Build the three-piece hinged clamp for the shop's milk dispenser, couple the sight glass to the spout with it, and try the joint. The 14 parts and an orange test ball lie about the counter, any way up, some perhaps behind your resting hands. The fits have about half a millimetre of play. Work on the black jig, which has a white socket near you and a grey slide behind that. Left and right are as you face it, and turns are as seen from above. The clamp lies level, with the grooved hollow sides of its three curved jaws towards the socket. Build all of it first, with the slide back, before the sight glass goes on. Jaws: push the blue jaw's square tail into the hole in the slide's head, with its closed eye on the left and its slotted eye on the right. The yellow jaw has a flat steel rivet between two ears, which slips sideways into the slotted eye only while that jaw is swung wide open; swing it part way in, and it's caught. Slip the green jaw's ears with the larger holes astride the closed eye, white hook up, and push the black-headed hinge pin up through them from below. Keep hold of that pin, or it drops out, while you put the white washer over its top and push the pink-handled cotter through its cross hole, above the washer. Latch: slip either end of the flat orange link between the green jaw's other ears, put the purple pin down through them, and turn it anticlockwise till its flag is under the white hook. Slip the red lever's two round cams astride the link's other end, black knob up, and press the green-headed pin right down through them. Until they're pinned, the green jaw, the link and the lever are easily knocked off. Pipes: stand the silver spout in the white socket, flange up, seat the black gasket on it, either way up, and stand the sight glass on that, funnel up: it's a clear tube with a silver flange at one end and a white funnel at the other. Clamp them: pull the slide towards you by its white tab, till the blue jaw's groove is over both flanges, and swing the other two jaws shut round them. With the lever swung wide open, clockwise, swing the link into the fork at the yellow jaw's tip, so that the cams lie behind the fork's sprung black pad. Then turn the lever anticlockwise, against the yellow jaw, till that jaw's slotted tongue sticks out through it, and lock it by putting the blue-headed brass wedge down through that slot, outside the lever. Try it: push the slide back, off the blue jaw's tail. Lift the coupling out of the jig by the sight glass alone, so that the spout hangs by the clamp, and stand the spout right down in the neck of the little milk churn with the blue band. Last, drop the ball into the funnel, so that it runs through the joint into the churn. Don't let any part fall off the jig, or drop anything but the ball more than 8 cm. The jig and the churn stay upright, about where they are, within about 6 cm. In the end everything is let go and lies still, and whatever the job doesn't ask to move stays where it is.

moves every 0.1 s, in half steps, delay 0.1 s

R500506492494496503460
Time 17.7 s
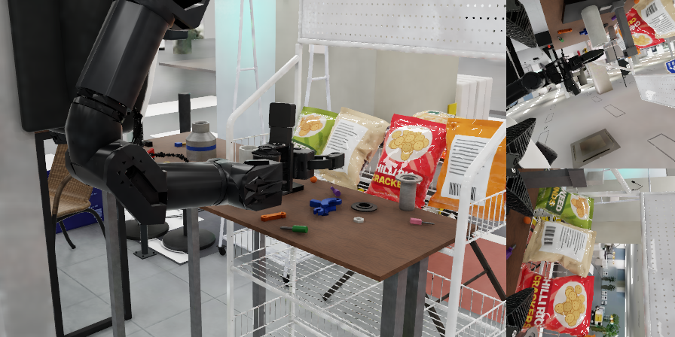C516 R533582575549507587587497451094e442556459 L433570591585485449471407479094e341550564

R499510484488492505460
R502512472481490506460e543484434
R499516466475488509460e560478420
R492518464473482508476
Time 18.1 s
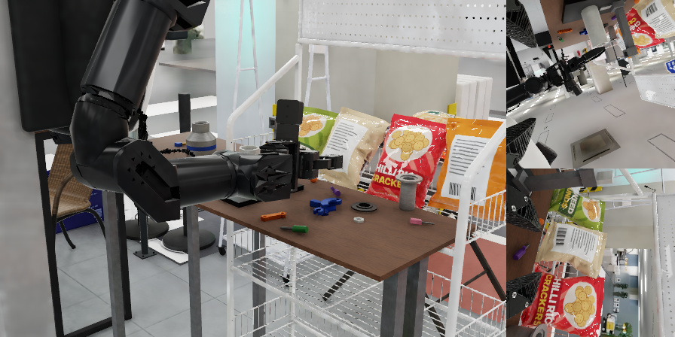C516 R533585571544519588590496456054e447554452 L433570591585485449471407479094e341550564

R495516461471482510486
R501518459470484508494e562476450
R501514462471482510500e568476456
R499520460471482510500
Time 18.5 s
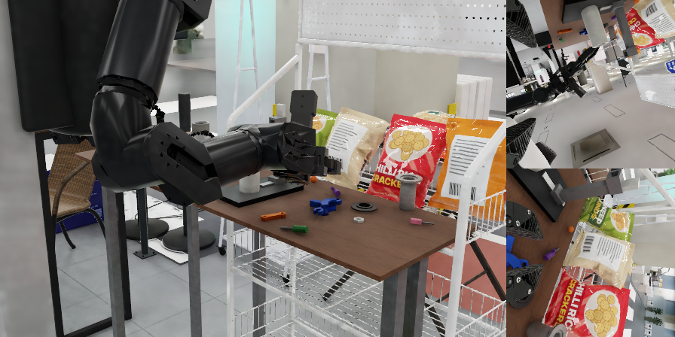C516 R531591562529541586595496469036e459549440 L433570591585485449471407479094e341550564

R504514459473484508500
R502516460471484510500
R503514465473484508500
R504506480484490503500
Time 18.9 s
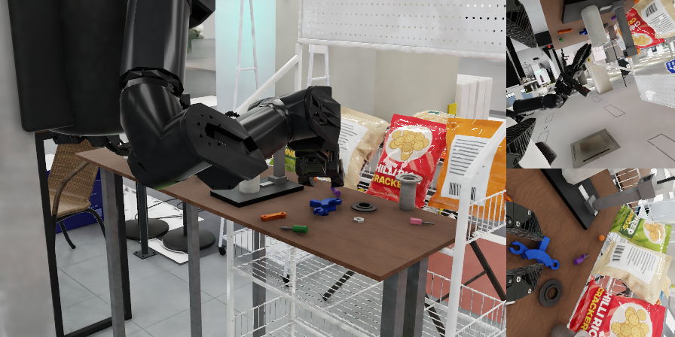C516 R531595554516559579598499481035e470546436 L433570591585485449471407479094e341550564

R503510489487492504500
R498518489484490506500
R502514490487492504500
R501512501494496503500
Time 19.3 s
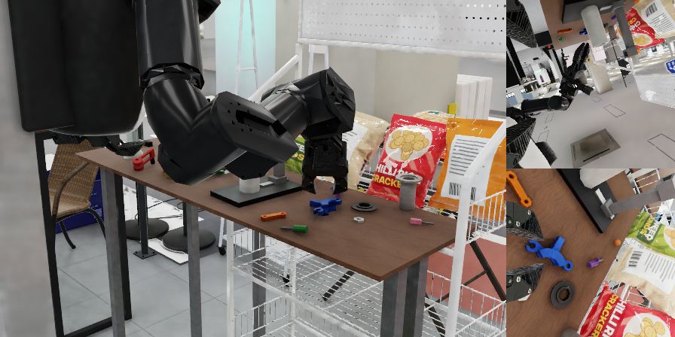C516 R531598550508570571599500489035e480543436 L433570591585485449471407479094e341550564

R500514508
R499514511
R501512510
R502510511
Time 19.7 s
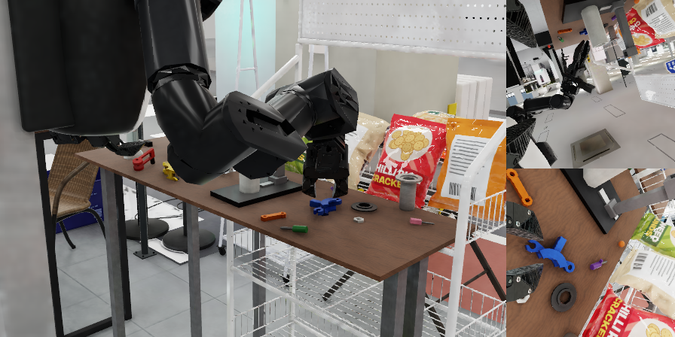C516 R531601551506571570599501490035e483544437 L433570591585485449471407479094e341550564

R502510509
R503506506
R501504501
hold
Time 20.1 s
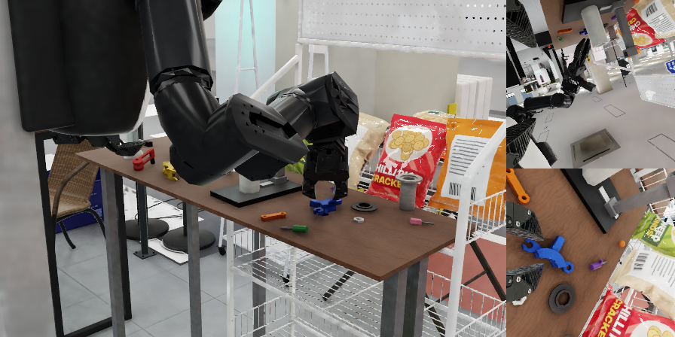C516 R531602553506571570599501490035e483544438 L433570591585485449471407479094e341550564

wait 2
R503510506
R502516511
R502516514500500497500
R501514513
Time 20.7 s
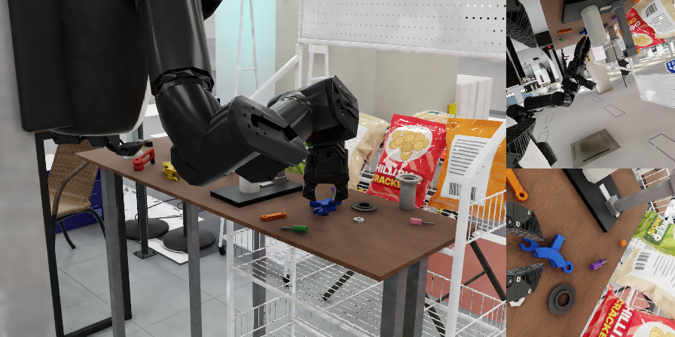C516 R532604554507571570599501490035e484545439 L433570591585485449471407479094e341550564

R499514511
R501512510
R503508506
R503508506
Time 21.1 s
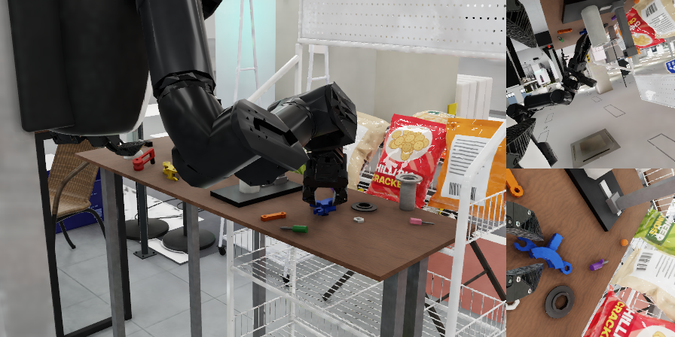C516 R532607556507571570599500490035e484546441 L433570591585485449471407479094e341550564

R502510509500502500500
R501508507
R500504503
hold
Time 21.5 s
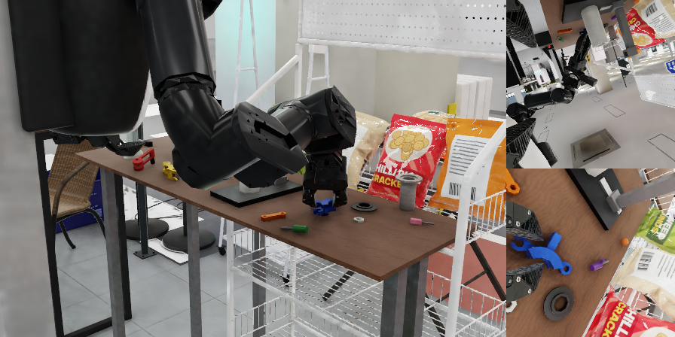C516 R532608557508571570599500489035e484547442 L433570591585485449471407479094e341550564

hold
hold
R501500501500500500465
R501500501500500500465
R500500500500500500475
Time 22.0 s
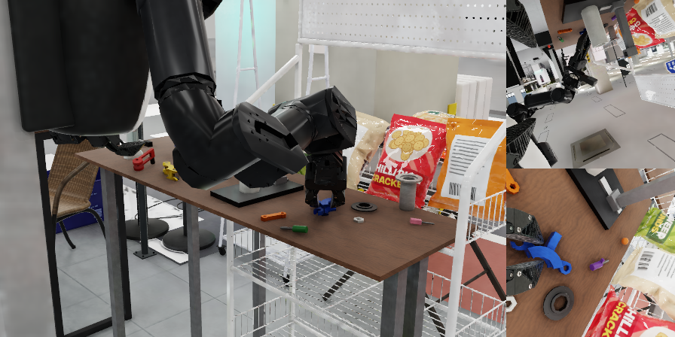C516 R532608558508571570599500489022e484547442 L433570591585485449471407479094e341550564

R499502499500500500483
R499502499500500500483
R500502497500500500483
hold
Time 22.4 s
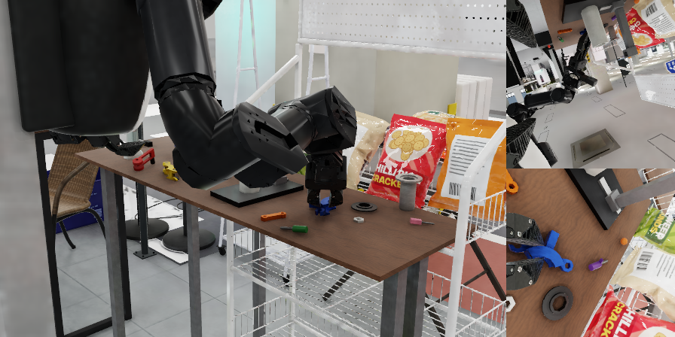C516 R532608558508571570599500489018e484547442 L433570591585485449471407479094e341550564

hold
hold
hold
R497480500 L514484506505504493460
R494456500500498503490 L529470512508506488460
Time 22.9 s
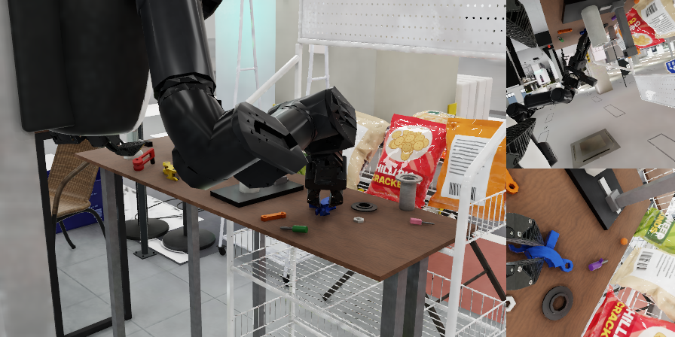C516 R532608557508571570599500489018e484547442 L433570591584485448470407479092e341550565

R478442512508490512490 L543456515511510479460
R469440517515484519490 L550448517514512474468e518506562
R462444515514482525490 L554446516517514471484e519502572
R461446513516482526490 L550452511519516470493
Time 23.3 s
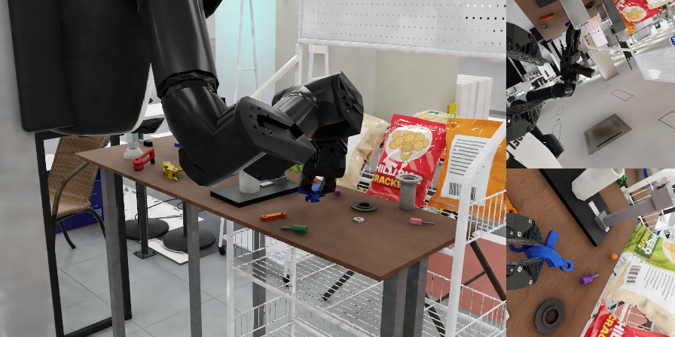C516 R525599558493568573599513497018e486546441 L442561594577477441454415473049e346552574

R461448513516482526490 L549454507517516468500
R460448512516482526490 L549458507519516470500
R460446512516482526490 L545462505519516470500e539498564
R458448513516480526490 L544464504519514470500e537492566
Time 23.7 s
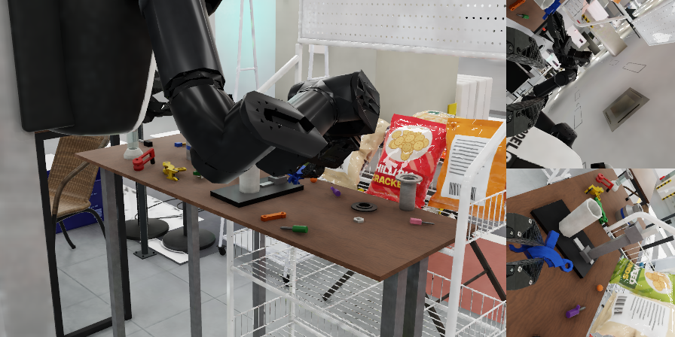C516 R515589560469556577593534513018e490545442 L452551596564469429433432469045e355554586

R458448513516480526490 L540472499517516471500
R455450513514480528490 L537472496519516470500
R455450513514480528490 L536476492519516470500e550494547
R455450513517482528490 L533480492519516470500e547488549
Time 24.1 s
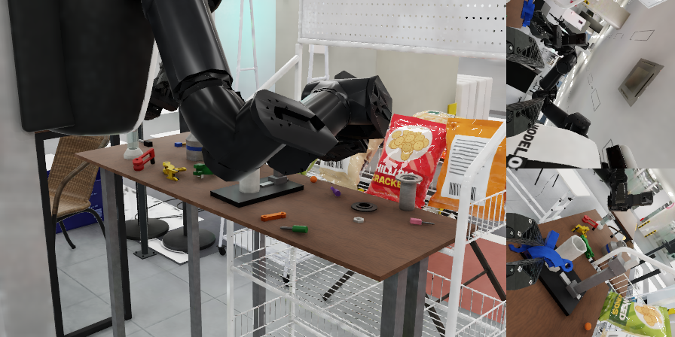C516 R506579561448539576581550530018e493545445 L459545596548467419417454469045e364554596

R453450513517482528490 L528488489517516471500
R451450511515480529490 L526490484517516471500
R453448513515480529490 L525492483519516470500e541478546
R453450513515480529490 L522494483519516470500
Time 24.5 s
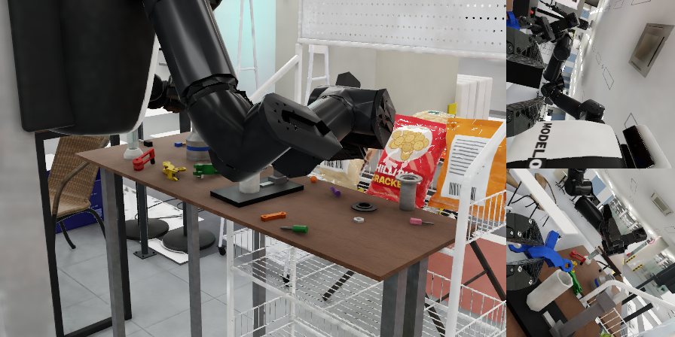C516 R496569562432518571563562546018e495547450 L465542593531470410406479475045e375552604

R451450511515480529490 L517504480518516473500
R451450511515480529490 L514508474517516471500
R451450511515480529490 L507512475516514475500
R451450511517480528490 L504516475515514481500
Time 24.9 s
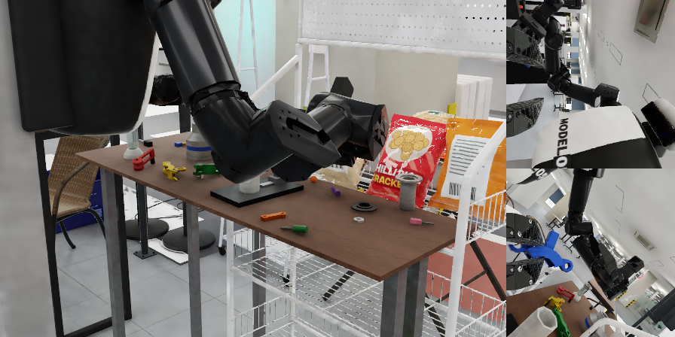C516 R487559564421495561541569560018e496550456 L468542589515476404401504483045e382545615

R456452510516482526490 L501516480512510486500
R460456509513484523490 L498512486508506491500
R470466505510486518490 L498508491505504493500
R476472506509490513490 L500504497
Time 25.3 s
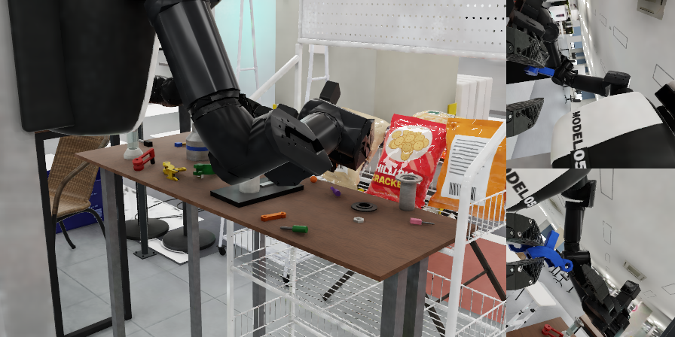C516 R478551565417475550521569570018e494553463 L468545585507482402402515490045e386540620

R480476505508492512490
R481478503507492510490e511496509
R484480503505494509490e515494505 Le501486513
R489488502504494504490 Le501482516
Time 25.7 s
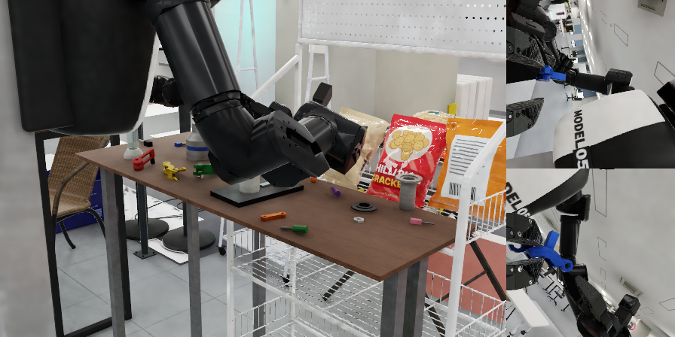C516 R475547566417465544511567574018e494553466 L468545584506483402402516491045e387539620

R491490502504496504490
R491486502504496504490
R490484501505496506490
R490484501505496506490
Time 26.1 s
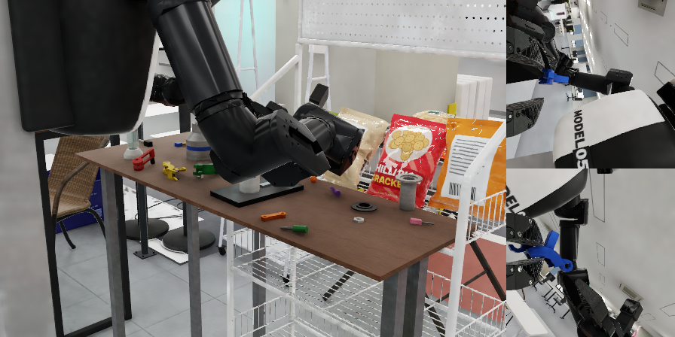C516 R473546566417462541506566575018e495553467 L468545585506483402402516491045e387537622

R493488501504496504490e513494502 Le502484514
R496490501e516492499 Le501484513
hold
R499496501
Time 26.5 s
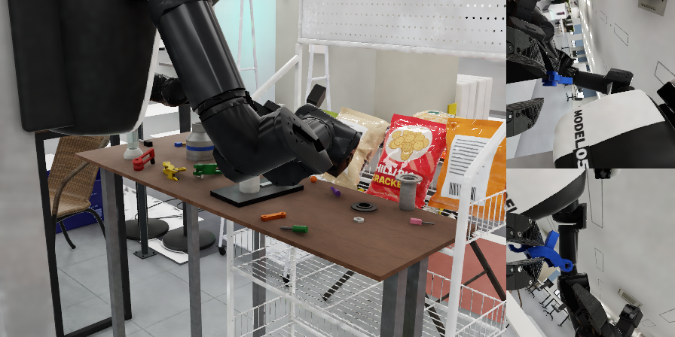C516 R472544566418459539503565576018e496553467 L468545585506483402402516491045e387536623

R500496500
R500496500
R500496500
hold
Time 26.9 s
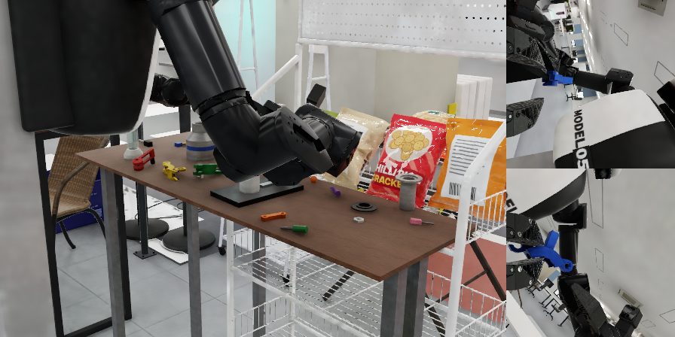C516 R472544566418459539503565576018e496553467 L468545584506483402402516491045e387536623

hold
hold
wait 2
L502498487503502500500
L504498478504502499500
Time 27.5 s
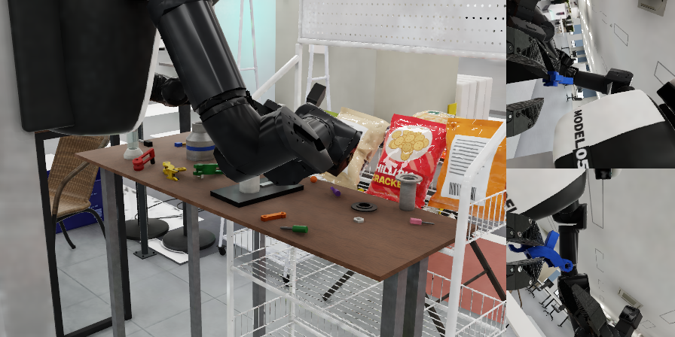C516 R472544566418459539503565576018e496553467 L468545584506483402402516491045e387535624

L505496466506504497500
L503496465507504496500
L502496472506504497500
L501498477504504499500e504486510
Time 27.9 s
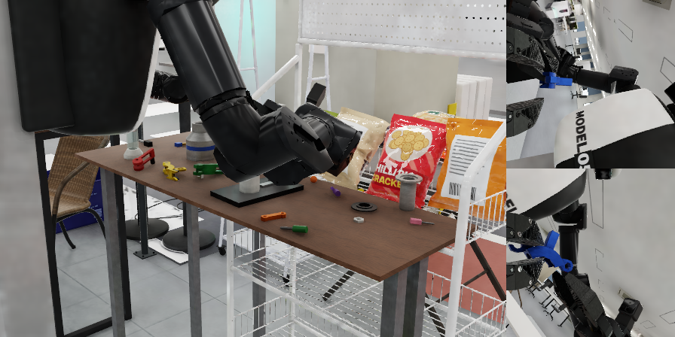C516 R472544566418459539503565576018e496553467 L469544578504487401402518493045e387535624

L503500479504504499500e505484512
L501498480504504499500
L501498483
L501500489503502500500
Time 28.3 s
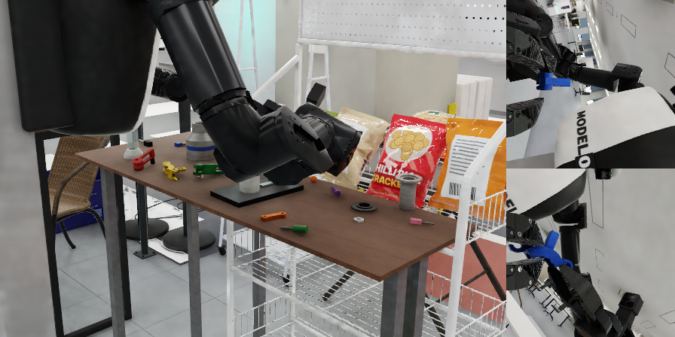C516 R472544566418459539503565576018e496553467 L470544575503489401402519495045e388533626

L501500489
L499498487504502499500
L499500487
L501498489
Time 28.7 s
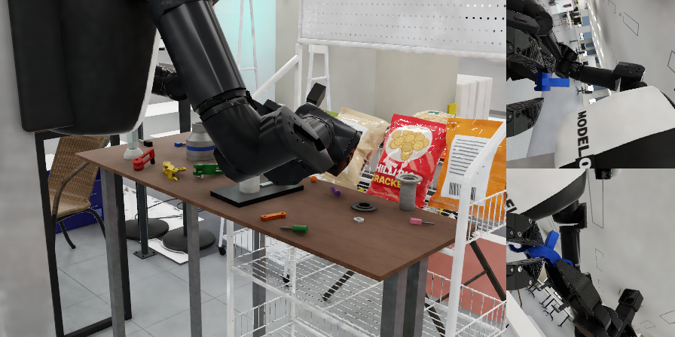C516 R472544566418459539503565576018e496553467 L471544572502491400402519496045e388532626

L499500493e504490507
L499500496e504490507
hold
hold
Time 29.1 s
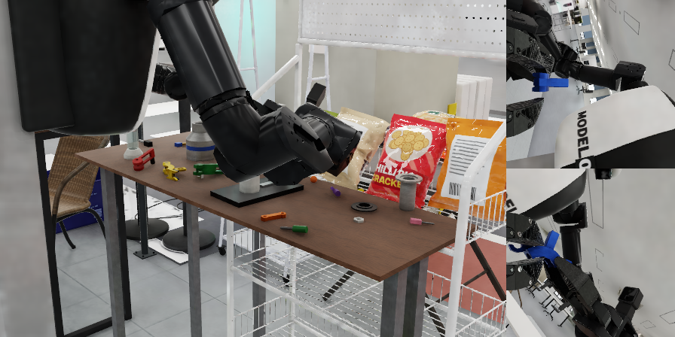C516 R472544566418459539503565576018e496553467 L471544571501492400402519497045e389531627

hold
L500500500500500500460
L500500500500500500460
L500500500500500500465
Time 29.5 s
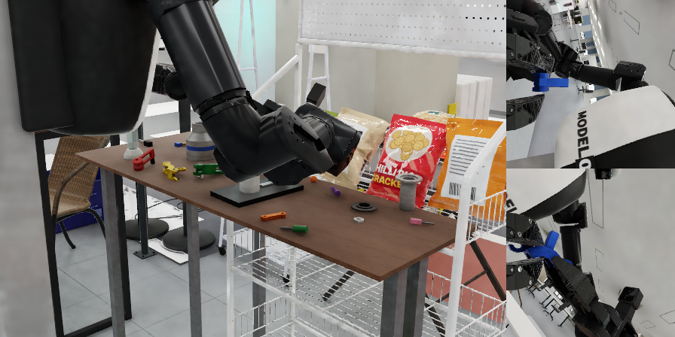C516 R472544566418459539503565576018e496553467 L471544571502492400402519497031e389531627

L497500500500502500475
L497500500500502500475
L500500500500500500475
hold
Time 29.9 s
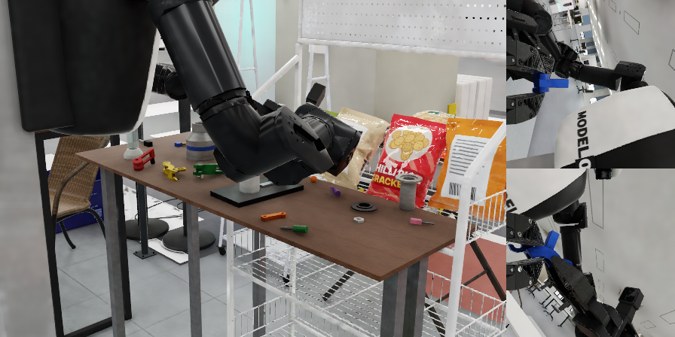C516 R472544566417459538503565576018e496553467 L471544571501492400402519497026e389531627

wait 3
R500500500500500500516
R500500500500500500516
R500500500500500500514
R500500500500500500506
hold
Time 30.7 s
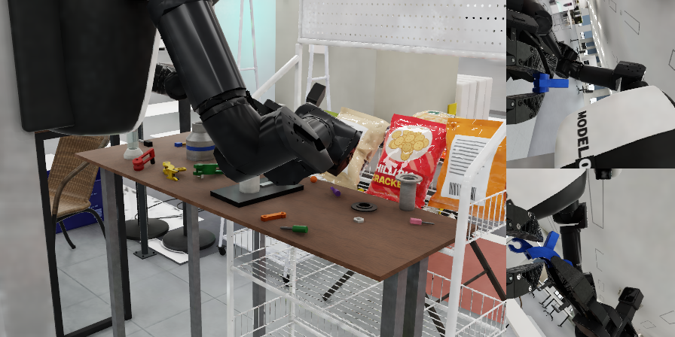C516 R472544566418459539503565576032e496553467 L471544571501492400402519497026e389531627

hold
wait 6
R520510490 L501504501497498505490
R541520482 L504508504492494512490
R551532479498508489500 L508512509486490520490
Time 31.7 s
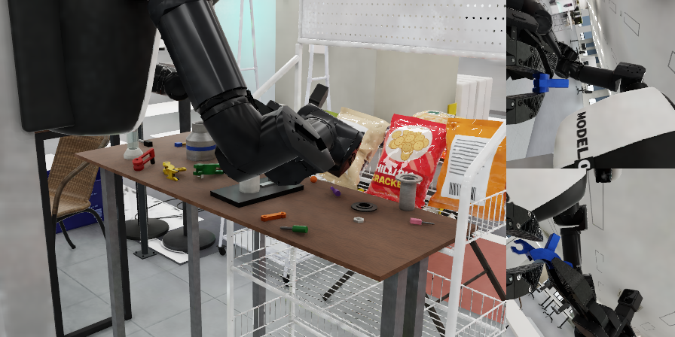C516 R474545565418458538502564577032e497552466 L471544571503490400402517496026e388531627

R551532476497512479500 L509516510484488525490
R542528475496516471500e526466445 L511520512483486529490
R531520478496520469500e519462434 L511520512481486530490
R525520477495520467500 L511522512481486530490
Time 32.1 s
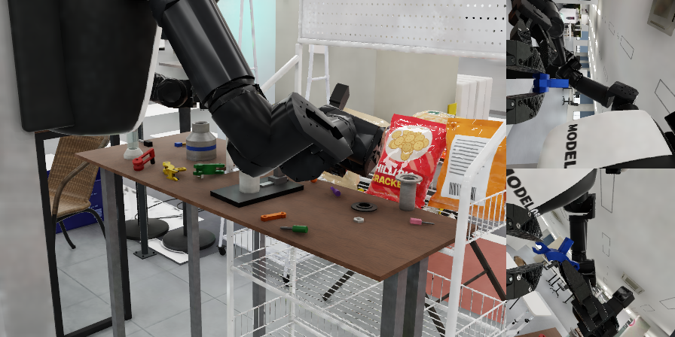C516 R484551560416473547521564574032e502547459 L474547573515480403401497486026e385533626

R524518479496520469500 L511520512480486529490
R524518479498520467500 L509520510480486529490
R522518477495520467500 L509520510481486530490
R522518477495520467500 L511518512481486530490
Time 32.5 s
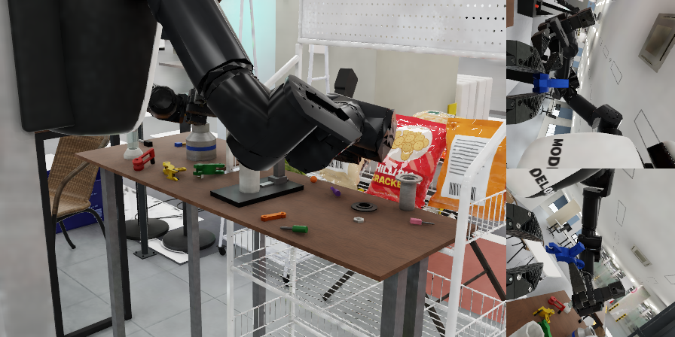C516 R489555557420494560546558567032e501540446 L477551576530472409406474477026e380534625

R522518477496518466500 L509518513480484529490
R522518477496518466500 L509520510480484529490
R522516477495520467500 L509522510480486531490
R522516477496520469500 L511520512481486530490
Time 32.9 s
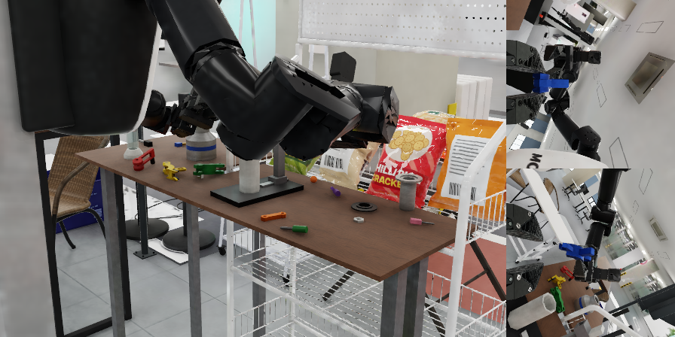C516 R494558553431515571568546557032e498533435 L480555578547468418418450472026e374533624

R521516476498520467500 L509520513480486529490
R522518477495520467500 L509520510480486529490
R521516478495520467500 L509520510481486530490
R521514478498520467500 L511518512480486529490
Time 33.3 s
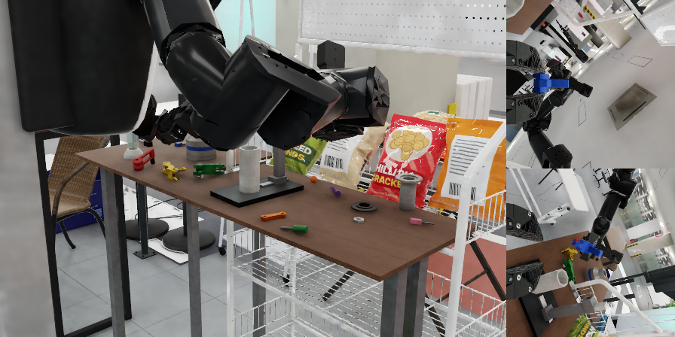C516 R500563549448532580585528544032e490528425 L483559581563469428434430473026e369533624

R520514477496520469500 L511520512480486529490e472502490
R520514480496518471500 L509520510481486530490e471502488
R517510482499516474500 L511516515482486527490
R512510486498512480500 L511516515482486527490
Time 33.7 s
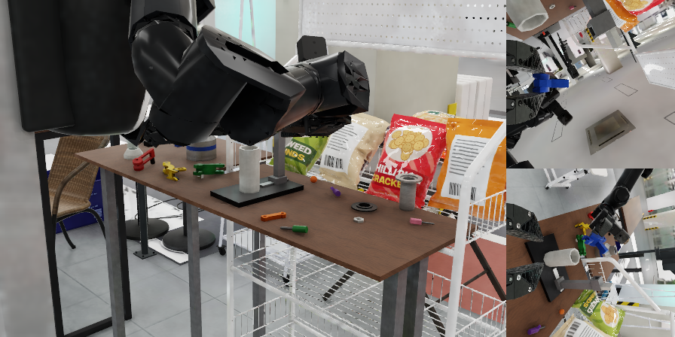C516 R505566545469543585595508531032e479525420 L486563583576475440454414478026e364532623

R506508489498508486500 L512518513480486529490
R503502495499504493500 L511518512480486529490
L511518512480486529490
L509518513480486529490
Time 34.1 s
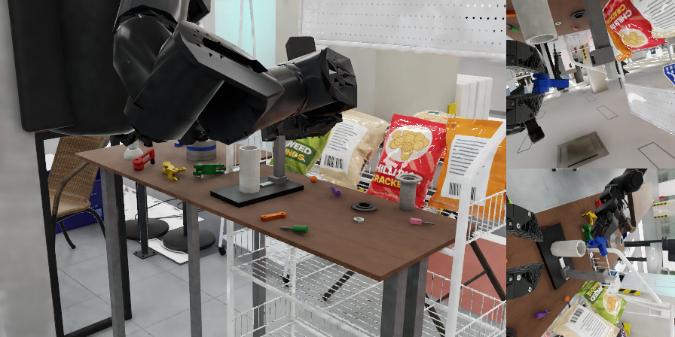C516 R506567543476546585596500526032e474523418 L489568586586485452476404487026e360531623

L511518512482486527490
L512516513484486525490
L512512513486488520490
L508504509491494511490
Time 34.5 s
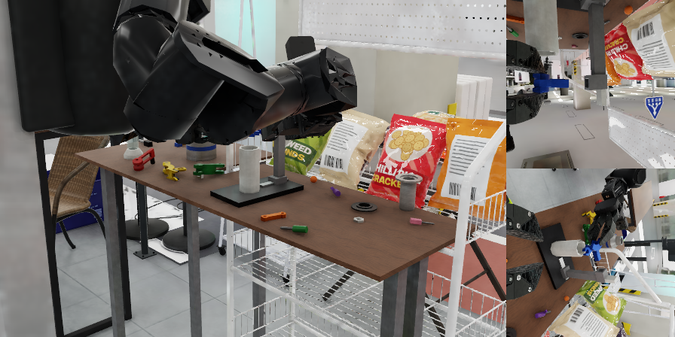C516 R506567543477546585596500526032e474523418 L491572589593498462497400498026e357529622

L507500507
L509500510
L512498513
L514496512
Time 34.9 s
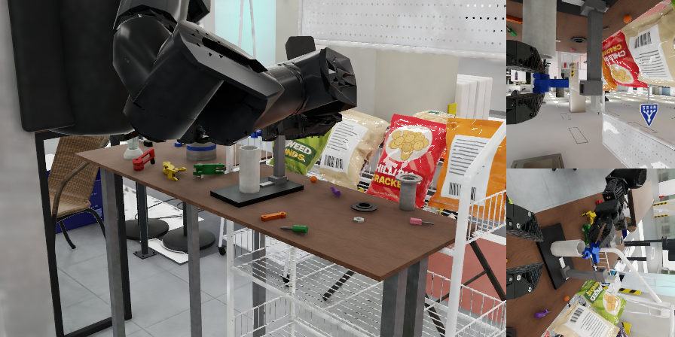C516 R506567543477546585597500526032e473523418 L493573590593500464500400501026e358530622

L512498511
L511498512
L511498512
L508496509e500506494
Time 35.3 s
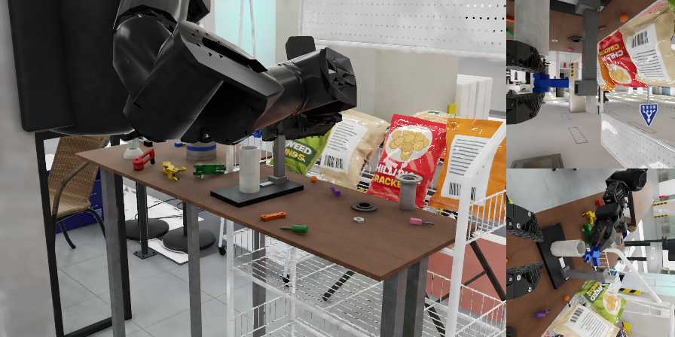C516 R506567543477546585597500526032e473523418 L495573591593500464500400501026e359530623

L504496504e497506494
hold
hold
hold
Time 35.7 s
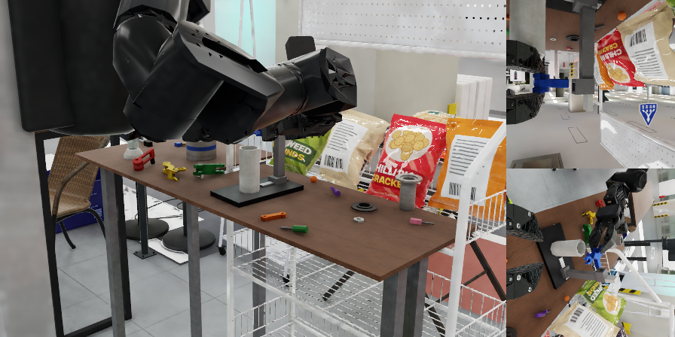C516 R506567543477546585597500526032e473523418 L495572592593499464500400501026e359531622

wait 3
L503492503501498501490
L507486505
L504488502
L501496501
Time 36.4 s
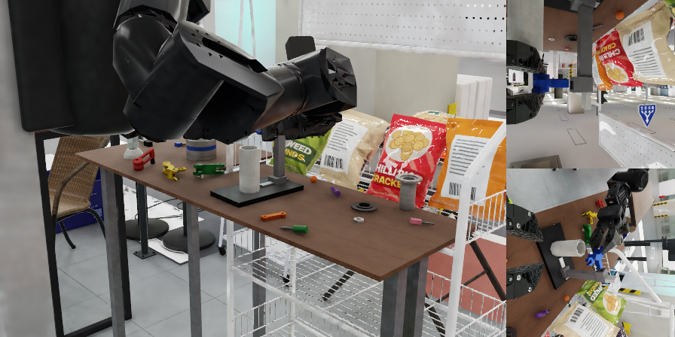C516 R506567543477546585597500526032e473523418 L496571593593500465501400500026e359531622

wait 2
L503498503
L505498506
L507498507
L507498505
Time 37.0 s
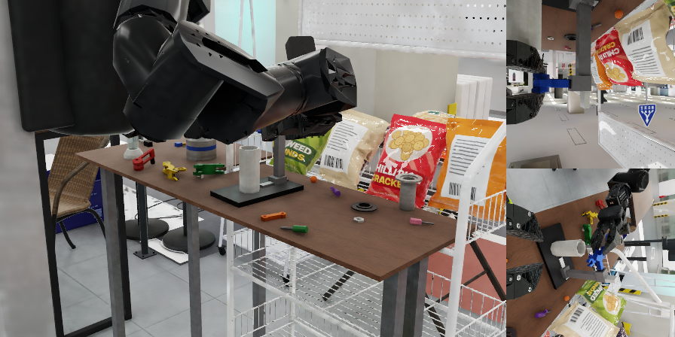C516 R506567543477546585597500526032e473523418 L497571593594500465501400500026e359531622

L505500503
L504500502
L503500503
L503498503
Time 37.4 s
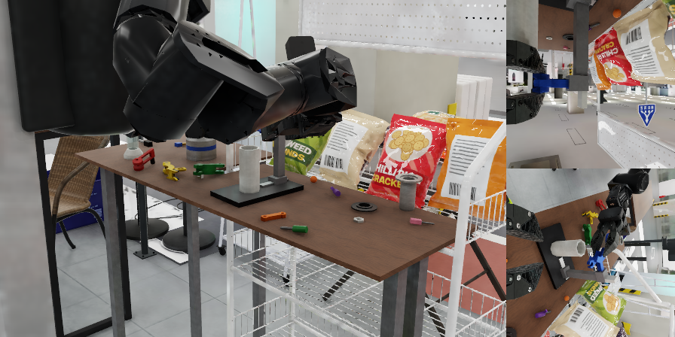C516 R506567543477546585597500526032e473523418 L497571594594500465501400500026e360531622

L505498503
L507498505
L507500507
L508500509
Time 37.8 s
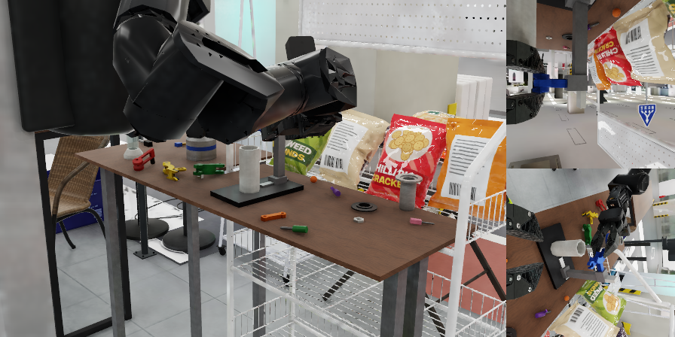C516 R506567543477546585597500526032e473523418 L498571594593500464501400500026e361531623

L507500507
L509500508
L511500509
L507500507
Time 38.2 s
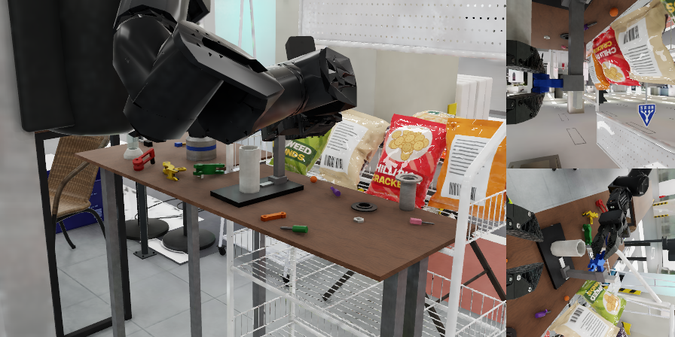C516 R506567543477546585597500526032e473523418 L500571595593500464500400501026e362531623

L505500506
L509500508
L508500509
L500500500
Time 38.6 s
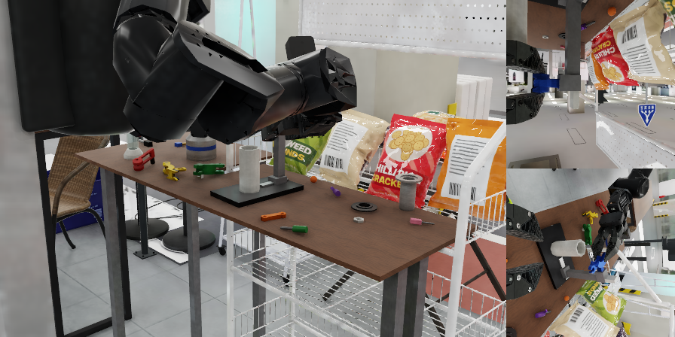C516 R506567543477546585597500526032e473523418 L501571596593500464500400501026e363532623

L500500500
hold
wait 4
L504500504
L507502507
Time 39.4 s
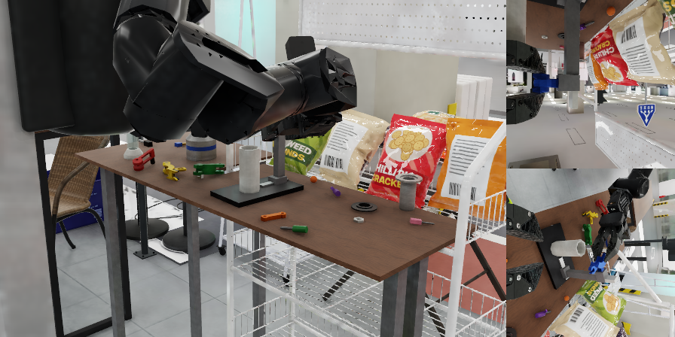C516 R506567543477546585597500526032e473523418 L501571596593500464501400501026e363532623

L507500507
L505500506
L504500504
L505500506
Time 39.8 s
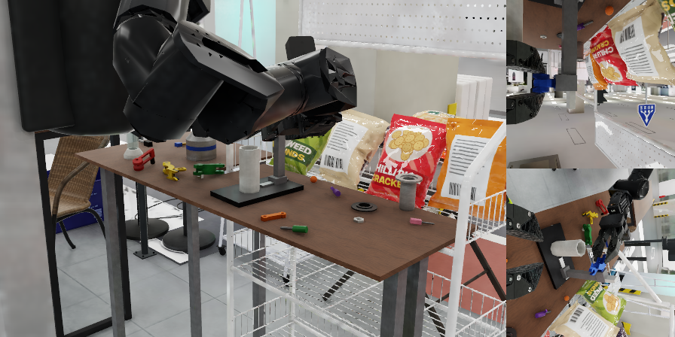C516 R506567543477546585597500526032e473523418 L502571597593500464500400501026e364532623

L505500506
L504500504
L504500504
L504500504
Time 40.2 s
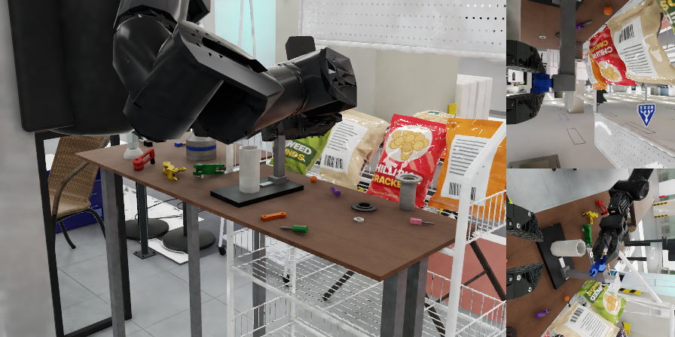C516 R506567543477546585597500526032e473523418 L502571597593500464500400501026e365532623

L503500503
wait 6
L501500501500500497490
hold
hold
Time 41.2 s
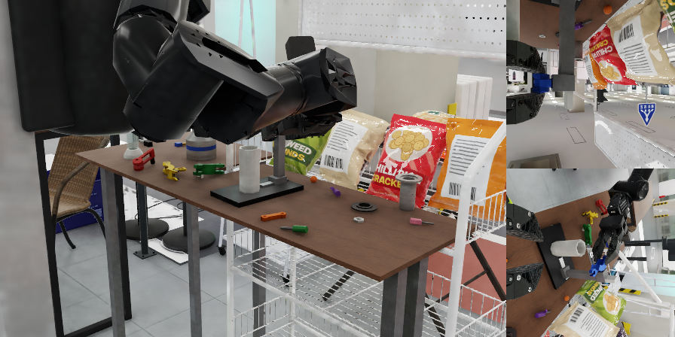C516 R506567543477546585597500526032e473523418 L502571598593499464500400501026e365532623

L503500503
L503500503
L503500503
L503500503
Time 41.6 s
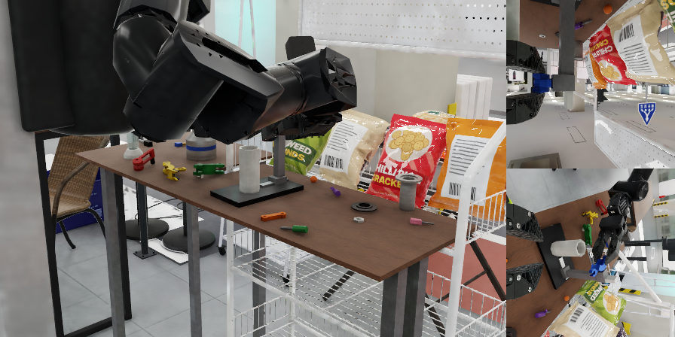C516 R506567543477546585597500526032e473523418 L502571598593499464499400501026e365533623

L503500503
L503500503
L503500503
L503500503
hold
L500500500
hold
L497500500
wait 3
L499500501500500500514
L500500500500500500512
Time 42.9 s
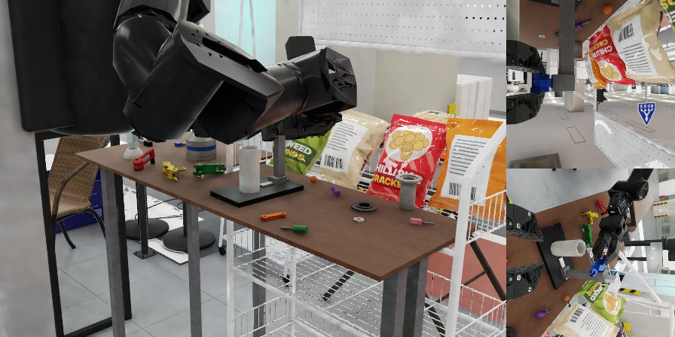C516 R506567543477546585597500526032e473523418 L502571598593499464499400501026e365532623

L500500500500500500510
hold
hold
hold
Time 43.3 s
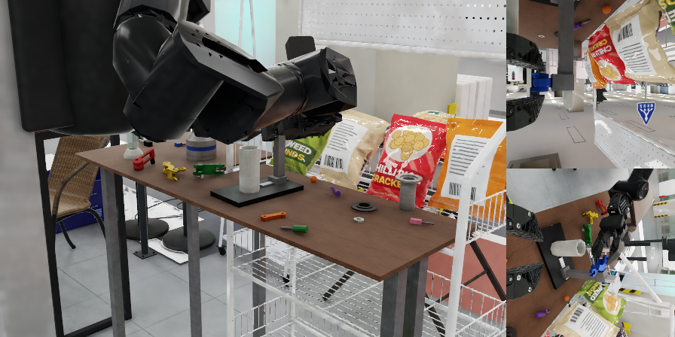C516 R506567543477546585597500526032e473523418 L502571598593499464499400501036e364532623

L478502506
L457502515
L448512523508504509500
L449516524516510518500
L459516529522512521500
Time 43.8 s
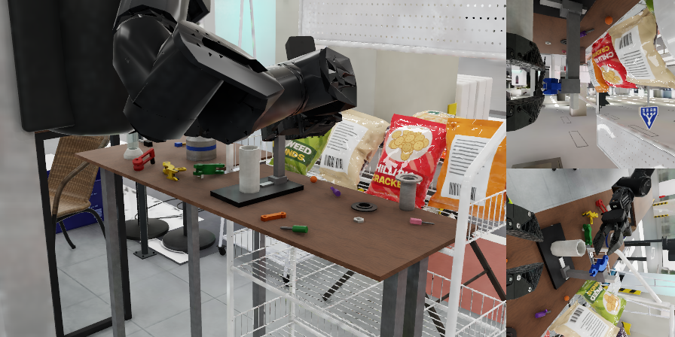C516 R506567543477546585597500526032e473523418 L494573600592505462504400498036e359527625

L467516529524510524500
L470516527524512524500
L469512528523512522500
L470516532524512524500
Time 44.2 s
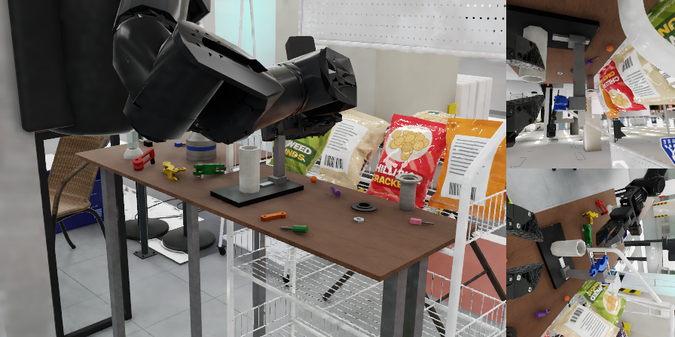C516 R506567543477546585597500526032e473523418 L486577605585528456521404480036e356519628

L469516528524512524500
L471514531526512523500
L469514528524512524500
L472514528524512524500
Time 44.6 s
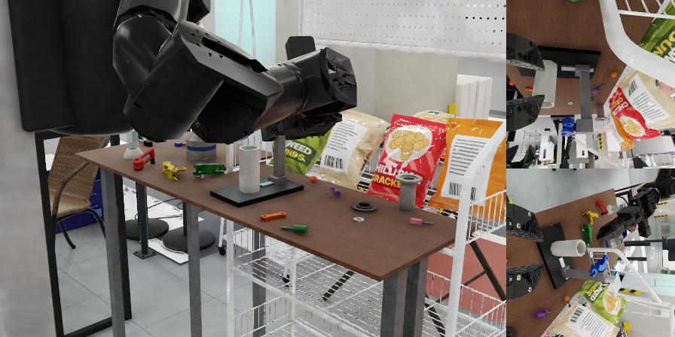C516 R506567543477546585597500526032e473523418 L478582610573551455536415461036e356514631

L470514530524512524500
L472512528523512522500
L472514525523512522500e515500505
L472516525523512522500e518504505
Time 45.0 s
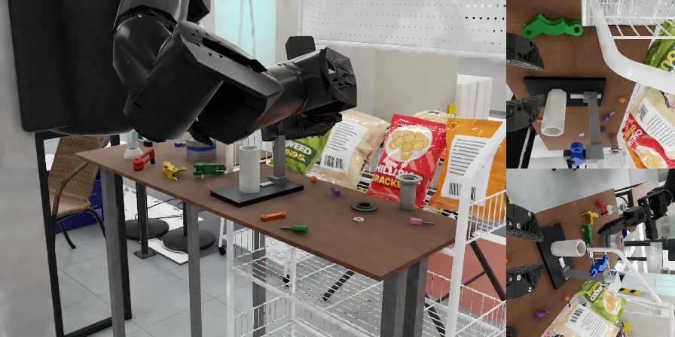C516 R506567543477546585597500526032e473523418 L470586615557571460546431444036e359511633

L473512524523512522500
L472512525523512522500
L470514524523512522500
L468516524523512525500
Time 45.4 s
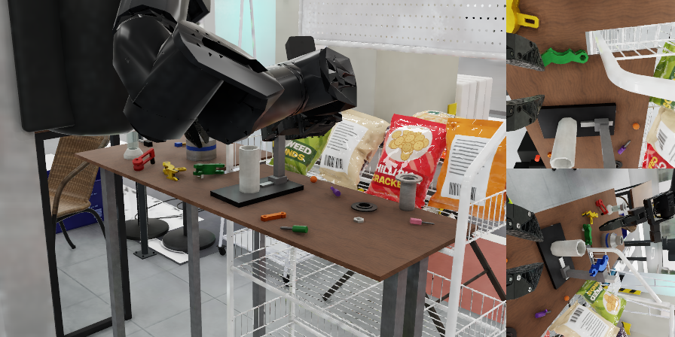C516 R506567543477546585597500526032e473523418 L463590620539587469551451429036e363511634

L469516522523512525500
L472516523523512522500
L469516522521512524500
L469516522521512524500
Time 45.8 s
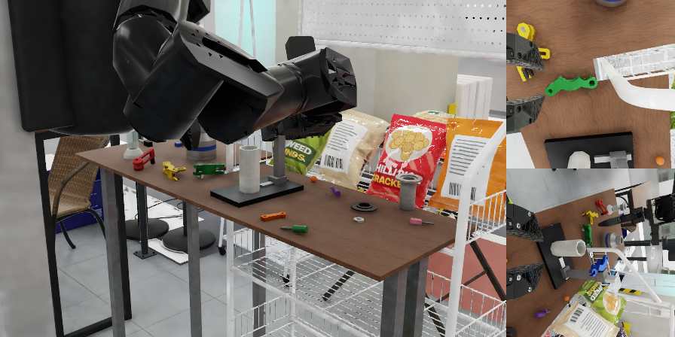C516 R506567543477546585597500526032e473523418 L455594625520596482551475418036e369511635

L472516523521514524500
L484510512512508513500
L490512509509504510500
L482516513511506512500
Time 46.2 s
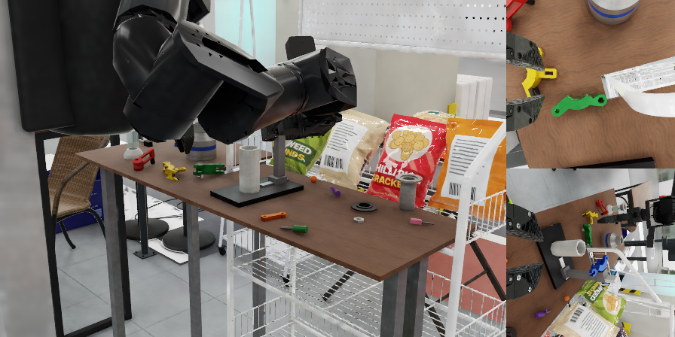C516 R506567543477546585597500526032e473523418 L450597629505600494547492412036e374511636

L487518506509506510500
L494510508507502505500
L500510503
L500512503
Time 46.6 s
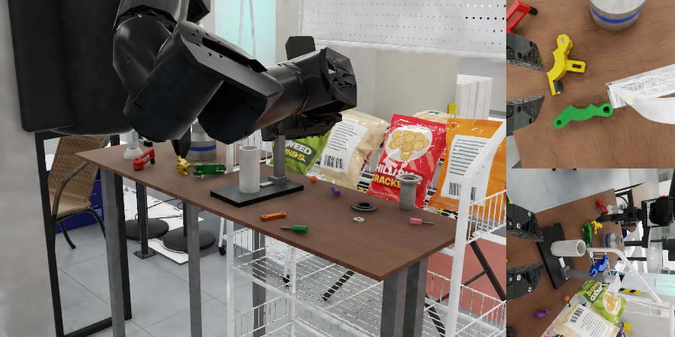C516 R506567543477546585597500526032e473523418 L447600631499600499545500411036e376512636

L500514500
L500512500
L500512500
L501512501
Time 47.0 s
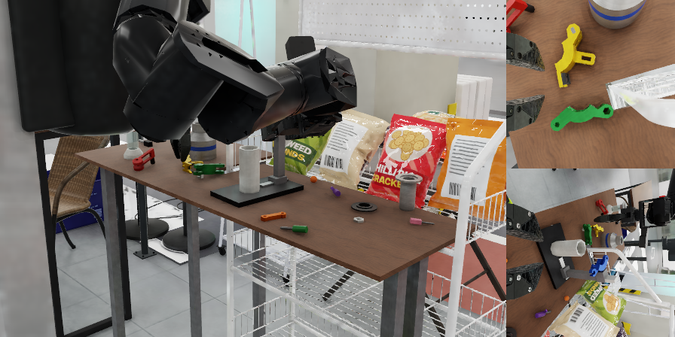C516 R506567543477546585597500526032e473523418 L447603630500600499545500410036e377513636

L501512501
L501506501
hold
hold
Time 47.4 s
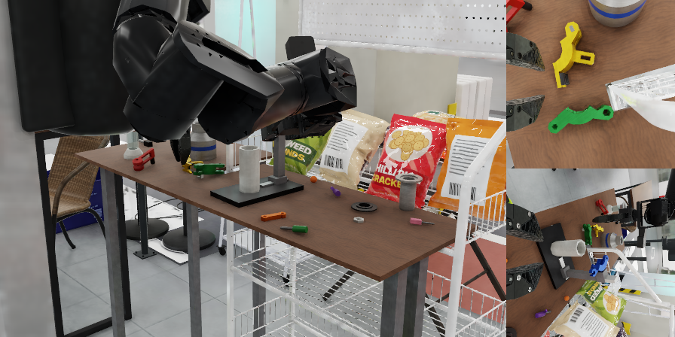C516 R506567543477546585597500526032e473523418 L447604631499600499545500411036e377513636

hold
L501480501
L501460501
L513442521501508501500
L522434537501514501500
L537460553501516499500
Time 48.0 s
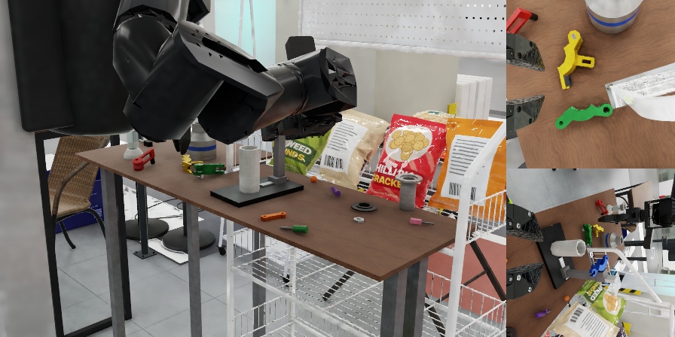C516 R506567543477546585597500526032e473523418 L448596633498600499541500409036e379511637

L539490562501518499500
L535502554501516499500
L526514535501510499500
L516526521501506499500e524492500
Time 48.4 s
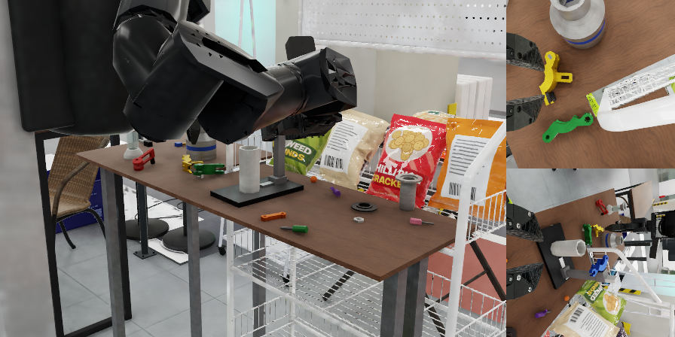C516 R506567543477546585597500526032e473523418 L455594644498600500529501404036e390509637

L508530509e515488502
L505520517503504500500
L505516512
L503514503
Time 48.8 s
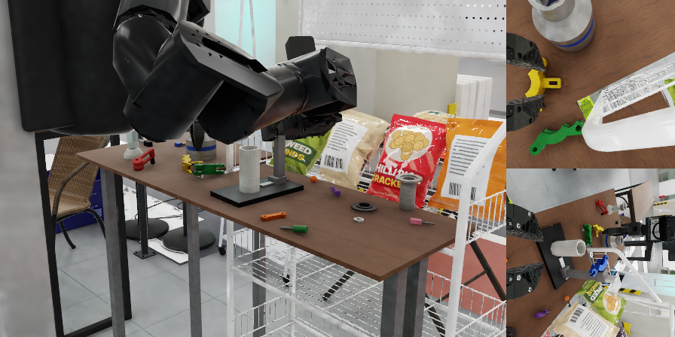C516 R506567543477546585597500526032e473523418 L457599646499600501527501404036e393508637

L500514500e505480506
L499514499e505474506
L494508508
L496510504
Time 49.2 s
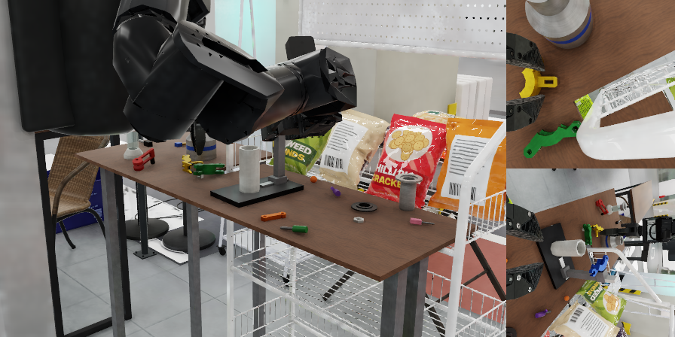C516 R506567543477546585597500526032e473523418 L457602646499600500527500404036e394507638

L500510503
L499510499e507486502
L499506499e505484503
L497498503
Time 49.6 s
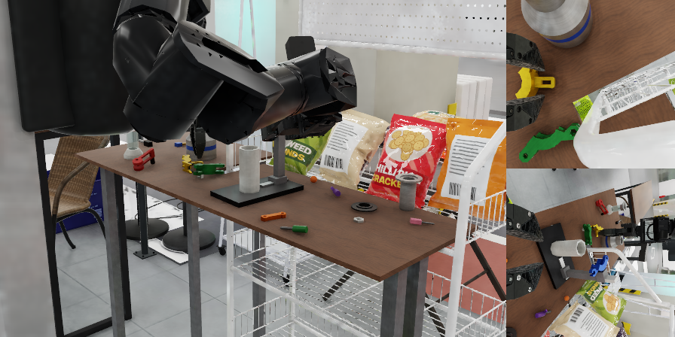C516 R506567543477546585597500526032e473523418 L457604646499600500527500404036e394506638

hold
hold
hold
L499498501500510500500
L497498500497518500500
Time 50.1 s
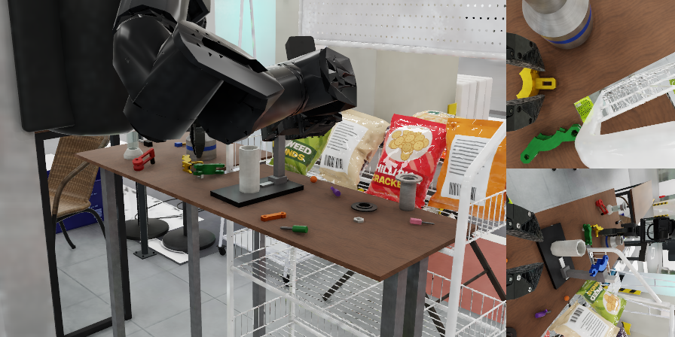C516 R506567543477546585597500526032e473523418 L456604646499600500525501403036e394505638

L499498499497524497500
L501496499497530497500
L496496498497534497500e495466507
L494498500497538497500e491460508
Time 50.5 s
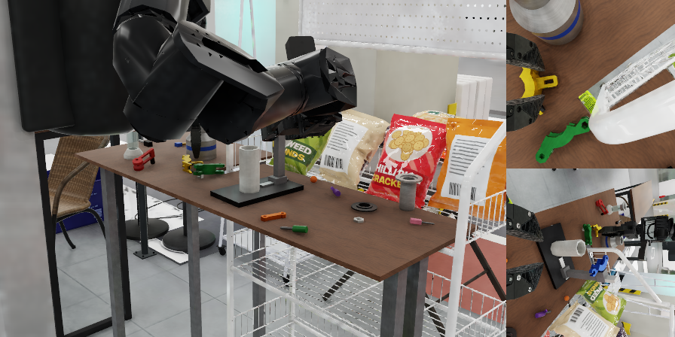C516 R506567543477546585597500526032e473523418 L457604645501600497506497400036e394503638

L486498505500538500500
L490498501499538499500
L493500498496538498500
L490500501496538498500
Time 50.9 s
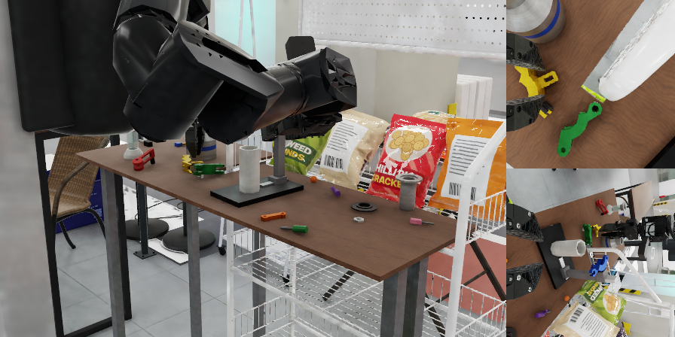C516 R506567543477546585597500526032e473523418 L456604645502600494478494403036e391496640

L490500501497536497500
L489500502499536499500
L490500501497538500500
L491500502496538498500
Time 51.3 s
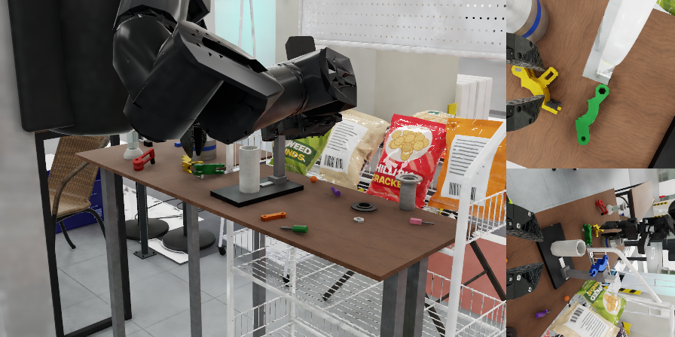C516 R506567543477546585597500526032e473523418 L455604644502599490451492413036e388492640

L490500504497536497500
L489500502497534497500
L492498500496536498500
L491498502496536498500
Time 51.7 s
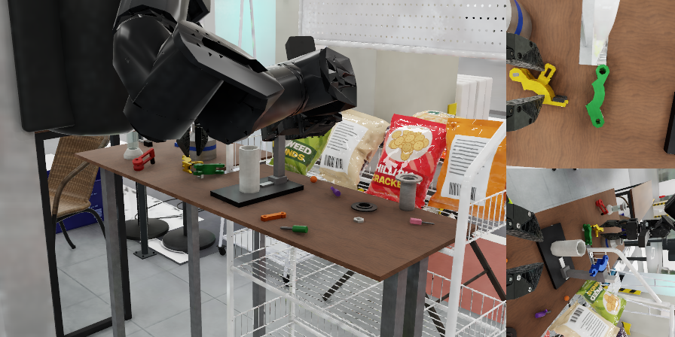C516 R506567543477546585597500526032e473523418 L454604644501599486429491430036e386490641

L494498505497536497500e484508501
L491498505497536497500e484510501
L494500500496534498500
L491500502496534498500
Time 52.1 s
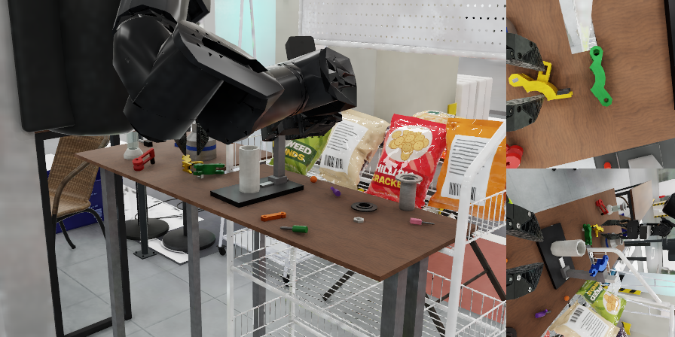C516 R506567543477546585597500526032e473523418 L453603643499599483412491453036e383490641

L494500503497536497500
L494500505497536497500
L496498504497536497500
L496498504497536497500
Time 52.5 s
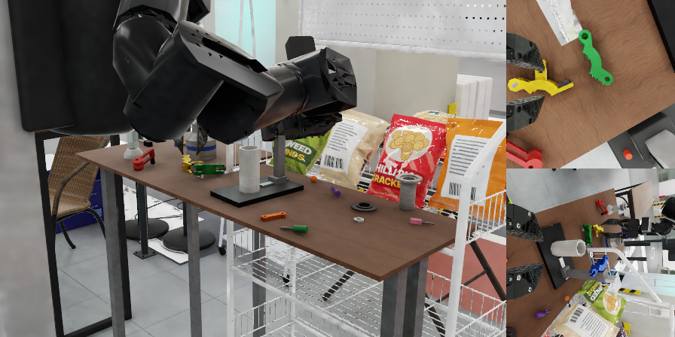C516 R506567543477546585597500526032e473523418 L452602643496598480402492480036e384491641

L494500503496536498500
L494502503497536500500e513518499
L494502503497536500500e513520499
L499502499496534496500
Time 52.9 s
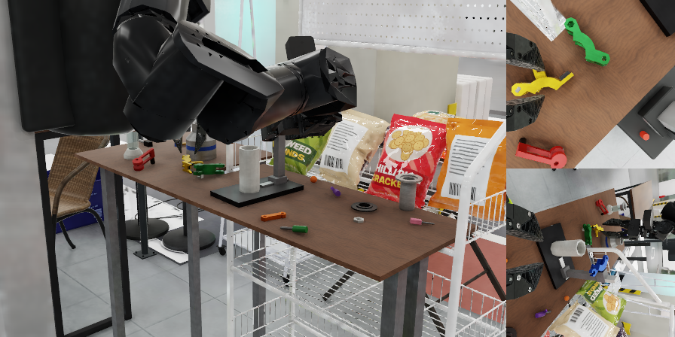C516 R506567543477546585597500526032e473523418 L451601643492597479401493508036e387492640

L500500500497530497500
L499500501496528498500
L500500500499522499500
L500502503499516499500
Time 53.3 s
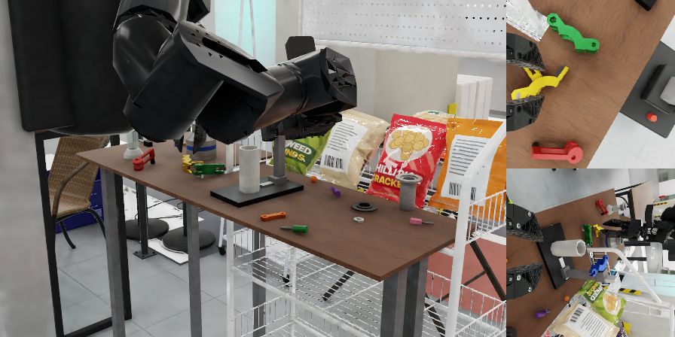C516 R506567543477546585597500526032e473523418 L450601642489597478405496530036e390494640

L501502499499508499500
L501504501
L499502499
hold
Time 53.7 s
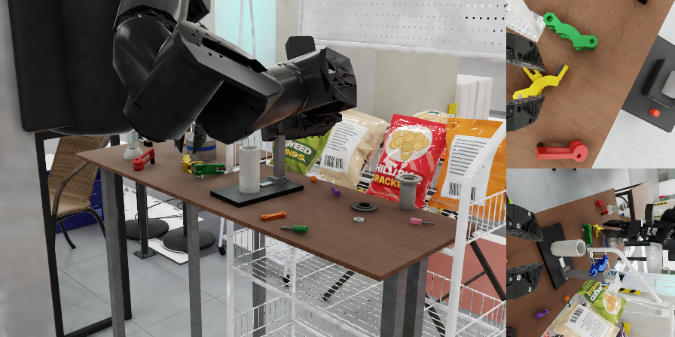C516 R506567543477546585597500526032e473523418 L450601642489597479406497535036e392494640

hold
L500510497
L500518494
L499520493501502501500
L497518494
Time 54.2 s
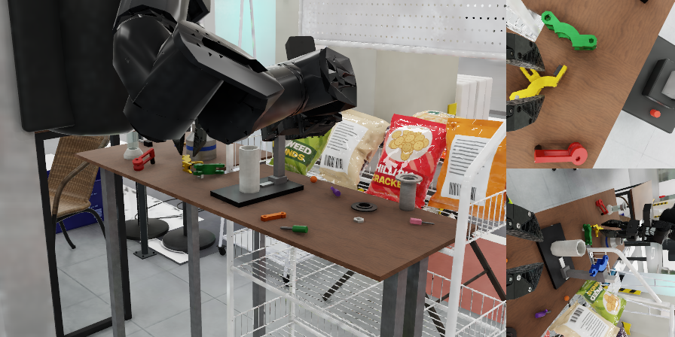C516 R506567543477546585597500526032e473523418 L450603642489597479406497535036e392495640

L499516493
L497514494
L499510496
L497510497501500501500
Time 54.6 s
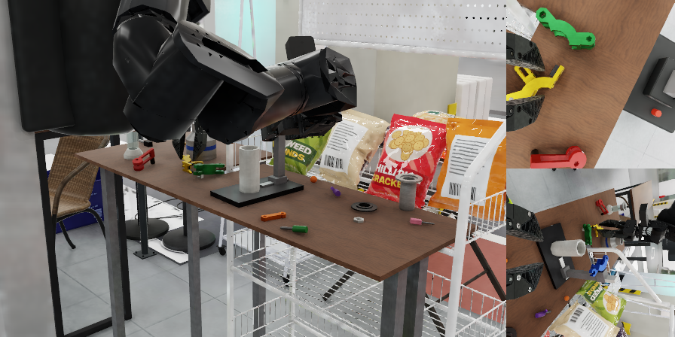C516 R506567543477546585597500526032e473523418 L450606641488597479407497536036e393496640

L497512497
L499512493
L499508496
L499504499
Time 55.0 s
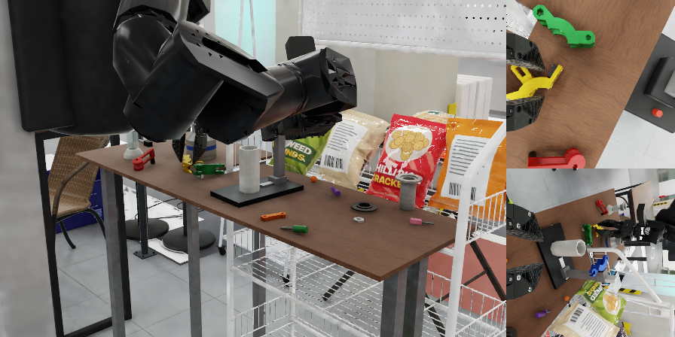C516 R506567543477546585597500526032e473523418 L450607640488597480407496536036e393497640

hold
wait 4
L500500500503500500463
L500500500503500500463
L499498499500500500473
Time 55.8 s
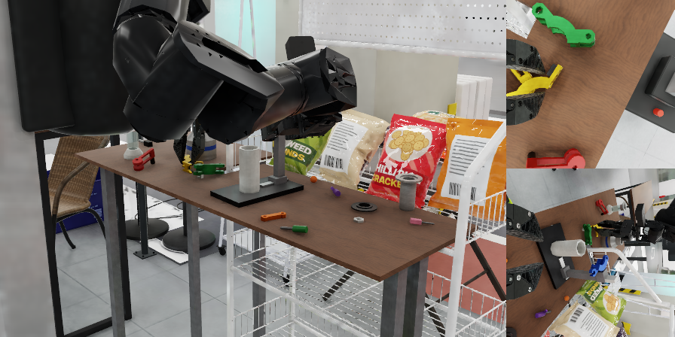C516 R506567543477546585597500526032e473523418 L450608640488597481407495536022e393497639

L501498501500500500483
L501498501500500500483
L503500500500500500483
L501500499
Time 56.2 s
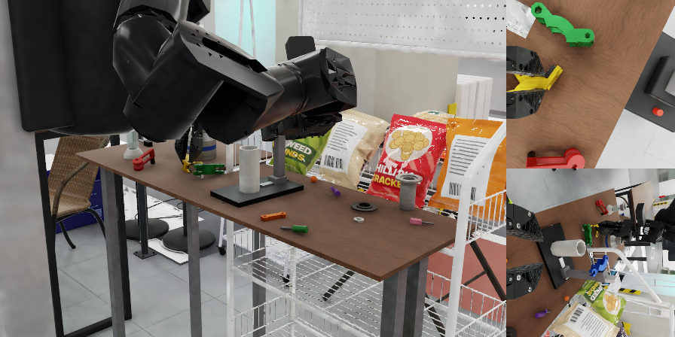C516 R506567543477546585597500526032e474523418 L450608640487597480407495536017e393496640

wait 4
R502490485497500508492 L501478499
R506480471494498514492 L502456496
R510472464491498516493 L508444479497496494490
R511470461488498519500 L513442461496494490490
R510474469491498514500 L510454464495496491490
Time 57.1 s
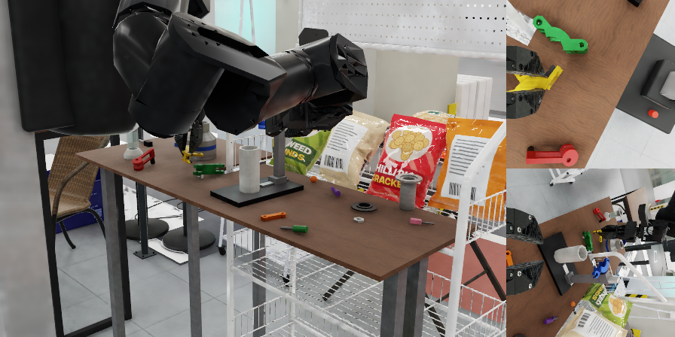C516 R506563537470548583595514527025e475521417 L451600637490597479406497534017e389493640

R508478476492496515500 L512456460493496493490
R506480476489496521500 L512454454495492494490
R511478477488498519500 L514450447493494493490e463496498
R507478481490498519500 L514450447492496494490e469500498
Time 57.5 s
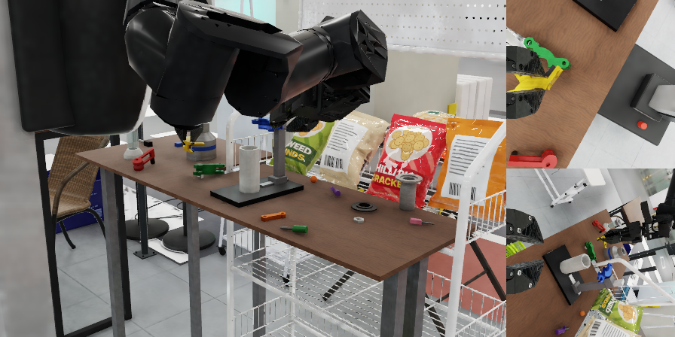C516 R507558532461549578592529528024e480518417 L453590628495597475405503530017e382489641

R505480482490498519500 L514454444492494497490
R505482482489498521500 L513456443493494495490
R505482488489496521500 L514454444495496497490
R503484492489496521500 L514456444493496498490
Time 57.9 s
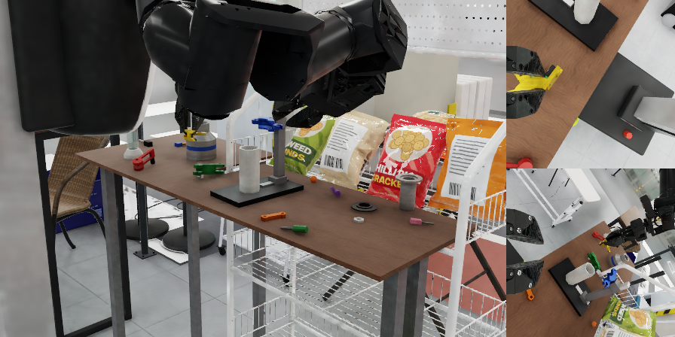C516 R507554528452548573585545527024e487515417 L455581616499595469403507525017e377488640

R502486490489498521500 L516456443492496500490
R499488493489498521500 L513458443493496501490
R500488497489496521500 L515458441494496503490
R497488500489496521500 L515458438494498503490e517500501
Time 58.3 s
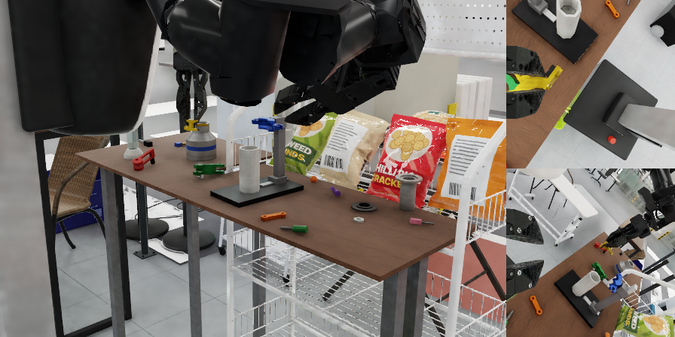C516 R507551526443545568576560524024e495512420 L458572604499593464402507520017e377486640

R500494500494498511500 L510476464e510506502
R499496501494498511500 L509480459496500504490
R494494503490498519500 L511474447494496508490
R494494505487498522500 L516464434495500507490
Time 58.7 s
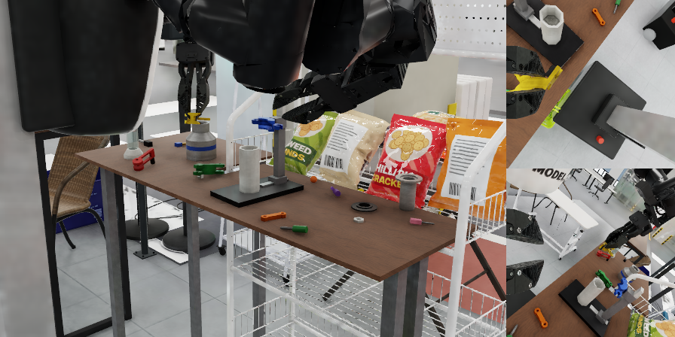C516 R506549527436542564568570522024e502509422 L460566595497592461402504517017e381485640

R500500503492500512500 L510478464
R498500507494498511500 L511480461498500504490
R494498511490498519500 L513476445497498511490
R492500512487496522500 L516468432497502511490
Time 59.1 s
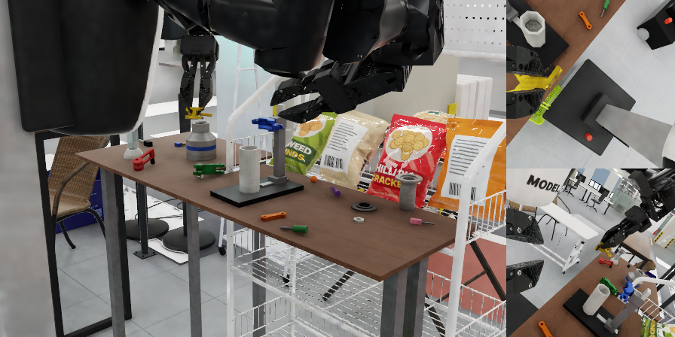C516 R504548528430537561558579518024e508505426 L462561585493591458401499515017e387483640

R497502505492498512500 L511480461e533504498
R495504512491498514500 L509484459501500507490e540506494
R489502523487498525500 L512486441501498513490
R492508515488498519500 L509486447500504508490
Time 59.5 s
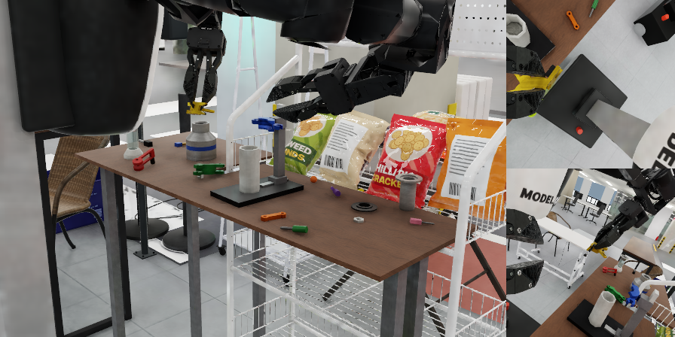C516 R502547531424531557546588515024e517496432 L465557575486590458401492514017e397482639

R489516518485498519500 L509490462501502507490
R481512533483496529500 L513494464502500511490
R477520537480494531500 L510494475501502507490
R474526542478494533500 L505498493
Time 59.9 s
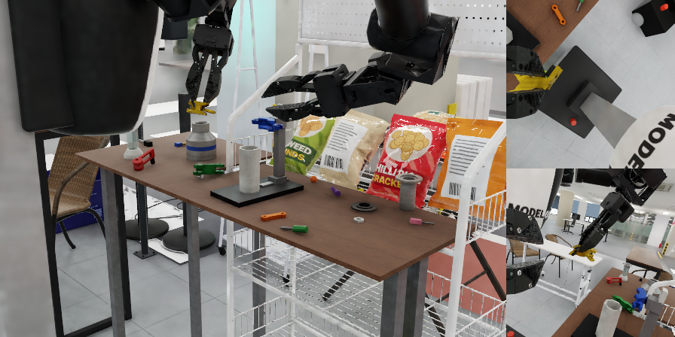C516 R500547538418521553529595507024e529480449 L466555567479589458402484516017e408480636

R470526551481494533500
R470526559483494532500
R481518533488496519500
R483518534489496515500
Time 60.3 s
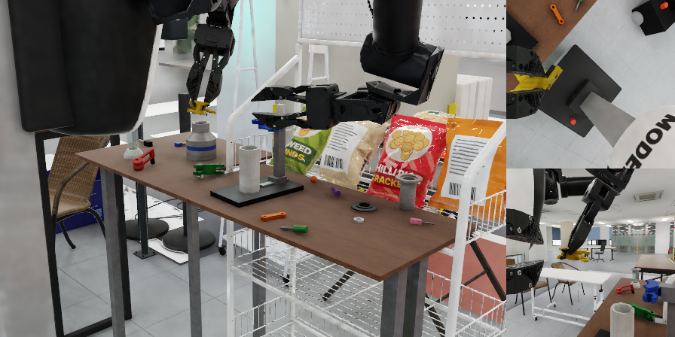C516 R494551549413508548507600495024e537479475 L466555566479588459403484516017e409480636

R480520553487498522500
R476518548490496519500
R481520539492496515500
R485516537492498512500
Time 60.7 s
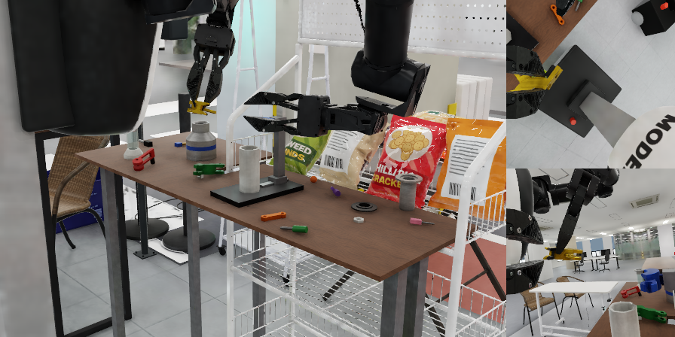C516 R490554557411500546494599488024e538484489 L466555566479589459403484516017e409480636

R485516535494498511500e494532541
R490512528497500508500
R492508521497500505500
R493506517497498505500
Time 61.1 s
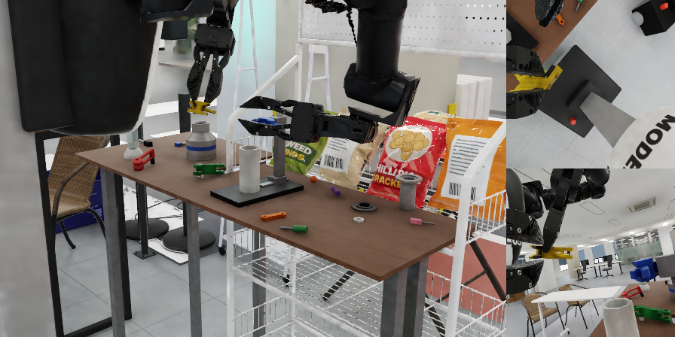C516 R488557564411495545487598484024e537490497 L467555566479589459403484516017e409480636

R495504515
R496504514498500504500
R498504513
R495504512500500503500
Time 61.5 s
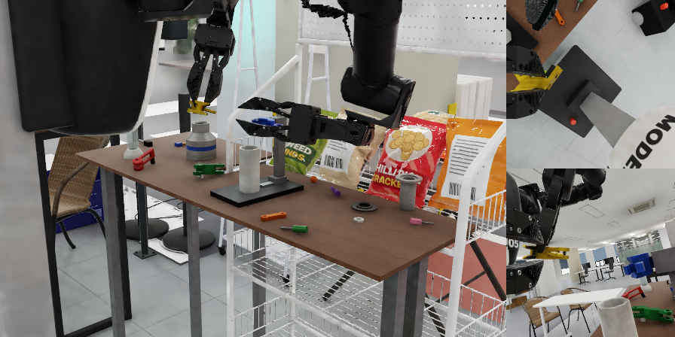C516 R487558566411493545484597482024e536492501 L467555566479589459403484516017e409480636

R495502512498500504500
R495504512
R498502507
hold
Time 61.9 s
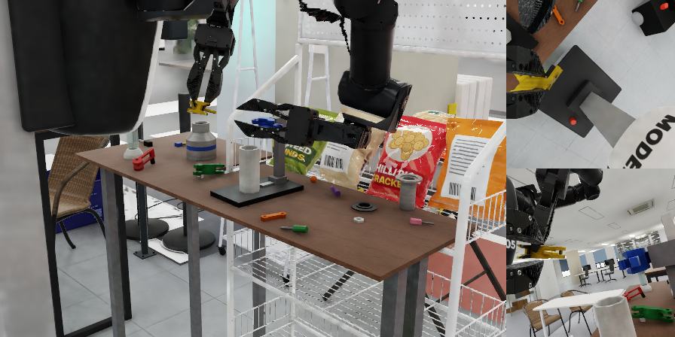C516 R486559568411492545482597482024e535494504 L467555566479589459403484516017e409480636

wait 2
R490498507499500501500
R478498512497502503500
R462498515494502505500
R458498513495502507500
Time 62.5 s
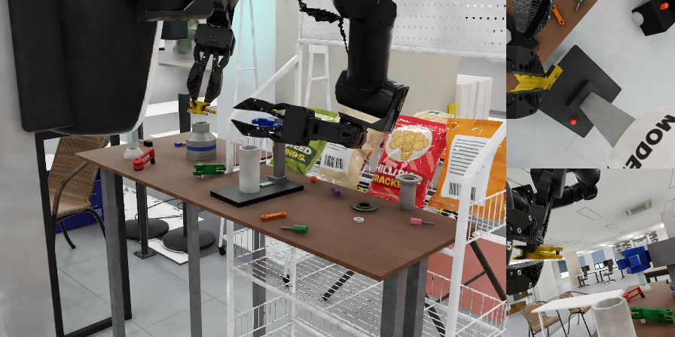C516 R483558570412492546480596480024e535494504 L467555566479589459403484516017e409480636

R467498508497502505500
R474500507496502504500
R477500507
R478500506497500503500
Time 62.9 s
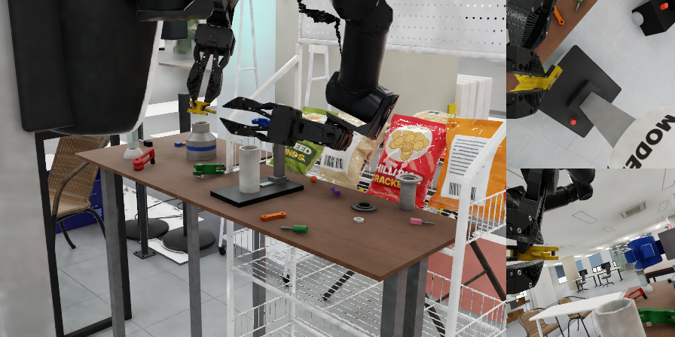C516 R478558573413490548477595478024e535494505 L467555566479589459403484516017e409480636

R481500506
R484500503
R484500503499500501500
R484500503497502503500
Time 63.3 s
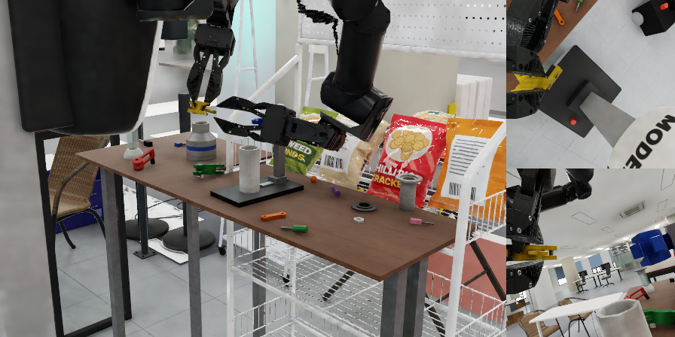C516 R475558574413490549476594477024e534495505 L467555566479589459403484516017e409480636

R483500505
R487500501
R493500501
hold
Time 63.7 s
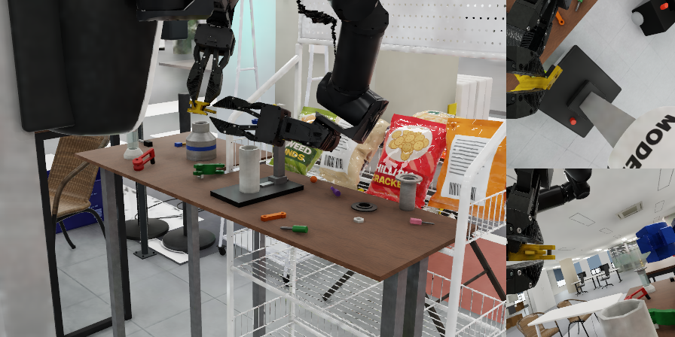C516 R473558575414489550474594476024e534495506 L467555566479589459403484516017e409480636

hold
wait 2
R499500499500500500476
R499500499500500500476
R499500499499500501484
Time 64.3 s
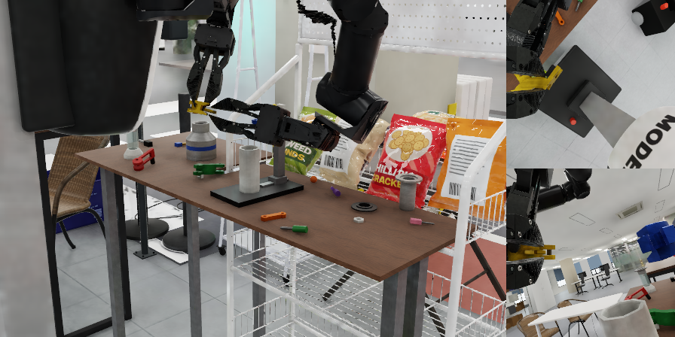C516 R472558575414489550475594476011e534495506 L467555566479589459403484516017e409480636

R500500500500500500495
R500500500500500500495
R500500500500500500495
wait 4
L500500500500500500516
L500500500500500500516
L500500500500500500514
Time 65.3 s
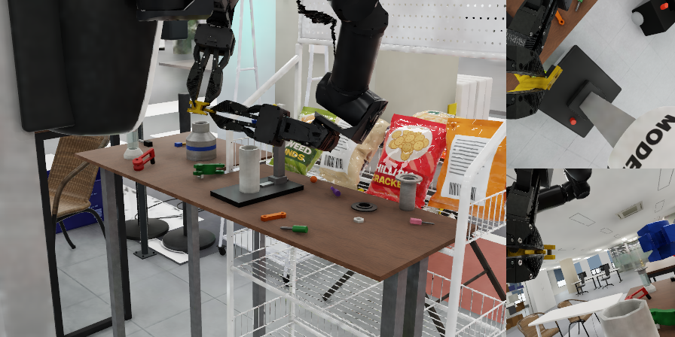C516 R472558575414489550474594476006e534495506 L467555566479589459402484516022e409480636

L500500500500500500506
hold
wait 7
L504480510
L507458520
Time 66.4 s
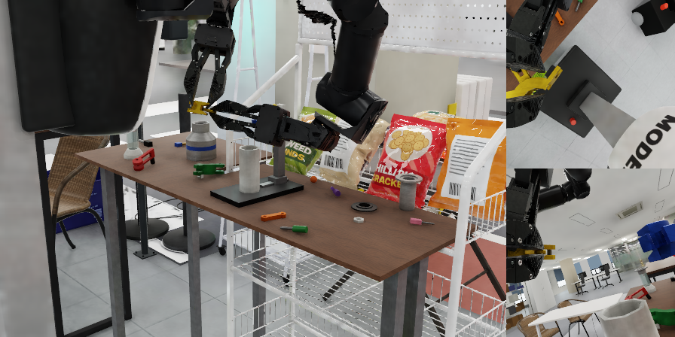C516 R472558575414489550474594476006e534495506 L467555567479588459403484516031e408480636

L505450533496490496500
L498454540492480491500
L485472540491470490500
L480486537489466488500
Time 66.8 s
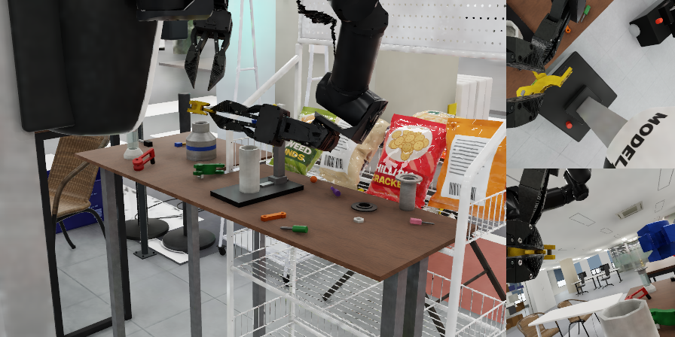C516 R472558575414489550474594476006e534495505 L467546573487588454401488506031e399478638

R521504497500506500495 L474496534488466489500
R543510497500512497495 L474500534486466491500e392536503
R563516495502518493495 L473504530486468491500e398538497
R571516495503520492495 L476508527488470489500
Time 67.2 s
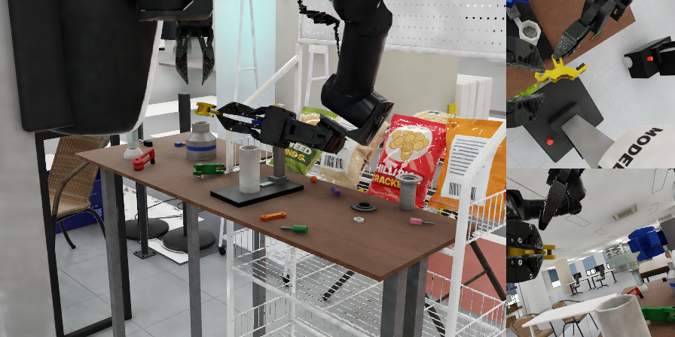C516 R477559574417490554474594477006e535495503 L463545581507584446402496482031e378482640

R558512496503516495495 L481506517492478494500
R558512496505514493495 L482506516492480494500
R565514495505516490495 L482508519491478492500
R571516493505516490495 L480512520490478495500
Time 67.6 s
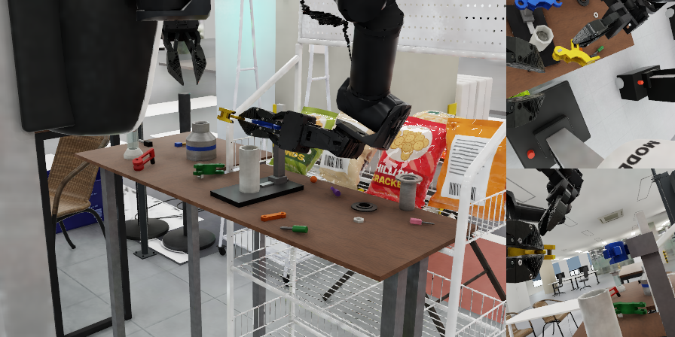C516 R490562574423493563477596483006e537495496 L460546586522579443406501465031e362486637

R570516491506514489495 L481514517490478495500
R573518494508514488495 L480514520491476492500
R570516494506514489495 L480514520491478492500
R570516494506512486495 L481516517490478495500
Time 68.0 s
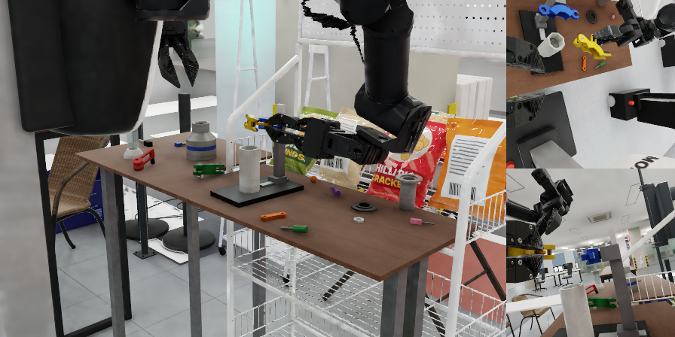C516 R504565572429495570484598490006e537496492 L457548591536574444414504450031e349489632

R571518493508512485495 L481518517489476494500
R571516493509510486495 L481518517489476494500
R570518494509508486495 L478524523489472494500
R571518498509508484495 L477528526488470489500
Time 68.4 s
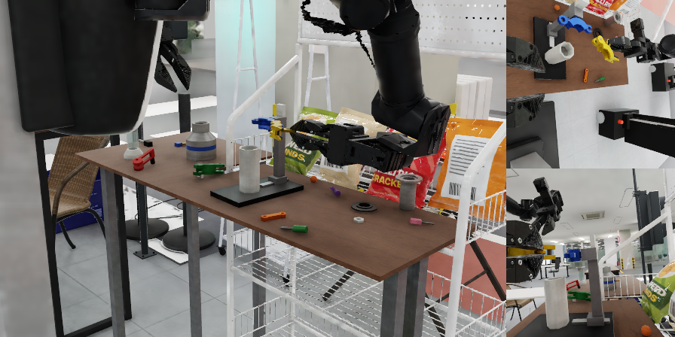C516 R518568571434498575493600497006e537498490 L454551596551568447424506435031e337490624

R544512501506504489495 L481522517490480495500
R508504515503502495495 L480526520490478498500
R483500529 L482528527489470491500
R486496520 L473540533486466491500
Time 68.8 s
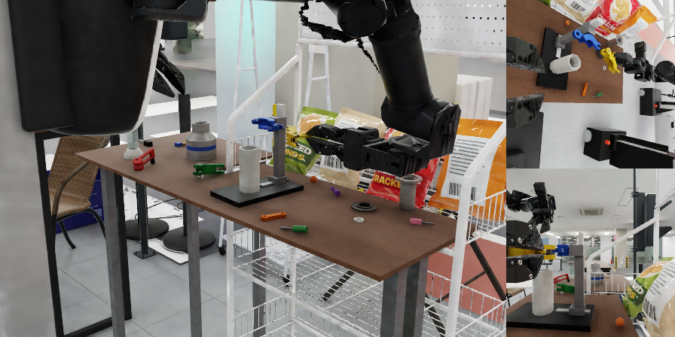C516 R524571572436500577500600500006e536501491 L451555601564561453438506422031e329490616

R494496508 L474540528488470492500
L481532517490478495500e485486481
L484526512492484497500e492486491
L487524512493486498500
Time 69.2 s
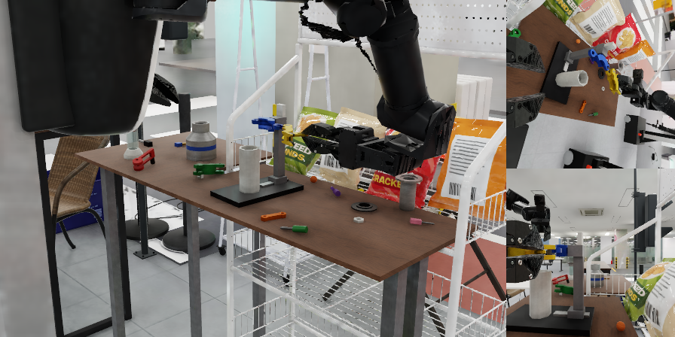C516 R523571574436499577500600501006e536501492 L448561606576553462454504411031e323489610

L487522512493486498500
L490516507495490497500
L491514505496492498500
L493512504497494500500
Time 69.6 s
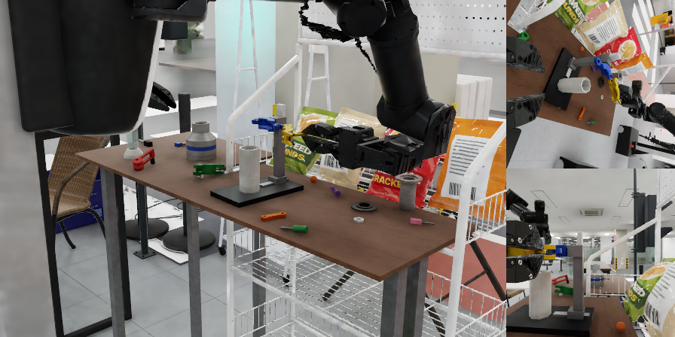C516 R523570574436499577500600501006e536501492 L446564609580550467461502408031e322488609

L494512505497494500500
L494512505497494500500
L493512504497494500500
L494510503496494498500
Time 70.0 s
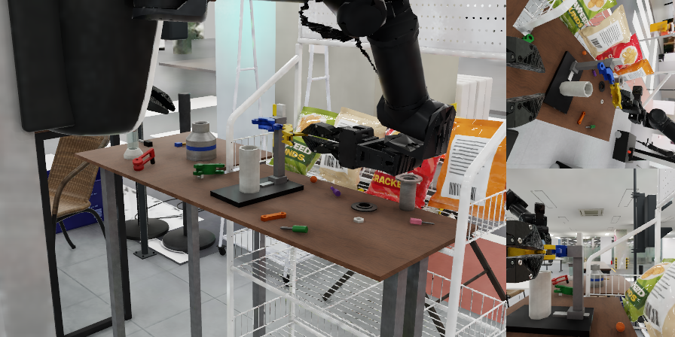C516 R523570574436499577500600501006e536501492 L446566610582549470465501406031e322488608

L496508501
L496506498
hold
hold
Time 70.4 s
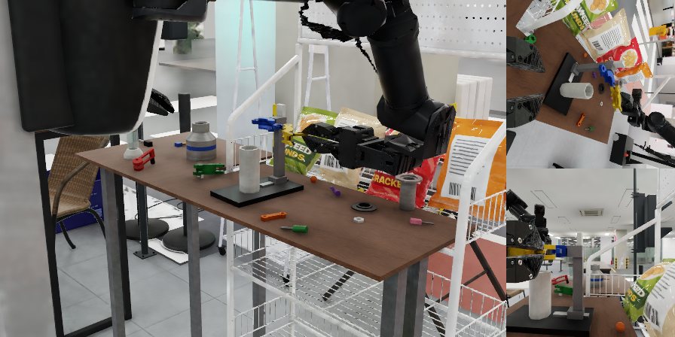C516 R523570574436499577500600501006e536501492 L445567610583548471467500406031e322488608

hold
R498498504
R495496507
R493496507
R493496507499500499495
R494498505
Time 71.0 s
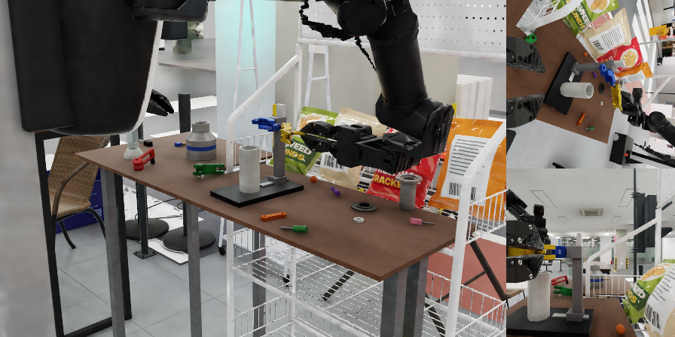C516 R522570575436500577500600500006e537500492 L445567610583548471467499406031e322488608

R496496504
R497500503
R497500503
R497500503
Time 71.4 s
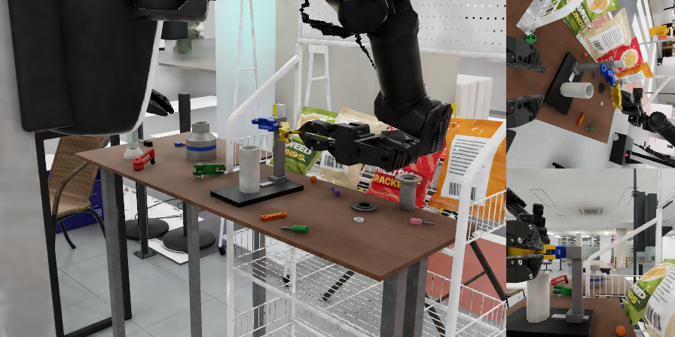C516 R521569576436500577500600500006e537499492 L445567610583548471467499405031e322488608

R497500503
R498500504
R496500504
R493502507
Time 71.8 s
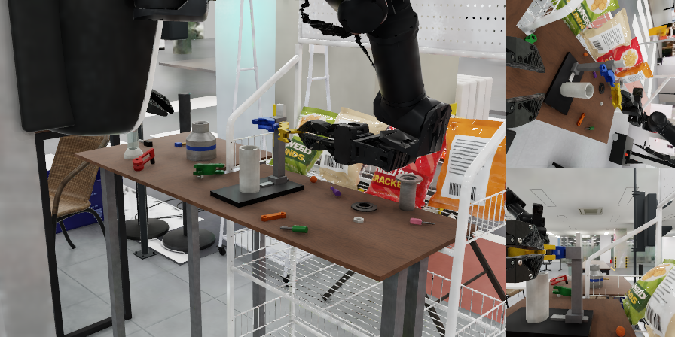C516 R521569576436500577500600500006e537499492 L445567610583548471467499405031e322488608

R492500509
R491500511
R490502509
R490500509
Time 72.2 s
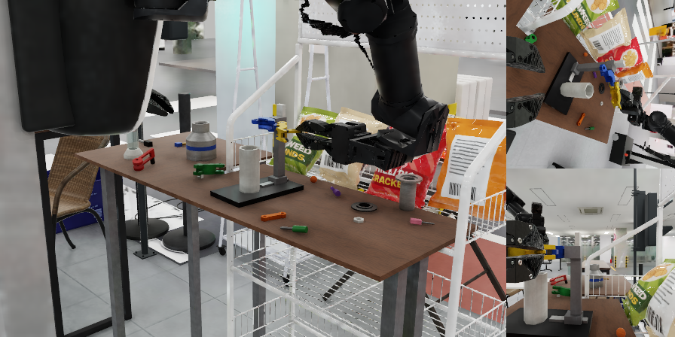C516 R519570578436500577500600500006e537499492 L445567610583548471467499405031e322488608

R491500508
R493500507
R495500507
R497500505
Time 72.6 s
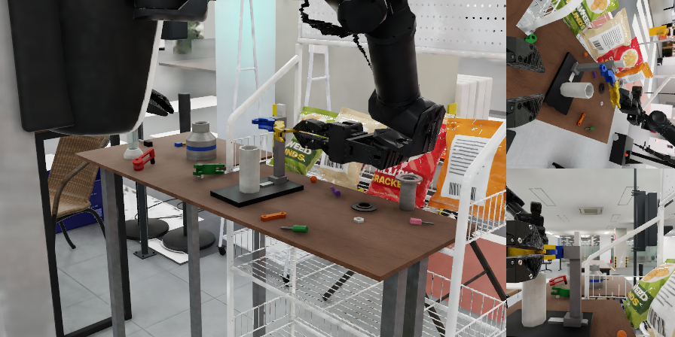C516 R518570579436500577500600500006e537499493 L445567610583548471467499405031e322488608

R497500503
hold
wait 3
R496502498501508501495
R493502495501518501495
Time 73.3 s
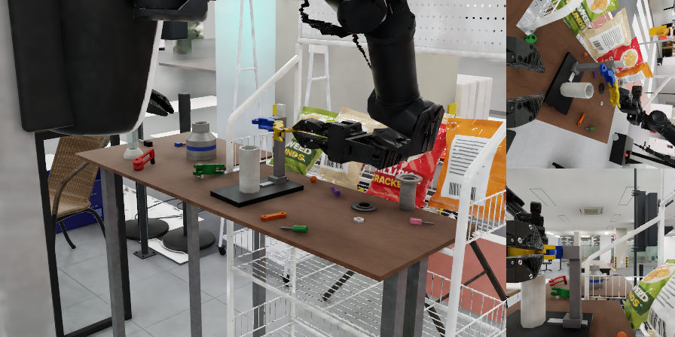C516 R518570580437500578500600500006e537499492 L445567610583548471467499405031e322488608

R492500494500522503494
R492498494500524500495
R491498492500524500495
R489498494500524500494
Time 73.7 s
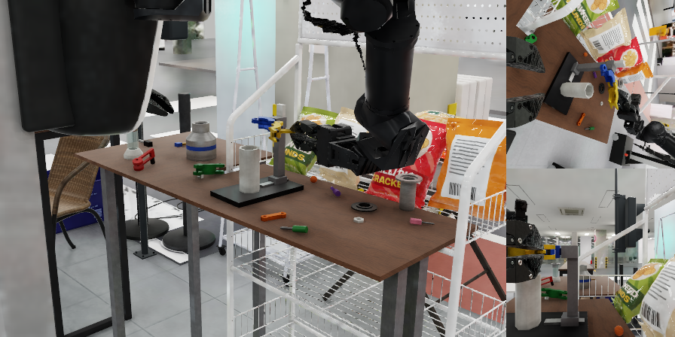C516 R516570579451499587500600501006e537498481 L445567610583548471467499405031e322488608

R489500494500524500494
R488500495501524501495
R488500495500524503494
R488500495500524503494
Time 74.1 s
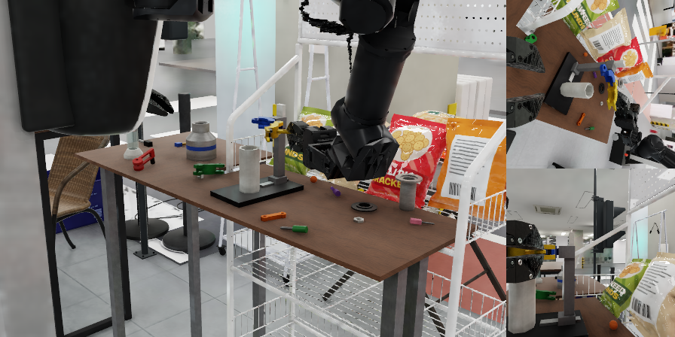C516 R515570578465499594501600501006e536498472 L445567610583548471467499405031e322488608

R487500498500524500494
R487500498500524500494
R490500498499514501494
R500500500500500500494
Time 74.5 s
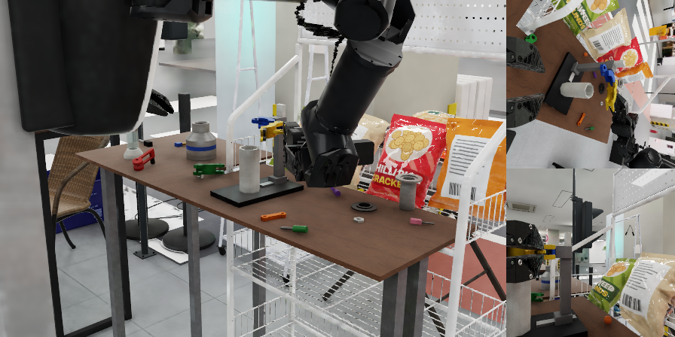C516 R513570577483499599500600501006e535500465 L445567610583548471467499405031e322488608

R500500500500500500494
hold
hold
hold
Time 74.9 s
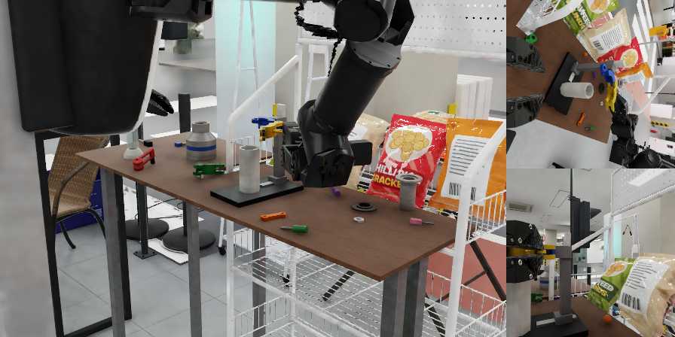C516 R513570577484499599500600501006e535501464 L445567610583548471467499405031e322488608

hold
R500500500500500500514
R500500500500500500512
R500500500500500500510
hold
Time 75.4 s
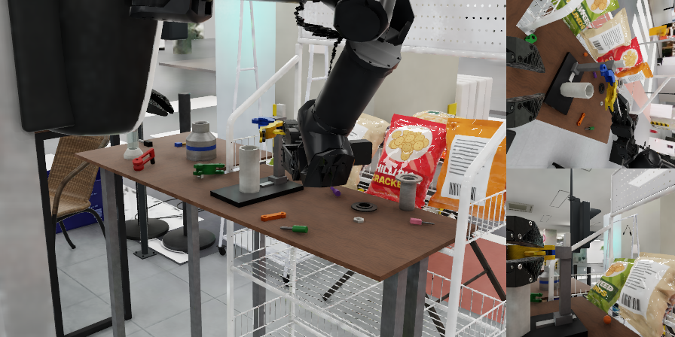C516 R513570577484499599500600501014e535501464 L445567610583548471467499405031e322488608

hold
hold
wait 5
R503502476500500500514 L504502502506508500500
R507502454500500500514 L505506503508516500500
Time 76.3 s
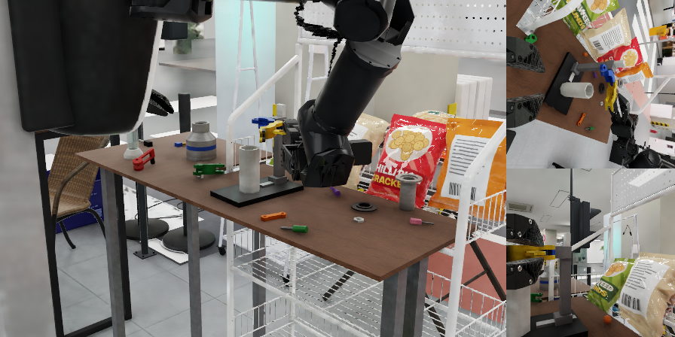C516 R513570576484499599500600501019e534500464 L445568610583548470466500406031e322488609

R501490456509498492511 L511508506513522499500
R492476473519494485505 L514510509516526499500
R484474488524492481500 L515512511518532500500
R482478495525492477500 L516512512521534500500
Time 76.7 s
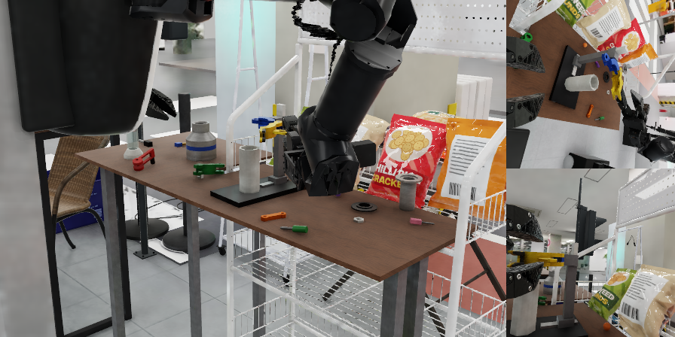C516 R512567569481491598507599510031e533501460 L446570611576552461451507413031e327491614

R479474500528490477500 L518512514520534501500
R479474500528490477500 L516512512518534500500
R479474503527492476500 L518514514520534498500
R479472503527492476500 L515514514521534500500
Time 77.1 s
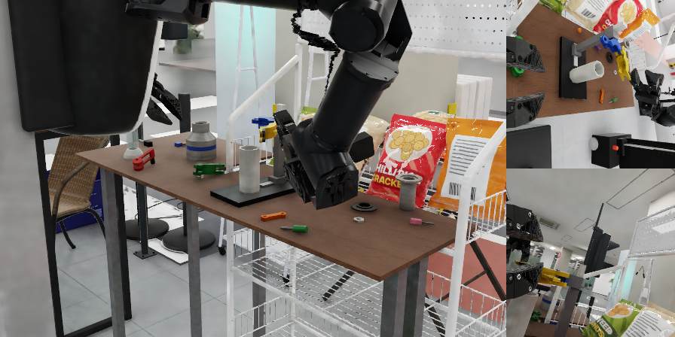C516 R507561568472476593522592531031e534505464 L448573613565558451431518430031e335493622

R477472502528490477500 L518512514520534501500
R480472502528490477500 L518512514520532501500
R480474502528492477500 L518512514520532498500
R480472502528492477500 L518512514520534498500
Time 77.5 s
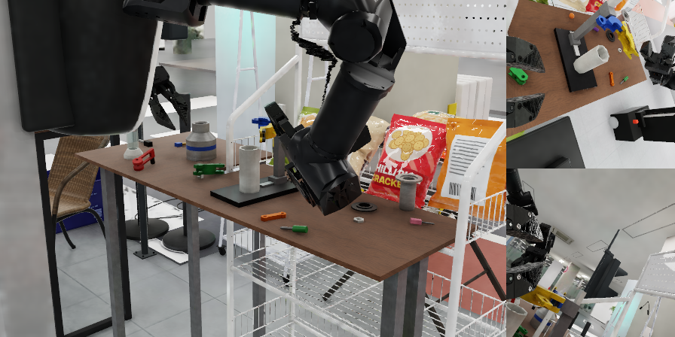C516 R502555568461464584534579550031e534509469 L451577615551566445416526452031e345496629

R479472500527490476500 L519514515520534501500
R480472502528490475500 L519510515520534501500
R480472502530492476500 L518510514518534500500
R480472502528492477500 L518512514518532500500e552518516
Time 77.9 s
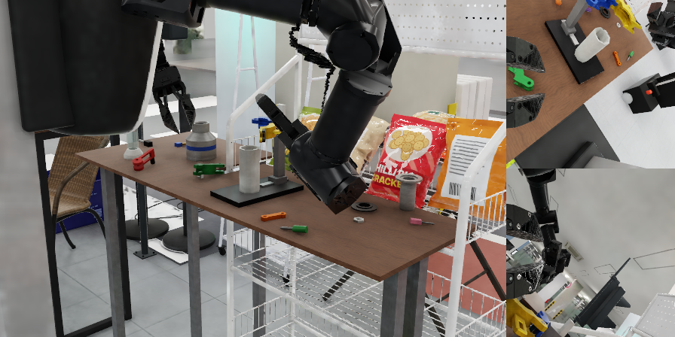C516 R498550567448455573543560567031e533512474 L453580617537574443407530479031e356498635

R479472500528490477500 L519514515521532500500e550520514
R480470502528490477500 L519512510518534500500
R480472502527490476500 L519512510518534500500
R480472502528492475500 L519514515518532500500
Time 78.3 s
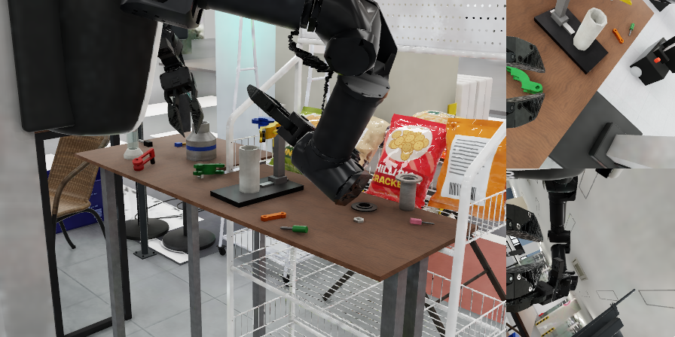C516 R493544567436451560546538580031e533514479 L456583619522581446405531507031e367500638

R483472502527492479500e496508514 L519510515518532500500
R486476502524492481500e497508511 L520510514520534501500
R491482502518496487500 L520510514521534500500
R491486502513496488500 L520510514520534498500
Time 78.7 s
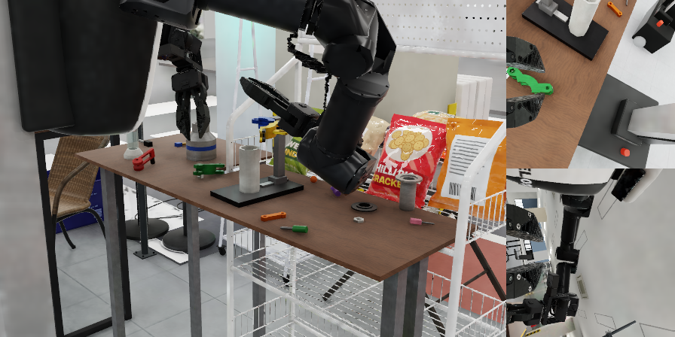C516 R489540567426452548546517587031e533515482 L458587622509588454410527534031e379501639

R494492500507496493500 L518510514518534500500
R499494501 L520510514518532500500
L520510514518532500500e551512494
L520510514520534501500e550512493
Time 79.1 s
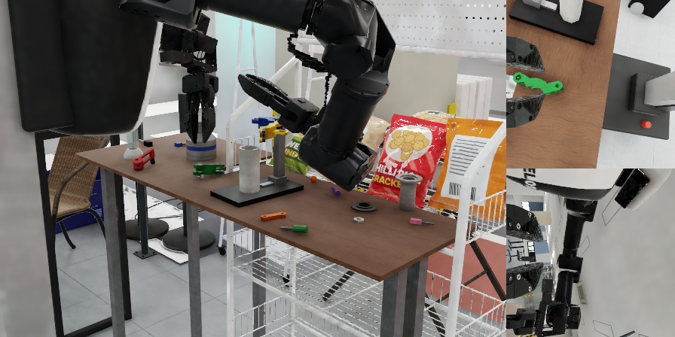C516 R488539567424453545545512589031e533515484 L461589625499594465422521558031e390502639

L521514508518532500500
L521514508518532500500
L516516509516530499500
L518516508514526498500
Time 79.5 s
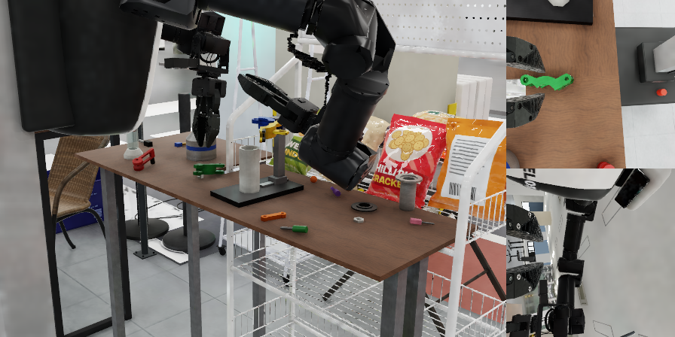C516 R488538567424453544545511589031e533515483 L464593627492597479438511578031e399504637

Re496506490 L511510506510514499500
Re498508489 L506510497
R506502500 L501512499
L500514497
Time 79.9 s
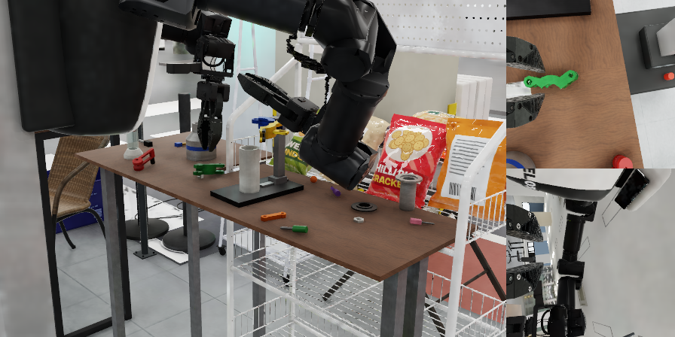C516 R488538567424453544545511589031e532516483 L465596627490598485445507583031e403504636

L501512499
L501512499
L501510499
L501510499
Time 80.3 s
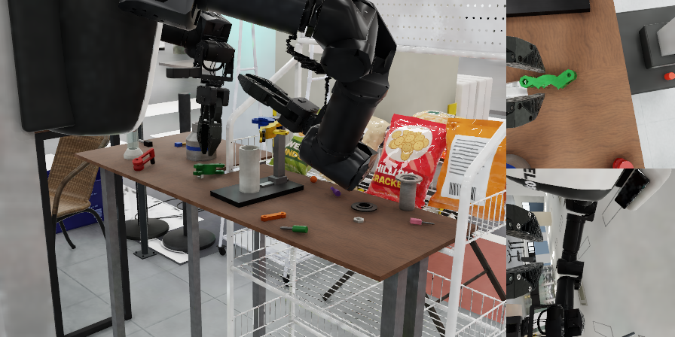C516 R488538567424453544545511589031e532516482 L465598627490598485445507583031e404506636

L501506499
hold
hold
hold
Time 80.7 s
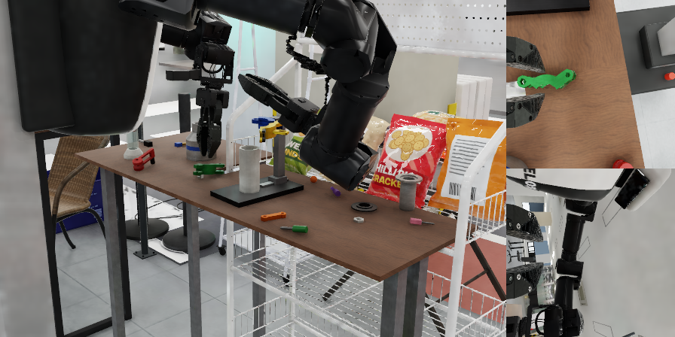C516 R489538567424453544545511589031e532516482 L465599627490598485445507583031e404507636

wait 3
L501510499
L503518497501500499500
L502522496503500497500
L502518493
L499516496
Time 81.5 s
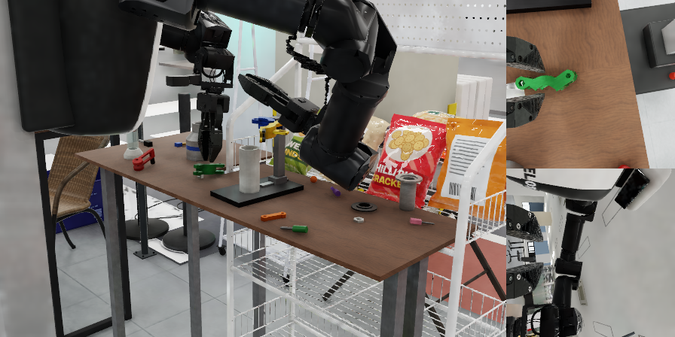C516 R489538567424453544545511589031e532516482 L466602626492599487445507584031e403508635

L500514497
L501510499500500497500
L501508499
L499510499
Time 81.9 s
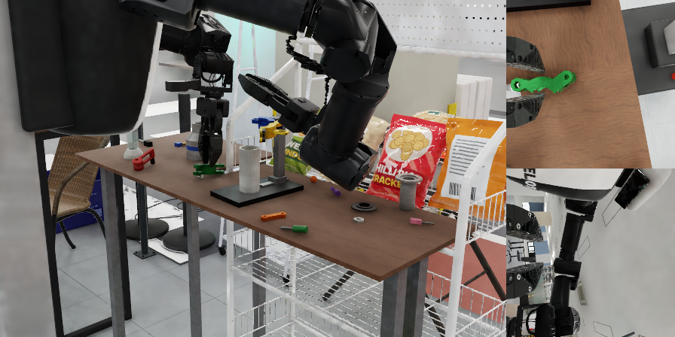C516 R489538567424453544545511589031e532516482 L466605626493599487446507584031e403509635

L500512497
L500508497
hold
hold
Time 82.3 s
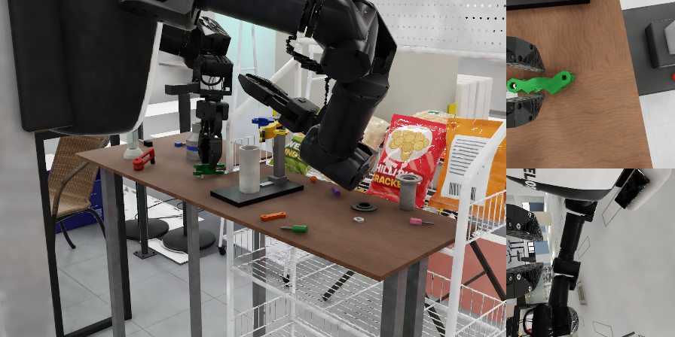C516 R489538567424453544545511589031e532516482 L466607625493599487446507584031e403510635

hold
hold
L500500503501500499468
L500500503501500499468
L499500499500500500478
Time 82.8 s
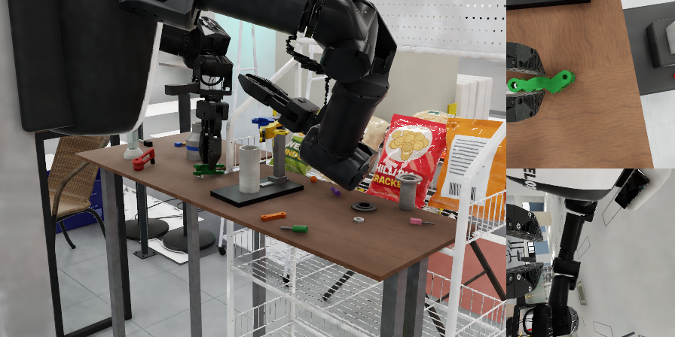C516 R489538567424453544545511589031e532516482 L466607625494599487446507584020e403510635

L500498500500500500484
L500496500500500500484
L500496500500500500484
hold
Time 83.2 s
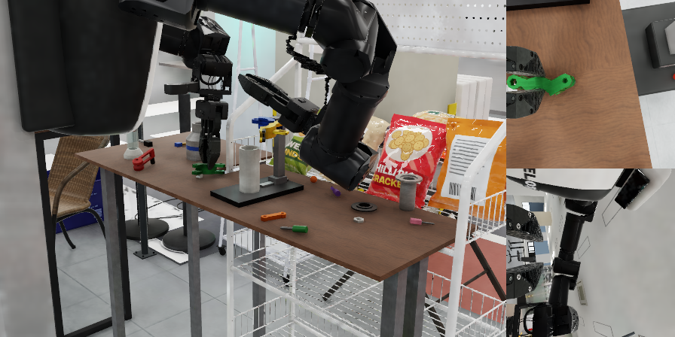C516 R489538567424453544545511589031e532516482 L466607625494599487446507584017e402510635

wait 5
L500478500
L500456497496498498490
L506454489485492495490
L505464482476486492490
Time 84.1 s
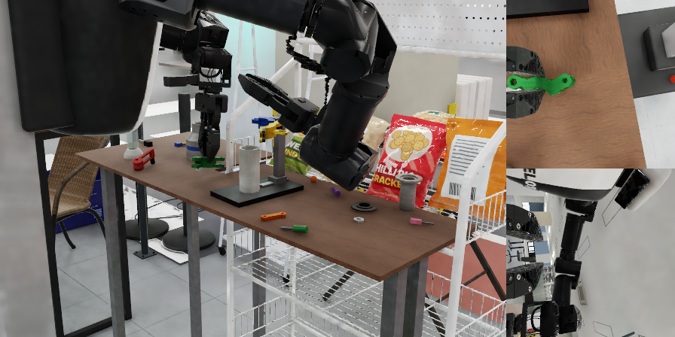C516 R489538567424453544545511589031e532516482 L466601624494599484445511583017e401508636

L505470479471484491490
L504470478469482493490
L504472475469482493490
L503470473468482491490
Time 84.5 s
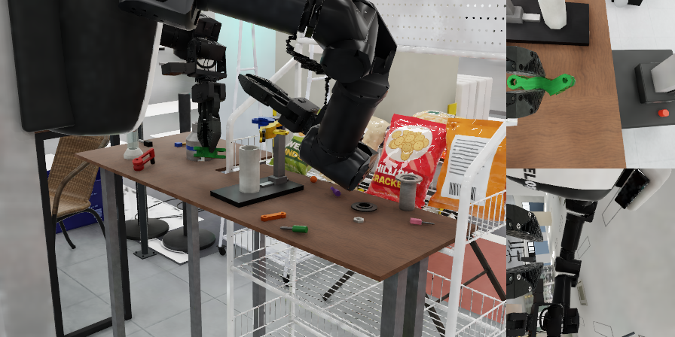C516 R489538567424453544545511589031e532516482 L467593619504593463437531571017e397507637

L504470475468482491490
L504472475468482491490
L504472475468482491490
L503472473466482493490
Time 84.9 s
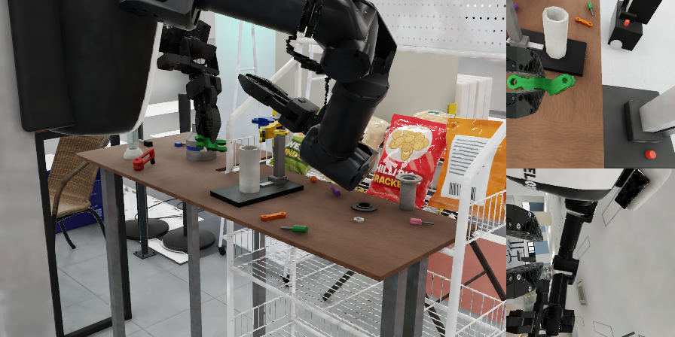C516 R489538567424453544545511589031e532516482 L469586613516581443432551553017e392509637

L503472473466482493490e478526493
L503472473468484491490
L503472473468482491490
L506470473468482491490
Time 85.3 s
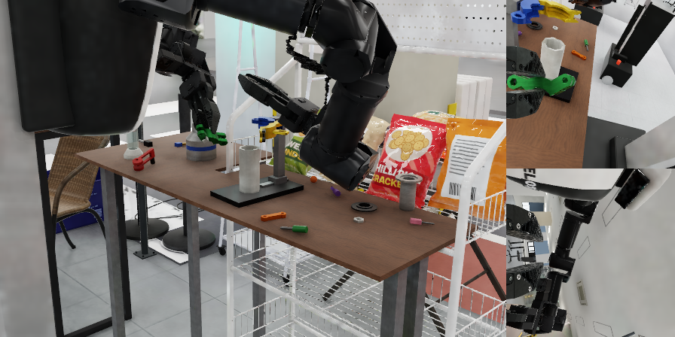C516 R489538567424453544545511589031e532516482 L470579607529564428431566530017e387513636

L503472473466484493490
L503470470466484493490
L503472473466482493490
L502470472468482491490
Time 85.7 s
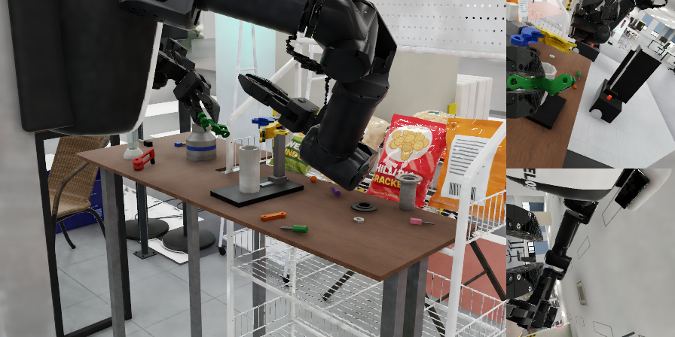C516 R489538567424453544545511589031e532516482 L471572601542542420433574504017e382517635

L503470470468484491490
L504470472466484493490e467534481
L503470470466484493490e466534480
L503470470468482491490
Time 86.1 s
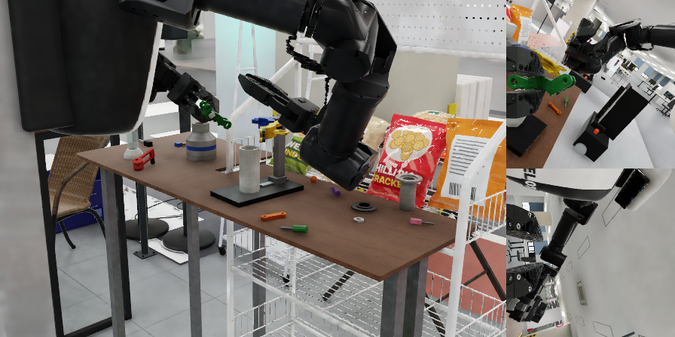C516 R489538567424453544545511589031e532516482 L473565596554520418439576478017e376522632

L503468473468482491490
L502470472468484491490
L503470470466484493490
L502470469466484493490
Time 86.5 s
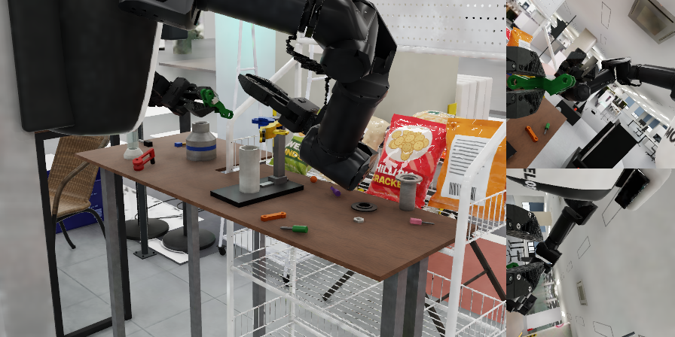C516 R489538567424453544545511589031e532516482 L474557591565496424449572453017e370527628

L500470470468484491490
L502470472468484491490
L503470470468484491490e476538465
L503470468466484493490e477540459
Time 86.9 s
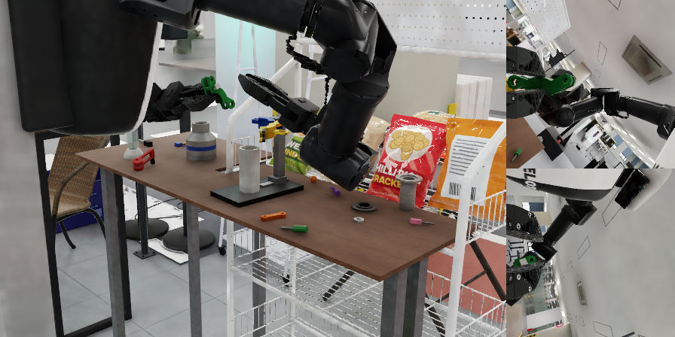C516 R489538567424453544545511589031e532516482 L475550585573475437461561431017e365532624

L503466470465484491490
L502466472467484490490
L503472473471486491490
L501476475475488493490
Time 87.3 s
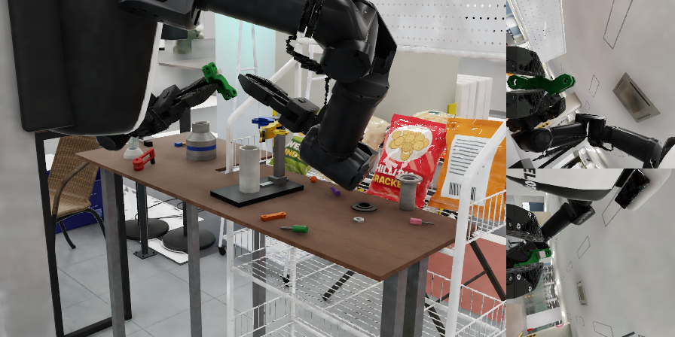C516 R489538567424453544545511589031e532516482 L477543580578457454474545414017e361539616

L502480482479490495490
L501484486485494495490
L500492492492496497490
L500498497
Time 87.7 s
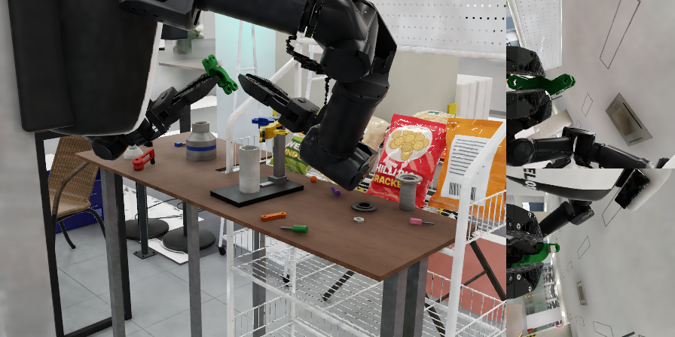C516 R489538567424453544545511589031e532516482 L477539577579449465481534408017e360543611

hold
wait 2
R488494505501500499500
R478490509506498497500
R465482512509496498500
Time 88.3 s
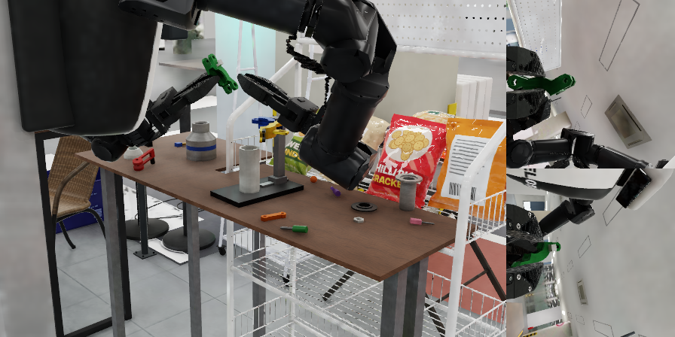C516 R487538568423453544545510589031e532516483 L477539577578448466482533407017e360543611

R464480516509496498500
R474484510506496497500
R478486509506498497500
R478488509506498497500
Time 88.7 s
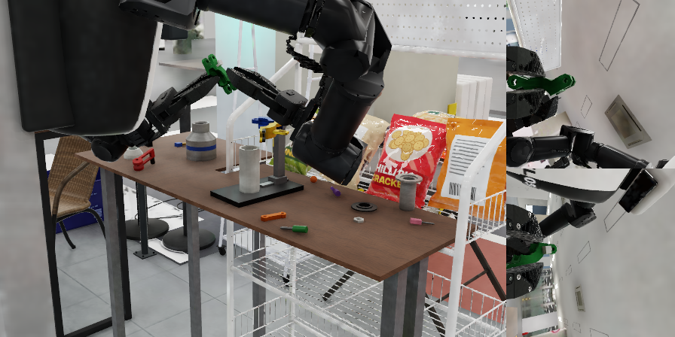C516 R482535570422453540543505590031e532516486 L477539577579448466482533407017e360543611

R478488506
R483490505503498500500
R487494504
R487494504504498499500
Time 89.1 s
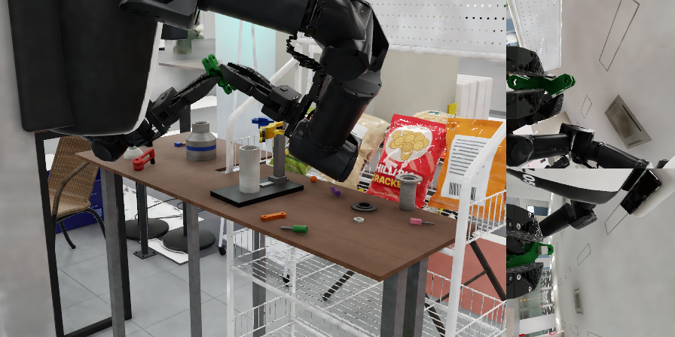C516 R479533571421452538543502590031e532516488 L477539577579448466482533407017e360543611

R486492505
R487492506504498499500
R490494504
R493496501
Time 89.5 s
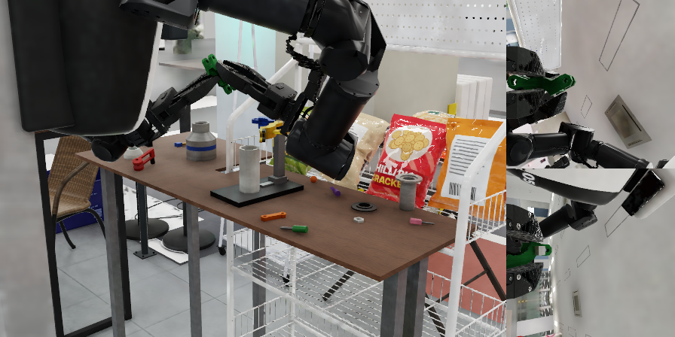C516 R476532572420452537542500591031e532517490 L477539577579448466482533407017e360543611

hold
hold
hold
R500498500500498500469
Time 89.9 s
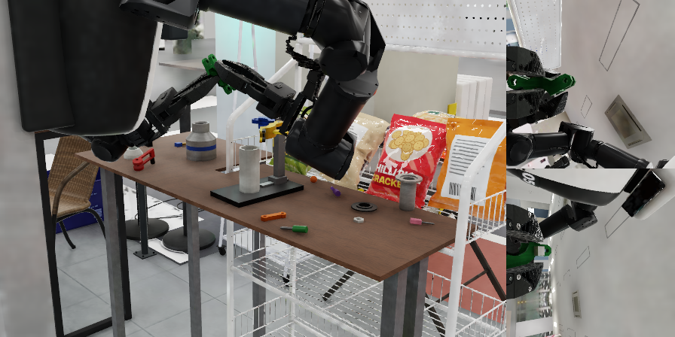C516 R476532572420452536542499591031e532517490 L477539577579448466482533407017e360543611

R500498500500498500469
R499500501500500500478
R499500501500500500487
R501500501500500500487
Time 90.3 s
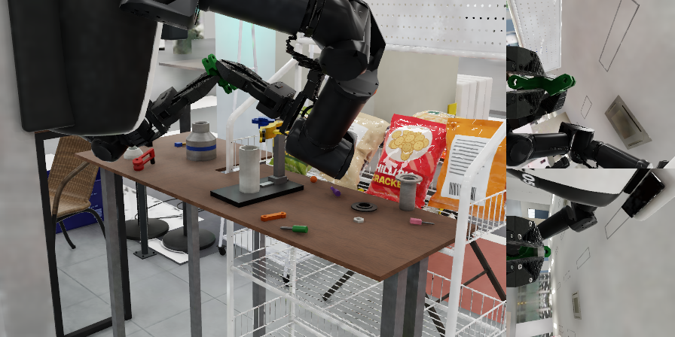C516 R476532572420452536541499591013e532516490 L477539577579448466482533407017e360543611

R501500501500500500487
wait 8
L499500496500502500516
L499500496500502500516
L500500497500502500514
L501498504500500500507
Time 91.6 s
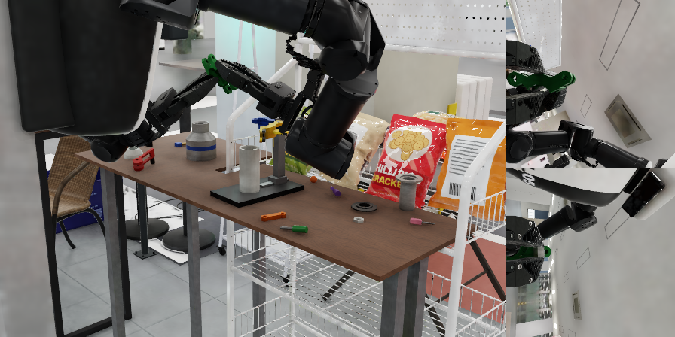C516 R476532572420452536541499591013e532517490 L477540576578448466481533408028e360543610

L501498504
hold
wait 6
R507500496497498494490 L481512509
R516500491494498487490 L464524516
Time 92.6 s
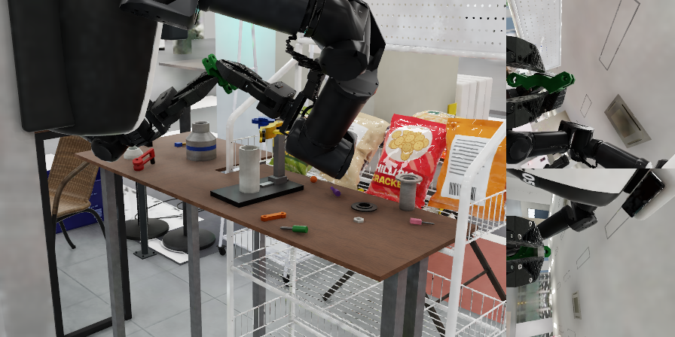C516 R476532572419453536541499591013e532516490 L476539577578448466481533407032e359542611

R520504493493496480490 L455538524502498511500
R521510497493494474490 L453536529502496523500
R518518508490492468490 L459526532501496531500
R516522515489494467490 L466520525502498536500
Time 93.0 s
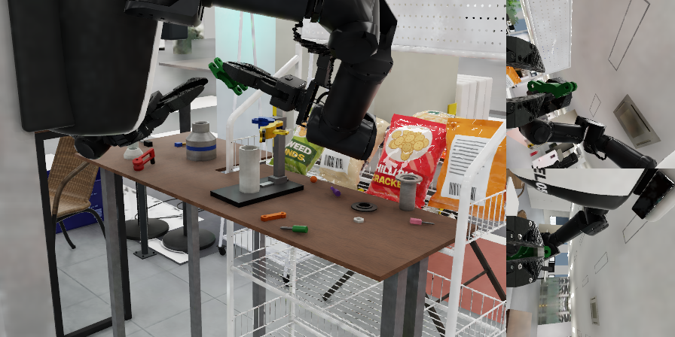C516 R480534571412468534537498593013e535508488 L468545583584457467480532407032e352535614

R509526519489494467490 L468514524502500536500
R504530523489492467490 L469512522502498536500
R498534531490492468490 L471512521504498537500
R495536537490492468490 L471510521502498538500
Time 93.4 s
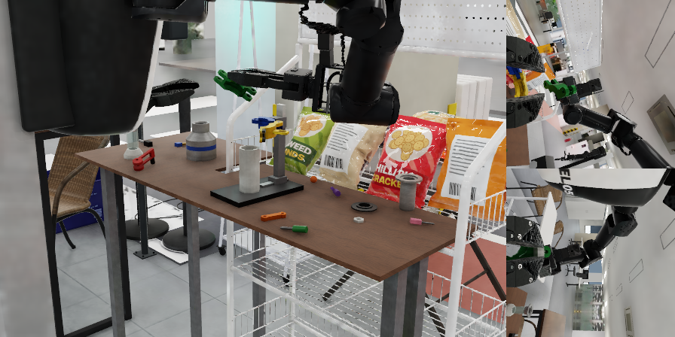C516 R482539575406490532532497595013e537500491 L463548588592478468475528407032e342518620

R488544540489492467490 L470510524501498537500
R483546547489494467490 L470508524502498536500
R478546547489492470490 L475508523504498534500
R476546548490492471490 L476506521504498531500
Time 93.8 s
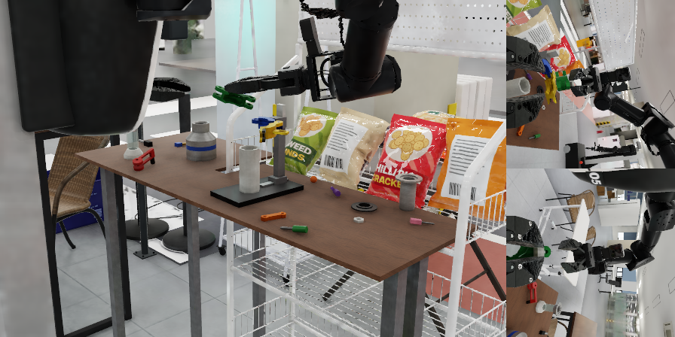C516 R479549584405517526526497597013e536493501 L457551594595508470469521407032e335494622

R482534537494496478490 L485502516502498520500
R481534536494496481490 L486502515503498519500
R476544543491496478490 L485506516503498524500
R472540544494494478490 L485502516503500521500
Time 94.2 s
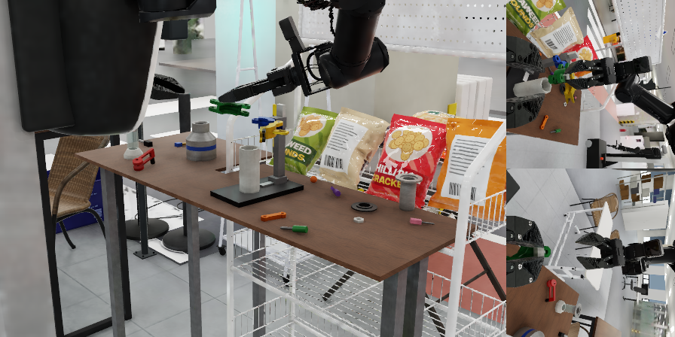C516 R474557593408533521522499597013e532490512 L453553598593526472467516407032e334479621

R476540543494494481490 L482504519503498524500e516424494
R478544544494496481490 L480508523503498530500e520416490
R483530532496498487490 L485506513502500523500
R510514505e500514500 L485504516503498524500
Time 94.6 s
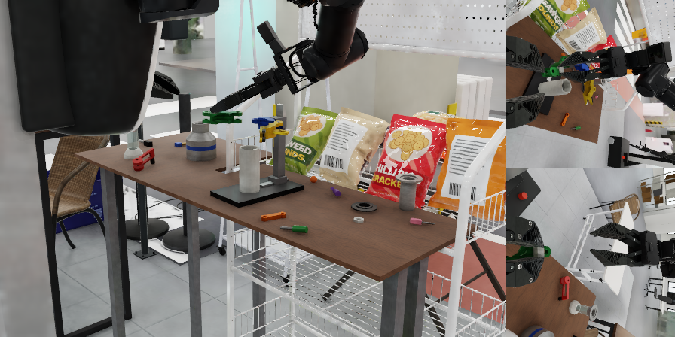C516 R469565602413546516519500598013e527489522 L450555602586543474466511407032e337464619

R533508492e509518484 L478510520502498533500
R526504496 L480504523504500531500
R506502500 L483502520504500526500
L488500516505500520500
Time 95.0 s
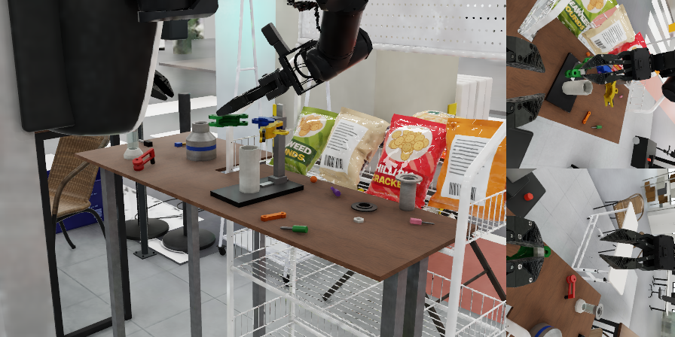C516 R473566601414547516519500598013e528491521 L445557607575562476466505406032e340452615

L489502512502500517500
L491504508501500516500
L491504508501500513500
L493502507502500511500
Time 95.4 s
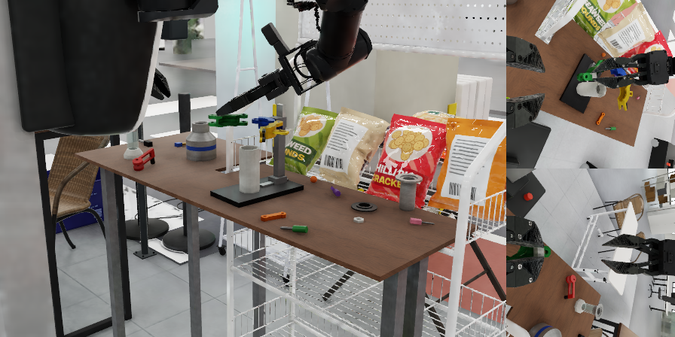C516 R473566601413547516519500598013e528491521 L443557610567571478467502406032e343446613

L496502504501500507500
Re503510492 L497502503501500507500
Re503510492 L493506507501498510500
L494504505501500510500
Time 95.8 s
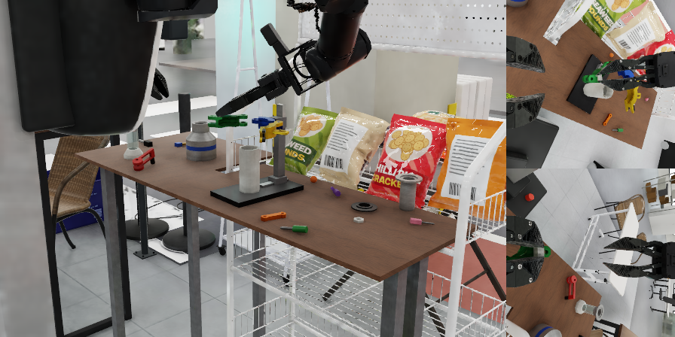C516 R473566601414548516518500598013e528491521 L441558611562575479468501405032e346443612

L497502500
hold
hold
hold
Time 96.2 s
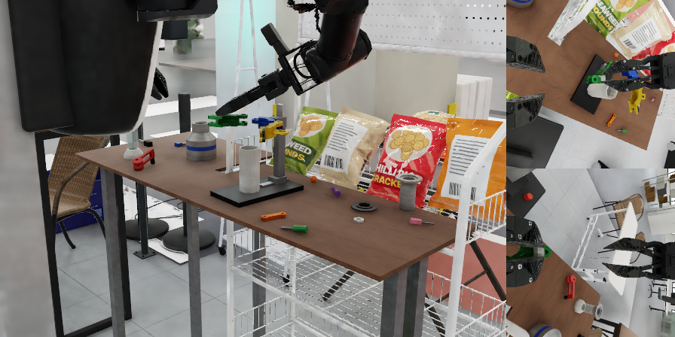C516 R473566601413547516519500598013e528492521 L441558612560577479467500405032e347441612

hold
hold
hold
R503500497
R507500496
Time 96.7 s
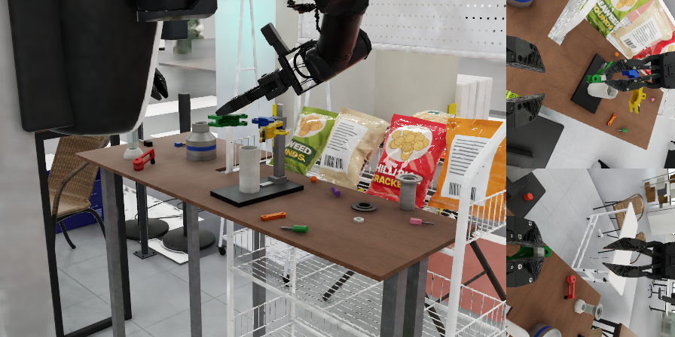C516 R473566601413547516519500598013e528492520 L441558612560578479467500405032e347441612

R509500495500500497490
R512500495
R510500499
R507500499
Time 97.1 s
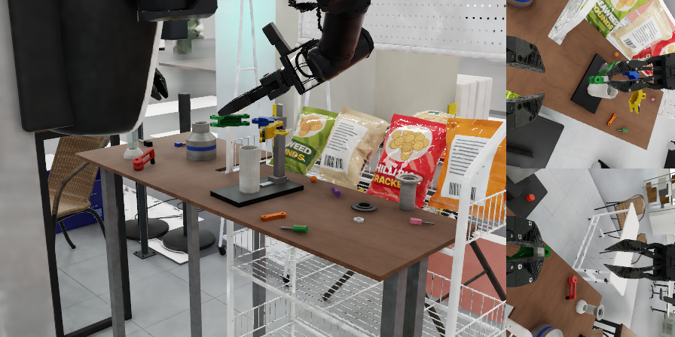C516 R475566600414548516518500598013e529491519 L441558612560578479467500405032e347441612

R507500499
R507500499
R507502499
R508502500
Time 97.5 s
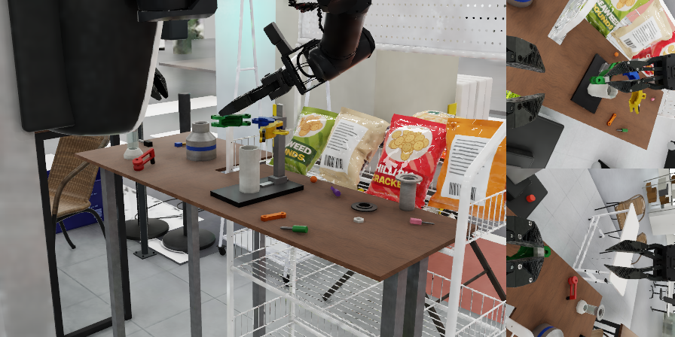C516 R475566600414548516518500598013e529491519 L441558612560578479467500405032e347441612

R508502500
R507502499
R510502496
R514502495
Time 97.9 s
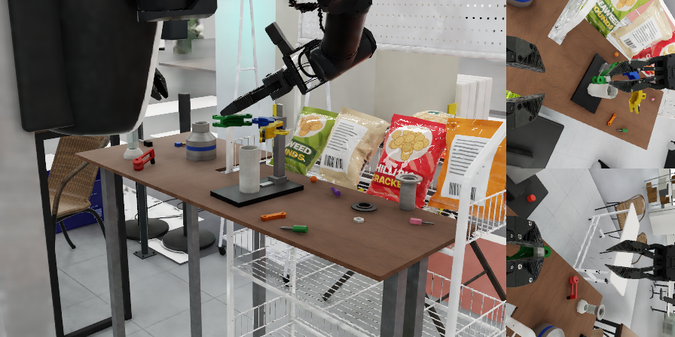C516 R476566600414548516518500598013e529491519 L441558612560578479467500405032e347441612

R516502497
R516502497
R514502498
R514502498
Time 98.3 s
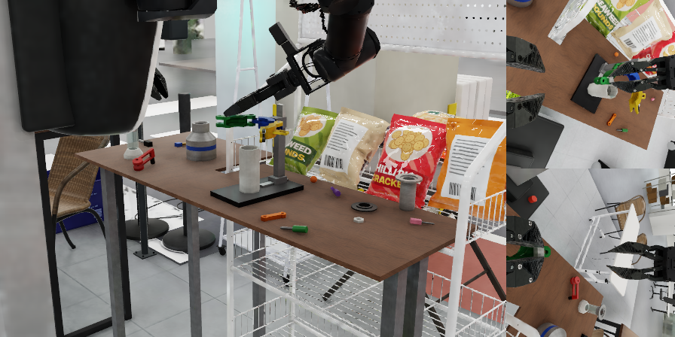C516 R478566599414548516518500598013e530492518 L441558612560578479467500405032e347441612

R511502498e505508490
R510502499e505506490
R507500502
R507498502
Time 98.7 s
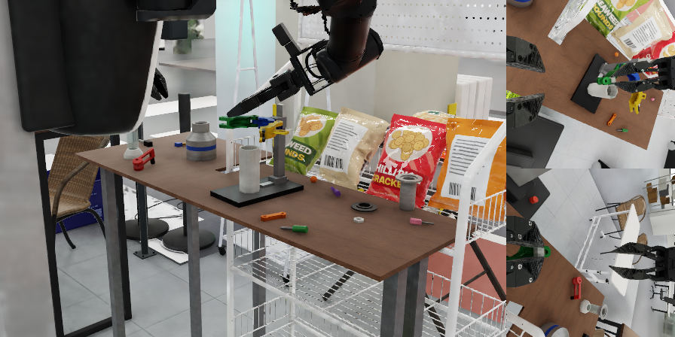C516 R480566598414548516518500598013e530493517 L441558612560578479467500405032e347441612

R504498502
R503500503
R503500503
R503498503
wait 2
R501500501500502500514
R501500501500502500512
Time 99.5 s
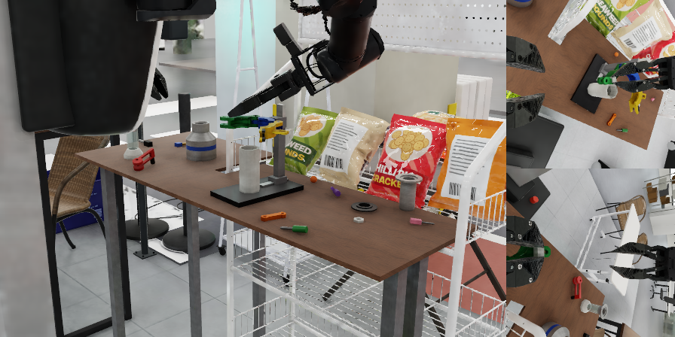C516 R481566598414548516519500598014e530493517 L441558612560578479467500405032e347441612

R499500499500500500510
hold
hold
hold
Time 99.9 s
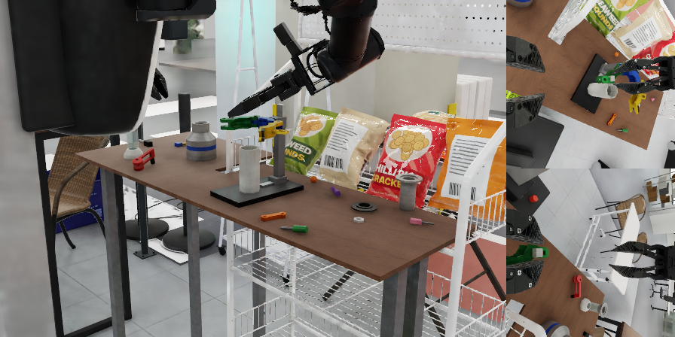C516 R481566598414548517519500598024e530493516 L441558612560578479467500405032e347441612

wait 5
R521488497 L495500515503492497500
R541478492 L491502532506486495500
R551478476503514500500 L486504547509478492500
R542486457503526500500 L483504559510472491500
R532498434499532501500 L481508560508468491500
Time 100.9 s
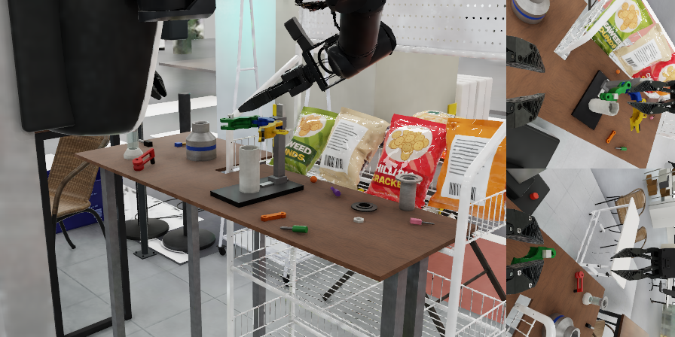C516 R488563595415548523526499597024e533490509 L439559620565576491480506402032e344442611

R519500429499536501500 L482512561506466489500
R507500454499520501500 L490508536503482492500
R505500455500518503500 L488510535500480492500
R514502447501530501500 L489510553502470487500
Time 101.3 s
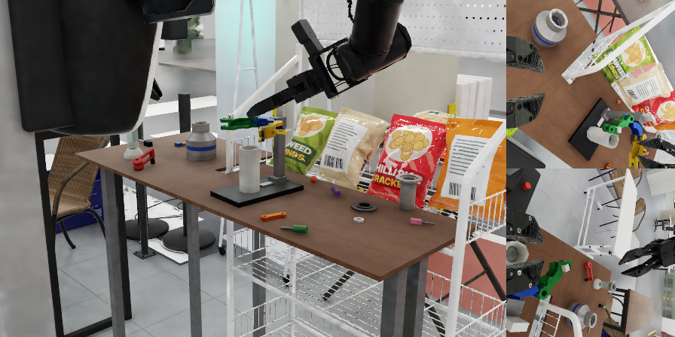C516 R492563584422548540545499589024e538484489 L436561631570571507500511401032e341445610

R512506454497522503500 L490510533502480493500
R505500458499520501500 L490510531499478493500
R516498448500532500500 L489512548499468490500
R509504457500522503500 L490512531497480494500
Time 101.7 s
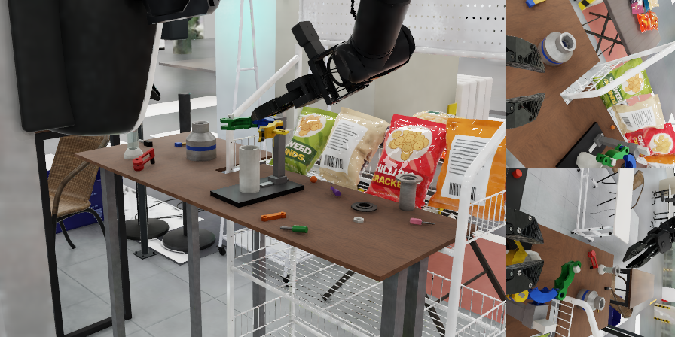C516 R496564575432548555562499578024e537482473 L433563640571567522520511403032e338450611

R506500459500520503500 L494508529497480494500
R516500446500532500500 L490510546496468490500
R508502458500522503500 L494510527496480493500
R505498461503520503500 L494512527496480496500
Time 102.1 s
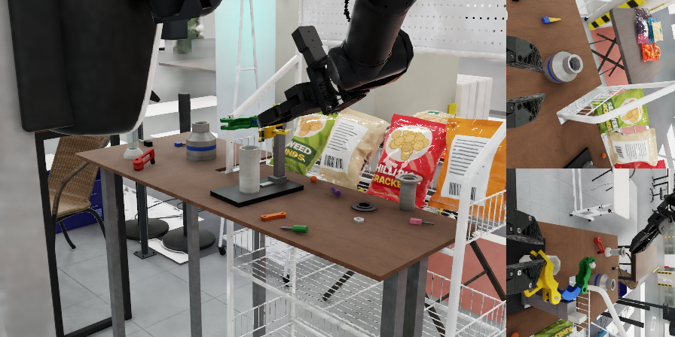C516 R499565565443548566576500565024e530485451 L431565647570564533537508407032e336455613

R519500446501532499500 L491512543493468493500
R518504433500538503500 L490514546492464491500
R515492441504536504500 L489516545491464492500
R518492449504534502500 L492516542489464494500
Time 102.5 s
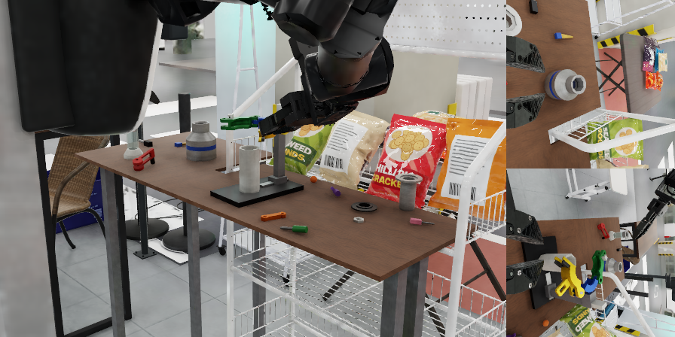C516 R502567553459548577588501547024e512498428 L428568656563563545558501418032e334461615

R517498450501530501500 L492516542489466494500
R511500458500524500500 L495514542488466495500
R509502465500518500500 L493516544486464496500
R504500483500508500500 L498514542488466495500
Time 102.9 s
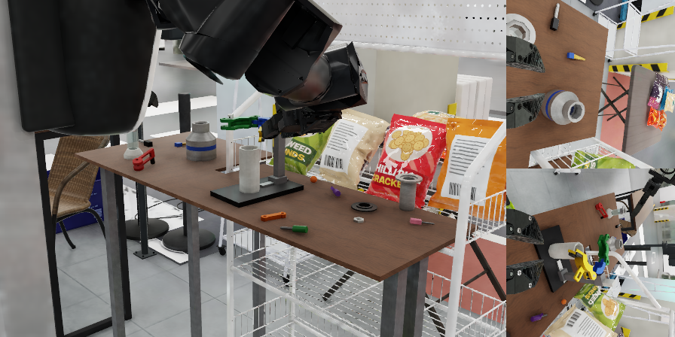C516 R505566544475547585596501528024e490506415 L425573665551566555578493437032e334467618

R502500496 L496514541486468496500
L498514540485468498500
L498512542486466499500
L498514540486466499500
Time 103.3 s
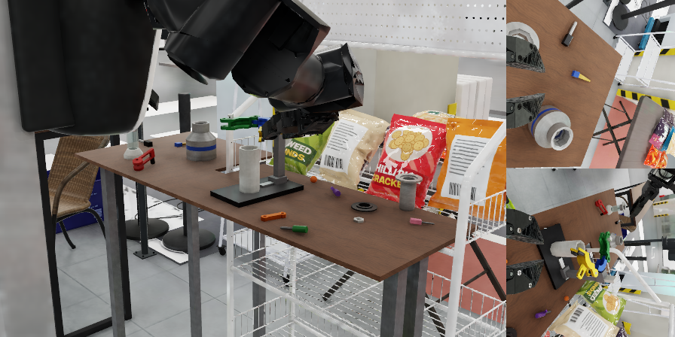C516 R506566543477547585597501526024e487506414 L423577674536573558591486460032e334475620

L499514541485468498500
L498516540483468499500
L496516541483468499500
L499516538482468498500
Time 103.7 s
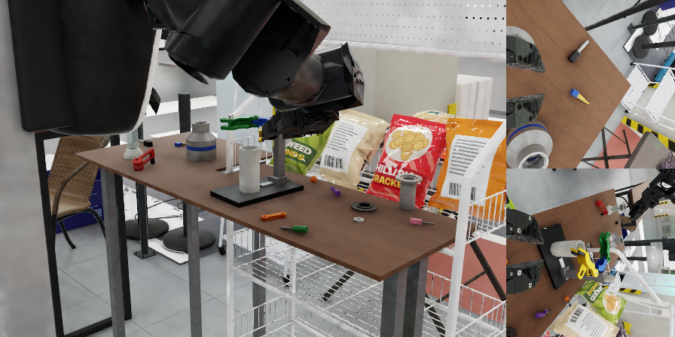C516 R506566543477547585597500526024e487506414 L420582681521580556598484486032e336485623

L498516540482468500500
L501516540482470500500
L501516540480470499500
L498518540480468499500
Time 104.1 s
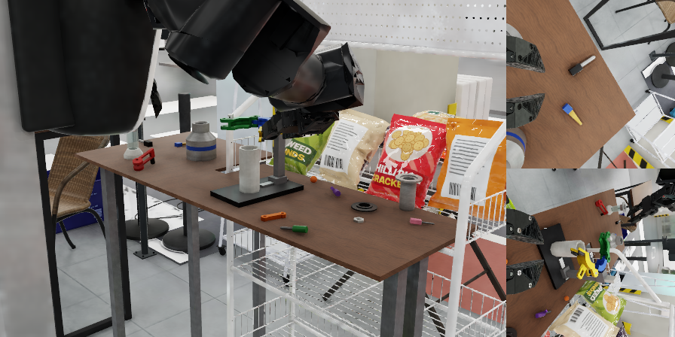C516 R506566543477547585597501526024e487506414 L418587689507588546598486511032e340496626

L498520540480468499500
L499522538479470500500
L498522540479470500500
L499522538477470499500
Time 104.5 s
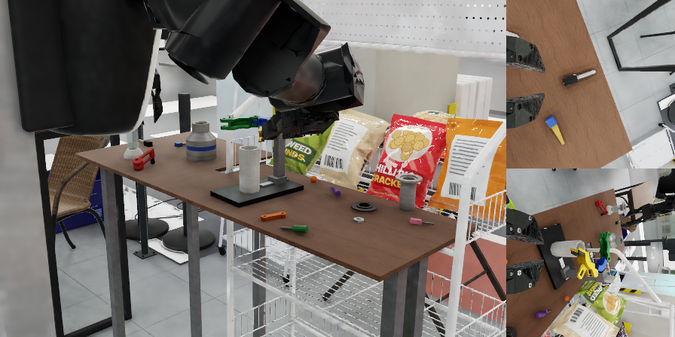C516 R506566543477547585597501526024e487506414 L415592696497595532593491536032e348508629

L498524537477470499500
L503512524487482498500
L505512517492488500500
L499518517490486501500
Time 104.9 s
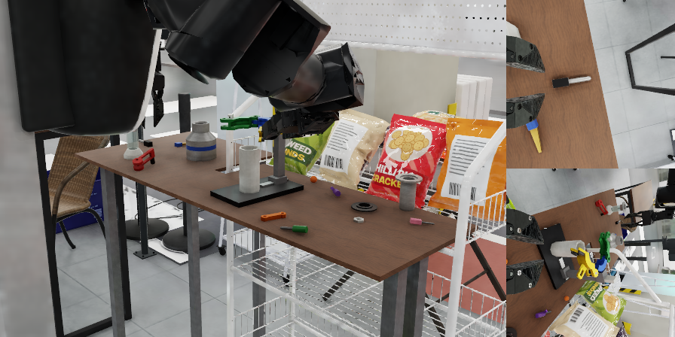C516 R506566543477547585597501526024e487506414 L414597702492598518585497552032e359515631

L502520517492486500500
L502510511494492500500
L503510506
L503510503e505490506
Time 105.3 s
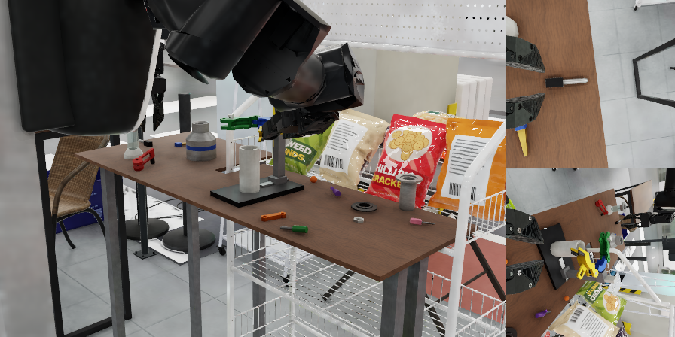C516 R506566543477547585597501526024e487506414 L414600705491599512581500558032e365517632

L501512501e503490506
L497508505
L500510503
L504510502
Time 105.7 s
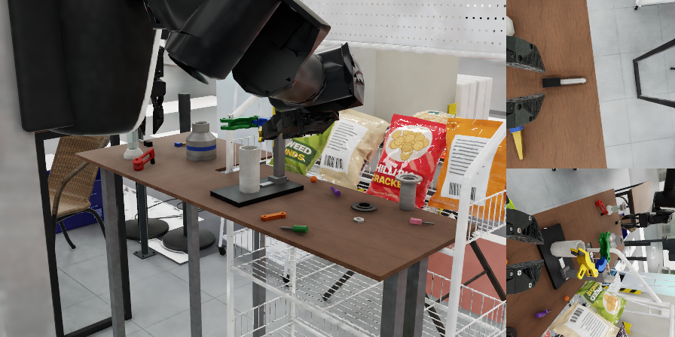C516 R506566543477547585597501526024e487506414 L413603705491599512581500558032e366516633

L501510501
L501506501
hold
hold
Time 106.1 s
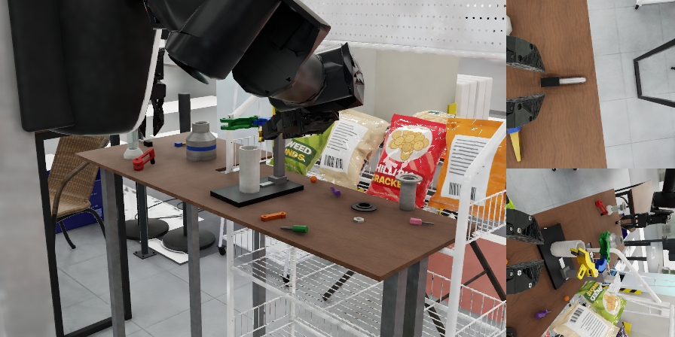C516 R506566543477547585597501526024e487506414 L413604705491599512581500558032e367517633

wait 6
L499508501500498500500
L499516501501494499500
L497520500501492499500
L497520497
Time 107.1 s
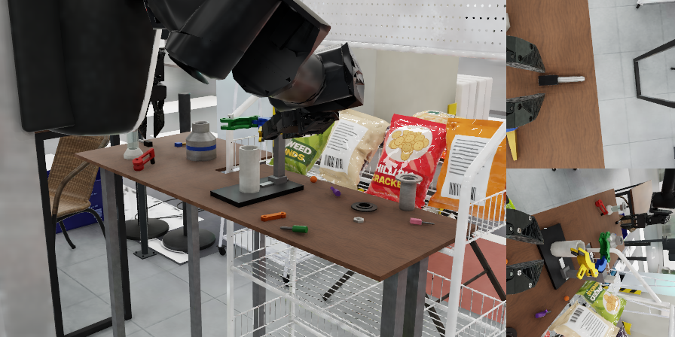C516 R506566543477547585597501526024e487506414 L413606706491599513580499560032e368518633

L497516497500496500500
L496516498500494500500
L497512497
L497512497
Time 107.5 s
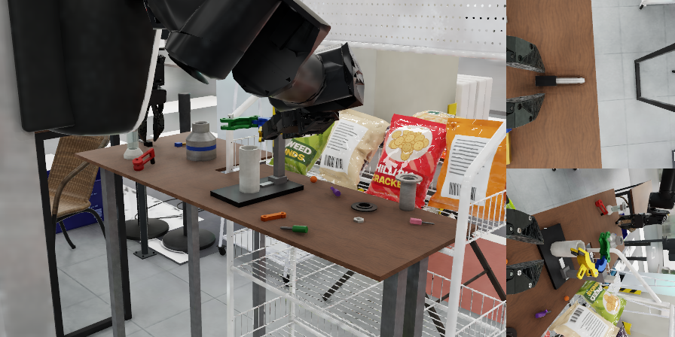C516 R506566543477547585597501526024e487506414 L413609706491599513578499563032e368519632

L497512500500496500500
L496514498
L497510497
L496506498
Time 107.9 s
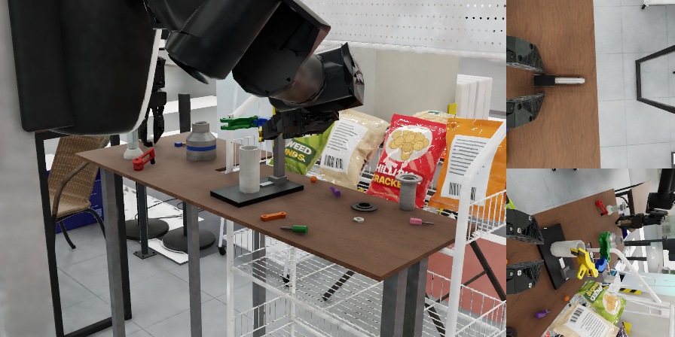C516 R506566543477547585597501526024e487506414 L413611706491599513577498564032e369520632

L497504497
hold
hold
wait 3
L500500500500498500468
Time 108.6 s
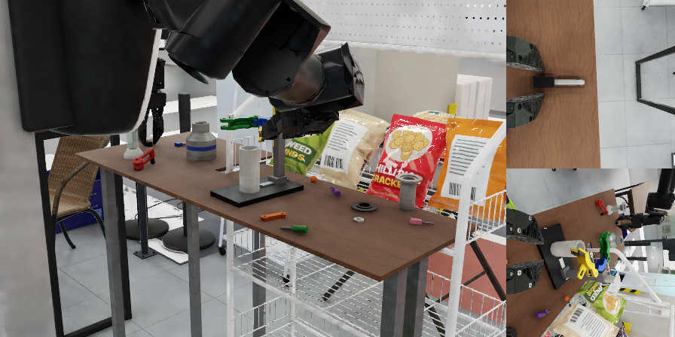C516 R506566543477547585597501526024e487506414 L413611706491599513577499564032e369520632

L500500500500498500468
L501500499500500500477
L501500499500500500485
L500500500500500500485
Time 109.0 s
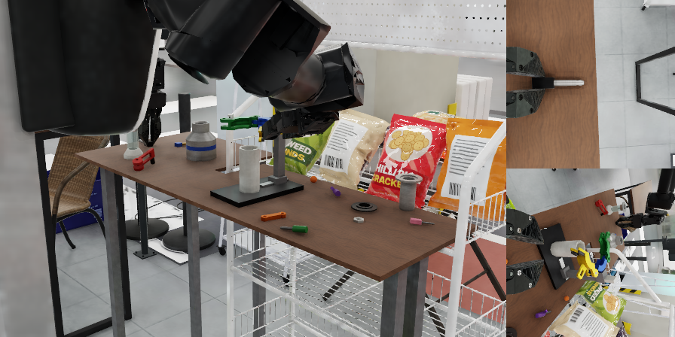C516 R506566543477547585597501526024e487506414 L413611706491599513576499565016e369520632

L500500500500500500485
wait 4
L500476497
L502454496500502500490
L514440480503516497490
L525438459504528499490
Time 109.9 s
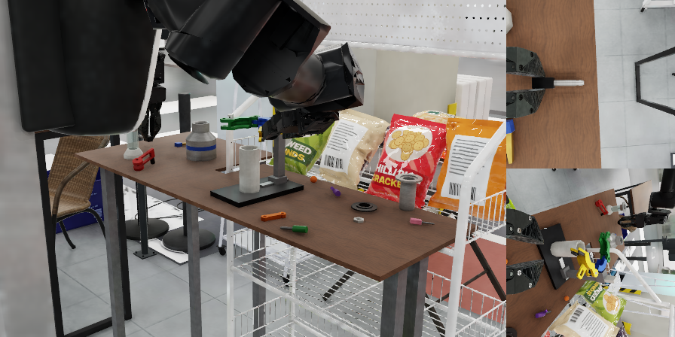C516 R506566543477547585597501526024e487506414 L414605704491599513578499563016e366518632

L530442444504536502490
L534448440503538500490
L534456442503534500490
L530462446501532501490
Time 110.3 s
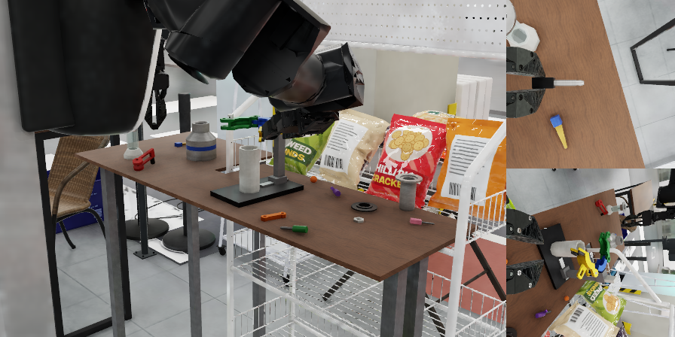C516 R506566543477547585597501526024e487506414 L420594693495598517591497541016e356512631

L523474460501524501490
L523476460503524500490
L528474451503530500490
L521480460503522500490
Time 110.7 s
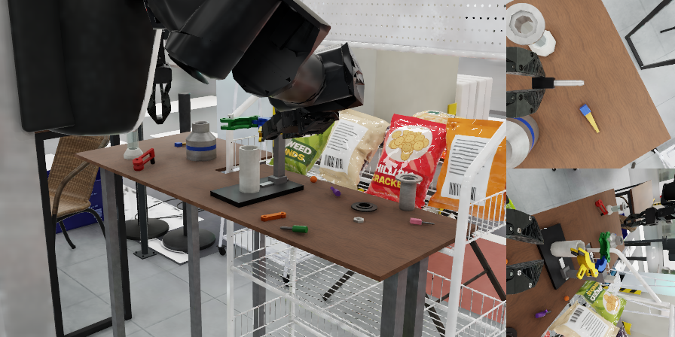C516 R506566543477547585597501526024e487506414 L425589684498598519597497525016e353509631

L519484459501522501490
L526482448501530501490
L522484459503524500490e494482503
L521484460503524500490e496482504
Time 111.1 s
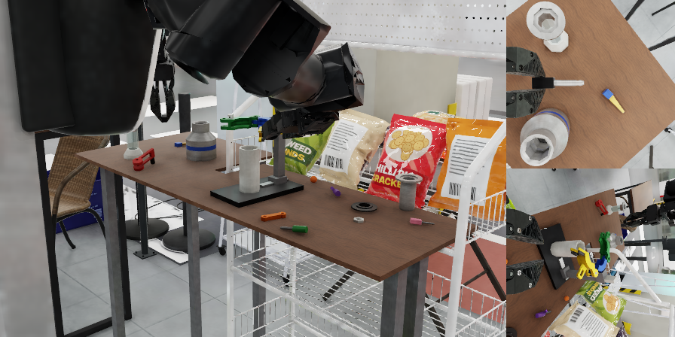C516 R506566543477547585597501526024e487506414 L431585673501598520600498503016e351506631

L524484446501530501490
L522488456500522500490
L519490459501522499490
L523490445503530500490
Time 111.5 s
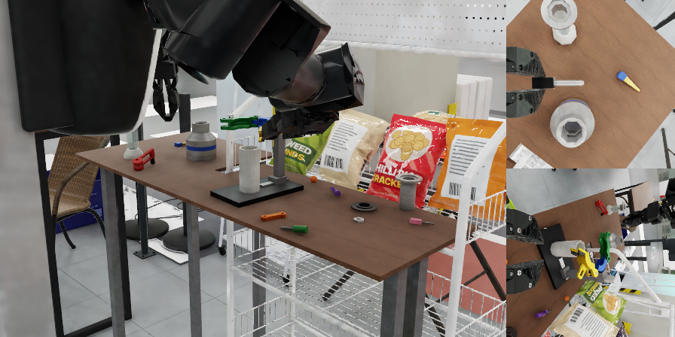C516 R506566543477547585597501526024e487506414 L435582663505598520599498486016e351504631

L519492456501524501490
L518496454500524500490
L522496443501530499490
L517498456501522499490
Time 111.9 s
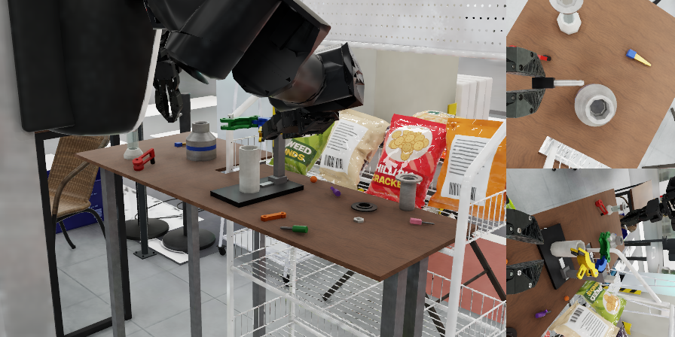C516 R506566543477547585597501526024e487506414 L439581653508598520594499466016e351505631

L517502456500524500490
L519504440501532501490
L515502454500522500490
L514506455500524500490
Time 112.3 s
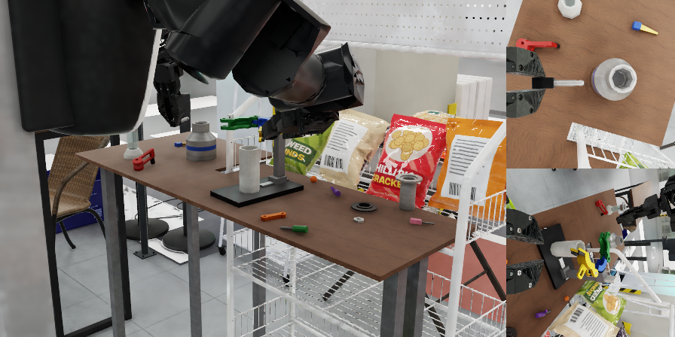C516 R506566543477547585597501526024e487506414 L442582642511598518586499449016e352506631

L516510443503532500490
L512508454500522500490e510498505
L509512457500522500490e511498506
L511516447503532500490
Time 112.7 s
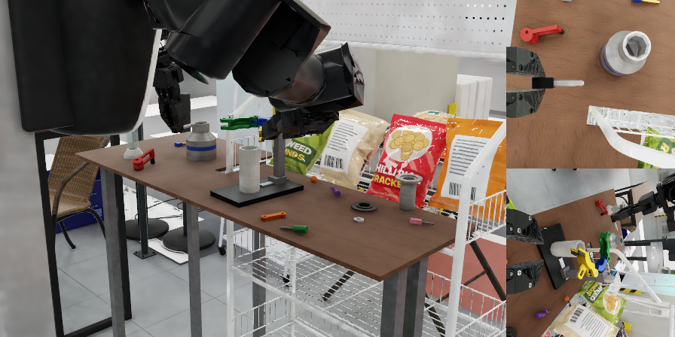C516 R506566543477547585597501526024e487506414 L445584633514598516576500435016e354507632

L509512457500522500490
L506516459500522500490
L507524445501534501490
L508536431499538501490
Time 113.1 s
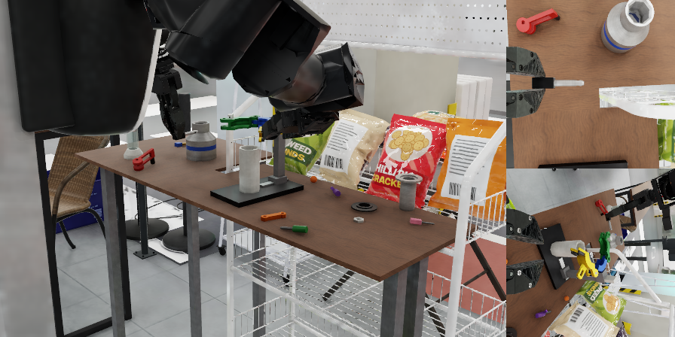C516 R506566543477547585597501526024e487506414 L446587624517597515561501421016e357509632

L508538437499538501490
L503546441500538503490
L506548449501534501490
L500532467500520500490
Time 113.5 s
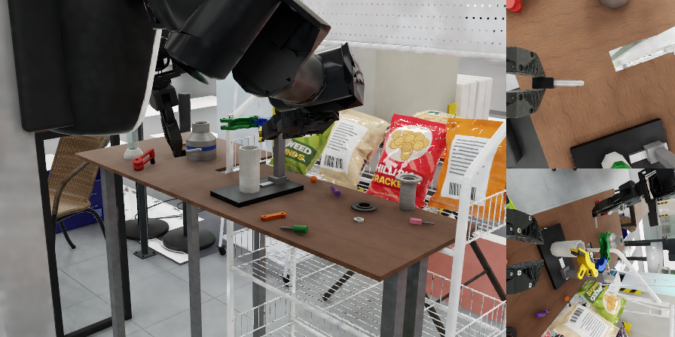C516 R506566543477547585597501526024e487506414 L448595611519598510537502407016e362515632

L501530477499514501490
L502534485500514500490
L501534483500514500490
L499526487500510503490
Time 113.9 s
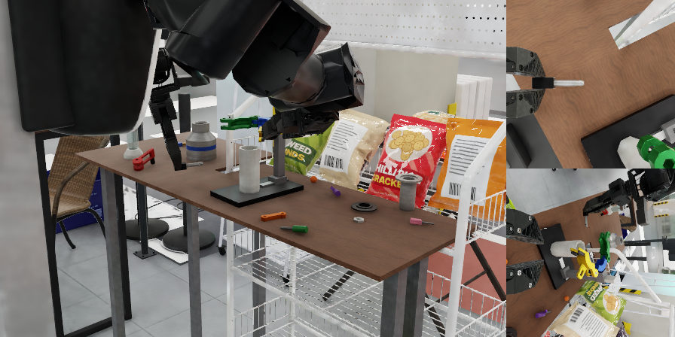C516 R506566543477547585597501526024e487506414 L449602607521598508525502403016e365518631

L500516492
L500514497
L499516499
L499516499
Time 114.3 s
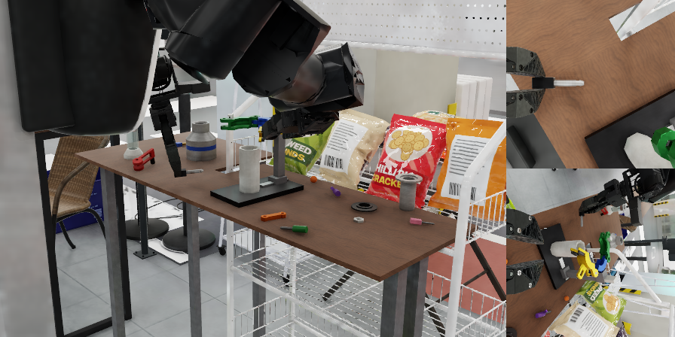C516 R506566543477547585597501526024e487506414 L449605605520598507522502403016e366520631

L499514499500502500490
L499512499
L499512499
L499514499
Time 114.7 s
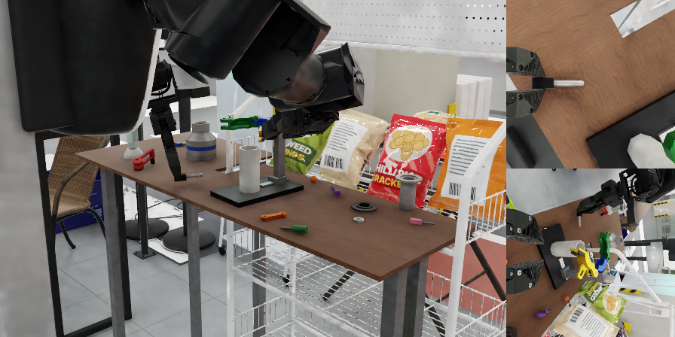C516 R506566543477547585597501526024e487506414 L449608605520598507521502402016e366521631

L499510499
L499504499
hold
hold
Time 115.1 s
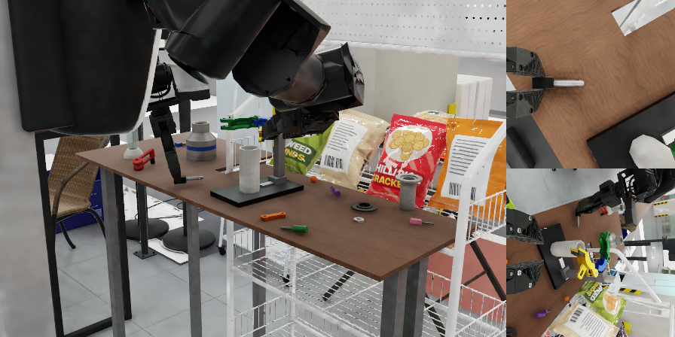C516 R506566543477547585597501526024e487506414 L449609605520598507521502402016e366522630

hold
L500504500503500497490
L500506500504500496490
L496508496503500497490
L499508499504498496490
L499508499
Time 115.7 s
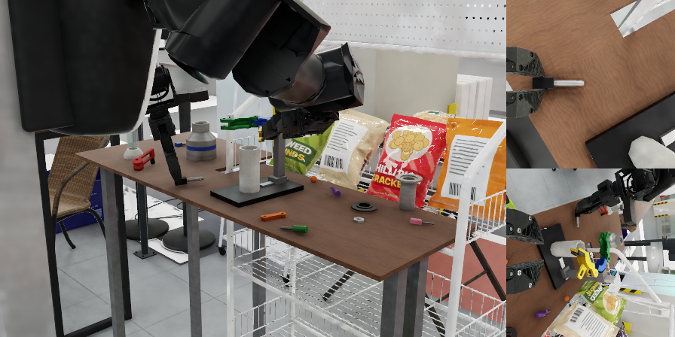C516 R506566543477547585597501526024e487506414 L449610606523597510522505403016e365522630

L496506496
L499504499
L499504499
L500500500
hold
L500498500
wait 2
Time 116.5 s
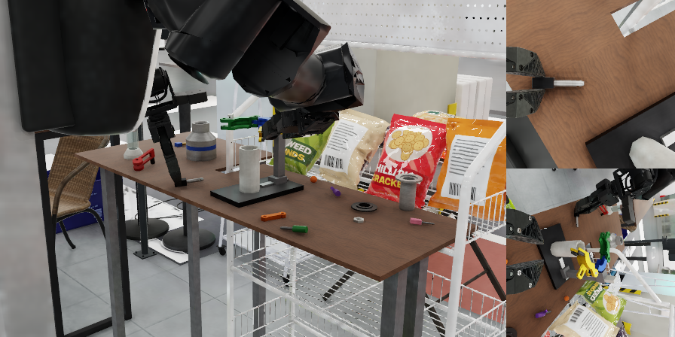C516 R506566543477547585597501526024e487506414 L449611605523597511523505403016e364523629

L500498500500500500514
L500498500500500500514
L501498501500500500512
L501500501500500500506
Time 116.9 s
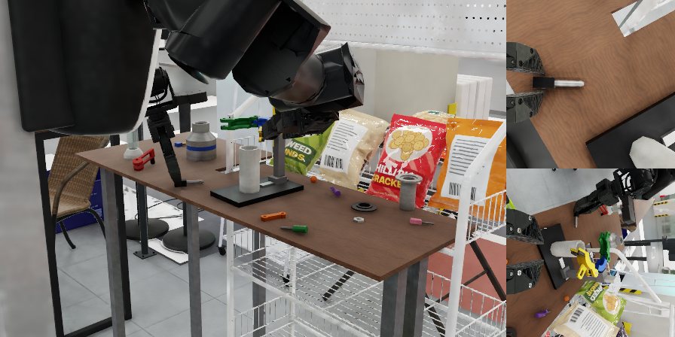C516 R506566543477547585597501526024e487506414 L449611605523597511523505403025e364523629

hold
hold
hold
L500500500498500507500
L499500499495500512500
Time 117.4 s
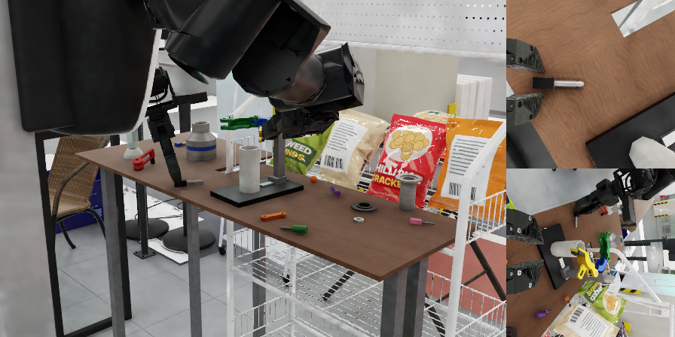C516 R506566543477547585597501526024e487506414 L449611605522597510522505403028e366523629

L503500500492500518500
L501502501492500524500
L506500500493500522500
L504502499492500521500
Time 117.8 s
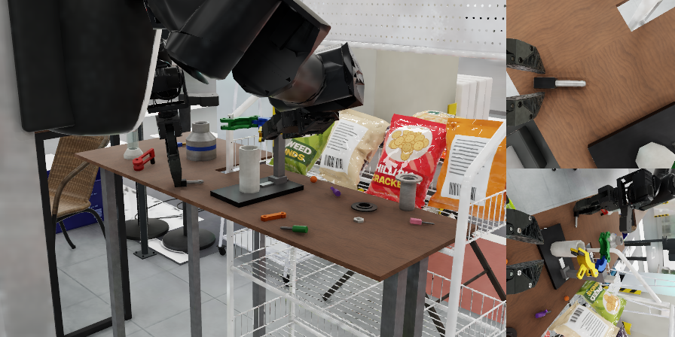C516 R506566543477547585597501526024e487506414 L448611605507600505522503402028e375524631

L503502500492500518500
L503502503495500512500
L501500501498500507500
Le508490506
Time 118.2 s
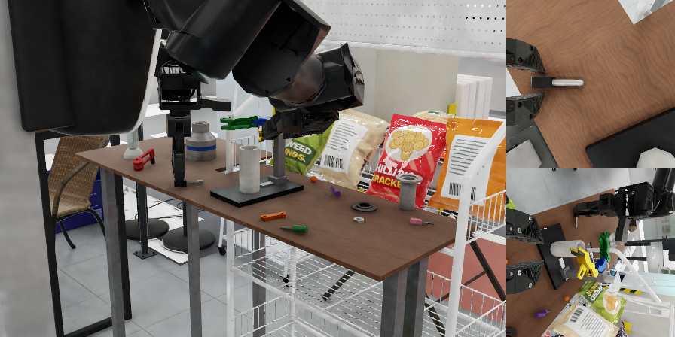C516 R506566543477547585597501526024e487506414 L449611605496600500522501402028e383524631

Le503490506
hold
hold
hold
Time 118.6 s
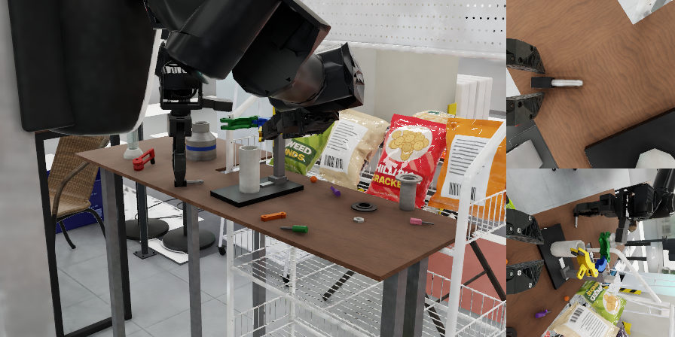C516 R506566543477547585597501526024e487506414 L449611605496600500522501402028e384523632

hold
hold
hold
L500502500
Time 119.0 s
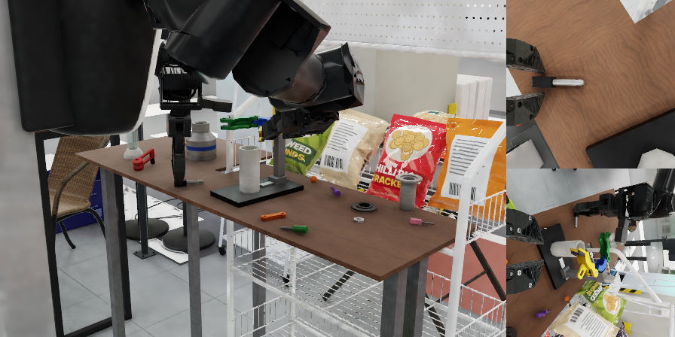C516 R506566543477547585597501526024e487506414 L448611605495600500521501402028e384523632

L497502500499500496500
L496502498
L497502500
hold
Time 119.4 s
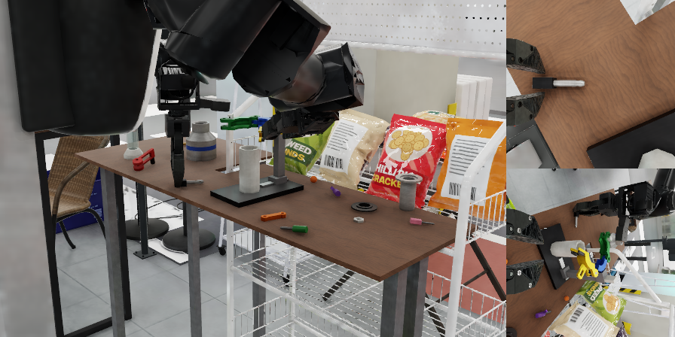C516 R506566543477547585597501526024e487506414 L448612605497600500521500402029e383523632

hold
hold
L499500499500500500471
L500500500500500500471
L500500500500500500480
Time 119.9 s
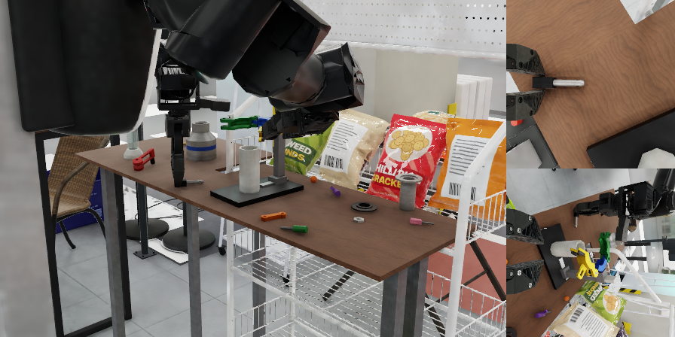C516 R506566543477547585597501526024e487506414 L448612605497600500521500402018e383523632

L499500499499500501485
L499500499499500501485
L499500499500500500485
hold
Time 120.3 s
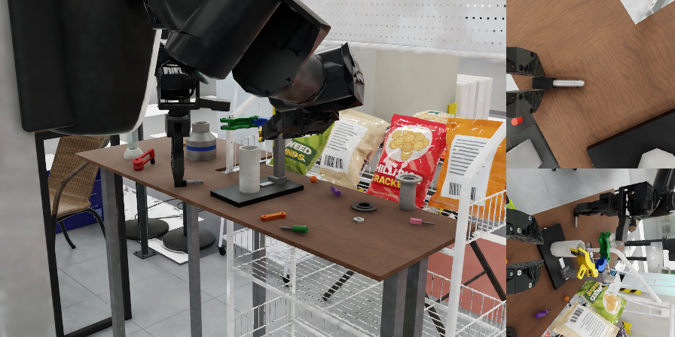C516 R506566543477547585597501526024e487506414 L448612605497600499522500402016e383523632

hold
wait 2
L501480501
L504458502502500496490
L520462504504500480490
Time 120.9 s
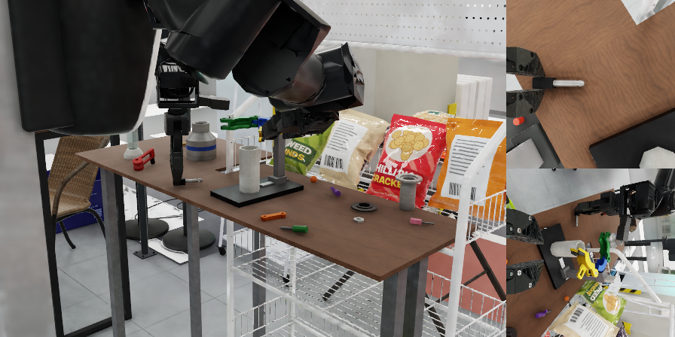C516 R506566543477547585597501526024e487506414 L448609605497600500522500402016e381523632

L528478507506502471490
L527488506506502468490
L531488505505502463490
L529488506506502462490
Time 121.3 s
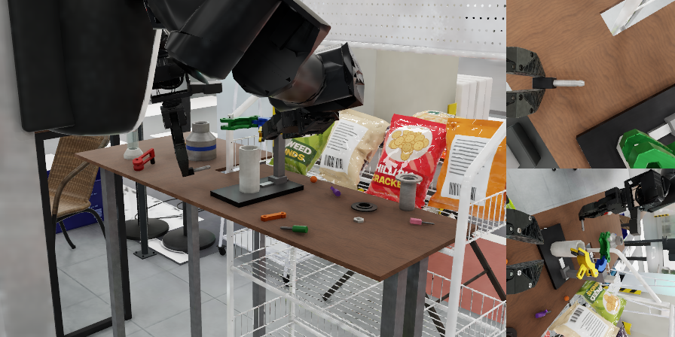C516 R506566543477547585597501526024e487506414 L454605606519598504520500402016e372520632

L527488506508500464490
L525490501506502465490
L525492501506502465490
L524492503506502465490
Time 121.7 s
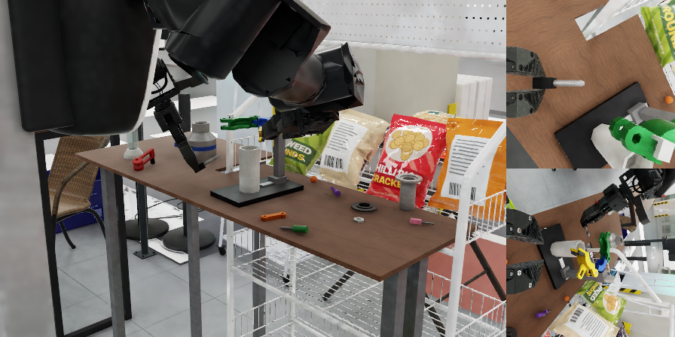C516 R506566543477547585597501526024e487506414 L462602608546588509519499402016e359518630

L523494501505502466490
L521496500505502466490
L521496500507502466490
L520498498506502468490
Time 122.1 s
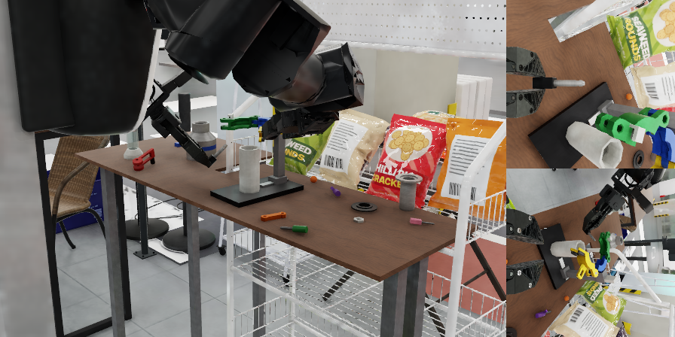C516 R506566543477547585597501526024e487506414 L469599610569572512518499402016e350517626

L521500500505502466490
L521500503505502466490
L521502500506502468490
L524498503506500465490
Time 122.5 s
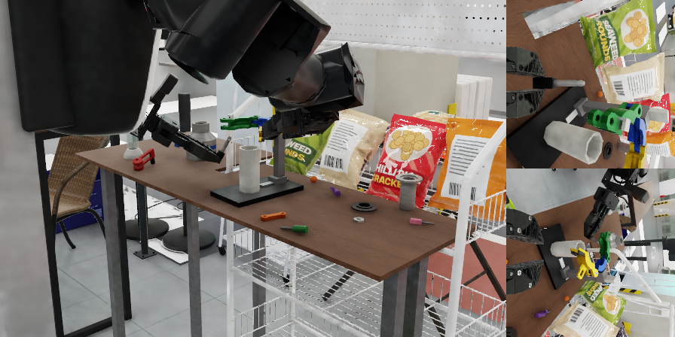C516 R506566543477547585597501526024e487506414 L475596611586550514517500401016e347520622

L525500501505502466490
L527502500506502468490
L531496502506500465490
L534498499506502465490
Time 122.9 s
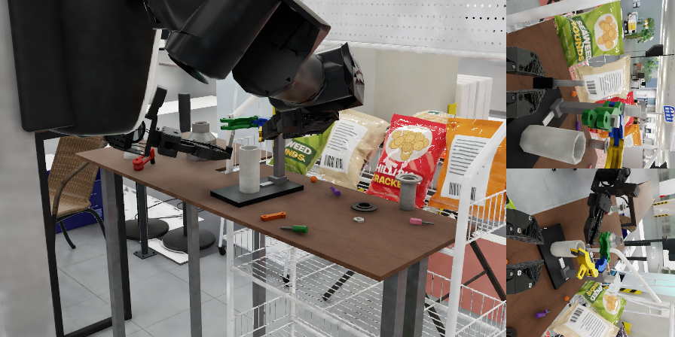C516 R506566543477547585597501526024e487506414 L481594612596524515516500401016e350531617

L537498499506502465490
L542500490504500478490e537562454
L538506479500498492490e525540465
L532496482
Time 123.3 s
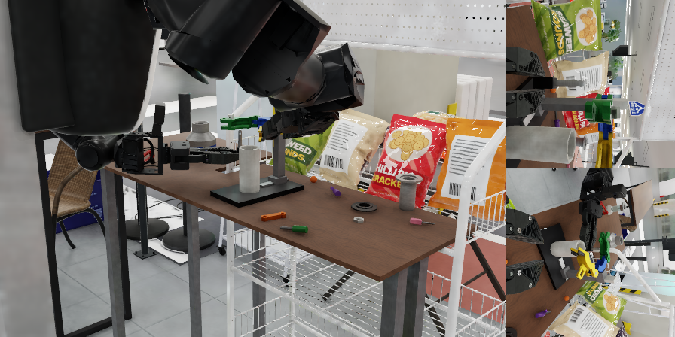C516 R506566543477547585597501526024e487506414 L489593610599504515515501401016e358543609

L528496486502500496490
L520494493
L516496494
L516496494
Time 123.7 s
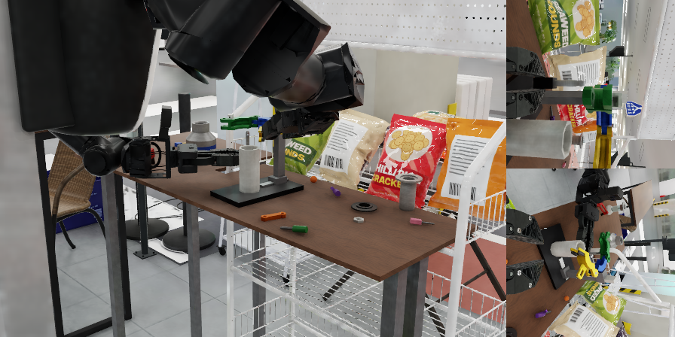C516 R506566543477547585597501526024e487506414 L493593607599502515515501401016e361547607

L516494494
L512496495
L512496492
L512496492
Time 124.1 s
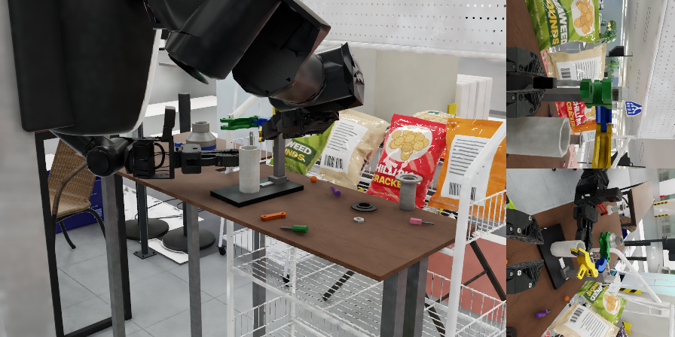C516 R506566543477547585597501526024e487506414 L496593605599502515515501401016e363548606

L512496495
L509496498
L504496499
hold
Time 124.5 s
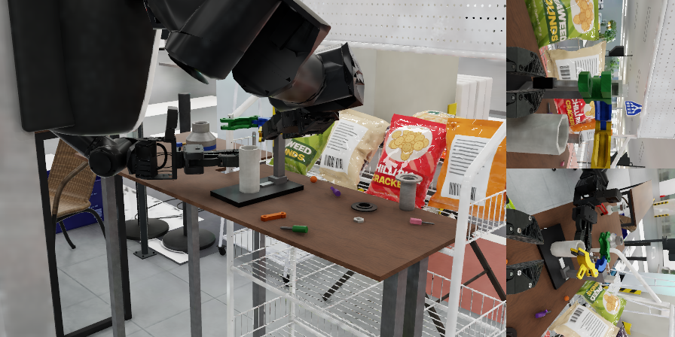C516 R506566543477547585597501526024e487506414 L497593604599502515515501401016e364548606

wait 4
L506492500
L510488502
L505488503
L501496504
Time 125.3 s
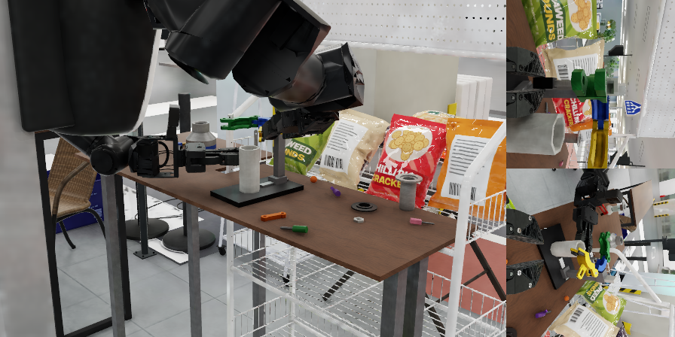C516 R506566543477547585597501526024e487506414 L498592604599501515515501401016e364548606

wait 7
L500496500
L500494500
L500494500
L500494500
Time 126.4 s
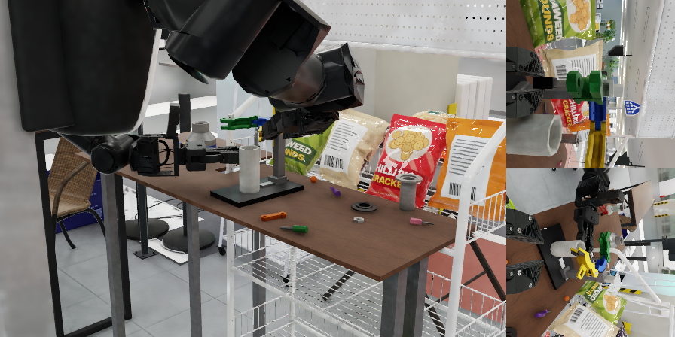C516 R506566543477547585597501526024e487506414 L498591604599501515515501401016e364548606

L500494500
L499496501
L499496501
L500496500
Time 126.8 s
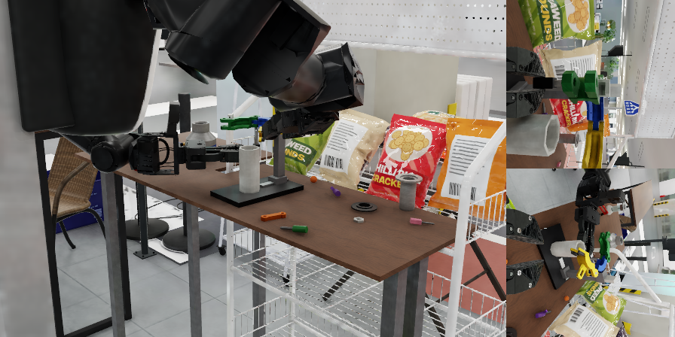C516 R506566543477547585597501526024e487506414 L498590604599501515515501401016e363547607

L500496500
L500496503
L500494503
L500494500
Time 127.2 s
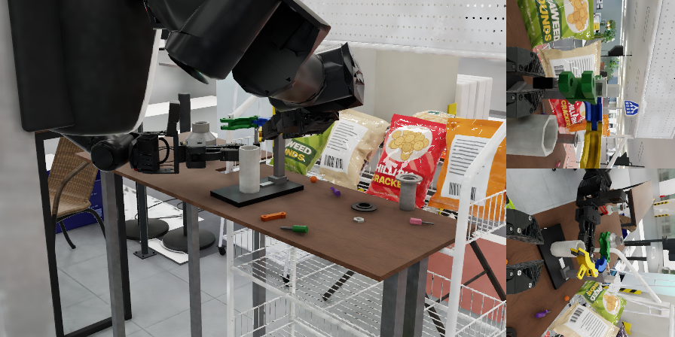C516 R506566543477547585597501526024e487506414 L498589605599501515515501401016e363547607

L500492500
L500490500
L500490500
L500490500
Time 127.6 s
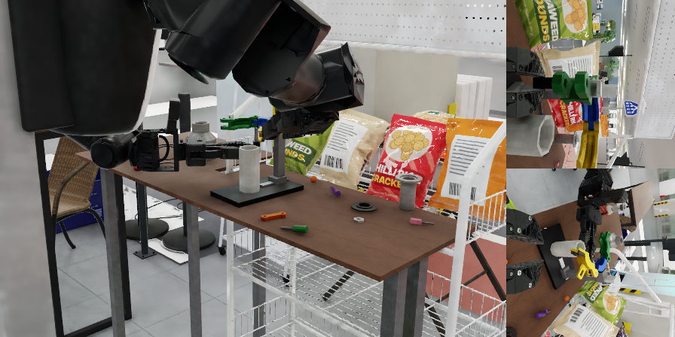C516 R506566543477547585597501526024e487506414 L498588605599502515515501401016e363546608

L500488500
L500490500
L500490500
L500488500
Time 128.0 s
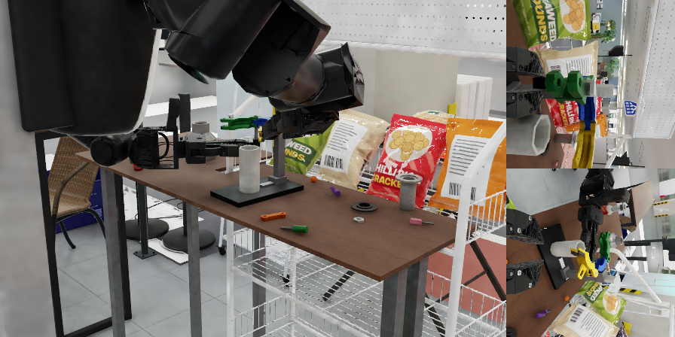C516 R506566543477547585597501526024e487506414 L498587604599502515515501401016e362546608

L500488500
L500490500
L500488500
L500492500
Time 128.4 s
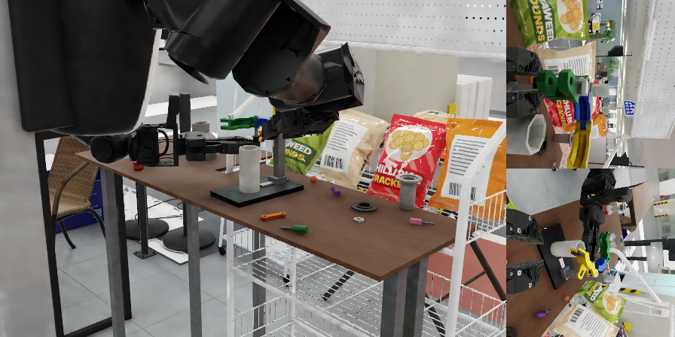C516 R506566543477547585597501526024e487506414 L498585604599502515515501401016e361545609

L500490500
L500488500
L501488501
L501490501
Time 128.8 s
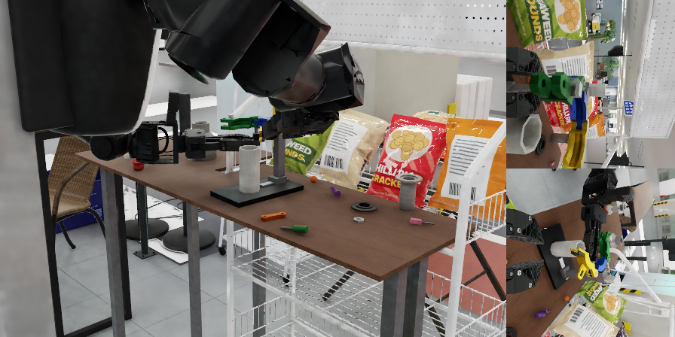C516 R506566543477547585597501526024e487506414 L498583604599502515515501401016e361544610

L500486500
L500486500
L501488501
L500488500
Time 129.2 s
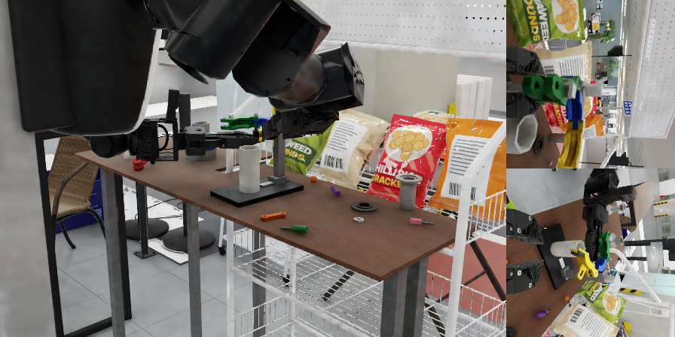C516 R506566543477547585597501526024e487506414 L498582604599502515515501401016e360543610

L500488500
L501492501
L501494501
L500492500
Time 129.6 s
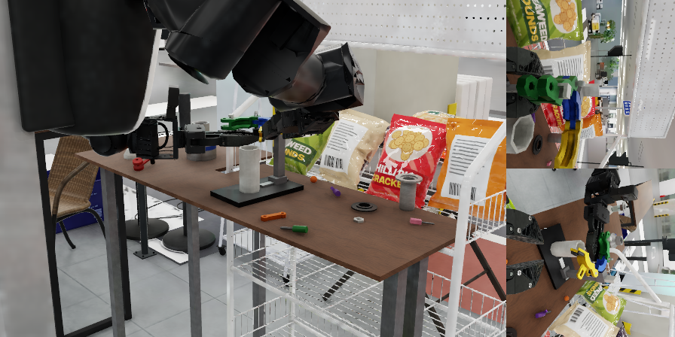C516 R506566543477547585597501526024e487506414 L498581604599502515515501401016e360543611

L500492500
L501494501
L501496501
L500496500
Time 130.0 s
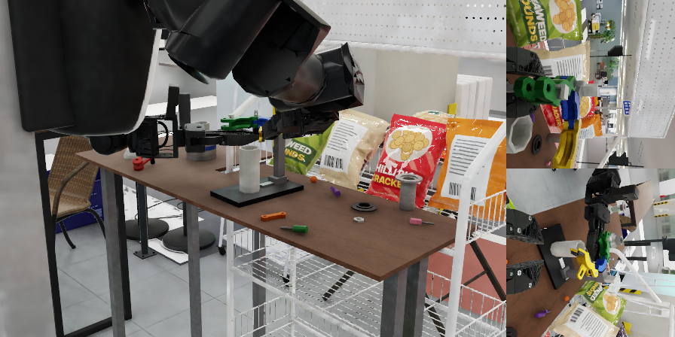C516 R506566543477547585597501526024e487506414 L498580604599502515515501401016e360543611

hold
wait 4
L501500501499500499490
L501498501
hold
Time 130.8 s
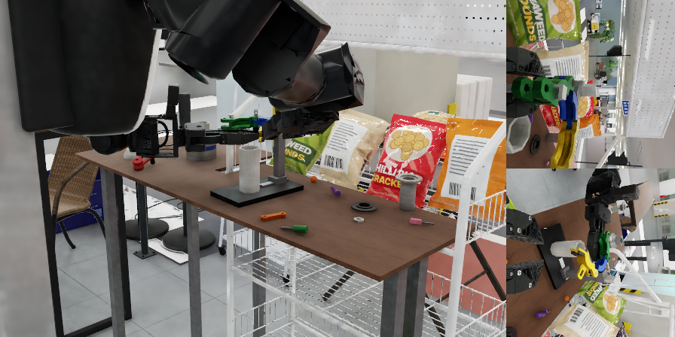C516 R506566543477547585597501526024e487506414 L498579604599501515515500401016e360543611

L500498500
hold
hold
hold
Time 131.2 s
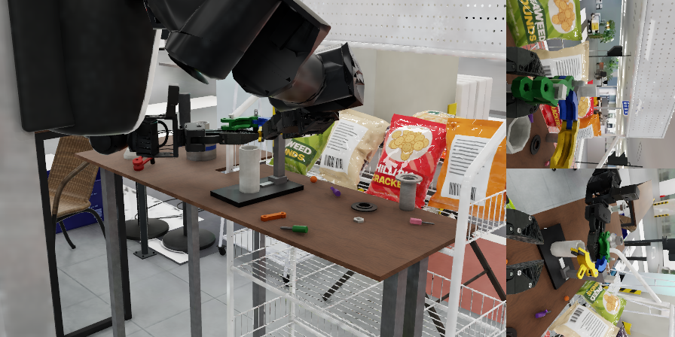C516 R506566543477547585597501526024e487506414 L498579604599501515515500401016e360543611

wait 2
R510508499495498497514
R518514500489494494514
R532520503482492489510
R540526502477490486500
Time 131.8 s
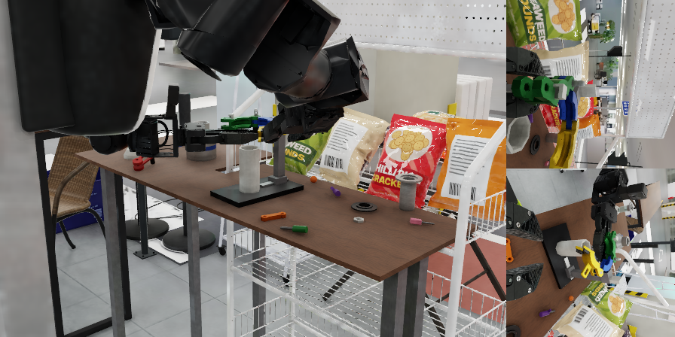C516 R508569543476553582596500529035e492504416 L498579604599501515515500401016e360543611

R547528504475488484500
R549530504474486483500
R551530506471486483500
R549530504471486483500
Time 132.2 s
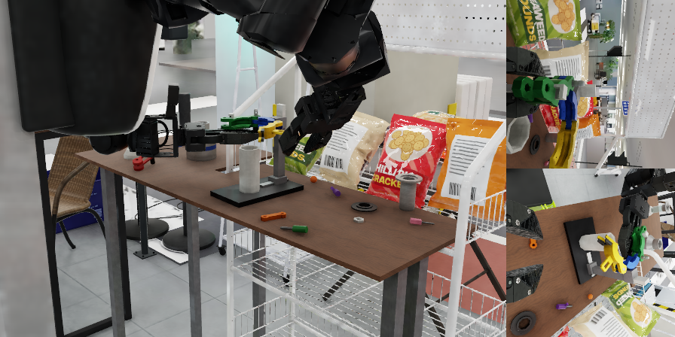C516 R516576543475570567592496538037e507499423 L498579604599501515515500401016e360543611

R551530506474486483500
R551532503474488483500
R551532503471488483500
R549532504471486483500
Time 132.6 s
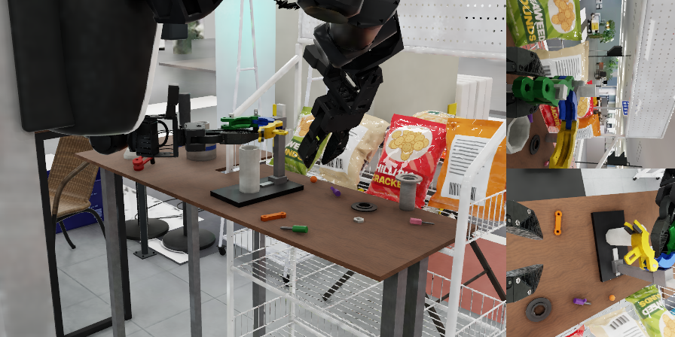C516 R526583543479585549587494548037e522490437 L498579604599501515515500401016e360543611

R551530506473486482500
R550532501473488484500
R550534501473488484500
R550534501471486483500e530466602
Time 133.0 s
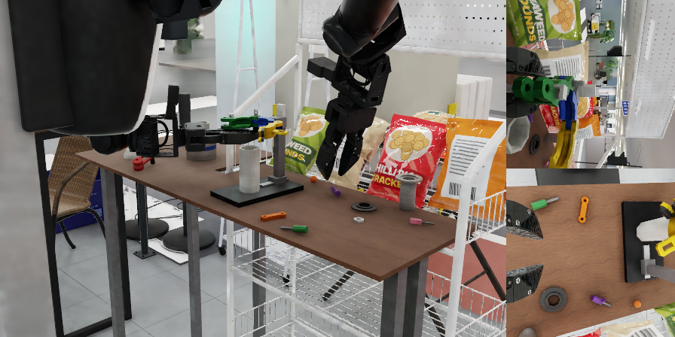C516 R536590544486595529581495558037e532481456 L498579604599501515515500401016e360543611

R548534503471486483500e524472605
R545532500473488484500
R528522499482494492500
R520522498488496495500
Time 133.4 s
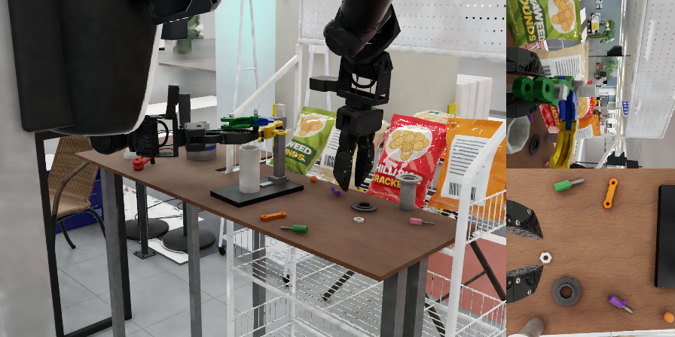C516 R545596544495599510575498566037e537476475 L498579604599501515515500401016e360543611

R521524497489496494500
R520524498489494494500
R514518498490496495500
R506516497
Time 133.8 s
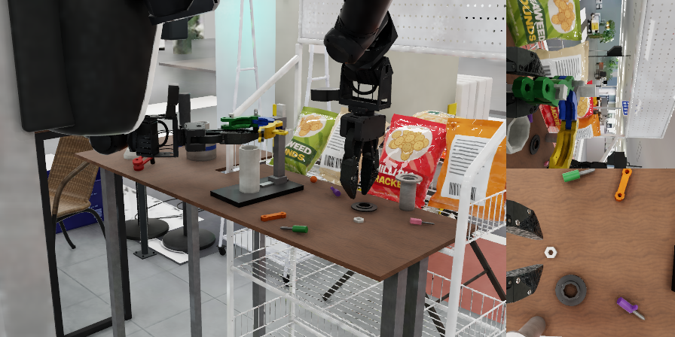C516 R548600544499600502573500569037e538477483 L498579604599501515515500401016e360543611

R503516497
R503516500
R501514501
R501514501
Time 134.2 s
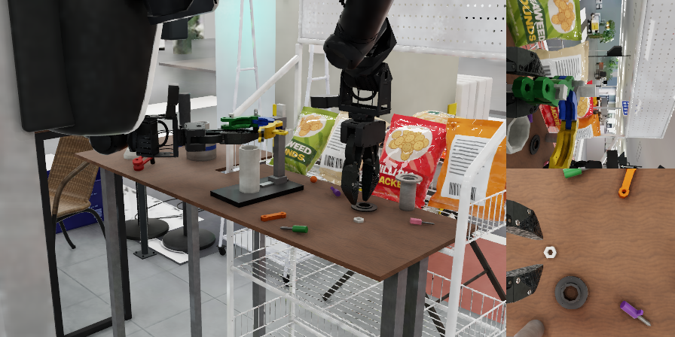C516 R549603544499600500572501569037e538479485 L498579604599501515515500401016e360543611

R501512501
R501506501
hold
R503500503
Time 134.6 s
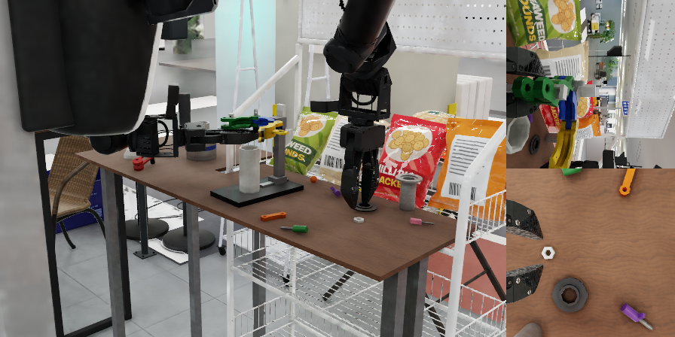C516 R549605544499600500572501569037e538480486 L498579604599501515515500401016e360543611

hold
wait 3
R500508500
R500518500
R499522499499498499500
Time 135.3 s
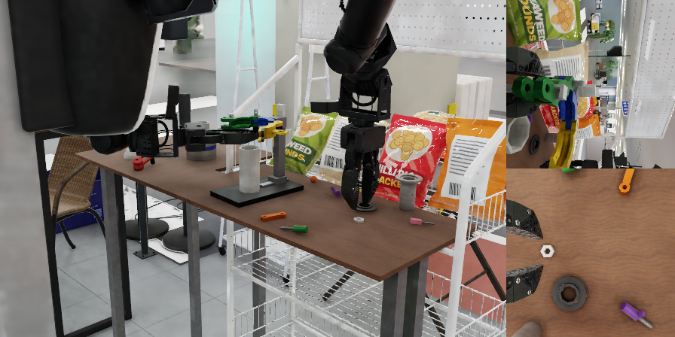C516 R549606544499600500572500569037e538480486 L498579604599501515515500401016e360543611

R500520497
R499518499
R500516497
R500510500
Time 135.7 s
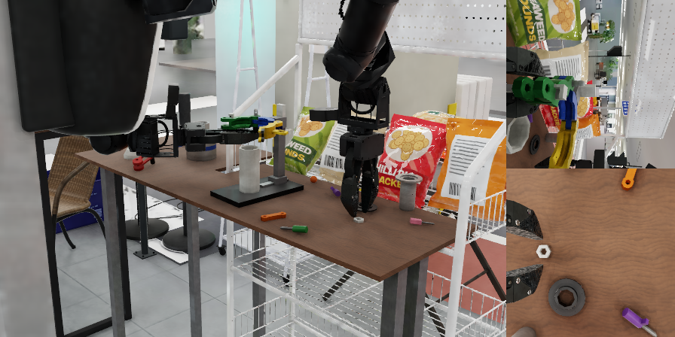C516 R549610544500600500572500570037e538483488 L498579604599501515515500401016e360543611

R500510500499498501500
R500512500
R499512496
R499506496
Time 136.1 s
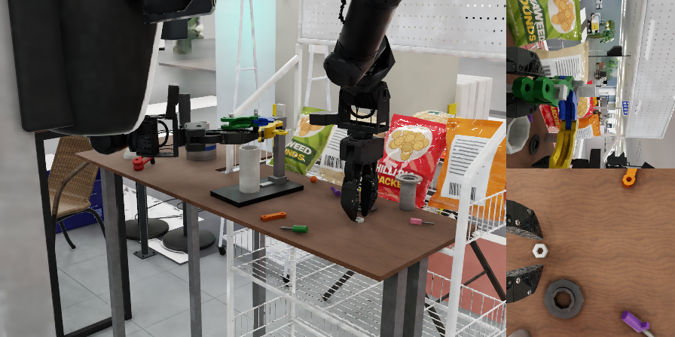C516 R549612544500600500571500570037e538484489 L498579604599501515515500401016e360543611

hold
hold
hold
R500500500499500499463
R500500500499500499463
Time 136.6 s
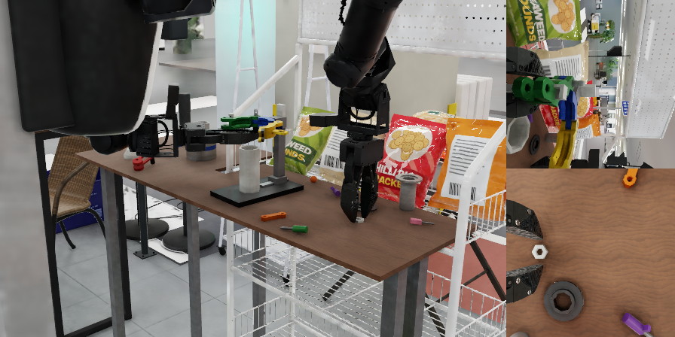C516 R549612544500600499571501570033e538484489 L498579604599501515515500401016e360543611

R499500499500500500473
R496502496500500500482
R496502496500500500482
R497502497499500501482
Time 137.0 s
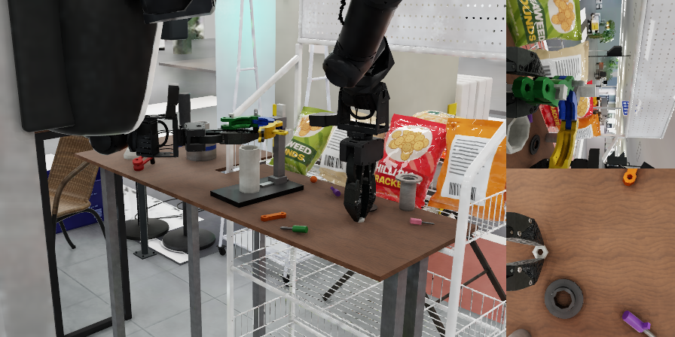C516 R549612544501600500571500570019e538484489 L498579604599501515515500401016e360543611

R497502497
hold
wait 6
R499478499
R499456499500498500490
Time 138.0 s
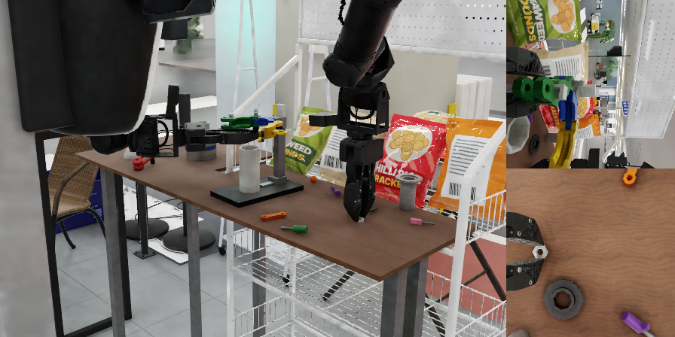C516 R549612544500600499571501570019e538483489 L498579604599501515515500401016e360543611

R496424514503488500490
R489408523503478500490
R476400543504472499490
R465402550503472497490
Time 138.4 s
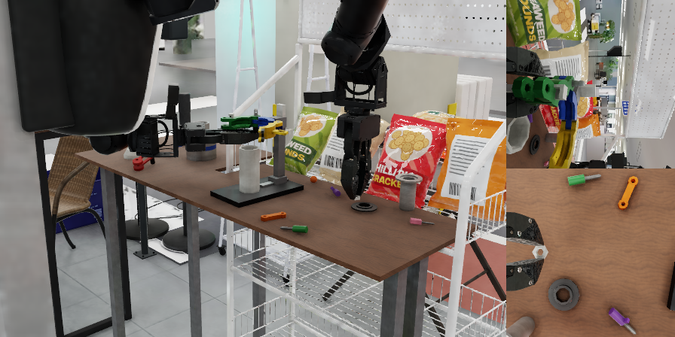C516 R546598546499600499563502577019e537475486 L498579604599501515515500401016e360543611

R457406560503470497490
R452410567504470499490
R446418572506470497490
R444424575506472497490
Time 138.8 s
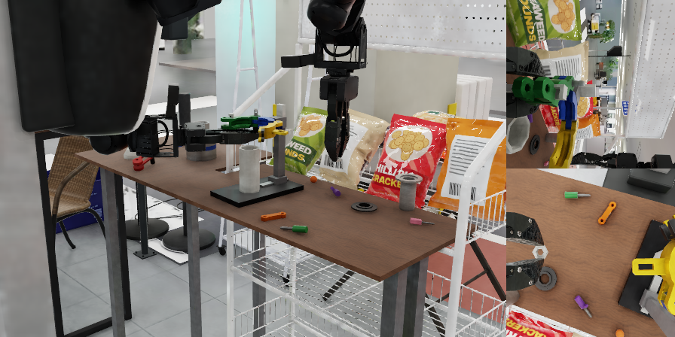C516 R537580556499600499546501589019e534465489 L498579604599501515515500401016e360543611

R448438565503476500490
R456450558503480500490
R460458554503484497490
R477470537503490497490
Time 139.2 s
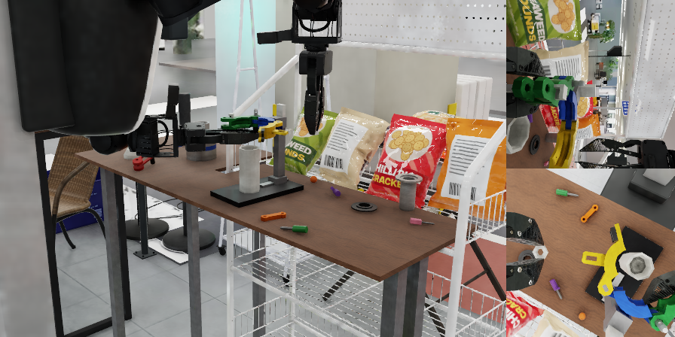C516 R526570568499600500531500595019e531459496 L498579604599501515515500401016e360543611

R475474538503490500490
R466470546503488500490
R456464558503484497490
R472476538501490499490
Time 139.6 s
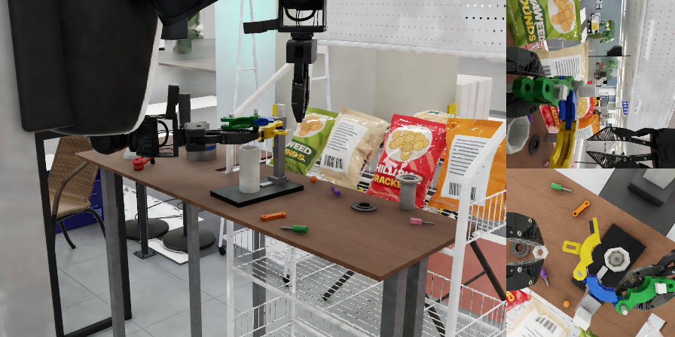C516 R519565575499600501523499597019e529457502 L498579604599501515515500401016e360543611

R472478538503490500490
R465476548503490500490
R453472558503486500490
R471480539501490499490
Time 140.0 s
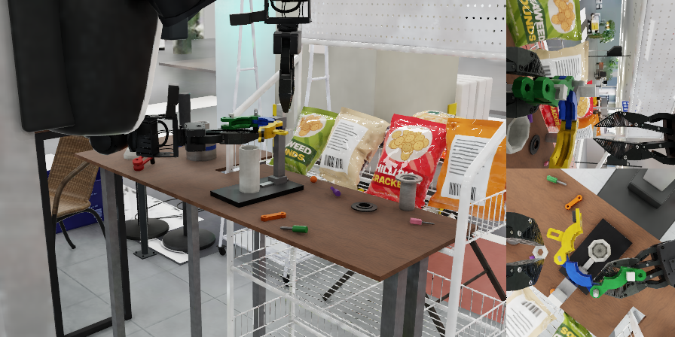C516 R512561584499600501516499599019e526455509 L498579604599501515515500401016e360543611

R471482539501492499490
R461480549503490500490
R452478557503486500490
R471484537503492500490
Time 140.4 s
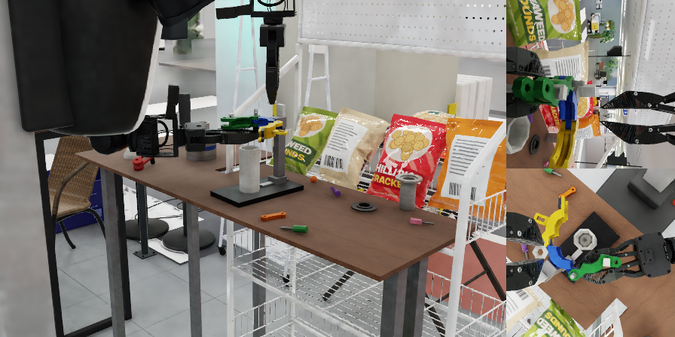C516 R505558592499600502508498600019e522455516 L498579604599501515515500401016e360543611

R477488534503494500490
R475492535501494499490
R471492534501494499490e491518526
R479494527501494501490e499522517
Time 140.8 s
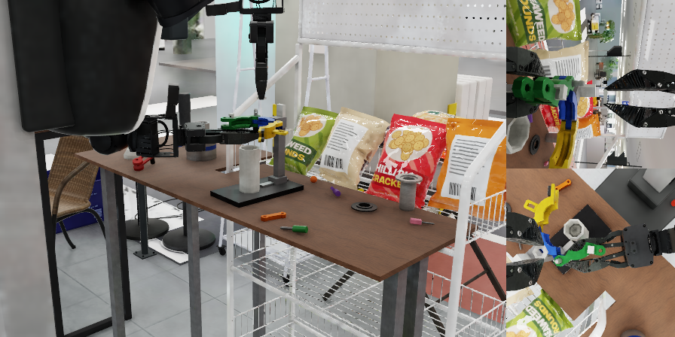C516 R499557598500600502503498600019e519455522 L498579604599501515515500401016e360543611

R482494524
R491502516
R497508508
R501510507
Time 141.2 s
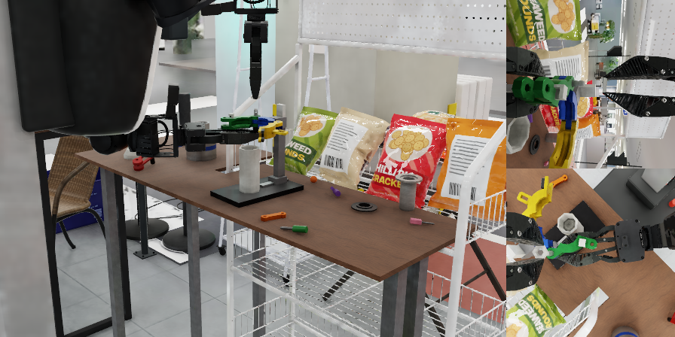C516 R496557601498600502501498600019e519459525 L498579604599501515515500401016e360543611

R501510507e508522503
R501510507e510524502
R497510505
R498502504
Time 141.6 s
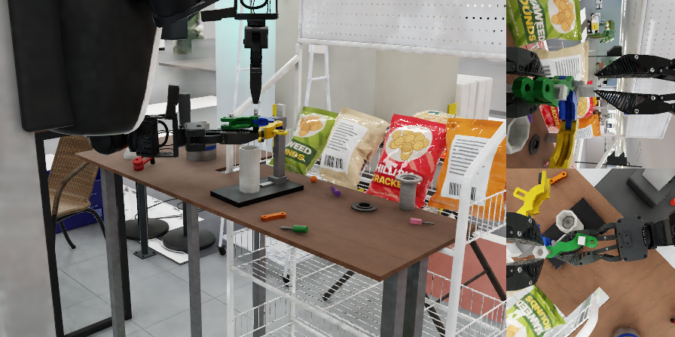C516 R496560602499600502501498600019e520462526 L498579604599501515515500401016e360543611

R500496506
R503494506
R501494504
R500494506
R501496504
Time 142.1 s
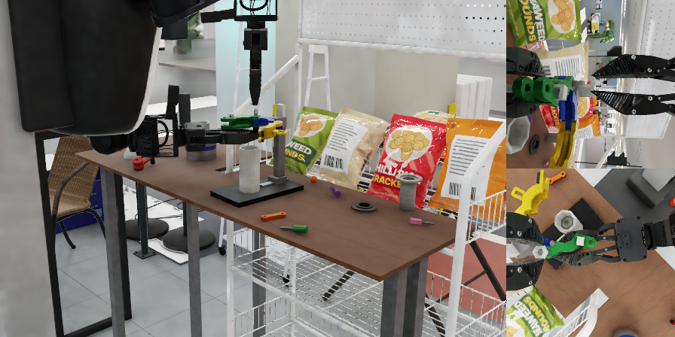C516 R496561602498600502501498600019e520462526 L498579604599501515515500401016e360543611

R501498504
hold
hold
hold
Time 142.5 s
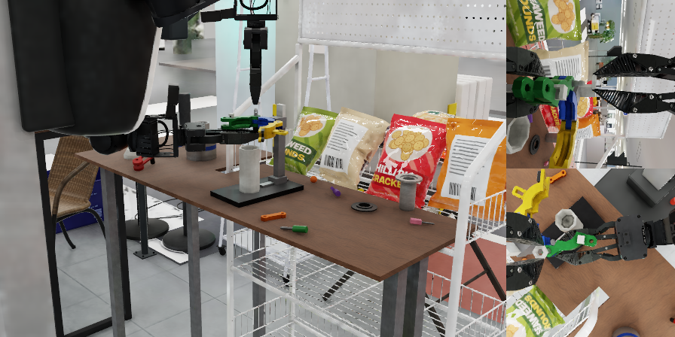C516 R496560602499600502501498600019e520462526 L498579604599501515515500401016e360543611

hold
R500502500500498497490
R501506499
R500510494
R500510494497500497490
R500512494
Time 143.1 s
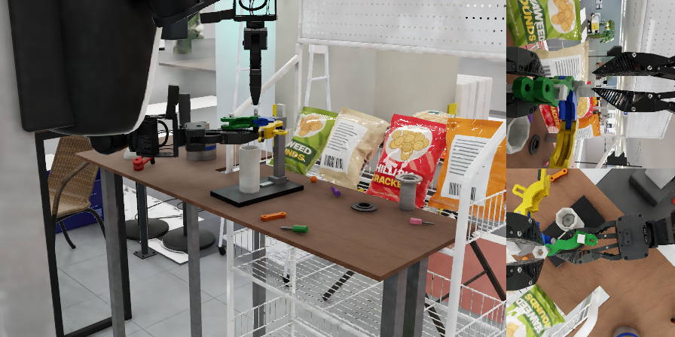C516 R496561602500600503500497600019e520463526 L498579604599501515515500401016e360543611

R500512494e507520502
R502510496e510524499
R496508496
R496506496
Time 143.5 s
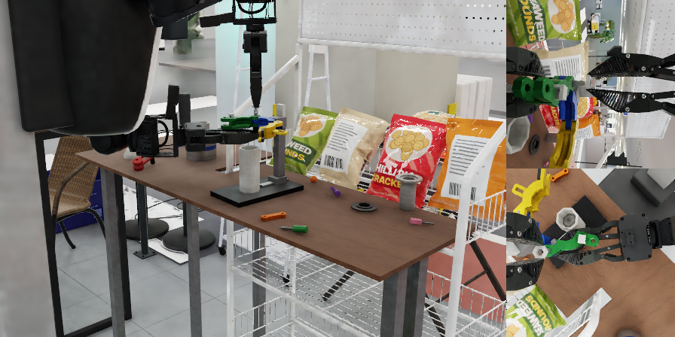C516 R497563602501600502500498600019e520465527 L498579604599501515515500401016e360543611

R499506496
R500506497
R500506497
R500508497e507520499
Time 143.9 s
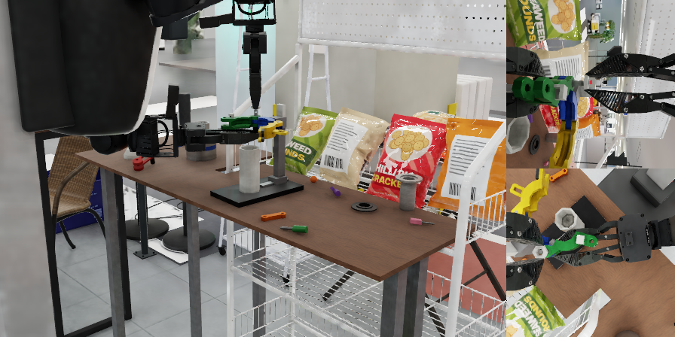C516 R496563602501600502500498600019e521466527 L498579604599501515515500401016e360543611

R500508497e508524500
R497512497
R497514497
R499514499
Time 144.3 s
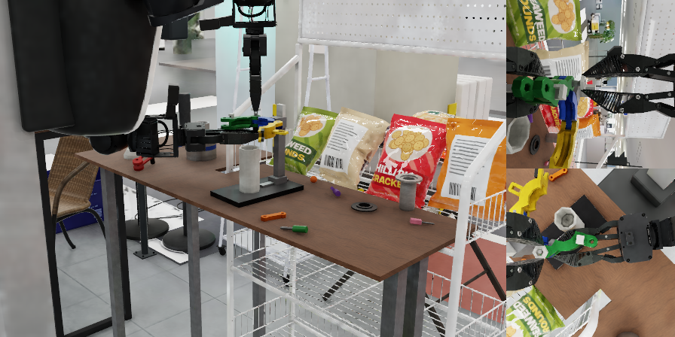C516 R496565602501600502500498600019e522469526 L498579604599501515515500401016e360543611

R500514500
R500510500
R500508500
R499508499e506520500
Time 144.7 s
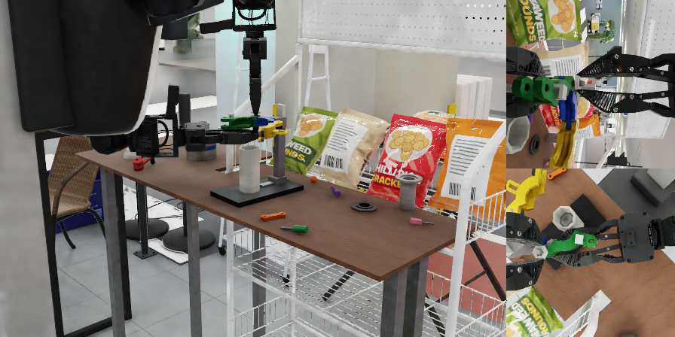C516 R496566602501600502500498600019e522470527 L498579604599501515515500401016e360543611

R499508499e507522499
R500500500
R500500500
hold
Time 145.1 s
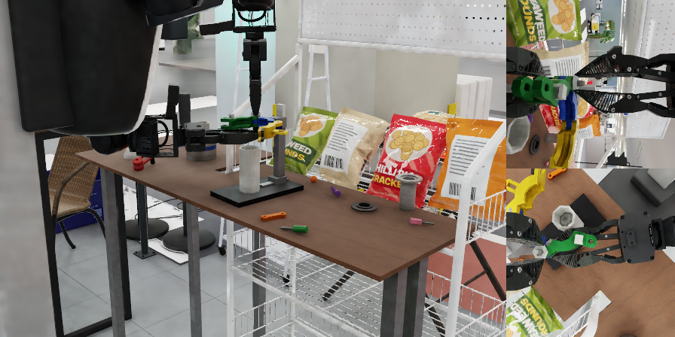C516 R496567602501600502500498600019e523472527 L498579604599501515515500401016e360543611

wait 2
R500502500501500499490
R500500500502500496490
R500502500
R500504500
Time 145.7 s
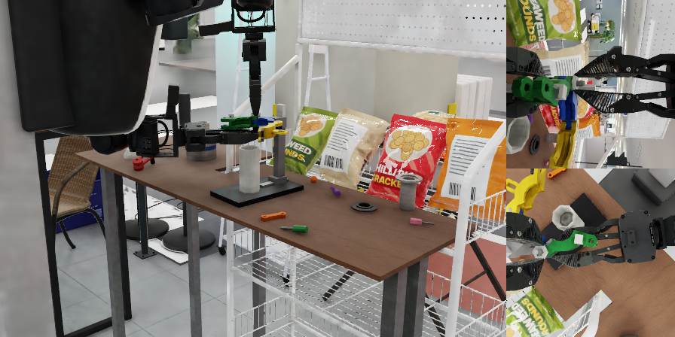C516 R496567602502600502501498600019e523472527 L498579604599501515515500401016e360543611

hold
hold
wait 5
R500500500500500500514
R500500500500500500513
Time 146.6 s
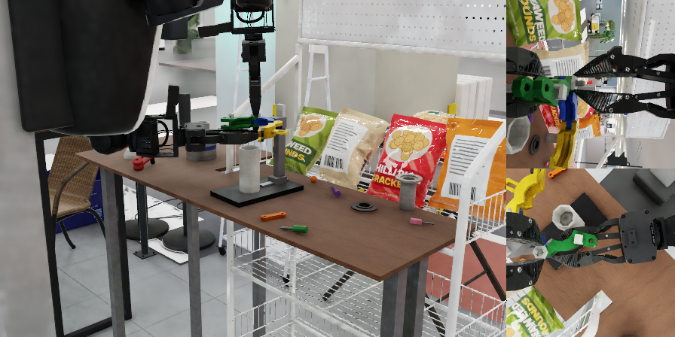C516 R496568602502600502500498600019e522472527 L498579604599501515515500401016e360543611

R499500499500500500511
R500500497499500501505
hold
hold
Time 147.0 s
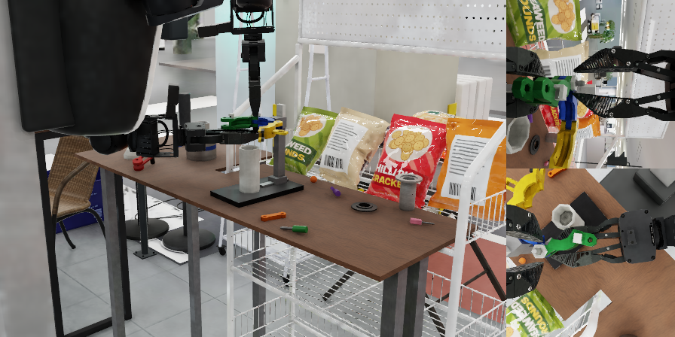C516 R496568602502600503500497600031e522472527 L498579604599501515515500401016e360543611

hold
hold
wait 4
L500500500500512500490
L500500500500526500490
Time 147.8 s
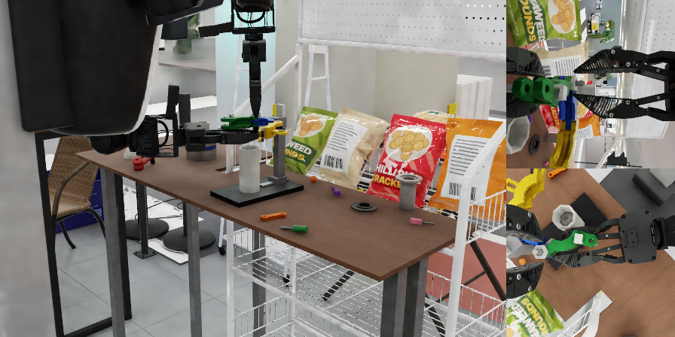C516 R496568602502600502500498600031e522472527 L498579604599501513513500401016e360542612

L500500503503530500490
L500500503503528500490
L500502503501528501490
L499502501501528501490
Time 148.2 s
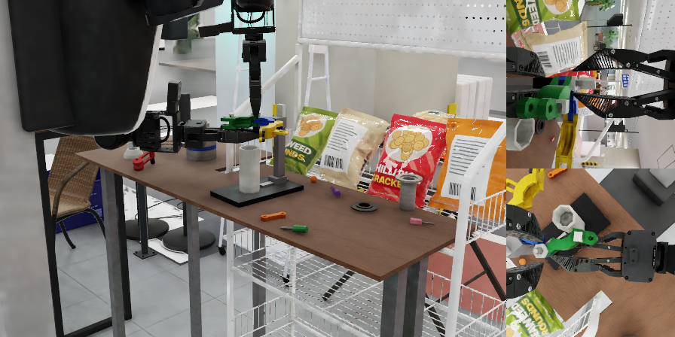C516 R496568602502600502500498600031e522472527 L498579604600501492492500400016e360539616

L499502501501528501490
L499502501501528501490
L500502503501516501490
L501502504e502506496
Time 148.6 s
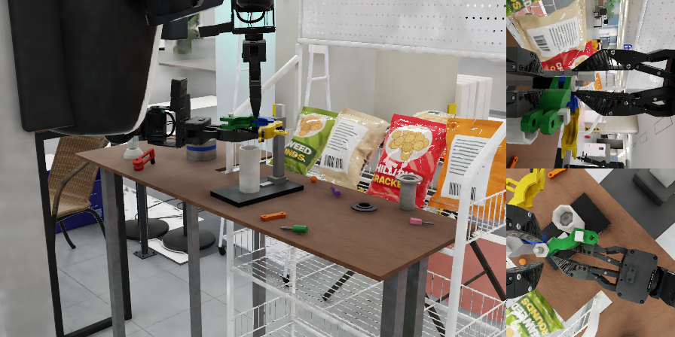C516 R496568602502600502500498600031e522472527 L498579603596502472472501404016e363537618

L501502504e499508493
L501502504
hold
hold
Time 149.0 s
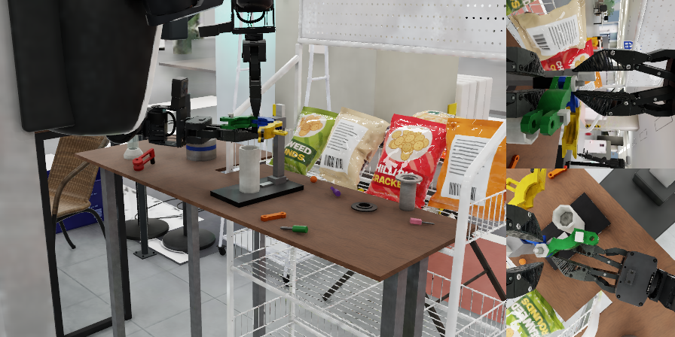C516 R496568602502600502500498600031e523472526 L498579603596502471471501404016e363538618

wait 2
R499476499
R497452497
R519456483504500499500
R542474463506500497500
R542488463
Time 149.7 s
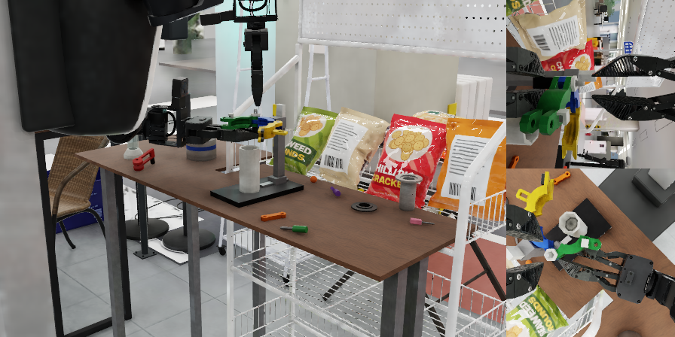C516 R499561599502600503501497600031e524468522 L498579604596502471471501404016e363538618

R540498461504498499500
R548506457507500499500
R555510451
R530506468
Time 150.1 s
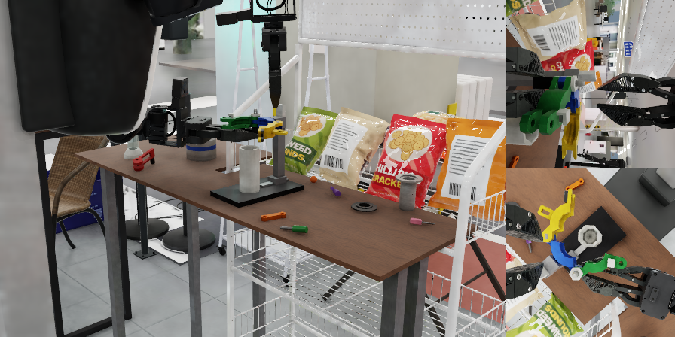C516 R509560591502600507501493600031e530467510 L498579604596502471471501404016e363538618

R534508469503500497500
R543510461506498497500
R555514451504502499500
R531508469
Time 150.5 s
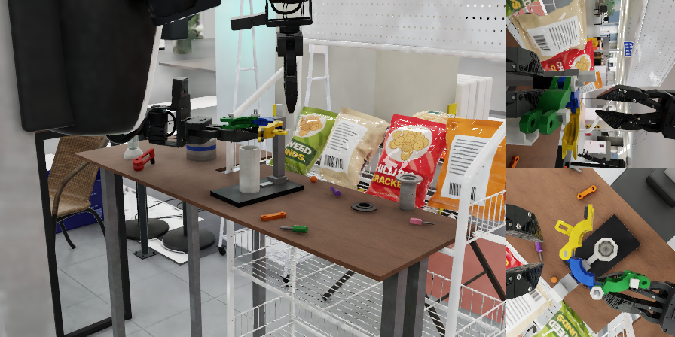C516 R518562583503600509502491600031e534468500 L498579604596502471471501404016e363538618

R533510471502500496500
R543512461503500495500
R554518452
R530510470501500499500
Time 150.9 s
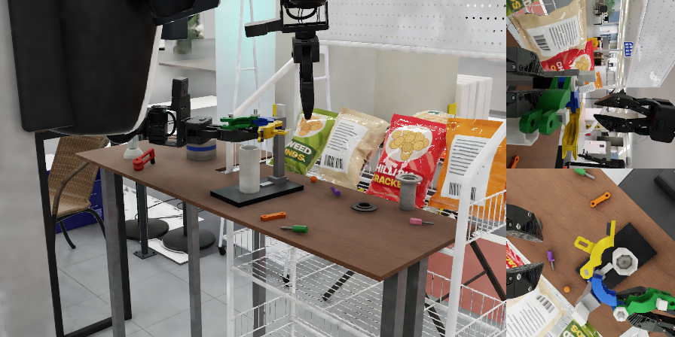C516 R526565575506599511502489599031e536469490 L498579604596502471471501404016e363538618

R534512472503502497500
R545516463503500495500
R554524452502502493500
R528514472
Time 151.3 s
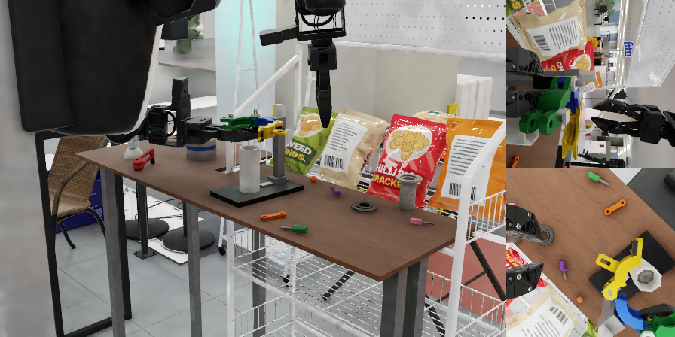C516 R535568568509599512503487599031e536471482 L498579604596502471471501404016e363538618

R528516472500502497500
R542520465500502494500
R553528455499504493500
R535518474
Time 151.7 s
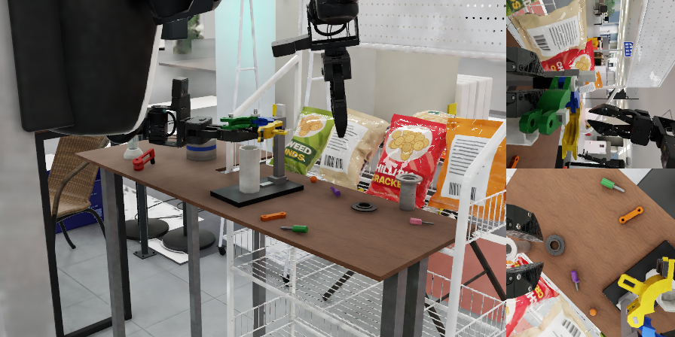C516 R543572561512599512504487599031e536473475 L498579604596502471471501404016e363538618

R534520475500502494500
R544526468499502490500
R550536457496504490500
R530524473
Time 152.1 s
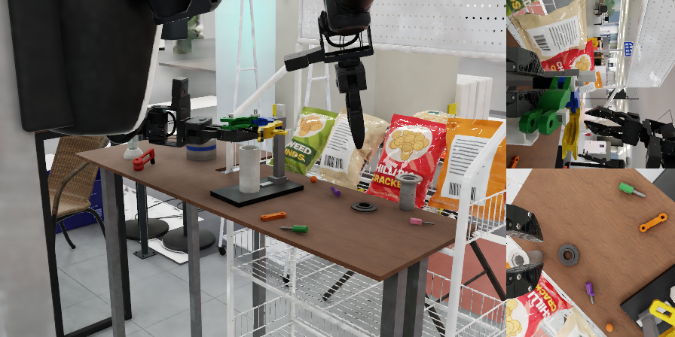C516 R552576555518598511505488599031e536475471 L498579604596502471471501404016e363538618

R530528473497502494500
R543534470496502490500
R549544459493504490500
R530528473496504493500
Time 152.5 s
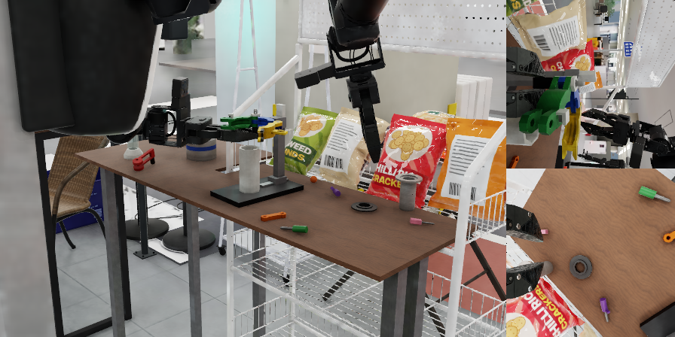C516 R558581550523597509506489599031e536476469 L498579604596502471471501404016e363538618

R528532477495502491500
R535544476492502488500e506504527
R540554467488502487500e505508533
R527534476492500491500
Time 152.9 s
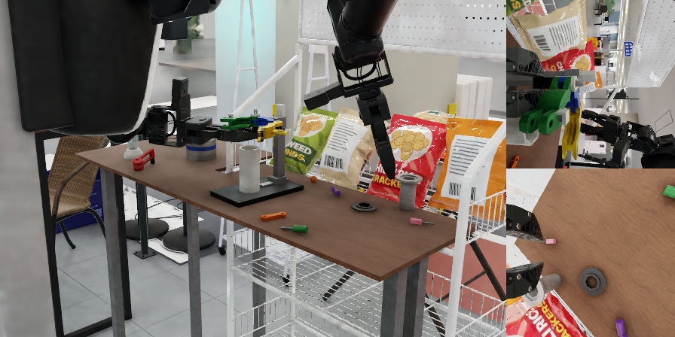C516 R567590544531595503508494600031e537478472 L498579604596502471471501404016e363538618

R518532487493502493500
R520534493495502491500
R515538492493500493500
R513532491495500494500
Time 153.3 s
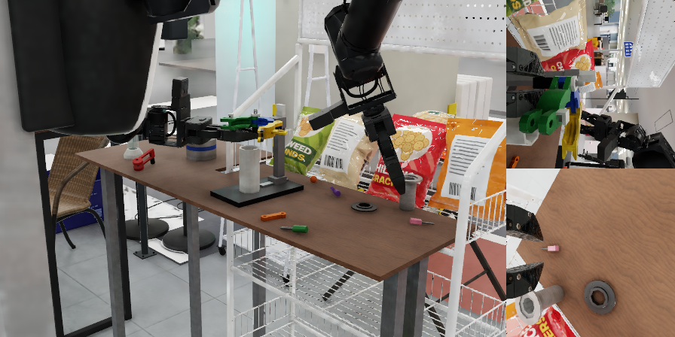C516 R571597541537593498509498600031e538481477 L498579604596502471471501404016e363538618

R510522496496498496500
R510518496
R508516500
R506514500
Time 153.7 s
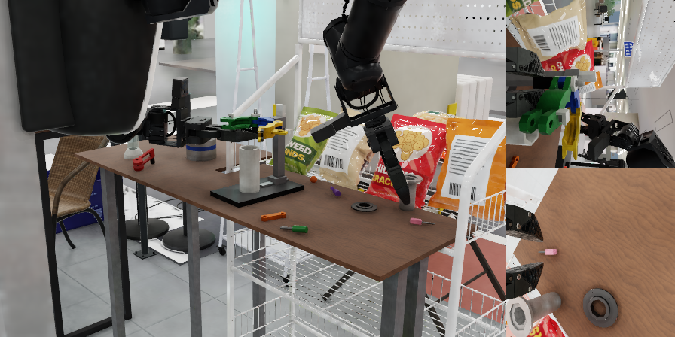C516 R573601539539592496509501600031e538483480 L498579604596502471471501404016e363538618

R504514502
R504514502
R505514503
R503508503
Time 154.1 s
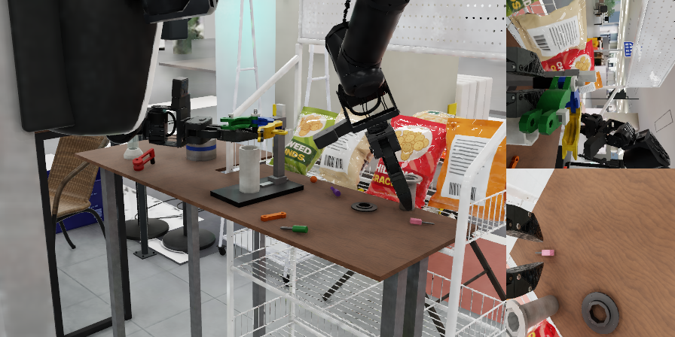C516 R575604539539592496509501600031e538484481 L498579604596502471471501404016e363538618

R501502504
R500500503
R498500504
R498500504
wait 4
R503508500
R506516500
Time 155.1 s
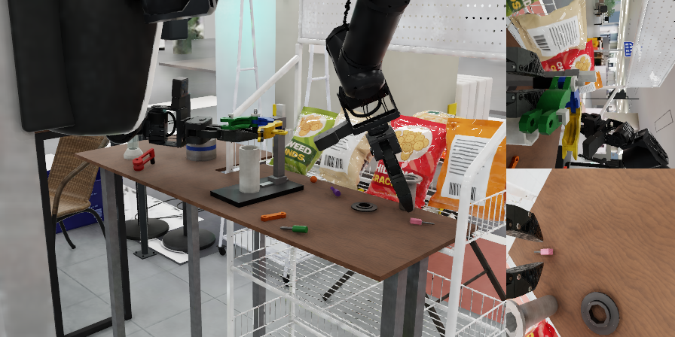C516 R575605540539592496508501600031e538485482 L498579604596502471471501404016e363538618

R509520498499502501500
R509518498
R509514498
R506514497
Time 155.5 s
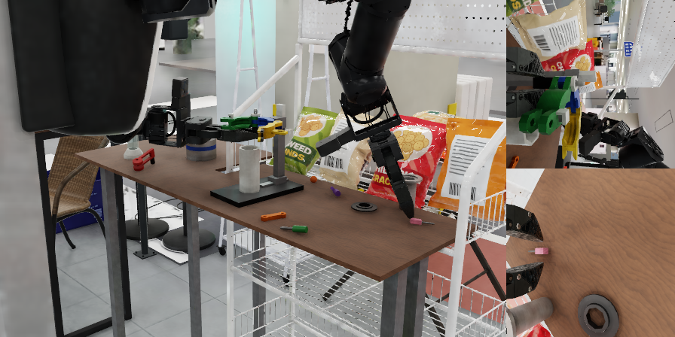C516 R576609539539592496509501600031e538487484 L498579604596502471471501404016e363538618

R506514497
R507514499500502503500
R506510497
R506502500
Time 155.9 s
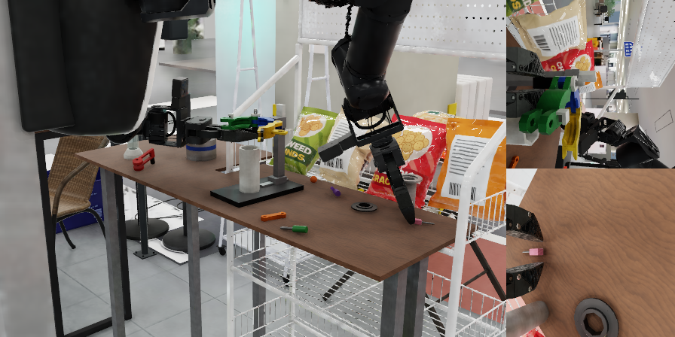C516 R576611539537593495509501600031e538488485 L498579604596502471471501404016e363538618

hold
hold
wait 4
R501500499500500500469
R500500500500500500469
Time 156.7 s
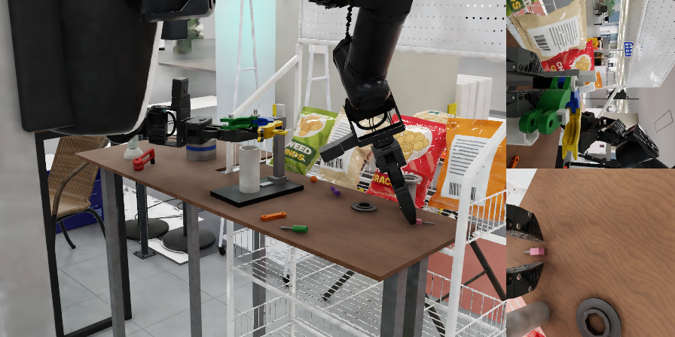C516 R577612539537593495509501600027e538489485 L498579604596502471471501404016e363538618

R500500500500500500478
R500500500500500500492
R500500500500500500492
R500500500500500500492
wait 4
R499478501
R496456501500498500492
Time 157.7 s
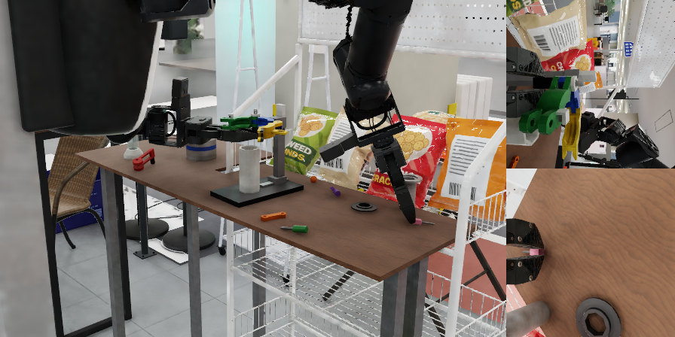C516 R577611539537593495509501600009e538488484 L498579604596502471471501404016e363538618

R478436512500488497492
R459430520500482497492
R439426531503476497492
R433424533503472497492
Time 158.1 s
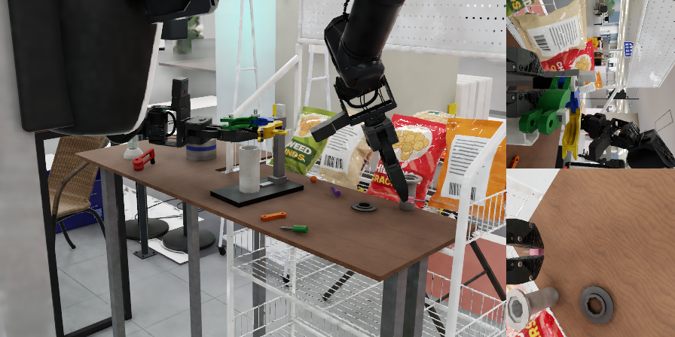C516 R572598542539592499500501600009e538481480 L498579604596502471471501404016e363538618

R426428534501470499492
R426428537503468497492
R423432537503466497492
R421436538503466497492
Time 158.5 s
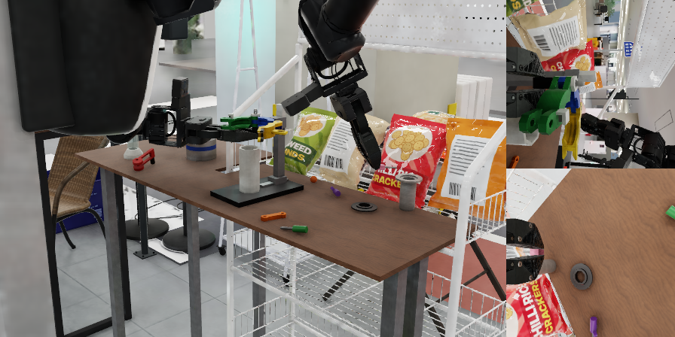C516 R557584550540591509478499598009e536473475 L498579604596502471471501404016e363538618

R432448535503470497492
R439458531502474496492
R443462527500476497492
R440464529501476499492
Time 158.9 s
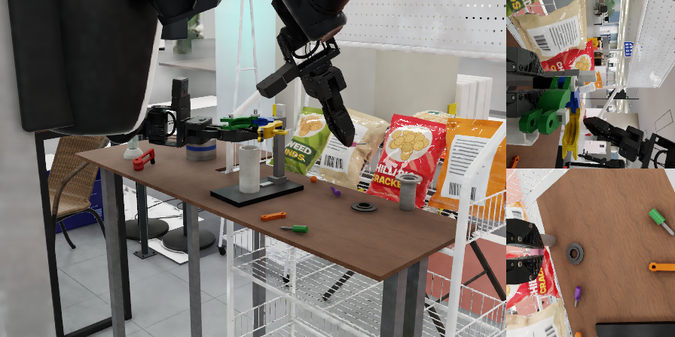C516 R544574556539590519459499591009e535468475 L498579604596502471471501404016e363538618

R442466531503476497492
R443470529502474496492
R440474529502474496492
R437476532503474497492
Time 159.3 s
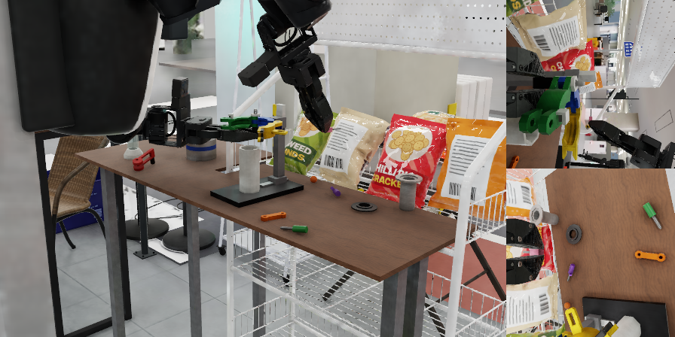C516 R533568563537589526444499583009e534464477 L498579604596502471471501404016e363538618

R442480528501476499492
R442484528500474497492
R437486532502472496492
R442488528503476497492
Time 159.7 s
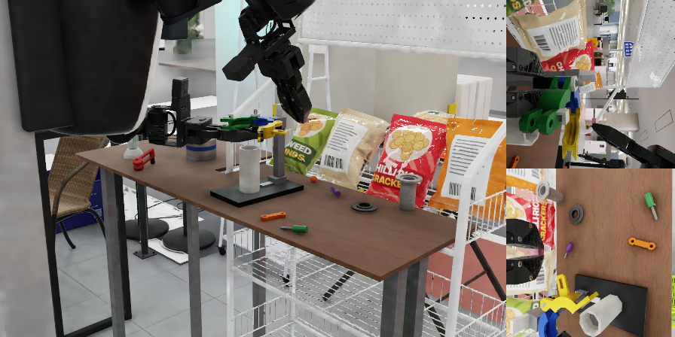C516 R521564569533588533430499571009e533461483 L498579604596502471471501404016e363538618

R440494526501476499492
R435498529501472499492
R442498528501476499492
R442504525501476499492
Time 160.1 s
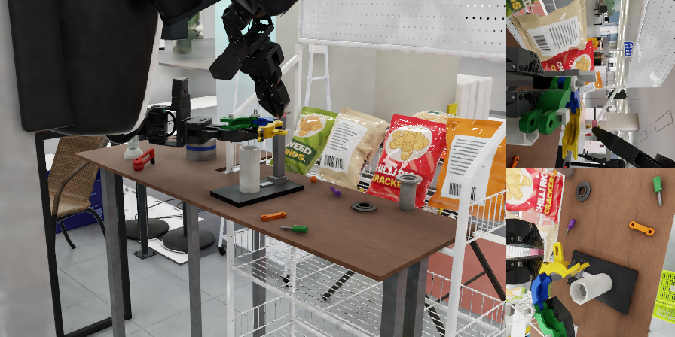C516 R509563575528587540418499558009e532459490 L498579604596502471471501404016e363538618

R438508529502472496492
R442508525500476497492
R452510524501480499492
R465512524501484499492
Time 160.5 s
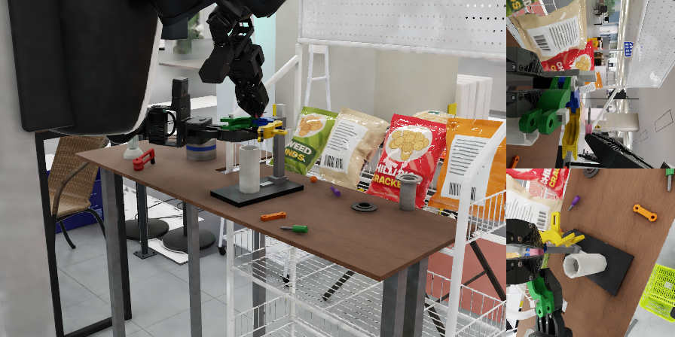C516 R498564581522586545410501543009e530458499 L498579604596502471471501404016e363538618

R474514518500488500492
R478510517501490499492
R484506512501494499492
R494504511
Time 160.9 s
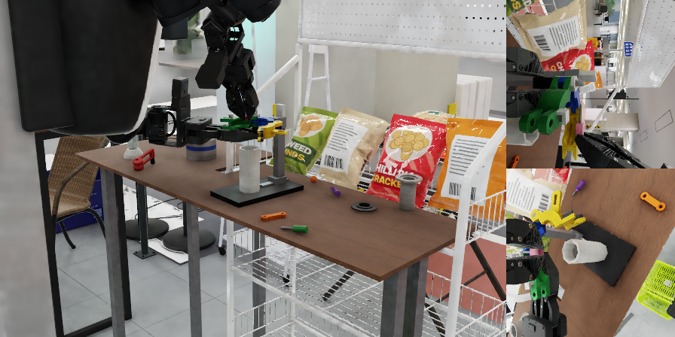C516 R492566585519586548406501535009e529459505 L498579604596502471471501404016e363538618

R503500516
R505500514
R505500514
R504502513
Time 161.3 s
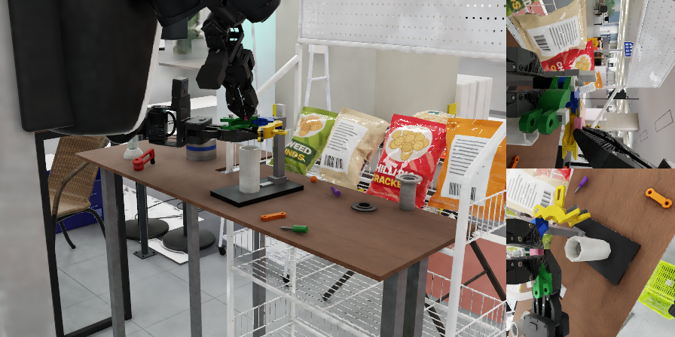C516 R493567588519586548406501535009e529459507 L498579604596502471471501404016e363538618

R504500513
R501500507
hold
hold
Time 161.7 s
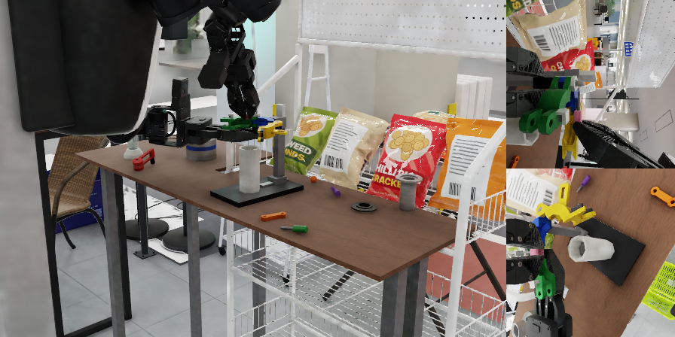C516 R493567589519586548406501535009e528459508 L498579604596502471471501404016e363538618

hold
R497500500497498500492
R497498500493498501492
R503496506
R504496510
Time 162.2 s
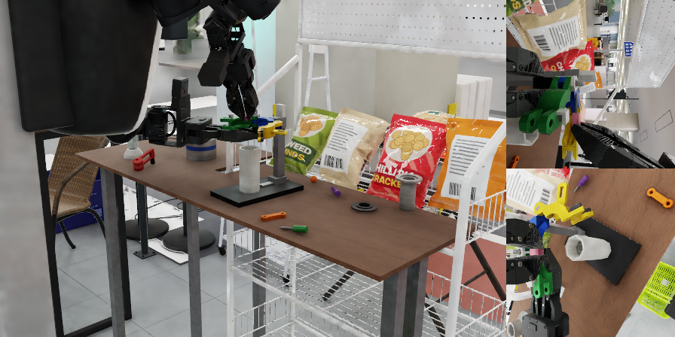C516 R493567589518587546406501534009e528458509 L498579604596502471471501404016e363538618

R501500504
R500500503
hold
hold
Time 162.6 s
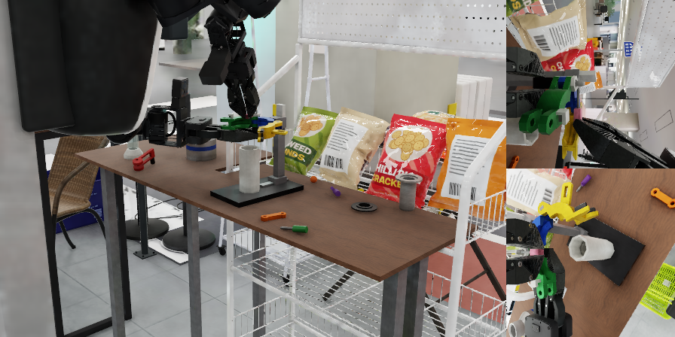C516 R493566591518587546406502534009e527458509 L498579604596502471471501404016e363538618

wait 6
R501500501
R503500503
R501500504
R501500504
R501500504
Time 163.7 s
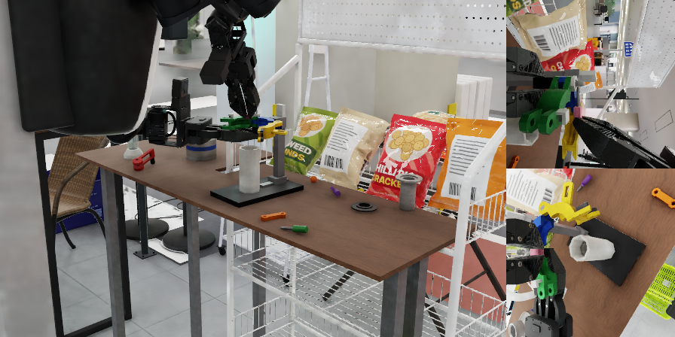C516 R494566591518587545406502534009e527458509 L498579604596502471471501404016e363538618

R501500504
R501500504
hold
R503502503
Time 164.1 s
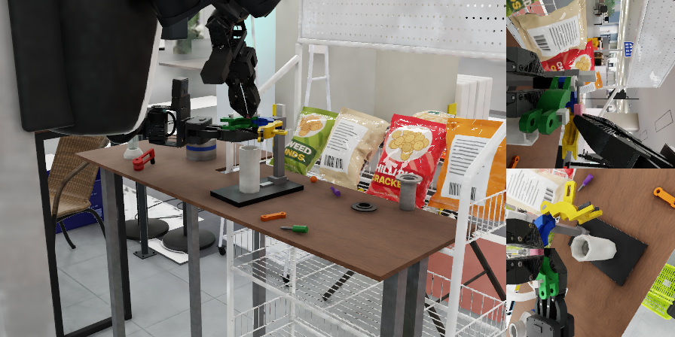C516 R494566592518587546406502534009e527458510 L498579604596502471471501404016e363538618

R501502504
R501500507
R502500509
R505500512
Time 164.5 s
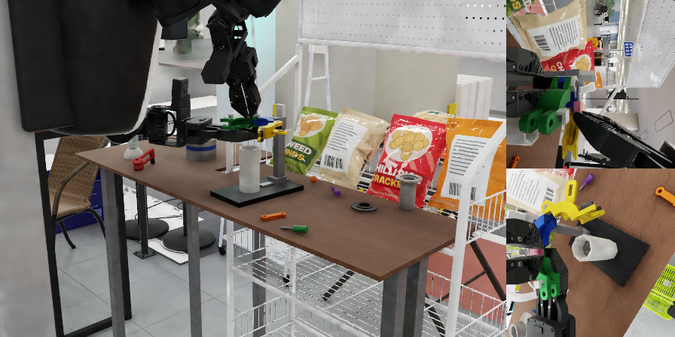C516 R494567593518587545406502534009e527458511 L498579604596502471471501404016e363538618

R504500513
R502500509
R503500506
R501500504
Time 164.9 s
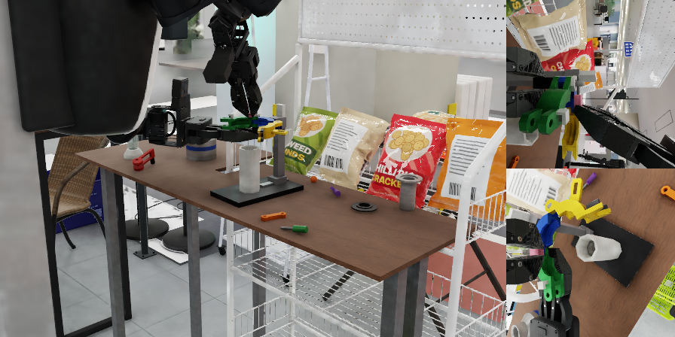C516 R495566595518587545406502534009e526458512 L498579604596502471471501404016e363538618

hold
R500500503
R501500504
hold
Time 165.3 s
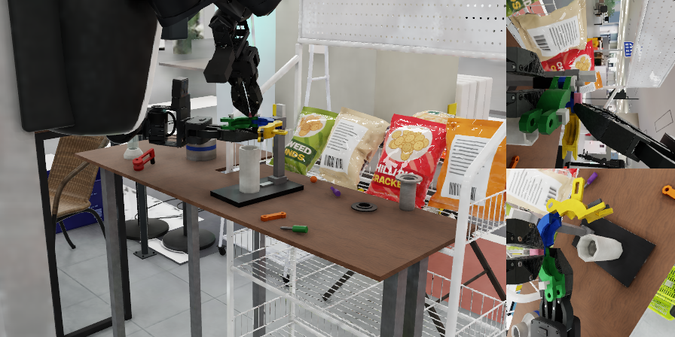C516 R495566596518587545406502534009e526458512 L498579604596502471471501404016e363538618

hold
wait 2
R500500500503500500514
R500500500503500500512
R499502499500500500509
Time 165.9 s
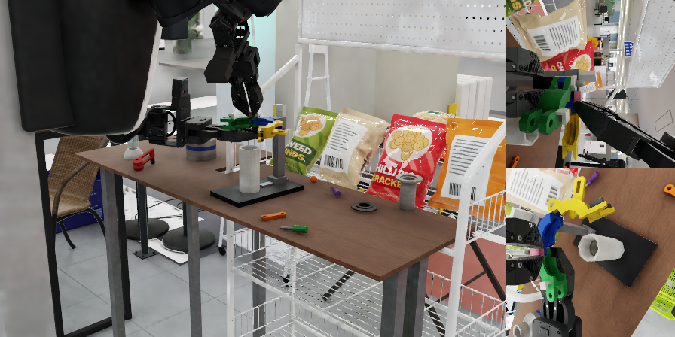C516 R495566596518587546406501534013e526458512 L498579604596502471471501404016e363538618

hold
hold
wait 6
L501500499500500500514
L500500500500500500512
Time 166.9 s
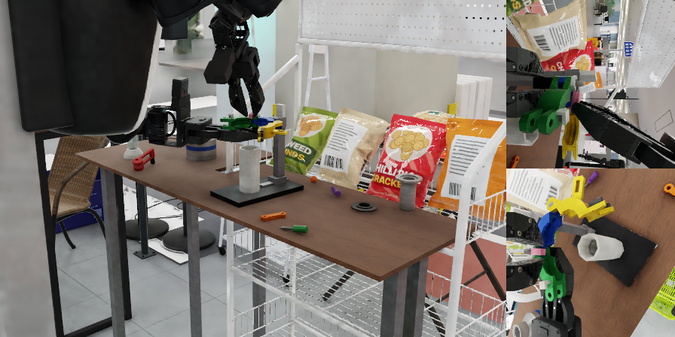C516 R495567596518587546406501534019e526458512 L498579604596502471471501404016e363538618

L500500497500500500510
L499502496
L499502496
L499502496
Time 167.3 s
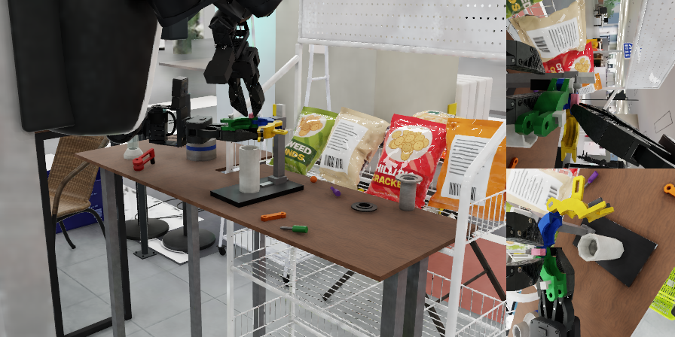C516 R495567596518587546406501534019e526458512 L498579604596502472472501404026e362537618

L499502496
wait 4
R496480490500500500510 L478502506
R493462480500500500510 L457502512
R486464464498504504508 L438510518500494503500
R480478448495510507500 L434514519500492506500
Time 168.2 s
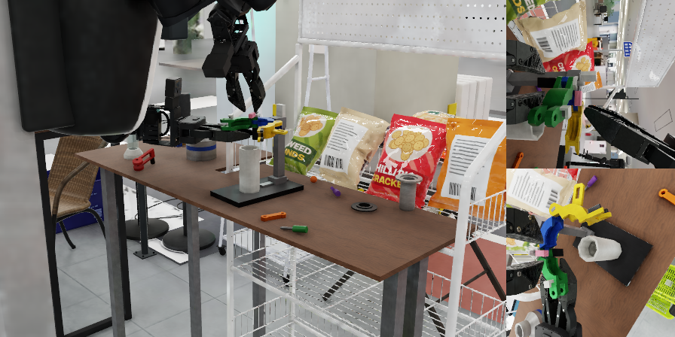C516 R494563592518587545406501535027e527456509 L492579605596502472472501404026e359535618

R481488452496510504500 L443516514501494507500
R484498452494512505500 L441512512502492509500
R487510447492516509500 L433512509502490509500
R487516444491518511500 L426516510504490510500
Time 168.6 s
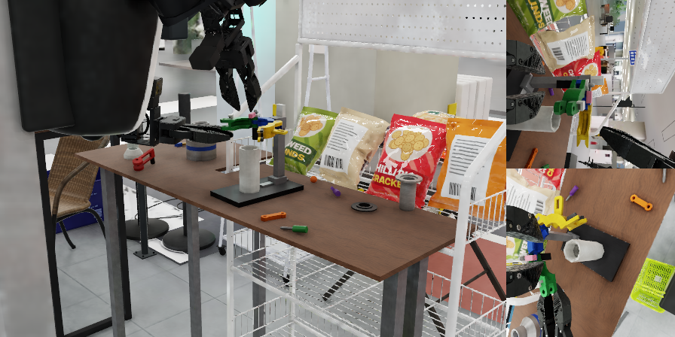C516 R492561582518590540410499544029e528456503 L480581609597507478478501402026e350529619

R492512464493512507500 L456512505501494507500
R496516469494510505500 L456504505501494507500
R498520459493516507500 L440500505502492509500
R497528446490518509500 L426506504504492513500
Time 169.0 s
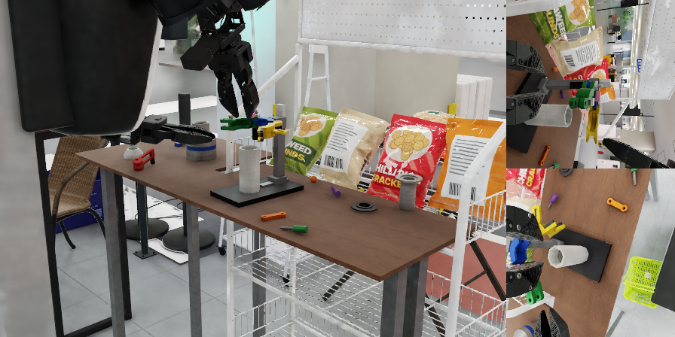C516 R491564573517593533415497553029e530458500 L469583610598513484484502401026e343521619

R496516469493510507500 L455504500502494509500
R500520470493512507500 L455498498501494507500
R506526465492516509500 L439494495501494510500
R505534455490518509500 L427496496502494514500
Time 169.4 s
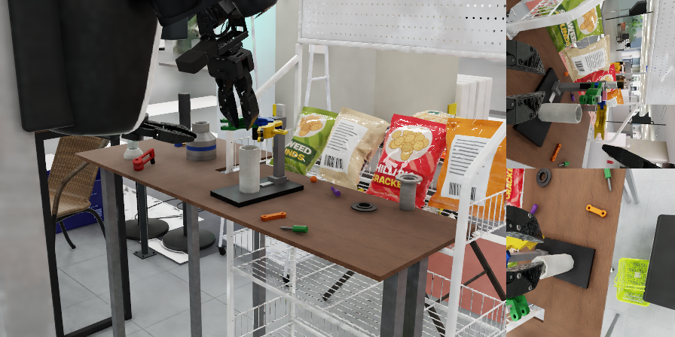C516 R491569566515595526422496562029e532461497 L457583611597520489489503401026e338511620

R503520473494512505500 L455496498502496509500
R504524475493510507500 L456492493502496509500
R510532469491516508500 L444484488502494511500
R515540465491520511500 L430482485501494516500
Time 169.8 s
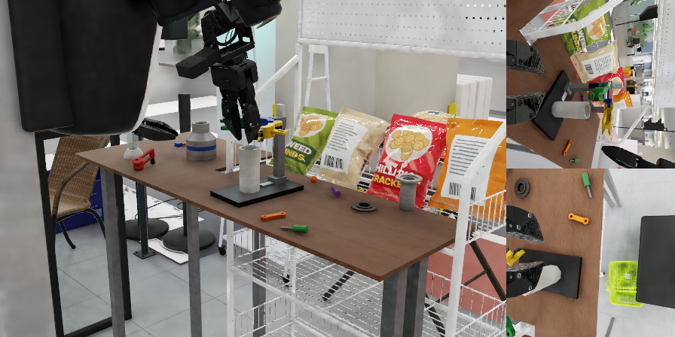C516 R492574559513597519429496570029e534465494 L446581610596527494492504400026e334500621

R508524479495512507500 L457488491500496508500
R514528482494512505500 L463484485500498508500
R520538477491516508500 L450474477499496514500
R524546470490520509500 L441468473499496517500e519408510
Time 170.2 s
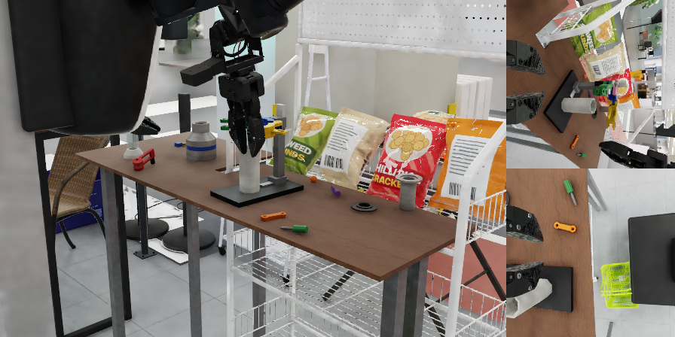C516 R494581553509599513436496577029e535469491 L436577607594535497495504400026e333487621

R514528482494512505500 L464482484499498511500e519446510
R519534485495514507500 L476484476498500510500
R529548485492520509500 L473472470496498514500
R532552479490520509500 L471472467496500514500
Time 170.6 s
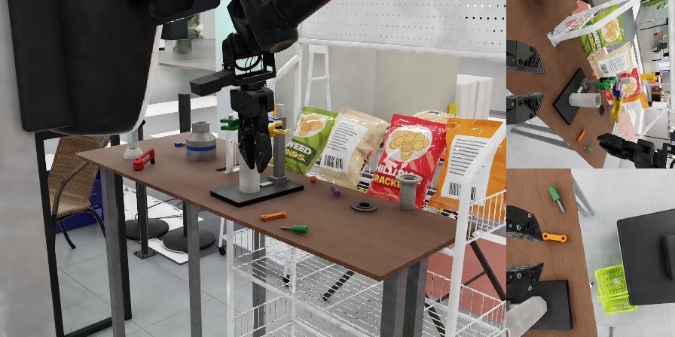C516 R498588549505600507446497584029e537473489 L428572602590543498497503400026e336474622

R528546489493514507500 L479480476495500510500
R522540494496510504500 L485486481495500507500
R517534498496508504500 L492488485497500505500
R511528498496506504500 L493492490498500504500
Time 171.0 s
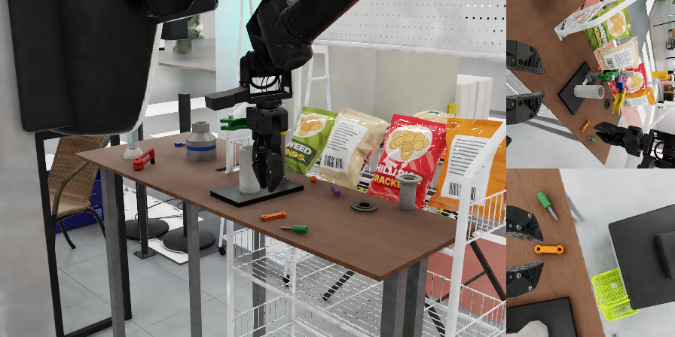C516 R503596547501600502454499589029e537477488 L425568598587548497496500400026e339464622

R511520501 L493494493
R504516502 L496498496
R503514503
R501514501
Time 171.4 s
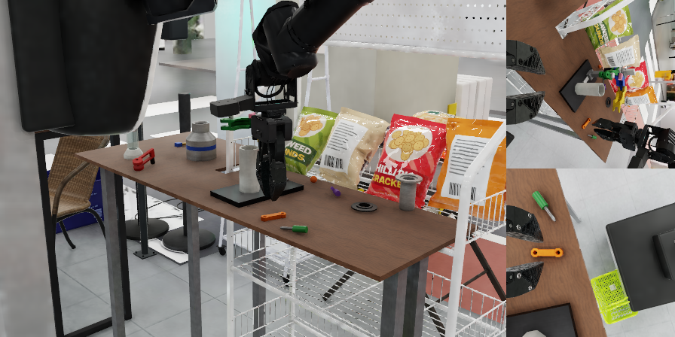C516 R505601546500600500456500590029e538480490 L424566596587550496496499400026e341462621

R501512501
R501512501
R501512504
R501510504
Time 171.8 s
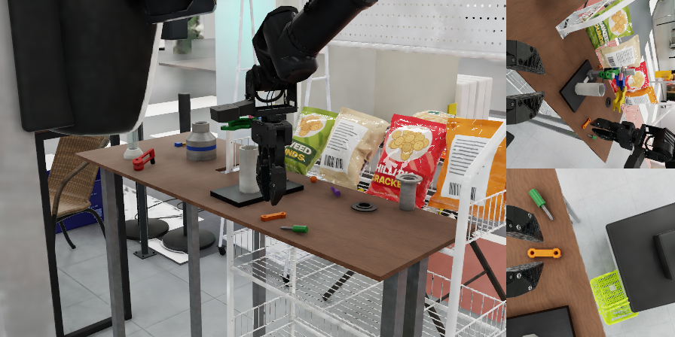C516 R505604546499600500456500590029e538481491 L424566596587550496496499400026e341462621

R503506503
R503502503
hold
hold
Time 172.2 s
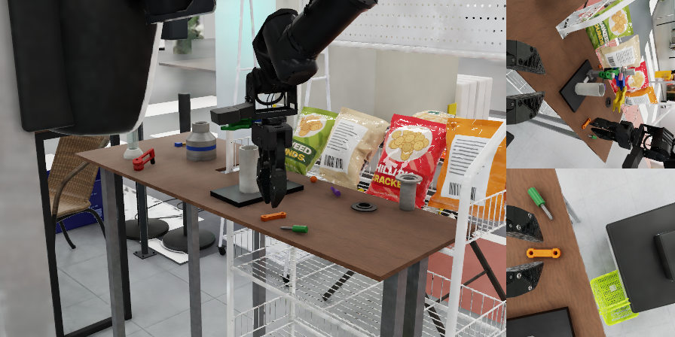C516 R505605546500600500456500590029e538482491 L424566596587550496496499400026e341462621

hold
R500510503
R499520501
R500522500
R500520500500502500500
R500518500
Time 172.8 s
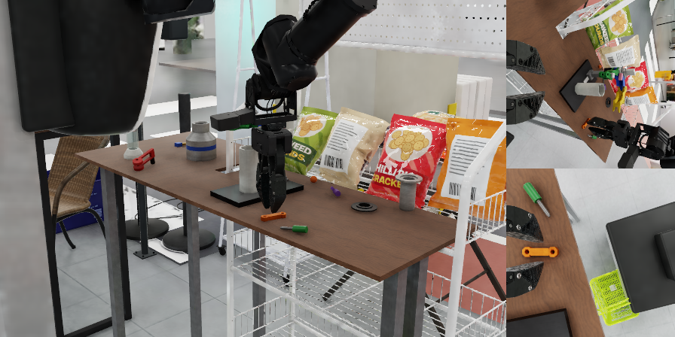C516 R505608546499600500456500590029e537484493 L424566596587550496496499400026e341462621

R499516499
R500510500
R500510500
R501512501500500497500
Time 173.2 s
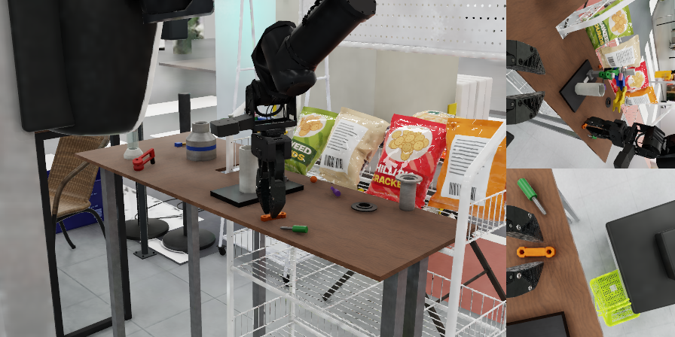C516 R504611546499600500457500590029e537485494 L424566596587550496496499400026e341462621

R500512500
R499506499
hold
hold
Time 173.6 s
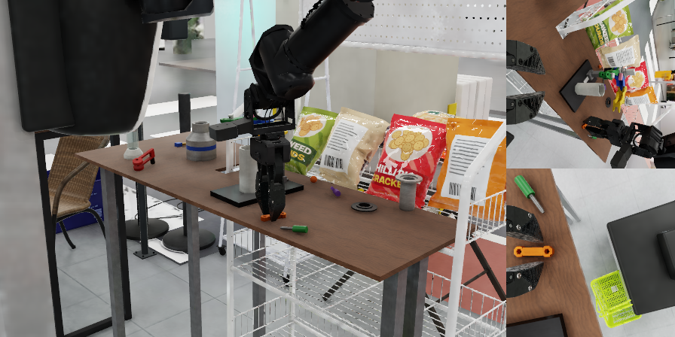C516 R504612546501600500457500590029e537486495 L424566596587550496496499400026e341462621

hold
R501500501500502500471
R501500501500502500471
R501502499500500500479
R502504493497500500489
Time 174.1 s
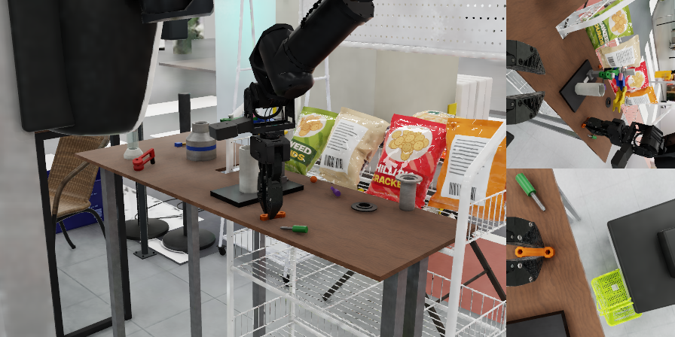C516 R504612547500600501457499590012e537486495 L424566596587550496496499400026e341462621

R502504493497500500489
R502504493499502499489
R502504493
R502504493
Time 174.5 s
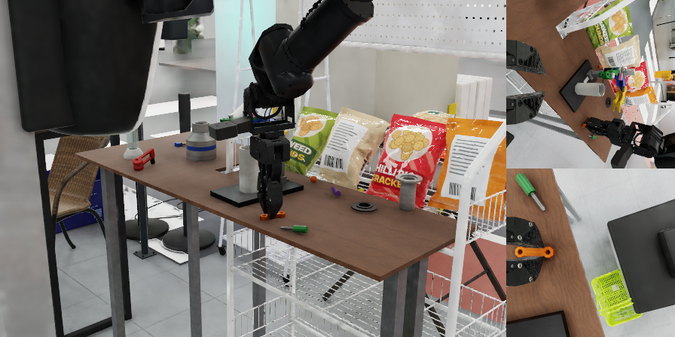C516 R504612547501600501457500590012e537486495 L424566596587550496496499400026e341462621

R502504493
R502504493
R502504493
R502504493
R502504493
R502504493
R500482494
R496460496497498500490
R472442514499492499490
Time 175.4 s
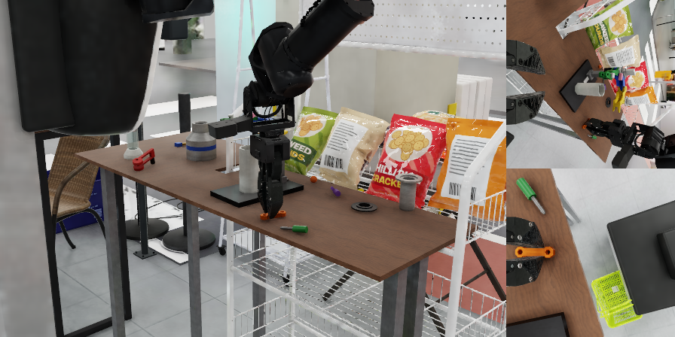C516 R504610546501600500457501590012e537485495 L424566596587550496496499400026e341462621

R452436530499488496490
R434436546500484494490
R429436556500482494490
R427438563499482496490
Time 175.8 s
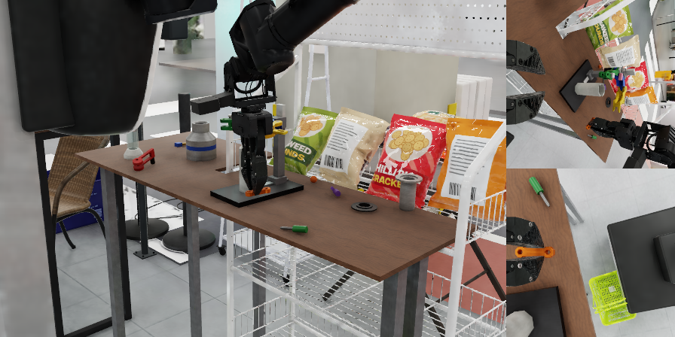C516 R495598552504600498450504586012e535480502 L424566596587550496496499400026e341462621

R431442567500484497490
R444452564501488499490
R453460556501490499490
R456464550501492499490
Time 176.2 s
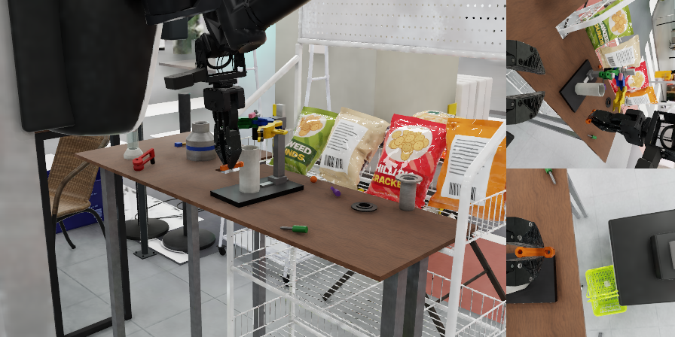C516 R482588564506600497441506581012e530477516 L424566596587550496496499400026e341462621

R458466552500492500490
R459466553500490500490
R459468553501492501490
R459468553500492503490
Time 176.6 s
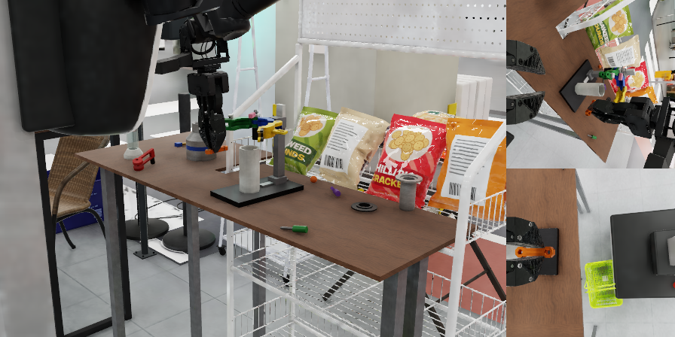C516 R473581574507600498436506577012e524476525 L424566596587550496496499400026e341462621

R460470557500492503490
R463472557501492501490e477518531
R478482533e492524515
R483488529501498504490
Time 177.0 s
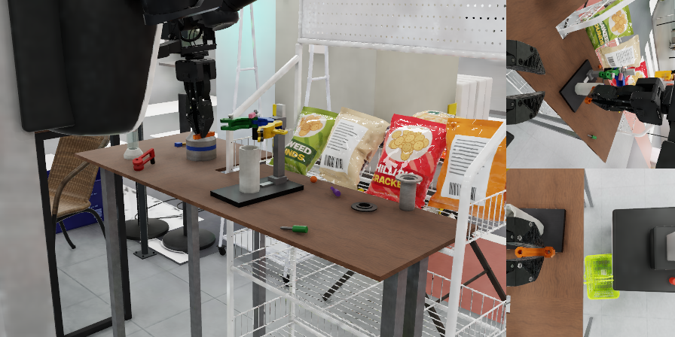C516 R466576584506600498432506573012e519477532 L424566596587550496496499400026e341462621

R487488533498496504490
R490486536
R491488529500498503490
R493492519e500524503
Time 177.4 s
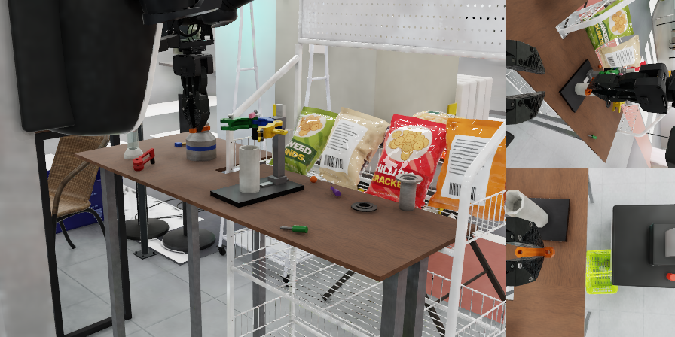C516 R463574590504600497430504571012e517479535 L424566596587550496496499400026e341462621

R505494512e507528496
R508498506
R515496505
R515496505
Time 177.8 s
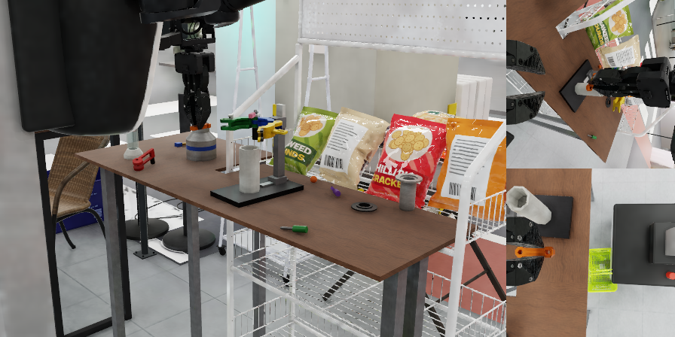C516 R464573592503600497429504571012e518482535 L424566596587550496496499400026e341462621

R515496505
R515498505e509518492
R510498502e507518493
hold
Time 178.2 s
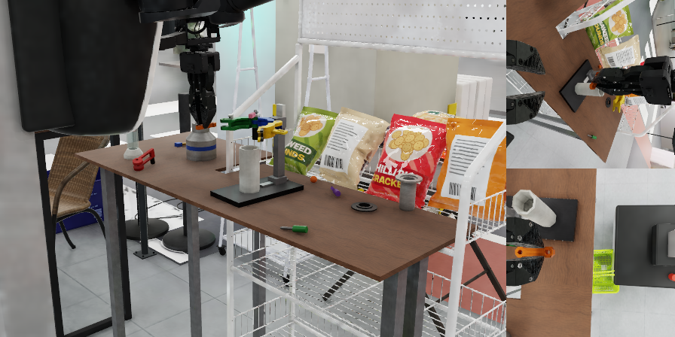C516 R467573593503600497430504571012e519484533 L424566596587550496496499400026e341462621

hold
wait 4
R506500497503496497490
R509502495506494495490
R507504493506496495490
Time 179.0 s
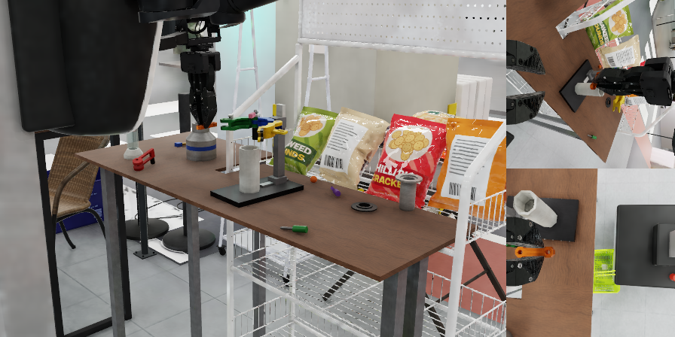C516 R468573593504600499429504570012e520484533 L424566596587550496496499400026e341462621

R503504495
Re504508496
Re503508497
hold
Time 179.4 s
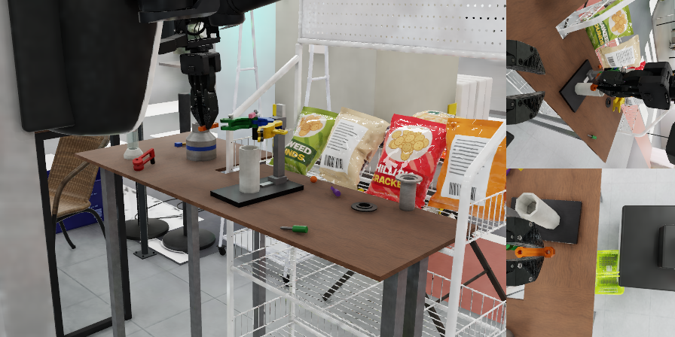C516 R468573592506600501428504569012e521484532 L424566596587550496496499400026e341462621

hold
hold
R504498502
R507498502
R508498503
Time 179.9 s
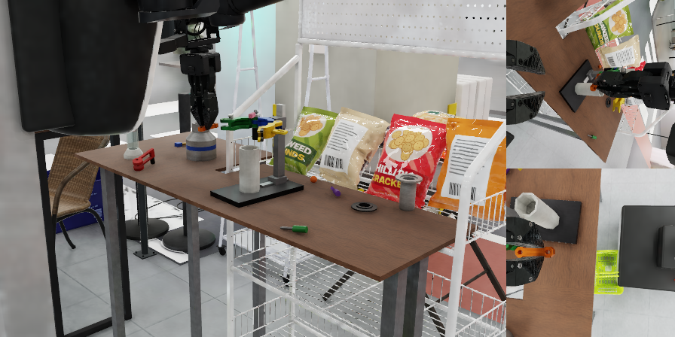C516 R468573592506600501428504569012e521485532 L424566596587550496496499400026e341462621

R507498505
R507498505
R505498503e503518497
R505498503e504520496
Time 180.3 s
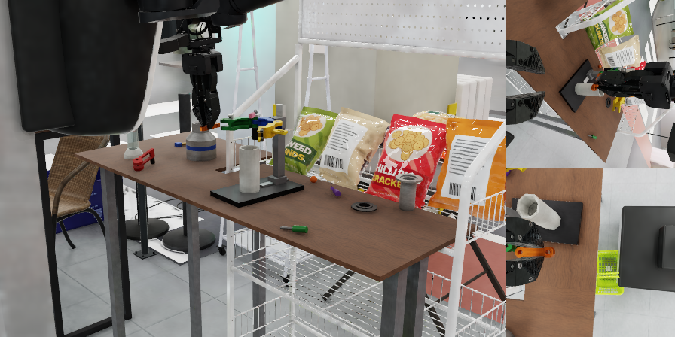C516 R470573592506600501428504569012e521485531 L424566596587550496496499400026e341462621

R503502503
R505500503
R507500502
R511500503
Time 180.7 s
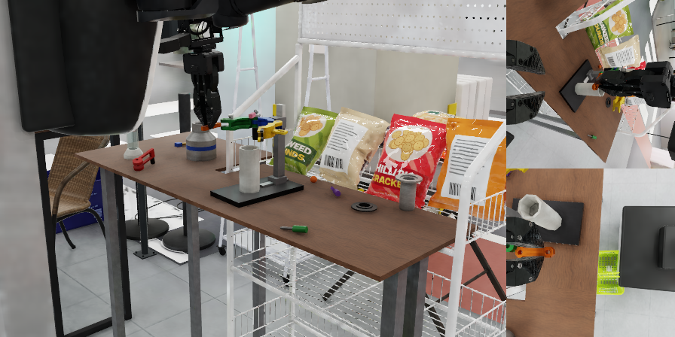C516 R470573592506600501428504569012e522487530 L424566596587550496496499400026e341462621

R512500505
R515498505
R515498505e503514495
R511498506e503516495
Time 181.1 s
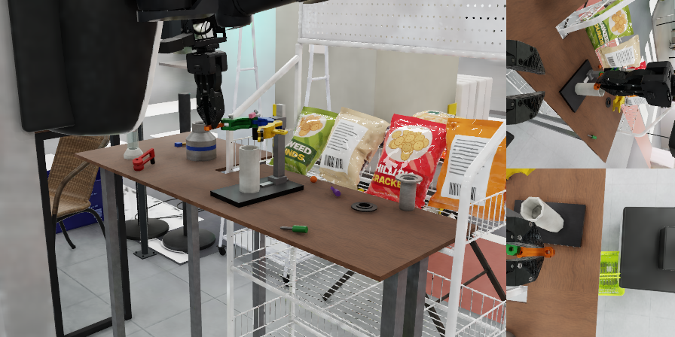C516 R472573593506600501428504569012e522487530 L424566596587550496496499400026e341462621

R505502503
R505500503
R507500502
R505500503
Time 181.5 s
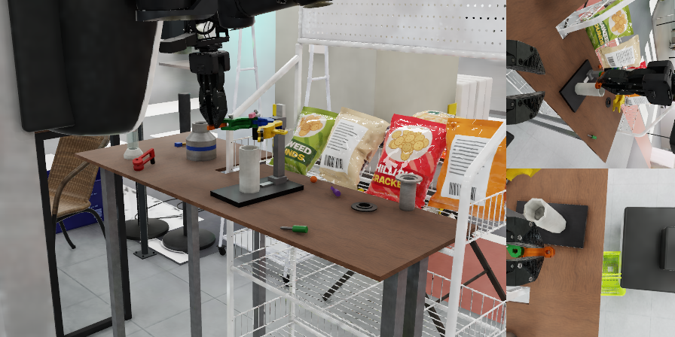C516 R474573593506600501428504569012e523489529 L424566596587550496496499400026e341462621

R504500502
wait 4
R501498501
R503498500
hold
hold
hold
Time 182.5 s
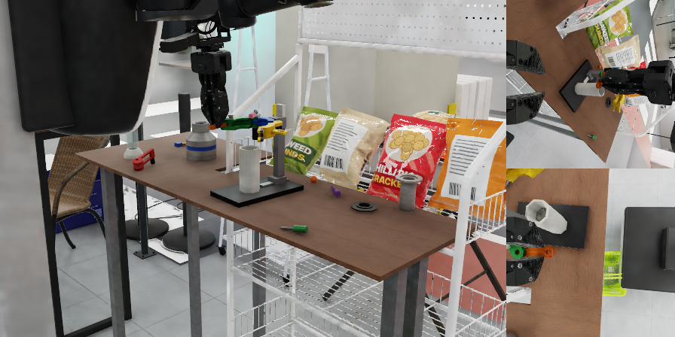C516 R474573593506600501428504569012e523489528 L424566596587550496496499400026e341462621

hold
R500496500
R499496499
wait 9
R499498501
R499496501
hold
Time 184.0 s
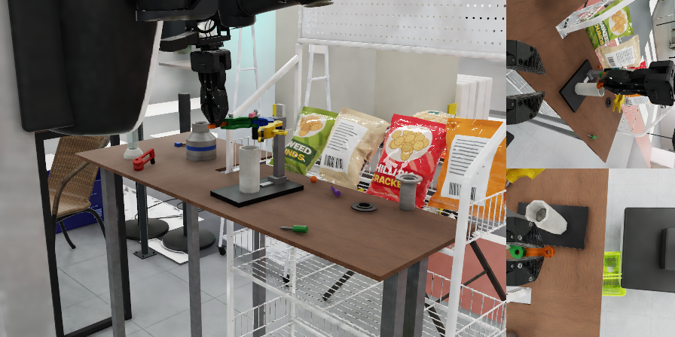C516 R474572593506600501428504569012e523489528 L424566596587550496496499400026e341462621

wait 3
R499498501500500500514
R499498501500500500512
R500500500500500500510
R501502499
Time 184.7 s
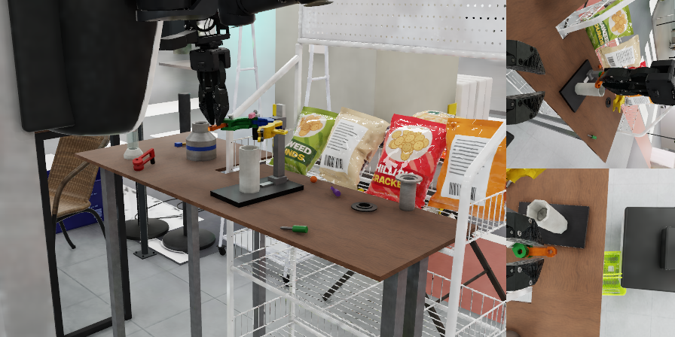C516 R474571593506600501428503569020e523488529 L424566596587550496496499400026e341462621

hold
hold
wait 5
R499478499500500500508
R499454499500500500508
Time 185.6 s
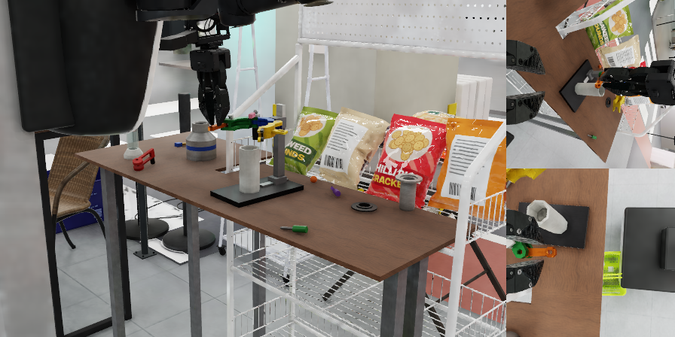C516 R474571593506600500428504569024e523488528 L424566596587550496496499400026e341462621

R510432499504512507506
R523428496506522513500
R536438495508528515500
R536448492508530517500e533478438
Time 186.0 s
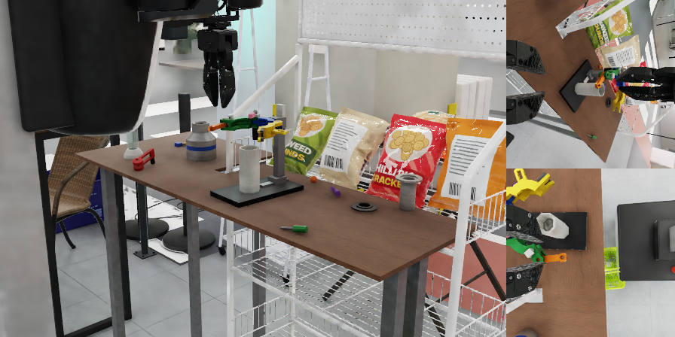C516 R477559592500600502436499577030e527484522 L424566596587550496496499400026e341462621

R539458489509532519500e532484434
R542462490510532518500
R539472489509532519500
R539478489506532519500
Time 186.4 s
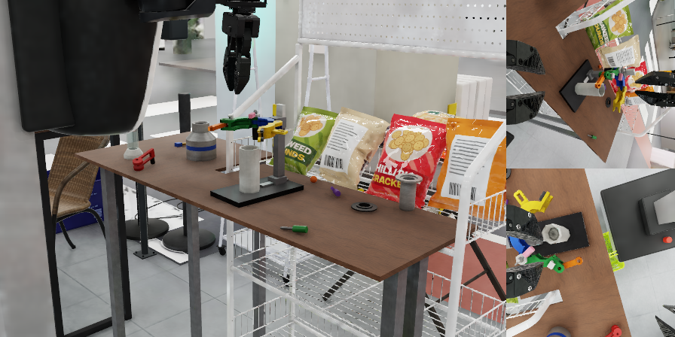C516 R486551589488599509458487590030e534482508 L424566596587550496496499400026e341462621

R539484489506532519500
R539486489509532519500
R537492488509534519500
R537496488509534519500
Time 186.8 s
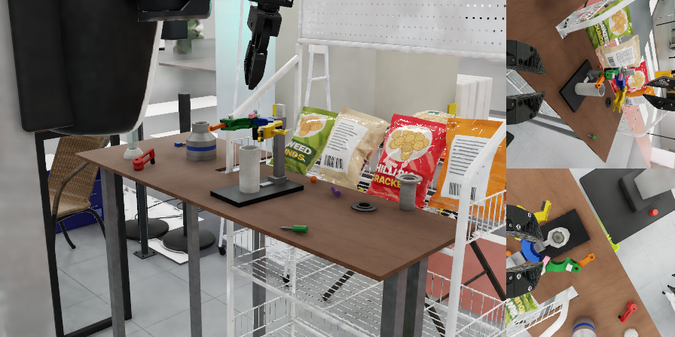C516 R494549587477596518483478596030e537485495 L424566596587550496496499400026e341462621

R537500488508532517500
R540504488508532517500
R540510488506532519500
R540514488506532519500e497506443
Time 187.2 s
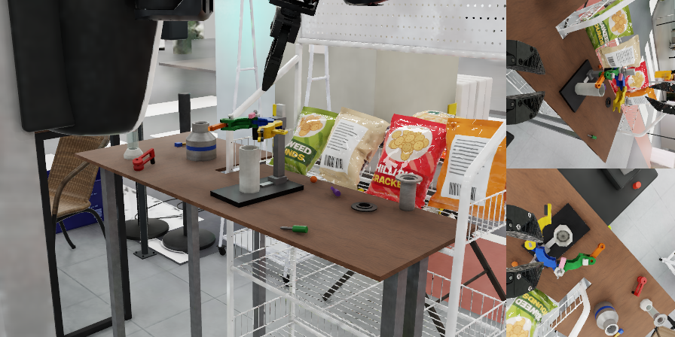C516 R502549584470591529511473596030e538488482 L424566596587550496496499400026e341462621

R540518488508532517500e495506443
R543522485508534517500
R540528485506534519500
R539530487506532519500
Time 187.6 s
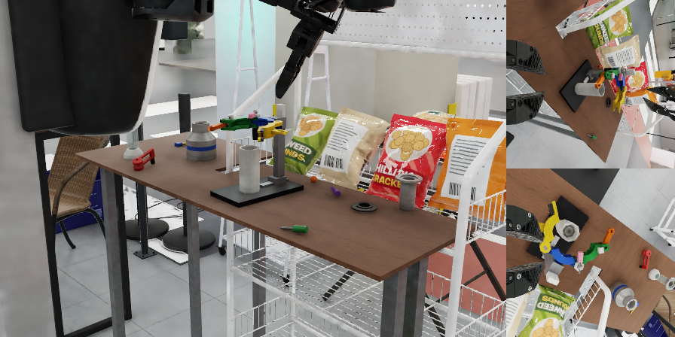C516 R511553582467585542538471588030e537491471 L424566596587550496496499400026e341462621

R540536488506532519500
R545540487506534519500
R545546487506534519500
R545548487508534517500
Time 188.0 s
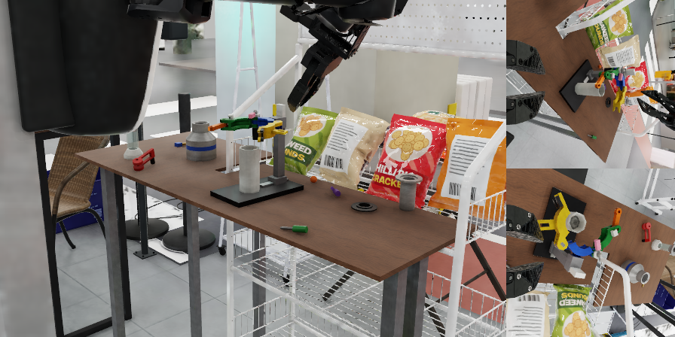C516 R519561580467578554561475575030e535494462 L424566596587550496496499400026e341462621

R545554487506534519500
R543558485506532519500
R526538490502518511500
R525540489501518510500
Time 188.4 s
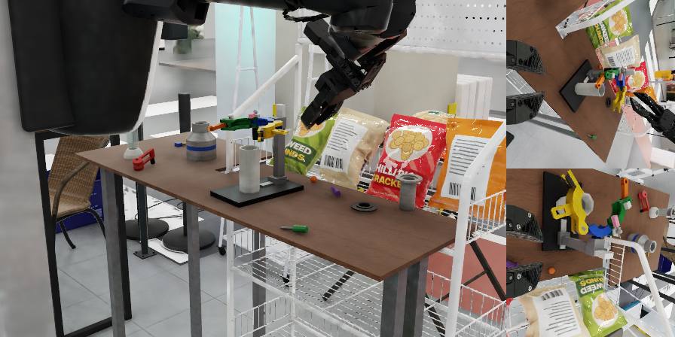C516 R527570578471571564579480558030e532498456 L424566596587550496496499400026e341462621

R532548493506526513500
R528546486502522511500
R525550486502520511500
R533552495506524513500
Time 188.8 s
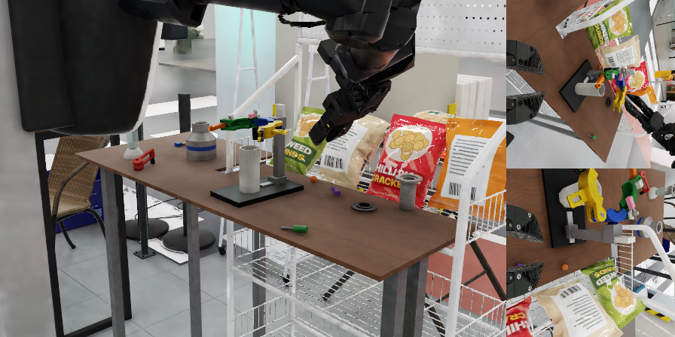C516 R532579577475567570588486544030e531500454 L424566596587550496496499400026e341462621

R526556487502520511500
R523556490502518511500
R527560494504522513500
R530566489502522511500e501520516
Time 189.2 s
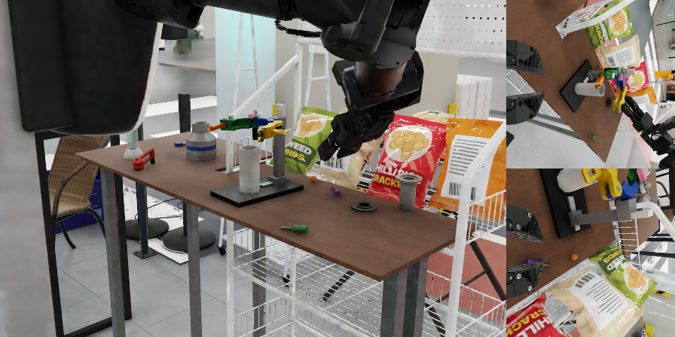C516 R538589576481562576595493530030e530505455 L424566596587550496496499400026e341462621

R522558494504518510500e502520517
R517550498501514507500
R513542499500510506500
R511532501501508504500
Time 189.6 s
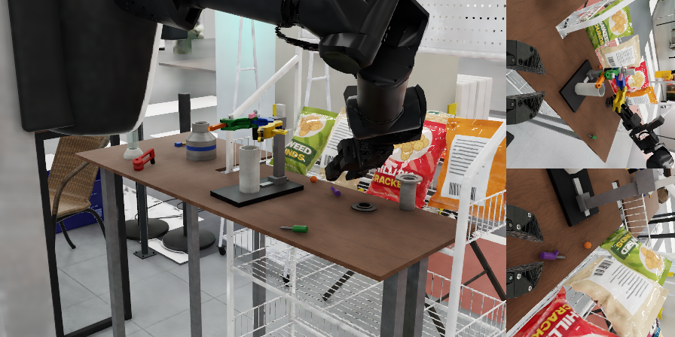C516 R542599575486560579598499519030e530509457 L424566596587550496496499400026e341462621

R510524502503508503500
R503518506
R498512510
R499508514
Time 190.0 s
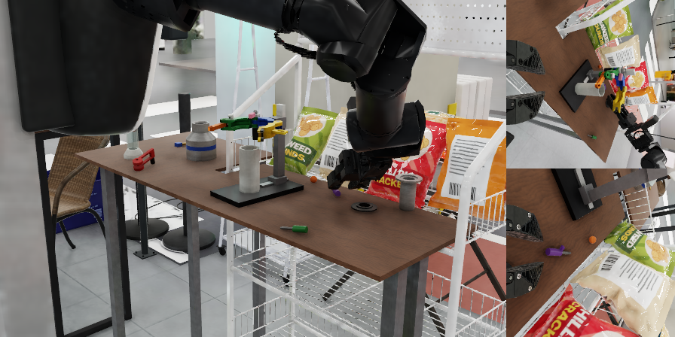C516 R544604576488559580599501514030e530512460 L424566596587550496496499400026e341462621

R499508514
R499508514
R499508514
R501506510
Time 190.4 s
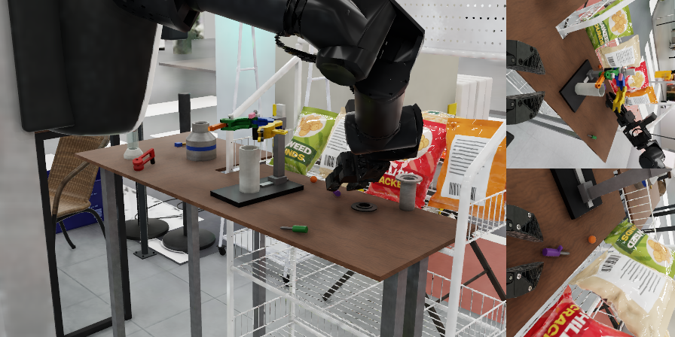C516 R543606578488559580599501514030e530514462 L424566596587550496496499400026e341462621

R501502504
hold
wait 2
R500504508500502500500
R498508515499504499500
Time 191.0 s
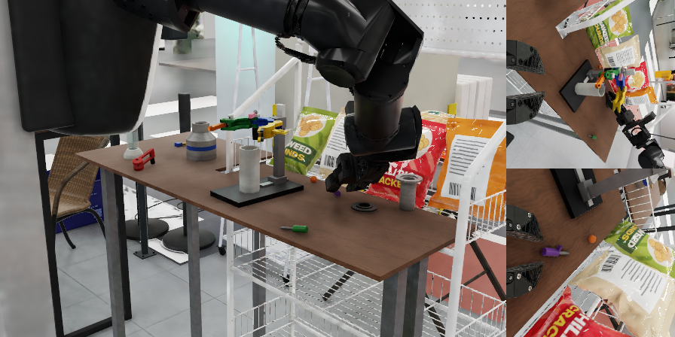C516 R543607579488559580599501514030e530514463 L424566596587550496496499400026e341462621

R498510518
R496508517500504500500
R499508514
R495510512497502500500
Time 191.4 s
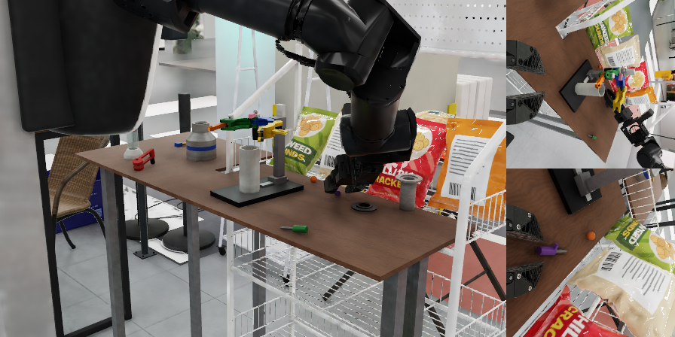C516 R543609582491559580599500511030e530516465 L424566596587550496496499400026e341462621

R500504508
R499500511
R499504511500504500500
R499504511
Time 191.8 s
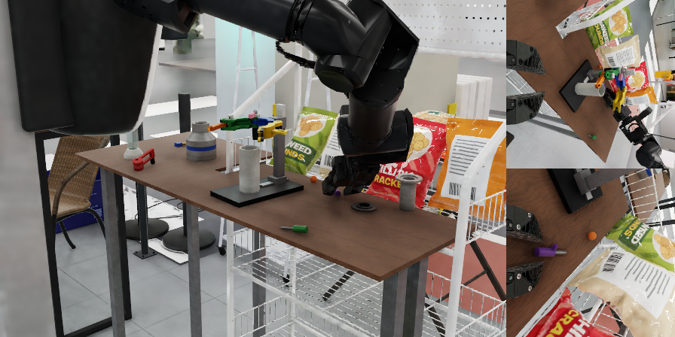C516 R543611584492560579600501510030e530517467 L424566596587550496496499400026e341462621

R497502505
hold
hold
hold
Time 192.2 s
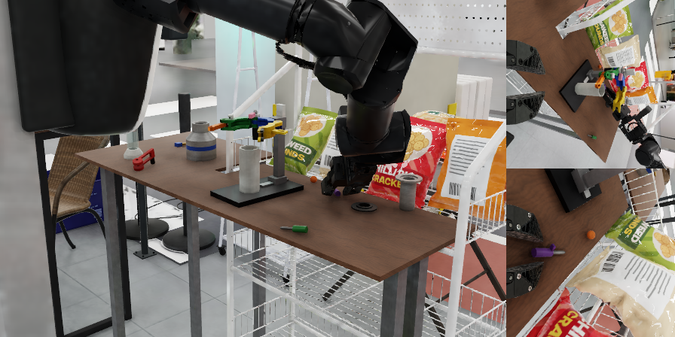C516 R542611585493560579600501509030e530517468 L424566596587550496496499400026e341462621

R501500501500500500470
R500500500500500500470
R500500500500500500479
R500500500500500500488
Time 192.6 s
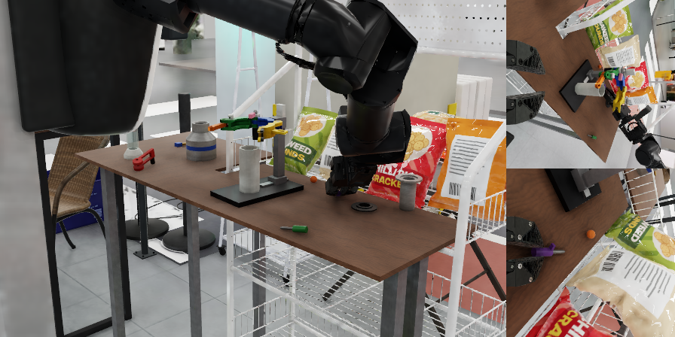C516 R543611585493560579600501508013e530517468 L424566596587550496496499400026e341462621

R500498500500500500488
R500500500500500500488
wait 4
R500476500500498497490
R500454500
R508434503499488487490
R511426506497480481490
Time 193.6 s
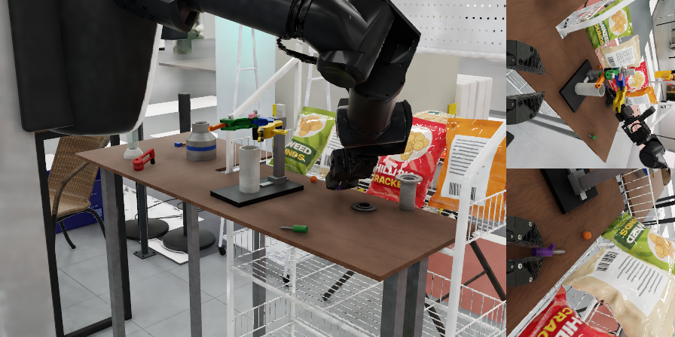C516 R543606585493561579599498511013e531514466 L424566596587550496496499400026e341462621

R511422506497476479490
R508426506497472476490
R504432504496472474490
R500434506496474474490
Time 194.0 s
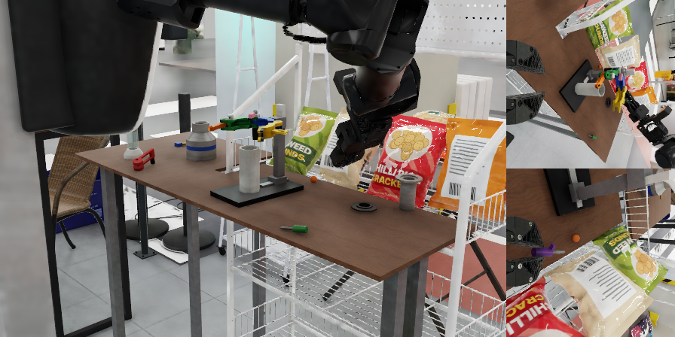C516 R545592585489565575594483529013e533506463 L424566596587550496496499400026e341462621

R495438507496472474490
R494442505496472474490
R493444507496474474490
R490446507496474474490
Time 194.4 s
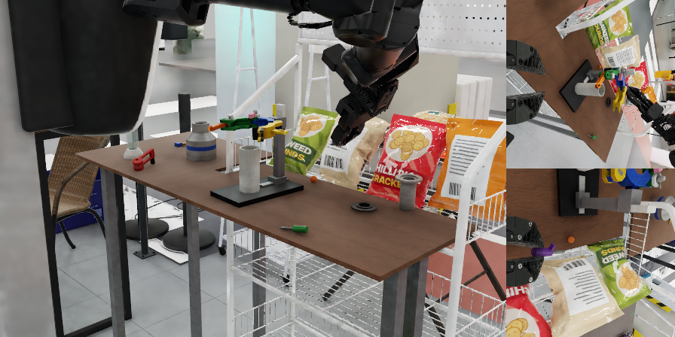C516 R544580585487570570582467547013e534500463 L424566596587550496496499400026e341462621

R486448505496472474490
R486452505496472474490
R484454506496472474490e505468506
R481456506496472474490e505468509
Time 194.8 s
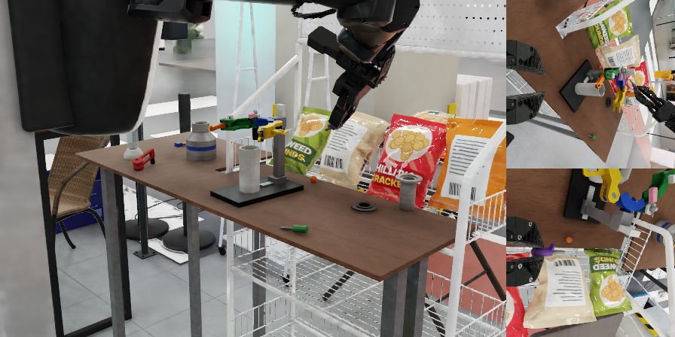C516 R542571586488575565563455563013e535495463 L424566596587550496496499400026e341462621

R477458507496472474490
R474460507494472476490
R470462508494472476490
R471462510496472474490
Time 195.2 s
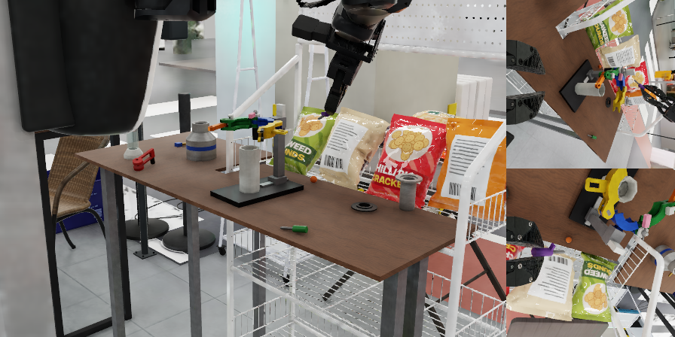C516 R538563587490580560540449576013e536490465 L424566596587550496496499400026e341462621

R467466508496472474490
R467468508496472474490
R464470508496472474490
R463472509496472474490
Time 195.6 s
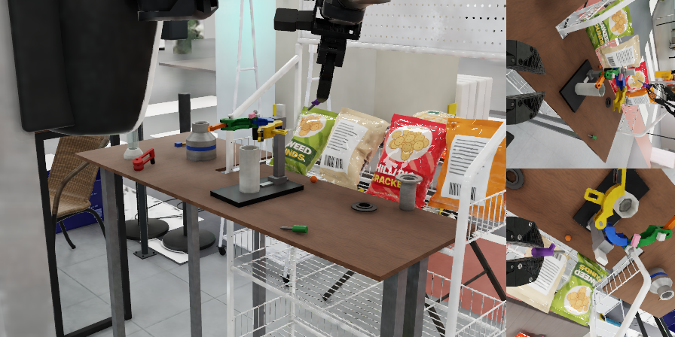C516 R533556588494583555514446583013e537486468 L424566596587550496496499400026e341462621

R459476508494472476490
R459478508494472476490
R457480509496472474490
R454480509496472474490
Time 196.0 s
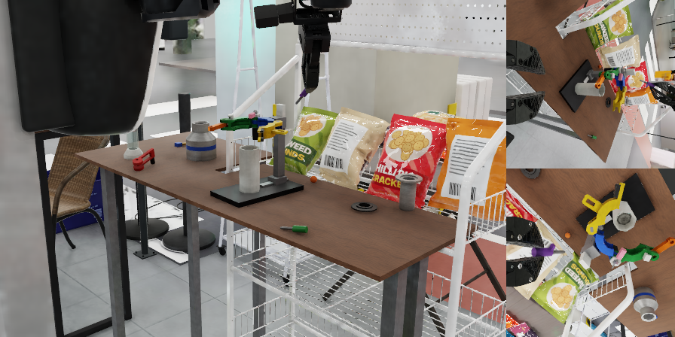C516 R525551590499586551487449585013e537482472 L424566596587550496496499400026e341462621

R450484507494472476490
R451484509494472476490
R449488509494472473490
R449490509494472473490
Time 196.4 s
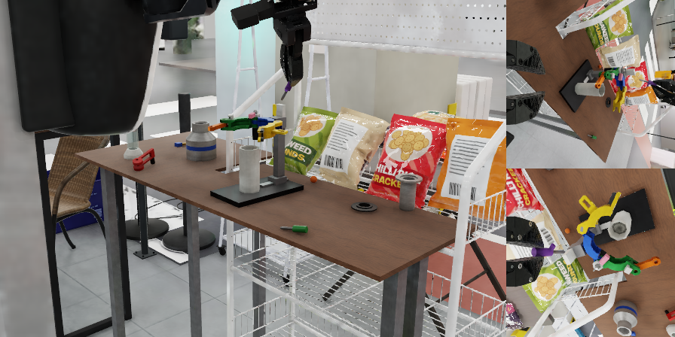C516 R516548592505587548461457582013e537478479 L424566596587550496496499400026e341462621

R443492508494472476490e495464548
R444494510496472474490e492462551
R443496508494472473490
R440500508494474473490
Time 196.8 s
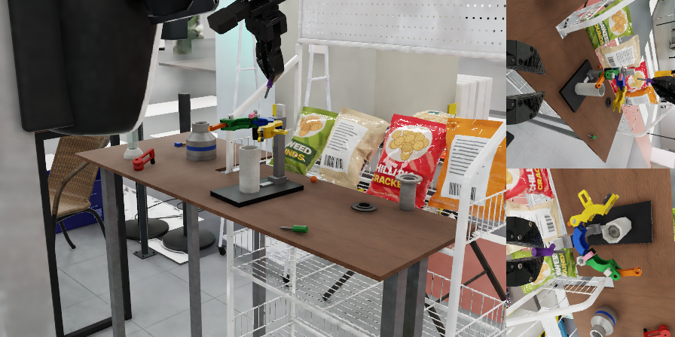C516 R505546594512588547439469573013e536472489 L424566596587550496496499400026e341462621

R437500511496472474490
R433504509494472476490
R433508509494474476490
R434510508496476477490
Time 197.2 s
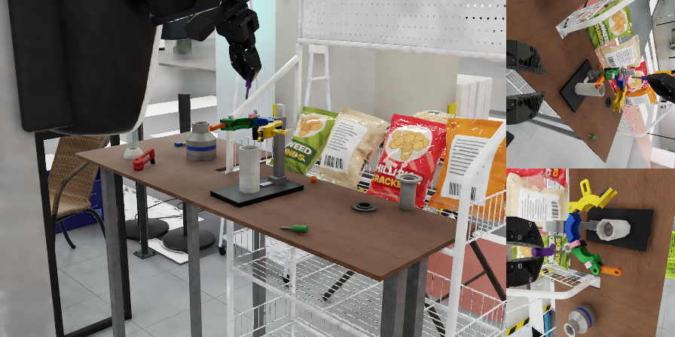C516 R492546596519586547421485560013e533467502 L424566596587550496496499400026e341462621

R454508506497482484490
R464510505496486487490
R470512505496490487490
R473512506498490489490
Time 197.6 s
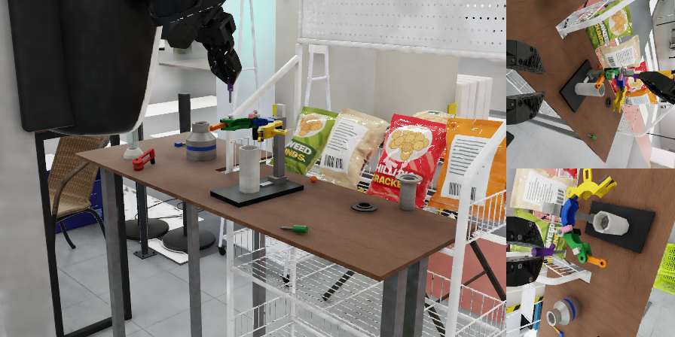C516 R482548598523585547413496549013e528465513 L424566596587550496496499400026e341462621

R480510505500492492490
R491506502
R497510500
R500514500
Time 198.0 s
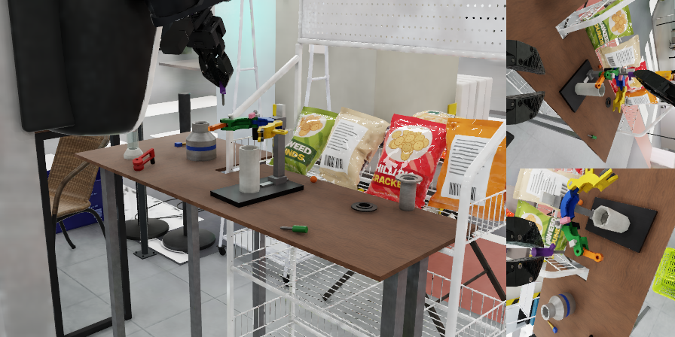C516 R479550599524584548411500545013e526464518 L424566596587550496496499400026e341462621

R500518500
R500518500
R500516500
R500514500
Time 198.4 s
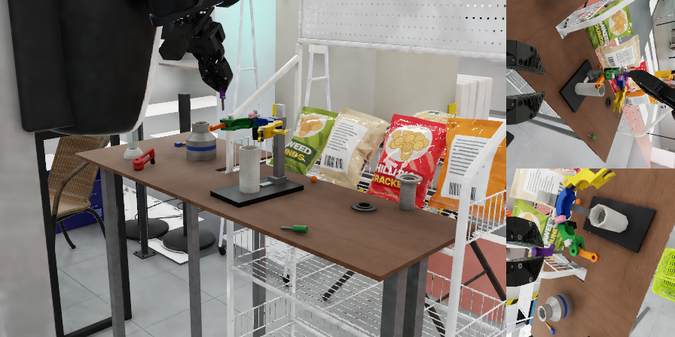C516 R479553599524584548411500545012e526466519 L424566596587550496496499400026e341462621

R501510501
R501504501
hold
hold
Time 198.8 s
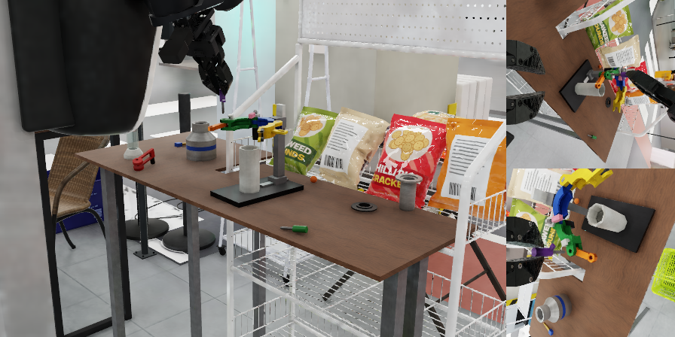C516 R479554599524584548411500545012e526467520 L424566596587550496496499400026e341462621

hold
R501504501499498499490
R501506501
R503508500497500497490
R501508499
R501508499497498497490
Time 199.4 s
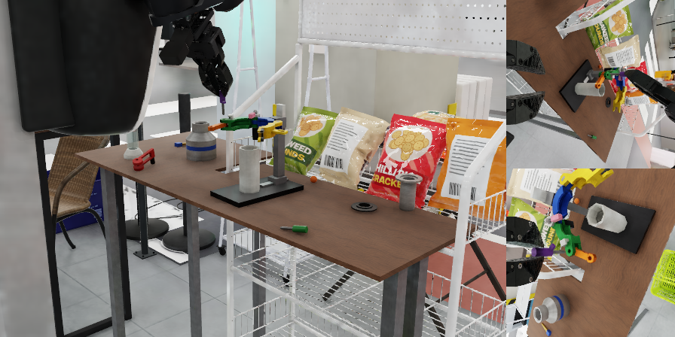C516 R479555599525584547410501544012e525467521 L424566596587550496496499400026e341462621

R503510500
R503508500
R501506499
R500504500
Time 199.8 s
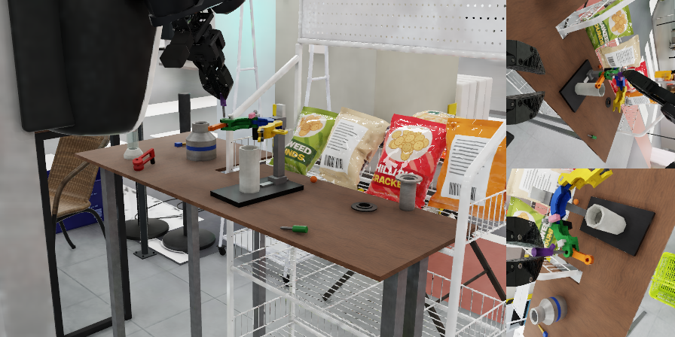C516 R479557599526585547410503544013e525467521 L424566596587550496496499400026e341462621

R500504500e504518502
R500504500e506520500
R500504500
R501504501
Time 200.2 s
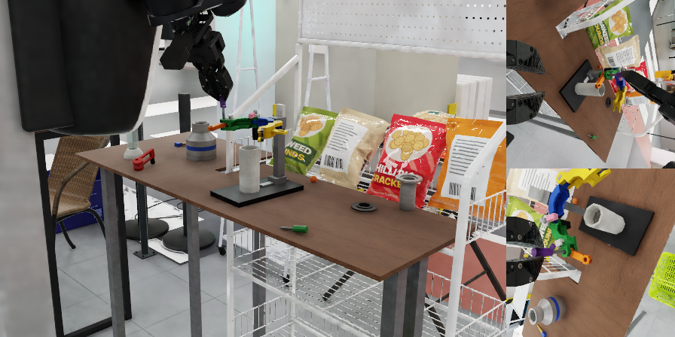C516 R479558599525585547410503543013e525469521 L424566596587550496496499400026e341462621

R503504500
R503508500
R503510500
R501512499
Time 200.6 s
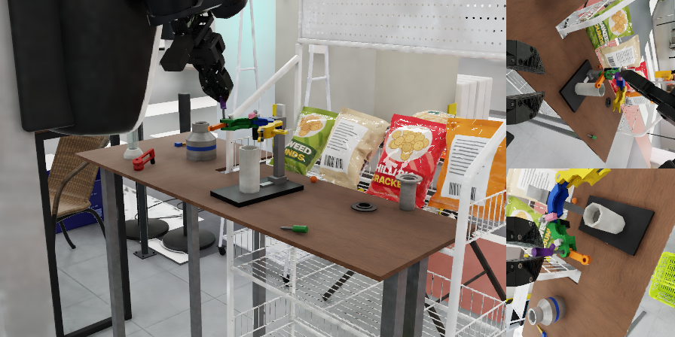C516 R479559599525585547410503544013e526470522 L424566596587550496496499400026e341462621

R501514499
R501514499
R501514501e503522503
R501514501e504524502
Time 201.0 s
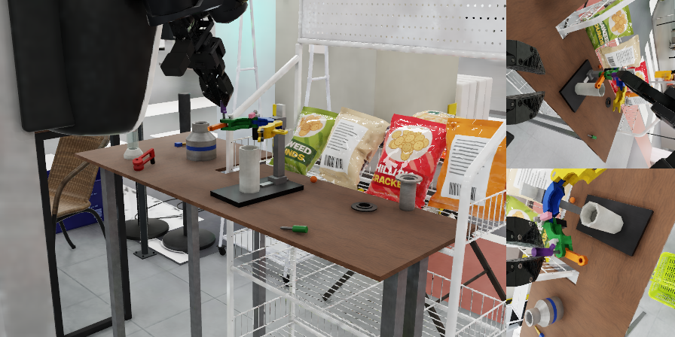C516 R479561599525585547410503543013e526472522 L424566596587550496496499400026e341462621

R501514499
R501510499
R501510499
R503508500
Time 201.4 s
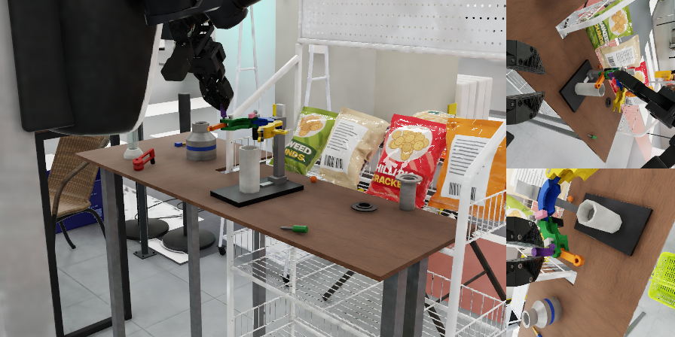C516 R479564599525585547410503544013e526475522 L424566596587550496496499400026e341462621

R503506500
R500504500
R500504500
Re503514500
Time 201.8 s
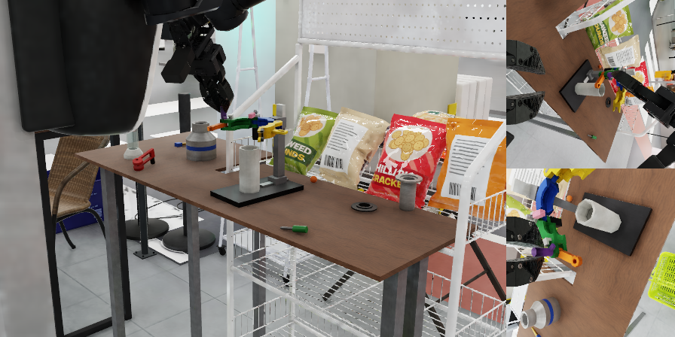C516 R479565599525585547410503544013e526476522 L424566596587550496496499400026e341462621

Re504514499
hold
hold
hold
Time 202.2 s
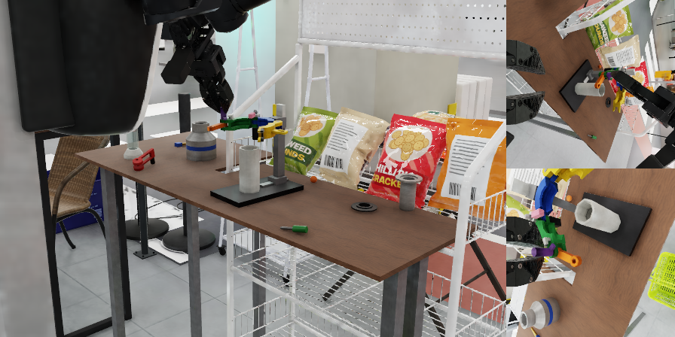C516 R479565599525585547410503544013e527477522 L424566596587550496496499400026e341462621

R501500501499486499490
R501500501499470499490
R503500500499466499490
R503500500497466500490
R503500500497466500490
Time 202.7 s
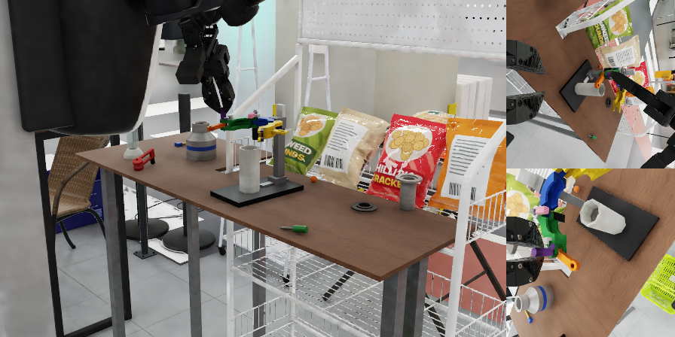C516 R479565600516585550403504524013e528473518 L424566596587550496496499400026e341462621

R503498500499466499490
R503500500499466499490
R504500502500466500490
R504500502500466500490
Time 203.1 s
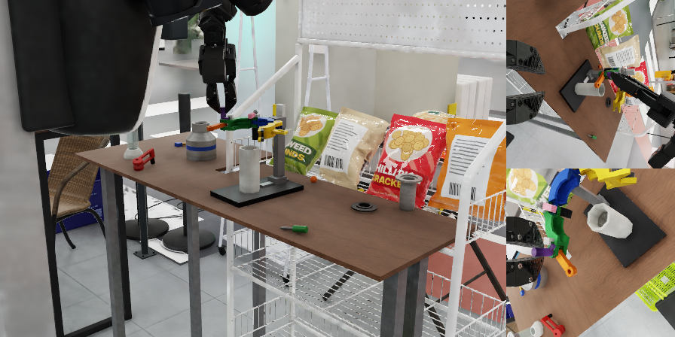C516 R479565600502586552400504498013e529468514 L424566596587550496496499400026e341462621

R504500499497468500490
R506500500497468500490
R504500502499466499490
R504500502499466499490
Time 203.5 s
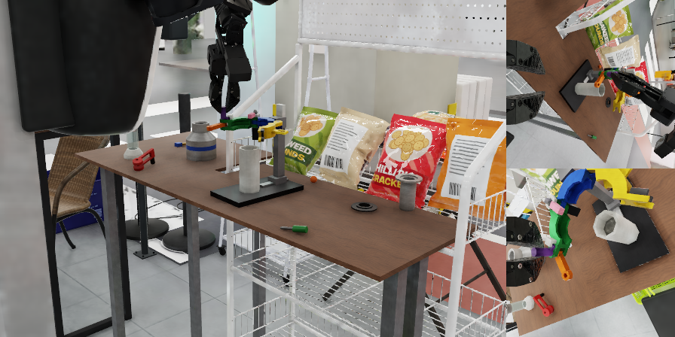C516 R479565601489586549404503473012e529465512 L424566596587550496496499400026e341462621

R504500502499468499490
R504500502499468499490
R504500502499466499490
R504500502499466499490
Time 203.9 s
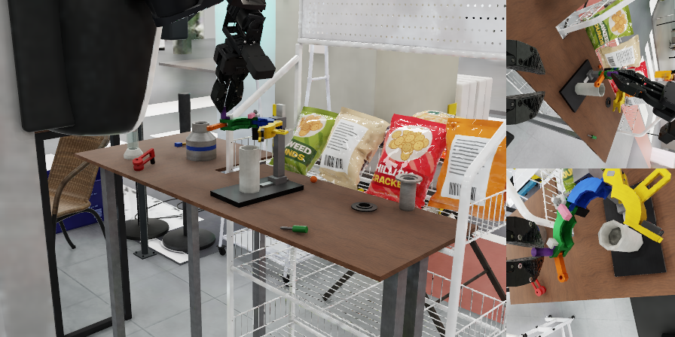C516 R478565601477587544414503449012e529464512 L424566596587550496496499400026e341462621

R504502502499468499490
R504502502499482499490
R504500504
R504500504
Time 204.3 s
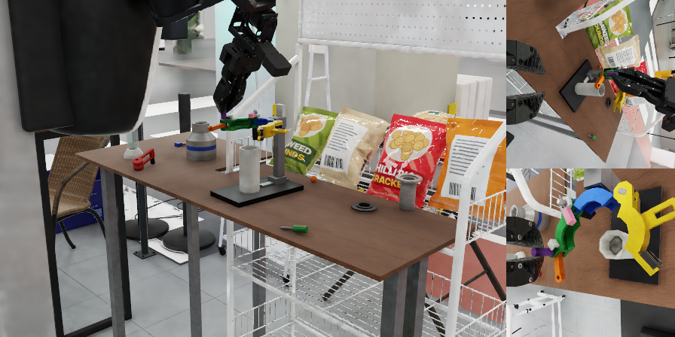C516 R478565601470587538425502434013e528463512 L424566596587550496496499400026e341462621

R504500504
R504500504
R504500504
R504500504
R501500504
R501500504
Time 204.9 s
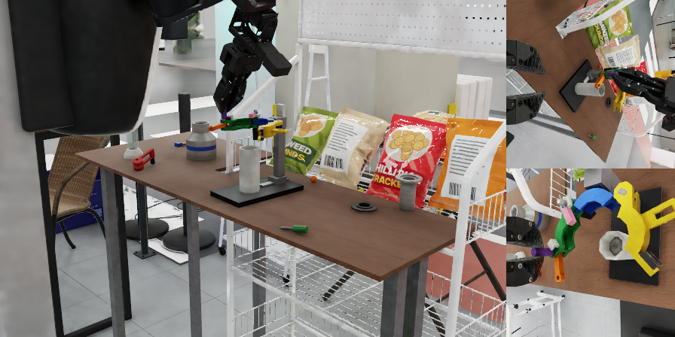C516 R478565601470587538425503434013e528463512 L424566596587550496496499400026e341462621

hold
R503500503500502500514
R503500503500502500512
R501500501500500500510
R497500497
R497500497
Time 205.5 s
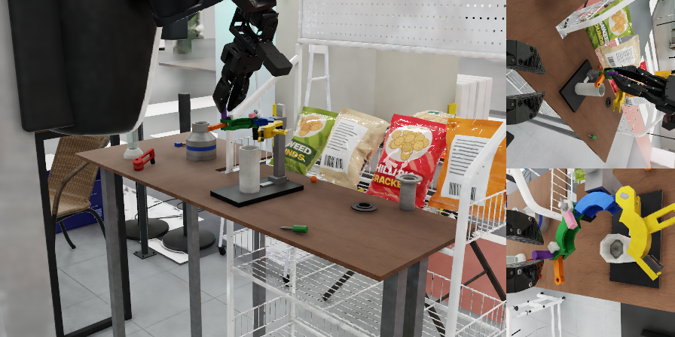C516 R479565602470587539424503435023e528463512 L424566596587550496496499400026e341462621

hold
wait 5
R508480491500500500506 L499508511500492503500
R515460481500500500506 L500516524503484503500
R514456480502506511500 L498524534501476501500
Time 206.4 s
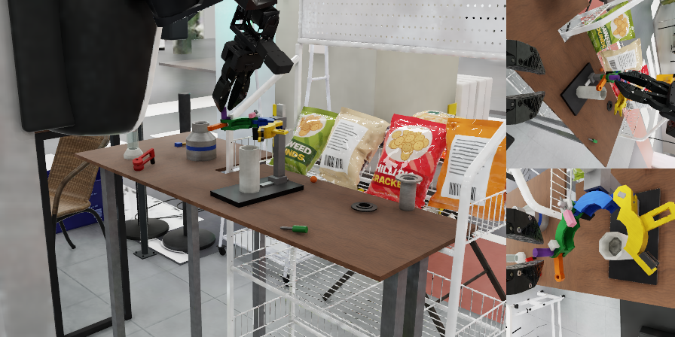C516 R480563600470587538424502435026e529462510 L423568598586551500500500400026e340463621

R510466478500510524500 L498528542503472500500
R507482478497514530500 L496536549504468502500
R505492482497516532500 L497536554504466502500
R505496482497516535500 L497536554504466502500
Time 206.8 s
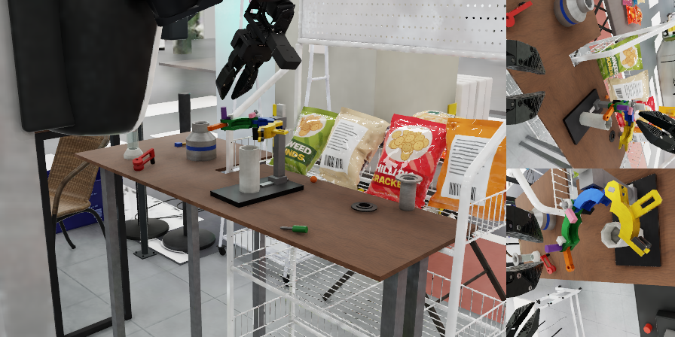C516 R481556596458581540421488440029e532463500 L423574607583552520522503403026e337471621

R508496482497516535500 L497538554504464502500
R508496482497516535500 L497538554504464502500
R508496482497516535500 L499536552504466502500
R507496481495518534500 L500536554504466502500
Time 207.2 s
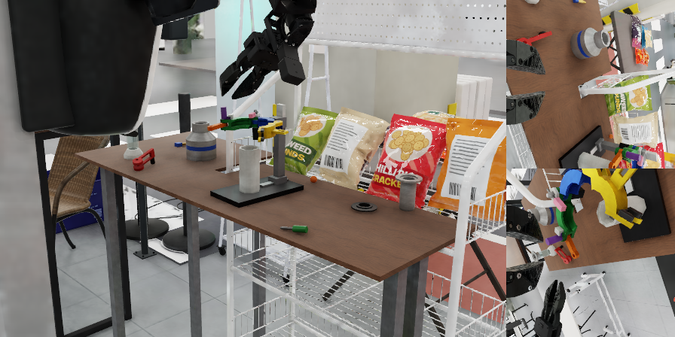C516 R481555592442569544421466449029e536470490 L421582619573552543547507412026e333483621

R505496482495518534500 L501534555504464502500
R505496482497516535500 L501534555504464502500
R508498482497516535500 L501534555506466500500
R507498481495516534500 L501534555506466500500
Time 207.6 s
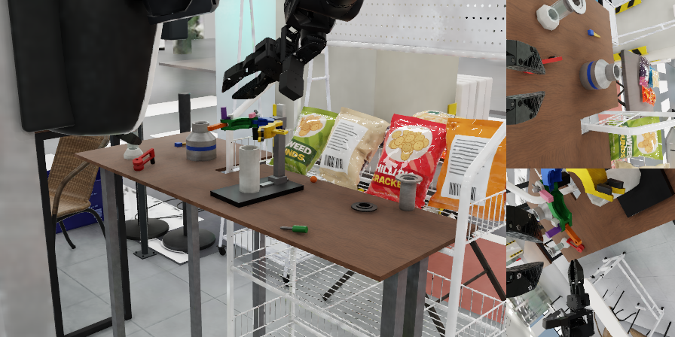C516 R481553588432554550427445459029e537477482 L420590631558552563569511428026e333497620

R507498481494516535500 L501536558506466500500
R507498481495516537500 L507532556506470500500
R507498481497516535500 L507532553503474500500
R505498479495516534500 L514524546501486499500
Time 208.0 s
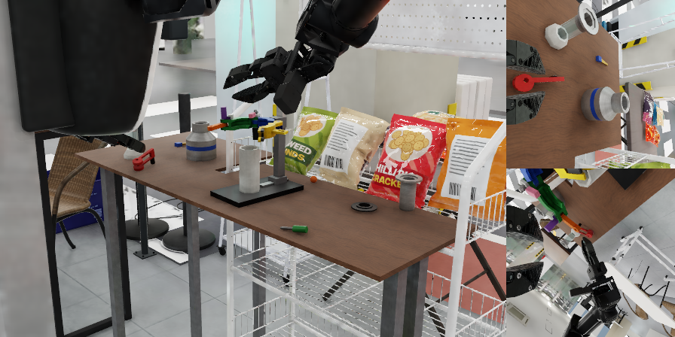C516 R482551584425536556441426469029e538483475 L419598642540551576583514446026e335510618

R507498481495516534500 L518520541
R505498482497516535500 L511508525
R504500480497516535500 L504500510
R505500479494516535500
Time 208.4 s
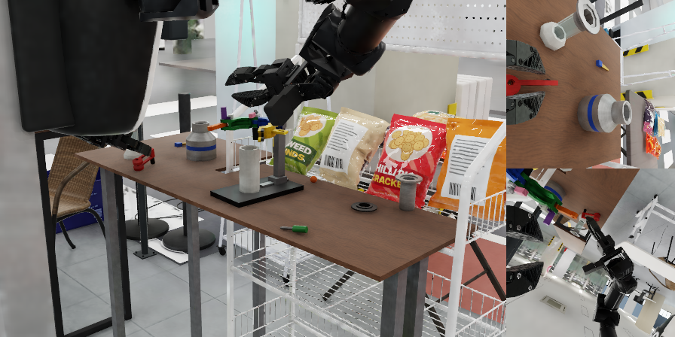C516 R482550580425518564459412476029e537489469 L422601648538550578585514450026e337514618

R504498478494514535500
R503496479497514535500
R501498480497516535500
R500498479494516535500
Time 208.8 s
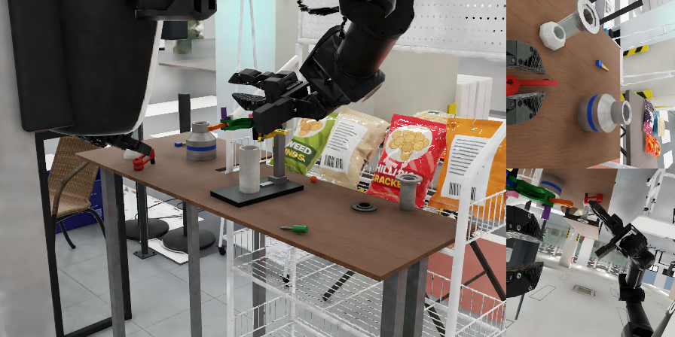C516 R483548577429502571478404481029e536493464 L422601648538550578585514450026e337514618

R498498477494514535500
R500496479497514535500
R500498479497514535500
R500498479494514535500
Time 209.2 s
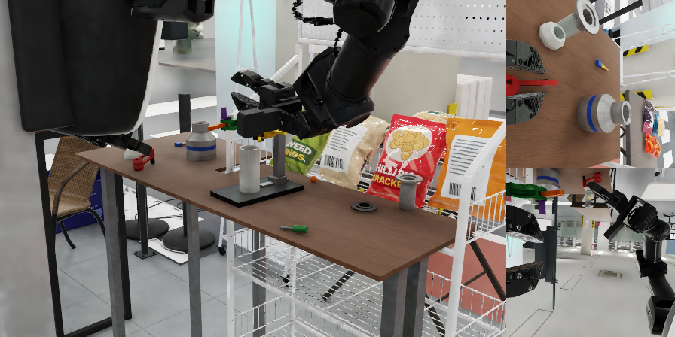C516 R484546573441485579505401485029e534497459 L422601648538550578585514450026e337514618

R500496479494514535500
R500496479495514534500
R500498482497512530500
R498500486497508521500
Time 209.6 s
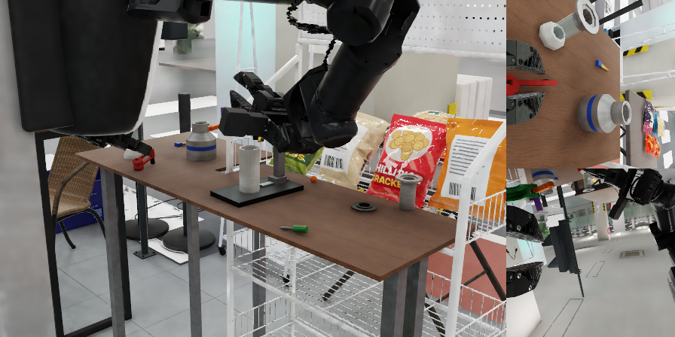C516 R484545569454474585527405486029e532500456 L422601648538550578585514450026e337514618

R498500489498508518500
R499496487497508521500
R498498489498506518500
R499500490498506515500
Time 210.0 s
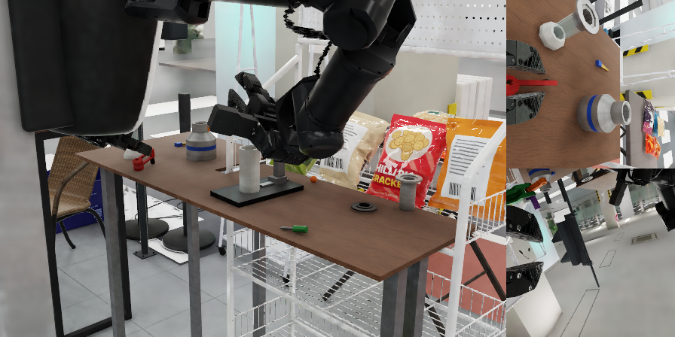C516 R484544567463470588540410485029e531502454 L422601648538550578585514450026e337514618

R499498490498506515500
R497500494498504507500
R497502497
hold
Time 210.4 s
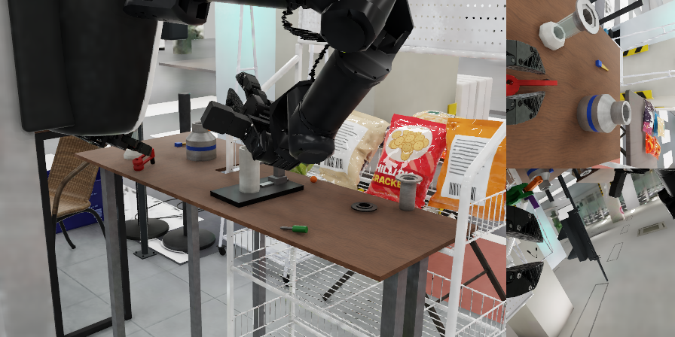C516 R484543565469468589546413485029e530503453 L422601648538550578585514450026e337514618

hold
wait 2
L504504504
L508508512499500496500
L509508516
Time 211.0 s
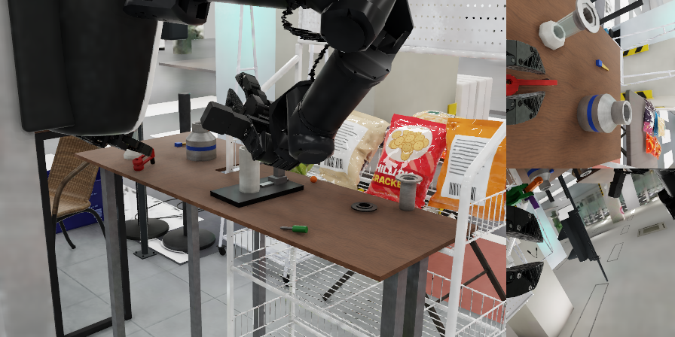C516 R484544565469468589546412485029e530503453 L422602649538550578585513450026e337515618

L505508514500502497500
L507506510
L504506510499500499500
L504502507
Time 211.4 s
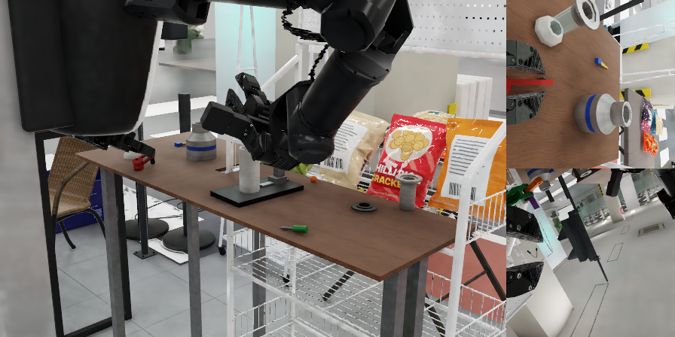C516 R484544565469468589546412485029e530503453 L424604652540550577585511449026e337516618

L502502509500500497500
L504504507
L504506507499500499500
L504502504
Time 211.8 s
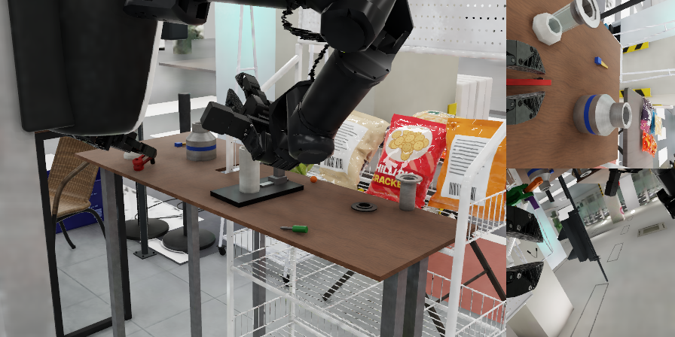C516 R484544565469468589546412485029e530503453 L424605653541549577585510448026e338516618

hold
hold
hold
L500498500501500499473
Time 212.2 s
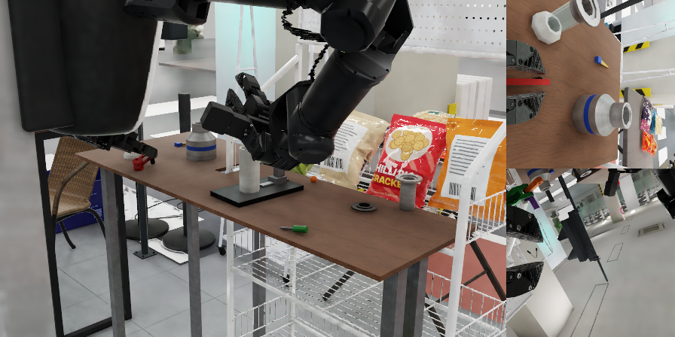C516 R484544565469468589546412485029e530503453 L425605654541550577585509448026e338516618

L500500500501500499473
L499502499500500500482
L497502497499502501493
L497502497499500501493
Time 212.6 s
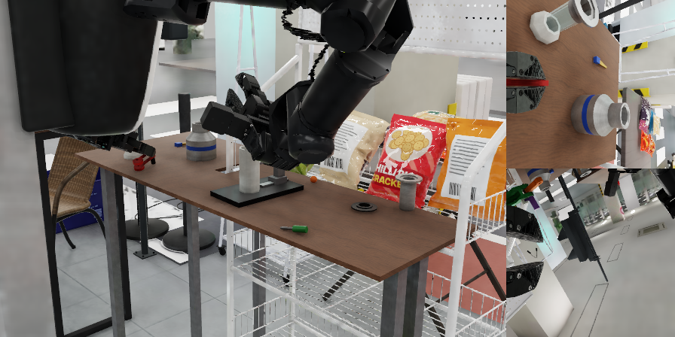C516 R484544565469468589546412485029e530503453 L425604654541549577585509448008e338517618

L499502499500500500493
hold
hold
hold
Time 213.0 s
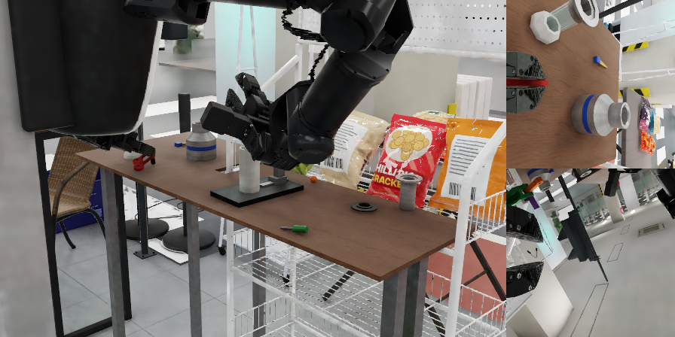C516 R484544565469468589546412485029e530503453 L425604654541549577585509448008e338516618

hold
L502478496
L503456492500504497493
L521440473503514489493
L537440451508524485493
L545442433508528482493
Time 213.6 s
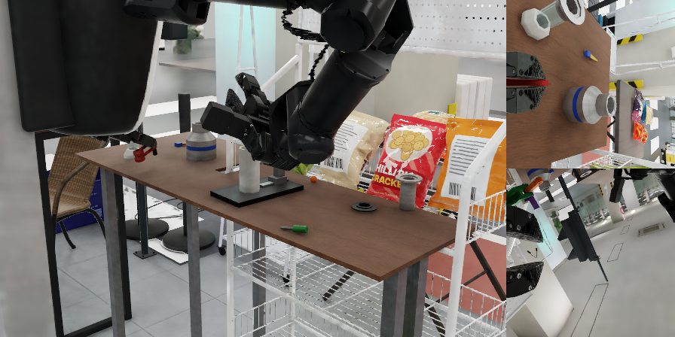C516 R484544565469468589546412485029e530503453 L428596649549546574581506442008e336511619

L548440430510530481493
L546438429510530481493
L545438430508530479493
L548438430508530479493
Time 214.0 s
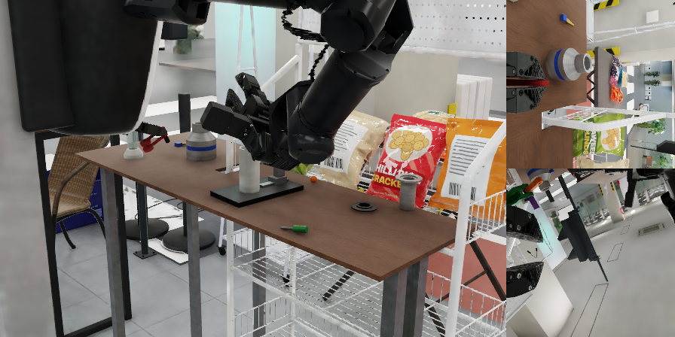C516 R484544565469468589546412485029e530503453 L438583634571532563567500425008e335509618

L548440430510530481493
L549436429510530478493
L548436430510530478493
L548438430510530478493
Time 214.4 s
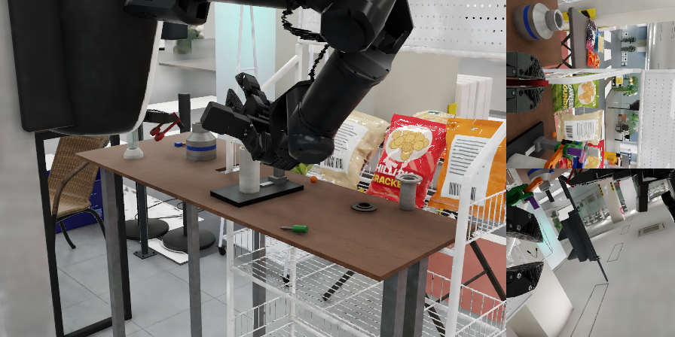C516 R484544565469468589546412485029e530503453 L448571619587517546547497412008e335510618

L549434432510530478493
L550432433511530479493
L550430433510530478493
L550430433511530477493e503524492
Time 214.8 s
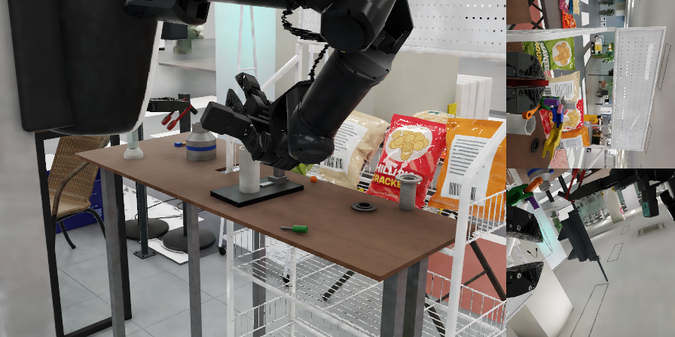C516 R484544565469468589546412485029e530503453 L458559603597501525525498403008e336513618

L550430433511530477493e505528490
L546432435510530478493
L548430433510530478493
L546436443510526478493
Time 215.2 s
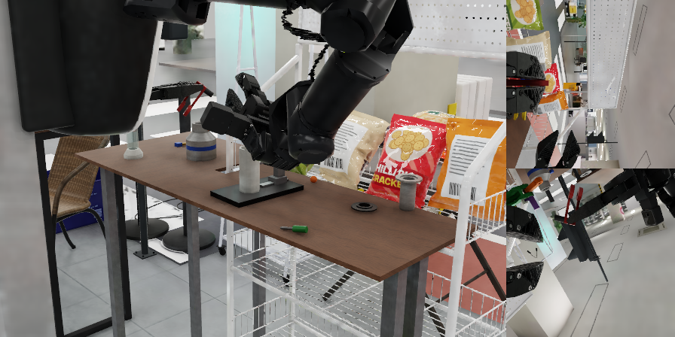C516 R484544565469468589546412485029e530503453 L468546587599485501502503400008e338518617

L540440448510524481493
L530456462506518486493
L523462474503512489493
L513478488502506493493
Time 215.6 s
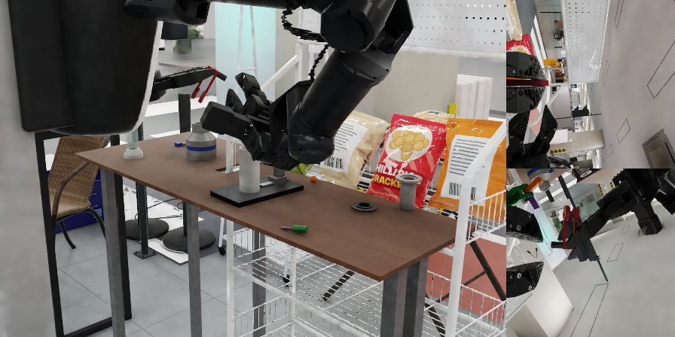C516 R484544565469468589546412485029e530503453 L475536577596475485486508401008e342524617

L506488500
L501494504
L501494504
L501494504
L501496504
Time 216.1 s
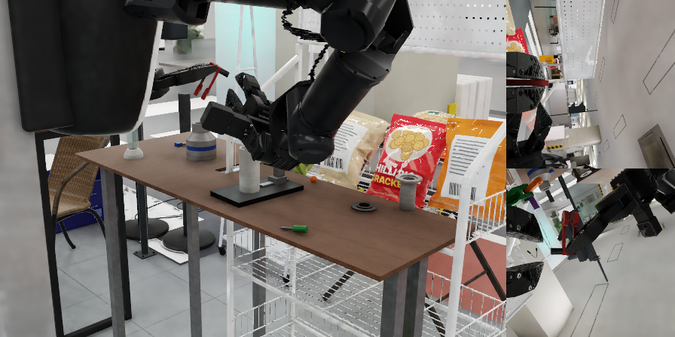C516 R484544565469468589546412485029e530503453 L476535575595473483485509402008e343525617

hold
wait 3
R495496510
R490492519501498501500
R484484530
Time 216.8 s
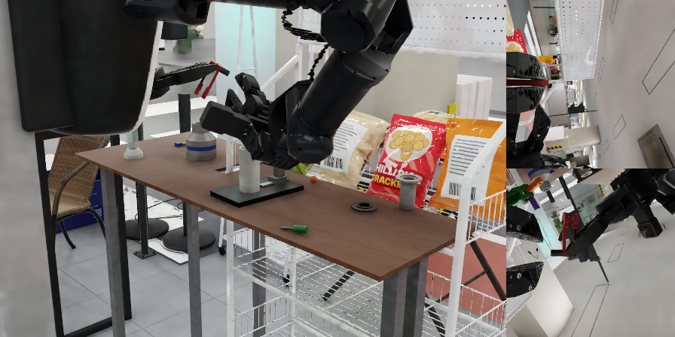C516 R483544566469468589546412485029e530503454 L476534576595473483485509402008e343525617

R487486533
R489486523
R490488519
R492490521
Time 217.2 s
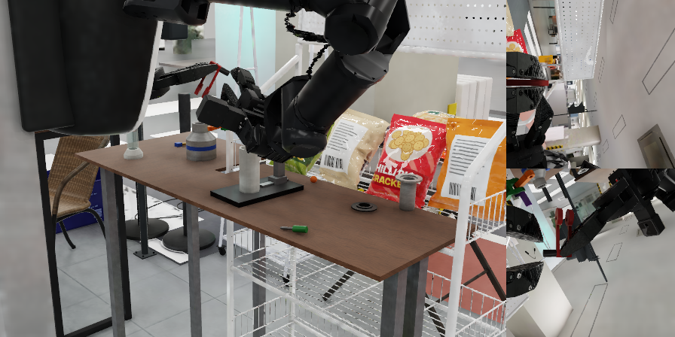C516 R481542571468468589547413485029e532504457 L476534576595473483485509402008e343525617

R490490519
R492490515
R495492510501498501500
R497494511
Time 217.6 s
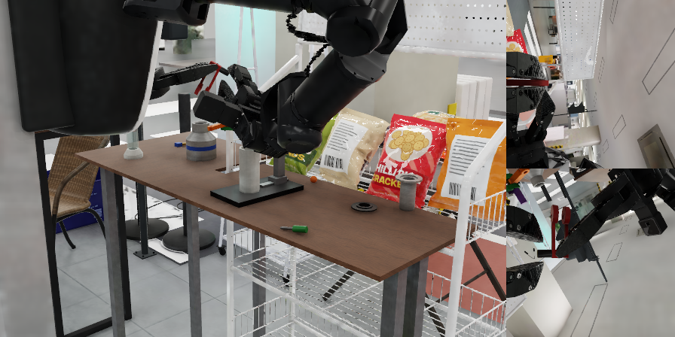C516 R479540575468468589547413485029e532504460 L476534576595473483485509402008e343525617

R498494515
R498494515
R498494510
R498496504
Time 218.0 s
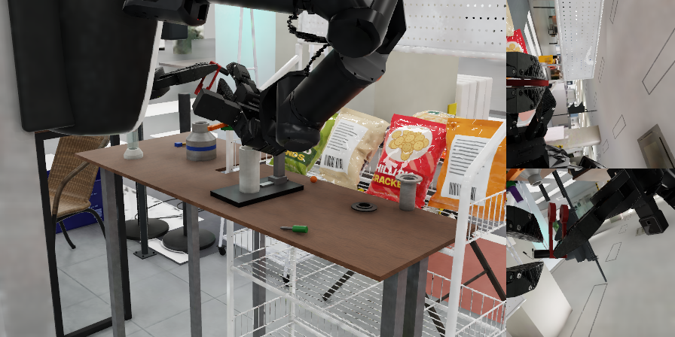C516 R479540577468467589547413485029e533505461 L476534576595473483485509402008e343525617

R500496503
hold
hold
hold
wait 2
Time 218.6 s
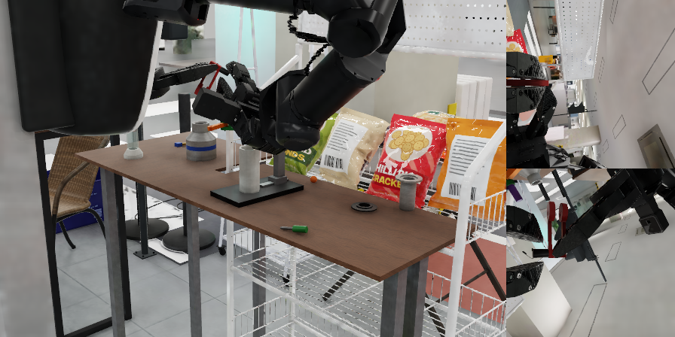C516 R479539577468467589547413485029e533505462 L476534576595473483485509402008e343525617

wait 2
R500500500501500501471
R500500500501500501471
R501502499500500500480
R501504499500500500488
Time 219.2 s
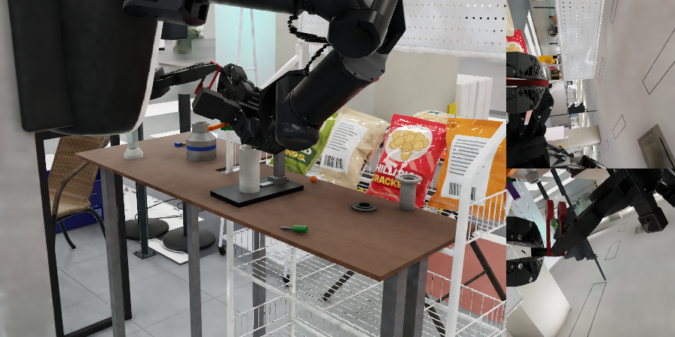C516 R478539577468466588548413484013e533505462 L476534576595473483485509402008e343525617

R501504499500500500488
R500502500500500500488
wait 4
L500498500500500500517
L500498500500500500517
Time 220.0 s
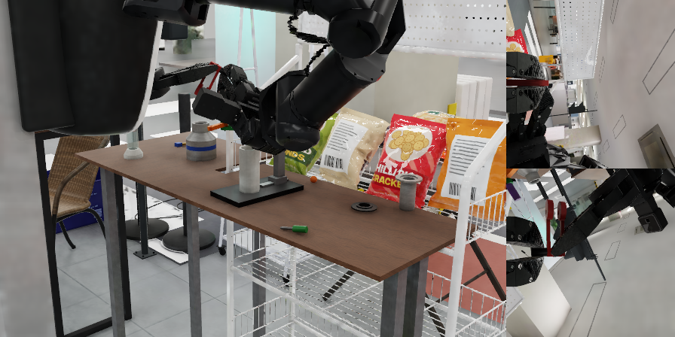C516 R478539577468466588548413484013e533505462 L476535576595473483485509402009e343525617

L501498499500500500514
L501502499501500501506
hold
hold
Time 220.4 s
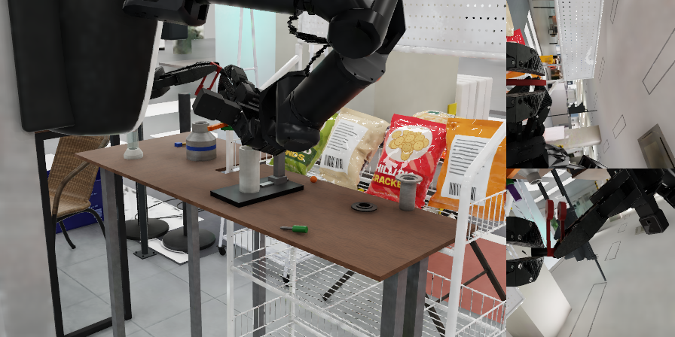C516 R479539577468466588548413484013e533505462 L476534576595473483485509402023e343525617

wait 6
R496504498500500492490 L477508504
R492508500502498485490 L454514509
R489512499504496478490 L449534521502502511500
R487518501504496472490 L449542533503506519500
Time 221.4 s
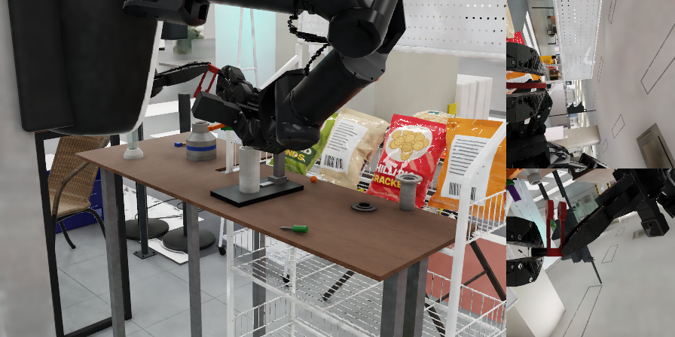C516 R477540577464468587541410484013e533505462 L471535577595474482484510402023e341520618

R493514501504498480490 L465530526502504514500
R492514500504498478490 L475534535506506522500
R484520501506496468490 L475538544505510530500
R493512501504498478490 L482524537506506522500
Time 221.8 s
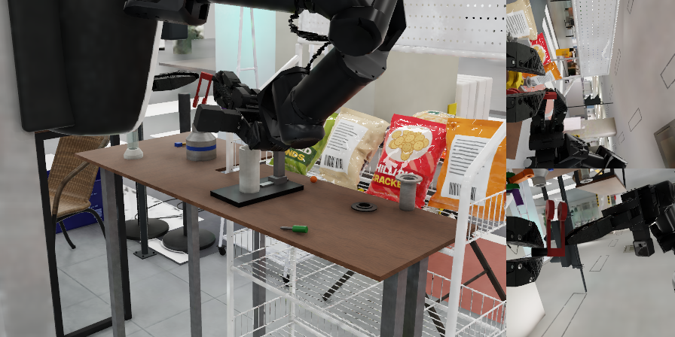C516 R474543577457472586527405482013e533504463 L464541583596485478479510403023e337510620

R490510501504498478490 L484522536507506520500
R483516499507496469490 L478534547507510529500
R492510500504498480490 L485522537506506519500
R490512501503496479490 L487520536506506519500
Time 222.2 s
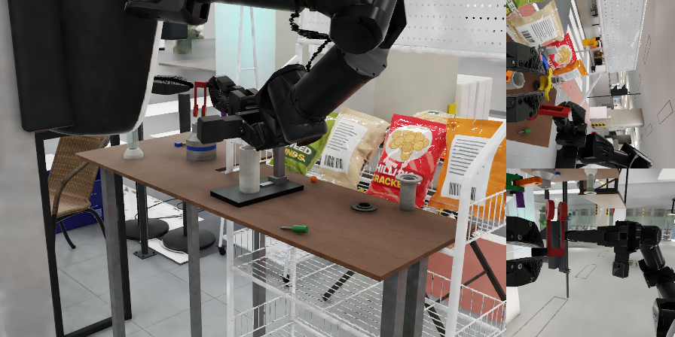C516 R471546577449478583506403478013e534503463 L460548593596506471471509405023e335493622

R484516501506494468490 L478534547505508530500
R491510502505498479490 L487518539506504519500
R490510501505498479490 L488518535506506519500
R482518498506496468490 L480534547507510529500
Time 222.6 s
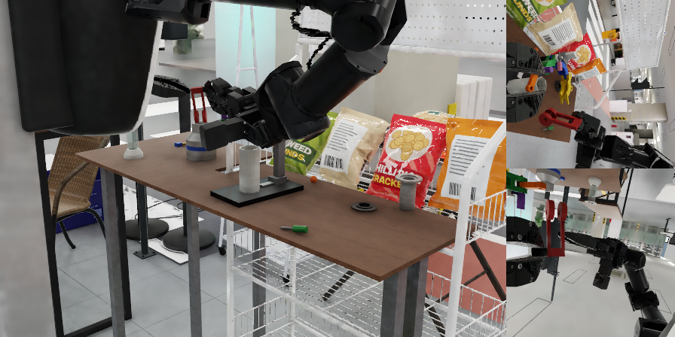C516 R469549577443485581490404475013e534503463 L456554600592523467465507407023e335484622

R489510499504498480490 L488516540508506517500
R490508501504498480490 L488518540506506519500
R484518501506496468490 L479536548507510532500
R490508501505496479490 L491516541508504517500e510478505
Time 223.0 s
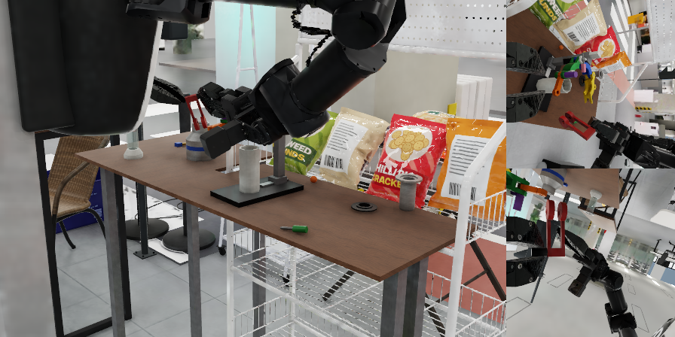C516 R466552577439494579472409471013e534502463 L452561608583541462457503410023e335479622

R489508499505496479490 L494510532506504513500e510486505
R483516499506494468490 L481532536503508524500
R480516499506494465490 L488520540505506520500
R480516502508496464490 L494512529504504513500
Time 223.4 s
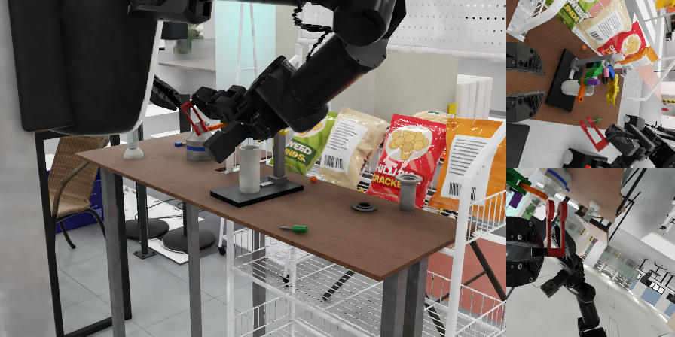C516 R463555577436504576454418466013e534501463 L449565616574554460453500412023e336476623

R479516500509494465490 L498506515503502506500
R477516499509494465490 L501500507
R480516502508494464490
R479514500508494464490e506484519
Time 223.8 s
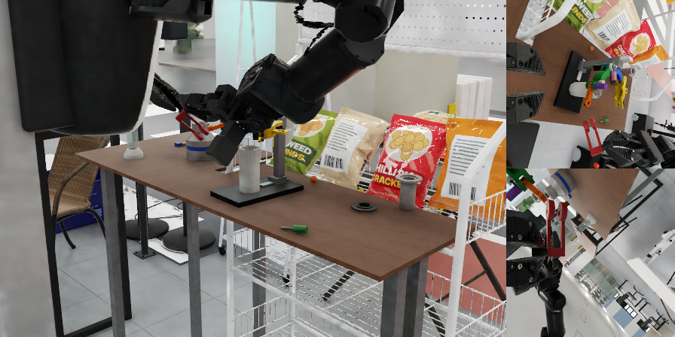C516 R459560577436518575435435460013e535499465 L449566618571558460451500413023e337476623

R479514500508494464490
R476516497508492464490
R477516499508492464490
R477516499508494464490
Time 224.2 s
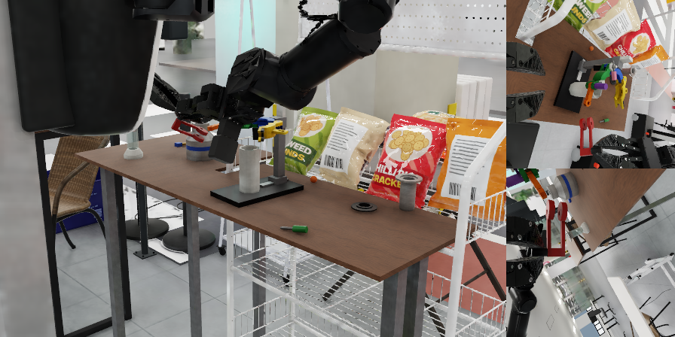C516 R455563577439531573422458453013e536496469 L449566618571558460451500413023e337476623

R476516500508494464490
R475516499506492465490
R475514499506492465490
R476512500508492464490
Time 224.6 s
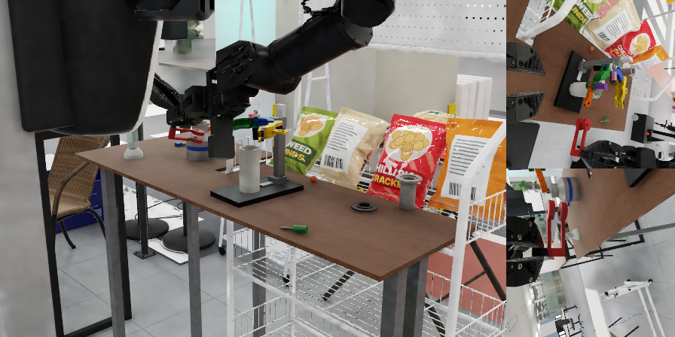C516 R451567577447544572416483449013e537495476 L449566618571558460451500413023e337476623

R480510502509492468490
R486508505507494472490
R497504508504498483490
R504496510
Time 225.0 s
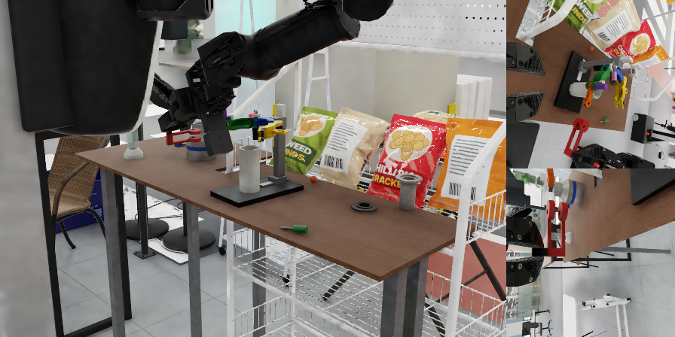C516 R448570578455552573417504445013e538493485 L449566618571558460451500413023e337476623

R512498511
R514500512
R514500512
R514498512
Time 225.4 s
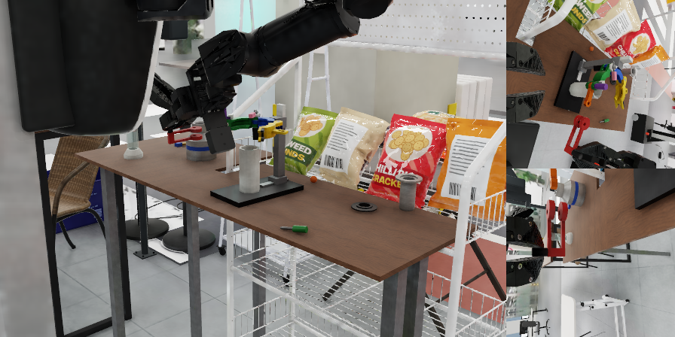C516 R449569579455552573417505445013e538492486 L449566618571558460451500413023e337476623

R512498511
R509498508
R507500505
R504500504
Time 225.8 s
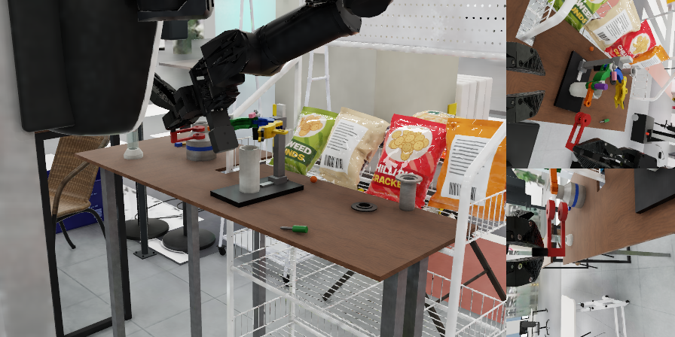C516 R451569580455552573417505445013e538491486 L449566619571558460451500413023e337476623

R504500504
R503500503
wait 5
R503500503499500496490
R505500506497500494490
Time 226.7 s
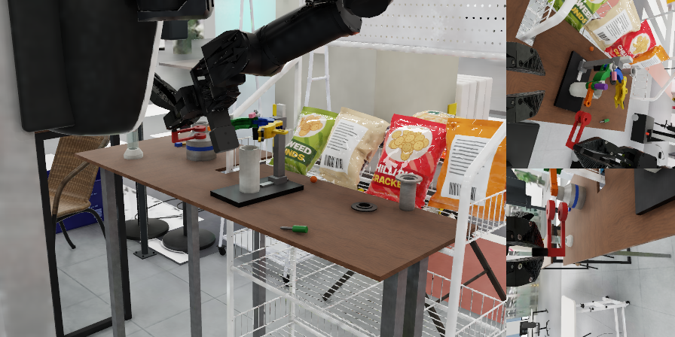C516 R451570581455552573417505445013e538491486 L449566619571558460452500413023e337476623

R504496510498500491490
R504498510498500491490
R501496507
R503498503
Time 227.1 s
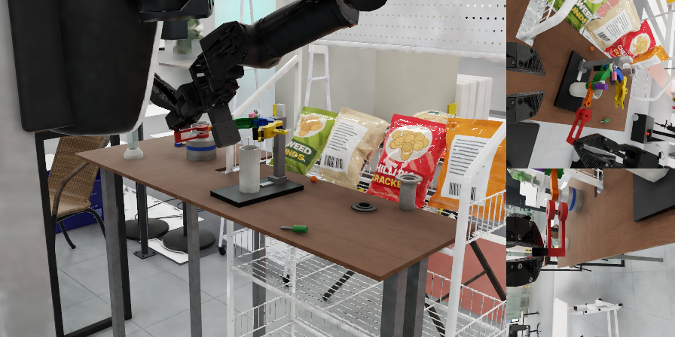C516 R452570583458556572417508445013e538489489 L449566619571558460452500413023e337476623

R504498502
R505498503
R505500503
R505500503
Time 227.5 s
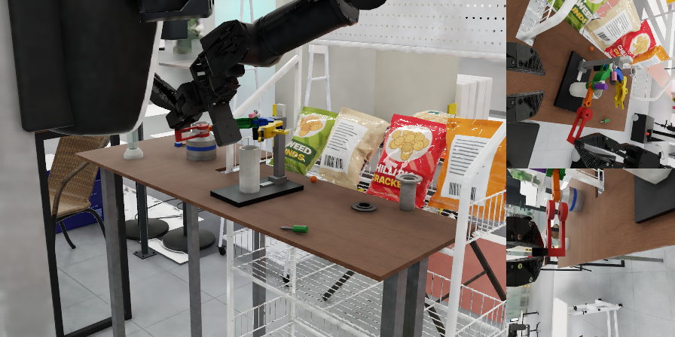C516 R453569583458556572417508445013e538489489 L449566619571558460452500413023e337476623

R505500503
R505498503
R505498503
R504498504
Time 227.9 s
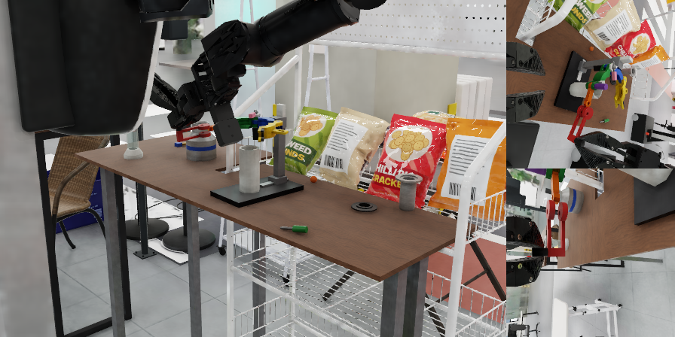C516 R453569583458556572417508445013e538488489 L449566619571558460452500413023e337476623

R508498506
R509498508
R512498511
R512498511
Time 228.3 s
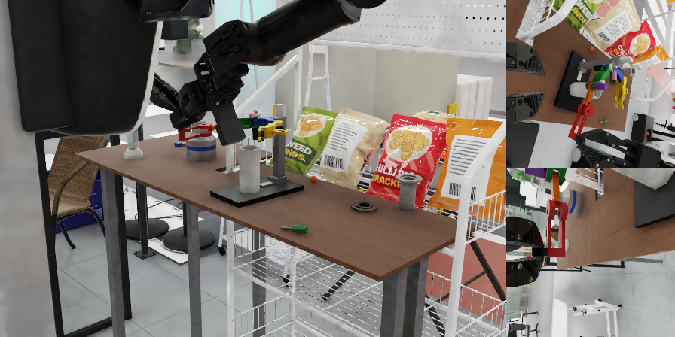C516 R455569584458556571417508445013e538488489 L449566619571558460452500413023e337476623

R514498509
R512498508
R509498508
R507498505
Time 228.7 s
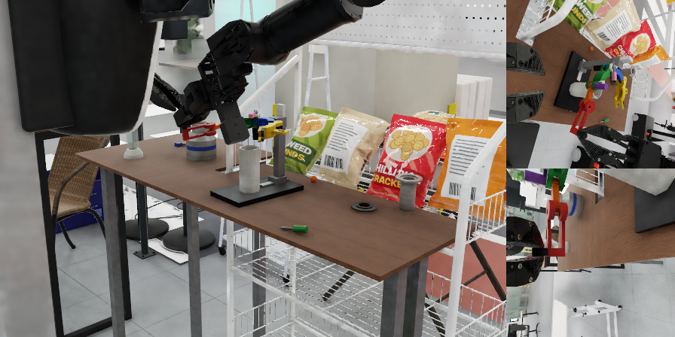C516 R456569586458556572417508445013e538487488 L449566619571558460452500413023e337476623

R505498503
R505498503
R504498504
R504498504
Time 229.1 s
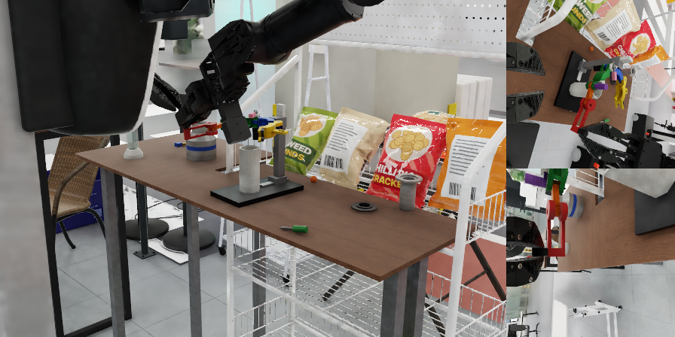C516 R457569586458556572417508445013e538487488 L449566619571558460452500413023e337476623

hold
hold
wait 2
R500500500500500500514
R500500500500500500512
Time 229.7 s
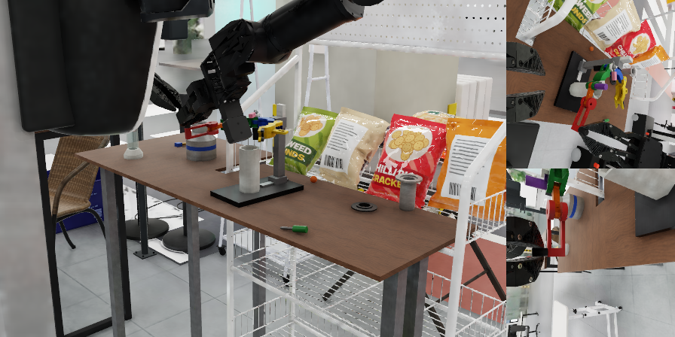C516 R458569587458556572417509445013e538487488 L449566619571558460452500413023e337476623

R500500500500500500510
hold
hold
hold
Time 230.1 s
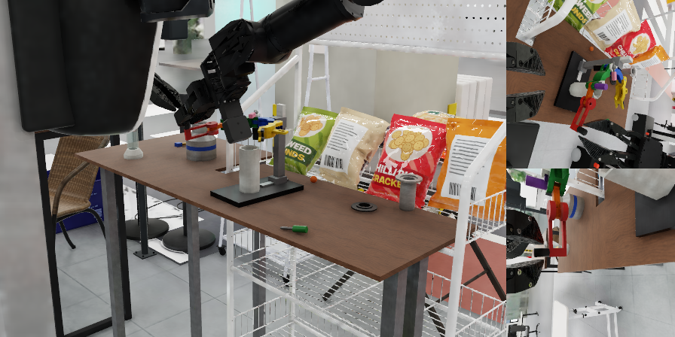C516 R458569587458556572417509445023e538487487 L449566619571558460452500413023e337476623

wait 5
R509488484500500500507
R520476466500500500507
R535478452497512503506
R542484448493522507500
R525492465494516505500
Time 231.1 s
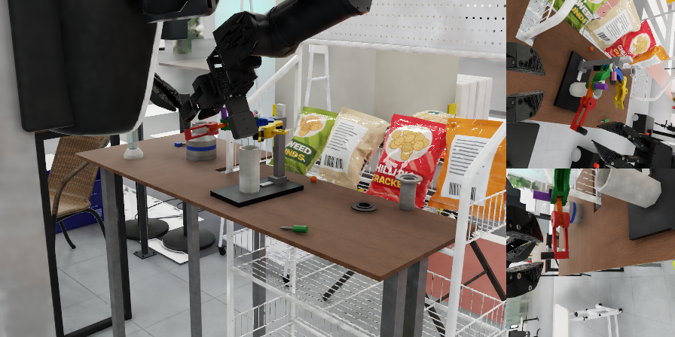C516 R463565580462556573414507450030e538485476 L449566619571558460452500413023e337476623

R527496470495520507500
R540500461491530511500
R542504454488534514500
R541504458489534512500
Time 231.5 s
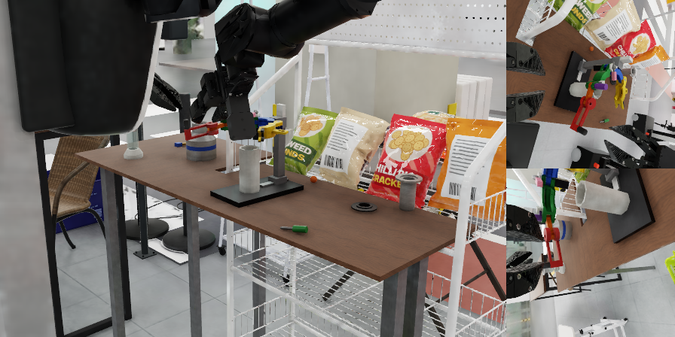C516 R471565572472559576406498466031e535486461 L449566619571558460452500413023e337476623

R541506458489534512500
R539506460489534512500
R536506462489534512500
R535506464489534512500
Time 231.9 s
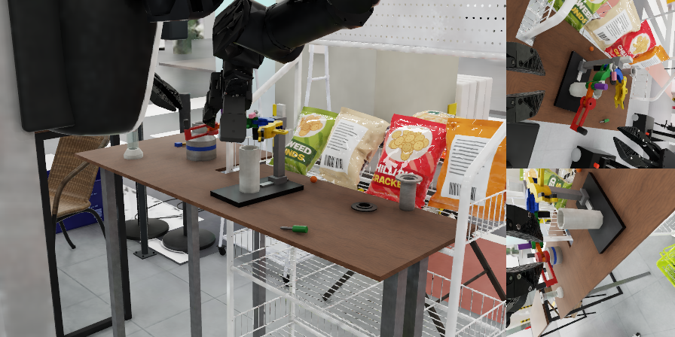C516 R481566564486563576401488491031e528489446 L449566619571558460452500413023e337476623

R535508464489534512500
R534508466489534512500
R533510468489534512500
R530510468491534511500
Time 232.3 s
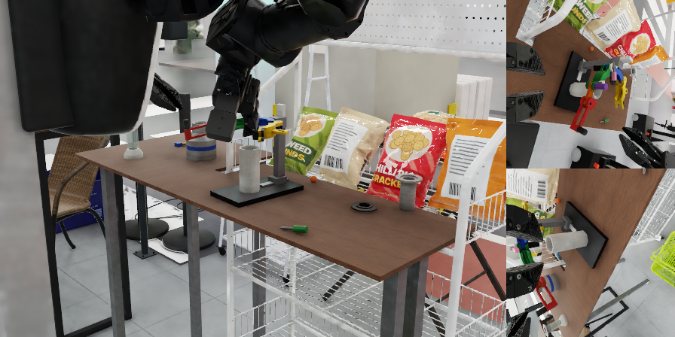C516 R489569556499568573404480518031e521492436 L449566619571558460452500413023e337476623

R530512468491534511500
R527512467489534512500
R527512470489534512500
R526514472489534512500
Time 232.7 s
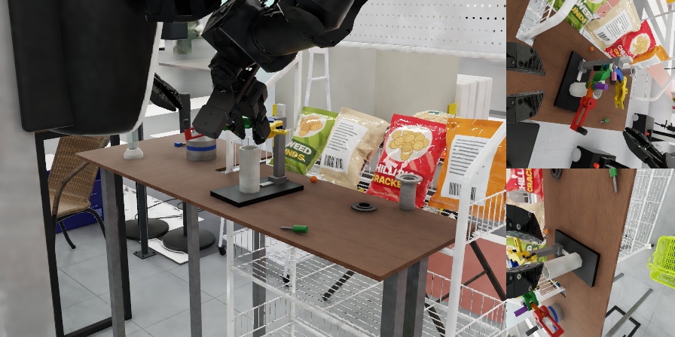C516 R496571549512574566413475543031e517494431 L449566619571558460452500413023e337476623

R526516472489534512500
R523516472491532514500e496506496
R521518473489532515500
R524518473488534514500
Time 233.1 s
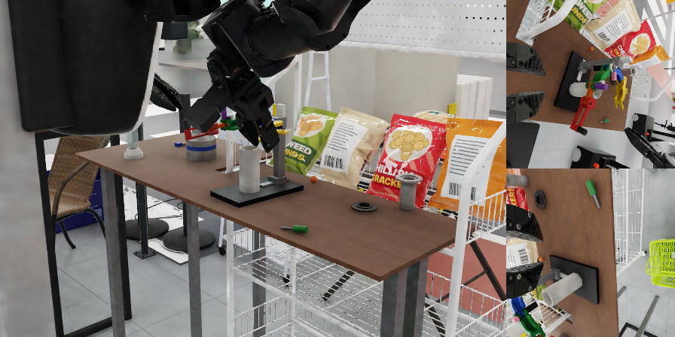C516 R502574544520580557430471565031e516494430 L449566619571558460452500413023e337476623

R524520476488534511500
R521522476488534511500
R518524476488532514500
R518524476489532512500
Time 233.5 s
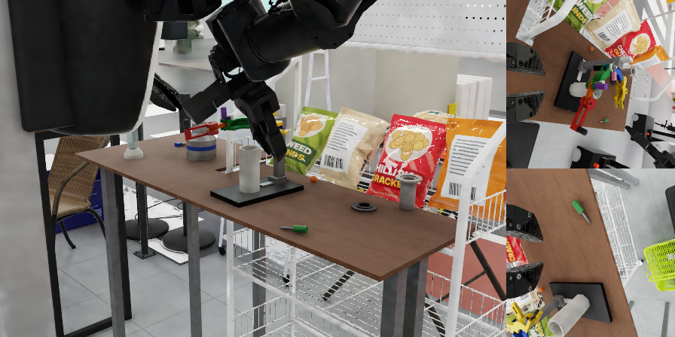C516 R507578539526586544451472583031e521493436 L449566619571558460452500413023e337476623

R521522478488534511500
R515524478488534514500e539484556
R517524482489532512500
R518524481488532511500
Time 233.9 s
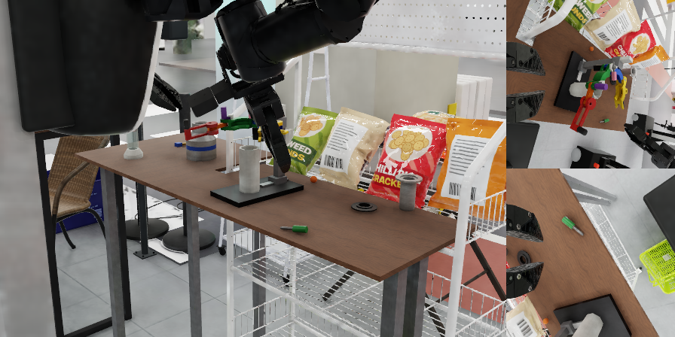C516 R511582534527591530477475594031e528491445 L449566619571558460452500413023e337476623

R518524484488532511500
R516524485488532511500
R516524488489534512500
R513524491491534511500
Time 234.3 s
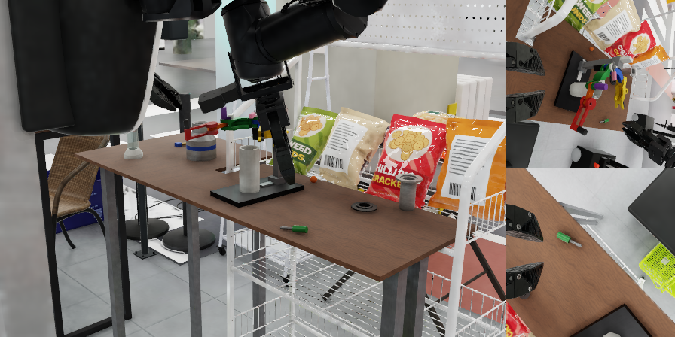C516 R514587530525596515503483599031e533491455 L449566619571558460452500413023e337476623

R514524495491534511500
R512526495489532512500
R513526499491534511500
R510528499491534511500
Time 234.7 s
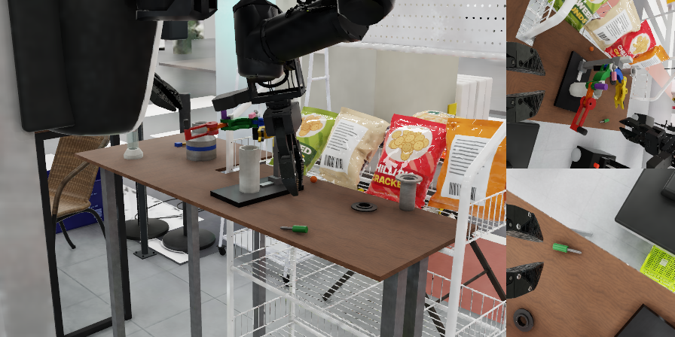C516 R516592528518598502529493595031e535494463 L449566619571558460452500413023e337476623

R507530502492528509500
R505530503494522505500
R503524500496516504500
R500520500498506504500
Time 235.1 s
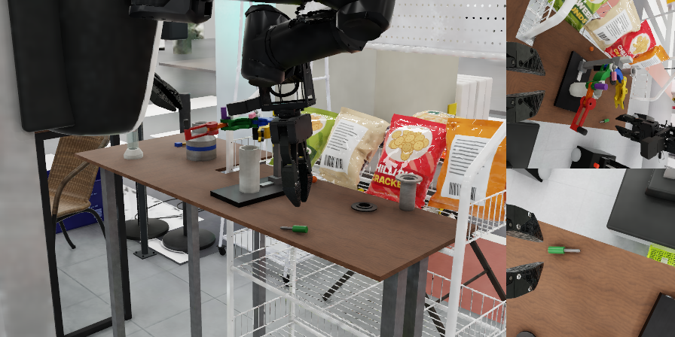C516 R518598528512599494547500588031e536499468 L449566619571558460452500413023e337476623

R503518500
R502516496
R502516496
R500516497
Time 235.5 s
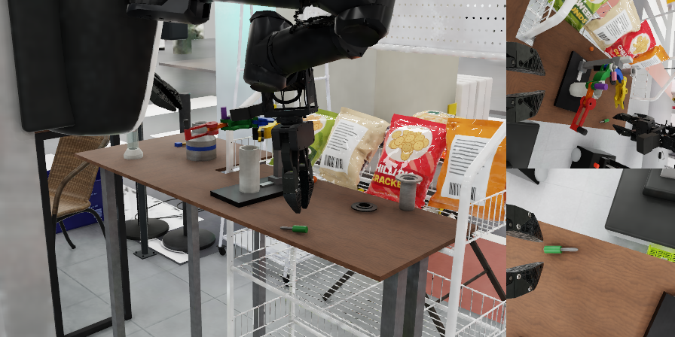C516 R518602528511599493548501588031e536501469 L449566619571558460452500413023e337476623

R500516497
R499508499
hold
hold
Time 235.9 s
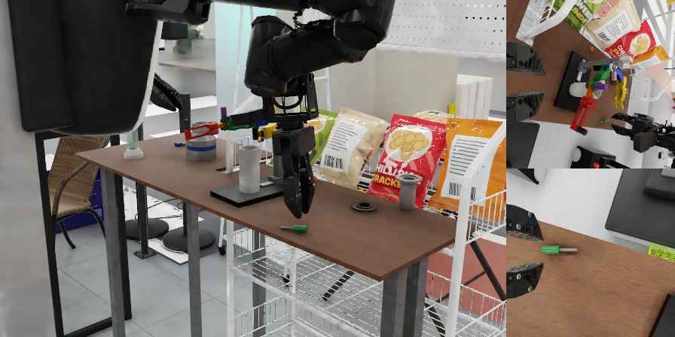C516 R518604528511599493548501588031e535502469 L449566619571558460452500413023e337476623

hold
R499510499
R499520496499502499500
R500522494
R502520496
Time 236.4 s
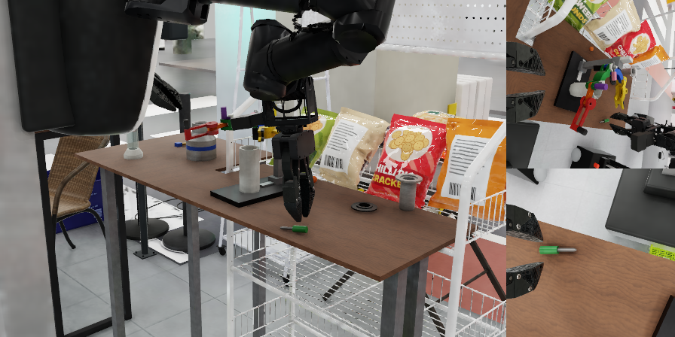C516 R518606528512599493549501587031e535503469 L449566619571558460452500413023e337476623

R503518495
R502516496
R500508497
R501508499
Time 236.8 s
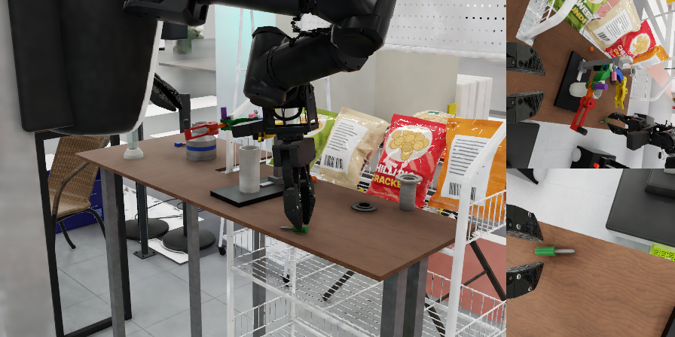C516 R519609527512599493549501587031e535505469 L449566619571558460452500413023e337476623

R501512499
R500512497500502500500
R499506499
hold
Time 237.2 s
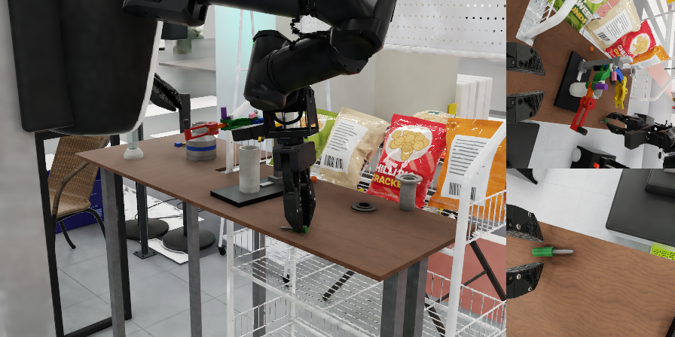C516 R519611527512599493550501587031e535506469 L449566619571558460452500413023e337476623

hold
hold
R501502499499500499469
R500500500500500500469
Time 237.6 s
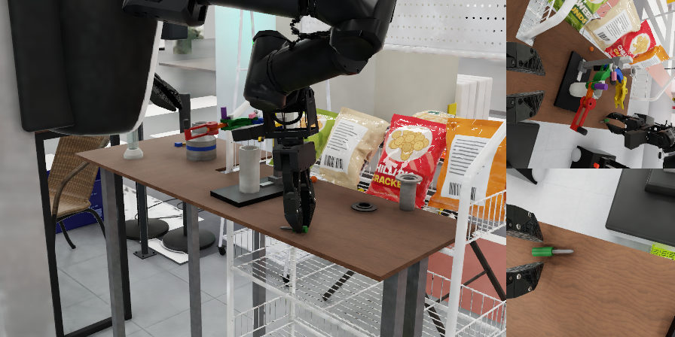C516 R519611527512599493550501587026e535506470 L449566619571558460452500413023e337476623

R499500499500500500478
R499500499500500500488
R499500501500500500488
R499500501500500500488
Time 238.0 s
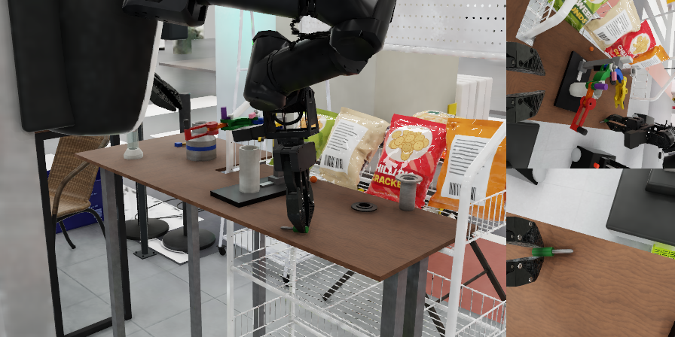C516 R519611527512599492550501587012e535505469 L449566619571558460452500413023e337476623

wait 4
R501476501501498499490
R501454501
R512436511508488491490
R522430521512480484490
R517430522512476481490
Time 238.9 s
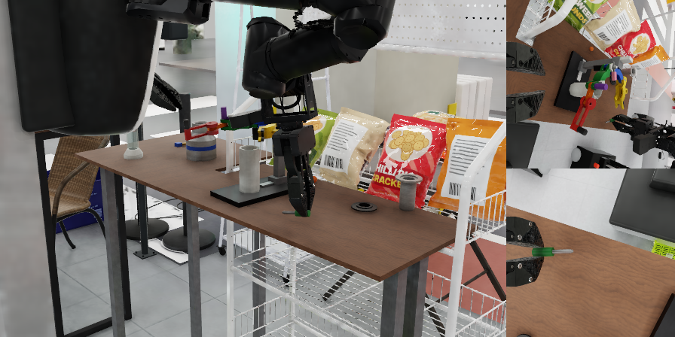C516 R521601529517598497544495589012e535500468 L449566619571558460452500413023e337476623

R516432524514472480490
R510436523514472480490
R509438522514474480490
R504442523514474480490
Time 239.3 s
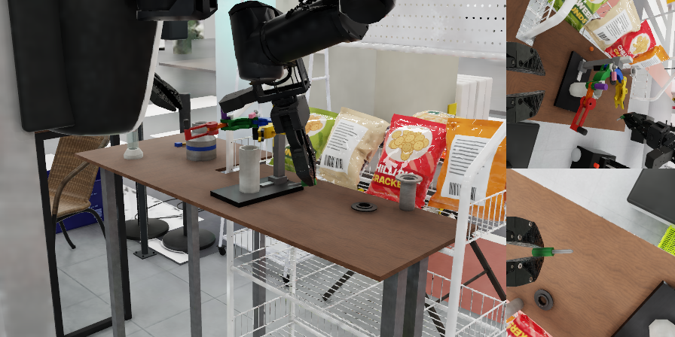C516 R524588535531594513524479595012e536492464 L449566619571558460452500413023e337476623

R502446523514474480490
R499450523514474480490
R497454521513474478490
R495456521511474479490
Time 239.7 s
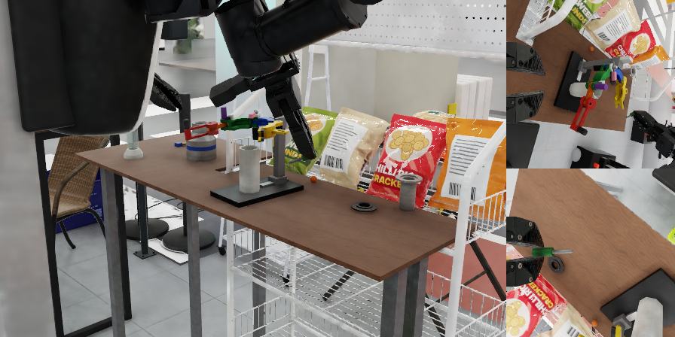C516 R525576542541585531500465594012e535487461 L449566619571558460452500413023e337476623

R492458524512474481490
R491458526514474480490
R489462526514474480490
R486464526514474480490e485506460
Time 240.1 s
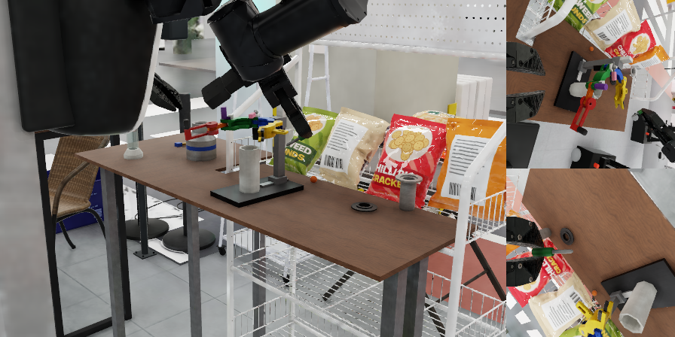C516 R523566548546574549475458587012e533484457 L449566619571558460452500413023e337476623

R486466526514474480490e483510457
R486468526515474478490
R486472526515476478490
R482476527514476480490
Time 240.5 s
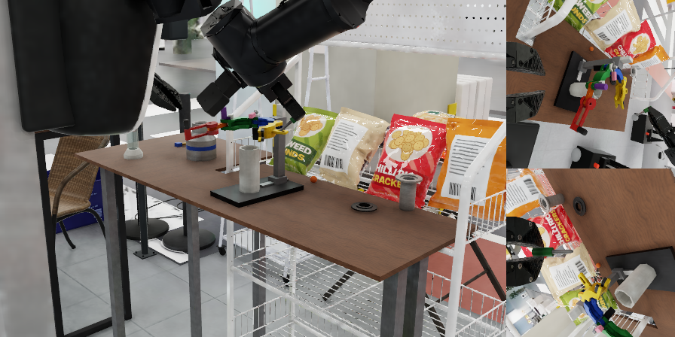C516 R519558555545560566451454574012e531485450 L449566619571558460452500413023e337476623

R480478529514474480490
R477480528513474478490
R476482527513474478490
R469484531514474480490
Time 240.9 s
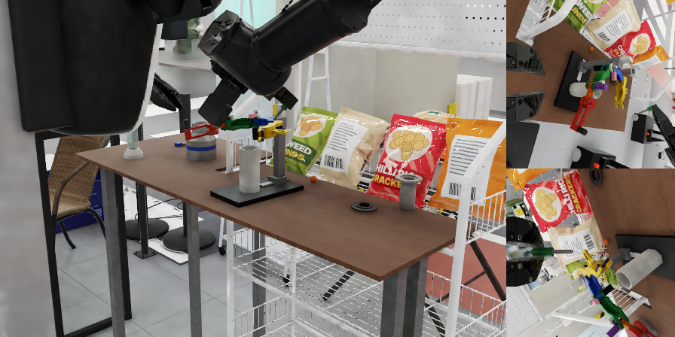C516 R514552562538545581431456557012e530486450 L449566619571558460452500413023e337476623

R470488530513474478490
R467488532514474480490
R464490532514474480490
R460492533515474478490
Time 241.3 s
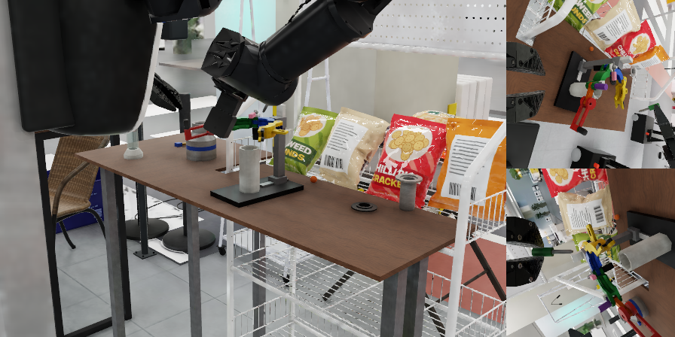C516 R507548569527531591415462537012e532487455 L449566619571558460452500413023e337476623

R460494533515474478490
R458498535513474478490
R456498534514474477490
R451500536515472478490
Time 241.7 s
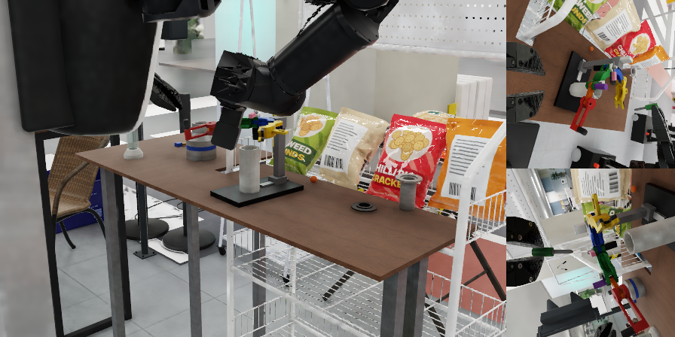C516 R497546577511517598405474516012e535491464 L449566619571558460452500413023e337476623

R450504537515472478490
R447506537515474478490
R444508537515474478490e503528551
R441510536514474480490
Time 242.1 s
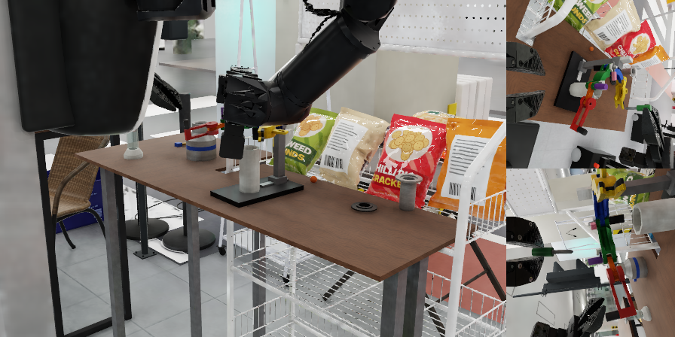C516 R485546584492505600401489493012e537495475 L449566619571558460452500413023e337476623

R444512534512478481490
R462510523509484486490
R472514520508488491490
R474516518508490491490
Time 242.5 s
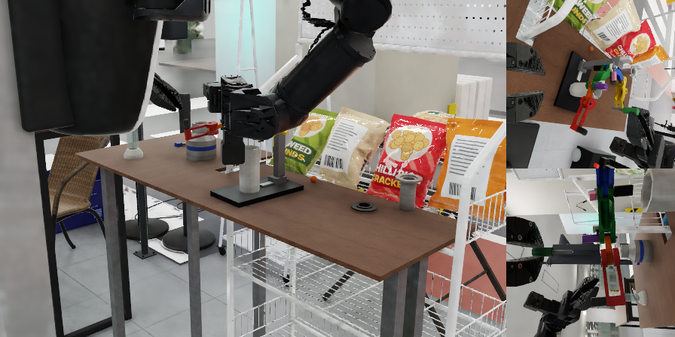C516 R475548590478499598402501478012e537499485 L449566619571558460452500413023e337476623

R474514516506490492490
R482512513505492493490
R490508509503496495490
R498510504
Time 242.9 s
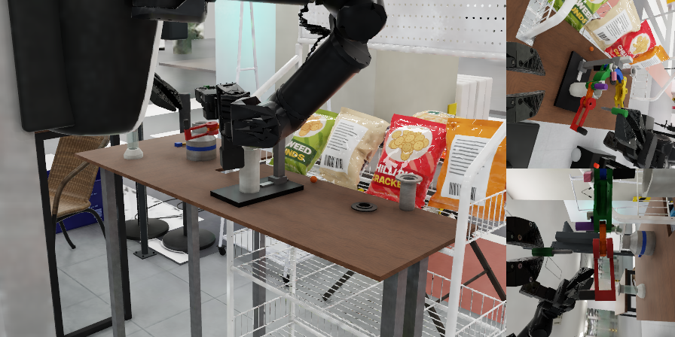C516 R469550593471496596404507472012e536502490 L449566619571558460452500413023e337476623

R503514503
R505518503
R504516504
R504516502
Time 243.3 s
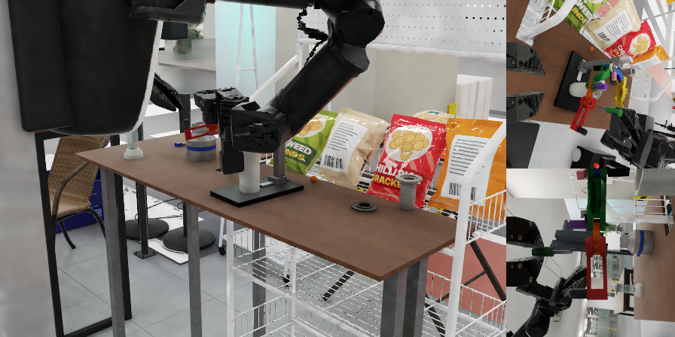C516 R469553593471496596405508471012e536504491 L449566619571558460452500413023e337476623

R504514502
R505510503
R503502503
R504500502
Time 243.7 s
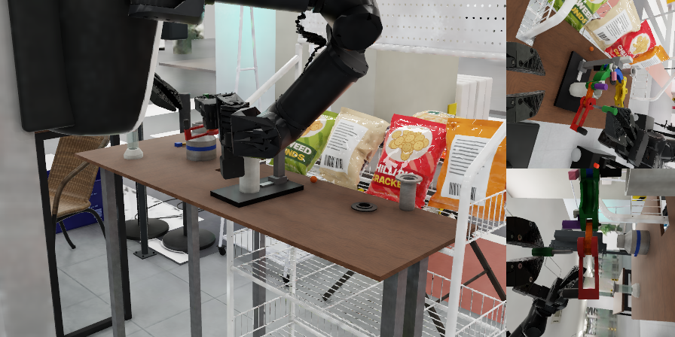C516 R469555594471496596405508471012e535506492 L449566619571558460452500413023e337476623

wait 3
R503504500500500497490
R503508500502500496490
R503510500
R501510501502500496490
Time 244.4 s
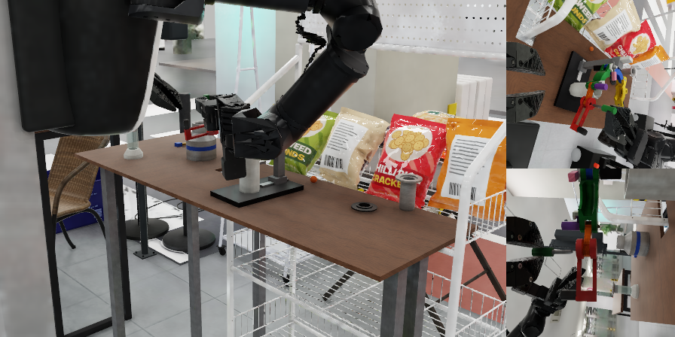C516 R469556594471496596405509471012e535506492 L449566619571558460452500413023e337476623

R501506501
R501506501
R500506500
R500504500
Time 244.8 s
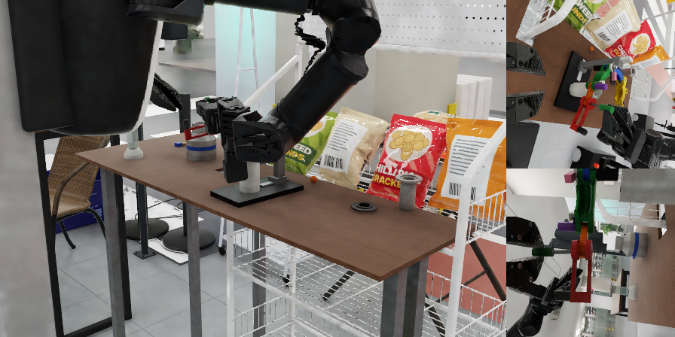C516 R470557594471496596405511471012e535507492 L449566619571558460452500413023e337476623

R501504501
hold
R500504500
R500504500
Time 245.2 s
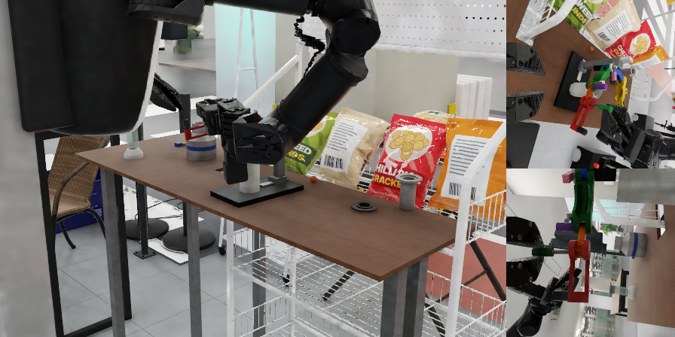C516 R470558594471496596405511471012e535508493 L449566619571558460452500413023e337476623

R501508501
R501510501
R501514501
R501514501
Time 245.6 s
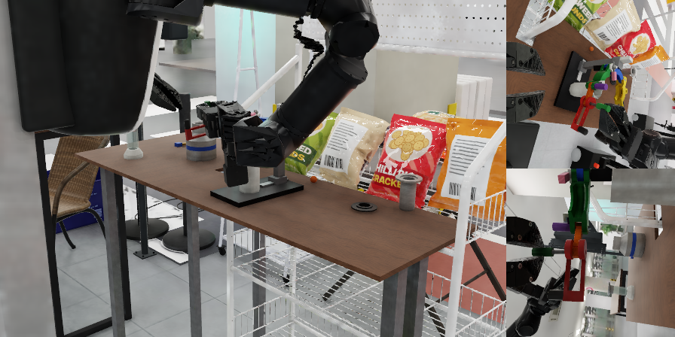C516 R470559594471495596405511471012e534509493 L449566619571558460452500413023e337476623

R500512500
R503512500
R503512500
R501514501
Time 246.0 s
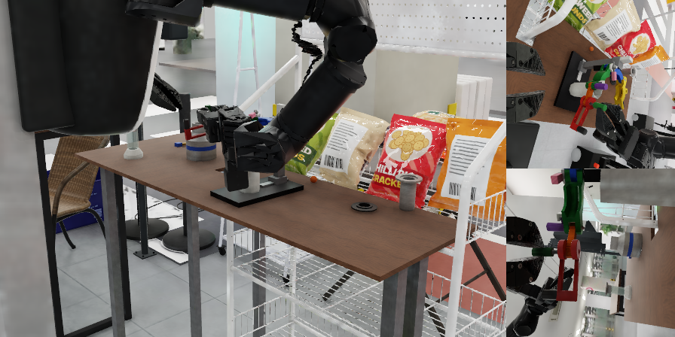C516 R470562594471495596405511471012e534511493 L449566619571558460452500413023e337476623

R501514501
R501512501
R500510500
R500510500
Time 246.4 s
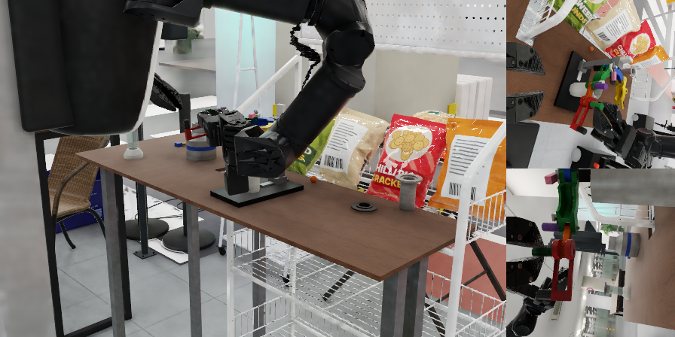C516 R470564594471495595405511471012e533512494 L449566619571558460452500413023e337476623

R500500500
R500500500
hold
hold
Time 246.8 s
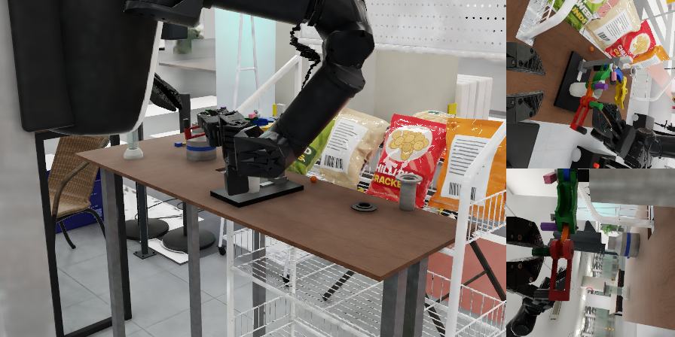C516 R470564594471495595405511471012e533512494 L449566619571558460452500413023e337476623

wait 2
R501502501496500498490
hold
R500502500
R501504501
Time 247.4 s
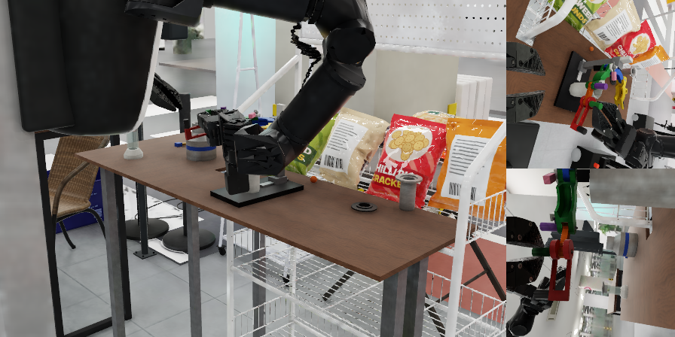C516 R470564594471497596405511471012e533512494 L449566619571558460452500413023e337476623

R501506501
R501506501
R501506501
R501504501
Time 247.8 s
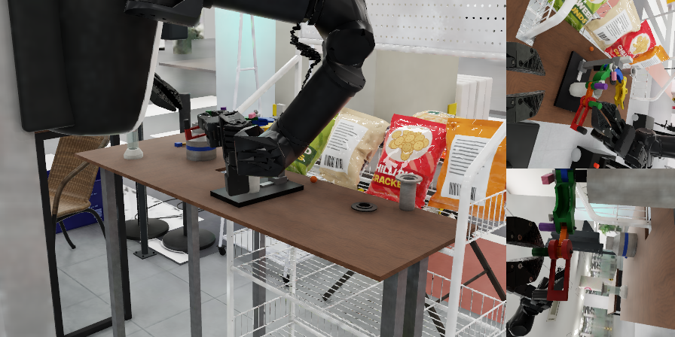C516 R470565594471497596405511471012e533512494 L449566619571558460452500413023e337476623

hold
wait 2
R500502500499500499514
R500502500499500499512
R500502500499502501510
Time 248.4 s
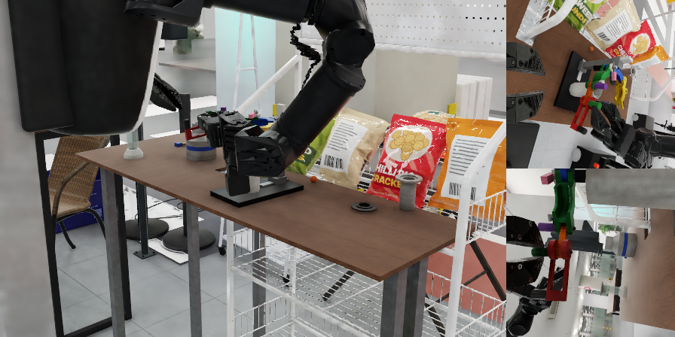C516 R471565595471497596405512471017e533512494 L449566619571558460452500413023e337476623

R497496500
R497496500
hold
hold
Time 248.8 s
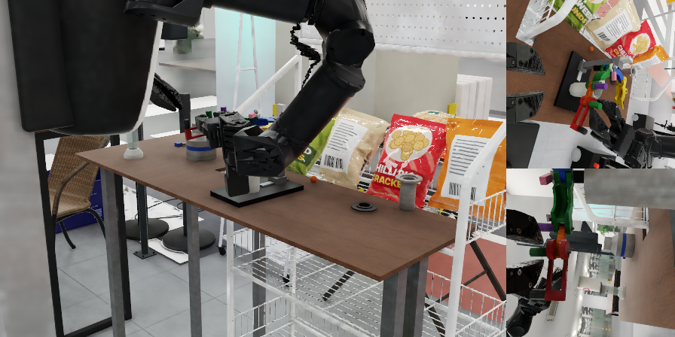C516 R470565594471498596405511472023e533512494 L449566619571558460452500413023e337476623

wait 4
R507500478500500500540
R514502455500500500540
R537494454490504501540
R553482463483508502526
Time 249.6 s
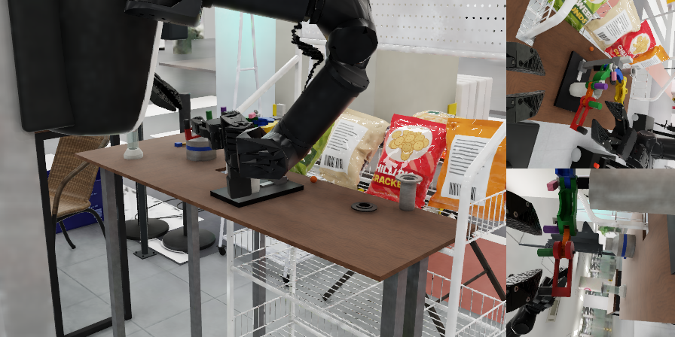C516 R473565589472498596404510472056e534510490 L449566619571558460452500413023e337476623

R547476474486508502514
R548480481483510502506
R558480483479512503500
R559476485481512503500
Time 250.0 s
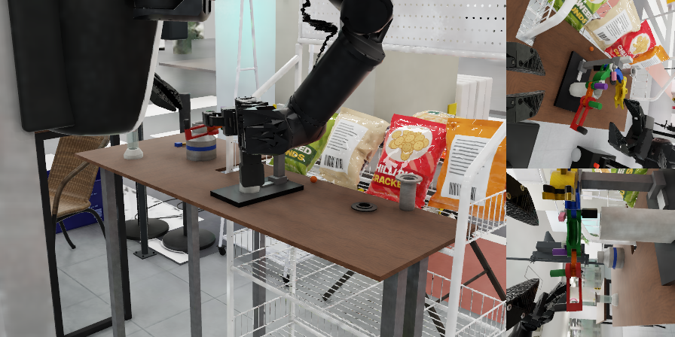C516 R484561584479511597402505479075e537498480 L449566619571558460452500413023e337476623

R560480483479512503500
R565484482477512504500
R557482486481512503500e486442440
R560488486480512502500e482446441
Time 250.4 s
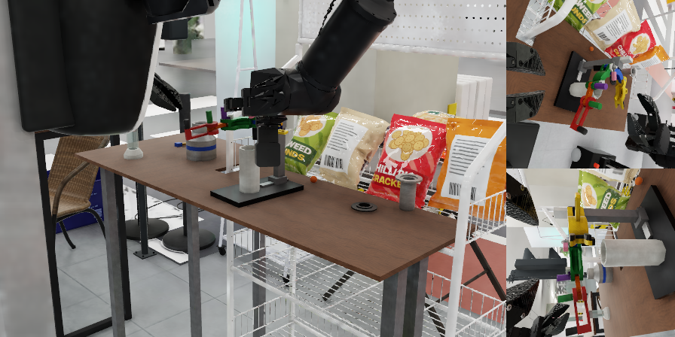C516 R497558581488525596401499487075e537483469 L449566619571558460452500413023e337476623

R566488484477512504500
R559488488481512503500
R559490488480512502500
R565498482476512503500
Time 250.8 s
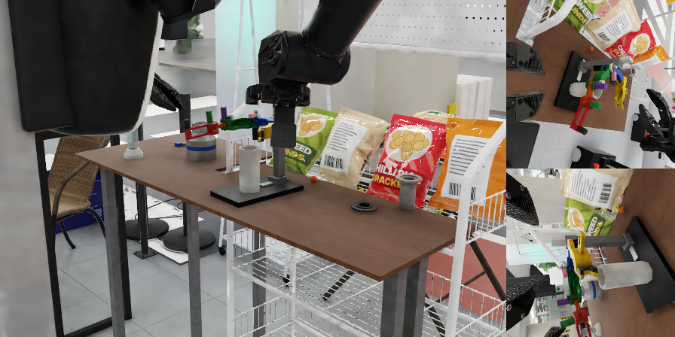C516 R510557578495540591400494497075e533472461 L449566619571558460452500413023e337476623

R559494488482510500500
R559500488480510502500
R565506485477512504500
R563502489482512500500e487464504
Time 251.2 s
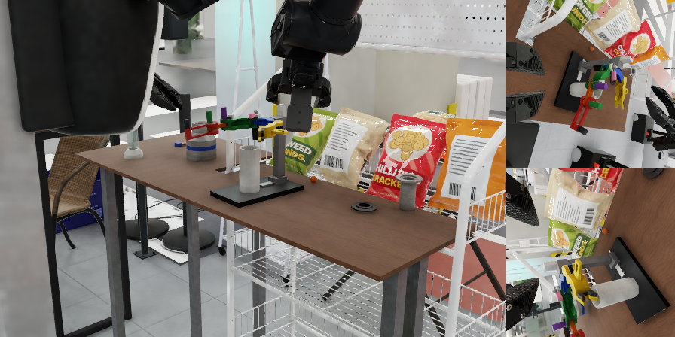C516 R522558575501555584401491507075e529461460 L449566619571558460452500413023e337476623

R563508486480512502500
R567512485479512503500
R564508491482510500500
R563512489480510502500
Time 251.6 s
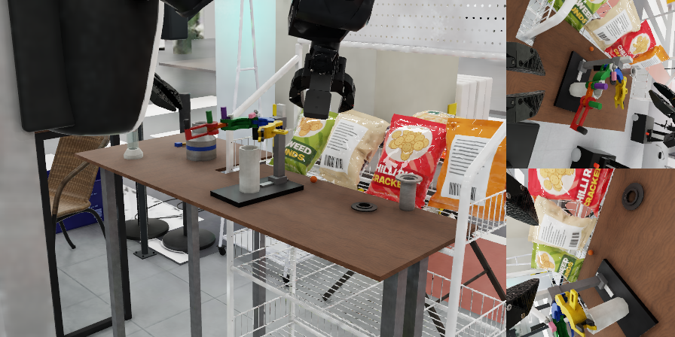C516 R535560571507567574402490518075e527453463 L449566619571558460452500413023e337476623

R567518488477512504500
R566518489480512502500
R563522489480512502500
R565528485477512504500
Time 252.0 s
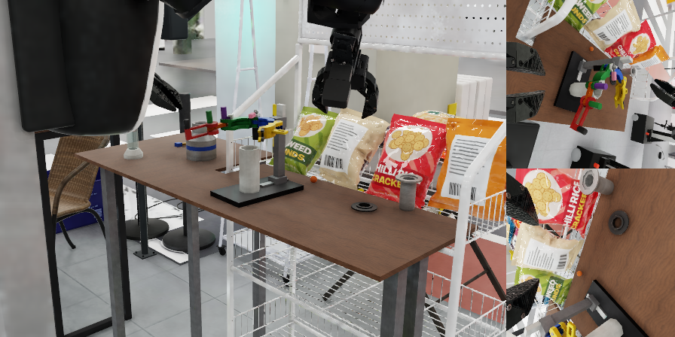C516 R547564568511578562405491528075e526448471 L449566619571558460452500413023e337476623

R564526488479512503500
R564530488480512502500
R563536486479512503500
R563536486479512503500
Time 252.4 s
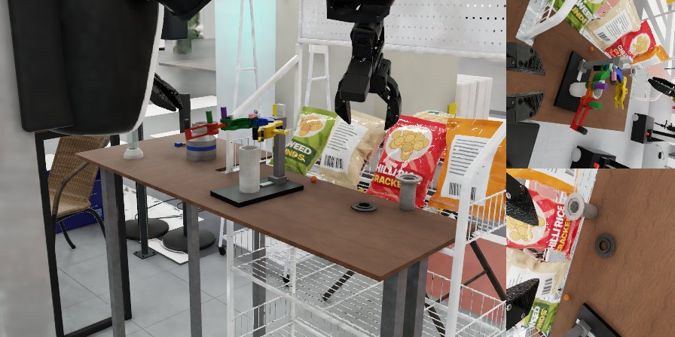C516 R560570565513587548408493538075e527448483 L449566619571558460452500413023e337476623

R563536489479510503500
R562542488479510503500
R560542489480512502500e511542560
R539528492489508502500e509532535
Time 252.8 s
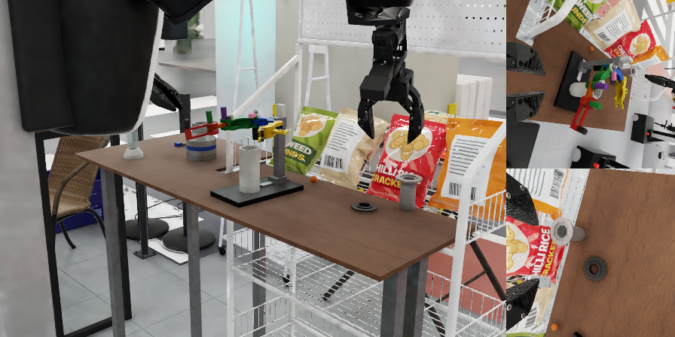C516 R572578562514593533411497546075e528452497 L449566619571558460452500413023e337476623

R530526497491506502500
R529530496490506501500
R529530496490504501500
R521526497493504501500
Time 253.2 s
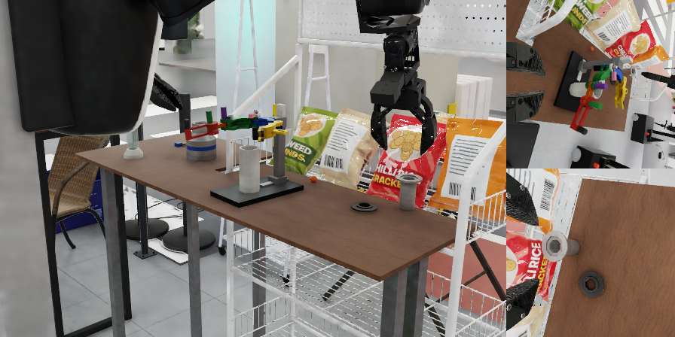C516 R578584561514596525414500551075e529458504 L449566619571558460452500413023e337476623

R518518500
R510516499
R504516502
R503516503
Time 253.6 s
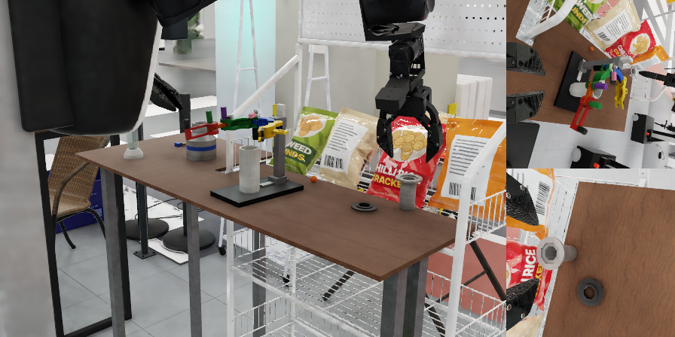C516 R581587560514596522415501552075e530462508 L449566619571558460452500413023e337476623

R504514504
R504514504
R503514506499500501500
R501508504
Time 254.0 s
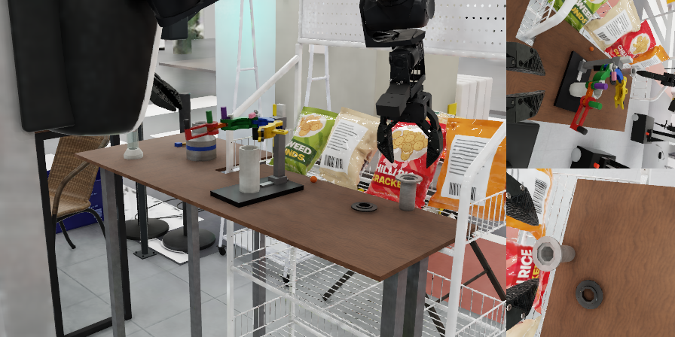C516 R581590561514596522415501552075e530464509 L449566619571558460452500413023e337476623

R503502503
hold
hold
hold
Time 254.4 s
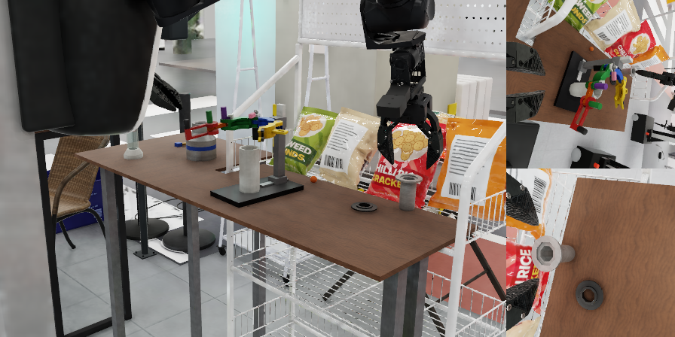C516 R581591561514597522415501552075e530466510 L449566619571558460452500413023e337476623

R500510503
R500518503
R498520504
R501518504
R503516506
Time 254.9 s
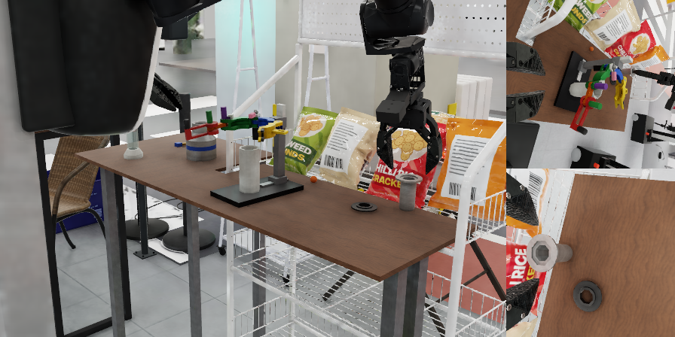C516 R581594562514597522415501552075e530468511 L449566619571558460452500413023e337476623

R501514504
R500514506
R500514506
R500510503
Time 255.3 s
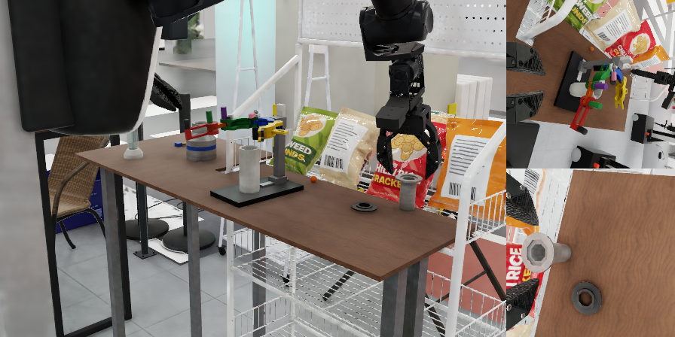C516 R581597562514597522415501552075e530470512 L449566619571558460452500413023e337476623

R501504501
hold
hold
hold
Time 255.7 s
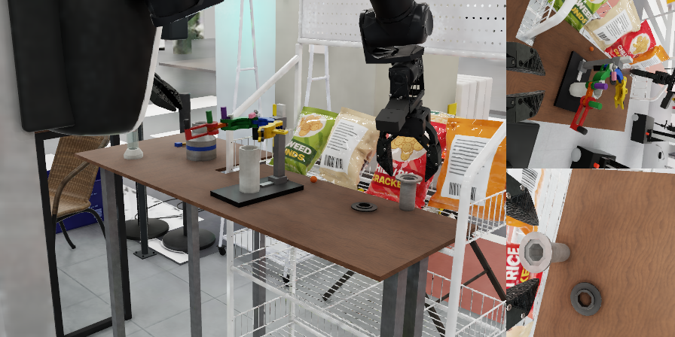C516 R581598563514597522415501552075e531471512 L449566619571558460452500413023e337476623

hold
R500500503501500501460
R499500501501500501460
R500500500500500500460
R499500499500500500460
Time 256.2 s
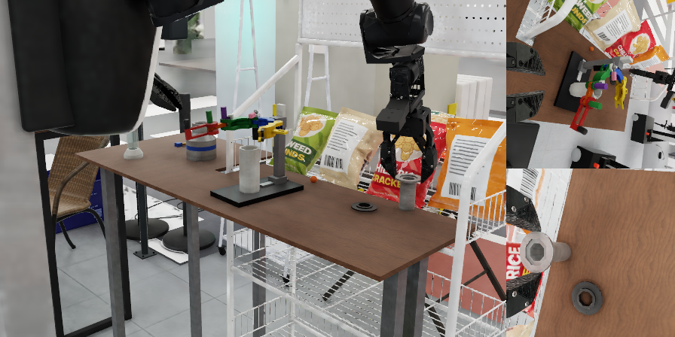C516 R581598563513597522415500552058e531472512 L449566619571558460452500413023e337476623

R500500497500500500460
R500500497500500500460
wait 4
R499478501
R496456501
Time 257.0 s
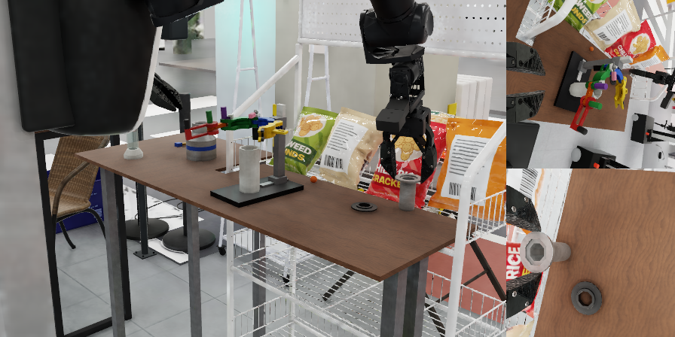C516 R581598563513597522415500552058e531470511 L449566619571558460452500413023e337476623

R482434510510502496490
R464424514517506495490
R439420519520508498490
R431416527523508498490
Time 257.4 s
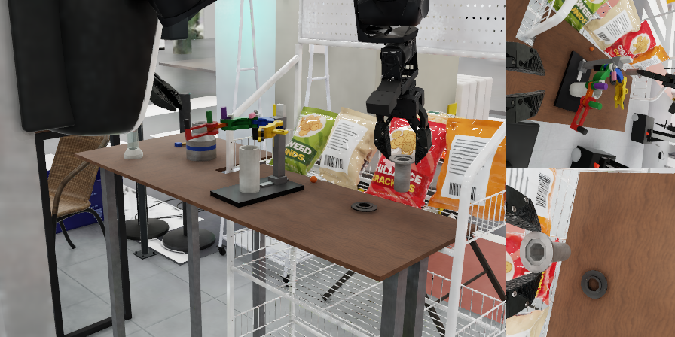C516 R578587563516595527416499554058e530461505 L449566619571558460452500413023e337476623

R423418528521512500490
R421420525520514501490
R418422528520514501490e487468426
R418426528518518502490e490478431
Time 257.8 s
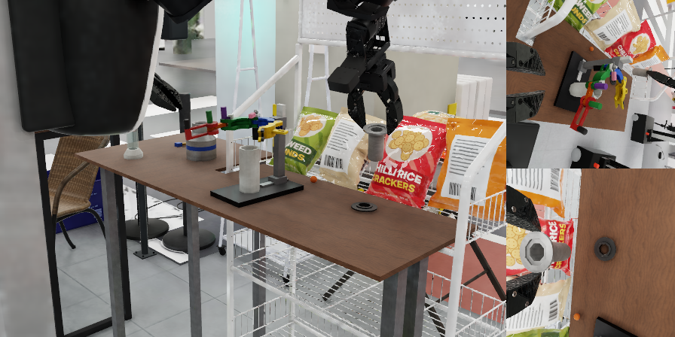C516 R562570568521590539422491562058e527448488 L449566619571558460452500413023e337476623

R410432532515520505490
R409434530512520505490
R418448525508518503490
R429458523504516504490
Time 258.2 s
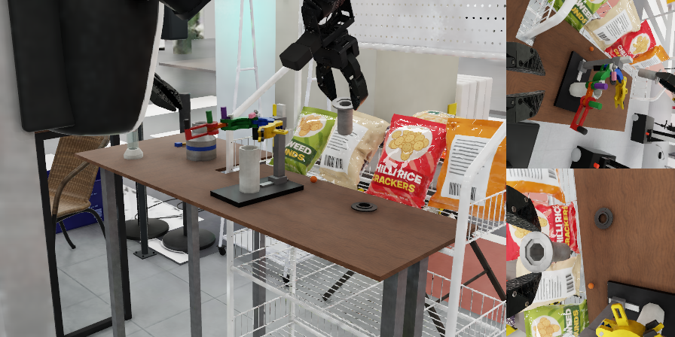C516 R545557572525586544434483573058e525444479 L449566619571558460452500413023e337476623

R435466521501514504490
R435468523501514504490
R429472523497516505490
R431476522495516507490
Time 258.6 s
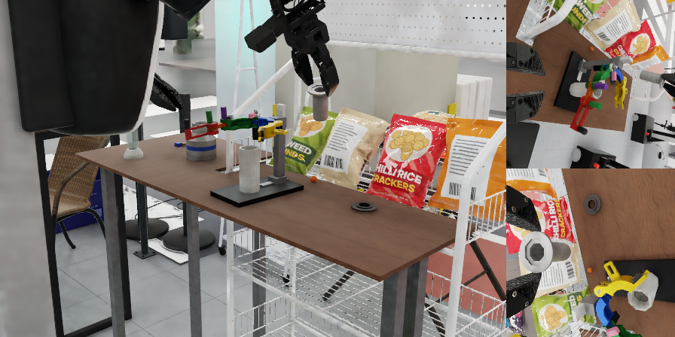C516 R531550576528587540445480581058e523441482 L449566619571558460452500413023e337476623

R429482523494514505490e493494546
R429488523490514507490
R425490524491512508490
R431492527490514507490
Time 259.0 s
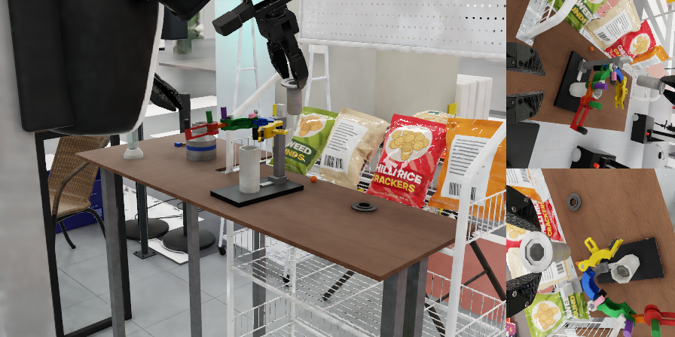C516 R517548579528591531456484588058e520439492 L449566619571558460452500413023e337476623

R429500526485514508490
R431502527487514506490
R436516525486512505490
R438532524484510506490
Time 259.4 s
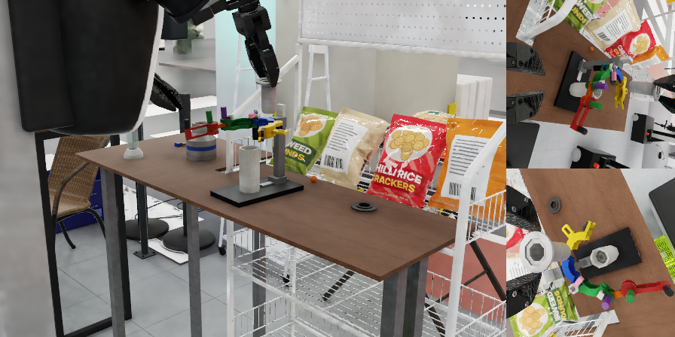C516 R503548583526595518467492594058e516439506 L449566619571558460452500413023e337476623

R444536521486510505490
R467538514491506502490
R488540508e514542528
R497538503e525544516
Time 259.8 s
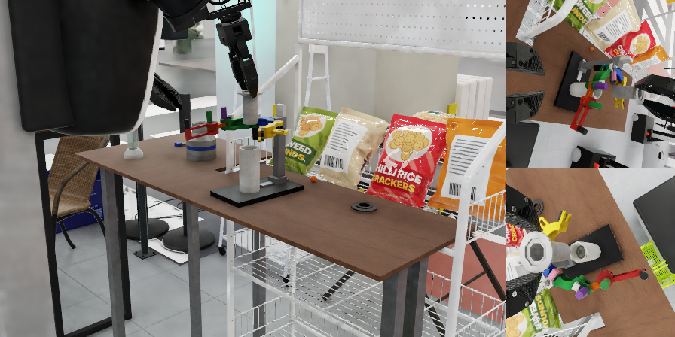C516 R495555586525596509472499596058e512444520 L449566619571558460452500413023e337476623

R493532498
R494524500
R497520503
R499518501
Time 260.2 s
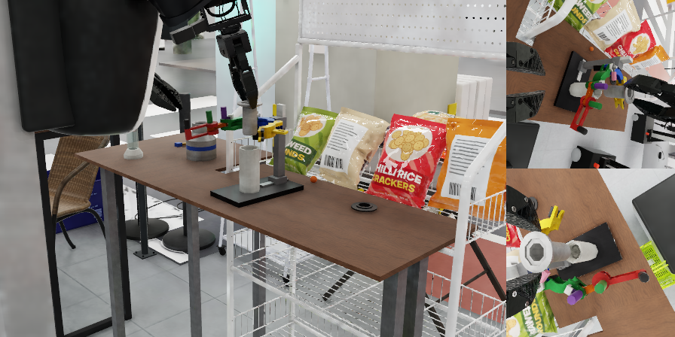C516 R494561585524597508472499596058e515450522 L449566619571558460452500413023e337476623

R500514503e515528502
R501514501e520532501
R494518500
R496514501
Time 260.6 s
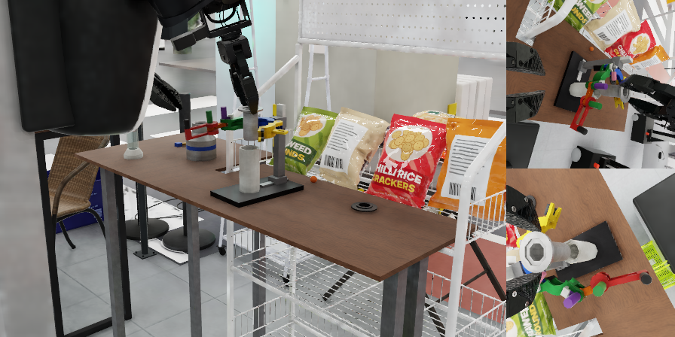C516 R494564586525597508472499596058e517454523 L449566619571558460452500413023e337476623

R499506501
hold
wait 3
R500504503
R500508503
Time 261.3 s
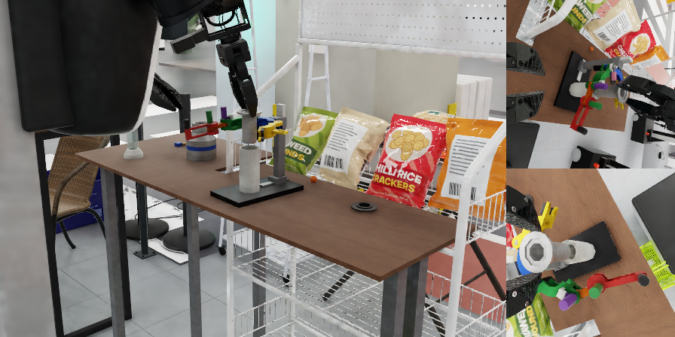C516 R494566585524597508472499596058e518455524 L449566619571558460452500413023e337476623

R500508500
R500508500e511520501
R499508501e513524499
R495510497
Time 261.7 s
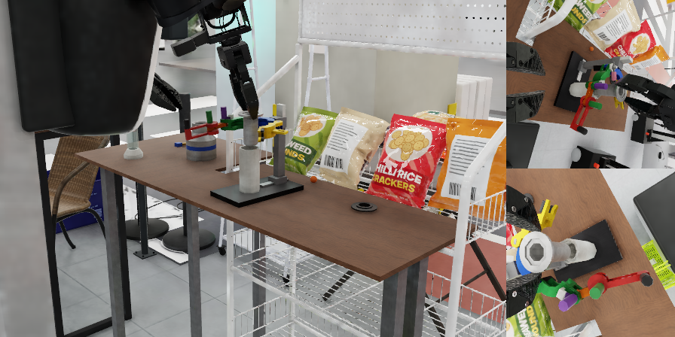C516 R494567586525597508472499596058e518457524 L449566619571558460452500413023e337476623

R496506498
R497504500
R497504500
R500504500e510518499
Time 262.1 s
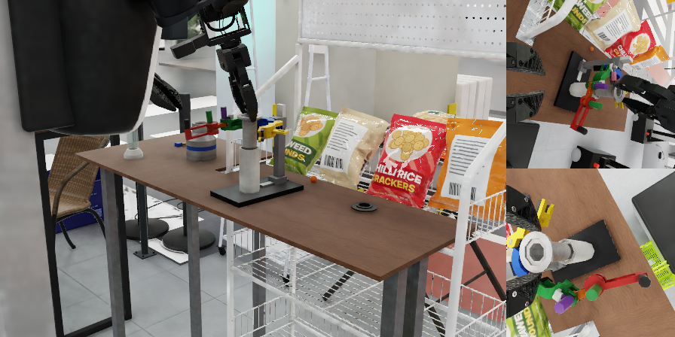C516 R494568586524597508472499596058e519459524 L449566619571558460452500413023e337476623

R500504500e511522498
R495506497
R496508498
R497510500
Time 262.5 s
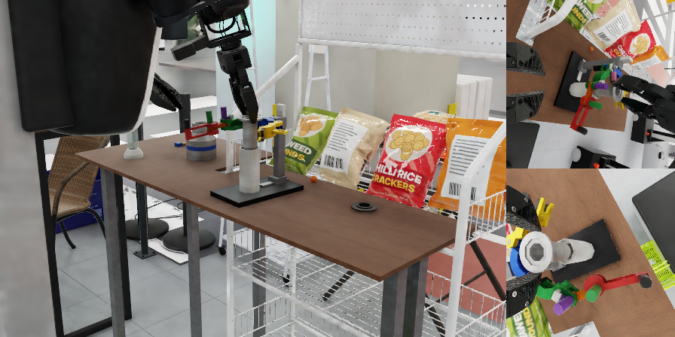C516 R494569586524597508472499596058e521462524 L449566619571558460452500413023e337476623

R497512500
R499512501e507522502
R500512500e508526500
R500512500
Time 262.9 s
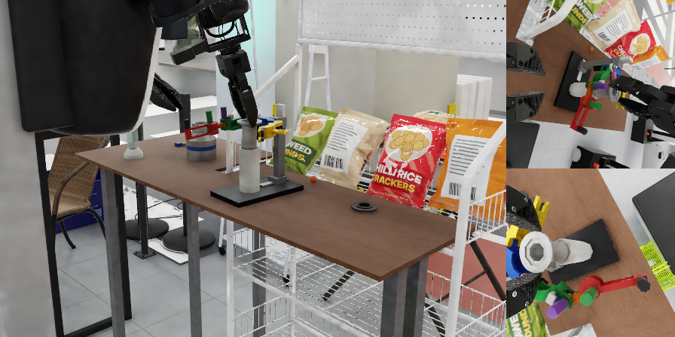C516 R494572586524597508472499596058e521464525 L449566619571558460452500413023e337476623

R499512501
R500512503
R499510501
R500506500e507518499
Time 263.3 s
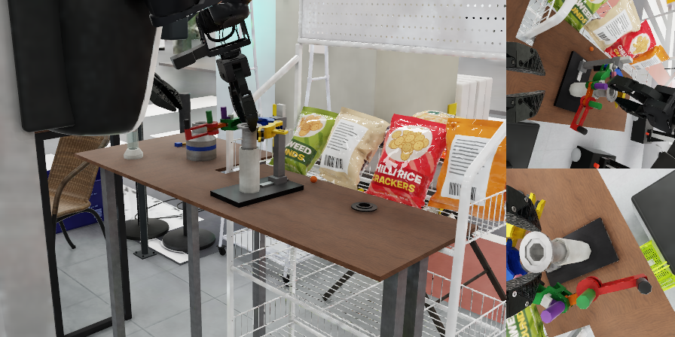C516 R494574586524597508472499596058e522467525 L449566619571558460452500413023e337476623

R500504500e509520498
R499504501
hold
R499502501
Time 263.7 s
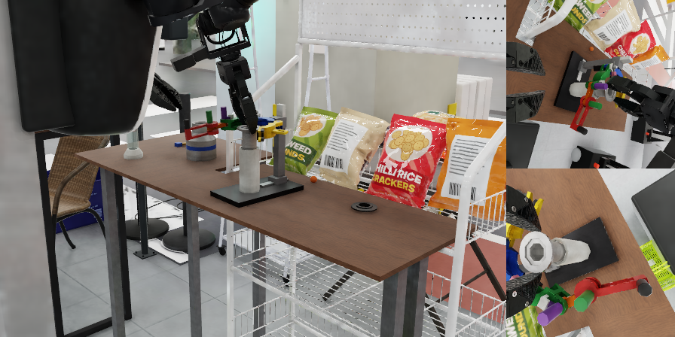C516 R494575586524597508472499596058e523469525 L449566619571558460452500413023e337476623

hold
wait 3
R501500501500500500514
R501500501500500500511
R500500500500500500509
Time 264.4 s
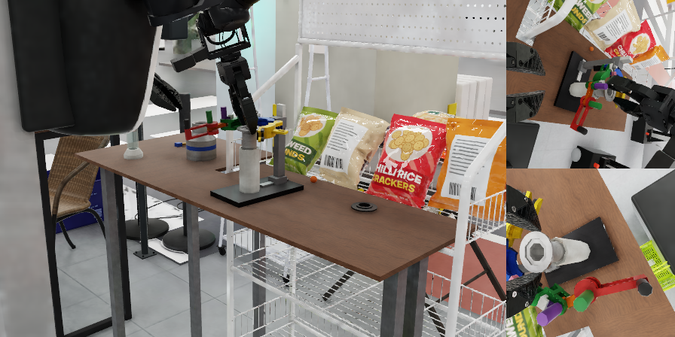C516 R494575586524597508472499596061e523470525 L449566619571558460452500413023e337476623

hold
hold
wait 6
R493476498500500500507
R489454497500500500507
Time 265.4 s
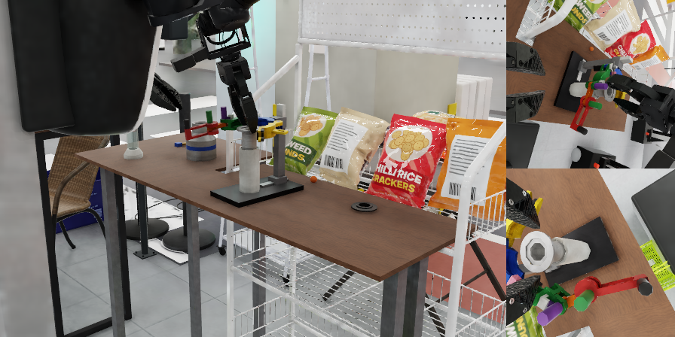C516 R493575585524597508472499596068e523469524 L449566619571558460452500413023e337476623

R519440491501508504506
R552438480502516509500
R571458480504520510500
R569482481504520510500
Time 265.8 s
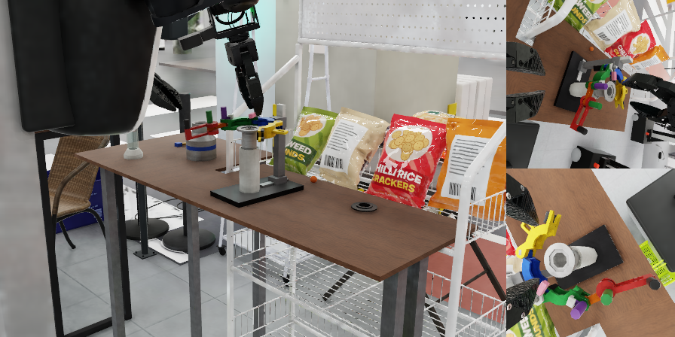C516 R499564582520598507479498598075e527465516 L449566619571558460452500413023e337476623

R571494477501522510500
R547496487500514506500
R547502487500514506500
R561510481501518507500
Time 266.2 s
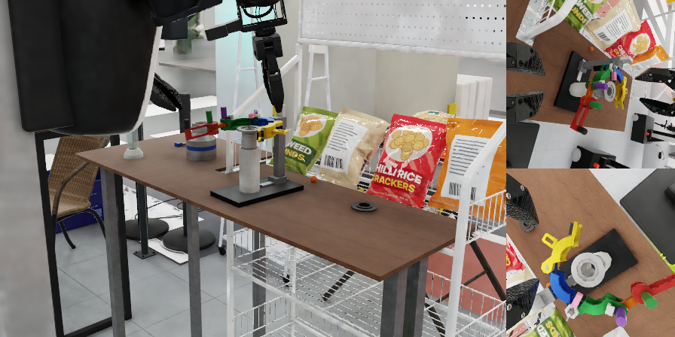C516 R509563579515599506491496599075e532466505 L449566619571558460452500413023e337476623

R575514476500522508500
R546510486500514506500
R545518487500514506500
R553528482500516506500
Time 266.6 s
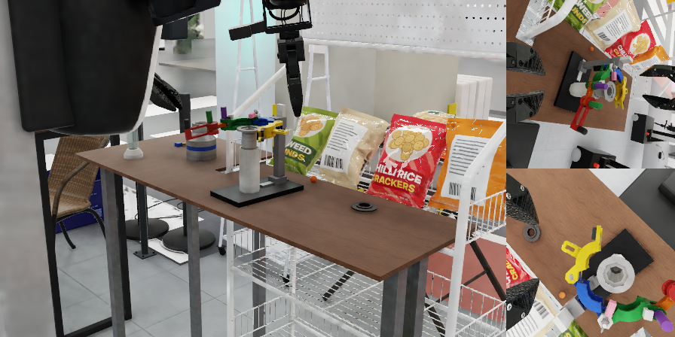C516 R520565575511599504502495600075e534468497 L449566619571558460452500413023e337476623

R569534475500522506500
R543522485500514506500
R540526485500512506500
R548538484501514504500
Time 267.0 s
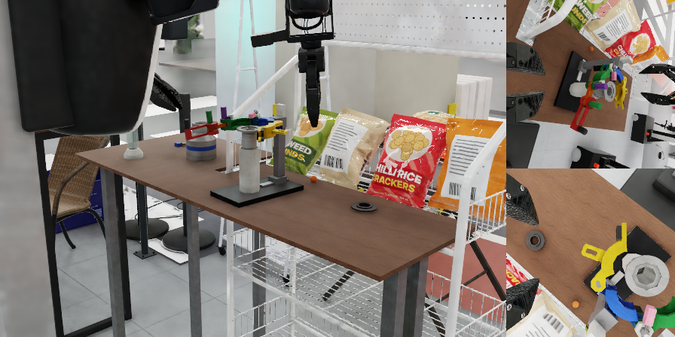C516 R529570572507600503513496599075e536472493 L449566619571558460452500413023e337476623

R561548478498518504500
R538530485497512503500
R537532488500512503500
R545544487500514503500
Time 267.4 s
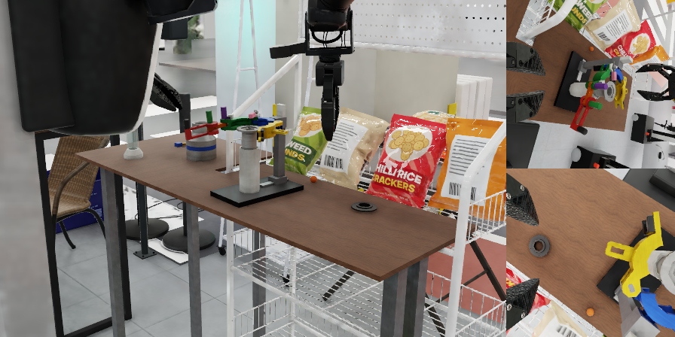C516 R538577569504600502522497598075e537476491 L449566619571558460452500413023e337476623

R555554478498516504500
R535536485498510504500
R533538486499510501500
R539548487499512501500
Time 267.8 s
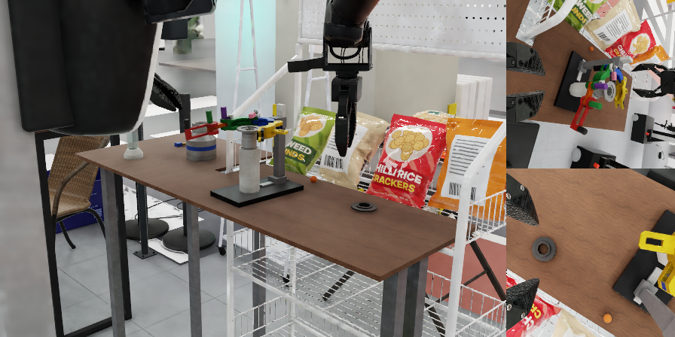C516 R546585567502600502530498595075e538481490 L449566619571558460452500413023e337476623

R543558483497514503500
R531540486499510501500
R522536491499506501500
R520538493499506501500
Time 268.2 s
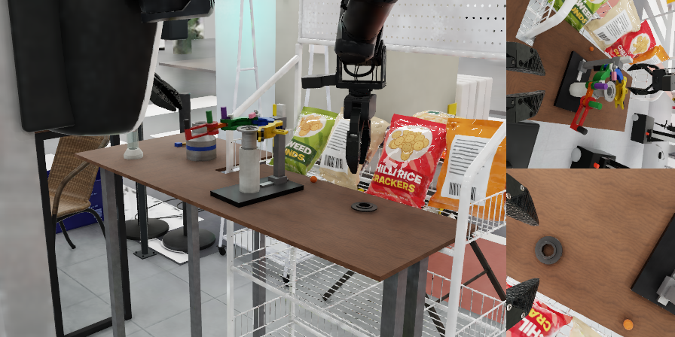C516 R552594565501600501537499593075e538486492 L449566619571558460452500413023e337476623

R520538493500506500500
R516530494500504500500
R513522494
R507518496
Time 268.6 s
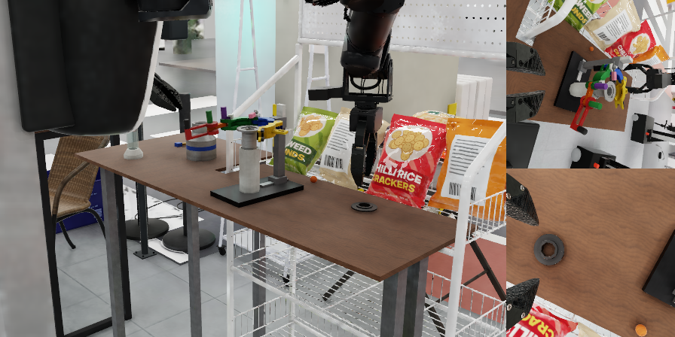C516 R555600564500600501539499592075e538489493 L449566619571558460452500413023e337476623

R506518497
R503518497
R504516496
R503516497
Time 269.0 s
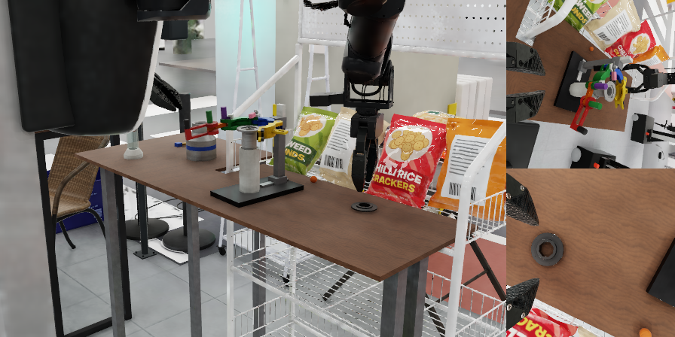C516 R555604564500600501540499592075e537491494 L449566619571558460452500413023e337476623

R504516499
R504510499
R506504497
R506502497
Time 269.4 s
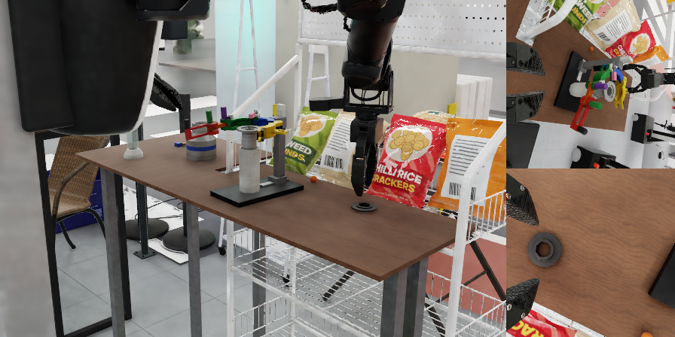C516 R555606564500600501540500592075e537492495 L449566619571558460452500413023e337476623

R504502499
R504502499
R504500499
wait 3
R501508499499502501500
R500518497
R496522496
R496520498
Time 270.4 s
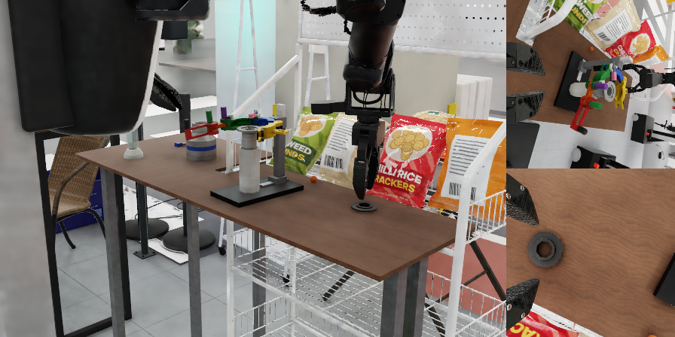C516 R556608563500600500541500591075e537494496 L449566619571558460452500413023e337476623

R497516497
R497516497
R497516497499500501500
R497516497
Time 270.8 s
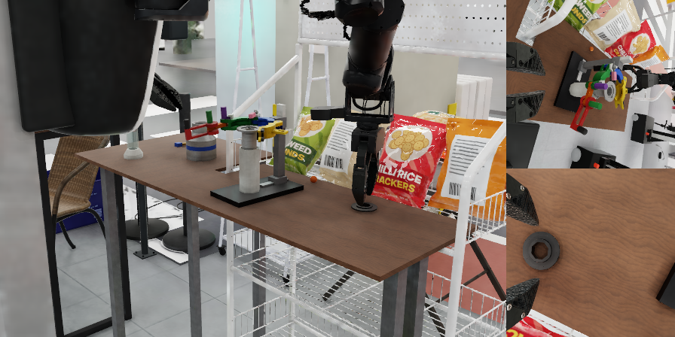C516 R556612563499600500541500591075e537495496 L449566619571558460452500413023e337476623

R499512499
R499506499
hold
hold
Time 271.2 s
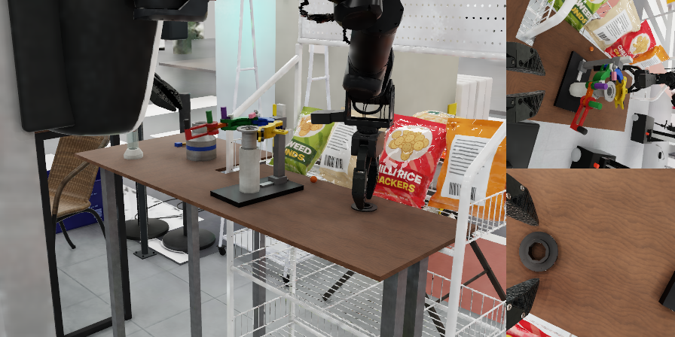C516 R556613562499600499541501591075e536496497 L449566619571558460452500413023e337476623

hold
R497500500499500501460
R497500500499500501460
R499502499499500501460
R500502500500500500460
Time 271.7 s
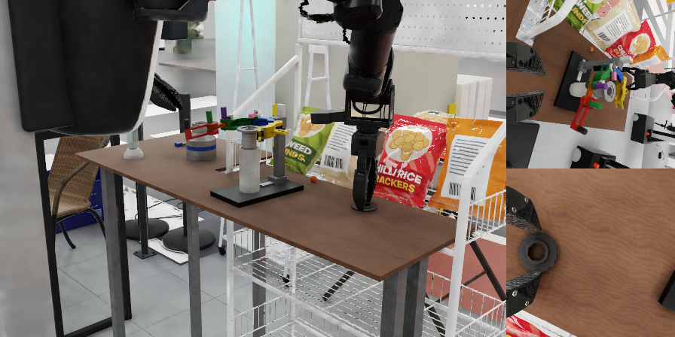C516 R556613562499600499540501591057e536497497 L449566619571558460452500413023e337476623

R500500500500500500460
R500500500500500500460
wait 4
R497478500
R496456501
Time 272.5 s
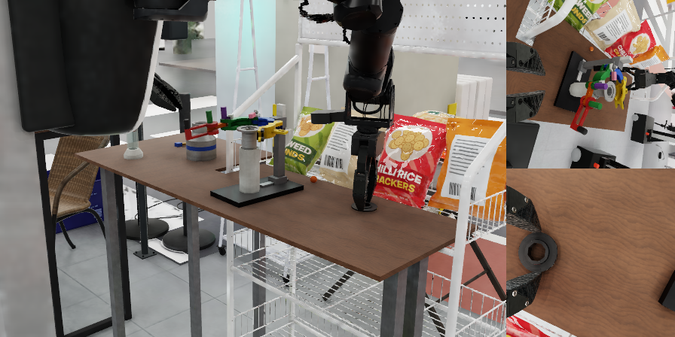C516 R555613562499600499541502591057e536496497 L449566619571558460452500413023e337476623

R482428510500492500490
R466414519500486500490
R452408527501482499490
R445406525501478499490
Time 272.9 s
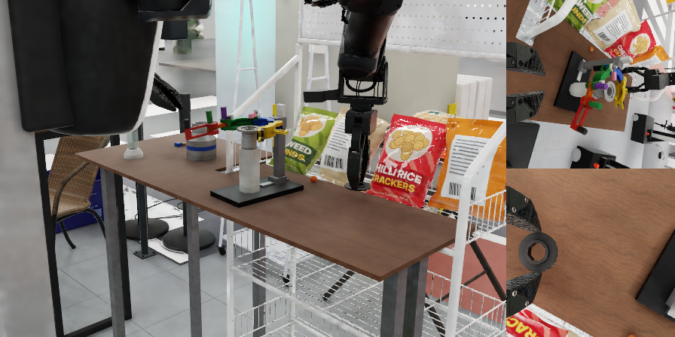C516 R550600564498600498535503594057e537488494 L449566619571558460452500413023e337476623

R438406529503476500490
R436406530503476500490
R429412532501474499490
R426416534501472499490
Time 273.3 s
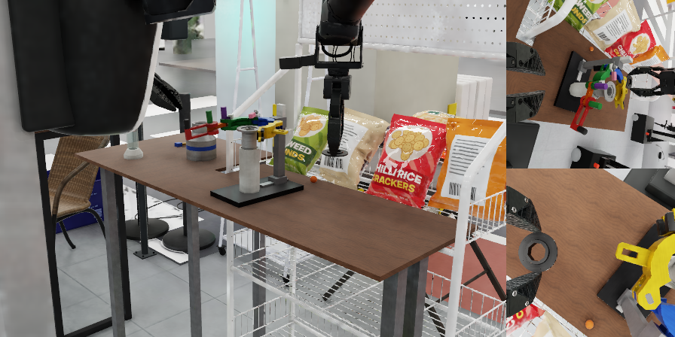C516 R538582568499600498519502598057e537479494 L449566619571558460452500413023e337476623

R417426537501468499490
R413432538501468499490
R419448532501470499490
R432462529501474499490
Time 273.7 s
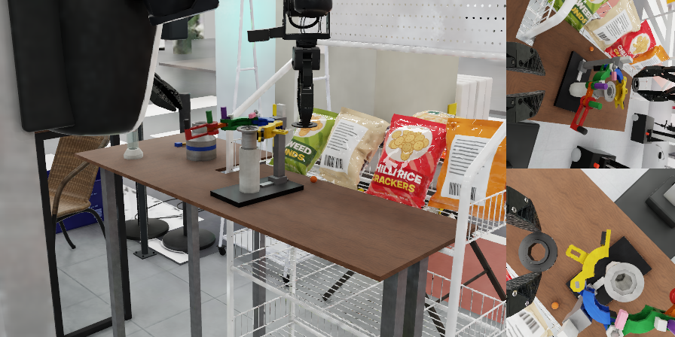C516 R521568575500600498497502600057e535472498 L449566619571558460452500413023e337476623

R436470525500476500490
R459480518500486500490e489478523
R458486516500484500490e487480525
R446492521501478499490
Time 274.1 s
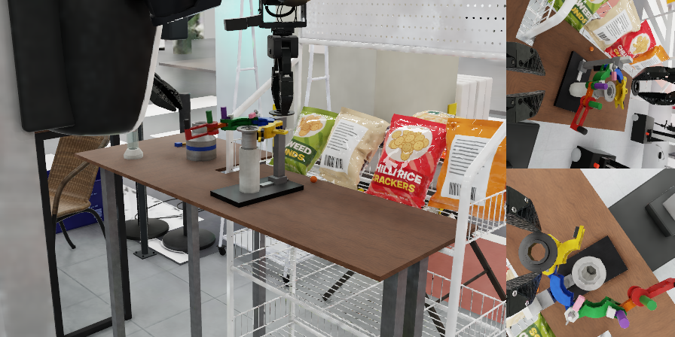C516 R510563579500600498483502599057e533468504 L449566619571558460452500413023e337476623

R435492526501476499490
R457492517500484500490
R467504514500488500490
R469514514500490500490
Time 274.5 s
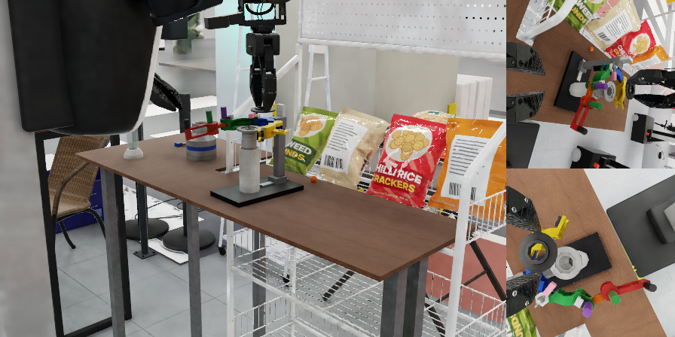C516 R500563583500600498470502595057e530467511 L449566619571558460452500413023e337476623

R467516514500488500490
R474512513501490499490
R481508509501494499490
R491510505
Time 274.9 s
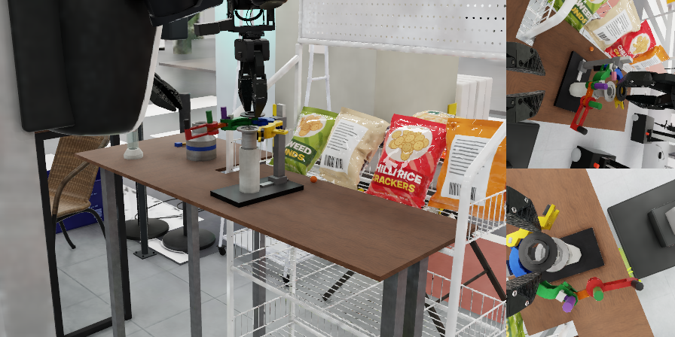C516 R495566585501600498463502593057e528468515 L449566619571558460452500413023e337476623

R496512504
R499514501
R501514501
R501514501
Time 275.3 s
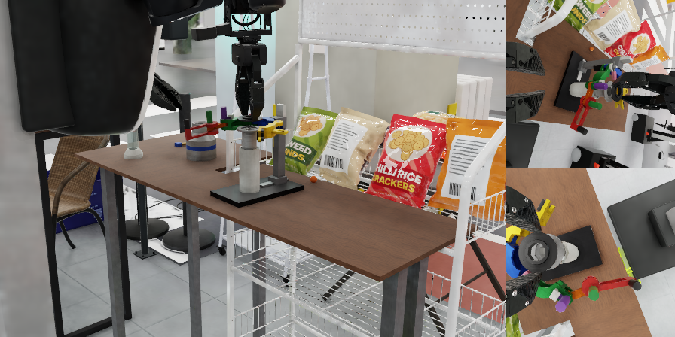C516 R493569586501600498462502593057e528469517 L449566619571558460452500413023e337476623

R501512501
R501506501
hold
hold
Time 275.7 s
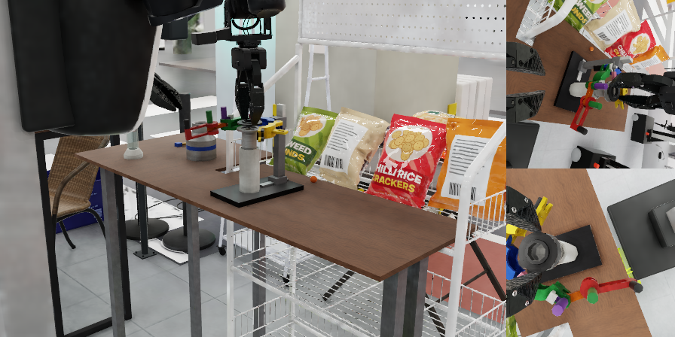C516 R493571586501600498462502593057e528470517 L449566619571558460452500413023e337476623

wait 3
R499502499497498503490
R497504497495500507490
R499506496496502504490
R499506499
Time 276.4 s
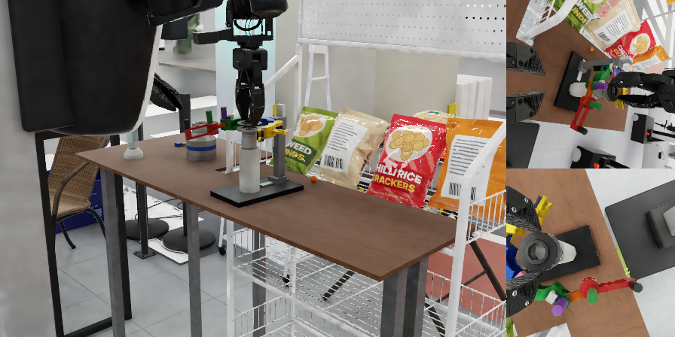C516 R493571586499600497462503593057e528471518 L449566619571558460452500413023e337476623

R499506499
R499506499
hold
hold
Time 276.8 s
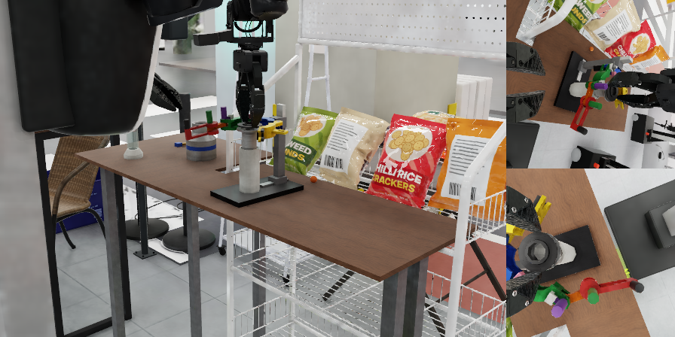C516 R493572586499600496463503593057e528472518 L449566619571558460452500413023e337476623

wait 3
R501500499499500501490
R501500499
R500500497
hold
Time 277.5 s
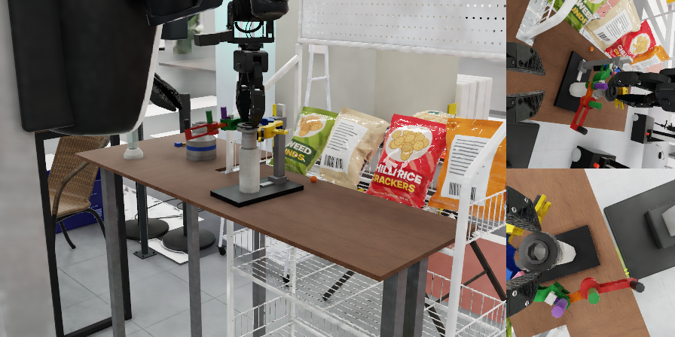C516 R493572586498600496463503593057e528472518 L449566619571558460452500413023e337476623

hold
R497500497
R496500496
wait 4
R501500501
hold
hold
R501502501
hold
R501504501
R501504501
hold
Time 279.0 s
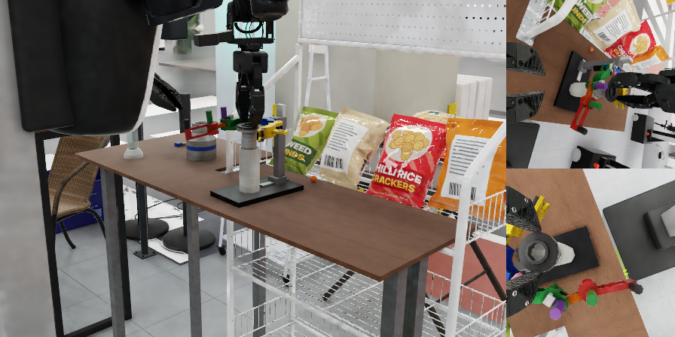C516 R493572585498600495463504593057e528472518 L449566619571558460452500413023e337476623

R499504501
R499504501
hold
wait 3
R500502500500500500514
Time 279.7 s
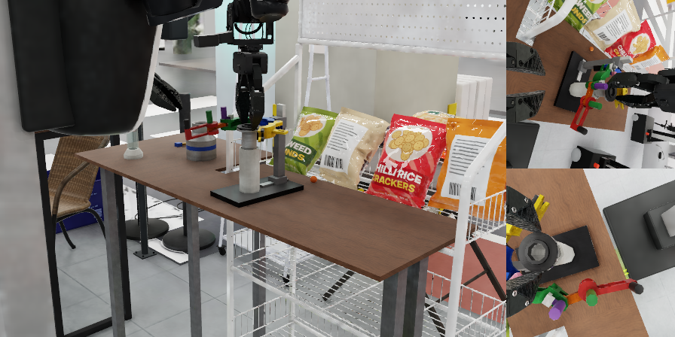C516 R493573585498600495462504593057e528472518 L449566619571558460452500413023e337476623

R500500500500500500511
R500500500500500500509
hold
hold
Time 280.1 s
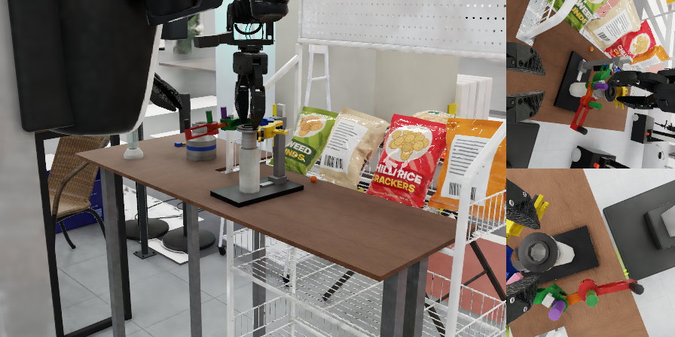C516 R493573585498600495462504593067e528472518 L449566619571558460452500413023e337476623

hold
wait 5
R500476500 L496504504504506504527
R501454501 L491508508508512506527
R503456492504510507500 L489508515514518509521
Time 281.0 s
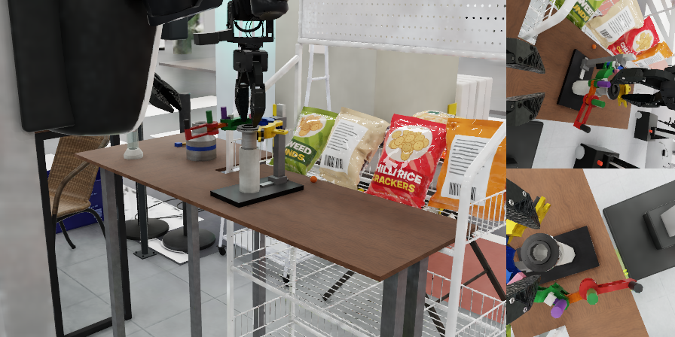C516 R493570585498600495463504593067e528471517 L448567619568560459449500414036e337477623

R505470479508520515500 L483512518516522512508
R509488471509526519500 L483510520519524512500
R506496468509528519500 L480514523520526514500
R506502465510528520500 L480512523522526513500
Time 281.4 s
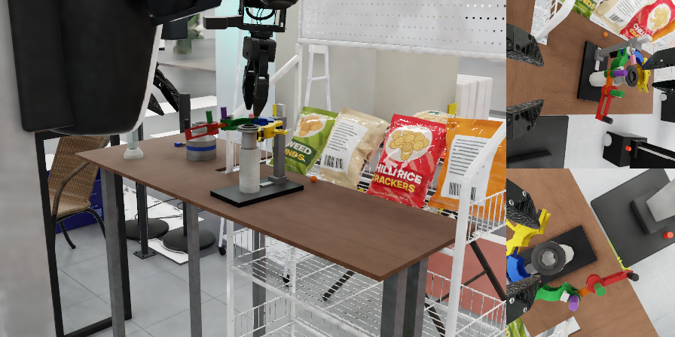C516 R495565582488599502478495597067e532471506 L443570622554572457434504425050e337479624

R505502463510528520500 L482512524523526511500
R505504463509530522500 L480514523523526511500
R503504465509528522500 L480514523523524511500
R505504463510528520500 L478516523525524513500
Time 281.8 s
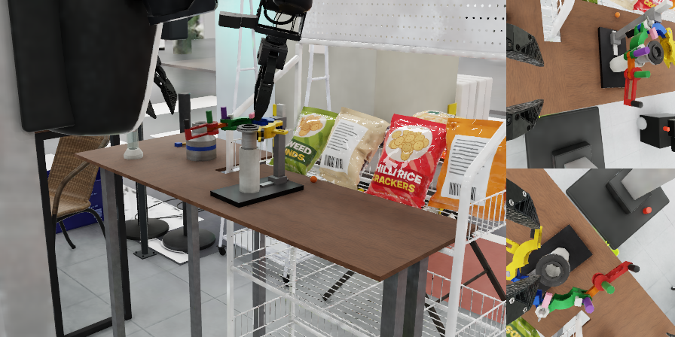C516 R496565576475596514501485599067e537475489 L438573627539584461420509440050e338484625

R505502463510530520500 L479516522525524513500
R505504463509530522500 L479516522525524510500
R505506463509528522500 L479516522526522509500
R505506463509528522500 L476516521528522510500
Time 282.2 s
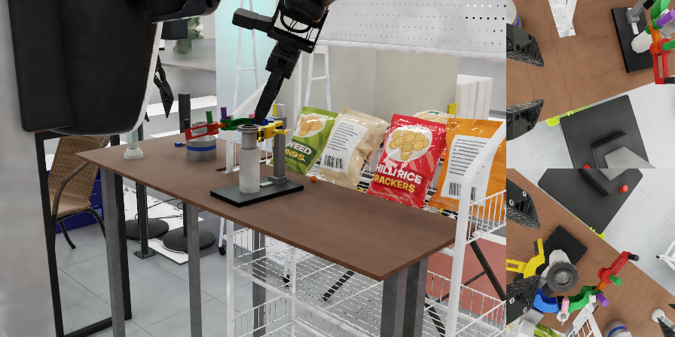C516 R498565570466590529525479595067e537480472 L433577633525593473410512457050e339488626

R503504462509528522500 L475516520529522509500
R503504462509530522500 L475516523529520509500
R503506465509530522500 L471518521529520509500
R503506465509528522500 L471520521531520507500
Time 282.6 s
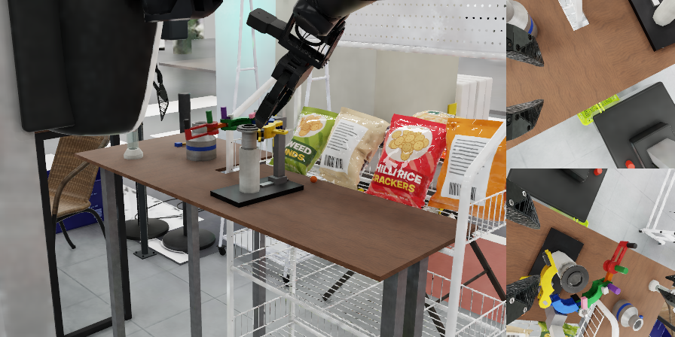C516 R500565563461581543548478585067e532485454 L428580638516598492404514475050e339485625

R503504465509528522500 L469520522532518509500
R503504465512530522500 L468520521531518507500
R502504463512530522500 L469520520531518505500
R503506462509528522500 L468522521532516506500
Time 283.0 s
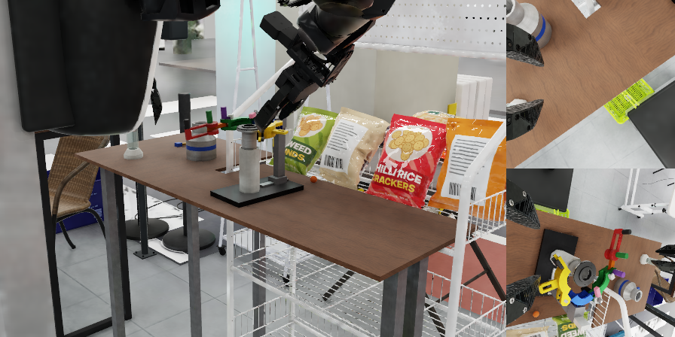C516 R502566557461571559568480570067e524489439 L423583645513598515401514491050e339478625

R503504465509528522500 L468522518532516506500
R505504466509530522500 L469522517532514503500
R502504466510530523500 L468524515531514505500
R502504466510530523500 L467526514530514503500
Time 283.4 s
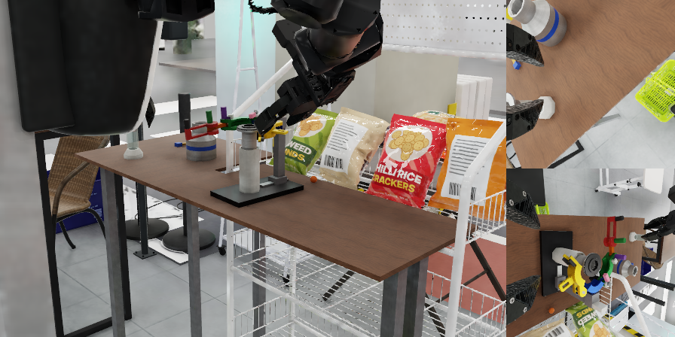C516 R504566551465560572584486552067e512492427 L417586651514591539401512505050e340475625

R506506465509530522500 L465526515531514502500e508516509
R505504469509526519500 L464526514531514502500
R504504472508524517500e449512470 L464528514531514502500
R504506478505518514500e459512478 L462530518531512502500
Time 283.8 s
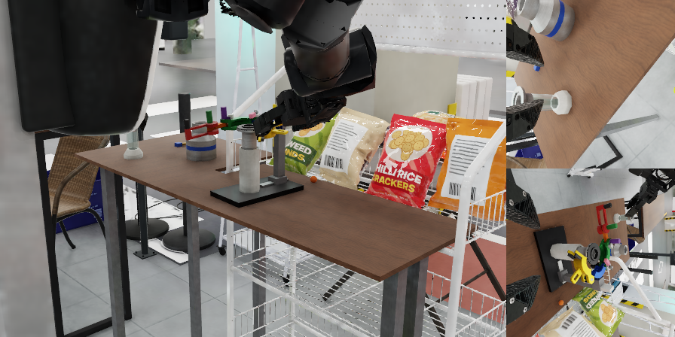C516 R505566545473551582594496534067e502493419 L412589657520578560402510519050e341480626

R504502486505514512500 L462530518531512502500
R502500493503508506500 L465528521531512499500
L465526521531512499500
L471526521527510500500
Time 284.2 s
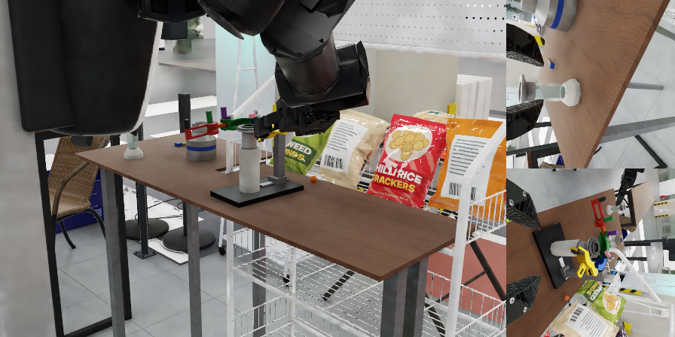C516 R506566543477547585597501526067e496494416 L408593661526563573405506530050e337491624

L478524520521506500500
L486516518514506498500
L494514514506502500500
L499512514
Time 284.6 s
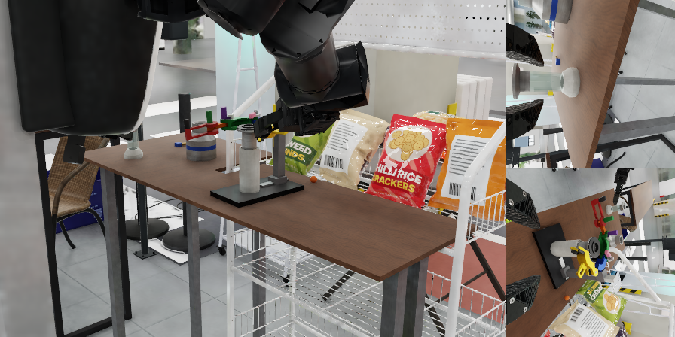C516 R506566543477547585597501526067e496494416 L403597666532550581407501536050e333501619

L505506514
L505504512
L504504510
L505504512
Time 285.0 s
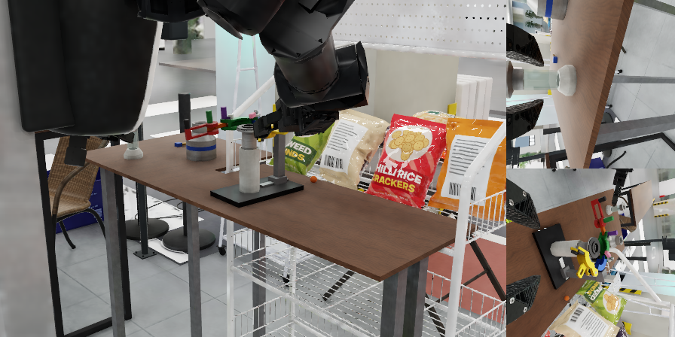C516 R506566543477547585597501526067e496494416 L404599668532550581407500536050e332503618

L505504512
L502502509
L501500504
hold
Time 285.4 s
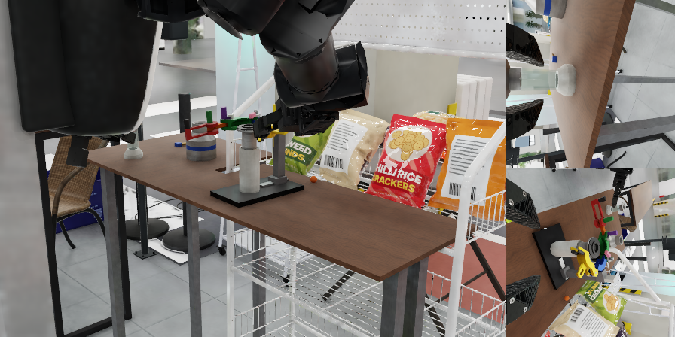C516 R506566543477547585597501526067e496494416 L404599670532550581407500536050e332503618

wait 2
L495488486501500499500
L488478468
L491488475512502495500
L500496497523500493500
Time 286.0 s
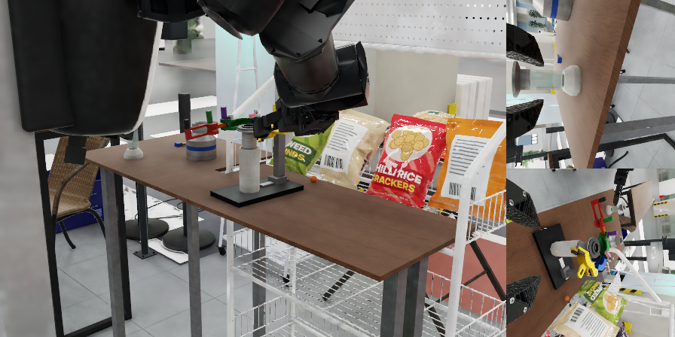C516 R506566543477547585597501526067e496494416 L404596667533546583407501536050e332503618

L497504505520498493500
L504500510517498492500
L505498512516498494500
L504498510513500494500
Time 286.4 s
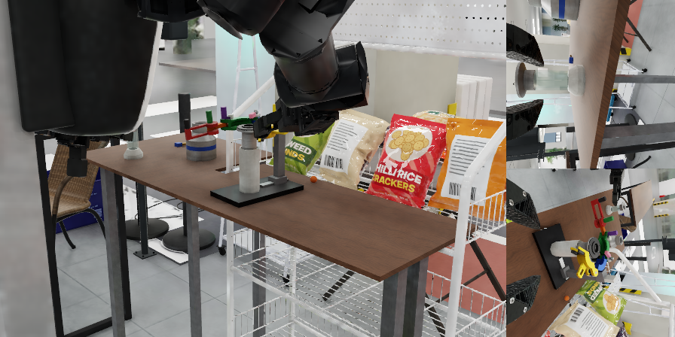C516 R506566543477547585597501526067e496494416 L404596668534532588407500536050e330514612

L504496510513500494500
L503498506509500498500
hold
hold
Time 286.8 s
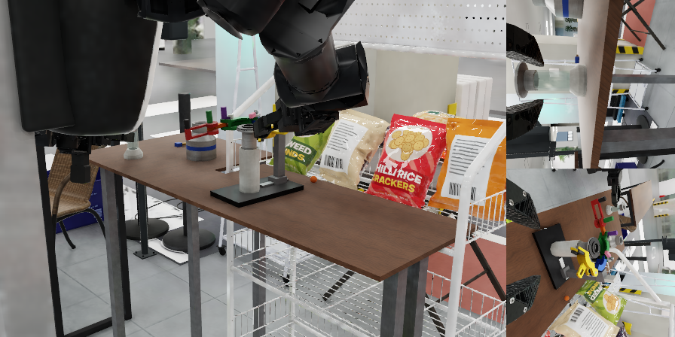C516 R506566543477547585597501526067e496494416 L404595669535525590407500536050e330519608

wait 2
L507502510500498500500
L510502518
L509500519
L505500514
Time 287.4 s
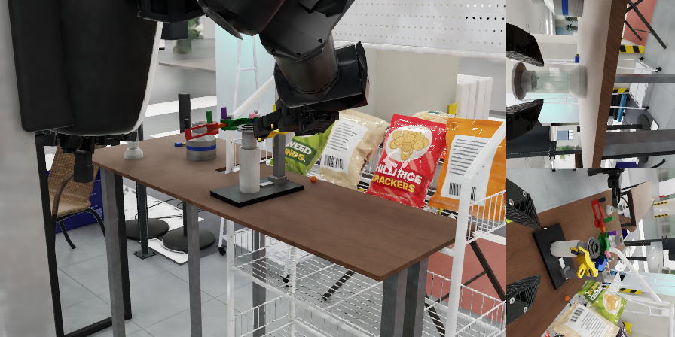C516 R506566543477547585597501526067e496494416 L406596672534525591406500535050e331520608

L504502510500498500500
L505502509
L505502509
L505500512499498499500
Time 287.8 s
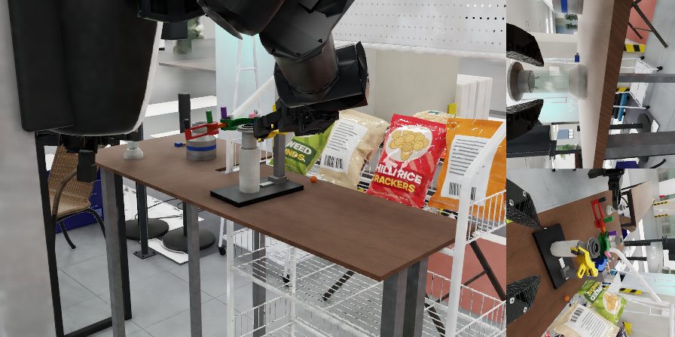C516 R506566543477547585597501526067e496494416 L407596674534525591406500535050e331521609

L505500512
L504500507
hold
hold
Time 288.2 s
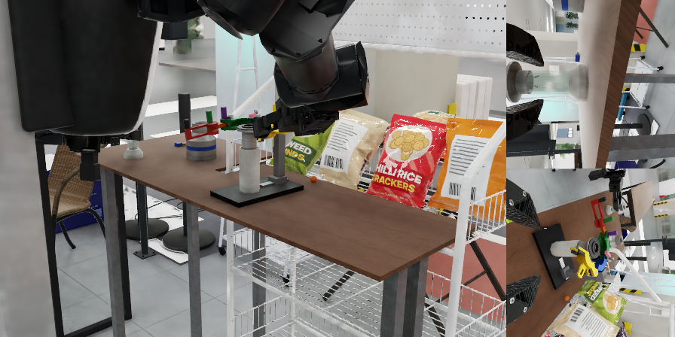C516 R506566543477547585597501526067e496494416 L408596675533525591406501534050e332521609

hold
hold
L500500500500500500460
L500500500500500500460
L500500500500500500460
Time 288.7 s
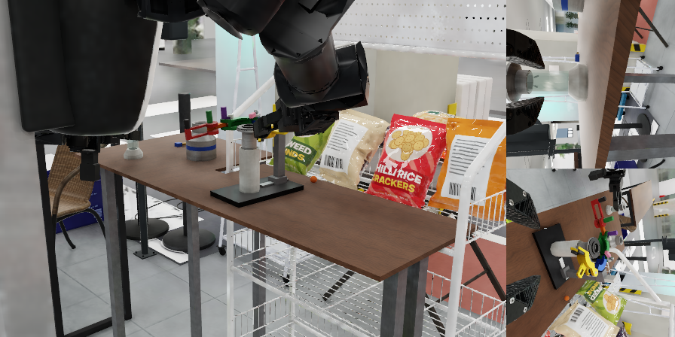C516 R506566543477547585597501526067e496494416 L408596676533525591406501534038e332521609

L500500500500500500466
L500500500500500500466
L500500500500500500466
L499478496
L496454490
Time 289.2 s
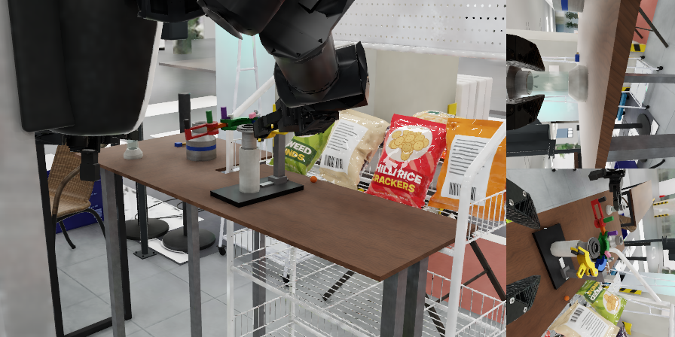C516 R506566543477547585597501526067e496494416 L407595675533525591406501534035e332519610

L509434486491504492490
L521428481481508488490
L529426482475512484490
L534432481471514483490
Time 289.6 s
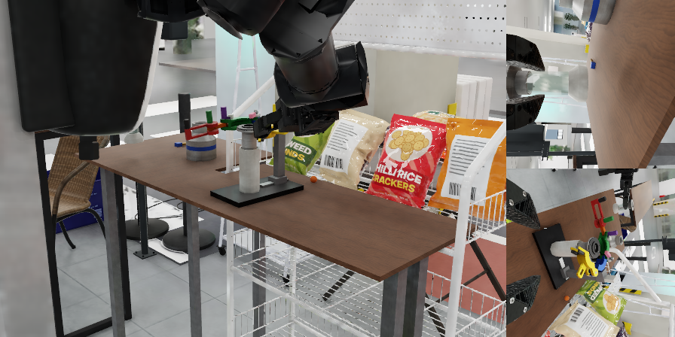C516 R506566543477547585597501526067e496494416 L410582673537531588407511535035e333504618

L534436478470512481490
L532440476470512481490
L528448475471512480490
L525454474473508479490
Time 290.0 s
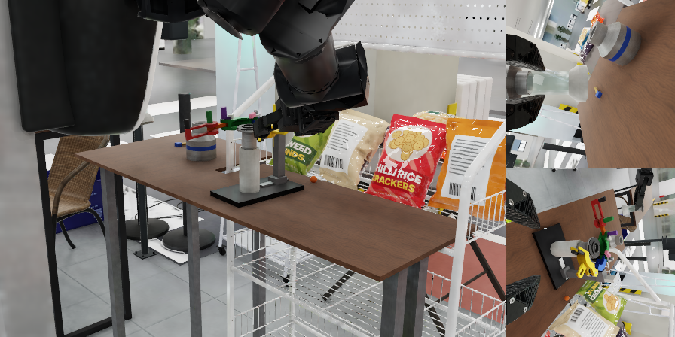C516 R506566543477547585597501526067e496494416 L417569669550542576414534538035e341480627

L525462477474504475490
L527462479476504470490
L524466481479502468490
L525466486482500468490
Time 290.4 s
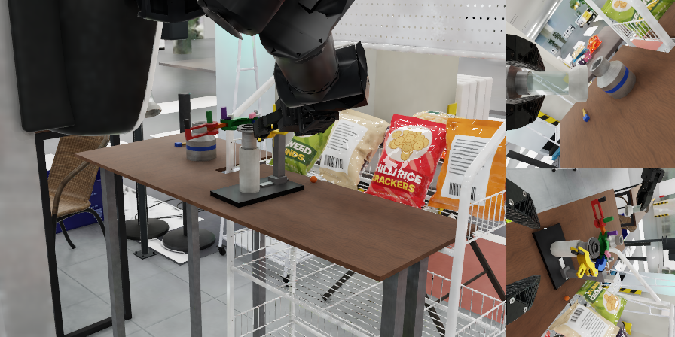C516 R506566543477547585597501526067e496494416 L422562664562545564425557533035e343465624

L522474483480500469490
L524472484479500468490
L524472484479500468490
L522470486480500469490
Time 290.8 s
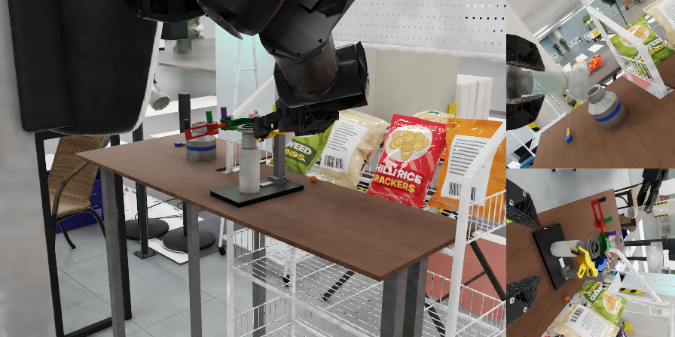C516 R506566543477547585597501526067e496494416 L427558660572539557441578521035e337462618

L519474485480500469490
L521476487480500469490
L519478485480500469490
L521476484480500469490
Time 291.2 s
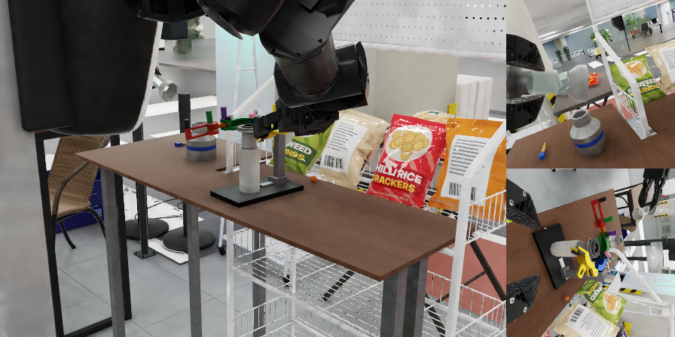C516 R506566543477547585597501526067e496494416 L432553656581530551461592508035e333462615

L521480484477500472490
L521480484477502472490
L521482484476504473490
L519486483473506476490
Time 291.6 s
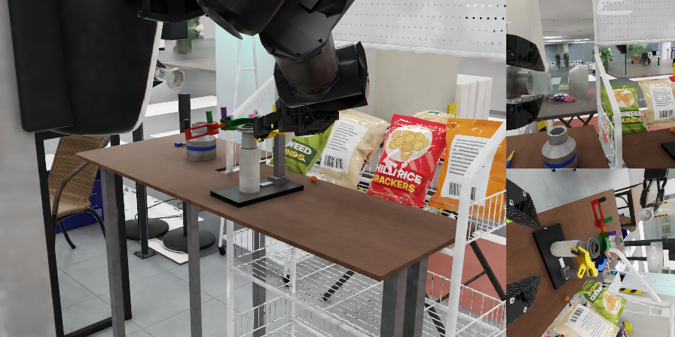C516 R506566543477547585597501526067e496494416 L436548651587520545482598491035e331464614

L510490493485504486490
L507492496488504489490
L513492488481506488490
L512492492482506489490
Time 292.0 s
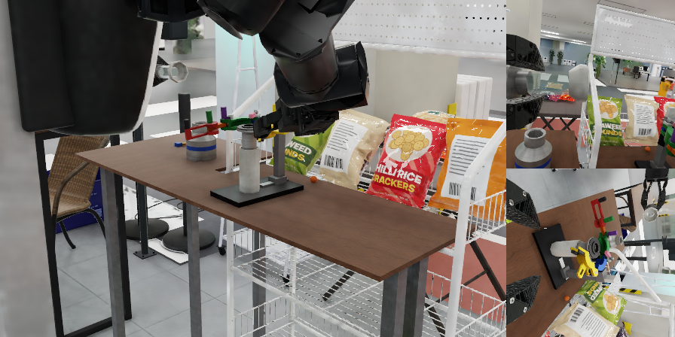C516 R506566543477547585597501526067e496494416 L439547648591516539492597477035e330465614

L507494496492504494490
L506496497493502495490
L507494493491504492490
L509494495491506492490
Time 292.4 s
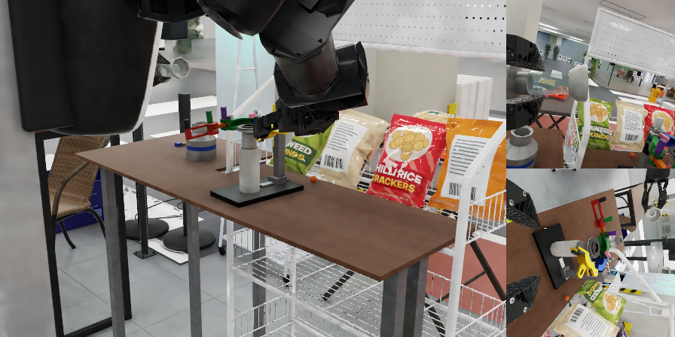C516 R506566543477547585597501526067e496494416 L441546647593515535497595469035e330466614

L509496495489504494490
L509494495488504492490
L507496496493504495490
L501498501
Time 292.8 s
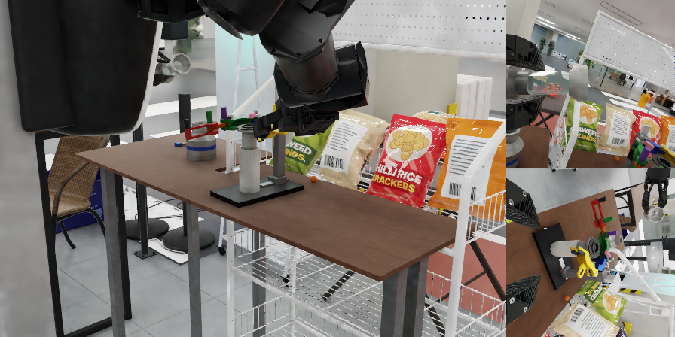C516 R506566543477547585597501526067e496494416 L443545646594513530500592461035e330468615

hold
hold
hold
L509494492486504491490
L518488484474510483490
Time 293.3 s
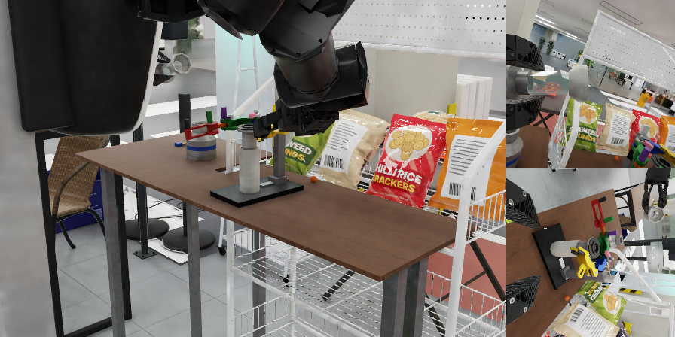C516 R506566543477547585597501526067e496494416 L443544645595512529501591459035e331469615

L521490484470512481490
L521492484470512481490
L521494484470512484490
L519494483470512484490
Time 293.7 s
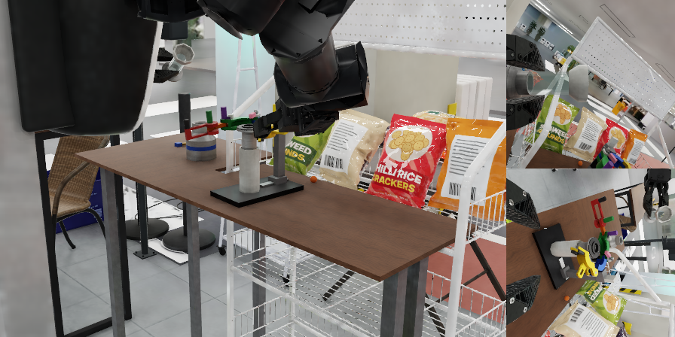C516 R506566543477547585597501526067e496494416 L447542641598504518508579439035e331476618

L519492483470512481490
L520496480468512483490
L524496476468510483490
L530496470468508483490
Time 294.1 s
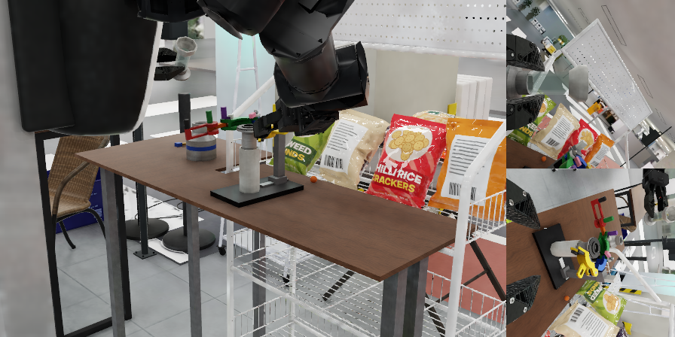C516 R506566543477547585597501526067e496494416 L452539637599494510511561422035e333486621

L538500458467506484490
L544500447467502484490
L528500459478502490490
L528502459479500492490
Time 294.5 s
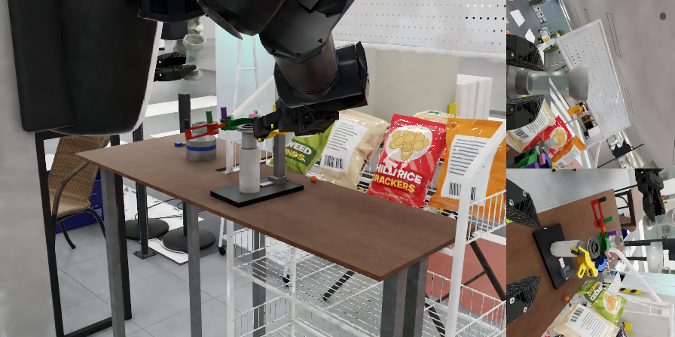C516 R506566543477547585597501526067e496494416 L459538629598484509515542410035e336497623

L538502453475498490490
L541502441475500490490
L540502446476498492490
L543502443475498490490
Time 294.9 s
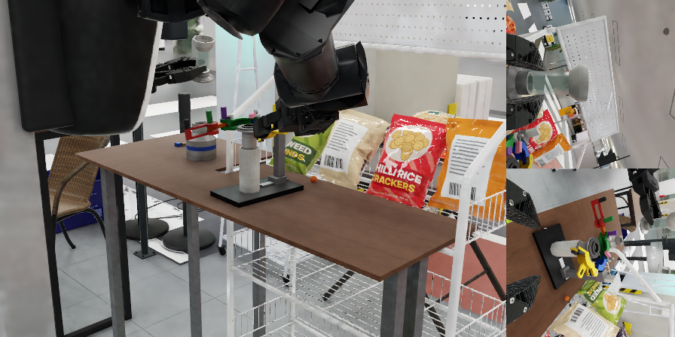C516 R506566543477547585597501526067e496494416 L467539621597480513519526405035e339507623

L544502439474498489490
L546502440478492487490
L544502439484488488490
L546500437484488488490
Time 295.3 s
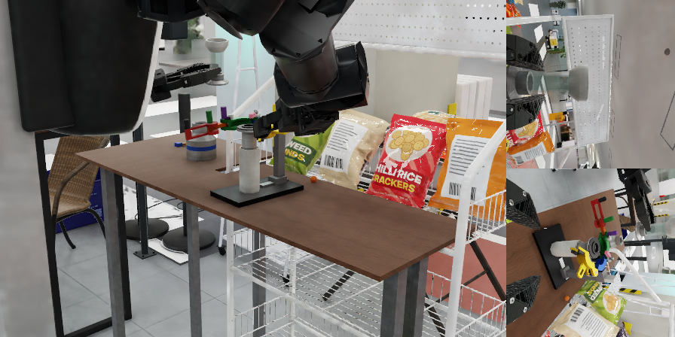C516 R506566543477547585597501526067e496494416 L476539610594475522526510404035e345521620

L529498458488494492490e522562467
L529496458493486490490e528572453
L538500455499472487490
L532500455498482489490
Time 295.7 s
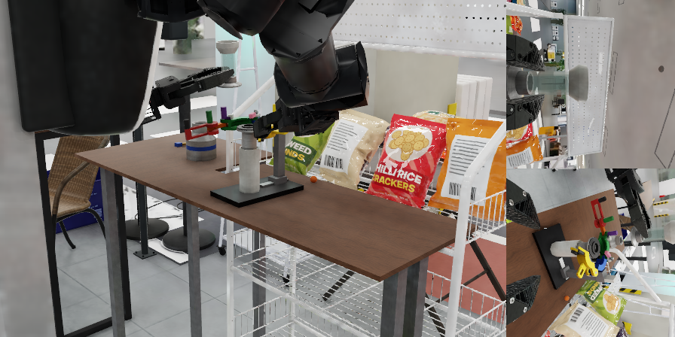C516 R506566543477547585597501526067e496494416 L483540603590471532535504406035e351535614

L531504459499480490490
L536508457505468490490
L541520444499468493490
L539534451496470498490e567562389
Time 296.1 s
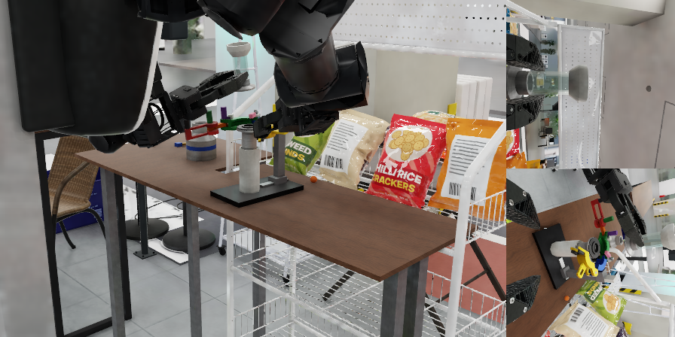C516 R506566543477547585597501526067e496494416 L491541593577463551555501417035e364552598

L526526466497482500490e538536420
L506532489491494505490
L497540503491500511490
L497542500491502511490
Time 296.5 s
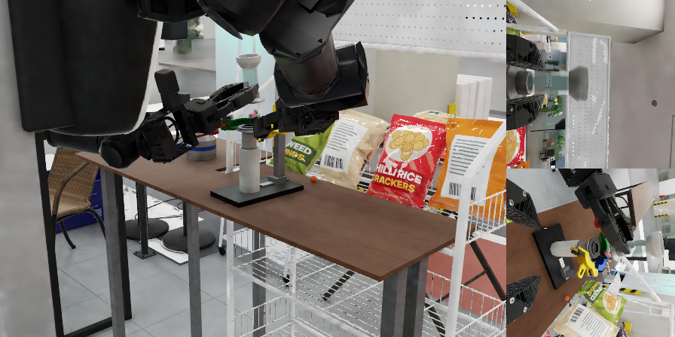C516 R506566543477547585597501526067e496494416 L495547588572466560564499423035e372560585

L497532500493500507490
L496522498497500505490
L497518497497502503490
L499518499497502503490
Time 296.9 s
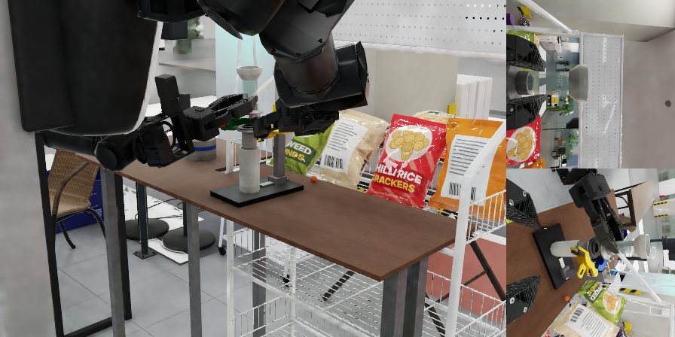C516 R506566543477547585597501526067e496494416 L495553589574472561564499423035e370559585

L499518499
L497514497
L497514497497500503490
L499514496e492502488
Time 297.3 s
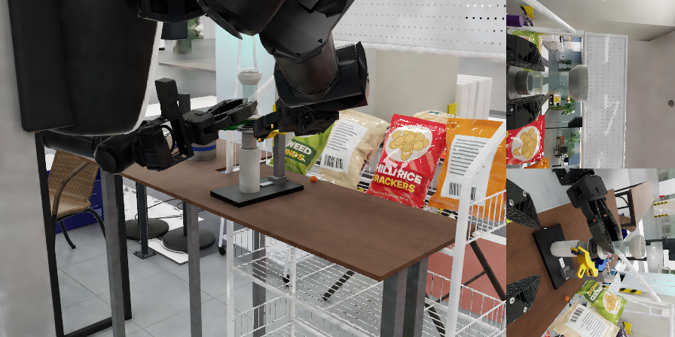C516 R506566543477547585597501526067e496494416 L495556589574474561564499423035e370559585

L499512496
L499508499499502501490
hold
hold
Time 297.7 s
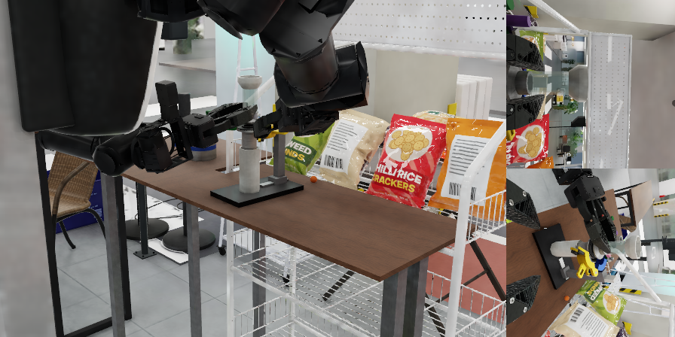C516 R506566543477547585597501526067e496494416 L495558589575475561563499422035e369560584

hold
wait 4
L499504499
L499508501
L499510501503500500490
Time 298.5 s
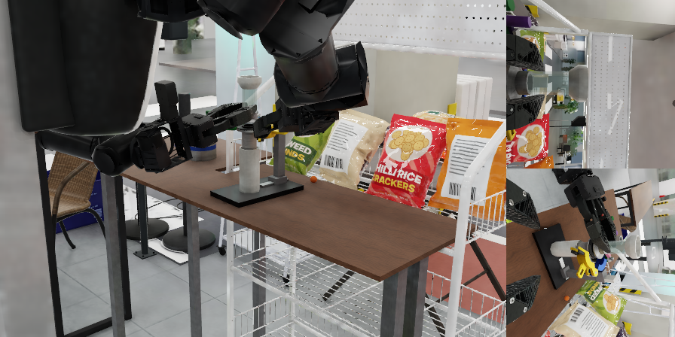C516 R506566543477547585597501526067e496494416 L494558589575476561563499422035e369560584

L499510501
L500508500
L501504499
L501502499
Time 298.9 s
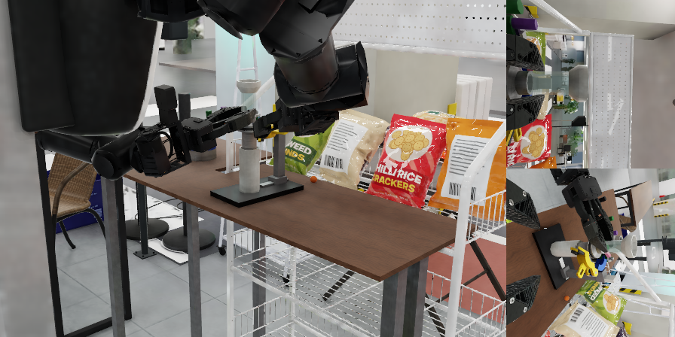C516 R506566543477547585597501526067e496494416 L494560589575475561563500422035e369560584

L500502500
L500502500
L501504499
hold
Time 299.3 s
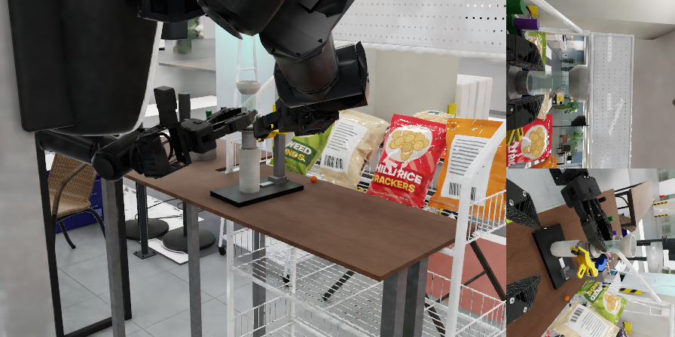C516 R506566543477547585597501526067e496494416 L494561589575475561563500422035e369560583

L501502501
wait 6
L500502500500500500514
L500502500500500500511
L500502500500500500509
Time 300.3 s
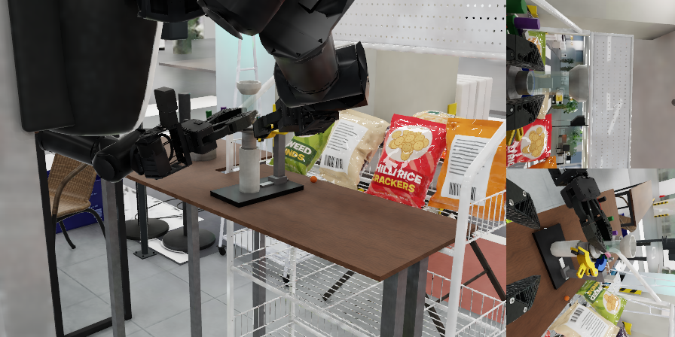C516 R506566543477547585597501526067e496494416 L494561589575475561563500422038e370560583

hold
hold
hold
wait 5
R503496521499494499460 L487498485503504495500
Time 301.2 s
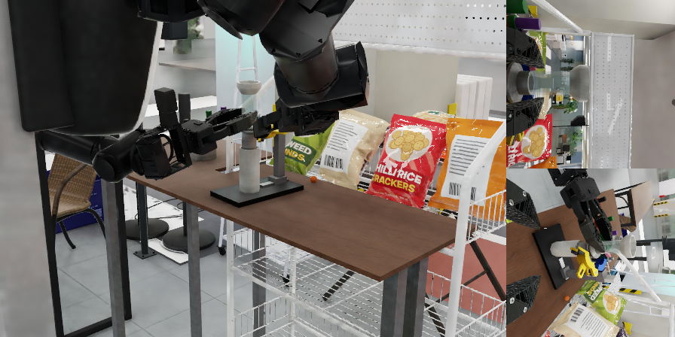C516 R506566543477547585597501526067e497494416 L494561589575475561563500422044e369560584

R508490541495490497460 L473494470508508491500
R515482562492486494468 L468484467510514491500
R516480569493484493486 L466468468509518489500
R515482559493488493495 L473468476506514492500
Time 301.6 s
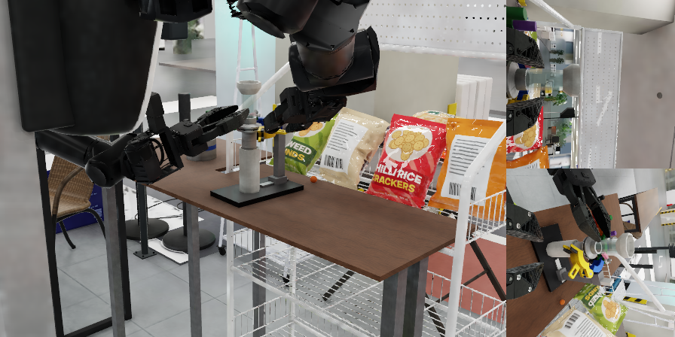C516 R507564552471551581594501533030e507494423 L489558584577466554557499418044e367558586

R515486556492488494500 L481456493503516497500
R516482563493486493500 L483440508501520499500
R519480569493484493500 L481432517501518499500e450464543
R515488543496490496500 L488456514501510499500e468478521
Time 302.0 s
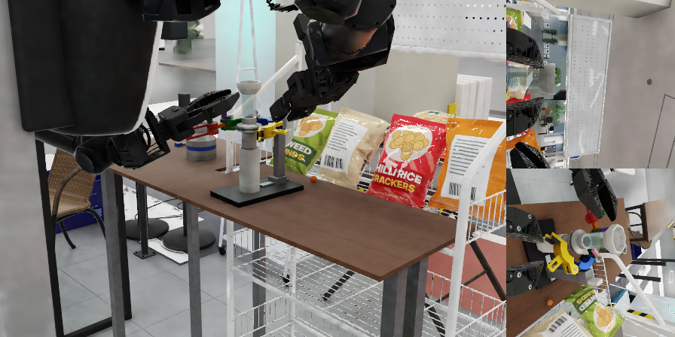C516 R509562564465557574591500542027e521490436 L485547582583463542545500411044e359553594

R513486545495490494500 L476474524499512501500
R514486557490488495500 L465472536498522504500
R516478572492484494500 L459466550501524504500
R520482571492486494500 L461482546502522509500
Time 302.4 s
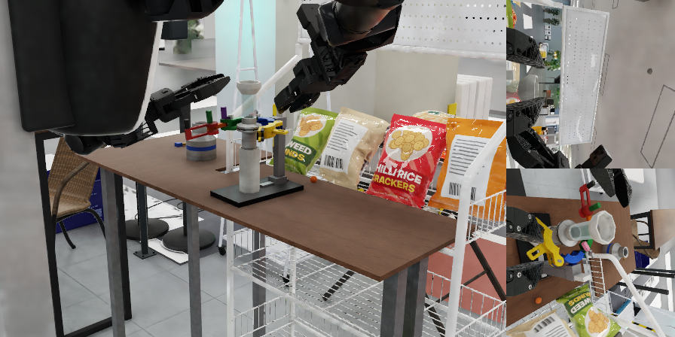C516 R511559573461561569587500549027e530486448 L481541587587464533535499406044e352546601

R519482572492486494500 L461500540502520514500
R517480570492486494500 L460506539502520517500
R514486573492486494500 L461510532503520521500
R511492576493486493500 L462518526503520527500e460398533
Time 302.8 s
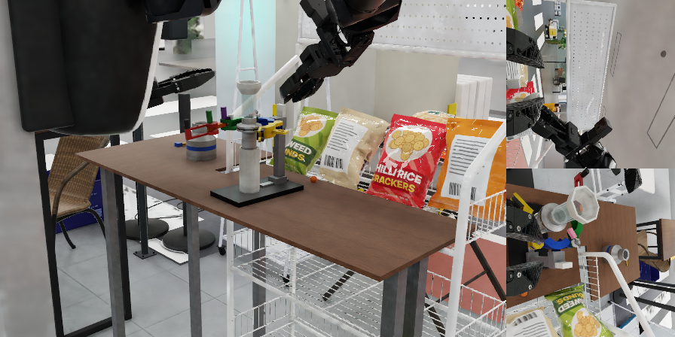C516 R514556588456568559580501559027e536480470 L472540596595474517518502402044e342526615

R507498550496492496500 L475512514500512518500
R497512527 L477514513502512520500
R487526522e501500531 L470520511501518528500
R486518515e500498524 L464522519504520534500
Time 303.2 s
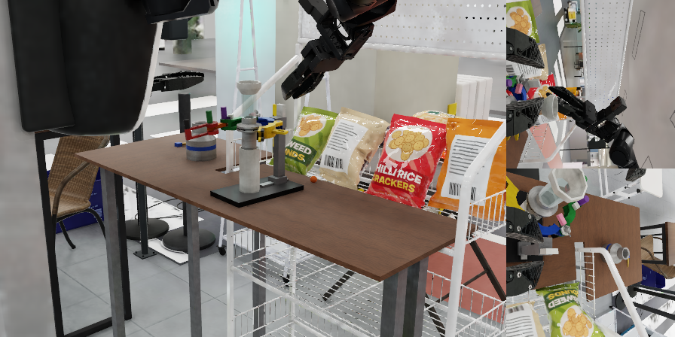C516 R514557597455570555578500563027e538478482 L466544600599490505506504400044e336508620

R500508503 L467522517502520533500
R504500502 L468520518504520531500
L467520517504520531500
L467520517502520533500
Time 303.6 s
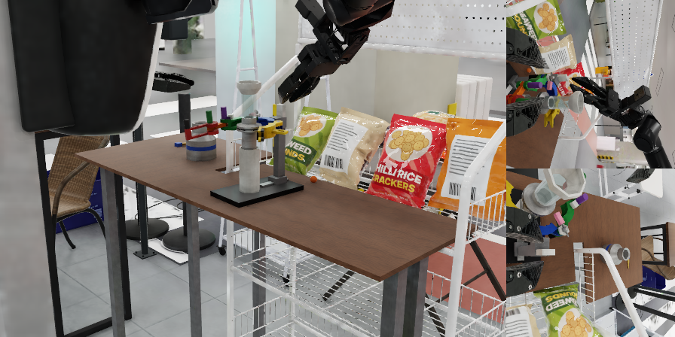C516 R513559598454570555577501563027e538478484 L459549603598515490489505401044e335486622

L467522517504520534500
L468520518504520531500
L468520518504520531500
L472528517504514523500
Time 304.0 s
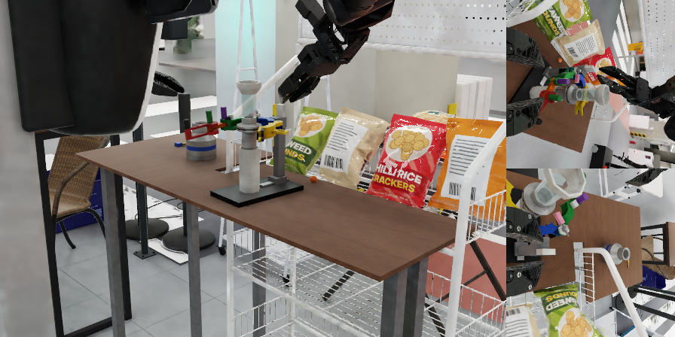C516 R513559598455570555577501563027e538478484 L451555606589539476474501404044e337469621

L481528515504508510500
L483532508500504508500
L486526505500504508500
L491514502
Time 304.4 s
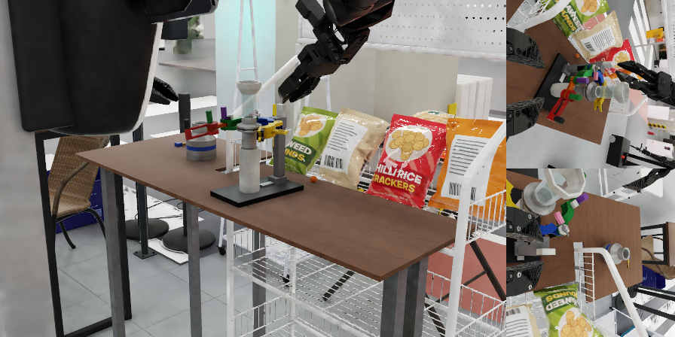C516 R513559598455570555577501563027e538478484 L448560609584547472469500405044e338466621

L496512501
L494514500
L494516500
L494516500
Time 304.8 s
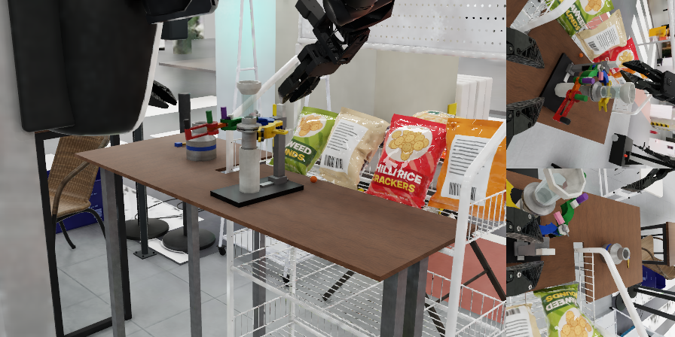C516 R513559599455570555577501563027e538478484 L446563610583548472468500405044e338467622

L494514500
L494512500
L493512498
L495510497
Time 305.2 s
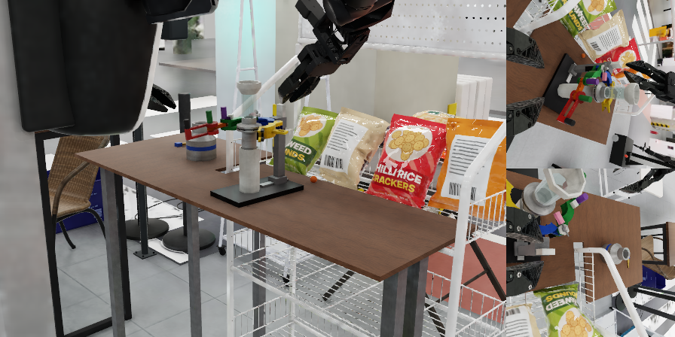C516 R513559599455570555577501563027e538478484 L446565610583548472468500405044e338469622

L497506497
L497502497
L497502497
L497502497
L497504497
hold
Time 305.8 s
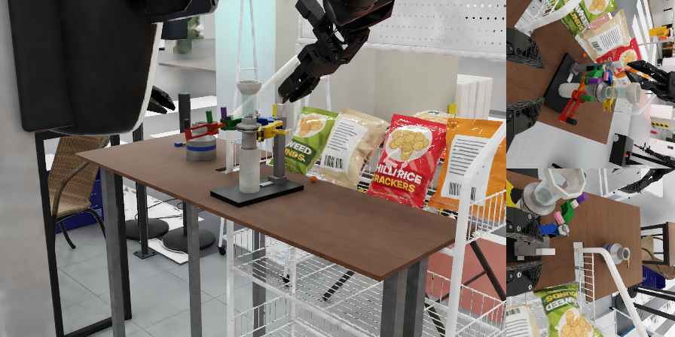C516 R513559599455570555577501563027e538478484 L445566610583548471468500405044e338470622

hold
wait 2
R497506505
R492512509
R490516509
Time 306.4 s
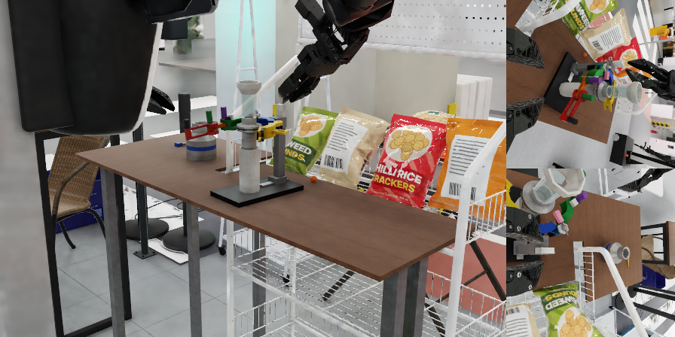C516 R513559599455570555578500563027e538478485 L445566610583548471467499405044e338470622

R491514508
R493512507
R493510507
R492510509
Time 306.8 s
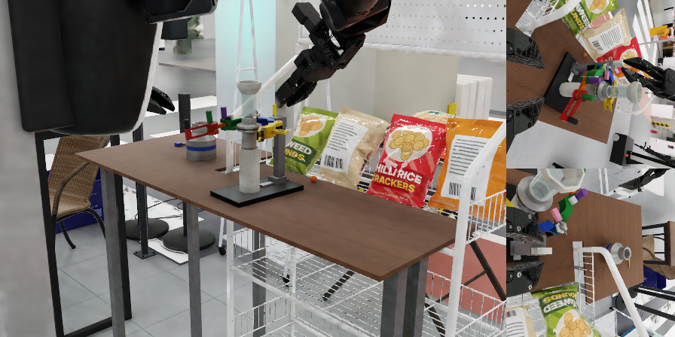C516 R511562601455570555577500563027e538479487 L445566610583548471467499405044e338470622

R492510509
R494508505
R497504503
hold
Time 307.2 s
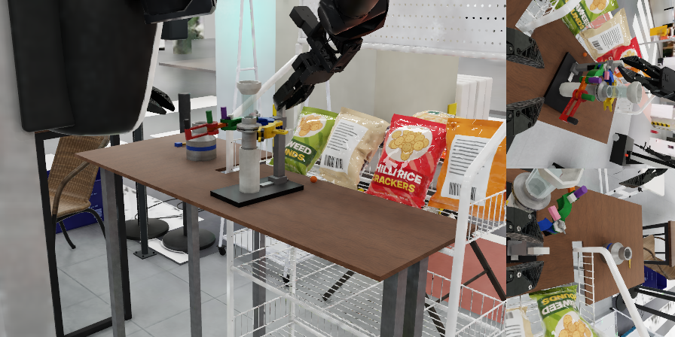C516 R510564602455570555577500563027e538480489 L445566610583548471467499405044e338470622

hold
hold
R497498500500500500473
R497498500500500500473
R499500499500500500481
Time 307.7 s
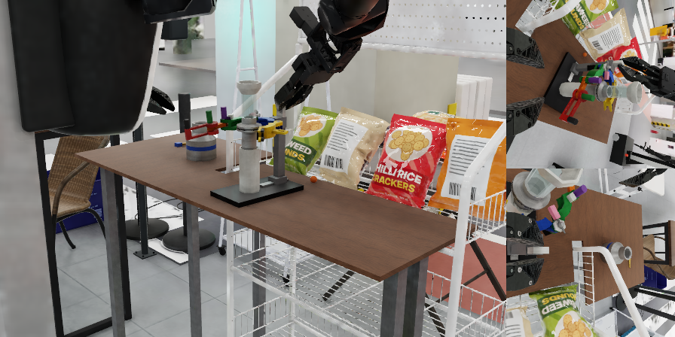C516 R510564603455570555578500563019e538480489 L445566610583548471467499405044e338470622

R501498501500500500491
R501498501500500500491
R501498501500500500490
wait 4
R499500499
R493500495
R491500492
R489500491
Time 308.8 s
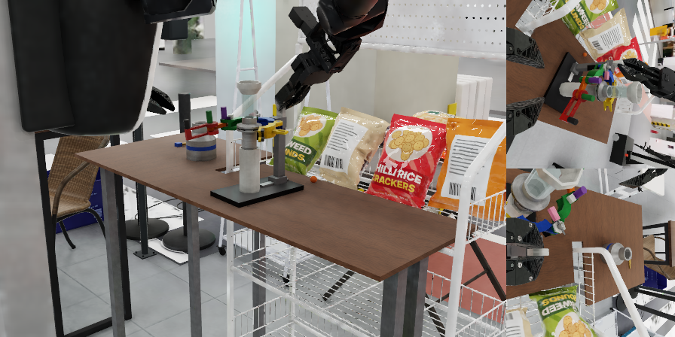C516 R509564602455570555578500563010e538480489 L445566610583548471467499405044e338470622

R488500489
R486500491
R485500489
R485500489
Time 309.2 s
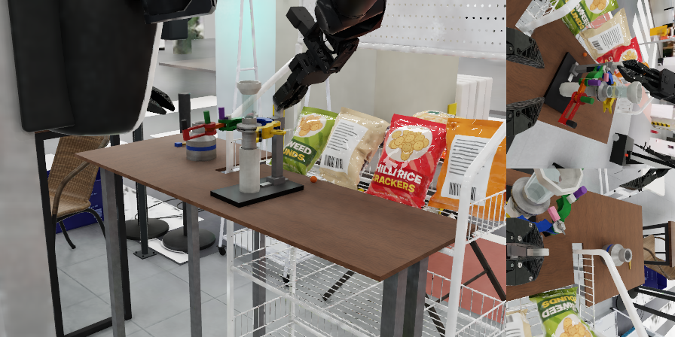C516 R508564601455570555578500563010e538480488 L445566610583548471467499405044e338470622

R485500489
R485500489
R485500489
R485500489
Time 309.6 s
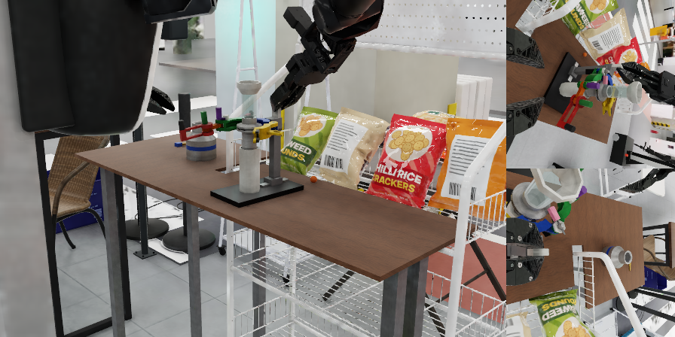C516 R507564600455570555578500563010e538480487 L445566610583548471467499405044e338470622

R485500489
R485500489
R488500489
R489500491
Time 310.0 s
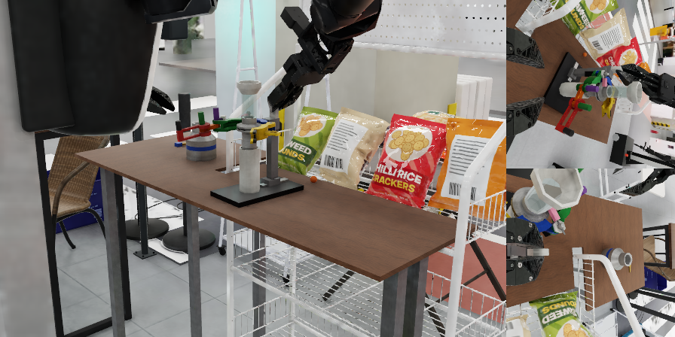C516 R505564599455570555578500563010e538480486 L445566610583548471467499405044e338470622

R491500492
R500500500500500500490
hold
hold
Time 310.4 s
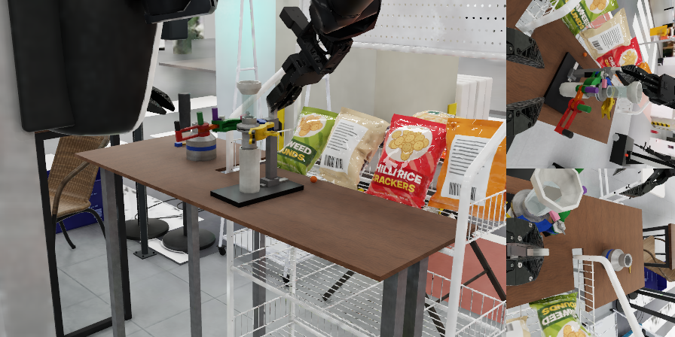C516 R505564598455570555578500563010e538480485 L445566610583548471467499405044e338470622

hold
R499500499
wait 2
R497500497
R497500497
R497500497
R495500497
R500500500
R500500500
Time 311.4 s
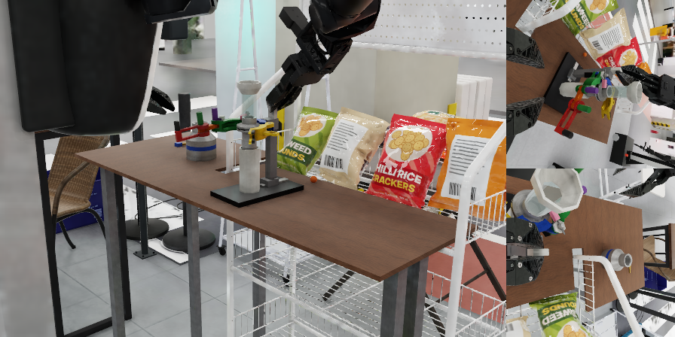C516 R504564598455570555578500563010e538480485 L445566610583548471467499405044e338470622

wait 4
R499500499
hold
hold
R497500497
hold
hold
hold
R496500498
R496500498
R496500498
hold
hold
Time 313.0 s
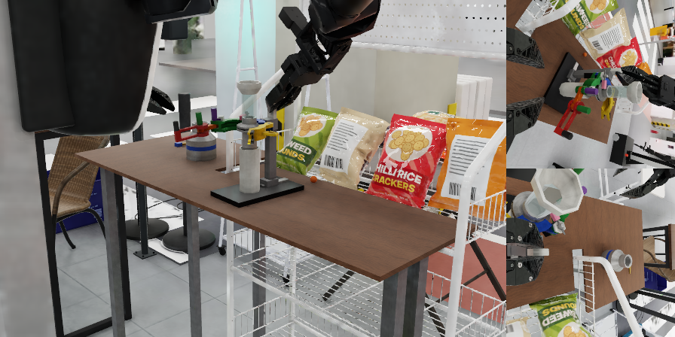C516 R504564598455570555578500563010e538480485 L445566610583548471467499405044e338470622

R496500498
R496500498
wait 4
R499500499500500500514
R499500499500500500514
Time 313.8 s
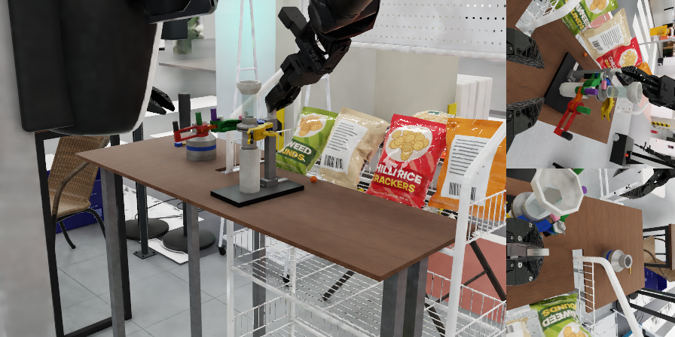C516 R504564597455570555578500563011e538480485 L445566610583548471467499405044e338470622

R500500500500500500512
R504502502500500500505
R504502502
R503502500
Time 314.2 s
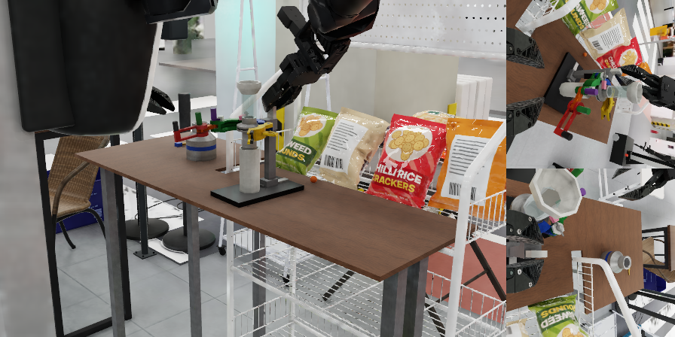C516 R503564597455570555578500563023e538480484 L445566610583548471467499405044e338470622

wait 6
R511486488500502500510
R521470476500502500510
R519470456496490493508
R512480441494480487500
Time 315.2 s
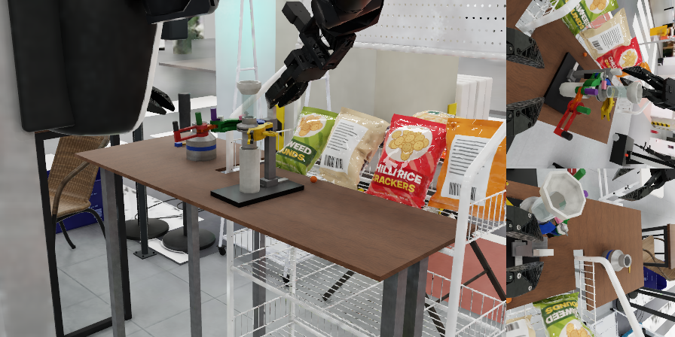C516 R506561593455571554577500564030e538478480 L445566610583548471467499405044e338470622

R504492435492476485500
R499500433491472484500
R495504435488472484500
R496504442489476485500
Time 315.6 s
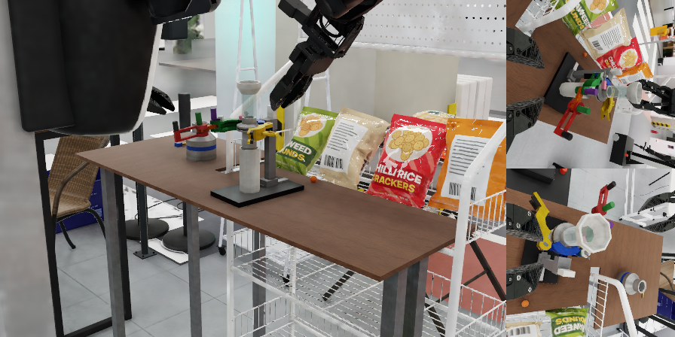C516 R507560580455580540564497577032e537474475 L445566610583548471467499405044e338470622

R497504460493482490500
R495508470496486493500
R492512473496486493500
R490512474496488493500
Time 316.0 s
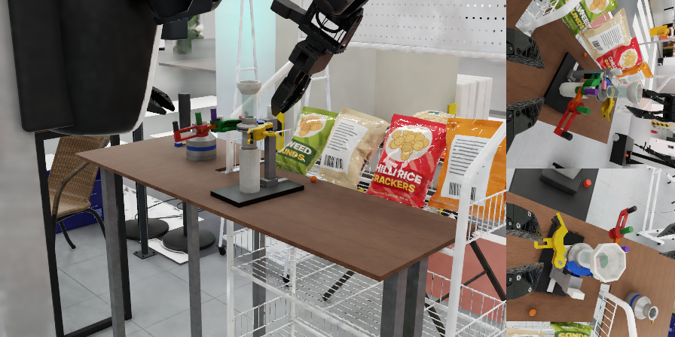C516 R507561571457585531553496585032e536472473 L445566610583548471467499405044e338470622

R491506484497492497500
R492508494
R493512501
R493516504
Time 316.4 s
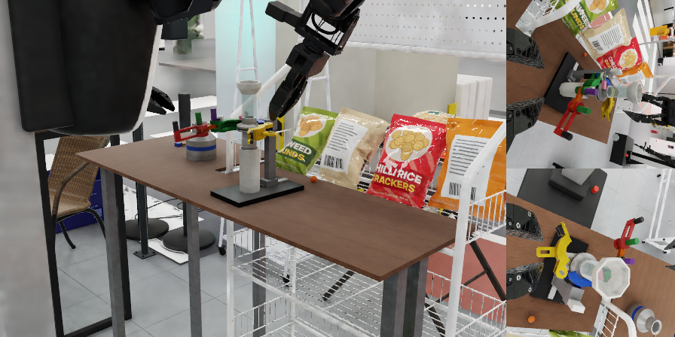C516 R506563569457586527549496587032e536472473 L445566610583548471467499405044e338470622

R493514504
R494514503
R494512503
R496508501
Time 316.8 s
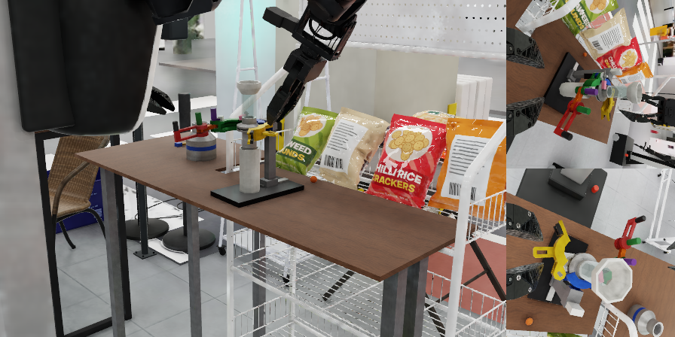C516 R505566569457586527549496587032e536473474 L445566610583548471467499405044e338470622

hold
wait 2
R497508503
R493516504
R491518505
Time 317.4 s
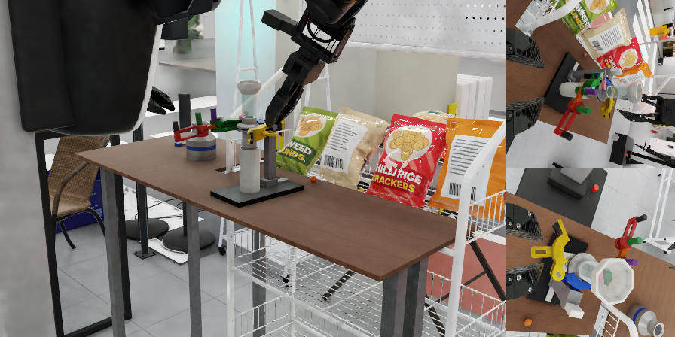C516 R504567570457586527549496587032e537473475 L445566610583548471467499405044e338470622

R491516505
R493514504501498499500
R493512504
R493512504
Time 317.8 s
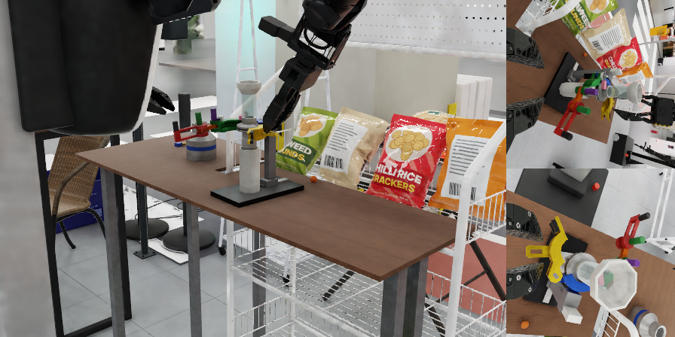C516 R503571571458586528548496588032e537474477 L445566610583548471467499405044e338470622

R493512504
R497508503
R499504501
hold
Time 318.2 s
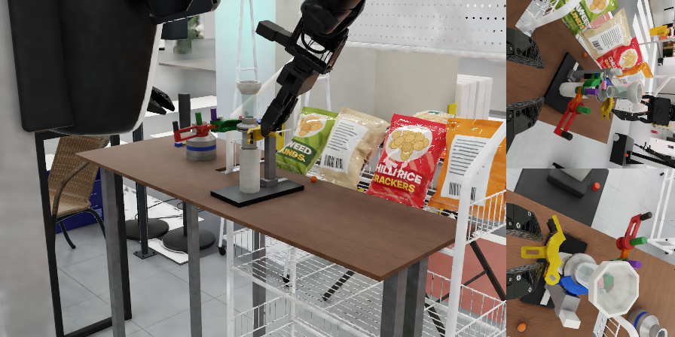C516 R501572572458586527548496588032e537475479 L445566610583548471467499405044e338470622

hold
hold
R500500500500500500467
R500500500500500500467
R500500500500500500477
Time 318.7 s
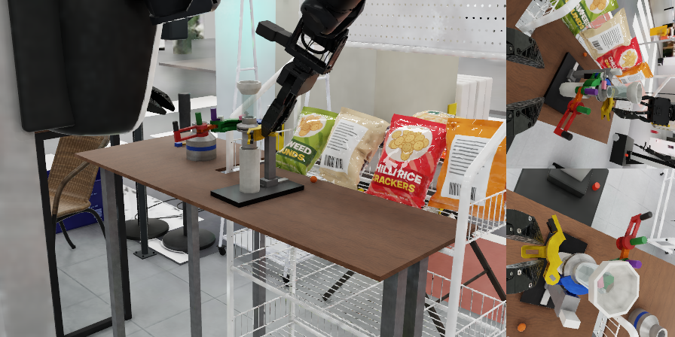C516 R501573572458586527548496588021e537475479 L445566610583548471467499405044e338470622

R500500500500500500483
R500500500500500500483
R500500500500500500483
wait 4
R497500500496508501490
R494498500493516501490
R493498501497518500490
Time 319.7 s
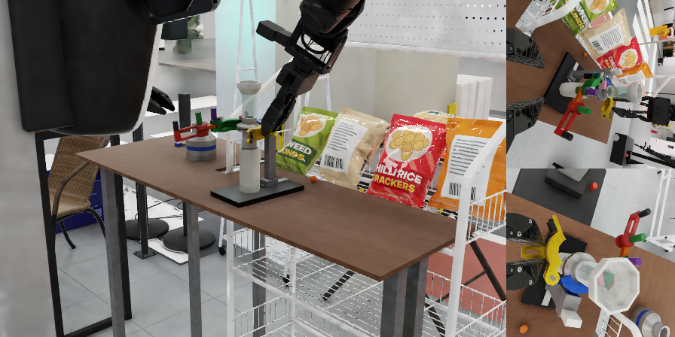C516 R501572572458586528552498586018e537475479 L445566610583548471467499405044e338470622

R493500501500518500490
R500500500500500500490
R500500500500500500490
hold
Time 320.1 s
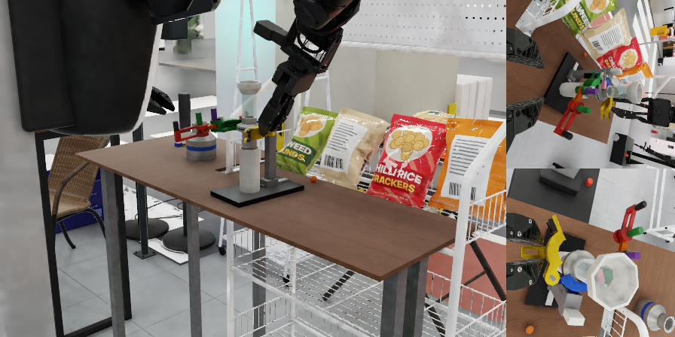C516 R500572572460587530558498582018e537474479 L445566610583548471467499405044e338470622

hold
hold
hold
R497500500500506500490
R496500498500514500490
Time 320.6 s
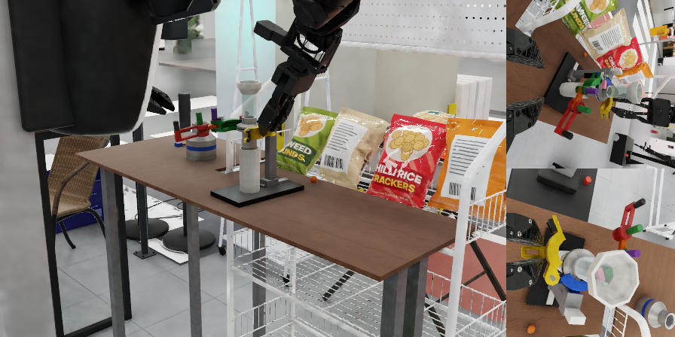C516 R500572572461587531560498580018e537474478 L445566610583548471467499405044e338470622

R494500500500516500490
R494500500500514500490
R494500500500514500490
R494500500500516500490
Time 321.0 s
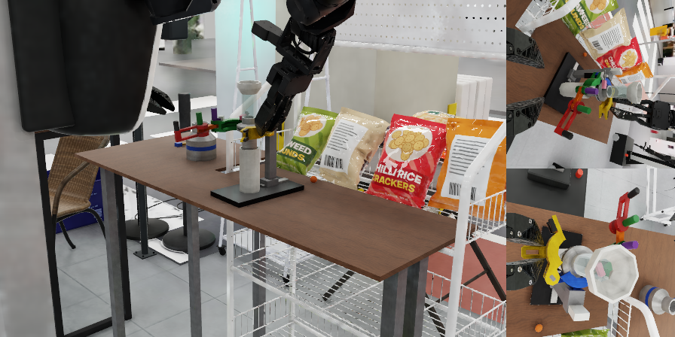C516 R499572573464586536568498573018e537475477 L445566610583548471467499405044e338470622

R493500501500516500490
R493500501500514500490
R493500501499514501490
R493500501499516501490
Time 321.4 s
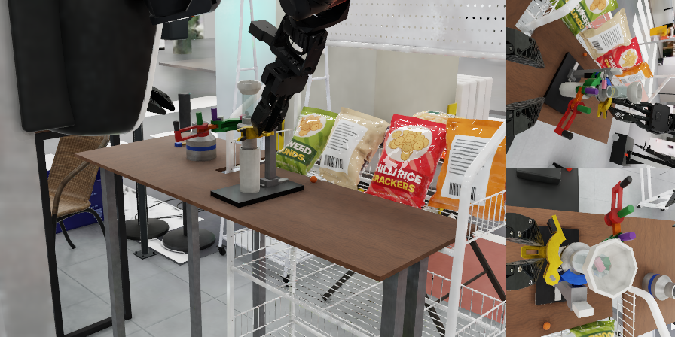C516 R498572573469586540577498564018e537475477 L445566610583548471467499405044e338470622

R493500501500516500490
R493500501500514500490
R493500501500514500490
R494500503500514500490
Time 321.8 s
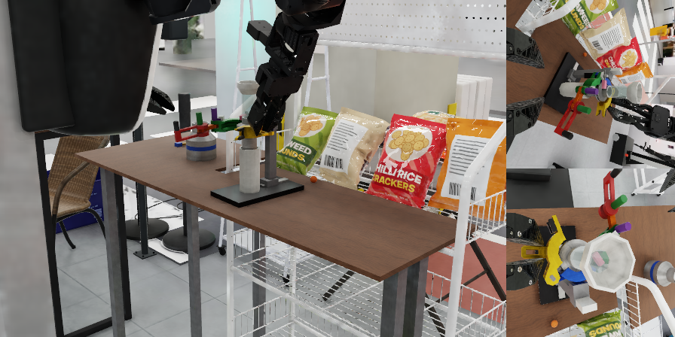C516 R497572574474586543584498555018e537475477 L445566610583548471467499405044e338470622

R494500503500514500490
R493500504500514500490
R493500504500514500490
R493500504501514501490
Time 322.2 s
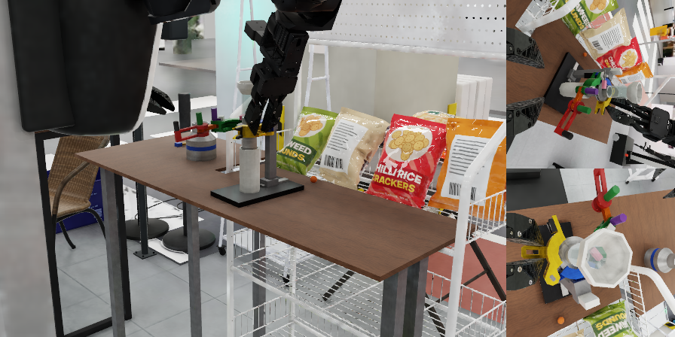C516 R496572575479586546590498545018e537476478 L445566610583548471467499405044e338470622

R493500504501516501490
R493500504499516501490
R494500503499510501490
R494502503500508500490
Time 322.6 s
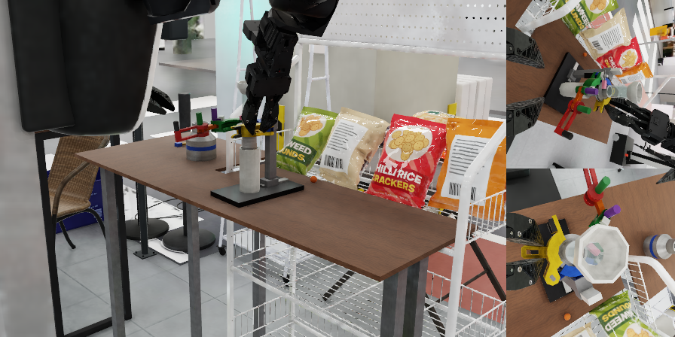C516 R495572576484586548594498534018e537476479 L445566610583548471467499405044e338470622

R496502501500508500490
R496502501500506500490
R496502501
hold
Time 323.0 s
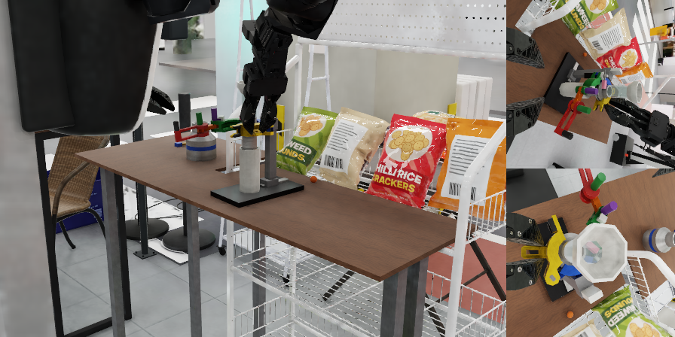C516 R495572576487586549596498529018e537477479 L445566610583548471467499405044e338470622

hold
R500500500
hold
hold
hold
hold
R500498500
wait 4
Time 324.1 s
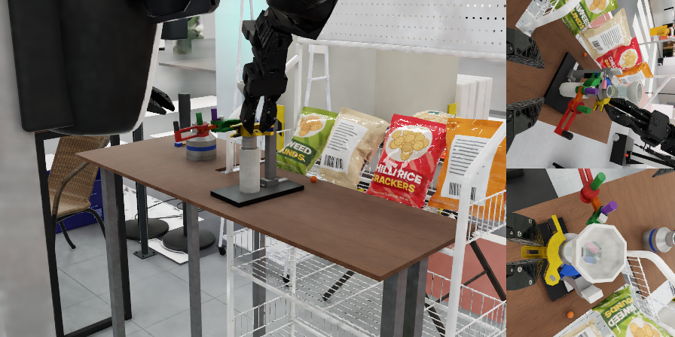C516 R495572576487586549596498529018e537477479 L445566610583548471467499405044e338470622

R500500500500500500514
R500500500500500500514
R500500500500500500512
R500500500500500500506
hold
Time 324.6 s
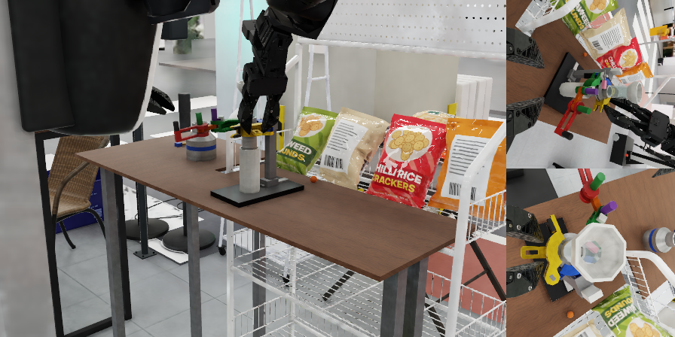C516 R495572576487586549596498529030e537476479 L445566610583548471467499405044e338470622

hold
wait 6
R502484490
R504468480
R505460482
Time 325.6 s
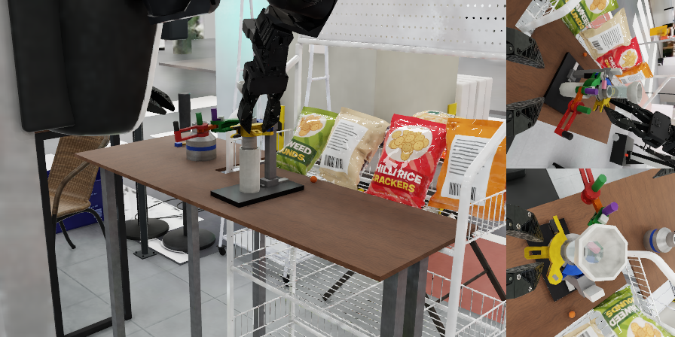C516 R495571575487587548596499529031e537476478 L445566610583548471467499405044e338470622

R504462486
R502478493
R500492500
hold
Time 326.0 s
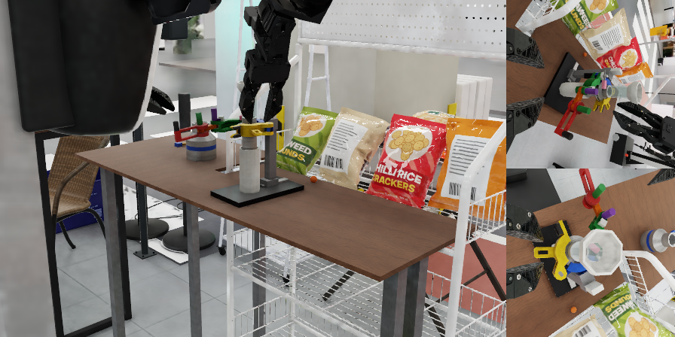C516 R496565572487586549596498529031e536474473 L445566610583548471467499405044e338470622

hold
R499494496501492499492
R499488490503484497492
R502484487504476496494
R501482486506470497500
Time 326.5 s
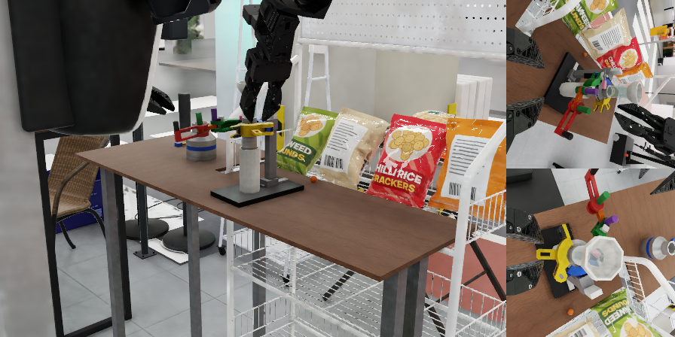C516 R495564570483586548593497537025e536473470 L445566610583548471467499405044e338470622

R496482487504466496500
R492482488503464495500
R491484490503464495500
R491488492503464495500
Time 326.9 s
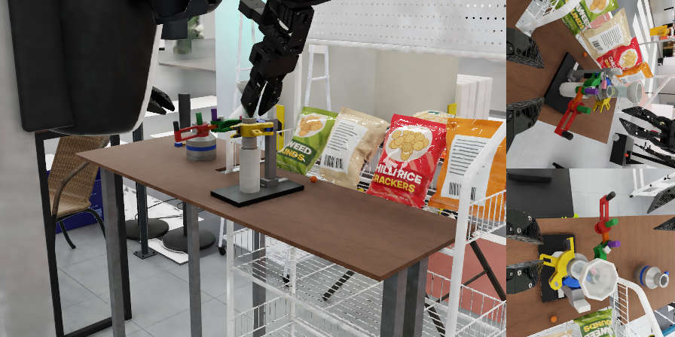C516 R494560567473585545580494560024e535473466 L445566610583548471467499405044e338470622

R488490492500464494500
R486490494500464494500
R485492498500464492500
R486494499498464491500
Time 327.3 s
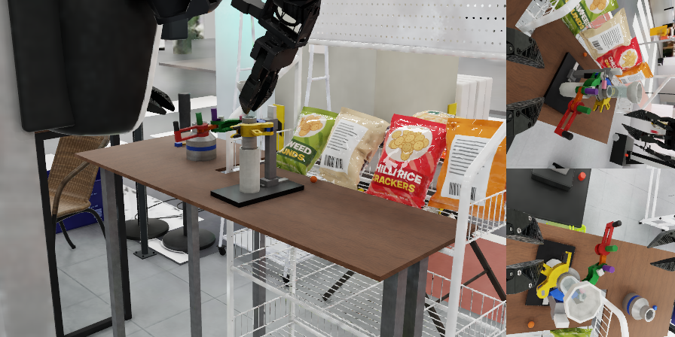C516 R491558565465586537560490580024e535472466 L445566610583548471467499405044e338470622

R483494502498464491500
R484496503499464490500
R481496503498464489500
R480498505498464489500
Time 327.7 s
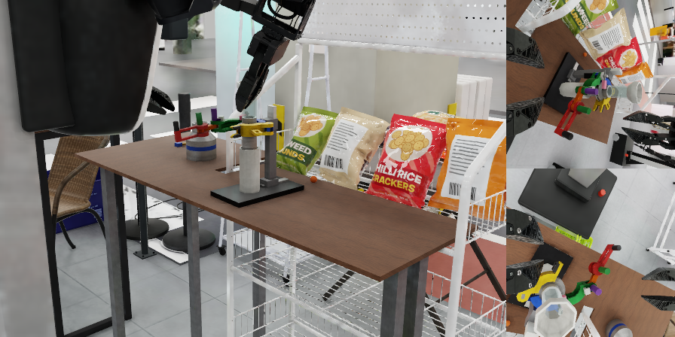C516 R488557564463589525535488593024e535469472 L445566610583548471467499405044e338470622

R478498509496464487500
R477498510495466486500e494468562
R472498514497466484500
R472502514498466483500
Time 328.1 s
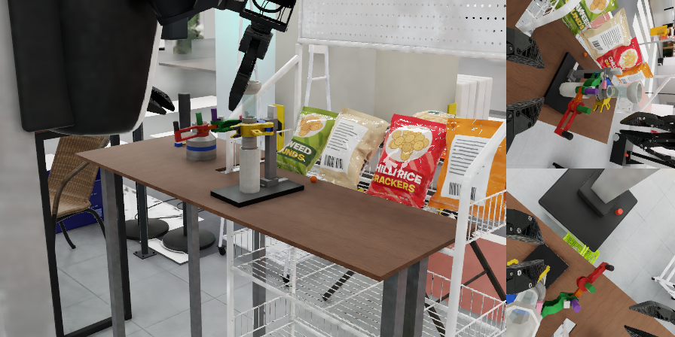C516 R483557565467593513508489599024e534464484 L445566610583548471467499405044e338470622

R468502518498466483500
R464502519500466482500
R462504523500466479500
R459506523500468479500
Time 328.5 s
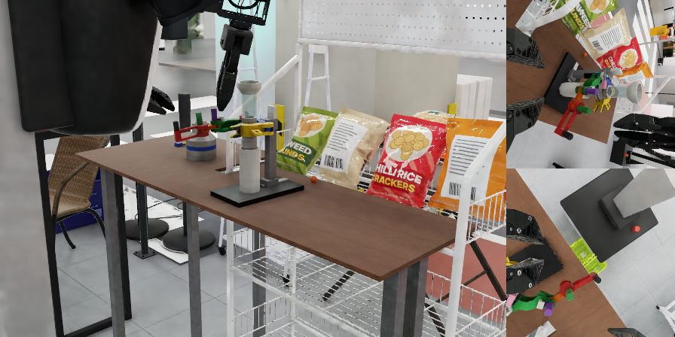C516 R476558568477597504482491598024e530458499 L445566610583548471467499405044e338470622

R454508530501470477500
R452508530500470476500
R446510535501470475500
R448512538504472475500
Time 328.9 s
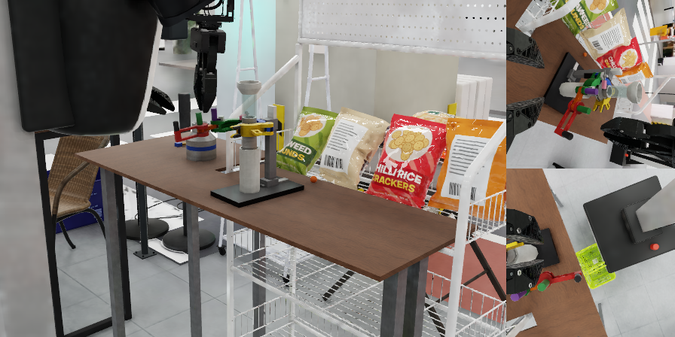C516 R467560574494600501460497592024e521453517 L445566610583548471467499405044e338470622

R466508525504482483500
R473512521503490489500
R476516524503492489500e479526543
R472518520503490492500e485534540
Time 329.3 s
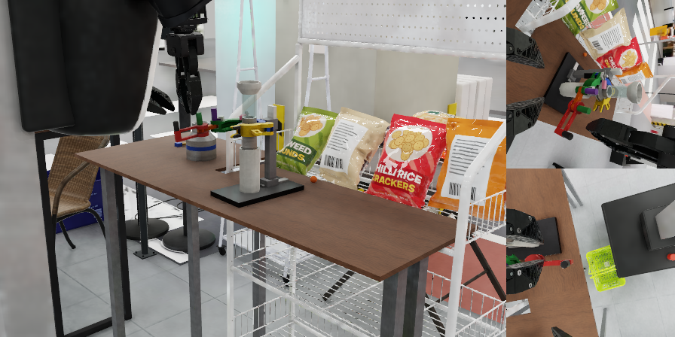C516 R460562579506600503449501586024e510452530 L445566610583548471467499405044e338470622

R472516514502492496500
R484508509
R495510507
R501514504e515536508
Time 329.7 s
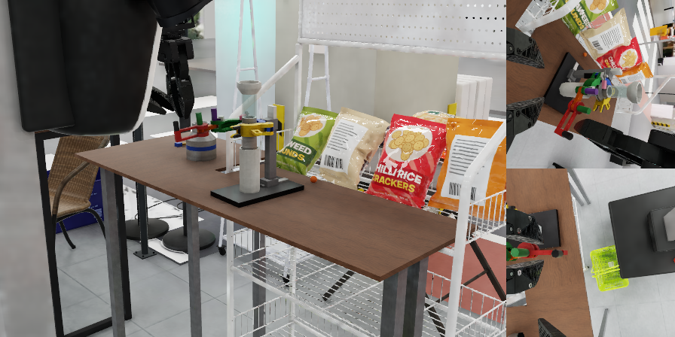C516 R457565581510599504445502583024e508456535 L445566610583548471467499405044e338470622

R503518503e518544508
R496518498
R496516498
R499516501
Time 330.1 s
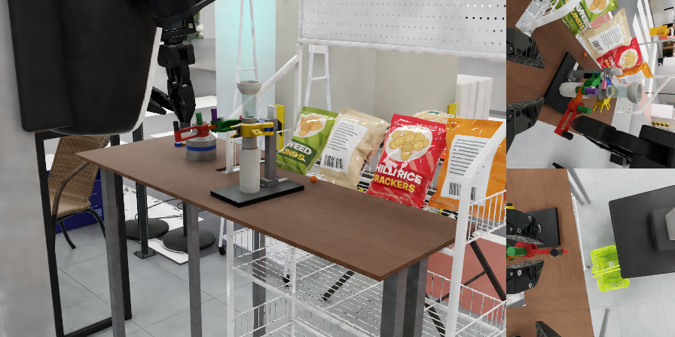C516 R457568582510599504445502584024e510461536 L445566610583548471467499405044e338470622

R499510501e512534505
R500504503e513530502
R496504498
hold
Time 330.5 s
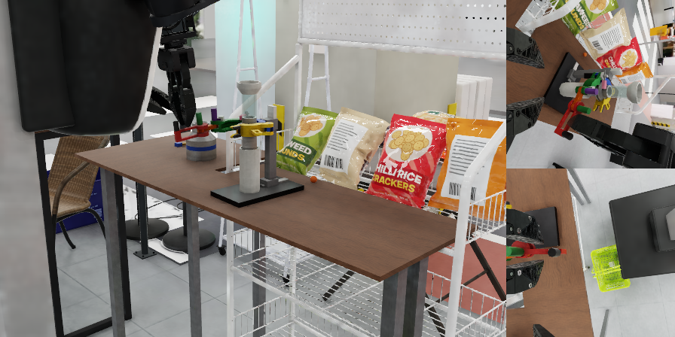C516 R457569582510599504445502584024e511465537 L445566610583548471467499405044e338470622

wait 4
R499508501
R500516500
R503522500
R504520502e508534503
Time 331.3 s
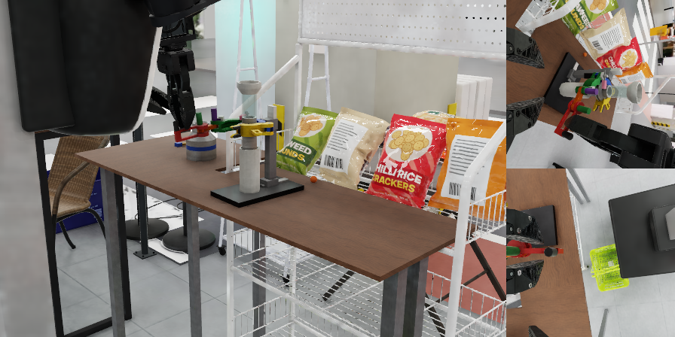C516 R457571582509599505445501583024e512467537 L445566610583548471467499405044e338470622

R504516502e513540502
R500516497
R500514500
R503514500
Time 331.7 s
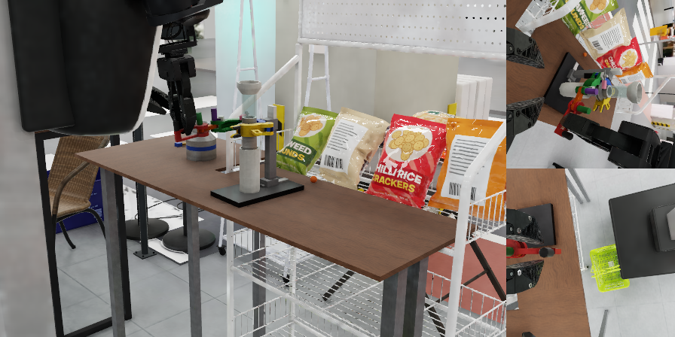C516 R457575582509599505445501583024e513472537 L445566610583548471467499405044e338470622

R503512503e507530499
R503506503e509526498
hold
hold
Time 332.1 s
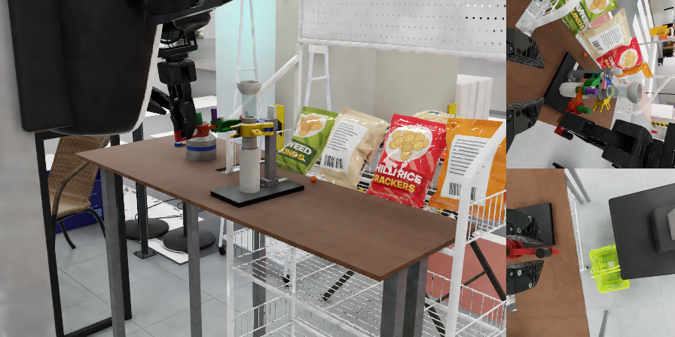C516 R457577582509599504444502583024e514476537 L445566610583548471467499405044e338470622

hold
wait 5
R500500500501500499476
R500500500501500499476
R497500497500498500484
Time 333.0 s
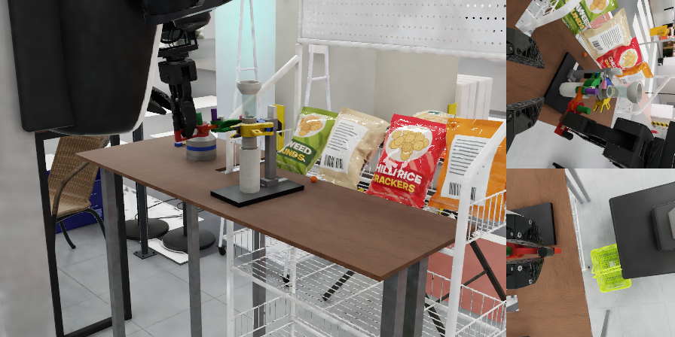C516 R458576582510599505445501584012e514476537 L445566610583548471467499405044e338470622

R499500499500500500493
R499500499500500500493
R499500499500500500493
hold
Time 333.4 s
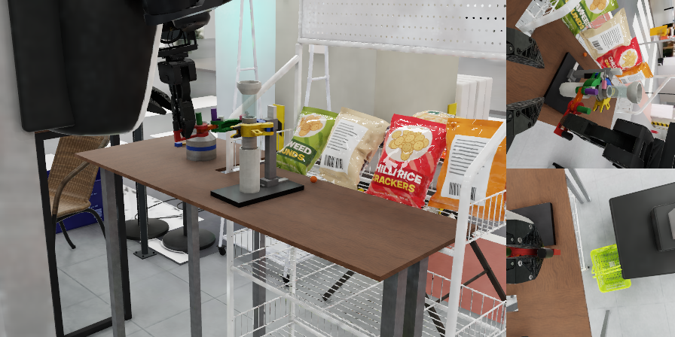C516 R458576582510599505445501584008e514476537 L445566610583548471467499405044e338470622

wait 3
R502496496498500504493
R503494492497502508493
R503492492497504508493
R503492492495502507493
R503492489495502507493e525526477
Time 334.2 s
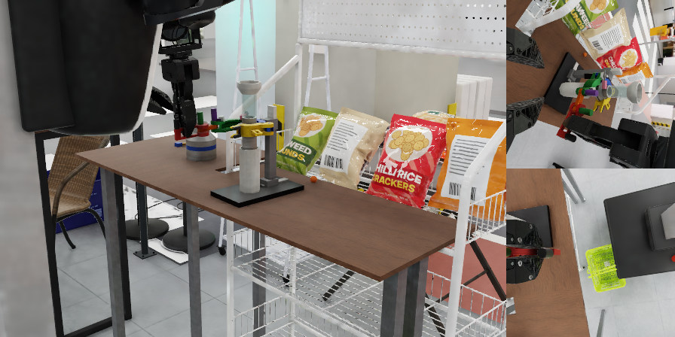C516 R458575580505600502446501584008e517476534 L445566610583548471467499405044e338470622

R506492492498504507493e525530477
R502496490500504506493
R506498489
R505500493
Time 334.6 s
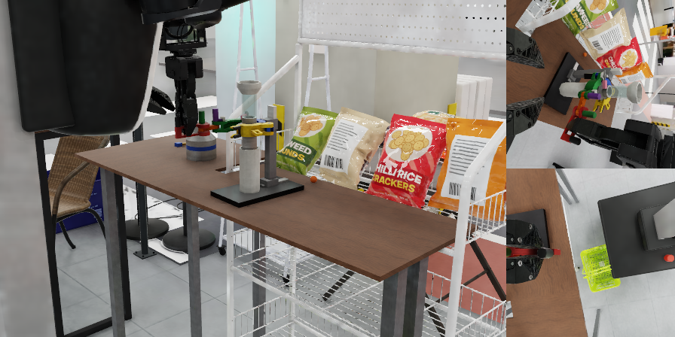C516 R459574578502600501447500585008e521480531 L445566610583548471467499405044e338470622

R507500493
R509500489500504500493e511514488
R507500493e509518489
R505500493
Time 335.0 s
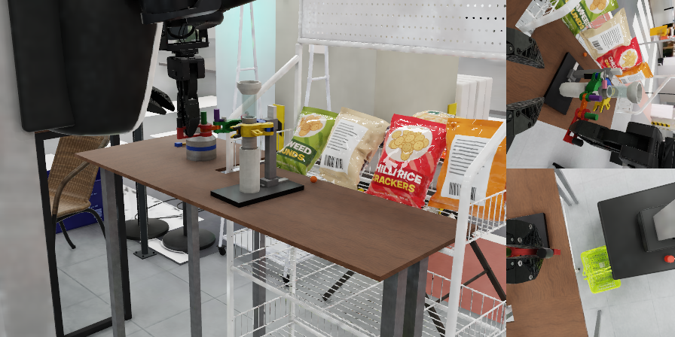C516 R460574576502600501448500586008e522480529 L445566610583548471467499405044e338470622

R509498492
R509500492
R509500492500504500493
R510500491
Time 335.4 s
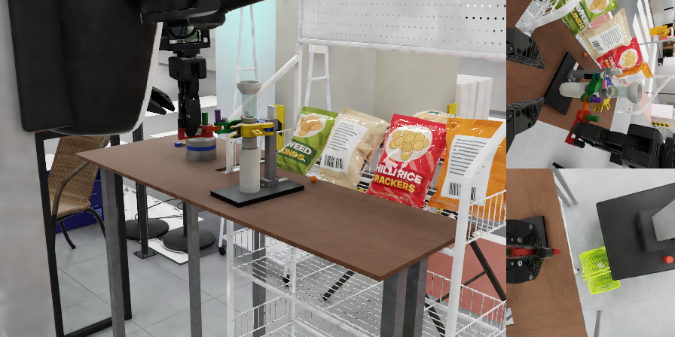C516 R461574575501600501449500586007e524481527 L445566610583548471467499405044e338470622

R507500493
R509500495
R512500492500504500493e511514488
R512500495e509516489
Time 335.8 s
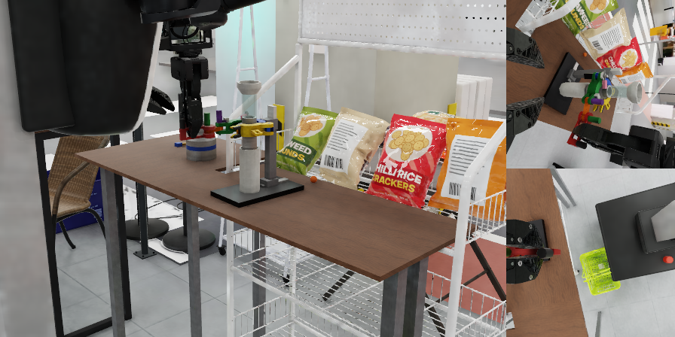C516 R462574573501600501450500587008e525482526 L445566610583548471467499405044e338470622

R507500493
R509500492500502500493
R507500493
R510500493
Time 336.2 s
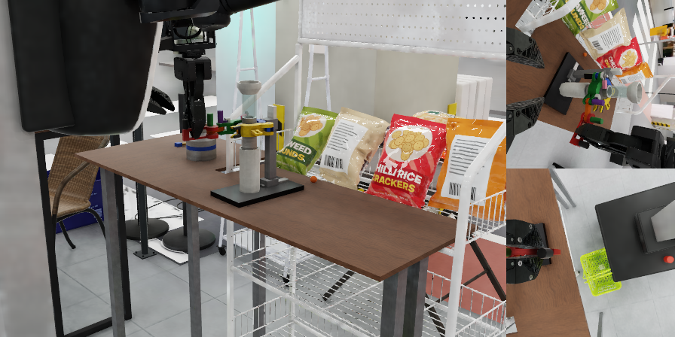C516 R464574572501600500452500588008e527483523 L445566610583548471467499405044e338470622

R515500492500504497493
R512500495
R510500493
R515500492
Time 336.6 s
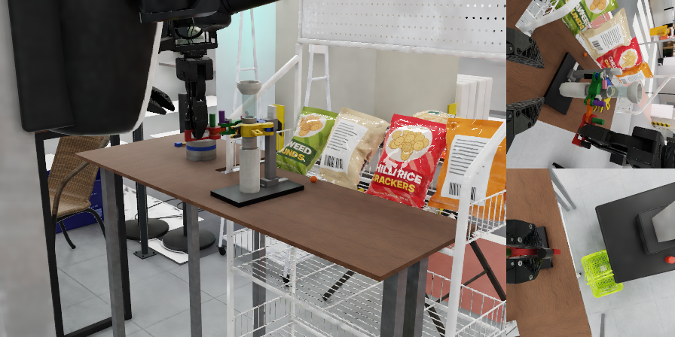C516 R465574570502600500453501588008e527483522 L445566610583548471467499405044e338470622

R512500495500502500493
R510500496
R510500496
R512500495
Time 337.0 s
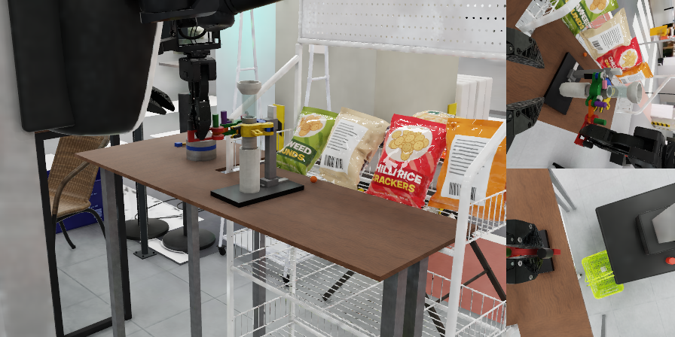C516 R467574569502600500454501589008e528483520 L445566610583548471467499405044e338470622

R512500495
R513500496
R513500496
R511500498
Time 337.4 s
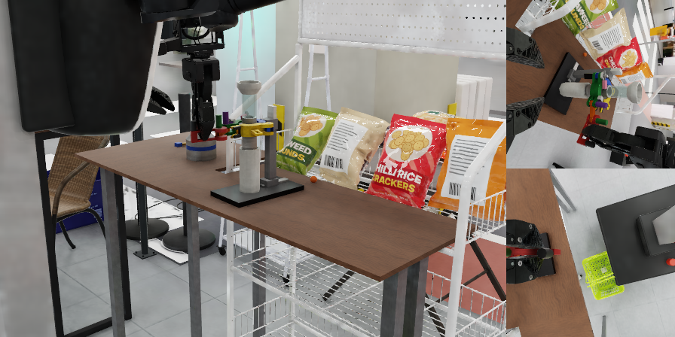C516 R469574568502600500454501589008e530482518 L445566610583548471467499405044e338470622

R509500498
R509500498
R509500498
R507500499
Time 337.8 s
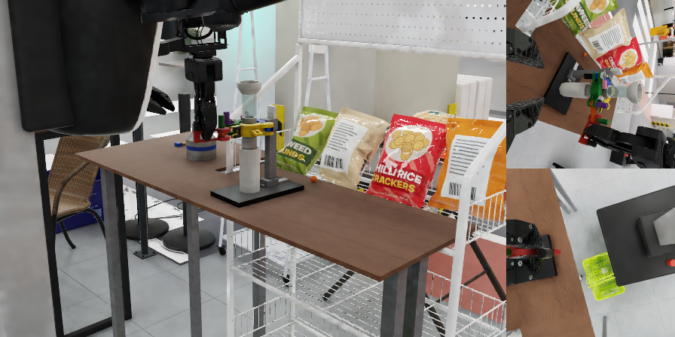C516 R470574567502600500454501589008e530482516 L445566610583548471467499405044e338470622

hold
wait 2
R507498499
R510498499
R511500498501502499493
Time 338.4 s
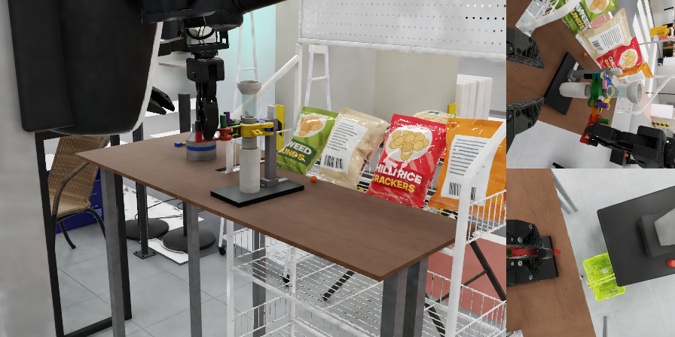C516 R471574567502600500454501589008e531482515 L445566610583548471467499405044e338470622

R514500498
R516500497
R514500498500502500493
R513500499
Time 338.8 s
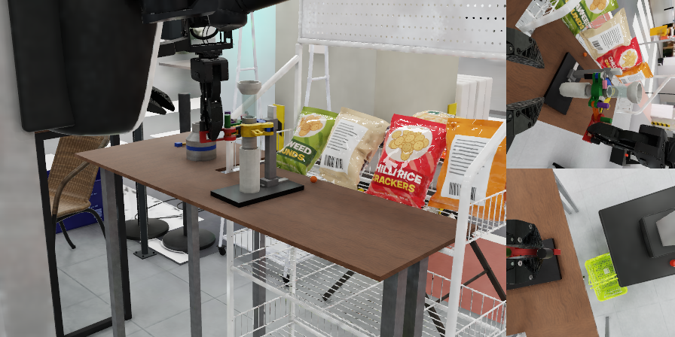C516 R474574566502600501454500589008e532481513 L445566610583548471467499405044e338470622

R514500501
R515500502500498500493
R515500502
R514500504500498500493
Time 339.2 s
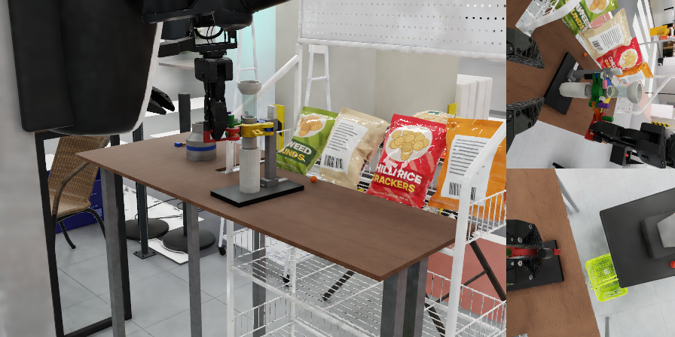C516 R476574566502600501453500589008e533481511 L445566610583548471467499405044e338470622

R515500505
R515500505500498500493
R515500505
R514500506499498499493
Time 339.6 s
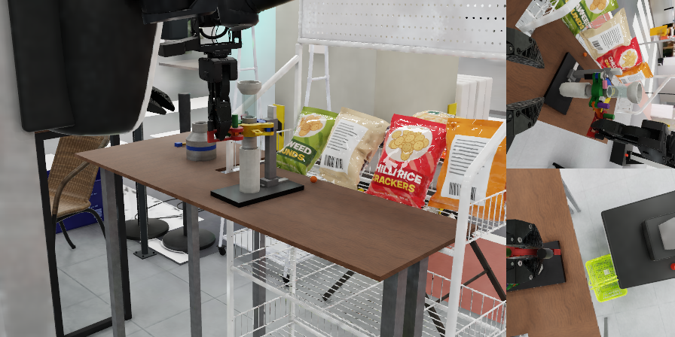C516 R478574566502600501451500587008e533480509 L445566610583548471467499405044e338470622

R515500508
R512500505501498499493
R510500505
R507500505
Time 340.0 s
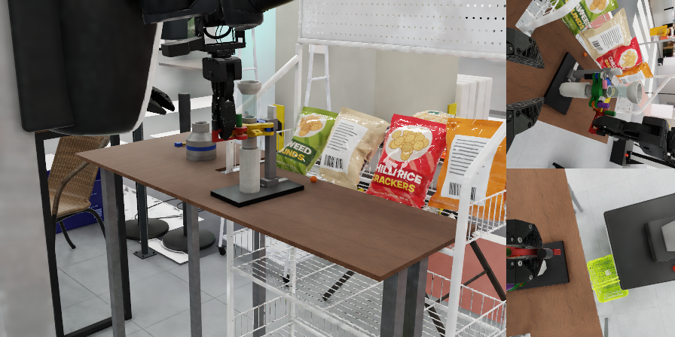C516 R480574567502600501450500587008e533480508 L445566610583548471467499405044e338470622

R507500505500498500493
R505500503
R505500503
R505500503
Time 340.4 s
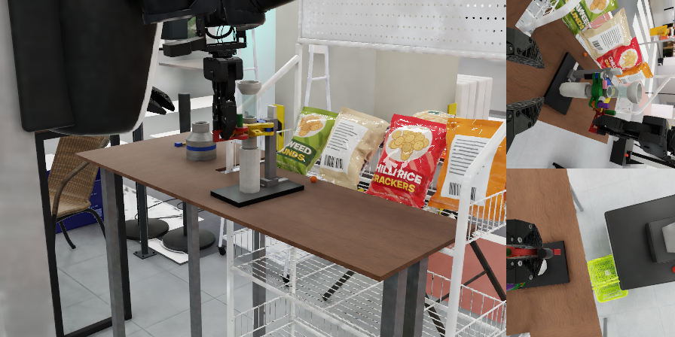C516 R481574568502600501449500586008e534480508 L445566610583548471467499405044e338470622

R505500503
R504500502
hold
hold
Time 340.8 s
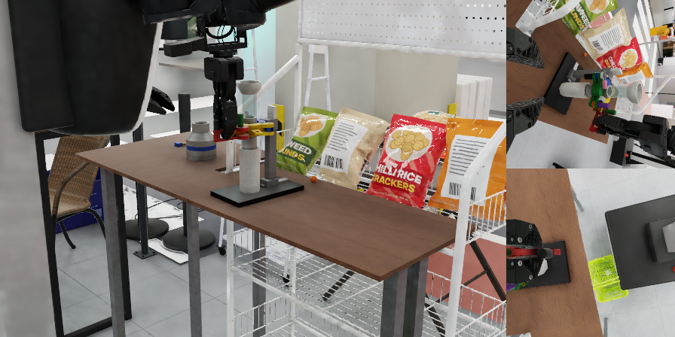C516 R481574568502600501449500586008e534480508 L445566610583548471467499405044e338470622

R503500495500502500529
R503500489500502500529
R502502485500502500524
R502502485500500500510
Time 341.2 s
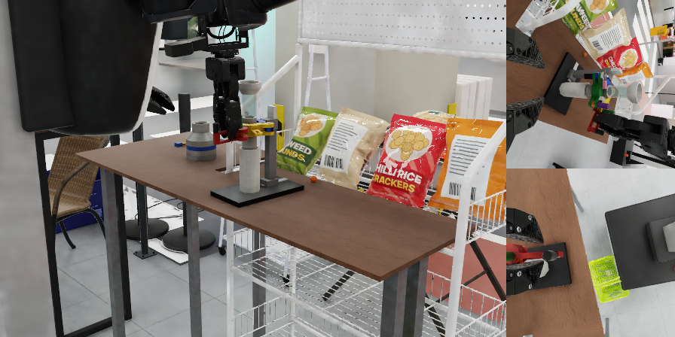C516 R482574567502600501450500587029e534480506 L445566610583548471467499405044e338470622

R502500485
R501500483499502501500
R501500486
R499500487500502500500
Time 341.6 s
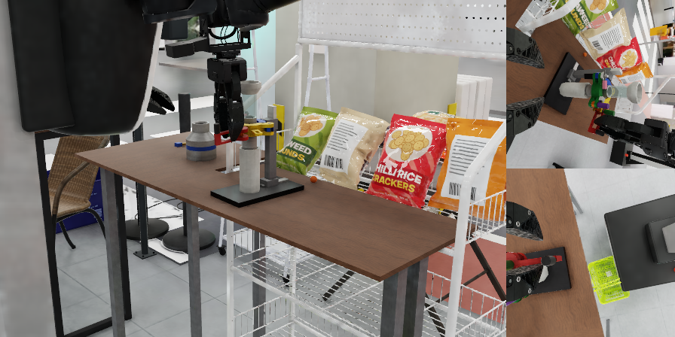C516 R483574564502600501451500587035e535480504 L445566610583548471467499405044e338470622

R499500487500504500500
R502500487499506501500
R503500489499506501500
R502500487500506500500
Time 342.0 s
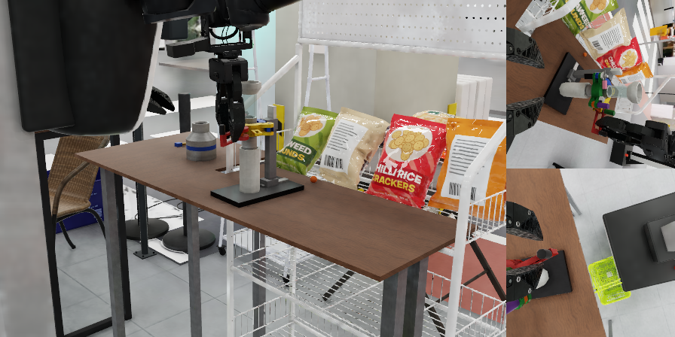C516 R484574562502600501455500589035e535480502 L445566610583548471467499405044e338470622

R504500486500506500500
R505500488499506501500
R505500490499506501500
R505500490500506500500
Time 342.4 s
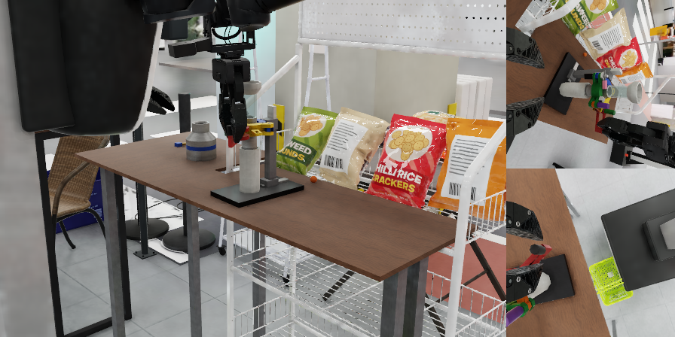C516 R485574560502600501459500591035e536480499 L445566610583548471467499405044e338470622

R506498489500506500500
R506498489499506501500
R508500491
R509500492500506500500
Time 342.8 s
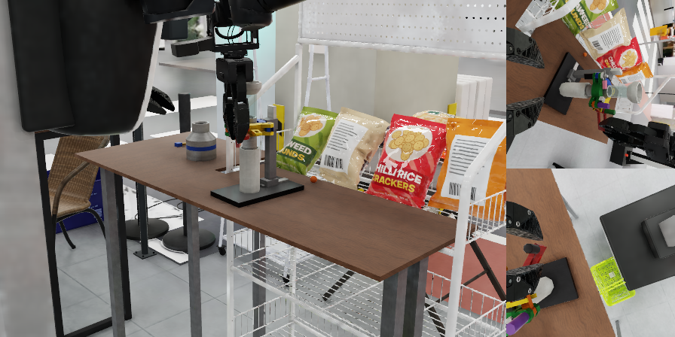C516 R487573559502600501463500593035e537480497 L445566610583548471467499405044e338470622

R509500492500506500500
R509498492499506501500
R510498491499506501500
R507498493
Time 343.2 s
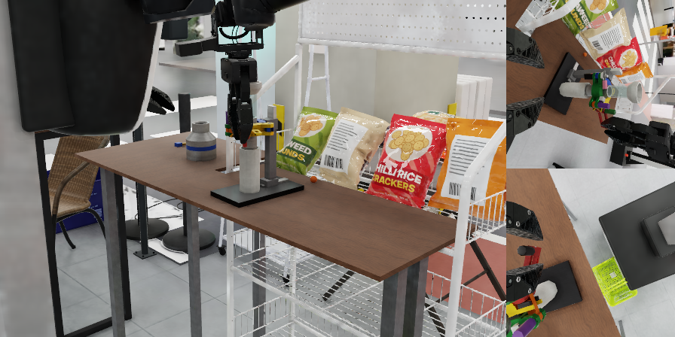C516 R489573558501600501467500595035e537480494 L445566610583548471467499405044e338470622

R507500493500504500500
R509500492500504500500
R506500495
R507500496500504500500
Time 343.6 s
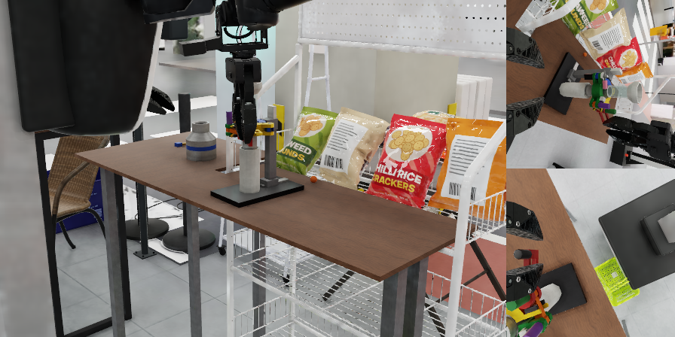C516 R491573557501600501470500596035e537480492 L445566610583548471467499405044e338470622

R512500495499506501500
R514498495499506501500
R517498498500508500500
R511498498
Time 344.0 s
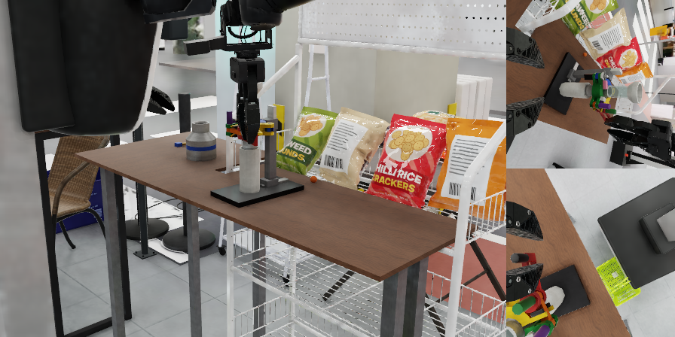C516 R493573556501600500474500597035e538480490 L445566610583548471467499405044e338470622

R509500498500504500500
R510500496500506500500
R513500496500508500500
R514498498499506501500
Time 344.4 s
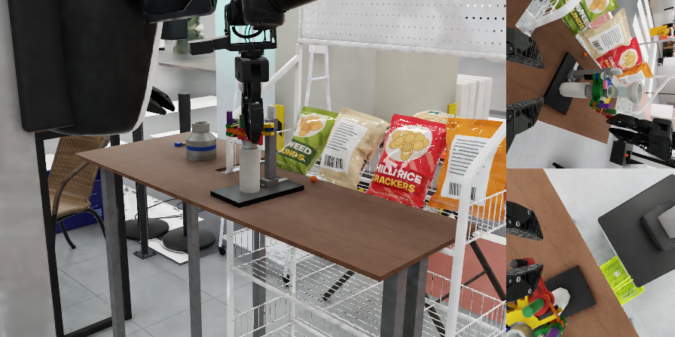C516 R495573556501600501478499597035e538480488 L445566610583548471467499405044e338470622

R510498499
R508500500
R504500499
hold
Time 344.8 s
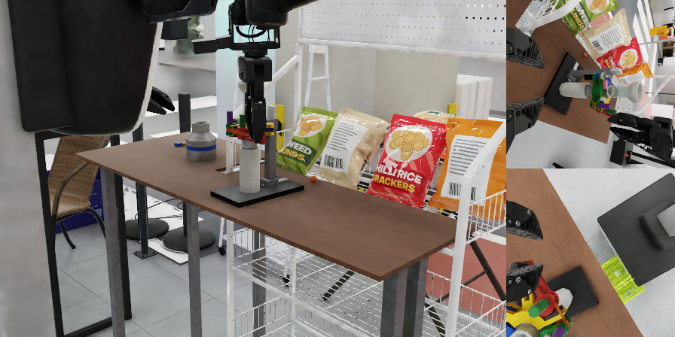C516 R496572556500600501479499598036e538480487 L445566610583548471467499405044e338470622

hold
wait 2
R506500497499504499500
R510500499500506500500
R510498499500506500500
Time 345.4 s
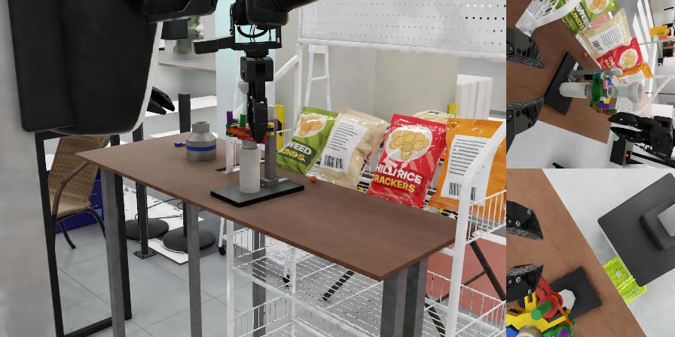C516 R497572555501600500481500598036e538480487 L445566610583548471467499405044e338470622

R513498502500508500500
R511498506500506500500
R514500509500506500500
R509500508
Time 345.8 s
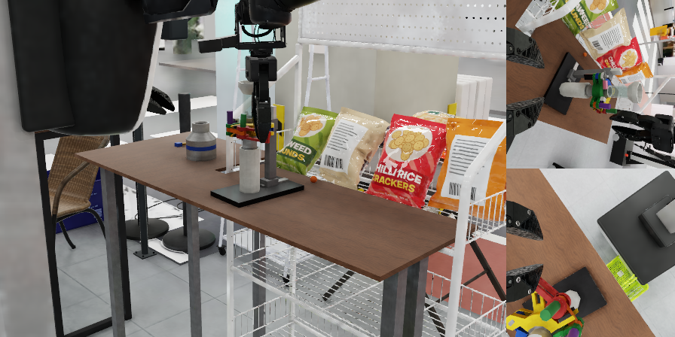C516 R500572556500600499486501599036e538480486 L445566610583548471467499405044e338470622

R508500509501504499500
R509500513501504499500
R511500515500506500500
R508500512
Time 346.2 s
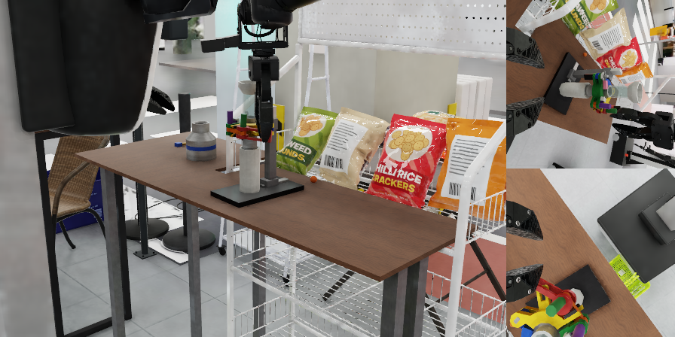C516 R501572557500600499488501599036e538480487 L445566610583548471467499405044e338470622

R509500513
R511500515501504499500
R513498518503506500500
R512498516
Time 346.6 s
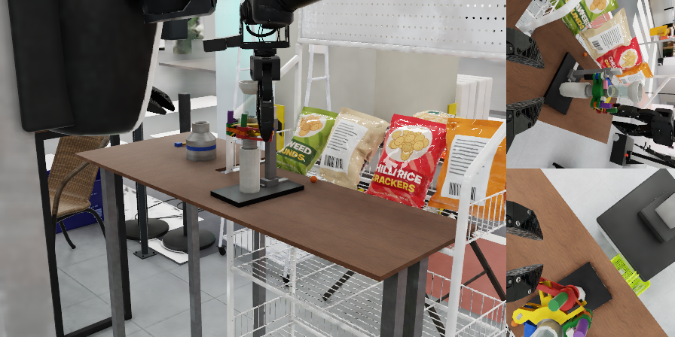C516 R501572559500600499490501599036e538481489 L445566610583548471467499405044e338470622

R512498519501506499500
R510498520
R512498519501504499500
R510498518503506497500
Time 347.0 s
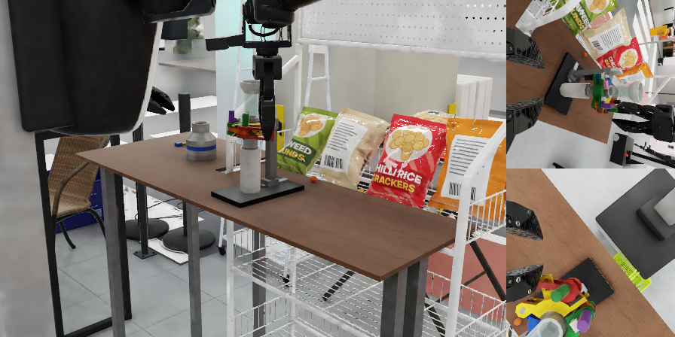C516 R502572561499600498492502600036e538481490 L445566610583548471467499405044e338470622

R509500516503506497500
R509500516
R500500500500500500500
R500500500
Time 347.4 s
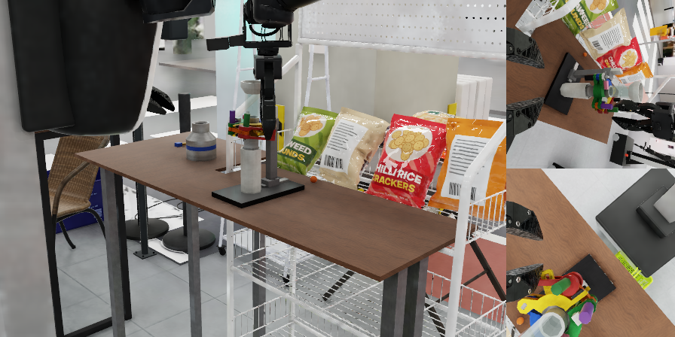C516 R502572562500600498494502600035e537481492 L445566610583548471467499405044e338470622

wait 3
R505500506
R511500509
R516500512503502500500
R520500514
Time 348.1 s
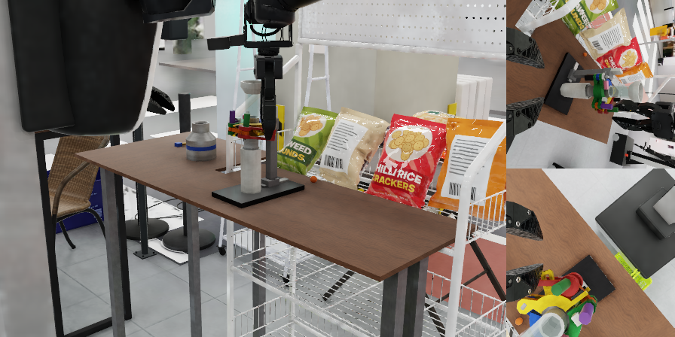C516 R503572562499600497493502600035e537481492 L445566610583548471467499405044e338470622

R520498514504504499500
R516498515503506497500
R513500518503506497500
R512500519504504499500
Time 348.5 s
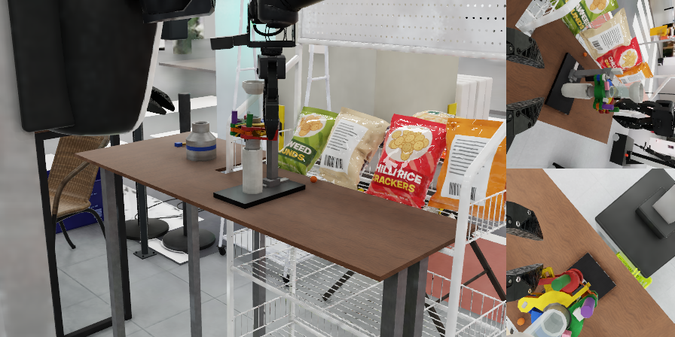C516 R504572563499600497495503600035e537481491 L445566610583548471467499405044e338470622

R500500500500500500500
hold
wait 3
R508500506
R512500508504502499500
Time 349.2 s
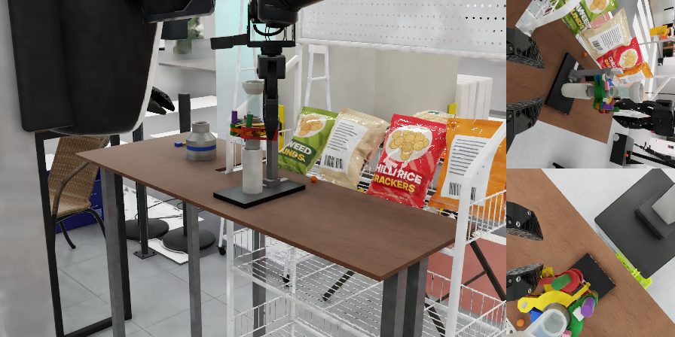C516 R504572563498600496495504600035e537481492 L445566610583548471467499405044e338470622

R516500512506502497500
R520500514506504497500
R522500515506504497500
R522500518504504496500
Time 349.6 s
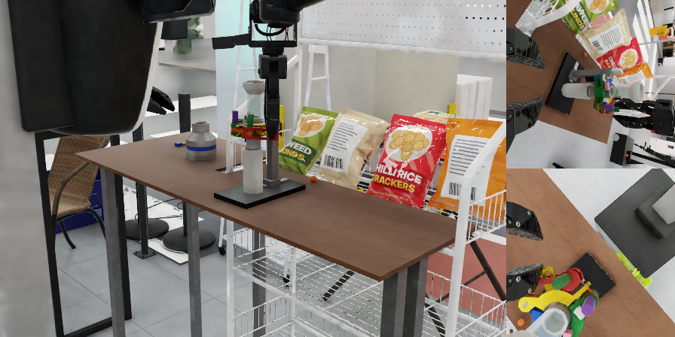C516 R505572563498600497495503600035e538481491 L445566610583548471467499405044e338470622

R519500521504504496500
R500500500500500500500
hold
hold
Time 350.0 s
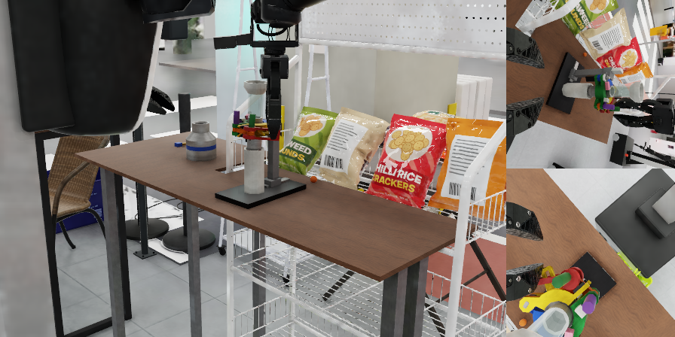C516 R505572563498600497496503600034e538481491 L445566610583548471467499405044e338470622

hold
hold
R507500507
R512500511503502497500
R516500515504502496500
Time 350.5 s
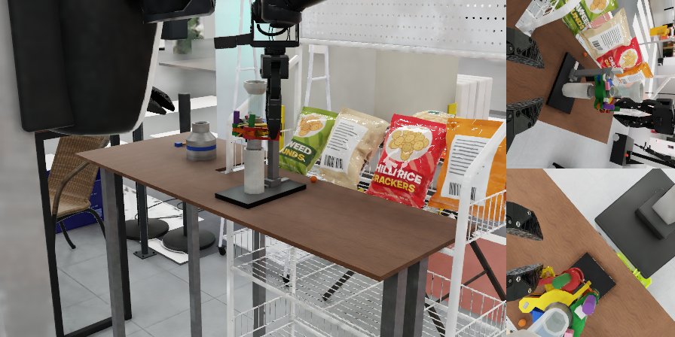C516 R505572563498600496495504600035e538481491 L445566610583548471467499405044e338470622

R520500517504502496500
R523500520507504496500
R500500500500500500500
R500500500
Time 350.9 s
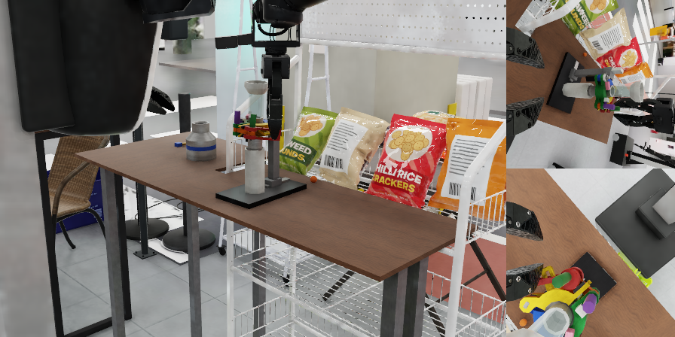C516 R506572563498600496495504600034e538481491 L445566610583548471467499405044e338470622

hold
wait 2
R501500499
R500500492
R506502492501494499500
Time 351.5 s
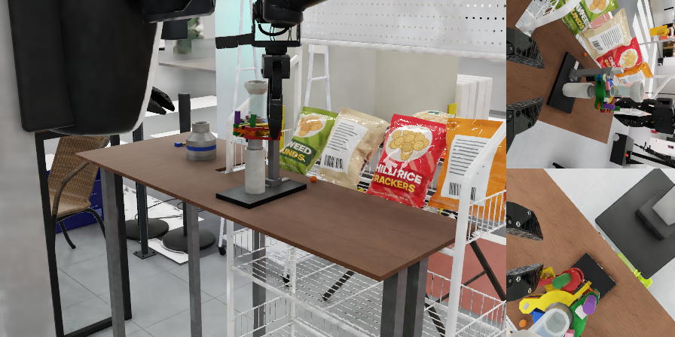C516 R506572562498600496495504600035e538481490 L445566610583548471467499405044e338470622

R512504495504486499500
R514504498504482499500
R515504502504484499500
R511502503503488500500
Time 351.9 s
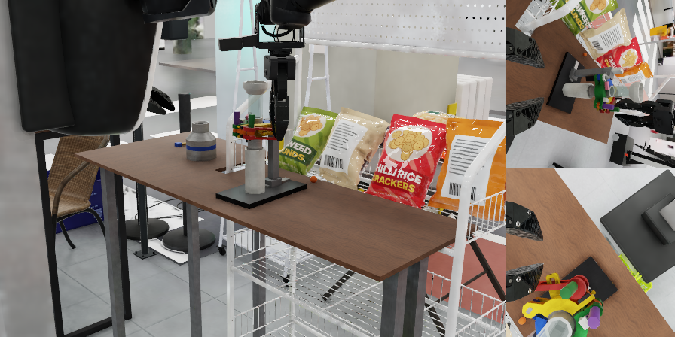C516 R509573561499600498486502599035e538481487 L445566610583548471467499405044e338470622

R511502503501488499500
R512502505503486497500
R507502505503490500500
R501502507
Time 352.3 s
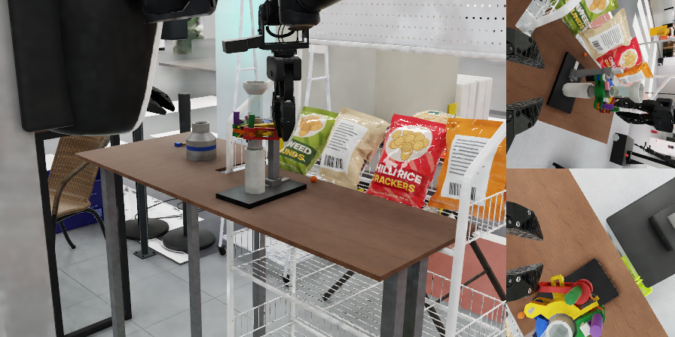C516 R511573562500600499477501597035e538481486 L445566610583548471467499405044e338470622

R498502510501496499500
R497502508
R496502504
R496502501
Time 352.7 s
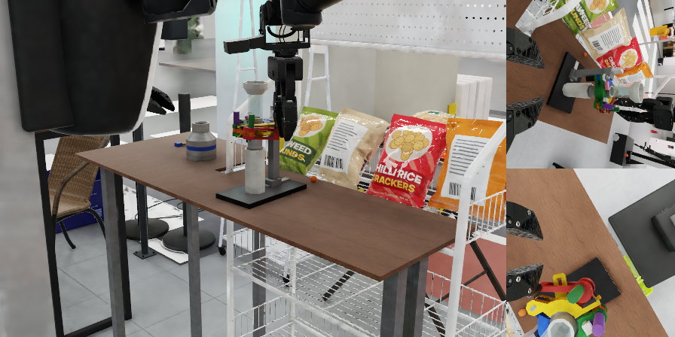C516 R512573563501600500476501597035e538481486 L445566610583548471467499405044e338470622

R494502503
R494500503
R494500503
R496500501
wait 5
R500500506499492501500
R497498511499482501500
R504498510500486500500
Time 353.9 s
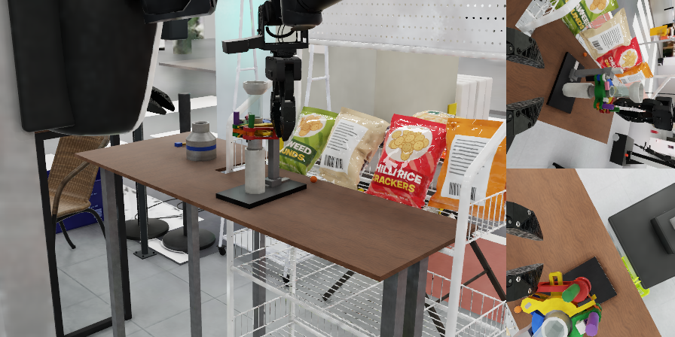C516 R511573564500600499470500595035e538480487 L445566610583548471467499405044e338470622

R507498507500492500500
R507498507500494500500
R508498509500494500500
R508498509501494499500
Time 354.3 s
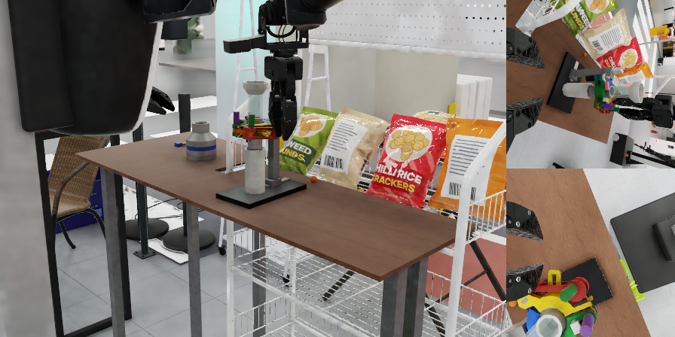C516 R511573565499600499463501593035e538480489 L445566610583548471467499405044e338470622

R507498510501494499500
R500500500500500500500
R500500500500500500500
hold
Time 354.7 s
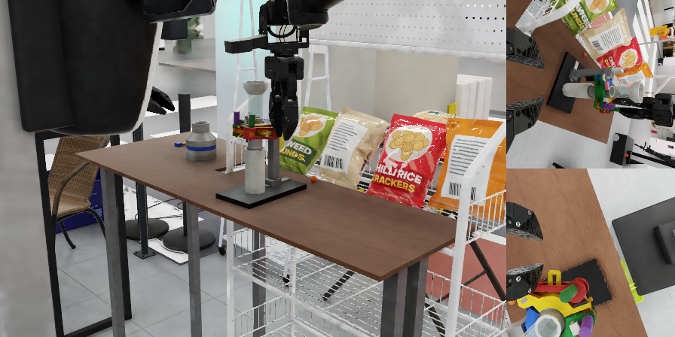C516 R511573565500600499460501592034e538480490 L445566610583548471467499405044e338470622

hold
hold
hold
R503480495500500500495 L499506523500492503484
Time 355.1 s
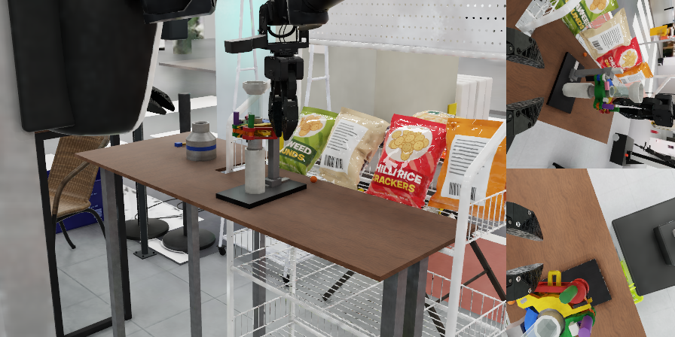C516 R511573565499600499460501592034e538480489 L445566610583548471467499405044e338470622

R505460488500500500495 L498514545498486507484
R499448487506496500500 L494522562498482510487
R491448492513492502500 L496522568498480513494
R489458494513494502500 L498518558498484510500
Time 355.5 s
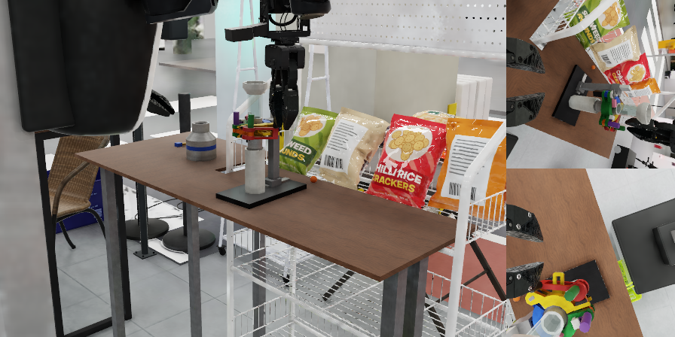C516 R511566563499600501458498591030e538478485 L444570619582553479478496403029e338470622

R483470496515492502500 L498514558500484508500
R478478496518488502500 L495520566499480511500
R476482494520486504500 L497518572499480511500
R486488496513492502500 L501508543500490506500
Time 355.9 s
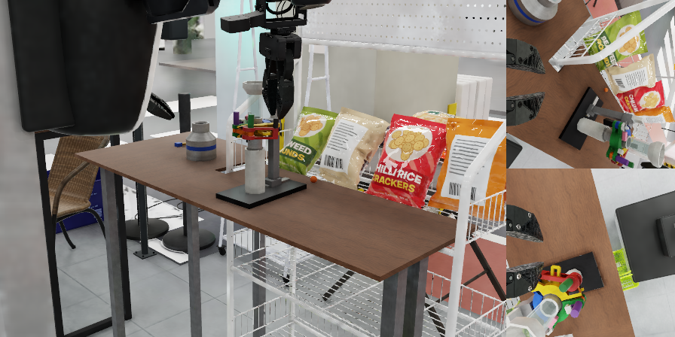C516 R507561563496599513452486587030e537477476 L443575632580560489492493401028e338470623

R488488495511494501500 L501508543500488506500
R480484496518490502500 L497518559497482511500
R476482494520488504500 L499518571497480511500
R488490495510492502500 L503506543498488504500
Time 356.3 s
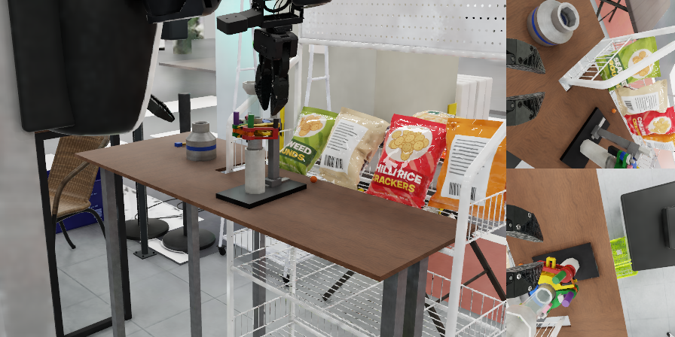C516 R504558562493597524446476581030e536478468 L442578643576565497504491400028e338472623

R488490495511492501500 L501510543500488506500
R482486498518490502500 L497520559498482510500
R476484494520488504500 L499520571498478510500
R488490495511492503500 L502510541500488506500
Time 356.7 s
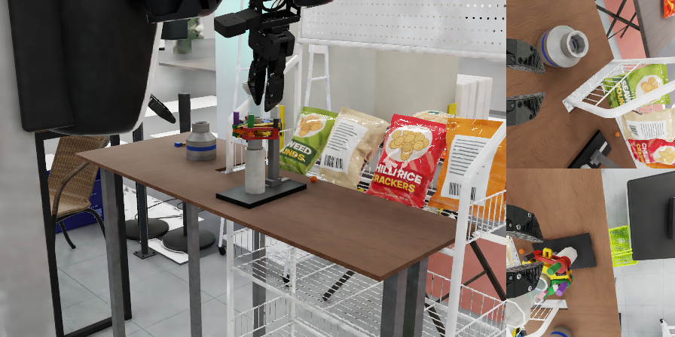C516 R500556562489593534441466573030e535480461 L441582654571570505516490402028e338475624

R486492494511492503500 L502508541500488506500
R483488496518490502500 L497518559497482511500
R478486493518488502500 L500520569497480511500
R485492495510494502500 L506506543500488503500
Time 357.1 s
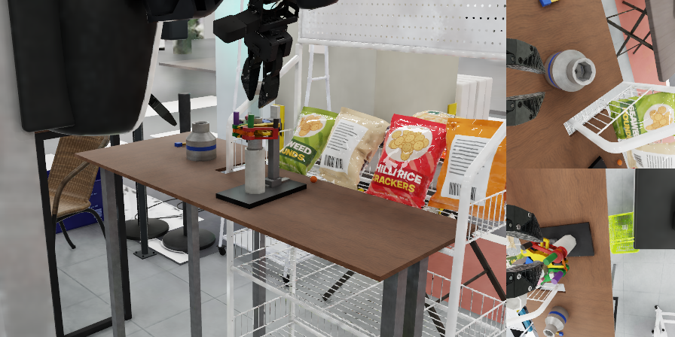C516 R496554562483588544437456564030e532482454 L440586665565576511528490404028e338482625

R486492496510494502500 L505506541500486503500
R480486496517490504500 L495520558497482511500
R478486493520488504500 L505516571498478510500
R489492494511494501500 L514498549501486501500
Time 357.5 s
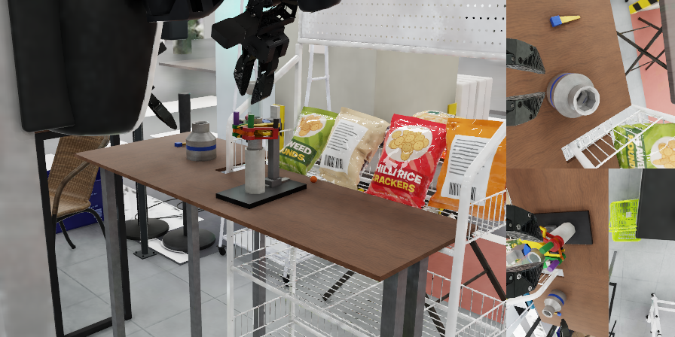C516 R493551561478583552434448555030e530484449 L438591675557581517539491409028e339495625

R486492494511494501500 L513498545501488501500
R480488496517488504500 L498514564498482510500
R478488493518488505500 L506514573497478508500
R490494495510494502500 L512502546500488503500
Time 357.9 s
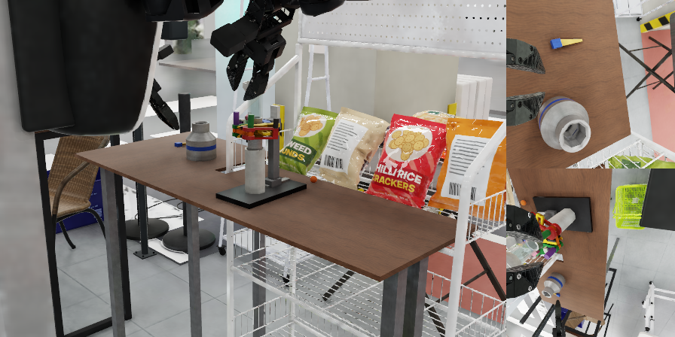C516 R489549561473577558432442545030e527485444 L438593684550584521549493413028e343508626

R489496494508494500500 L509504543500488503500
R485492495513492502500 L497518559498482510500
R483492493513492502500 L502518565498480510500
R490496495507496502500 L508506541500488506500
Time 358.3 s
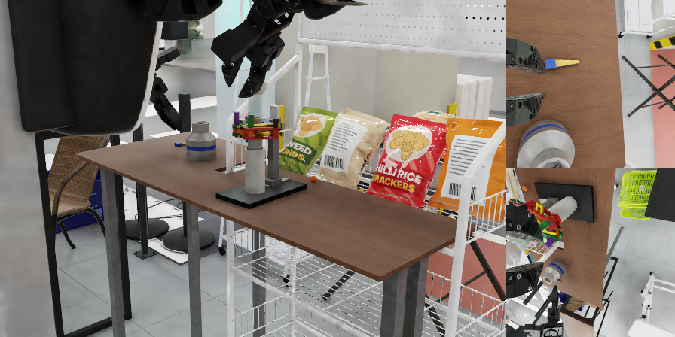C516 R486547561468570564431437534030e524487439 L437597697541587527561496421028e354516629

R493498495504498502500 L507508534498490504500
R493498495506496500500 L502516538500490506500
R492498497506496500500 L507516534500490506500
R495498497 L504512526498492504500
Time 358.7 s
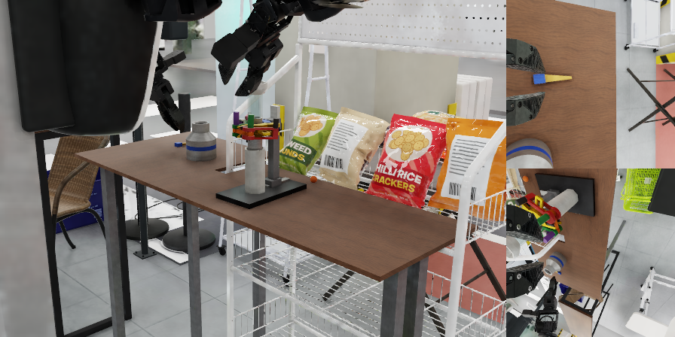C516 R484546560465566566430435529030e523487437 L438600705535589529567498426028e364519631

R497500497503498500500 L503506521
L504508513
L505512509
L507512505
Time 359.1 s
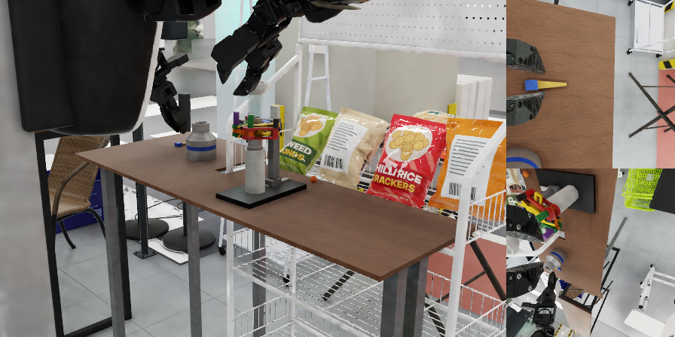C516 R484546560464565567430434526030e522488437 L438602709533590530569498427028e369519632

L504510504
L504508504
L504510504
L505508506e514510498
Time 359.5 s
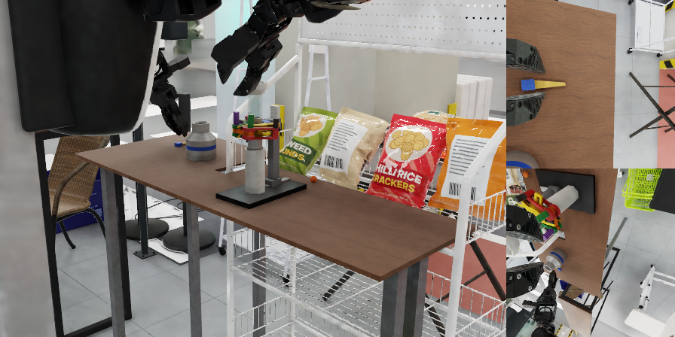C516 R484546560464565567430434527030e522488437 L439604709533590529569498428028e371520632

L503504503
hold
hold
hold
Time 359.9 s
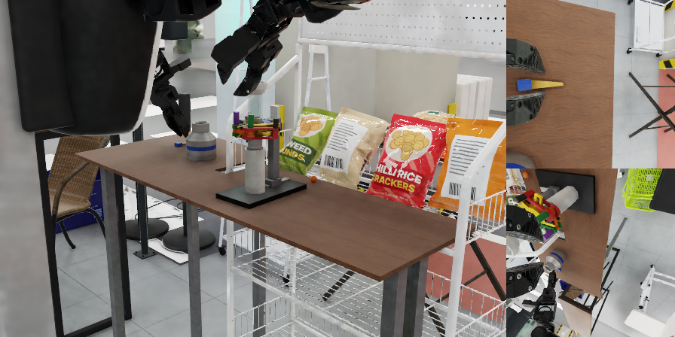C516 R484546560464565567430434527030e522488437 L440605710533590530569499427028e372521632

hold
L503512503500498500500
L505518503
L508518500
L508510503
L507508505
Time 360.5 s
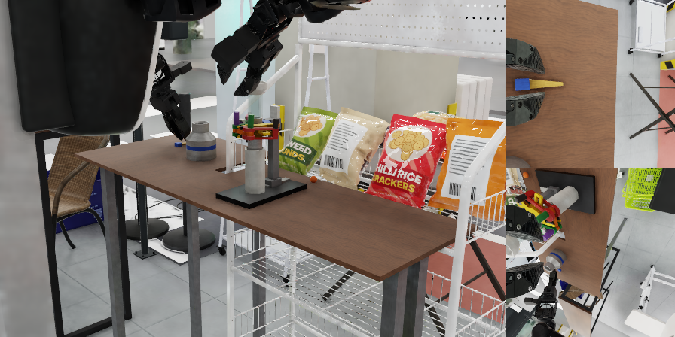C516 R484546560464565567430434527030e522488437 L441608710533590530569498428028e374523631

L507508505
L505508503500498500500
L505508503
L507508505
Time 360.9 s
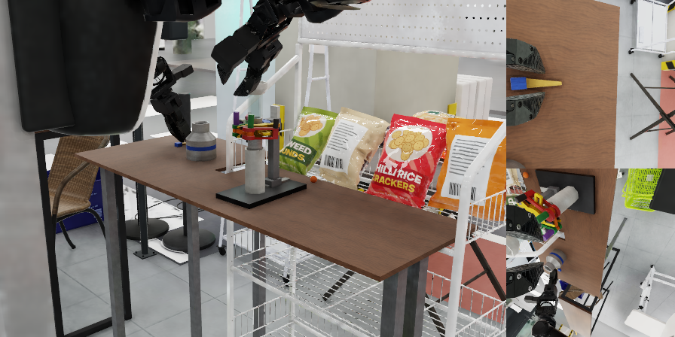C516 R484546560464565567430434527030e522488437 L441611711532590530570498429028e376523631

L504504502
hold
hold
hold
L501500499500500500472
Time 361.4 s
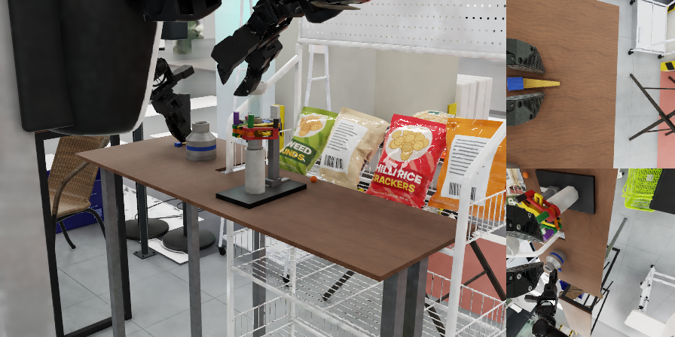C516 R484546560464565567430434527030e522488437 L442611711532590530570499429028e377523631

L501500499500500500472
L503502497500500500481
L503502497500500500490
L500502497500500500490
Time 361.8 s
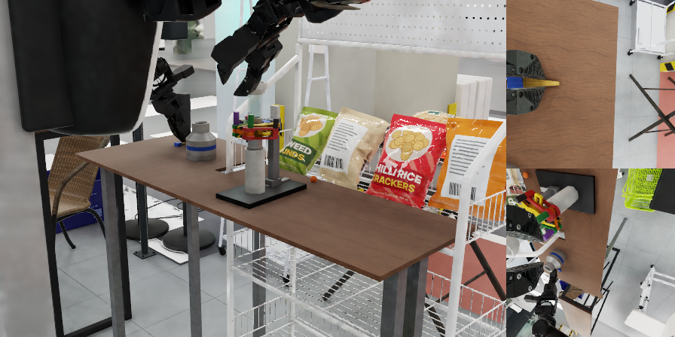C516 R484546560464565567430434527030e522488437 L442611711532590531570499429011e377523631

L500502497500500500490
hold
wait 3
L499480496501502499490
L499458493
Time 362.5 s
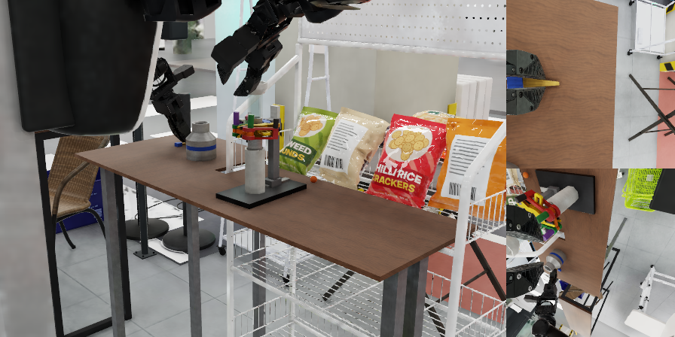C516 R484546560464565567430434527030e522488437 L442611710533590530570499429011e375523631

L495450494513510494490
L495456483523518487490
L482472465525522489490
L485472460525524489490
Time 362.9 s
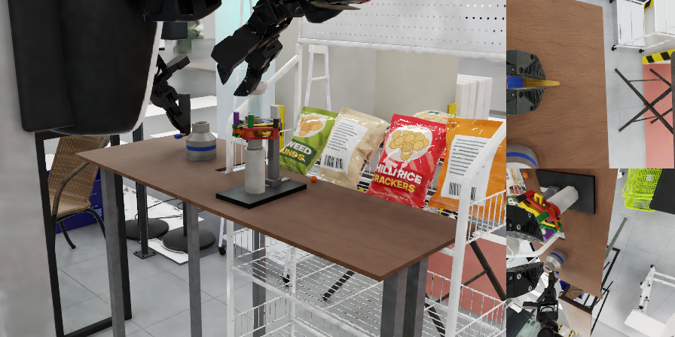C516 R484546560464565567430434527030e522488437 L443602706542583536563502422011e362522628

L487472458525526489490
L488476457525526489490
L490478456523526490490
L491480454523528490490
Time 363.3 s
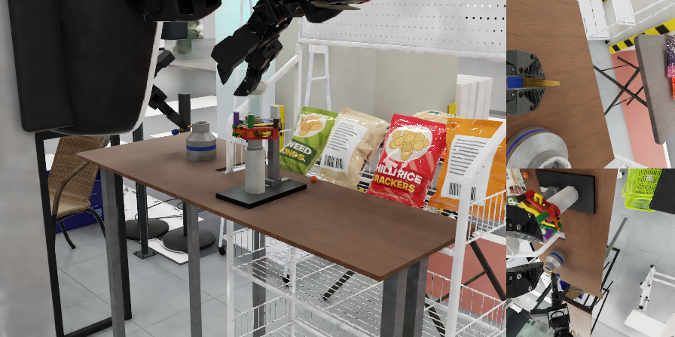C516 R484546560464565567430434527030e522488437 L443595698558571541548511413011e344514623

L493480456523528490490
L491484454522528491490e473454494
L494484454522530491490e483460499
L497482455522530491490
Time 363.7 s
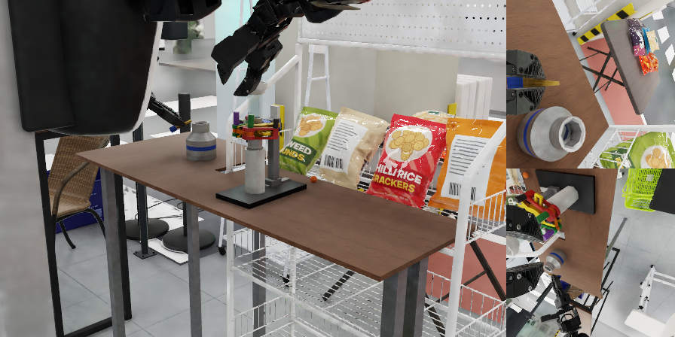C516 R484546560464565567430434527030e522488437 L443590688573557538530522407011e337504622

L495484456522530494490
L498486456522530494490
L499484457523530493490
L499482457522530491490
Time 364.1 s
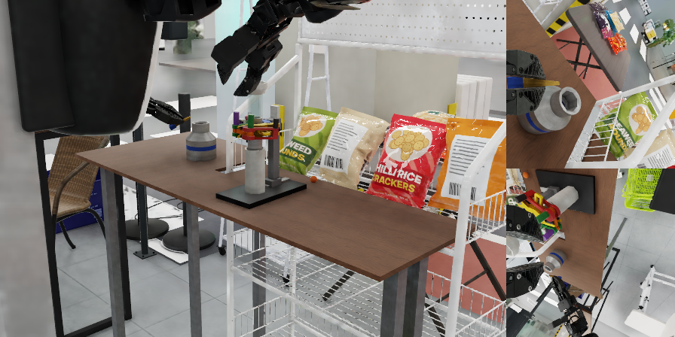C516 R484546560464565567430434527030e522488437 L444586678584546528511536407011e336500622

L502482458520530493490
L502482458522530494490
L505480458522530494490
L508480461520530493490
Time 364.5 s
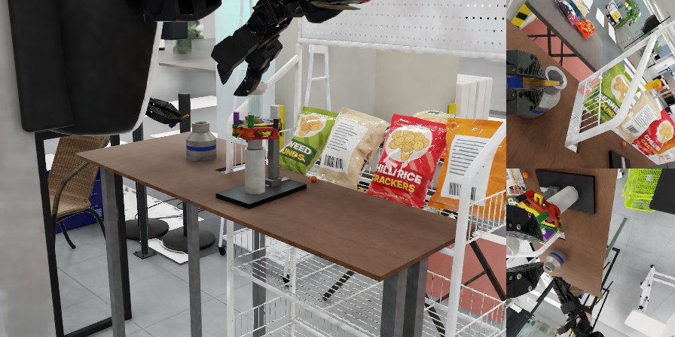C516 R484546560464565567430434527030e522488437 L444582667591539513492549413011e335502621

L511476461522532491490e495538483
L510474464523530493490
L512472465523530493490
L512472462523532493490
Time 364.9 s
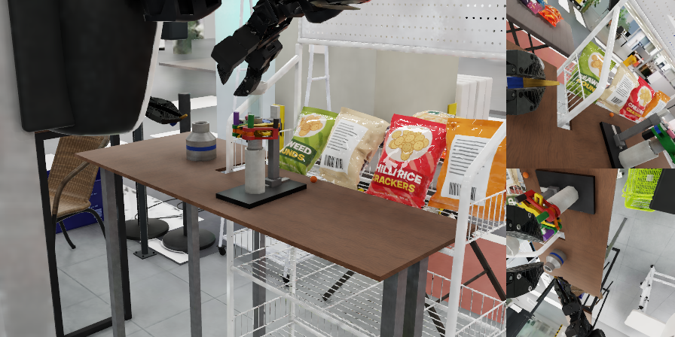C516 R484546560464565567430434527030e522488437 L445579657594534496475562425011e335509619

L513476467522528494490
L511480474517522495490
L510482481514518495490
L506488492509510498490
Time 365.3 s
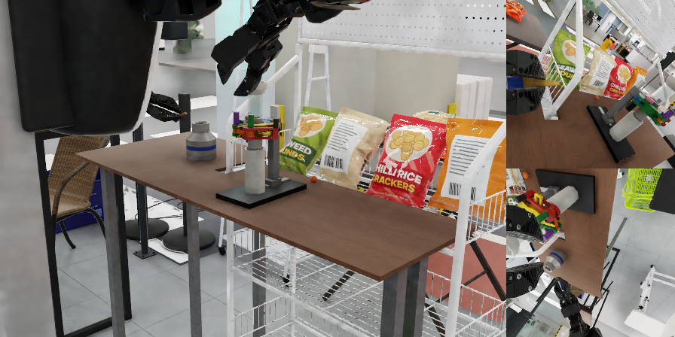C516 R484546560464565567430434527030e522488437 L447576648593532482463571440011e336513618

L507490493507508499490
L505492488509510498490
L506490489509510498490
L505492493507508499490
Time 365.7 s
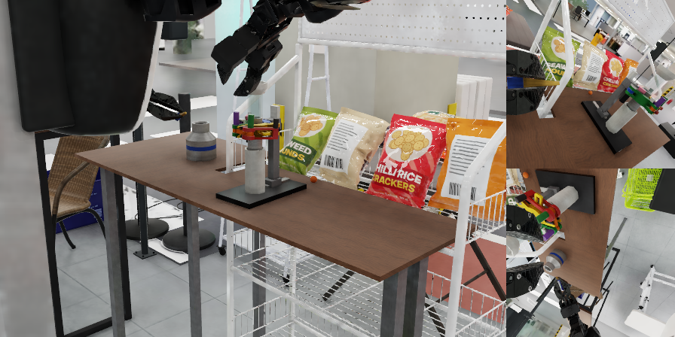C516 R484546560464565567430434527030e522488437 L448575645592533477460574447011e337514618

L505488493507506499490
L505492493507506499490
L503492492506508497490e503512497
L505492493506506497490e504514496
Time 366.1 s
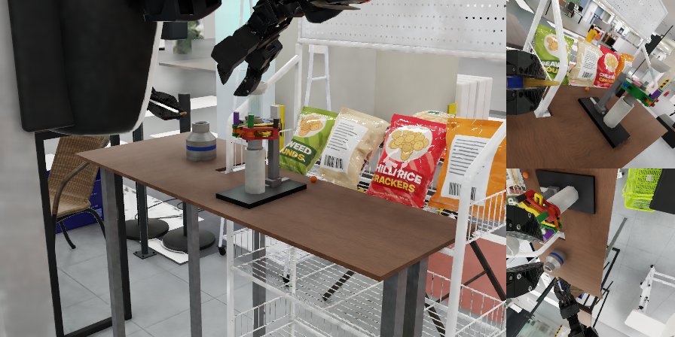C516 R484546560464565567430434527030e522488437 L448574643590534473457576452011e337514618

L504492502
L503492503
hold
L501496501
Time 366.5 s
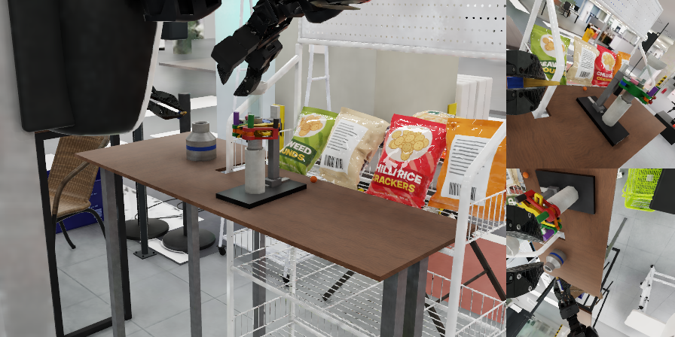C516 R484546560464565567430434527030e522488437 L449573643590534472457578454011e338516618

L501496501
L501496501
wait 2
L505492479510516499490
L509486459520528498490
L514482458521530497490
L514484453521532497490
L517484453523530498490
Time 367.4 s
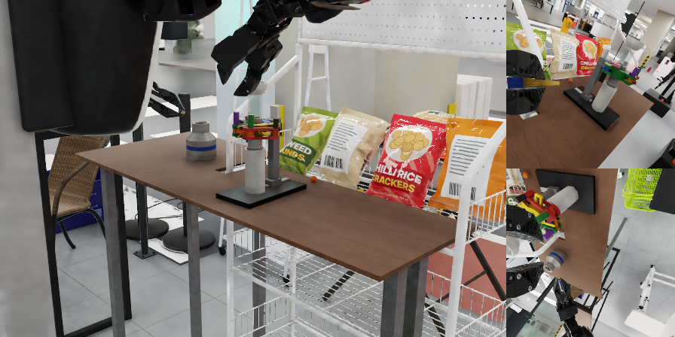C516 R484546560464565567430434527030e522488437 L450571634583538460450583474011e341518619

L517484453523530498490
L515482451524530497490
L518484451524530497490
L516484448524530497490
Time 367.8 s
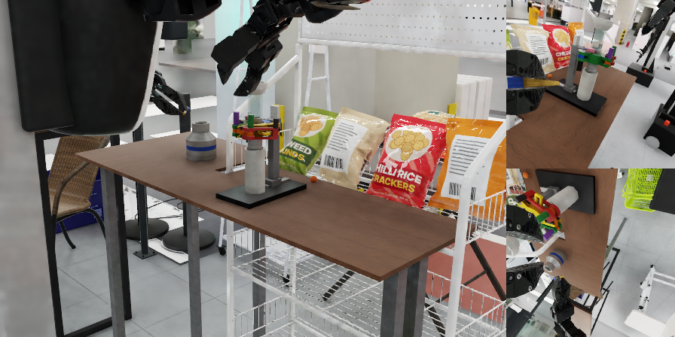C516 R484546560464565567430434527030e522488437 L452569623573545449448585500011e344519621

L518484449523530498490
L517486447524530500490
L518486449526530499490
L517486447526530499490
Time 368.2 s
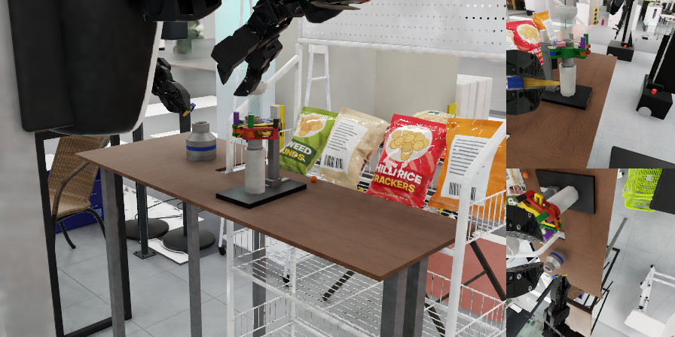C516 R484546560464565567430434527030e522488437 L455566613561555443451583527011e349520624

L519486446524530497490
L520488444524530497490
L520488444527528497490
L520486444527528497490
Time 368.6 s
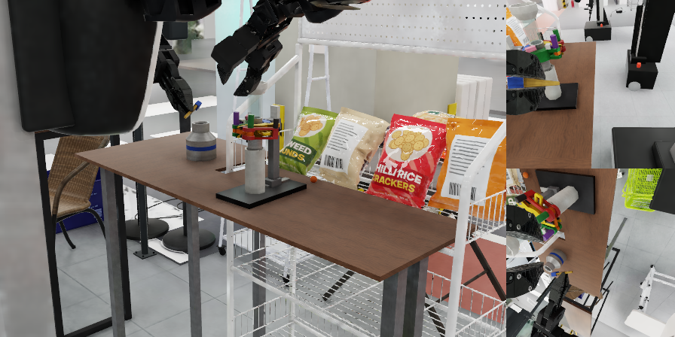C516 R484546560464565567430434527030e522488437 L458565601549566443460576552011e356522627

L520488444526528499490
L523488442526528499490
L522488440527530497490
L522486437526530496490
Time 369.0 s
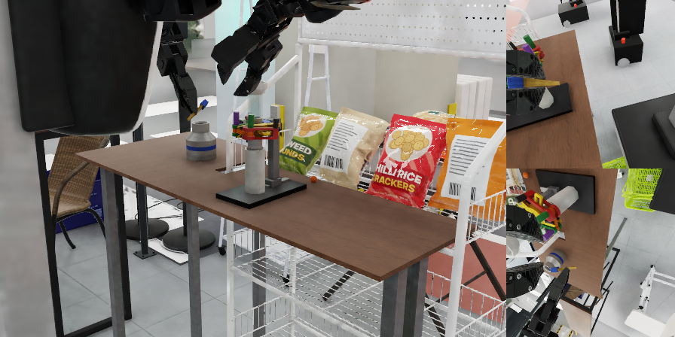C516 R484546560464565567430434527030e522488437 L462563591538577449473563573011e366523629

L523488439526528496490
L522490440524526497490
L520492444523524498490
L515494457517518498490
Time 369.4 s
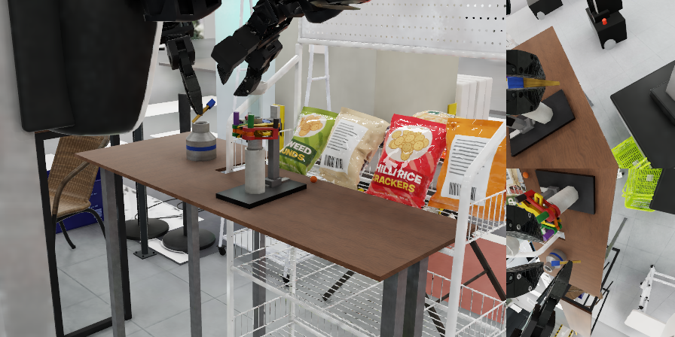C516 R484546560464565567430434527030e522488437 L466562579531585458489547587011e379524631

L512494465511514498490
L511496474511512498490
L508496476510510499490
L507498481507508499490
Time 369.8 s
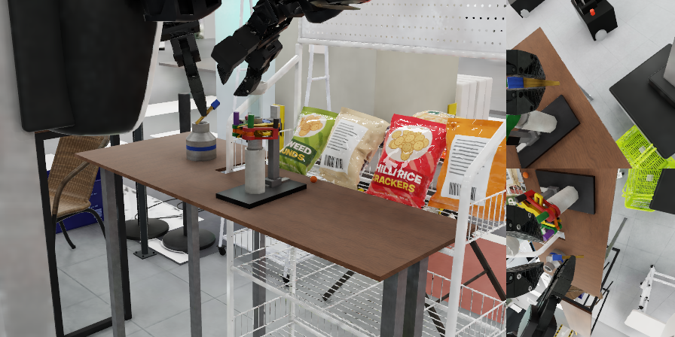C516 R484546560464565567430434527030e522488437 L469561573528589463498539592011e388524631

L505498485506506500490
L505498488506504500490
L505498488504506499490
L505498488504506499490
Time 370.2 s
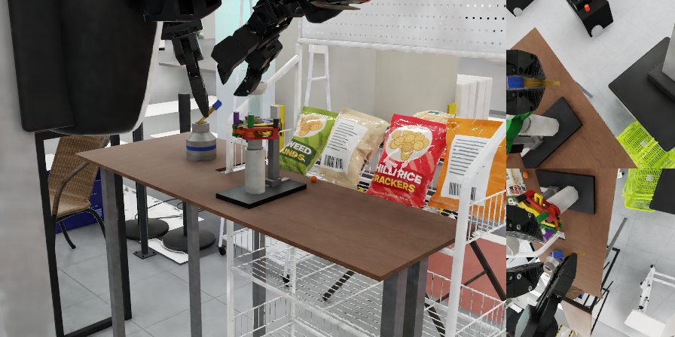C516 R484546560464565567430434527030e522488437 L470561570527590466502535594011e393523631

L505498490506504500490
L505498490504504499490
L502500493
Le501488507
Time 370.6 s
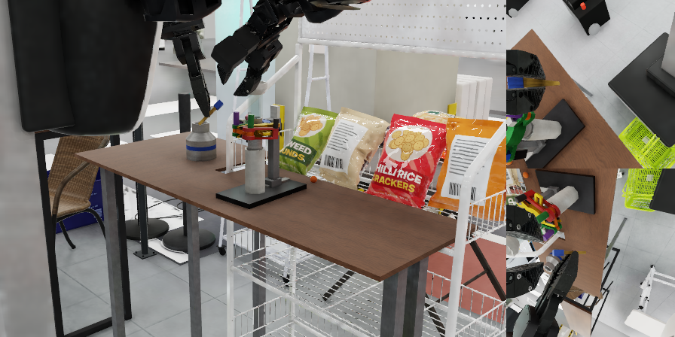C516 R484546560464565567430434527030e522488437 L471561568526591468505532595011e396523631

Le501486507
hold
hold
hold
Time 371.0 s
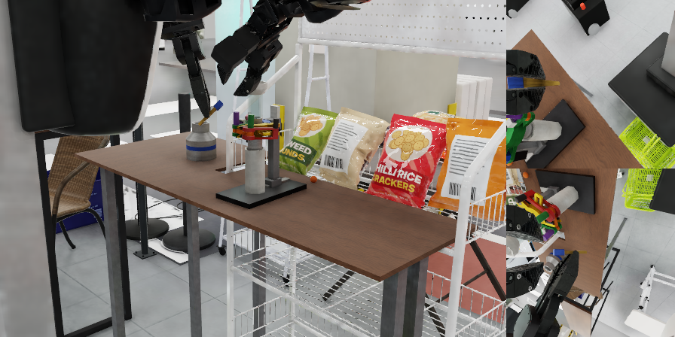C516 R484546560464565567430434527030e522488437 L471561568526591468505532595011e396522632

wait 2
R494508508
R489516515
R479526519
R476528521
R478520514
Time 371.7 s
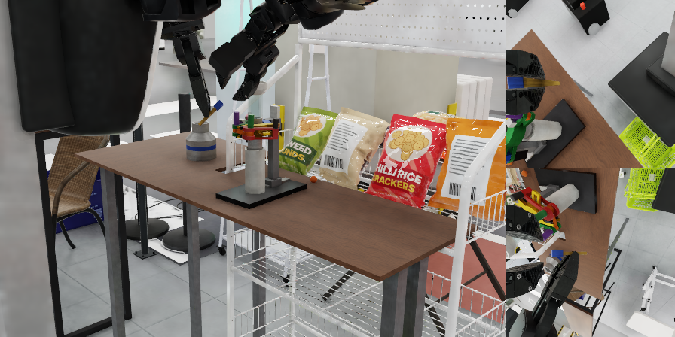C516 R482550564465565568430434527030e525487440 L471561568526591468505532595011e396521632

R484516512
R487516512
R488516511
R490514509
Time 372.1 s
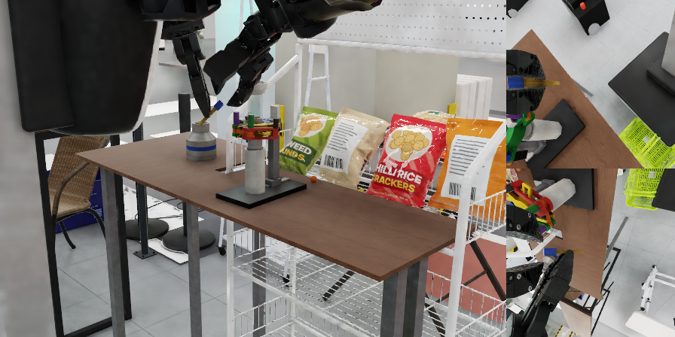C516 R480553567465565567430434527030e528488445 L471561568526591468505532595011e396521632

R493510507
R494510505
R494510508
R494512508501500499500
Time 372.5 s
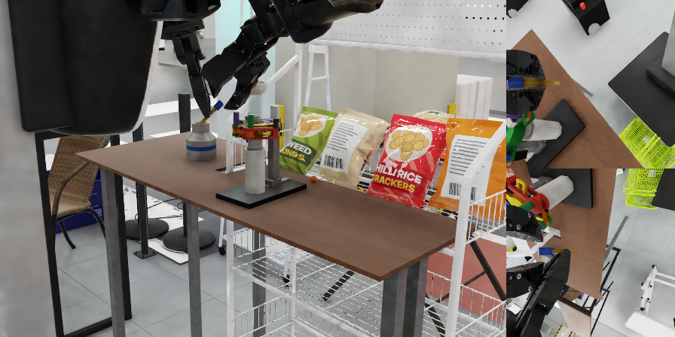C516 R478555568464565567430434527030e529488448 L471561568526591468505532595011e396521632

R494508505
R493504501
R494500500
hold
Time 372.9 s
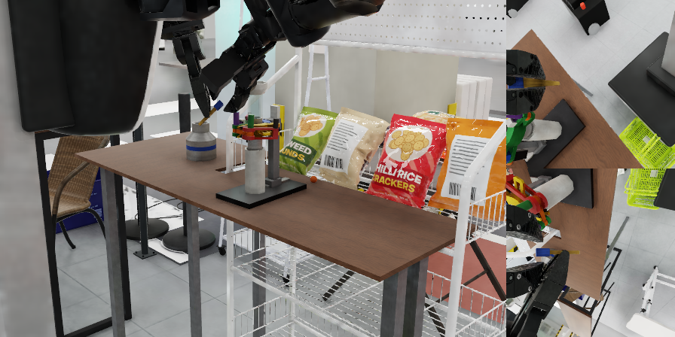C516 R478556569465565568430434526030e530488449 L471561568526591468505532595011e396521632

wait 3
R497500500500500500470
R497500500500500500470
R499500499500500500479
R499500499500500500489
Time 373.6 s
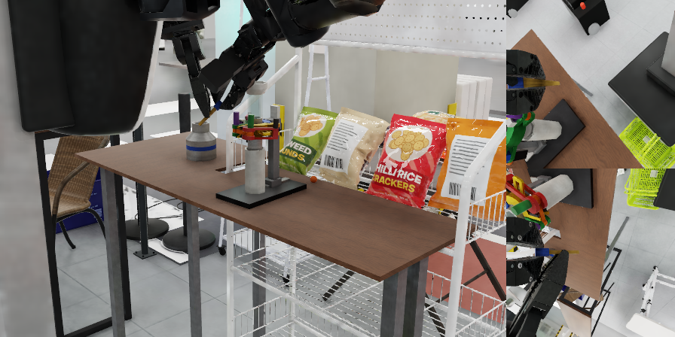C516 R478556569465565568429434527012e530488449 L471561568526591468505532595011e396521632

R499500499500500500489
R500500500500500500489
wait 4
L500498500500500500515
L500500500500500500515
L500500500500500500513
L499500499500500500506
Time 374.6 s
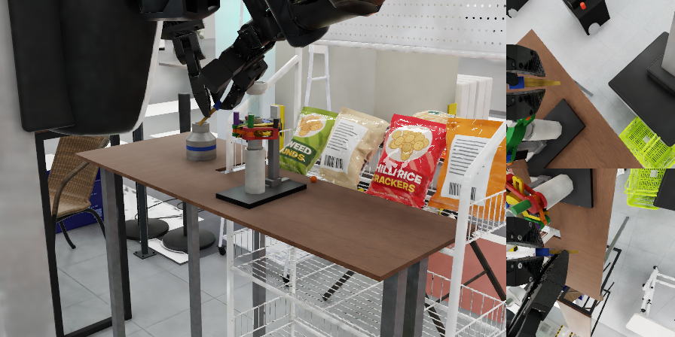C516 R477556569465565568429434526012e530488449 L471561568526591468505532595021e396521632

hold
hold
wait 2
R511494498504498496490 L494480508
R520488495510494491490 L486458515
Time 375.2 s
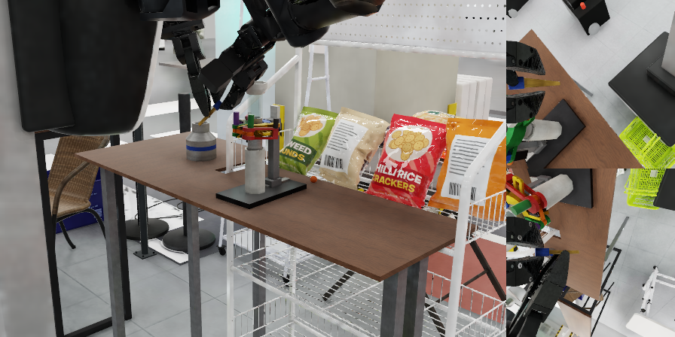C516 R477556569465564568429434526012e530488448 L470560568526591468505532595025e395521632

R537482494517492482490 L487454525494492503500
R546480491520492477490 L484462527490484507500
R550478487521490476490 L486484529485476508500
R545478481520486474490 L487500525480472507500
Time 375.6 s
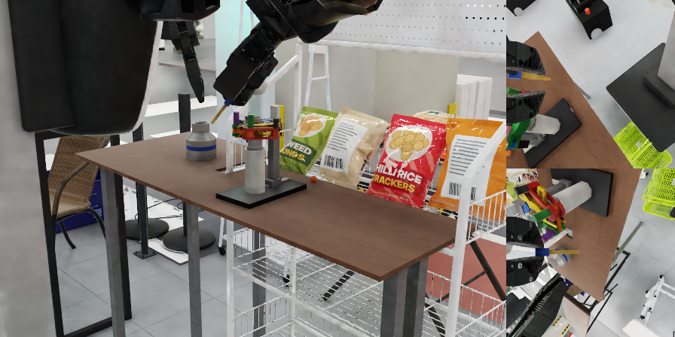C516 R484553567468560573420442513012e525489441 L467552572526590464497538593025e390516635

R546484480520486471490 L486510520477472510500
R545486481520486471490 L485508519478472512500
R541492482518484473490 L486508520480470510500
R539494484517484471490 L485510519480472510500
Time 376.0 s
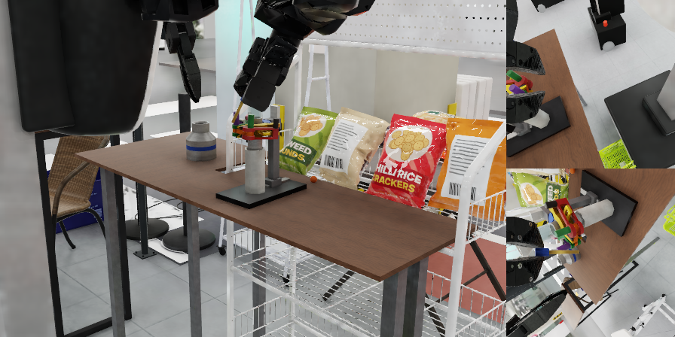C516 R493550563470555578409458495012e518490432 L465553576528585456475551583025e378517634

R537500491516484470490 L485510519478472509500
R533502498516484473490 L486510518477472510500
R529504512514482474490 L485510519478472512500
R530506521513482472490 L486510518478472512500
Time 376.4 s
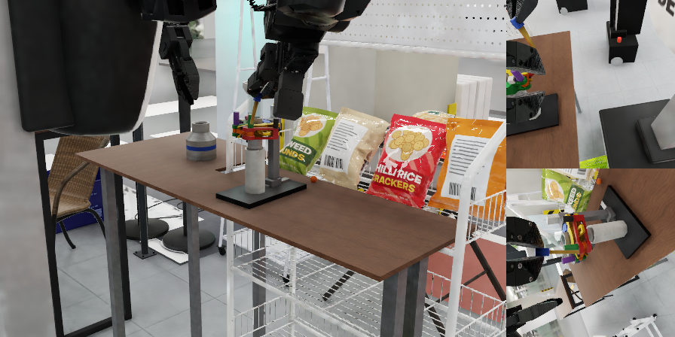C516 R500549562471552580404480478012e515490429 L462555580532580449456561566025e366515633

R517498543513484475490 L486510518480472510500
R510492559512486481490 L486510518480472510500
R505510541506490489490 L486508518478470509500
R506534516 L486508518478470509500
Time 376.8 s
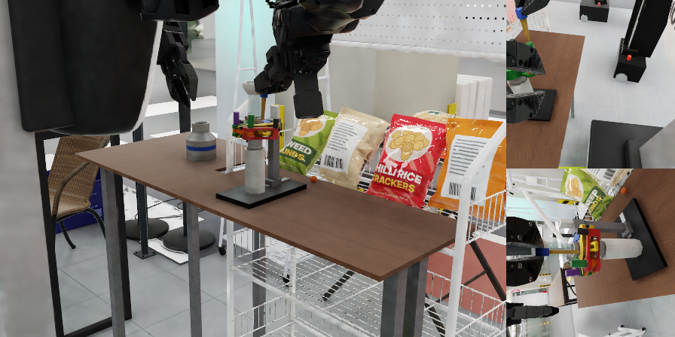C516 R502549571469550581406498466012e521490435 L460556583539573444440566545025e355511631

R504528504 L485510519478472512500
R503510500 L486510518478472512500
R504500502 L488512519480472510500
R504500502 L485512516480472510500
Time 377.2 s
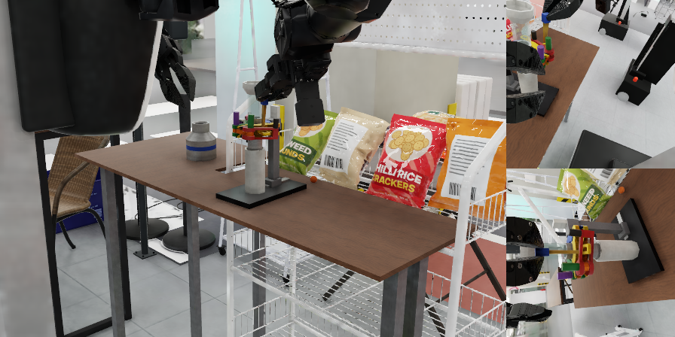C516 R502553572469550581406498465012e523490438 L458557587546567442428567519025e346504629

R506500500 L485510516477472510500
R506500500 L485510516477472510500
L488512519478472512500
L486512518478472512500
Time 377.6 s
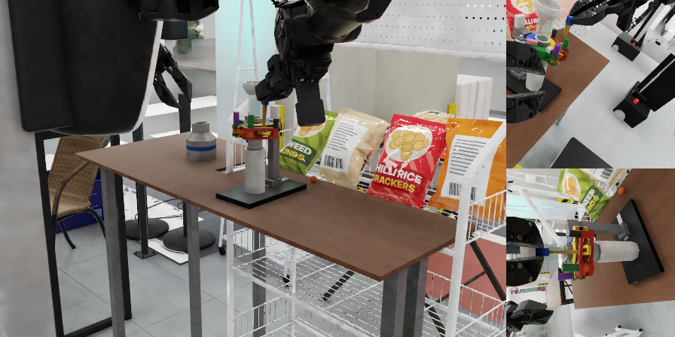C516 R503553572469550581406498465012e523490438 L456559591555560442423563493025e341497626

L486512515478472512500
L485512516478472512500
L486510515478472509500
L486512518478472509500
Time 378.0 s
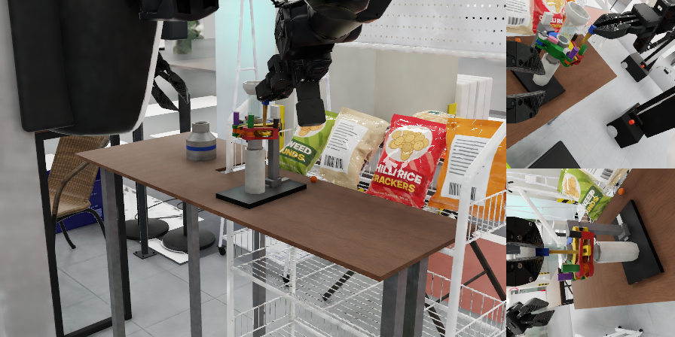C516 R503553572469550581406498466012e523490438 L454560595563555445423554467025e337490624

L485512516478472512500
L486510518478472512500
L488508516477472510500
L488512516477472510500
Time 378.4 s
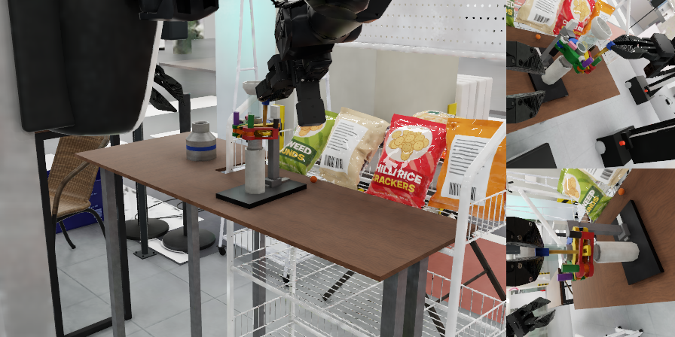C516 R503553572469550581406498466012e523490438 L452561599570551450429542443025e335485623

L488512516480472510500
L488510516480472510500e501470499
L488510516477472510500e504470499
L486512515477474510500
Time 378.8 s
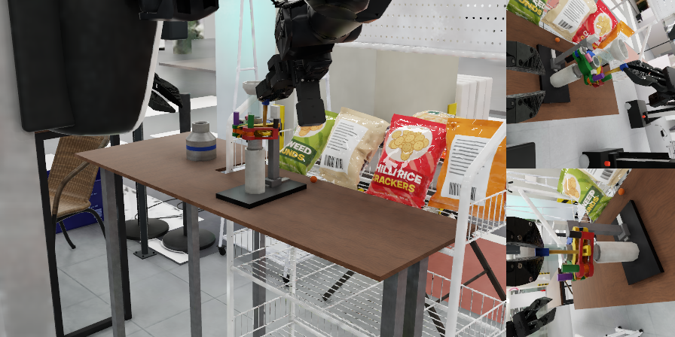C516 R503553572469550581406498466012e523490438 L451563603577548458441526423025e334480621

L486508515480474510500
L488508514483478508500
L492508509487484506500
L492506509488484505500
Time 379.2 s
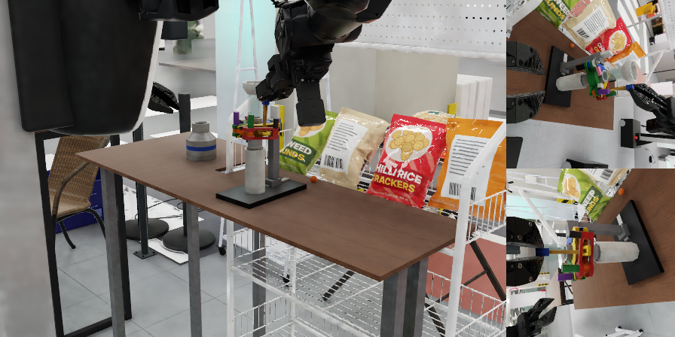C516 R503553572469550581406498466012e523490438 L449565606581547465454512412025e334476621

L494504508488484505500
L494506508488486505500
L494504508491488505500
L494504508491488505500
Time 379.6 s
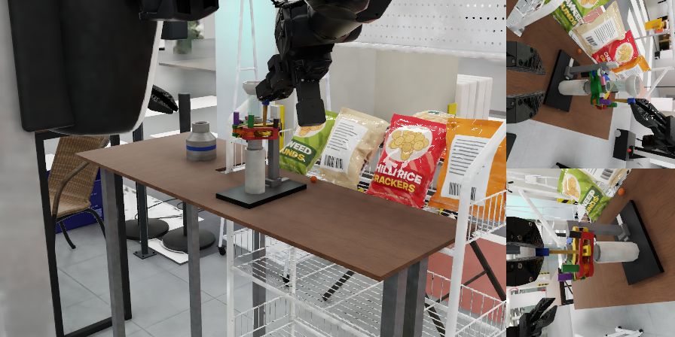C516 R503553572469550581406498466012e523490438 L448565608583548470464503407025e334474620

L496504504494494503500
L497504500
hold
hold
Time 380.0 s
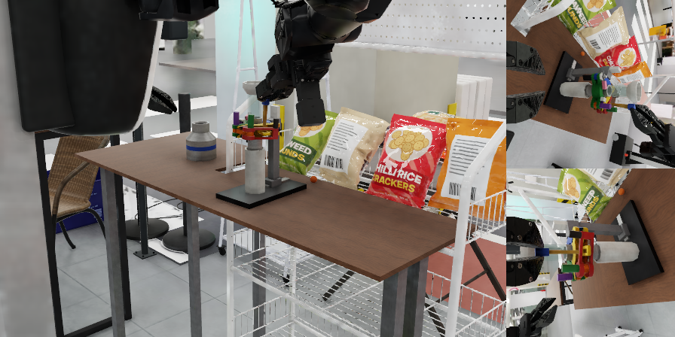C516 R503553572469550581406498466012e523490438 L447566609583548471467500406025e334473620

hold
R500504500
R500506500501498499490
R500508500
R497508500
R496508501
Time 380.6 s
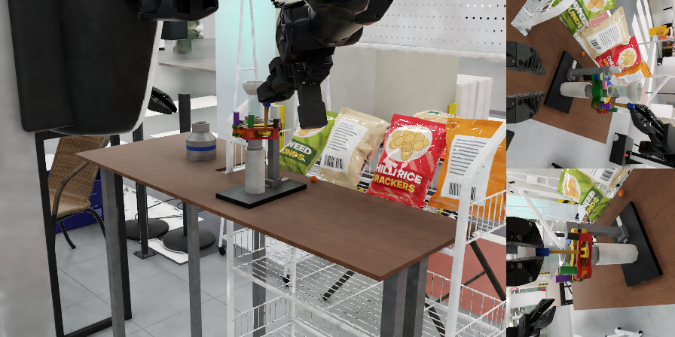C516 R504554572470550581406499465012e523490438 L447566609583548471467500405025e334473620

R497508500
R499506501
R499506501
R499504501
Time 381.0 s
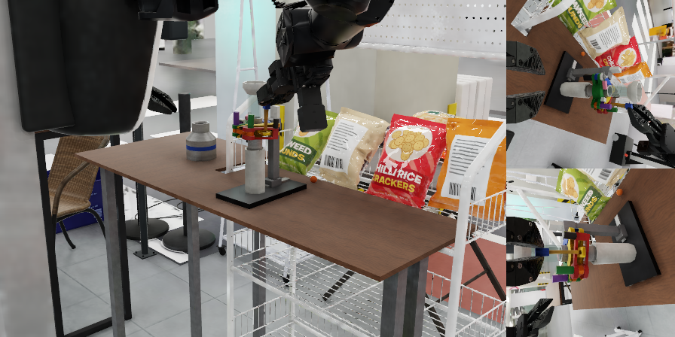C516 R503555573469550581406499465012e524490439 L447566609583548471467500405025e334473620

R497504500
R497504500
R497504500
R499504501
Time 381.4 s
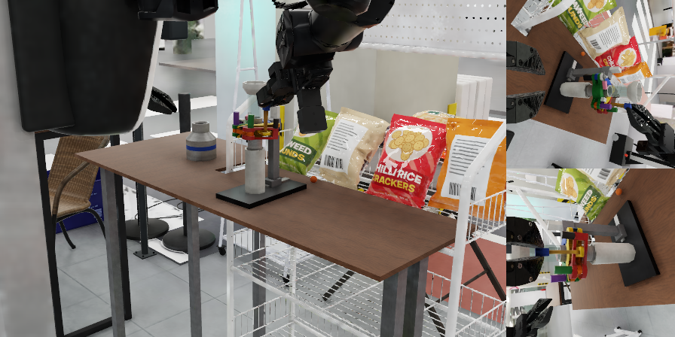C516 R503556572469550581406499465012e524490439 L447566609583548471467500405025e334473620

R499504501
R499508501
R499512501
R499514501
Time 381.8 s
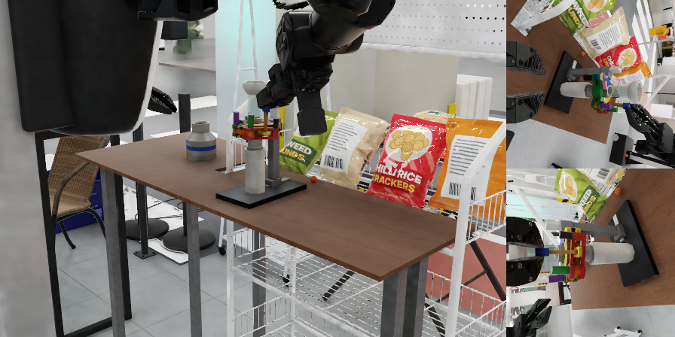C516 R503557573469549581406499465012e524490439 L447566609583548471467500405025e334473620

R499514501
R499512501
R499512501
R499512501
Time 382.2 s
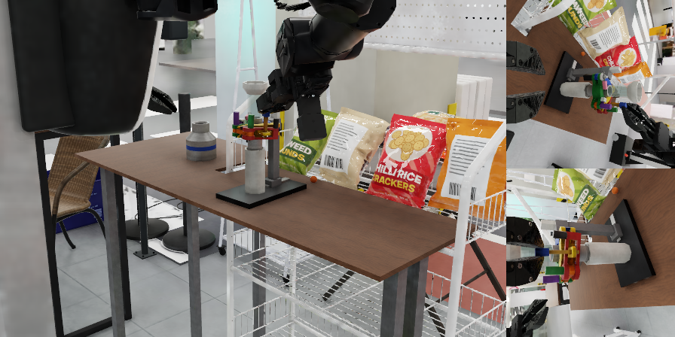C516 R503560573469549581406499465012e525491440 L447566609583548471467500405025e334473620

R499514501
R499514501
R499514501
R499512501
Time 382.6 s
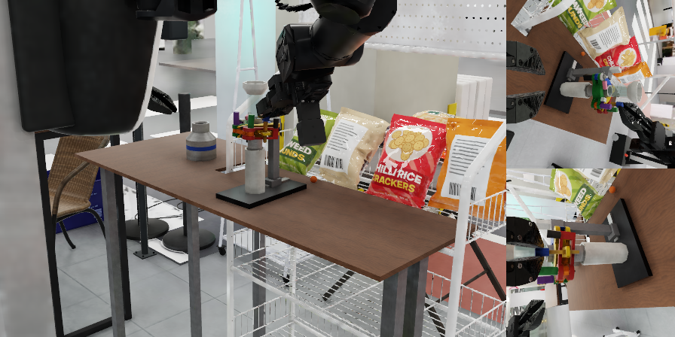C516 R503562573469549581406499465012e526491442 L447566609583548471467500405025e334473620

R499512501
R499512501
R499514501
R499512501
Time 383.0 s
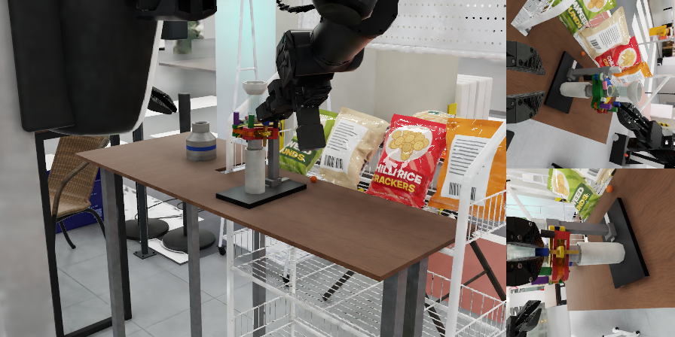C516 R503564573469549581406499465012e526492443 L447566609583548471467500405025e334473620

R499512501
R499508501
R499506501
R499506501
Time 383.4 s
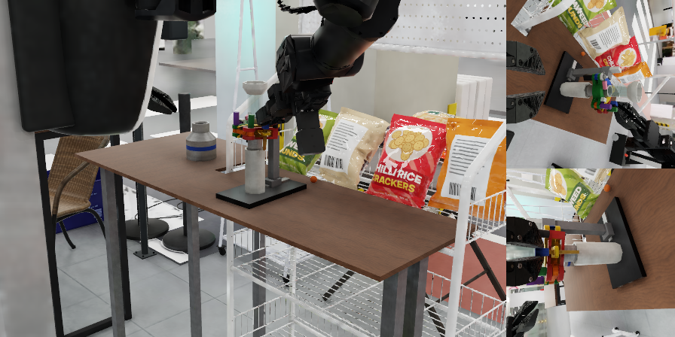C516 R503566574469549581406499465012e527492444 L447566609583548471467500405025e334473620

R500500500
hold
hold
hold
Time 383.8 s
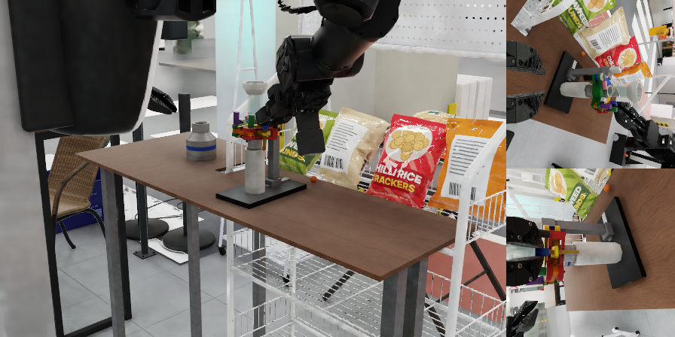C516 R503566574469549581406499465012e527492444 L447566609583548471467500405025e334473620

hold
R499498499500500500514
R499498499500500500512
R499498501500500500510
hold
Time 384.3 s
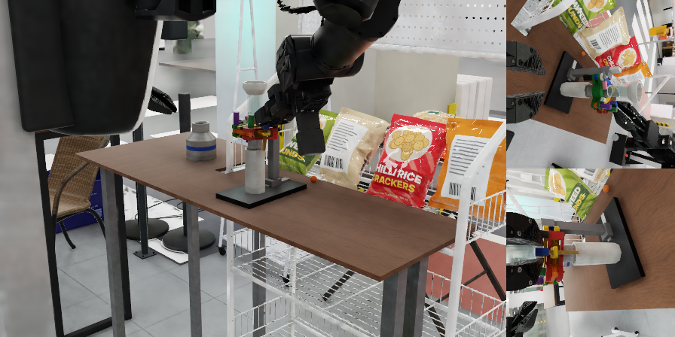C516 R503567573469550581406499465020e527492443 L447566609583548471467500405025e334473620

hold
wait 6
R508488479
R516476461
R526472490496488496500
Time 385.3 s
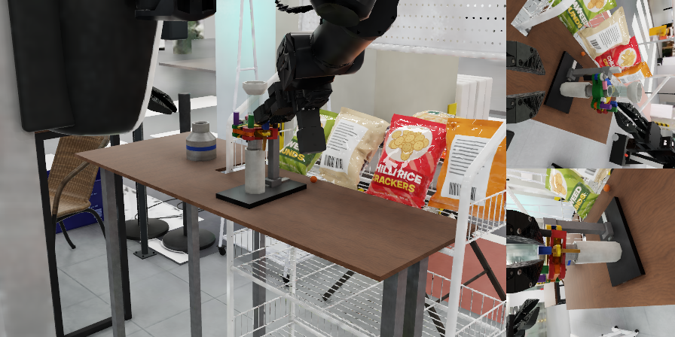C516 R504565571469550581406499465023e526492442 L447566609583548471467500405025e334473620

R528470528489476491500
R537468556488474487500
R536472564488474487500
R527482545492482491500
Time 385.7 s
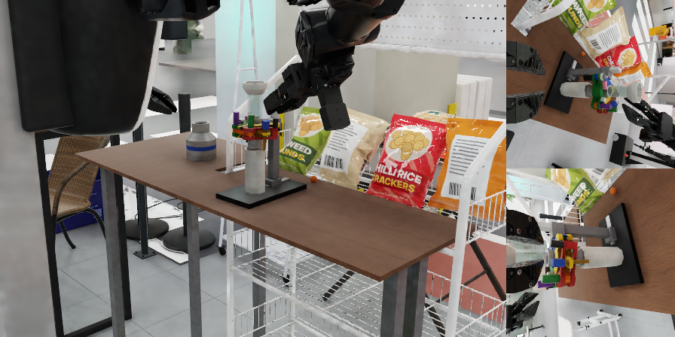C516 R507560575460557572412500452023e529489447 L447566609583548471467500405025e334473620

R529482547491482492500
R526488550486476491500
R526482550492482491500
R522492539493486493500
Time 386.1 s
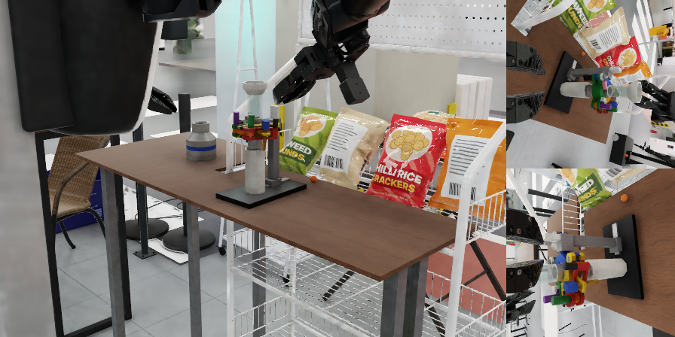C516 R512556586452565559423501436023e536483467 L447566609583548471467500405025e334473620

R515498535492488494500
R512498535495488494500
R510498526496492496500
R505506517
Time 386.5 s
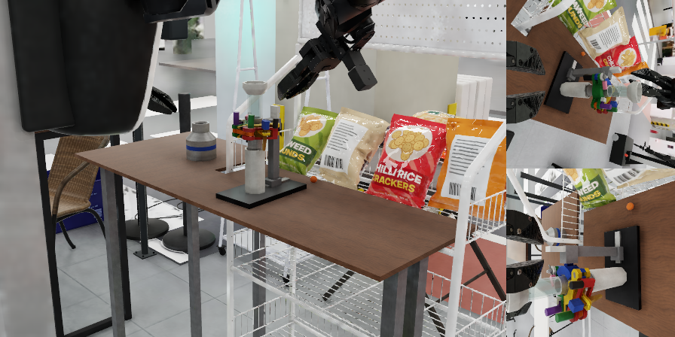C516 R513555593450570551429500430023e538481478 L447566609583548471467500405025e334473620

R498510510
R497512505
R495514507
R495514507
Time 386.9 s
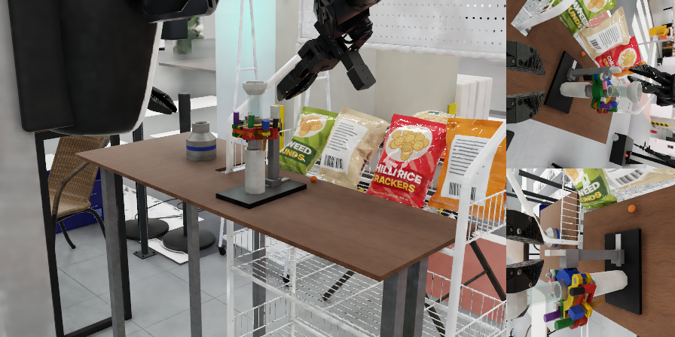C516 R513557596450571550430501429023e538481481 L447566609583548471467500405025e334473620

R494514505
R499510501
R501508499
R504506499
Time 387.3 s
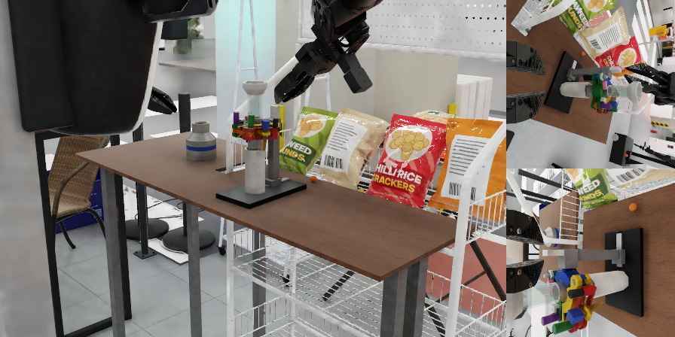C516 R511558597450571550430501429023e538481483 L447566609583548471467500405025e334473620

R504504499
R501504499
R501504499
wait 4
R496506504
R493512507499498501500
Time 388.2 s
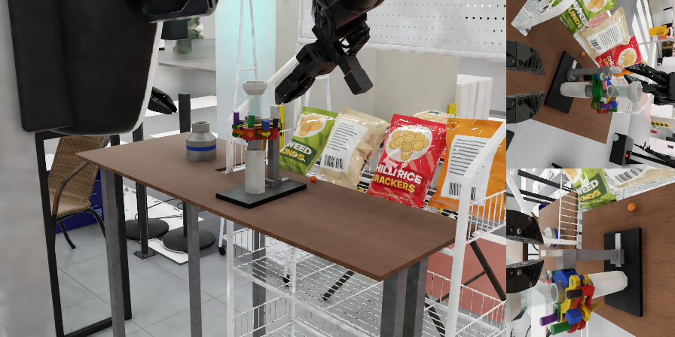C516 R512559597450571550429501429023e538481483 L447566609583548471467500405025e334473620

R491516508
R493514507
R493512507
R493510507
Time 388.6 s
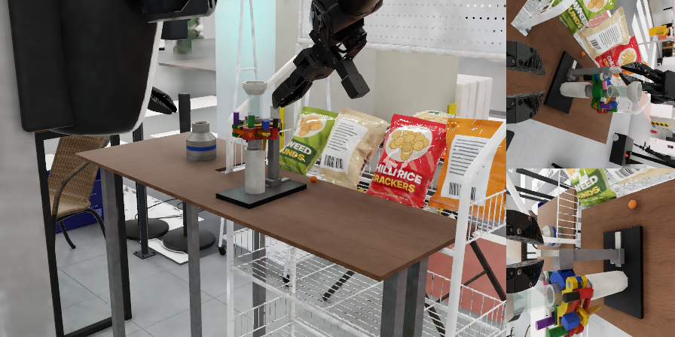C516 R510562598449571549430500428023e538482486 L447566609583548471467500405025e334473620

R491510505
R491512505
R496508504
R499504501
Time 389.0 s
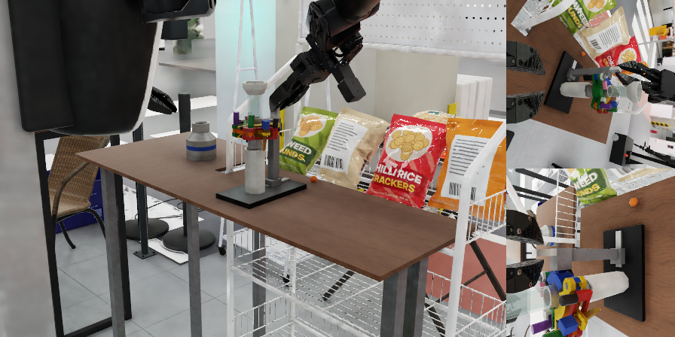C516 R508564599449571549430500428023e538483487 L447566609583548471467500405025e334473620

hold
hold
hold
R500500500500500500477
R500500500500500500477
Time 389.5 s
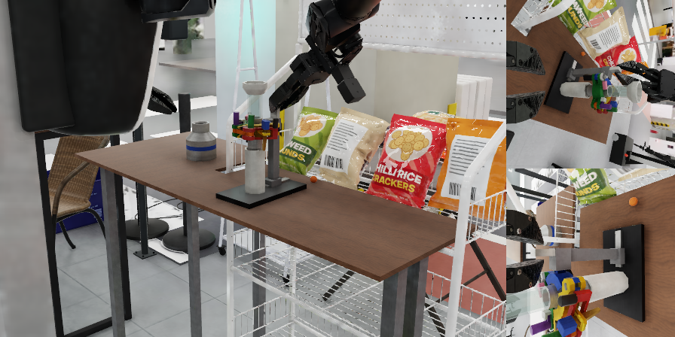C516 R508564600449571549430500429019e538483487 L447566609583548471467500405025e334473620

R500500500500500500485
R501500501500500500490
R501500501500500500490
R501500501500500500490
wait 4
R503500503
R505500506
R508500506
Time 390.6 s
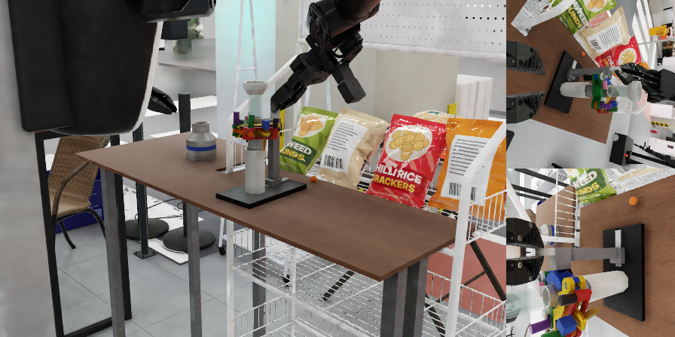C516 R508564600449571549430499428010e538483488 L447566609583548471467500405025e334473620

R509500508
R508500509
R509500510
R509500508
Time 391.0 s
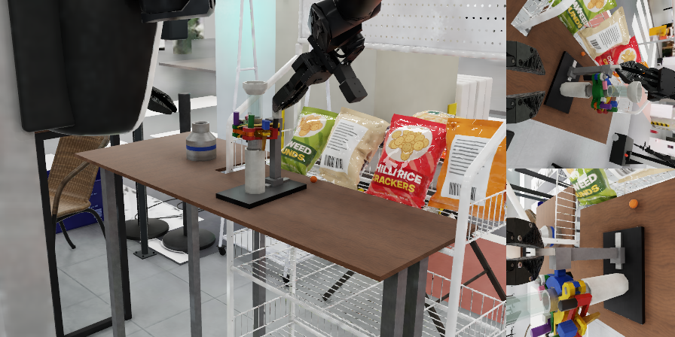C516 R510564601449571549430499428010e538484489 L447566609583548471467500405025e334473620

R508500506
R507500507
R508500509
R507500507
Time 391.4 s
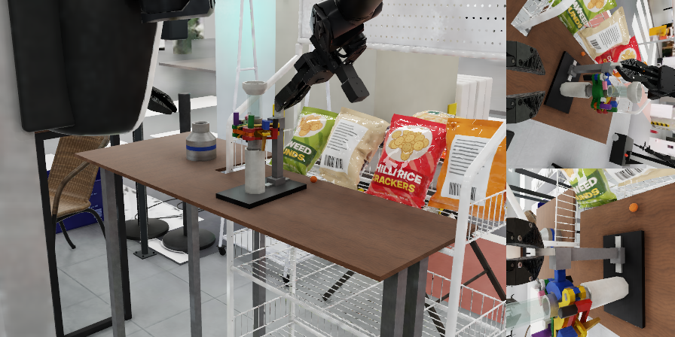C516 R511564602449571549430499428010e538484490 L447566609583548471467500405025e334473620

R507500507
R507500507
R507500507
R505500506
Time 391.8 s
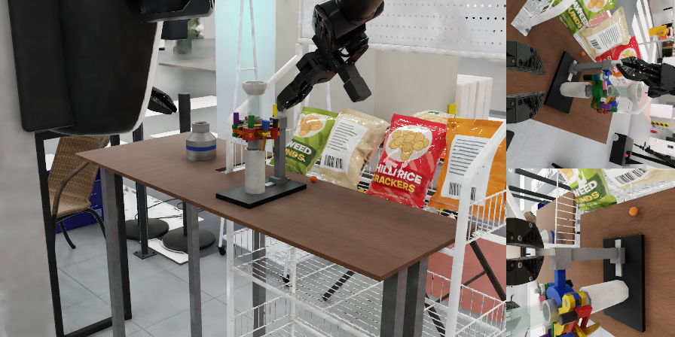C516 R512564604449571549430499428010e538484491 L447566609583548471467500405025e334473620

R504500504
R503500503
R503500503
hold
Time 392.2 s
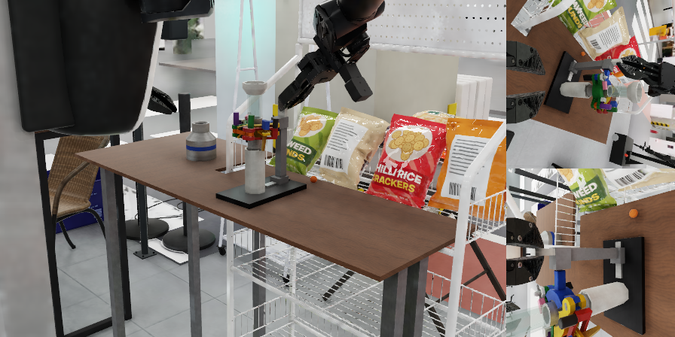C516 R513564604449571549430499428010e538484492 L447566609583548471467500405025e334473620

hold
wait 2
R501500501500498500514
R501500501500498500514
R500500500500500500512
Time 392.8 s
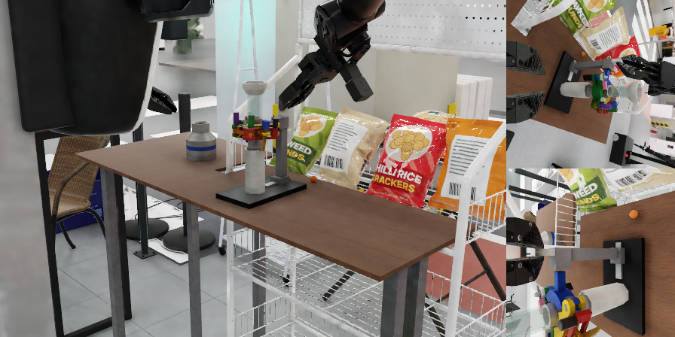C516 R513564605449571549430499428015e538484493 L447566609583548471467500405025e334473620

R499500499499500501505
hold
hold
hold
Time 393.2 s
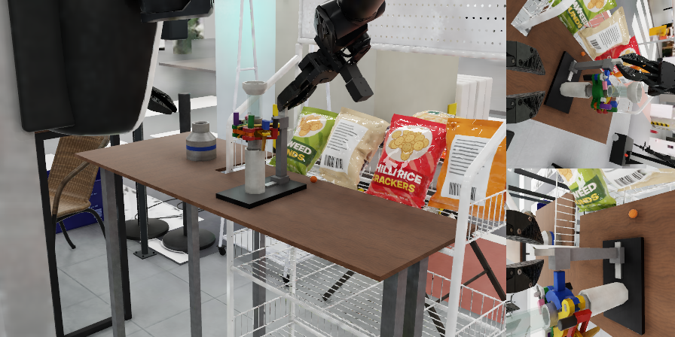C516 R513564604449571549430499428023e538484493 L447566609583548471467500405025e334474620

hold
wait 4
R510486491 L520492493500506500525
R522470480 L542484484501512501525
R530466465499500496500 L562470479501518499519
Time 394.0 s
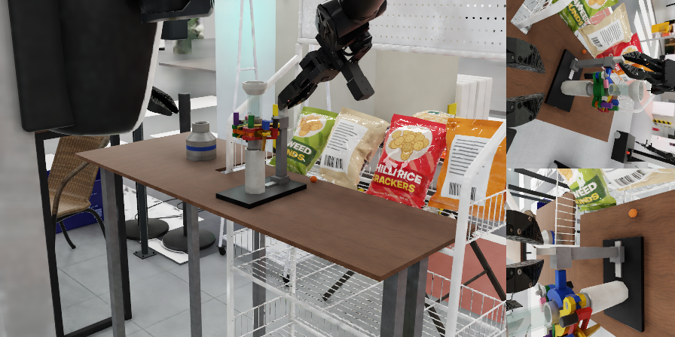C516 R514562603448571548431498428023e538483491 L449566608581549469465499406036e334476621

R525474453497500494500 L568466477500520497508
R522480456 L563468481502518496500
R521484452499500496500 L562466479502518496500
R521486446 L566468481501518499500
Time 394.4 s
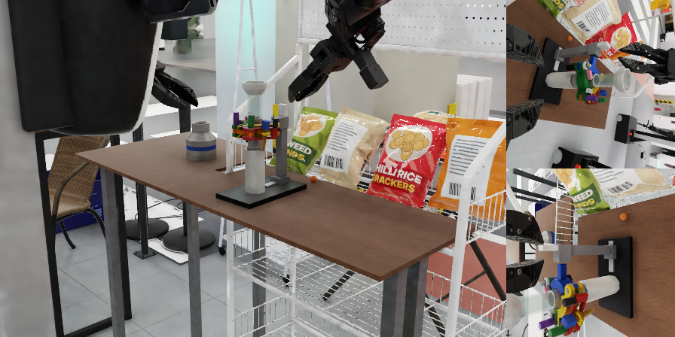C516 R520557595450573548430499428023e538480483 L461562603576550458452499412049e337486624

R520486442499500496500 L572464481501518499500
R513492461 L549468489502512496500
R512492462 L550468487500512494500
R517490450499500499500 L558478483503518500500
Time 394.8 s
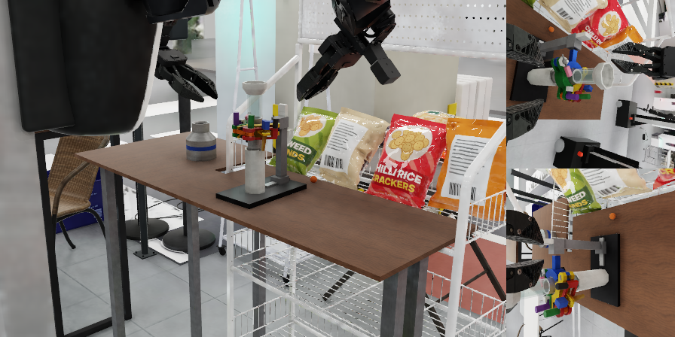C516 R524555585452574547430501428023e537478474 L471557599570550450442498418049e343502627

R523488442 L572464478502520496500
R512492462 L550470487502512496500
R514492458 L543482485500510497500
R517488444 L548488481500512500500
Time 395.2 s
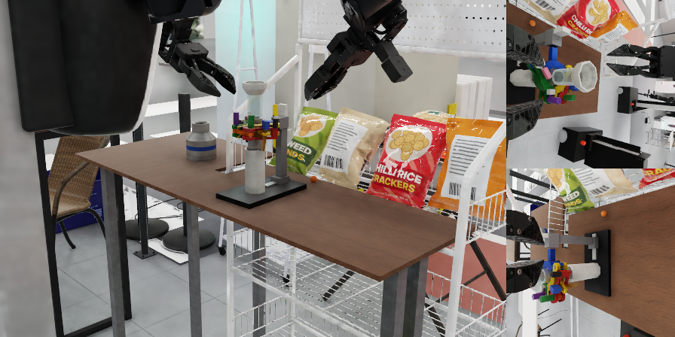C516 R527553576452574547430501428023e535478465 L482553595564551442433499425049e355515629

R523488442501502501500 L552486477501514499500e573544504
R517488453 L536494481501508499500e550534498
R513490461501500504500 L524502484
R510492469 L516506491
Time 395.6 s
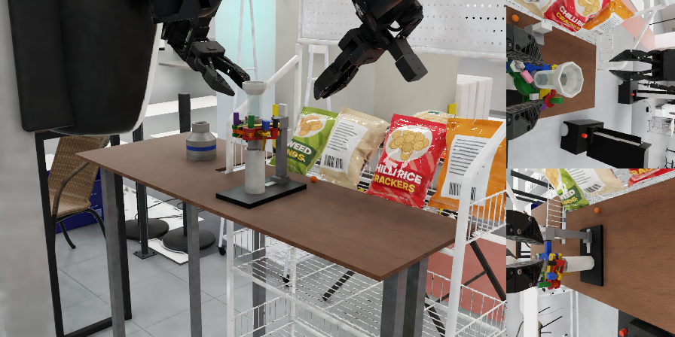C516 R531550565451573547430500429023e533480455 L490552591560551438428499430049e367522630

R514496474 L513508491
R510496481503500500500 L510506493
R508498485 L503502497
R506500486501500501500
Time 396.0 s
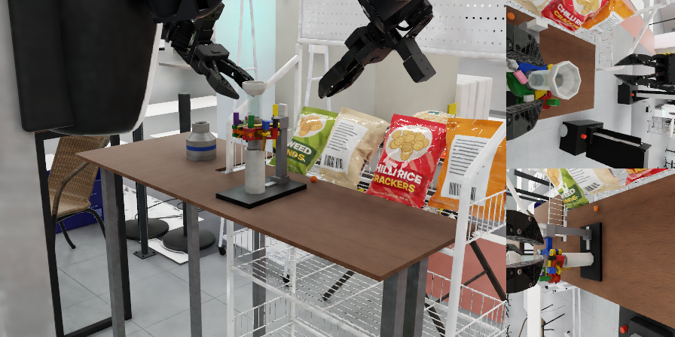C516 R533549560450572548430500428023e531481451 L492554589560551438428499430049e369524630

R505498488
R505498488
R505498488501500501500
R505498488
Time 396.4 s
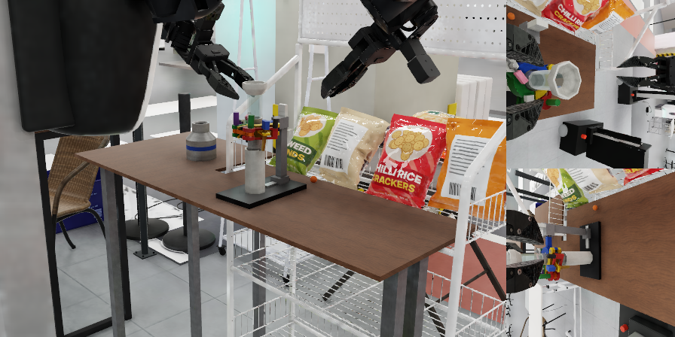C516 R534548558450571548430500428023e530482450 L492554589560551438428499430049e369524630

R506500492
R503502495
hold
hold
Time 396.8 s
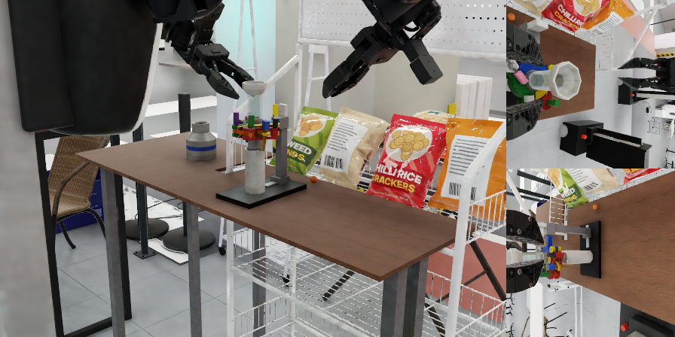C516 R534548557449571549430499428023e530482449 L492554589560551438429499430049e369524630

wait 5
L506504495
L513508491
L515510487
L513510491
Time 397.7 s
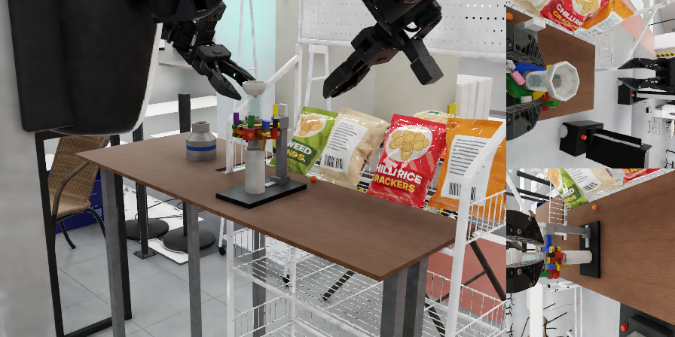C516 R534548556449571549430500428023e530482448 L494554588560551438429499430049e370525629

L509510492
L509510492
L506508495
L507506496
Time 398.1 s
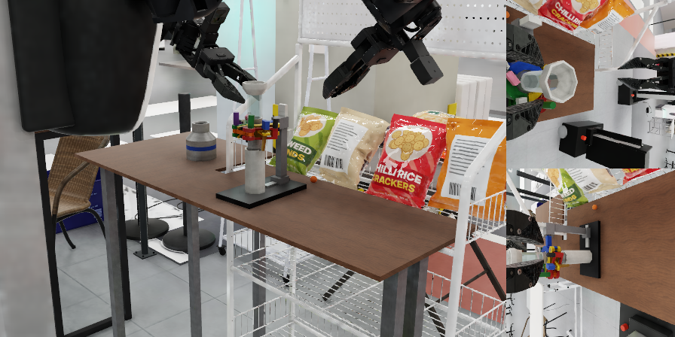C516 R534548556449571549430500428023e530482448 L496556586560551438428499430049e372526629

L509506495
L507506493
L504506496
L503504500
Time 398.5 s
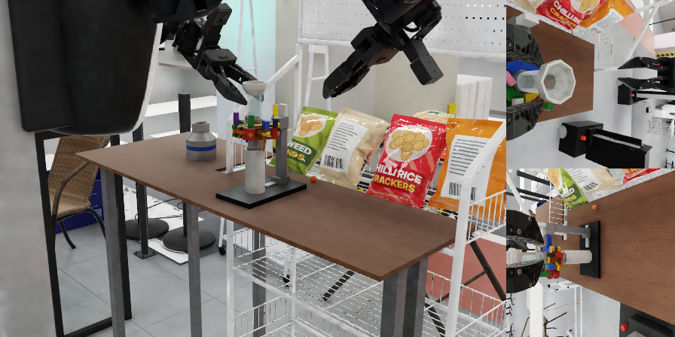C516 R534548556449571549430500428023e530482448 L497556585560551438428499430049e374527629

hold
hold
L500502500500498500460
L500502500500498500460
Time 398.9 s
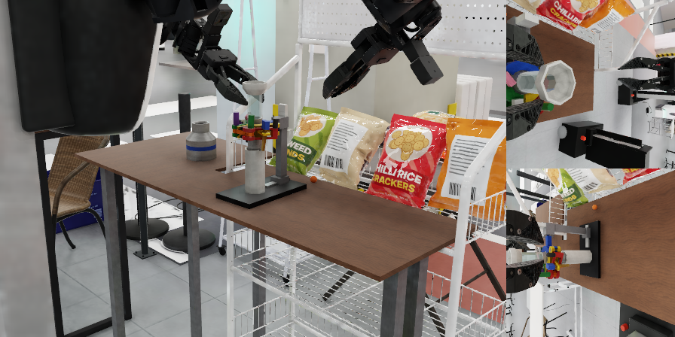C516 R534548556449571549430500428023e530482448 L497557585560551439429500430045e374527629

L497502497500500500460
L499502499500500500466
L499502499500500500466
L499502499500500500466
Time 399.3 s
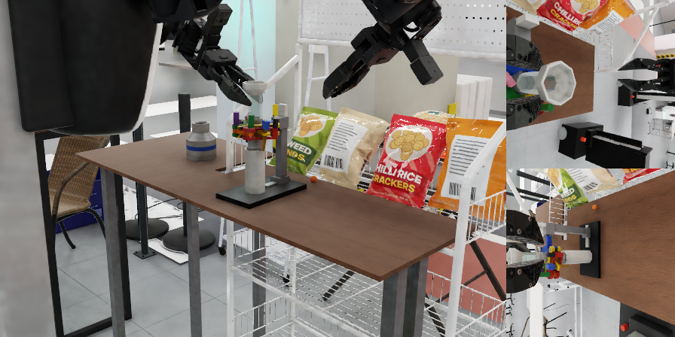C516 R534548556449571549430500428023e530482448 L497557585561551439429500430035e374527629

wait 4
L500496500
L500492500
L500488500
L500484500
L501480499
L502476496
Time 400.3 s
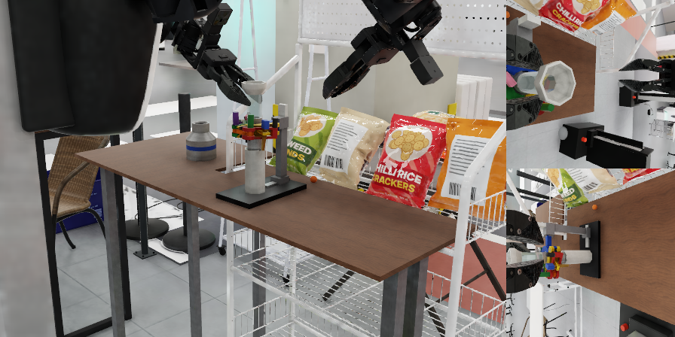C516 R534548556449571549430500428023e530482448 L497557585560552439430499429035e374527629

L502472496
L502470496
L503470495
L503472495
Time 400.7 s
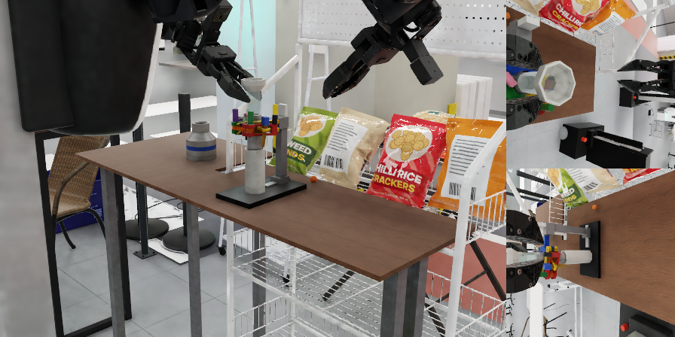C516 R534548556449571549430500428023e530482448 L497555586560552440430499429035e374526629

L503472495
L503470495
L503470495
L503470495
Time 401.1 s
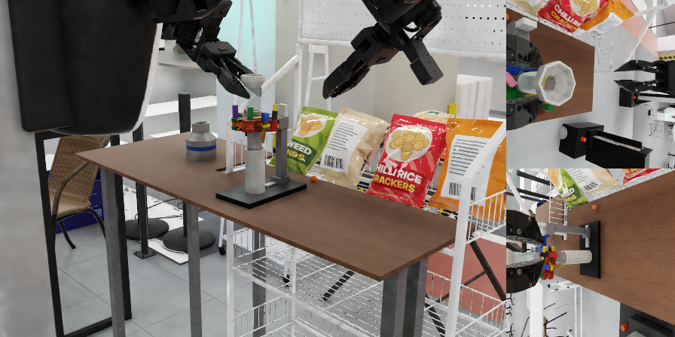C516 R534548556449571549430500428023e530482448 L497552586560552440430499429035e374525630

L503472495
L500500500500500500490
L500500500
hold
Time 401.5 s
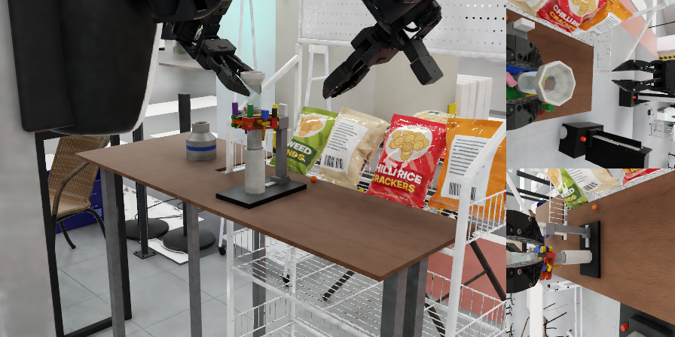C516 R534548556449571549430500428023e530482448 L496552586560553440430499429035e374525630

L500492497
L500490497
L500490497
L502488496
L504488496
L504486496
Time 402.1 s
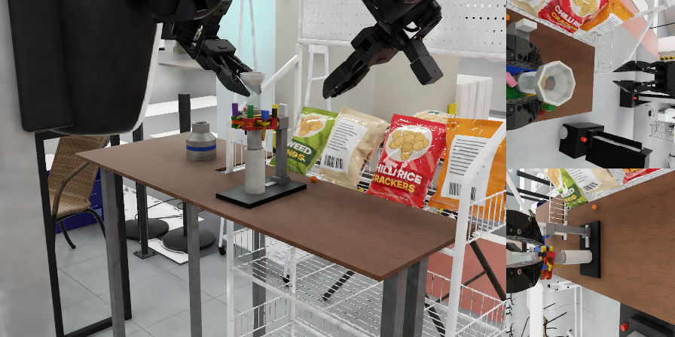C516 R534548556449571549430500428023e530482448 L496551586560553440430498429035e375525630

L503484497
L503486497
L504486499
L505484503
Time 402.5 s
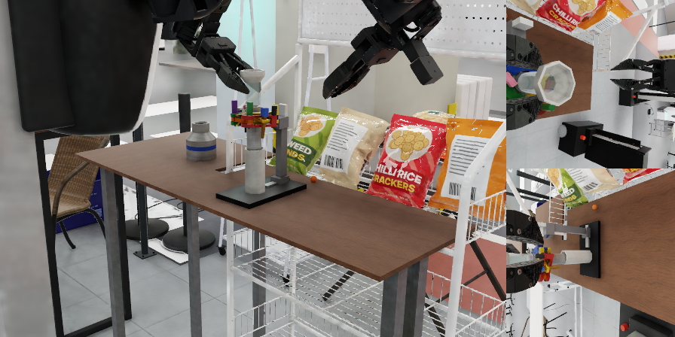C516 R534548556449571549430500428023e530482448 L496550585559553439430498429035e375525630

L505480503
L505480506
L505482506
L505482506
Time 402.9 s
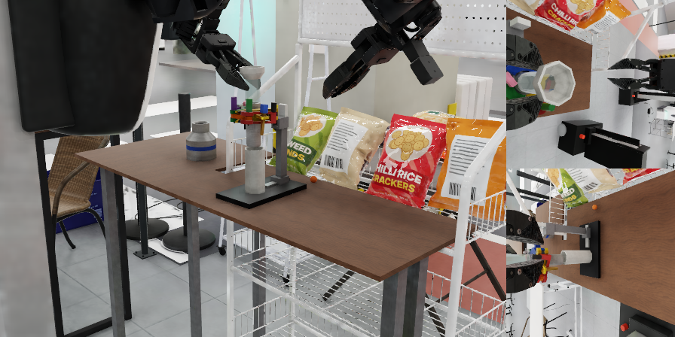C516 R534548556449571549430500428023e530482448 L496548585559553439429497429035e376524631

L507482505
L507480505
L507480505
L507486505
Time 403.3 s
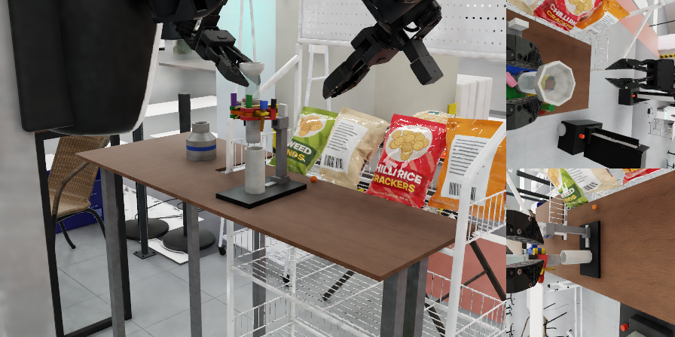C516 R534548556449571549430500428023e530482448 L496546585559553439429497429035e376523631

L508492506
L505494506
L505494506
L505494506
L505494506
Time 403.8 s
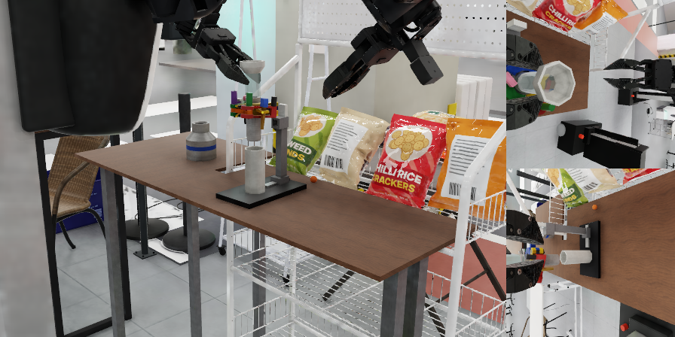C516 R534548556449571549430500428023e530482448 L496545585559552439429498429035e376523631

L504496504
hold
hold
hold
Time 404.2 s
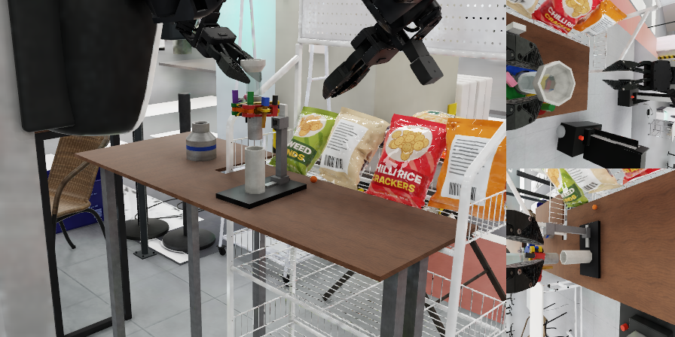C516 R534548556449571549430500428023e530482448 L497544585560552440430499429035e376523632

L498482507
L495464512500498500490
L484474536497494500490
L473492557494490500490
L474510555496490504490
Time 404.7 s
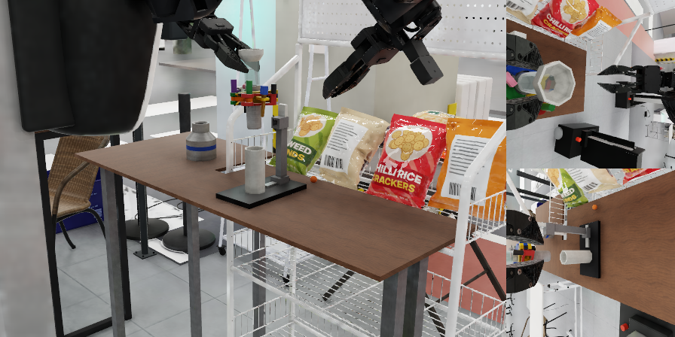C516 R534548556449571549430500428023e530482448 L495539590562551440431498427035e374520632

L474510552497490503490
L470506556496490501490
L468510563497488503490
L468510563497490503490e459494491
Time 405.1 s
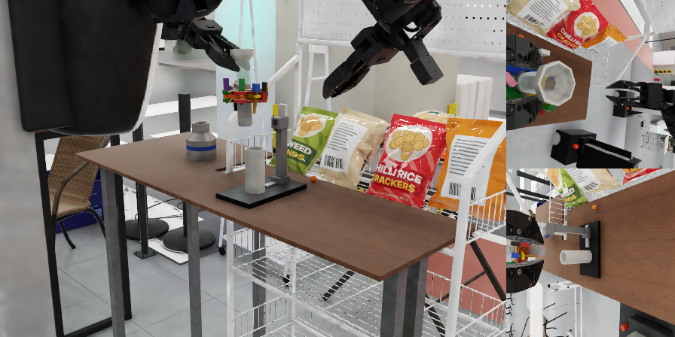C516 R534548556449571549430500428023e530482448 L490540602566550444437496422035e364518632

L468510563496490501490e461494489
L471512564497488503490
L467512562497490503490
L467508562499490501490
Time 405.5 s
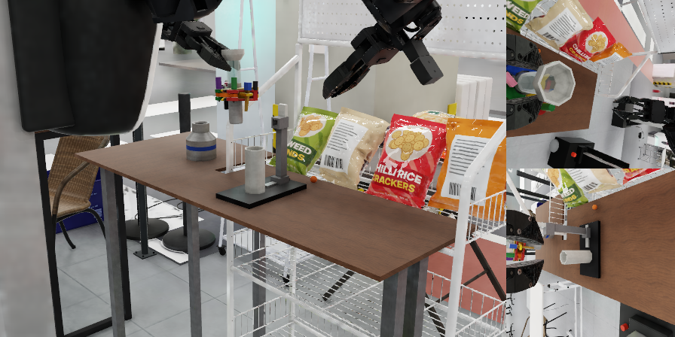C516 R534548556449571549430500428023e530482448 L484541615570549448443495418035e357515630

L468510563500490503490
L470510562499490501490
L468510563499490501490
L467510562498490504490
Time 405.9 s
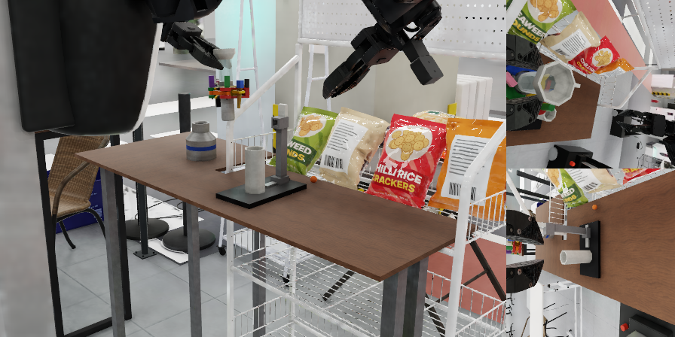C516 R534548556449571549430500428023e530482448 L478542629573549453449495414035e351511629

L470508562500490503490e488494495
L471508564500492503490e489498494
L471508564500492503490
L471506564501490501490
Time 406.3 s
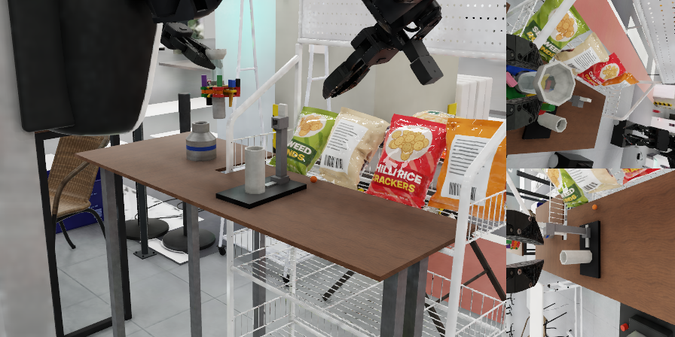C516 R534548556449571549430500428023e530482448 L472543642575551458454495411035e348509628

L470508565503490503490
L468510563503492503490
L470508562503492503490
L468508566503492503490
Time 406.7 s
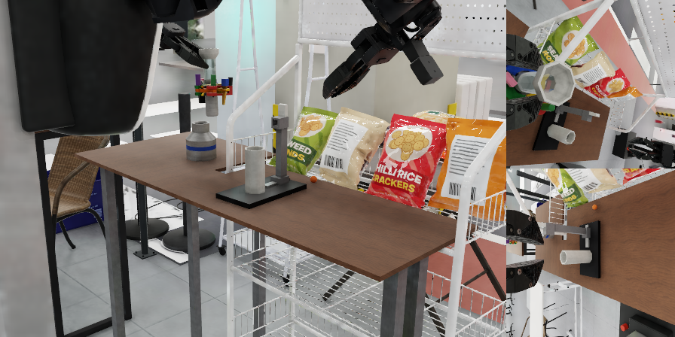C516 R534548556449571549430500428023e530482448 L466545655577552464460496409035e347507628

L471504564503492503490
L484502536
L489504526501498501490e504512499
L486508529501498501490e507514499
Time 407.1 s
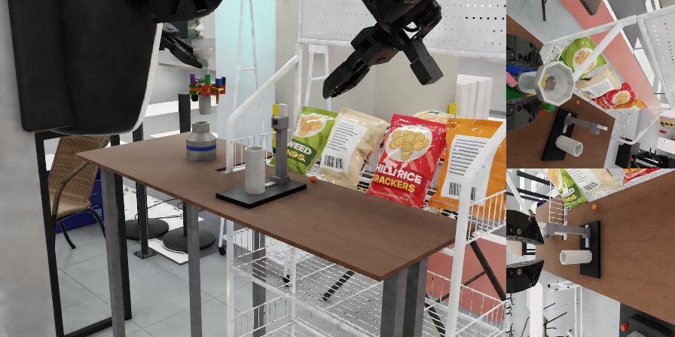C516 R534548556449571549430500428023e530482448 L462546665578554468464498407035e347507628

L485506535501494501490
L487506525
L492504518
L497508508
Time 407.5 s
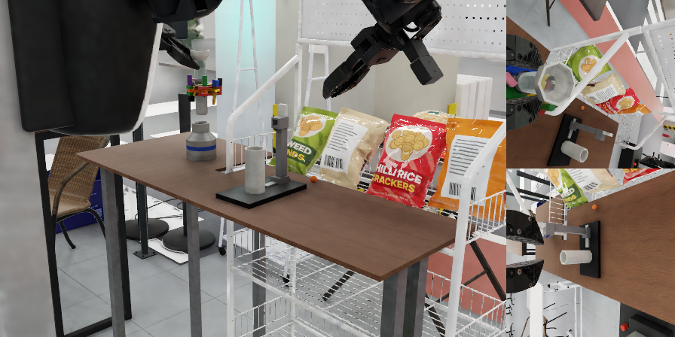C516 R534548556449571549430500428023e530482448 L459547671578555471466498406035e349509629

L497512503
L497516500
L497518500
L499518499
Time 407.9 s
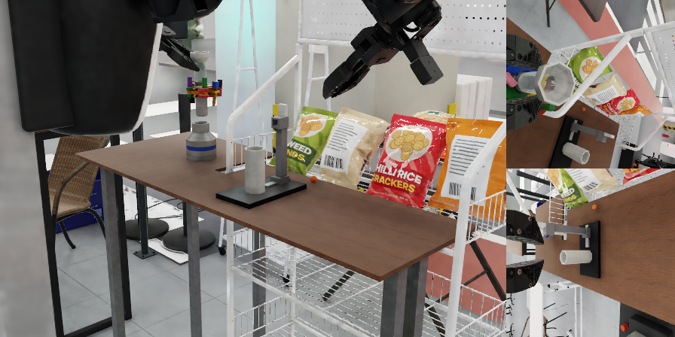C516 R534548556449571549430500428023e530482448 L459549672578555471466499406035e349510629

L497516500
L496514498
L496510498
L499506499
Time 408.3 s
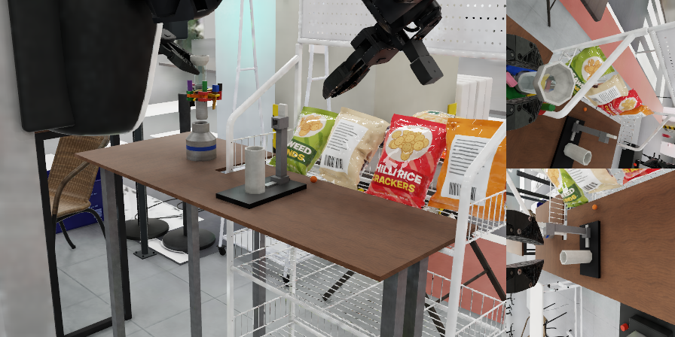C516 R534548556449571549430500428023e530482448 L459551672578555471466499406035e350511628

L499504499
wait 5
L500504500
L500506500501500499490
L500508500
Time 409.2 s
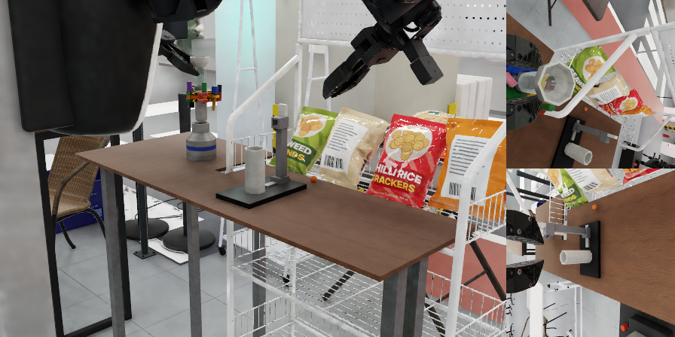C516 R534548556449571549430500428023e530482448 L459552672578555471466498406035e350511628

L500508500
L501504501
L501506501
L500506500
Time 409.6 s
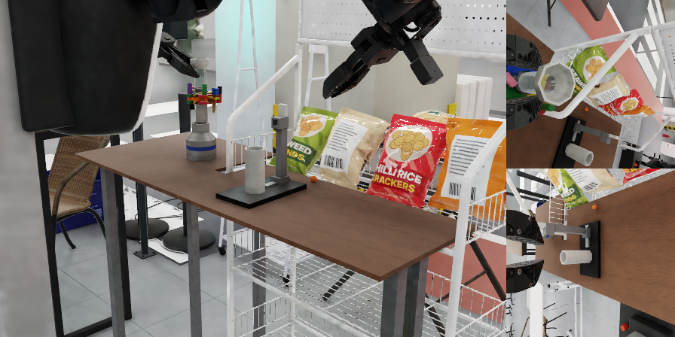C516 R534548556449571549430500428023e530482448 L459553672578555471466499406035e349511628

L500506500
L500506500
L501506501
L500510500
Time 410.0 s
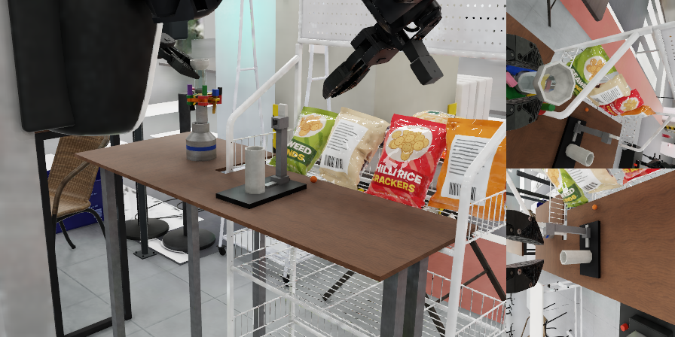C516 R534548556449571549430500428023e530482448 L459554672578555471466499406035e349512628

L500514500
L500512500
L500516500
L500516500
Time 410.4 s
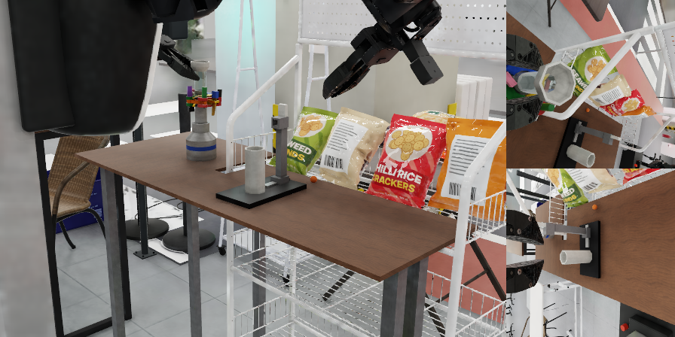C516 R534548556449571549430500428023e530482448 L459555672578555471466499406035e350512628

L501510499
L501510499
L500512500
L499510499
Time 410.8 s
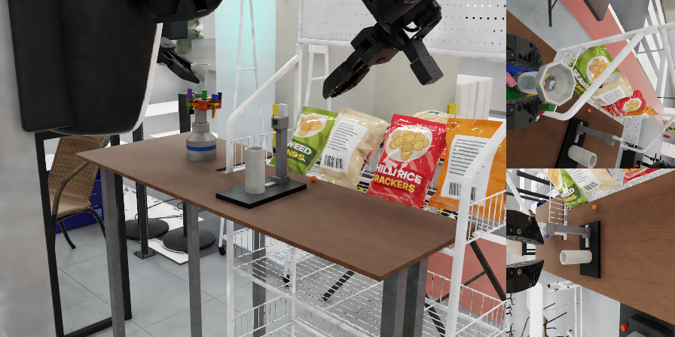C516 R534548556449571549430500428023e530482448 L459557672578555471466499406035e350513628

L500510497
L501510499
L501508499
L500508500
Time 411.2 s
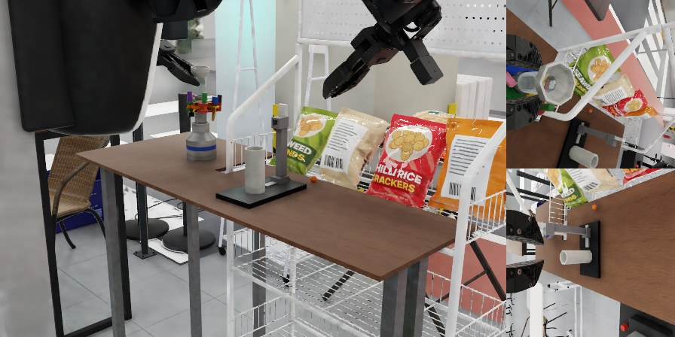C516 R534548556449571549430500428023e530482448 L459559672578555471466499406035e350514628

L500506500
L501506499
hold
hold
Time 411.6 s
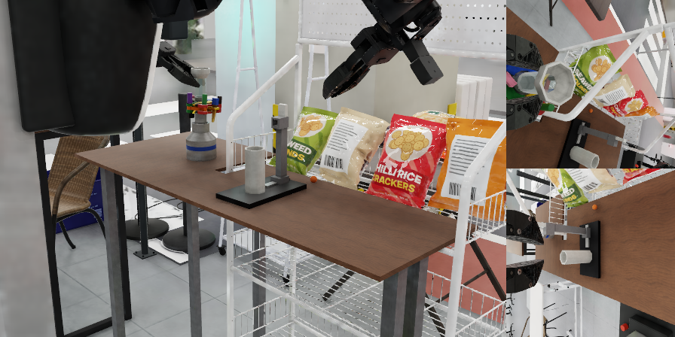C516 R534548556449571549430500428023e530482448 L459560672578555471466499406035e350514627

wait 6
L500502500
hold
L499504499
hold
hold
hold
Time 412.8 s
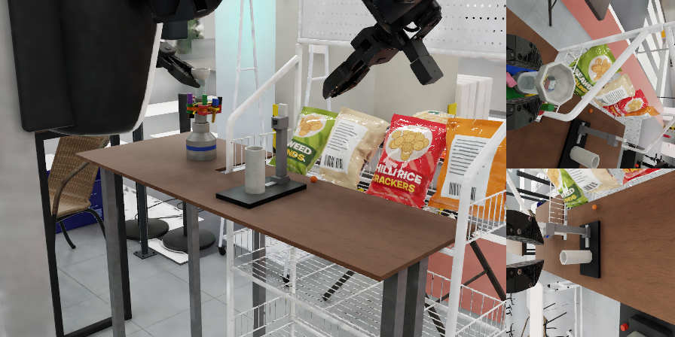C516 R534548556449571549430500428023e530482448 L459560672578555471466499406035e351515627

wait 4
L500502500501502501514
L500502500501502501513
L499502501500500500511
L498500504500500500505
hold
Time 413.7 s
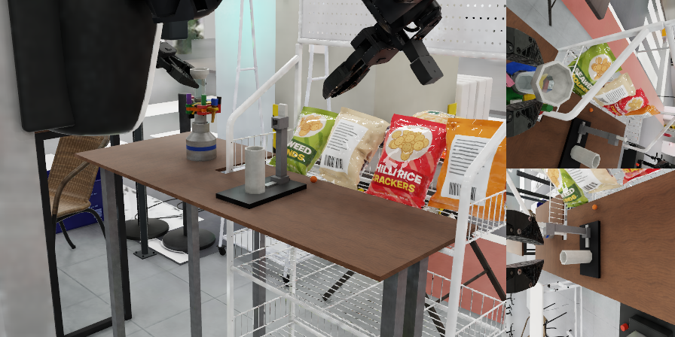C516 R534548556449571549430500428023e530482448 L459560672578555470465499406045e351515627

hold
hold
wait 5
L478494509
L455488516
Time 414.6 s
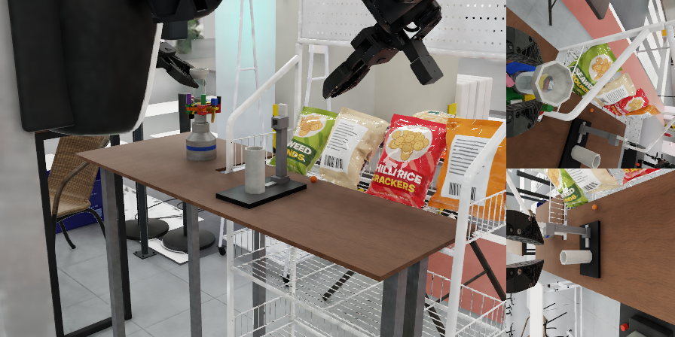C516 R534548556449571549430500428023e530482448 L458560672578555470465499406046e350514627

L441480524
L436478522
L442480520
L469450493502502509500
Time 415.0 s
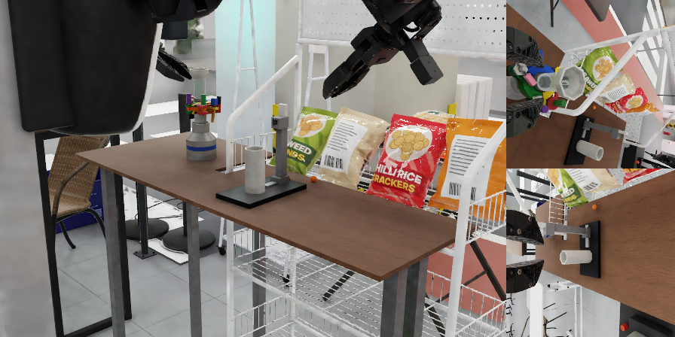C516 R534548556449571549430500428023e530482448 L447555676578555470464500407046e346508627

L495418464505506514500
L533410444511510512500
L555434432511512512500
L562464437509514508500
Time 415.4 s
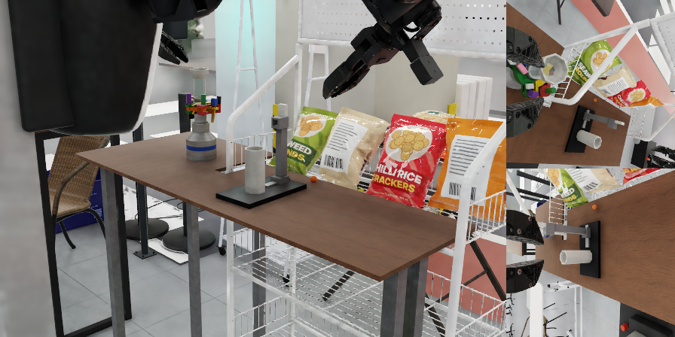C516 R534548556449571549430500428023e530482448 L448542669571563469461499408046e343499627

L564484448507512502500
L561500451505510503500
L542496465504508502500
L542500465504508502500
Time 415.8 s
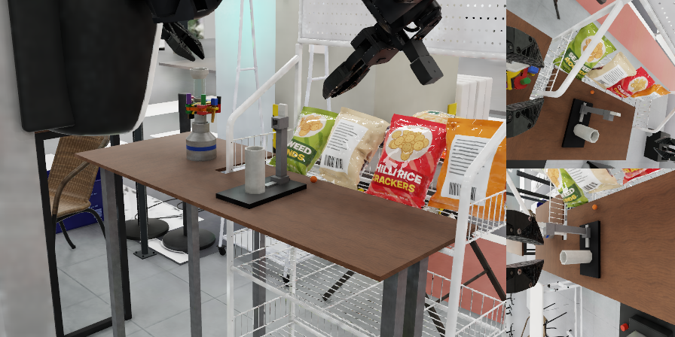C516 R534548556449571549430500428023e530482448 L460540659566568468455502411046e349505630

L550510463504508504500
L559512452505510503500
L540506467504506502500
L539508468504508502500e538526506
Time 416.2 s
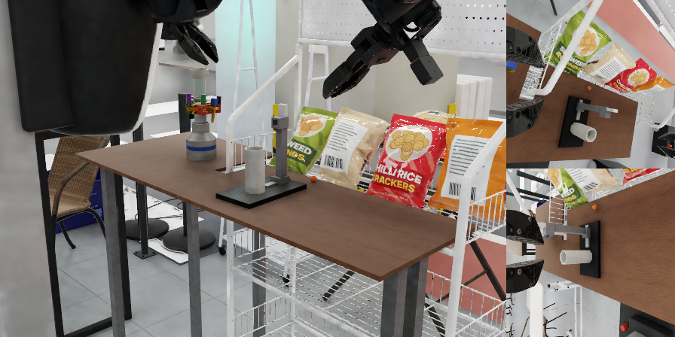C516 R534548556449571549430500428023e530482448 L469542651563570467450503413046e357509632

L549514464505508503500e552528507
L561516451504510504500
L541508468504508502500
L540510467504508502500
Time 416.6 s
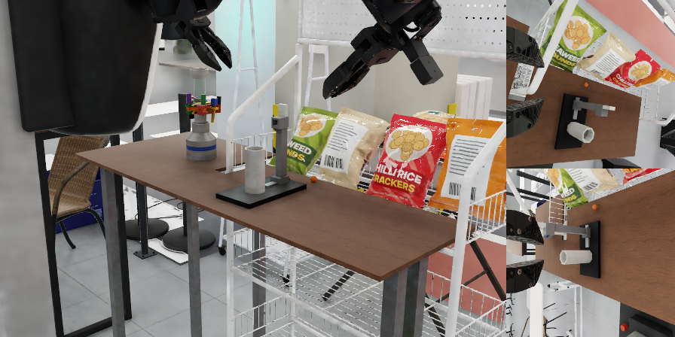C516 R534548556449571549430500428023e530482448 L479545645559573466446504416046e367514634

L547518466505506503500
L558520454505510503500
L538514471503506503500
L535520474503506503500
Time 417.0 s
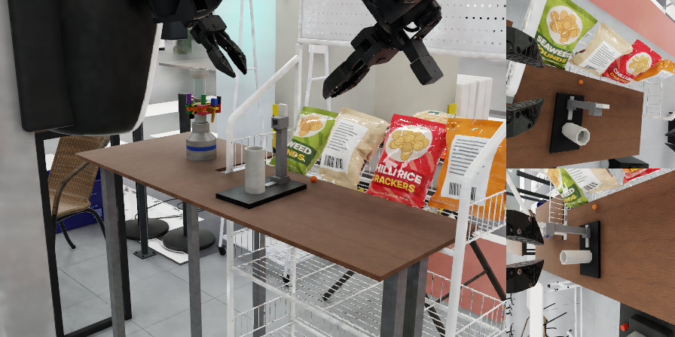C516 R534548556449571549430500428023e530482448 L487548638556576466442506419046e375516635

L544532474505506503500
L552540465504508504500
L534528478503504503500
L531532480503504503500
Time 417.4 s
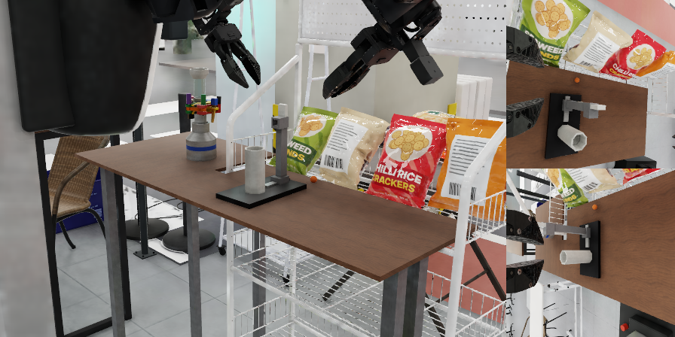C516 R534548556449571549430500428023e530482448 L496555632552578465438507422046e385518634

L538544482505504503500
L543554473504506504500
L528534480
L528536483503502503500
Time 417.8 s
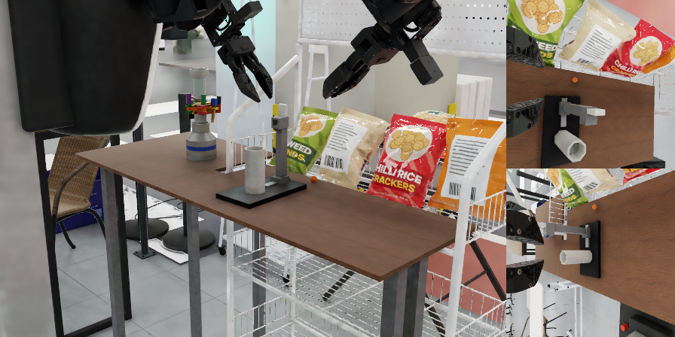C516 R534548556449571549430500428023e530482448 L503563629549580466436507424046e391521633

L538546485504504502500
L540558475504506504500
L525538486
L526536484503502500500e526520482
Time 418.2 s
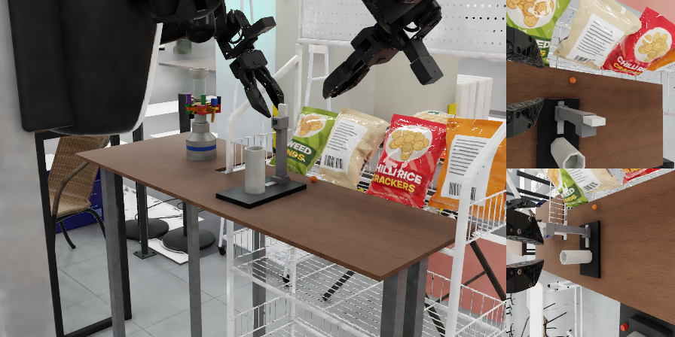C516 R534548556449571549430500428023e530482448 L510573625546582467434508426046e399524630

L535548485504502502500e534522478
L536564471501504504500
L524542481
L522542483
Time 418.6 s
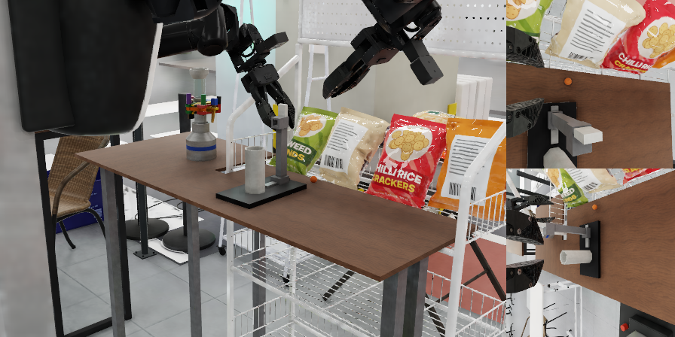C516 R534548556449571549430500428023e530482448 L517582622545584468432509427046e406527626

L529554482501500501500
L530564470
L520542480
L515538484
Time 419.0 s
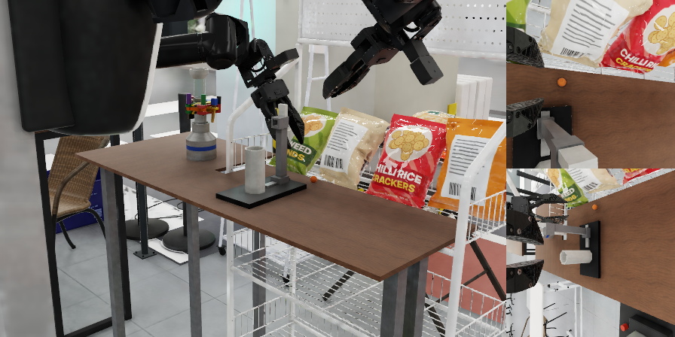C516 R534548556449571549430500428023e530482448 L523591618544584469432509427046e412529622

L516540485
L512540481
L512532486
L509524492
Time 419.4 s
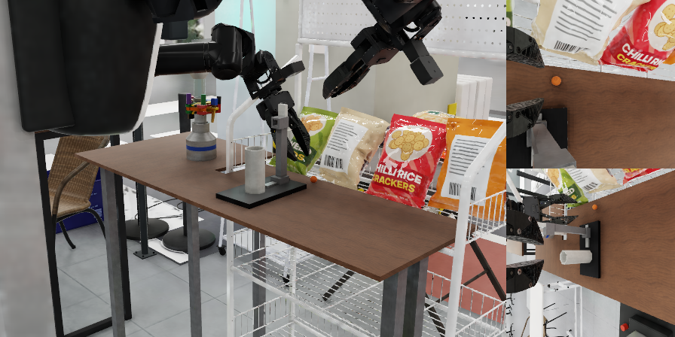C516 R534548556449571549430500428023e530482448 L526598615544584469432509427046e415531618

L506520492
L505518493
L503516492
L503514492
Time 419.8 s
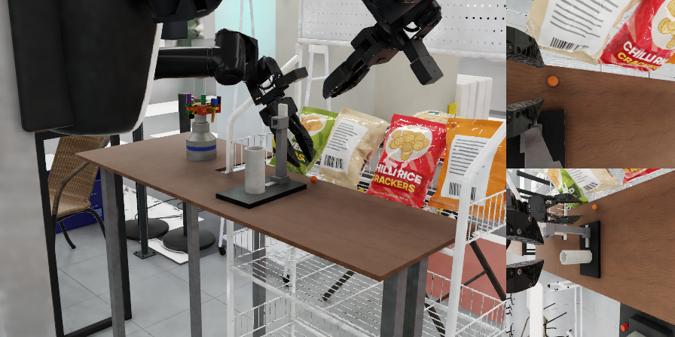C516 R534548556449571549430500428023e530482448 L528601614544584469432509427046e418532616

L505514493
L503514495
L503514495
L502510496
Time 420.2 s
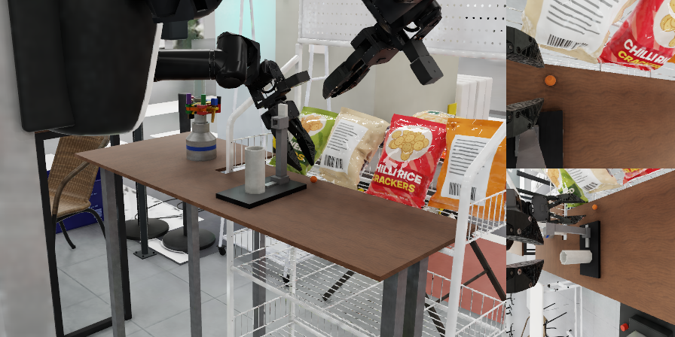C516 R534548556449571549430500428023e530482448 L529603613544584469432509427046e419532615

L499506496
L499504499e498494507
L499502499e498494507
hold
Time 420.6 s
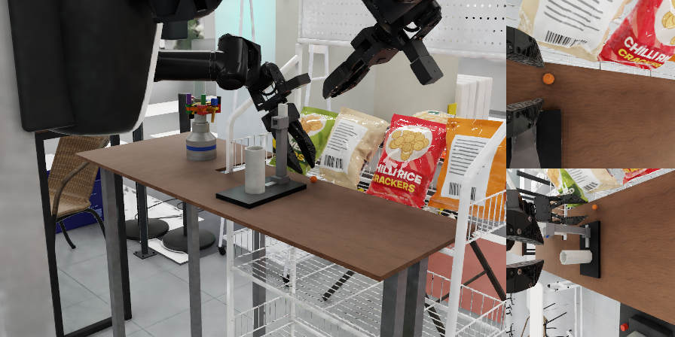C516 R534548556449571549430500428023e530482448 L529605613544584469432509427046e419532615

hold
hold
hold
hold
hold
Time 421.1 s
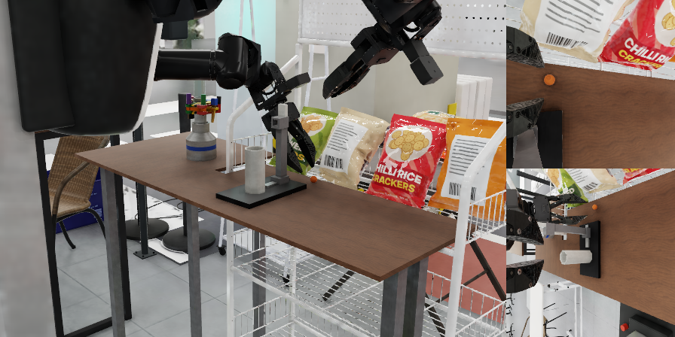C516 R534548556449571549430500428023e530482448 L529604613544584469432509427046e419532616

hold
hold
L504508499501502499490
L510514496501502499490
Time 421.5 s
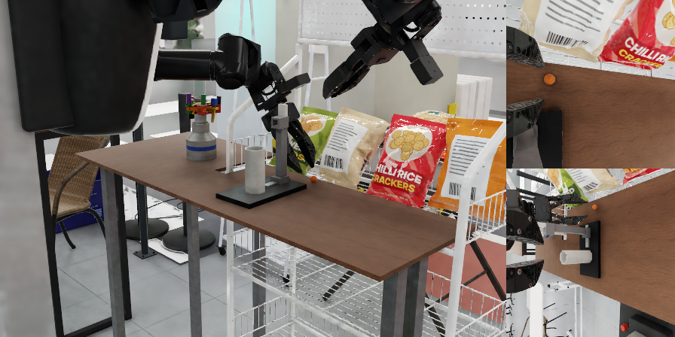C516 R534548556449571549430500428023e530482448 L530605613544584469432509428045e419532615

L509518495501500501492
L510516496
L511512498
L507510499
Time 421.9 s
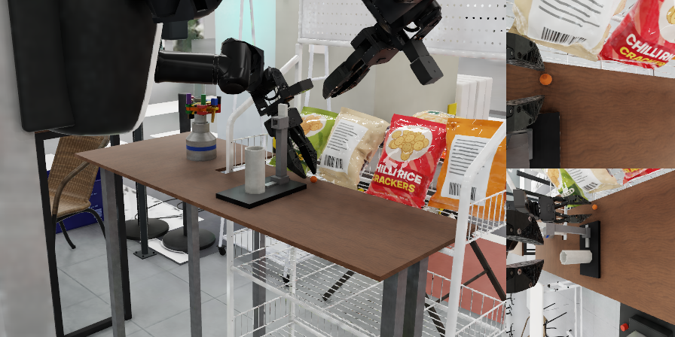C516 R534548556449571549430500428023e530482448 L531608612544584469431509428037e422532613

L504506499
L506506500
L507508499
L509508498
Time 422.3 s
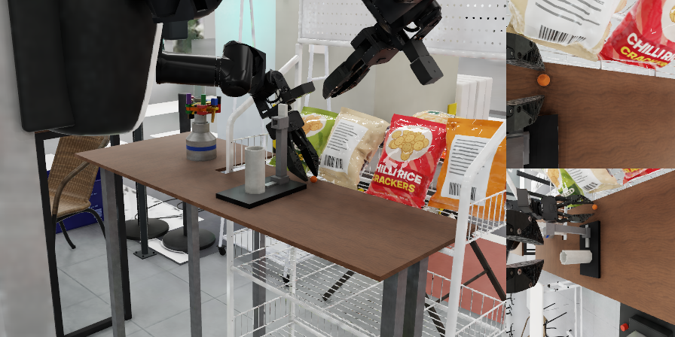C516 R534548556449571549430500428023e530482448 L532610611544584469431509428037e423532612

L506506500e505490503
Le501490507
L500498506
hold
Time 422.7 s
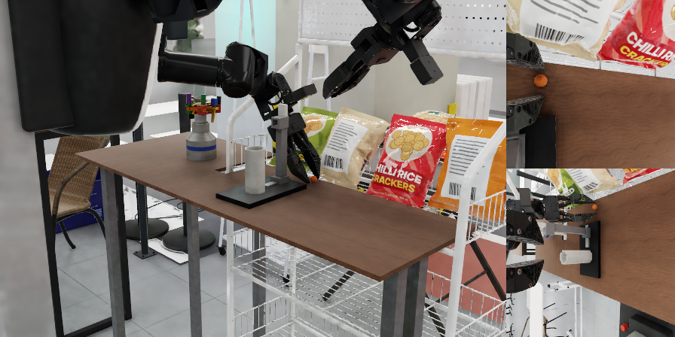C516 R534548556449571549430500428023e530482448 L533611611544584469431509428037e424531612

hold
hold
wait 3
L500500500500500500463
L500500500500500500463
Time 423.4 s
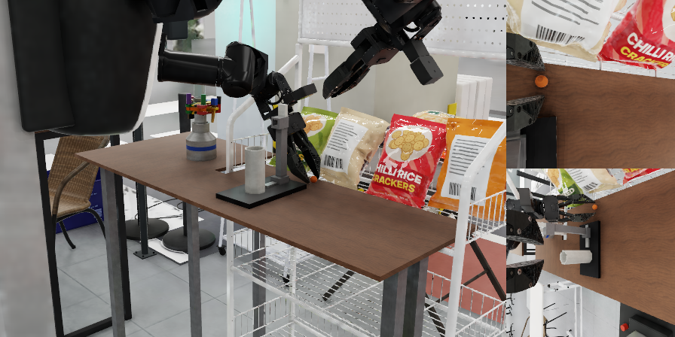C516 R534548556449571549430500428023e530482448 L533610611544584469431509428032e424530612

L500500500500500500473
L500500500500500500484
L500500500500500500484
L500500500500500500484
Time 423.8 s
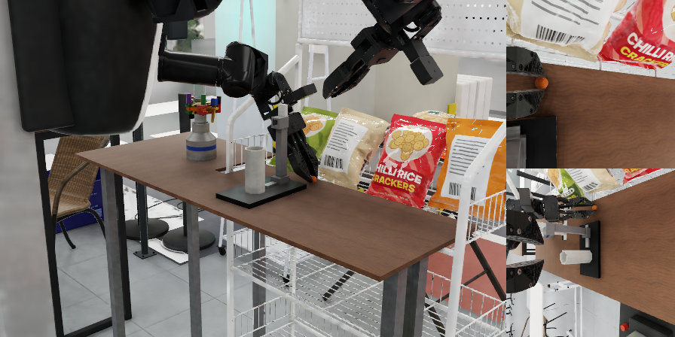C516 R534548556449571549430500428023e530482448 L533610611544585469431509428017e424530613

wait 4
L490482507
L481462515
L472440525
L464426529
L458414535
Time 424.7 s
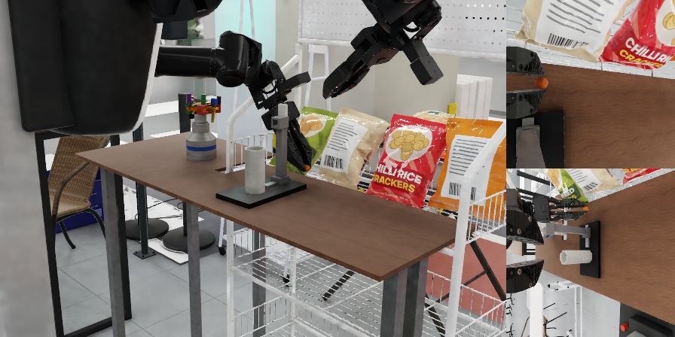C516 R534548556449571549430500428023e530482448 L528602614543585469431509428017e418529618

L455408537
L455404537500496497490
L456406534499494499490
L453406531499492499490
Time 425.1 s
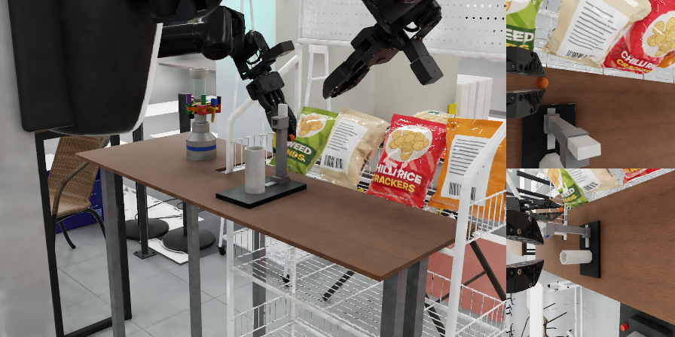C516 R534548556449571549430500428023e530482448 L518584621544585469433508427017e407524627

L454404533499490499490
L453406531497490497490
L453406531497488497490
L449406533497486497490
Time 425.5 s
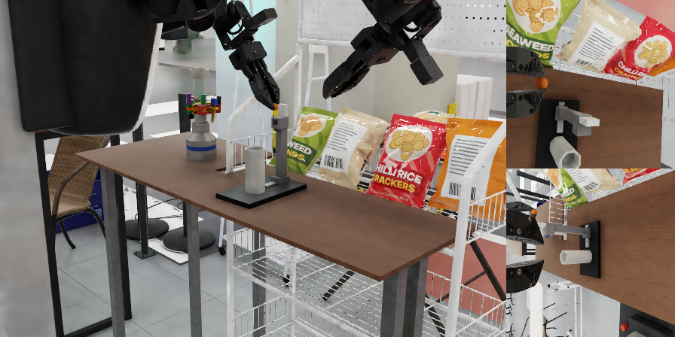C516 R534548556449571549430500428023e530482448 L508565627546584471438507421017e398517633

L451404533497488497490
L445412541497486500490e462474515
L441420548497484500490e460474512
L446444551499486499490
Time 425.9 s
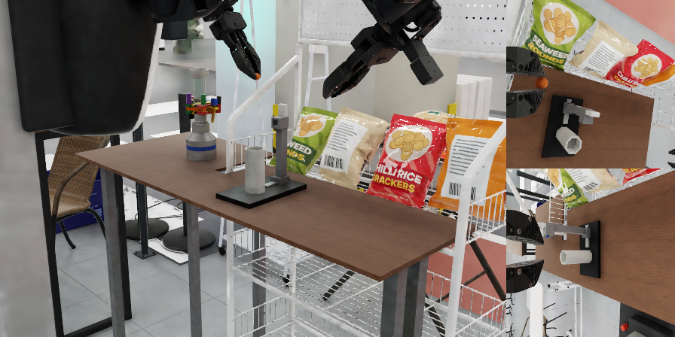C516 R534548556449571549430500428023e530482448 L496547634549583473447504416017e390511637

L449464551500488500490
L451474547499490501490
L472482528500494500490
L470488532500492500490
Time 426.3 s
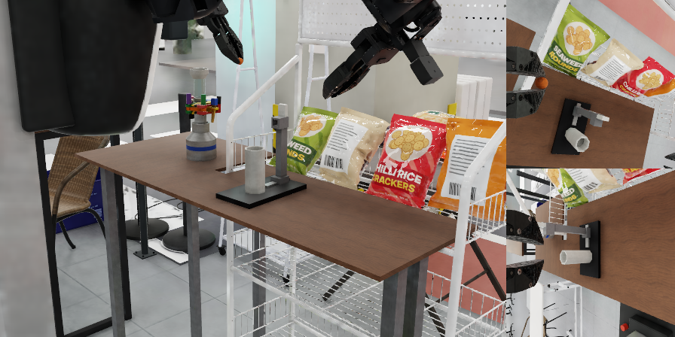C516 R534548556449571549430500428023e530482448 L486540644551583476453503412017e381507638

L457490542499492501490
L449488554499490501490
L470496532499492501490
L467498532499492501490
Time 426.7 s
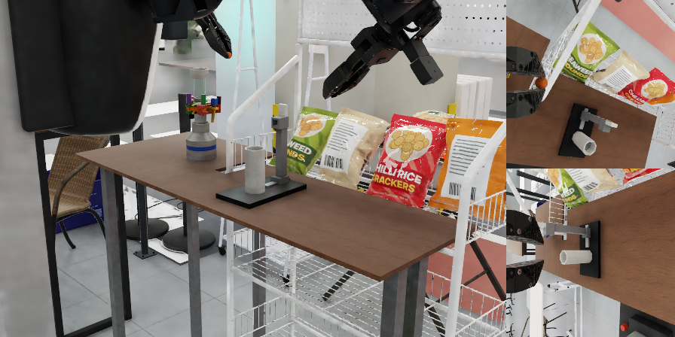C516 R534548556449571549430500428023e530482448 L478537652551583479458503409017e375504638

L457498542497492503490
L447494555498488504490
L468498534500492503490
L470500535500494500490
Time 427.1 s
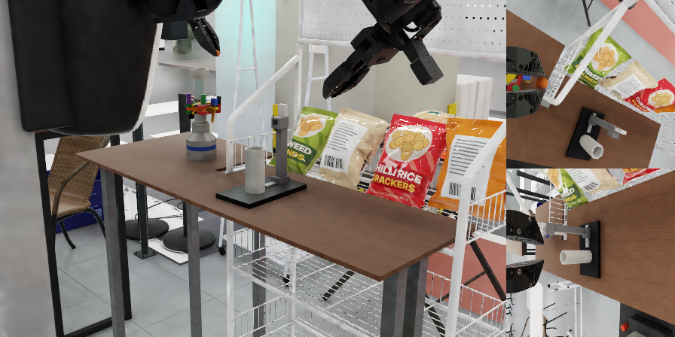C516 R534548556449571549430500428023e530482448 L470536660551584481464501407017e369502638

L458504546500494500490
L448508552499490501490
L467506529499494501490
L478518520
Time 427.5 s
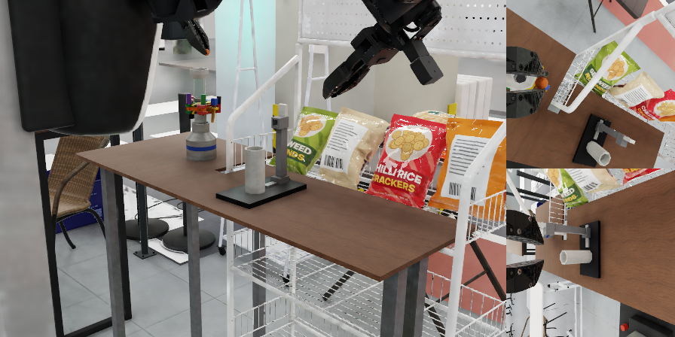C516 R534548556449571549430500428023e530482448 L462537668552584483468501405017e364501637

L480528520
L478532523
L483526518499498501490
L487518512
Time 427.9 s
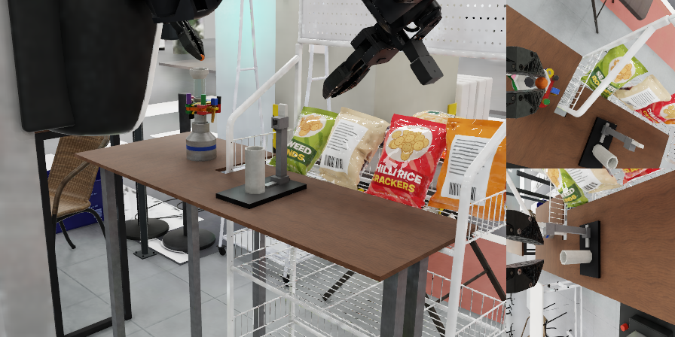C516 R534548556449571549430500428023e530482448 L459541672551584483468501405017e361502636

L493516507
L497516503
L499518501
L499514501
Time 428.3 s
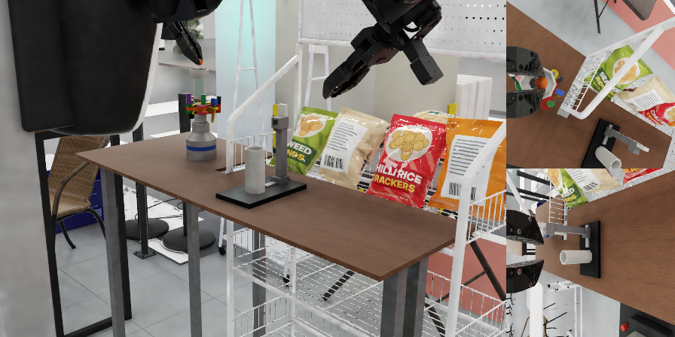C516 R534548556449571549430500428023e530482448 L458544673551584483468500405017e360502635

L499514501
L499514501
L497514500
L497508500
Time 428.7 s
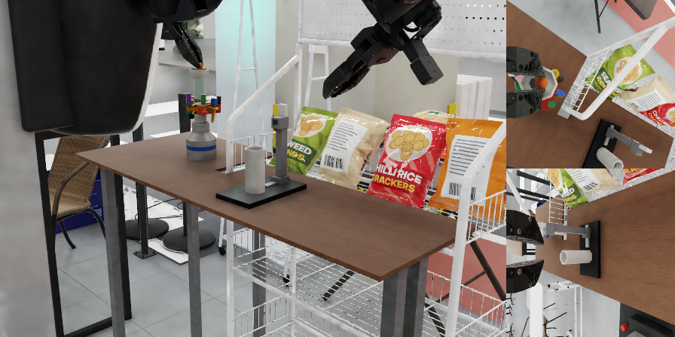C516 R534548556449571549430500428023e530482448 L458547673551584483468500405017e360503635

hold
Le504510499
Le504510499
hold
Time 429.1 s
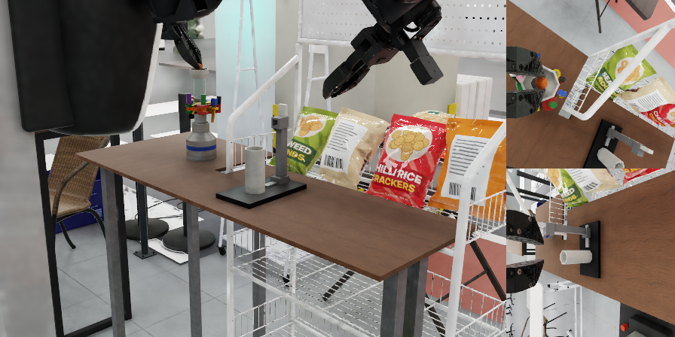C516 R534548556449571549430500428023e530482448 L457547673551584483469500405017e360504635

hold
hold
hold
hold
hold
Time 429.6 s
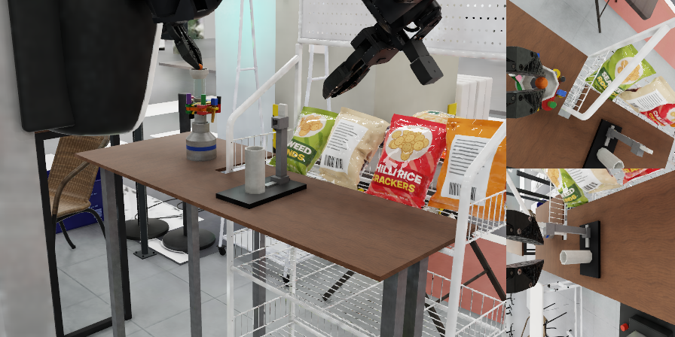C516 R534548556449571549430500428023e530482448 L457547673551584483469500405017e360504635

hold
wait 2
L500500500500498500514
L500500500500498500511
L500500500500500500509
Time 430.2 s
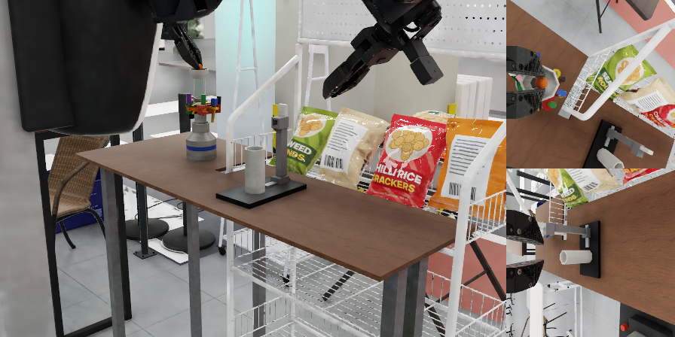C516 R534548556449571549430500428023e530482448 L457547673551584483469500405020e360505635

hold
hold
hold
hold
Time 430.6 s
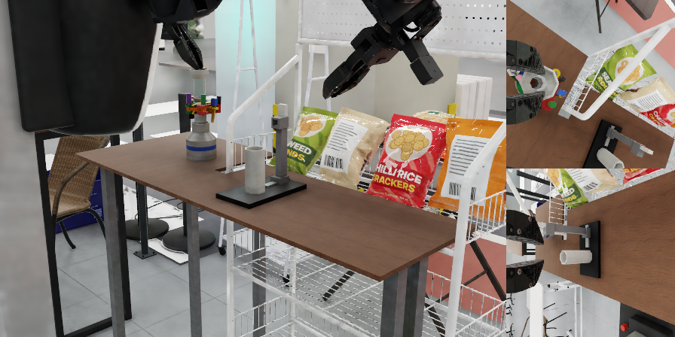C516 R534548556449571549430500428023e530482448 L457547673551584483469500405026e360504635

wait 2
L497480503
L493460504
L494440505504500507500
L499432501506500516500
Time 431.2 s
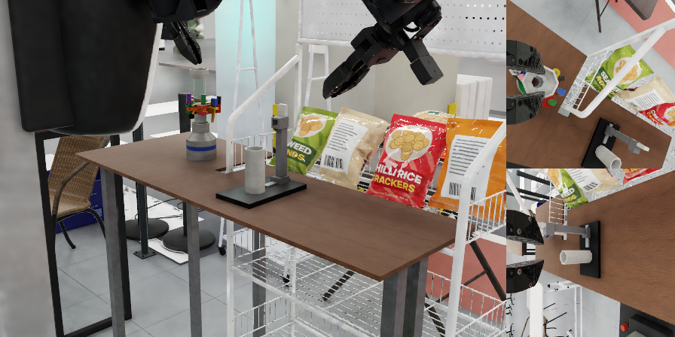C516 R534548556449571549430500428023e530482448 L456543673550585483469499405026e361503635

L509438498508500515500
L509454498508500512500
L504478499504500507500
L504492499
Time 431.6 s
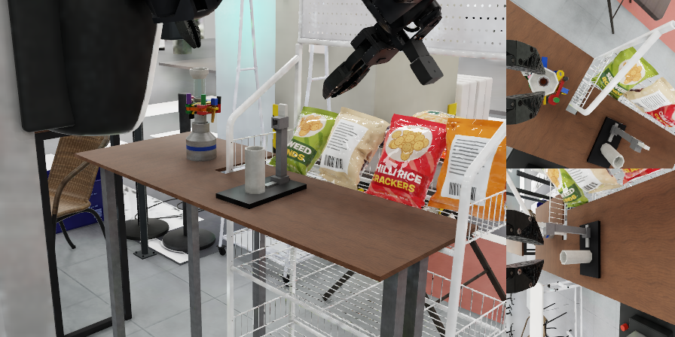C516 R534548556449571549430500428023e530482448 L456532673541590487470499405026e367497638

hold
hold
hold
hold
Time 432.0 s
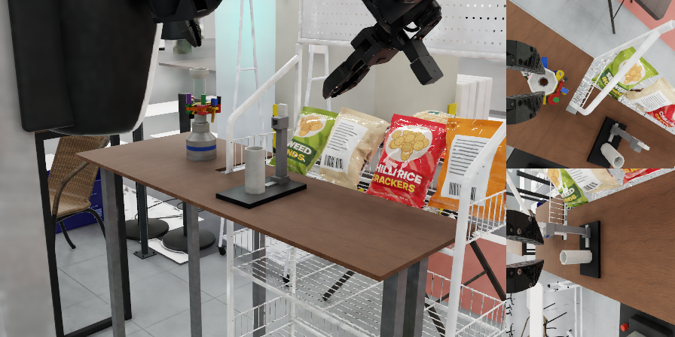C516 R534548556449571549430500428023e530482448 L456532673541590487470499405026e368497638

hold
hold
hold
hold
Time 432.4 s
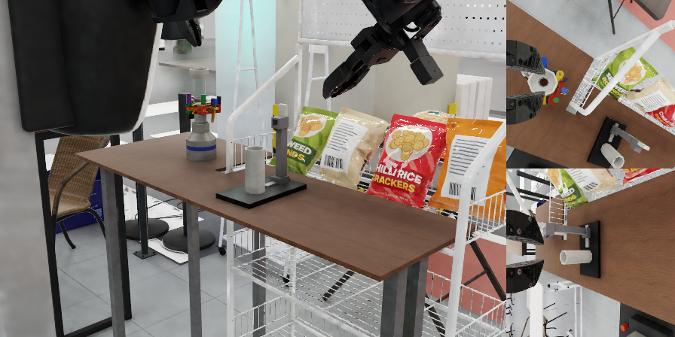C516 R534548556449571549430500428023e530482448 L457532673541590487470500405026e368497638

hold
hold
hold
hold
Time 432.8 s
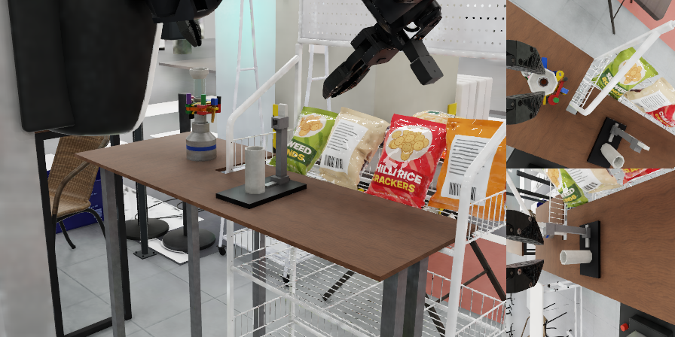C516 R534548556449571549430500428023e530482448 L457532673541590487470500405026e368497638

hold
hold
hold
hold
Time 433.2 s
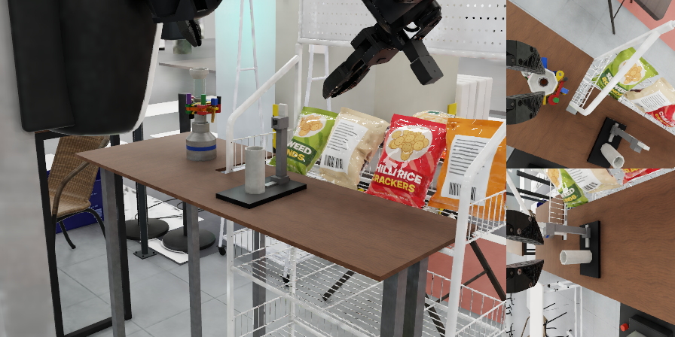C516 R534548556449571549430500428023e530482448 L457532673541590487470500405026e368497638

done
